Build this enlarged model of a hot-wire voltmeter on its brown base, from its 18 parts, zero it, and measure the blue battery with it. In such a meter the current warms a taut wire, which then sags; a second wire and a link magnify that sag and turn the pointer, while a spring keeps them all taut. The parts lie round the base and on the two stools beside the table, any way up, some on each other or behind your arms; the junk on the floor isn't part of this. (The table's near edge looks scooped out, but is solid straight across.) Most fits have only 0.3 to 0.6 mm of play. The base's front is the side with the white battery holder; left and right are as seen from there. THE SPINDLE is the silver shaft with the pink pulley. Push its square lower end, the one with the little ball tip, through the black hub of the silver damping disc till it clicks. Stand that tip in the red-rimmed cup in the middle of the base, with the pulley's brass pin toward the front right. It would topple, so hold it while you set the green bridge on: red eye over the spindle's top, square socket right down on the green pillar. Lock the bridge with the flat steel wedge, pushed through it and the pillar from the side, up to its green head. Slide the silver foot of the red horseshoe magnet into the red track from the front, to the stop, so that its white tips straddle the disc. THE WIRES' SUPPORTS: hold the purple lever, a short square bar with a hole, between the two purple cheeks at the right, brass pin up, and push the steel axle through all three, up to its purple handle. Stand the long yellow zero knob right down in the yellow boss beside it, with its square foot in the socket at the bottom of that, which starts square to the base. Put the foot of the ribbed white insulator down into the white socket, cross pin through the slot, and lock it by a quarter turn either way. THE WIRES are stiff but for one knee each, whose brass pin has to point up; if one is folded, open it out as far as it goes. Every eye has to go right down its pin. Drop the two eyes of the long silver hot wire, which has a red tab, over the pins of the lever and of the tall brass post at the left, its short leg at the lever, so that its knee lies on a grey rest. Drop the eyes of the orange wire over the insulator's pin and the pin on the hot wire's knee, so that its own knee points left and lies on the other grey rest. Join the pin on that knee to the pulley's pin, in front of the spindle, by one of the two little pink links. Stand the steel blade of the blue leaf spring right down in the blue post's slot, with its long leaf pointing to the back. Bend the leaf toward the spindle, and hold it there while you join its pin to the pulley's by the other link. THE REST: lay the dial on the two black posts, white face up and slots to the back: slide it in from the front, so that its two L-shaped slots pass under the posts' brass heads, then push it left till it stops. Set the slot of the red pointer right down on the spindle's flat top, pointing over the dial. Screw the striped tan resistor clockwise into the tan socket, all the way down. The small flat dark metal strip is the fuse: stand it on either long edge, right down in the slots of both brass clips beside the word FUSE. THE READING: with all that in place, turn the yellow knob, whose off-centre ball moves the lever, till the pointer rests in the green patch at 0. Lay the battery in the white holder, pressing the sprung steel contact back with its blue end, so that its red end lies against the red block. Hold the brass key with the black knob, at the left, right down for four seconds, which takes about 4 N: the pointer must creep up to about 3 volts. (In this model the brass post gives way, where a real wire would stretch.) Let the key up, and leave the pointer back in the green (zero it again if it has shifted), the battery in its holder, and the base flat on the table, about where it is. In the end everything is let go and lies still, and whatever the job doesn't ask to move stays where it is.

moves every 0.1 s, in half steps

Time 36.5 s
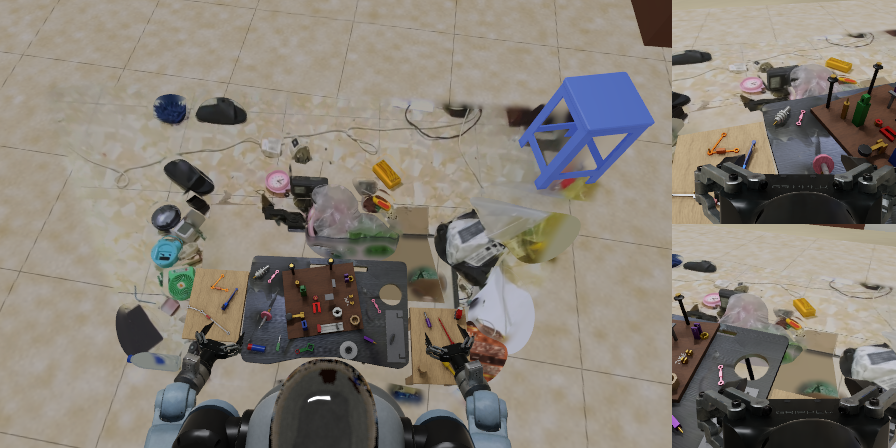C565 R583832316483557581597497523104e580757172 L418837318525559577595500469104e407757178

R482510497494494498500 L510518505500498496491
R464518495490488495500 L521534509499496492491
R437524494483480493493 L537558515497494488479
R421532492479476491493 L543572519497492484483
R401538491473470490488 L554584524497492482470
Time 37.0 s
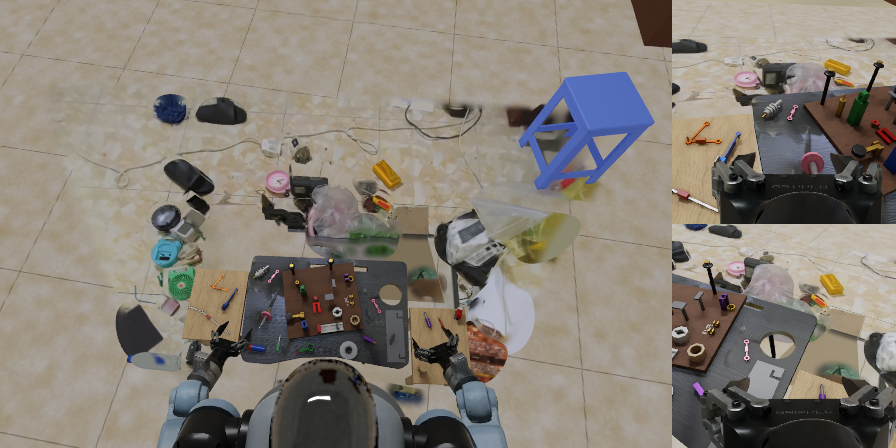C565 R573838314477567571594495535099e586757175 L424846321526558577596493473084e410763181

R387546488469466488492 L554592524497490482478
R381546490469464486492 L552584522497490482481
R379548489467464486495 L545576517497492484491
R383548486465472482493 L533558516497494488500e502528532
R430526497479486487495e697404763 L519532509498498494500e485510521
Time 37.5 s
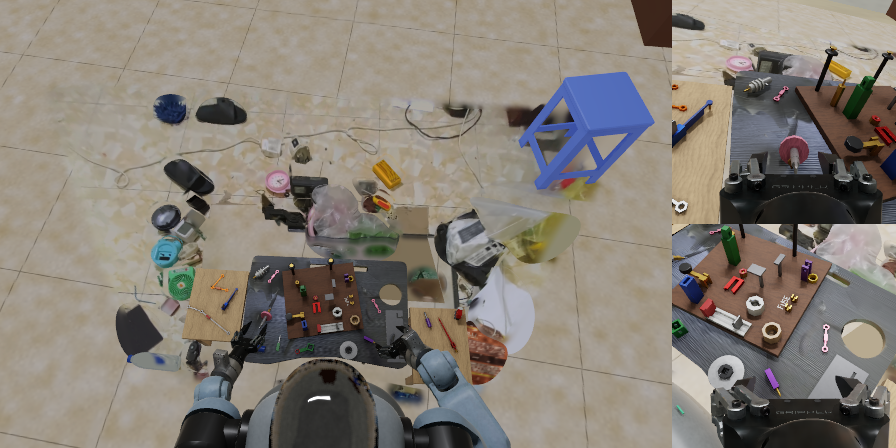C565 R539849313466584542580502560086e607763206 L436866326529556578596478480057e417775190

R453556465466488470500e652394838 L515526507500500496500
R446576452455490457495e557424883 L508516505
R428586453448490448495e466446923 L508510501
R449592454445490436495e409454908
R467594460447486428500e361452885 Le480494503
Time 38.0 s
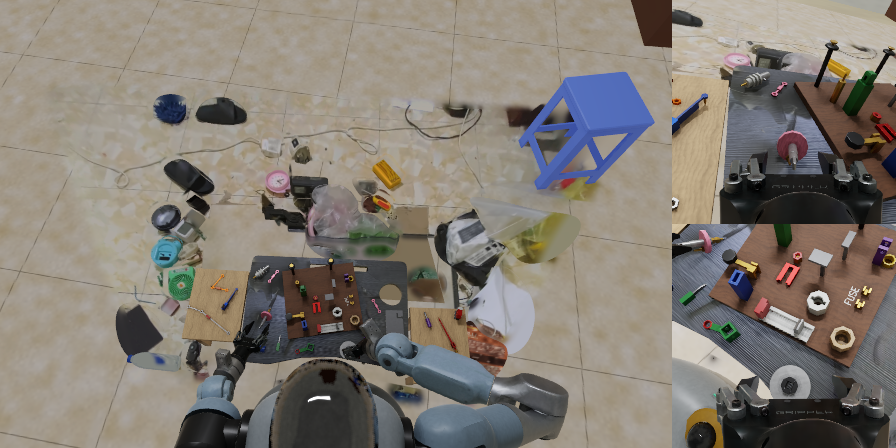C565 R512858305470594518578513561080e615758258 L437868327529556578595477481057e416776192

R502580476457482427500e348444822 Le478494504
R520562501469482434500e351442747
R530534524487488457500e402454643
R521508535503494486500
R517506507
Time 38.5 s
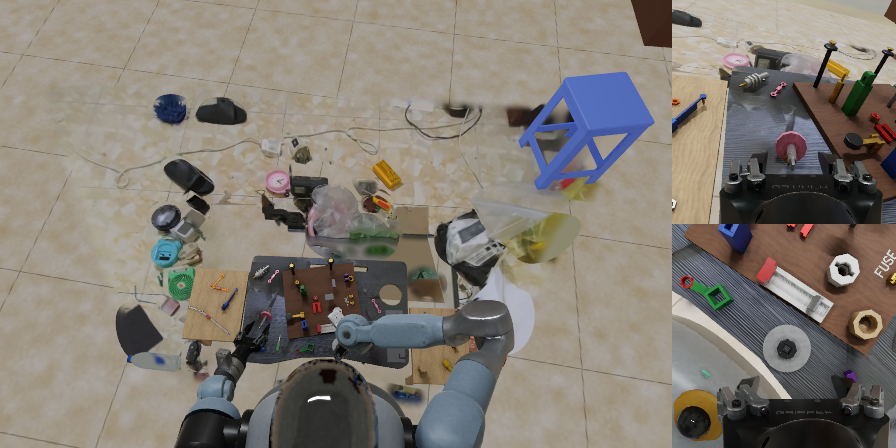C565 R512867304499600500575501566079e594752297 L437868327529555578595477481057e414776193

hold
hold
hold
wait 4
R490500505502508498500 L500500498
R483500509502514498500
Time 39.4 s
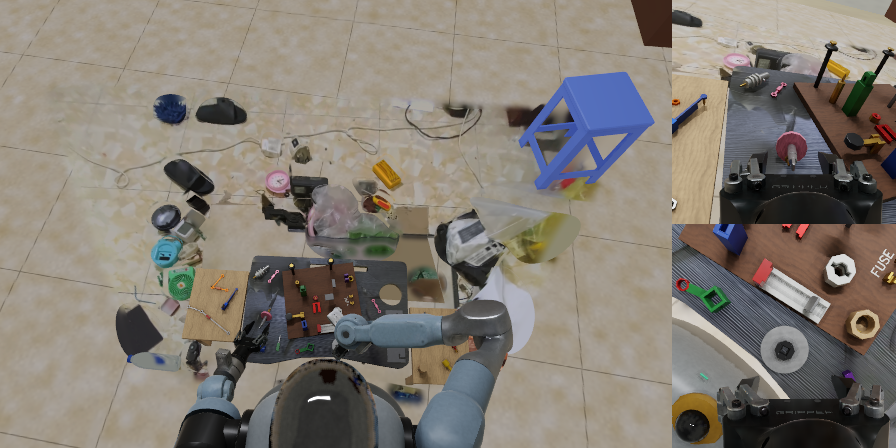C565 R512867305500600500577500564079e593752298 L437868327529556578595477481057e414776193

R477500510500512500500e472486530
R487500509500510500500e474472536 L500500498
R491498515502508500500 L500500498
R493500509502508500500 L500500500
R488502507500508500500e476482526 Le486496503
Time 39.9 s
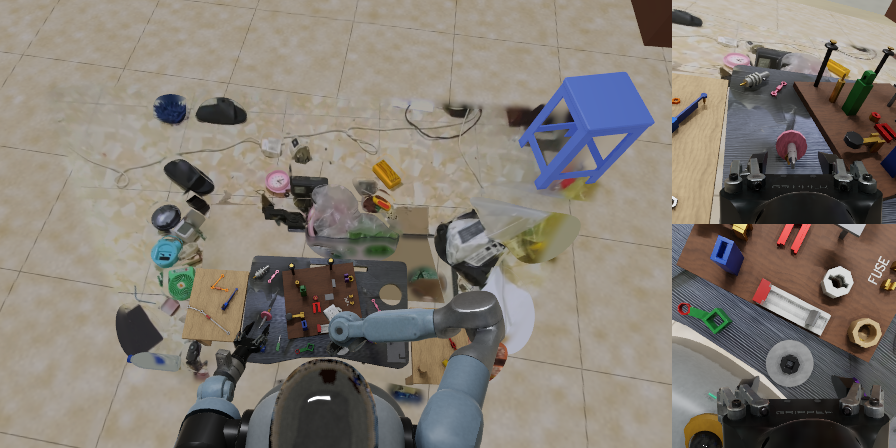C565 R508867307500600501582500558079e589750302 L437868326529556578595477481057e414775193

R484502505500508500500e470476532 Le486496503
R493500513502506498500
R500500506
hold
hold
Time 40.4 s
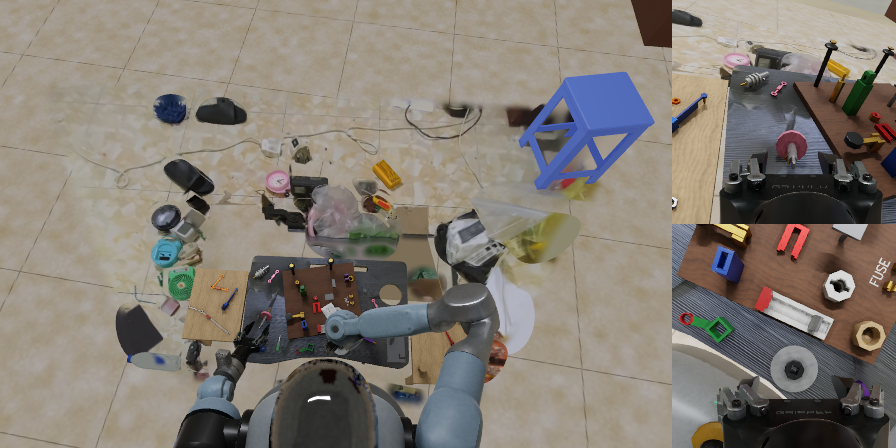C565 R506867307500600500584500554079e585748306 L437868326529556578595477481057e413775194

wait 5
R500516500502502500500 L503508512
R500530500502506502500 L508516524
R502540494500506502500 L510520531
R504540496500506500500e484508505 L512522529
R502532496e481500509 L510518523
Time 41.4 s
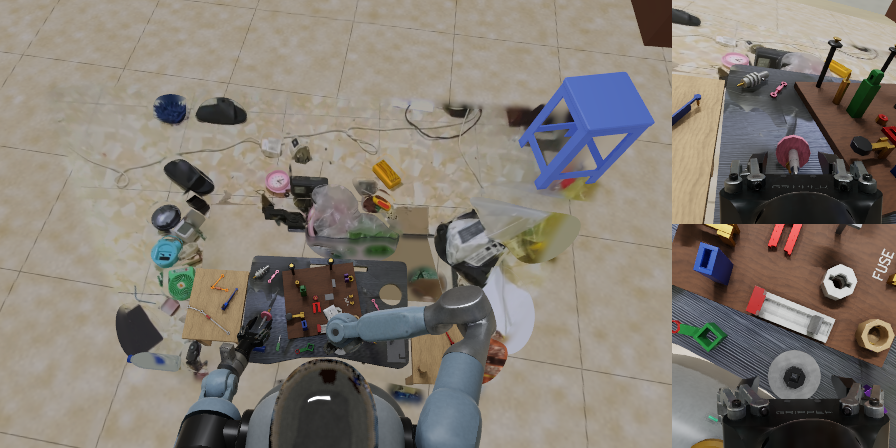C565 R506874308499600502587500550079e583750306 L439871331529555578595477480057e413779198

R502524498 L507514518
R502518502 L505512514
R500516498 L505510510
R500510494 L504506506e493502509
R500504494e494496506 L502502502e492498505
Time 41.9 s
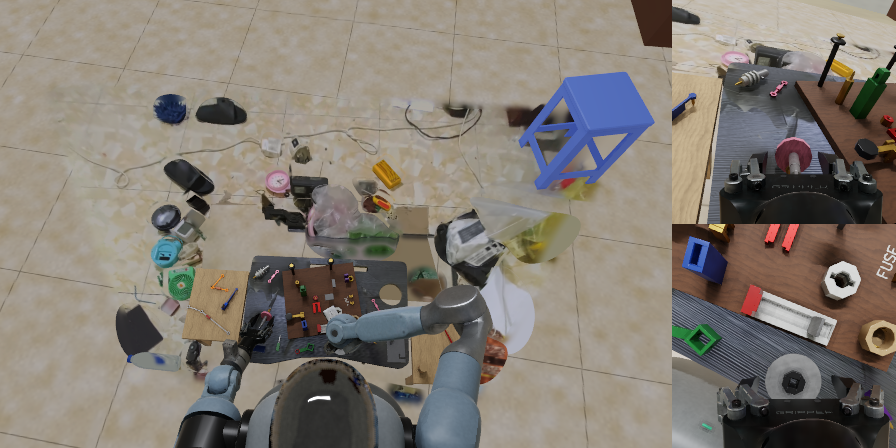C565 R506878308500600502587499550079e581751306 L440874334529556578595477481057e414781201

R500502494500498500460e494494506 L500500500498500500460
R498500498500498500460 L500500502500498500460
R498500498500500500460 L500498502500500500460
R498500496500500500460 L500500500500500500460
R498500498500500500460 L500500500500500500460
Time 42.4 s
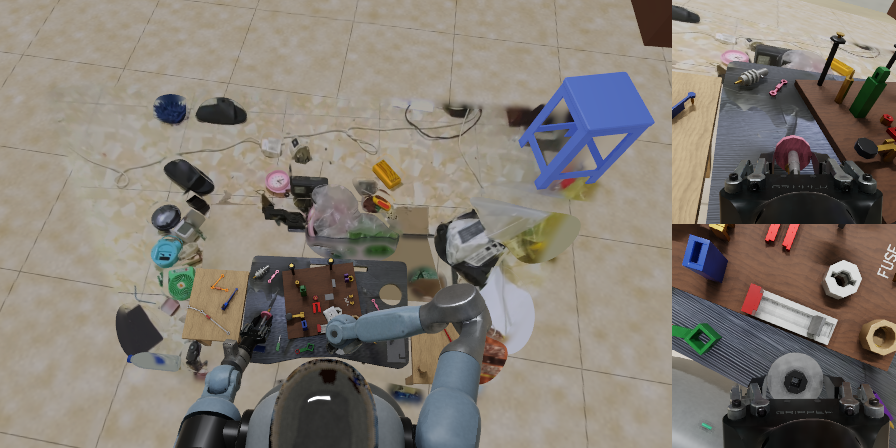C565 R506878308500600502587499550061e581750307 L440874334529556578595477481041e413781201

R500500498500500500460 L500500502500500500460
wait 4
R500476498 L500478500
R500452498 L500458500
R495430510500506502490 L496450500502512504490
R495422518500514502490 L496460498503524508490
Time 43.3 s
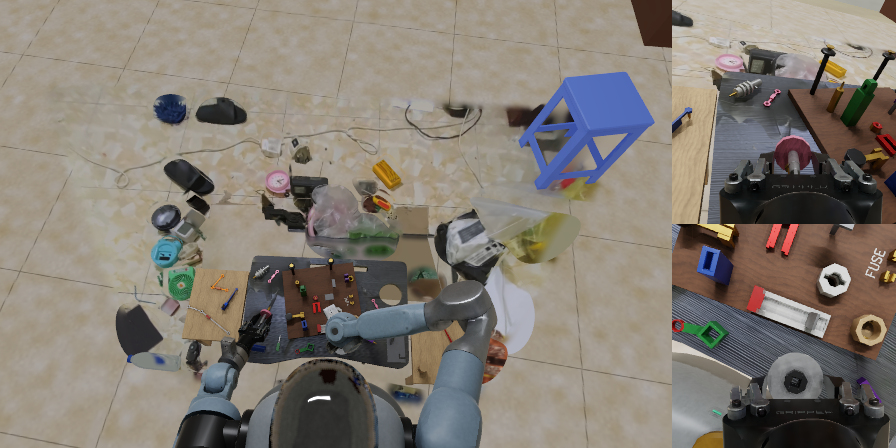C565 R507868308500600501588499547061e583746308 L440867334533556576594478476041e408778201

R493448541500530502490 L488458499501540514490
R490476557500542502490 L492450497501550516490
R495496571502548500490 L486440501503558518490
R497500570500548500490 L490436501503564520490
R495500565500546500490 L486436503501564520490
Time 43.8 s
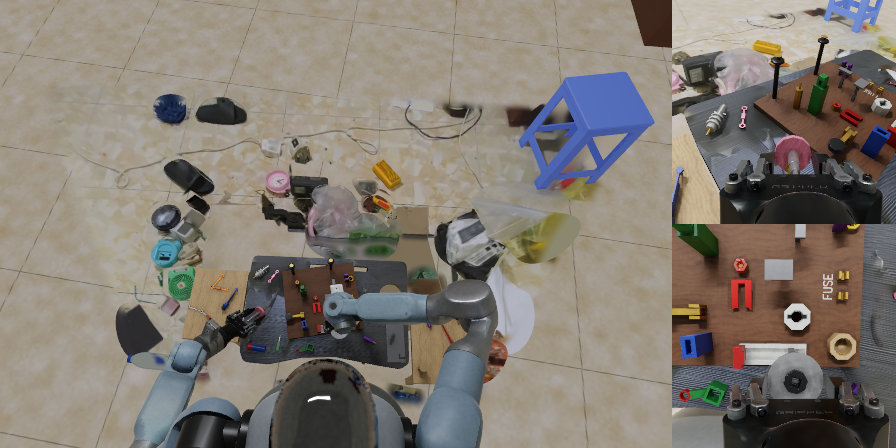C565 R505863321500600500599500511061e584746308 L437855333556563554574491433041e385767212

R495500567502544500490e491526491 L490438501501560518490
R494502561500538500490e489526491 L490448501503552518490
R494502557498534500490 L492456501503546514490
R496500554500526500490 L498464500501536510490
R497500546502520500490 L492472503501528510490
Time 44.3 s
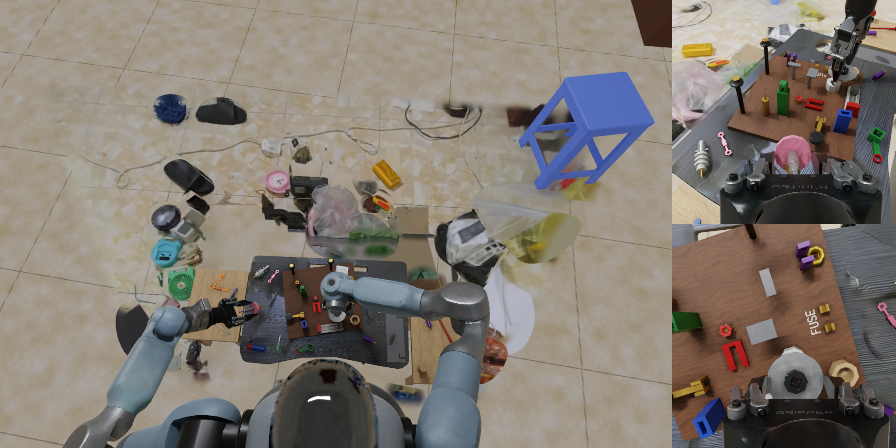C565 R503863334500600500598500482061e581750307 L435843333565570529542499409041e371756228

R502502526500512500490 L498488498500516504490
R501502510e498510494
Re500510494 L500504496
hold
R502500504
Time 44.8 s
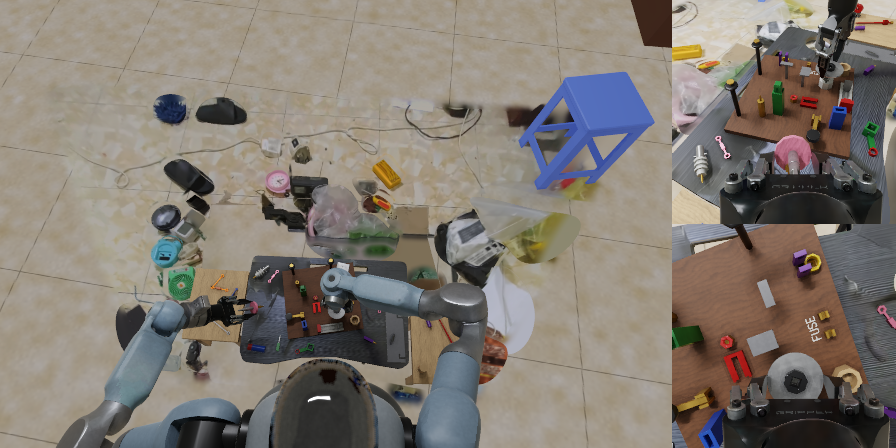C565 R503863336500600500598500479061e580751307 L435842333566571527538500407041e370755231

R504500504
R502500504
hold
hold
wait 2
R500504498502498498490
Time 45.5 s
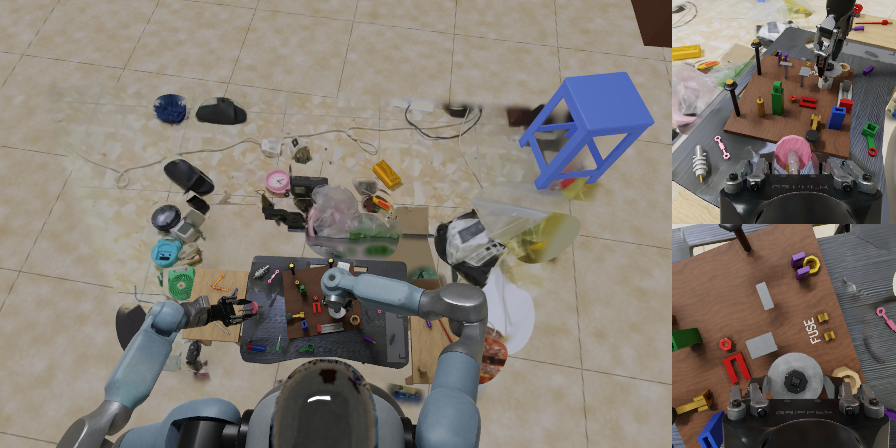C565 R503863337500600500598500479061e580751307 L435842333566571526538500407041e370755231

R502508498504494496490
R500506496502496496490
R498502494
R498510498
R498518498
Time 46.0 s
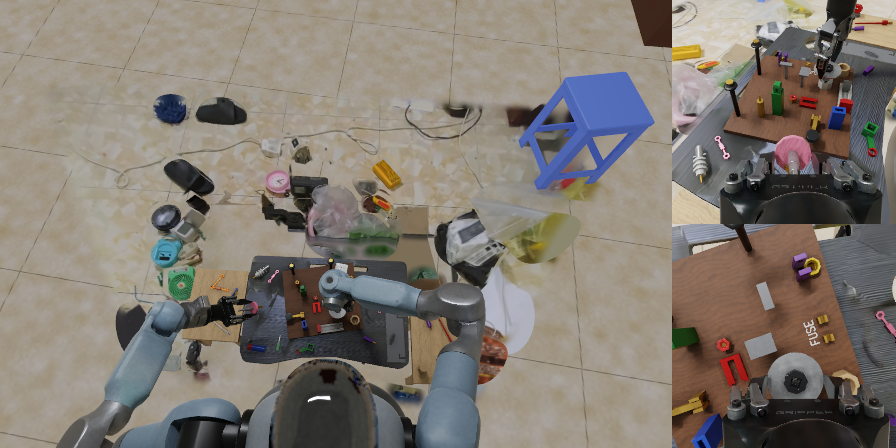C565 R503865337502600502598498481061e579752307 L435842333566570526538500407041e370755231

R500520496
R500512496
R498510498
R498514498
R498518496
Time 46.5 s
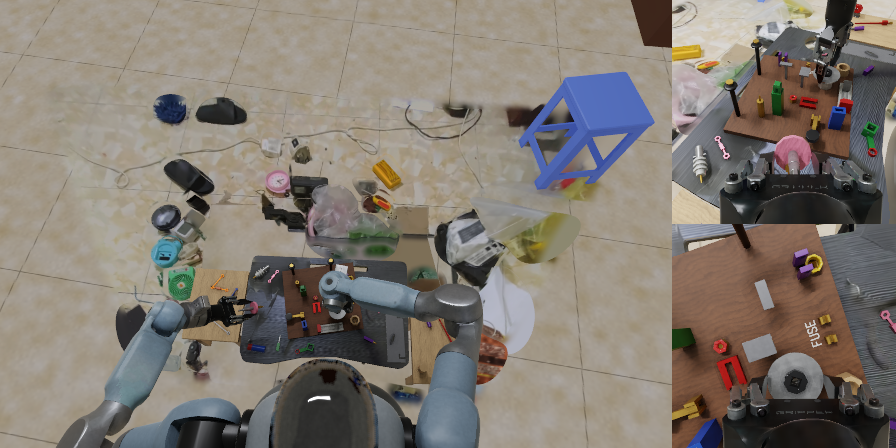C565 R503868337502600502598498481061e578753306 L435842333566570526538500407041e370755231

R500516496
R498510496
R498504498
R498502498
R498502498
R498502498
R498502498
R498502498
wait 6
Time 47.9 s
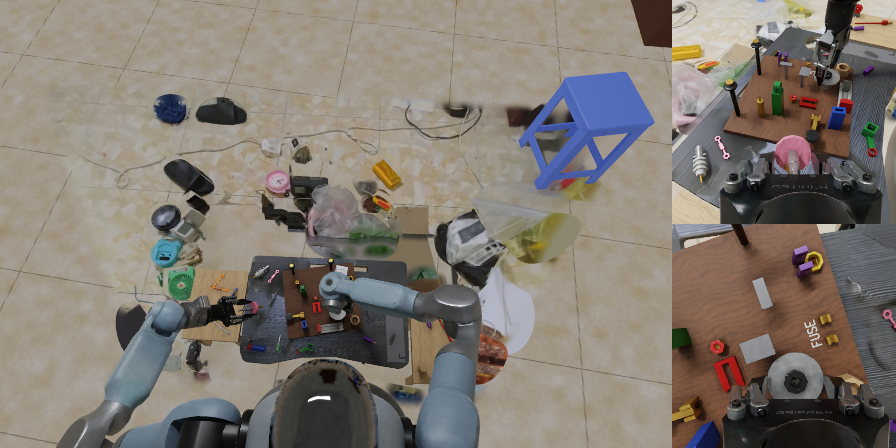C565 R504870336502600502598498481061e577754306 L435842333566570526538500407041e370756230

R498502498500500500514 L510502501496490500490
R498502498500500500512 L520504503490480501490
R498502496500500500510 L542504499482466499490
L552504502478456498490
L568506499474448496490
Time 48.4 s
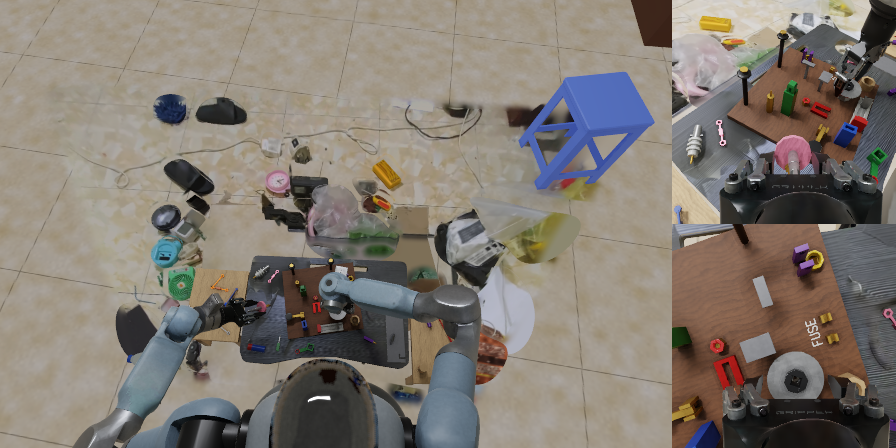C565 R503870336502600502598498481072e577754306 L441844334558574532559489420041e374760226

L572508501472440496490
L578504502470438496490
L578506498468440496490e454464585
R500474500 L566516497462434503490e473486598
R500448500 L581524484454428501490e539552567
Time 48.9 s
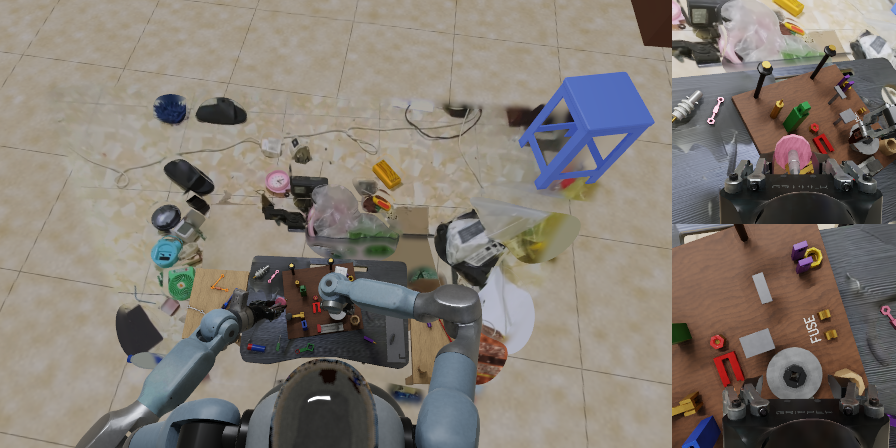C565 R504867335503600501598497481072e579753306 L457846337541581541590470468041e378766233

R506444504506492504500 L587524482452424499490e593600545
R514454499511484507500e551478488 L597520483452420497490e633622539
R535466483519468509500e580476470 L603516487452420495490e650618545
R543468479527458512500 L603512489454424495490e654600555
R554466464531448516500 L596510495460430495490e648578556
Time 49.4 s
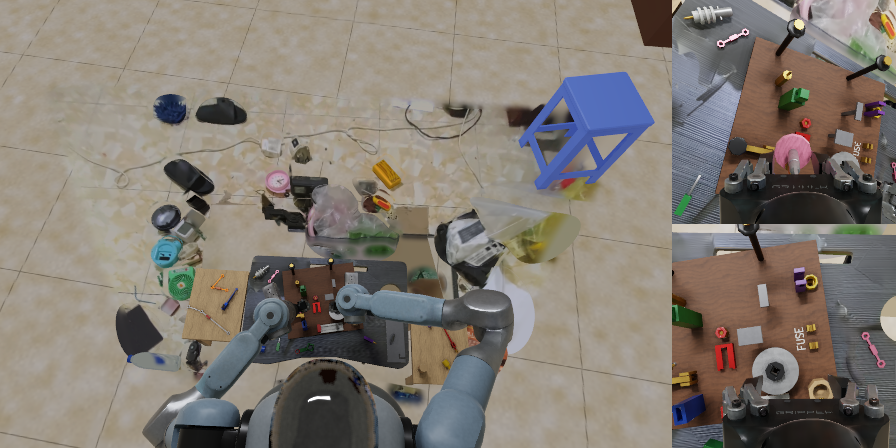C565 R511857335492598519600506506072e596745299 L477851335520594528587470539041e403787244

R557462462535442518500 L581508504468438496490
R565460457535440516500 L563512506470442498490
R563462453535440516500 L563512506470442496490e509482624
R565464459535442516500e598440381 L553512506474450498490
R567466461533446516500e582442378 L531512516478456506490e468450641
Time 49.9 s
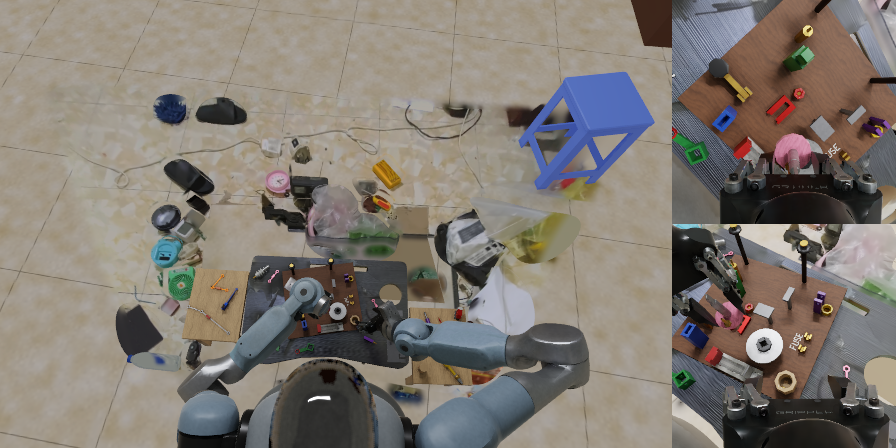C565 R526847327461583539579509561072e623730276 L494854335514599510553484583041e418789266

R562472468529454514500 L535512510480462503490e499462602
R558478474527458512500 L529510510482466503490
R549482488523468508500 L527508506484470501490
R548492493516478503500 L526506504486474501490
R524494500508490501500 L518506503490480501490
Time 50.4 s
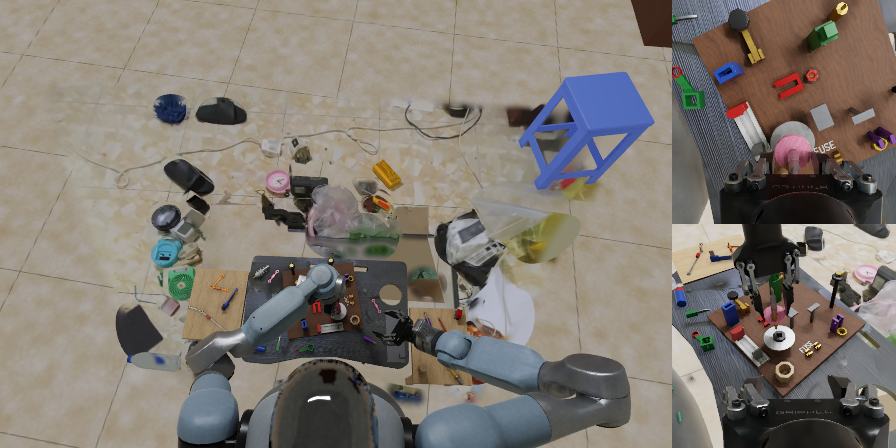C565 R536842321441571539556501583072e632721260 L502855336512599499527498596041e421784282

R514500505 L514504503492484501490
R504498506 L508504499494492500490e503492516
R504498504
R504498504 L496500502
R504500504 L494502500
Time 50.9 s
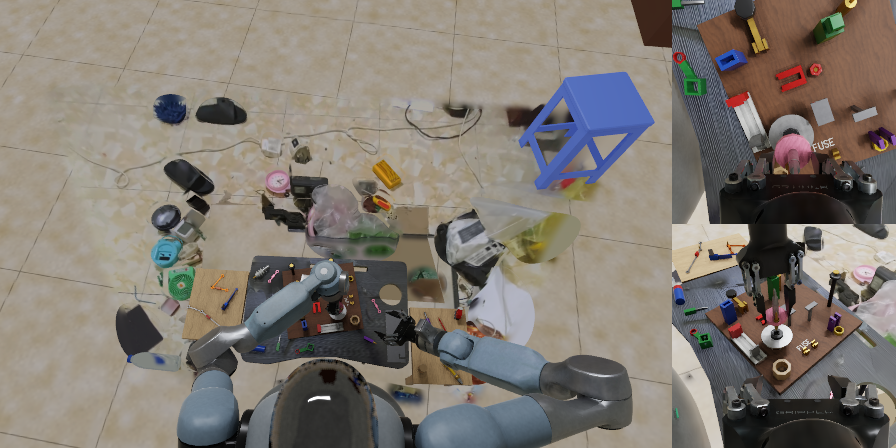C565 R537842321441571539556500583072e632720259 L504856336512599496523501597041e423783284

L496502500
hold
hold
L500502498502502498490
L502504498
L504508496
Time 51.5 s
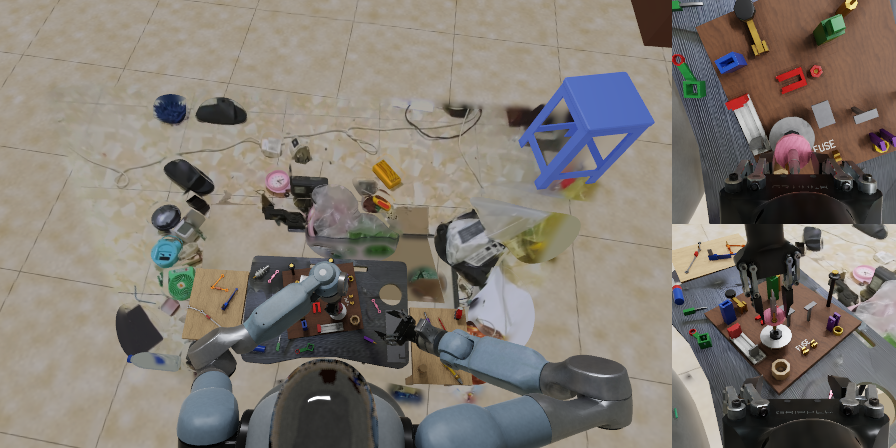C565 R537842322442571539556500583072e632720259 L503857336513599497523500597041e422783284

L504510500e491490513
L504514498e489488515
L496514504
L498512502
L500512500
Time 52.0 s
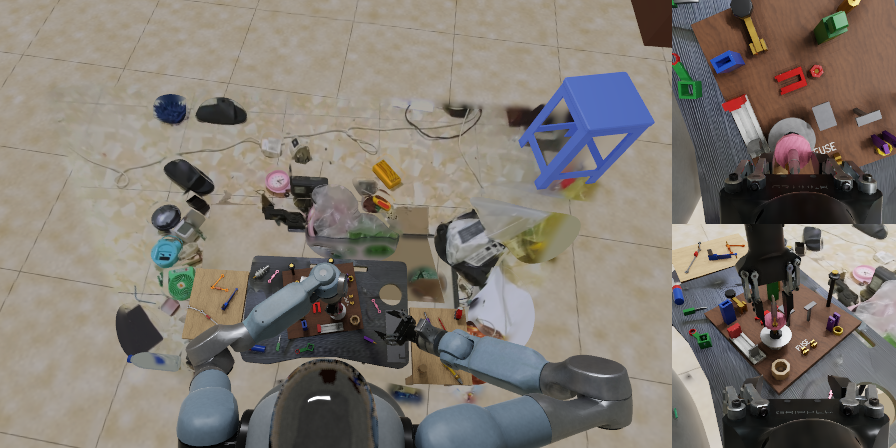C565 R537842322442571539556500583072e632720259 L503859336513599497523500597041e421782285

L502514498
L504516498e497494508
L504510498e497492510
L498502502
hold
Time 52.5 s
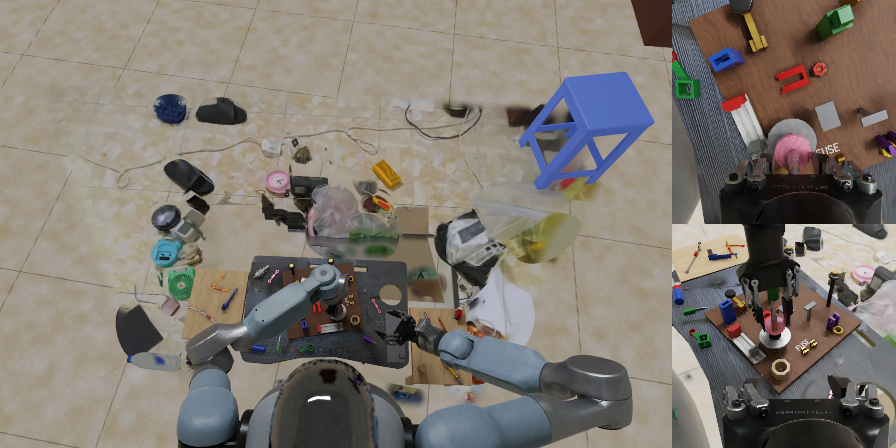C565 R537842322442571539556500583072e632720259 L504862336513599497523500597041e421781286

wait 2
L500506502
L500512500
L500512498
L500514494
L500516494e496496504
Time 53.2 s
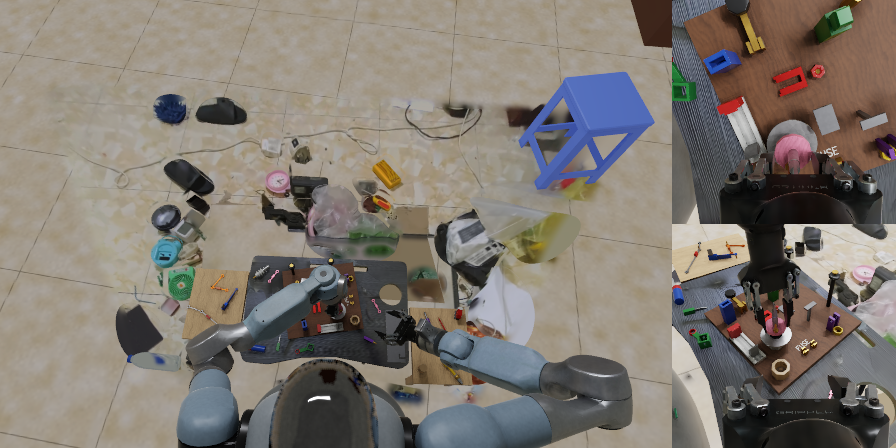C565 R537842322442571539556500583072e632720259 L504864336513599497523499597041e421781286

L500514494e496496506
L496506498
L496504502
L496504502
L496504502
L496504500
L498504500
L498504500
L498504500
L498504500
L498504500
L498504500
L498504500
L498504500
L498504500500502500514
L498504500500502500511
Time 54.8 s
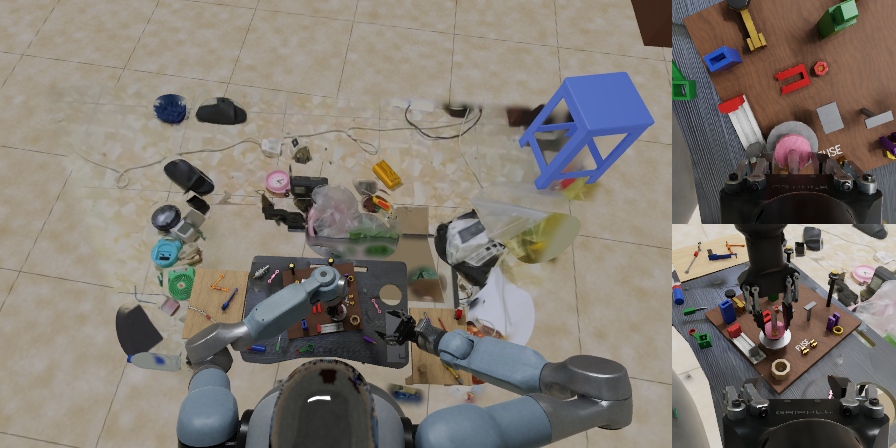C565 R537842322442571539556500583072e632720259 L504865336514599497524500597045e420781286

L496504500500500502509
hold
L504498498
L504496500
L504496500
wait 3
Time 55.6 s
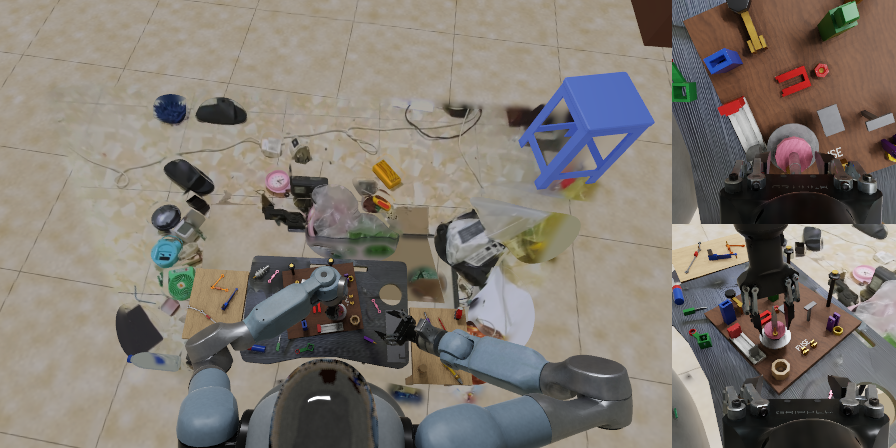C565 R537842322442571539556500583072e632720259 L503865335513599497524500597050e420781287

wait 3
L498476502
L496450502
L486444507506508500500
L478452506510518499500
R482508495498496496500 L464460499516530501500
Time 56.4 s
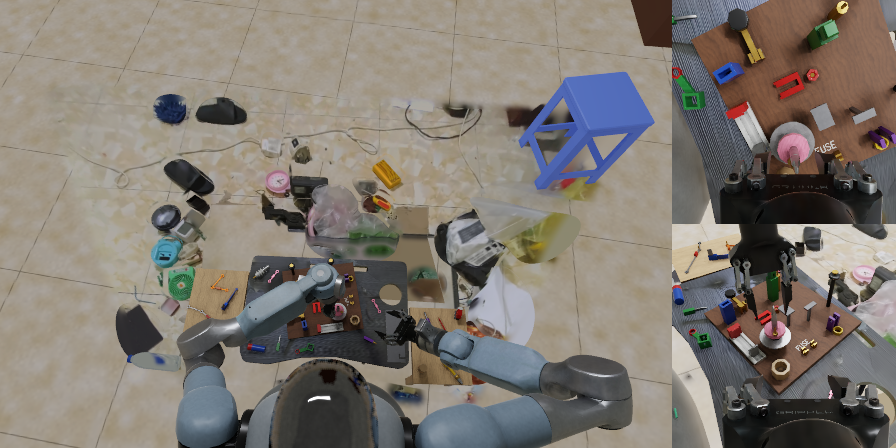C565 R537843322442572539556500583072e631721261 L500855336513599500533496594050e414777289

R463518491498494494500 L456460499520538501500
R432526481495488490490 L452462497522544500500
R418534470491486487490 L450462498524546502500e420450498
R393540465491482485483 L444464496528552502500e409440492
R385546464491480483489e442572580 L438466496532560502500
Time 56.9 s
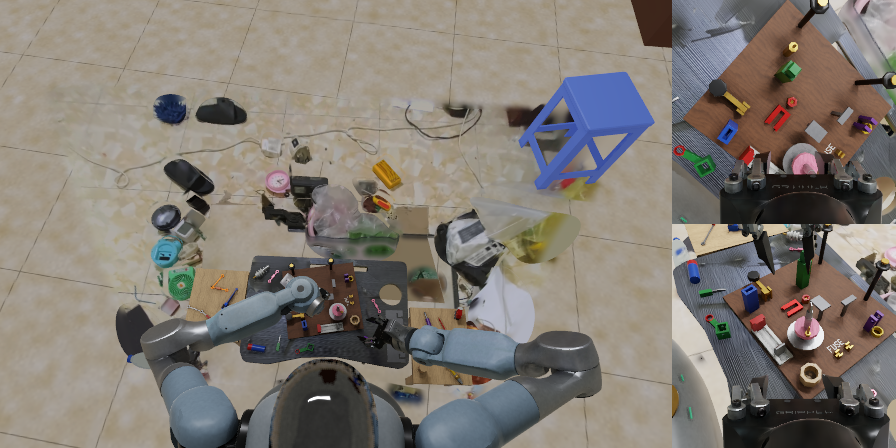C565 R519851317448580529546498589058e623730276 L487846336515597517569478569050e394766286

R381548460489480483484e429580577 L435476493532562502500
R387548464491482483489 L437484490532564502500
R396546469493482482488 L437494488532564504500
R404544473491484483493 L437500486530562504500
R420538480493488484500 L439504484530564504500
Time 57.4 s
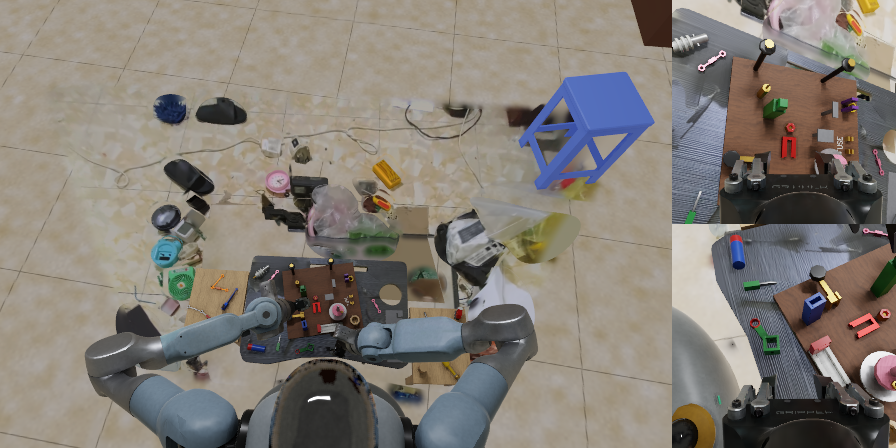C565 R493863308458590514532500595040e602746294 L473842336529589535593466510050e373749274

R433532485495490488500 L433504487530562504500
R451526485495492490500e429510549 L431508483528562504500e447432436
R459520489497492492500e433496549 L431508485530562504500e458438439
R480510501502494496500 L423510489530560506500
R496506502 L419510490530560506500
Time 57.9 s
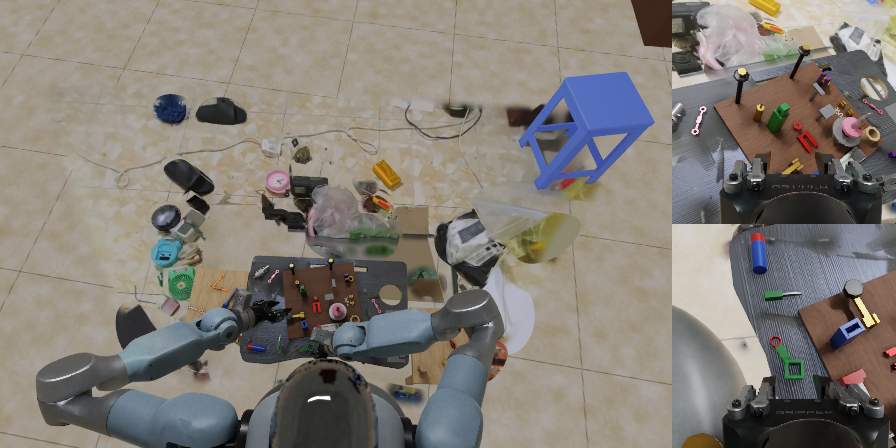C565 R483868305463593509526501597040e587750304 L458841334549579538581475447050e361732261

R504502502e482474525 L413510492530558506500
Re476468532 L408508497530558506500
R500498504 L412508498526552504500
L414508502522544504500
R502502496e479476522 L430508501518532505500
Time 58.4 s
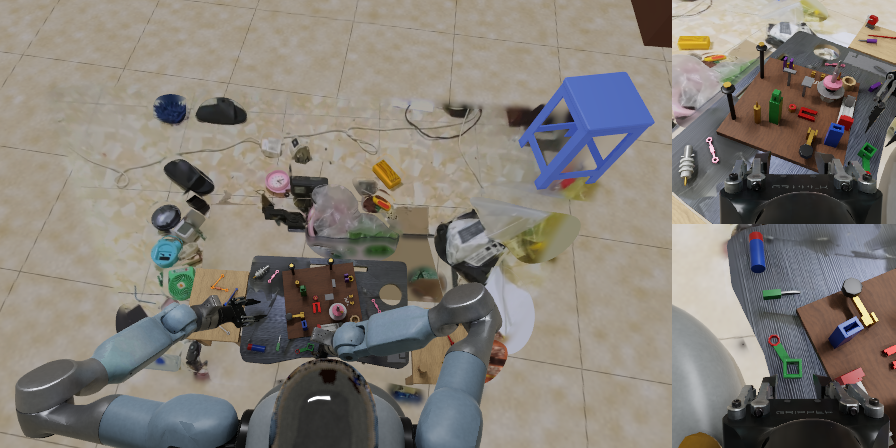C565 R483868305463593509526501596040e585746307 L441842332564571529545495411050e358724256

Re474468530 L442506502514524505500
R500498506 L468504500506514504500
L482502505
L494500502
L496502500
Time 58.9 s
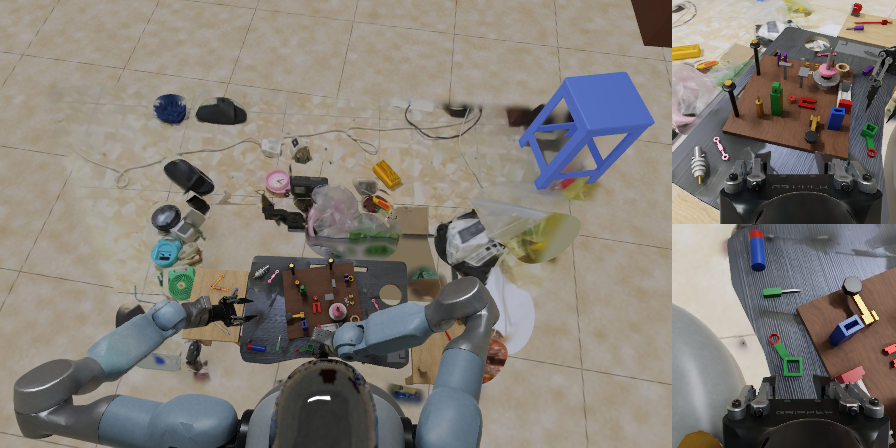C565 R483868305464593509526501597040e583743310 L436842332566571526537500407050e358724256

L496502500
L496500500
hold
hold
hold
R494514500
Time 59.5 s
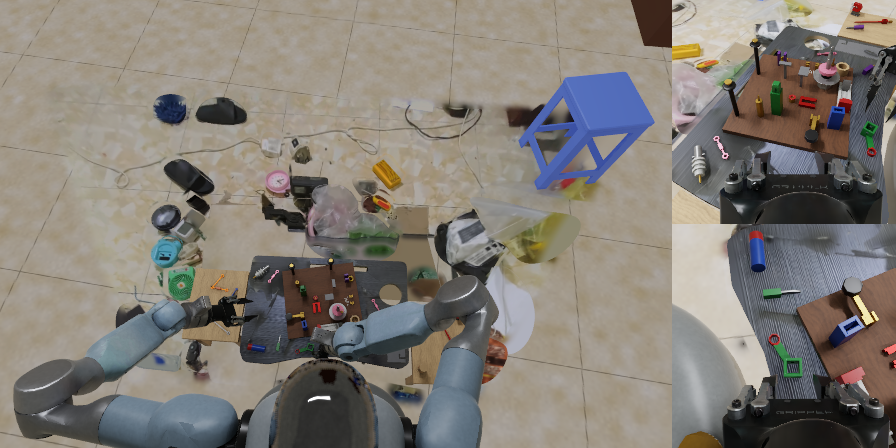C565 R483868306463593510526500597040e582743310 L435842332565571526538500407050e358724256

R488528503
R488536501
R490536503
R492530503e478510504
R494524502e480508503
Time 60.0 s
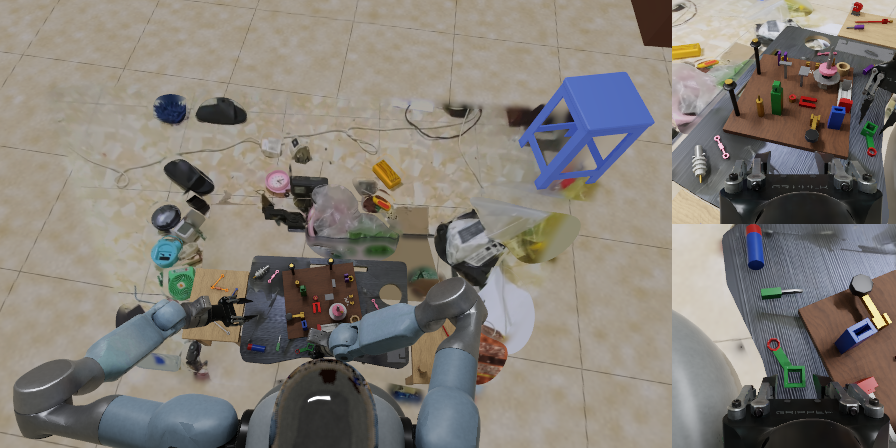C565 R480875306463592509526500597040e577747310 L435842332565571526538500407050e358723256

R498518500
R498516500
R498510498
R500504498
R500502498498500500460
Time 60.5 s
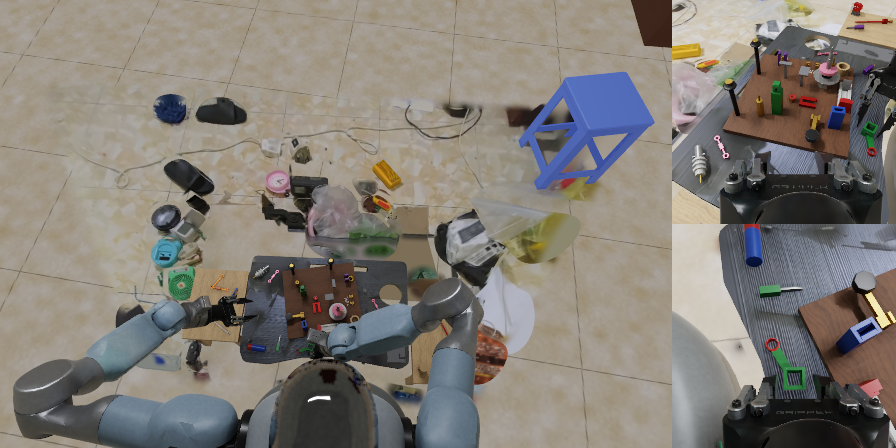C565 R479877306463593509526501597034e575748311 L435842332565571526538500407050e358723256

R500502498498500500460
R502502500500500500472
R502502502500500500478
R502502502500500500478
R500500500500500500478
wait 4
R502478500 L508498501510504499500
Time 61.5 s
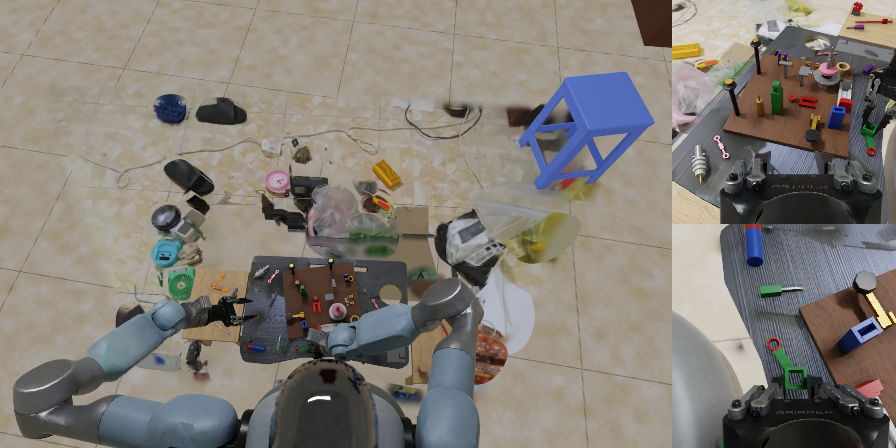C565 R479877306463593509526501597023e576747310 L435842333565571527537501407050e358723256

R500456500498500502490 L516496501520508501500
R498438504493506513490 L530492496536514503500
R498434504486512523490 L542488493546520505500
R507418508478520534490 L553486488554524504492
R505398512473524542490 L557484490562526504492
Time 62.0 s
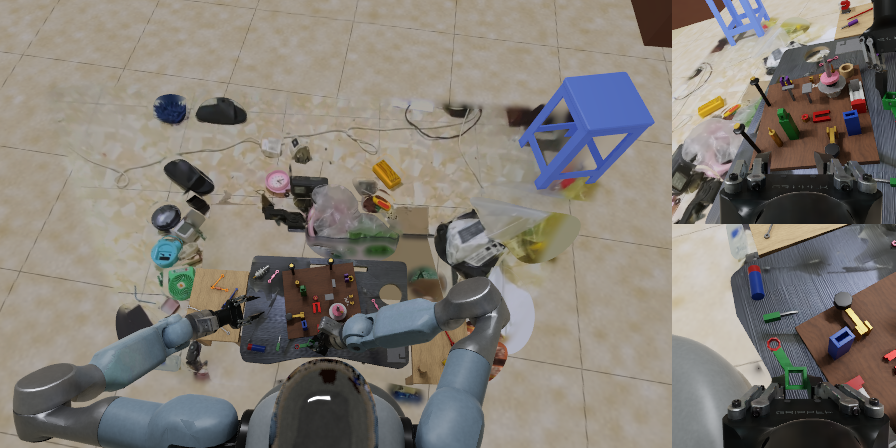C565 R480861307447585502534519592023e590740307 L443838335568559544521542412047e358725255

R507382518469526548490 L563486485564528503490
R505376518468528552490e609480420 L561486488562528504494
R507384520469528548490e594494415 L558486492563526506492
R507394514471528544490 L554488494565526505494e516558501
R505410516473524544490 L554490494565526505492e520564501
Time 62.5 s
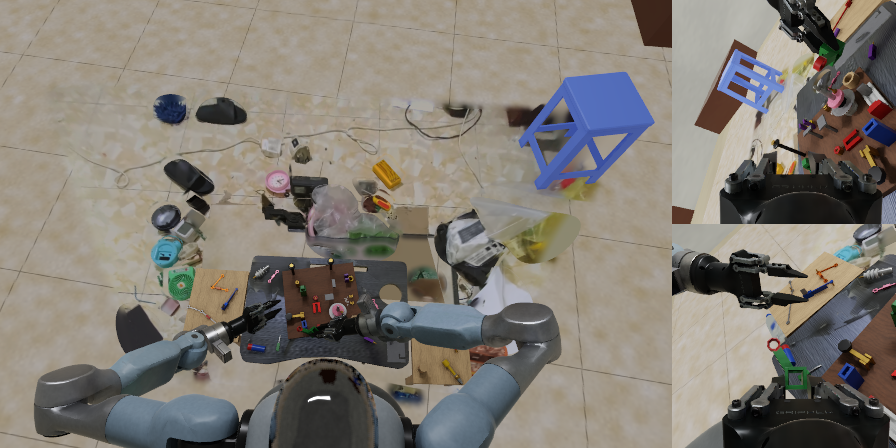C565 R482832311416555499538559572023e612736290 L459832334579532553498587450035e361735257

R511426517473522542490 L548490501565524505495
R522452529473524538490 L548486501565524505492
R526466534475524538490 L550486502565526505494
R531488540475524540490e503548462 L550488502565526507492
R535500544473524540490e494558466 L549486507567524507495
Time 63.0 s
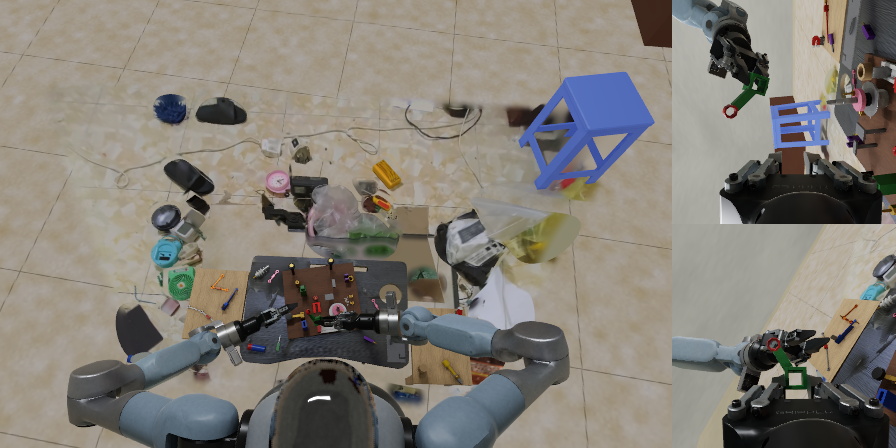C565 R486820318402520508522585547023e616742280 L472828333590506544488599511024e368749261

R537512547472524536490 L549484507567524505500
R533514546476524536490 L551484506567526505500
R531520542480520531490 L545486509559522506500e536542526
R531530538480516526490 L537486509551520506500e532534522
R527528536483514521490 L527490506540514503500
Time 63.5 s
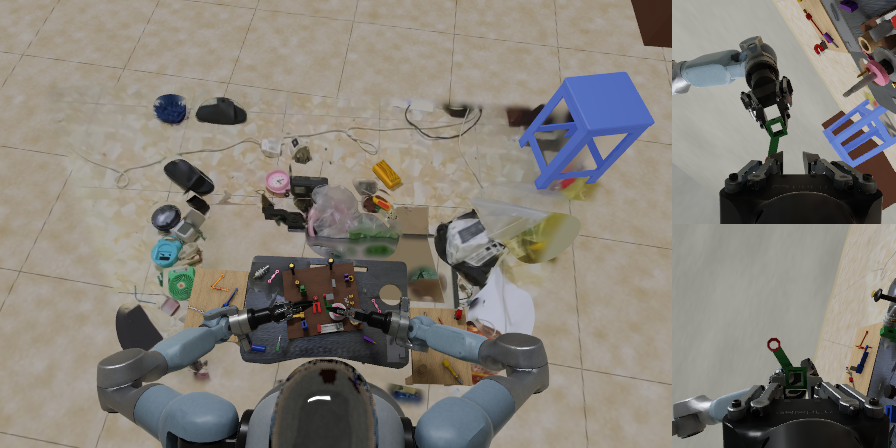C565 R494823329403495524501596526023e611755277 L484824333597493523491579561023e376759268

R524526530489512517490 L523492506530510502500
R513518515495506508490 L514496503516506501500
R505508508 L504498504
hold
R498496500
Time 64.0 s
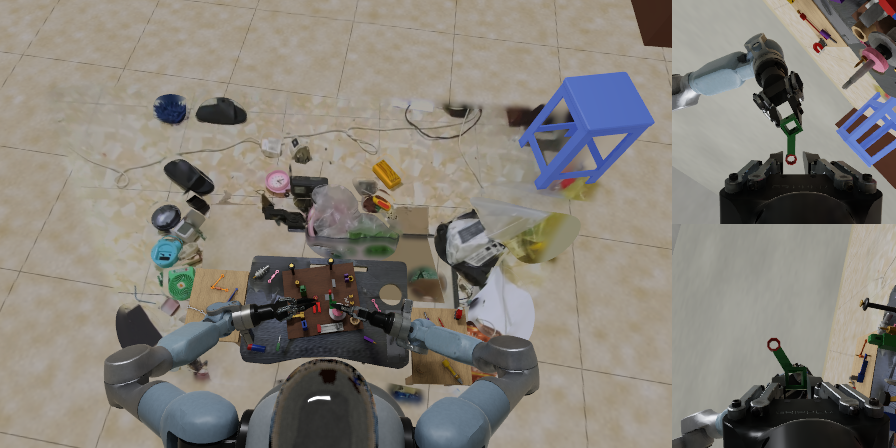C565 R497826332404491528497597523023e608759276 L485823333598492519493572569023e379761270

R498496500 L504498500
L504498500
hold
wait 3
L516498503
L532498506
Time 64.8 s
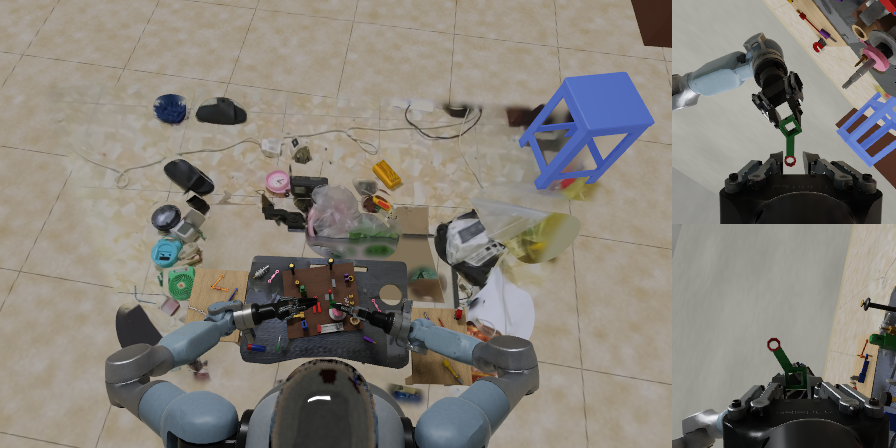C565 R497826332404490528497597523023e608759276 L488823334598492519493572569023e379762271

L528496504
L526496502
L524500504500502500500
L528496502
L516498503
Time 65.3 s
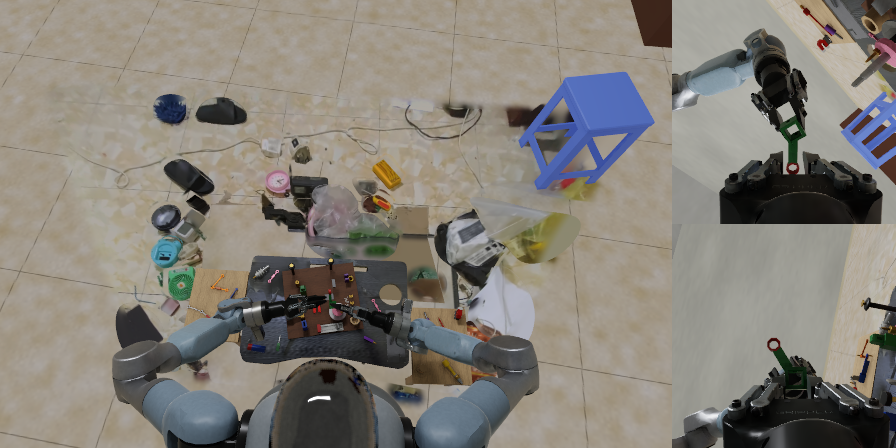C565 R497826332404490528497597523023e608759276 L494822335598491518494572570023e382764273

L510502501
L514500501
L518498501
L512498499
L512500499
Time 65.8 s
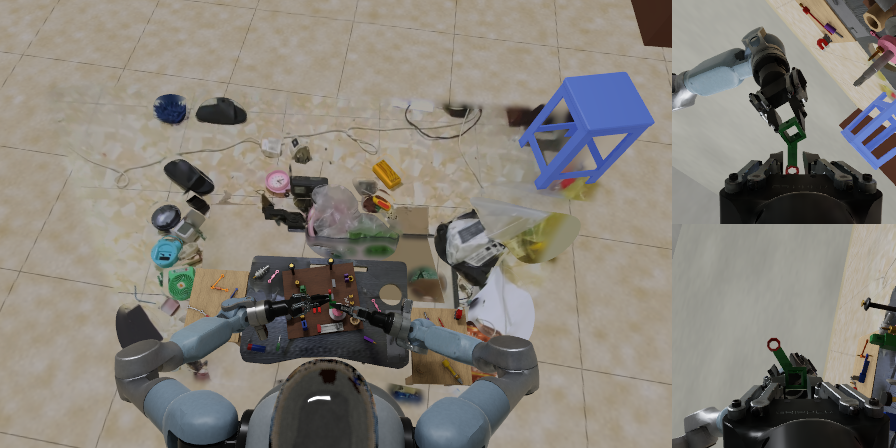C565 R497826332404490528497597523023e608759276 L497822336598491518494572570023e383764273

L514500501
L510500499
hold
L500500498498500500478
L500500498498500500478
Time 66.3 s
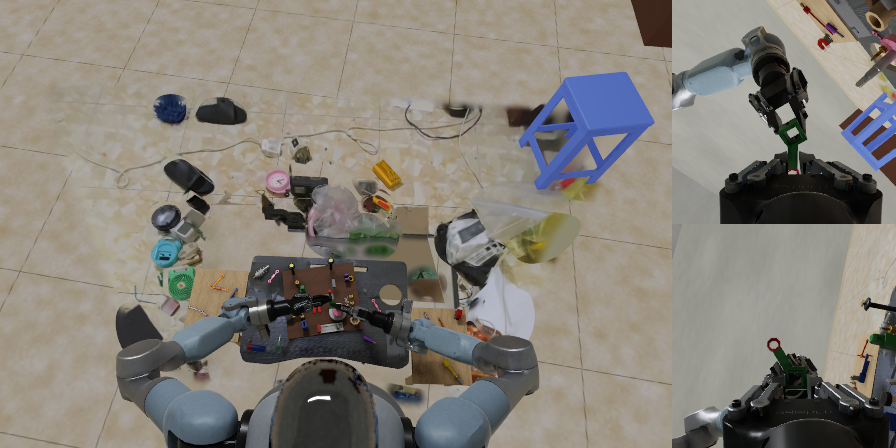C565 R497826332404490528497597523023e608759276 L498822336598491518494572569012e383765274

L500500500500500500487
L500502500500500500490
L500502500500500500490
L500502500500500500490
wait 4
R500500500500500500514
R500500500500500500511
R500500500500500500509
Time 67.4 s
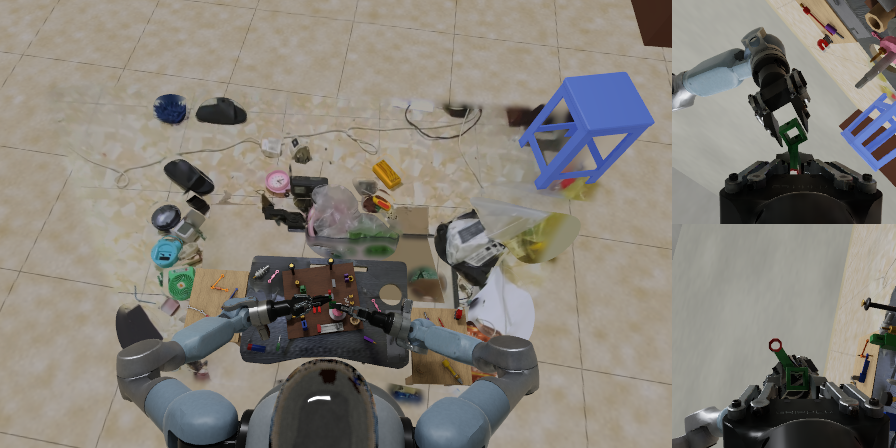C565 R497826332404490528497597523032e608759276 L498822336598491518494572569011e384765274

hold
hold
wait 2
R518502497
R535504491
R561510484
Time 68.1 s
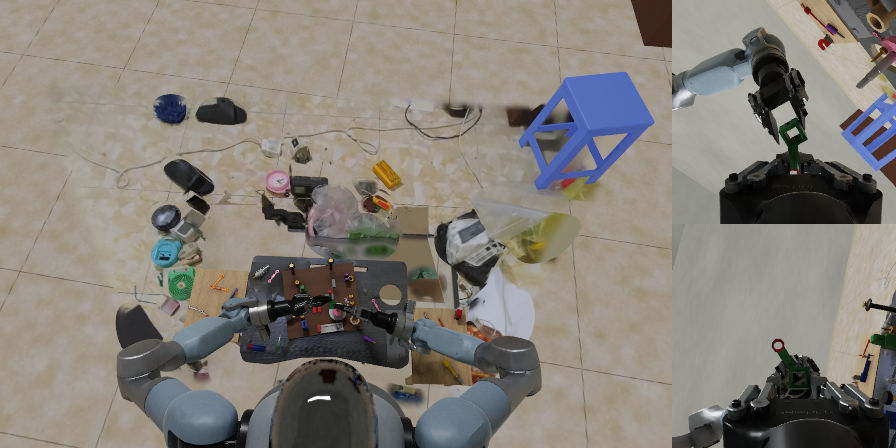C565 R499825331404489528496597523032e609758276 L498822336598491518494572569011e384765274

R577514479
R551514484
R520512495e507502485
R502504496e501504490
R504504500
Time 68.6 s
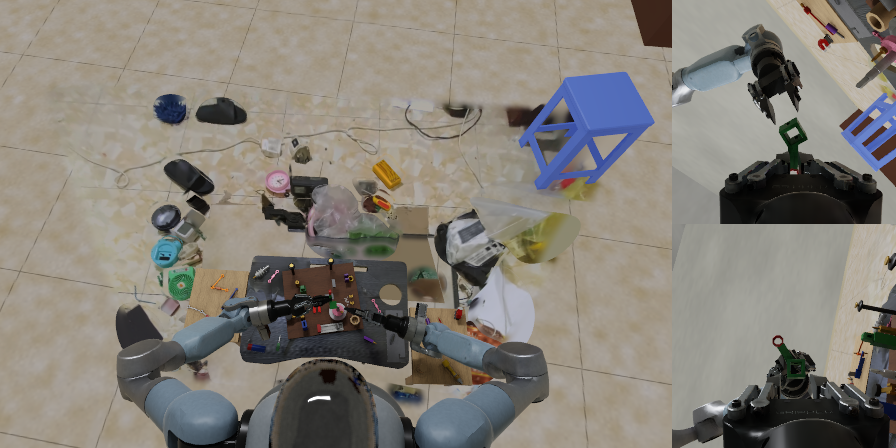C565 R508826329404490528496597523032e612757272 L498822336598491518494572569011e384765274

R504504498
R504504498
R504504500
hold
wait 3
R500508500507498491500 L490502499490496499490
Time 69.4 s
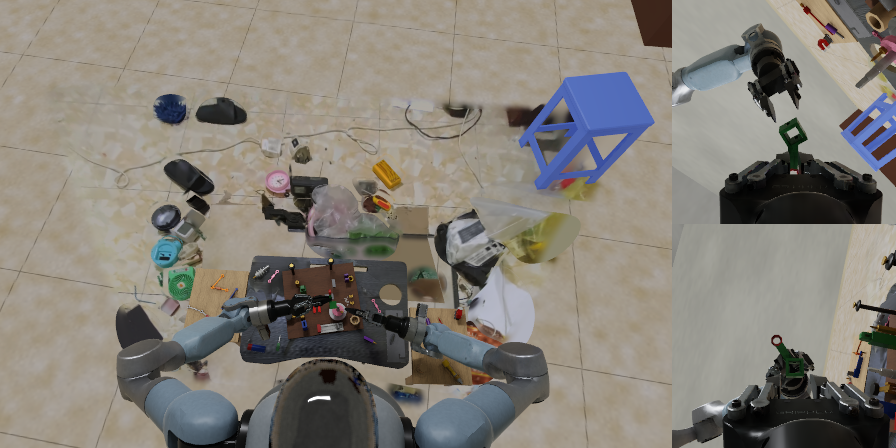C565 R508827328404491528498597524032e612757272 L498822336598491518494573568011e383764273

R500516502515496483500 L480504499480492497490
R500524506526496472507 L466512494462486497490
R499530508535494463507 L455514493450482496490
R498536506543492455511 L445518488439478494490
R499538510547490451508 L441516490435476493490
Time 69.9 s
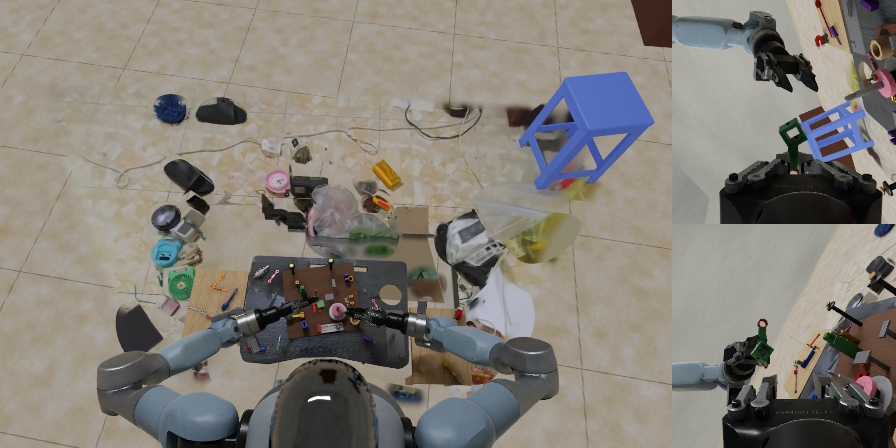C565 R509838329404517523527582551042e615751274 L486826337593499537488594531011e375758266

R497536508547490451510 L441516486433474493490
R492534507545490453507e516474497 L441516488433474493490
R492532503541490457509e514482493 L443514484431476491490
R492528507541492461506 L443514486433476491490
R492528505539492461506 L443514488433474493490e467446464
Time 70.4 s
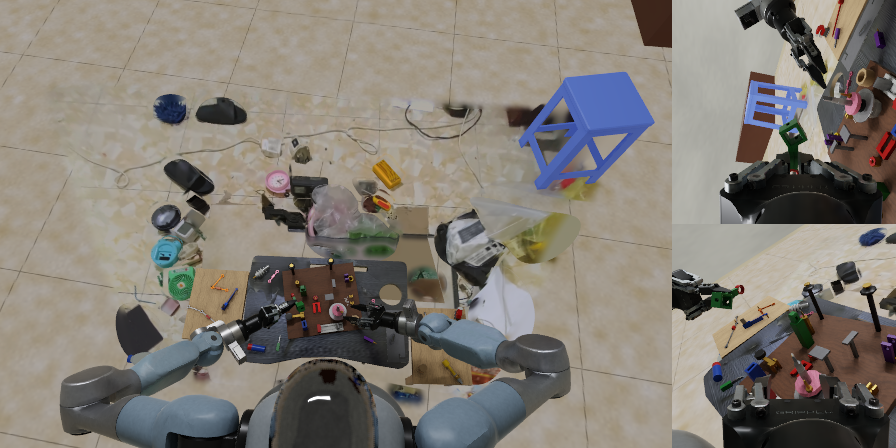C565 R510850332417547529549538578054e618745274 L468832336582523553494594468011e365745256

R490526503537492461500 L443514488433474493490e472446468
R490524501532492466500 L443510488433476491490
R488520499526492472500 L441512490433476493490
R490516499521494478500 L441512494435476493490
R490512499517496483500e496510496 L444510496437474492490
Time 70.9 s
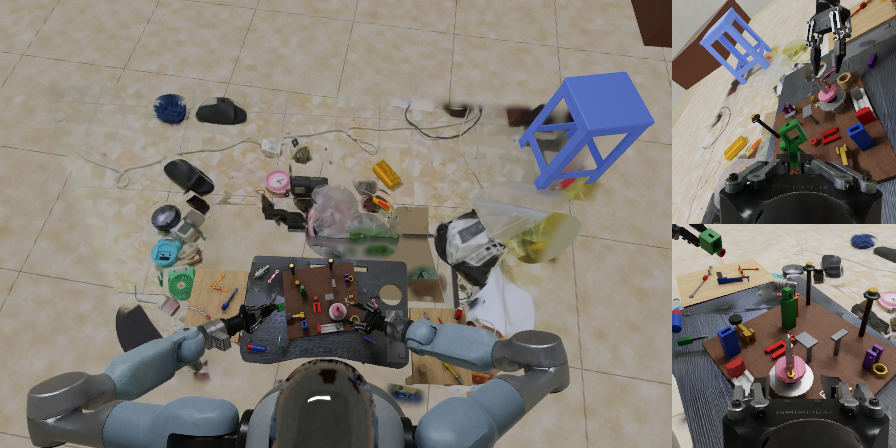C565 R511858333430560539550502586056e618744277 L452838334571551548514557419011e359732252

R492504497507496491500e500510494 L442512496435474495490
R490496495 L442512498435476495490
R494496498 L446506504445478494490
R496498498 L448510506452480495490
R496498498 L458510503462484497490
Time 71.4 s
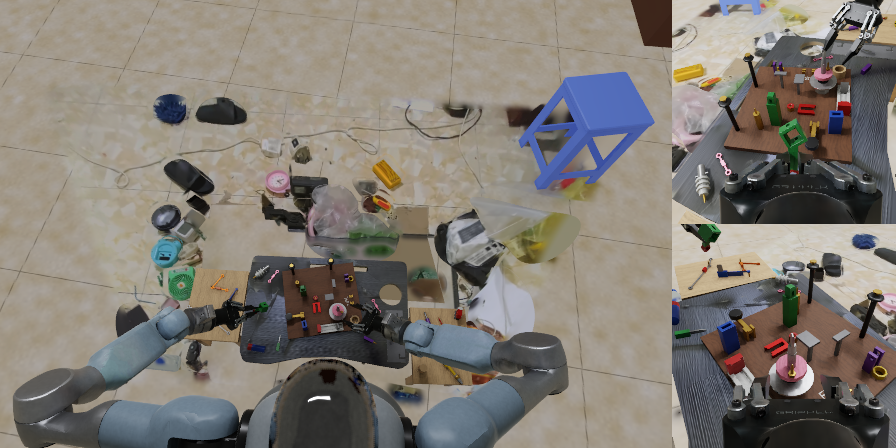C565 R510858333431561539549500587056e618745276 L438842332566569530534508406011e358726252

R496498498 L468506506472488498490
L486502503486494499490
L498500506
L504498502e502508494
L504500502
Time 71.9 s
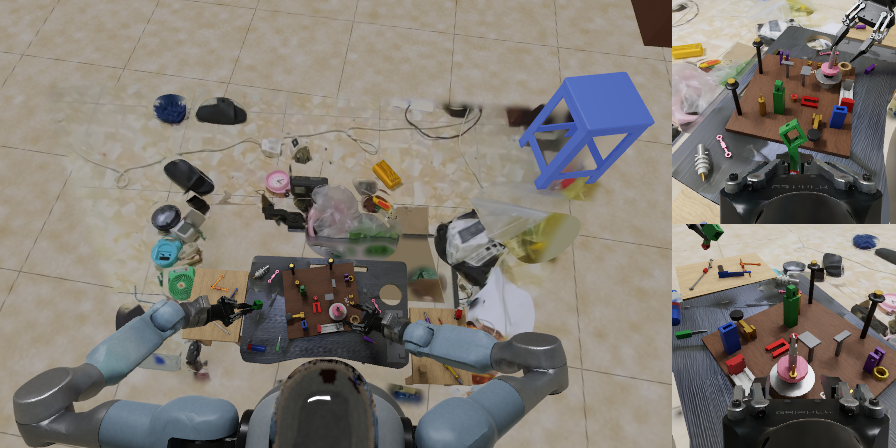C565 R510858332431561539549500587056e618745276 L434842333565571527538500408011e358727252

L504502498
L506502494
hold
hold
hold
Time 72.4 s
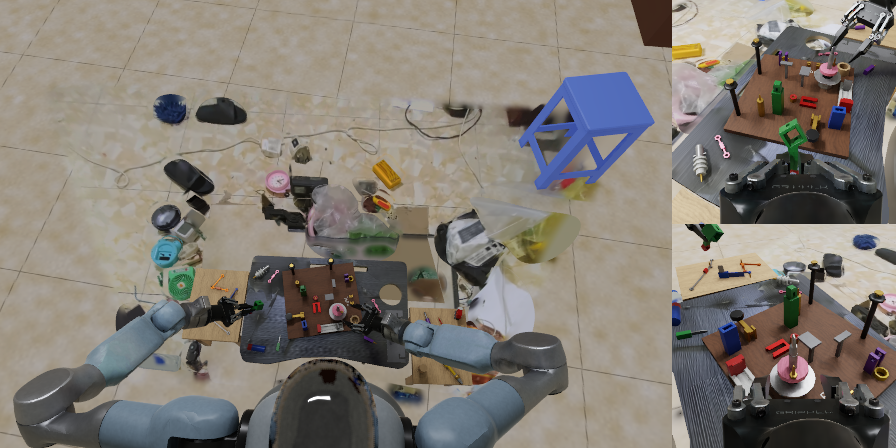C565 R509858332431561539549500587056e617745276 L435842332565571527538500408011e358727252

hold
hold
hold
hold
R490508507
R479518512
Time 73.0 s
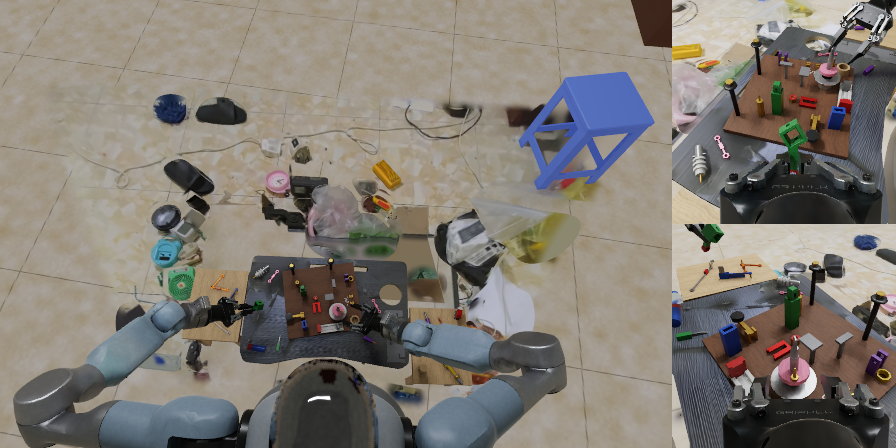C565 R508858333431561539549500587056e617746276 L435842332565571527538500408011e358727252

R477524516
R483526515500502500500
R489522515
R491518511
R495514510
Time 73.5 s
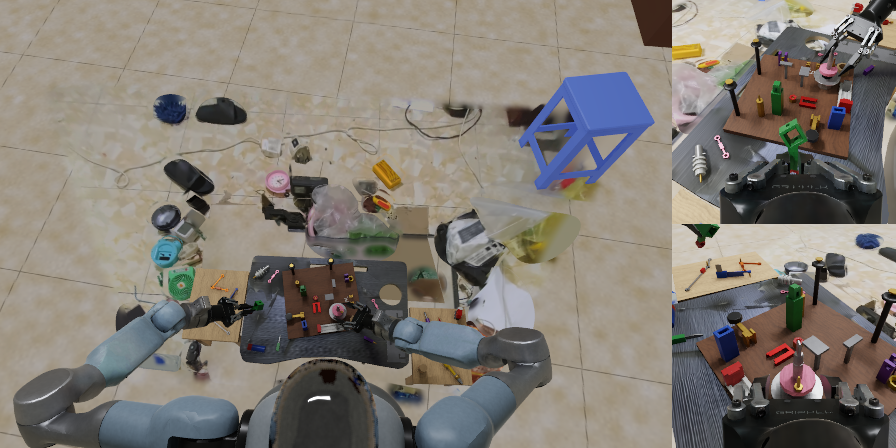C565 R502863335430561538549501587056e612751280 L435842332565571527538500408011e358727252

R497510508
R502506506
R504504504
R504502504502502500460
R504502504502502500460
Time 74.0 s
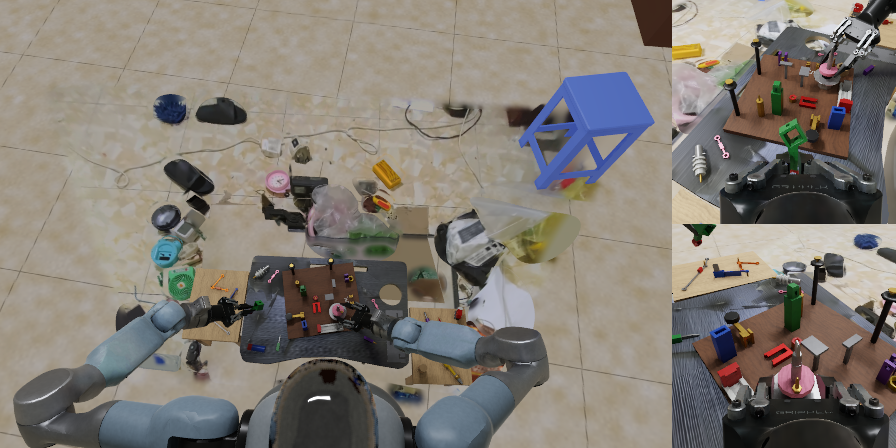C565 R502863336431560539550500587043e611752280 L435842332565571527538500408011e358727252

R502502502500500500460
R502502502500500500461
R502502502500500500461
R502502500500500498461
hold
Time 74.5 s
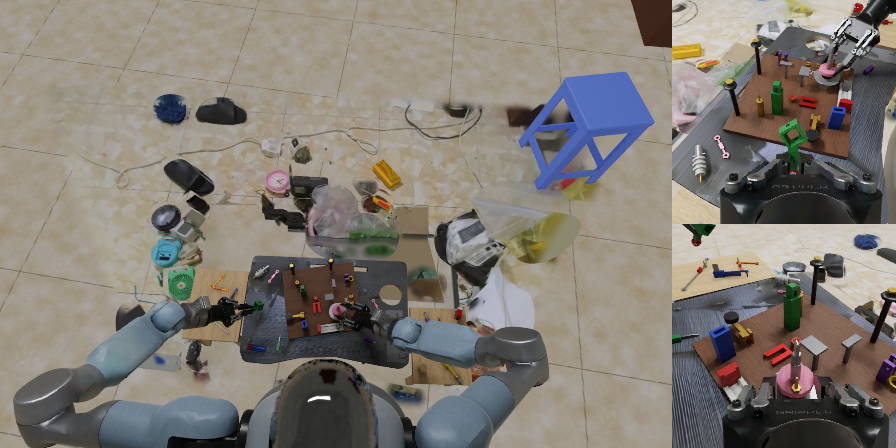C565 R502864336431560539549500587040e611751280 L435842332565571527538500408011e358727252

hold
hold
hold
R500480500
R500458500
R492444505
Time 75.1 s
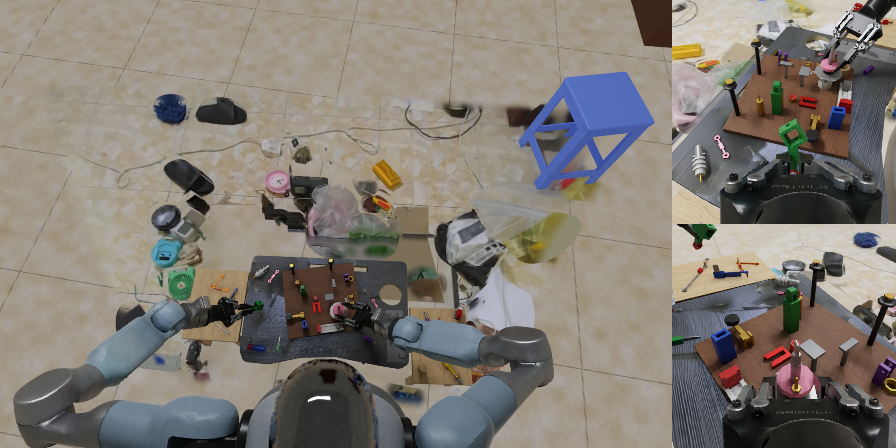C565 R503860336432562539550500587040e612750280 L435842332565571527538500408011e358727252

R484444505500502504490
R459448517502508504490
R442454524502514502490
R422466528500518504490e469540508
R418482528500520504490e456556507
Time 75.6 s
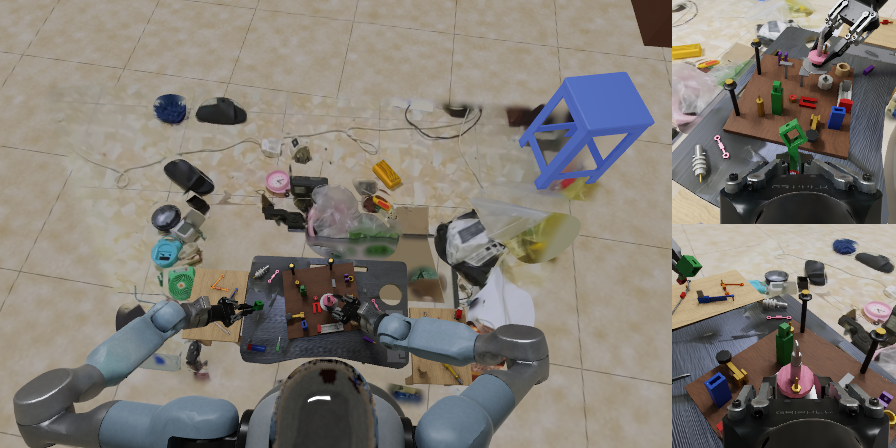C565 R493851342437561547560499580040e610751282 L435842332565571527538500408011e358727252

R431504521500518502490
R443514518500512502490
R465520517500510502490
R475520516500508502490
R487512509
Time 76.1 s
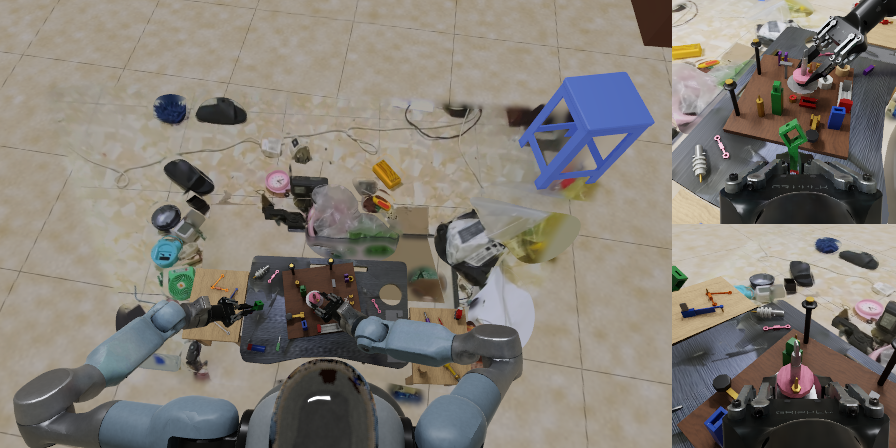C565 R482855345441561553567500575040e601761284 L435842332565571527538500407011e358727252

R494500506
R498496504
R496496502
R496496502
R496496502
R498496502
hold
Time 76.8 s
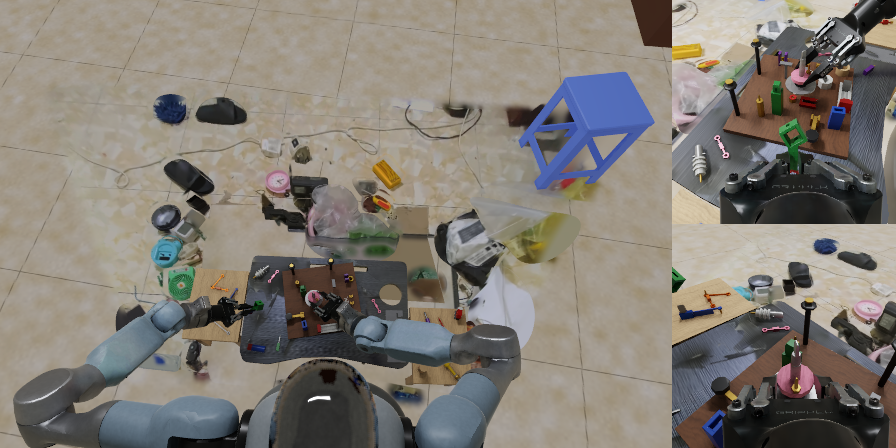C565 R481855346441561553567500574040e600762284 L435842332565571527538500407011e358727252

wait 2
R500502498
R500504498
R500512498
R500518498
R500524498
R502526498
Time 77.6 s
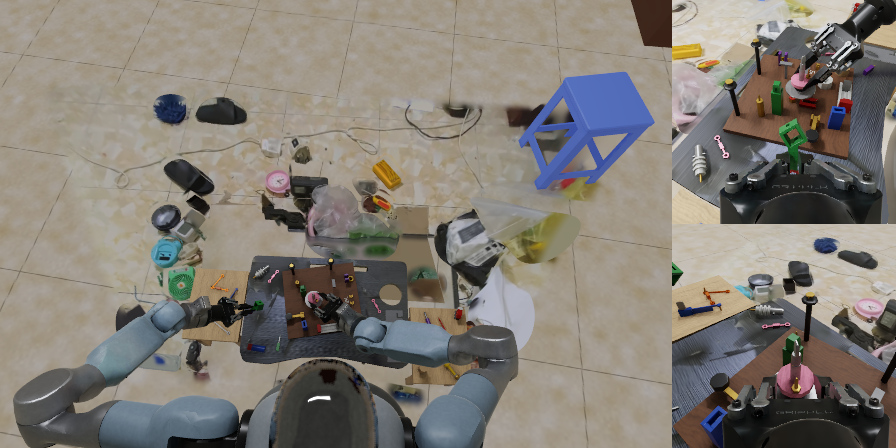C565 R481859346441560554567500574040e599763284 L435842332565571527538500407011e358727252

R502518506
R505512512
R505506518
R506504522
R505500520
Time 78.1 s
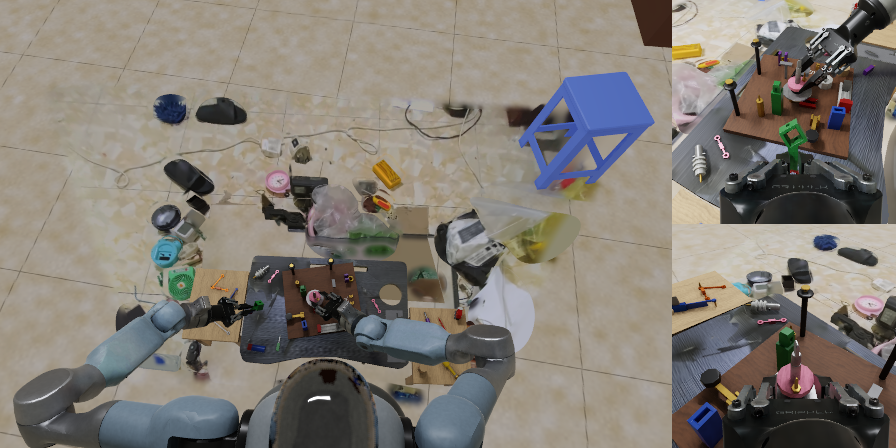C565 R482861348441561553567500574040e597764284 L435842332565571527538500407011e358727252

R503504514
R501508510
R500510506
R500512502
R500508500
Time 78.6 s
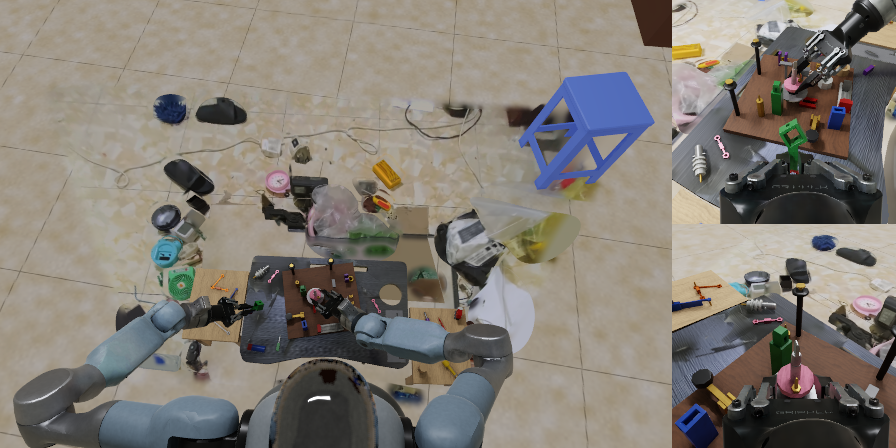C565 R482863350441561554567500574040e596764285 L435842332565571527538500407011e358727252

R500504498
hold
hold
L508500505496490500490
L517500509490480499490
L535498514482468497490
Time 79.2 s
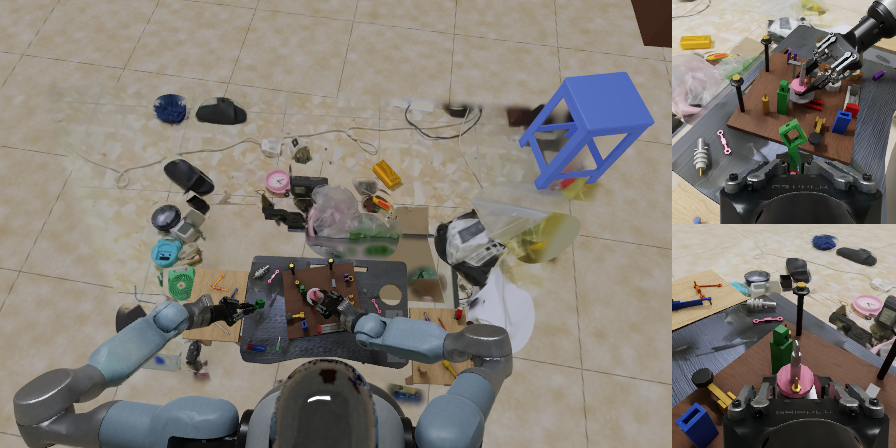C565 R482863350441561553567500574040e596764285 L436842334562573530548495413011e358728252

L545500519476456500490
L562496520472448498490
L565494517468442498490
L561494518468440498490
L559492516468440498490
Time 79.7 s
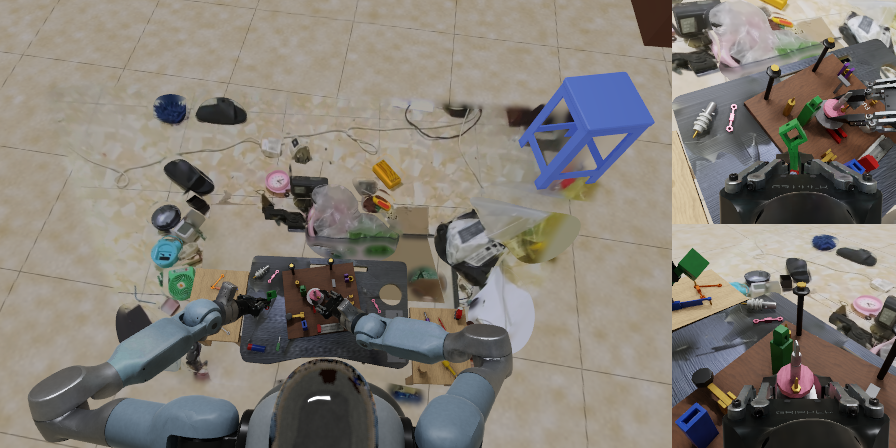C565 R482863350441560554567500574040e596764285 L447843339543583536585476454011e361737255

L551496516468440498490
L551494518468440498490
L547494519468438498490
L548490523470438498490
L544492525470438500490
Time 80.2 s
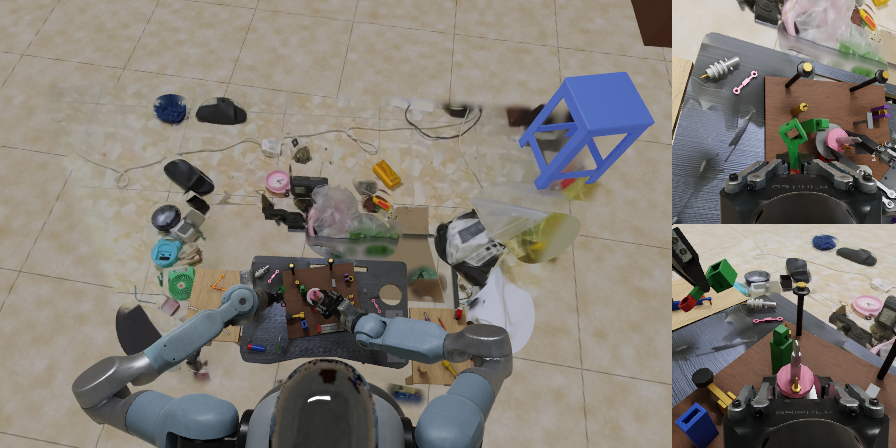C565 R482863350441560554567500574040e596764285 L458843342524593528594471517011e373756263

L542496527468438500490
L544498529468436500490
L544502529468436500490
L546506527470442498490
L542510527472446500490
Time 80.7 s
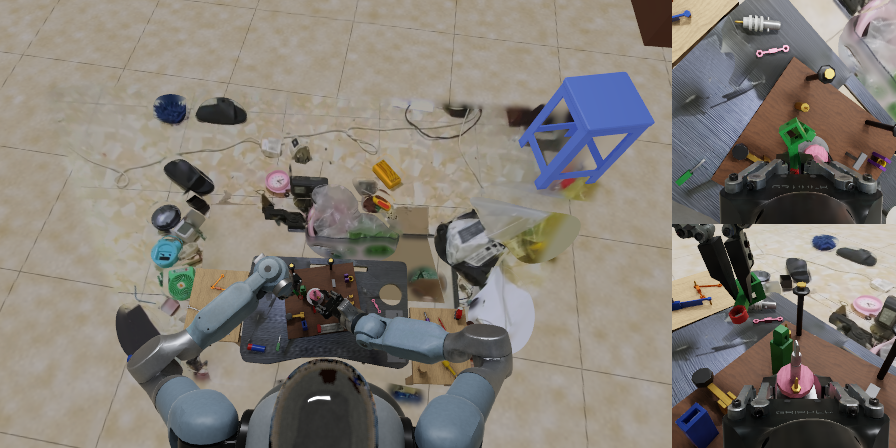C565 R482863350441560554567500574040e596764285 L469844347513599509570484570011e393771278

L536512524476452500490e553500564
L533510520480460499490e538486561
L520510521484468503490
L525512512484474501490
L521510509488480501490e521486537
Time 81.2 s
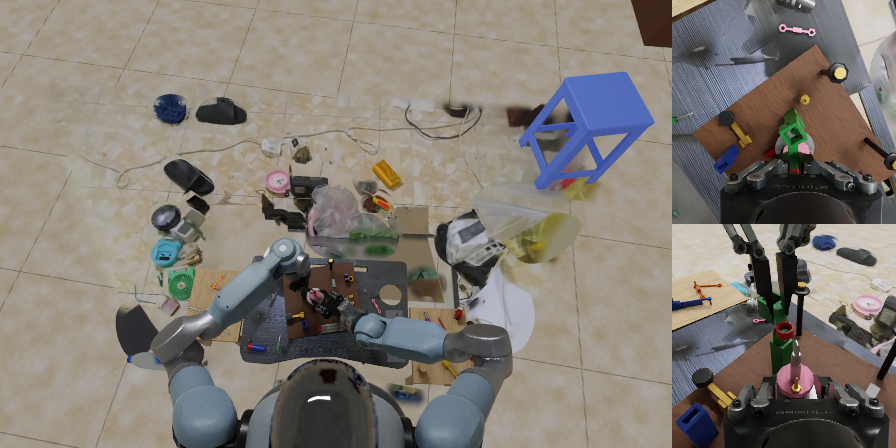C565 R482863350441560554567500574040e596764285 L477847350512599497544498590011e403771289

L515506511490482501490e509476537
L503502510496492502490
L498502506
hold
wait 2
L502502500500502500490
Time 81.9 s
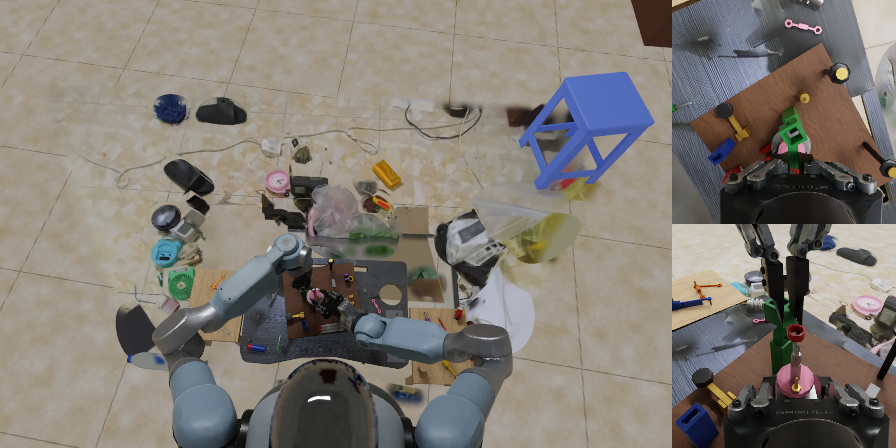C565 R482863350441560554567500574040e596764285 L477847351512599494539500592011e404768293

L504504500502506500490
L504504500e493486511
Le493486511
L494506502
L496512500
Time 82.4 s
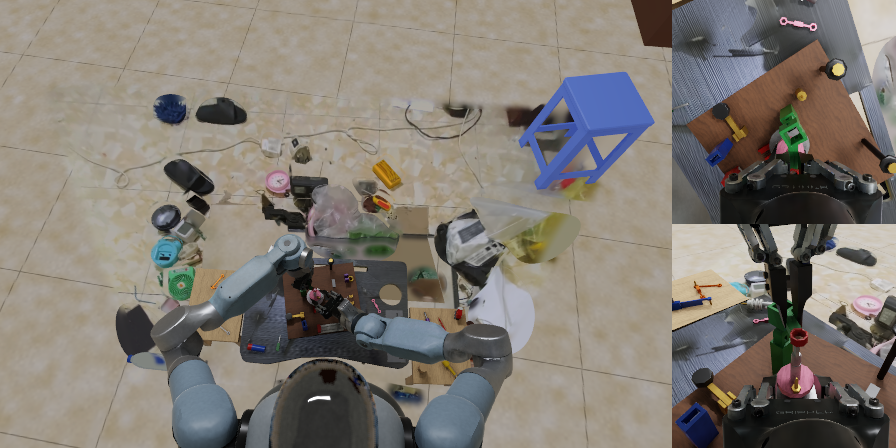C565 R482863350441560554567500574040e596764285 L478848352512599495542499591011e403767294

L496516498
L498518496e497490508
L500514496e495486512
L496510500
L498512500
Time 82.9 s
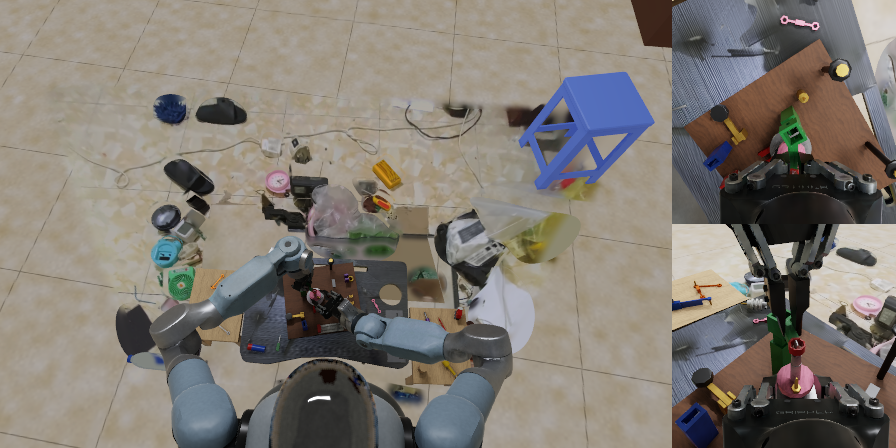C565 R482863350441560554567500574040e596764285 L478851351512599495542500591011e403766295

L498512500
L500508500
L500504500
hold
hold
L500508500
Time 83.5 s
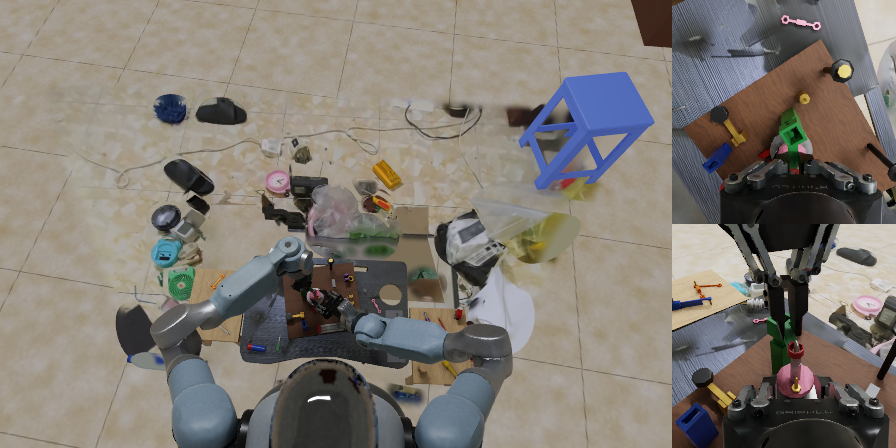C565 R482863350441560554567500574040e596764285 L478853351512599495542500591011e403766295

L500512500
L500510500
L500514500
L498518498
L498518498
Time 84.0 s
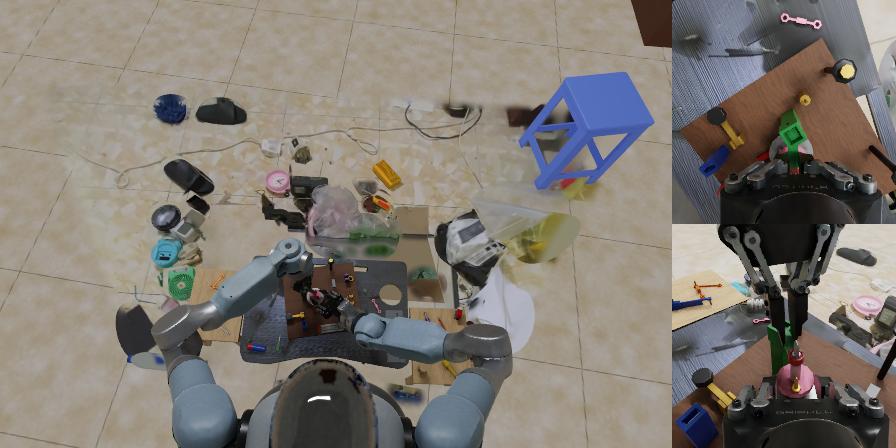C565 R482863350441560554567500574040e596764285 L478855351512599495542499591011e403767294

L498508498
L498504498
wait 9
R500500500500500500514
R500500500500500500512
R500500500500500500511
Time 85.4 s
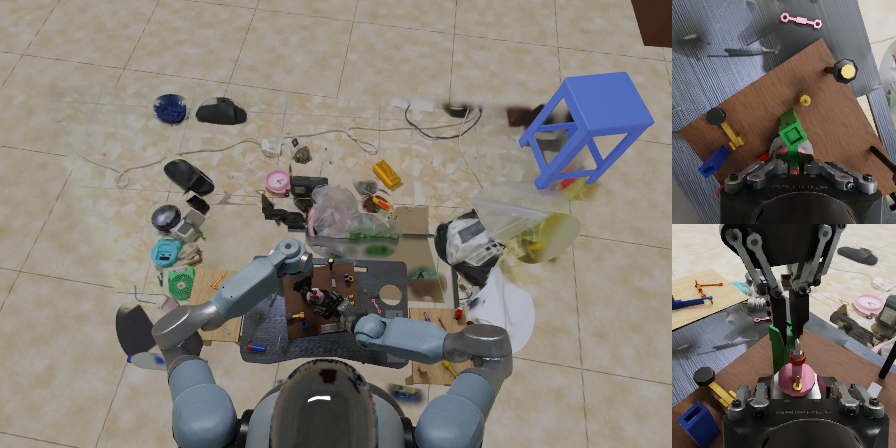C565 R482863349441561553567500574049e596764284 L478855351512599495542499591011e404767294

R500498504
R500498504
R500498504
R500498504
R510476495
R517454489
R530448478500498500500 L500502498500500502514
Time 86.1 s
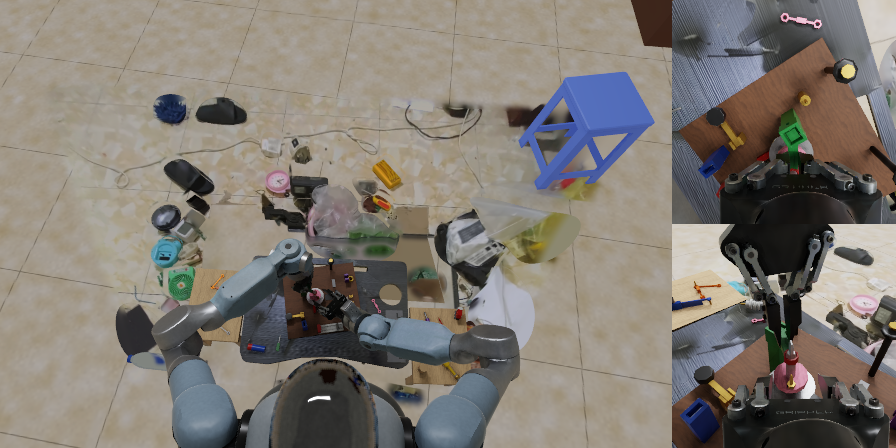C565 R486859348442561554567500574051e601761283 L478855351512599495542499591011e404767294

R536452471498496500500 L500502498500500502511
R563466461496494496500 L500502498498500500509
R575468455496492496500
R594470447496490494500e578444434
R602466443496490494500e577438422 L502496502
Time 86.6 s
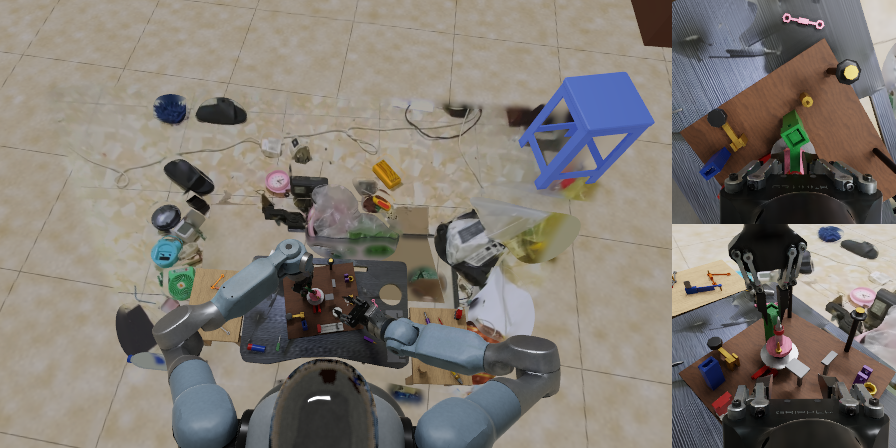C565 R506851338441565548563499578051e617748273 L478856351511599495542500591020e404767294

R612464440496492496500 L502496502
R610464436494490496500
R600466445496492494500 L500474502
R587468456498492496500 L498452502
R561474462496492498500 L492454497502508500500
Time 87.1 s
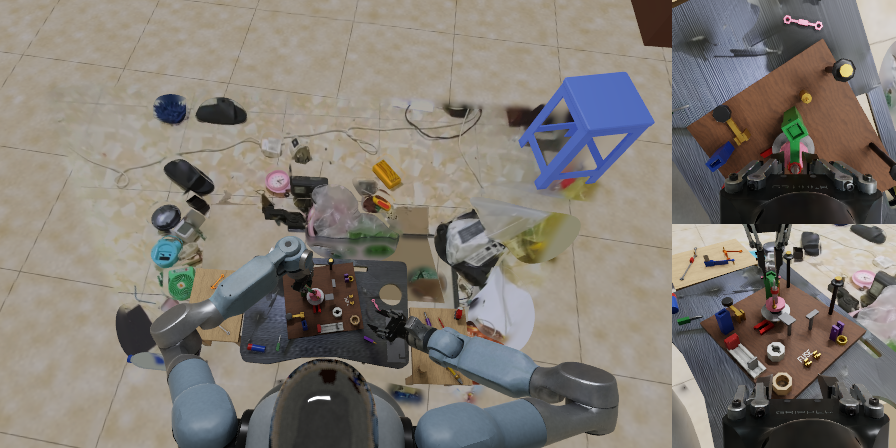C565 R530844325441570541557500582051e631730257 L478852351511599494542501591020e403766295

R554482474e517464453 L485472485502516500500
R521488486e508486471 L475502462502530502500
R506496494 L468518450502538502500
R492496497 L466530438500544502500
R494496496 L463532434500546502500e456480479
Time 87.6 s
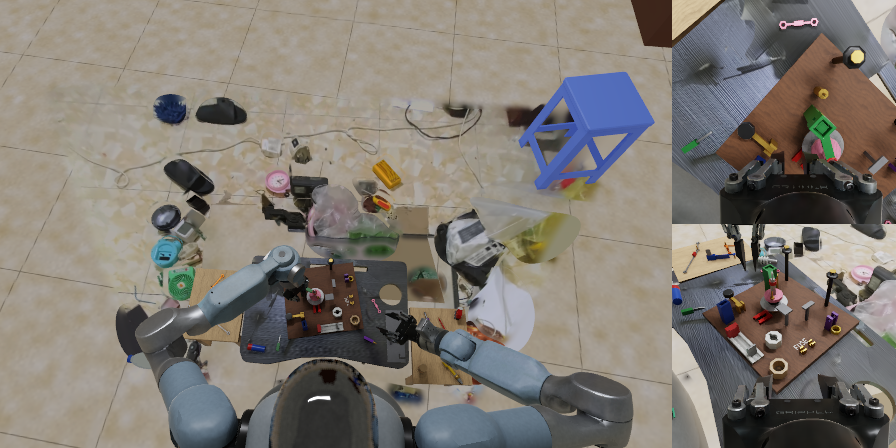C565 R538842322441571540556500583051e633726251 L471852341509599493568499574020e394762291

R494498496 L461532431500550500500e454476479
R496498498 L457532427502554502500
L457532429502554502500
L460534419500554500500
L456536421500554502500
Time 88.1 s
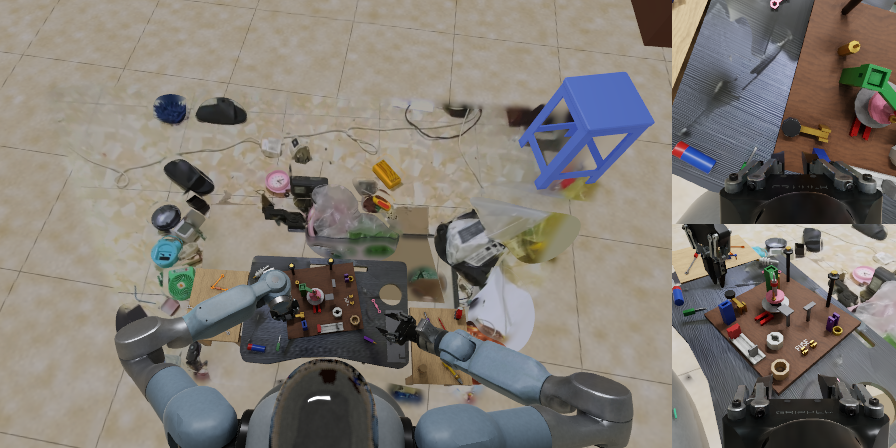C565 R537842322441571539556500583051e633726251 L461859325505600492594498534020e385757285

L456536419500556502500
L462534420498554500500
L461530427498548502500
L470524440500538502500
L478520449500530500500e484478497
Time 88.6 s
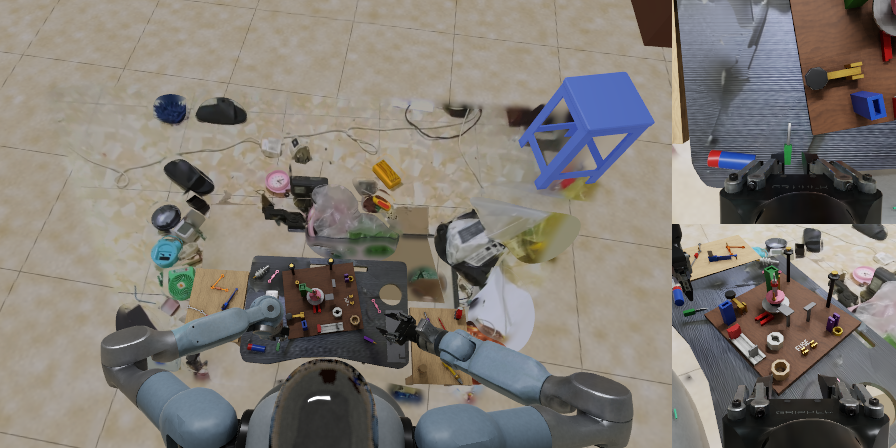C565 R537842322441570539556500583051e633726251 L452867309500600492600499493020e378754280

L488512469498516500500e490482505
L491502491
hold
hold
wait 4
L498516498
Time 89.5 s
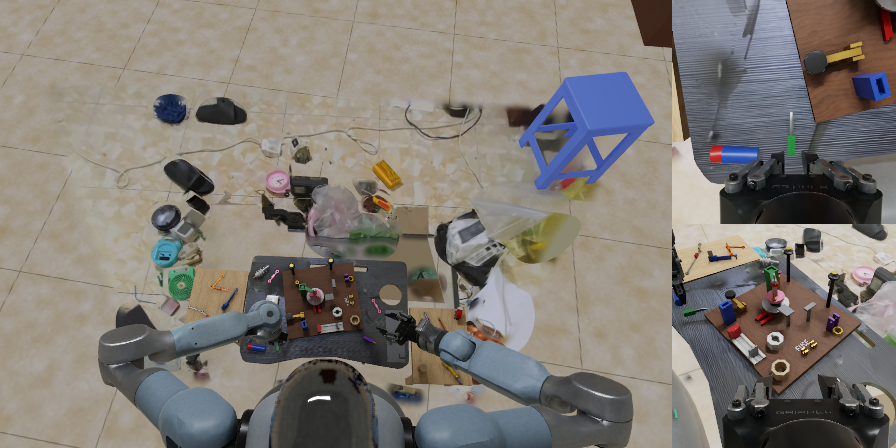C565 R537842322441570539556500583051e633726251 L451868307500600492599499488020e378752281

L498530496
L497540492
L497540490
L500532494e509500513
L500526494e507496518
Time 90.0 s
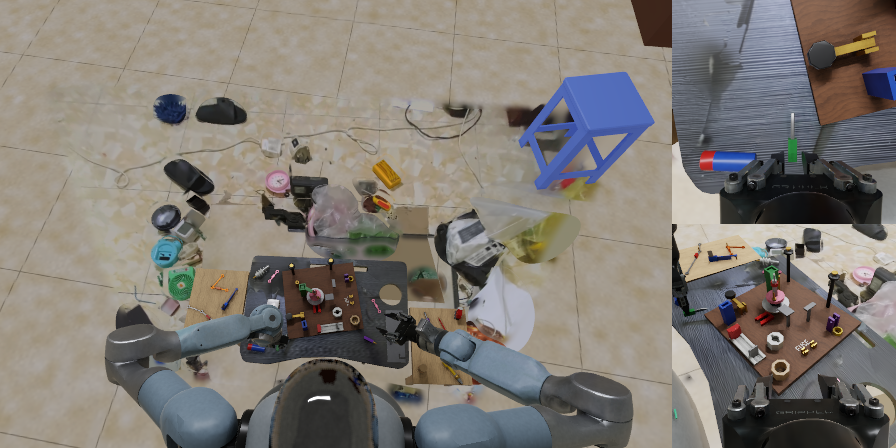C565 R537842322441570539556500583051e633726251 L451875306500600491599499488020e380754282

L498516500
L498514502
L500508502
L502504500
L500502498500498498480
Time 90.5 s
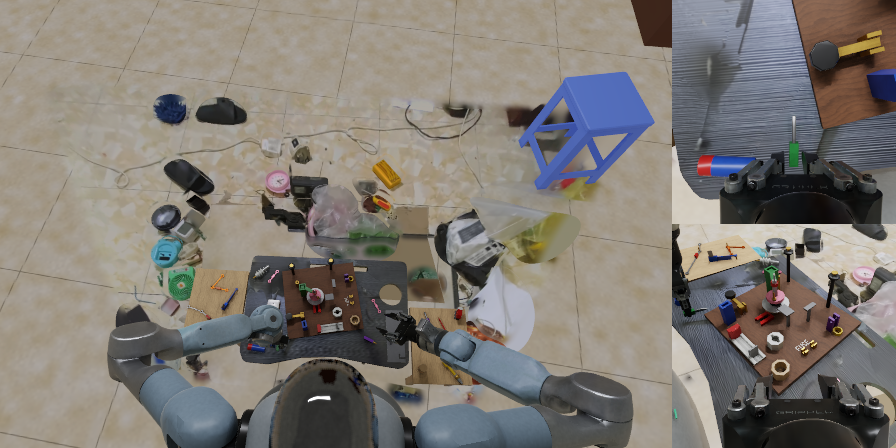C565 R537842322441570539556500583051e633726251 L451878306500600491599499488017e381754283

L500502498500498498480
L498502496500500500488
L498502498500500500492
L500502498500500500492
L500502498500500500492
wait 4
L500480498
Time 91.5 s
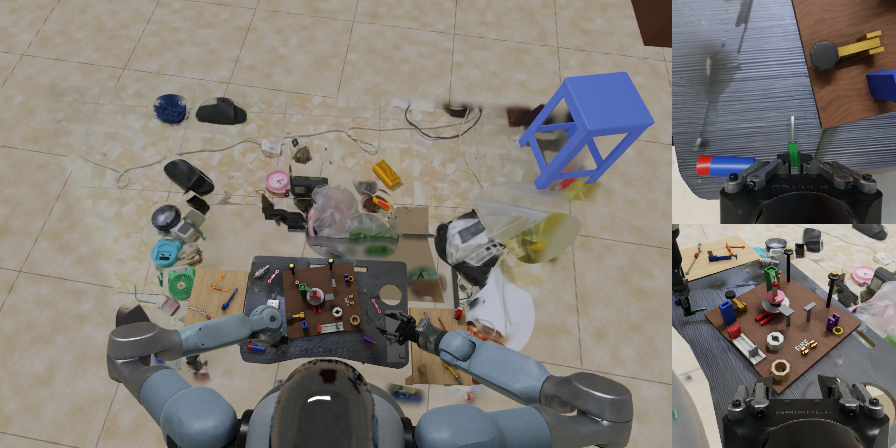C565 R537842322441570539556500583051e633726251 L451878306500600492599499488009e380754283

L500458498
L505444520502514498492
L511444539502528498492
L510440557504542498492e503454546
L511436567506550496492e509424572
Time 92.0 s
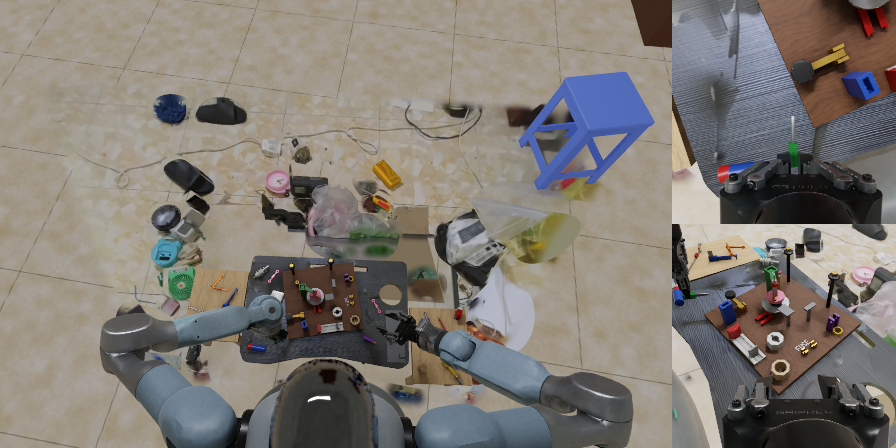C565 R537842322441570539556500583051e633726251 L452865312499600491594498466009e381745290

L512444577506558496492
L508456580506564498492
L496474586508568501492
L488488589508568501492
L492496583506564502492e583424562
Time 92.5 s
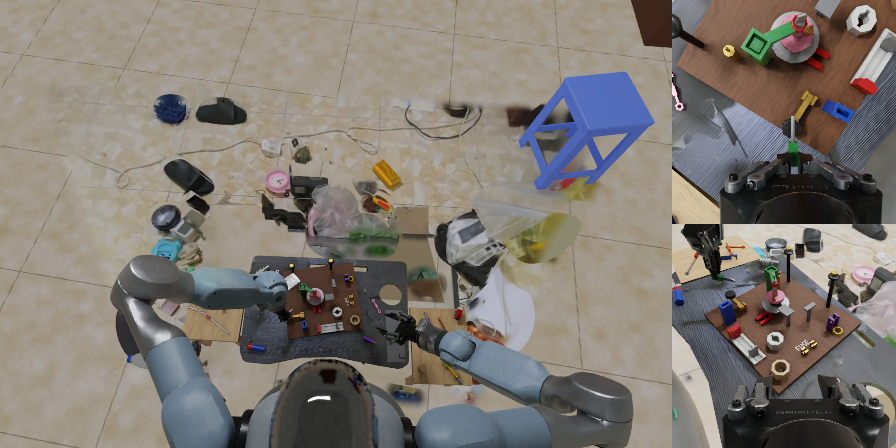C565 R537842322441570539556500583051e633726251 L456858330500600496559497419009e396717315

L494498583506560502492e576442549
L497496576504550500492
L497496568504540500492
L498498562504532500492
L502498554502528500492e566468525
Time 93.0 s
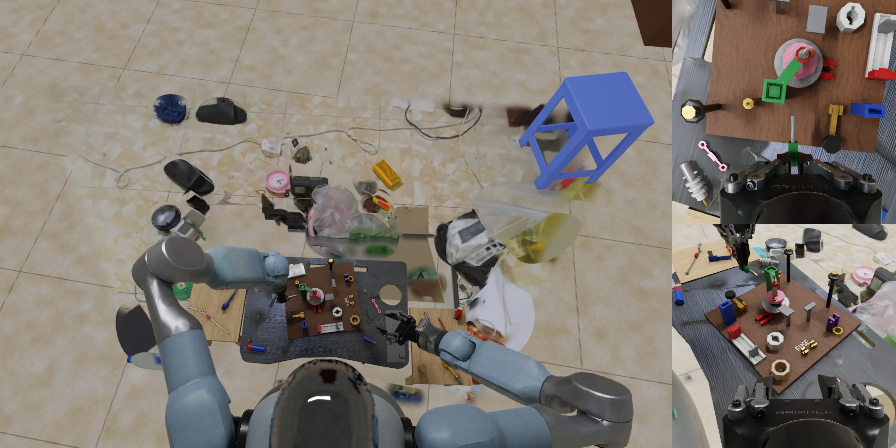C565 R537842322441570539556500583051e633726251 L457858346501600498523498403009e410709322

L499498546502522502492e566468523
L495494542504518504492
L494498523502508502492
L499498508
hold
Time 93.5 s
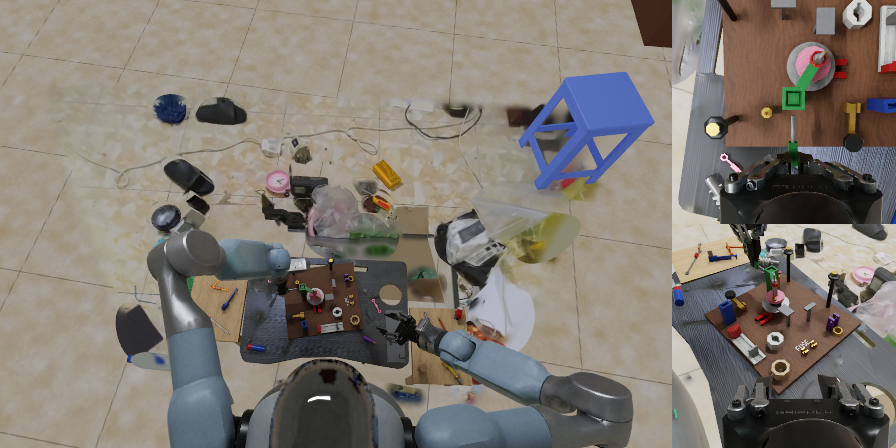C565 R537842322441570539556500583051e633726251 L457858352500600500513500401010e418705325

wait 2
L502496500
L506496502
L508496503498502502491
L510496501e531488508
L506496504e525488506
L498498504
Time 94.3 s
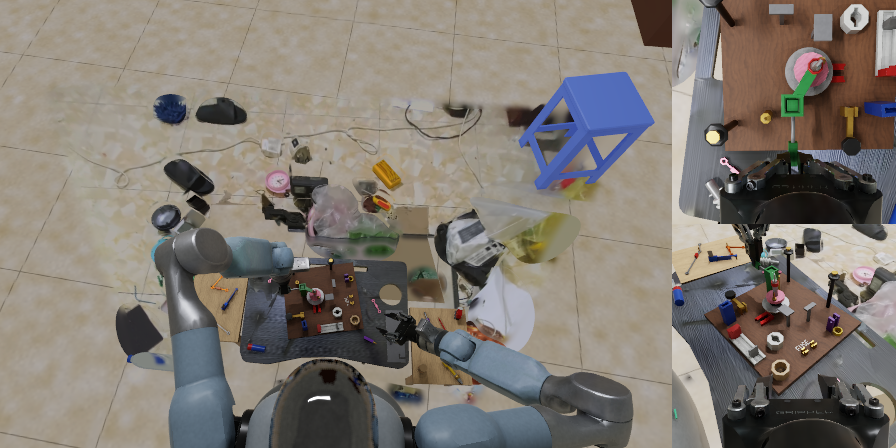C565 R537842322441570539556500583051e633726251 L458857352499600499512499401010e422704326

L502500502
L506500502
L508500503
L510500501
L508500499
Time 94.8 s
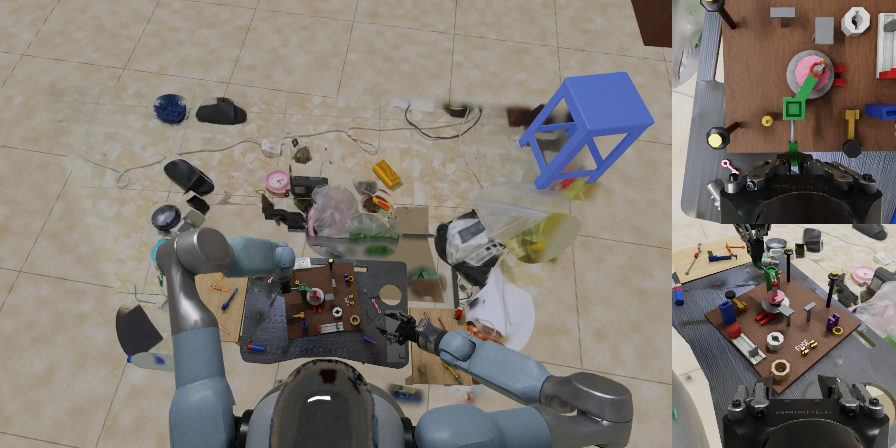C565 R537842322441570539556500583051e633726251 L459857352499600499512499401010e423703327

L504502500e512496503
Le510496503
hold
hold
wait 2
L504500500500504498491
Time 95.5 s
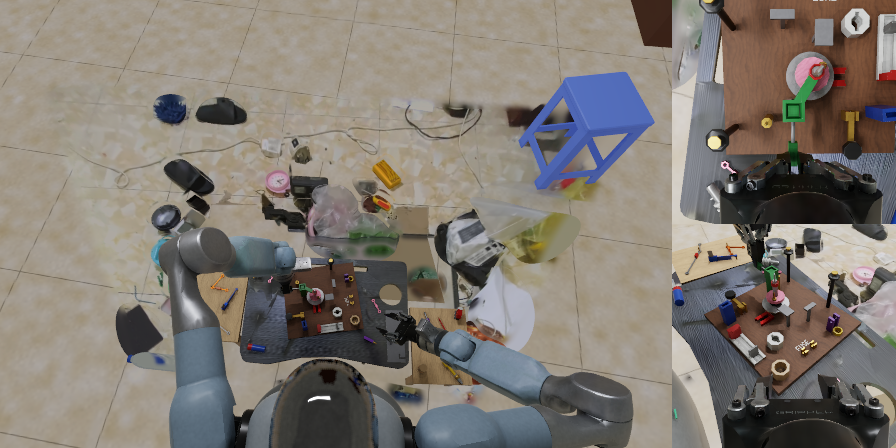C565 R537842322441570539556500583051e633726251 L460858352500600499512499401010e424703327

L504502500500506496491
L508502499
L512502499500502498491
L516500501
L520502501
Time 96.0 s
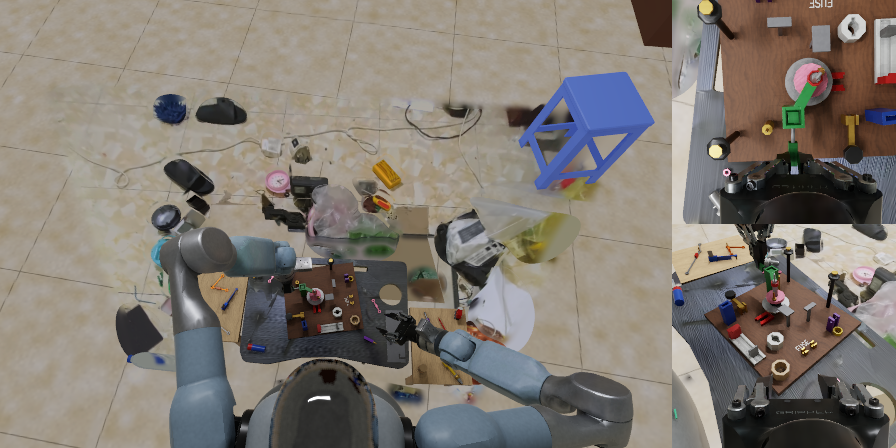C565 R537842322441570539556500583051e633726251 L462858353501600499509499400010e425703327

L520502501
L522500500
L516500499
L518500499
L520500501
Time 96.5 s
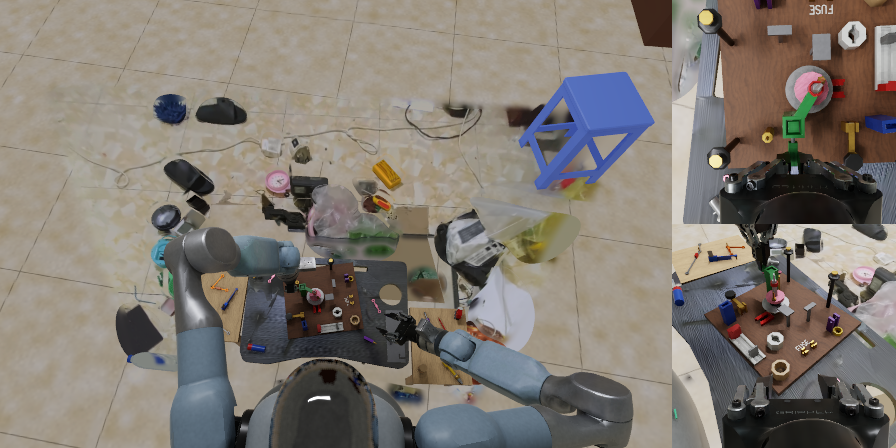C565 R537842322441570539556500583051e633726250 L464858353501600499509499400010e427704327

L518500501
L512500499
L508500499
L508500499
L508500499
L506500500
L506500500
L506500500
L506500500
L504500500
L504500498
L504500498
L504500500
L504500500
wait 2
R522506502496510496500 L504500500500500500514
R542512505492520495500 L504500500500500500511
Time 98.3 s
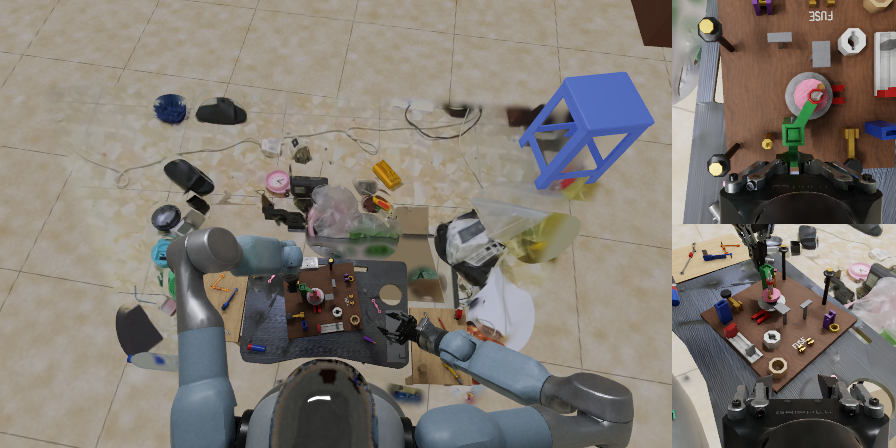C565 R540843322444572541560501580051e633725250 L467858353501600499509499400014e428704328

R579522508483536493493 L502500500500500500509
R603530511479546491493 L490502501
R627536515475554490489 L490502501
R641540516473560488493 L490502501
R650540519473564486490 L492500501
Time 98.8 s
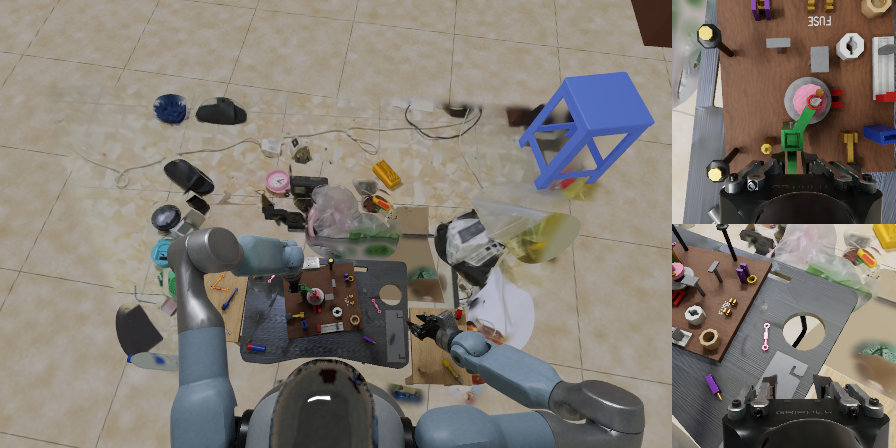C565 R568851326470584544590509543039e634722246 L467858353502600499509499400019e428704328

R646540518473564486493 L492500501
R644538520473562488490e498518496 L494476500
R642538524475560488494e494528502 L496450500
R626534519477552490500 L490446495503498492500
R605530513481544489500 L479458483505494482500
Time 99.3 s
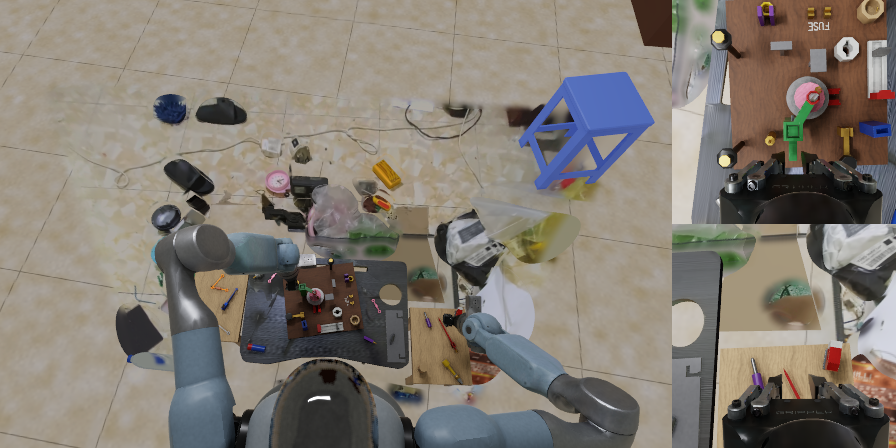C565 R600860329499595531599504491029e633726247 L465850353506600501511501401019e420698324

R581518514487534491500 L449474460506488468500
R561514512490524495500 L432480449511484455500
R537506507494512496500 L407484432510476445500
R518502505 L406482424512476439500
L407484432510476445500e341540353
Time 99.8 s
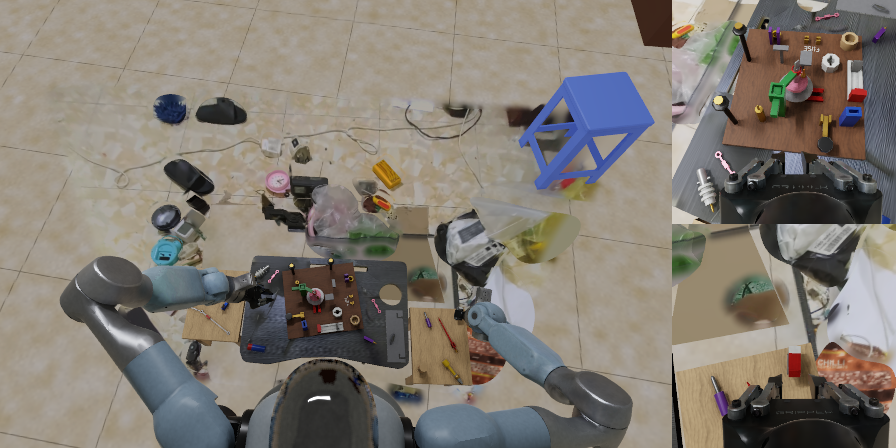C565 R610862331506597525597500477029e632729250 L447844341548586516527503404019e382698303

L420486442509478451500e380546364
L439490460507484463500
L448496472506488473500
L473498486503494486500
L486504495
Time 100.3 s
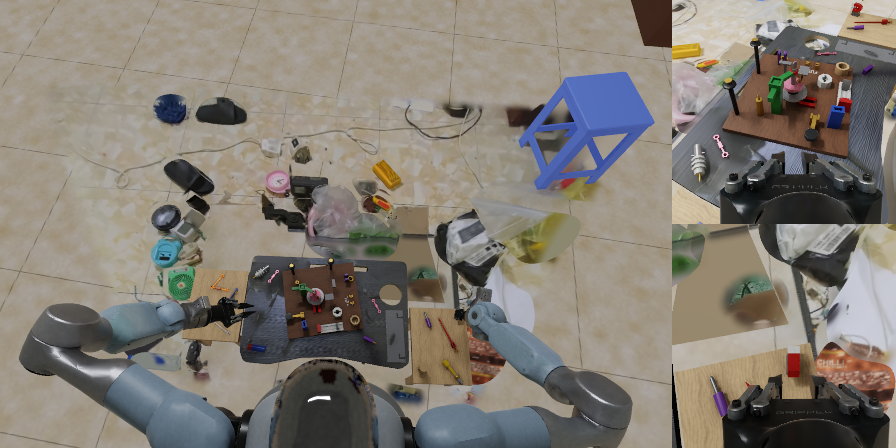C565 R610862331506597524597500477029e632729250 L435842332566571526538499407019e366706283

hold
L502498504
hold
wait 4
R500514504502502502500
R501528508
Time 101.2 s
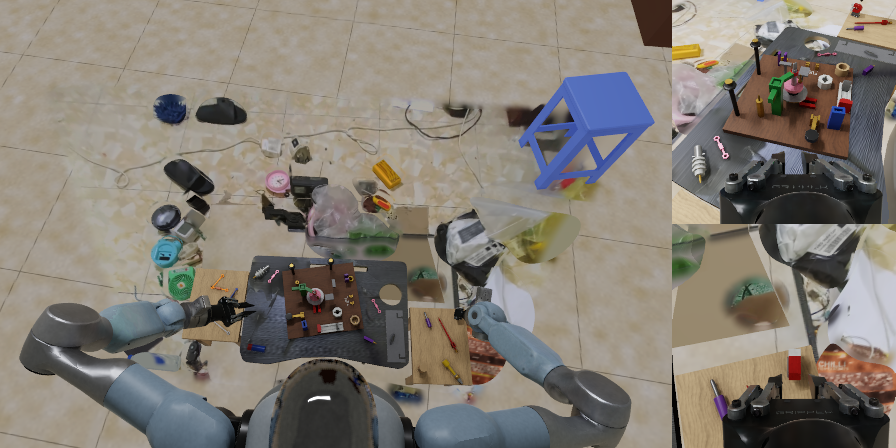C565 R610864332506597525597501476029e632730251 L435842332566571526538499407019e366706283

R502538504502502500500
R504538504
R504530502
R504524502
R504518502
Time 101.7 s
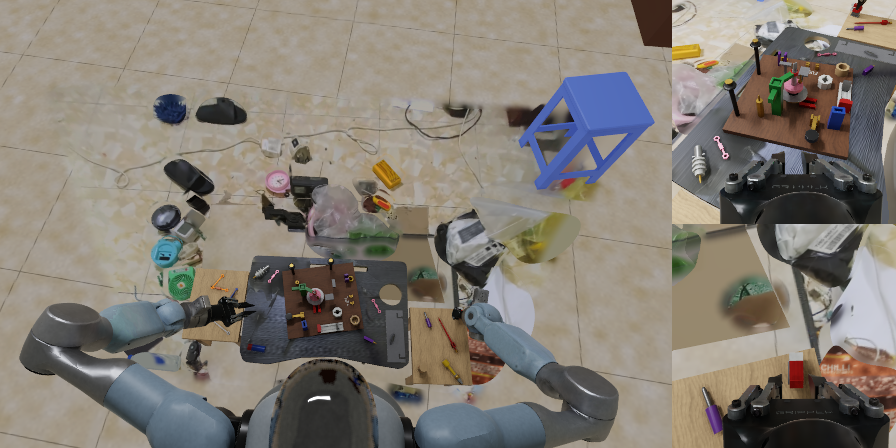C565 R610871333506596526597501475029e630734253 L435842332566571526538499407019e366706283

R502516500
R502508500
R502504498
R502502498502500502471
R500502498502500502471
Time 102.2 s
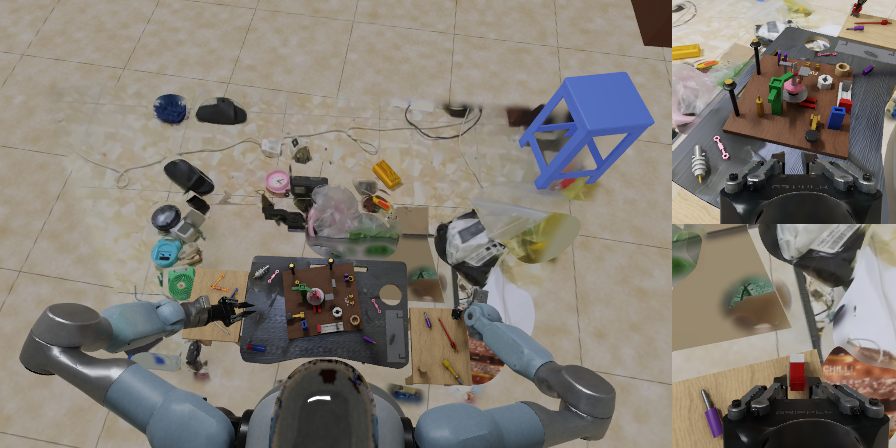C565 R610872334505596527597502475019e630735254 L435842332566571526538499407019e366706283

R504502496500500500481
R504502494500500498486
R504502496500500498486
R502502496500500500486
hold
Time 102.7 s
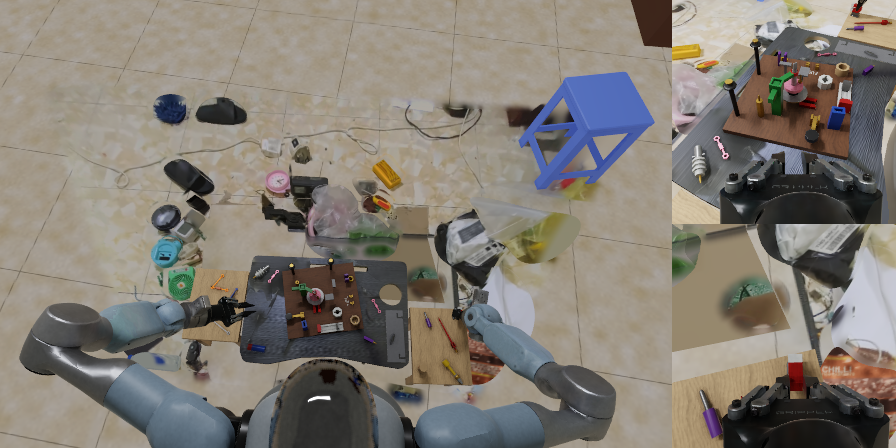C565 R611872334506596527597501475015e630735254 L435842332566571526538499407019e366706283

hold
hold
hold
R498480498
R496458498
R464450505500496500490
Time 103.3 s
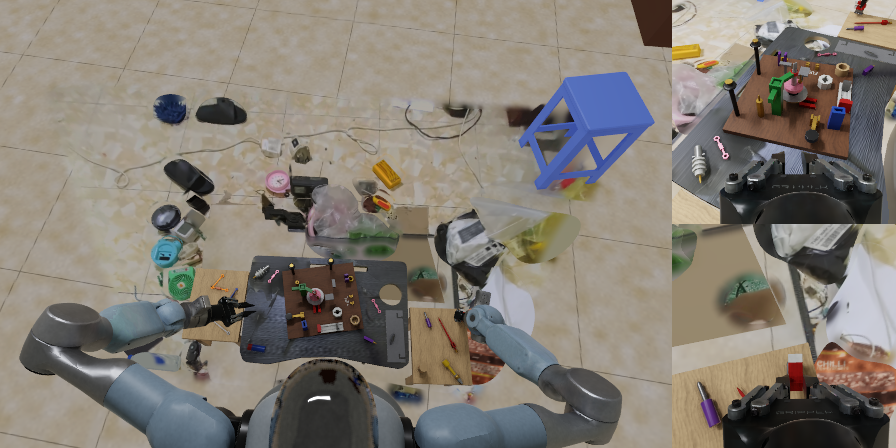C565 R611868331507596525597499475015e631733252 L435842332566571526538499407019e366706283

R433456515502494502490
R397458511502492504490
R388456510502492504490
R365452514504490504490
R357452512504488504490
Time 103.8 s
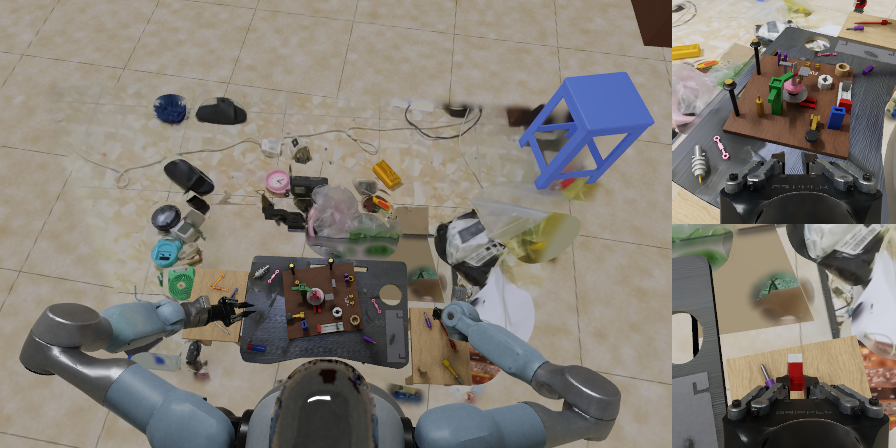C565 R588859331506597525598499481015e630735255 L435842332566571526538499407019e366706283

R344462509502486504490
R348472509502486504490e468562532
R344484507502486504490e459576537
R348492503502486504490
R348494503502486504490
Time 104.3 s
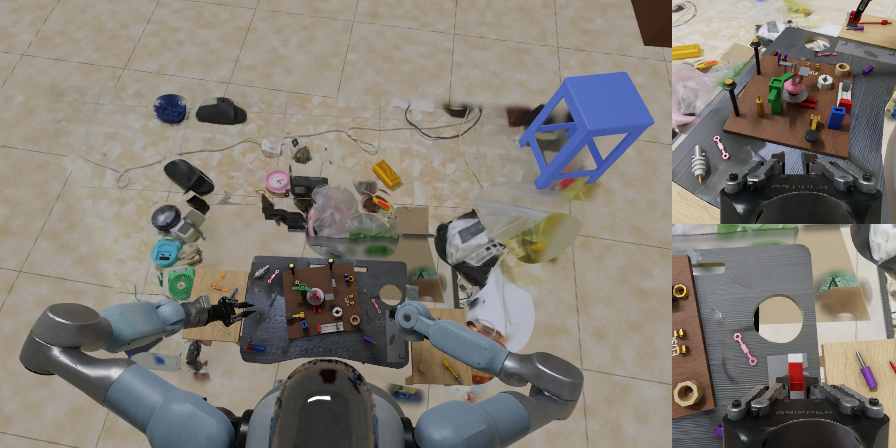C565 R552856331502597526600500492015e620750264 L435842332566571526538499407019e366706283

R354492502502488502490
R354492504502486502490
R354492506502486502490e415572548
R360494508502488500490e407568547
R358496502500488502490
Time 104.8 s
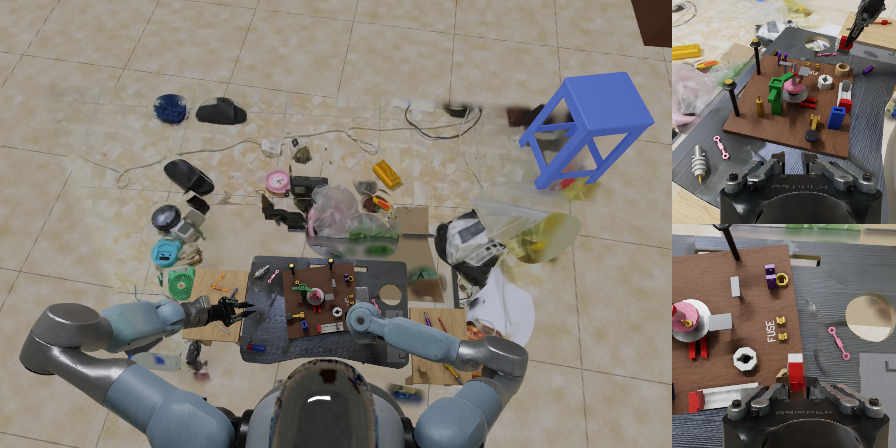C565 R516856330499597526600500504015e600766277 L435842332566571526538499407019e366706283

R368496503500488502490
R378496507502490500490
R394504508502492500490
R404510507500492502490
R443530510e448504528
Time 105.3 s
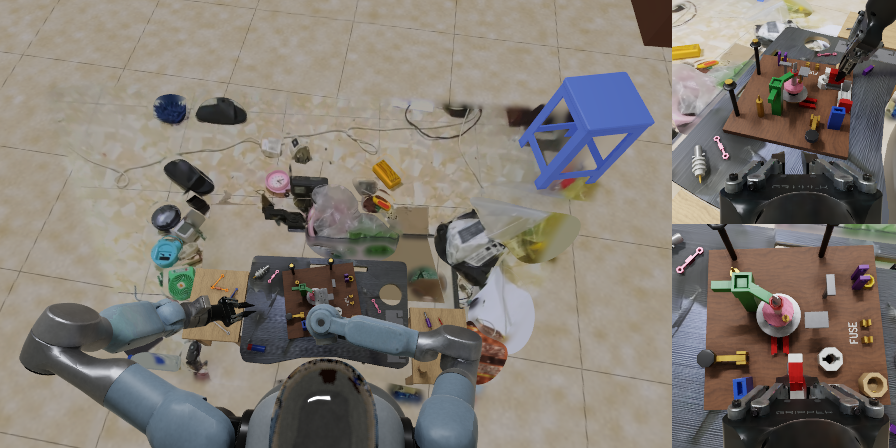C565 R491857329497597526599500512015e580775285 L435842332566571526538499407019e366706283

R465544511502496500490e463500521
R491546509
R494538506
R498520506
R496504506
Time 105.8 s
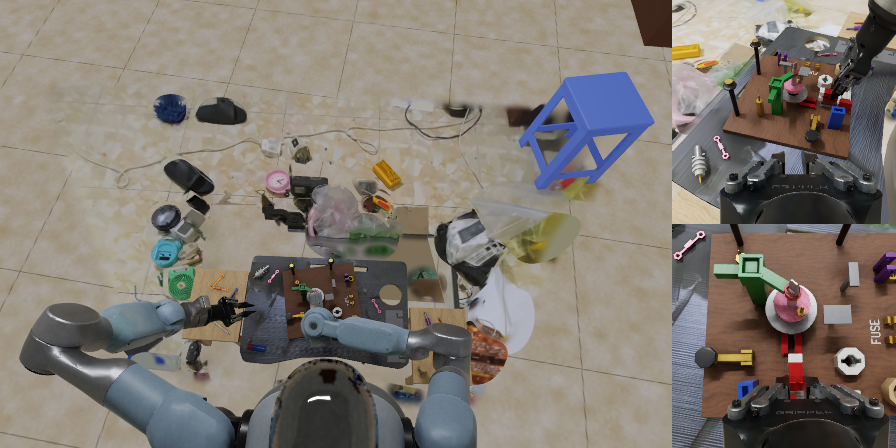C565 R487867329497597526599500514015e575775287 L435842332566571526538499407019e366706283

R494494506
R494494506
R494494506
R494494506
R494494506
R496496504
R498498504
R498498502
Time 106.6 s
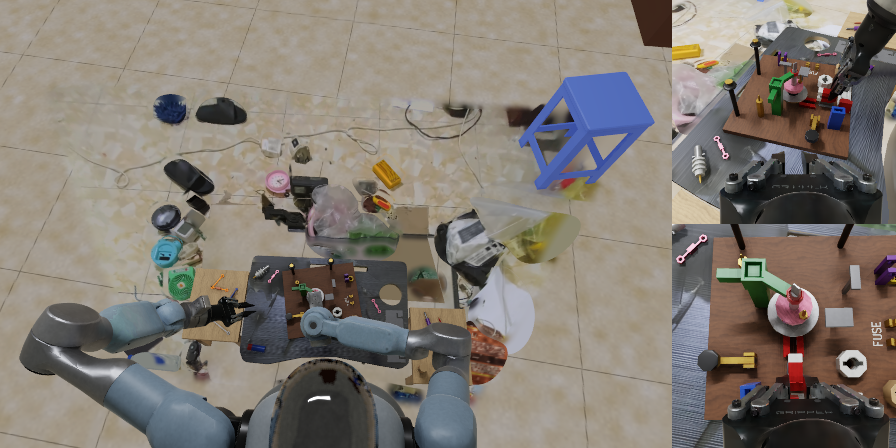C565 R486867330496596526599500514015e574775287 L435842332566571526538499407019e366706283

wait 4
R500504500498498500490
R500506502496498502490
R502510504
R506514506
R506512506e501490512
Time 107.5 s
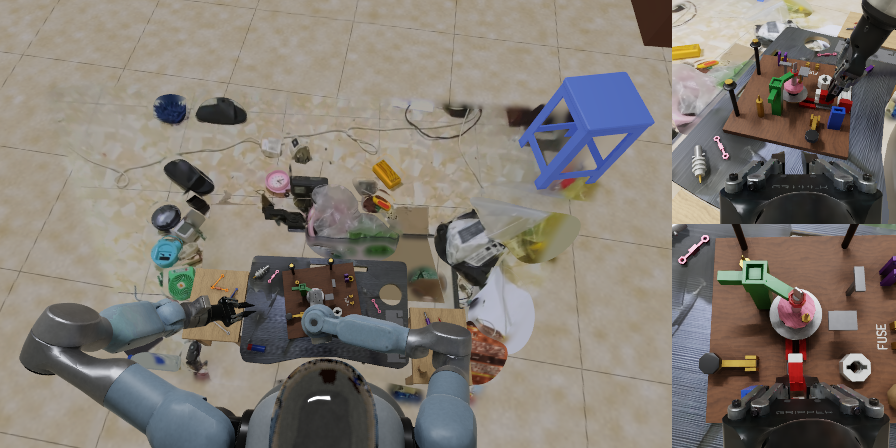C565 R486868331495597525599502514015e574775288 L435842332566571526538499407019e366706283

R504508506e499488516
R501502514
R499502514
R501502508
hold
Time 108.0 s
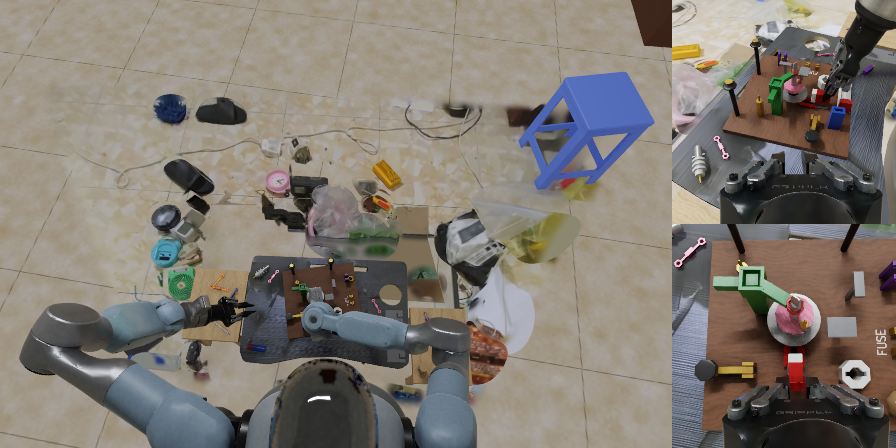C565 R486869333495597525599501514015e574773290 L435842332566571526538499407019e366706283

hold
hold
R500502504502498500490
R499500508506498500490
R499500510
R499500510
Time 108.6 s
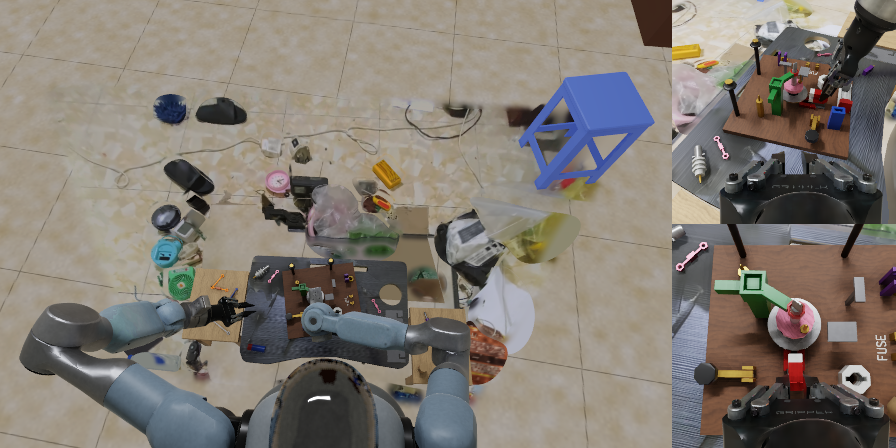C565 R486869334495596527599501515015e574773290 L435842332566571526538499407019e366706283

R499500514
R497500516
R497500516
R499500516
R499500516
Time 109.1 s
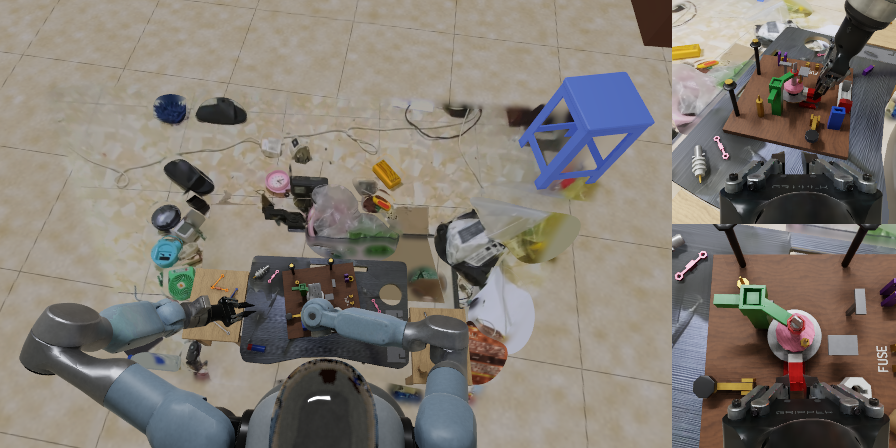C565 R485869338495596527599501515015e573773292 L435842332566571526538499407019e366706283

R499500516
R499500512e495490512
R499500510e497492510
R499500508
R501500508
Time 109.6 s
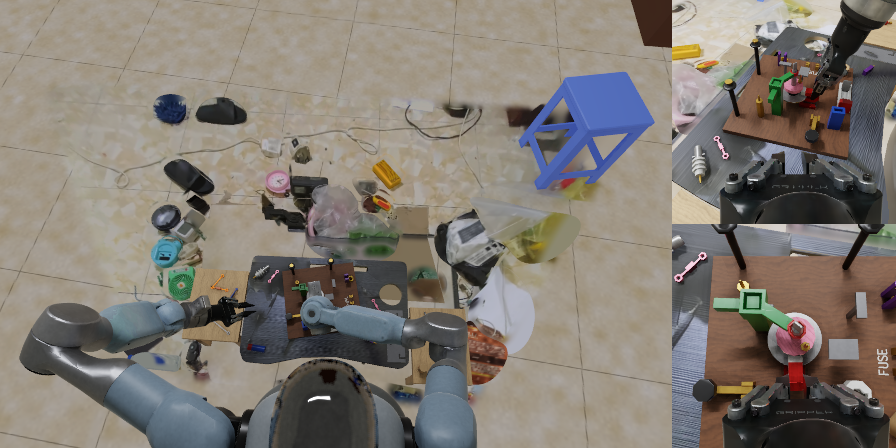C565 R485869339495596527599501515015e572772293 L435842333566571526538499407019e366706283

R501500508
R500500506
R500500506
R500500506
R500500506
R500500506
R500500506
R500500504
R500500504
R500500504
R500498504
R500500504
R500500504500502500514
R500500504500502500511
R500500504500500500509
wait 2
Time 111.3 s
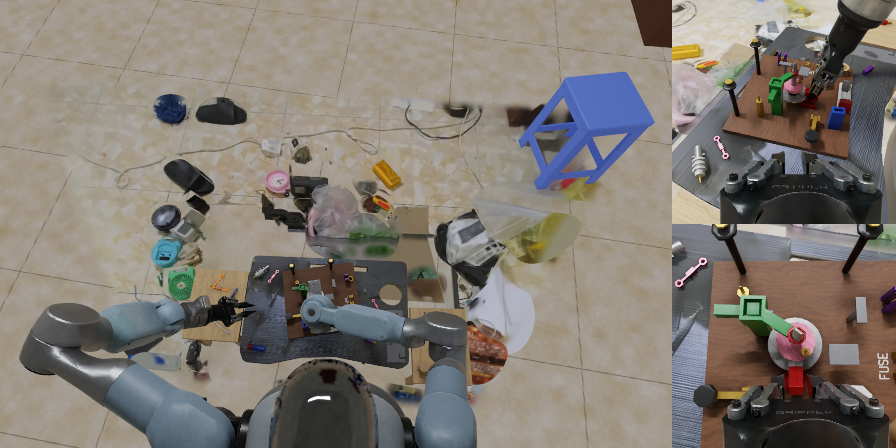C565 R485869340495596527599501515025e572771293 L435842333566571526538499407019e366706283

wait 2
R502474494
R501450492
R509450487500490502500
R525468480498480500500
R554494468496468496500
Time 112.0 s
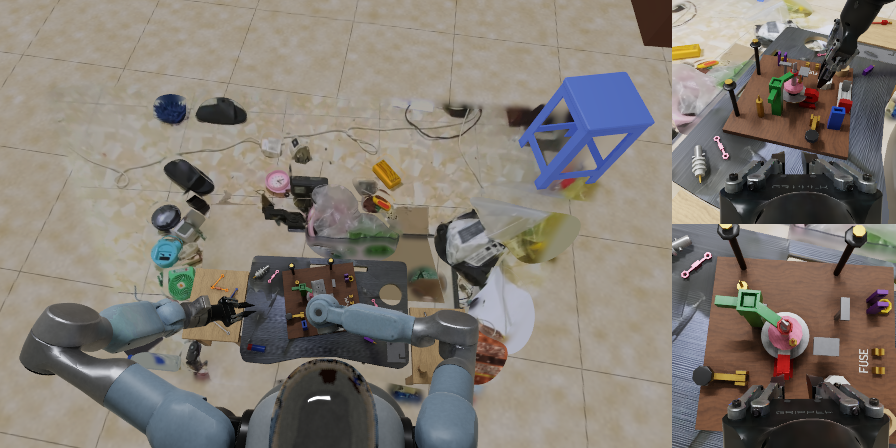C565 R490861336494597525597500525025e579767294 L435842333566571526538499407019e366706283

R563502459496458496500
R575510455494454496500e579432512
R573508455494452496500e570422519
R576506463496452494500
R575508457496454494500
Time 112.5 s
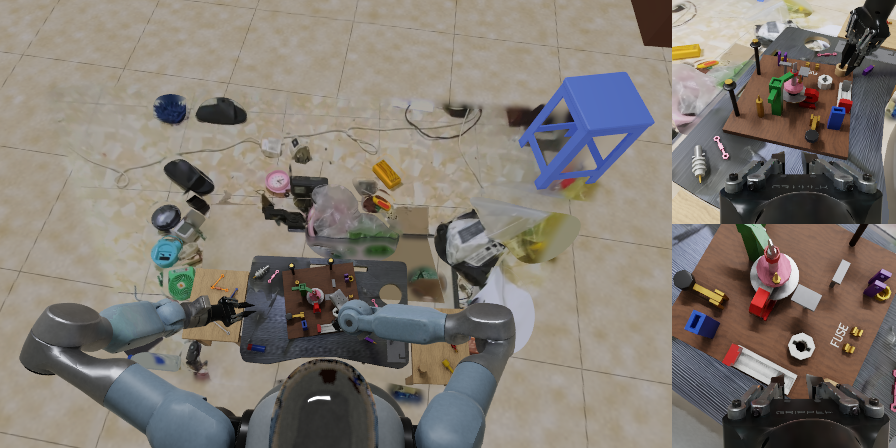C565 R508864326489598517579499562025e597752295 L435842333566571526538499407019e366706283

R573510455494456494500
R573510455494456494500e535422518
R567508461494458494500e524422524
R566506465496462494500
R554504470496470496500
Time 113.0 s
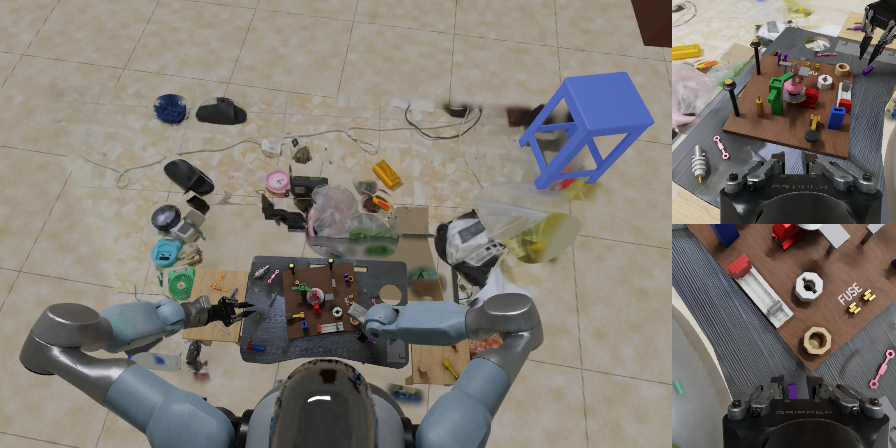C565 R525867316488599508551499586025e604737298 L435842333566571526538499407019e366706283

R544504471496476498500e503448520
R521502486498486498500e493464521
R508498497
R496498498
hold
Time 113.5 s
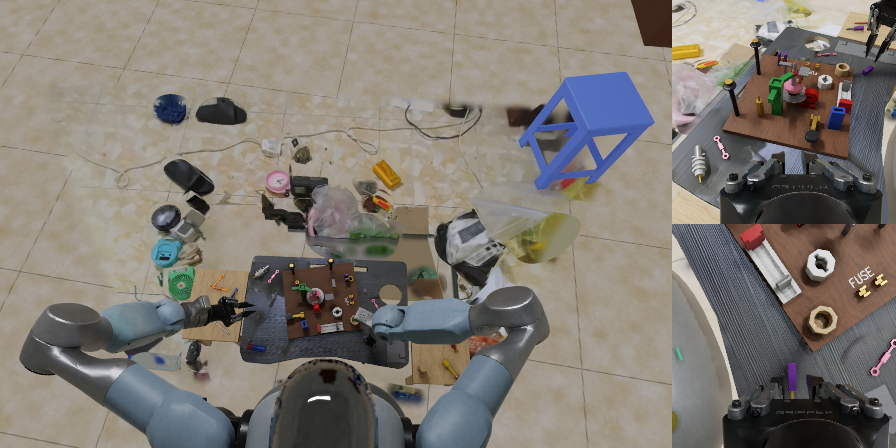C565 R529867314489599505544500590025e605731300 L435842333566571526538499407019e366706283

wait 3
R496514500
R494528500
R496538500
R500540500e464500531
R500534500500502500500e461490537
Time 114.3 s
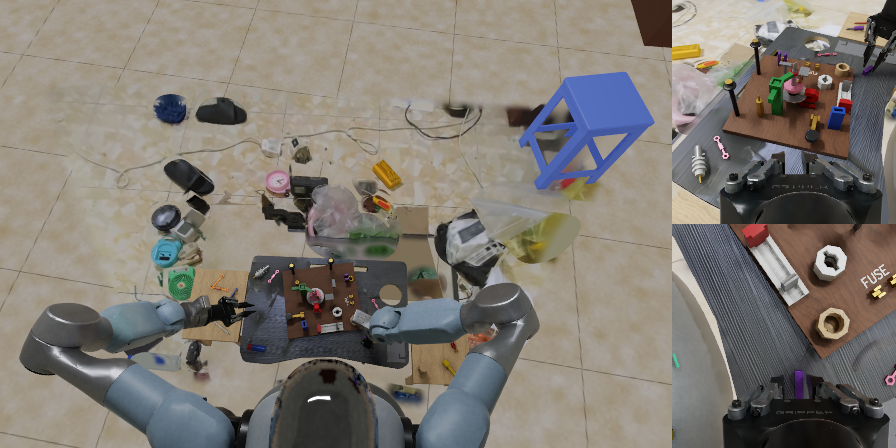C565 R527874313488599505544501590025e600734303 L435842333566571526538499407019e366706283

R507524508
R507518508
R502516504e473492522
R500510498e475488520
R506504506
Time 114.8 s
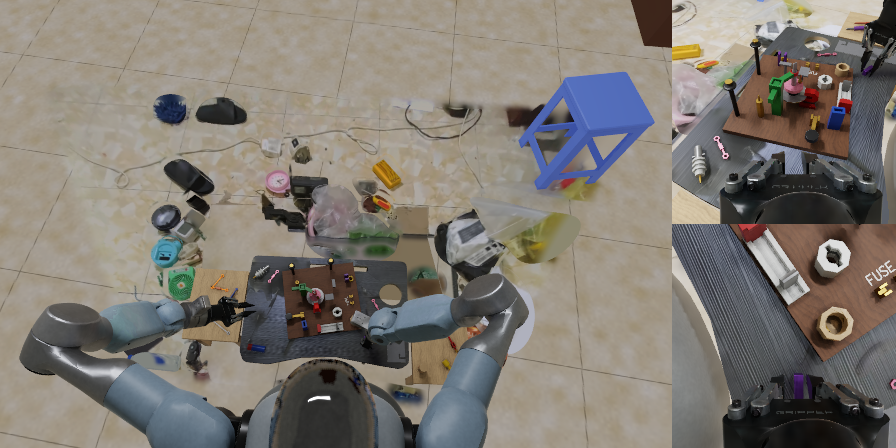C565 R527877313488599505544501590025e594732308 L435842333566571526538499407019e366706283

R506502506500502500476
R502502504500502500476
R502500504500502500485
R502500504500500500491
R502500502500500500491
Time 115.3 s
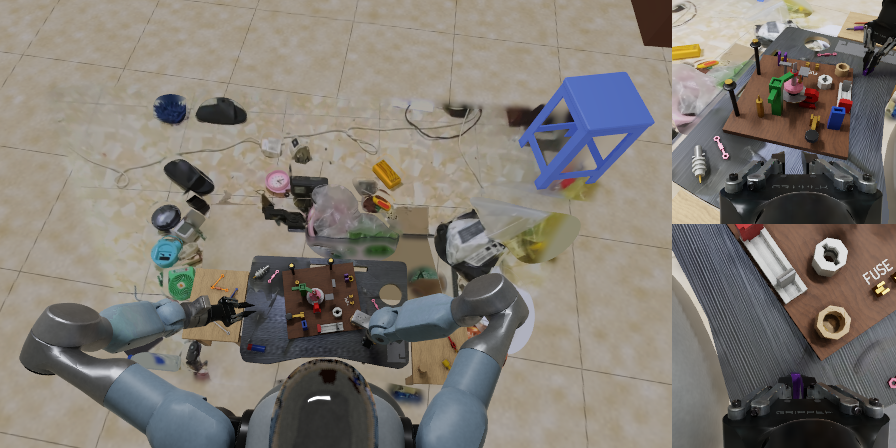C565 R528877314488599505544501590010e594732308 L435842333566571526538499407019e366706283

R502500502500500500491
hold
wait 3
R498478500 L508496495510496497500
R498456500500502500491 L515492491518492495500
R474452506494516504491 L530488472527486488500
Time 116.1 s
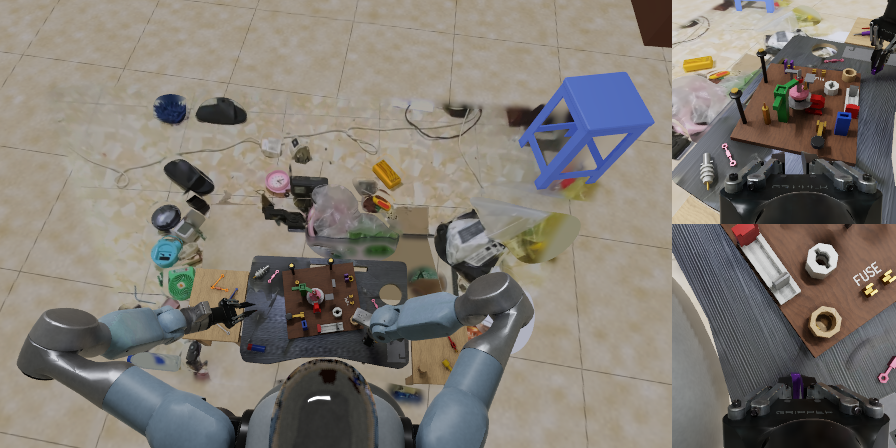C565 R528872314489599504547502588010e595729308 L437841333566566536541509409019e365708281

R453460509489526509491e483474517 L540484469537484485500
R433460521485536511491e474476524 L551482454545480481500e487570465
R430456529481544511491 L557478456553476478500e501598482
R420450534479550514491 L554482448552474476500
R414448534479554516491 L559480450554476476500
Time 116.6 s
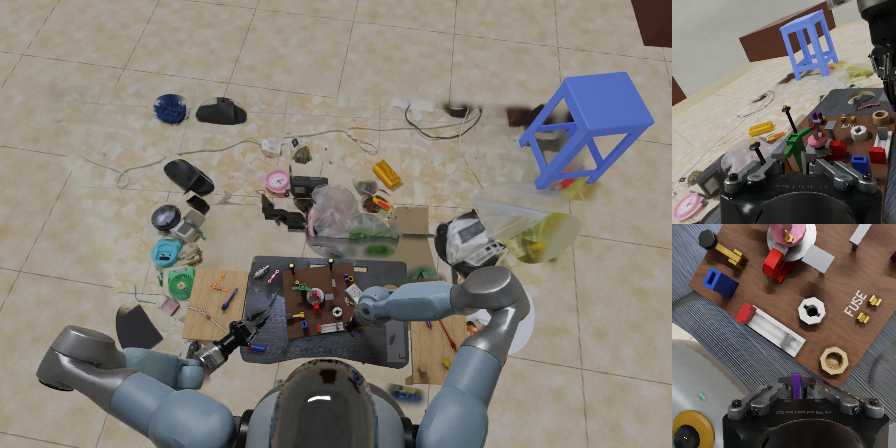C565 R511861319477597494576522561010e593726310 L448834327564530571560538429019e366727277

R408444533477558518491e485498509 L553482454551478478500e544646493
R402442533473560518491e481498511 L547486455547478481500e544642471
R403438539475560516491 L530498464531482488500
R401438541475562518491 L519500479524488492500
R400442531473562518491 L507500491514494497500e507538463
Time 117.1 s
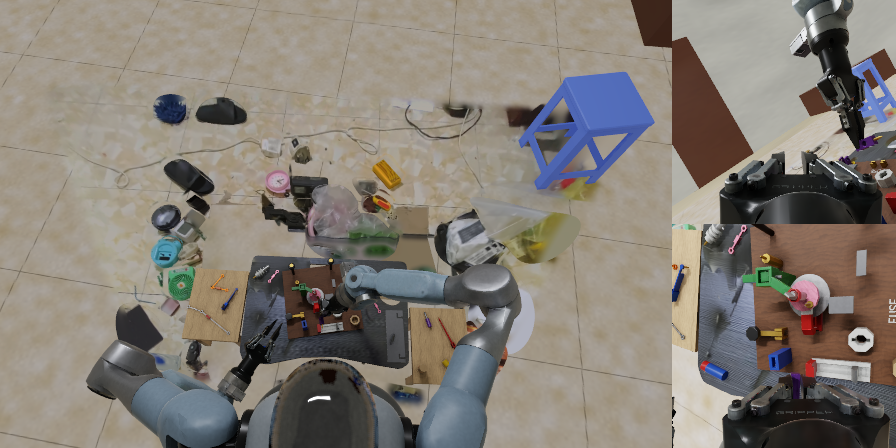C565 R486846327457590489590543504010e591729311 L458830320555497583573549453019e375753274

R402444531473562518491e501562480 L502504496e491514459
R412448526477554516491e504576472 L490502501
R421454520477548516491 L496500500
R437464517483538513491
R449472510487530511491e493588456 Le487500465
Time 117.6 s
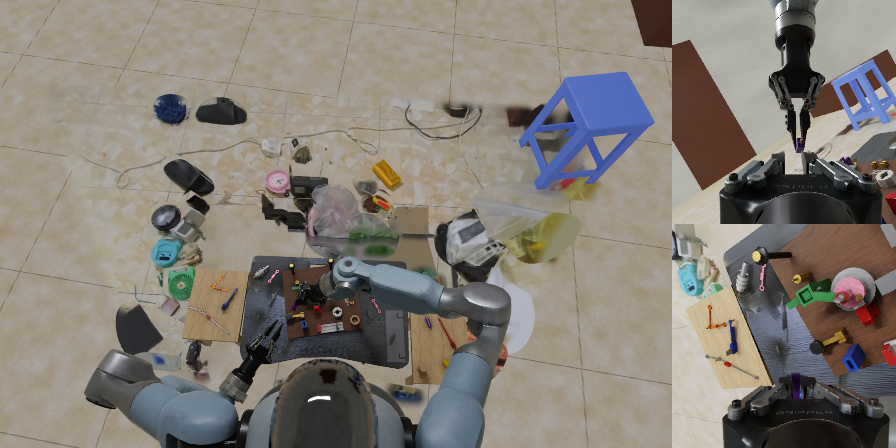C565 R468835335444583496576550458010e590745304 L458830319555496584574550454019e374755269

R470484500492514507491e492552474 Le487500465
R481490493496504504491 L492502501
R494496494
R495498492
R493498492
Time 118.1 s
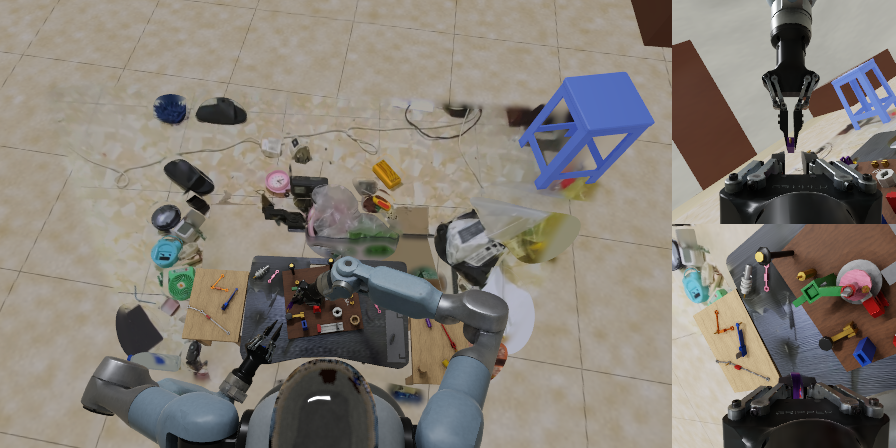C565 R466833335442582496573550454010e590751301 L458830319554496584574550455019e372755266

R496498494
R496498496
R498498496
hold
hold
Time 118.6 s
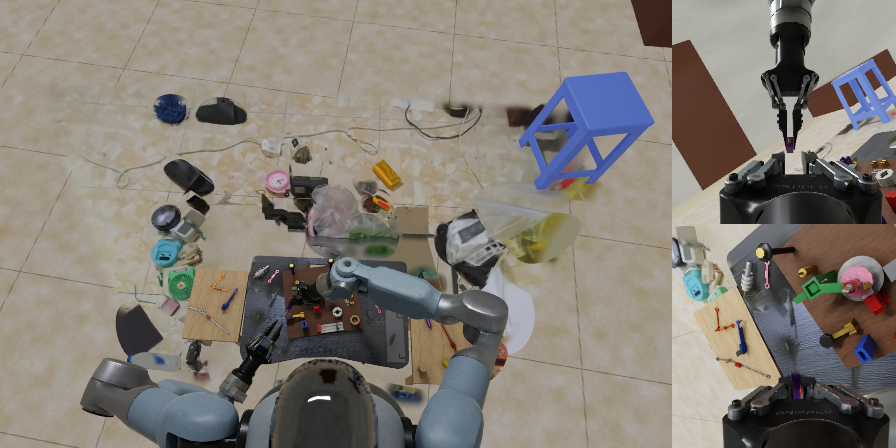C565 R465833334442581496573550454010e590751301 L458830319554496584574550455019e372755265

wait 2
L509498515498504500500
L518496529496506500500
L512490529
L514490523e495498484
L514496523498502500500e493500480
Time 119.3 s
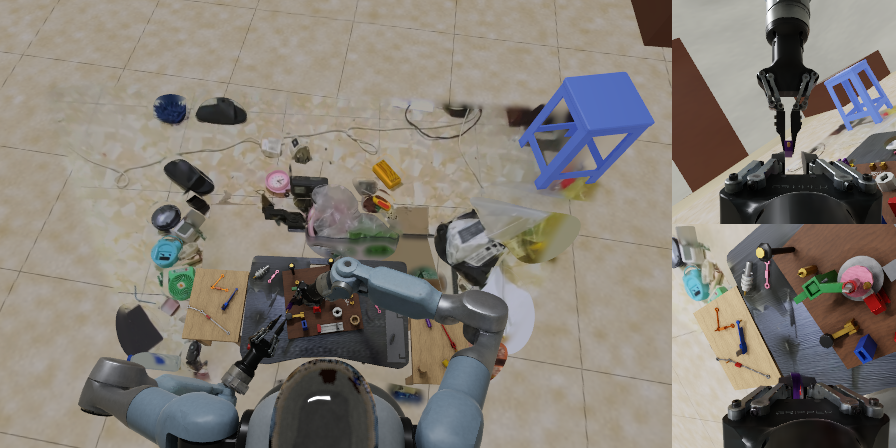C565 R465833334442581496573550454010e590751301 L461830324557499582572549451019e372754265

L510494523
L505494516
L509496511
L511496515500502498500
L513496517
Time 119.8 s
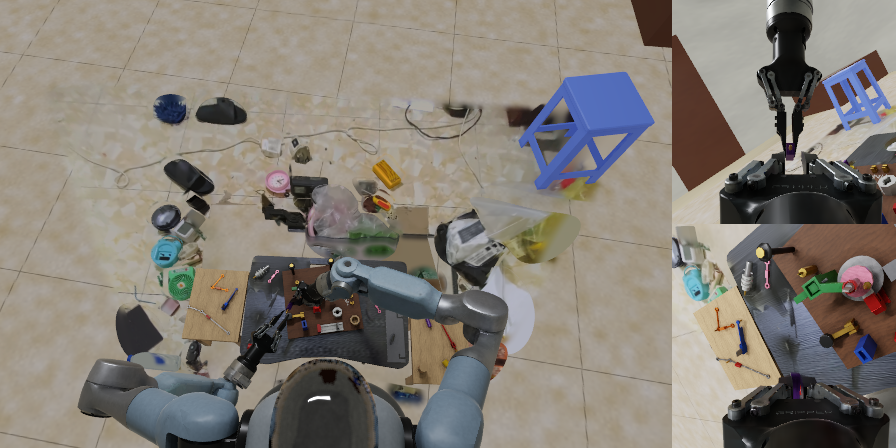C565 R465833334442581496573550454010e590751301 L463830327558499581571549450019e371754264

L507496516e499504492
L509498511e499506490
L507500510
L504500506
L504498504
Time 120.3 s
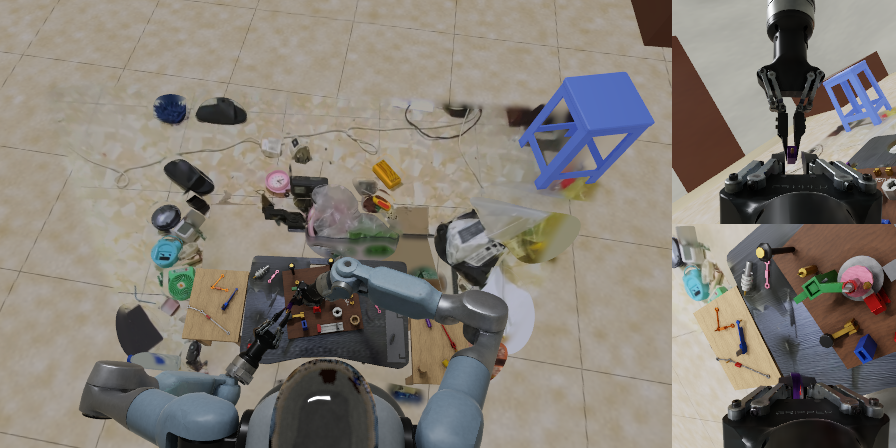C565 R465833334442581496573550454010e590751301 L464830330558499581571549450019e371754264

L502498504500500500481
L502498504500500500481
L502498504500500500488
L502498502500500500491
L502498502500500500491
L502498500500500500491
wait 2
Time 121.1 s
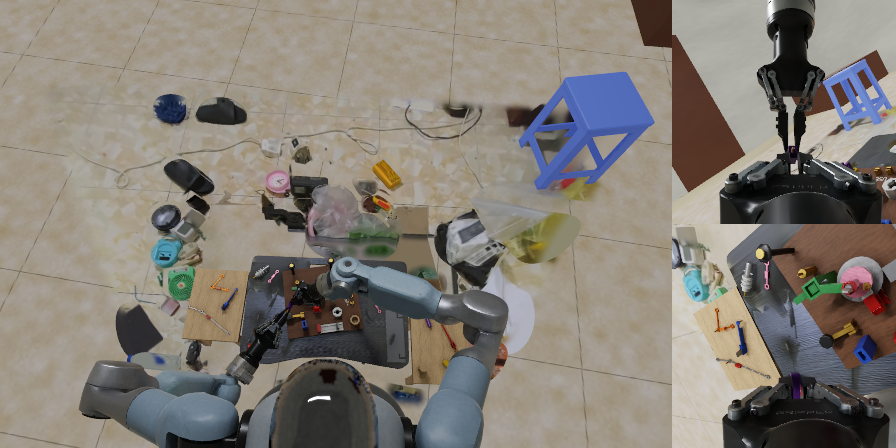C565 R465833334442581496573550454010e590751301 L464830330558499581571549450010e371754264

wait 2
R498500500500498500514
R498500500500498500511
R500500500500500500509
R504502506
R504502504 L496502500
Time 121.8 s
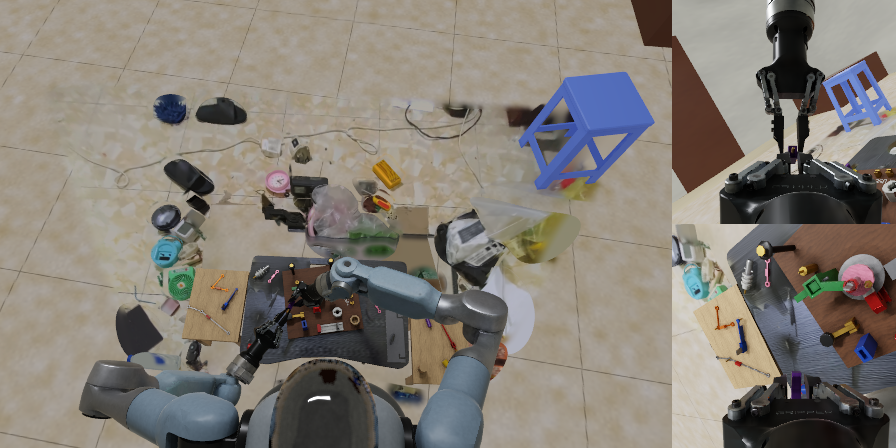C565 R465833334442581496573550454020e590751301 L465829330558499581571549449010e371754264

hold
hold
R512486503
R522470502
R534448506e532510470
R538436503e533518464
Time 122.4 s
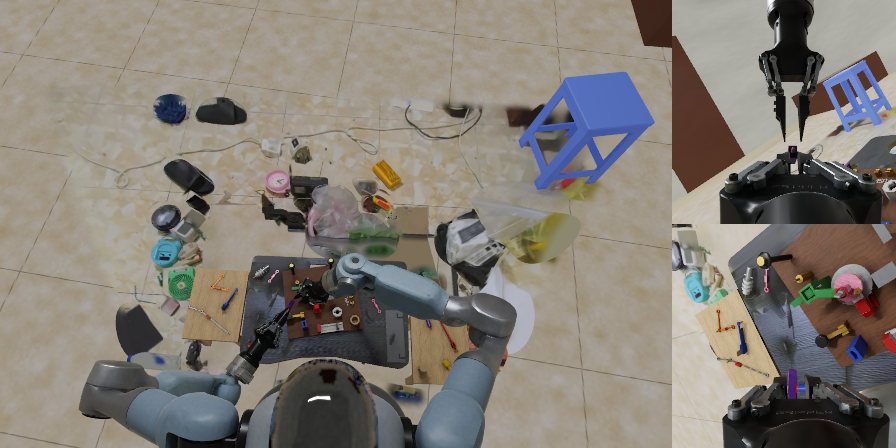C565 R470828335443582496574549454020e593751299 L464829330558499581571549449010e371754264

R520458499
R502484496
R495500492
R498500494
R498500494
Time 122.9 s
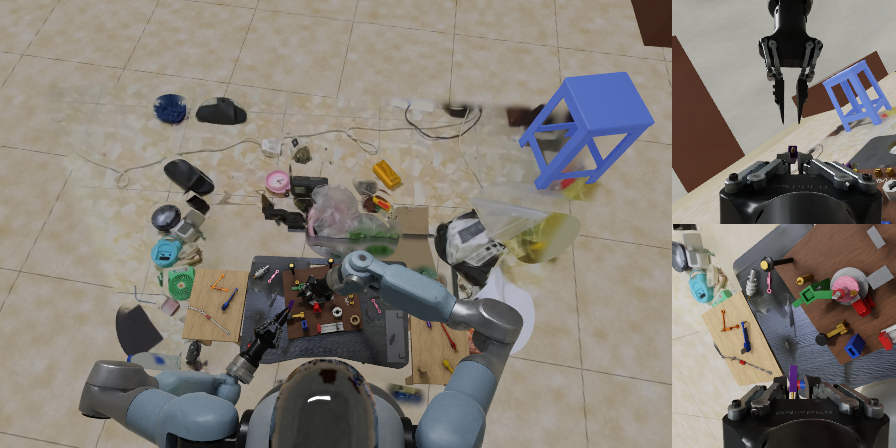C565 R473823335442581496573550454020e596752296 L464829330558499581571549449010e371754264

R498500496
hold
hold
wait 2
R520508499502496498500 L492506501492502503491
R540516497504494494500 L482510501484506505491
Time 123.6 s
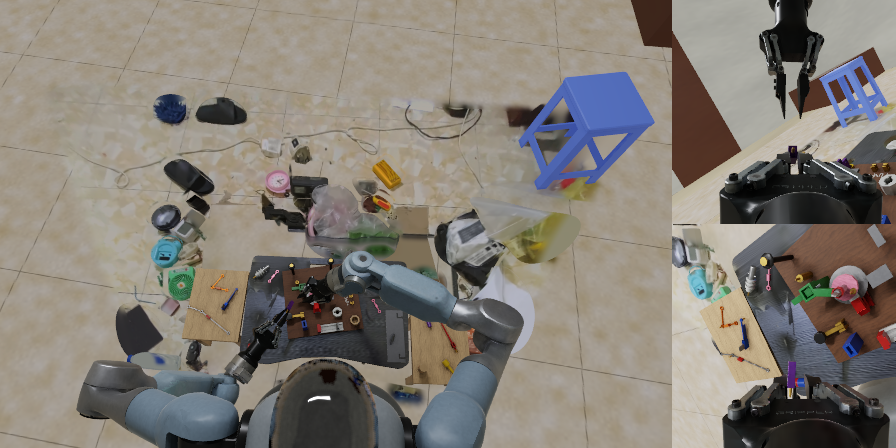C565 R474824334443582495575550456020e597752295 L463831330559504581570547447010e370751263

R570526497507492489500e527520460 L466508506473512510491
R580530496509488489500e531528450 L458510507465514513491
R596538491507486489500 L445510512455518515491
R610542494509484485500 L443516510447522518491
R622546495513482483500e549490450 L433510517447522520491
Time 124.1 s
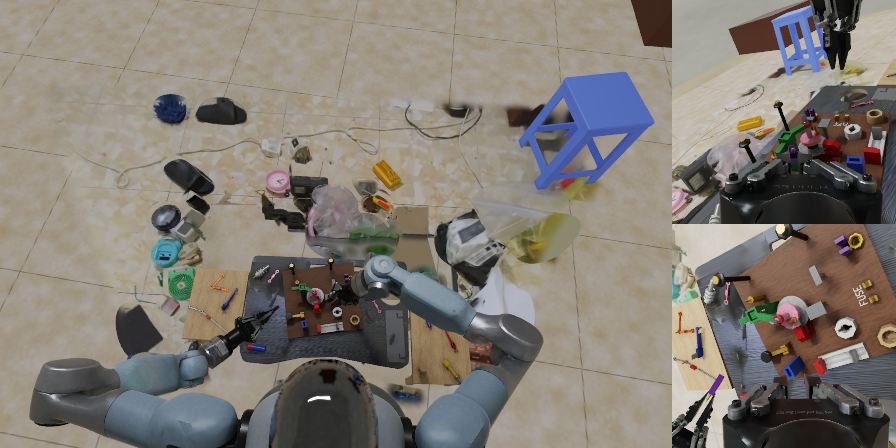C565 R498833333453588496585544471020e607752285 L449838330567544560554528420010e360729261

R622546491513482483500e548492444 L437508517449520520491
R623548487511482483500 L445506518457518515491
R624546491511482485500 L452504523465516513491
R624548489511482483505 L457508519473512512491e500502502
R626550489511482483505 L465506521479508510491e502508504
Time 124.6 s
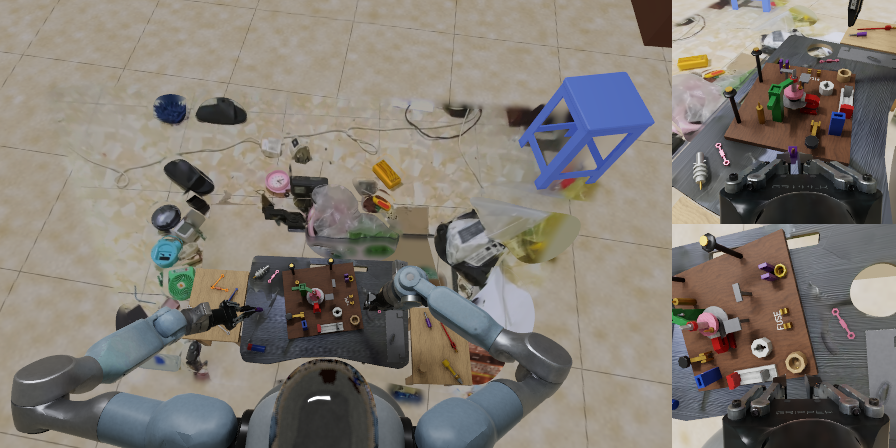C565 R529845331467595500594533492022e618747273 L436842332566569530539502408010e358720258

R624550489511482483505 L485504509488504505491
R630552489511484483500e536452471 L496502506
R628550489511482483500e535438483
R634548492511482481500 L504498502
R626546495511484483500 L504498502
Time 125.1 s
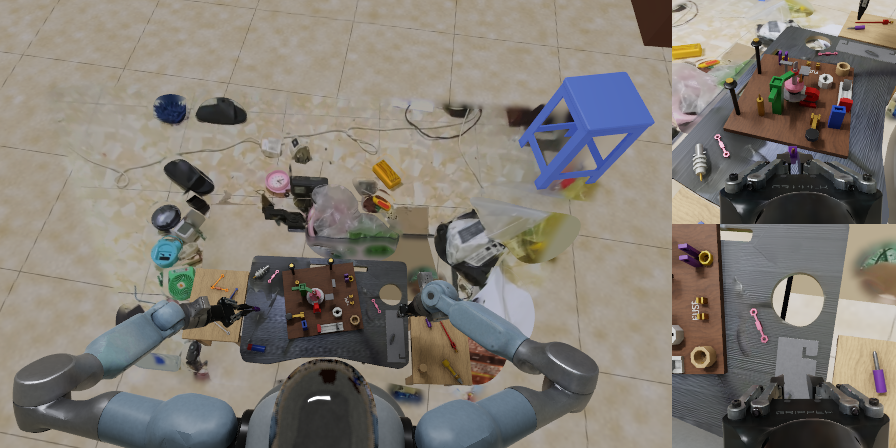C565 R560858329481598506598518512025e625737266 L435842332565571527538500408010e358721259

R622546491511484483500 L504498502
R606540490509486485500
R590534492507490487500e510474493
R568526495505492492500e506476502
R560518500505494492500
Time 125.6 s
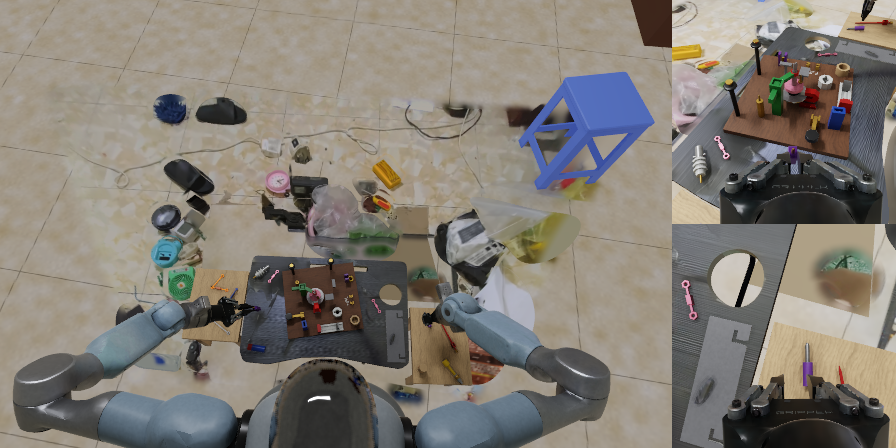C565 R582866327490599511597507524025e628732263 L435842332566571527538500407010e358721259

R534508504504498496500
R514502503
R504500504
R504500504
R504500504
R504498502
R502498502
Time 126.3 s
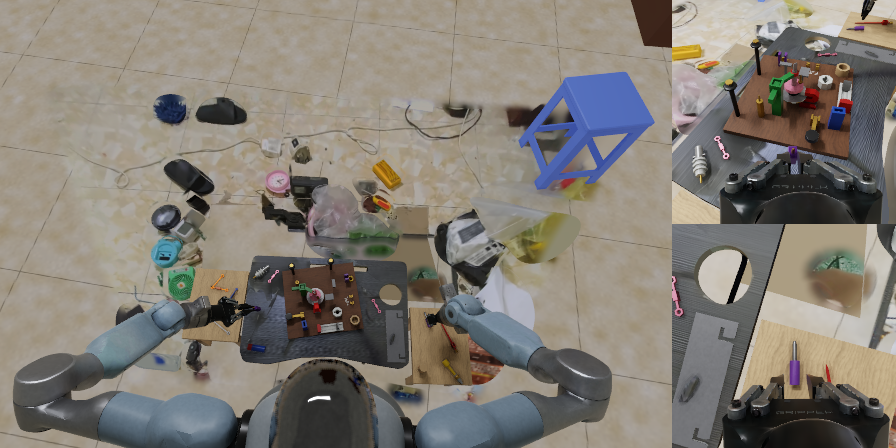C565 R585867327491599512597506524025e629732262 L435842332566571527538500407010e358721259

hold
hold
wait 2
R498516502502500496500
R496530504505502490500
R492540499505502488500
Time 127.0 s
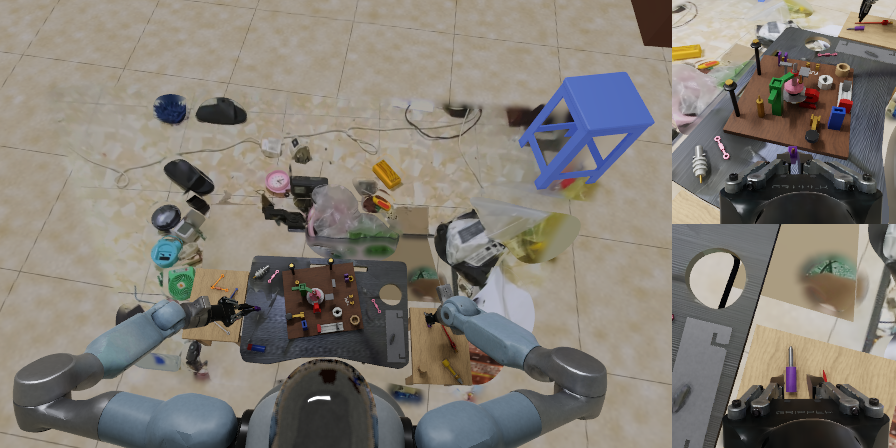C565 R585870329496599515597500523025e627734264 L435842332566571527538500407010e358721259

R494540494503502490500
R498532496e486510527
R500526498e490500527
R504516506
R502514504
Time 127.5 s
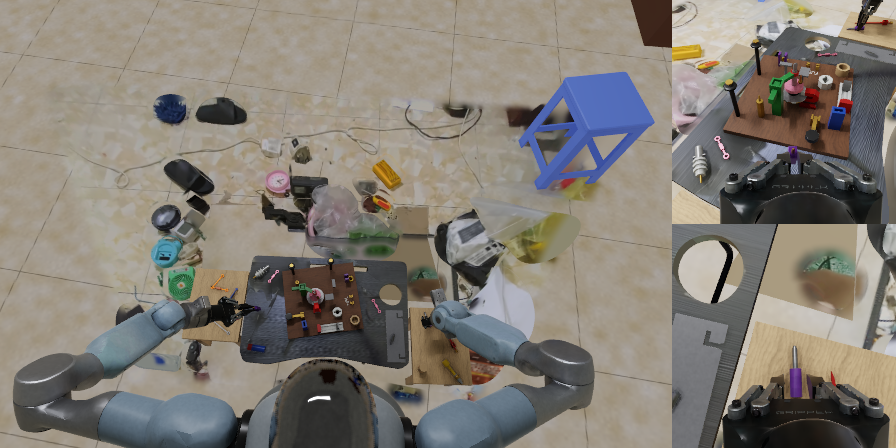C565 R584877329500599516597496523025e625736268 L435842332566571527538500407010e358721259

R502508502
R502504498
R500504498500500500475
R500502498500500500475
R500502496500500500484
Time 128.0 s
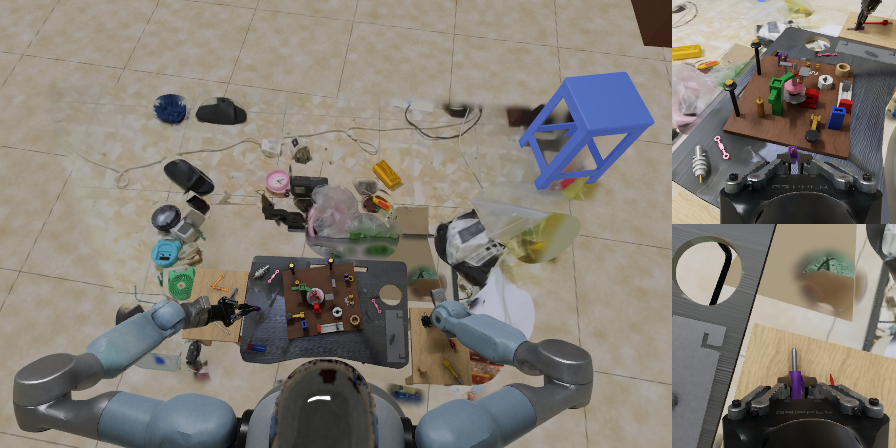C565 R584877329500599517597496523012e625736269 L435842332566571527538500407010e358721259

R500502496498500500489
R500502496498500500489
R500502498500500500489
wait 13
R496480498 L521496509500502502491
R494458498 L541490519502502504491
R463460513501500508490 L577478535504504504491
R430476527501502516490 L591474540505506508491
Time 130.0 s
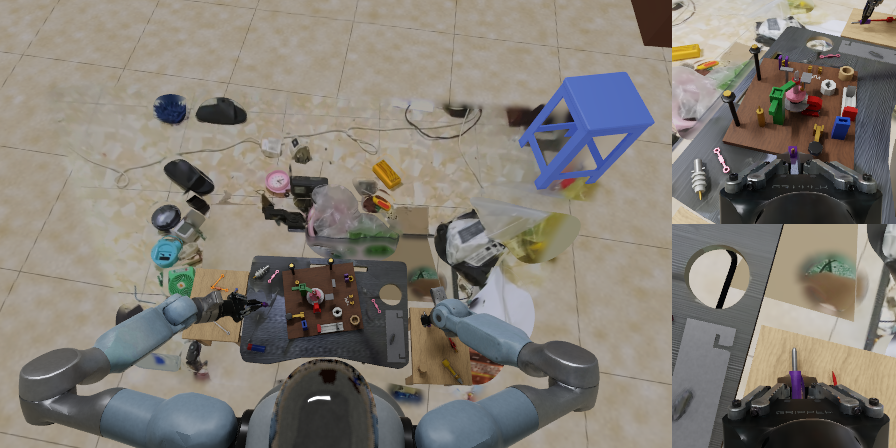C565 R580872329497599516598499522012e626735268 L444841337563573526537502407010e360724264

R402486529502504522490 L616472550507510510491
R394484534502504524490 L626476555509512509491
R382484534502504528490e478514534 L628484555509512511491
R374484537502506530490e474518536 L618490552507510514491e549560571
R377484541502506528490 L618494552507512512491e559564572
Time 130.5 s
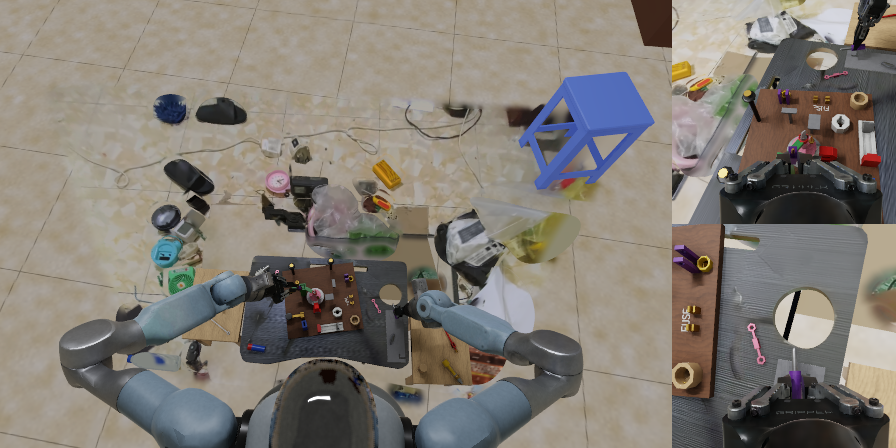C565 R551869336475595517596523517012e621739275 L474838350556579525527512404010e370735281

R375482543502506528490 L618500550507510512491
R378486539500506528490 L608524548507510514491
R384486536500506528490 L606536553509510511491
R404488533502506522490 L583556544505506512491
R418490528501504518490 L565566535503504510491
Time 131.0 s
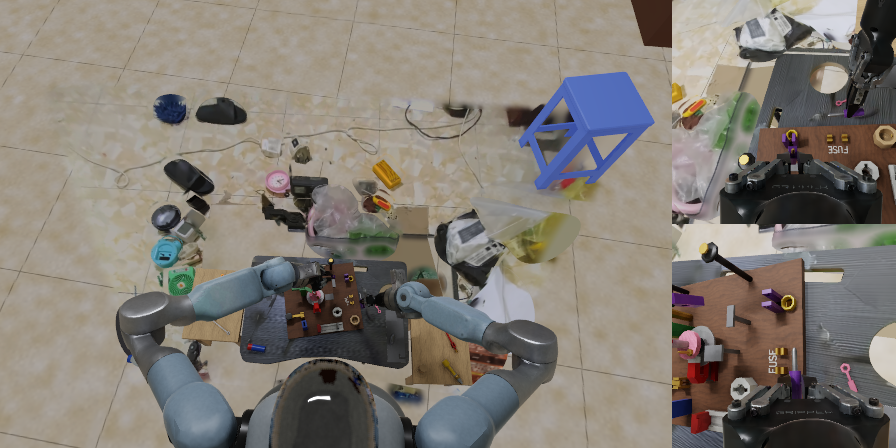C565 R522865344454587518589544513012e613747282 L501845361550583526517520403010e390747300

R435492521501504516490 L546564531503504508491
R449494520501504512490 L540560523503502508491
R477498512 L529548516500502506491
R491496509 L525538510500502504491
R502498506 L507524508
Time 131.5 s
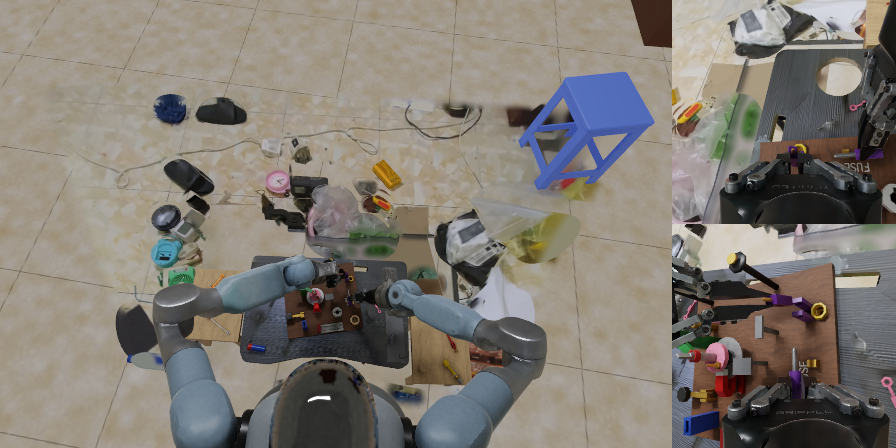C565 R513865346449584519586550512012e609750284 L510855366547584526513522403010e403753306

R502498506 L500514500e509496507
R502498504 L494508498e502492506
L496502502
hold
hold
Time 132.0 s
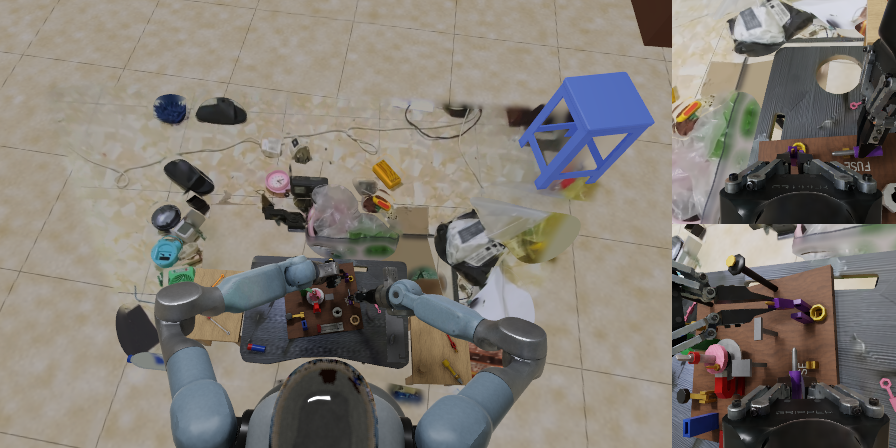C565 R514865347449584520586550512012e610750284 L510856366547584526513522403010e404752307

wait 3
L500504498
L500508498
L500510498
L498512496500502498491
L498508496
L494506498
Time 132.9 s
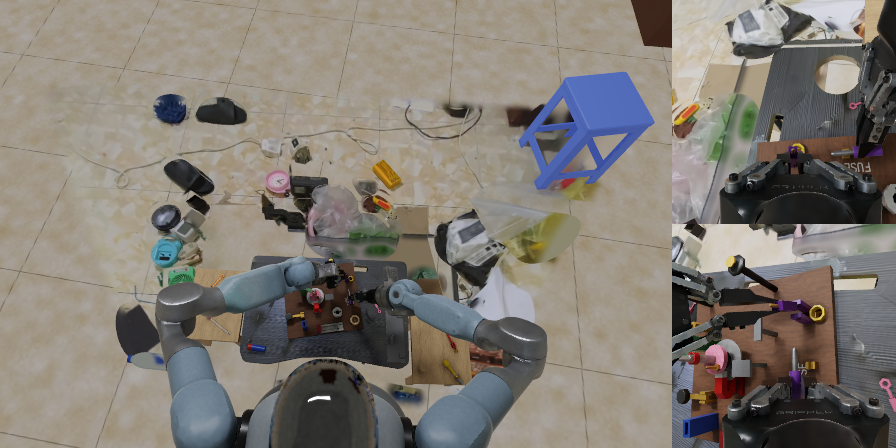C565 R514865347449584520586550512012e610750284 L510858366548584526513522403010e404753307

L496504494
L497504490
L497506492496500500491e503488510
L498506496490500501491e509484515
L496506500488500501491
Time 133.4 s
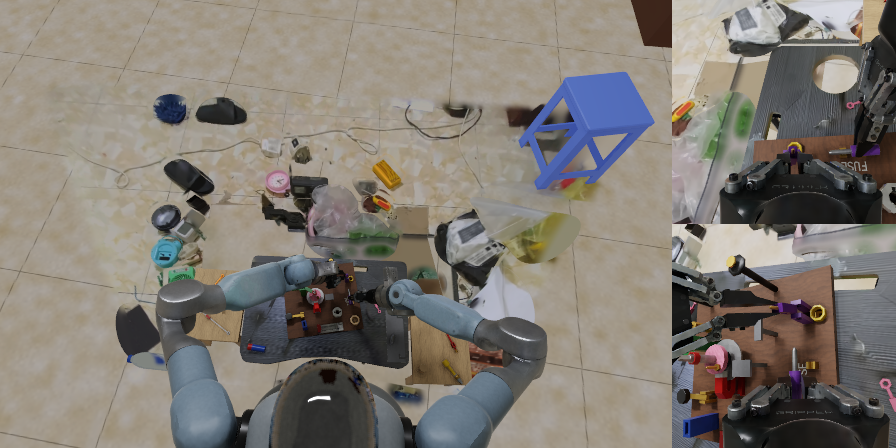C565 R514865347449584520586550512012e610750284 L510858366548585523513518403010e405751308

L498504502486500499491
L498506502486500499491
L498506502488500499491
L498506502488500499491
L498504502486500499491
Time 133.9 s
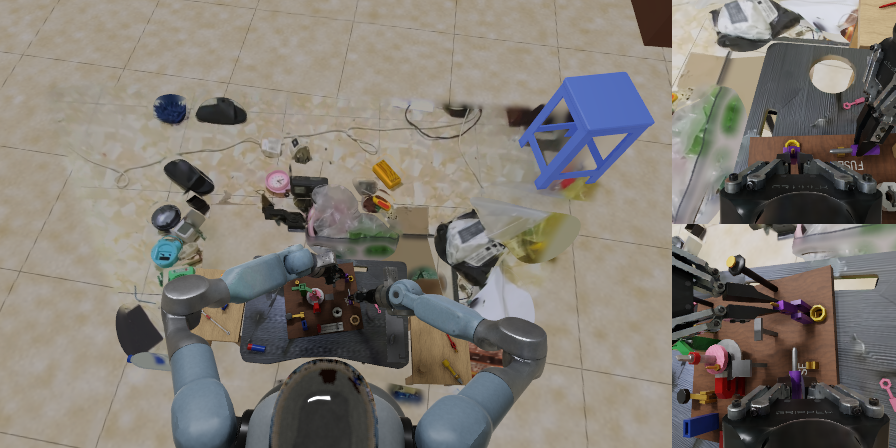C565 R514865347449584520586550512012e610750284 L510859366549586513513507401010e408750311

L500504504486500497491
L500504504488500497491
L500504502492500499491e513490511
Le507490508
hold
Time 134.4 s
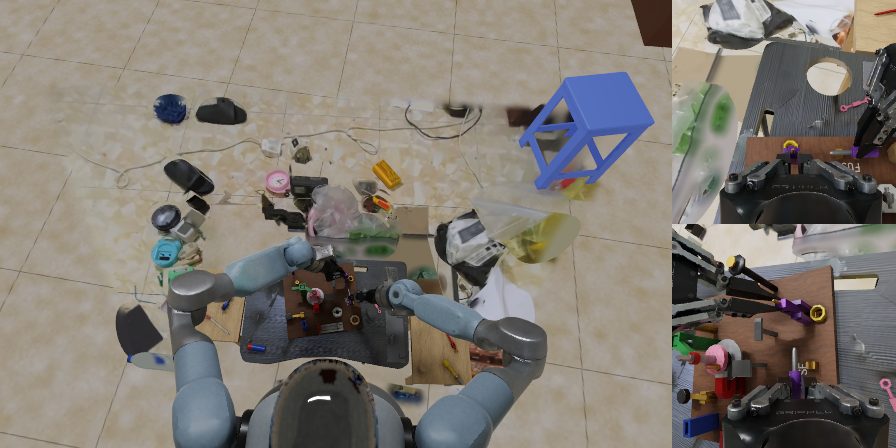C565 R514865347449584520586550512012e609750284 L510860367551586506513500401010e411749313

hold
hold
R497506514502500500490 L500502500500498502491
R496510526 L502506500
R498510526504502500490 L506504500500498500491
R502510522 L504508500
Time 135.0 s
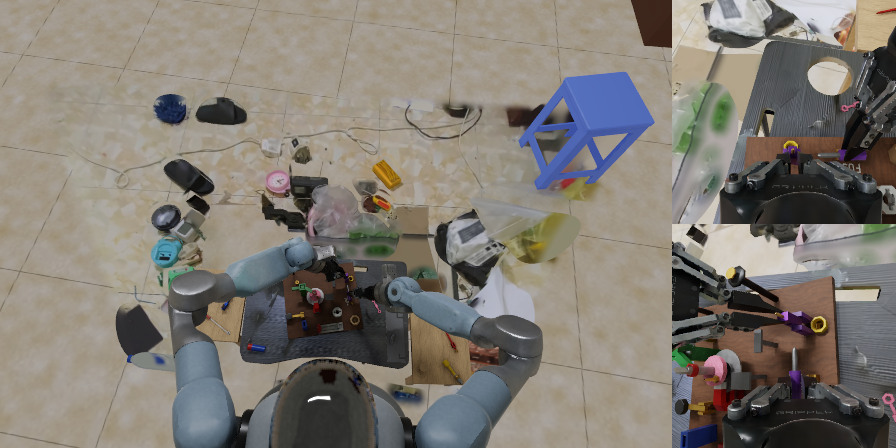C565 R513865351449583522586550512012e608751285 L510861367550586507514500401010e412749313

R501512516 L502510500
R499512514 L502510500
R501510514502500500490 L502508500
R499508512 L502508500
R500506506 L502510500
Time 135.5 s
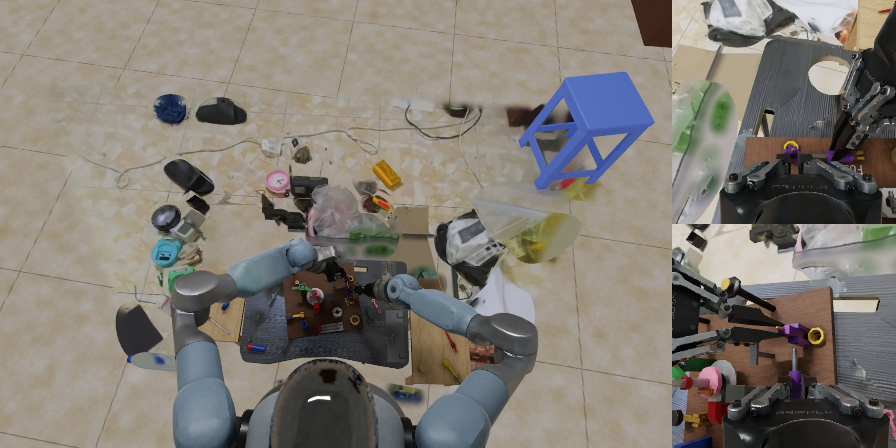C565 R512867355448583523586550512012e606752287 L511862367550586507514500401010e413750313

R500504500 L502514500
R502504498e499492510 L502516500
R502504498e499492510 L500510500
L498506500e504494506
hold
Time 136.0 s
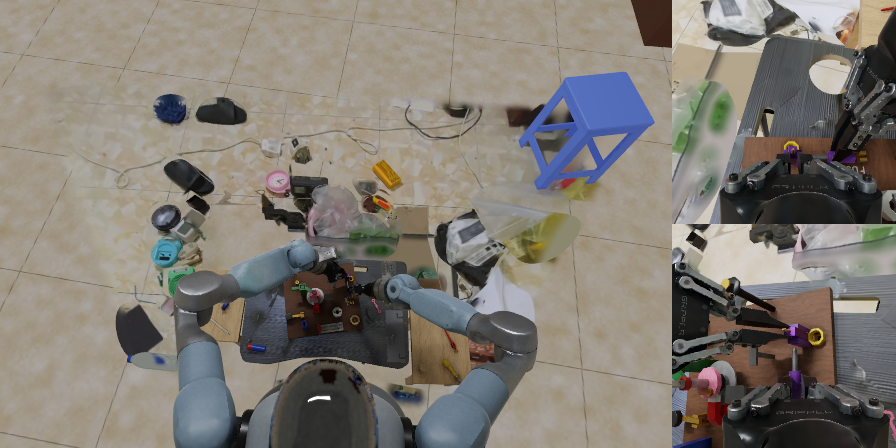C565 R513867355448583523586550513012e606751288 L511864367550586507515500401010e415751313

hold
hold
hold
hold
hold
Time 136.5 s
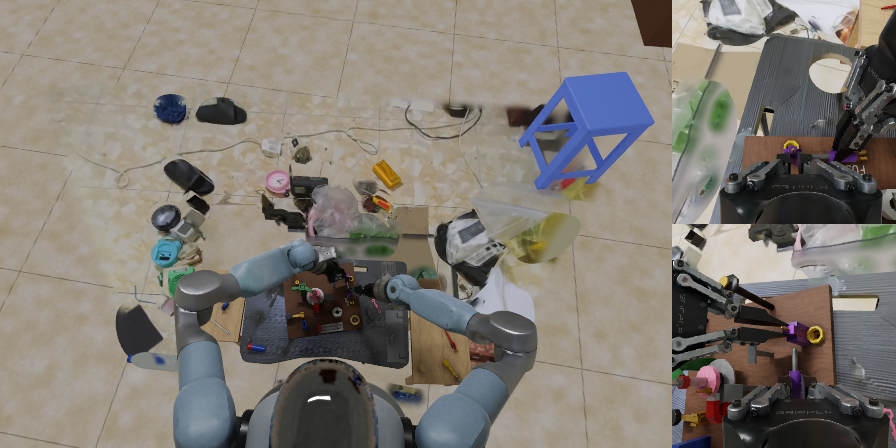C565 R513868354449583523586550512012e605751288 L511864367550586507514500401010e415750314

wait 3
R498500504
R499500508 L498498500
R499500510
R499500510
R499500510
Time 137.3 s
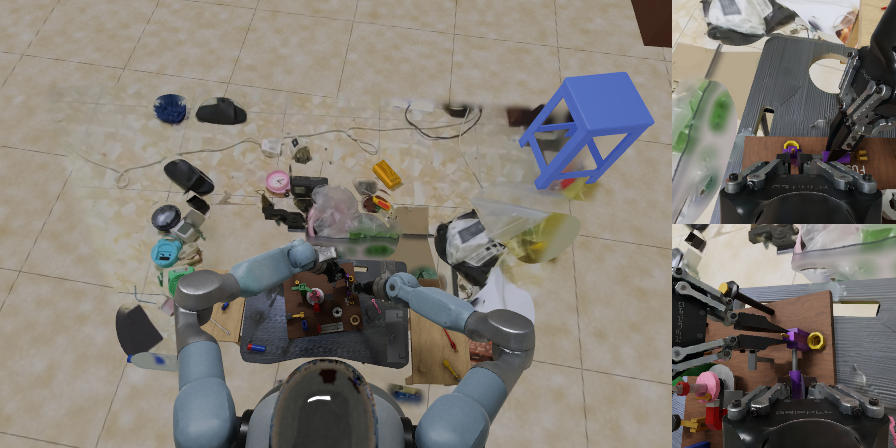C565 R512868356449583523586550512012e604751289 L511864367550586507514500401010e415750314

R499500512
R499500512
R497498512
R497498510
R498498504
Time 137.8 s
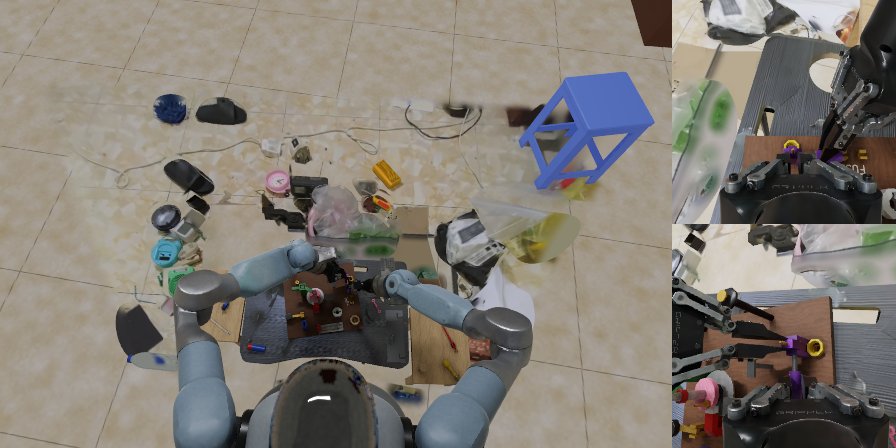C565 R512868358449583523586550512012e603751290 L511864367550586507514500401010e415750314

hold
hold
R498498504498498500490
R498498506494496500490
R498498506
R498500506
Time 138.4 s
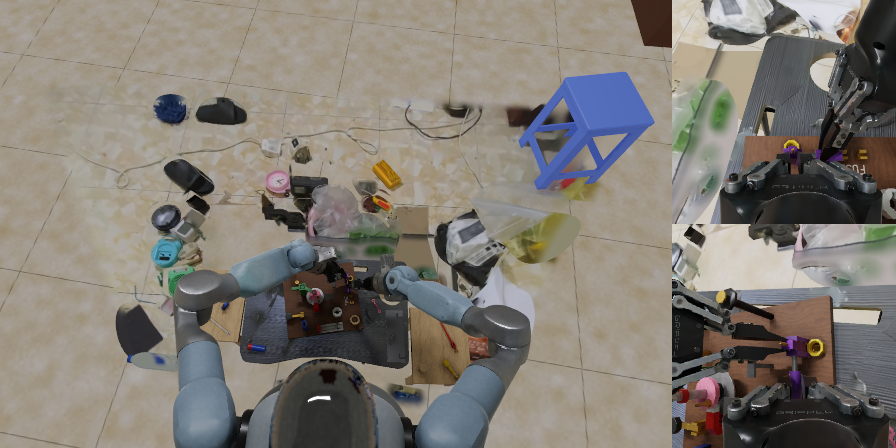C565 R512868359448583519585550513012e602751291 L511864367550586507515500401010e415750314

R498500506
R499500510
R499500508 L502500498500500500514
R500500506e497490510 L504500498500500500511
R502500504e499490510 L504500498500500500509
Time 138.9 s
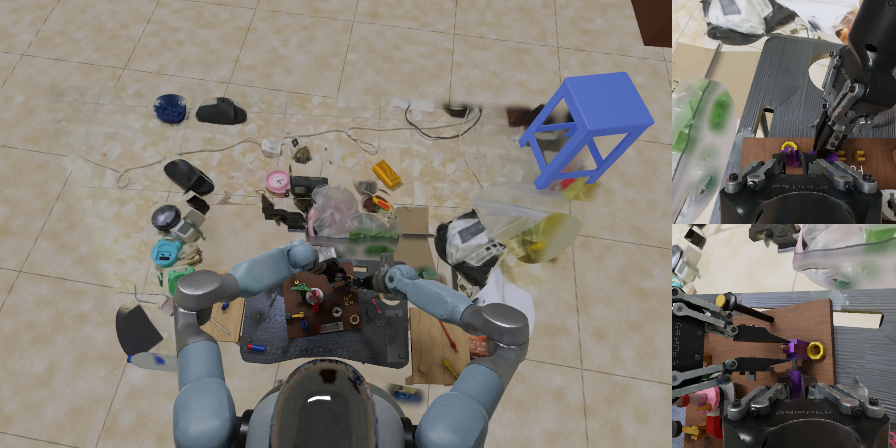C565 R512868360448583520585551512012e602750292 L511864367550586507514500401019e415750314

hold
hold
hold
hold
R500498504
R501498508
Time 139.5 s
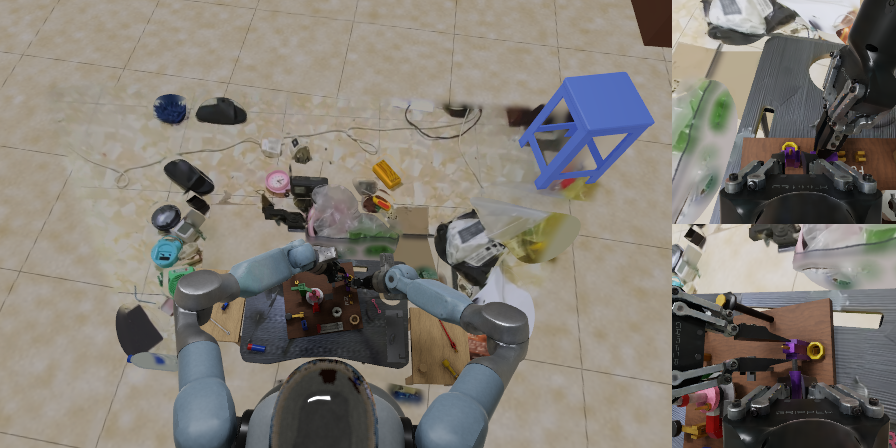C565 R512868360448583519585551513012e601750293 L511864367550586507515500401019e415750314

R501500512
R499500514
R501500510
R500498506e497492510
R502500502e499490508
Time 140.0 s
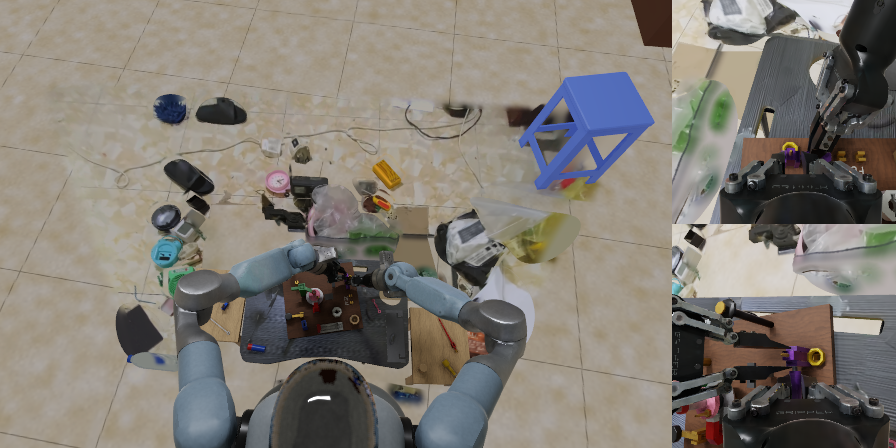C565 R511868362448583519585551512012e600749294 L511864367550586507515500401019e414750314

hold
hold
hold
R500500502500500500514 L492476499
R500500502500500500507 L486452499
R502500500500500500506 L472440504502498496500
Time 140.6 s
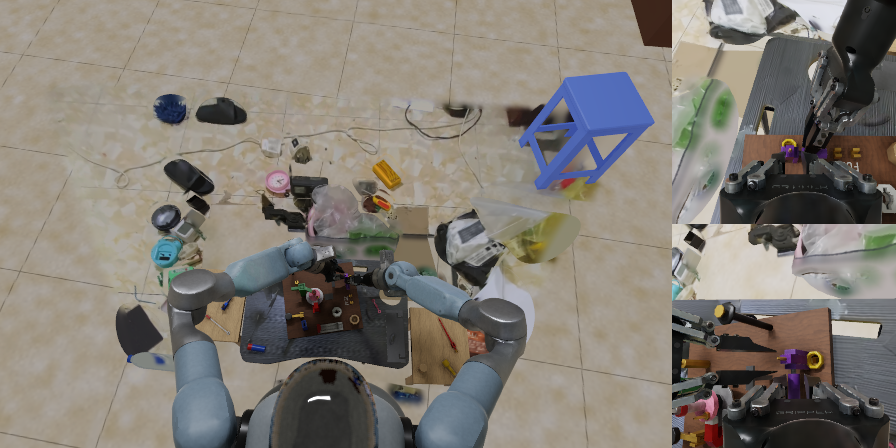C565 R512867363448583520585550513020e600749295 L509859367550586507515500401020e410747313

R498500496 L464442503502496494500
R498502496e497490510 L436450501503492492500
R498500496e497488512 L424448501503490488500
L406454501503486486505
L402458501505484486505
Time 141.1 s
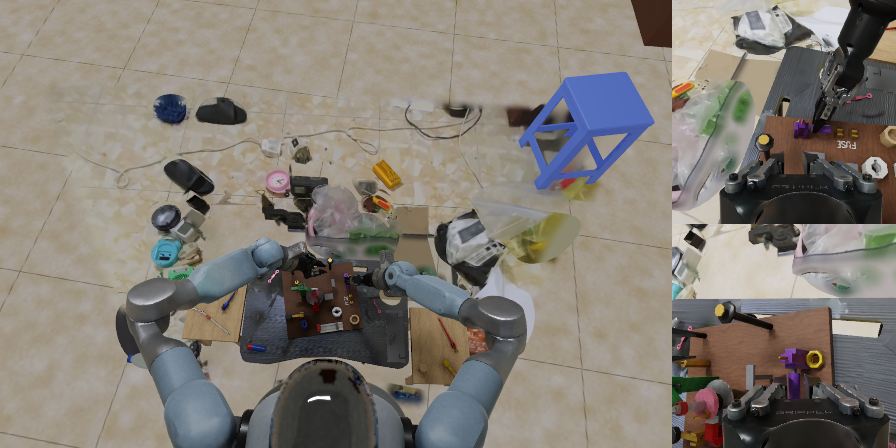C565 R512867362448583520585550513020e600747296 L490847368556581515525501403022e391741303

R501500482 L394474498505480484507
R504502466 L389484494505480480505e420498413
R507504455 L383496494505478480507e429504411
R507504453 L381502496505478480505
R504502470500500500481 L382508498505478480506
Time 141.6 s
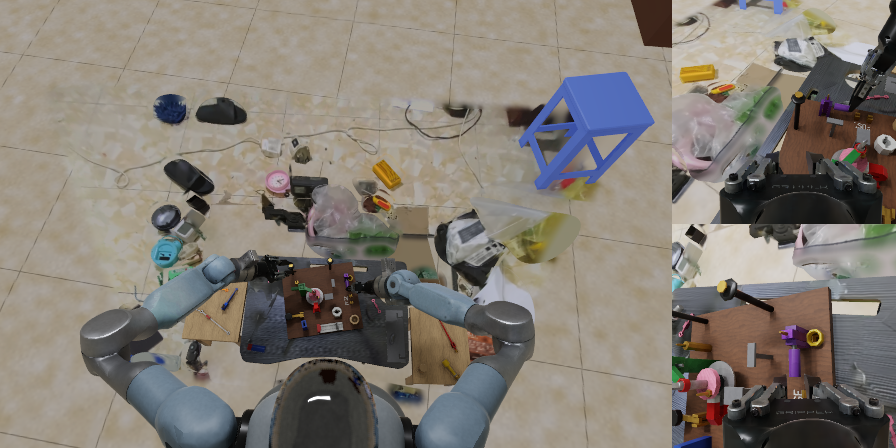C565 R513867355448583520585550513016e604747293 L463843368566568530542499409031e373740284

R501502486500500500481 L374514501505476482500
R500500496500500500488 L374544499503476482500
L377572497503476482500e501546460
L393596496503480486500e520568474
L410600496503482488500
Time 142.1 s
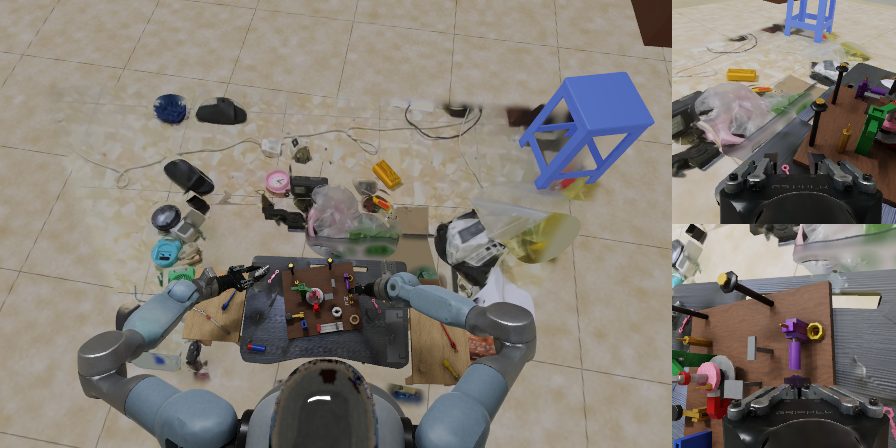C565 R513868354448583520585550513000e604747292 L436856369570554546558494419034e372748275

L432586499501486490500
L436574499500488494500
R498500506e495492510 L448554504502490496500
R499500512e491494515 L458544501502492498500
R497500518 L476524500
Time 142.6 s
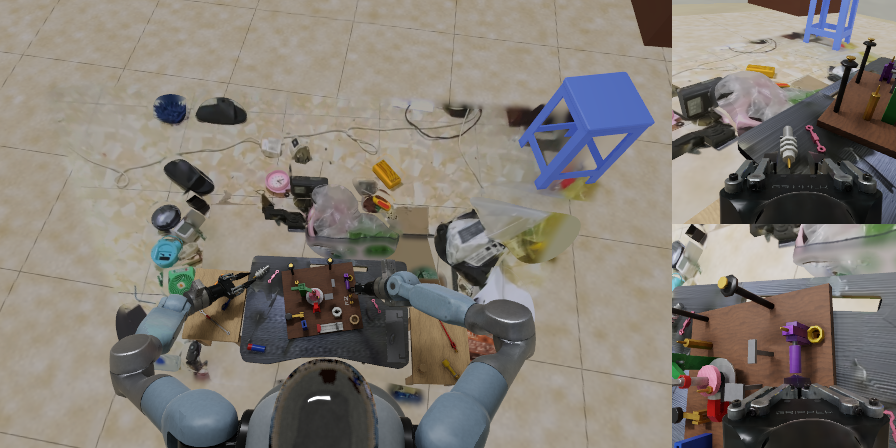C565 R512867355448583520585551513000e604746294 L425871369569550552564492423034e381761276

R499500518 L488510501
R499500510 L496498502
R498500506 Le502506494
R502494498 Le501506492
R503490492
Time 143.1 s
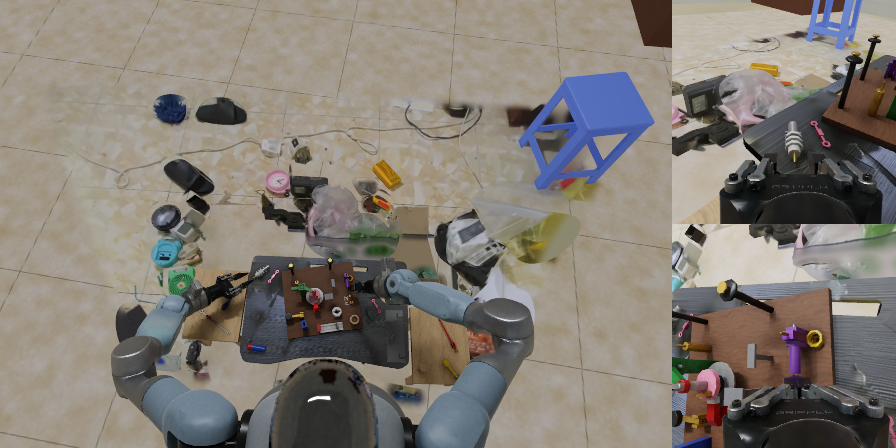C565 R513867356448583520585550513000e604745294 L424871369569550553564492424034e382762275

R511464487 L504500498
R515440487
R522442476512486497500
R521460460524476494500
R533468429535464491500
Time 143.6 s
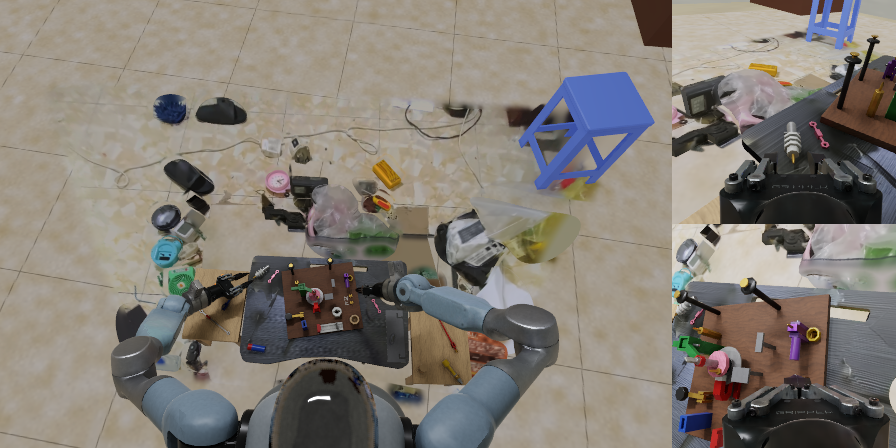C565 R520856350449582525585544529000e614737287 L424871369569550553564492424034e382762275

R540460413543456491500
R547452402547452491500e570456407
R545450401549450488500e565458399
R541458407543456491500
R534464415538462493500
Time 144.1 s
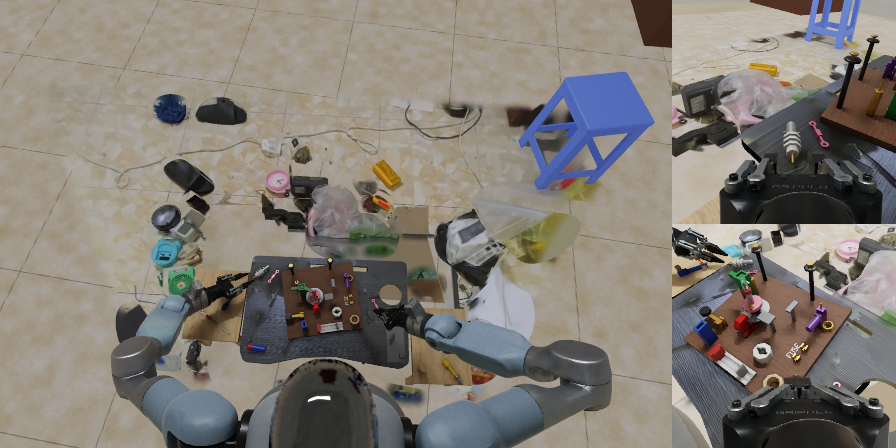C565 R533845330444574538566512574000e628726266 L424871369569550553564492424034e382762275

R528474436528470494500 Le503508492
R523482450520478495500 Le503508492
R510488477512488497500
R503498492
hold
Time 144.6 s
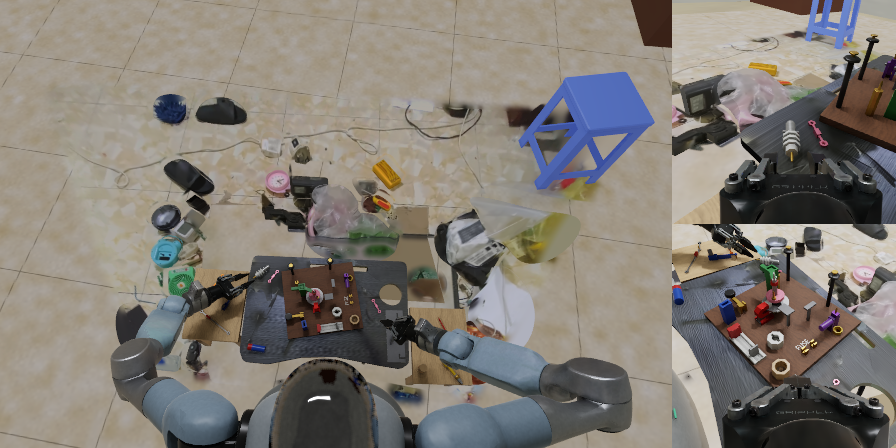C565 R537842322442571539556500583000e632721258 L424871369569550553564492424034e382763274

hold
hold
hold
hold
hold
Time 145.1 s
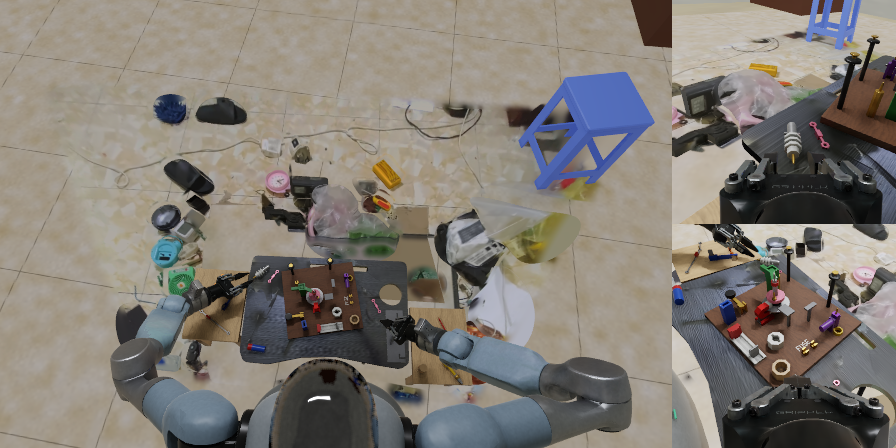C565 R536842322441571539555500583000e632721258 L424871369569550553564492424034e382763274

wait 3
L511508507502500502500
L521516517504498504500
L527516520506498504500
L524514520506498504500
L513512519
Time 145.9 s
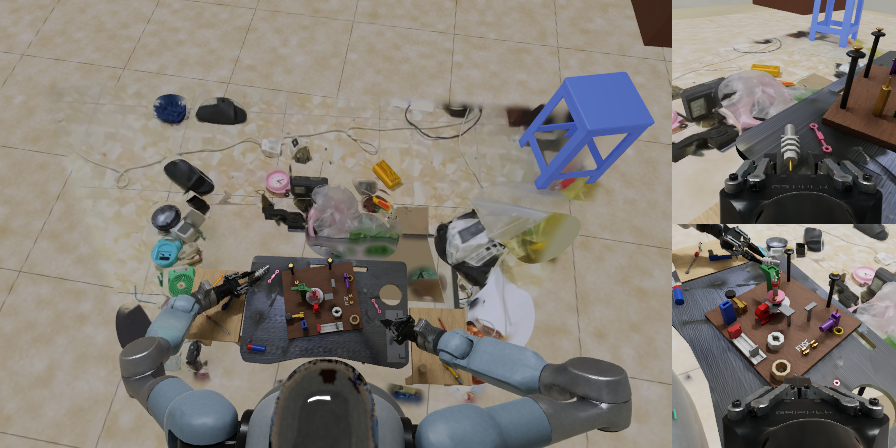C565 R536842322441571539555500583000e632721258 L430875372567549555565496424034e386766275

L511510515
L505508514
L503506510
L500502506
L498500504
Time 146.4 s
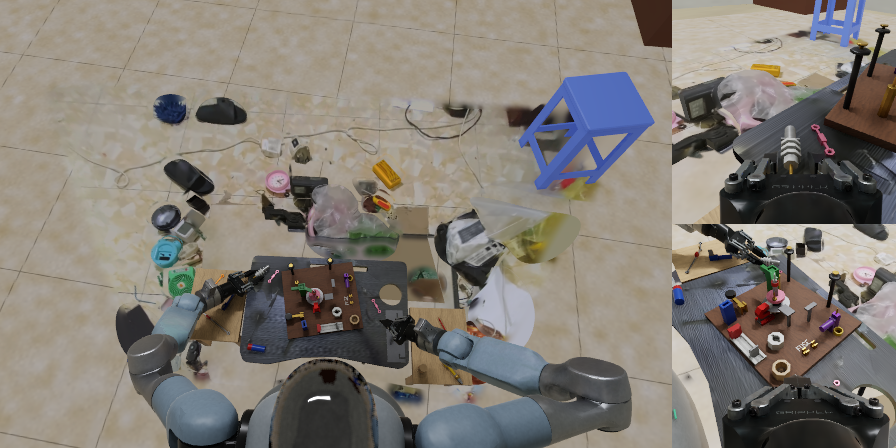C565 R536842322441571539555500583000e632721258 L432877374567549555565496424034e389768277

L496498504502500502466
L496498504502500500466
L498498502500500500477
L496498504500500500479
L496496504500500500479
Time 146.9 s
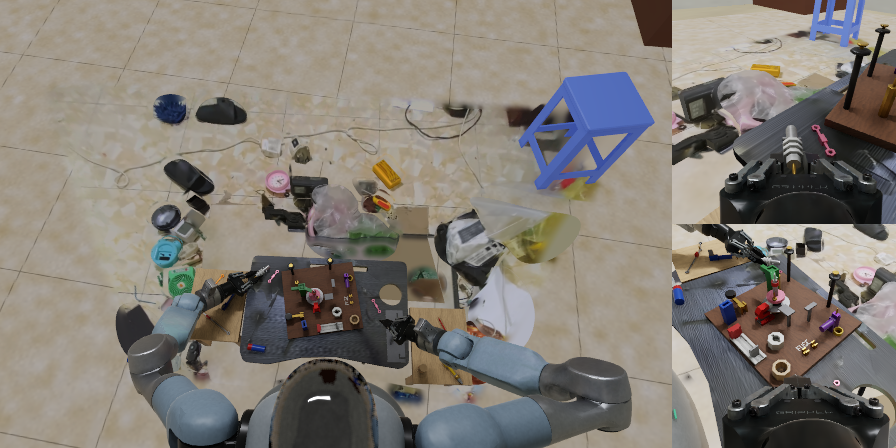C565 R536842322441571539555500583000e632721258 L432876374567549555565496424022e389768277

L496498502500500500479
hold
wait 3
L500478500500500502490
L502454498
L519434491507514512490
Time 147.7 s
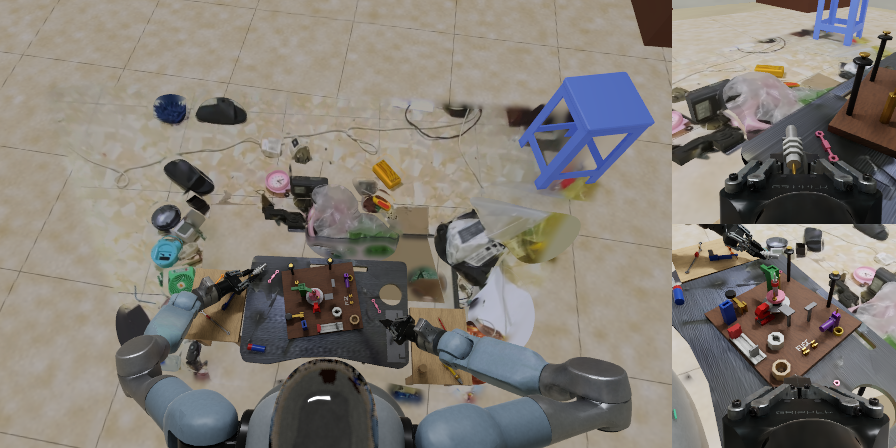C565 R536842322441571539555500583000e632721258 L430871374566552555565499424022e382762275

L541430483510526521490
L561404480514536531490
L570382475519544539490
L580364472521548543490e444410478
L586362468521550545490e458424479
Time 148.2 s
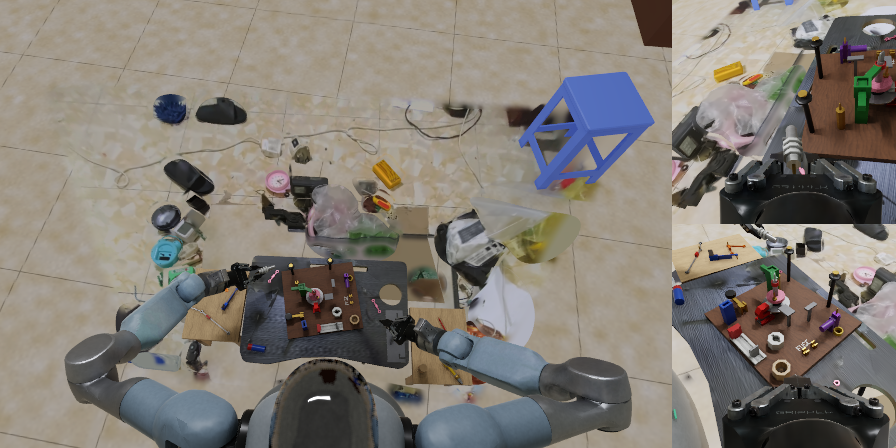C565 R536842322441571539555500583000e632721258 L440849367560569541530527409022e368742273

L594382467521552545490
L596406465523552544490
L601448457521552547490
L601478451520552549490
L609488448519552547490
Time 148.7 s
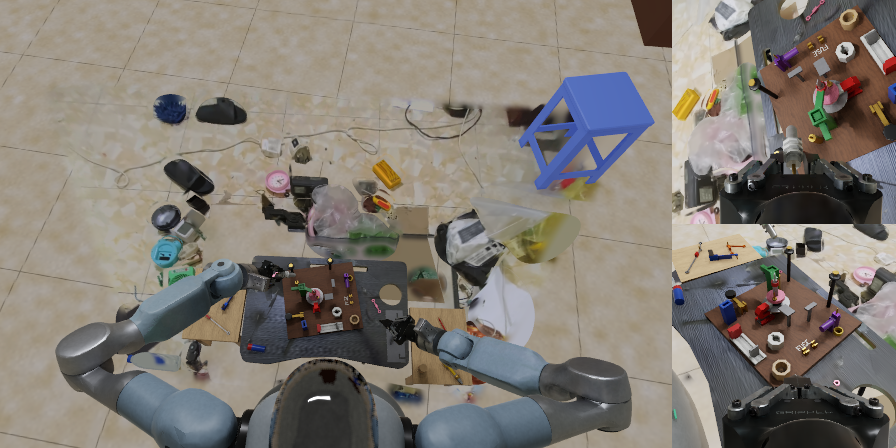C565 R536842322441571539555500583000e632721258 L460835359539586532472545415022e369735279

L605490448519552545490e549528571
L595496453517548543490e557530572
L589500456515542539490
L579512460515540537490
L575522461515542539490
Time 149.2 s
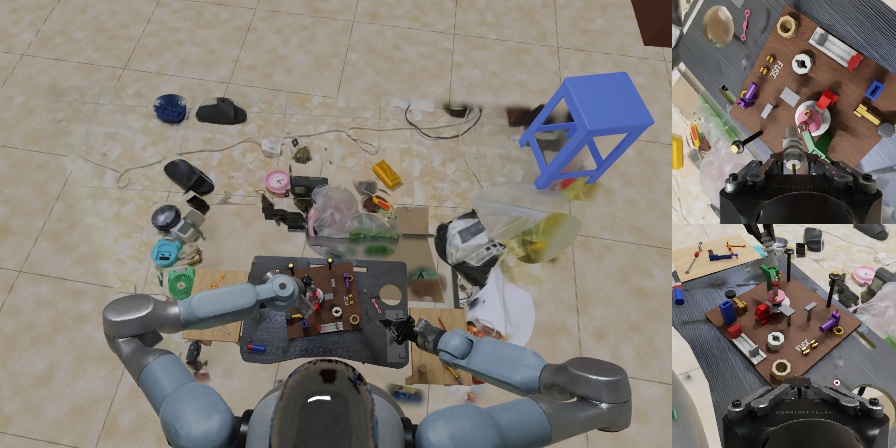C565 R536842322441571539555500583000e632721258 L479835350519592534430537439022e383740297

L573542459515542541490
L574556463517542541490e617548564
L564570463515538539490e617560542
L559580458511534535490
L546570469508528529490
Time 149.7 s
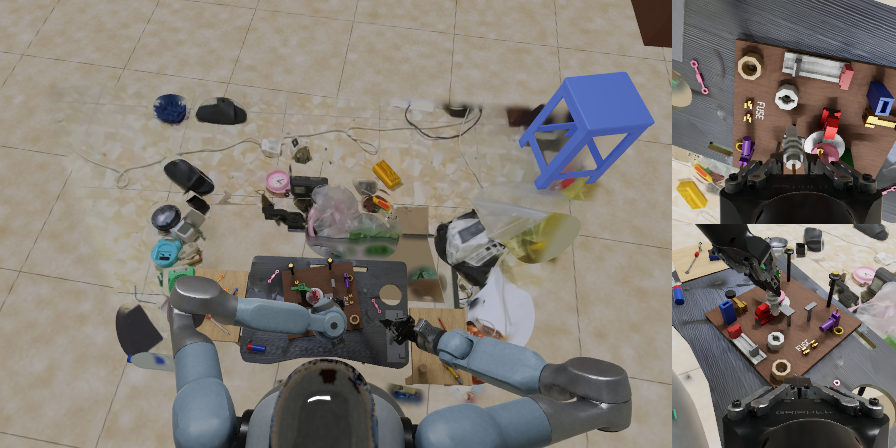C565 R536842322441571539555500583000e632721258 L496848341500590544405514472022e412750312

L534558477508522526490
L523544486507516520490
L521536484505514514490e543534491
L510520493503508508490e517526487
L505510492
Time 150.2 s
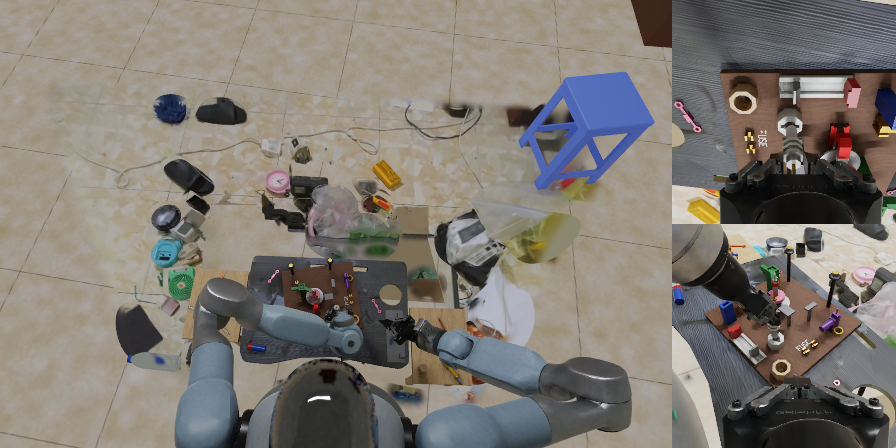C565 R536842322441571539555500583000e632721258 L502859338493587549401500486022e426757313

L504500500
L504500498
L504500498
L504500498
hold
hold
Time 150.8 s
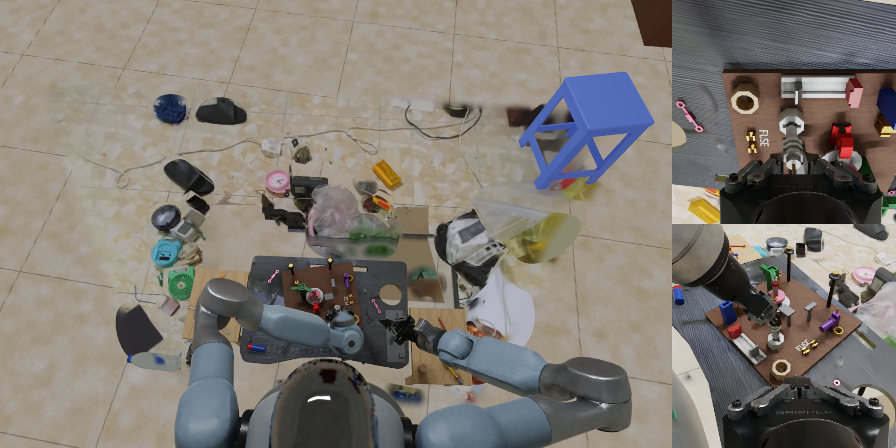C565 R536842322441571539555500583000e632721258 L502858337493587549401500486022e426757313

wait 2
L500500502498496502490
L498502504496492502490
L500502504498494502490
L496502500
L498506498
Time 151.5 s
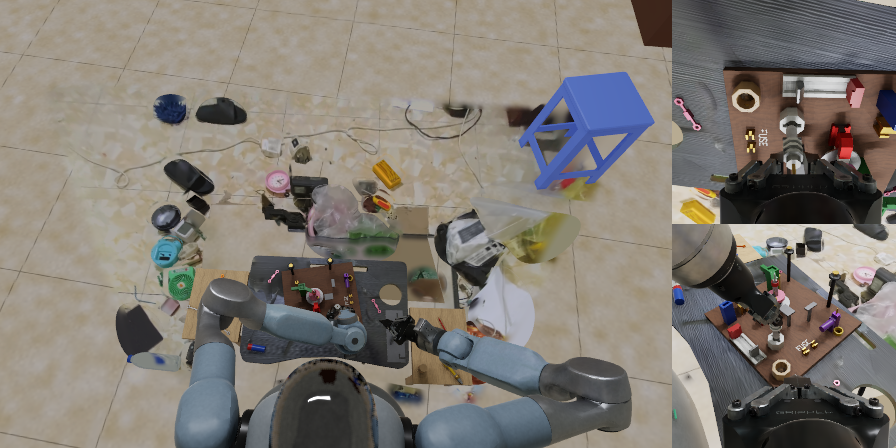C565 R536842322441571539555500583000e632721258 L502859338490587548402499483022e428758313

L498510500
L498514500
L498516498e495518486
L498510498e493516488
L498508496
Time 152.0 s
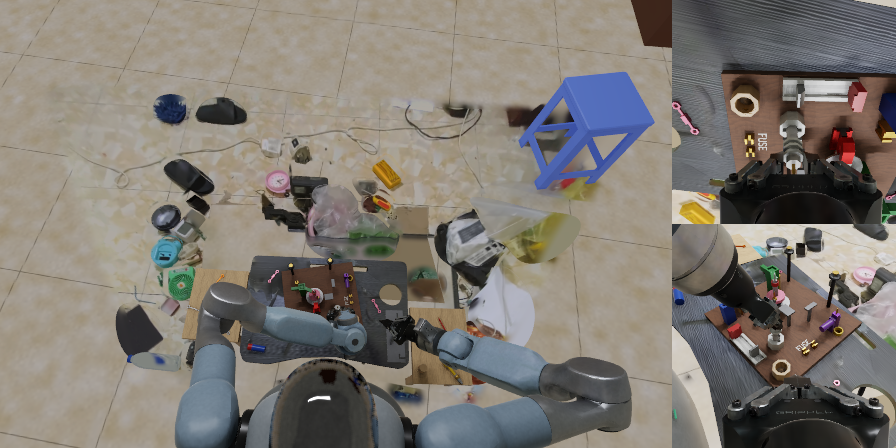C565 R536842322441571539555500583000e632721258 L502861338490587548402498483022e428760311

L498504500
hold
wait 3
L498502500500502498490
L500506500502502496490
L500510500
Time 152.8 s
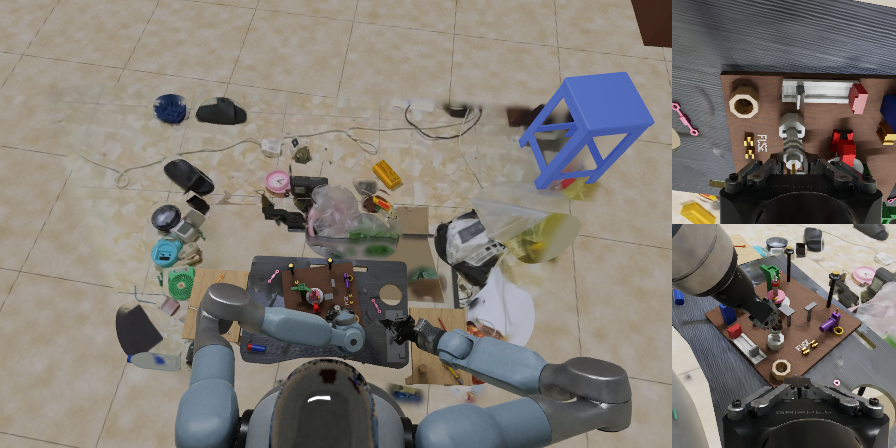C565 R536842322441571539555500583000e632721258 L502862338492587548401500483022e427761310

L500512500
L500514500
L500514500e495518484
L500514500e495520482
L498516498
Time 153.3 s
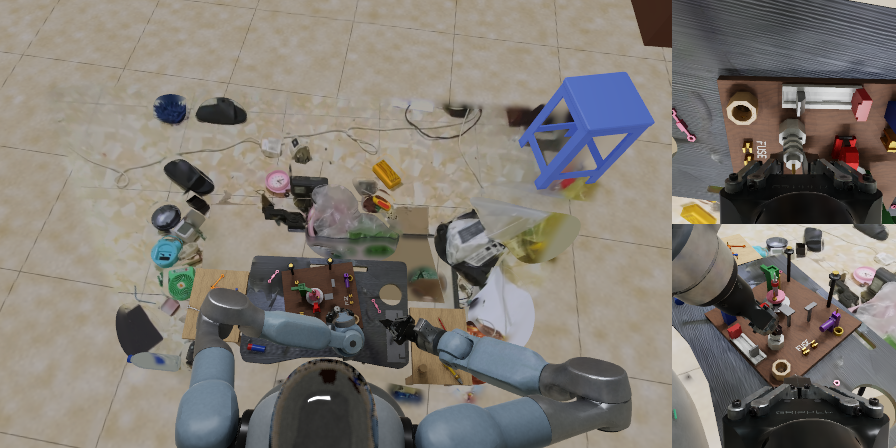C565 R536842322441571539555500583000e632721258 L502865338492587549401500483022e426764308

L498516500
L498514500
L500508498
L500504500
hold
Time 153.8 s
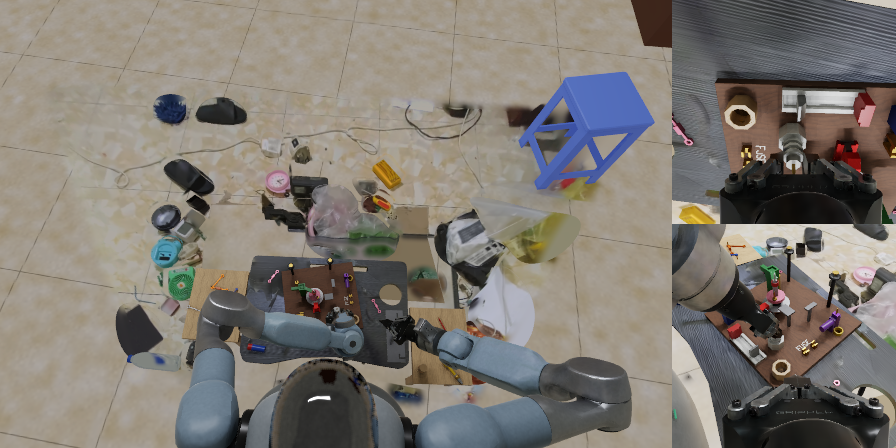C565 R536842322441571539555500583000e632721258 L502867338492587549401500483022e426764307

hold
L500502500500516500490
L500502500500528500490
L500500498500534500490
L500500498500534500490
L500500498500534500490
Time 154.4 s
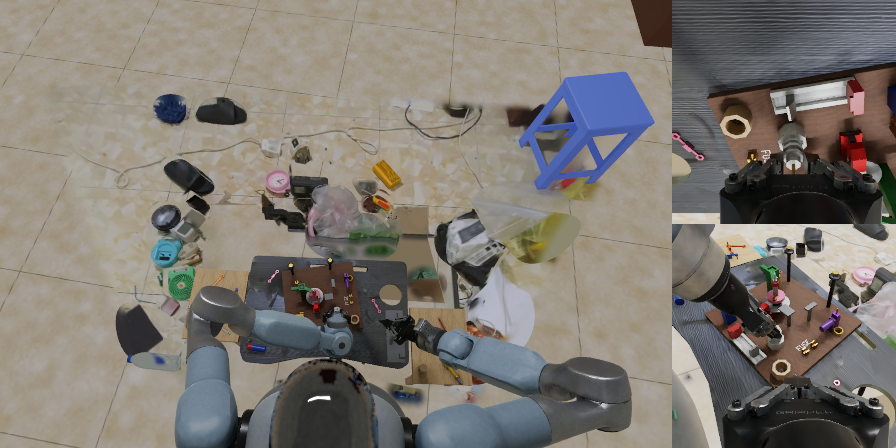C565 R536842322441571539555500583000e632721258 L502867338504587549400500508022e420760309

L500500498500534500490
L500500498500534500490
L500500498500534500490e466476502
L500500500500534500490e468476502
L500500500500534498490
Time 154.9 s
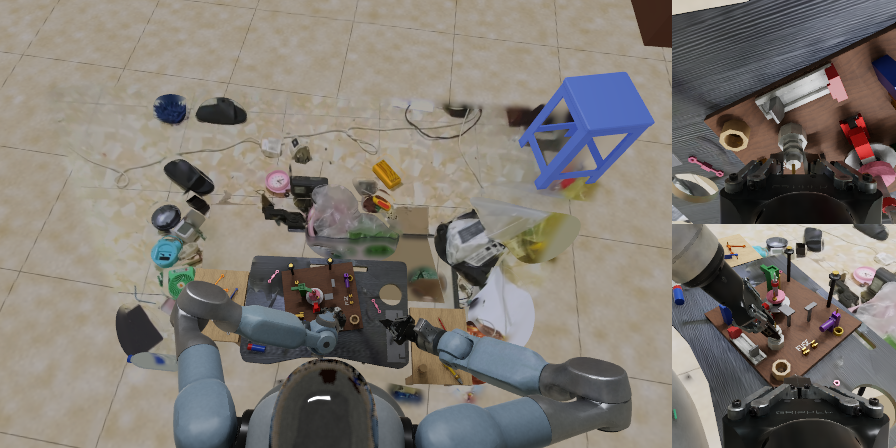C565 R536842322441571539555500583000e632721258 L503867338519587546407500537022e413754311

L500500498500534500490
L500500500500534500490
L500500500500534500490
L498500500500534500490
L498500500500534500490
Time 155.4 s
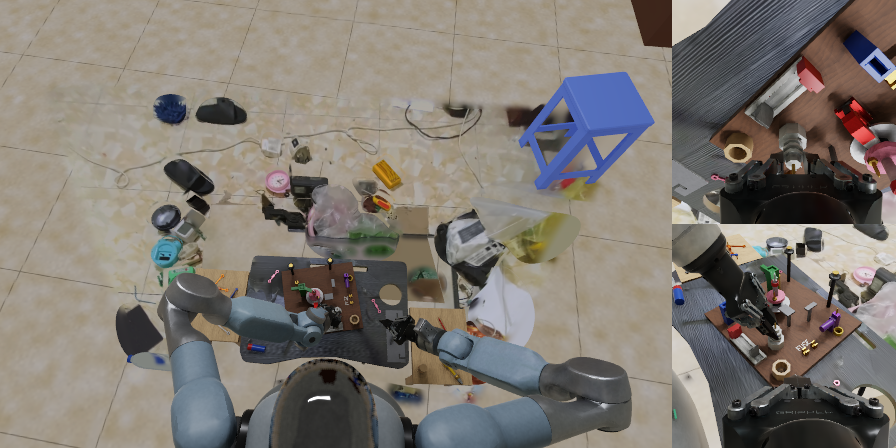C565 R536842322441571539555500583000e632721258 L503867338531587539421501561022e409746313

L498500500500534500490
L498500500500532500490
L498500500500532500490
L498500500500534500490
L498500500500534500490e496478506
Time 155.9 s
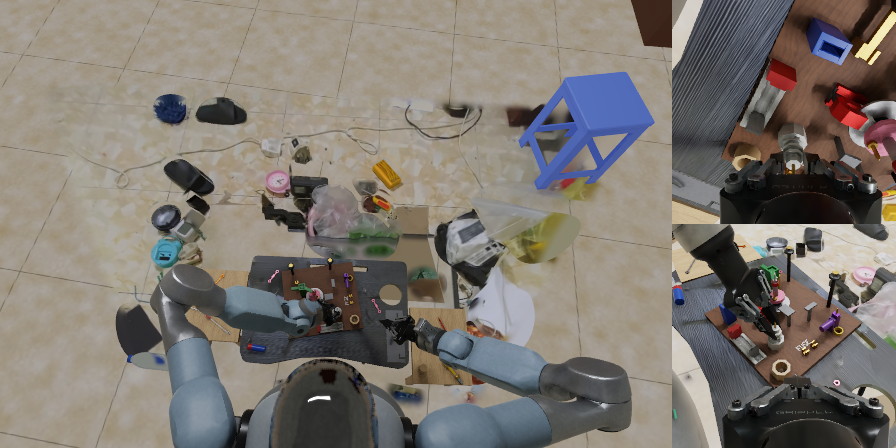C565 R536842322441571539555500583000e632721258 L504867337542587527445501584022e408738316

L498500500500532500490e498480506
L498500500500532500490
L498500500500534502490
L498500500500534502490
L498500500500532500490
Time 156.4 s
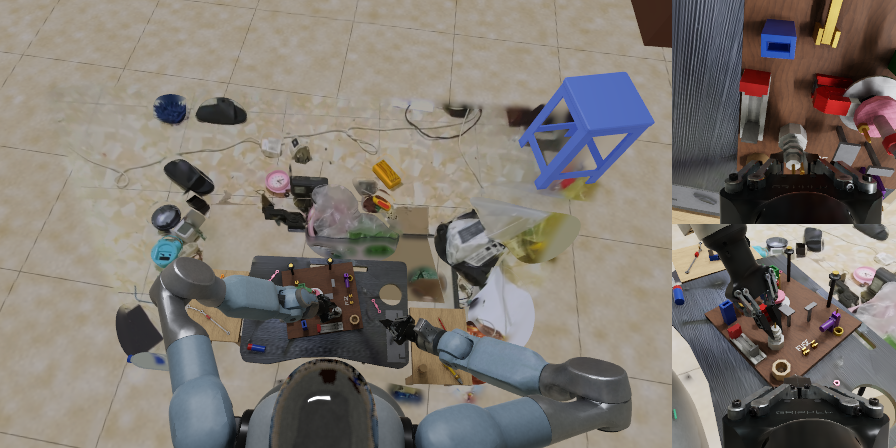C565 R536842322441571539555500583000e632721258 L504867337548587513473501596022e409733319

L498500500500532500490
L498500502500520502490
L498500502500506502490
hold
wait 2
L498500500500500500514
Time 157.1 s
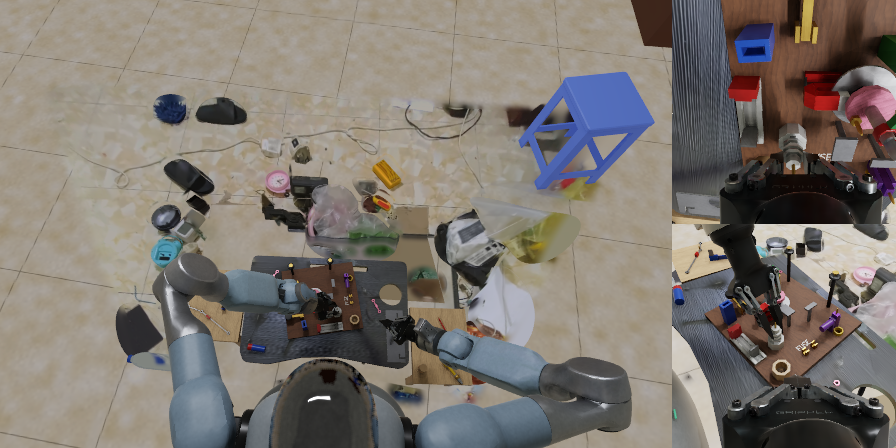C565 R536842322441571539555500583000e632721258 L504867337549587507484501599022e411731320

L498500500500500500511
L498500500500500500509
hold
hold
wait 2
L494474500
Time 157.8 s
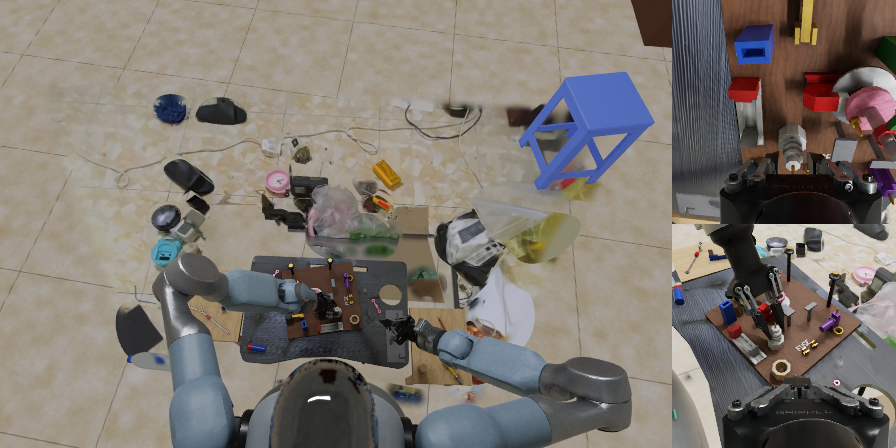C565 R536842322441571539555500583000e632721258 L503867337549587507484501599031e410730320

L488450499
L474452500500490500500
L466470494498482500500
L447492488494472500500
L439500492494462500500
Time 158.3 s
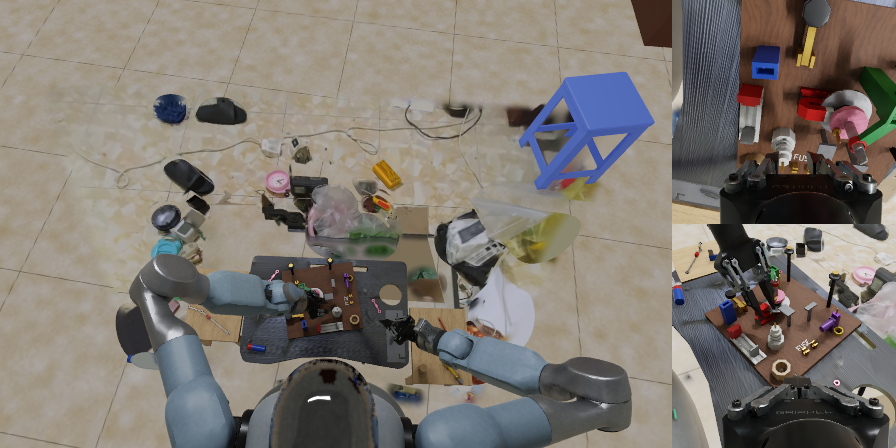C565 R536842322441571539555500583000e632721258 L493859338546587514467502595031e400725316

L429506491492456501500
L429506483492456501500
L427506489492456501500e436518446
L429506487492456501500e440518444
L427506489492454501496
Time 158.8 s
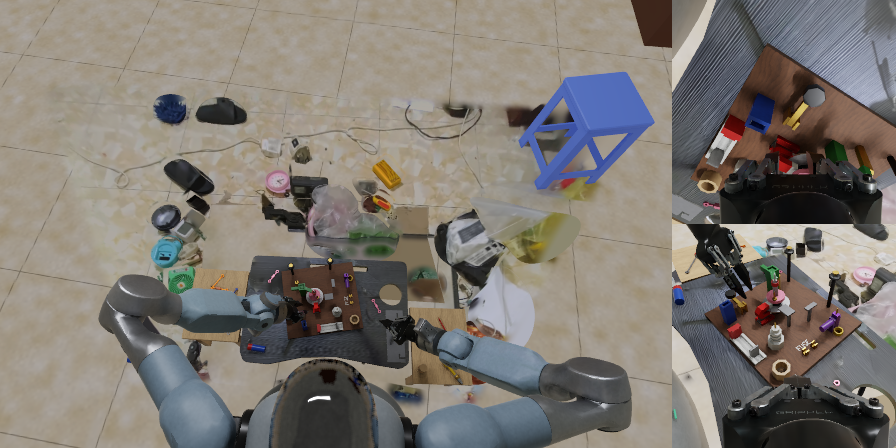C565 R536842322441571539555500583000e632721258 L473861337536589526432506573031e385727304

L429506487494454498500
L425506489494454500495
L421508488492452501500
L421506492492452501500
L419506492492452501500
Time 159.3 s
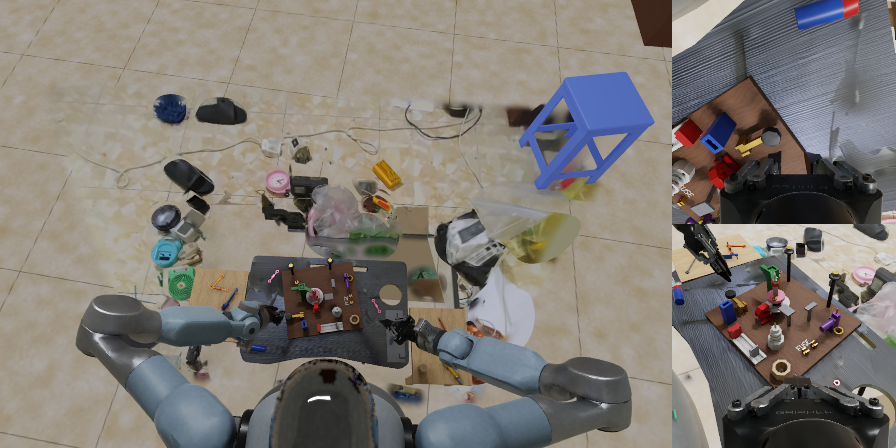C565 R536842322441571539555500583000e632721258 L452862336522591534408509537026e375728293

L413506492492448501500e464510446
L405508493492442501500e466510442
L391510490490434501495
L383510490490430503495
L373510495490428505495
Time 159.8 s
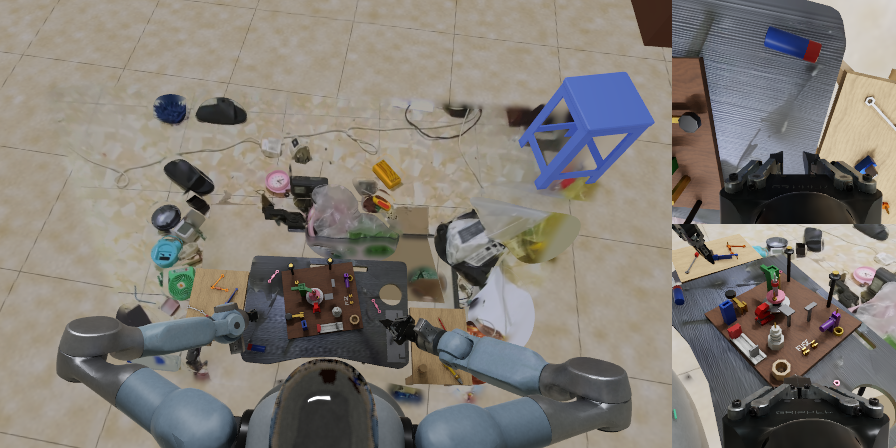C565 R536842322441571539555500583000e632721258 L425864333501594533402508480022e367729281

L375510495490428503500
L379510497492432503500e483504459
L385510496492436505500e485508465
L401510495492444503500
L416506500494452502500
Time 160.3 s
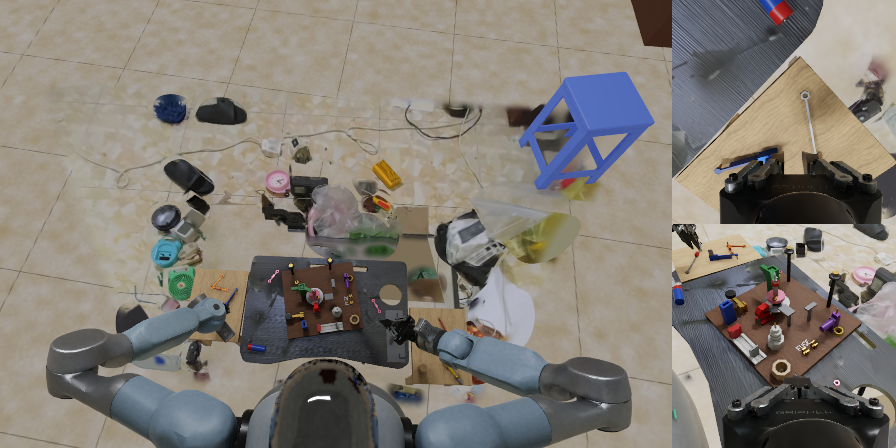C565 R536842322441571539555500583000e632721258 L398867332484597520428503430021e364729274

L432504499496464502500
L446504500496472502500
L470504498498484500500
L488502501
hold
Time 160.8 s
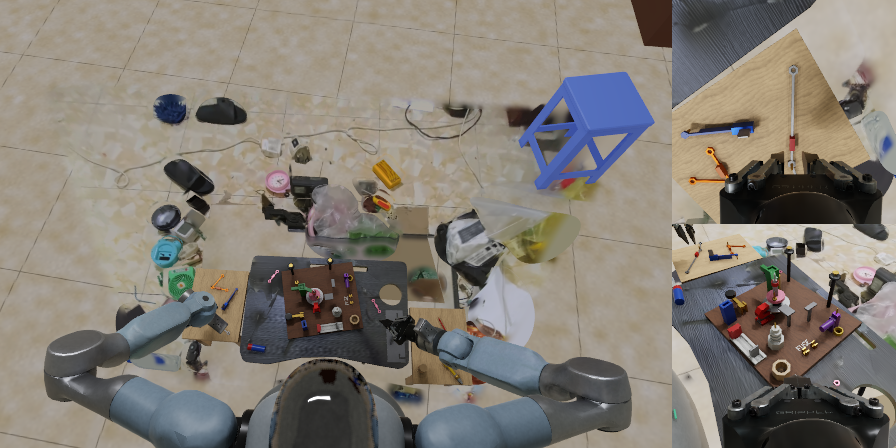C565 R536842322441571539555500583000e632721258 L389867332480597516441501419021e364729273

hold
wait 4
L498514502
L494528504502500500500
L494536504
L492538501502500500500
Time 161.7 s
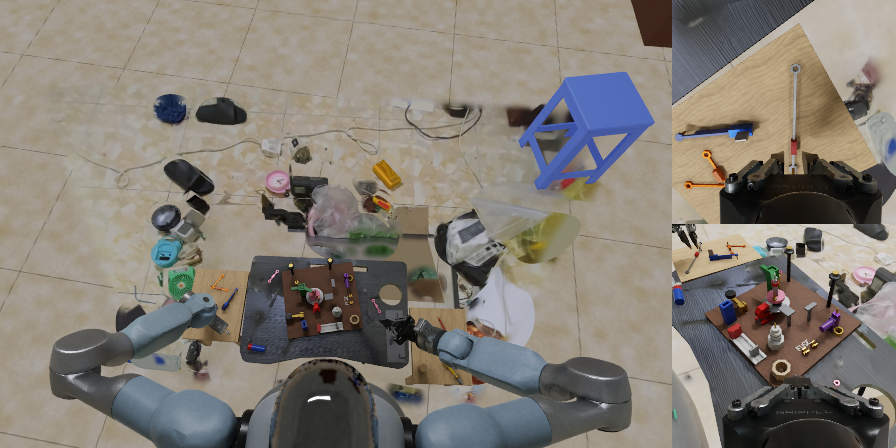C565 R536842322441571539555500583000e632721258 L388872333481597517441503419021e365731274

L494530500
L492524499
L496518502
L498516500
L500510498
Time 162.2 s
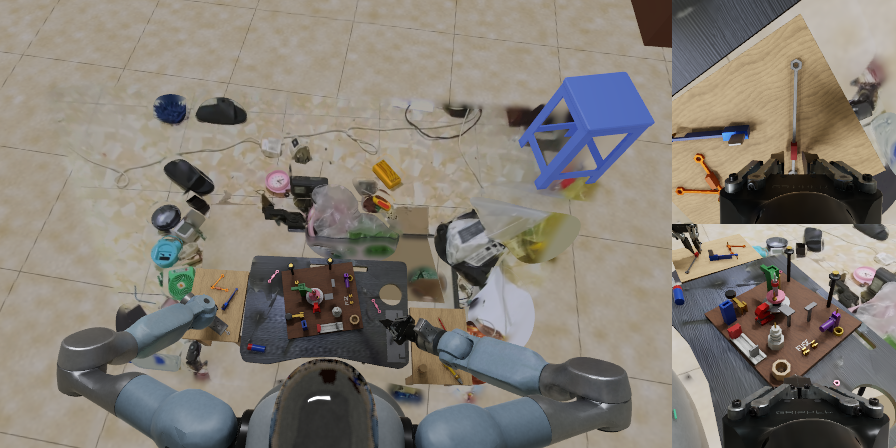C565 R536842322441571539555500583000e632721258 L387877334480596518441503419021e366734275

L502504498
L502502498500500500480
L502502498500500500480
L504502498500500500488
L504502498500500500495
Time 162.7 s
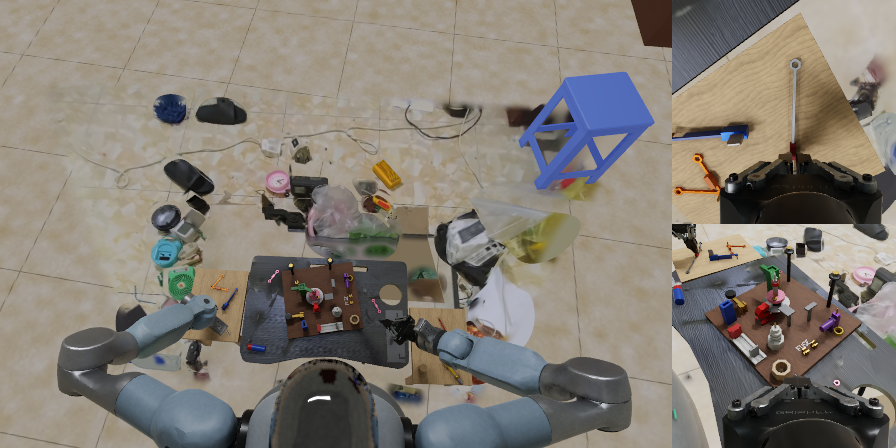C565 R536842322441571539555500583000e632721258 L386877334480596518441503419006e366734275

L504502498500502500495
L504502498500502500495
hold
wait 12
L504478498
L504456498
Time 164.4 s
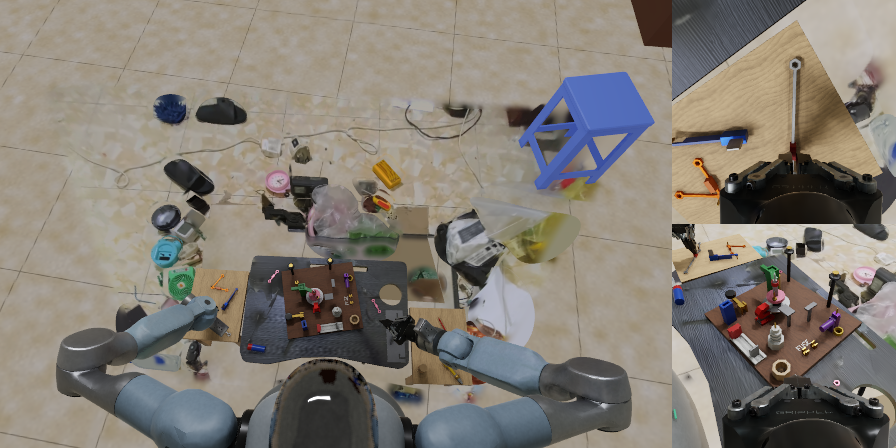C565 R536842322441571539555500583000e632721258 L388875332480597517441502420006e366733275

L519438513500516500495
L540436525502530500495
L568424529502542500495
L578412529500552500495
L593402537500560500495
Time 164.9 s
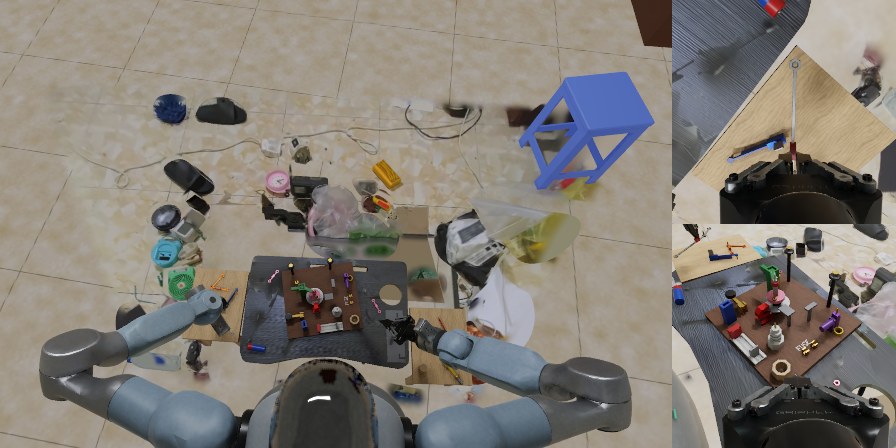C565 R536842322441571539555500583000e632721258 L402858336487597521416501445006e363726273

L597400539502564500495
L605424541502568500495e503496510
L605448541500570500495e512510523
L613474540500570500495
L611488540502570500495
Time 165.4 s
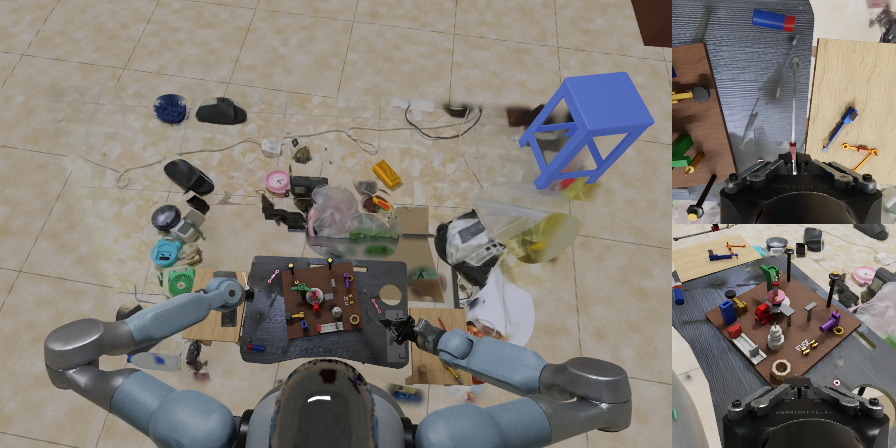C565 R536842322441571539555500583000e632721258 L430845344502597524400501507006e366725280

L605494541502566500495
L595496539500564502495
L587494540500558502495
L579494538502552502495
L573496537502550502495
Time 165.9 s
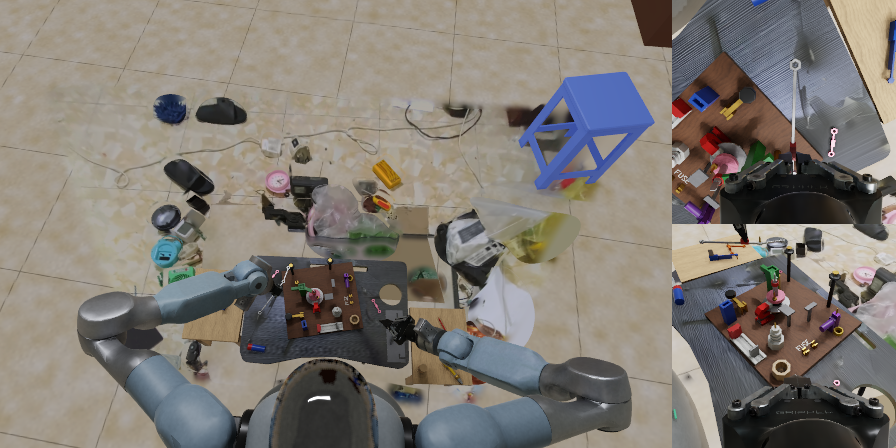C565 R536842322441571539555500583000e632721258 L455845350514597518419501559006e377727296

L575496535500552502495e557470574
L581494540500556502495e574456585
L583492546502560504495
L583494546502560504495
L583494544502560502495
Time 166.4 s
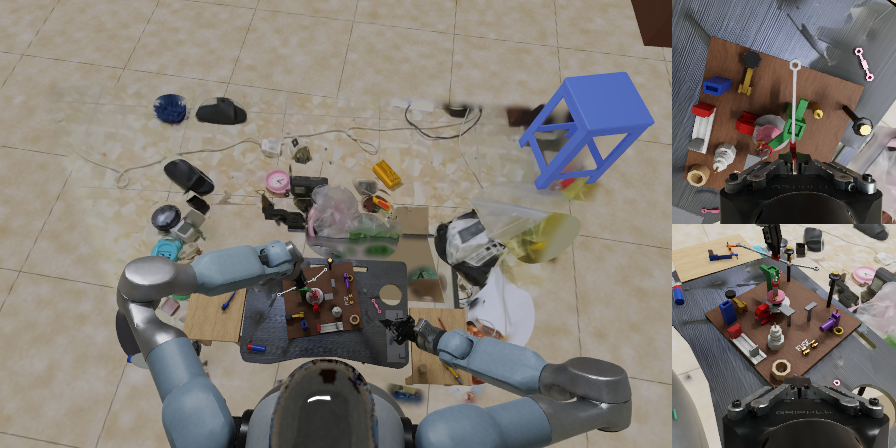C565 R536842322441571539555500583000e632721258 L478845356521598506462502592006e397721315

L575500545502554502495e613446568
L567504543502548502495e616452558
L535526538504534504495
L514546531504518504495
L499554514502508502495
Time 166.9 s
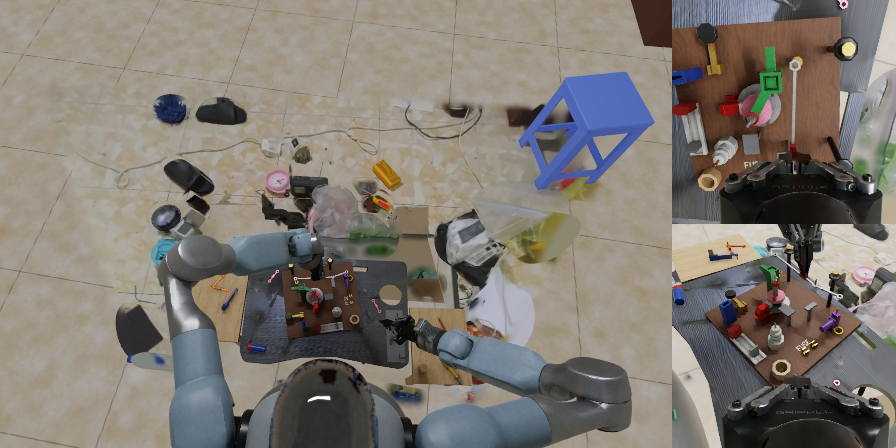C565 R536842322441571539555500583000e632721258 L491852361521598500493502600006e418717325

L500544506502504500495
L495522508e514506503
L497504508e510496503
L497494512
L499492514
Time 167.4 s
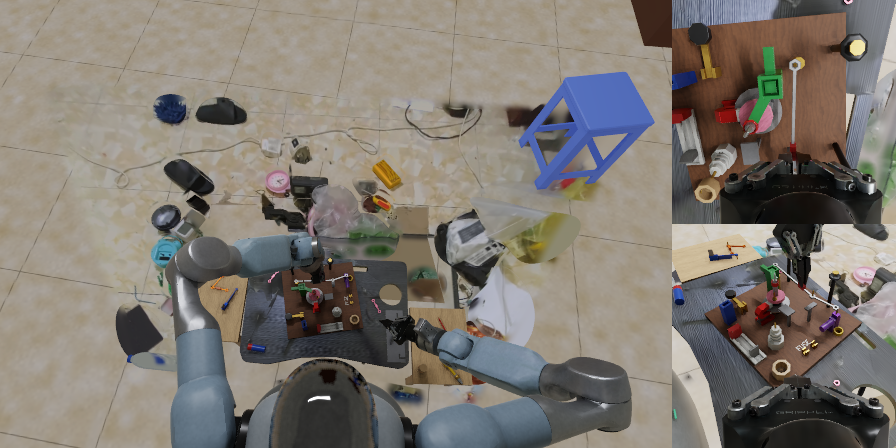C565 R536842322441571539555500583000e632721258 L491856361521598499495502600006e421719326

L499496512
L499496512
L499496510
L500496506
L500498504
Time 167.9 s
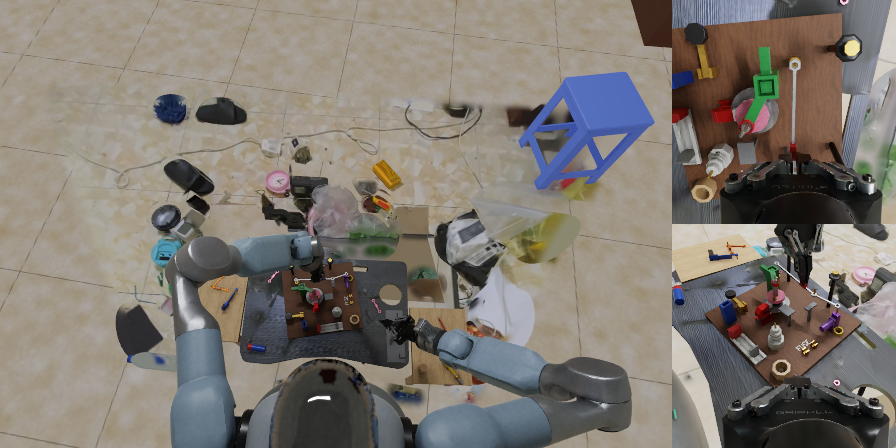C565 R536842322441571539555500583000e632721258 L491856362521598500494501600006e421719326

hold
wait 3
L500504500
L500508500
L500512498
L502512496
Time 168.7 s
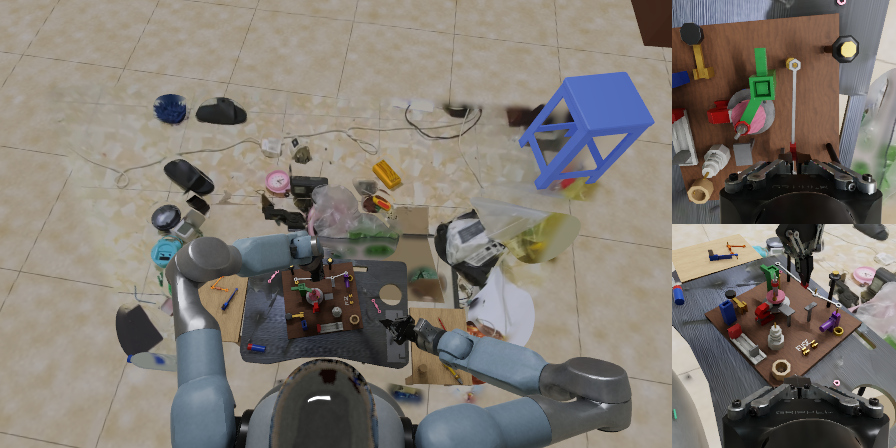C565 R536842322441571539555500583000e632721258 L491857363521598501494500600006e421720326

L502512496
L502512496
L502510494
L500510494
L497508492
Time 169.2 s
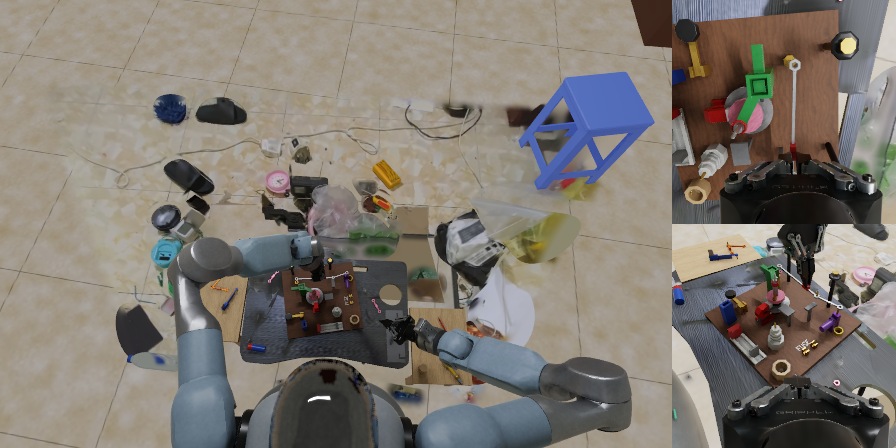C565 R536842322441571539555500583000e632721258 L491858364522598501494500600006e422721326

L497508492
L497506492
L497506492
L497506492
L498506494
L498504496
L498502498
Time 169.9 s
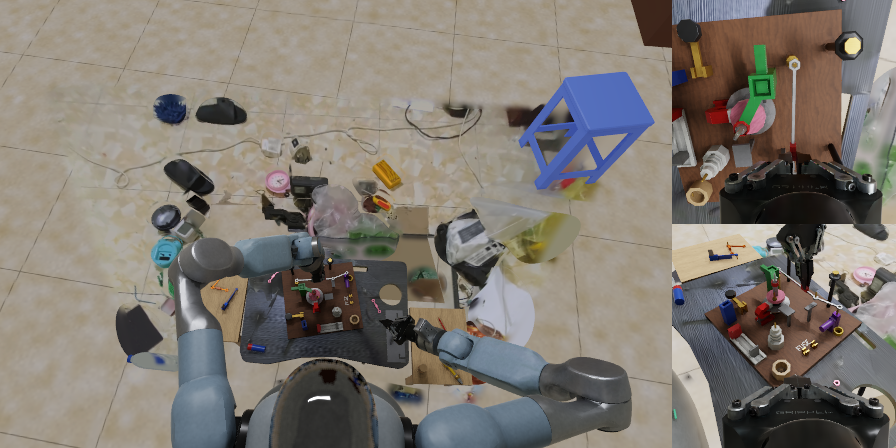C565 R536842322441571539555500583000e632721258 L491859363521598501494501600006e422721326

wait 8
L500494500
L500488500
L500482500
L502478504
L504482506
L506488506
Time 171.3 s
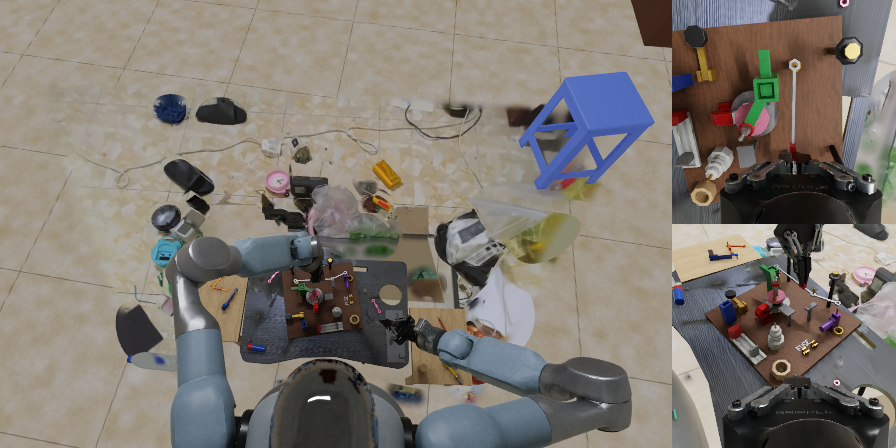C565 R536842322441571539555500583000e632721258 L490857362520598500494501600006e421719326

L506492506
L506492506
L504492506
L502494504
hold
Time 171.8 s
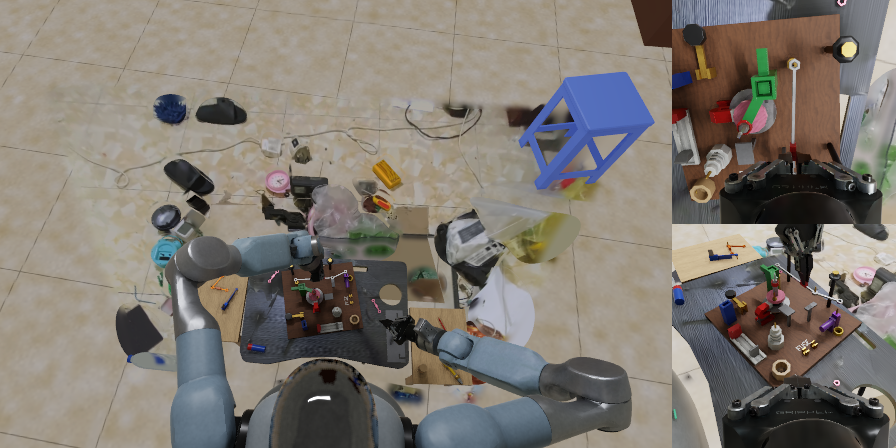C565 R536842322441571539555500583000e632721258 L491856363521598501494501600006e422719326

hold
hold
L504500498498500506495
L504500498497502514495
L506498502499504510495
L500500506
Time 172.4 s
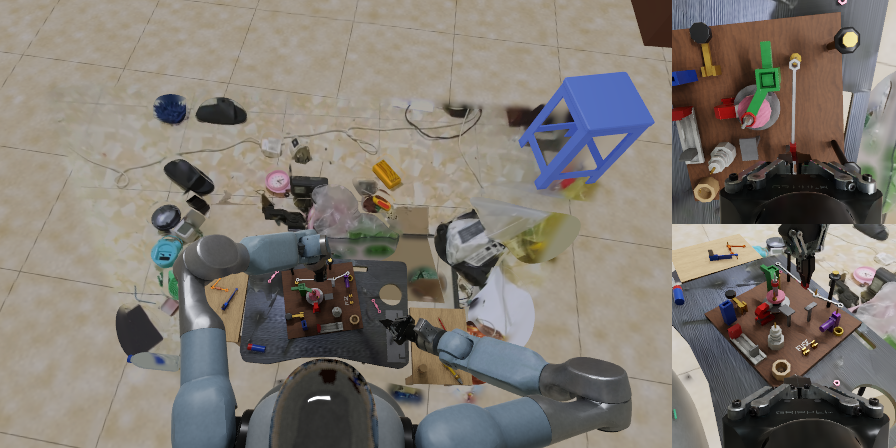C565 R536842322441571539555500583000e632721258 L492855362516599499495502600006e426718327

L492502505
L496502502
L496502500
L496502500
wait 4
L500504498
L498506498498502500495
L498508496
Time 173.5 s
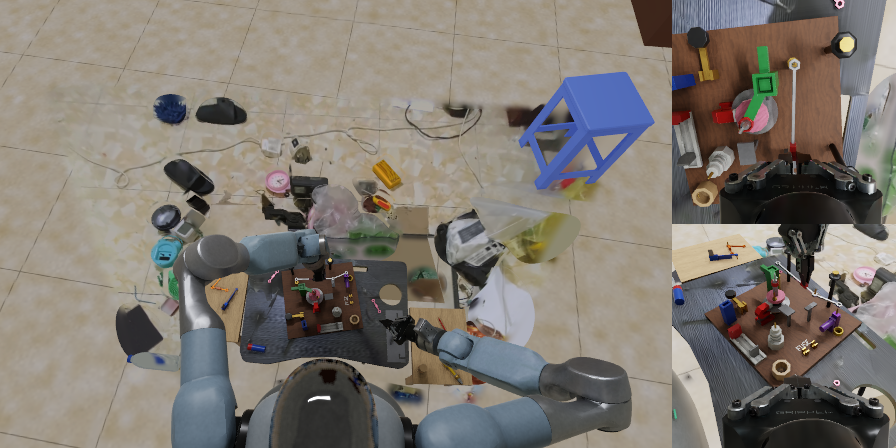C565 R536842322441571539555500583000e632721258 L491856362515599499496502600006e426718327

L500510498
L502510496
L502512498
L502510498
L502510498
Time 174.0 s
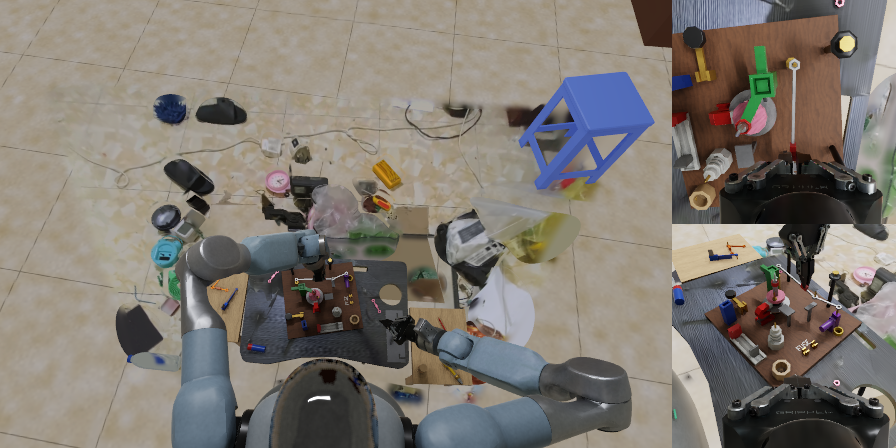C565 R536842322441571539555500583000e632721258 L491858363515599499496502600006e426720327

L500508498498496500495
L498508500500494500495
L498506498
L498504494
L500502496
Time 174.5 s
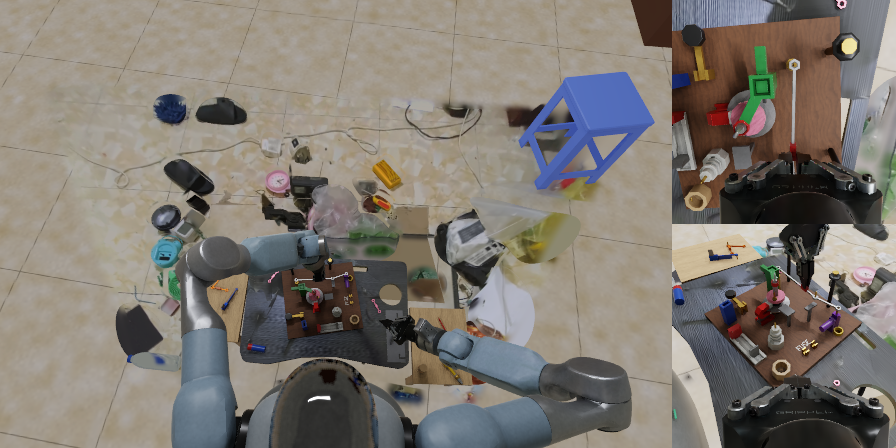C565 R536842322441571539555500583000e632721258 L491859363515599499494502600006e426721327

hold
hold
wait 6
L498500500502500504495
L498502502507500508495
L502500502504502504495
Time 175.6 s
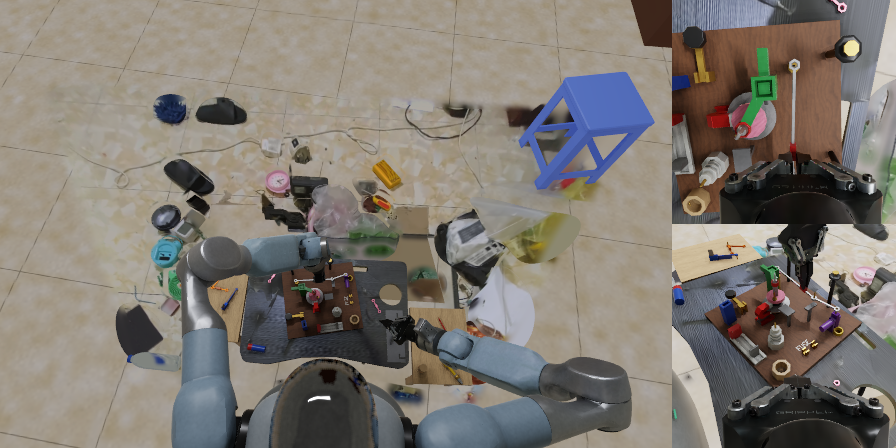C565 R536842322441571539555500583000e632721258 L491859362513599501493500600006e427721327

hold
L498502504
L498506506
L498510504
L498512500
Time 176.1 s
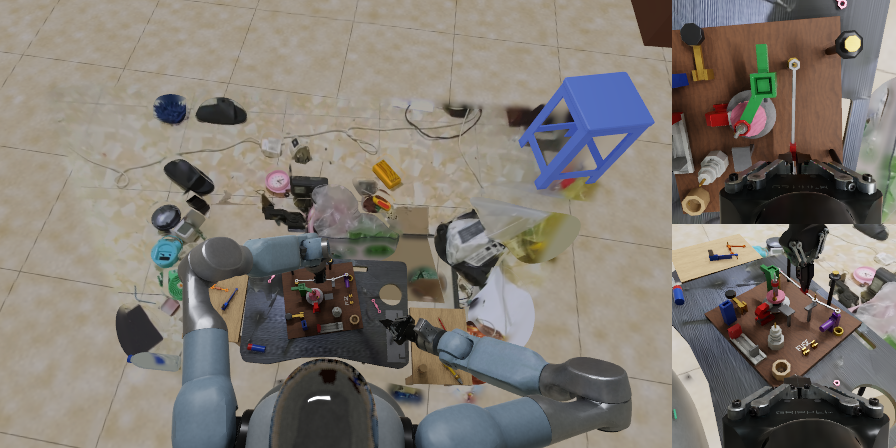C565 R536842322441571539555500583000e632721258 L491860362513599501494500600006e427721327

L496510502502500498495
L498508502502500496495
L498508502502500494495
L498508500502500494495
L498504502
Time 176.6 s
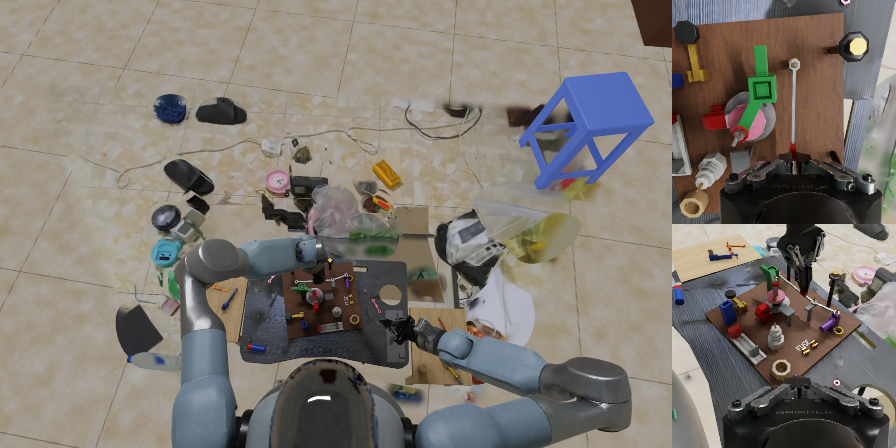C565 R536842322441571539555500583000e632721258 L491862363517598502494499600006e425723326

hold
hold
hold
R506502496500492494514 L500500500500500500514
R514506493499484488506 L500500500500500500512
R526510494501472480505 L500500500500500500509
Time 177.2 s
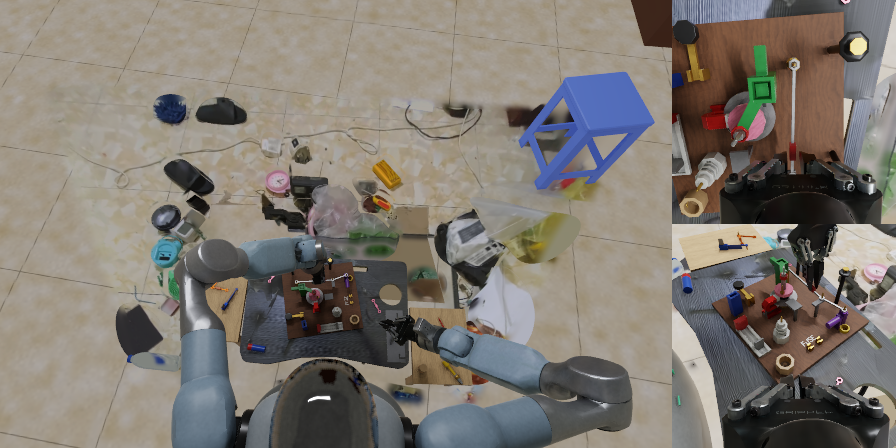C565 R537843320442574533547497588006e632720259 L491862363518598502494499600016e425723326

R535514491502462474500
R545518491504454466505
R547520489503446462505
R545518489503444460507
R547520491503446460505e490500533
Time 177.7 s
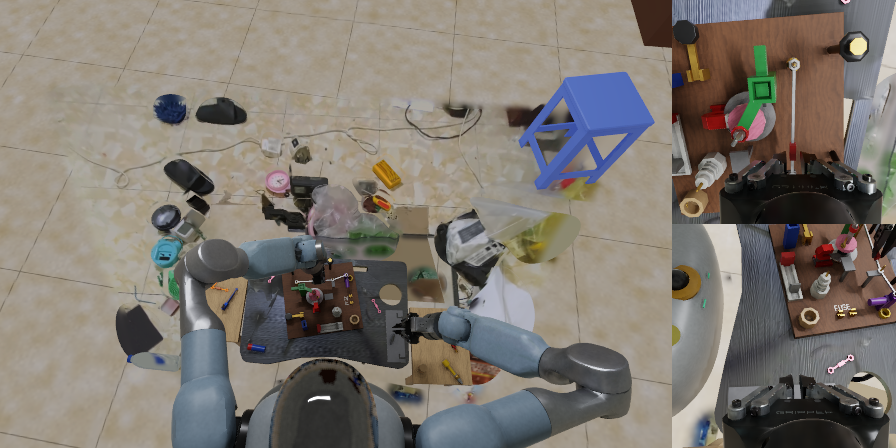C565 R549848316459591512499487599010e630717265 L491862363518598502494499600017e424723326

R545520487501444462507e486502535 L496476500
R543520487501444464505 L492450501
R545520487500440466505 L490444503500490502500
R549520482496438470500 L488452499498482504500
R551522484492436476500 L481466485497470508500
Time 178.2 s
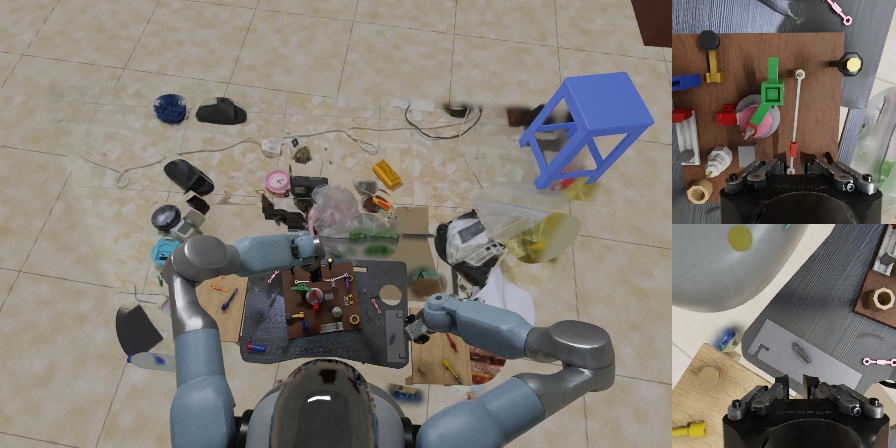C565 R561854311486599495444496583017e625717277 L487853362514599502483500599017e420717326

R553522482491436481500e479506538 L475470486497458510500e488474499
R553522484487436487505e480510531 L474470480495454510500e492474499
R549524480481436491505 L465470484493452515500
R551524484478436496507 L467470482491450513500
R553522486474436500505 L467468486493450513500e519446507
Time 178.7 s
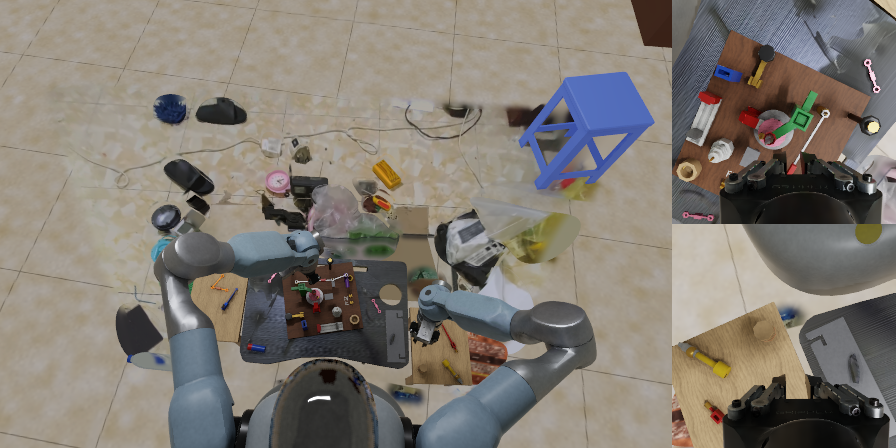C565 R572859305502597476407510535023e618718288 L480846356504600499441503581017e417711325

R555522488474438500506 L463472489488450505500e500454500
R553522488472440502500e465522541 L463478489486450495500
R551522484472442502506e461526541 L457488491483444491500
R551524484472442502500 L461496489479440489500e465486486
R547522483472442502500 L465498488479436487500e467486486
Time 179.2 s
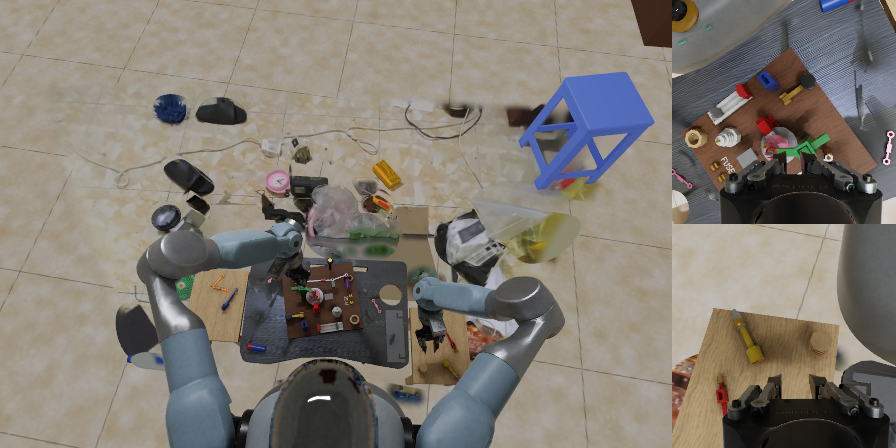C565 R581865299515589457403506478030e604719303 L473843351514598485410519540017e411706323

R564512493474440498500 L455498491479436489500
R566508497480450495500 L453500491477434490500
R550508492484462497500 L457502489477434488500
R531510492488472499500 L457504485477434488500
R522508492488478501500e441514518 L455504483477434488500
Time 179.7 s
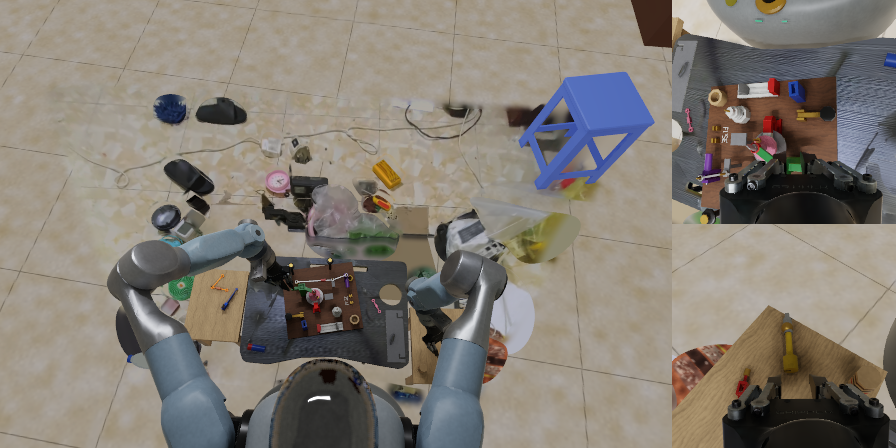C565 R592868298532582452418500443031e577717319 L464842348537591480408533478017e397707315

R512504495494488500500e445506518 L459504481477434488500
R508500503 L458504477475434488500
R506498502 L460504475475434488500
L460504477475434488500e429524435
Re476500506 L460504473475436488500e426528425
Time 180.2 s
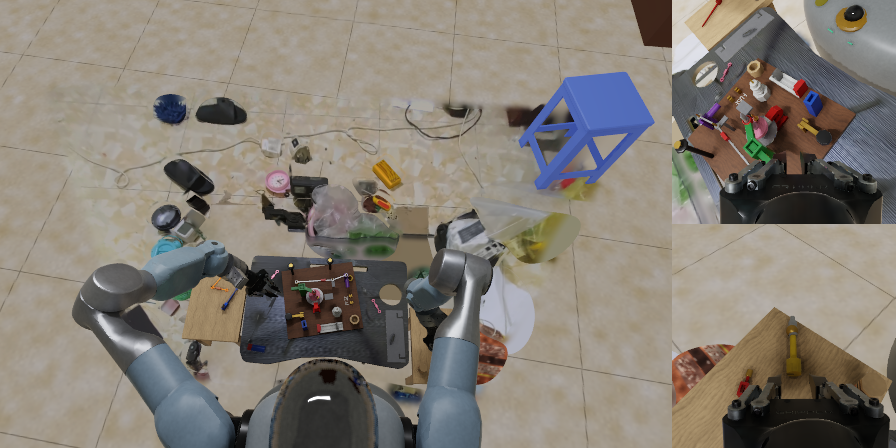C565 R593868297534581452419499441031e571717321 L454842343557582490443531424017e380710302

Re474500506 L462502475475434486500
L462500475475434486500
L458500471475434486500
L454502469475436486500
L451504465475436486500e451512409
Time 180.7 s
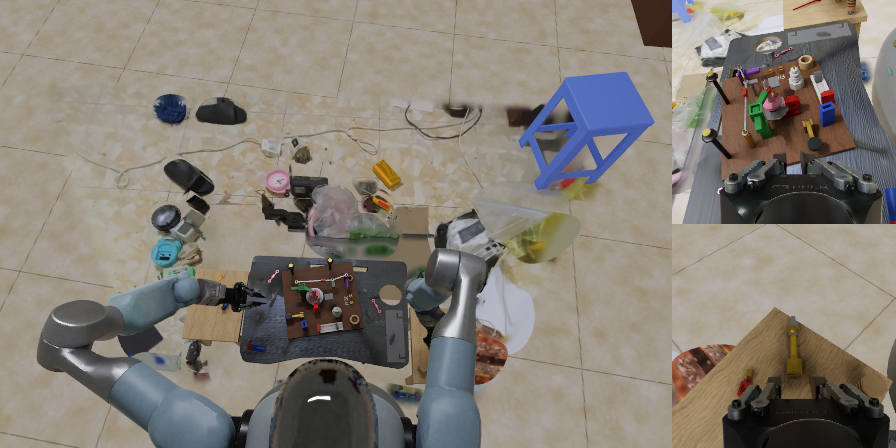C565 R593868298534581452420499440031e568717322 L443842338567573512501515401017e367713284

L458502471479444487500e460512415
L464500472481450489500
L475498482485462491500
L479500483489470493500
L489500491494484496500
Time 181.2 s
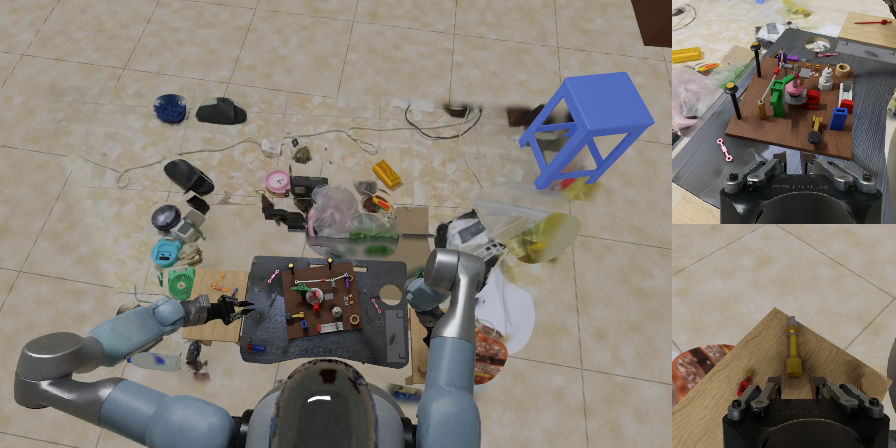C565 R593868298534581452420499440031e568717322 L435842333566570527537500407017e360714269

L497502492
hold
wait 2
R505512492
R511526485500502498500
R515532479
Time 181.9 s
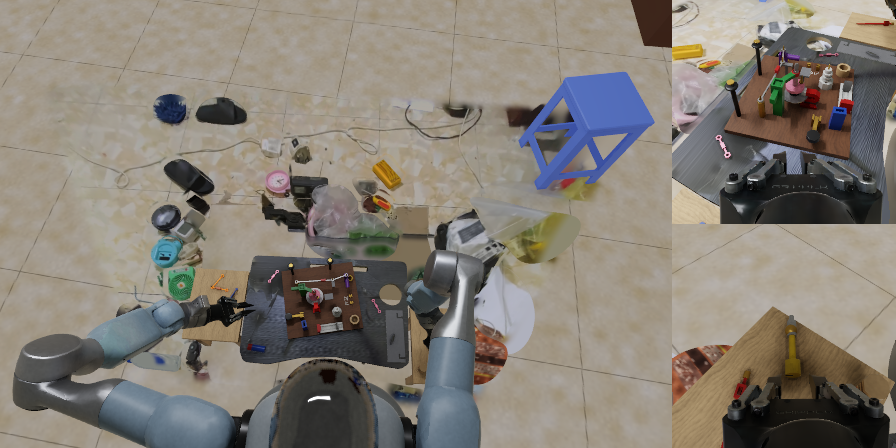C565 R594871296534581452419499441031e568720322 L435842333566571527538499408017e360714268

R517532481
R515526485
R513520487
R510514493
R510512495
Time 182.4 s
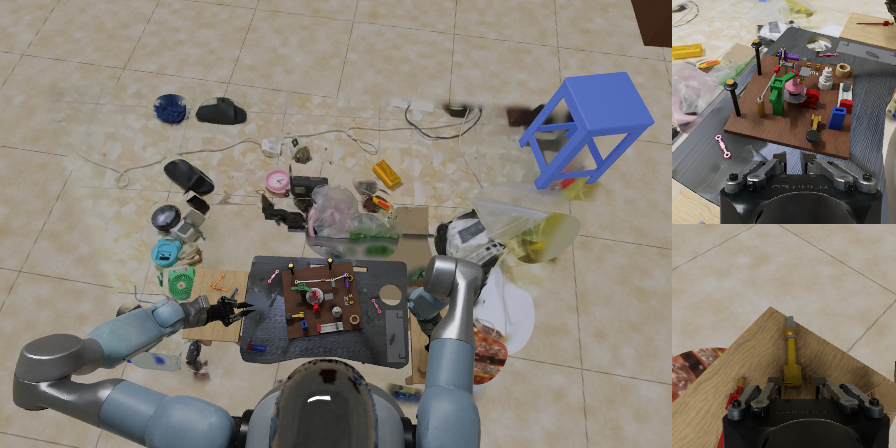C565 R596876293534581452419500441031e569725321 L435842333566571527538499408017e360714268

R508508497
R506504498
R504502500500500498470
R504502500500500498470
R502500500500500500480
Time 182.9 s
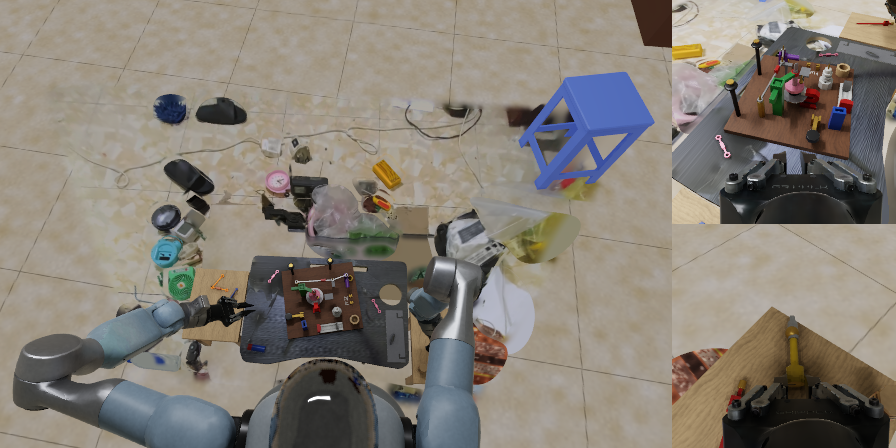C565 R596877292535581452419500441019e569725321 L435842333566571527538499408017e360714268

R500500500500500500482
R500500500500500500482
R500500500500500500482
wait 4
R500478500
R498456502
R481448517505496510490
R466452530507490518490
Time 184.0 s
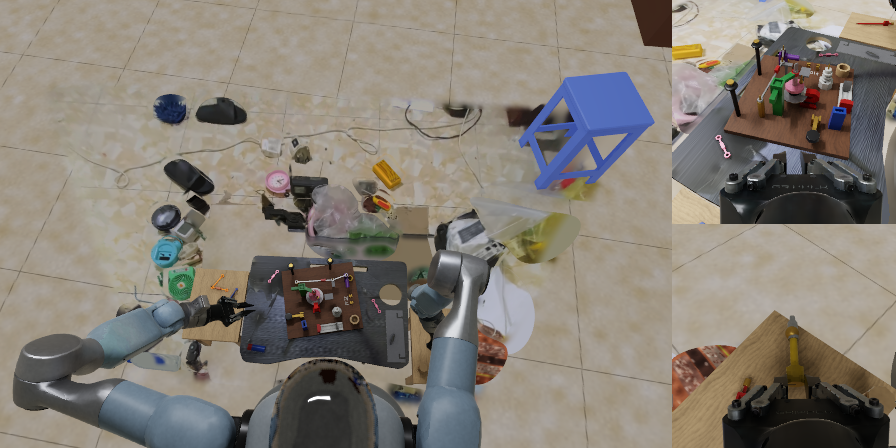C565 R594870295533583455421498439019e570716321 L435842333566571527538499408017e360714268

R449446542510486525490
R436438553512484531490
R424430564515480537490
R417428570517478541490
R407446577519474547490e552428470
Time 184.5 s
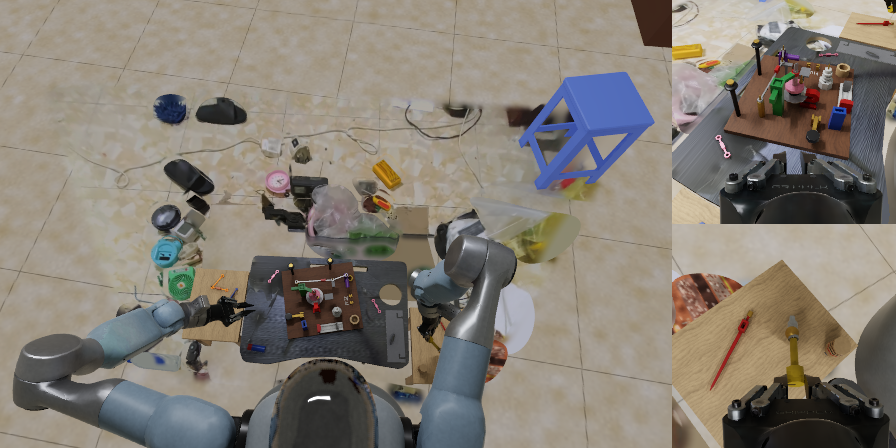C565 R577855312511595471437484424019e575695319 L435842333566571527538499408017e360714268

R404466583522472553490e558458470
R400484585522470557490
R402492591522468555490
R407498597524470554490
R407500595524470554490
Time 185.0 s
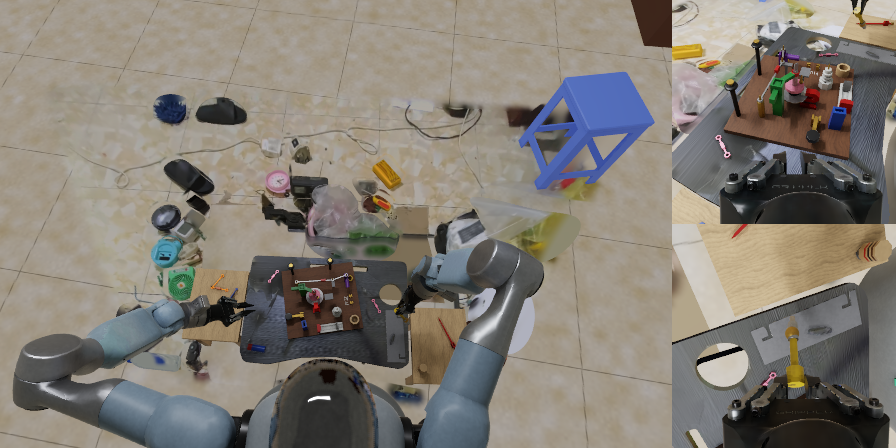C565 R550851334468594487472478407019e586696315 L435842333566571527538499408017e360714268

R412500592524472552490
R410500595524472550490e518588499
R416502592521476545490e506598500
R420502592519480541490
R430504581516482533490
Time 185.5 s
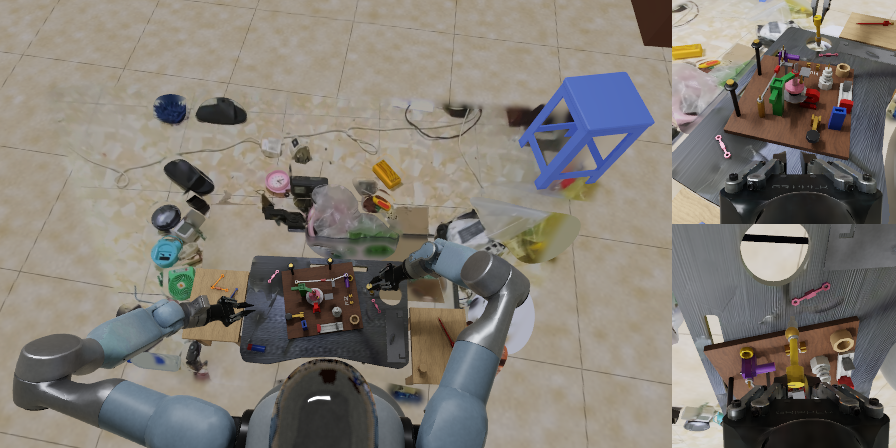C565 R527850354434574491502489401019e587716315 L435842333566571527538499408017e360714268

R439504573514484527490
R450502560512488523490e477592492
R458502555511490519490e479588487
R467502544507494516490
R473502538507496512490
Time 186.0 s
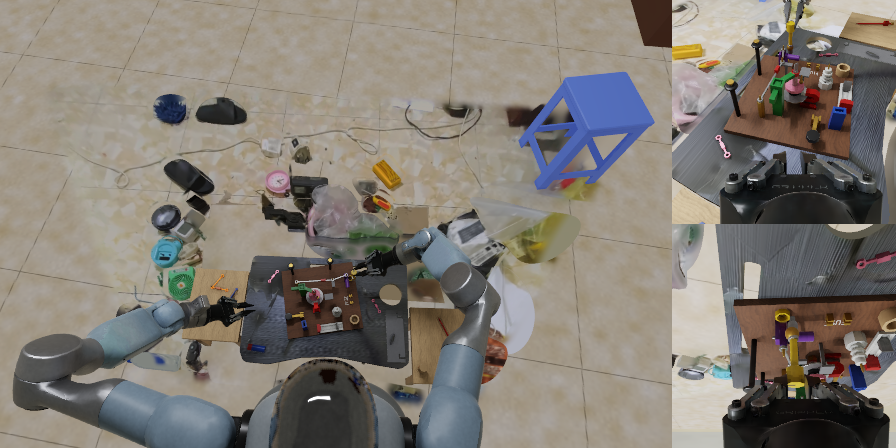C565 R516850365423562488513498401019e580736314 L435842333566571527538499408017e360714268

R488502523504498506490
R499500510
R500498504
hold
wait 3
R498502500500498500490
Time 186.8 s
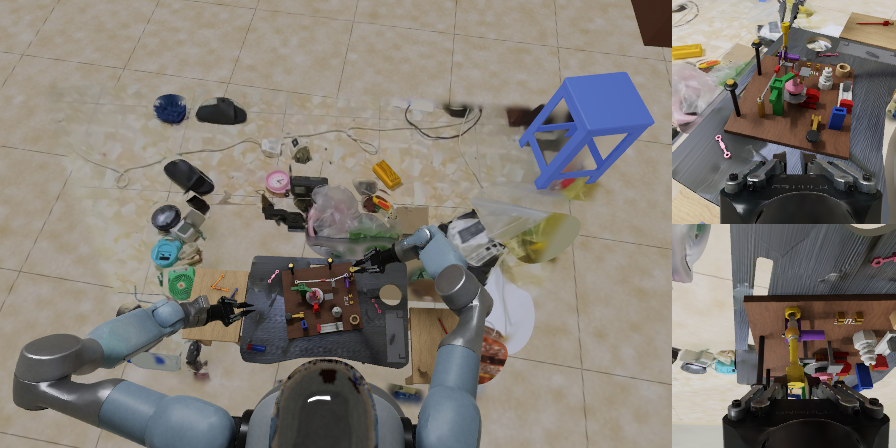C565 R515851368421561488515500401019e577740313 L435842333566571527538499408017e360714268

R498504498498496500490
R498504498
hold
R500506500
R496512498
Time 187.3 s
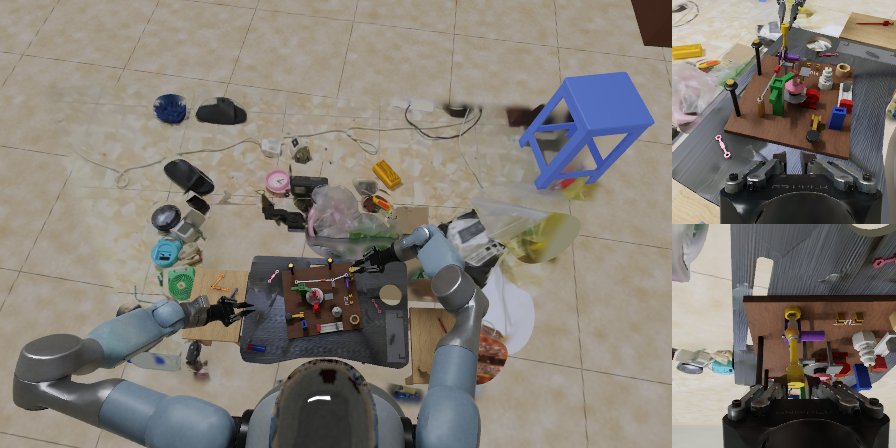C565 R514852368422561487516499401019e576742313 L435842333566571527538499408017e360714268

R496516498
R496516498e493530488
R500510500e501524488
R498508502
R500512502
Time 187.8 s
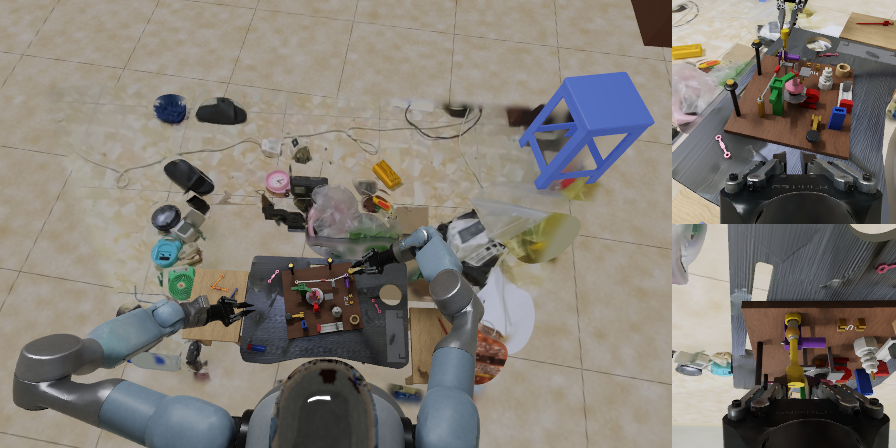C565 R513855368422561487516499401019e575747311 L435842333566571527538499408017e360714268

R500510500
R500504500
hold
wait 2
R500506498
R502512498
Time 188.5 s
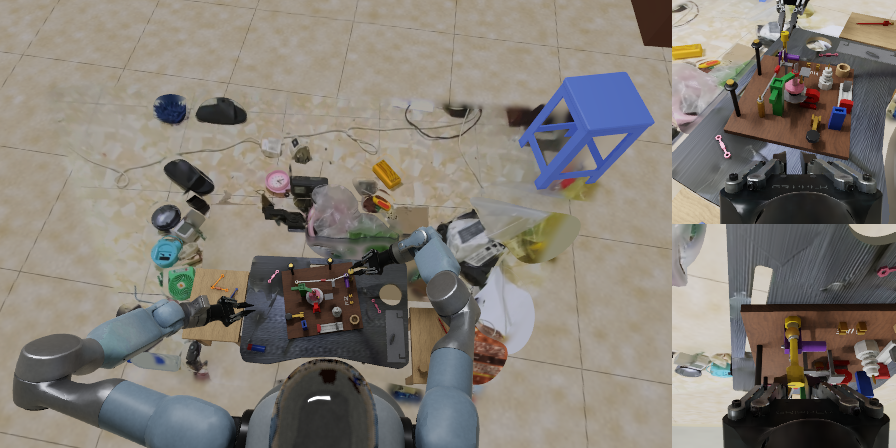C565 R513856368422561487516499401019e573749311 L435842333566571527538499408017e360714268

R502510500
R502506500
hold
hold
hold
R502502498500500498514 L485510511501506508500
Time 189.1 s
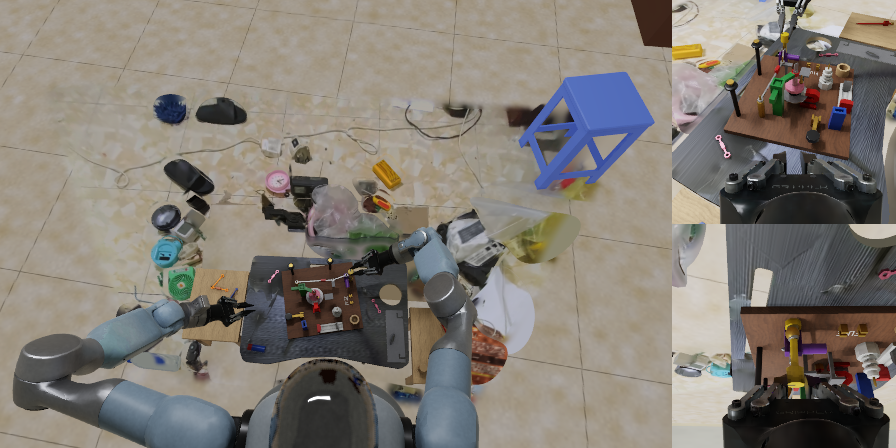C565 R513857368421561487516499401019e572750310 L434842333565571526537499407017e360714270

R502502498500500498511 L467520520499512516500
R502502498498500500509e498506498 L441532540500520526500
Re498508496 L423540552498526532500
L405550567499530538500
L393558574499534544500e539520575
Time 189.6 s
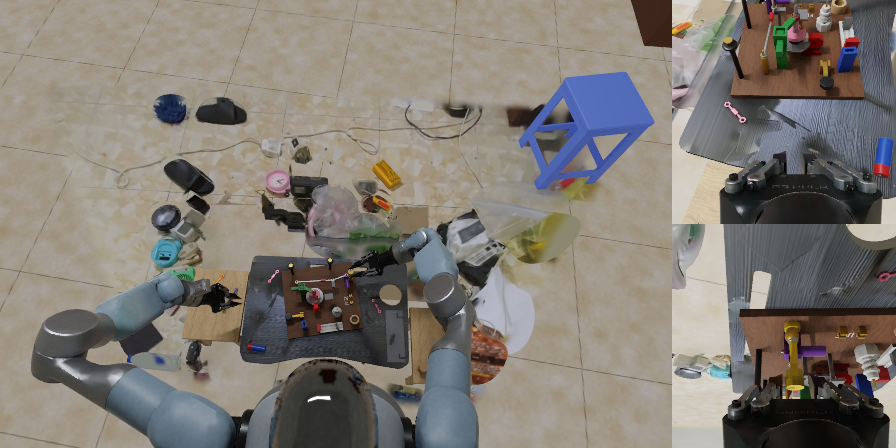C565 R514857368422561487516499401028e571751310 L421851340552584512518503402017e365714280

L387560576497534546500e548528577
L393558574497532544500
R512476501 L406550563499528538500
R522454502 L419542550498524532500
R522452502498506496500 L434534533498518524500
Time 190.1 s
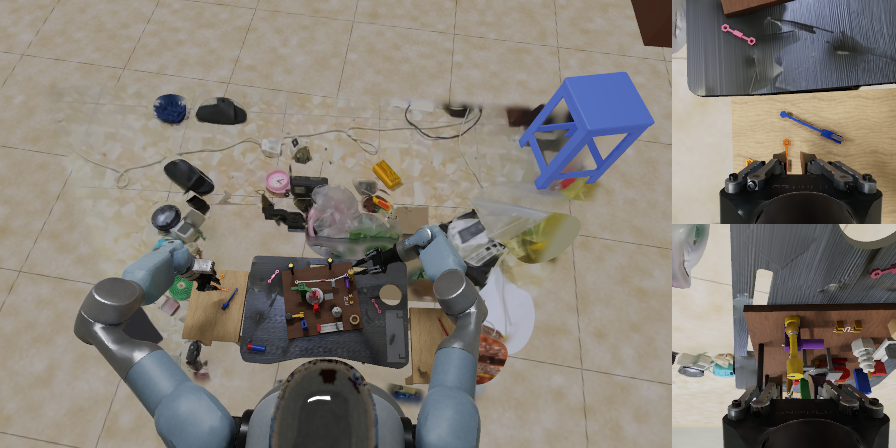C565 R516853368422561487515499401028e577746311 L398864356521598500488502401017e378721299

R509468491493514492500e578446490 L448528528499514518500
R500484474487524489500e585448478 L467516512499506510500
R492484476485534489500 L484508501
R490486469483536487500 L494502496
R491490465481538485500 L498502496
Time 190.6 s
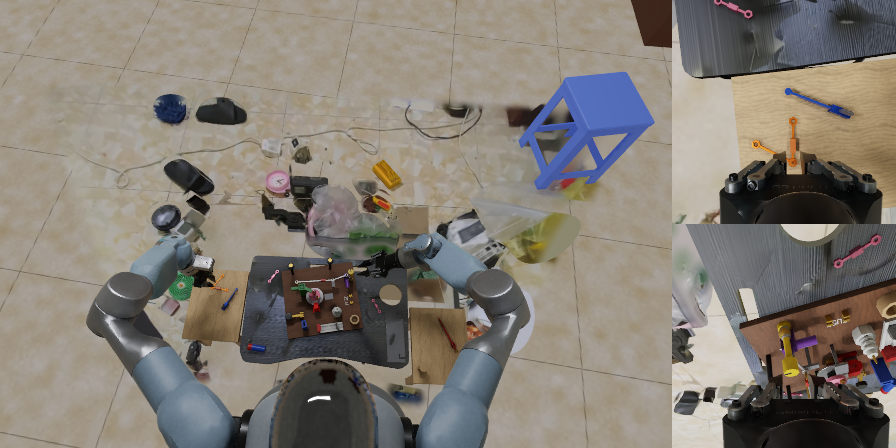C565 R520849367428570501488489401028e595731307 L392867360513599498482501402017e382723303

R497492464479540483500 L498502498
R495490464479542481500 L498502498
R497490464478548479500 L498502498
R497490462476552478500
R495488458474554476500
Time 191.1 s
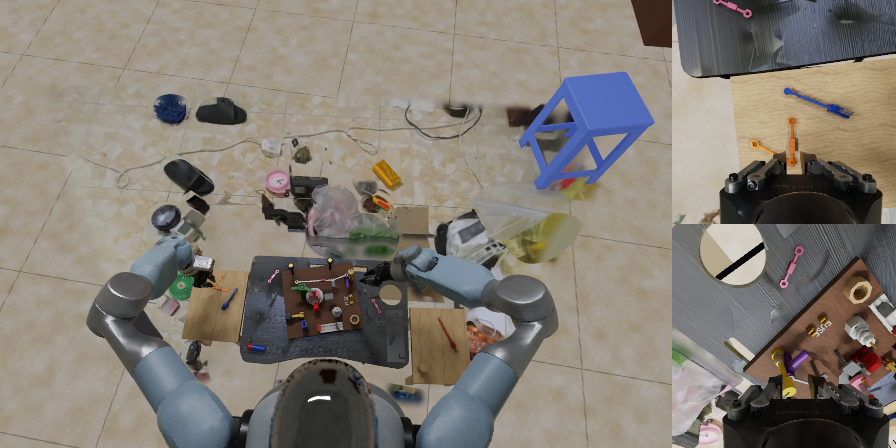C565 R524849360451586515437478425028e606722301 L392867360513599498482500402017e382724303

R495486462476554476500
R495486462476554478500e505512492
R499490464474556478500e494516502
R501492462473558480500
R500492466475560482500
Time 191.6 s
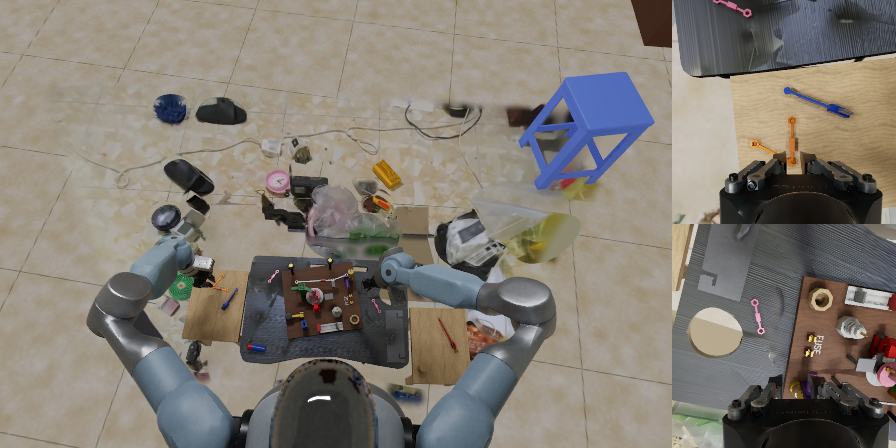C565 R527847351480597512405483475028e606723301 L392867360513599498482500402017e382724303

R502492468475562490500
R502494466474562496500
R508496471474564500500
R510496475476566506500
R514496475479566512500e535526457
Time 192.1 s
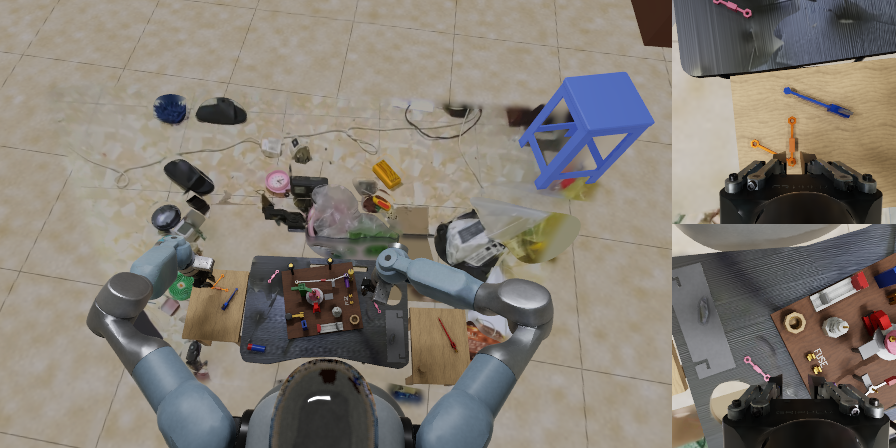C565 R529846342483598498408485536028e607726299 L392867360513599498482500402017e382724303

R516496473481566515500e546530445
R510496469483566521500
R508496469486564525500
R510498471486564529500
R510496469486564529500
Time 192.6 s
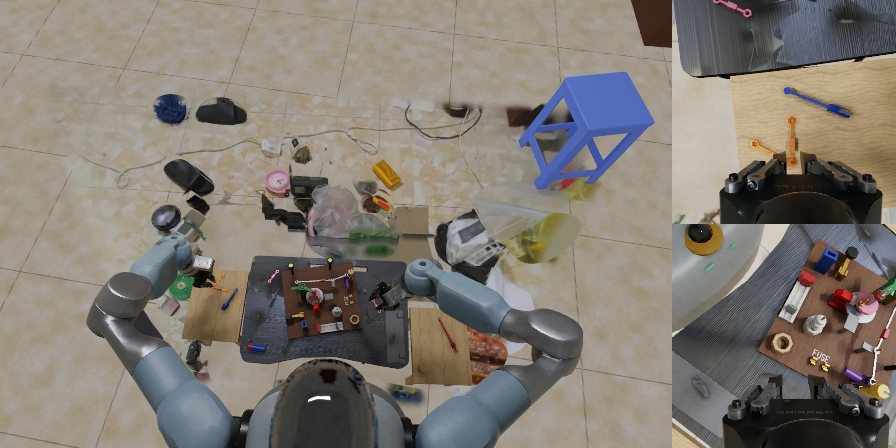C565 R531844336463593499444478580028e619730284 L392867360513599498482500402017e382724303

R512496469486564527500
R508496467488564527500e541512407
R510498467488564527500e536510407
R509498463486564529500
R510496467486562527500
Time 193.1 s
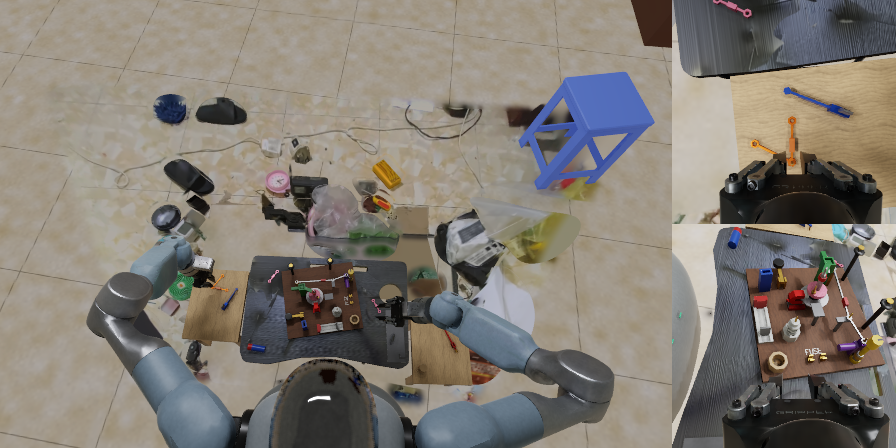C565 R534843328443580519510484598028e629731260 L392867360513599498482500402017e382724303

R512498467486562527500
R508498469488554525500
R508500469489546521500
R504498478493536515500
R503500480495528512500
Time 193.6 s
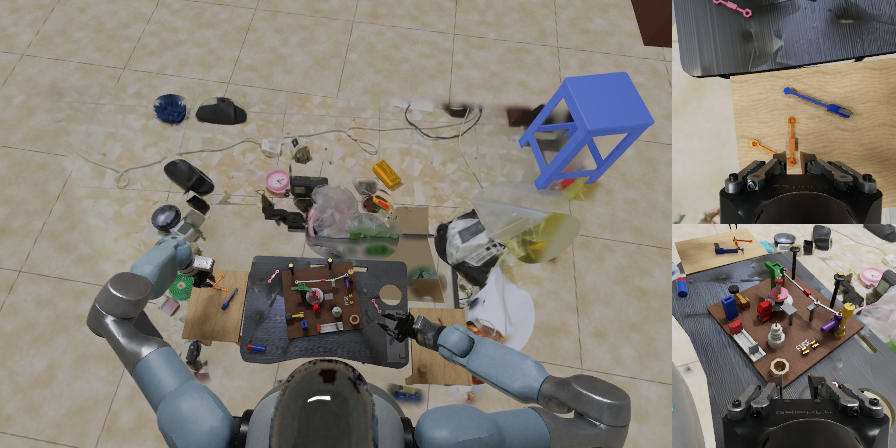C565 R537842323441572537551497586028e632728249 L392867360513599498482500402017e382724303

R499498490496514506500
R502502494
hold
hold
hold
L502514500
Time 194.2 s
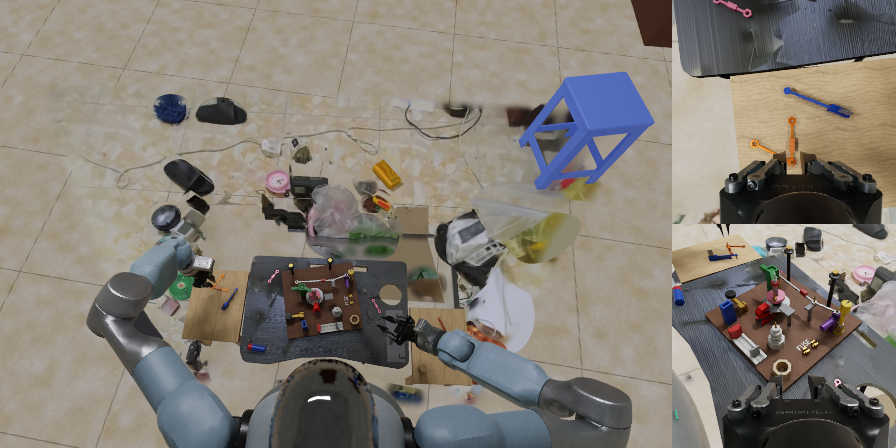C565 R536842322441571539556500583028e633728248 L392868360513599498482500402017e383724303

L504530498500500502500
L506538498500502504500
L506536500
L502528502
L500522500
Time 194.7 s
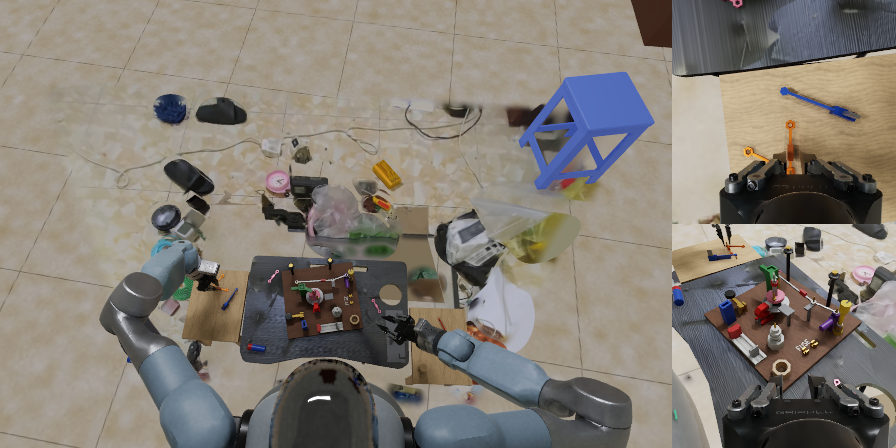C565 R536842322442571539556500583028e633728248 L393876359511599497481500402017e386729305

L500514504
L502512504
L502506504
L502502504
L502498504500500500484
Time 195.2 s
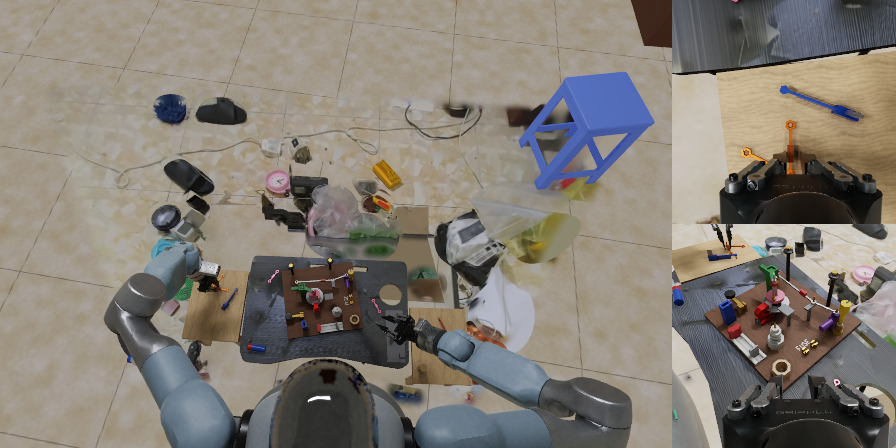C565 R536842322442571539556500583028e633728248 L393878359511599497481500402013e387731305

L502498504500500500484
L502498504500500500491
L500498504500498500495
L502498504500500500495
L500500502500500500495
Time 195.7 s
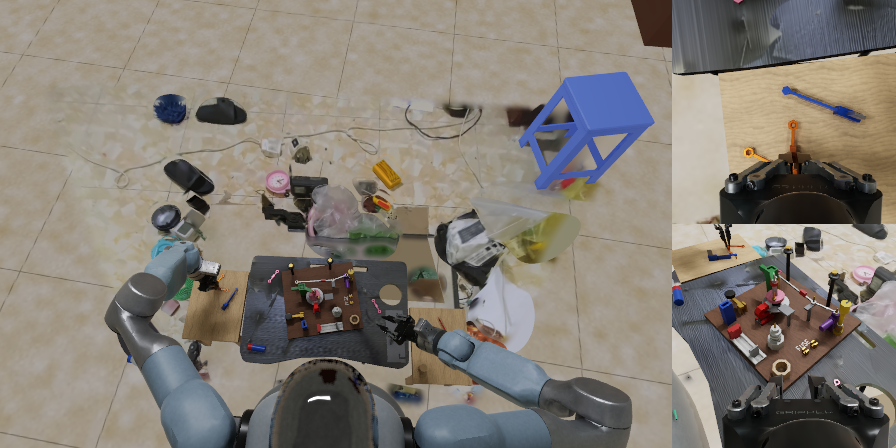C565 R536842322442571539556500583028e633728248 L393877359511599497481499402006e387731305

hold
hold
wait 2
L502478498
L504454498
L522440498500506500495
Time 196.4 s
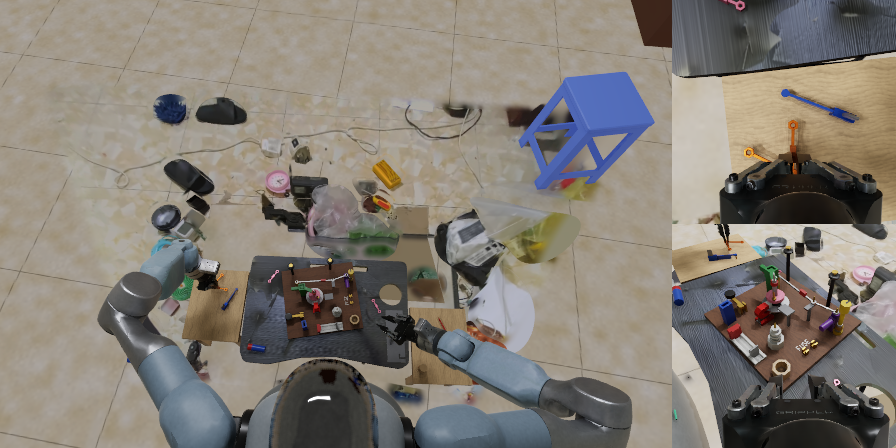C565 R536842322442571539556500583028e633728248 L394872359511599497481499402006e385727304

L542440493500512498495
L567432485500518496495
L571422481500520498495
L589412480500524498495e473444480
L600406475500526498495e476450480
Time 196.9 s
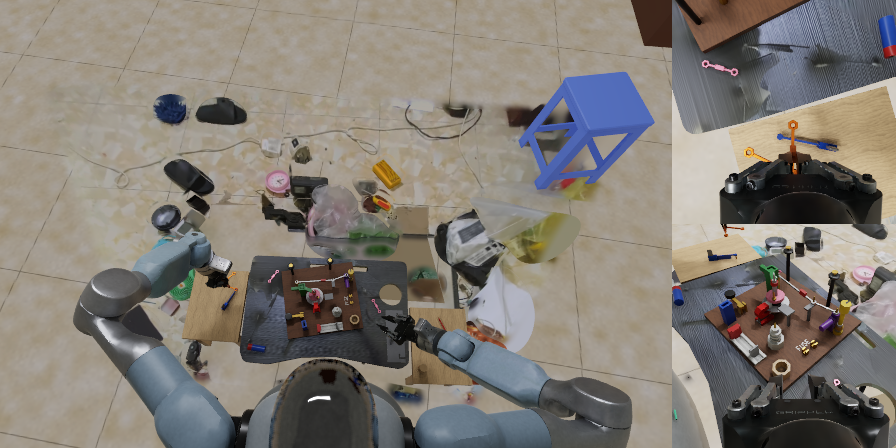C565 R536842322442571539556500583028e633728248 L409854355510599494465498406006e381714302

L622422473500530496495
L632440473500534496495
L640470466500536496495
L640488466500536496495e534512534
L636496462500536498495e541524537
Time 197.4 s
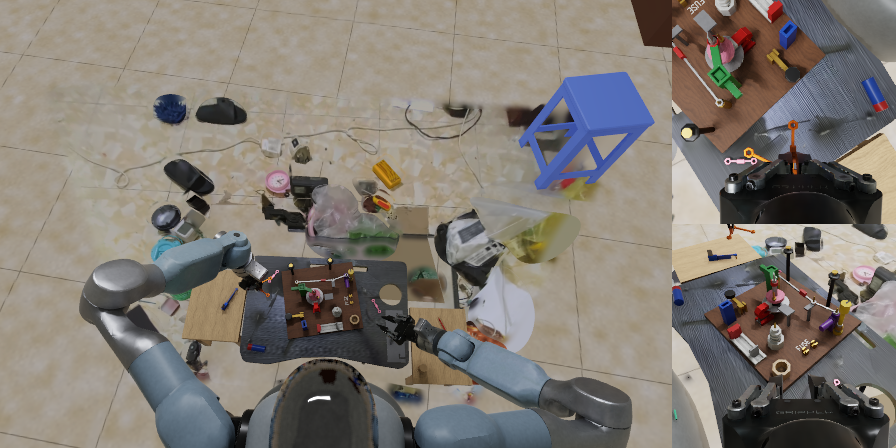C565 R536842322442571539556500583028e633728248 L441844348510599492439499420006e386709307

L634500462498534496495
L620500465498530496495
L602500471500528498495
L592500473500526500495
L594500473498524500495e552526530
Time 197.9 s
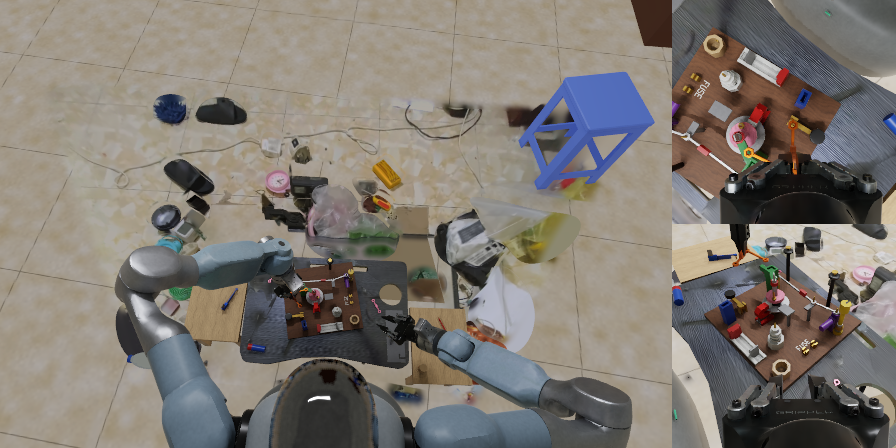C565 R536842322442571539556500583028e633728248 L469844340509599488421499438006e400713317

L594500475500524498495e552530526
L594502475500524498495
L589506478500524498495
L587512480500522498495
L557534486500516500495
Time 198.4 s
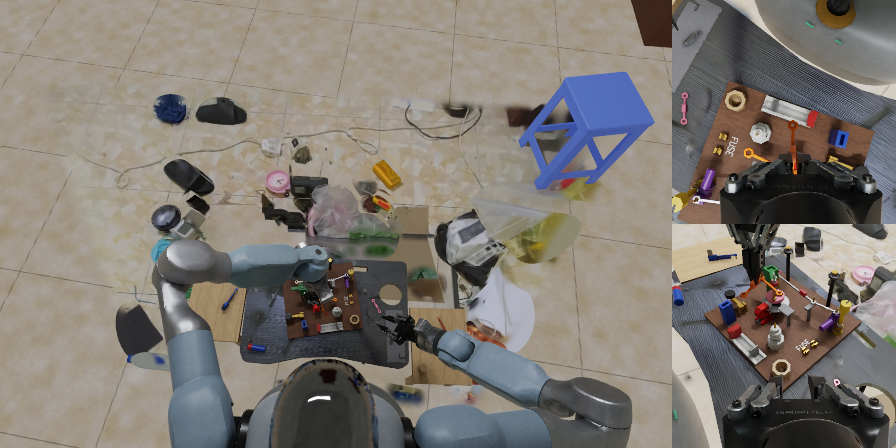C565 R536842322442571539556500583028e633728248 L489845335508599486411500454006e414718324

L537550491500512500495e540550505
L512552497e520550499
L504546496
L500524502
L498508502
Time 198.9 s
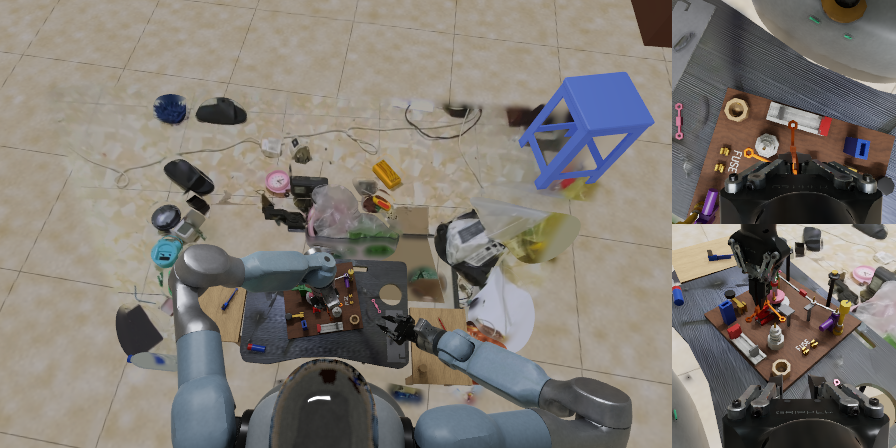C565 R536842322442571539556500583028e633728248 L494855334507599486409500458006e420727324

hold
hold
L500512502
L498522502502500502495
L498528498
L498528494
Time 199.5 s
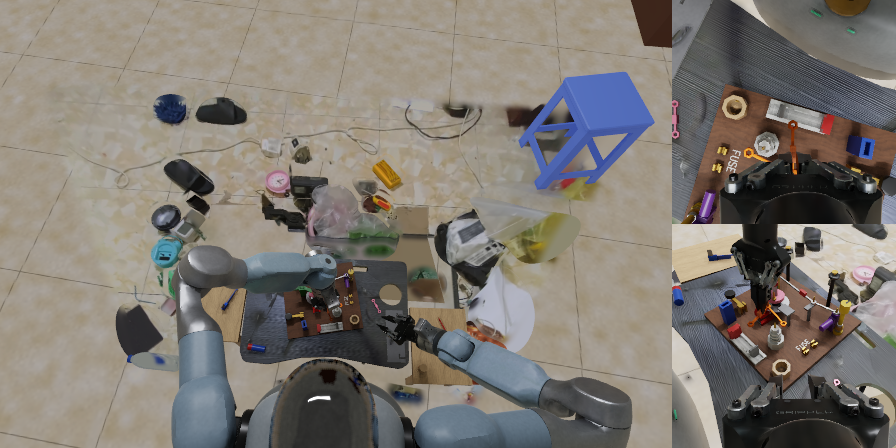C565 R536842322442571539556500583028e633728248 L494859334506599487409500459006e421729324

L499518482
L498508466
L505500456e483516491
L507500455e485520491
L521498456
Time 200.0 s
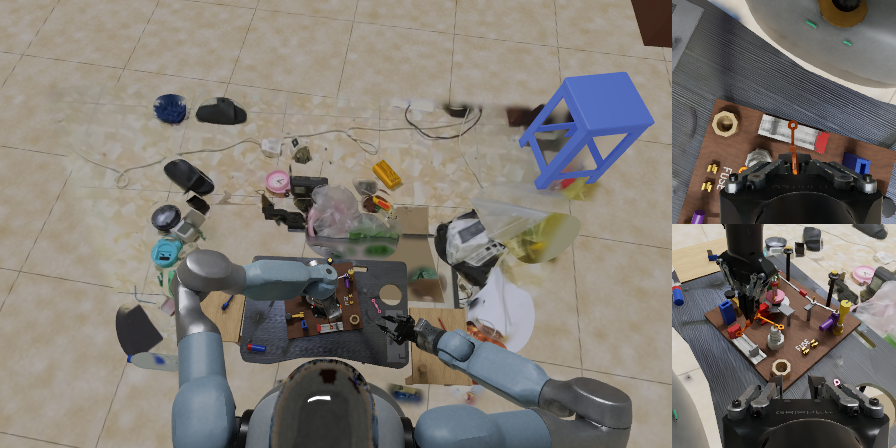C565 R536842322442571539556500583028e633728248 L495861327506599487409500458006e420732323

L524498464
L518498475
L519498481
L519498487
L521498484
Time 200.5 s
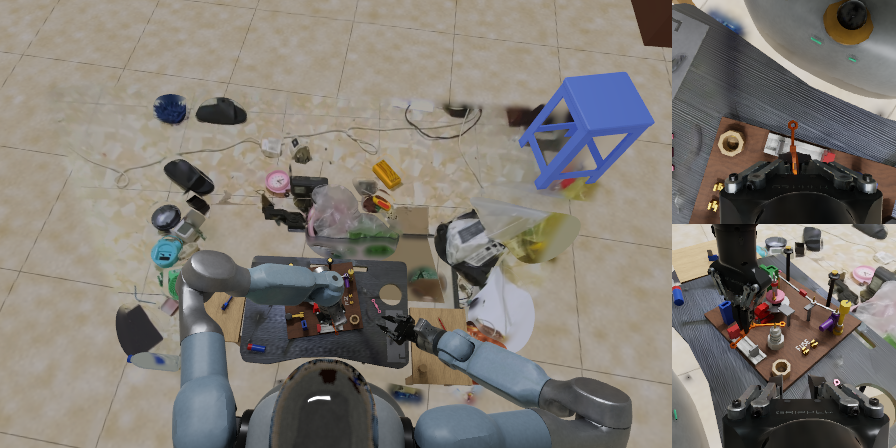C565 R536842322442571539556500583028e633728248 L499860323506599487409500459007e422734323

L517500487e502516496
L511500489e498516494
L513500491
L512498495
L516498495
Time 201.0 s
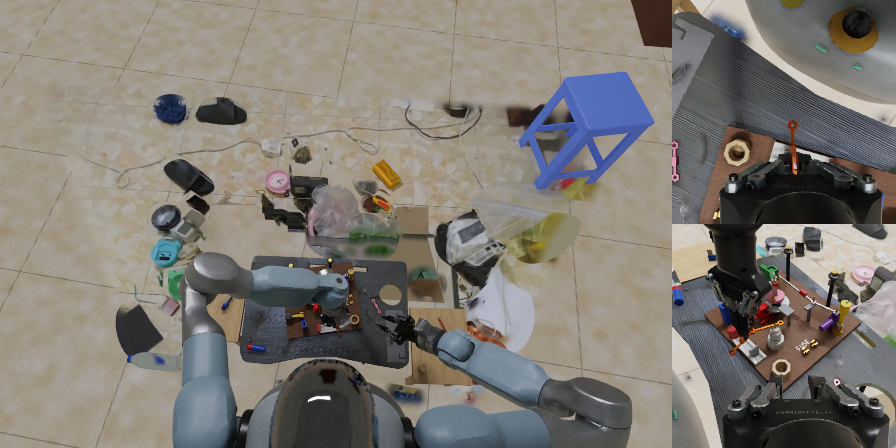C565 R536842322442571539556500583028e633728248 L502860321506599487409500459007e423736322

L512500497
L506500498
Le496508496
Le494508496
hold
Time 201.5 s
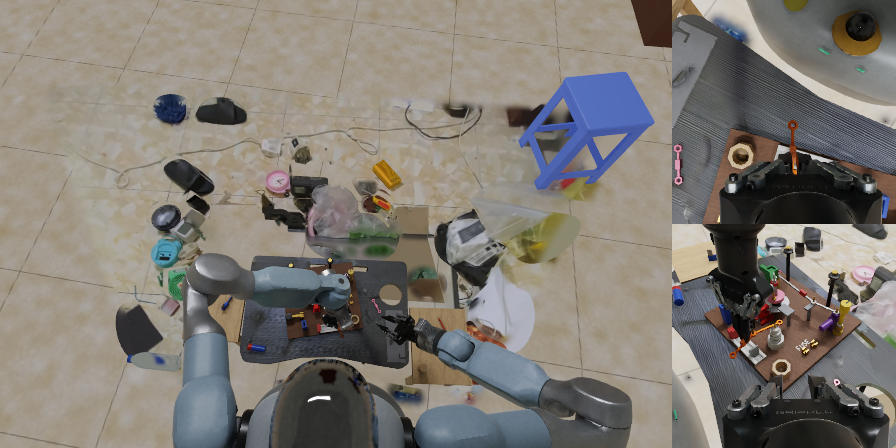C565 R536842322442571539556500583028e633728248 L503860320506599487409500459007e423737322

hold
hold
L496480500
L496458502
L496462526500502498494
L497478546498504498494
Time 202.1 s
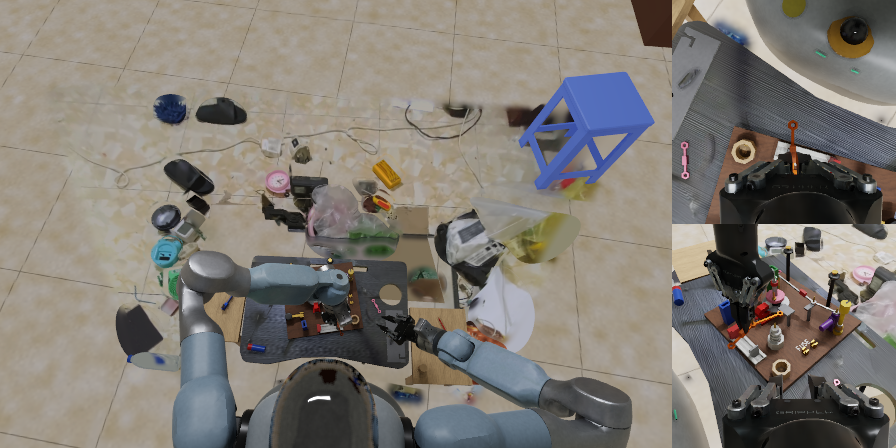C565 R536842322442571539556500583028e633728248 L502855322507599485408500460007e422734323

L489496571496502500494
L488500587496502500494e508510499
L490500587e510516497
L491502573498502500494
L496502552
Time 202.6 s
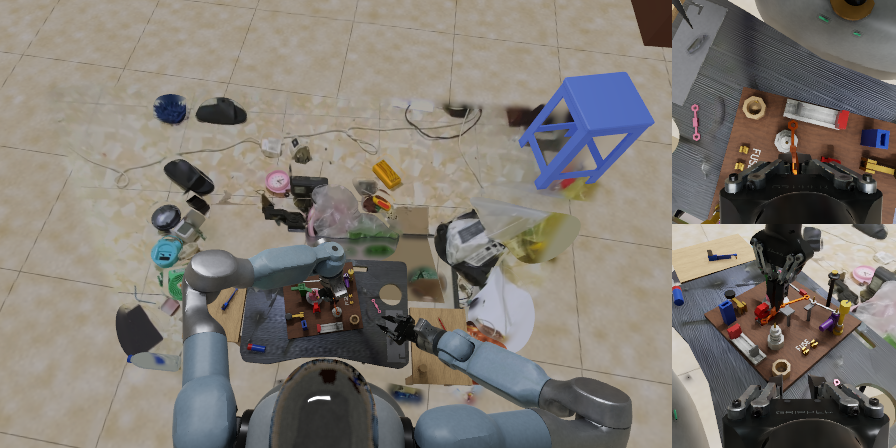C565 R536842322442571539556500583028e633728248 L500855340506598482407499463007e424735323

L495502546498500500494
L498500526
L499500512
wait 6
L500504498
L500508498
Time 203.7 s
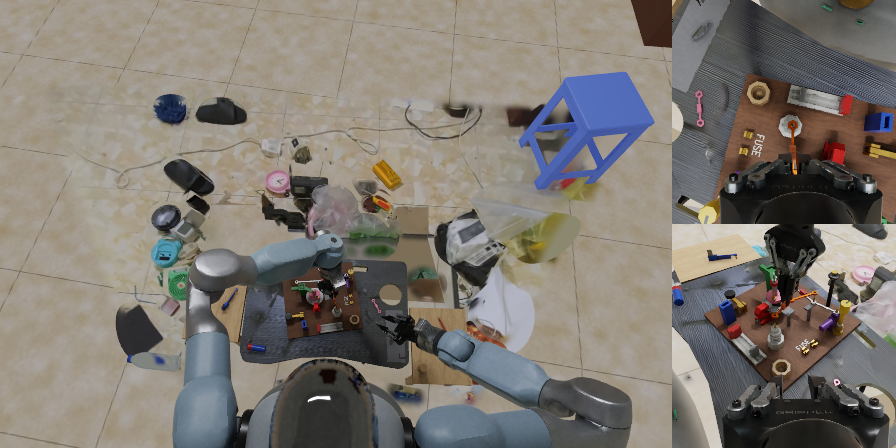C565 R536842322442571539556500583028e633728248 L499855344506598481407498463007e426735323

L498512500
L498512500
L498512500
L500512500
L500508500500502500494e498516494
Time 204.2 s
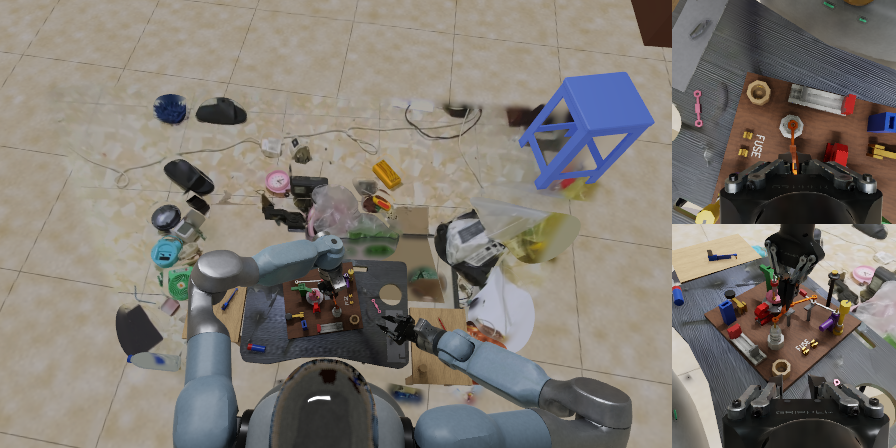C565 R536842322442571539556500583028e633728248 L499858344506598481407498463007e427737323

L498504500500504498494e494514494
hold
hold
hold
hold
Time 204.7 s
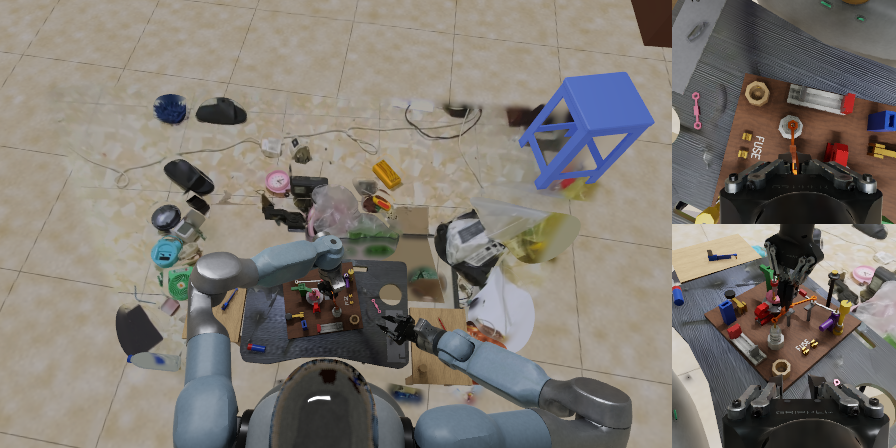C565 R536842322442571539556500583028e633728248 L499858344507598480407499464007e426738322

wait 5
L502500498
L504502498
L502506498
L502508498
L500510500
L502510500
L500510498504500502494
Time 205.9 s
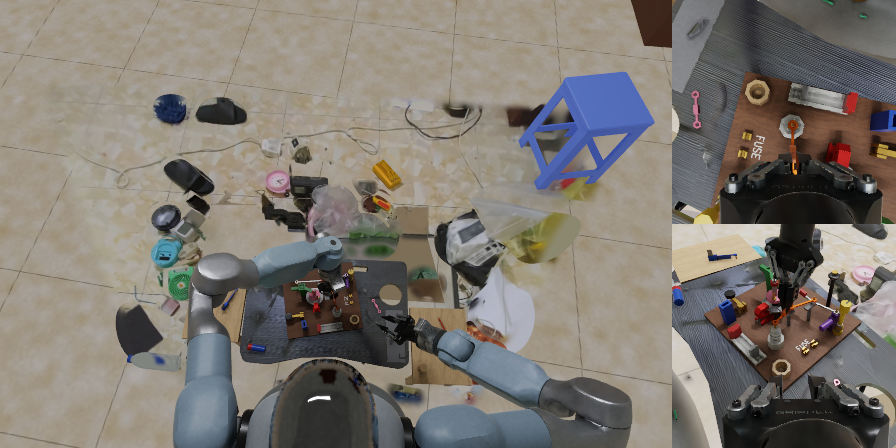C565 R536842322442571539556500583028e633728248 L500860344507598481407500464007e426739322

L500510498506500502494e493514492
L500508496506500502494e491514493
L502506496506500502494
L500506496508500501494
L500506498508500499494
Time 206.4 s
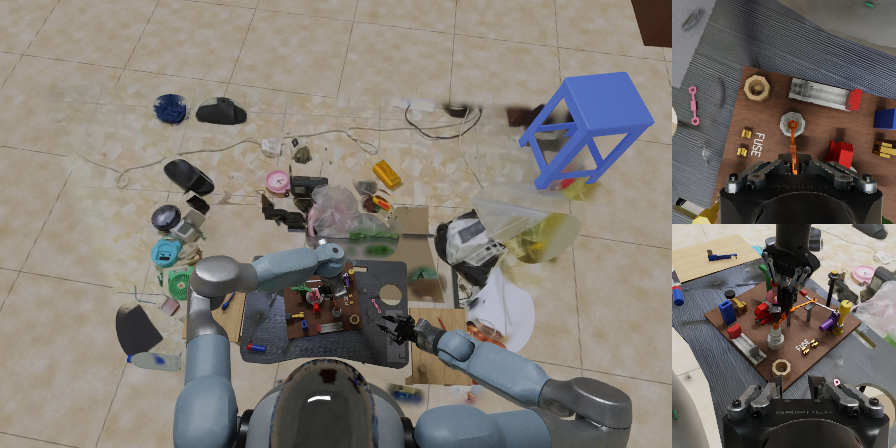C565 R536842322442571539556500583028e633728248 L500861344506599488407501464007e425741321

L500504498
L500502498
hold
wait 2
L500502500498500500494
hold
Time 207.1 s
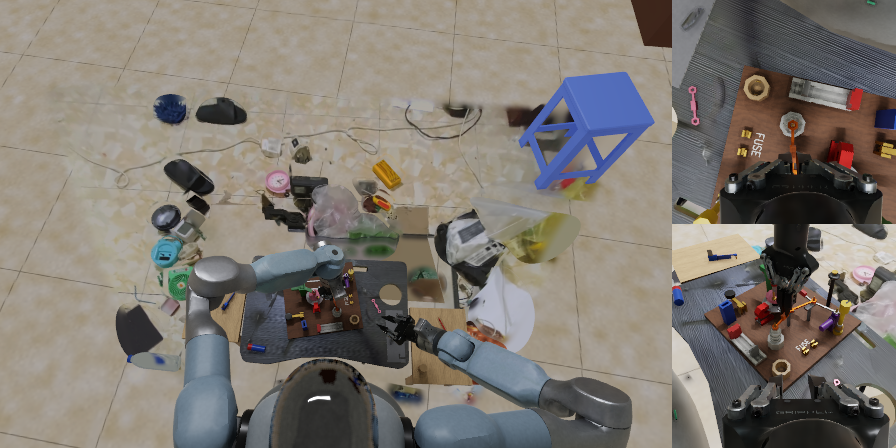C565 R536842322442571539556500583028e633728248 L500862344506599489407501464007e424741321

hold
hold
hold
L500502500500500500514
L500502500500500500512
L500500500500500500509
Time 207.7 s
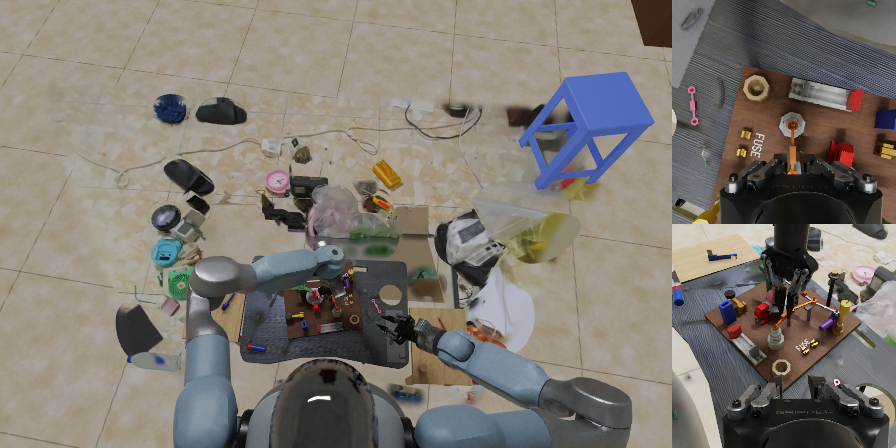C565 R536842322442571539556500583028e633728248 L500862344506599488407501464016e424741321

hold
hold
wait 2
L500474502
L498448504
L485438515502506498500
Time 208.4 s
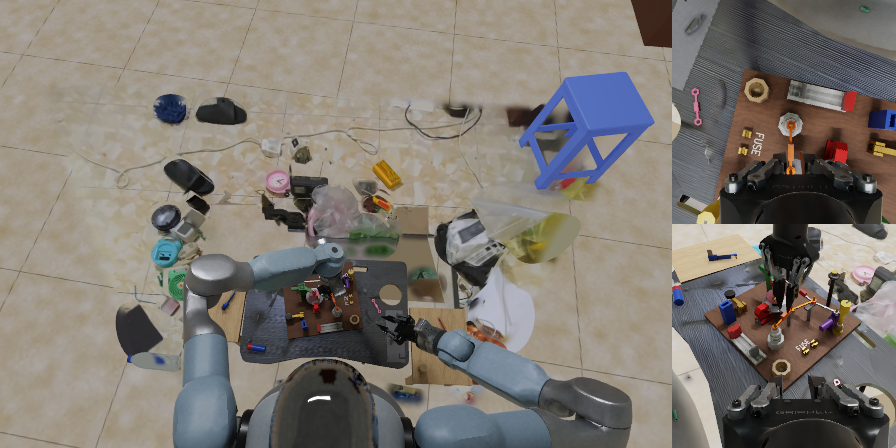C565 R536842322442571539556500583028e633728248 L499856344506599488406501465017e422738321

L471440520504512498500
L446444528506520500500
L432444533508526499500e439464490
L413456540510534501500e430468481
L407466541510538499500
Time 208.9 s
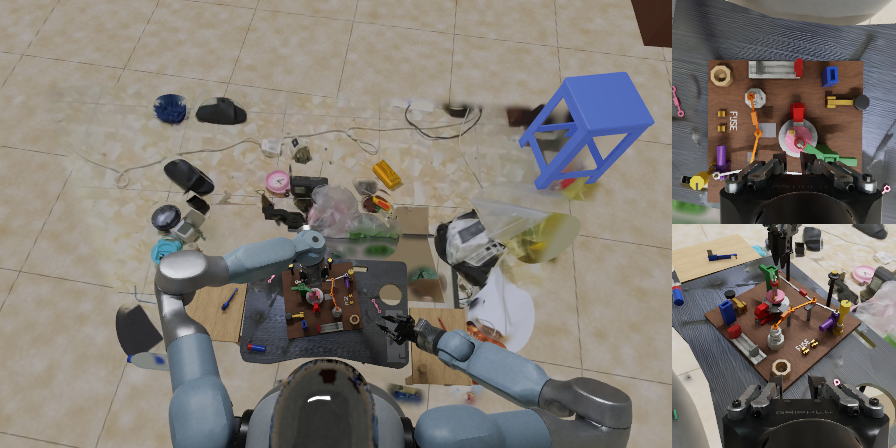C565 R536842322442571539556500583028e633728248 L483844352504600493401503488017e408729319

L399480545512546497500
L385492550516550499500
L383520544514550501500
L391542540512550501500
L408570531510542499500
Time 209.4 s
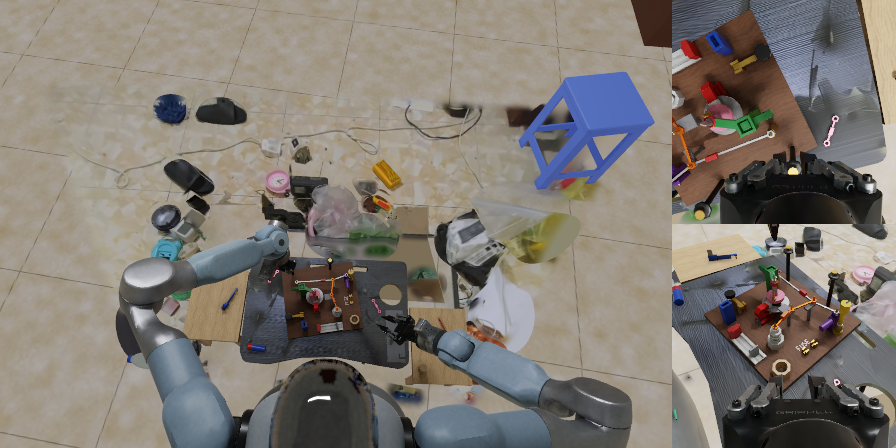C565 R536842322442571539556500583028e633728248 L457847366505600506406502535017e395725313

L417588522508536499500
L437590513504528502500e513506507
L445582510504522502500e525498518
L457560515506518504500
L461548513504512504500
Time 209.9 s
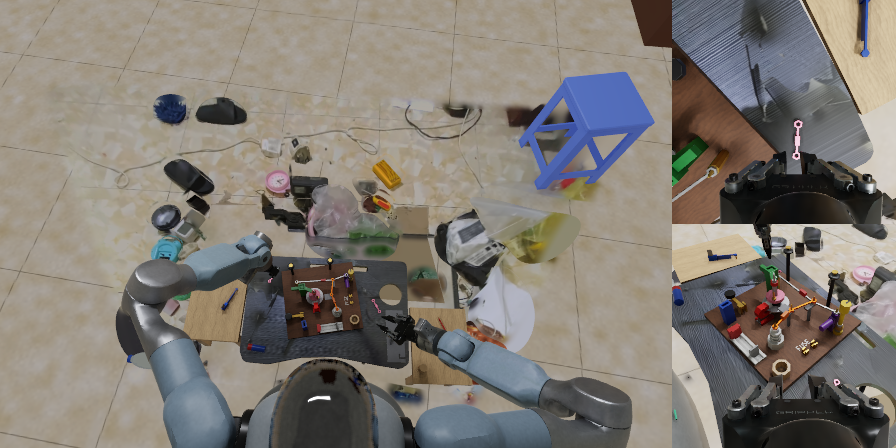C565 R536842322442571539556500583028e633728248 L444865370507599511417500556017e396727313

L482528505502508500500
L492512499e511494507
L496502498e509490507
L496498502
hold
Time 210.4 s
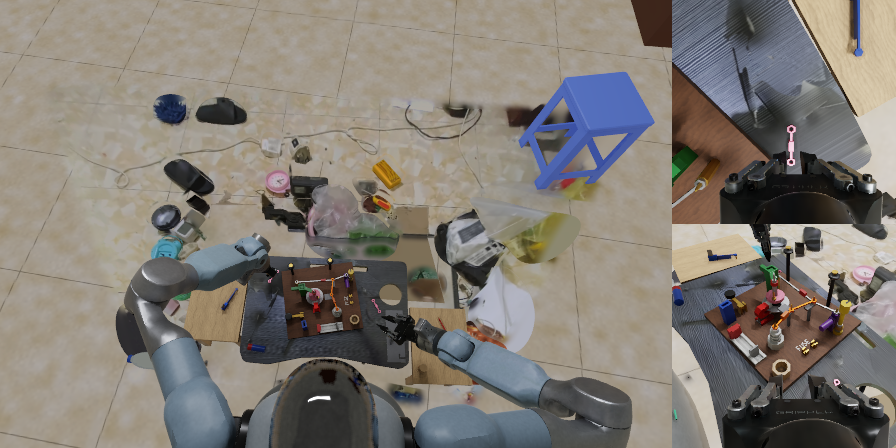C565 R536842322442571539556500583028e633728248 L442868370507599511418499558017e398727314

hold
hold
L500516502
L502530504
L502540500
L498540500e531514514
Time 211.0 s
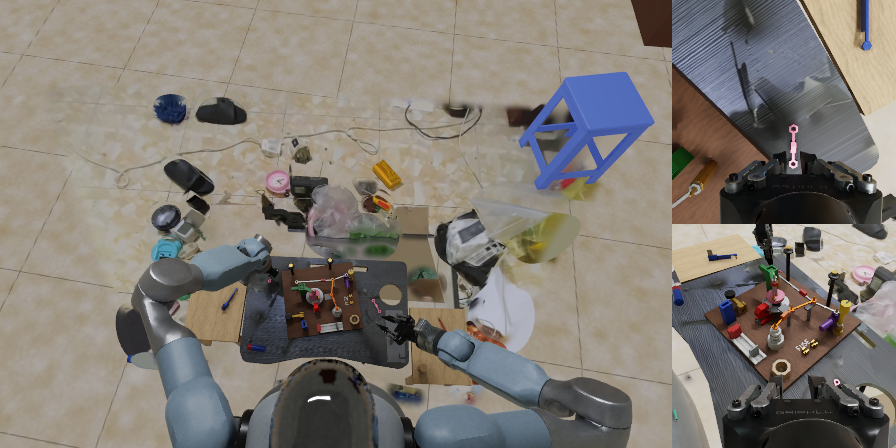C565 R536842322442571539556500583028e633728248 L444873371508599511418500558017e401730315

L496532500e529506514
L494524502
L496516506
L498516500
L498510496
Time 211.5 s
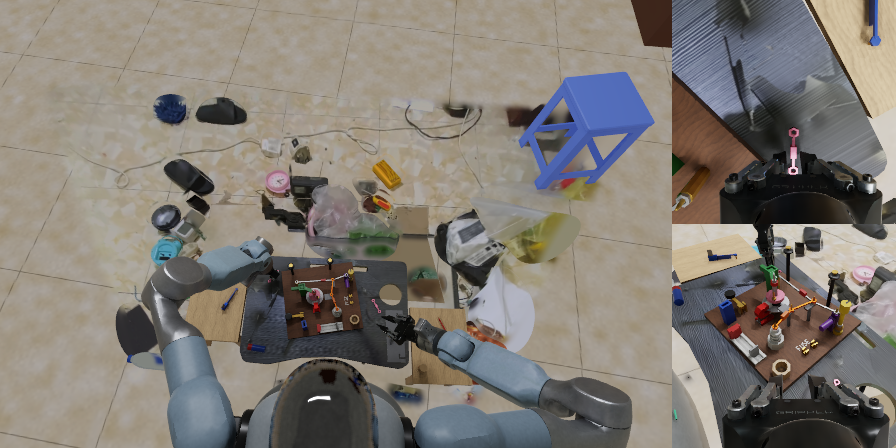C565 R536842322442571539556500583028e633728248 L444877372507599511418500558017e405732317

L496506498e506496506
L498504498500500498483e506494506
L498502500500500500483
L496500498500500500491
L496500500500500500495
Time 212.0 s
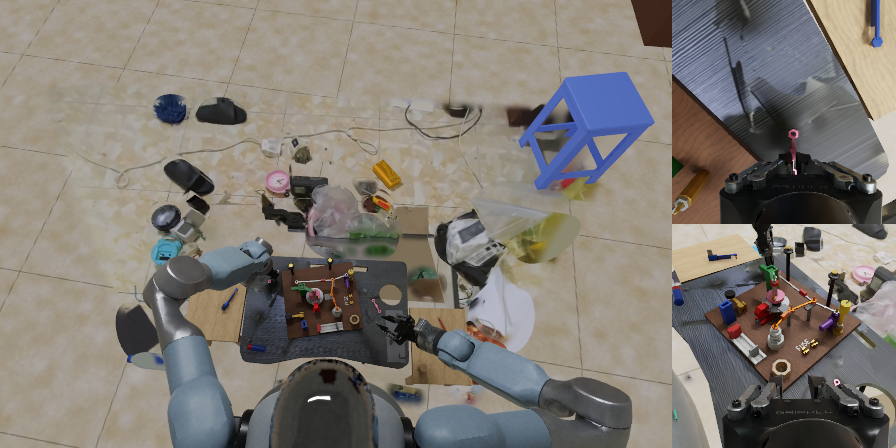C565 R536842322442571539556500583028e633728248 L444878371508599511418500558006e406732317

L498500500500500500495
L498500500500500500495
hold
hold
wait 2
L500476500
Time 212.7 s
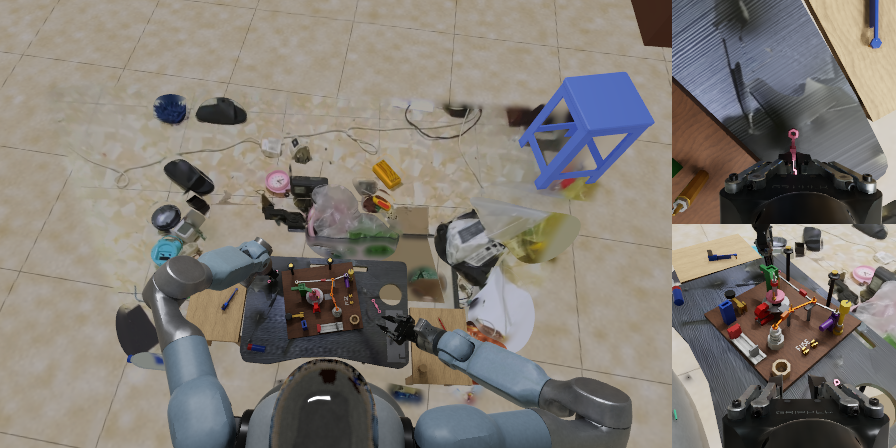C565 R536842322442571539556500583028e633728248 L443878371508599511418500558006e405730317

L500454500
L502432504
L506426502500502500495
L508408501502506498495e478422500
L508396501502506498495e478410498
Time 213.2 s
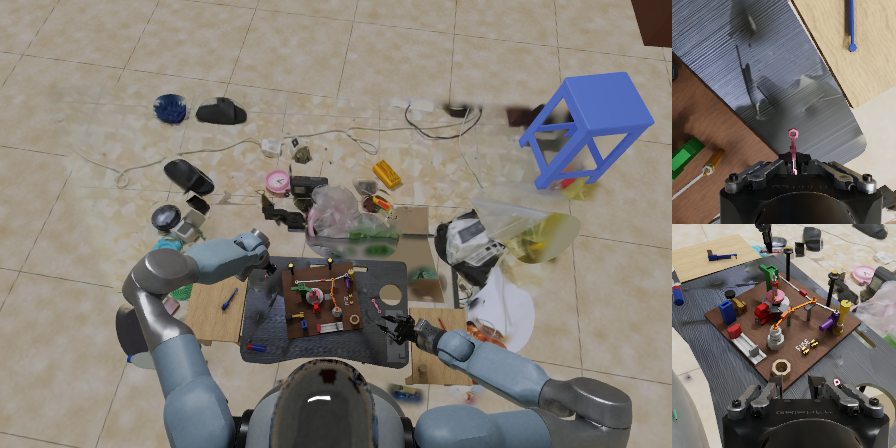C565 R536842322442571539556500583028e633728248 L443862371508599511419500558006e400719317

L529392486502516498495
L556396472502528496495
L597436449502540494495
L618474439503546492495e540462521
L623498427501548492495e556476528
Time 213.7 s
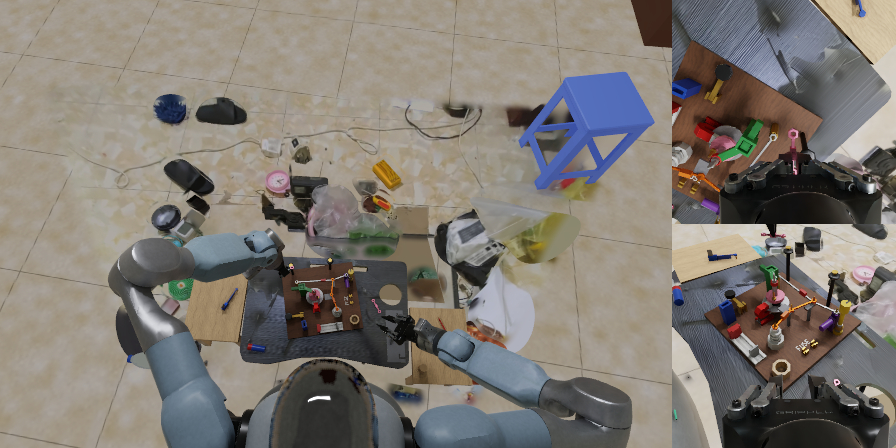C565 R536842322442571539556500583028e633728248 L463843363516598510440501580006e401703318

L608500436502544496495
L594500447504538496495
L593500449502536494495
L585508452502532494495
L581514456502532494495
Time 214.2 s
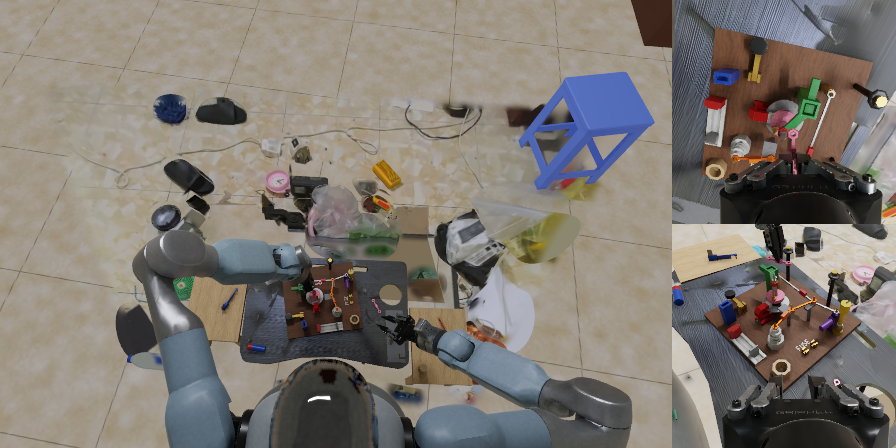C565 R536842322442571539556500583028e633728248 L485844351523597507469501595006e413702323

L558534464500524496495e547522519
L534550477500514498495e539534515
L509554489500508502495
L502546494
L502526498
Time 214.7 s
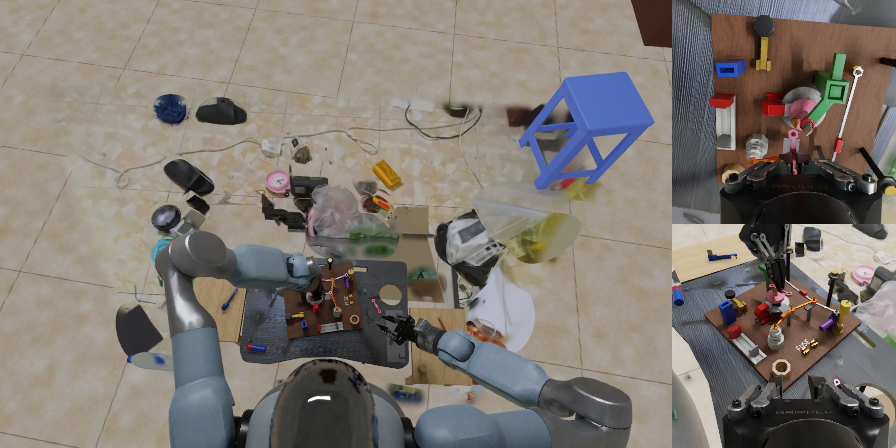C565 R536842322442571539556500583028e633728248 L492854347524597505478501598006e421709326

L500510498
hold
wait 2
L500504502500500498495
L500508506502502498495
L498508504
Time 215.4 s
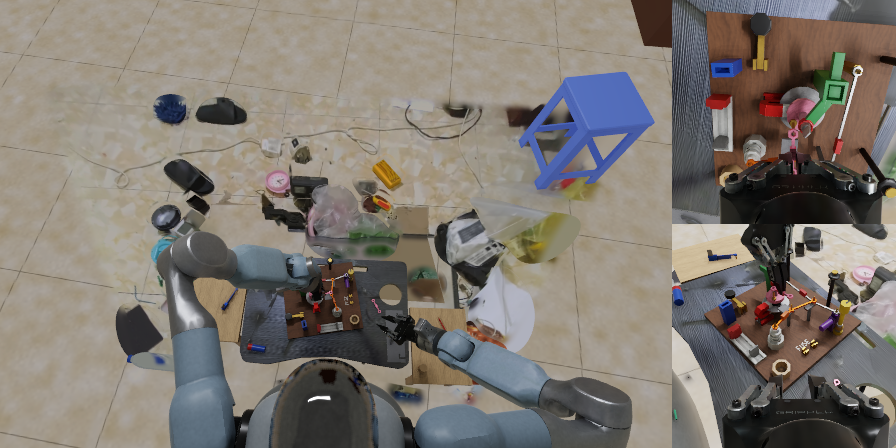C565 R536842322442571539556500583028e633728248 L492855348525597505479500598006e421710326

L496504500
L498504498
L500508498
L500510498
L500510498e492516497
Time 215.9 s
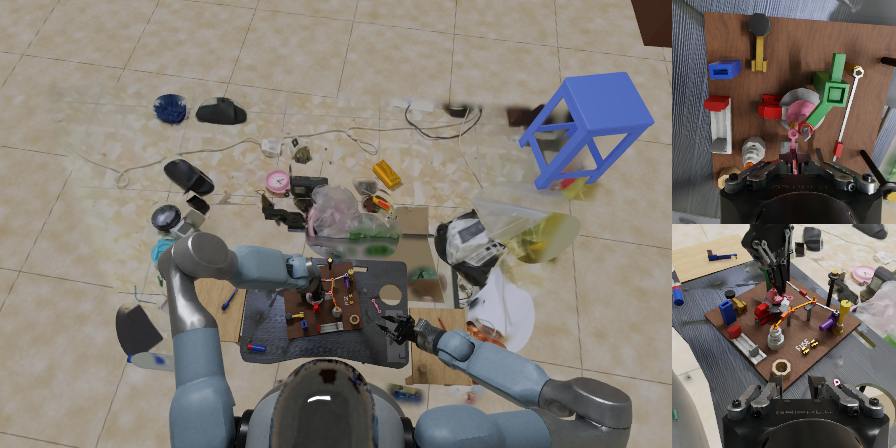C565 R536842322442571539556500583028e633728248 L492856348525597505479500598006e421711326

L498510498e490518497
L500510498
L502506500498502498495
L506502502498508498495
L504500504500508500495
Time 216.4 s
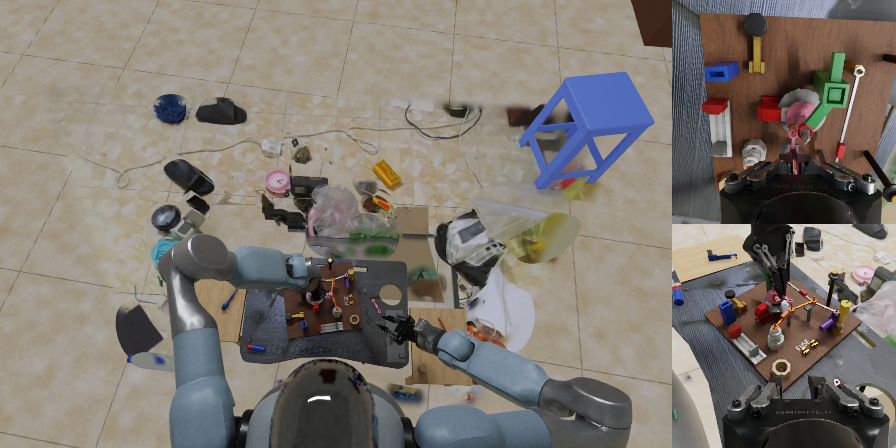C565 R536842322442571539556500583028e633728248 L492858348526597504482501598006e420713326

L504500504500508502495
L504500504500508502495
L504498504500506502495e500506500
Le494508498
hold
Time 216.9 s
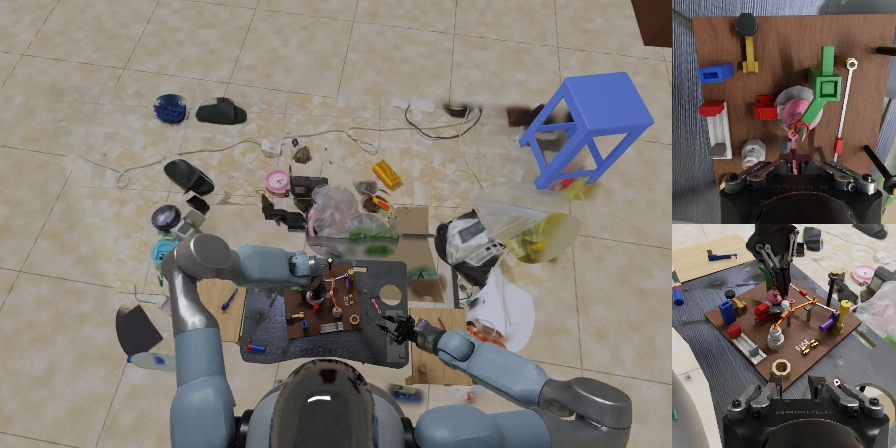C565 R536842322442571539556500583028e633728248 L493858349524597503487501599006e422713326

hold
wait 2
L500502500
L500504500
L500508500
L500510500
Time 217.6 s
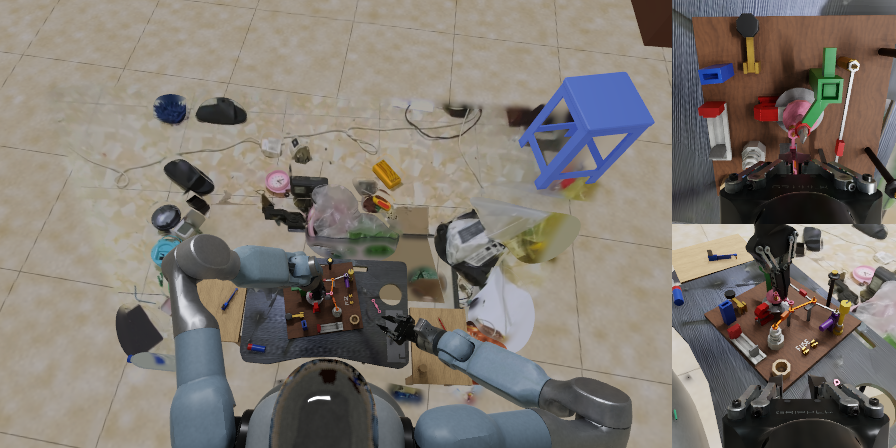C565 R536842322442571539556500583028e633728248 L492859349525597502487501599006e422714326

L502510500
L502508500500502504495e500514498
L500506500500502506495e504512500
L502502500498500506495
L502502502499500508495
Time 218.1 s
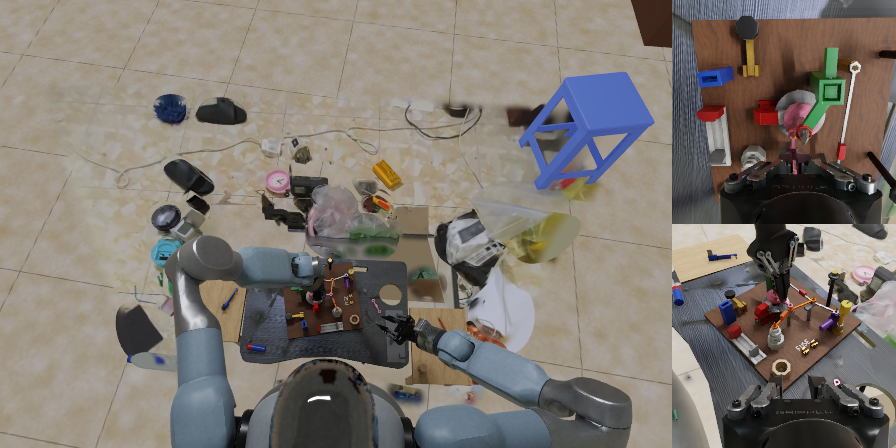C565 R536842322442571539556500583028e633728248 L492860348520598502487501599006e423716326

L502502502501500508495
L502502502501502508495
L502504502499502508495
L502504502498500506495
L500504502500500506495
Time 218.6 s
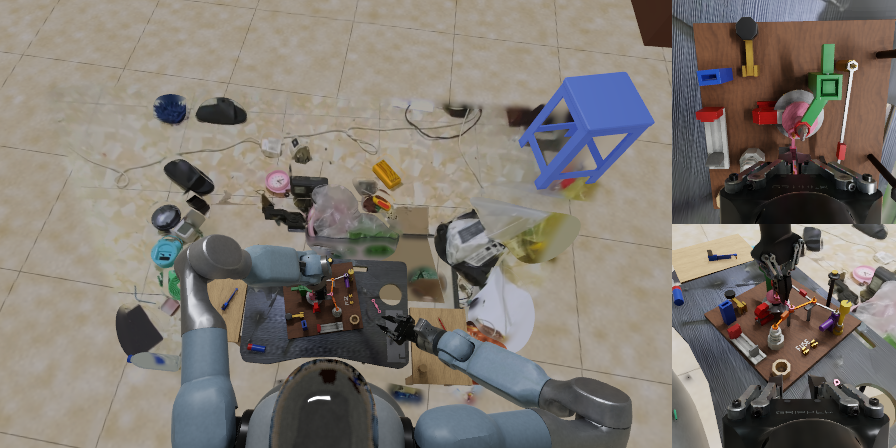C565 R536842322442571539556500583028e633728248 L492861349514599501487501599006e427716327

L500504498501500508495
hold
hold
hold
hold
L500502500500500500514
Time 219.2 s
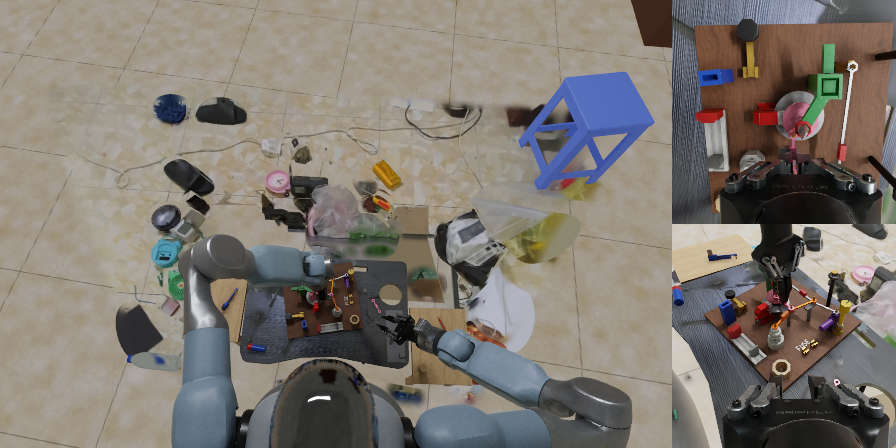C565 R536842322442571539556500583028e633728248 L492861349512599501487500599007e429717328

L500502500500500500512
L500500500500500500509
hold
hold
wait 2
L498476500
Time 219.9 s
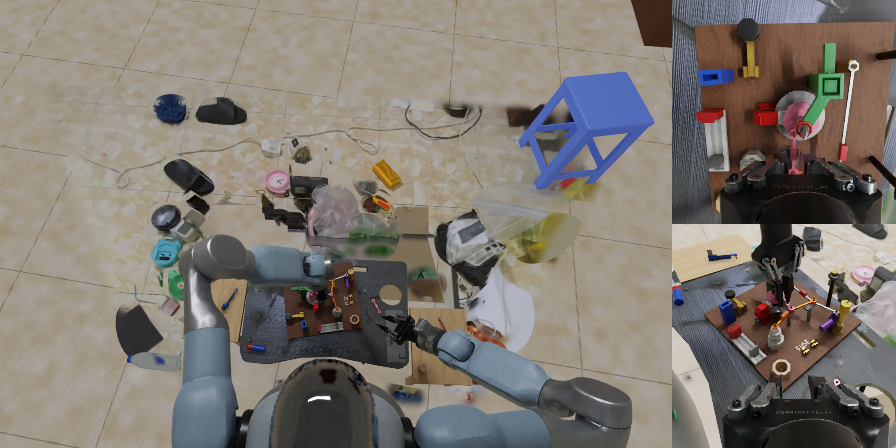C565 R536842322442571539556500583028e633728248 L492861348511599501487501599016e429716328

L496452500
L496434504
L500428502
L478428500498492500500e477432494
L458430497498484500500e467426488
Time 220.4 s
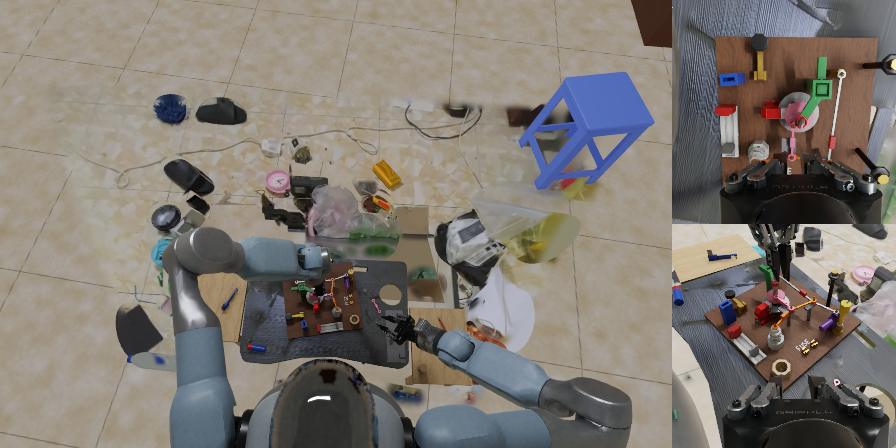C565 R536842322442571539556500583028e633728248 L489845348511599501483501599016e423704326

L416456504500476502500
L394482498498472502500
L373500493496466504500e432472473
L373500495498464504500e438468470
L366498500498464504500
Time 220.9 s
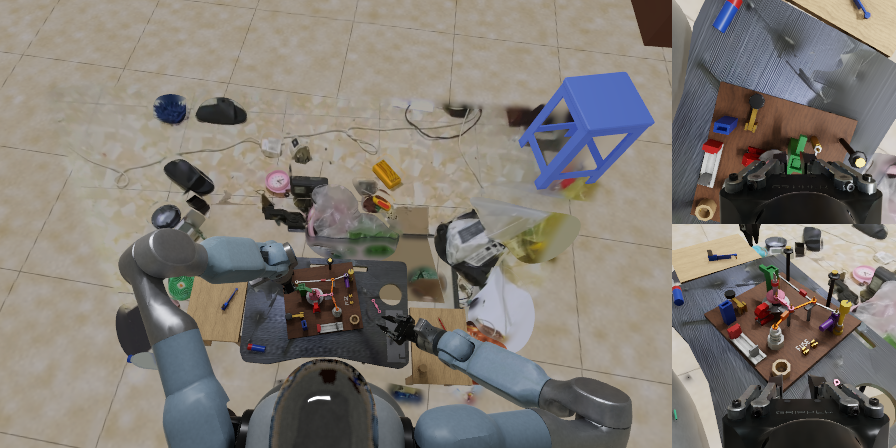C565 R536842322442571539556500583028e633728248 L461841349508600502456502590016e407695320

L363500498498464502500
L365502498498462502500
L367504497498462504500e445484460
L372524499498464504500e460498473
L374544503498464504500
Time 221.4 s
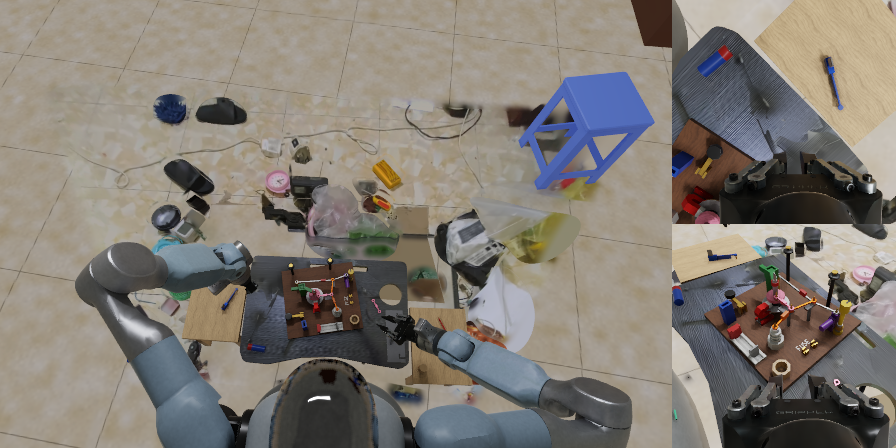C565 R536842322442571539556500583028e633728248 L429844349505600503430501571016e392694311

L388572498498468502500
L404588497498472502500
L423584493496476502500
L434574497498480502500
L452556501500486502500
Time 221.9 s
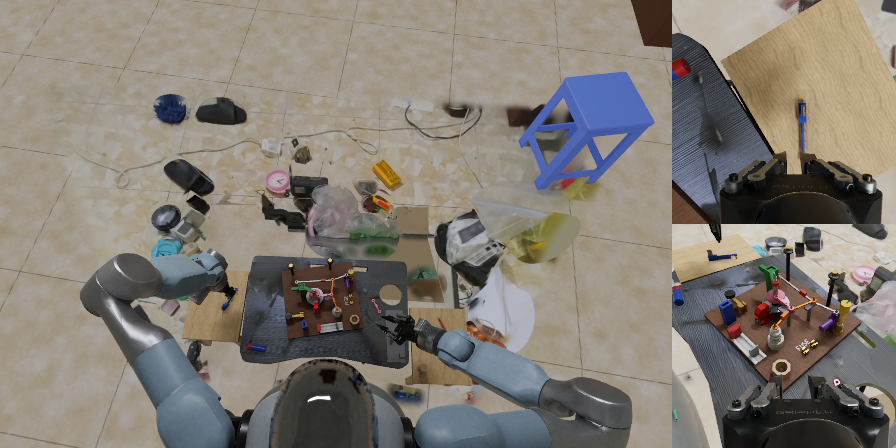C565 R536842322442571539556500583028e633728248 L409863348503600503416501554016e388706309

L460544499498488502500
L482524501500494500500
L494510502
hold
hold
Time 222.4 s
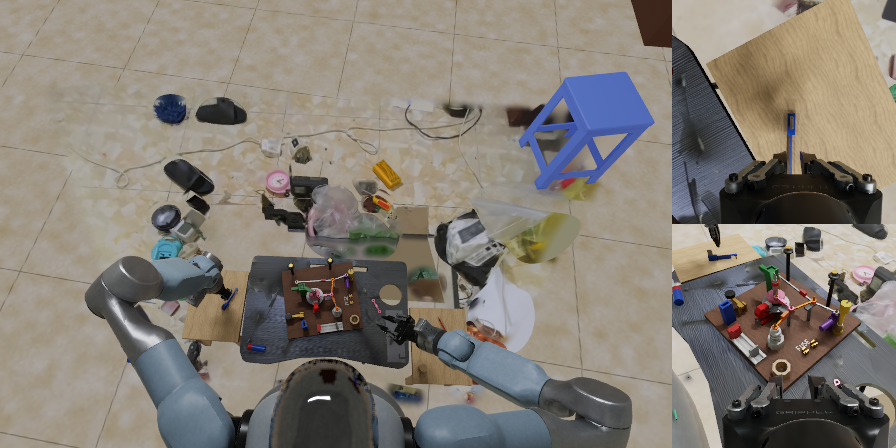C565 R536842322442571539556500583028e633728248 L405867348502600503414501551016e388711310

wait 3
L500514500
L502530500
L502538498498500498500
L504538500
L500530504
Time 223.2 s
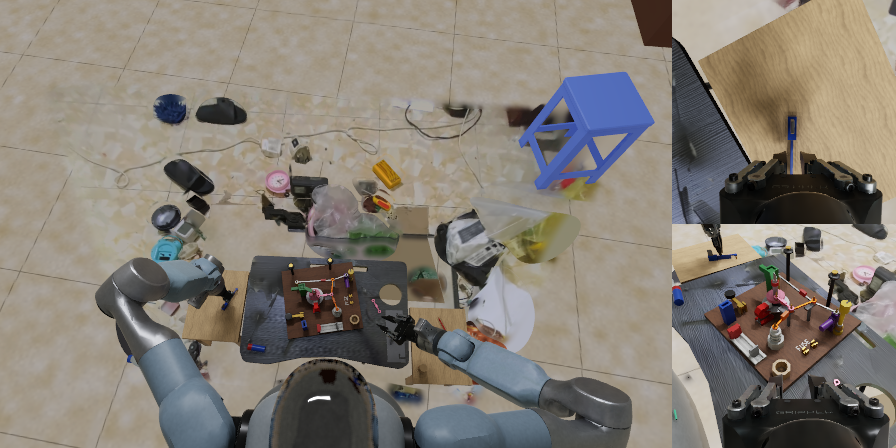C565 R536842322442571539556500583028e633728248 L405874348503600502414501551016e390716311

L502524502
L502516502
L502512500
L504506500
L504502500
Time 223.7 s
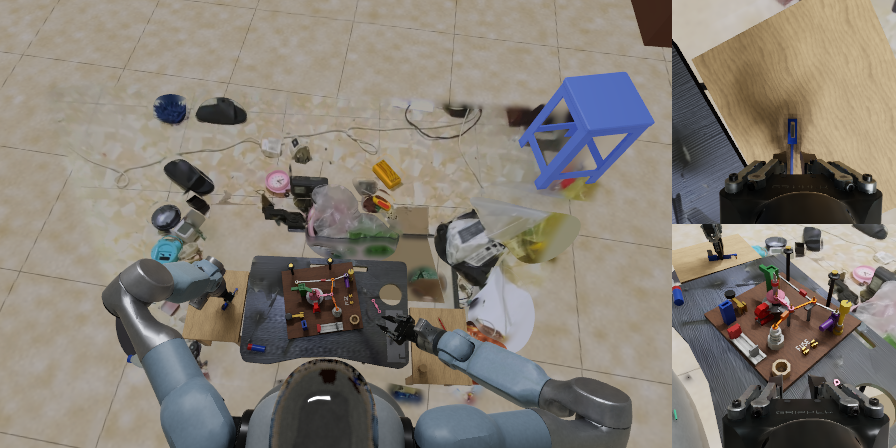C565 R536842322442571539556500583028e633728248 L405877348503600502414501551016e392719312

L504500502500500500484
L504500502500500500484
L502500500500500500491
hold
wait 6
R492496501495500508500 L502478500
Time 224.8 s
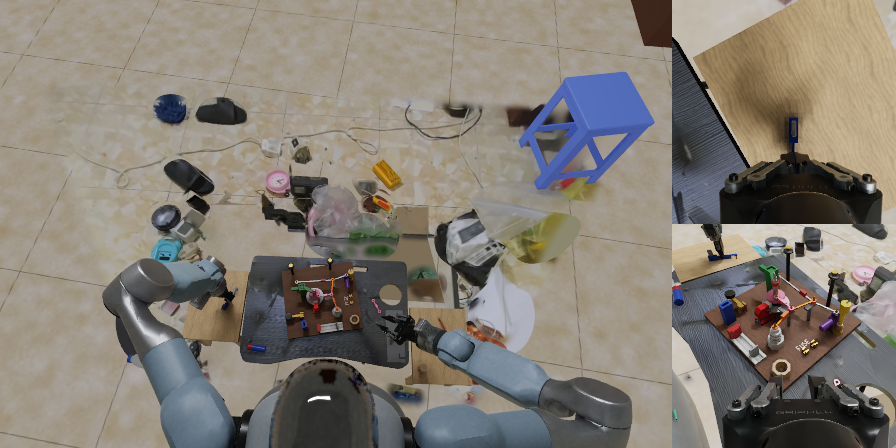C565 R536842321441571539556502583028e632728248 L405877348503600502414502551003e391718311

R486494499487500517500 L502456500500500498498
R478490508478498528500 L530452500501498484498
R473486510472498534500 L556460494500496472498
R469482516465500543500 L585458484501494460498
R465482513459500549500 L605448486502492450498
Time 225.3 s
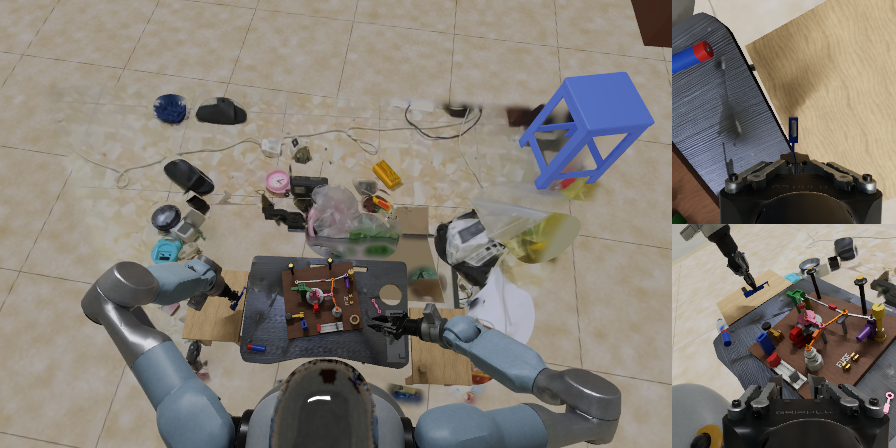C565 R527837320419556520547541578028e630734253 L419866346526597503415521548003e384713306

R465484517459500549494 L617442482502492444498
R467486516457500549494 L623440481502490442498e457520453
R465488515455500549494 L625442477500490440498e461534455
R467492510457500547500e446586532 L624444473500490440498
R472496508463500541500e445580522 L623444475500490440498
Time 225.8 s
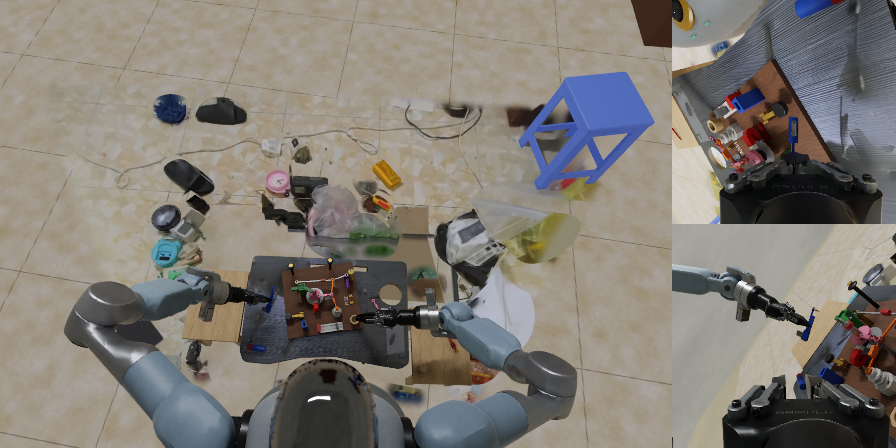C565 R516830322402518503517582554022e620751264 L451851341571570508434562542003e376719297

R475496510467502536500 L622442473500490440498
R483498509474502528500 L618446474500490442498
R484500505479500522500 L620446473500492442498
R494504502489500511500 L622448473500492442498e521590490
R498506502 L619448476500492444498e529598488
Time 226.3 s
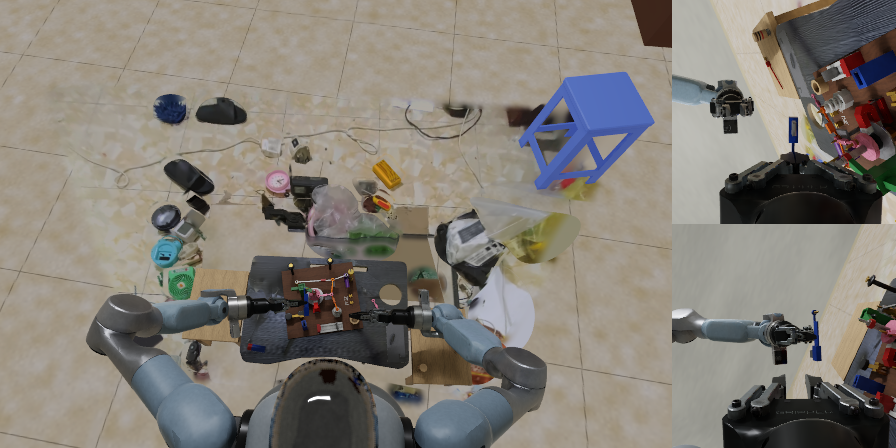C565 R512829323400498502499592539022e611761268 L482835335596524515472588538003e380736295

R502504500 L603454479500492450498
L591460481501492456498
L569472487500494466498
L555480486500496474498
L526490498501498486498
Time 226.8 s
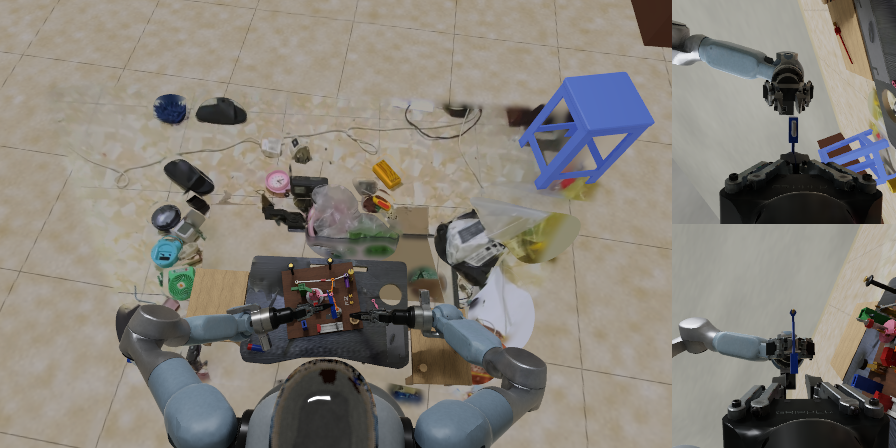C565 R512829323400498502499592539022e611761268 L500826332598493521498593537003e388752294

L508498499
L498500504
hold
hold
R484500501
R468500500
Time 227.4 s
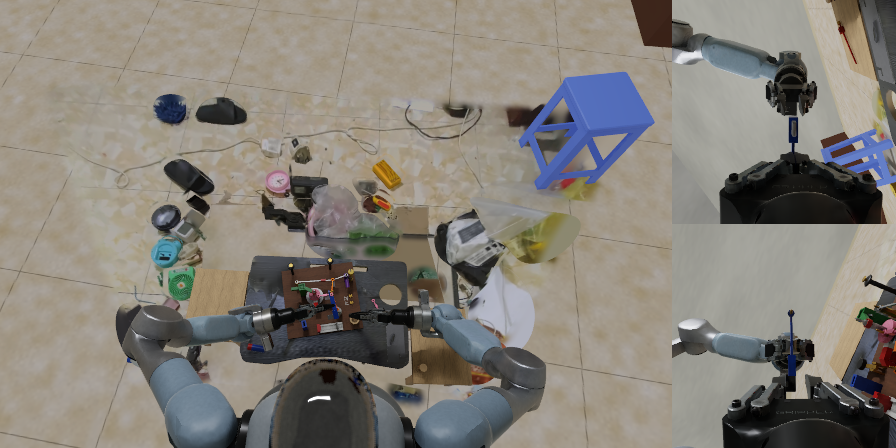C565 R510830324400499503500592538022e610762268 L501826332597491521500593537003e389753294

R472496498
R474494498
R476498502500500498500
R472496500
R480494501
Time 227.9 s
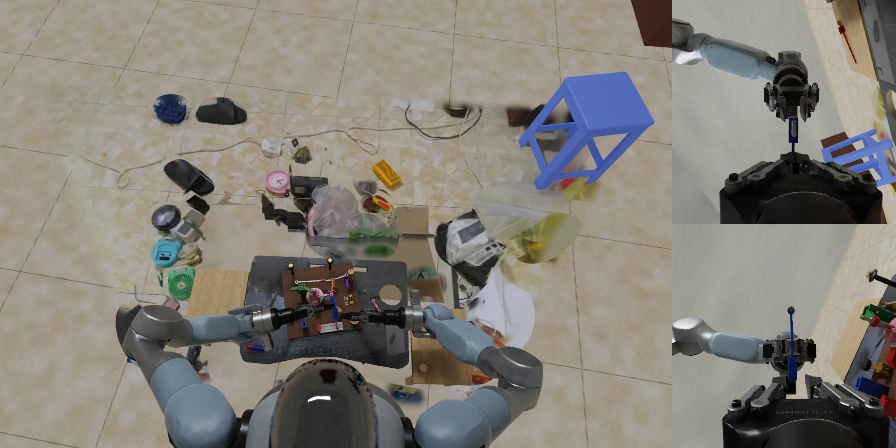C565 R504830323400499502500593538022e609763268 L501826332597491521500593537003e389753294

R484494503
R486496503
R482496501
R486496501
R488496501
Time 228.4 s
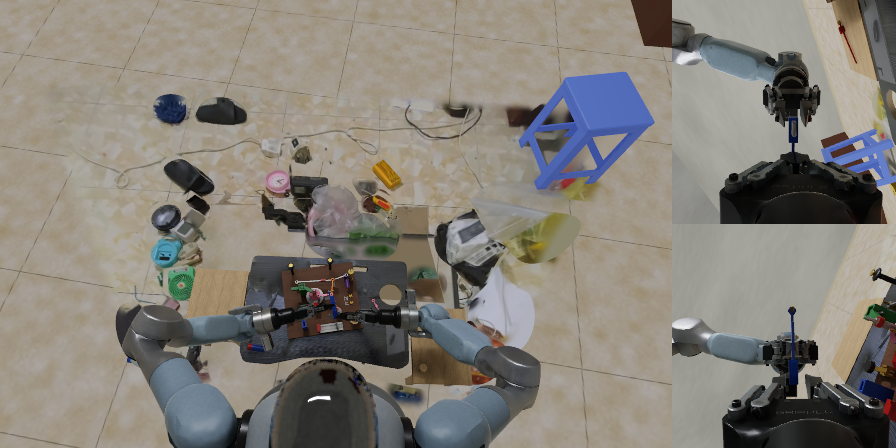C565 R501829323400499502500593538022e608764269 L501826332597491521500593537003e389753294

R488496501
R490496501
R494496500
R498498502502500500478
R498498502502500500478
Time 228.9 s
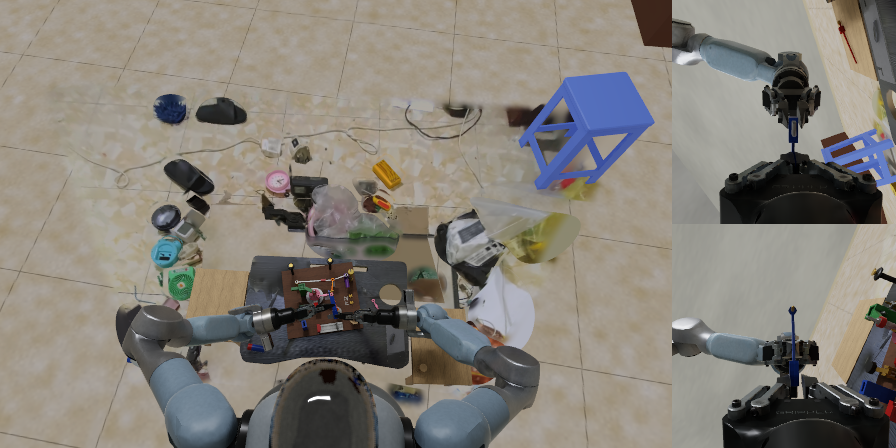C565 R500829323400499502500593538012e608764269 L501826332597491521500593537003e389753294

R498498502500500500487
R498498502500500500491
R498500502500500500491
R498500502500500500491
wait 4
L500500500500500500514
L500500498500500500511
L500500498500500500509
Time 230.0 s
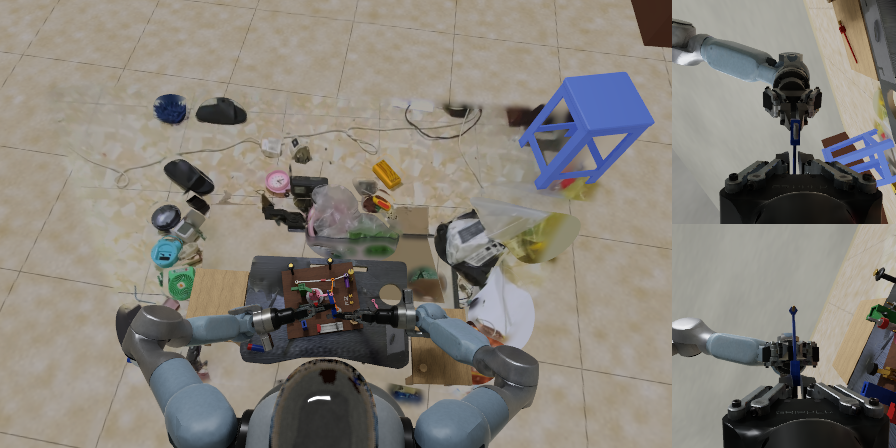C565 R499829324400499502500593538010e608764269 L501826331597491521501593537012e389753294

R504500500
R504500500
R504500500
hold
L482504497
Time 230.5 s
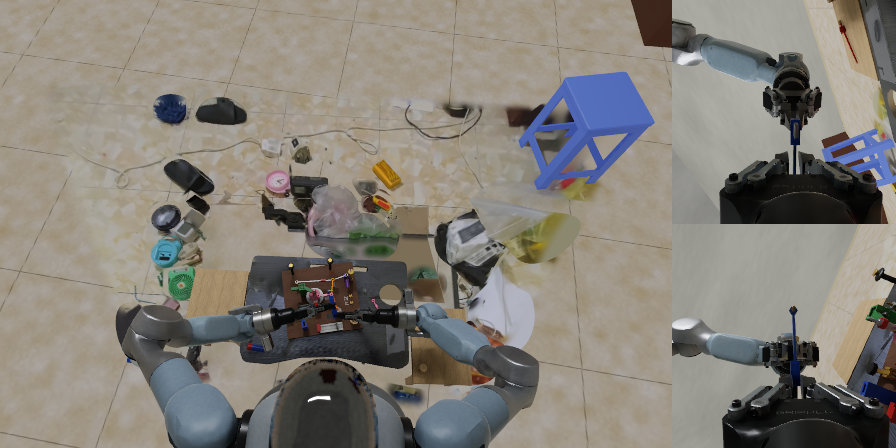C565 R499829323400499502500593538010e608764269 L501825331597491521501593538013e389753294

L463506493
L437510488
L426512481
L451512489
L482508495e489504485
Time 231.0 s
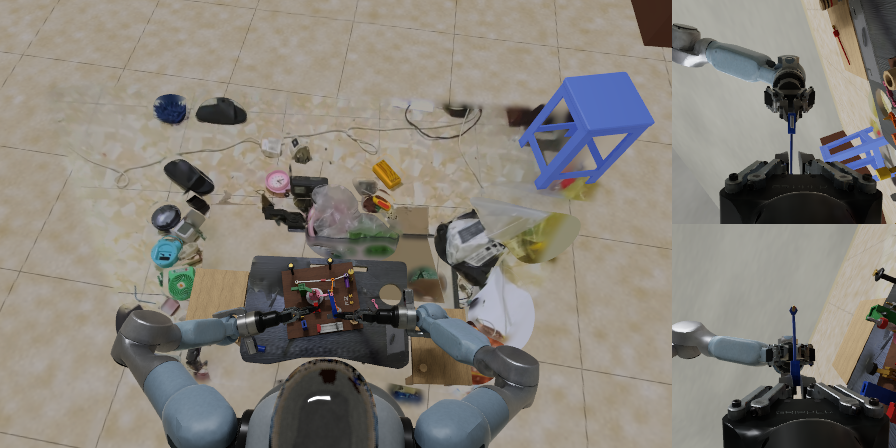C565 R499829324400499502500593538010e608764269 L489827329597491521500593538013e384752291

Le495506488
hold
hold
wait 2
R494506498501502490491 L490504501490496501500
R488512499501504480491 L480506501480492499500
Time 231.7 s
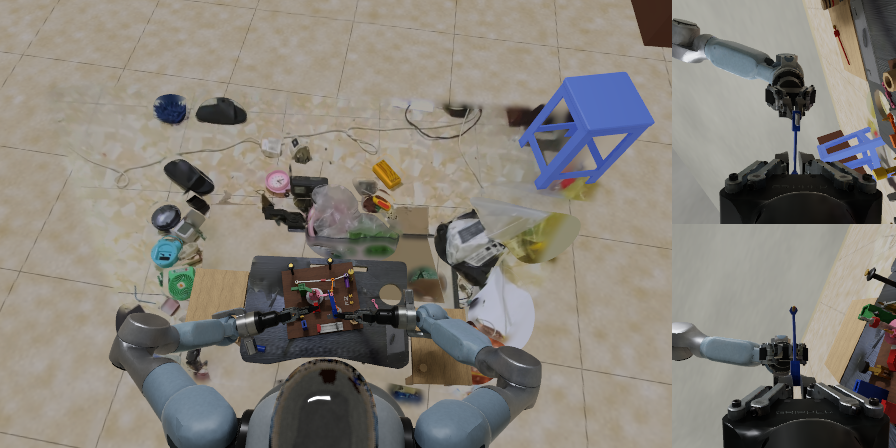C565 R500831324400505504506592538010e610762268 L487827330597492523499594533013e382751288

R474512498502506468491 L468508498464486499500
R462514497503508458491 L460512497454482499500
R451512493504508448491 L448514496444478500500
R443516490504508442491 L442512498436476499500e446460448
R437510488504508442491e498504500 L440510498434476499500e446454444
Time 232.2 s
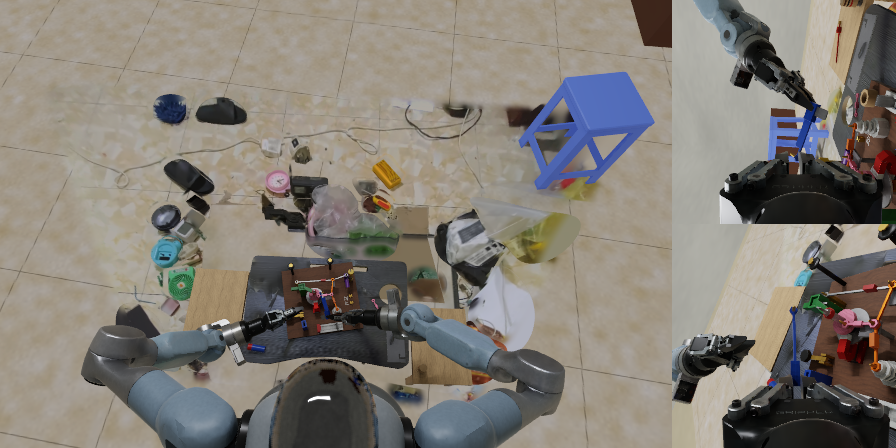C565 R493842325416552514553577536010e615756267 L474832331591510541497599485013e372743280

R437512488504510440491e473528518 L442506504436474497500
R435514489504510440491 L444506502438474496500
R437518486504510438491 L444504504438474498500
R441518492504510440491 L444506502436474499500
R445520492502508444491e371562579 L446504502438476496500
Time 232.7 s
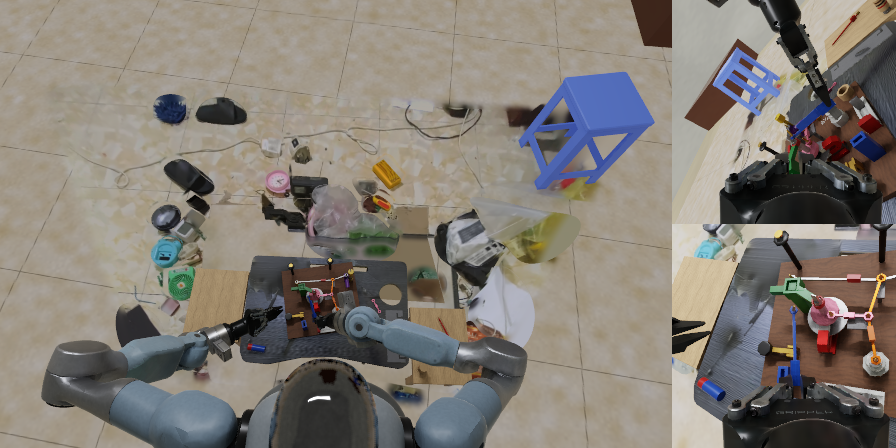C565 R482849324458588522589536528010e599767277 L457837331579537549509572431013e363730269

R451516493503506454491 L446504504438476498500
R466518500503506462491 L442506508438476500500e479458457
R478520502502506468491 L444502508440476498500e483466463
R480516501500506472491 L443504510440474498500
R486512503500506478491e433494543 L449506510448478500500
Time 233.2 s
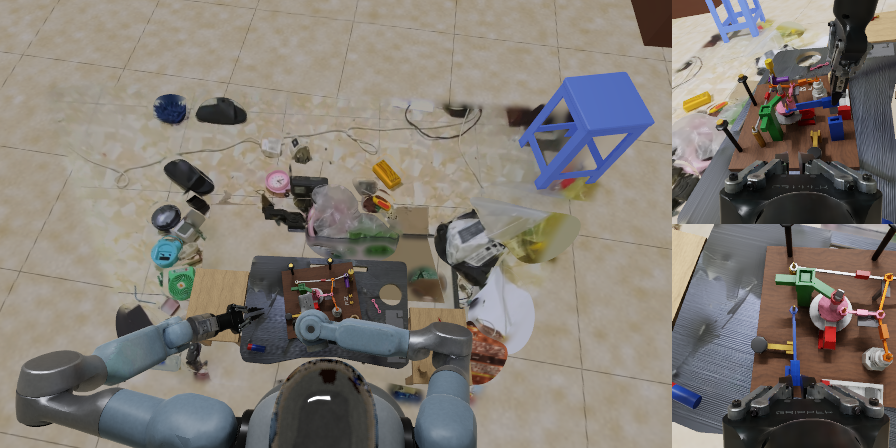C565 R475854323488596524597506524010e574775288 L442841331569563536528522407013e359720261

R486510503501504484491e447484542 L455502517456482499500
R497504508503502490491 L461504513466486500500
L467502514474488502500
L483500509486494501500
Re499488514 L495496510
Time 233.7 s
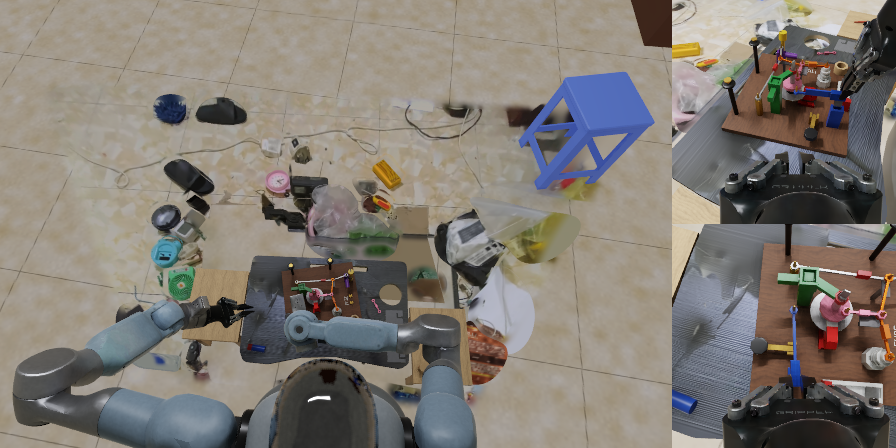C565 R474855324494597525597500522010e568773293 L434843332566571526538499407013e359719262

Re499488514 L502496506
L504496506
L504496506
L504496506
L502498504
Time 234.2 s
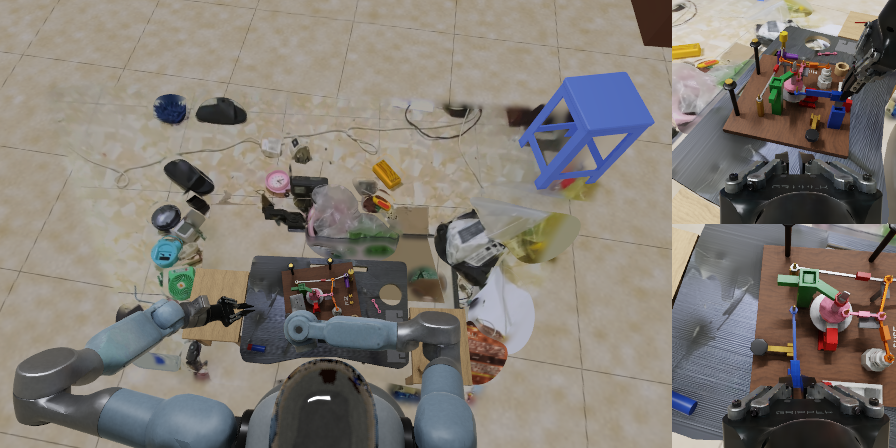C565 R474854324494596526597500522010e568772295 L435842332566571526538499407013e359719262

hold
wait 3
R502502498
R504504496498500502491
R504508498
R504512498e505484516
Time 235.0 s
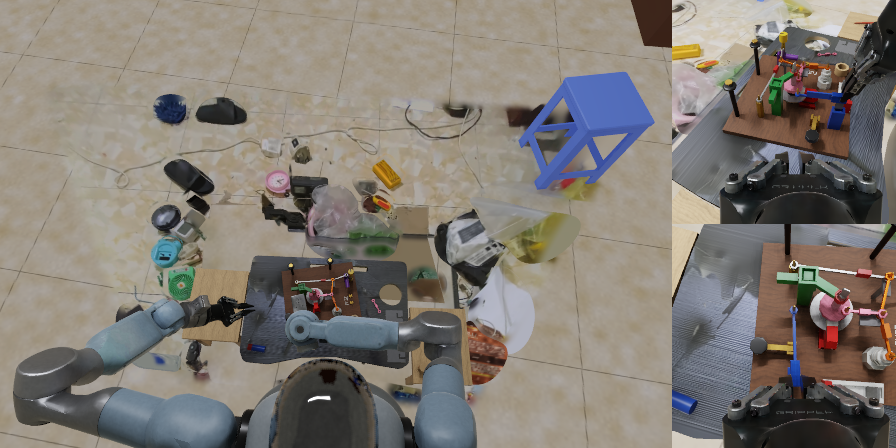C565 R474855324493597525597501522010e569771295 L435842333566571526537499407013e359719262

R502514498e501480520
R504512504
R502508502
hold
hold
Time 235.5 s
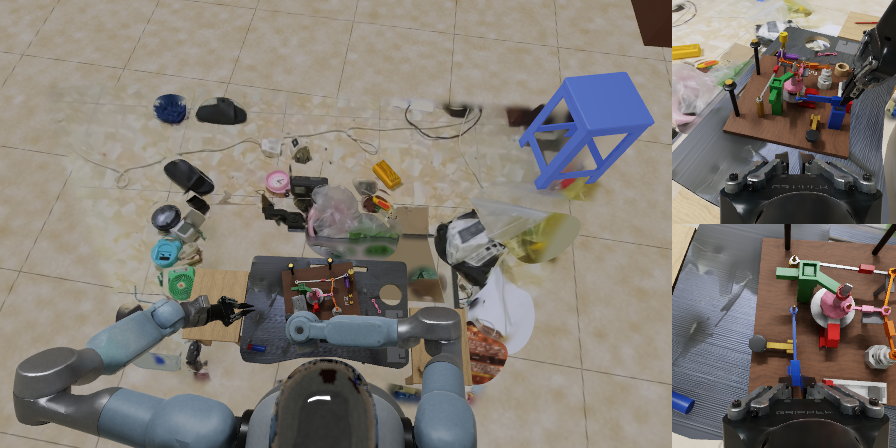C565 R475857324493597525597501522010e568769297 L435842333566571526537499407013e359719262

hold
R500504500
R498508502
R500512502
R500514502
R500514502e499488512
R500512502e499486514
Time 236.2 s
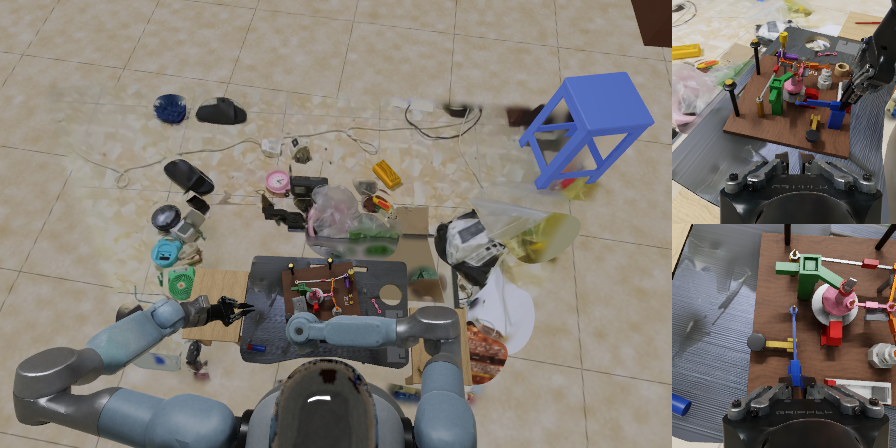C565 R474860323493597525597501522010e568769298 L435842333566571526537499407013e359719262

R500506502
hold
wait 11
R500502502500500502514
R500502502500500502511
R502502500500500500509
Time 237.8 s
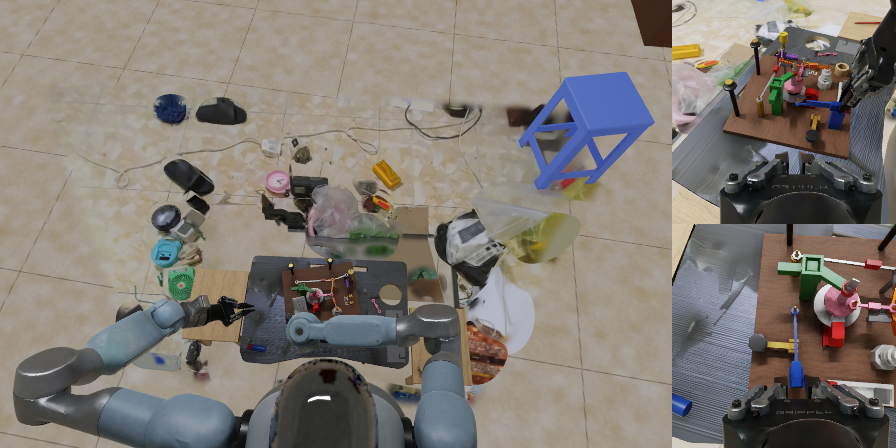C565 R474861324492597525597502523019e568768298 L435842333566571526537499407013e359719262

R504502500
hold
hold
hold
R500476496
R502450494
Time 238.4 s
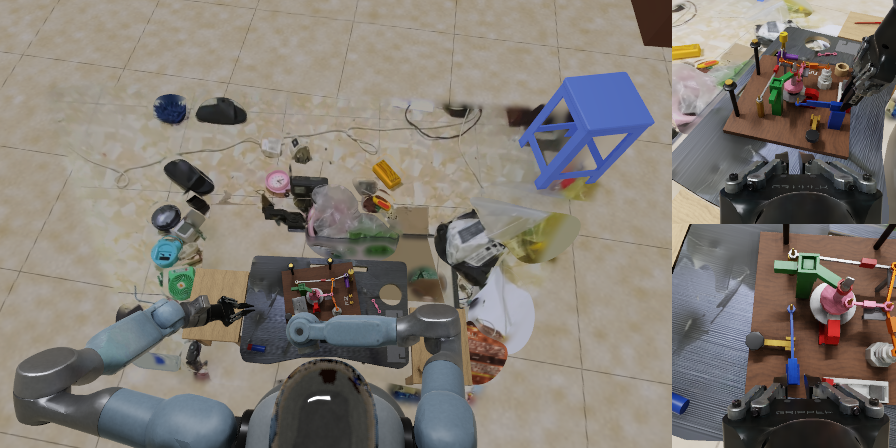C565 R475860323494597525597501522019e568768299 L435842333566571526537499407013e359719262

R516448499504494504500
R534462502506488506500
R570484503510480503500
R584490504514474505500e609450484
R615498504519464507500e642434460
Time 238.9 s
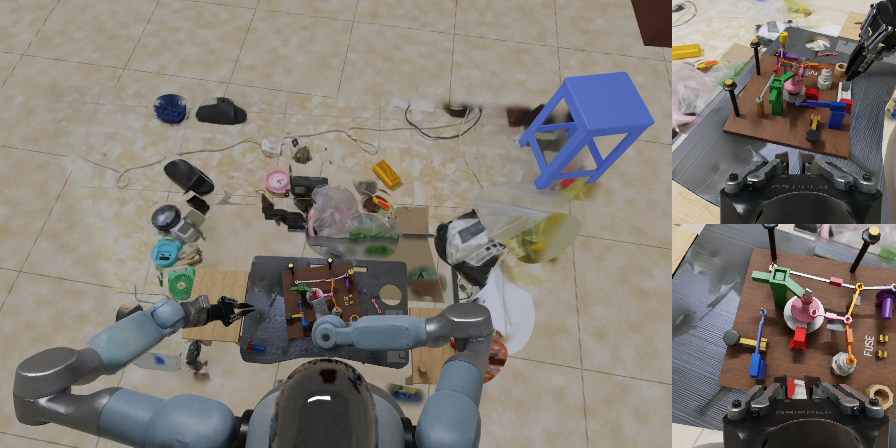C565 R490852325484593533592502538019e588758295 L435842333566571526537499407013e359719262

R625496505523454510500
R639498502527462512500
R636496500533470514500
R634514500537494519500e603456374
R634532500540514525500e569490375
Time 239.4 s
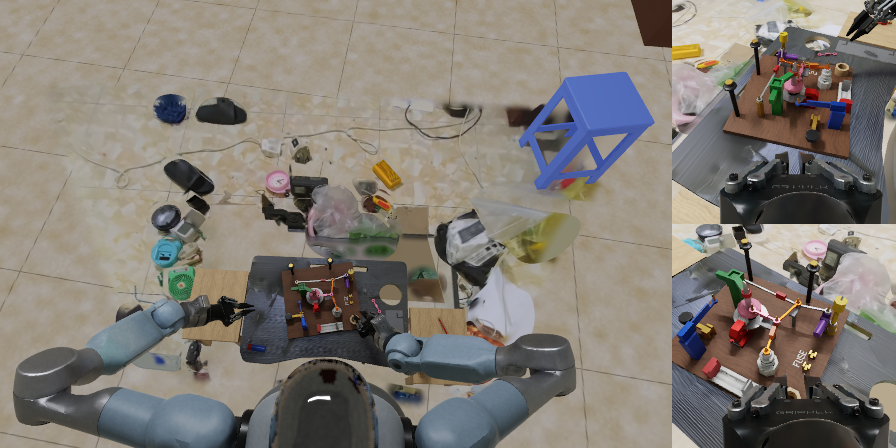C565 R522851330462574556582499557019e620742274 L435842333566571526537499407013e359719262

R618568492534518522505
R602590495527514516505
R576584499521510513500
R568576499517510509500
R548556501513506507500
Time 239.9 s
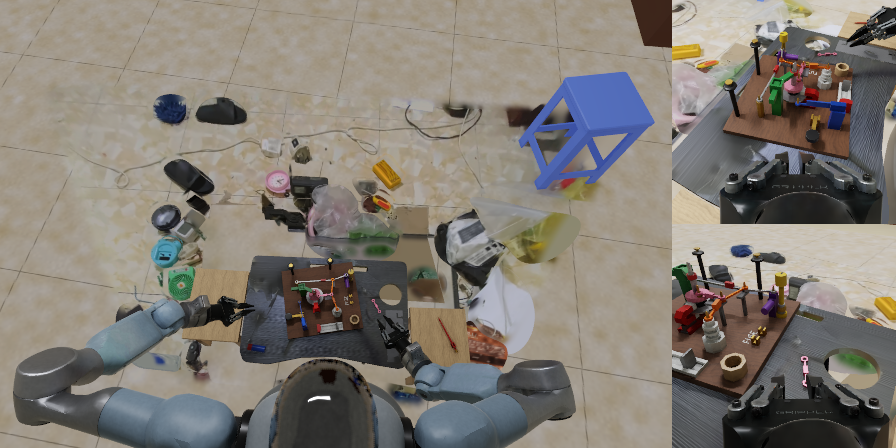C565 R541867330459553574588500548024e620751262 L435842333566571526537499407013e359719262

R540548499510504503500e484542469
R524526502506504502500e492526472
R512514497
hold
hold
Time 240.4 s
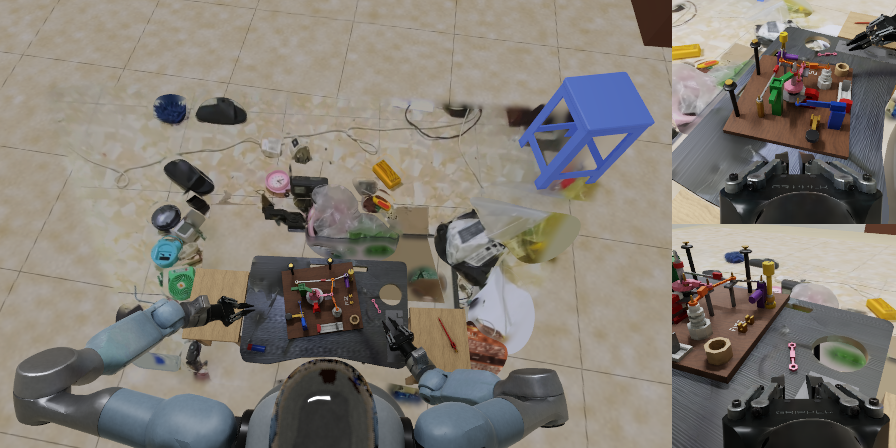C565 R545872330460550577589500546024e618756259 L435842333566571526537499407013e359719262

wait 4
R495508512
R490514523
R484516531
R488516533
R492514527e489518489
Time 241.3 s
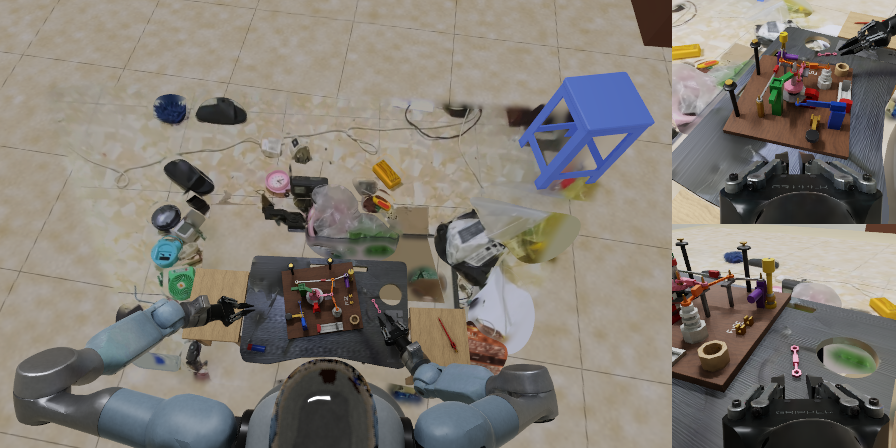C565 R541875336460549577589500546024e615760261 L435842333566571526537499407013e359719262

R495512520e493516482
R499510510
R497508508
R498504504
hold
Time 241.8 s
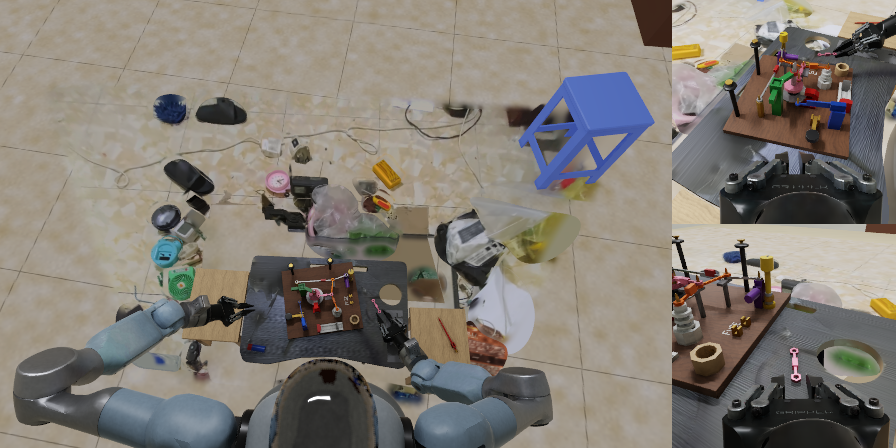C565 R541877338460549577589500546024e613762260 L435842333566571526537499407013e359719262

R502502502500498498476
R502502502500498498476
R502500502500500498485
R500500500500500500491
R500500500500500500491
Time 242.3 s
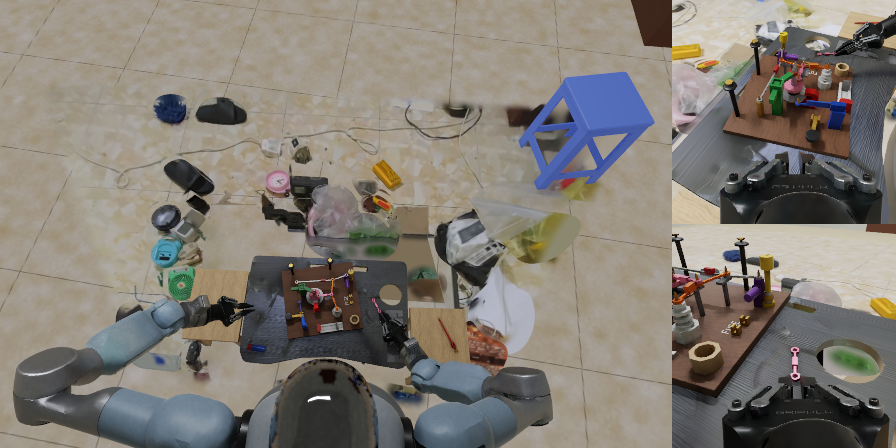C565 R541877339460550577589500546010e614762260 L435842333566571526537499407013e359719262

R500500500500500500491
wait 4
R500478500 L520490499502504506500
R498454500 L540480497503508510500
R474442498502484498491 L576460499505516512500
R447442494502470498491 L590454500505520518500
R431428491504460496491e528458498 L616442500508526522500
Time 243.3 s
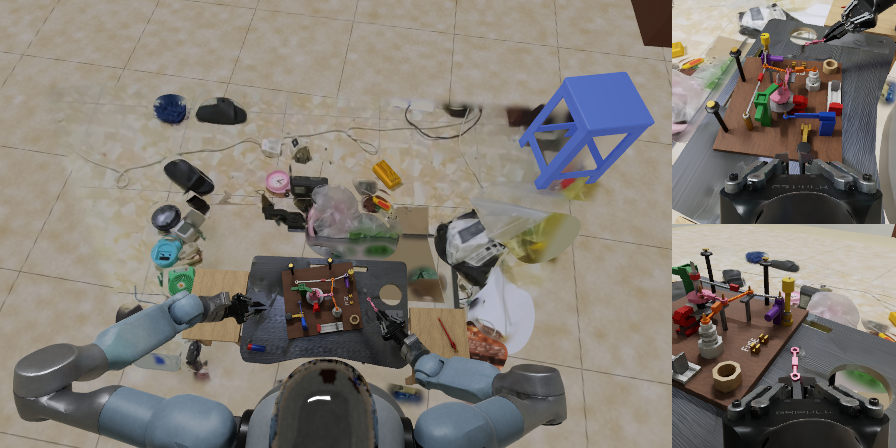C565 R535867337451551571581497559010e619754261 L447837332557579521527506404013e360719265

R419414490503452492491e530452500 L630434497508530524500
R407400493505446492491 L638428496508532524505
R399392495508442493491 L636430496508532526505e543530591
R401394491506442494491 L622438495508528522500e551528597
R405396491505442492491 L612444492505524518500
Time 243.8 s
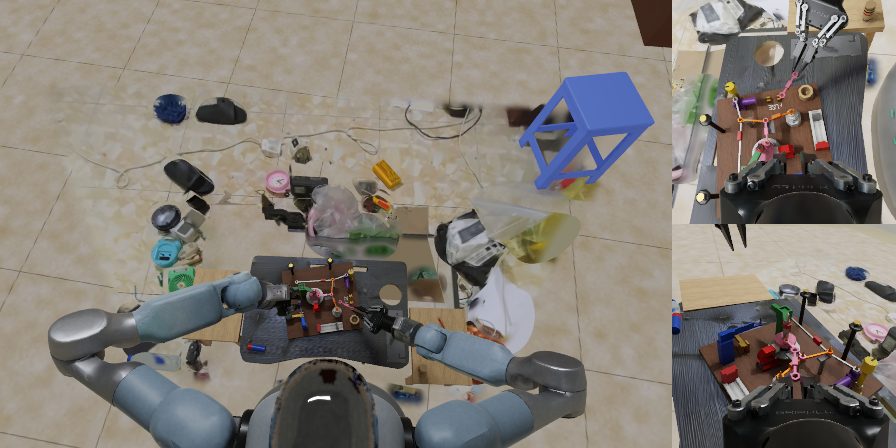C565 R512844333427554541542489590010e624743265 L477822331542590513500514401017e369722285

R415406494506448494491 L580460494503518516500
R423416495506456494491e492488533 L564466497505516512500
R439438494504466496491e490498525 L520486503505510510500
R450446500504474498491 L502496502502504504500e524448528
R476474500502486498491 L496504498e511468511
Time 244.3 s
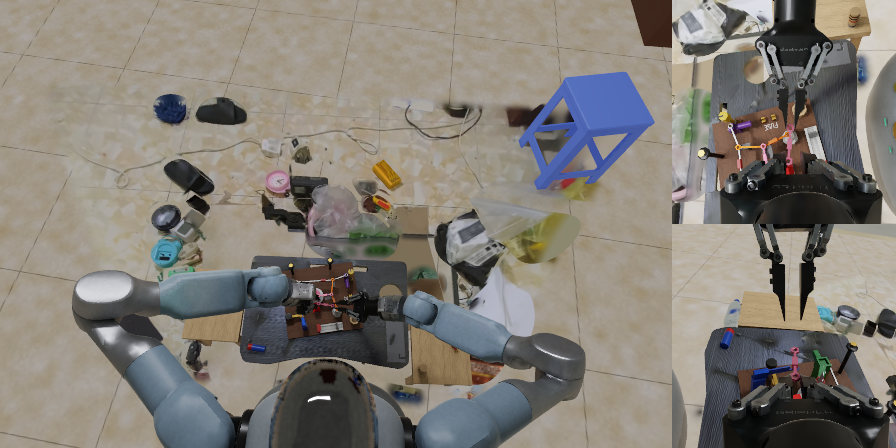C565 R498829332420557518511485598010e622739273 L488817331537592511491515402017e380710302

R490486501 L494500504
R498500496
hold
hold
hold
hold
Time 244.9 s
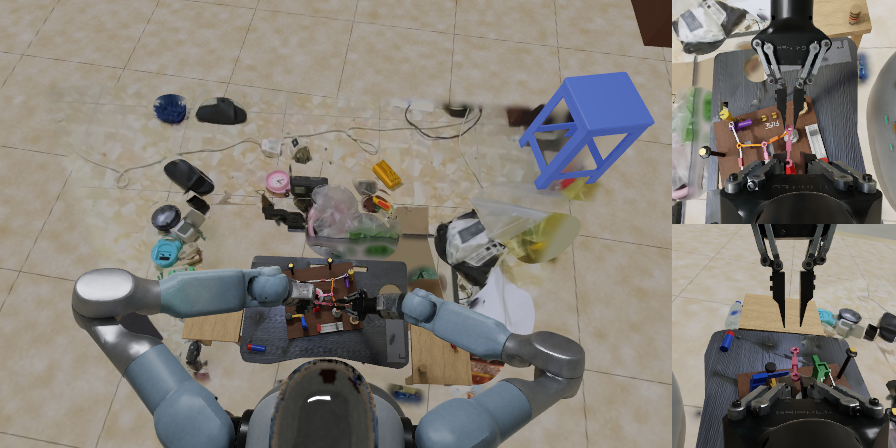C565 R497828332420557517510484598010e622739273 L488817331537592511491515402017e381709303

hold
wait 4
L506516502500502500500
L510532505
L508528501500504502500
L506526500e528478526
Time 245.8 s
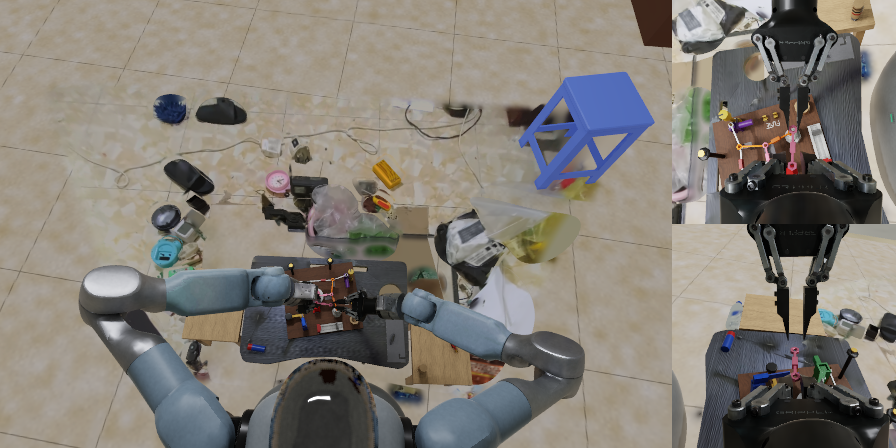C565 R497828331420557517509485598010e622739273 L489821332537592511490516402017e383710305

L510524501500504500500e532472530
L504524504
L502516504
L506514500
L506516498e525480518
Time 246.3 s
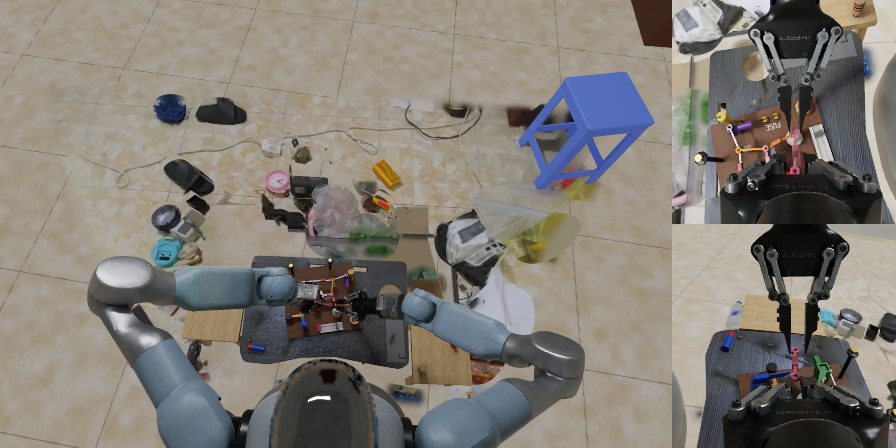C565 R497828331420557517509485598010e622739273 L491826333537592511488516402017e388707310

L506516498e530474522
L500510502
L502510502
L506512500
L506510496e519488513
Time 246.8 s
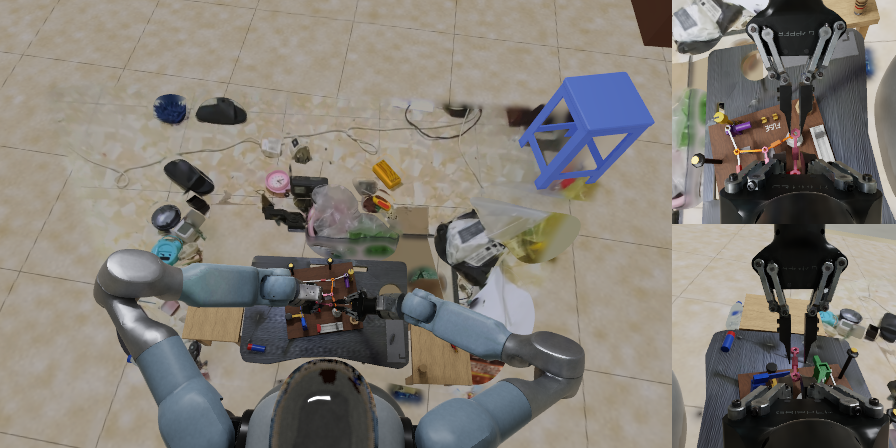C565 R497828331420557517509485598010e622739273 L492828333537592511488516402017e392704313

L504506496e517484511
L500500500500504500483
L500500498500502500483
L500500498500500502490
L500500500500500502495
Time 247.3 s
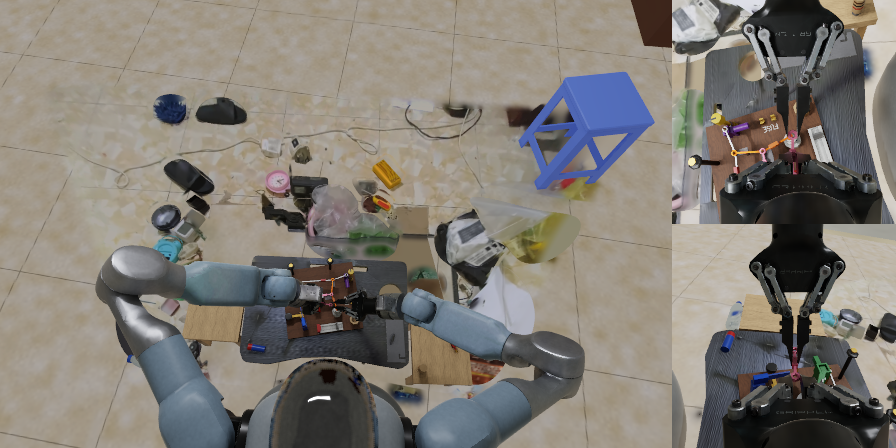C565 R497828331420557517509485598010e622739274 L492829333537592510488516402006e394703314

L500500500500502500495
L500500500500502500495
hold
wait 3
R502500500500500500514
R502500500500500500512
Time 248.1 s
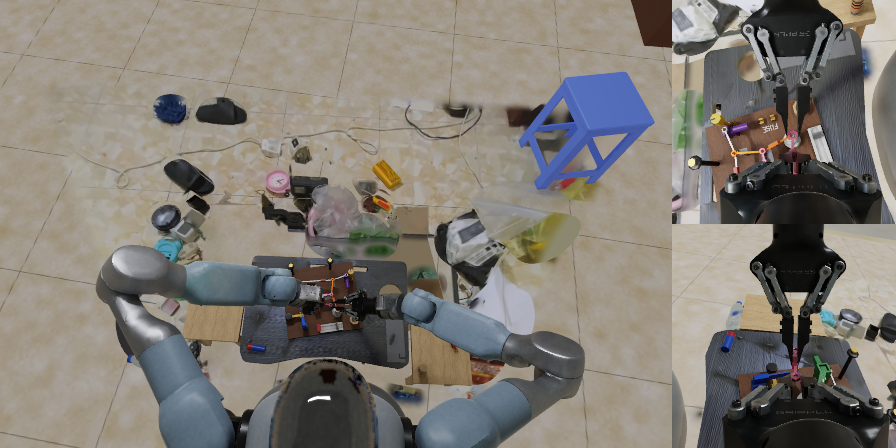C565 R497828331420557517509485598015e622739273 L492829333537592510487516402006e394702314

R502500500500500500510
hold
hold
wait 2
R516488497
R530478494
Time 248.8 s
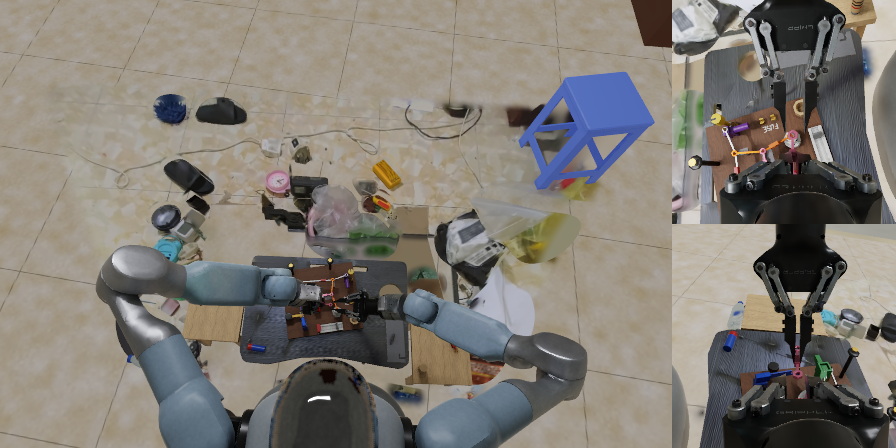C565 R499827330420557516509485598021e623737272 L492829333537592510487516402006e394702314

R548464495
R554454492
R536470497
R508488499
R494496498
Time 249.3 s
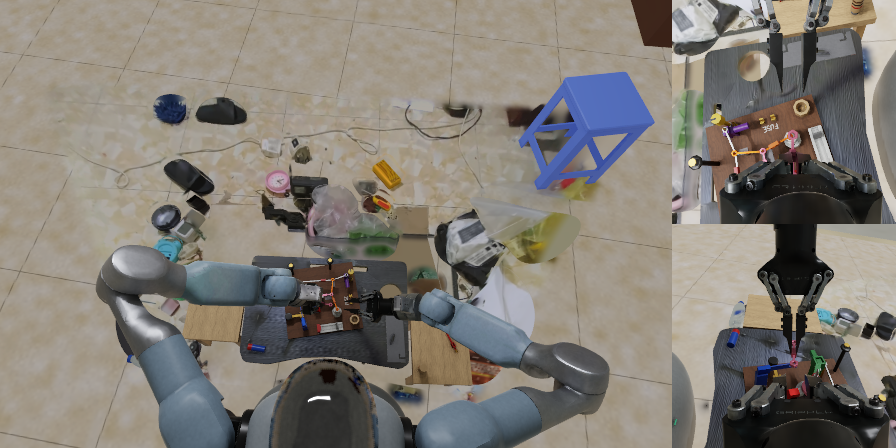C565 R507821329420557517510485598021e628731265 L492829333537592510487516402006e394703314

R496498500
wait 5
R514510499498506498500 L489518509496492496495
R530520494496514496500 L479534516494486494495
R553538484490524495500 L460556525492478495495
R563550478485530493500 L456566529489474493495
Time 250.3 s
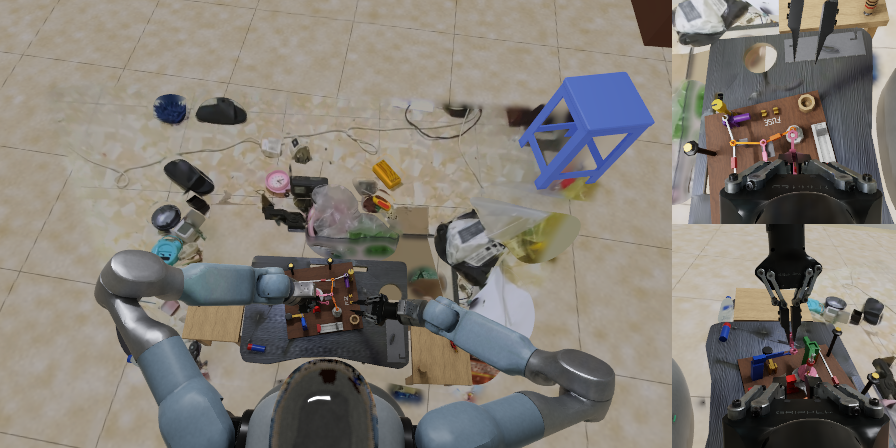C565 R514825329424560524521488597021e629730261 L488836336540591509497511401006e392707312

R576560473483536491500 L450572532487472493495
R584564470481540491500 L450570534487472493495
R580562470481536491500 L456562529490476495495
R568554473485532493500 L460554529492478495495
R553542480490526495500e506500470 L471540522494482494495
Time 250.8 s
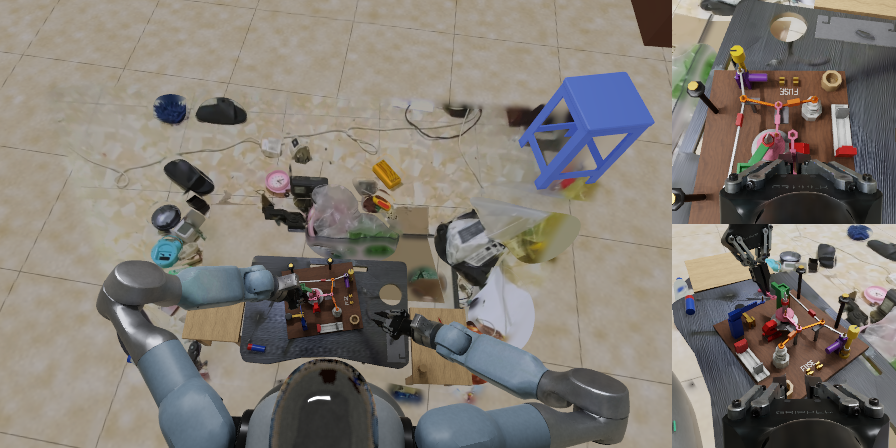C565 R532839324438568538550498586021e632727252 L478851342544590509518501402006e389717310

R545536479490520495500e504502474 L473534520496486496495
R523518490494510496500 L487518511498492498495
R510506495 L492506507
L500498504
L500498504
L500498504
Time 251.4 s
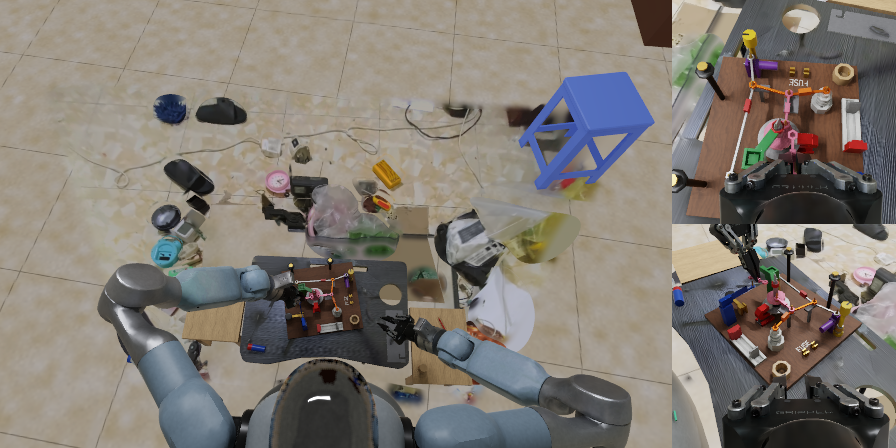C565 R536842322441571539556500583021e633727249 L476854344544589510522500403006e388720309

hold
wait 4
L498504500500502500495
L498506500500504498495
L498508500
L498512498
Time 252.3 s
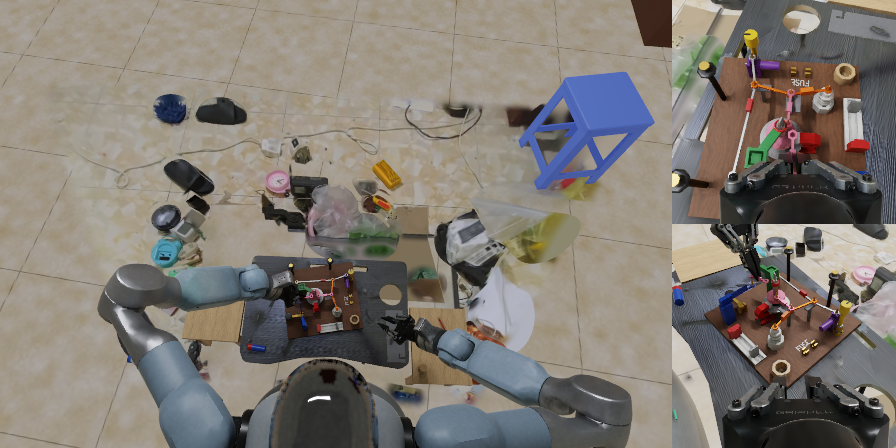C565 R536842322441571539556500583021e633727249 L476855344545589510522500402006e388720309

L500512496
L500510496
L498510498
L500510500
L504508500500506502495
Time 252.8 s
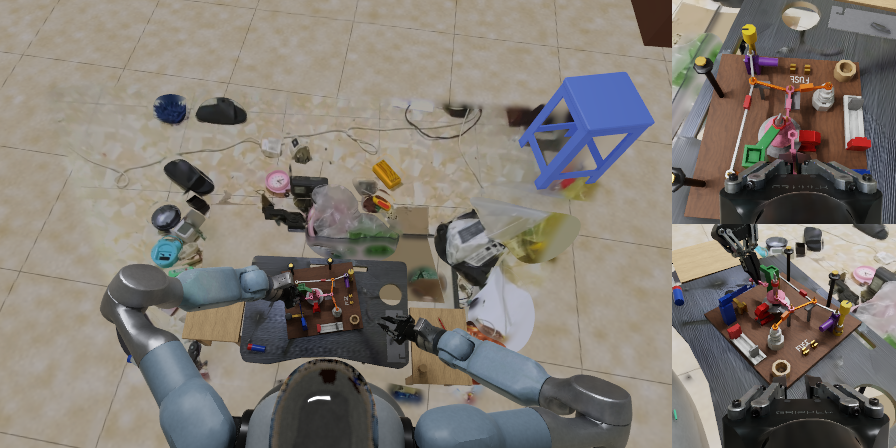C565 R536842322441571539556500583021e633727249 L475857344545589509521499402006e389721309

L508504497500510502495
L514500499500508500495
L516500501500506500495
L518500501500500500495
L518500503500494500495
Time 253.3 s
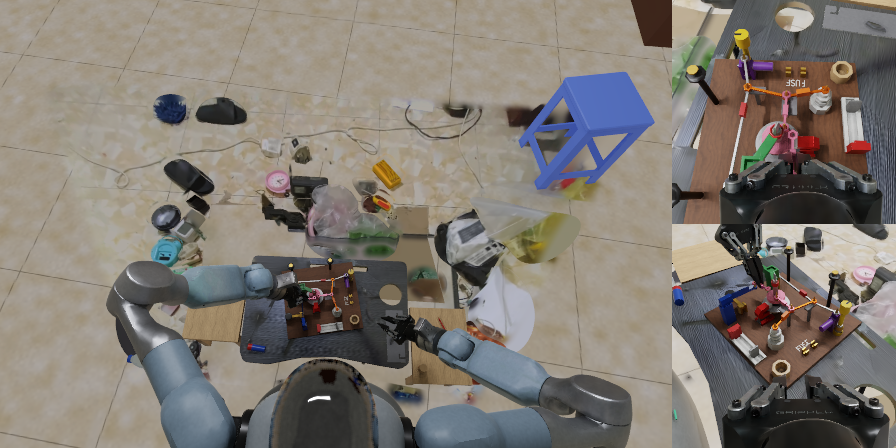C565 R536842322441571539556500583021e633727249 L478857344545589508518499402006e391722311

L514498501
L514498499502494498495
L512498501502492498495
L510498499500490500495
L508498499498490500495
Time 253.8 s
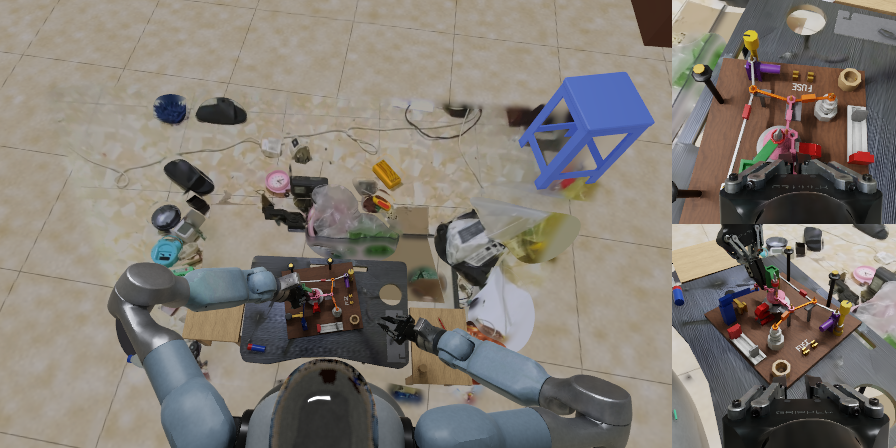C565 R536842322441571539556500583021e633727249 L480857345544589512526500403006e391723311

L508496499500492500495
L506498500500494500495
L506498500500494500495e493512492
L506498500500492500495e491512491
L506498500500492500495
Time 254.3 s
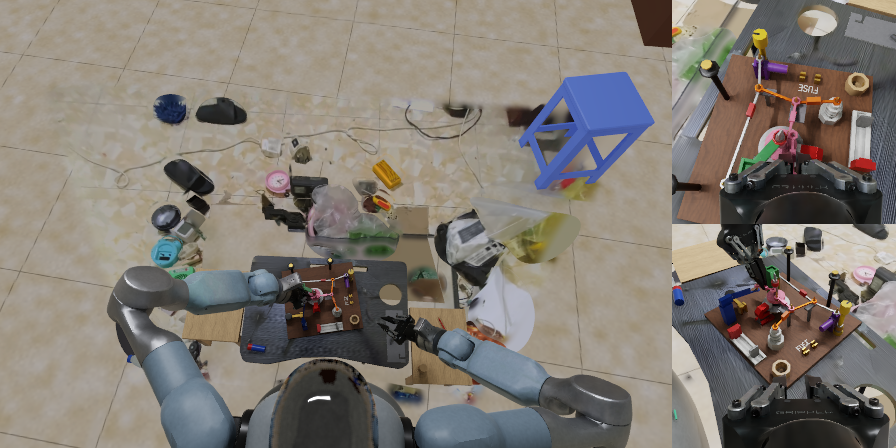C565 R536842322441571539556500583021e633727249 L480857345542590515533500406006e390725309

L506498500498492500495
L506498500498492500495
L506498500500492500495
L506498500500492500495
L506498500500494500495
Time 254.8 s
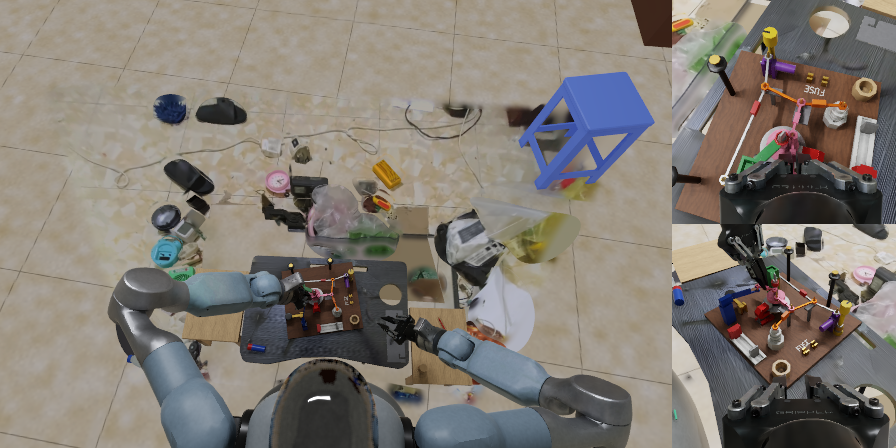C565 R536842322441571539556500583021e633727249 L481857345540590517540500408006e390727309

L506498500500494500495
L506498500500492500495
L506498500
L506498500
L504498500
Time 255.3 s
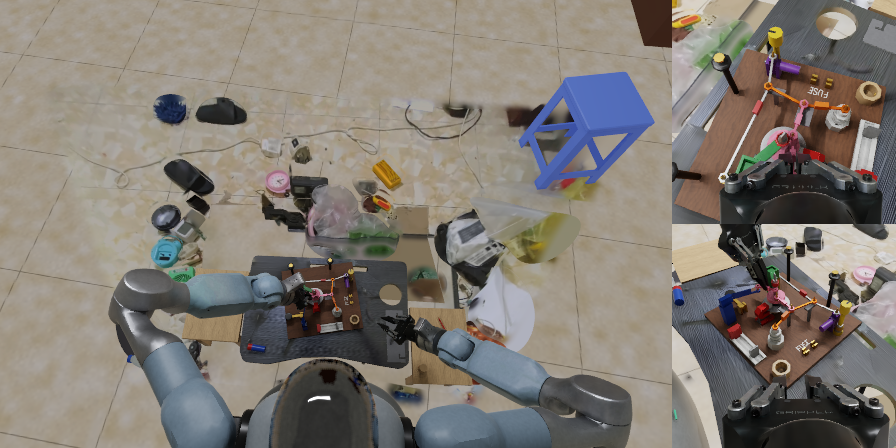C565 R536842322441571539556500583021e633727249 L481857346539590519544500410006e390727309

L504498500
L504498500
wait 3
L504498502
L504502500
L502506500
L500510502
L496514502
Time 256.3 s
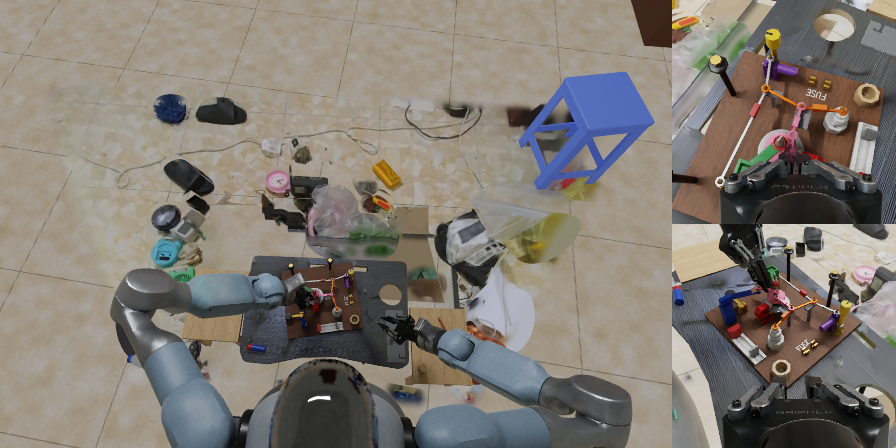C565 R536842322441571539556500583021e633727249 L482858345539590519544500410006e390728309

L496510502498500504495
L496510502498500506495
L496510502497500508495
L494512500497498508495e524490520
L494512500497500508495e526488522
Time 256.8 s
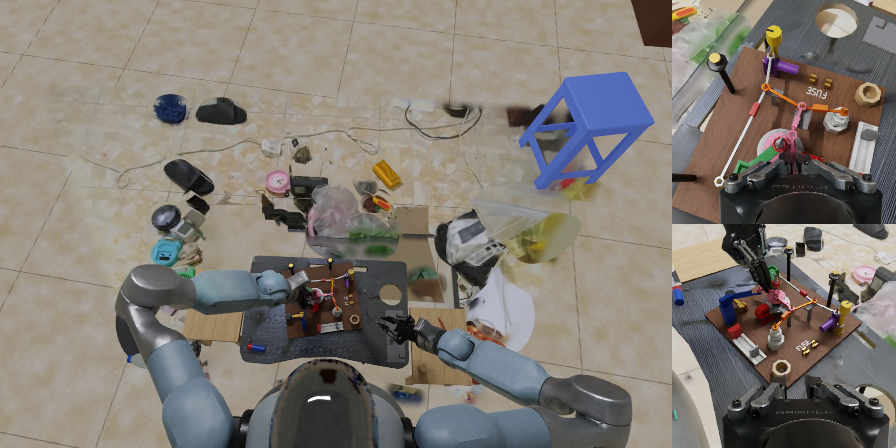C565 R536842322441571539556500583021e633727249 L483858346536592516544499410006e393727311

L492512501499502510495
L492514501497500510495
L492514501497498510495
L492514501497500510495
L490516501499500510495e532484524
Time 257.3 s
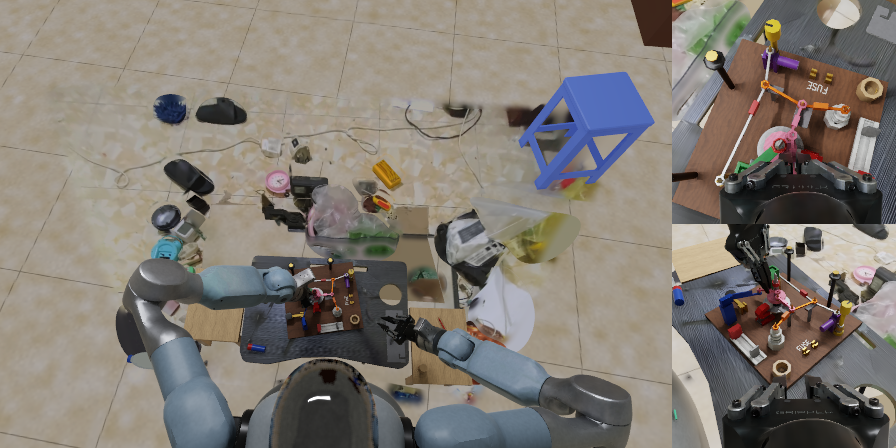C565 R536842322441571539556500583021e633727249 L483858346530594514544499410006e397726314

L492514501498500506495e527484520
L490514499
L490514499
L490514499
L490514499
L490514499
L490514499
L490514499
L490514499
L490514499
L490514499
L490514499
L490514499
L490510501502498500495
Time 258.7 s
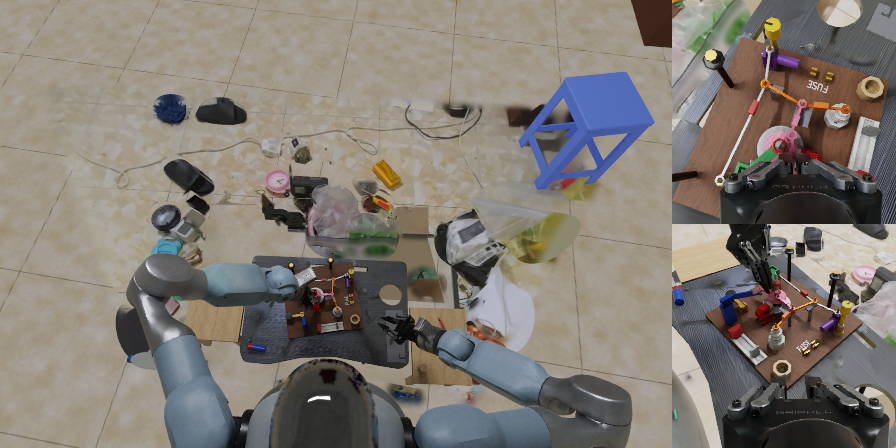C565 R536842322441571539556500583021e633727249 L483859346529595513544499410006e400723316

L492506501504498498495
L492502501504498496495
L490498501504498496495e494488498
L490496503504498496495e496486500
L492494503504500498495
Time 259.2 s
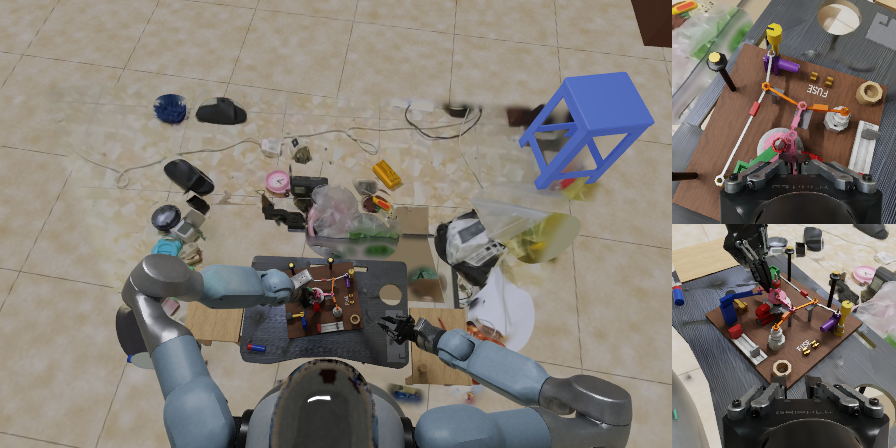C565 R536842322441571539556500583021e633727249 L483858346533593516545499411006e399722316

L494496502
L494498502
L494500502
L494500502
L496500504
L496500504
L496500502
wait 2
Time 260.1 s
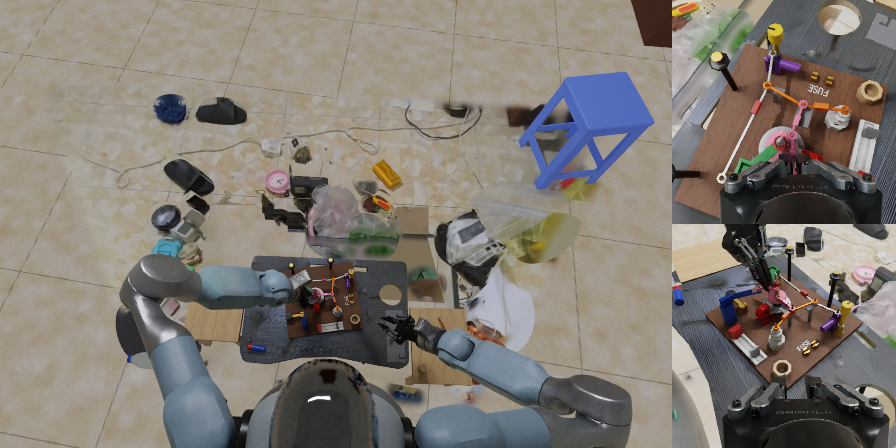C565 R536842322441571539556500583021e633727249 L482857346533593517545500411006e398721315

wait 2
L500500502500500502495
L500500502498500506495
L502500500497500508495
L504500500495500508495
L504500500495500508495e531482520
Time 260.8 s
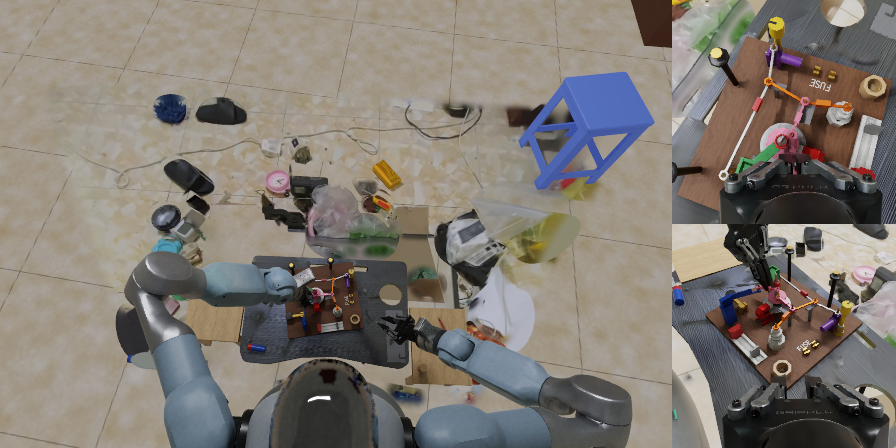C565 R536842322441571539556500583021e633727249 L482858346528595515545501411006e400721317

L504500500495500508495e536478522
L502500500497502508495
L500500500497502508495
hold
Le517488509
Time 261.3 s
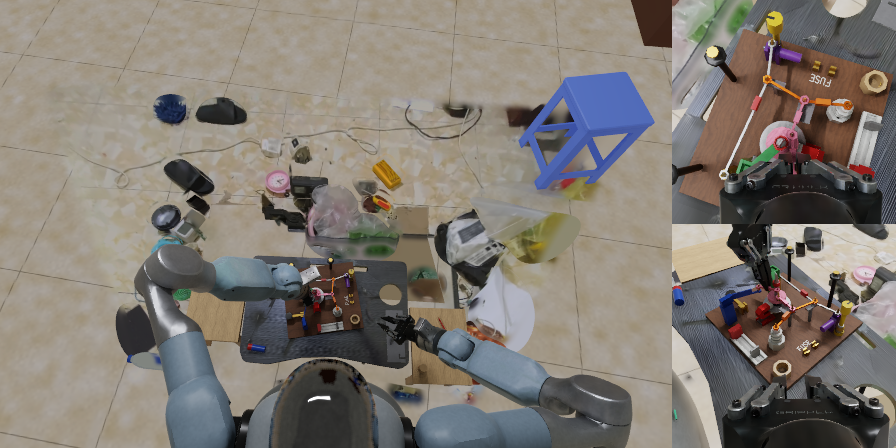C565 R536842322441571539556500583021e633727249 L482858346522597512545501411006e407718321

L502504500e519486509
L502508500
L500510500
L502510500
L502508500498500502495e527490512
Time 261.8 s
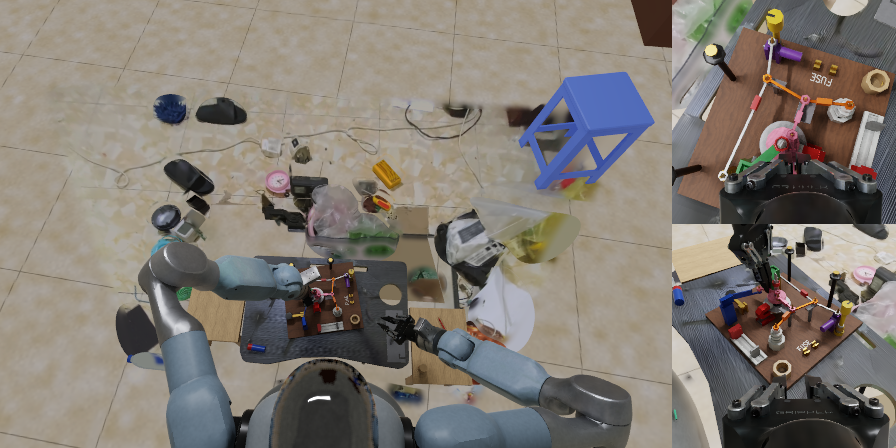C565 R536842322441571539556500583021e633727249 L482859346522597511545500411006e409716322

L500506500496500504495e537482515
L500502500496500506495
L500502500497500508495
L500504500497500508495
L502502500494500506495e539484513
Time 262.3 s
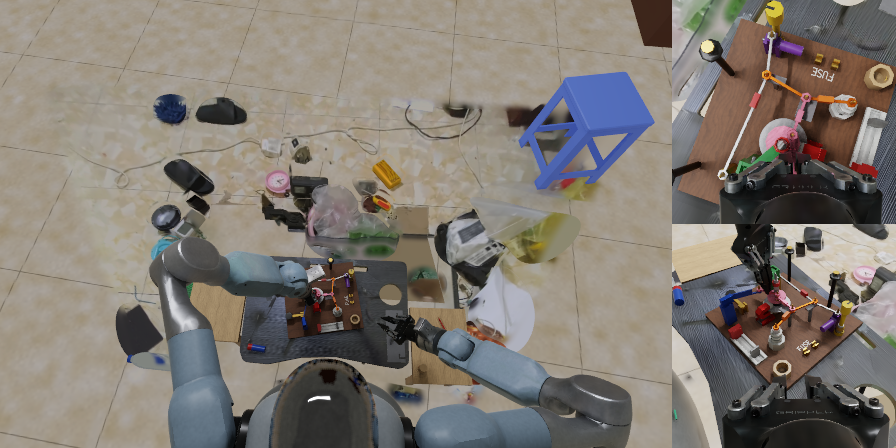C565 R536842322441571539556500583021e633727249 L482860346516598508545500411006e416714325

L502502498494500506495e543480513
L500502500496502506495
L500504500496500506495
L500504500496500506495
Le527492506
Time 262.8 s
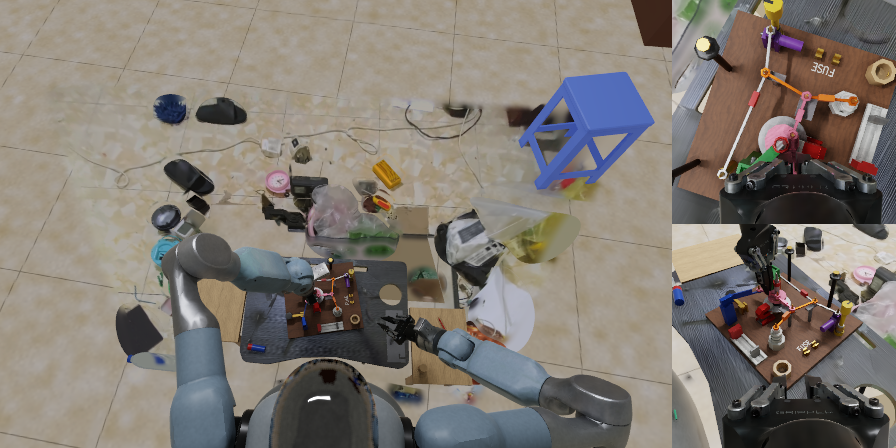C565 R536842322441571539556500583021e633727249 L481861346511599505544500410006e422712327

Le520492505
hold
hold
hold
hold
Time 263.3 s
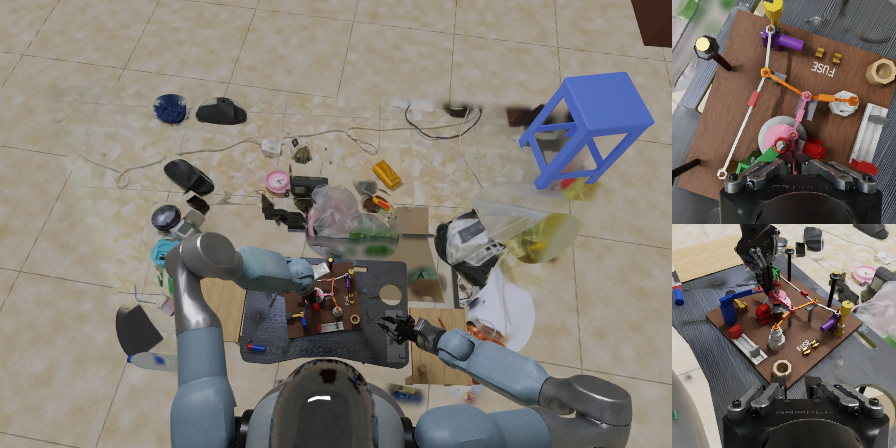C565 R536842322441571539556500583021e633727249 L481861346511599505544500410006e424711327

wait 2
R502506498502490496500 L502500500500500500514
R506510498503480492500 L502500500500500500508
R514520501507464485500 L502500500500500500506
R518526501509450481500
R524530504510442475500 Le516492503
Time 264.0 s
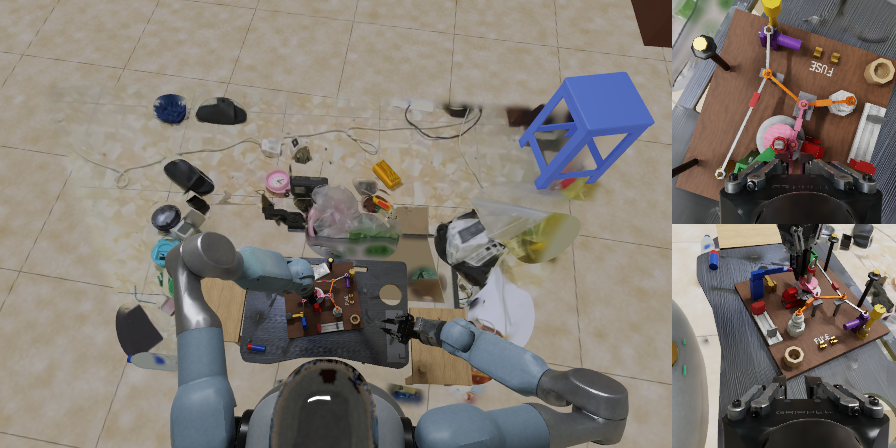C565 R538845319440575526532493595021e632728252 L482861345511599504544499410013e425711327

R527532506512436473500 Le516490503
R523532506510434473500
R525534506510434473500
R523532506512432473500e477528546 L500486502
R524534502512432473500e475530544 L498474502
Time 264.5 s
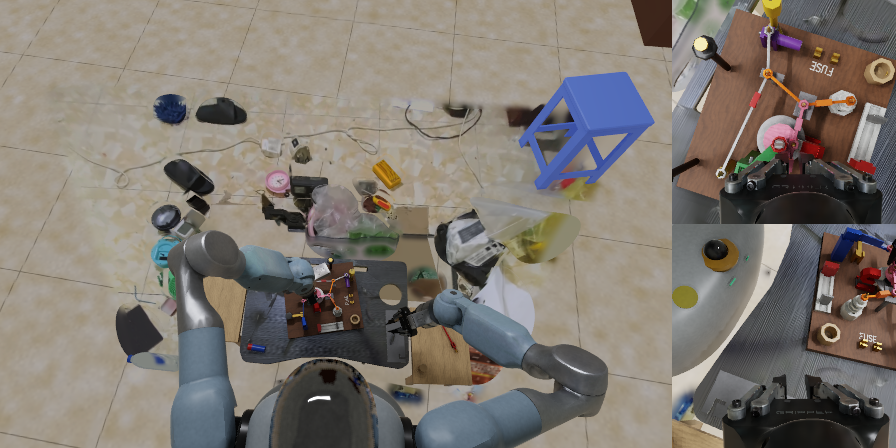C565 R545855318455589498462483591021e627733266 L481860346510599505544500410013e426709327

R518532501510434475500 L496456500
R520532499510434473500 L494446494
R520532503510434473500 L495464490
R520532499508432473500 L497488490
R518528499508440477500 L497502488e514490503
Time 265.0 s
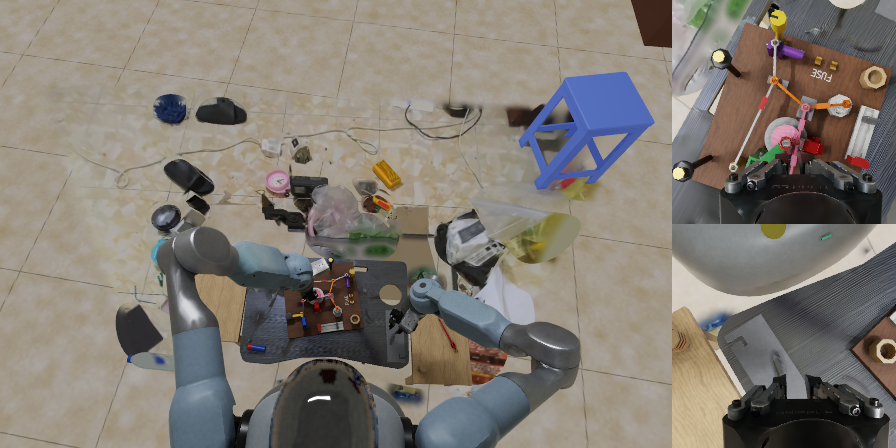C565 R550863318483598487414492550021e619737279 L481852346511599506544500410013e424702327

R516524499509448479500e474520528 L497502490e516490503
R514520497505460484500e481520517 L495500492
R500514494503468490500 L493502492
R500508498502482494500 L497502492
R498502498 L500500494
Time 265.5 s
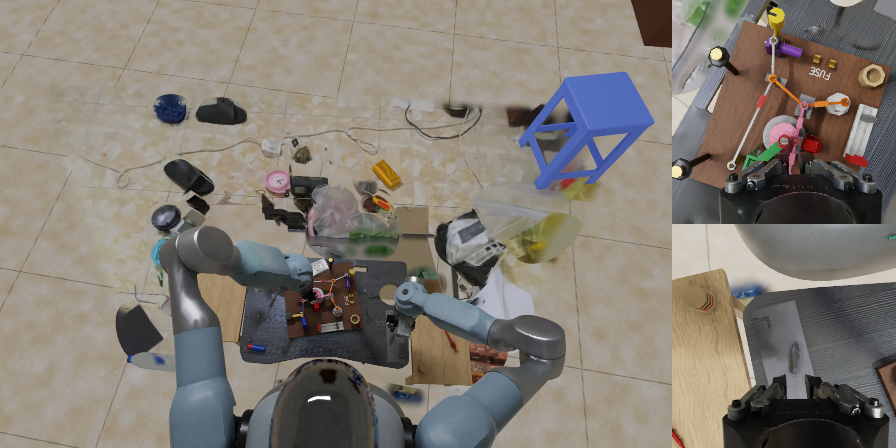C565 R553867317497599488403500524021e615740283 L481852346511599505544500410013e425701327

L500500496
hold
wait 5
R502516498500502500500
R502530496
R501540490500504500500
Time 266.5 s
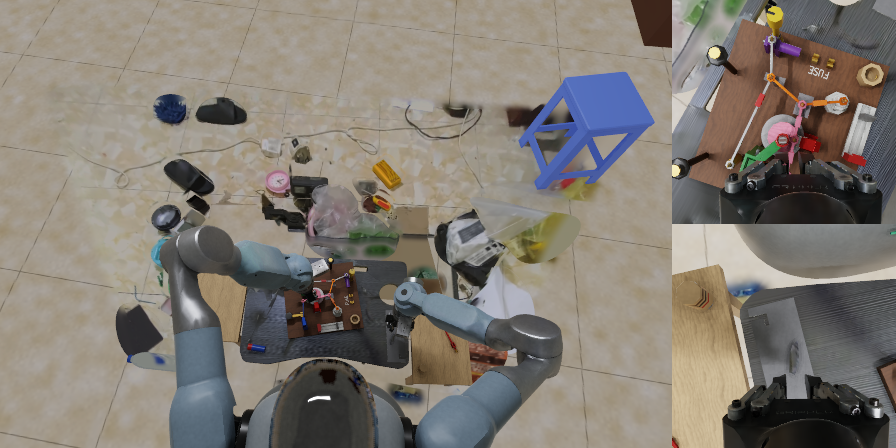C565 R553870317497599488403500525021e614742284 L481852345511599505544500410013e426701327

R501538490
R501532492
R500526496
R500518498
R500514498
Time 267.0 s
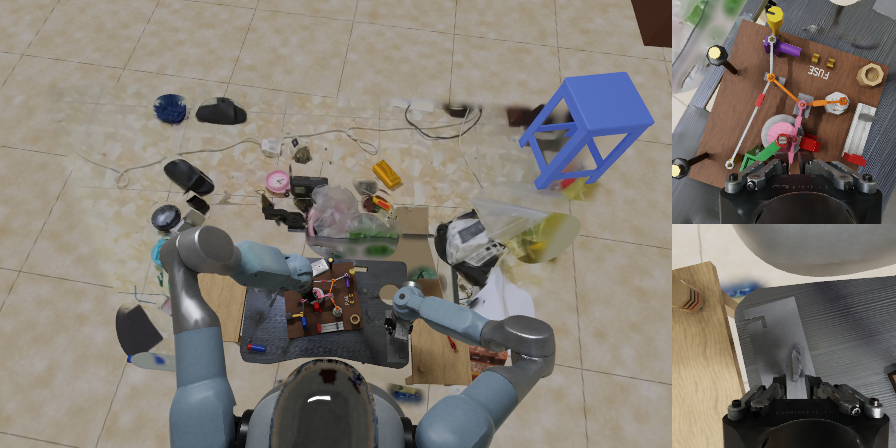C565 R553876316497599488403500526021e612745284 L481852345511599505544500410013e426701327

R502510498
R500506496
R500502498500502500479
R500502498500502500479
R502502498500500500488
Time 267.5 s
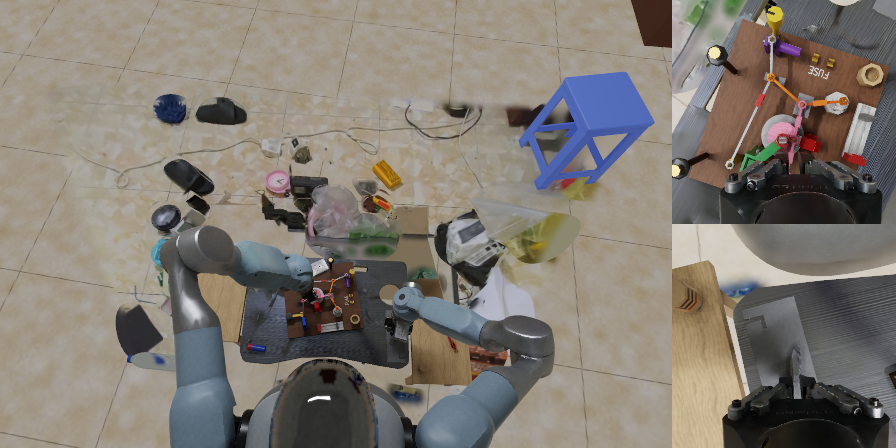C565 R553877316497599488403500526009e612745284 L481852345511599505544500410013e425701327

R502502498500500500492
R500502498500500500492
R500502498500500500492
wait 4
R500478498 L506482496498492496500
R500454498500500502492 L512464493495486492500
R483440511505500518492 L522440492495482486500
R465438521510498533492 L527426488495478484500
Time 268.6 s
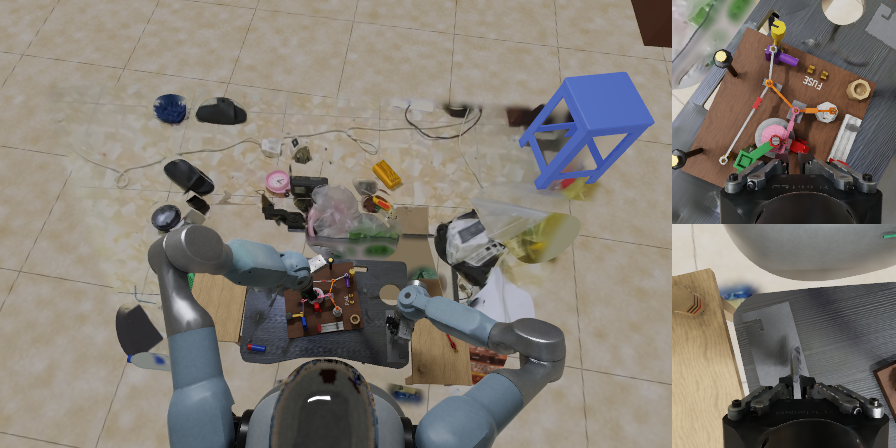C565 R551869317489599490404492526009e617740280 L483844344516599503554493416013e420697325

R456422525516498549492 L535410483492470478500
R444404530518498561492 L543398479490466475500
R442392532519500567492 L562410468488458469500e440470470
R440392530519498569492 L581428458485450465500e442500474
R450406526516498559492 L588464444481448463500
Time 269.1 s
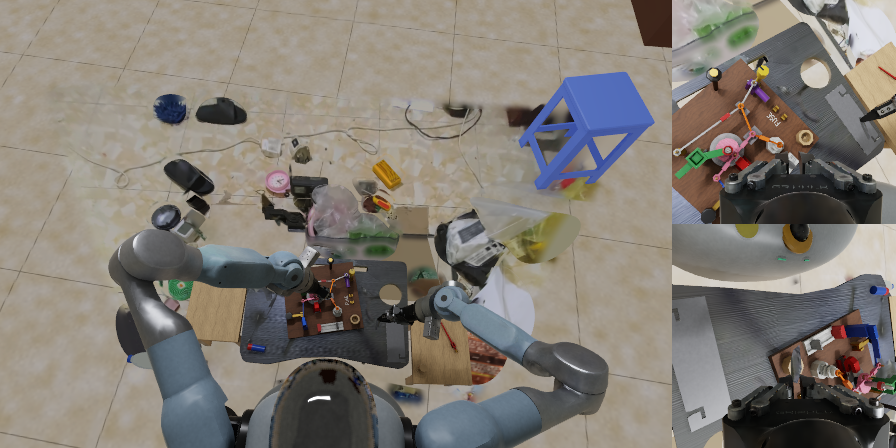C565 R535844324437578504424438519009e628731265 L499823337541591504577468444013e406692319

R462422525514500551492 L594488439481448461500
R471440520511500541492 L590504433484456469500
R481456513508502529492 L586502436486464473500
R491478509505502514492 L573500449489476481500e490580499
R500494504 L555502456491484487500e492574497
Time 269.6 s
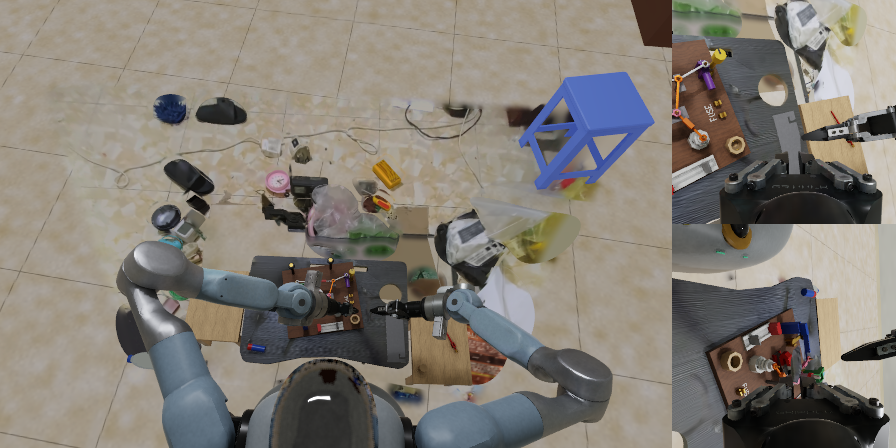C565 R529833328419557509444418513009e629732262 L519823325558580512580445476013e401708318

R502498504 L531498480495490490500
L509500487
hold
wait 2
L510514501
L520526503
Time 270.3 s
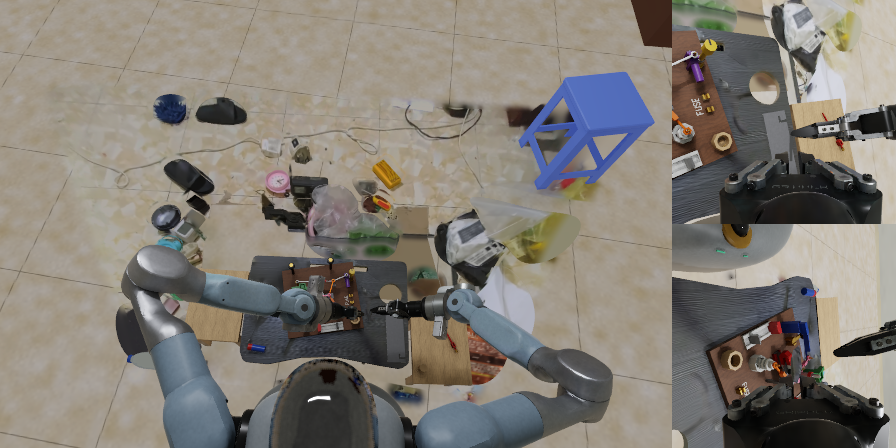C565 R529833328419557510444418513009e629732262 L522824323561579512579442479013e401714318

L516522503
L514518505
L514520505e506530500
L516520503e506534500
L508516501
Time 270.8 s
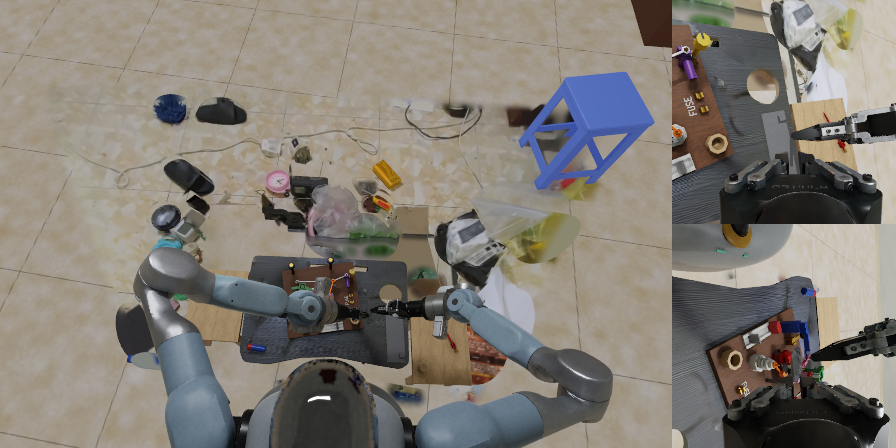C565 R529832328419557510444418513009e629732262 L526829324561579512579442479013e405719319

L506512504
L508512503
L510512503
L508508503
L506508504
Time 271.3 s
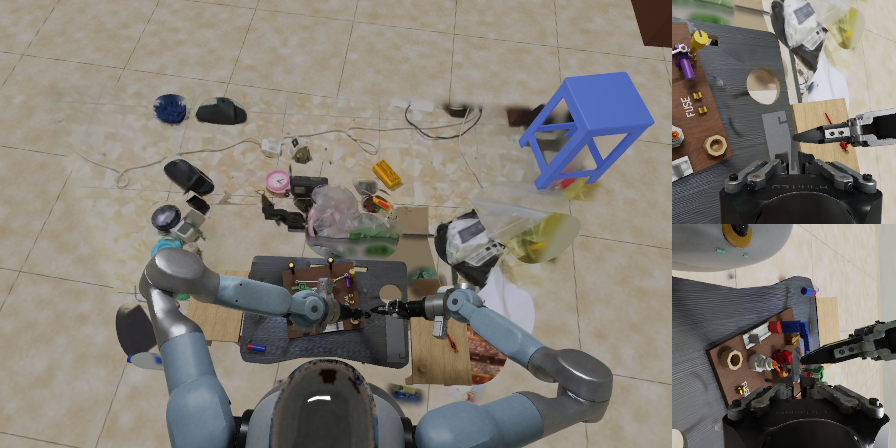C565 R529832328419557510444418513009e629732262 L527831324560579512579443479013e407722320

L508510503
L506508502e500514498
L504504500e498512496
L500502500498500500487
L498500502500500500487
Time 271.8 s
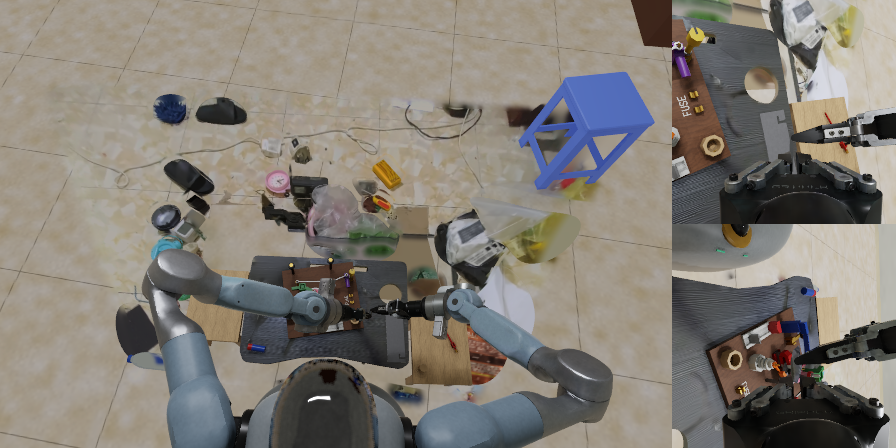C565 R529832328419557510444418513009e629732262 L529832324561579512579442479005e407724320

L498500504500498500493
hold
hold
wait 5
R500502498500500500514
R500502498500500500512
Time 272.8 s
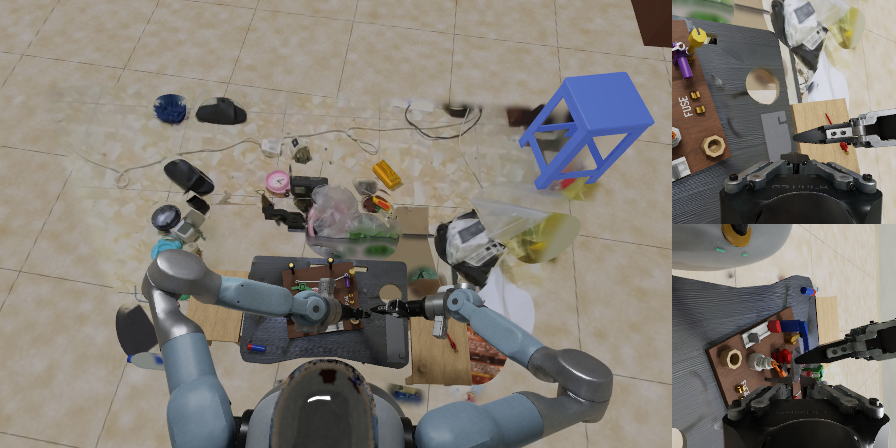C565 R529832328419557510444418513010e629732262 L528833324561579512579442479002e407724320

R500502498500500500510
hold
hold
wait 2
R514488499
R530476498
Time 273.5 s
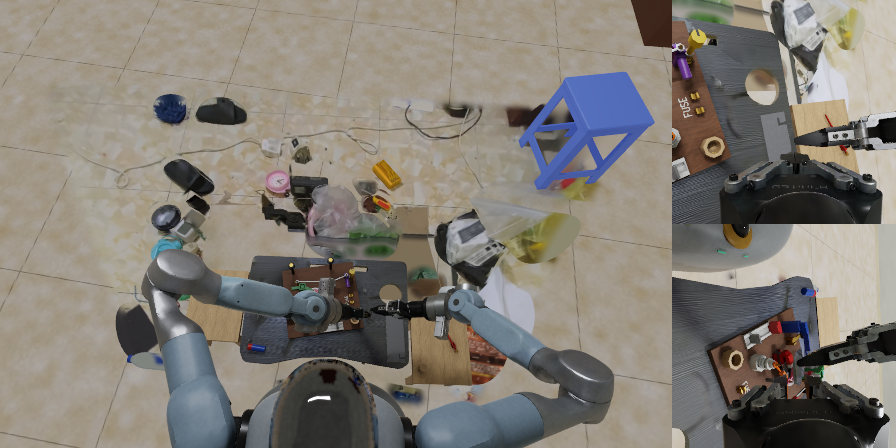C565 R531832328419557510444418513020e629731261 L529832325561579512579442479002e407724320

R550464494
R556454496
R536470497
R510488501
R494496498
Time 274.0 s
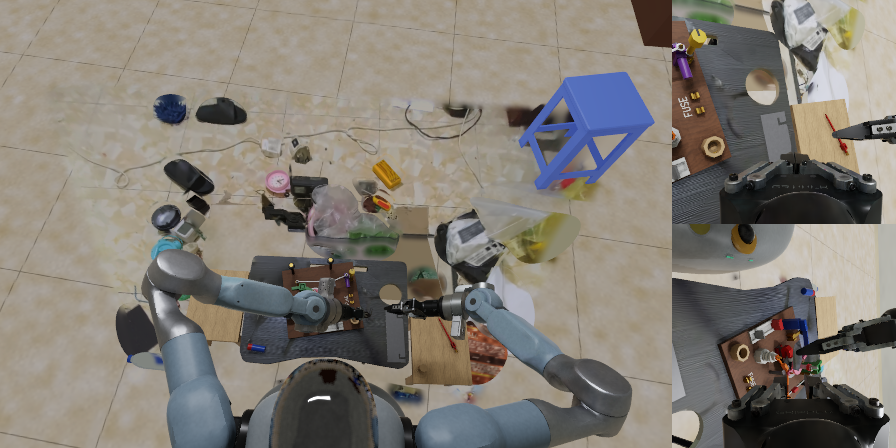C565 R540826327419558510444418513020e632725256 L529832325561579512579442479002e407724320

R496496498
R496498498
R496498498
R496498498
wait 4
R500504500492508503500 L495516510501496508498
R498506498484516505500 L489532521501490516499
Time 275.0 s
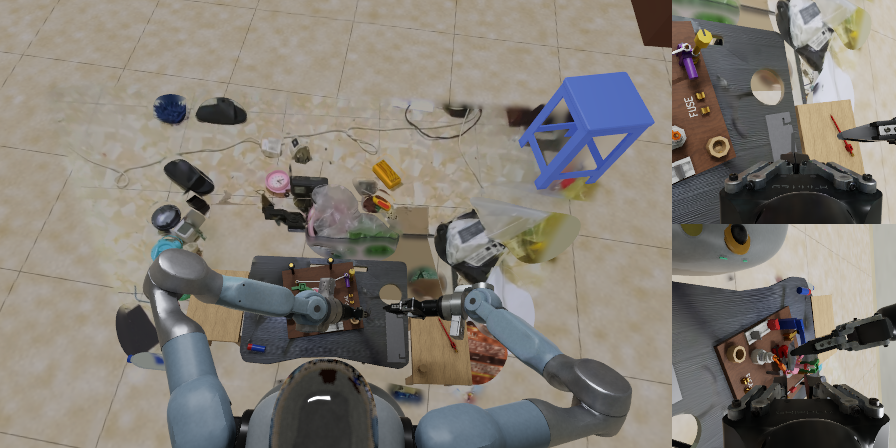C565 R539825327418557511445418516020e632725256 L528834325559580513581444480003e408724320

R500516494474528506500 L484552535502484526498
R499522492466538506500 L479568544500480532498
R501526488458548507500 L476584558501474540498e567562507
R499526486453552509500 L471596568503470546498e578584498
R497528482453552511500 L478588558501472540498
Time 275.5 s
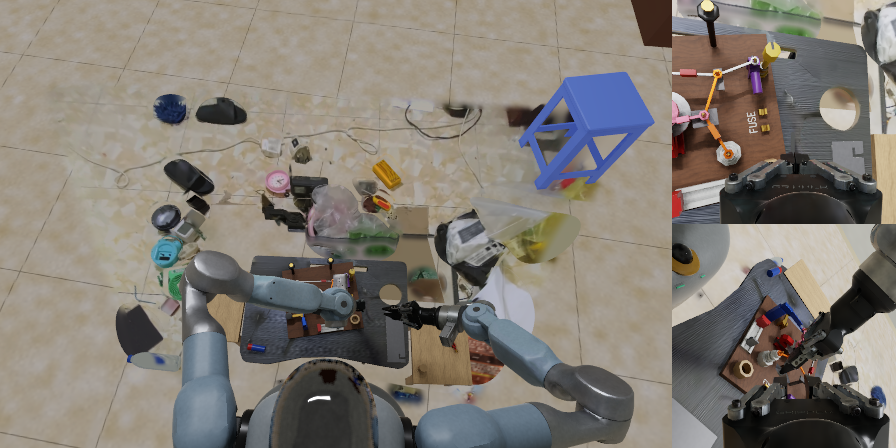C565 R538830327421556525469429563020e633725253 L520854338523595523597477499003e425736323

R497526486455550509500 L482576551500476534498
R499526484457548509500 L481558547502480528498e557566482
R497522486459546509500 L485548537502484522498e540572473
R497524484459546509500 L489542521499486514498
R497522486461546509500 L495530518501490512498
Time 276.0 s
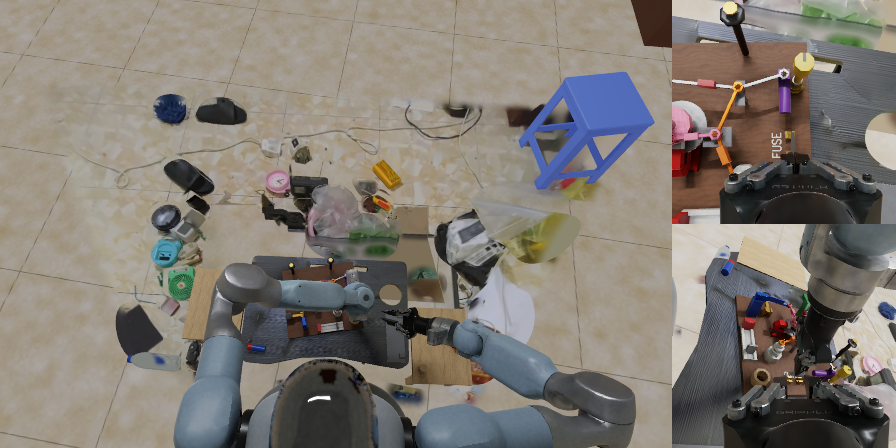C565 R538836325429561536510458590020e633725250 L516867347499597525599498512003e438748320

R497524484459546509500 L495516512501494508498
R497524484455548509500 L498506504e499528486
R495522486459544509500 Le487528485
R493518490465540509500 L502504494
R495514492472532506500
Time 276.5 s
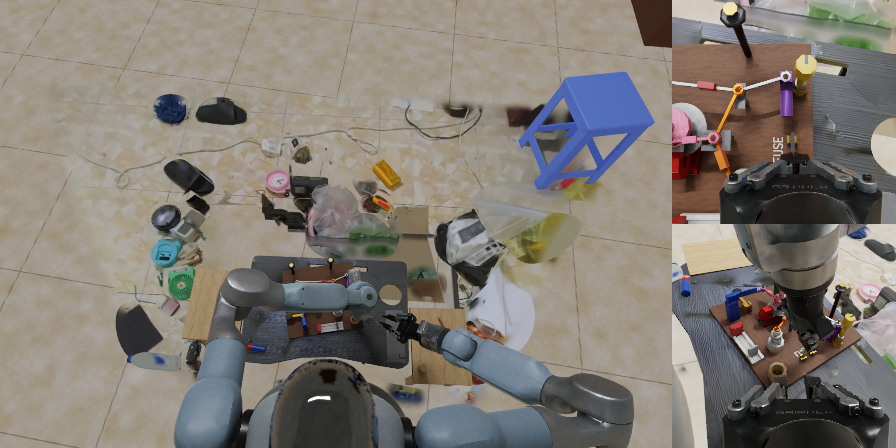C565 R537841323439569540549493587020e633726250 L516868347496597525599500514003e440752318

R495510492480524505500
R498506496490512503500e499510492
R500504496 Le493512492
Le493512492
R502502496 L498502496
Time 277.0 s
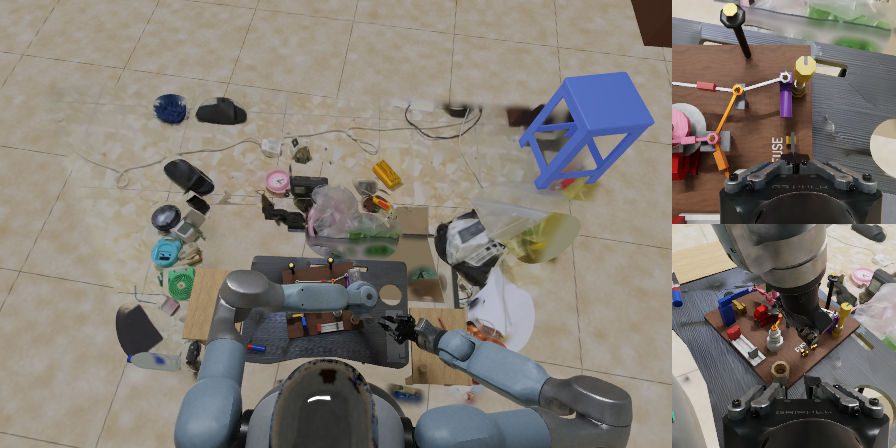C565 R537842322441570540556500583020e633727249 L516868348496597525599500514003e439753317

hold
hold
hold
hold
hold
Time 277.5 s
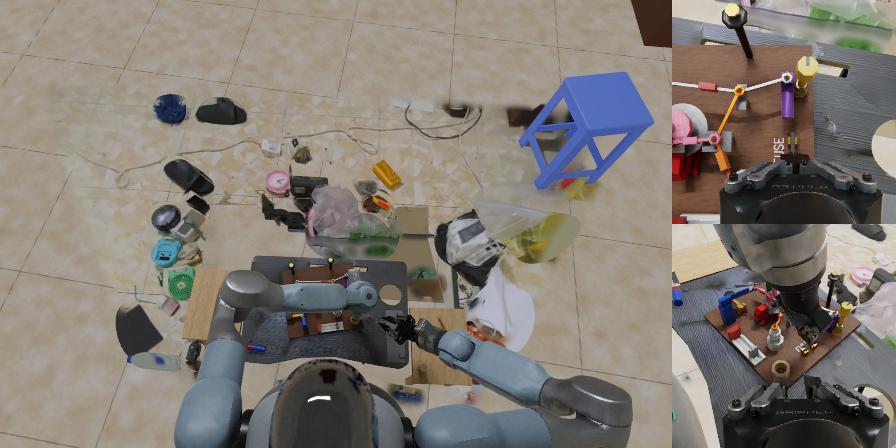C565 R537842322441571540556500583020e633727249 L515868348496597525599500514003e439754317

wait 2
L502504498502500498498
L502506498506500494498
L500506496
L498504494
L502506498
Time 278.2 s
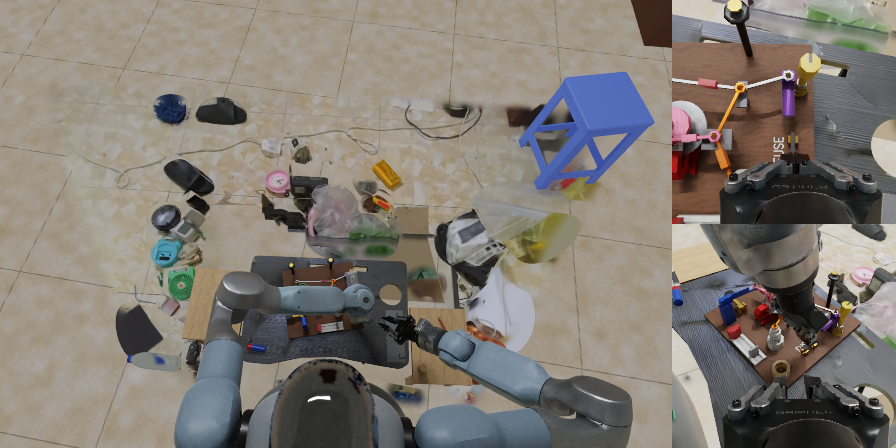C565 R537842322441571540556500583020e633727249 L516869347499596527599497514003e437755316

L502510500
L500512500e501520486
L500512500e499524484
L500510498
L500504500
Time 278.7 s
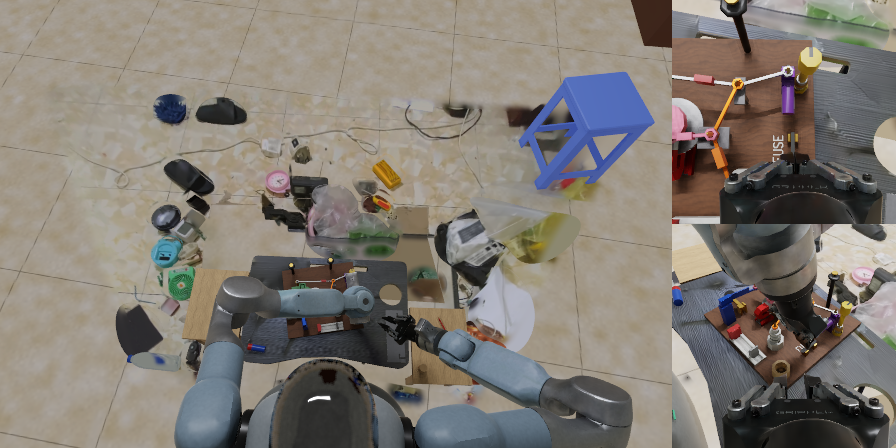C565 R537842322441571540556500583020e633727249 L516871347499596527599497514003e437758314

hold
hold
L500506500498502500498
L500512500
L498510500
L498506498
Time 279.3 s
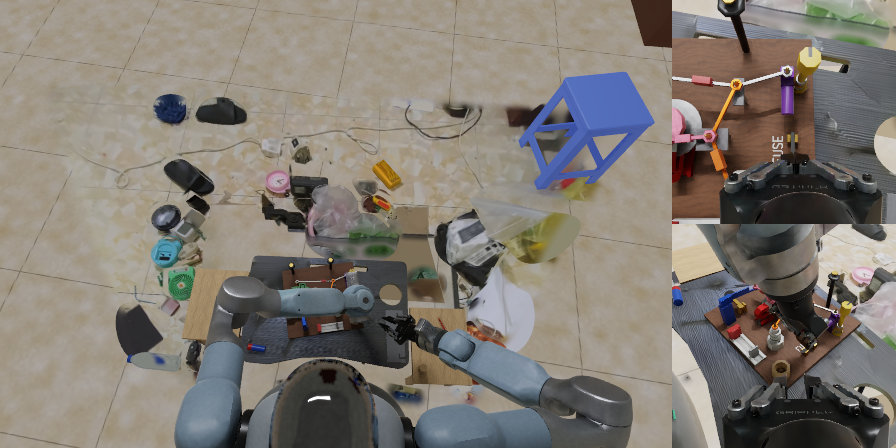C565 R537842322441571540556500583020e633727249 L516872347499596527599497513002e437758314

L498506498
L500506498
L500506498
L498506498
L498506498
L500506498
L500506498
L500506498
L498506498
L498506498
L500506498
L498510496
L496512496
L496512496
L498510496
L498510496
L498510496
L496512496
L496510496
L498510496
L498510496
L496510496
L496512496
L498510496
L498510496
L496510496
L496514494
L493516492
L493516492
L495516492
L493516492
L493516492
L495516492
L495516492
L493516492
L493516492
L495516492
L495516492
L493516492
L493516492
L495516492
L493518492
L491520491
L491520491
L491520491
L491520491
L491520491
L491520491
L491520491
L491520491
L491520491
L491520491
L491520491
L491520491
L491520491
L491520491
L496510494
L500500498
L498500502
L498500506
L498504506e495514490
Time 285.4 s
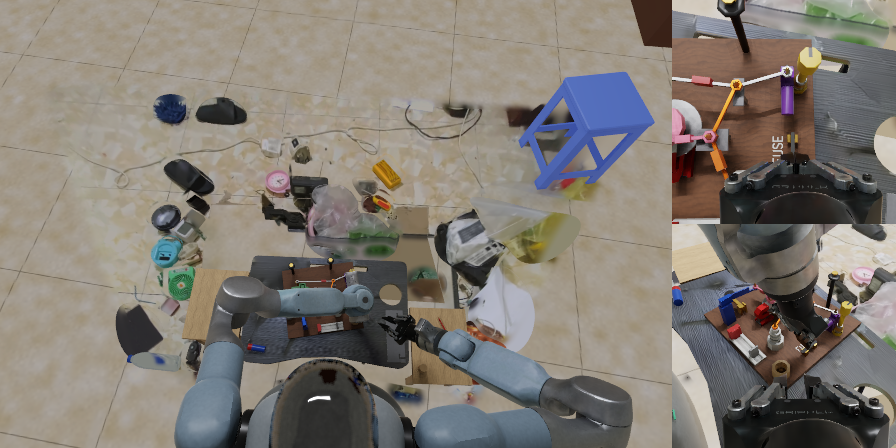C565 R537842322441571540556500583020e633727249 L516872347499596526599497513002e437758314

L498506506e495518486
L498506502
hold
hold
hold
R504508498494508496507 L500502500502500500514
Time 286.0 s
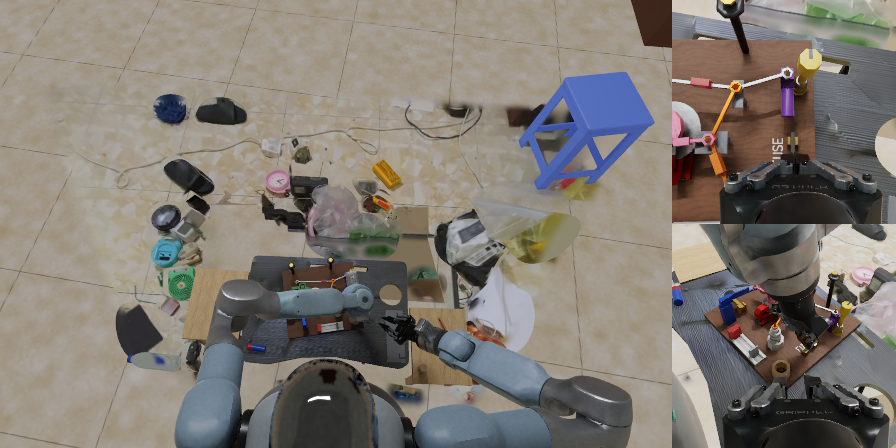C565 R537842322442571540557500582021e633728249 L516872348499596527599497513003e436760313

R510516495487516493507 L500502500502500500512
R513526491477528490517 L500502498500500500509
R517536487471538486514
R521542482465544484525
R523548478461548483519 Le495512492
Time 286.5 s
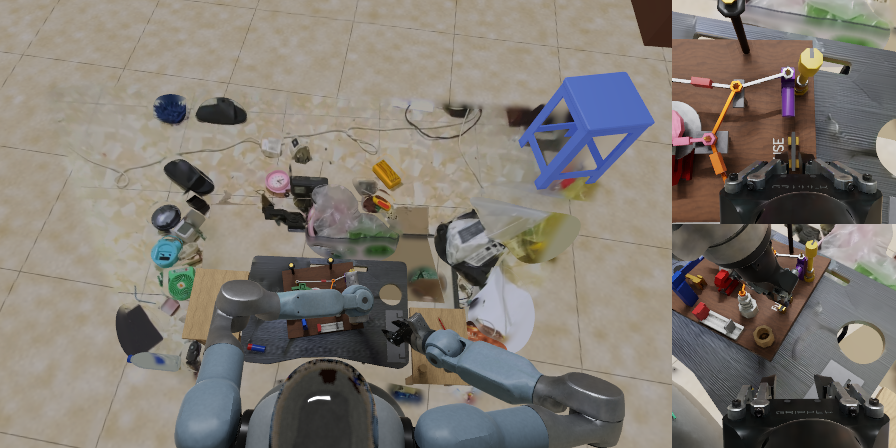C565 R545852319466587534581509557047e631732252 L515873348499596527599497513013e436760312

R523544484463548481525 Le495512490
R519542487465544482516
R519536491473536486519 L500486500
R522532494477530486512 L500474498
R522532492477530488509 L500456498
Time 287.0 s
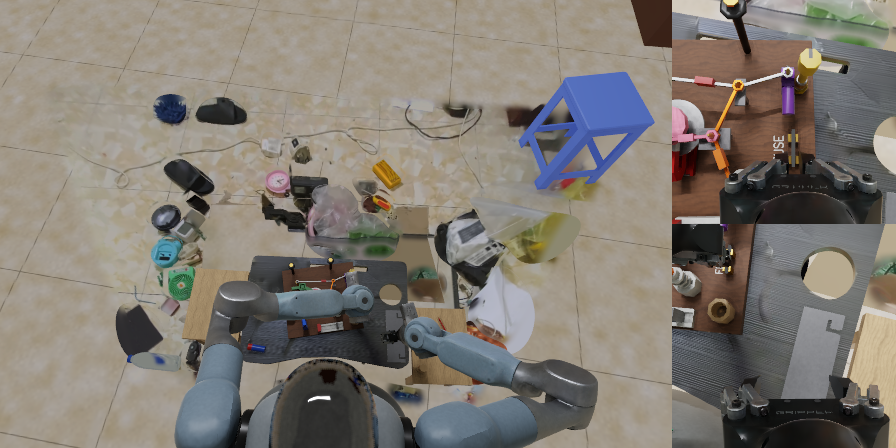C565 R550861314488598516597508523075e626742259 L515870347499596527599498513013e435761312

R518530497479530487500 L502446498
R522528498481526487500 L506460502e486500499
R516524499483522491500e481510539 L506484502e494506494
R516518503487518493500e485500539
R516514505491514493500
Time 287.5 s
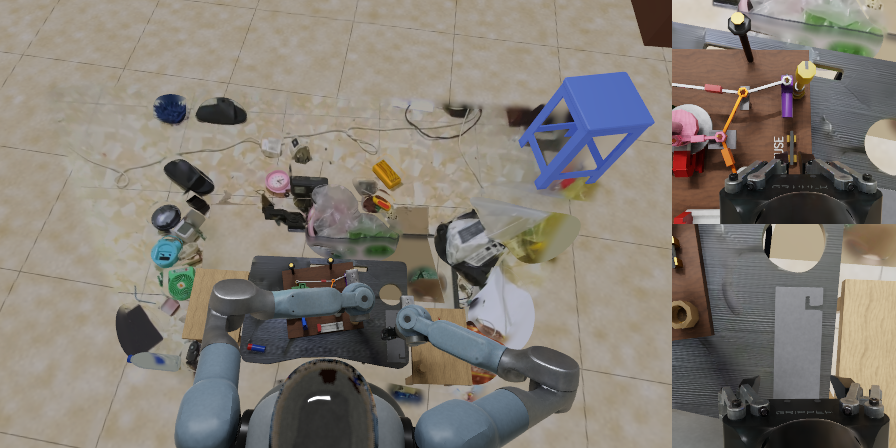C565 R554867312498600501600502502077e621747267 L515864347499596527599497513013e433759313

R508508503496508496500
R502504504
R500500504
R500500504
R500500504
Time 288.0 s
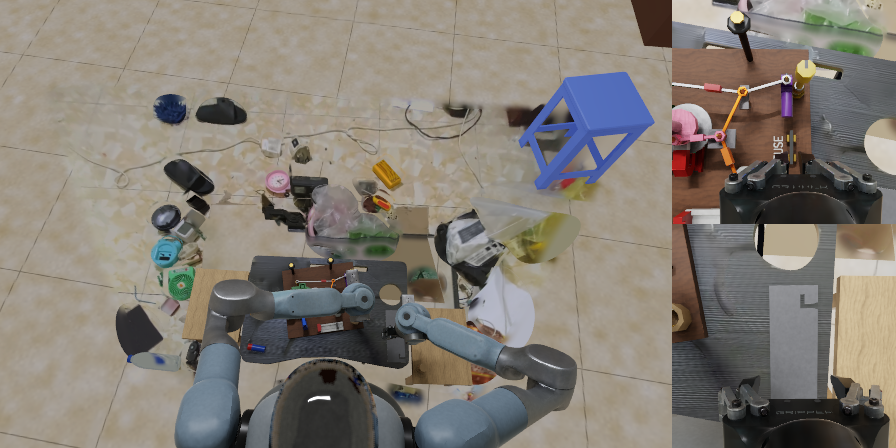C565 R554868312499600500600501499077e620747268 L516864347499596527599497513013e433760312

R500500504
hold
hold
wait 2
R500516502
R500532502
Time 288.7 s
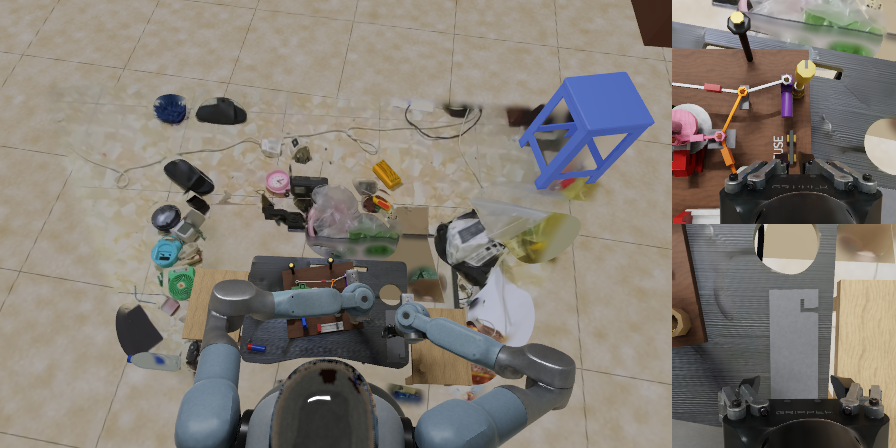C565 R554869314499600501600501499077e620748269 L516864347499596527599497513013e433760312

R500540496500500498500
R501540492
R500532494e489504517
R504526496e491498519
R504516500
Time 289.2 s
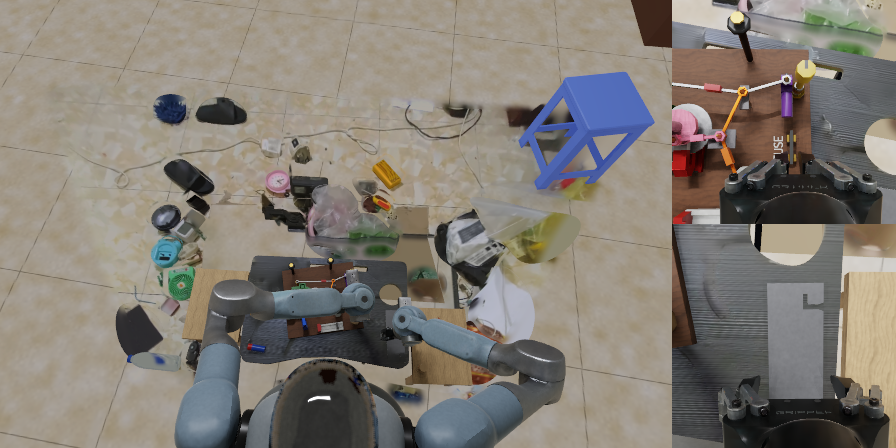C565 R554877313500600501600500499077e617750271 L516864347499596527599497513013e433760312

R502514500
R500508500
R500504496
R500502496498500500460
R500502496498500500460
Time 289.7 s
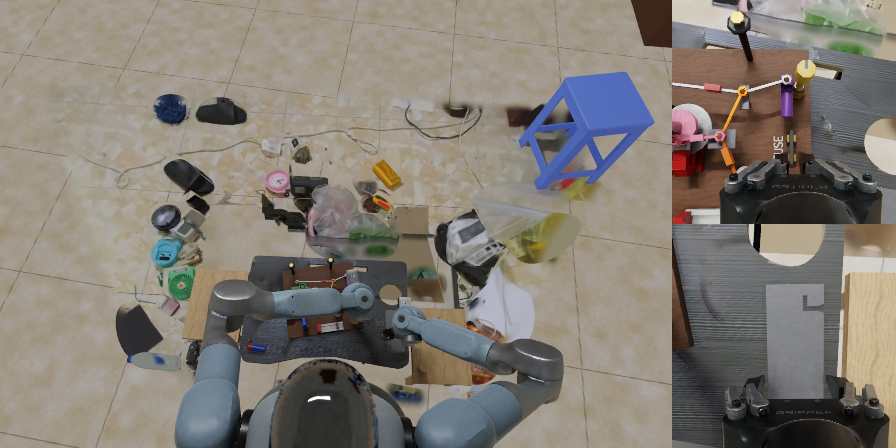C565 R554878314500600501600500499065e616751272 L516864347499596527599497513013e433760312

R500502496500500500460
R498502496500500500460
R498502494500500500460
R498502494500500500460
R500502494
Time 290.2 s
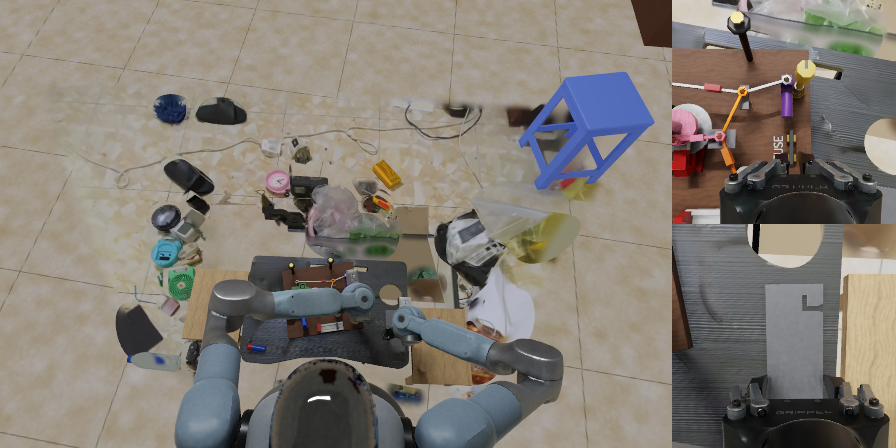C565 R554878314500600501600500499062e616751272 L516864347499596527599497513013e431759312

R500502494
R500502494
R498502494
R498502494
R500502494
R500502494
R500502494
R500502494
R500502494
R498502494
R498502494
R500502494
R500502494 L498484500499504492505
R500502494 L496468498501506482505
R500502494 L490446501502508472512
R500502494 L494434496502512466510
R498480494e507480510 L492426497501514462515
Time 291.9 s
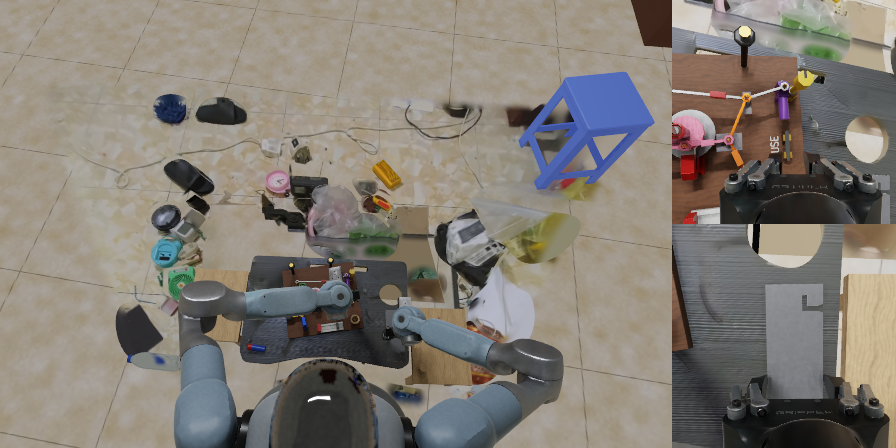C565 R554878313500600501600500499062e617750271 L514854346521594526597476506026e413755309

R496458494e515468507 L492424495501514462510e389480456
R481450511505498516490 L487424493501512462515e394482447
R461456517508500529490 L491426491501512462510
R449450518511500543490 L487432491501512462511
R429440523514500555490 L487436493501512462506
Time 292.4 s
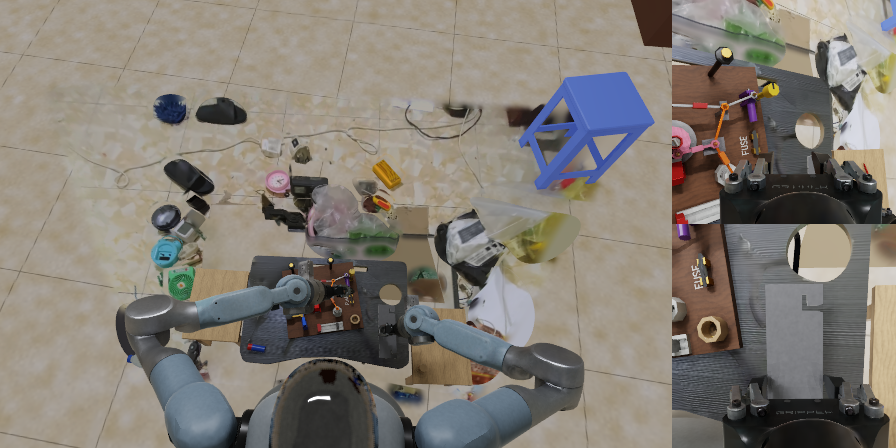C565 R544866316475596507597526500062e623742267 L511836345555580523583444494044e389749297

R427434523516502561490 L479450491501512464506
R420432526517502565490 L477456490501512464500
R422432526517502567490 L469470490499512464510e452492443
R428436529517504565490 L465482492499510464509e464498448
R432440527515504565490 L459496493499508464514
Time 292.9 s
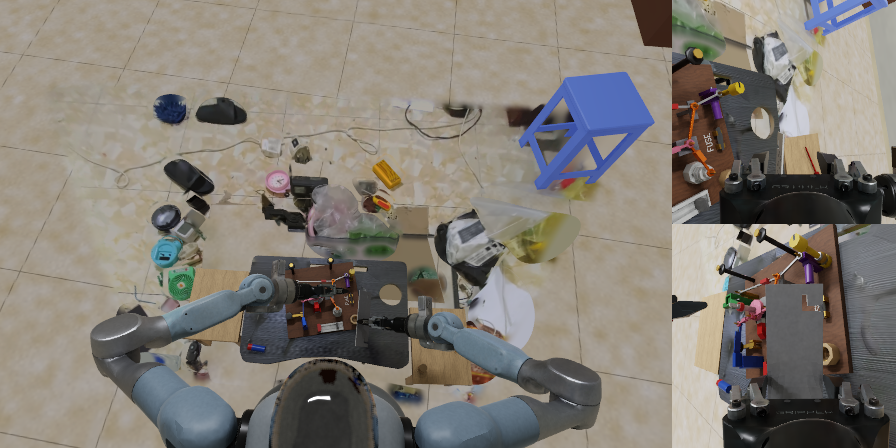C565 R521847323424562520564577507062e626741259 L506825341582555515557420485057e376746285

R426438527517502565490 L457502489499510464510
R426442529517504563490 L455510491500510466514
R428444529515504563490e450588508 L453514491500510466510
R438452524514502557490e442590506 L453514489500512466507
R448460526512504549490 L453514489500512466500
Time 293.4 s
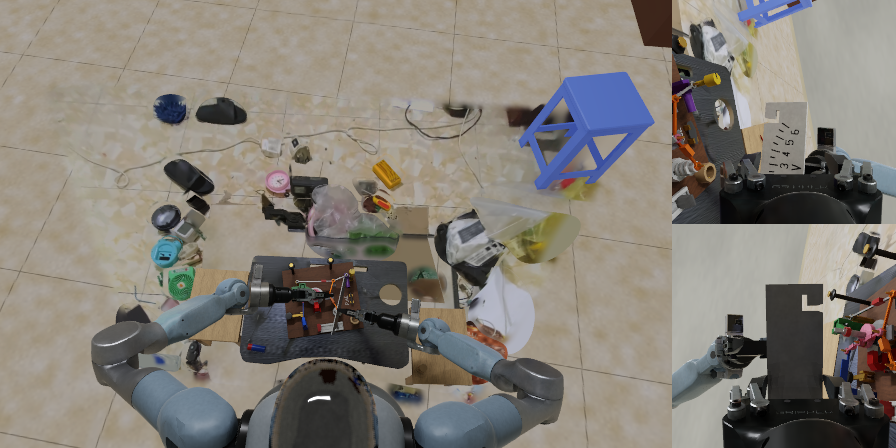C565 R501829329404507526512597519062e616758262 L497823337597524505524405478072e376749281

R461472521509504535490 L451514491498508472500
R469478518508502528490 L451516489498506476500
R489492511505502514490 L459512489501506480500
R499502508 L465512490501506484500
R506504504 L480510497499502492500e515508513
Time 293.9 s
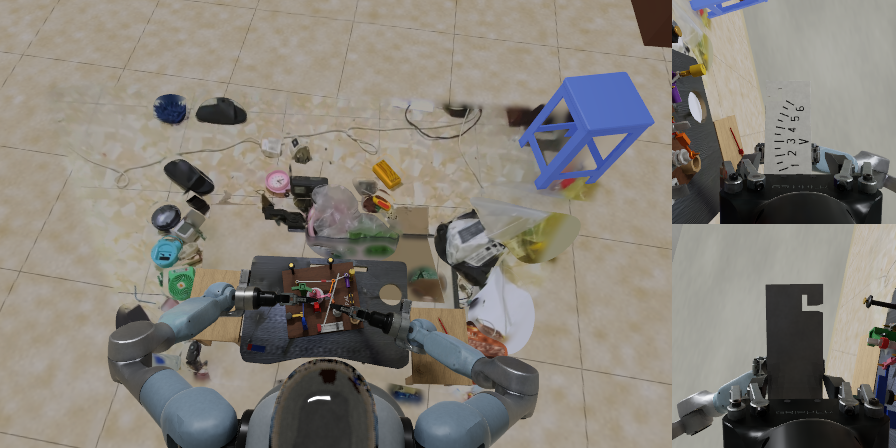C565 R496826331404490527496597523062e608767264 L487824334600504498504403478073e381755283

R504500504 L492510503
R504500502
L502498504
L502498502
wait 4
L516500501
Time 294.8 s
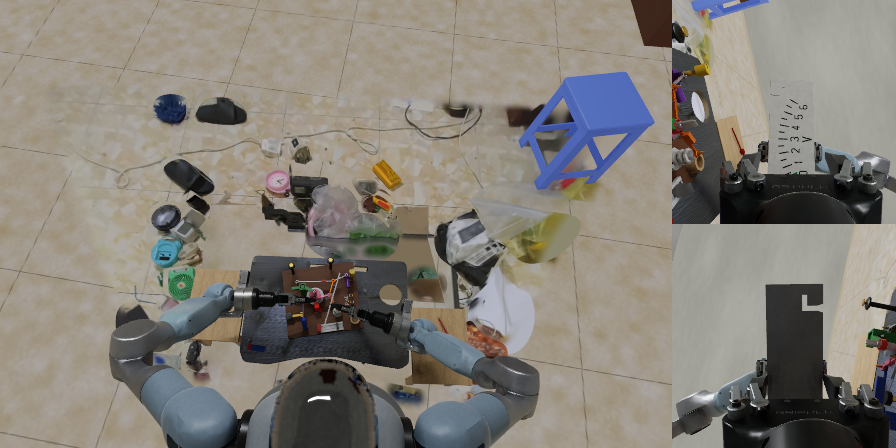C565 R496826332404490528497597523062e608766264 L487825335600504499504403478073e382755284

L534500504
L530498502
L526496502
L522500504502500500500
L528496502
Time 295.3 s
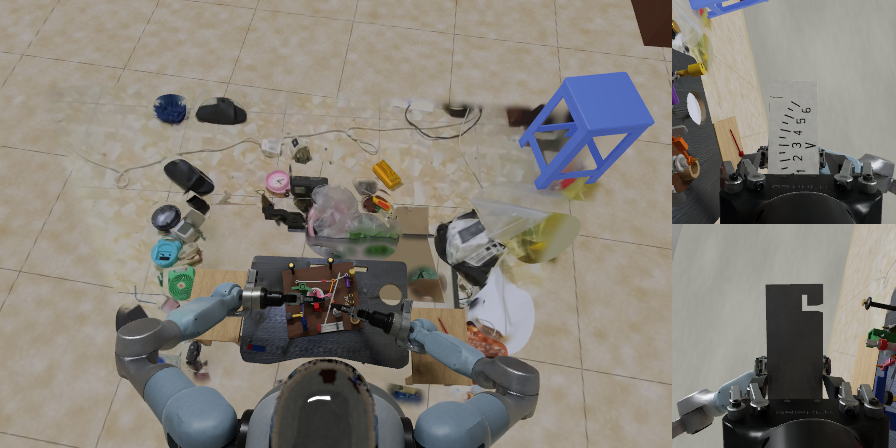C565 R496826331404490528497597523062e608766264 L494825335600504498504403478073e384757285

L518498503
L514498503
L514498503
L516498503
L514498501e503494512
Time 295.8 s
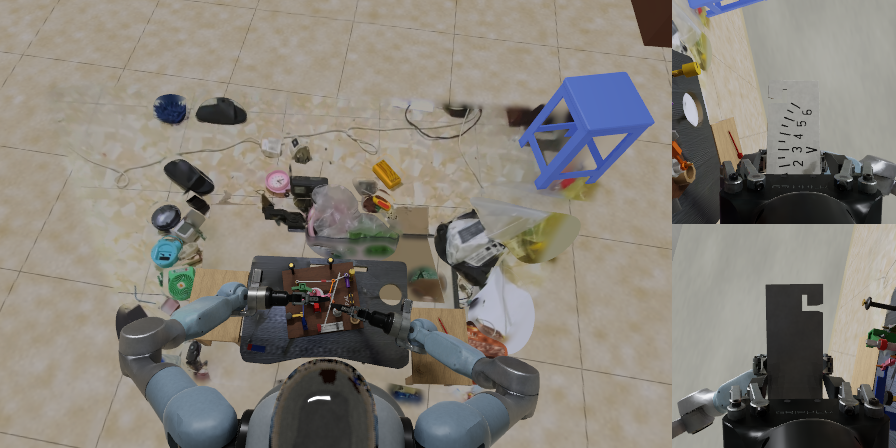C565 R496826331404490528497597523062e608766264 L497825335600504499503403477073e385757286

L514498501e503494512
L514502497
L510500497
L504500498
L502502498500500502460
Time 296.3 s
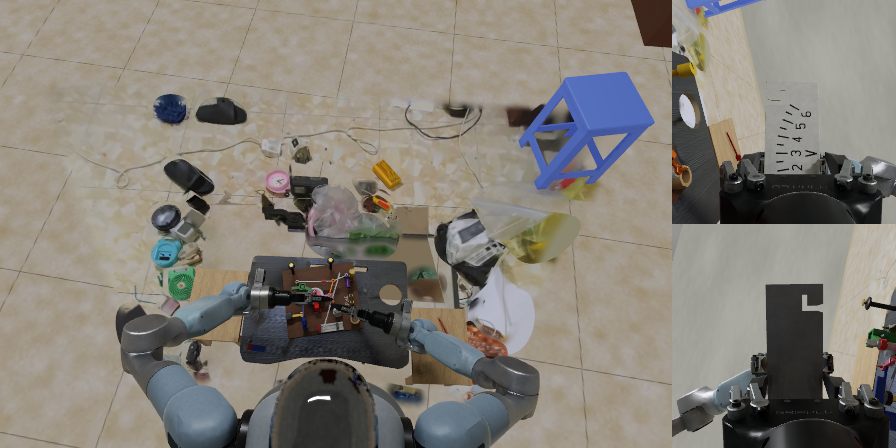C565 R496826331404490528497597523062e608766264 L499825335600504498503403477073e386757288

L502502500500500502460
L500500500500500500460
L498500500500500500460
L500500500500500500460
L500500500500500500460
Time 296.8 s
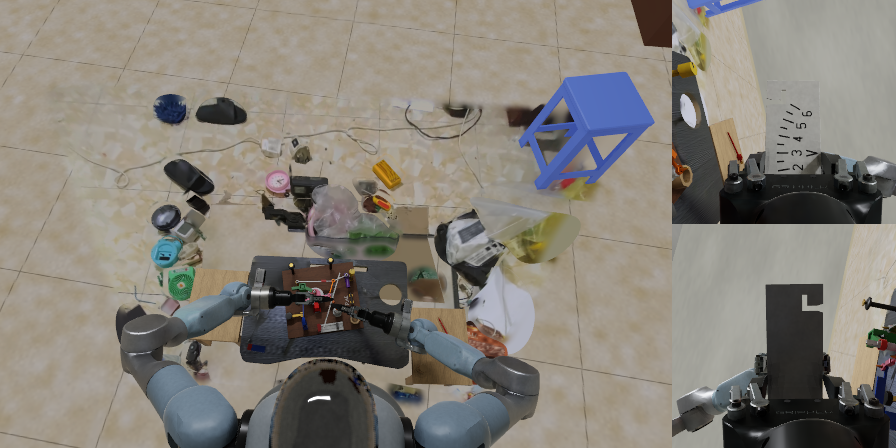C565 R496826332404490528497597523062e608766264 L500825335600504498504403477062e386757288

hold
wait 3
R500500500498500500514
R500500500500500500511
R500500500500500500510
hold
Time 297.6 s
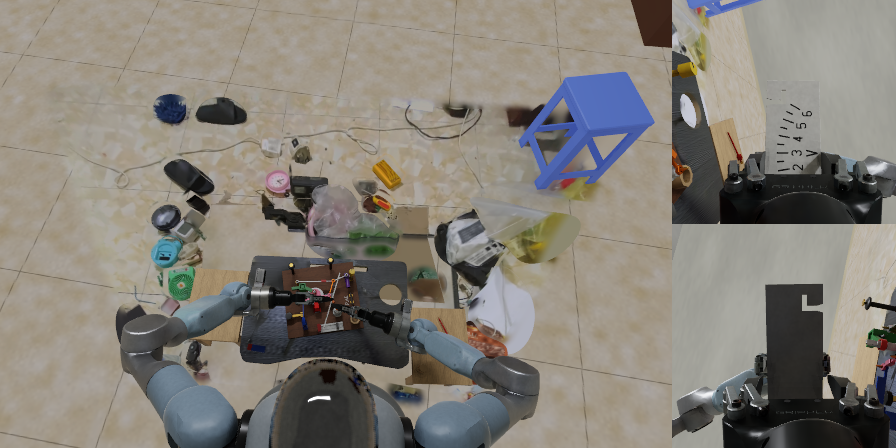C565 R496826332404490528497597523071e608766264 L500825335600504498504403477062e386757288

hold
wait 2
R518502495
R535504489
R559512484
R571514479
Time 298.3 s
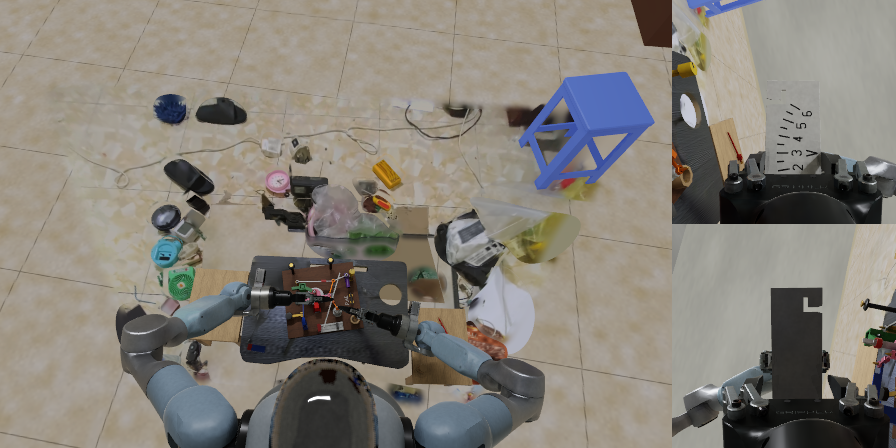C565 R504826329405489528496597524072e611765262 L500825335600504498504403477062e386757288

R547512487
R518508497
hold
hold
R504504498505498492500 L493500513507504508490
R510506495511496483500 L488502525515510515490
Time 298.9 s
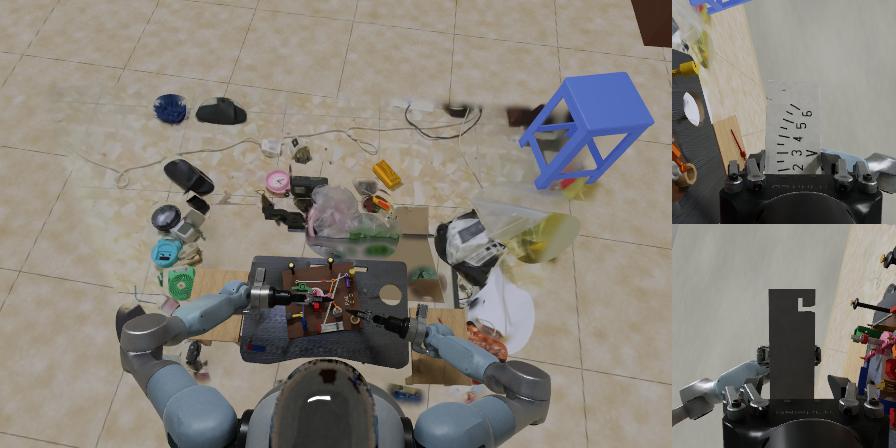C565 R509828328404493527501597525072e614761261 L499826336600508496506404474062e386755289

R524508498520496473500 L479498548526516526490
R530510496528494464500 L474500558532522534490
R536512493533492456500 L472494564539528541490
R540512493537490451500 L474496564543530547490
R539510491538488449500 L480496558545534547490
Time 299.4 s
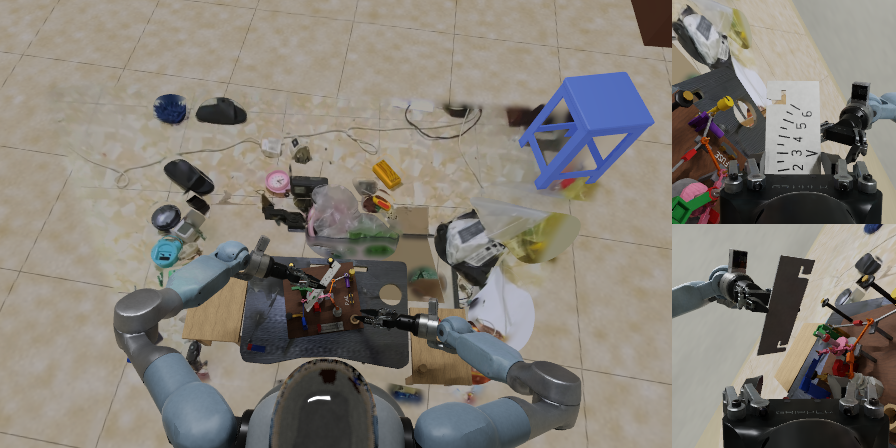C565 R519834326406525522533579551072e623748258 L491828349587546482528424442062e387742300

R539508491540488449500 L483500549545534545490
R537506491540490449500e533442464 L485518545545534547490
R535508489538490449500e527450460 L487532541545534547490e536440550
R531508488539490451500 L490550535543534545490e544450549
R531510486537490451500 L486564531541534547490
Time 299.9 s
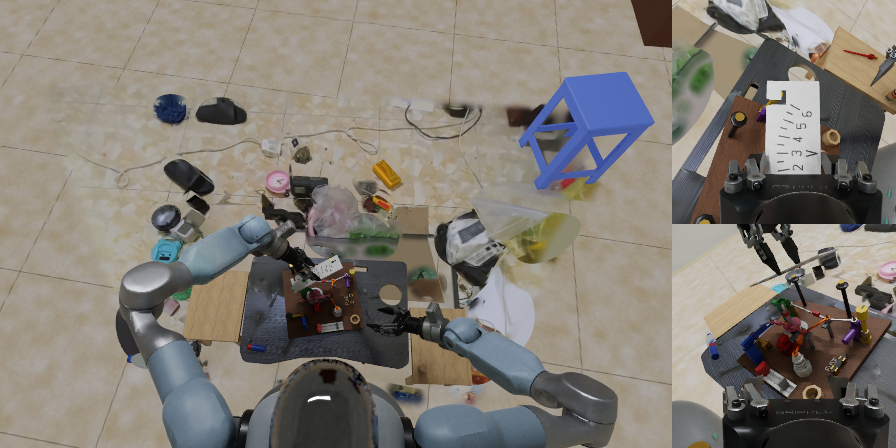C565 R531840324425559530556532576072e630735250 L486837361554584488530468410062e394728311

R527508486531490458500 L489564521535528540490
R521504488528492464500 L497556512528524530490
R518504493522494472500 L495550508522518525490
R511504489515494479500 L497542508518514523490e540488525
R506502494507498487500 L498532506513512517490e536484524
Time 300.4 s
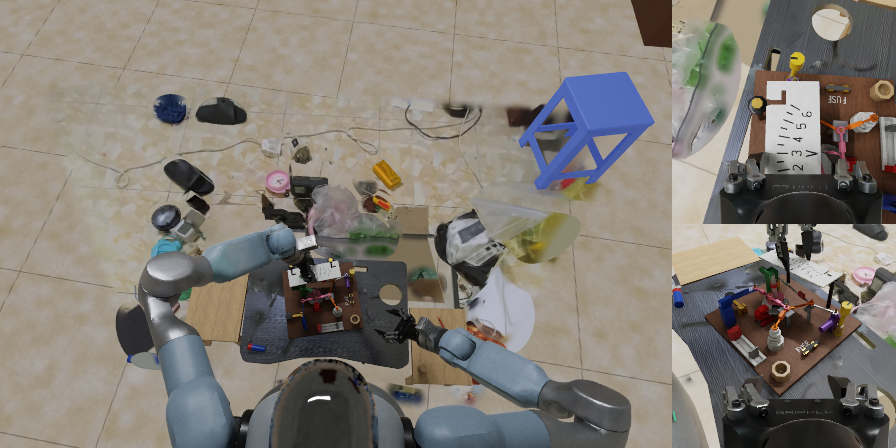C565 R537842323441570539556500583072e632729247 L484850365530595501518495402062e403727318

R500498496 L496524504511510513490
L496512504507506508490
L500504500
hold
hold
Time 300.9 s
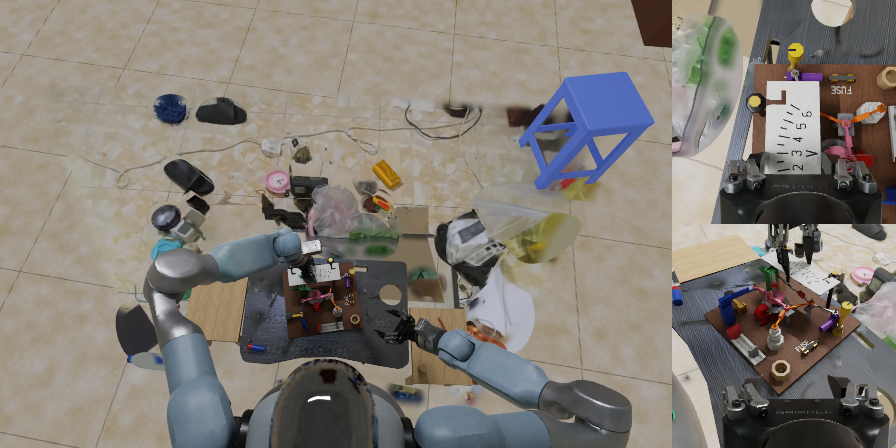C565 R537842322442571540556500583072e633729247 L483853365525597503514499401062e407726319

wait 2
L500500506
L501502508
L499502512
L499502512e515484509
L497502512e517480511
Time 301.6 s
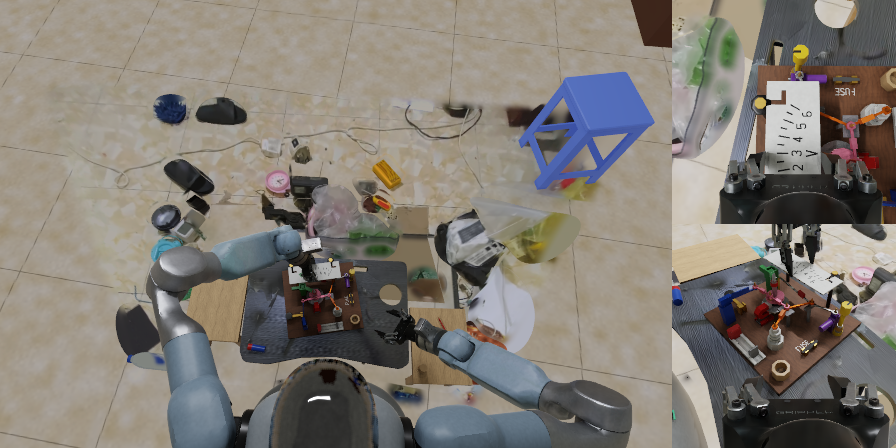C565 R537842322442571540556500583072e633729247 L484853367526597503514499401062e409725320

L495500516
L495500510
hold
hold
hold
L498498506
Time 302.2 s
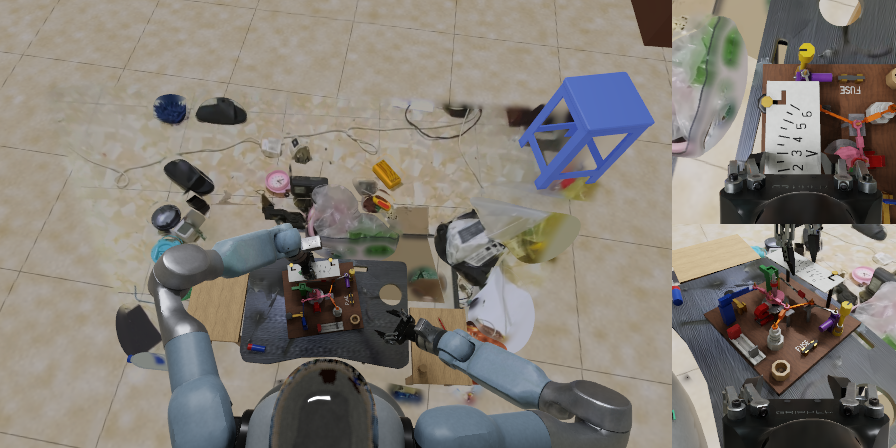C565 R537842322442571540556500583072e633729247 L483853369525597503514499401062e410723321

L499498512
L497498518
L497500520
L498500522e517486509
L497500520e519484509
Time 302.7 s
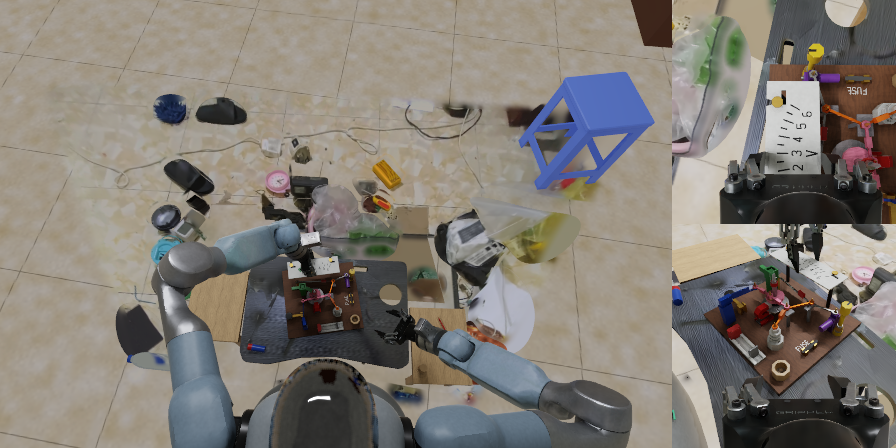C565 R537842322442571540556500583072e633729247 L483853371526597502514499401062e412723322

L497498514
L498498506
L496498502
L492500501
L488500501
L484500499
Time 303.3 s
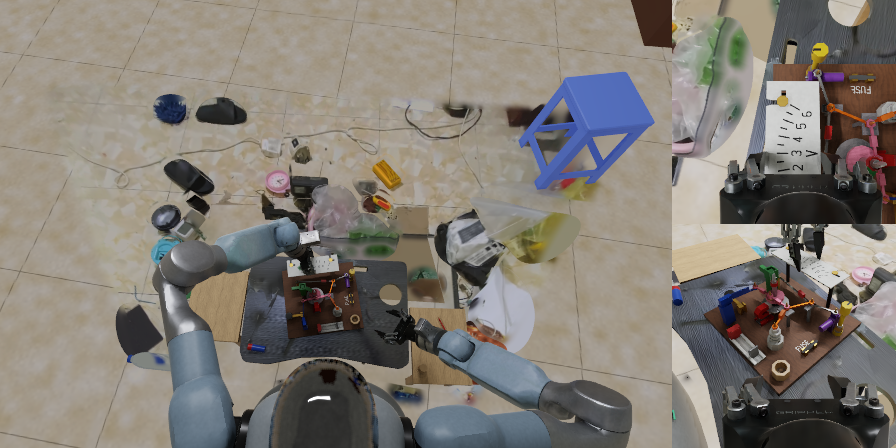C565 R537842322442571540556500583072e633729247 L482853373526597503514499401062e413722323

L482500499
L478500500e496482500
L482500501e500484502
L486500501
L490500503
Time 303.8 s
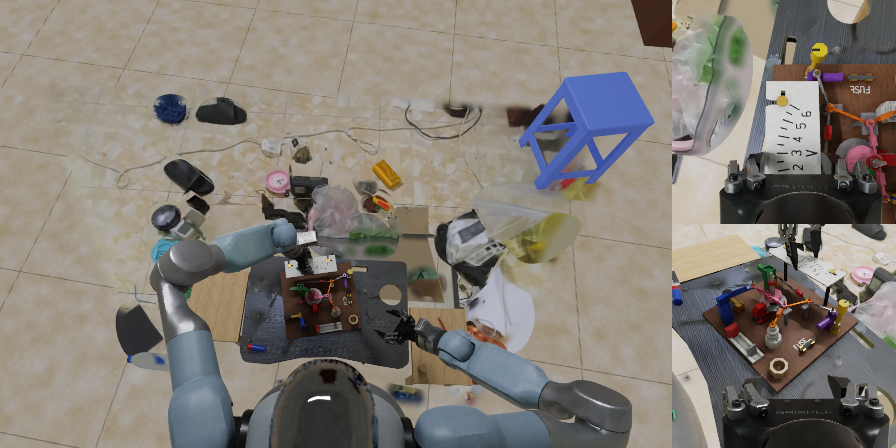C565 R537842322442571540556500583072e633729247 L480853372526596503514499401062e413720323

L490500503
L492500503
L492500503
L492500503
L492500503
L494500502
L494500502
L496500502
L496500502
L496500502
L496500502
L496500502
L496500502
L496500502
L496500502
L498500502
L502500502502498500490
L498500502
L496498500
L494498500
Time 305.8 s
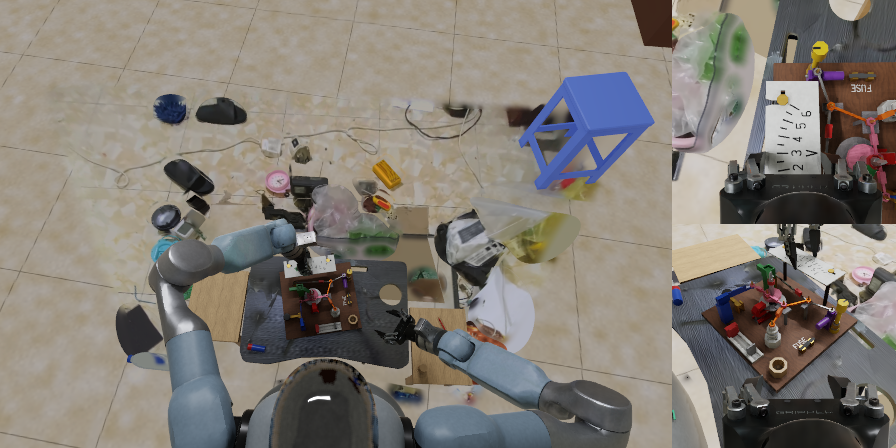C565 R537842322442571540556500583072e633729247 L479853372525597504515500401062e412719323

L494500500e506488504
L500500500e508486505
L500498500
L500498500
L502500500
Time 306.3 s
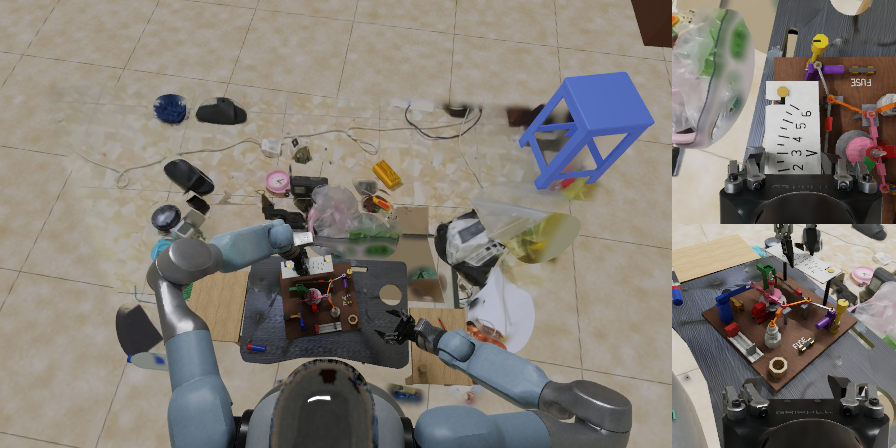C565 R537842322442571540556500583072e633729247 L477853372525597504515500401062e412717323

L500500500
L498500500
hold
hold
hold
hold
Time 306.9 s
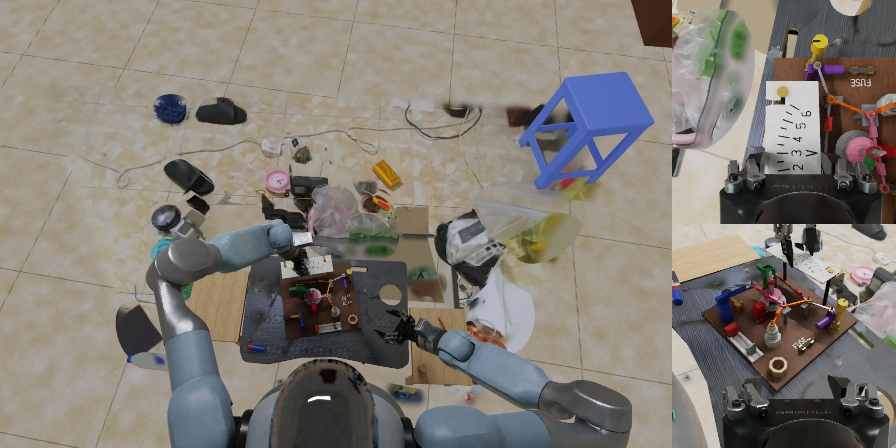C565 R537842322442571540556500583072e633729246 L477853372526597504515500401062e412717323

R522508494496504500496 L500500500500498500514
R543516489492510499500 L500500500500498500511
R577530482488516495487 L500500500498500500510
R595536479485520493489 L508500495
R618544474483524491480 L508500497
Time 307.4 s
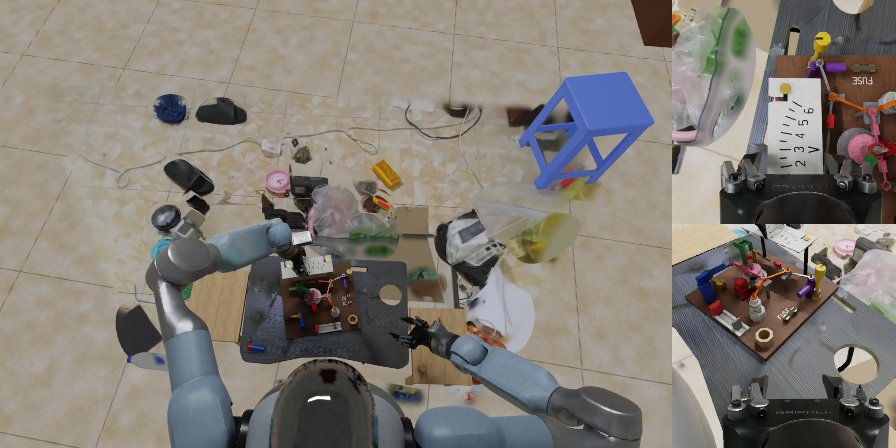C565 R549846319447575540564505577060e634725243 L476853373525597504515500401072e412717323

R628548471481528491486 L506502496
R638552468479530489479 L506502496
R638552468477528490485 L504500498e510490505
R638552468477528490481 L500476496e498472502
R638550472479528489488 L490448503
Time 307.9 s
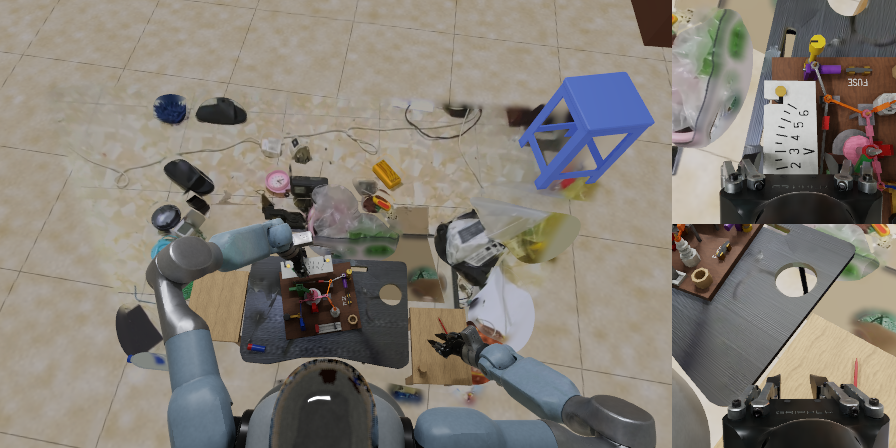C565 R585859311464587535583512554030e635719239 L476850372525597503515499401072e411715322

R620544473483524491492 L477446490504496494500
R607538476485522491500e499506488 L466464472503494488500
R581530480487516493500e499508490 L444486442503492482500
R563522487492514497500 L435492430504490478500
R532512496496508498500 L416498412504486474500
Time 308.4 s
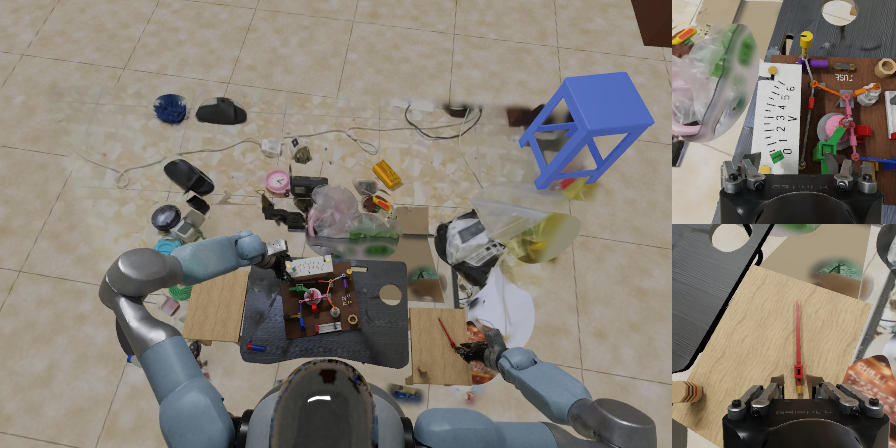C565 R605867306474592530591513540025e635719237 L464844363538592510522502402072e390710310

R512506499 L413496404506486470500
L405496399506486468500e376516362
L404498397506484468500e391522351
L413500406504484470500
L424498417504486472500
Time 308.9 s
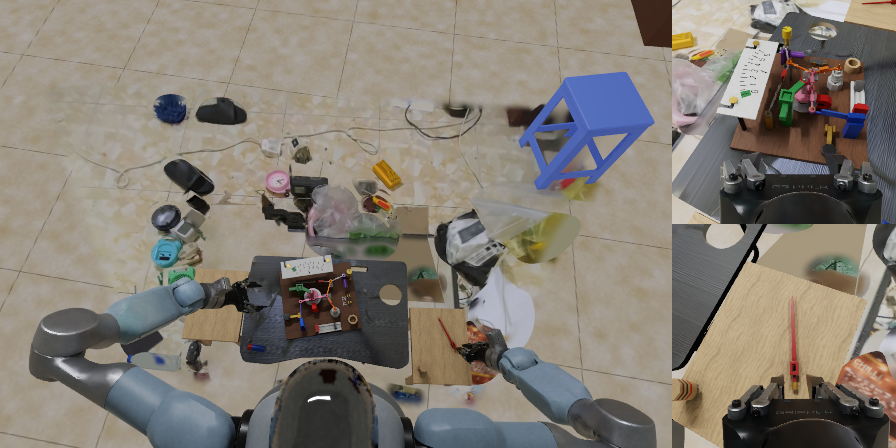C565 R606867305475592530591512539025e635719237 L443842342558578522533502405072e365712281

L439500436503490480500
L444506448501492486500
L472500476501496492500
L485506489
hold
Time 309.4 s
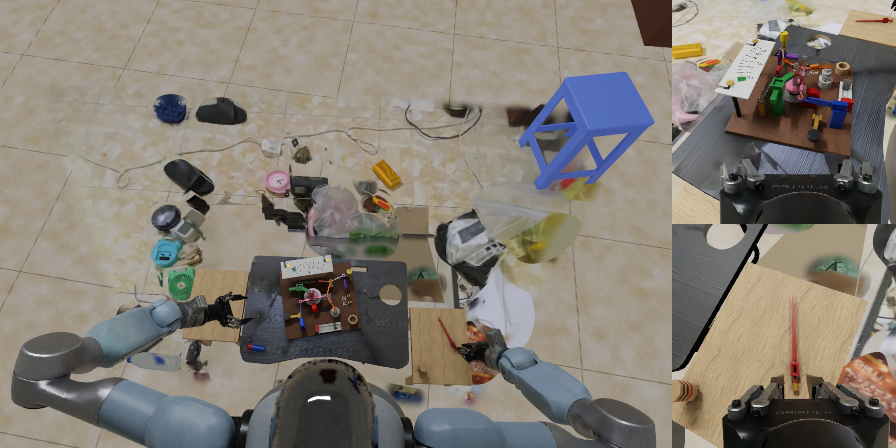C565 R606867306474592530591513539025e635720238 L433842333565571526538500407072e360713269

hold
R498514504500500496500
R495528508499500492500
R487532511501498492500
R489530511501498492500
R494526506
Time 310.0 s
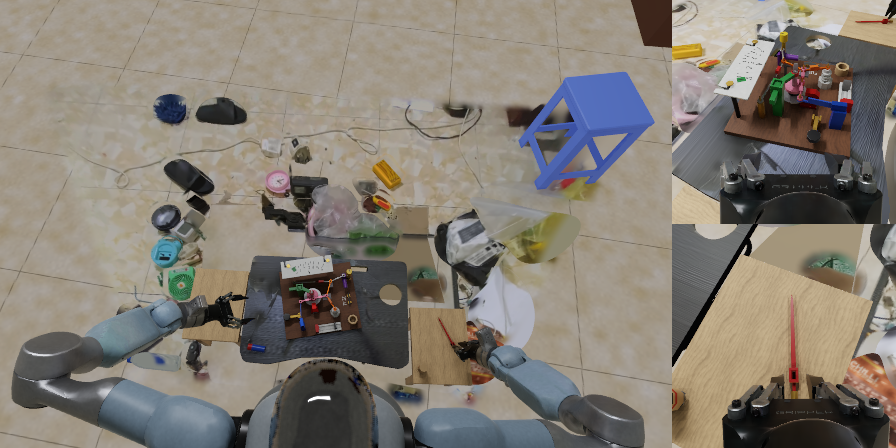C565 R604874308480593530592507540025e634725240 L433842333566571526538500407072e360713269

R494522504
R502516504
R500512502
R500506502
hold
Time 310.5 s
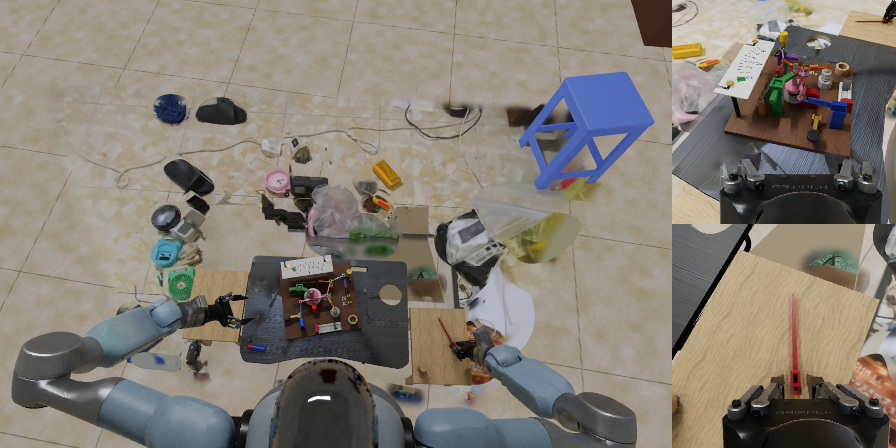C565 R604877309480593530592507539025e633728241 L433842333566571526538500407072e360713269

R500500500500500500476
R500500500500500500476
R500500500500500500485
R500500500500500500490
R500498500500500500490
R500498500500500500490
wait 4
R498476500
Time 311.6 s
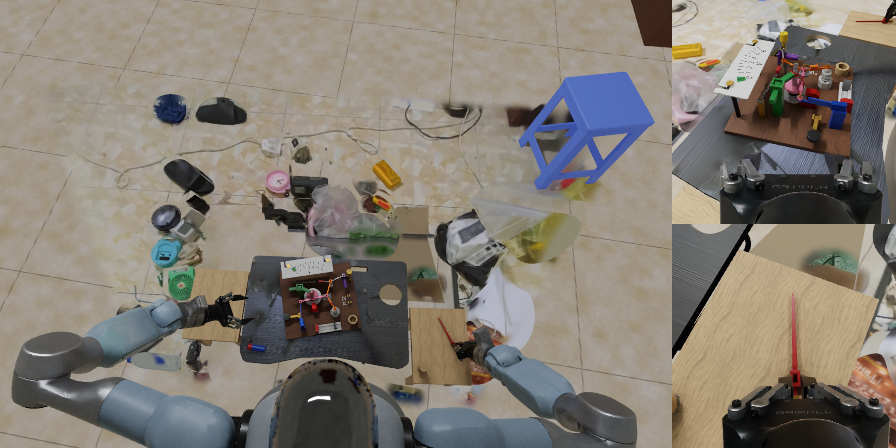C565 R604876308480593530592507539011e633728241 L433842333566571526538500407072e360713269

R496454500
R475442512
R449442520
R422430526504496502490
R416420528
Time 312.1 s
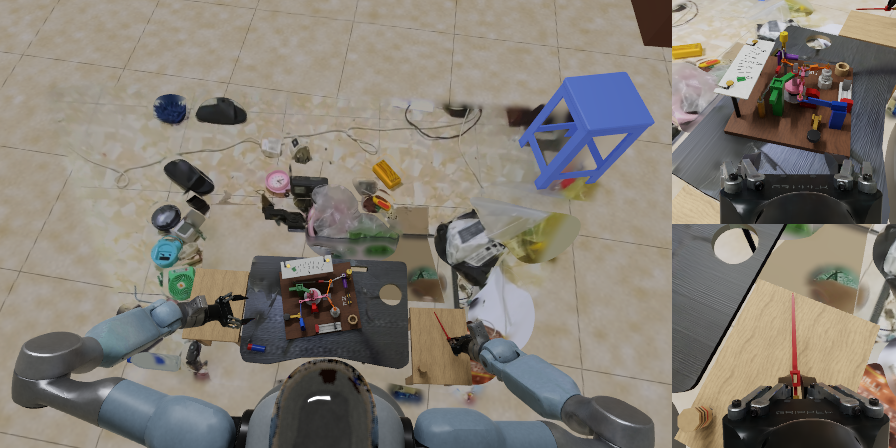C565 R595862311482594530592505539011e635720238 L433842333566571526538500407072e360713269

R400408531
R392402536504494502490
R379410541504494502490
R371424541504494502490
R357452546504494502490
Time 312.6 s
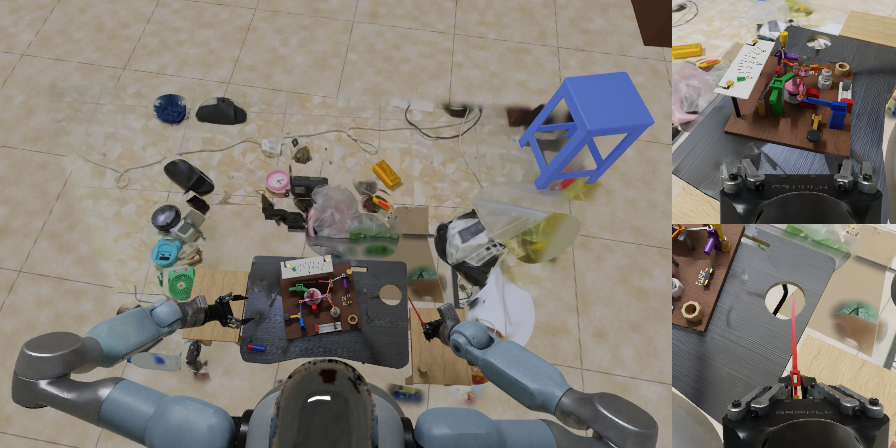C565 R569842320482593531591503542011e634722241 L433842333566571526538500407072e360713269

R355476548504494502490
R351490547504494502490
R357494548504494500490e452606582
R355494546504494500490
R361498548504496500490
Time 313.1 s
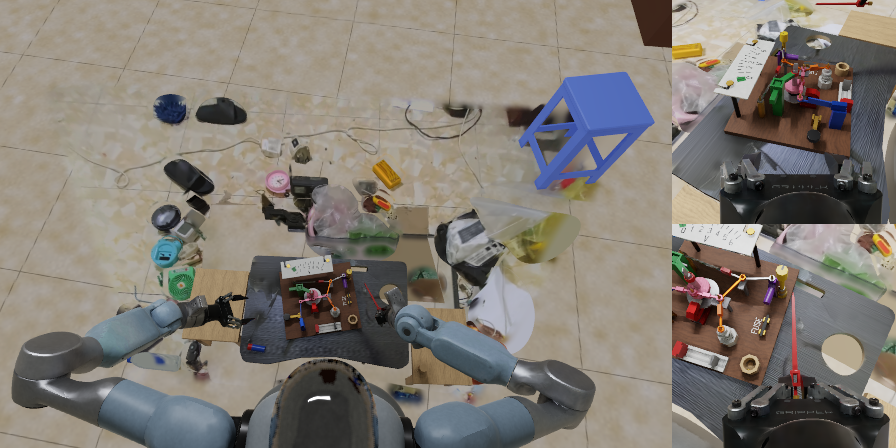C565 R533840331482593533589501545011e622747261 L433842333566571526538500407072e360713269

R365502548504496500490
R367504550e409558607
R369510547502496498490e401548603
R371512549
R387516542502498498490
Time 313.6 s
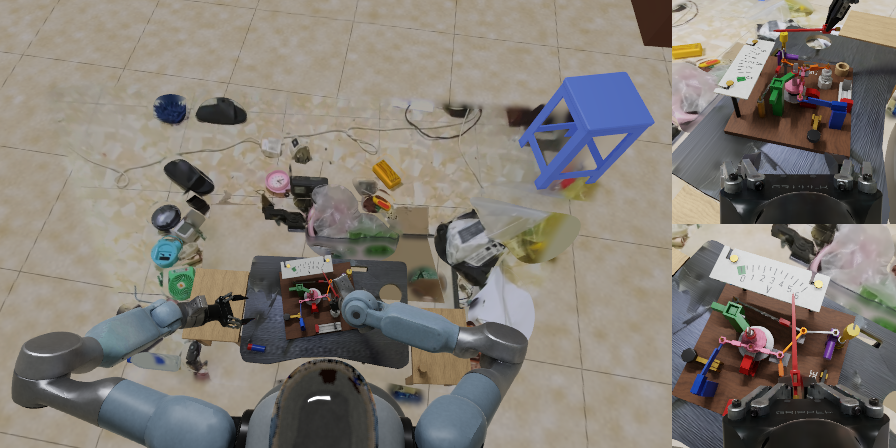C565 R499841342481592534587500549011e599761285 L433842333566571526538500407072e360713269

R404518537
R428518531e432496559
R436516527502500500490e442482558
R454510527
R461510517
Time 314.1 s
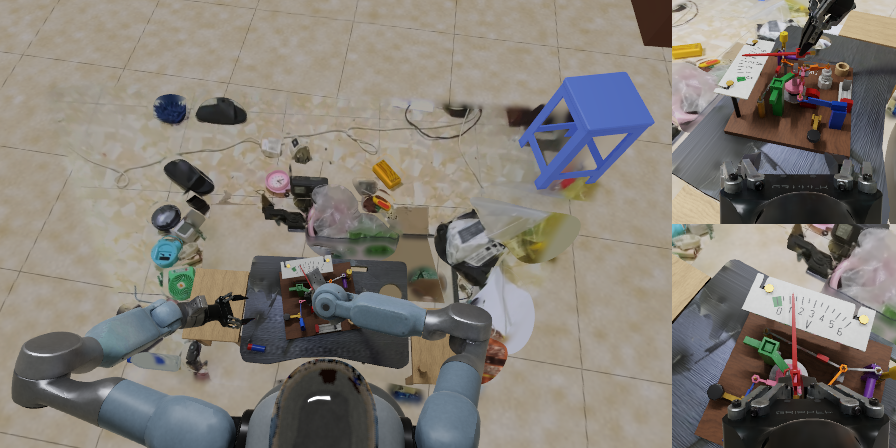C565 R482845348481592535587499549011e583762297 L433842333566571526538500407072e360713269

R481506511e478486524
R494502506e491484519
R502500506
hold
hold
R500502502498496500490
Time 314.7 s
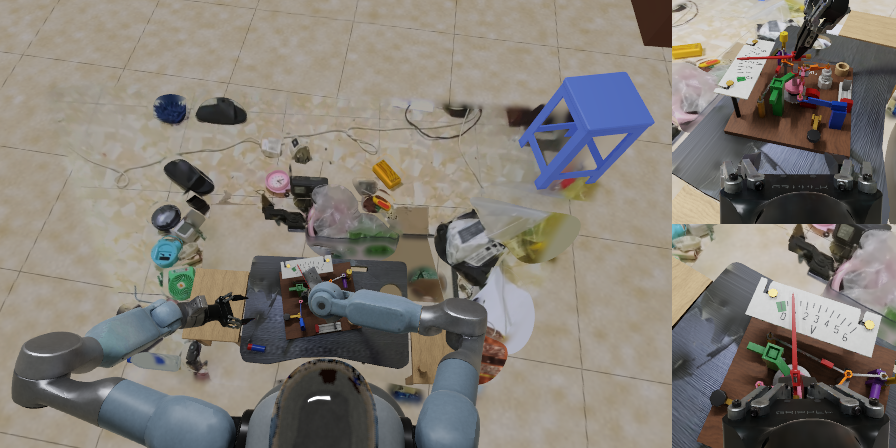C565 R480845349481592535587499550011e581760300 L433842333566571526538500407072e360713269

R500502502496494498490
R504502504496494498490e502458530
R502502502494492500490e503448536
R504498506498494498490
R504500506
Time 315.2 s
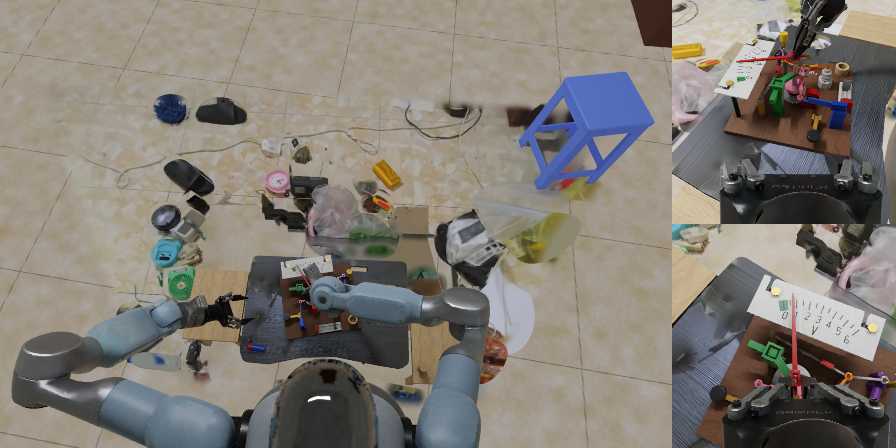C565 R481845350480593531585500553011e581753305 L433842333566571526538500407072e360713269

R500508498
R498512498
R498516496e493474521
R496516494e492464527
R500506502
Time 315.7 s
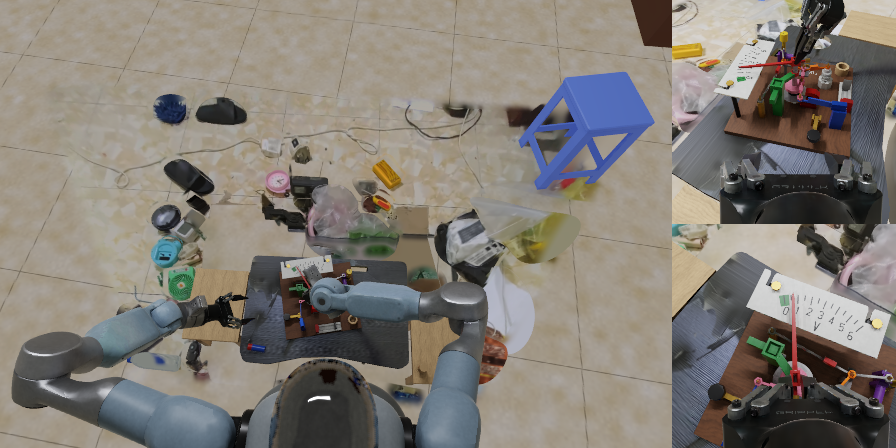C565 R481848349480593531585500553011e580750307 L433842333566571526538500407072e360713269

hold
hold
hold
R498504500
R498506500498500502490
R500512500e497478514
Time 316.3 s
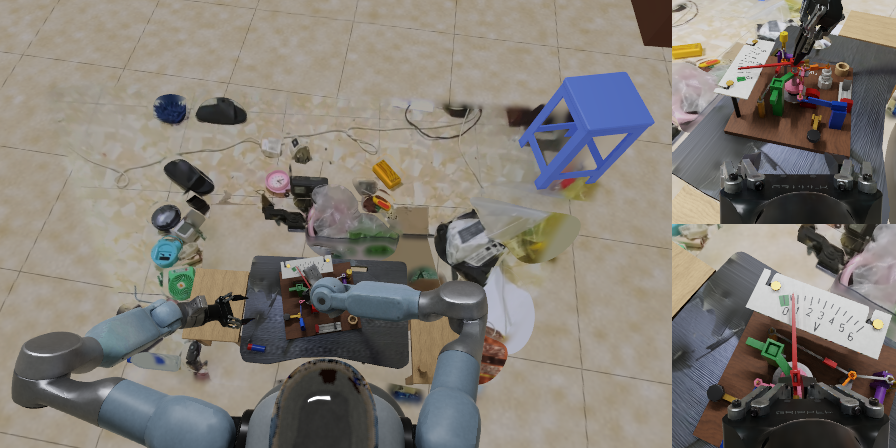C565 R481849349480593530584501554011e580749308 L433842333566571526538500407072e360713269

R500514498e493474517
R502510502
R500504500
R500502500
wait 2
R500500500500500500514
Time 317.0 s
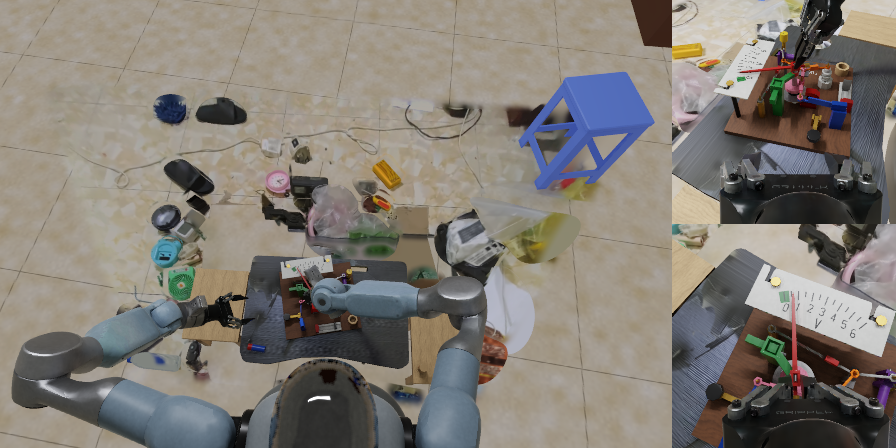C565 R481851349479593530584501554011e579746310 L433842333566571526538500407072e360713269

R500500500500500500511
R500500500500500500509
hold
hold
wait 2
R502474496
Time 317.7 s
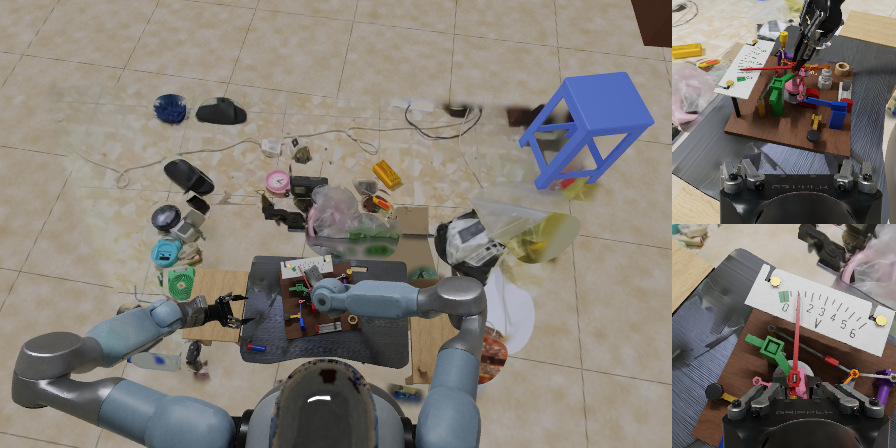C565 R481850349480593530585501553020e579745310 L433842333566571526538500407072e360713269

R503450492
R513450485500490500500
R524468476500480498500e531442510
R551494462502464494500e543428509
R567504455503452490500
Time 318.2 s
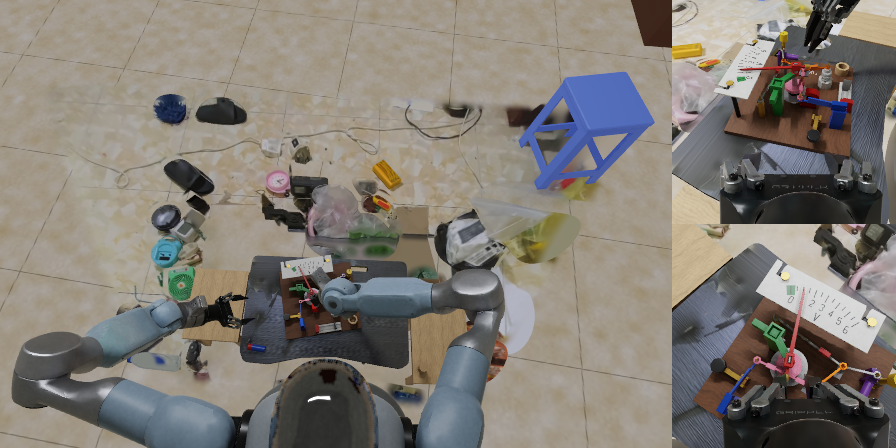C565 R488843344477593527573498568020e587734311 L433842333566571526538500407072e360713269

R592516441501442486507
R593516433501434486507
R603518430501432486508e540404495
R605516426501432486505e520396503
R611516432501430484506
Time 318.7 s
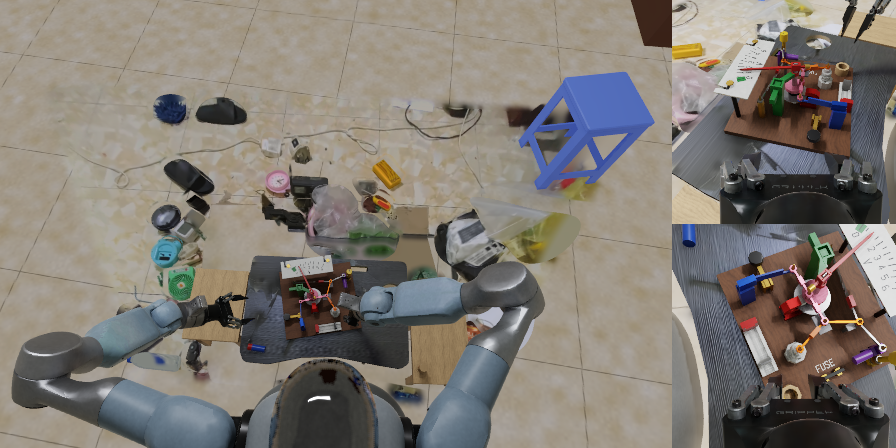C565 R509847330475595517527490596029e597716309 L433842333566571526538500407072e360713269

R609518430501430482500
R607516432503432484505
R607516428501432484500
R607518428499432484506
R605518430501430484500
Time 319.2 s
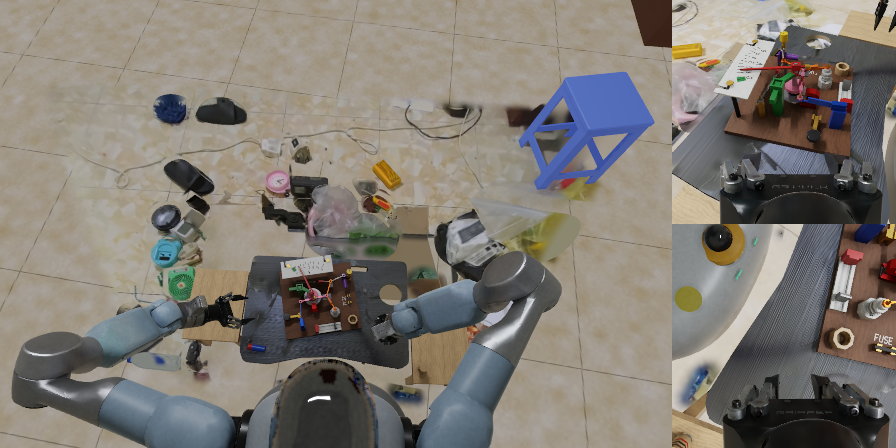C565 R538853312483598504456489589037e595699310 L433842333566571526538500407072e360713269

R607516430501430484505
R607516426501432484500e484478505
R603516430501434486500e486490507
R599516427499436486500
R586514440499444488500
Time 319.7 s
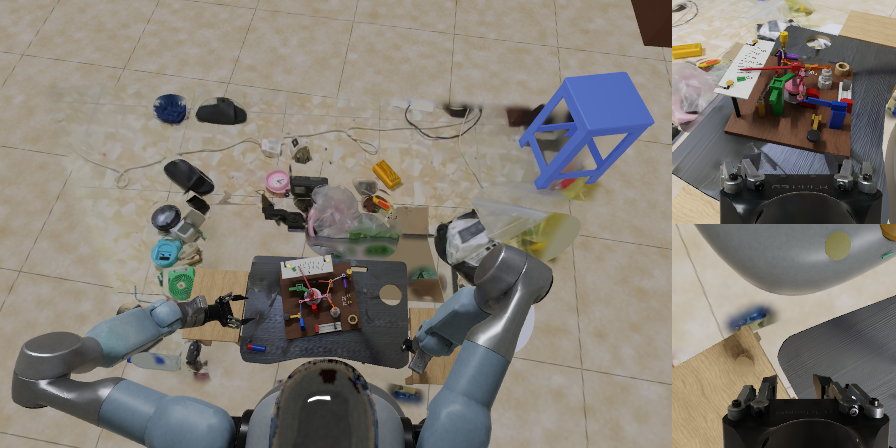C565 R564857296494600499412495547040e590695313 L433842333566571526538500407072e360713269

R573512449499454488500
R555510460499466490500e500512502
R542506465500474494500e514512495
R523502480500488498500
R507500487
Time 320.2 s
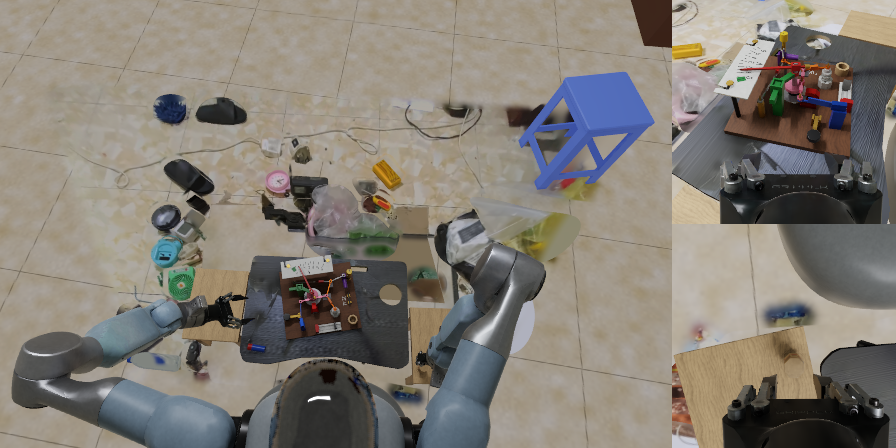C565 R575859289500600499403501524040e588697314 L433842333566571526538500407072e360713269

R498500496
R498500496
R498500496
R498500496
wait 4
R500516500502502498500
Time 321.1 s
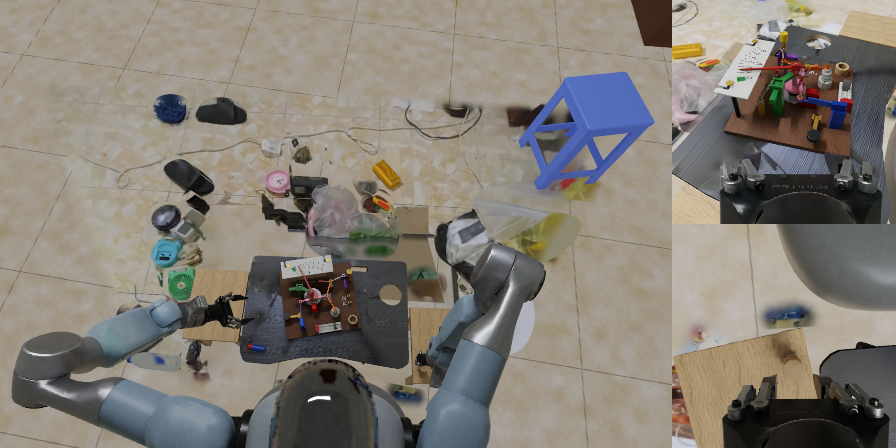C565 R574859289500600499403501524040e588697314 L433842333566571526538500407072e360713269

R500530500
R502538500
R504538506502502498500e522540492
R502532506e525534488
R502524504
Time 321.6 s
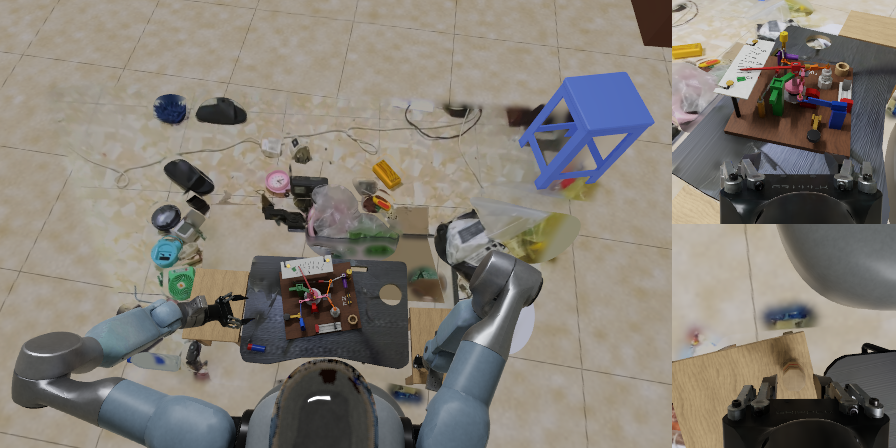C565 R574867288501600499403502525040e590706314 L433842333566571526538500407072e360713269

R502518506
R504514506
R504508506
R502504506e510504495
R502502504502500500460e510502495
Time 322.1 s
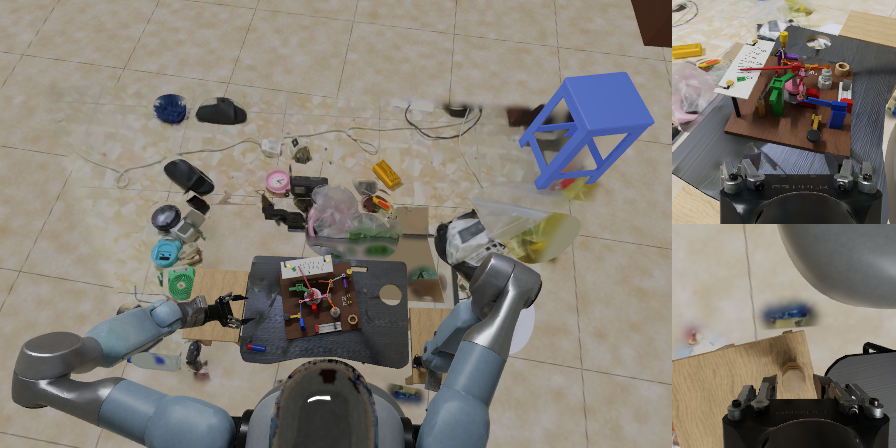C565 R574869288502600500403502525035e591708313 L433842333566571526538500407072e360713269

R502502502500500500460
R504500502500500498471
R504500502500500498476
R502500502500500500476
R502500502500500500476
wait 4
R500478502
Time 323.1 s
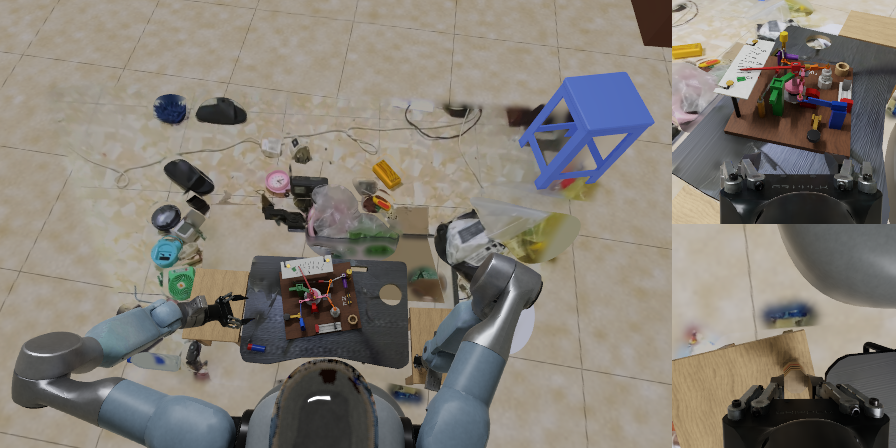C565 R575869289502600500403502525025e591707314 L433842333566571526538500407072e360713269

R500456502500498500490
R480454507500482500490
R467466514500468500490
R446464528498448502490e449462522
R440458534498436500490e441454520
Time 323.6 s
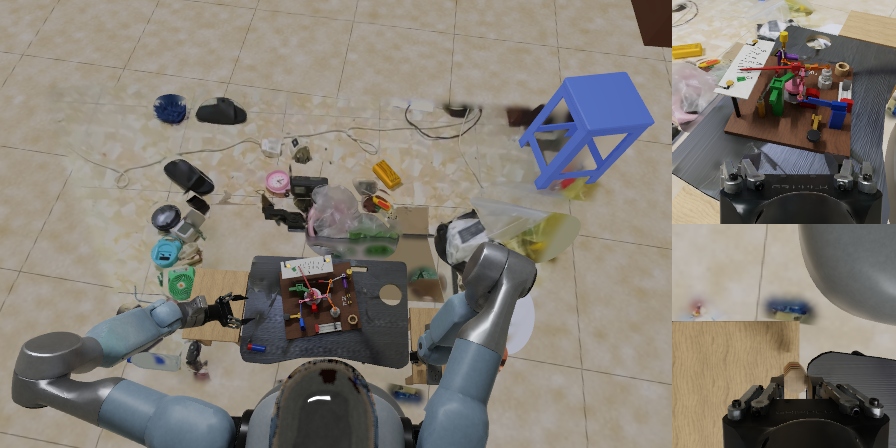C565 R569859294503600500400503497025e583698316 L433842333566571526538500407072e360713269

R431462543500430502490
R431468539498428502490
R438478536498428500490e447472512
R440484536500426500490e470482504
R443492538500428502490
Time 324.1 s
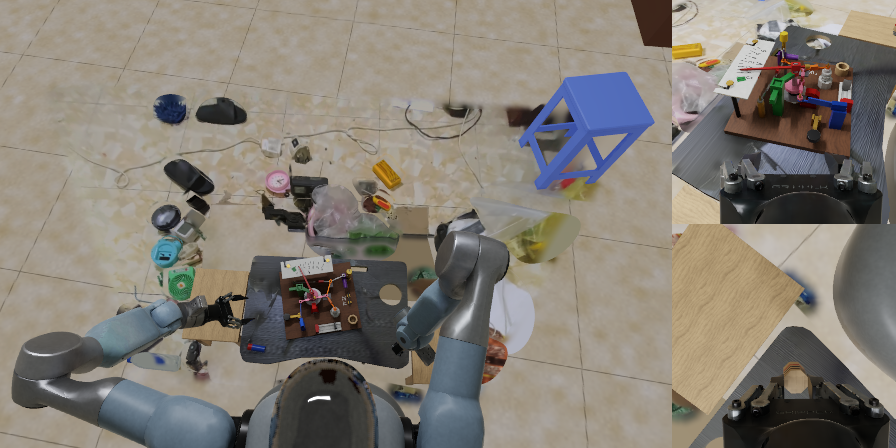C565 R553854303502600501424502436025e568690320 L433842333566571526538500407072e360713269

R443496540500426502490
R447500540500426500490e462496507
R449500538500428500490e484500503
R443500538500430502490
R442500534498428500490
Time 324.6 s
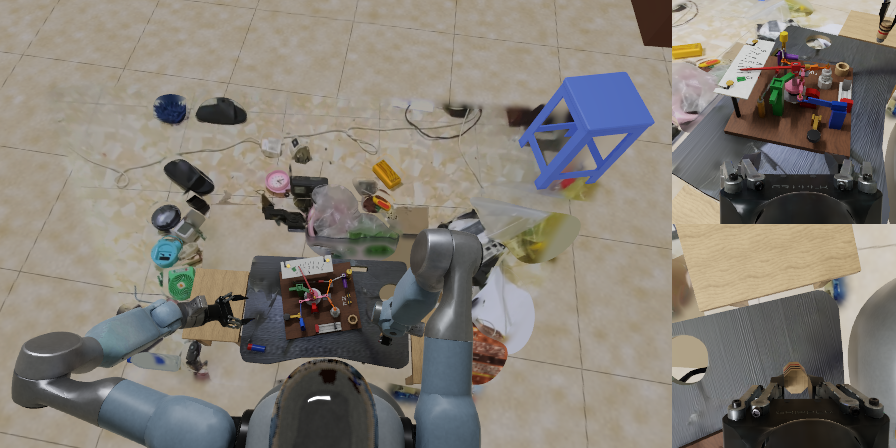C565 R540854313501600501481501402025e555689322 L433842333566571526538500407072e360713269

R443502540500426500490e466502502
R445504544500426500490e492510503
R439510540498434502490
R437512541500438500490
R444514536500446500490e506530506
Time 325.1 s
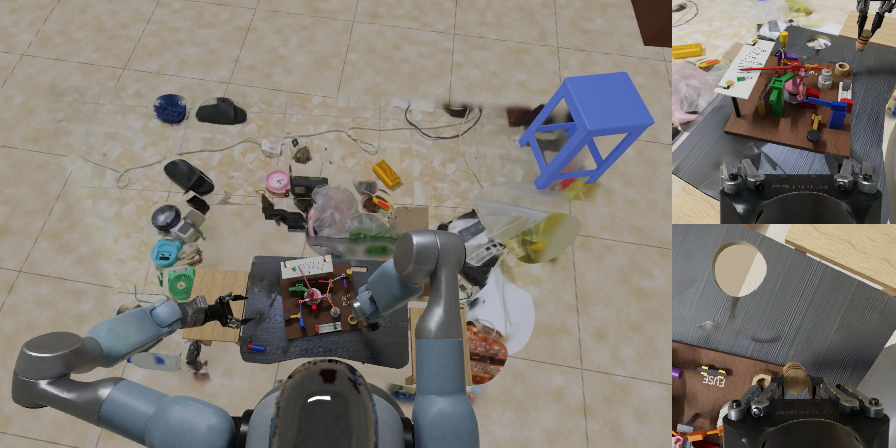C565 R526855323501600501543501410025e549692323 L433842333566571526538500407072e360713269

R448514530498454502490e512532505
R458514525498464502490
R462512523500470502490
R469510514500476500490e508524503
R475508510498482500490e518524503
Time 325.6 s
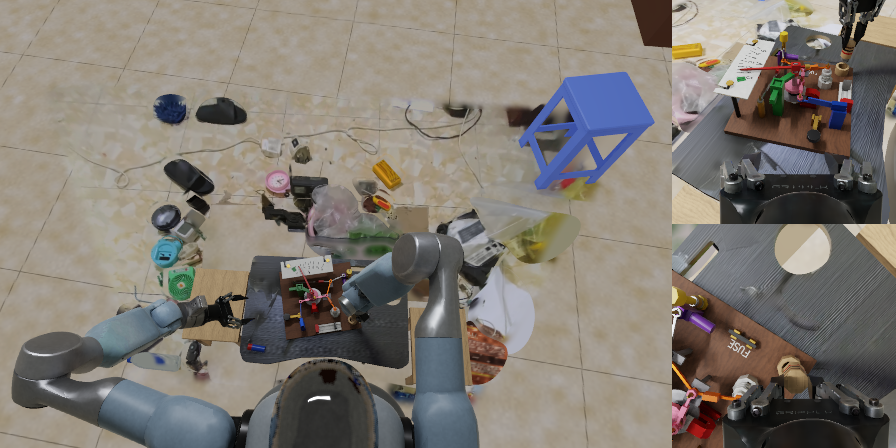C565 R518858329501600501567500426025e550697324 L433842333566571526538500407072e360713269

R484504503498492500490
R492502499
R498500494
R498500494
R498500494
R498500494
R498500496
R500500496
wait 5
R500504500498500500490
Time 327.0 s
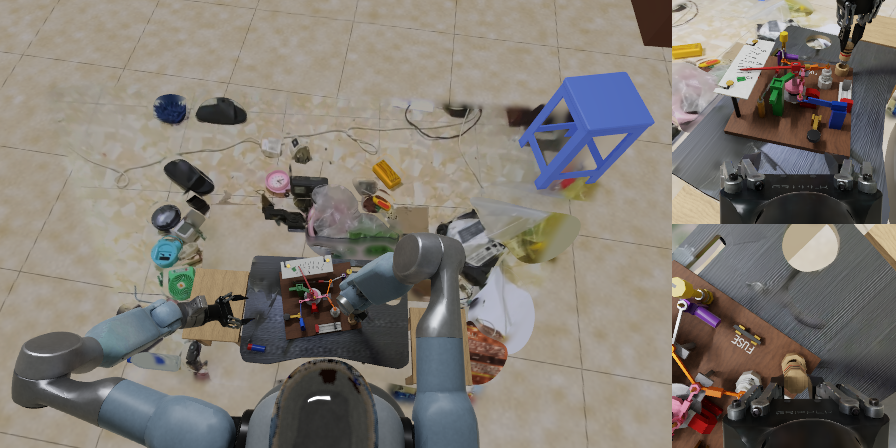C565 R516858329500600500569500428025e551699324 L433842333566571526538500407072e360713269

R502508502494500500490
R502512504e534528500
R503514510e546536499
R498514502
R496514504
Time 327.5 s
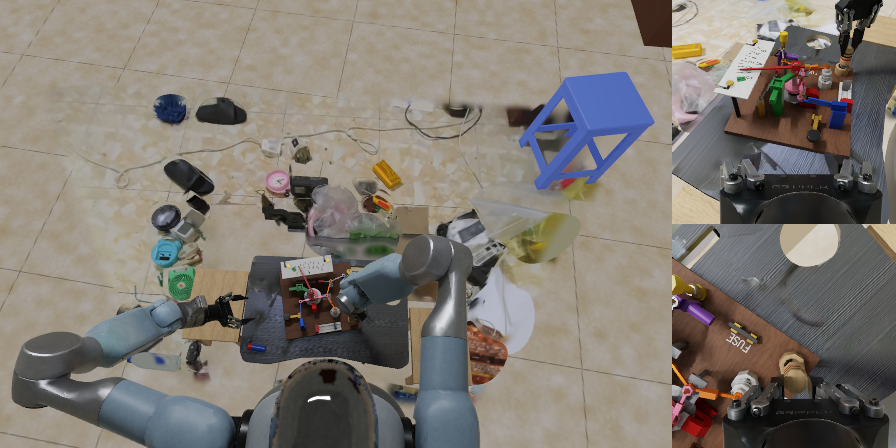C565 R516861329500600497569498428025e557705324 L433842333566571526538500407072e360713269

R502514506e532532498
R502516504e540538495
R502514502
R500510500
R500500500
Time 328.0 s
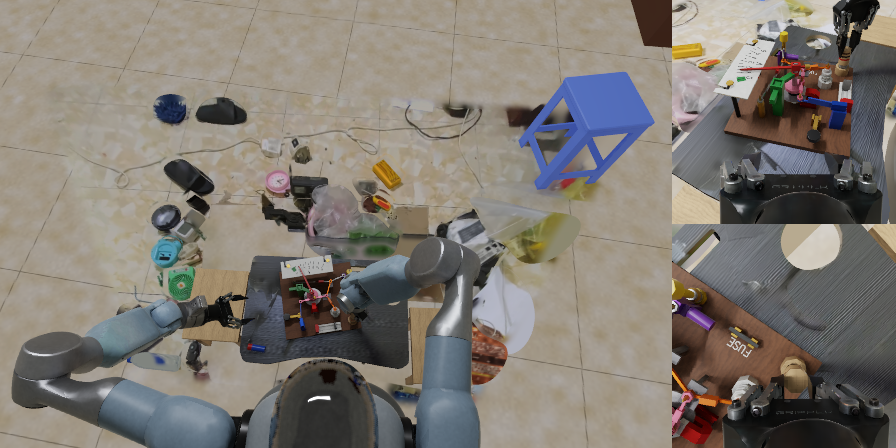C565 R517862330501600498569498428025e561708324 L433842333566571526538500407072e360713269

R500500500
R500490500
R500490500
R500494500
hold
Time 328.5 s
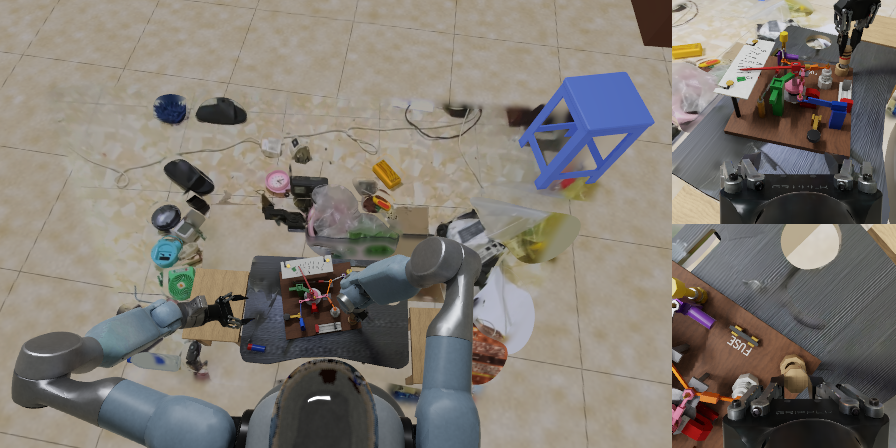C565 R517861330500600498569498428025e562708324 L433842333566571526538500407072e360713269

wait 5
R500496500502500498490
R500492500504500496490
R496494500508498493490
R494496498512498493490e502514500
R494498496511498491490e504518500
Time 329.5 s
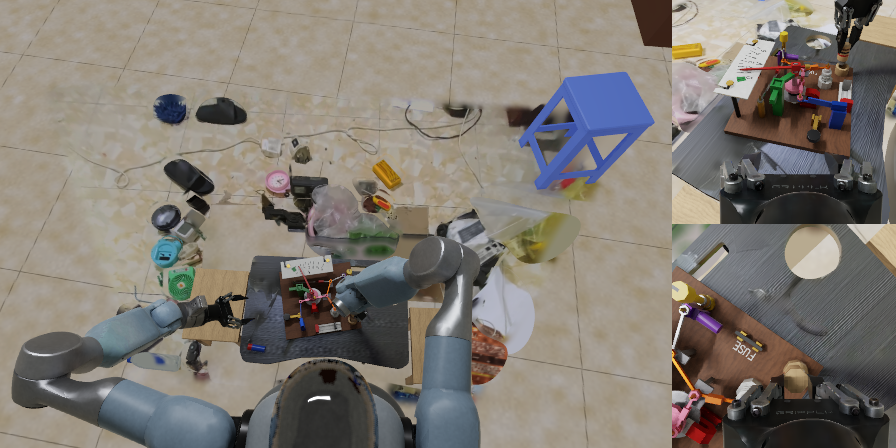C565 R517860331505600504569500428025e561707324 L433842333566571526538500407072e360713269

R497500488509500491490
R495502492506500496490
R495502492
hold
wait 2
R498504500
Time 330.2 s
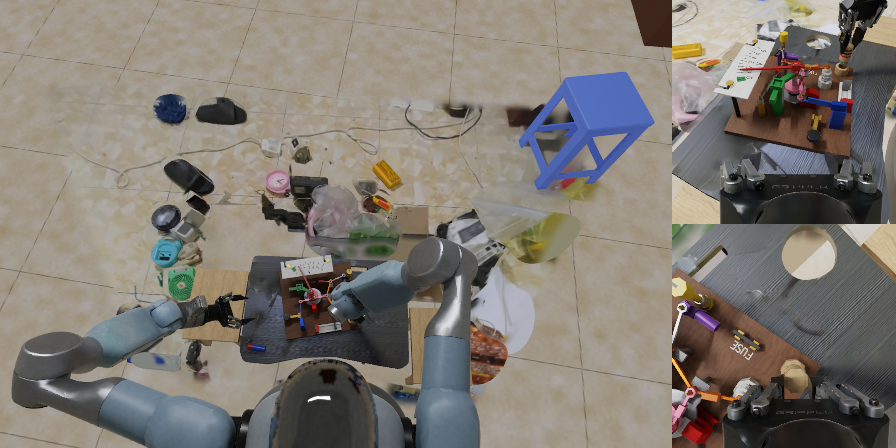C565 R517860329508599508569500428025e560709324 L433842333566571526538500407072e360713269

R496508500504500500490
R498512500
R498514498
R500514500
R500512504
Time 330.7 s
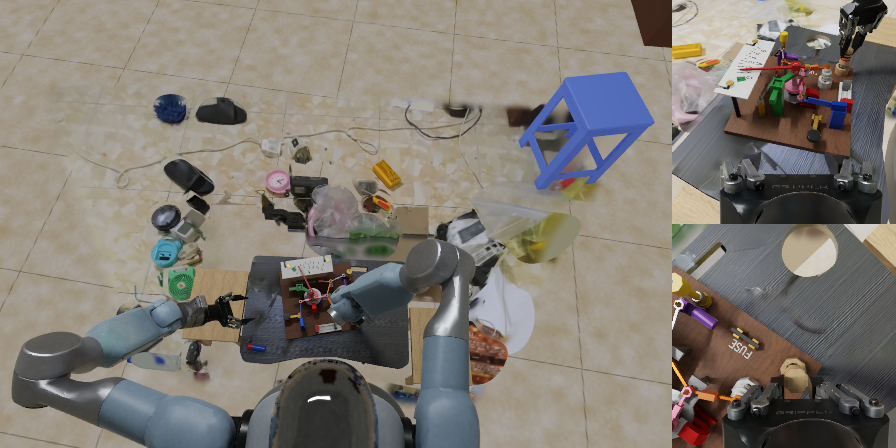C565 R517862329509599509569501428025e560711324 L433842333566571526538500407072e360713269

R500510504
R500510504
R500508502
R498508502
R498508502
R498508500
R498508500
R498506500
R498506500
R498506500
R498506500
R498506500
R498506500
R498504500504508496490
R498502500509518491490
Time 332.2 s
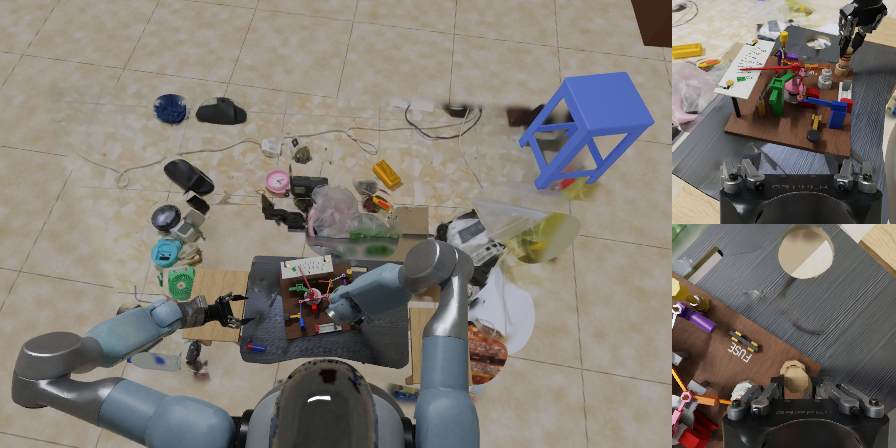C565 R517862329512599511565500424025e560713324 L433842333566571526538500407072e360713269

R498502500506534494490
R498504502502544498490
R498504504500548502490
R498504504500548502490
R498506504500550502490
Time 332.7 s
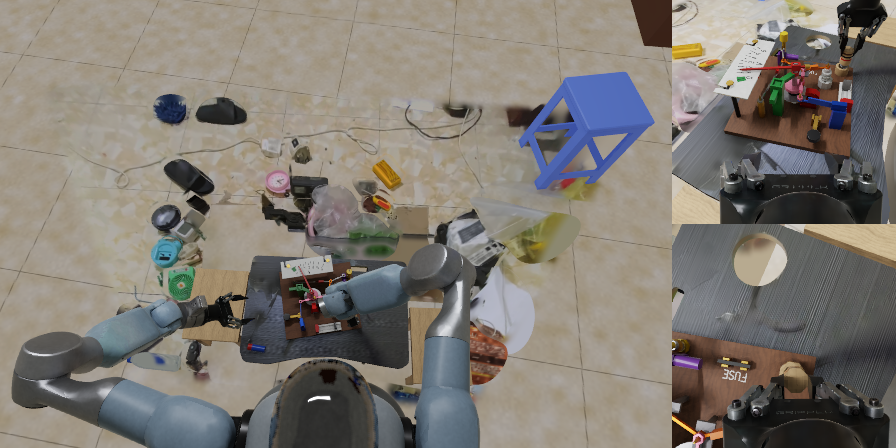C565 R517862329517598505529500404025e562718323 L433842333566571526538500407072e360713269

R496504504502548500490e453476509
R496504504502546500490e460482507
R496504502500546500490
R496502502500546500490
R496502502500548500490
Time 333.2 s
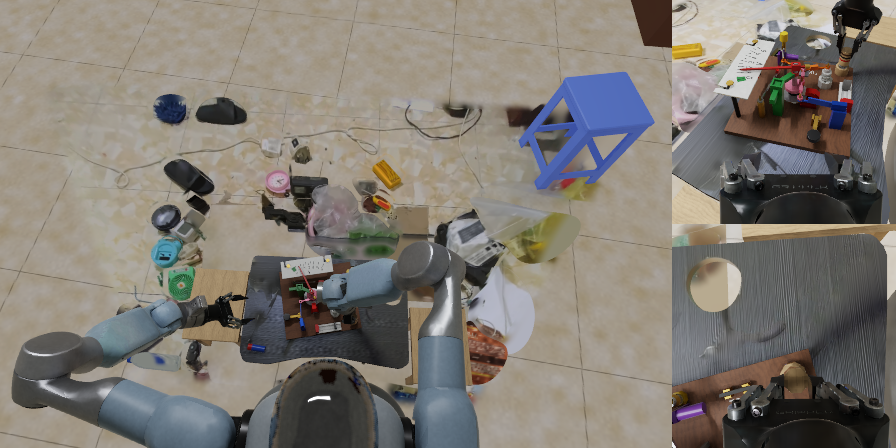C565 R517863329518598498485501401025e556715324 L433842333566571526538500407072e360713269

R496502502500548500490
R496502500500548502490
R496502502502548502490
R496502500500548502490e510506499
R496502500500548500490e506502500
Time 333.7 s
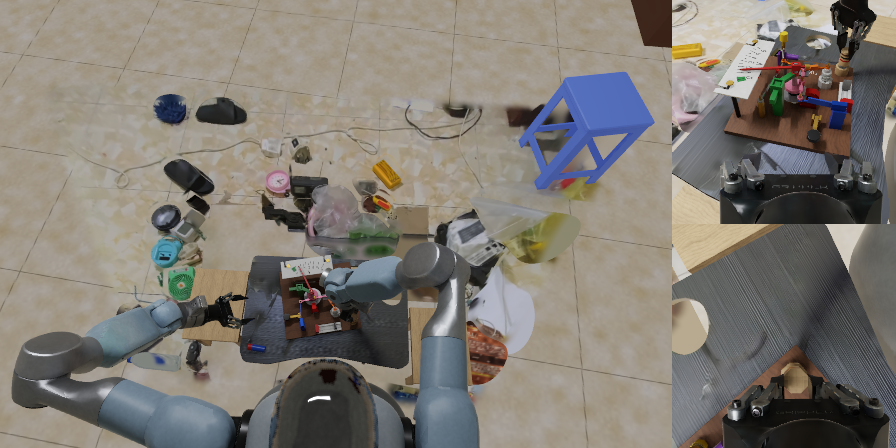C565 R517863329516598491447501415025e559717324 L433842333566571526538500407072e360713269

R496502502500548500490
R496502502500548502490
R496504502500550502490
R496502502500550500490
R496502502502550500490
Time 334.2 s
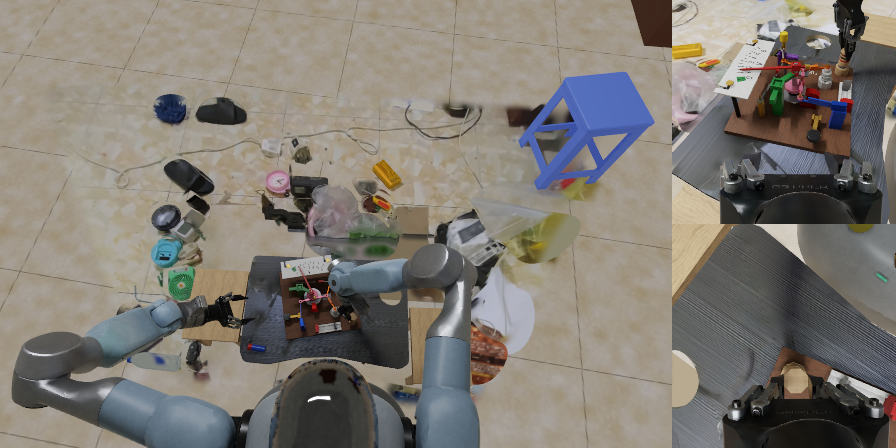C565 R517863329510598485413501450025e564719323 L433842333566571526538500407072e360713269

R496502502502548502490
R496502502500548502490e545526487
R496502502500550502490e549532482
R496502502500550502490
R496502502500550500490
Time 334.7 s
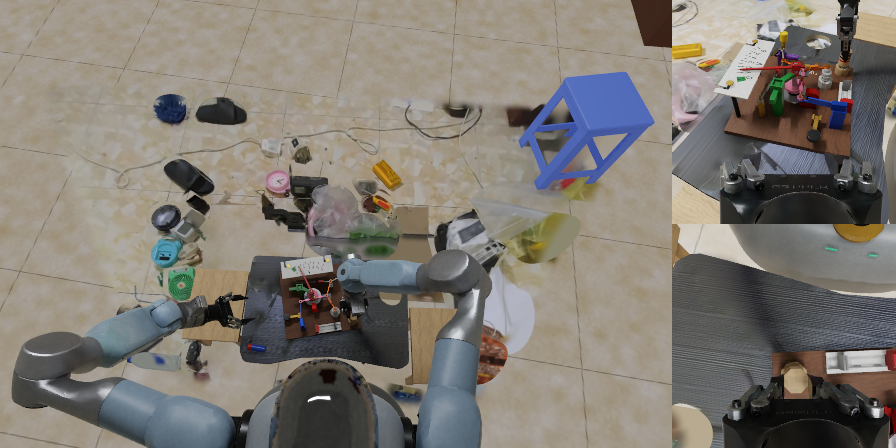C565 R517863329502598482400501493025e574724319 L433842333566571526538500407072e360713269

R496504502502550500490
R498504502502544502490e541528479
R498502502502540502490e541530479
R496502502500538500490
R498502502500536500490
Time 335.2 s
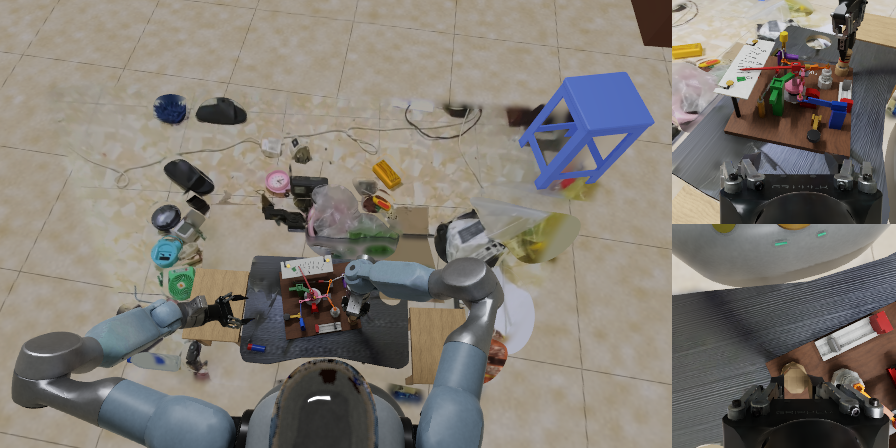C565 R517863329496598483404501527025e581728316 L433842333566571526538500407072e360713269

R498502502500536500490
R498502502502536502490
R498504502502536500490
R498502502500536500490
R498502502500534500490e529522478
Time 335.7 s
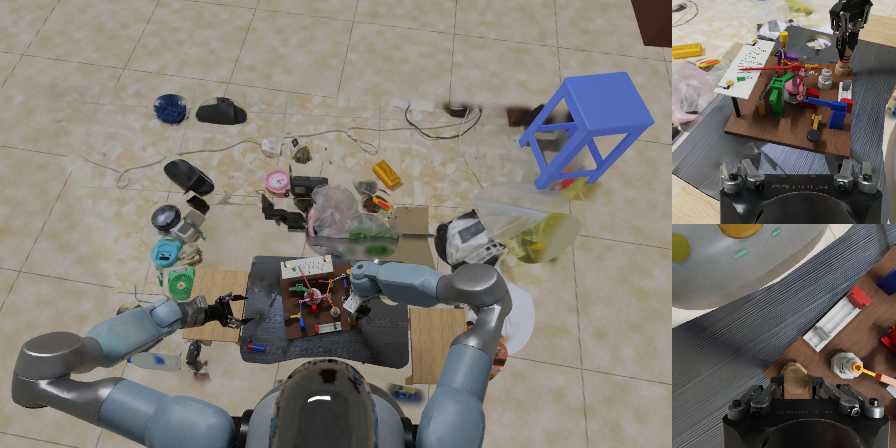C565 R516864329490598485419501559025e587731312 L433842333566571526538500407072e360713269

R498504502502534502490e530524476
R498502502502532502490
R498502502502530500490
R500504502500528500490
R500504502500528502490
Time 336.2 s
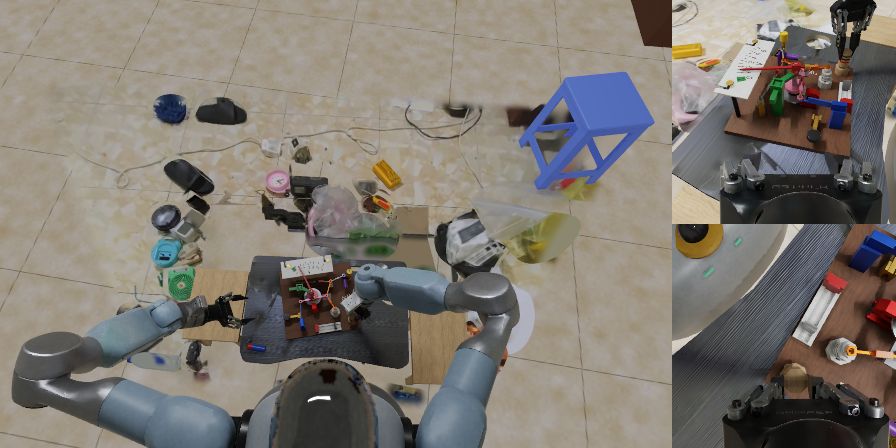C565 R516864329486598488439501579025e593735308 L433842333566571526538500407072e360713269

R500504502502528502490
R500504502502528500490
R498502502500528500490
R500504502500528500490
R500504502502516500490
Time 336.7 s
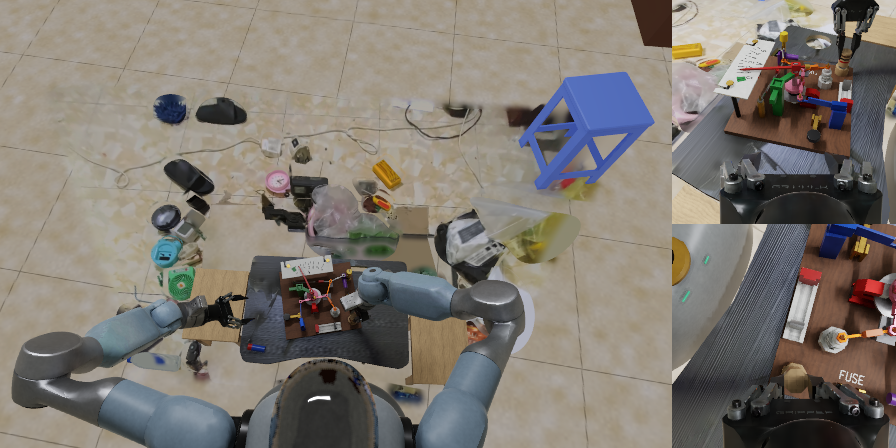C565 R516864329484598492459501591025e596737304 L433842333566571526538500407072e360713269

hold
hold
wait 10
R500502502500500500526
R500502502500500500526
R500502502500500500523
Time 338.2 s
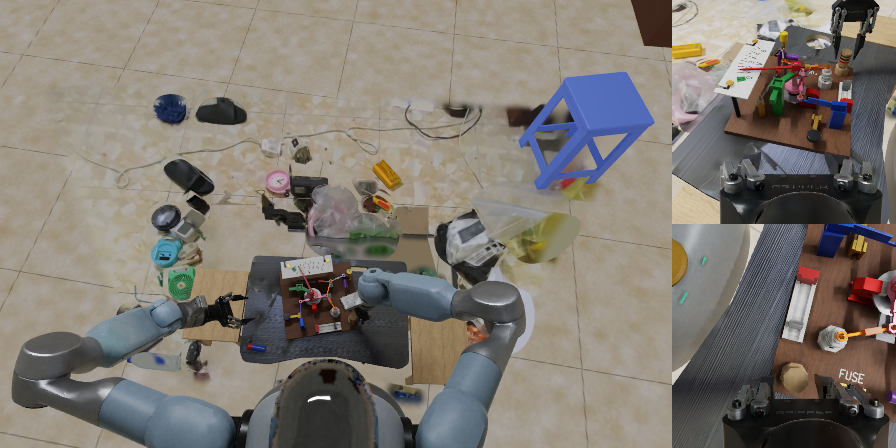C565 R516864329484598492460501592046e596738304 L433842333566571526538500407072e360713269

R500502502500500500507
hold
hold
hold
R500500498502466498500
R502498498504432494500
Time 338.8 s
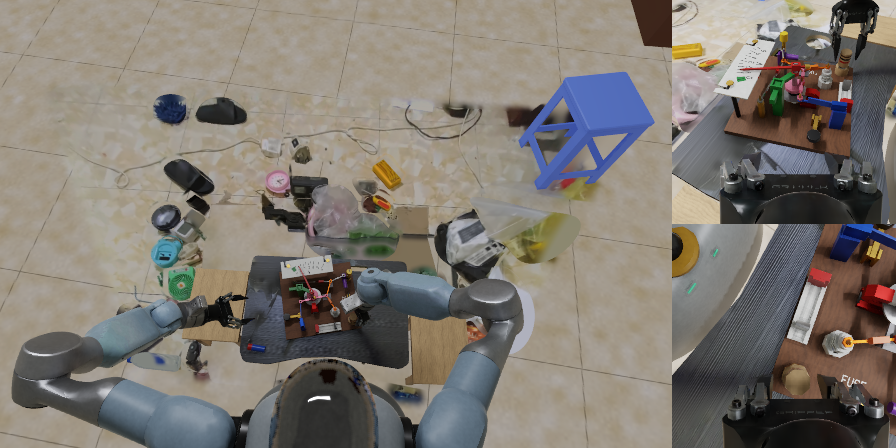C565 R516865328486599490445500583049e594737306 L433842333566571526538500407072e360713269

R502496504507420491500
R507496508510420493500
R508498503508420493500e466480525
R506496504510420493500e469484520
R500498502510420495500
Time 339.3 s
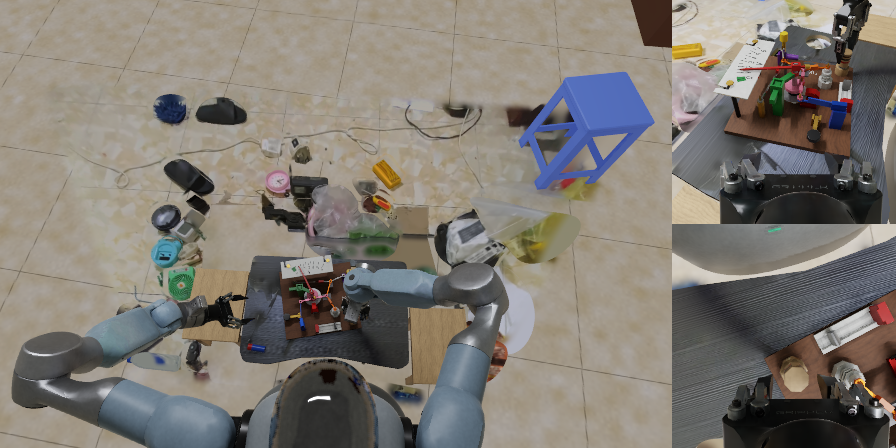C565 R517864330498600493403500524049e584730314 L433842333566571526538500407072e360713269

R498496498508418497500
R500496498508420499500
R502496498510420501500e496482506
R504496496506420502500e498486504
R501498492500420502500
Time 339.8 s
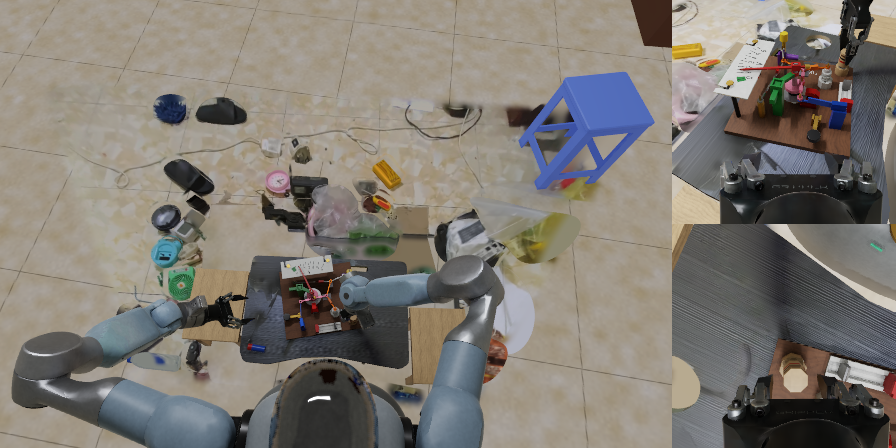C565 R516864330500600500413500451049e579724317 L433842333566571526538500407072e360713269

R502498498500420500500
R502496498500420498500
R502496498500420498500
R504498498500420498500
R506498498500420498500e439448520
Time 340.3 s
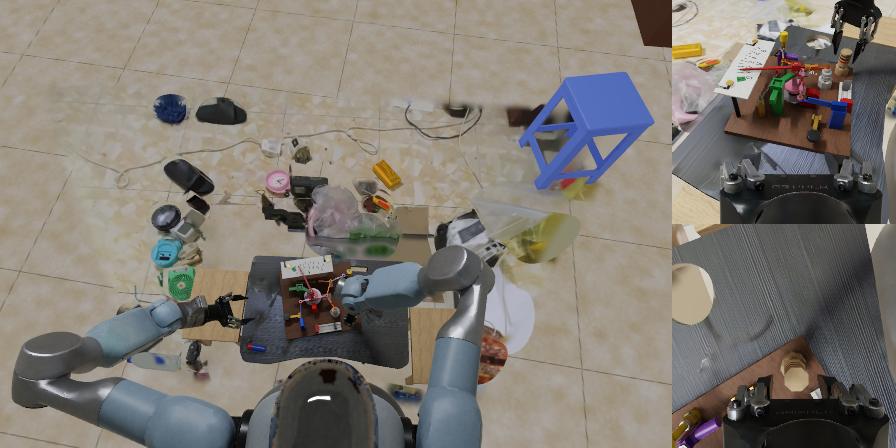C565 R516864329500600500469500405049e571717321 L433842333566571526538500407072e360713269

R506498498500418498500e435448519
R506496502500418498500
R506498500500422498500
R504498502500438500500e482486503
R506498500500454500500e506500500
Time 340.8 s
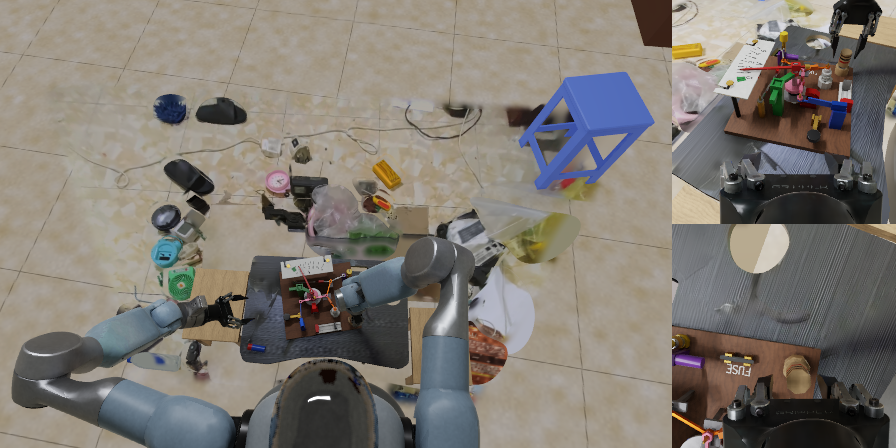C565 R516863330500600501535501406049e559708324 L433842333566571526538500407072e360713269

R502500496498480500500
R497500492
hold
hold
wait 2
R500500500505500490500
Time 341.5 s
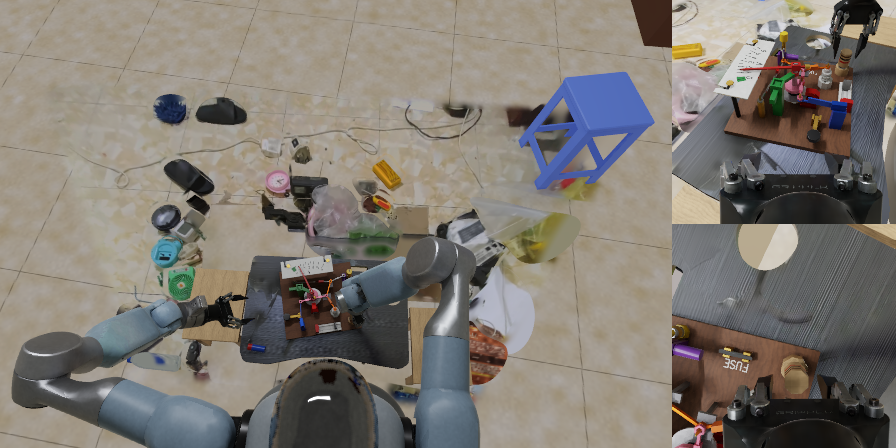C565 R516863329500600500540500408049e559708324 L433842333566571526538500407072e360713269

R502502500510500477500
R494502496507498483460e478520502
R494502496502498496460e504514500
R504502502500502500461
R502500502500500500476
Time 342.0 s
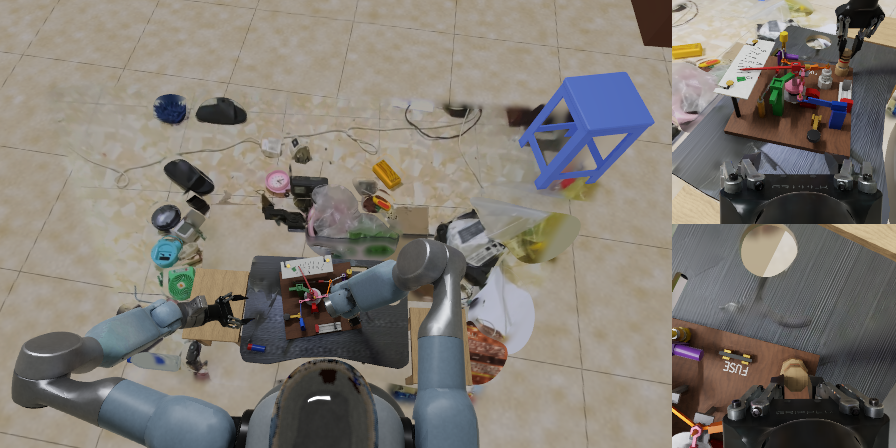C565 R516864329510599505540500408025e555711324 L433842333566571526538500407072e360713269

R502500502500500500476
R502500502500500500476
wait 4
R502502500502518500490
R502502500502536500490
R500502500500524500490
R500502502500508500490
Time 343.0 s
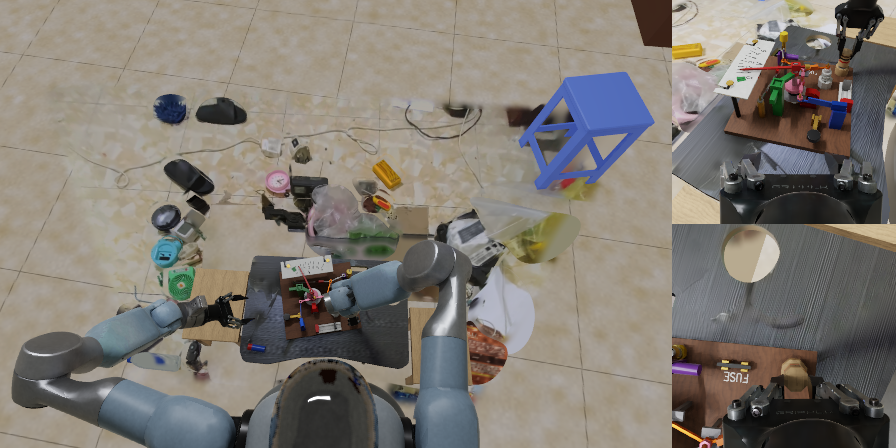C565 R517864329511599503526500403025e559714324 L433842333566571526538500407072e360713269

hold
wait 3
R500502500500520500490
R500502500500540500490
R500502500500548500490
R500502500500548500490e516518495
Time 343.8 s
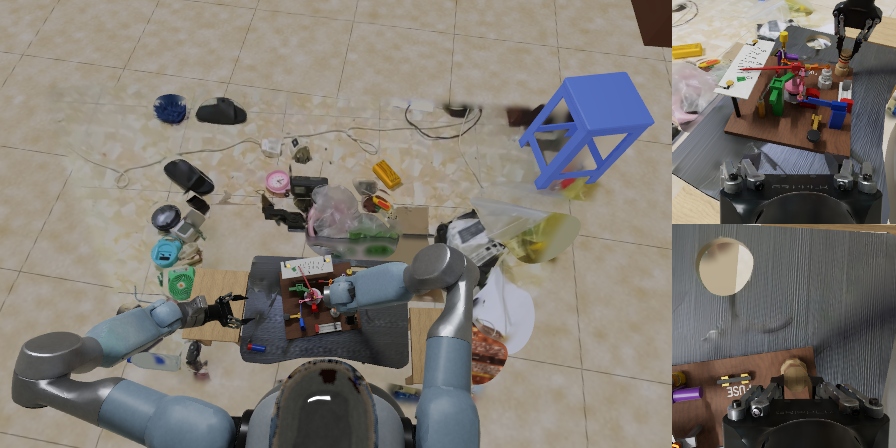C565 R517864329511599500498500400025e564718323 L433842333566571526538500407072e360713269

R500502500500548500490e500502500
R502502500500548498490
R502502500500548500490
R500502500500548500490
R500502498500548500490e500500500
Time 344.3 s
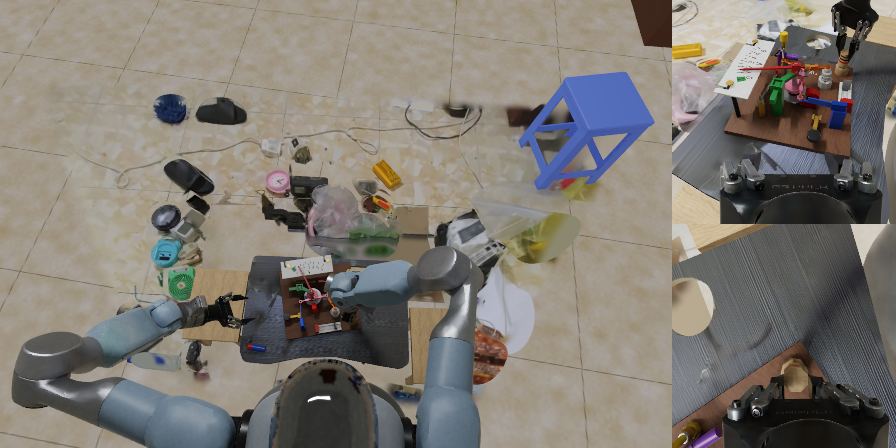C565 R517864329510599496459500409025e567721322 L433842333566571526538500407072e360713269

R500502498500546500490e496494502
R502502500500544498490
R500502500500546498490
R500502498500548500490
R500502498500548500490
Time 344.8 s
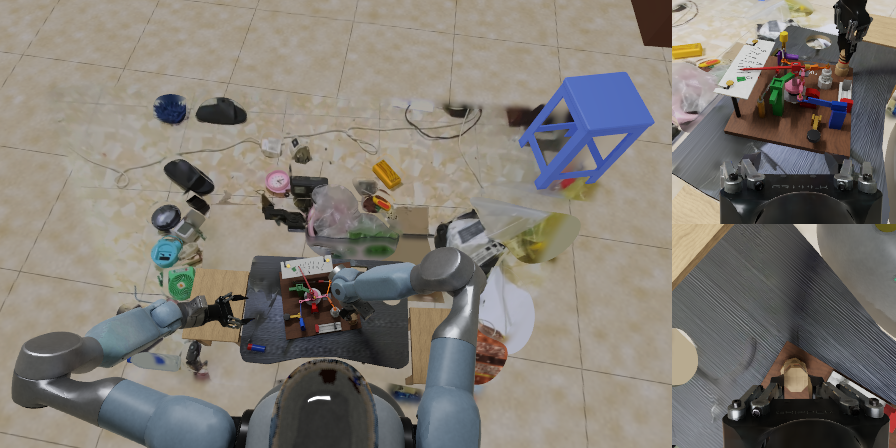C565 R517864329508599491421501439025e570722321 L433842333566571526538500407072e360713269

R500502498500548500490e518508495
R500502498500548500490
R500502498500548500490
R500502498500548500490
R500502498500548500490
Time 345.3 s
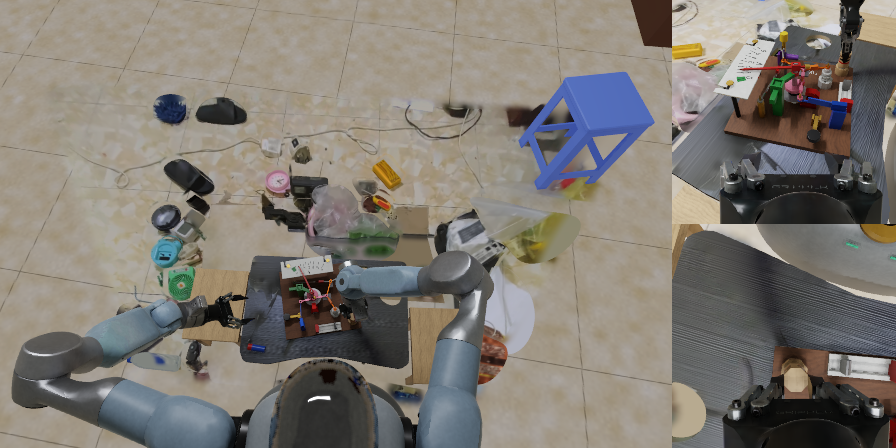C565 R517864329503599489402501479025e575724319 L433842333566571526538500407072e360713269

R498502498500546500490e539530479
R498502496500546500490e540534477
R498502496500550502490
R498502496500548502490
R498502498500548500490
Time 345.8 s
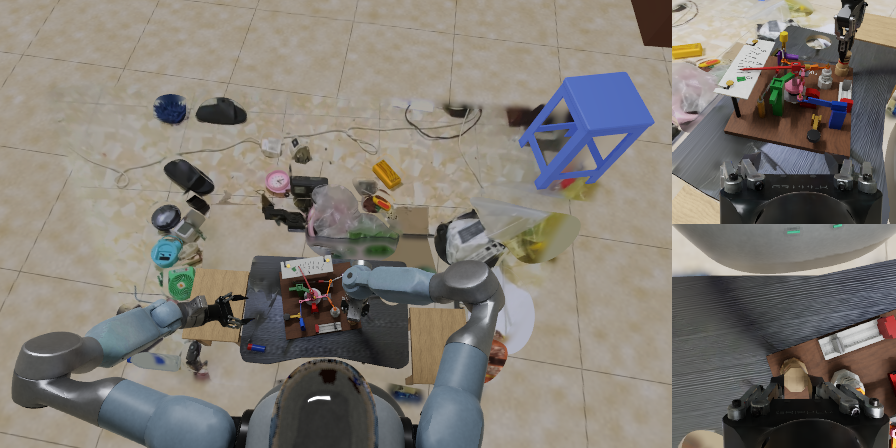C565 R517864329498599489403501522025e583730314 L433842333566571526538500407072e360713269

R498502498500548500490
R498502498500548500490
R498502496500548502490
R498502498500548502490e530530474
R498502498500548502490e530532472
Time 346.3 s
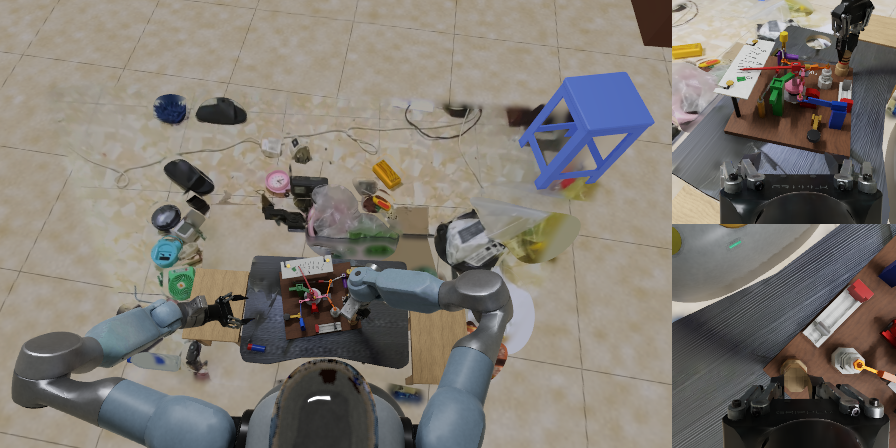C565 R517865329494599491422500562025e589735310 L433842333566571526538500407072e360713269

R496502498500548500490
R496502498500542500490
R498502498500538502490
R498502498500536502490
R496502498500536500490
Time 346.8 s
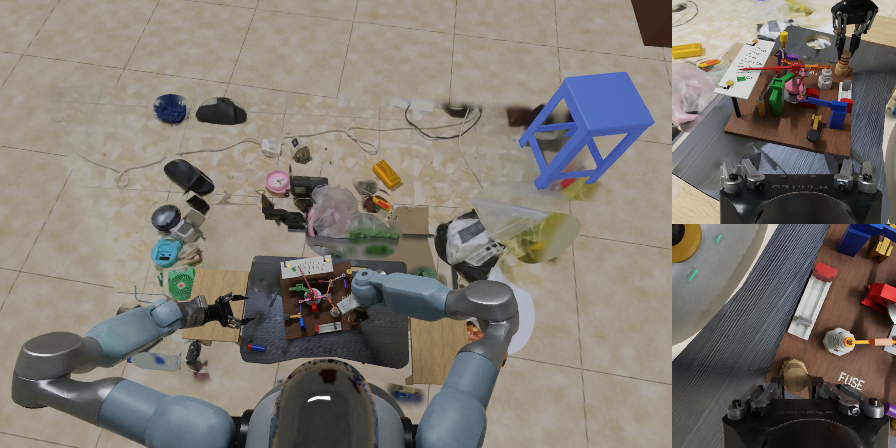C565 R517865329491599494449501586025e594740304 L433842333566571526538500407072e360713269

R496502498500536500490
R496502498500534502490e516530473
R496502498502534502490e516530471
R496502498502536502490
R496502498500534500490
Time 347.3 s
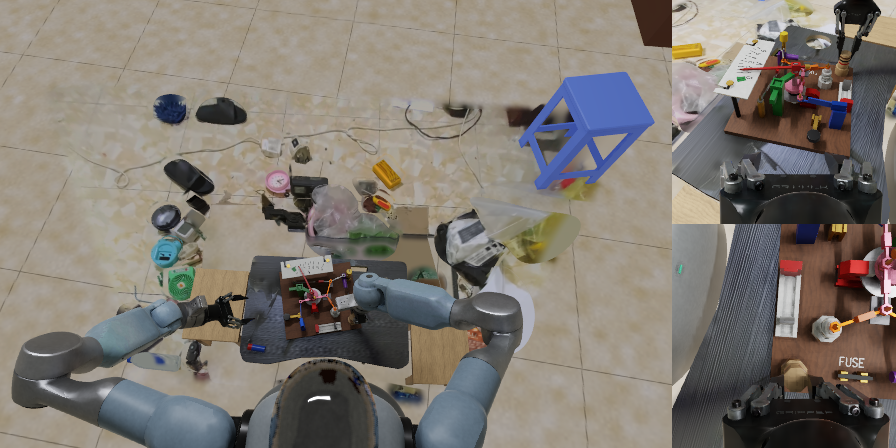C565 R517865329489599497481501598025e597744300 L433842333566571526538500407072e360713269

R496502498500534500490
R498502500502526498490
R500502500502522500490
R498502500502522500490
R496502500502524500490e478468524
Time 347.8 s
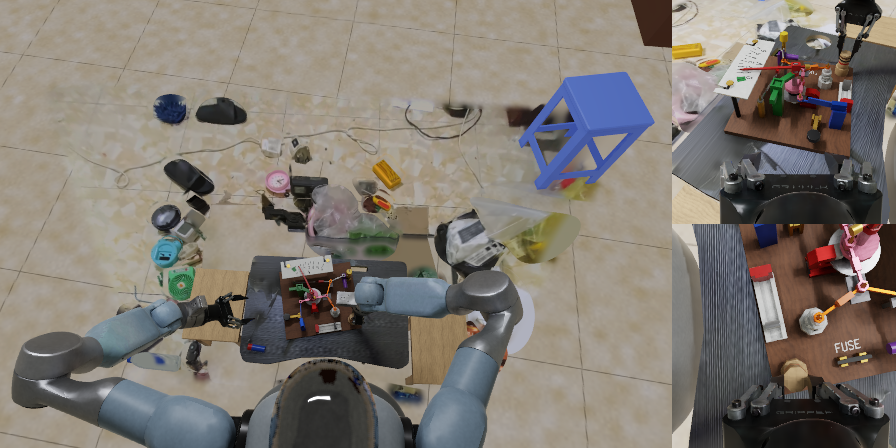C565 R517865329489599500507501600025e592731309 L433842333566571526538500407072e360713269

R496500500502524500490
R496500500502524500490
R496500500500526500490e492492507
R496500500500526500490
R496500500502514502490
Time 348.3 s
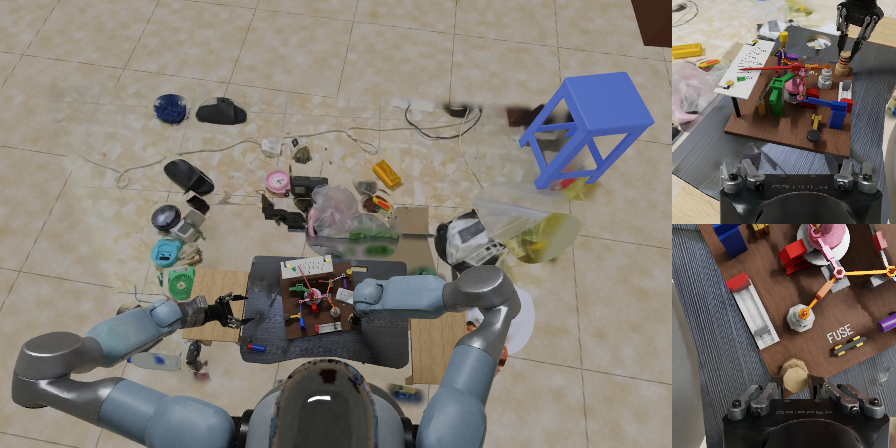C565 R517865329490599503529501596026e590729311 L433842333566571526538500407072e360713269

R496500500
hold
hold
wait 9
R496500500500500500515
R496500500500500500515
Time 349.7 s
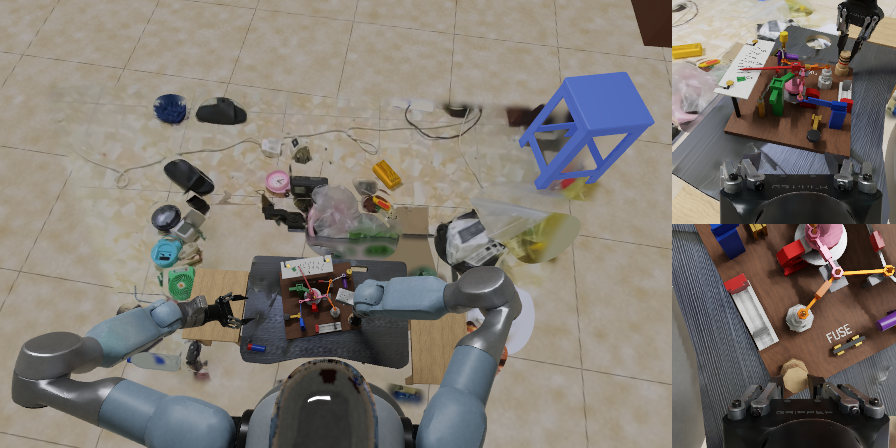C565 R517865329489599503530500595027e591729311 L433842333566571526538500407072e360713269

R498500500500500500513
hold
hold
hold
hold
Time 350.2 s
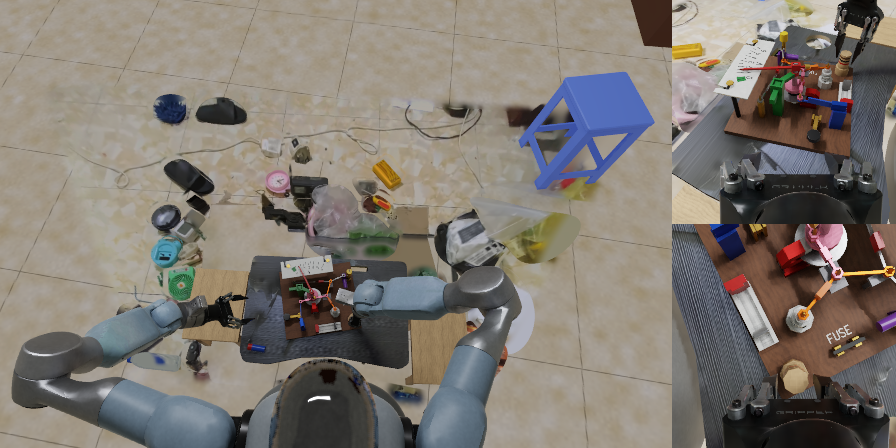C565 R517865329489599503530500595039e590728311 L433842333566571526538500407072e360713269

R498476500
R498452500
R499448512500490500500e485432521
R503460516500482498500e474430526
R503472536504470498500
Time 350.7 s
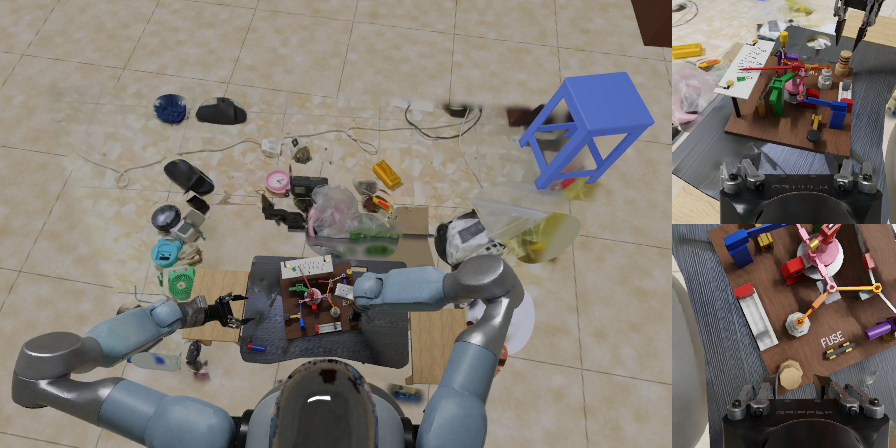C565 R516856331489599502521501598039e586717315 L433842333566571526538500407072e360713269

R501482546504462498500
R504486558504456496500e428438533
R503486564504452494500e422440530
R505482576506446494495
R506482578506444494495
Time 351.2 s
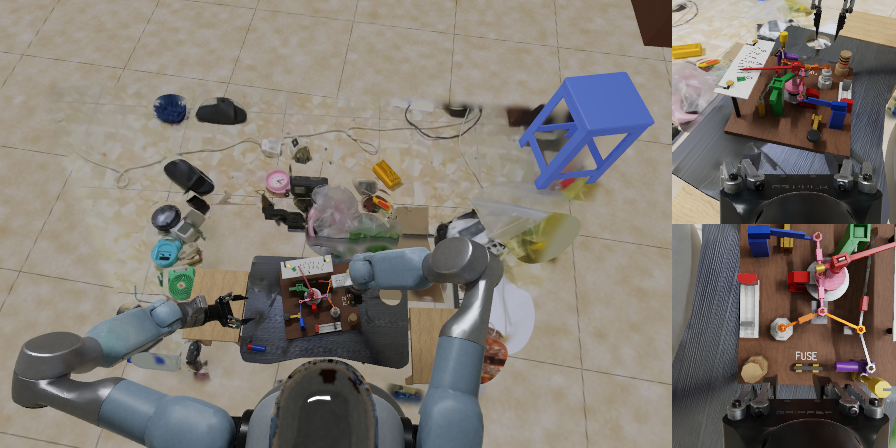C565 R514853344491600499476499597037e571705321 L433842333566571526538500407072e360713269

R506482578506446494495
R501482574506446496500e476500506
R503484572506448496500e492514503
R499486566504452498500
R496488556502458496500
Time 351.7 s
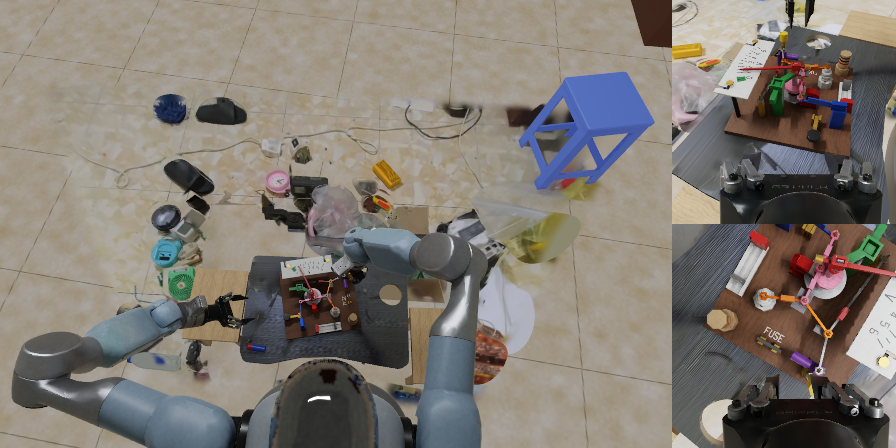C565 R514849360495600499434498575034e563704323 L433842333566571526538500407072e360713269

R500488552502462496500e492518503
R503490544504470498500e510524499
R500494532502478500500
R499498514500488500500
R501498508e504508500
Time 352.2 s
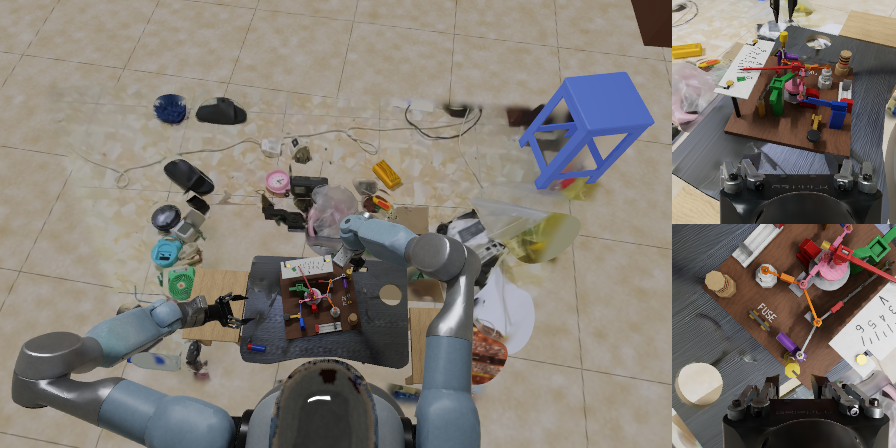C565 R514846368497600500419498559034e561707324 L433842333566571526538500407072e360713269

Re508508499
hold
hold
hold
R502518500
R502532500
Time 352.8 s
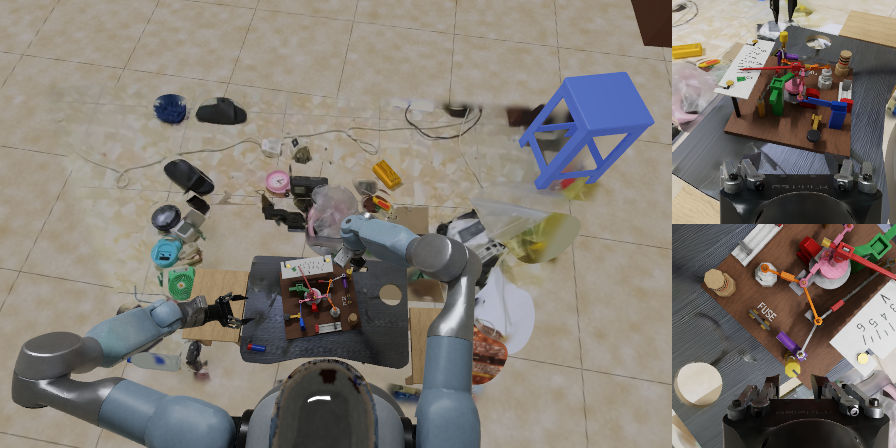C565 R514848368497600500420498559034e562709324 L433842333566571526538500407072e360713269

R500540498
R498536498e514552495
R500530500e522552492
R498524498
R496516502
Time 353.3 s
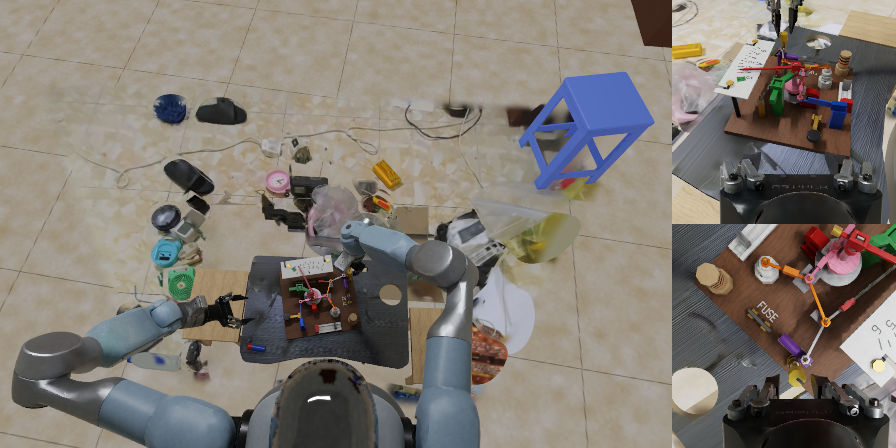C565 R514856368497600499420498559034e564718323 L433842333566571526538500407072e360713269

R498512502
R496506500e508520495
Re510516495
R496500500498502502466
R500500500500500500466
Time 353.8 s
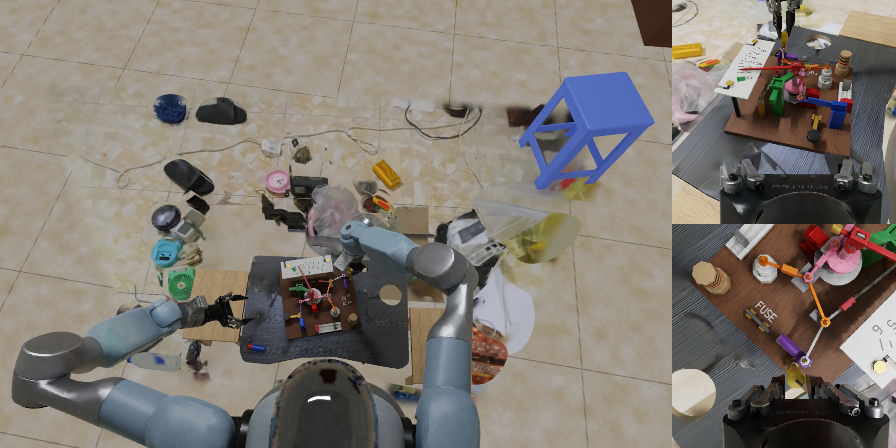C565 R514857368497600499420498559021e565721322 L433842333566571526538500407072e360713269

R500500500500500500477
R500500500500500500482
R500500500500500500482
R500500500500500500482
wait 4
R500500500500486500490
R500500500500472500490
R500500500502468500490
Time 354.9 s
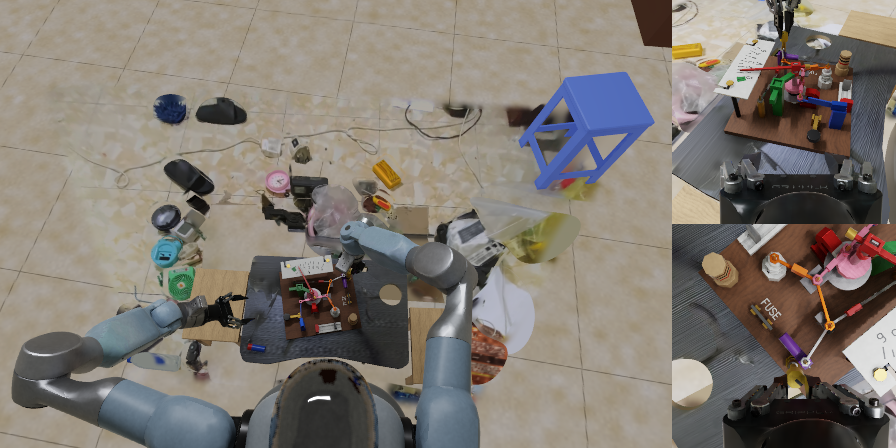C565 R514857368497600499413498549019e564720322 L433842333566571526538500407072e360713269

R500500500502468500490e510510497
R500500500502468500490e514516495
R500500500500470500490
R500500500500468500490
R500500500500468500490
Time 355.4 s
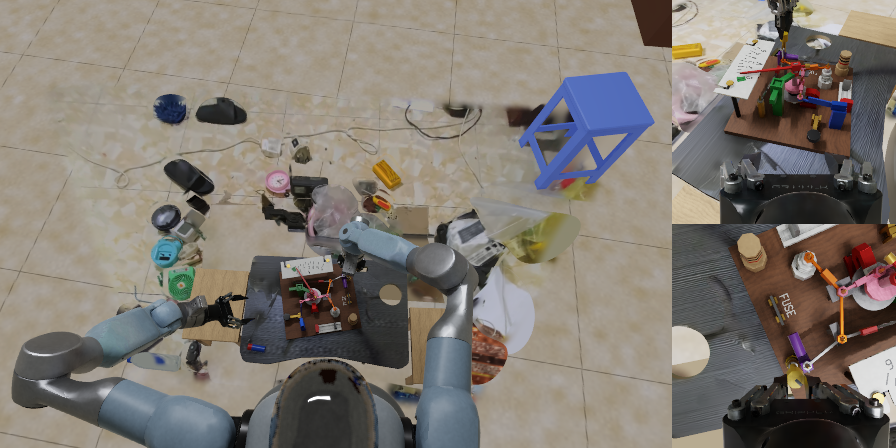C565 R514857368497600499403497524019e565721322 L433842333566571526538500407072e360713269

R500500500502468500490e510510495
R500500500502466500490e514514495
R500500500500482502514
R500500500500496500509
R500500500500500500507
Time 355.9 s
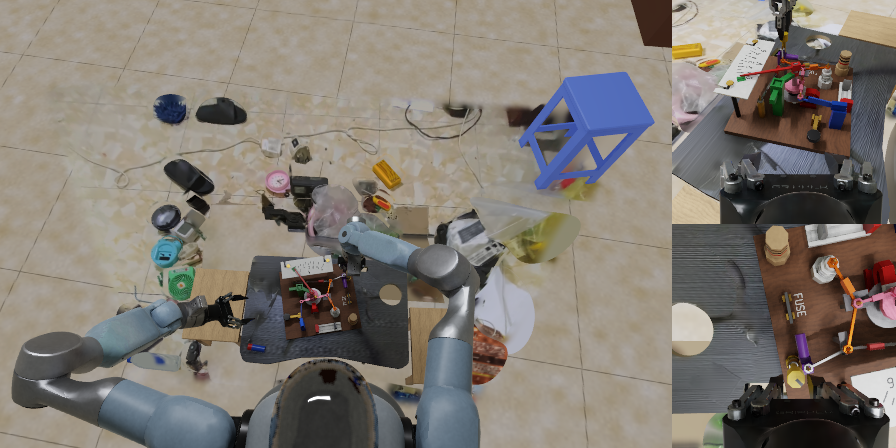C565 R514857368497600500400497504027e566723322 L433842333566571526538500407072e360713269

hold
hold
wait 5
R500500500500500500473
R500500500500500500473
R500500500500500500483
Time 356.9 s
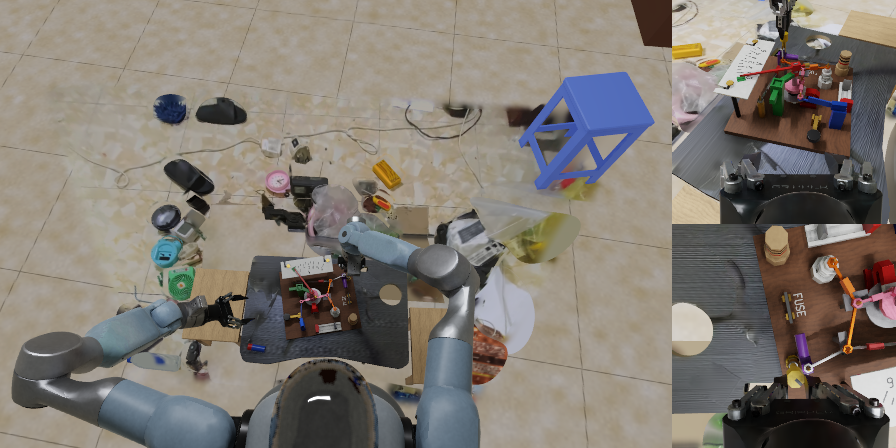C565 R514857368497600500400497504019e566723322 L433842333566571526538500407072e360713269

R500500500500500500482
R500500500500500500482
R500500500500488500490
R500500500500476500490
R500500500500484500514
R500500500500496500509
R500500500500500500507
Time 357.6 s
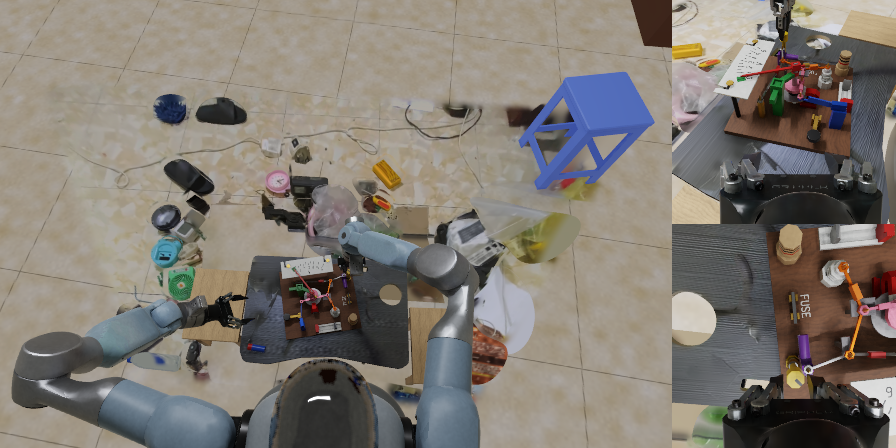C565 R514857368497600499400497494027e566722322 L433842333566571526538500407072e360713270

hold
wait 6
R500476500 L497514484500508502494
R500452500 L494528470500518504494
R504448498498508504500 L488550449497530508483
R505462488496514506500 L481564437497536510486
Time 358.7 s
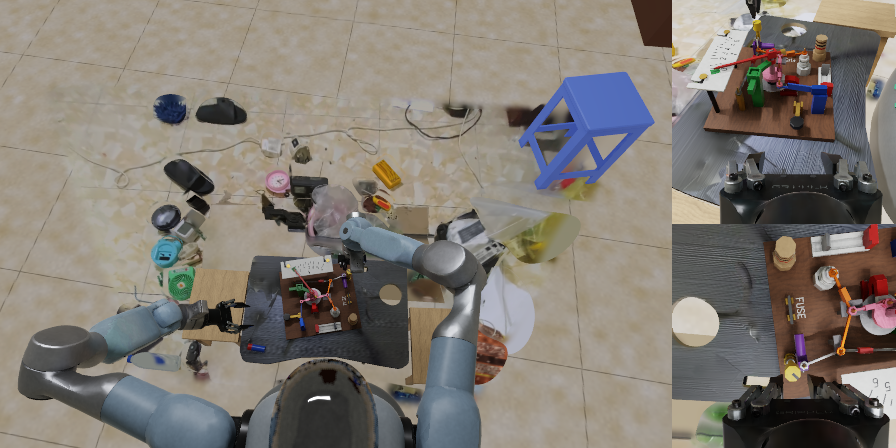C565 R514850367496600498400496498027e570717321 L432848326567573516522501403060e362715274

R512482475493528511500e561504482 L479574427499542512477
R512490467491540517500e572514475 L476582419497546514484
R519496457487550521500 L481568433497538510488e518536529
R520496448485554521500 L484554447499530508495e513532515
R520494446486558523500 L487540461498522506500
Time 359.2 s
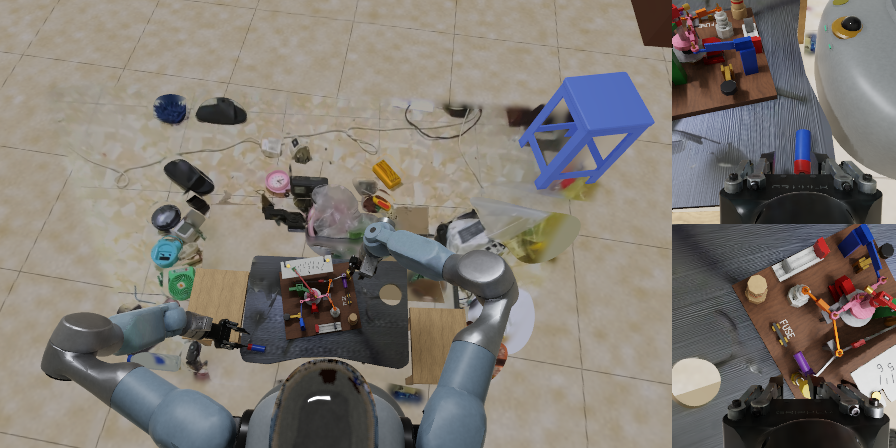C565 R518847359478597495410482539027e588719314 L428864309561579493489500401039e367721282

R520496442484560525500 L494532470498518504500
R520496440484560525500e599530427 L493518484500510504500
R520494440484562525500e596534417 L493508490
R518492439484564527500
R520494440484562525500
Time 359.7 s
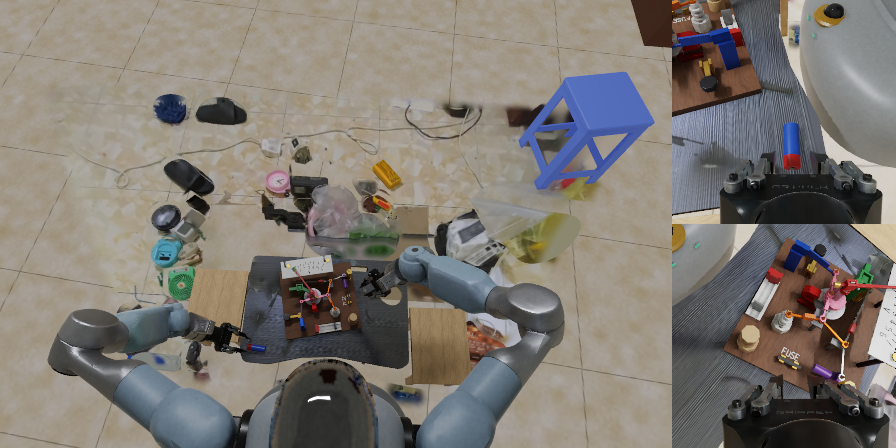C565 R524845346455589502452474584027e612724295 L427867307559580489482500402039e368723284

R520494438484562525500
R518494441484562525500
R520494438482562525500 Le495506490
R520492440484562525500e552516392 Le495506488
R522494440484562525500e544512393
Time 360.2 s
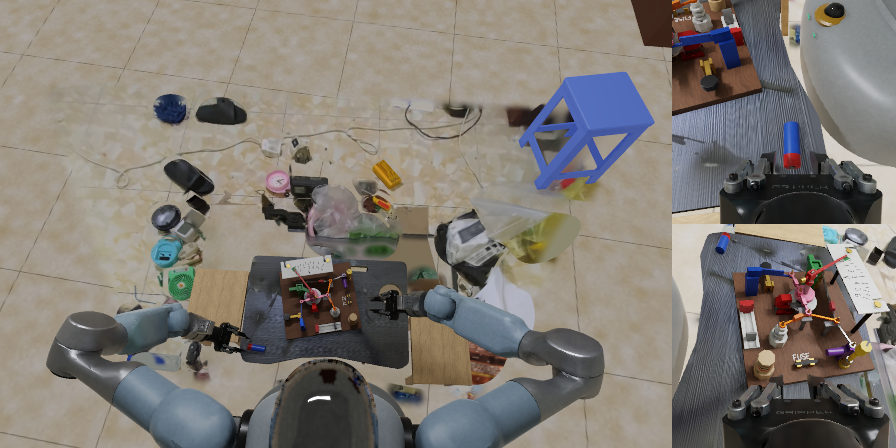C565 R530843334442578521512483598027e626727271 L427867307559580490483500402039e367723283

R520494438484560525500
R518496445485552521500
R515494451487546519500
R509494463491536517500
R508496469493526513500
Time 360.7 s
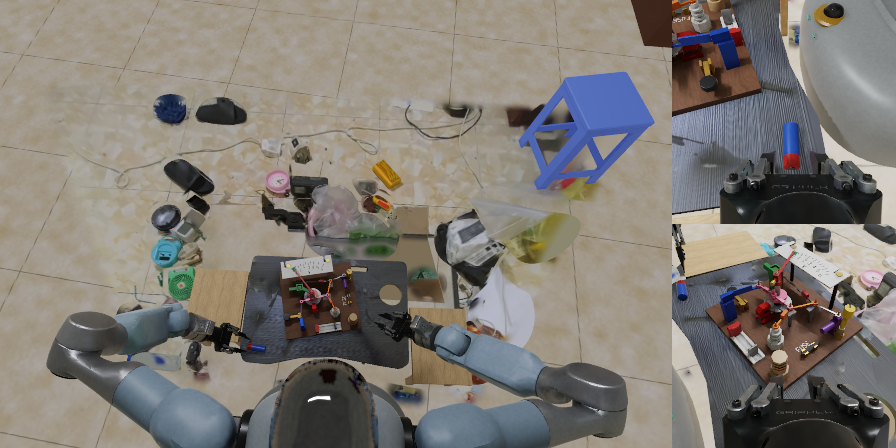C565 R534842323441571538553498585027e632726255 L427867307559580489482500402039e367723283

R503498482496514506500
R499500490
hold
hold
hold
L510512499
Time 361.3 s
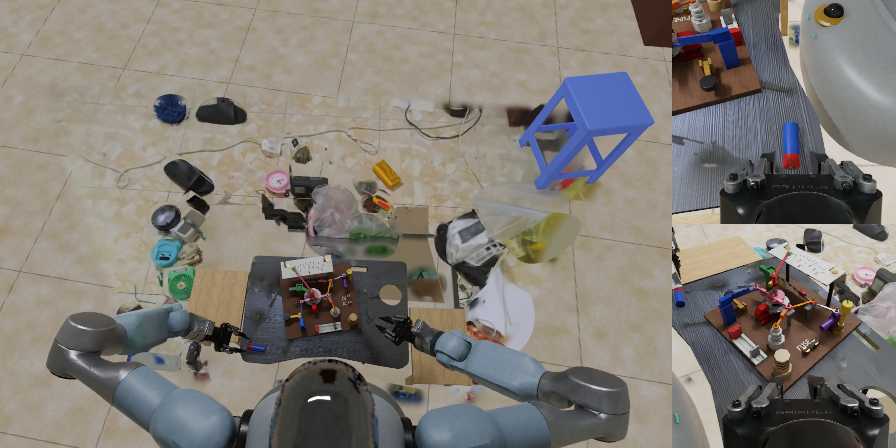C565 R535842322441571540556500583027e632726254 L427867306559580489482500402039e368724283

L518524499498498500500
L524530498
L520530499498498502500
L516526499
L514520499
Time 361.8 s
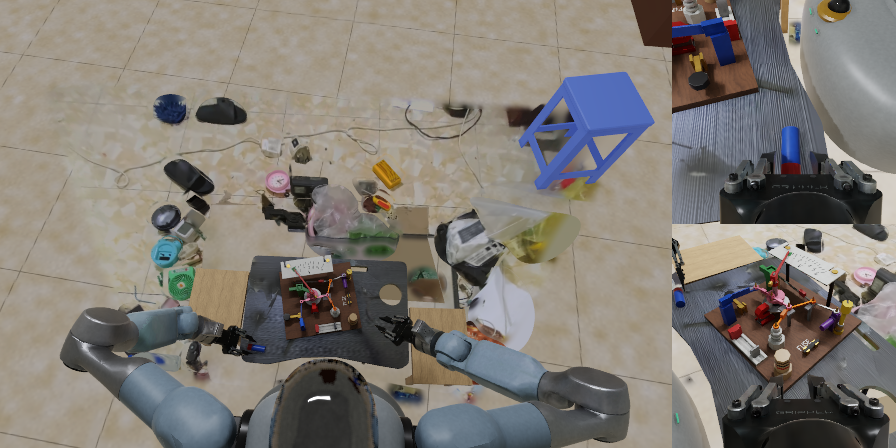C565 R535842321441571540556500583027e632726254 L432874305558580489484498401039e371728287

L510514501e504514498
L508512501e502512496
L504506504
L498504502
L500500504502500500461
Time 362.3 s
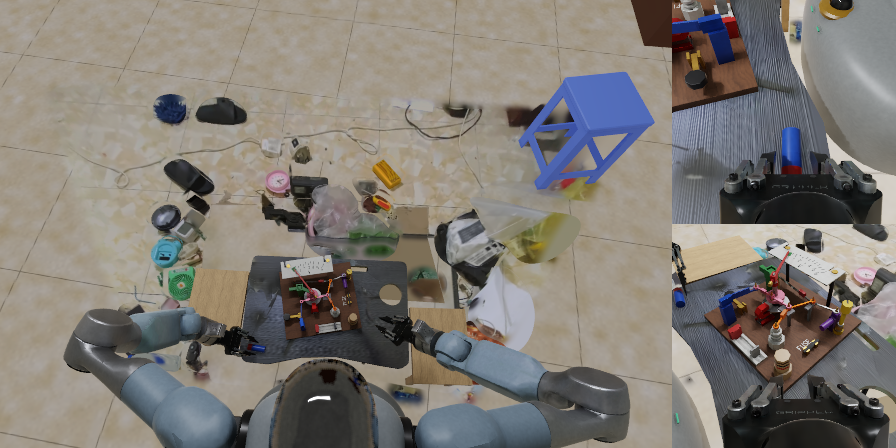C565 R535842321441571540556500583027e632726254 L433875305558580489484498401039e371730286

L500500502502500500461
L500500502500500500473
L500500502500500500480
L500500502500500500480
L502500502500500500479
hold
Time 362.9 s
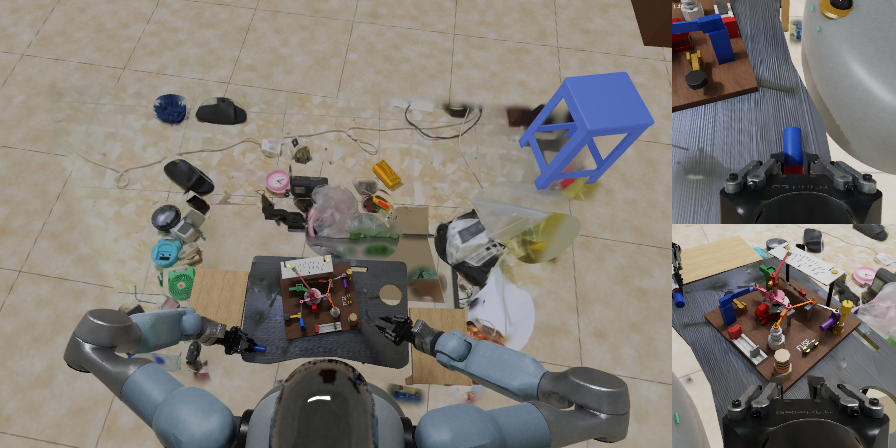C565 R535842321441570540556500583027e632726254 L433876305558580489484498401022e371730286

hold
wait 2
L500476502
L502452502
L523436508500496502490
L545434511498494504490
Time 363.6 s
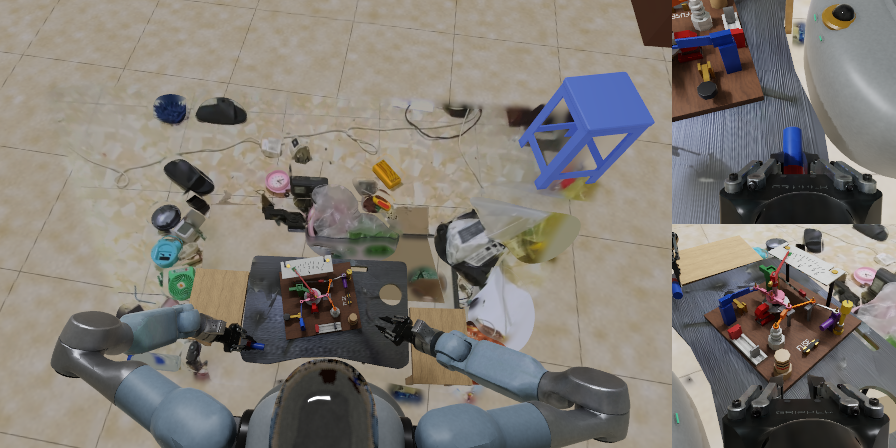C565 R535842321441570540556500583027e632726254 L435867307556582490486497401022e368725283

L575422515498490504490
L586414520498488506490e482472475
L608426524498488506490e496490496
L623444531499486508490
L628468529497486510490
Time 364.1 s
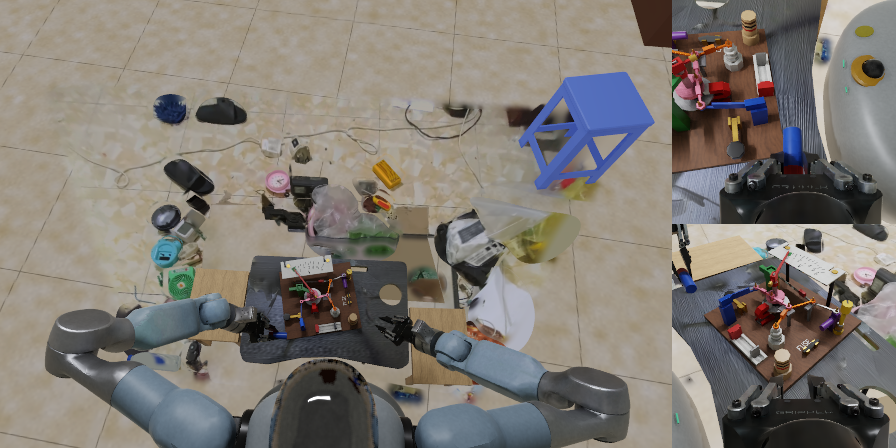C565 R535842321441570540556500583027e632726254 L457853313549587495500494400022e368721285

L624482527497488508490
L618494526497488508490e550546561
L612498522497486510490e558552558
L610502522497486510490
L604508521497488508490
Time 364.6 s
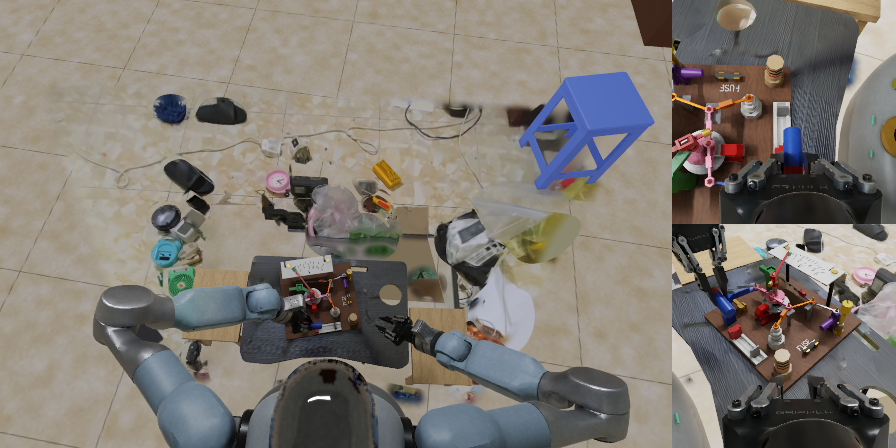C565 R535842321441570540556500583027e632726254 L485852320541591498514491401022e382731300

L569532517498492506490
L541552511498494504490
L512556505498496504490e542516527
L504546502e534502526
L494526504
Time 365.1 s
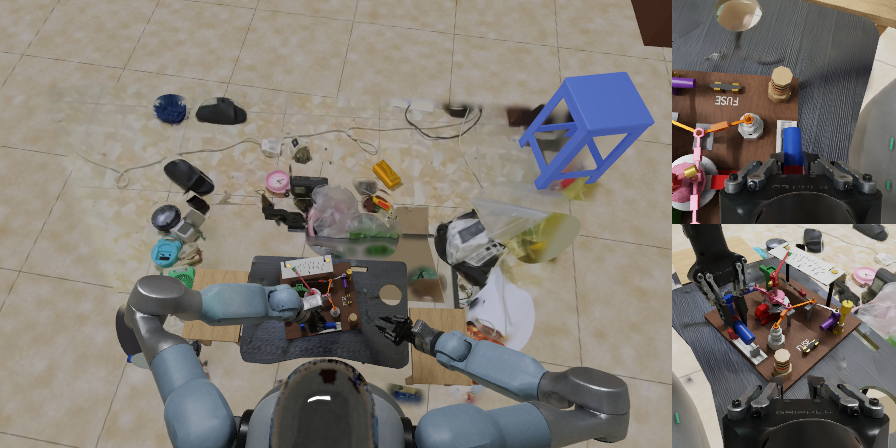C565 R535842321441570540556500583027e632726254 L493862322538592498518490402022e394737308

L494510502
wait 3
L500502502
L498506502502500496490
L500514500
L496522496e515496513
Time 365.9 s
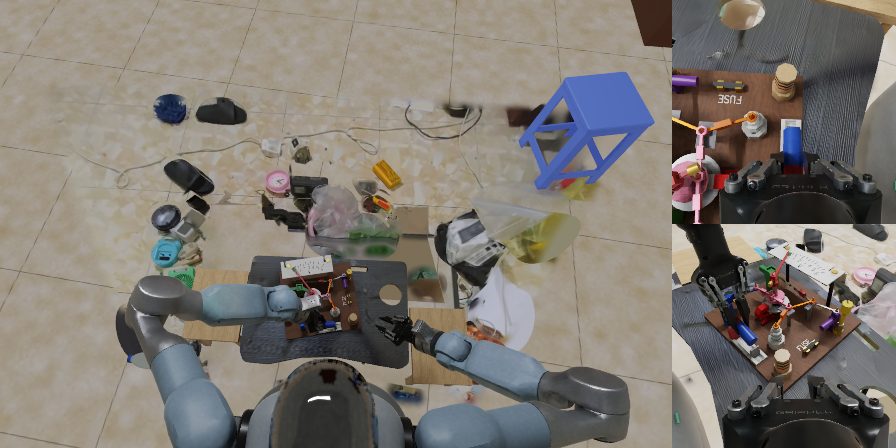C565 R535842321441570540556500583027e632726254 L493864323540592499518491402022e394738308

L500518496e519490519
L502508504
L506504506
L510502501
L514500501e519492515
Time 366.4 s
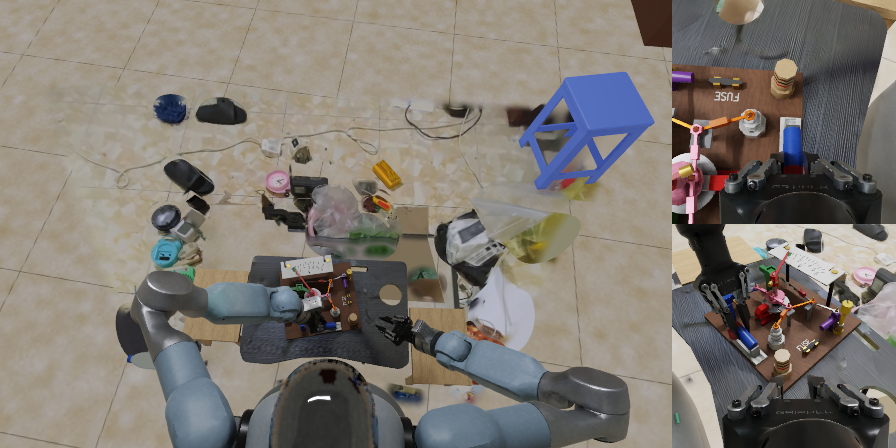C565 R535842321441570540556500583027e632726254 L494866323539592499518491402022e397737311

L520498503e523490518
L520498503
L514498501
L510498501
L508498499
L510496499
L510496501
L510496501
L508498499
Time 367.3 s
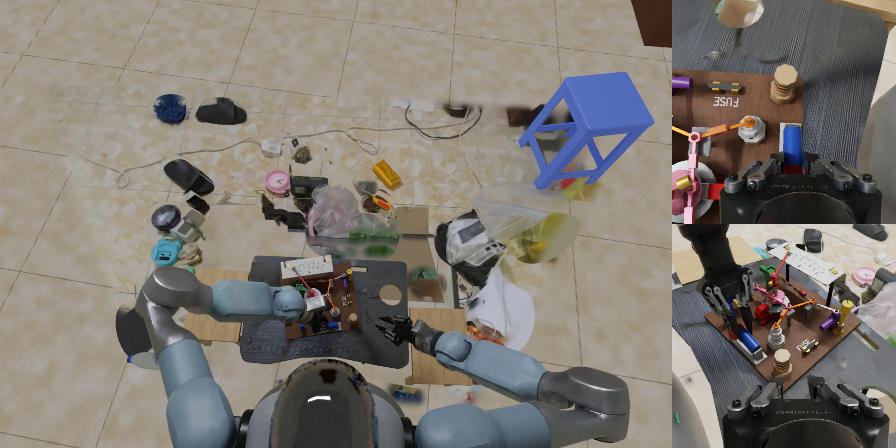C565 R535842321441570540556500583027e632726254 L495866323539592499518491402022e400736313

L506498500
L506498500
L504498500
L504498500
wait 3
L502502500502500494490
L502506500503500486490
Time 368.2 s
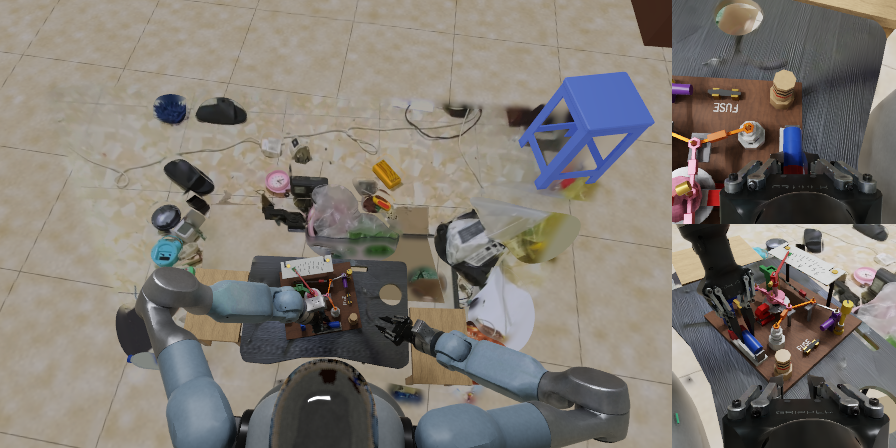C565 R535842321441570540556500583027e632726254 L497866323543590500517492402022e400736312

L494510498501500484490
L490514497501500486490
L488516495501498488490
L488520495501498488490
L486522495501500488490
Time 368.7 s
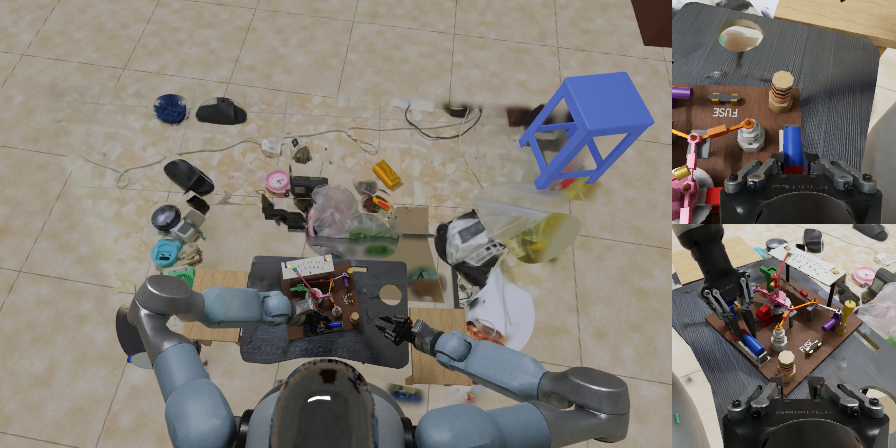C565 R535842321441570540556500583027e632726254 L498867324556583502515492402022e395739309

L486524495501500488490
L486520495
L486520495500498496490
L488518495499498492490
L486518495
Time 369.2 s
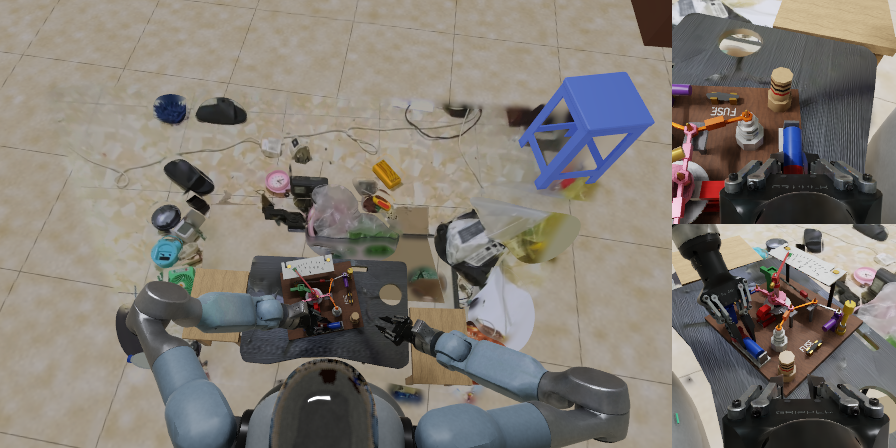C565 R535842321441570540556500583027e632726254 L498870323563577503515491402022e394742306

L486514497
L490508499
L490506499
L490506499
L492506499
L492504499
L494504498
L494504498
L496504498
L496504498
L496504500
L496504500
L496504498
L496504498
L496504500
L496504500
L496504498
L496504498
L494504498
L490502499
L490502499500500502514
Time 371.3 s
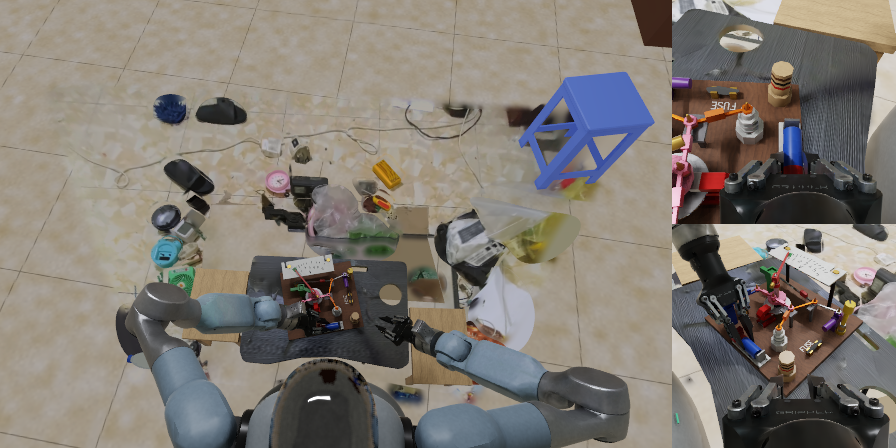C565 R535842321441570540556500583027e632726254 L497871323563577503515491402022e393743305

L492504499500500502511
L494504498500502500510
hold
hold
hold
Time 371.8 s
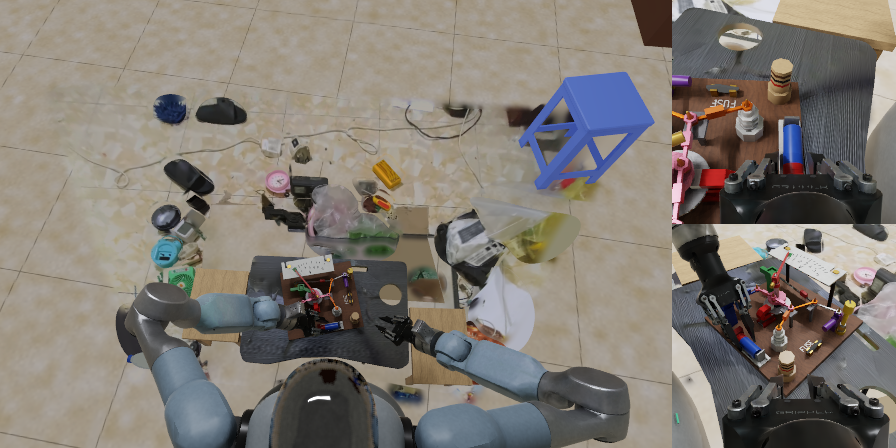C565 R535842321441570540556500583027e632726254 L496871323563577502515491402032e393743305

hold
L492478501
L484456499
L476438506502500502496
L474434506500500504500
L459432511501500510490
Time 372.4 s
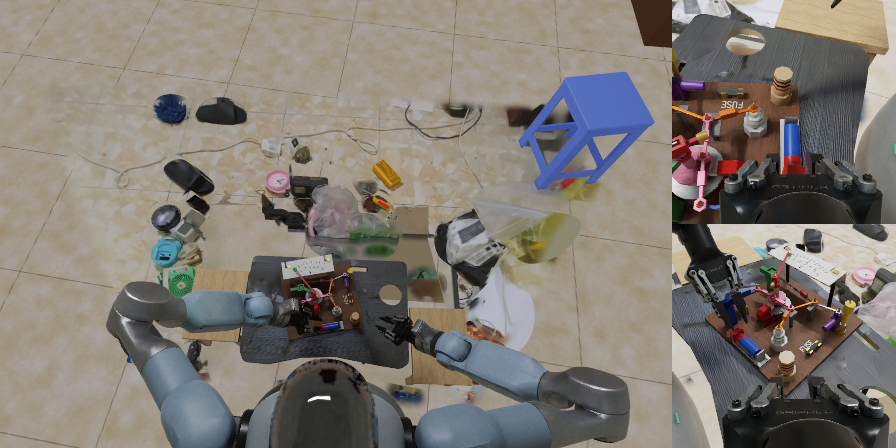C565 R535842321441570540556500583027e632726254 L489861323560580502516491402028e386734303

L447432516503500514492e450446469
L431450521505502518482e453456465
L423468523505500520486
L422498526503500520489
L425520521503500520500
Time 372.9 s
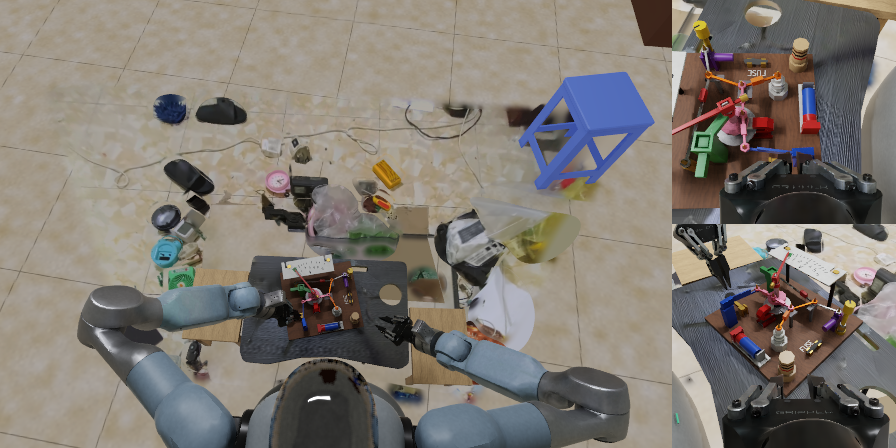C565 R535842321441570540556500583027e632726254 L472854328547588505516496401008e377724297

L437538517503500516492
L451542516503500512495
L465540511501500510500
L476536506500500506500e504522498
L488520505e500518494
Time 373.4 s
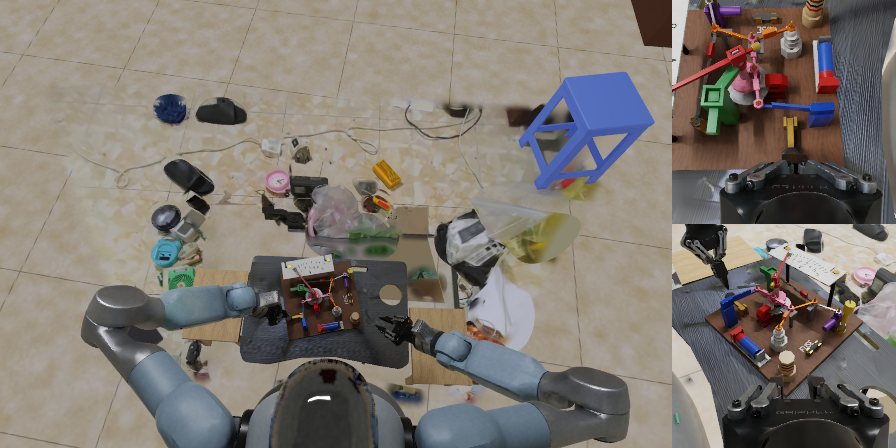C565 R535842321441570540556500583027e632726254 L460863330538592506516500401000e378726298

L496506500
L500498504
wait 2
L500510502
L500520502
L500520500
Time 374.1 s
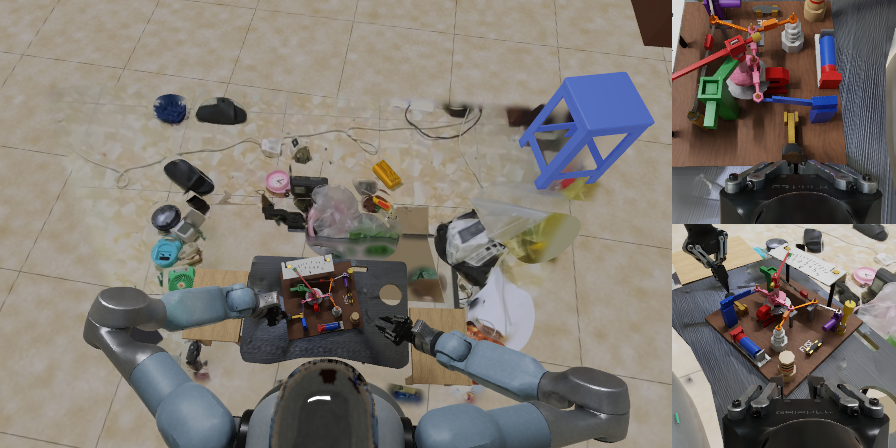C565 R535842321441570540556500583027e632726254 L460866330538592506516500401000e379728298

L502516500
L502514502
L502514500
L500516500
L500516500
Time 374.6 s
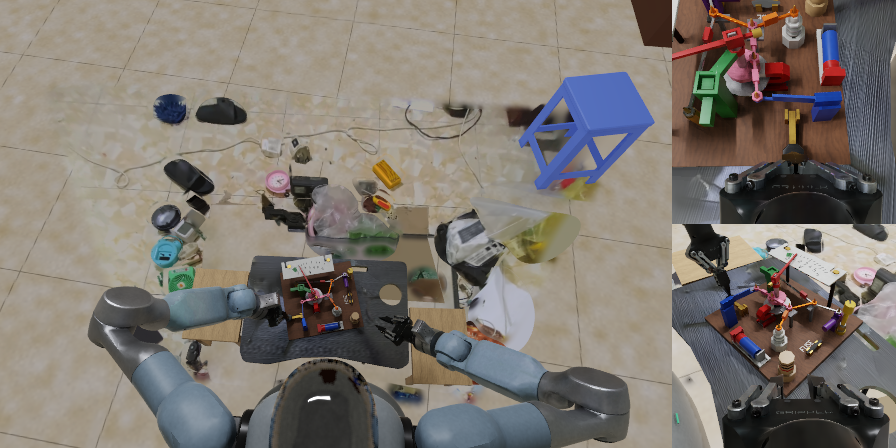C565 R535842321441570540556500583027e632726254 L460869331538592506516500401000e380730299

L500514500
L502510500
L502506500
L502504500
L502504498
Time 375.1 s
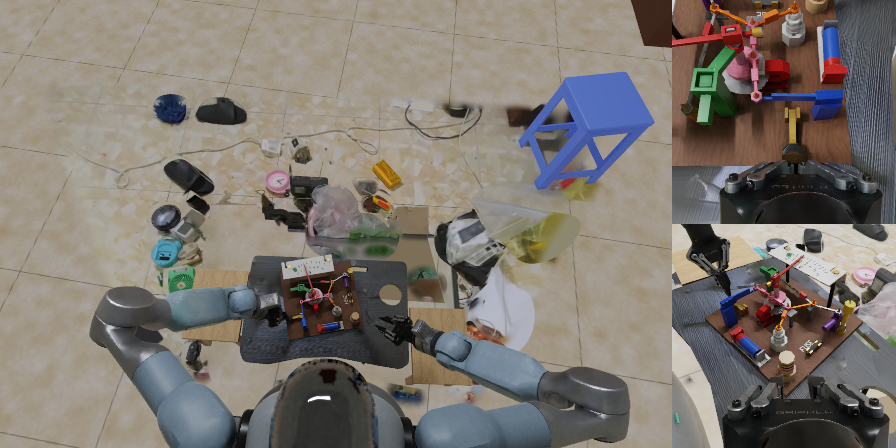C565 R535842321441570540556500583027e632726254 L460870331538592506516500401000e381731299

L502504498
L502504500
L502504500
L502504500
L502504498
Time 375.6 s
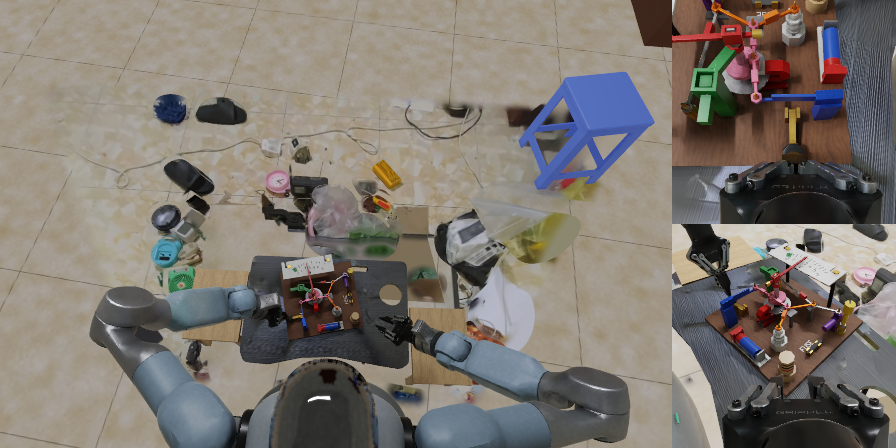C565 R535842321441570540556500583027e632726254 L460870331538592506516500401000e381731299

L502504498
L502504500
L502504500
L502504500
L502504498
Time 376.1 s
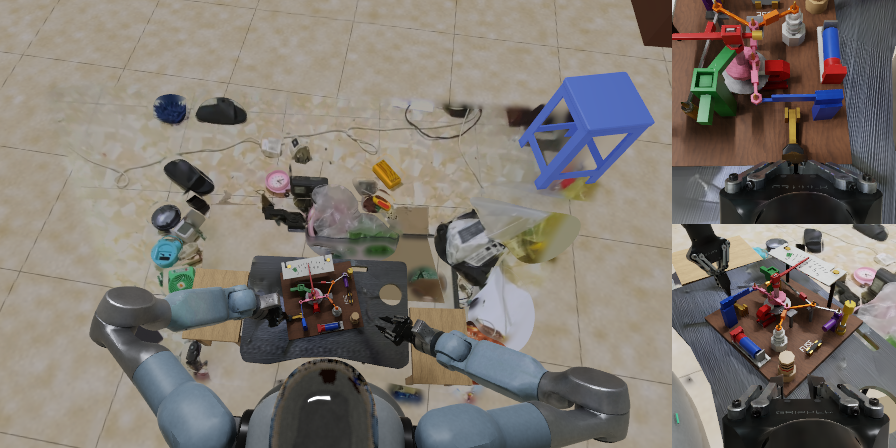C565 R535842321441570540556500583027e632726254 L460870331538592506516500401000e381731299

L502504498
L502504500
L502504500
L502504500
L502504498
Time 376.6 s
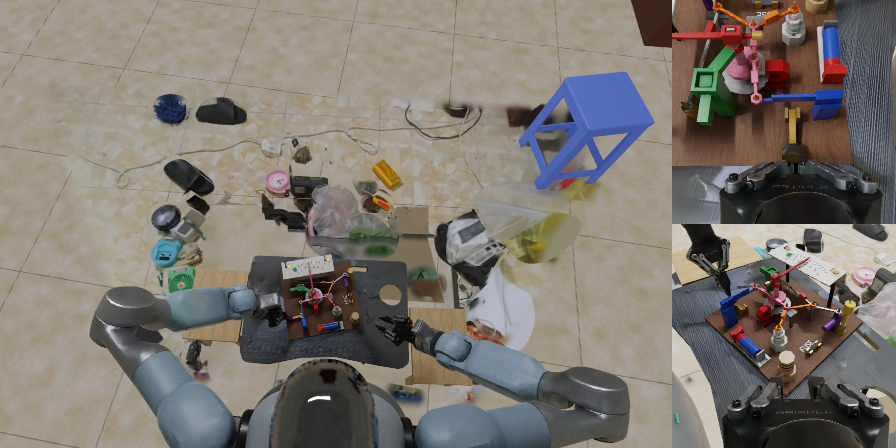C565 R535842321441570540556500583027e632726254 L460870331538592506516500401000e381731299

L502504498
L502504500
L502504500
L502504500
L502504498
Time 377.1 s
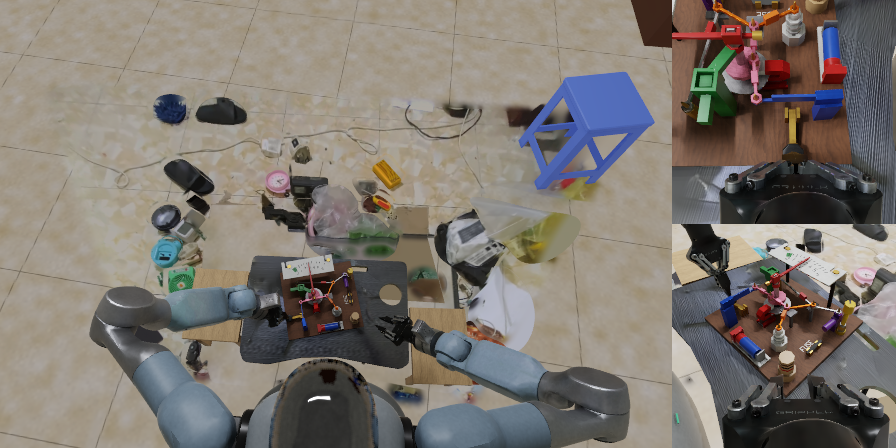C565 R535842321441570540556500583027e632726254 L460870331538592506516500401000e381731299

L502504498
L502504500
L502504500
L502504500
L502504498
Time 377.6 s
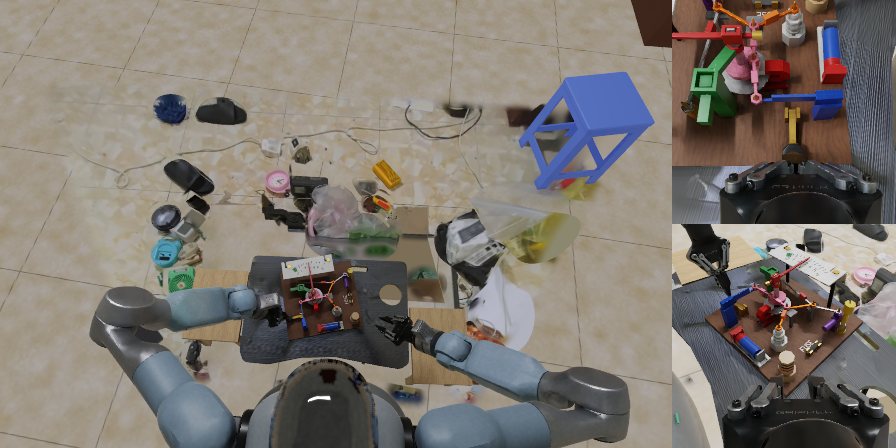C565 R535842321441570540556500583027e632726254 L460870331538592506516500401000e381731299

L502504498
L502504500
L502504500
L502504500
L502504498
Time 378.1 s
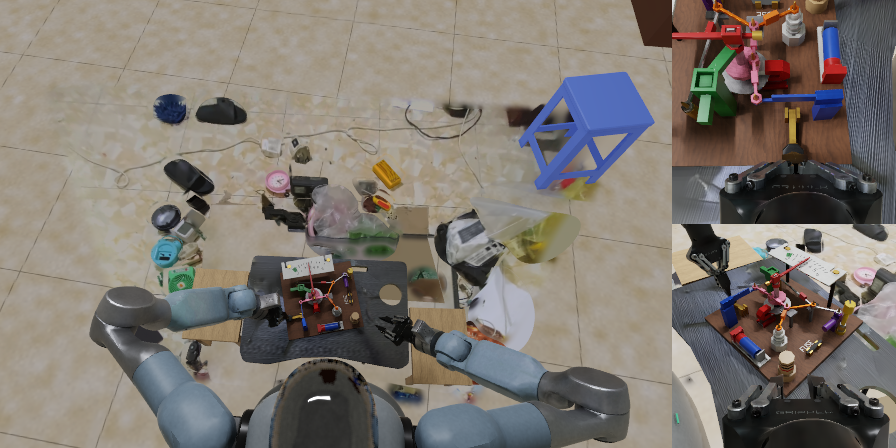C565 R535842321441570540556500583027e632726254 L460870331538592506516500401000e381731299

L502504498
L502504500
L502504500
L502504500
L502504498
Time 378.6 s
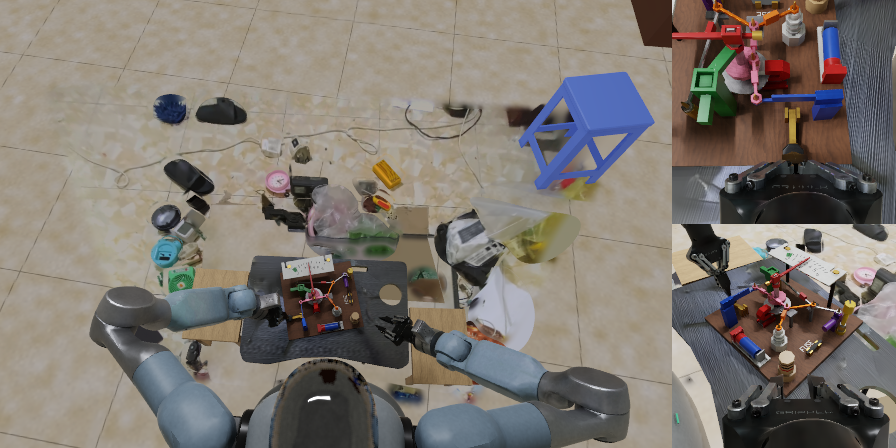C565 R535842321441570540556500583027e632726254 L460870331538592506516500401000e381731299

L502504498
L502504500
L502504500
L502504500
L502504500
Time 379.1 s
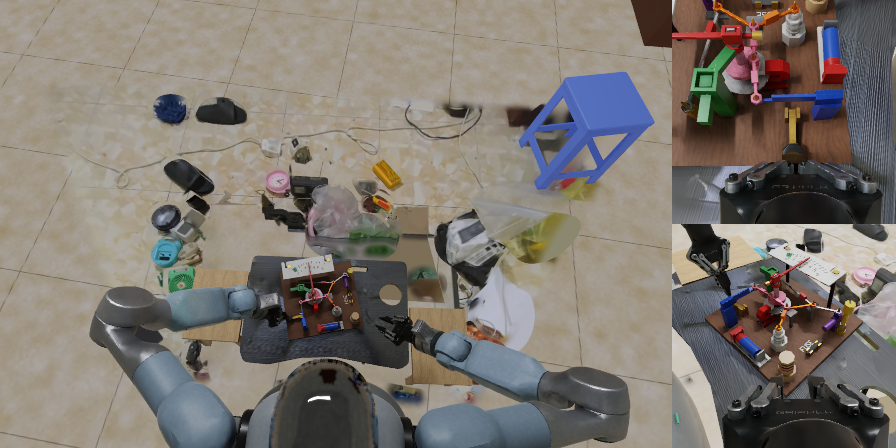C565 R535842321441570540556500583027e632726254 L460870331538592506516500401000e381731299

L502504498
L502504498
L502504500
L502504500
L502504500
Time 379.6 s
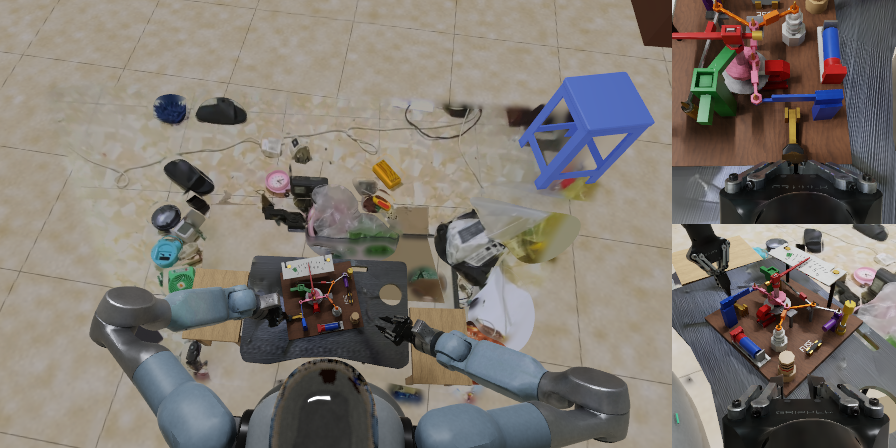C565 R535842321441570540556500583027e632726254 L460870331538592506516500401000e381731299

L502504498
L502504498
L502504500
L502504500
L502504500
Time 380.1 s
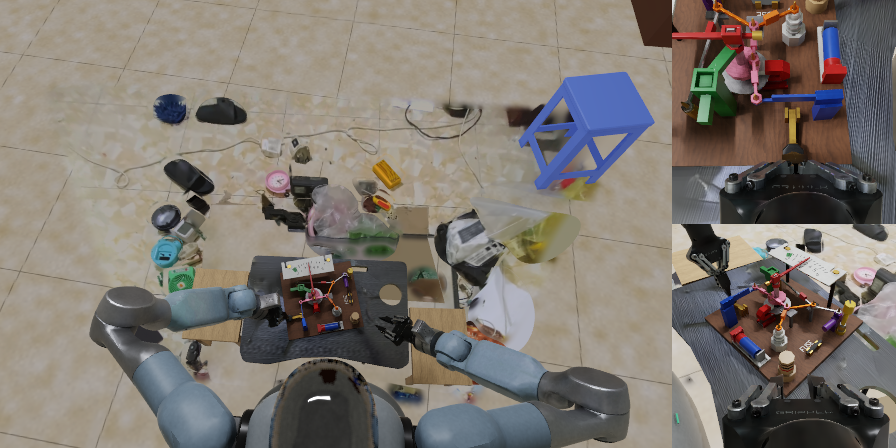C565 R535842321441570540556500583027e632726254 L460870331538592506516500401000e380730299

L502504500
L502494498
L502484498
L500474500
L500470500
L496456500500500500516
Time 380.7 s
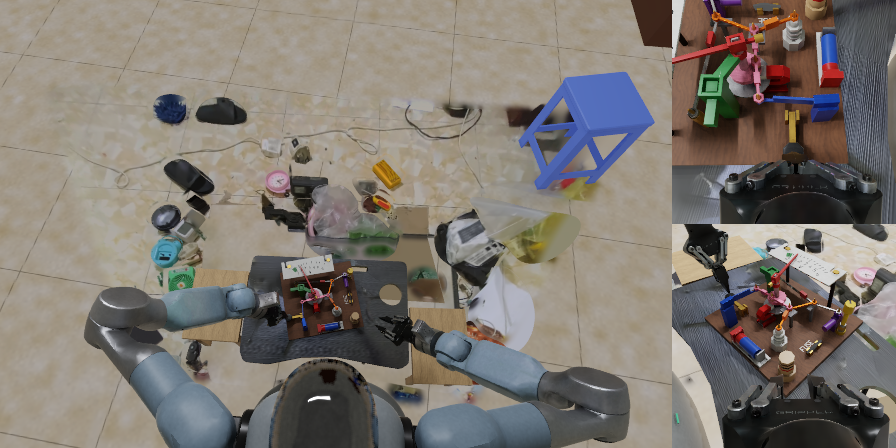C565 R535842321441570540556500583027e632726254 L459865330537593506516500401001e378727297

L494442498500502500516
L490428501500502500528
L490424499500500500518
L496452500502500500511e476482472
L504482498e489500485
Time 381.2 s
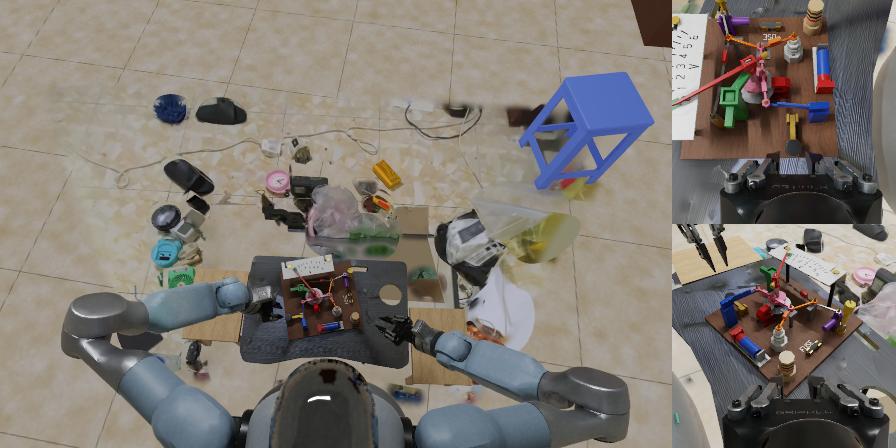C565 R535842321441570540556500583027e632726254 L457852331537593506516500401029e372720292

L506498496
L504500496
hold
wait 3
R497500512500490494500 L484494503501496492500
R492502523501482488500 L468486504503492484500
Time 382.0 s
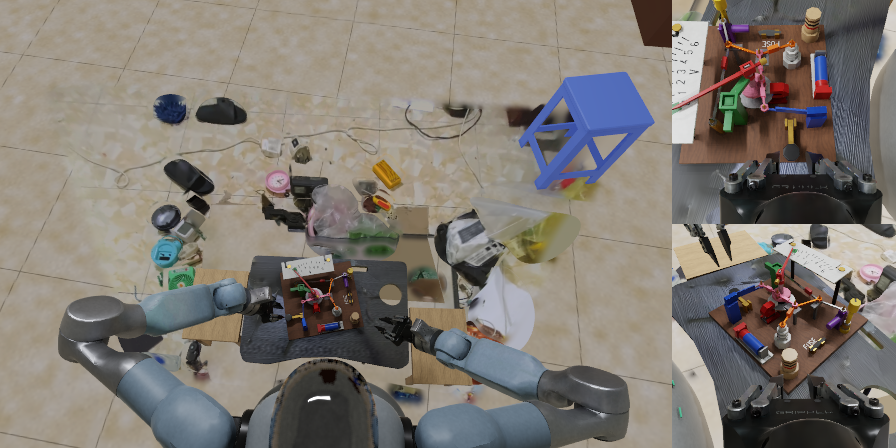C565 R534843322442572537552499585027e631726256 L456850331541591507517500402029e370720288

R483500549505468482500 L438480506506484475500
R478504556504458476500 L424476505508480469500
R474500580508450469500 L412478504508478469500
R472502586508444465500 L416478504508478469500
R470502592510442465500 L428484503506482475500
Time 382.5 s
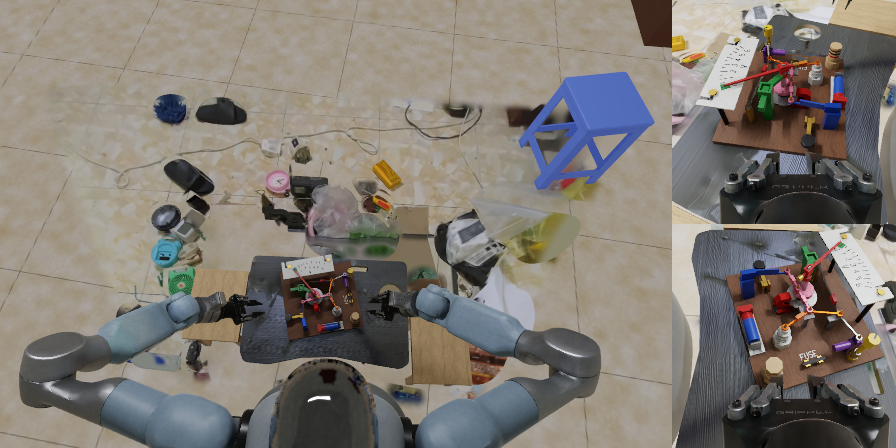C565 R527844336450585515508488599027e623729276 L440843333562575522533501406029e360717269

R474506592509442463500e426508620 L438490502505486482500
R474508590507442461505e412504619 L468496502503492490500
R470504592507442463505 L484504499e497506488
R472502592508442465500
R478504588507444463500
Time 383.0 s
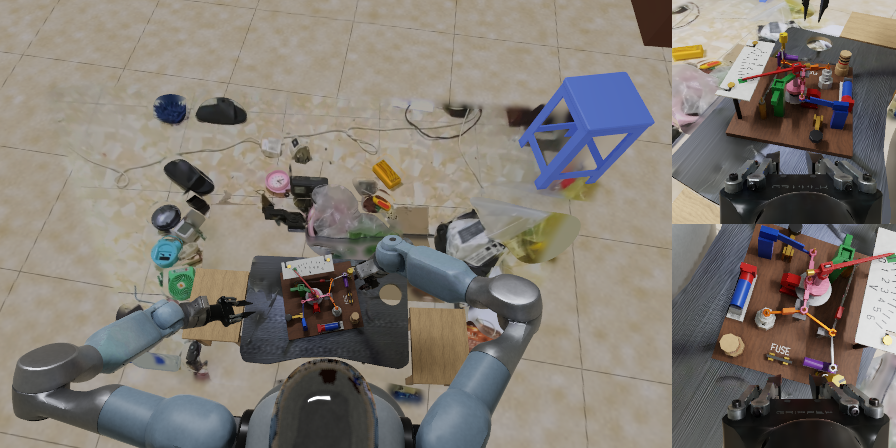C565 R519846355476597499451489587031e599728305 L434842333566570527538500408029e359717264

R482504580506452468500
R481504570506458472500
R492504557504468478500
R493502543503476484500e440506524
R502502528503488492500e472508508
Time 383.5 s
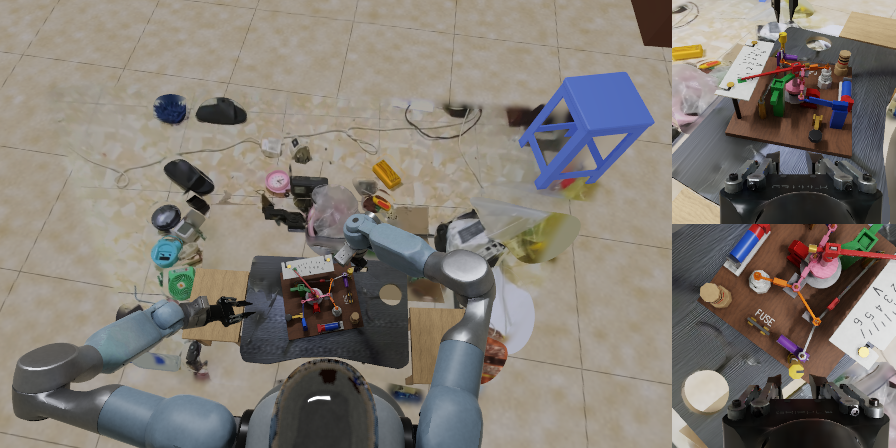C565 R515846368496600499425498566031e577726318 L434842333566571527538500407029e359717264

R499502510
hold
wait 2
R502516500
R500532500
R500540496
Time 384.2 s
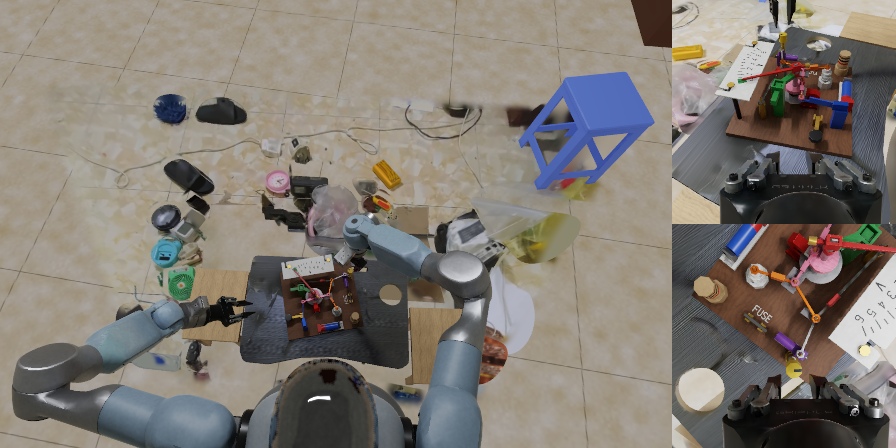C565 R515850369496600499425498566031e576728318 L434842333566571527538500407029e359717264

R498538498
R500530500
R500524500
R498516500e498522494
R498512500e500522494
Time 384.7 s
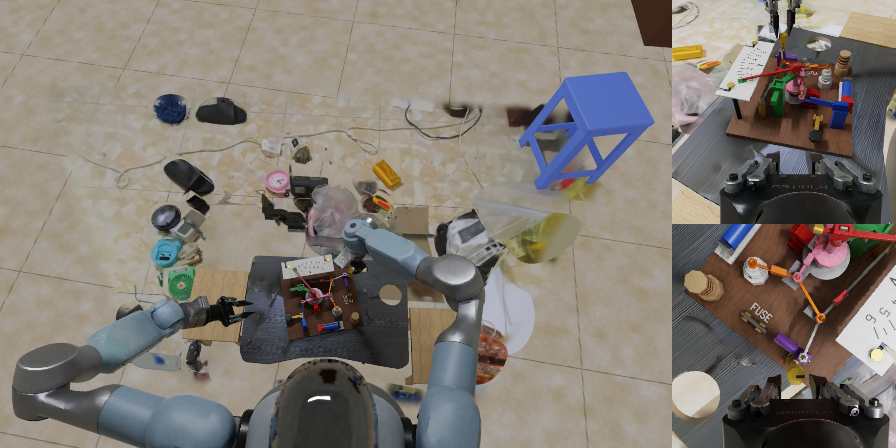C565 R515856369497600499425498566031e574733317 L434842333566571527538500407029e359717264

R496506498
hold
R500500500500500500469
R500500500500500500469
R500500500500500500479
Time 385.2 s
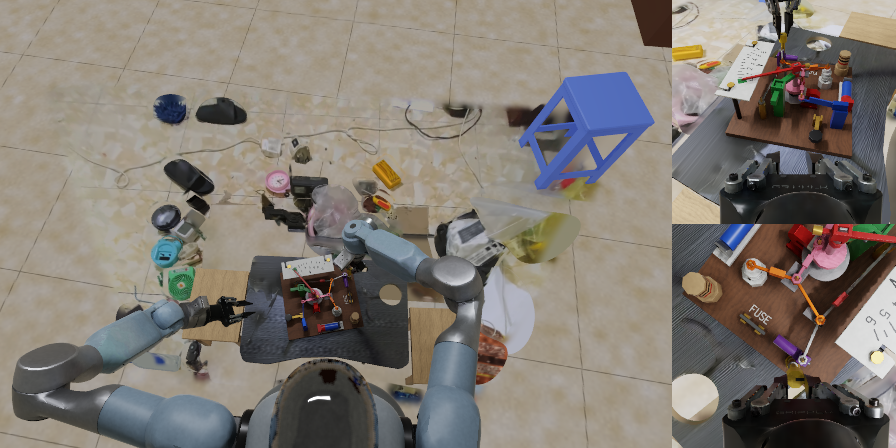C565 R515857369497600499425498566019e574734317 L434842333566571527538500407029e359717264

R500500500500500500482
R500500500500500500482
R500500500500500500482
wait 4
R500500500500510500490
R500500500498520500490
R500500500498524500490
R500500500500524500490
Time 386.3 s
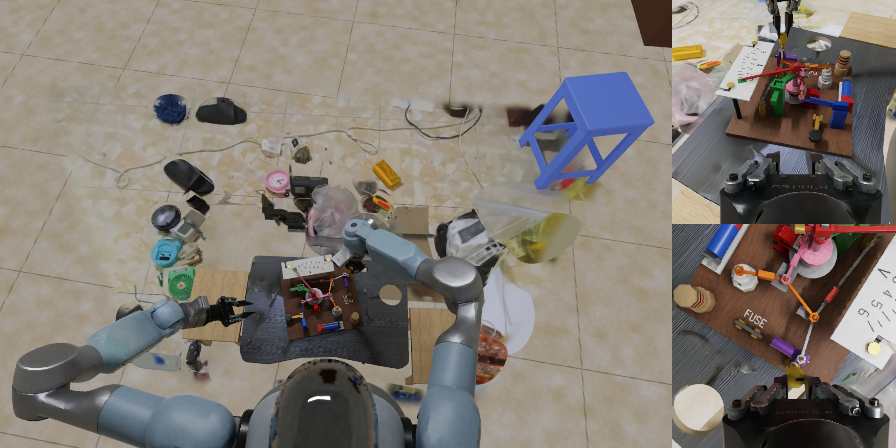C565 R515857369496600499434499575019e574735317 L434842333566571527538500407029e359717264

R500500500500512500514
R500500500500502500509
R500500500500500500507
hold
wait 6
R500488500
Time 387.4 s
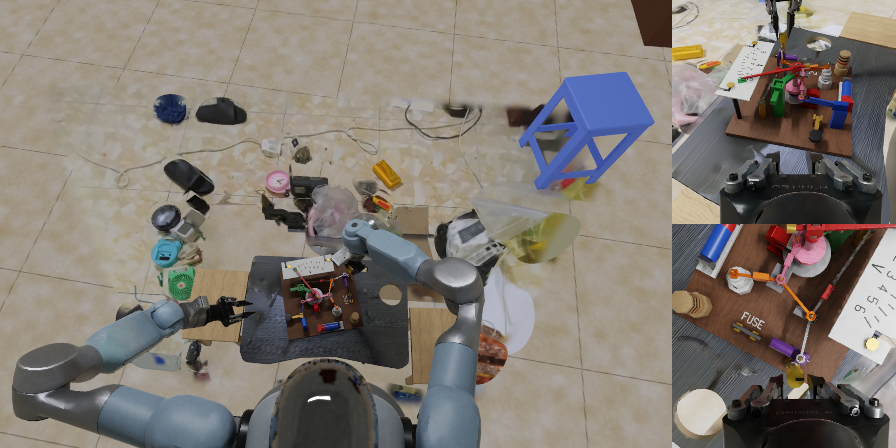C565 R515857369496600499437499577027e575735316 L434842333566571527538500407029e359717264

R500474500
R500456502
R498444502
R496462502
R494486502
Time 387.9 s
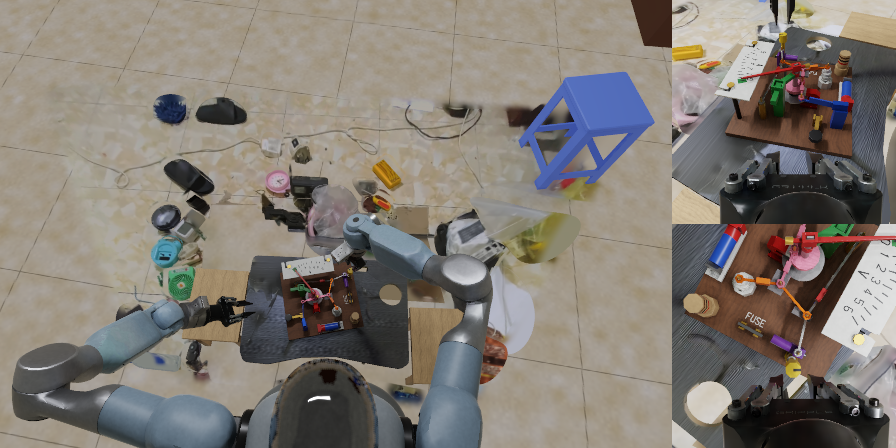C565 R515848369496600499437498578027e578730317 L434842333566571527538500407029e359717264

hold
hold
hold
hold
hold
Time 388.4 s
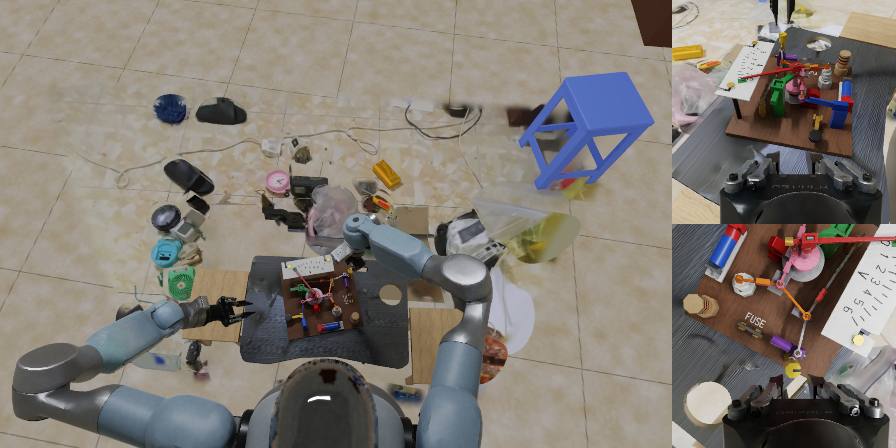C565 R515848369496600499437498578027e577730317 L434842333566571527538500407029e359717264

hold
hold
hold
hold
hold
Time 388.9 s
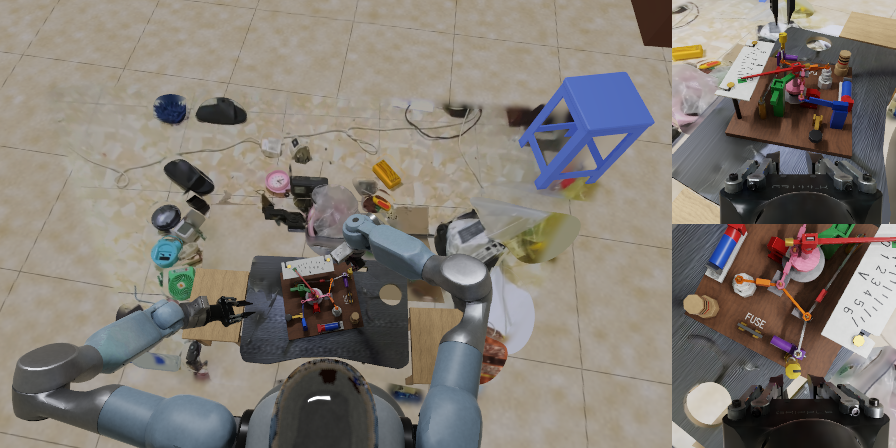C565 R515848369496600499437498577027e577730317 L434842333566571527538500407029e359717264

hold
hold
hold
hold
hold
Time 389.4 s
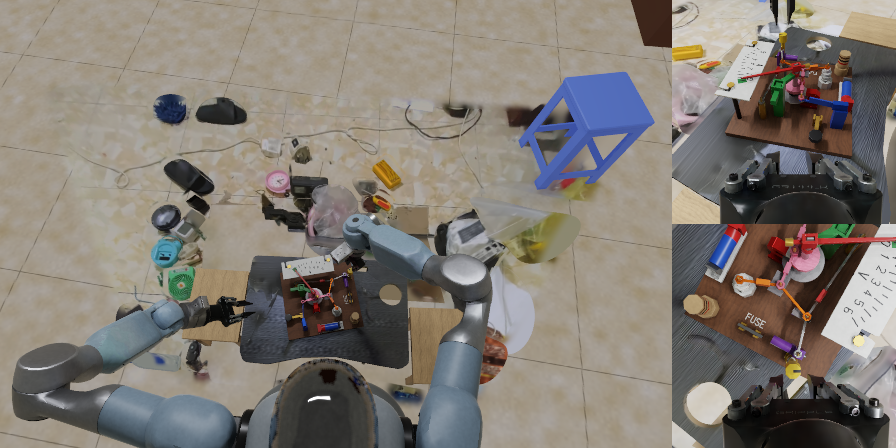C565 R515848369496600499437498577027e577730317 L434842333566571527538500407029e359717264

done
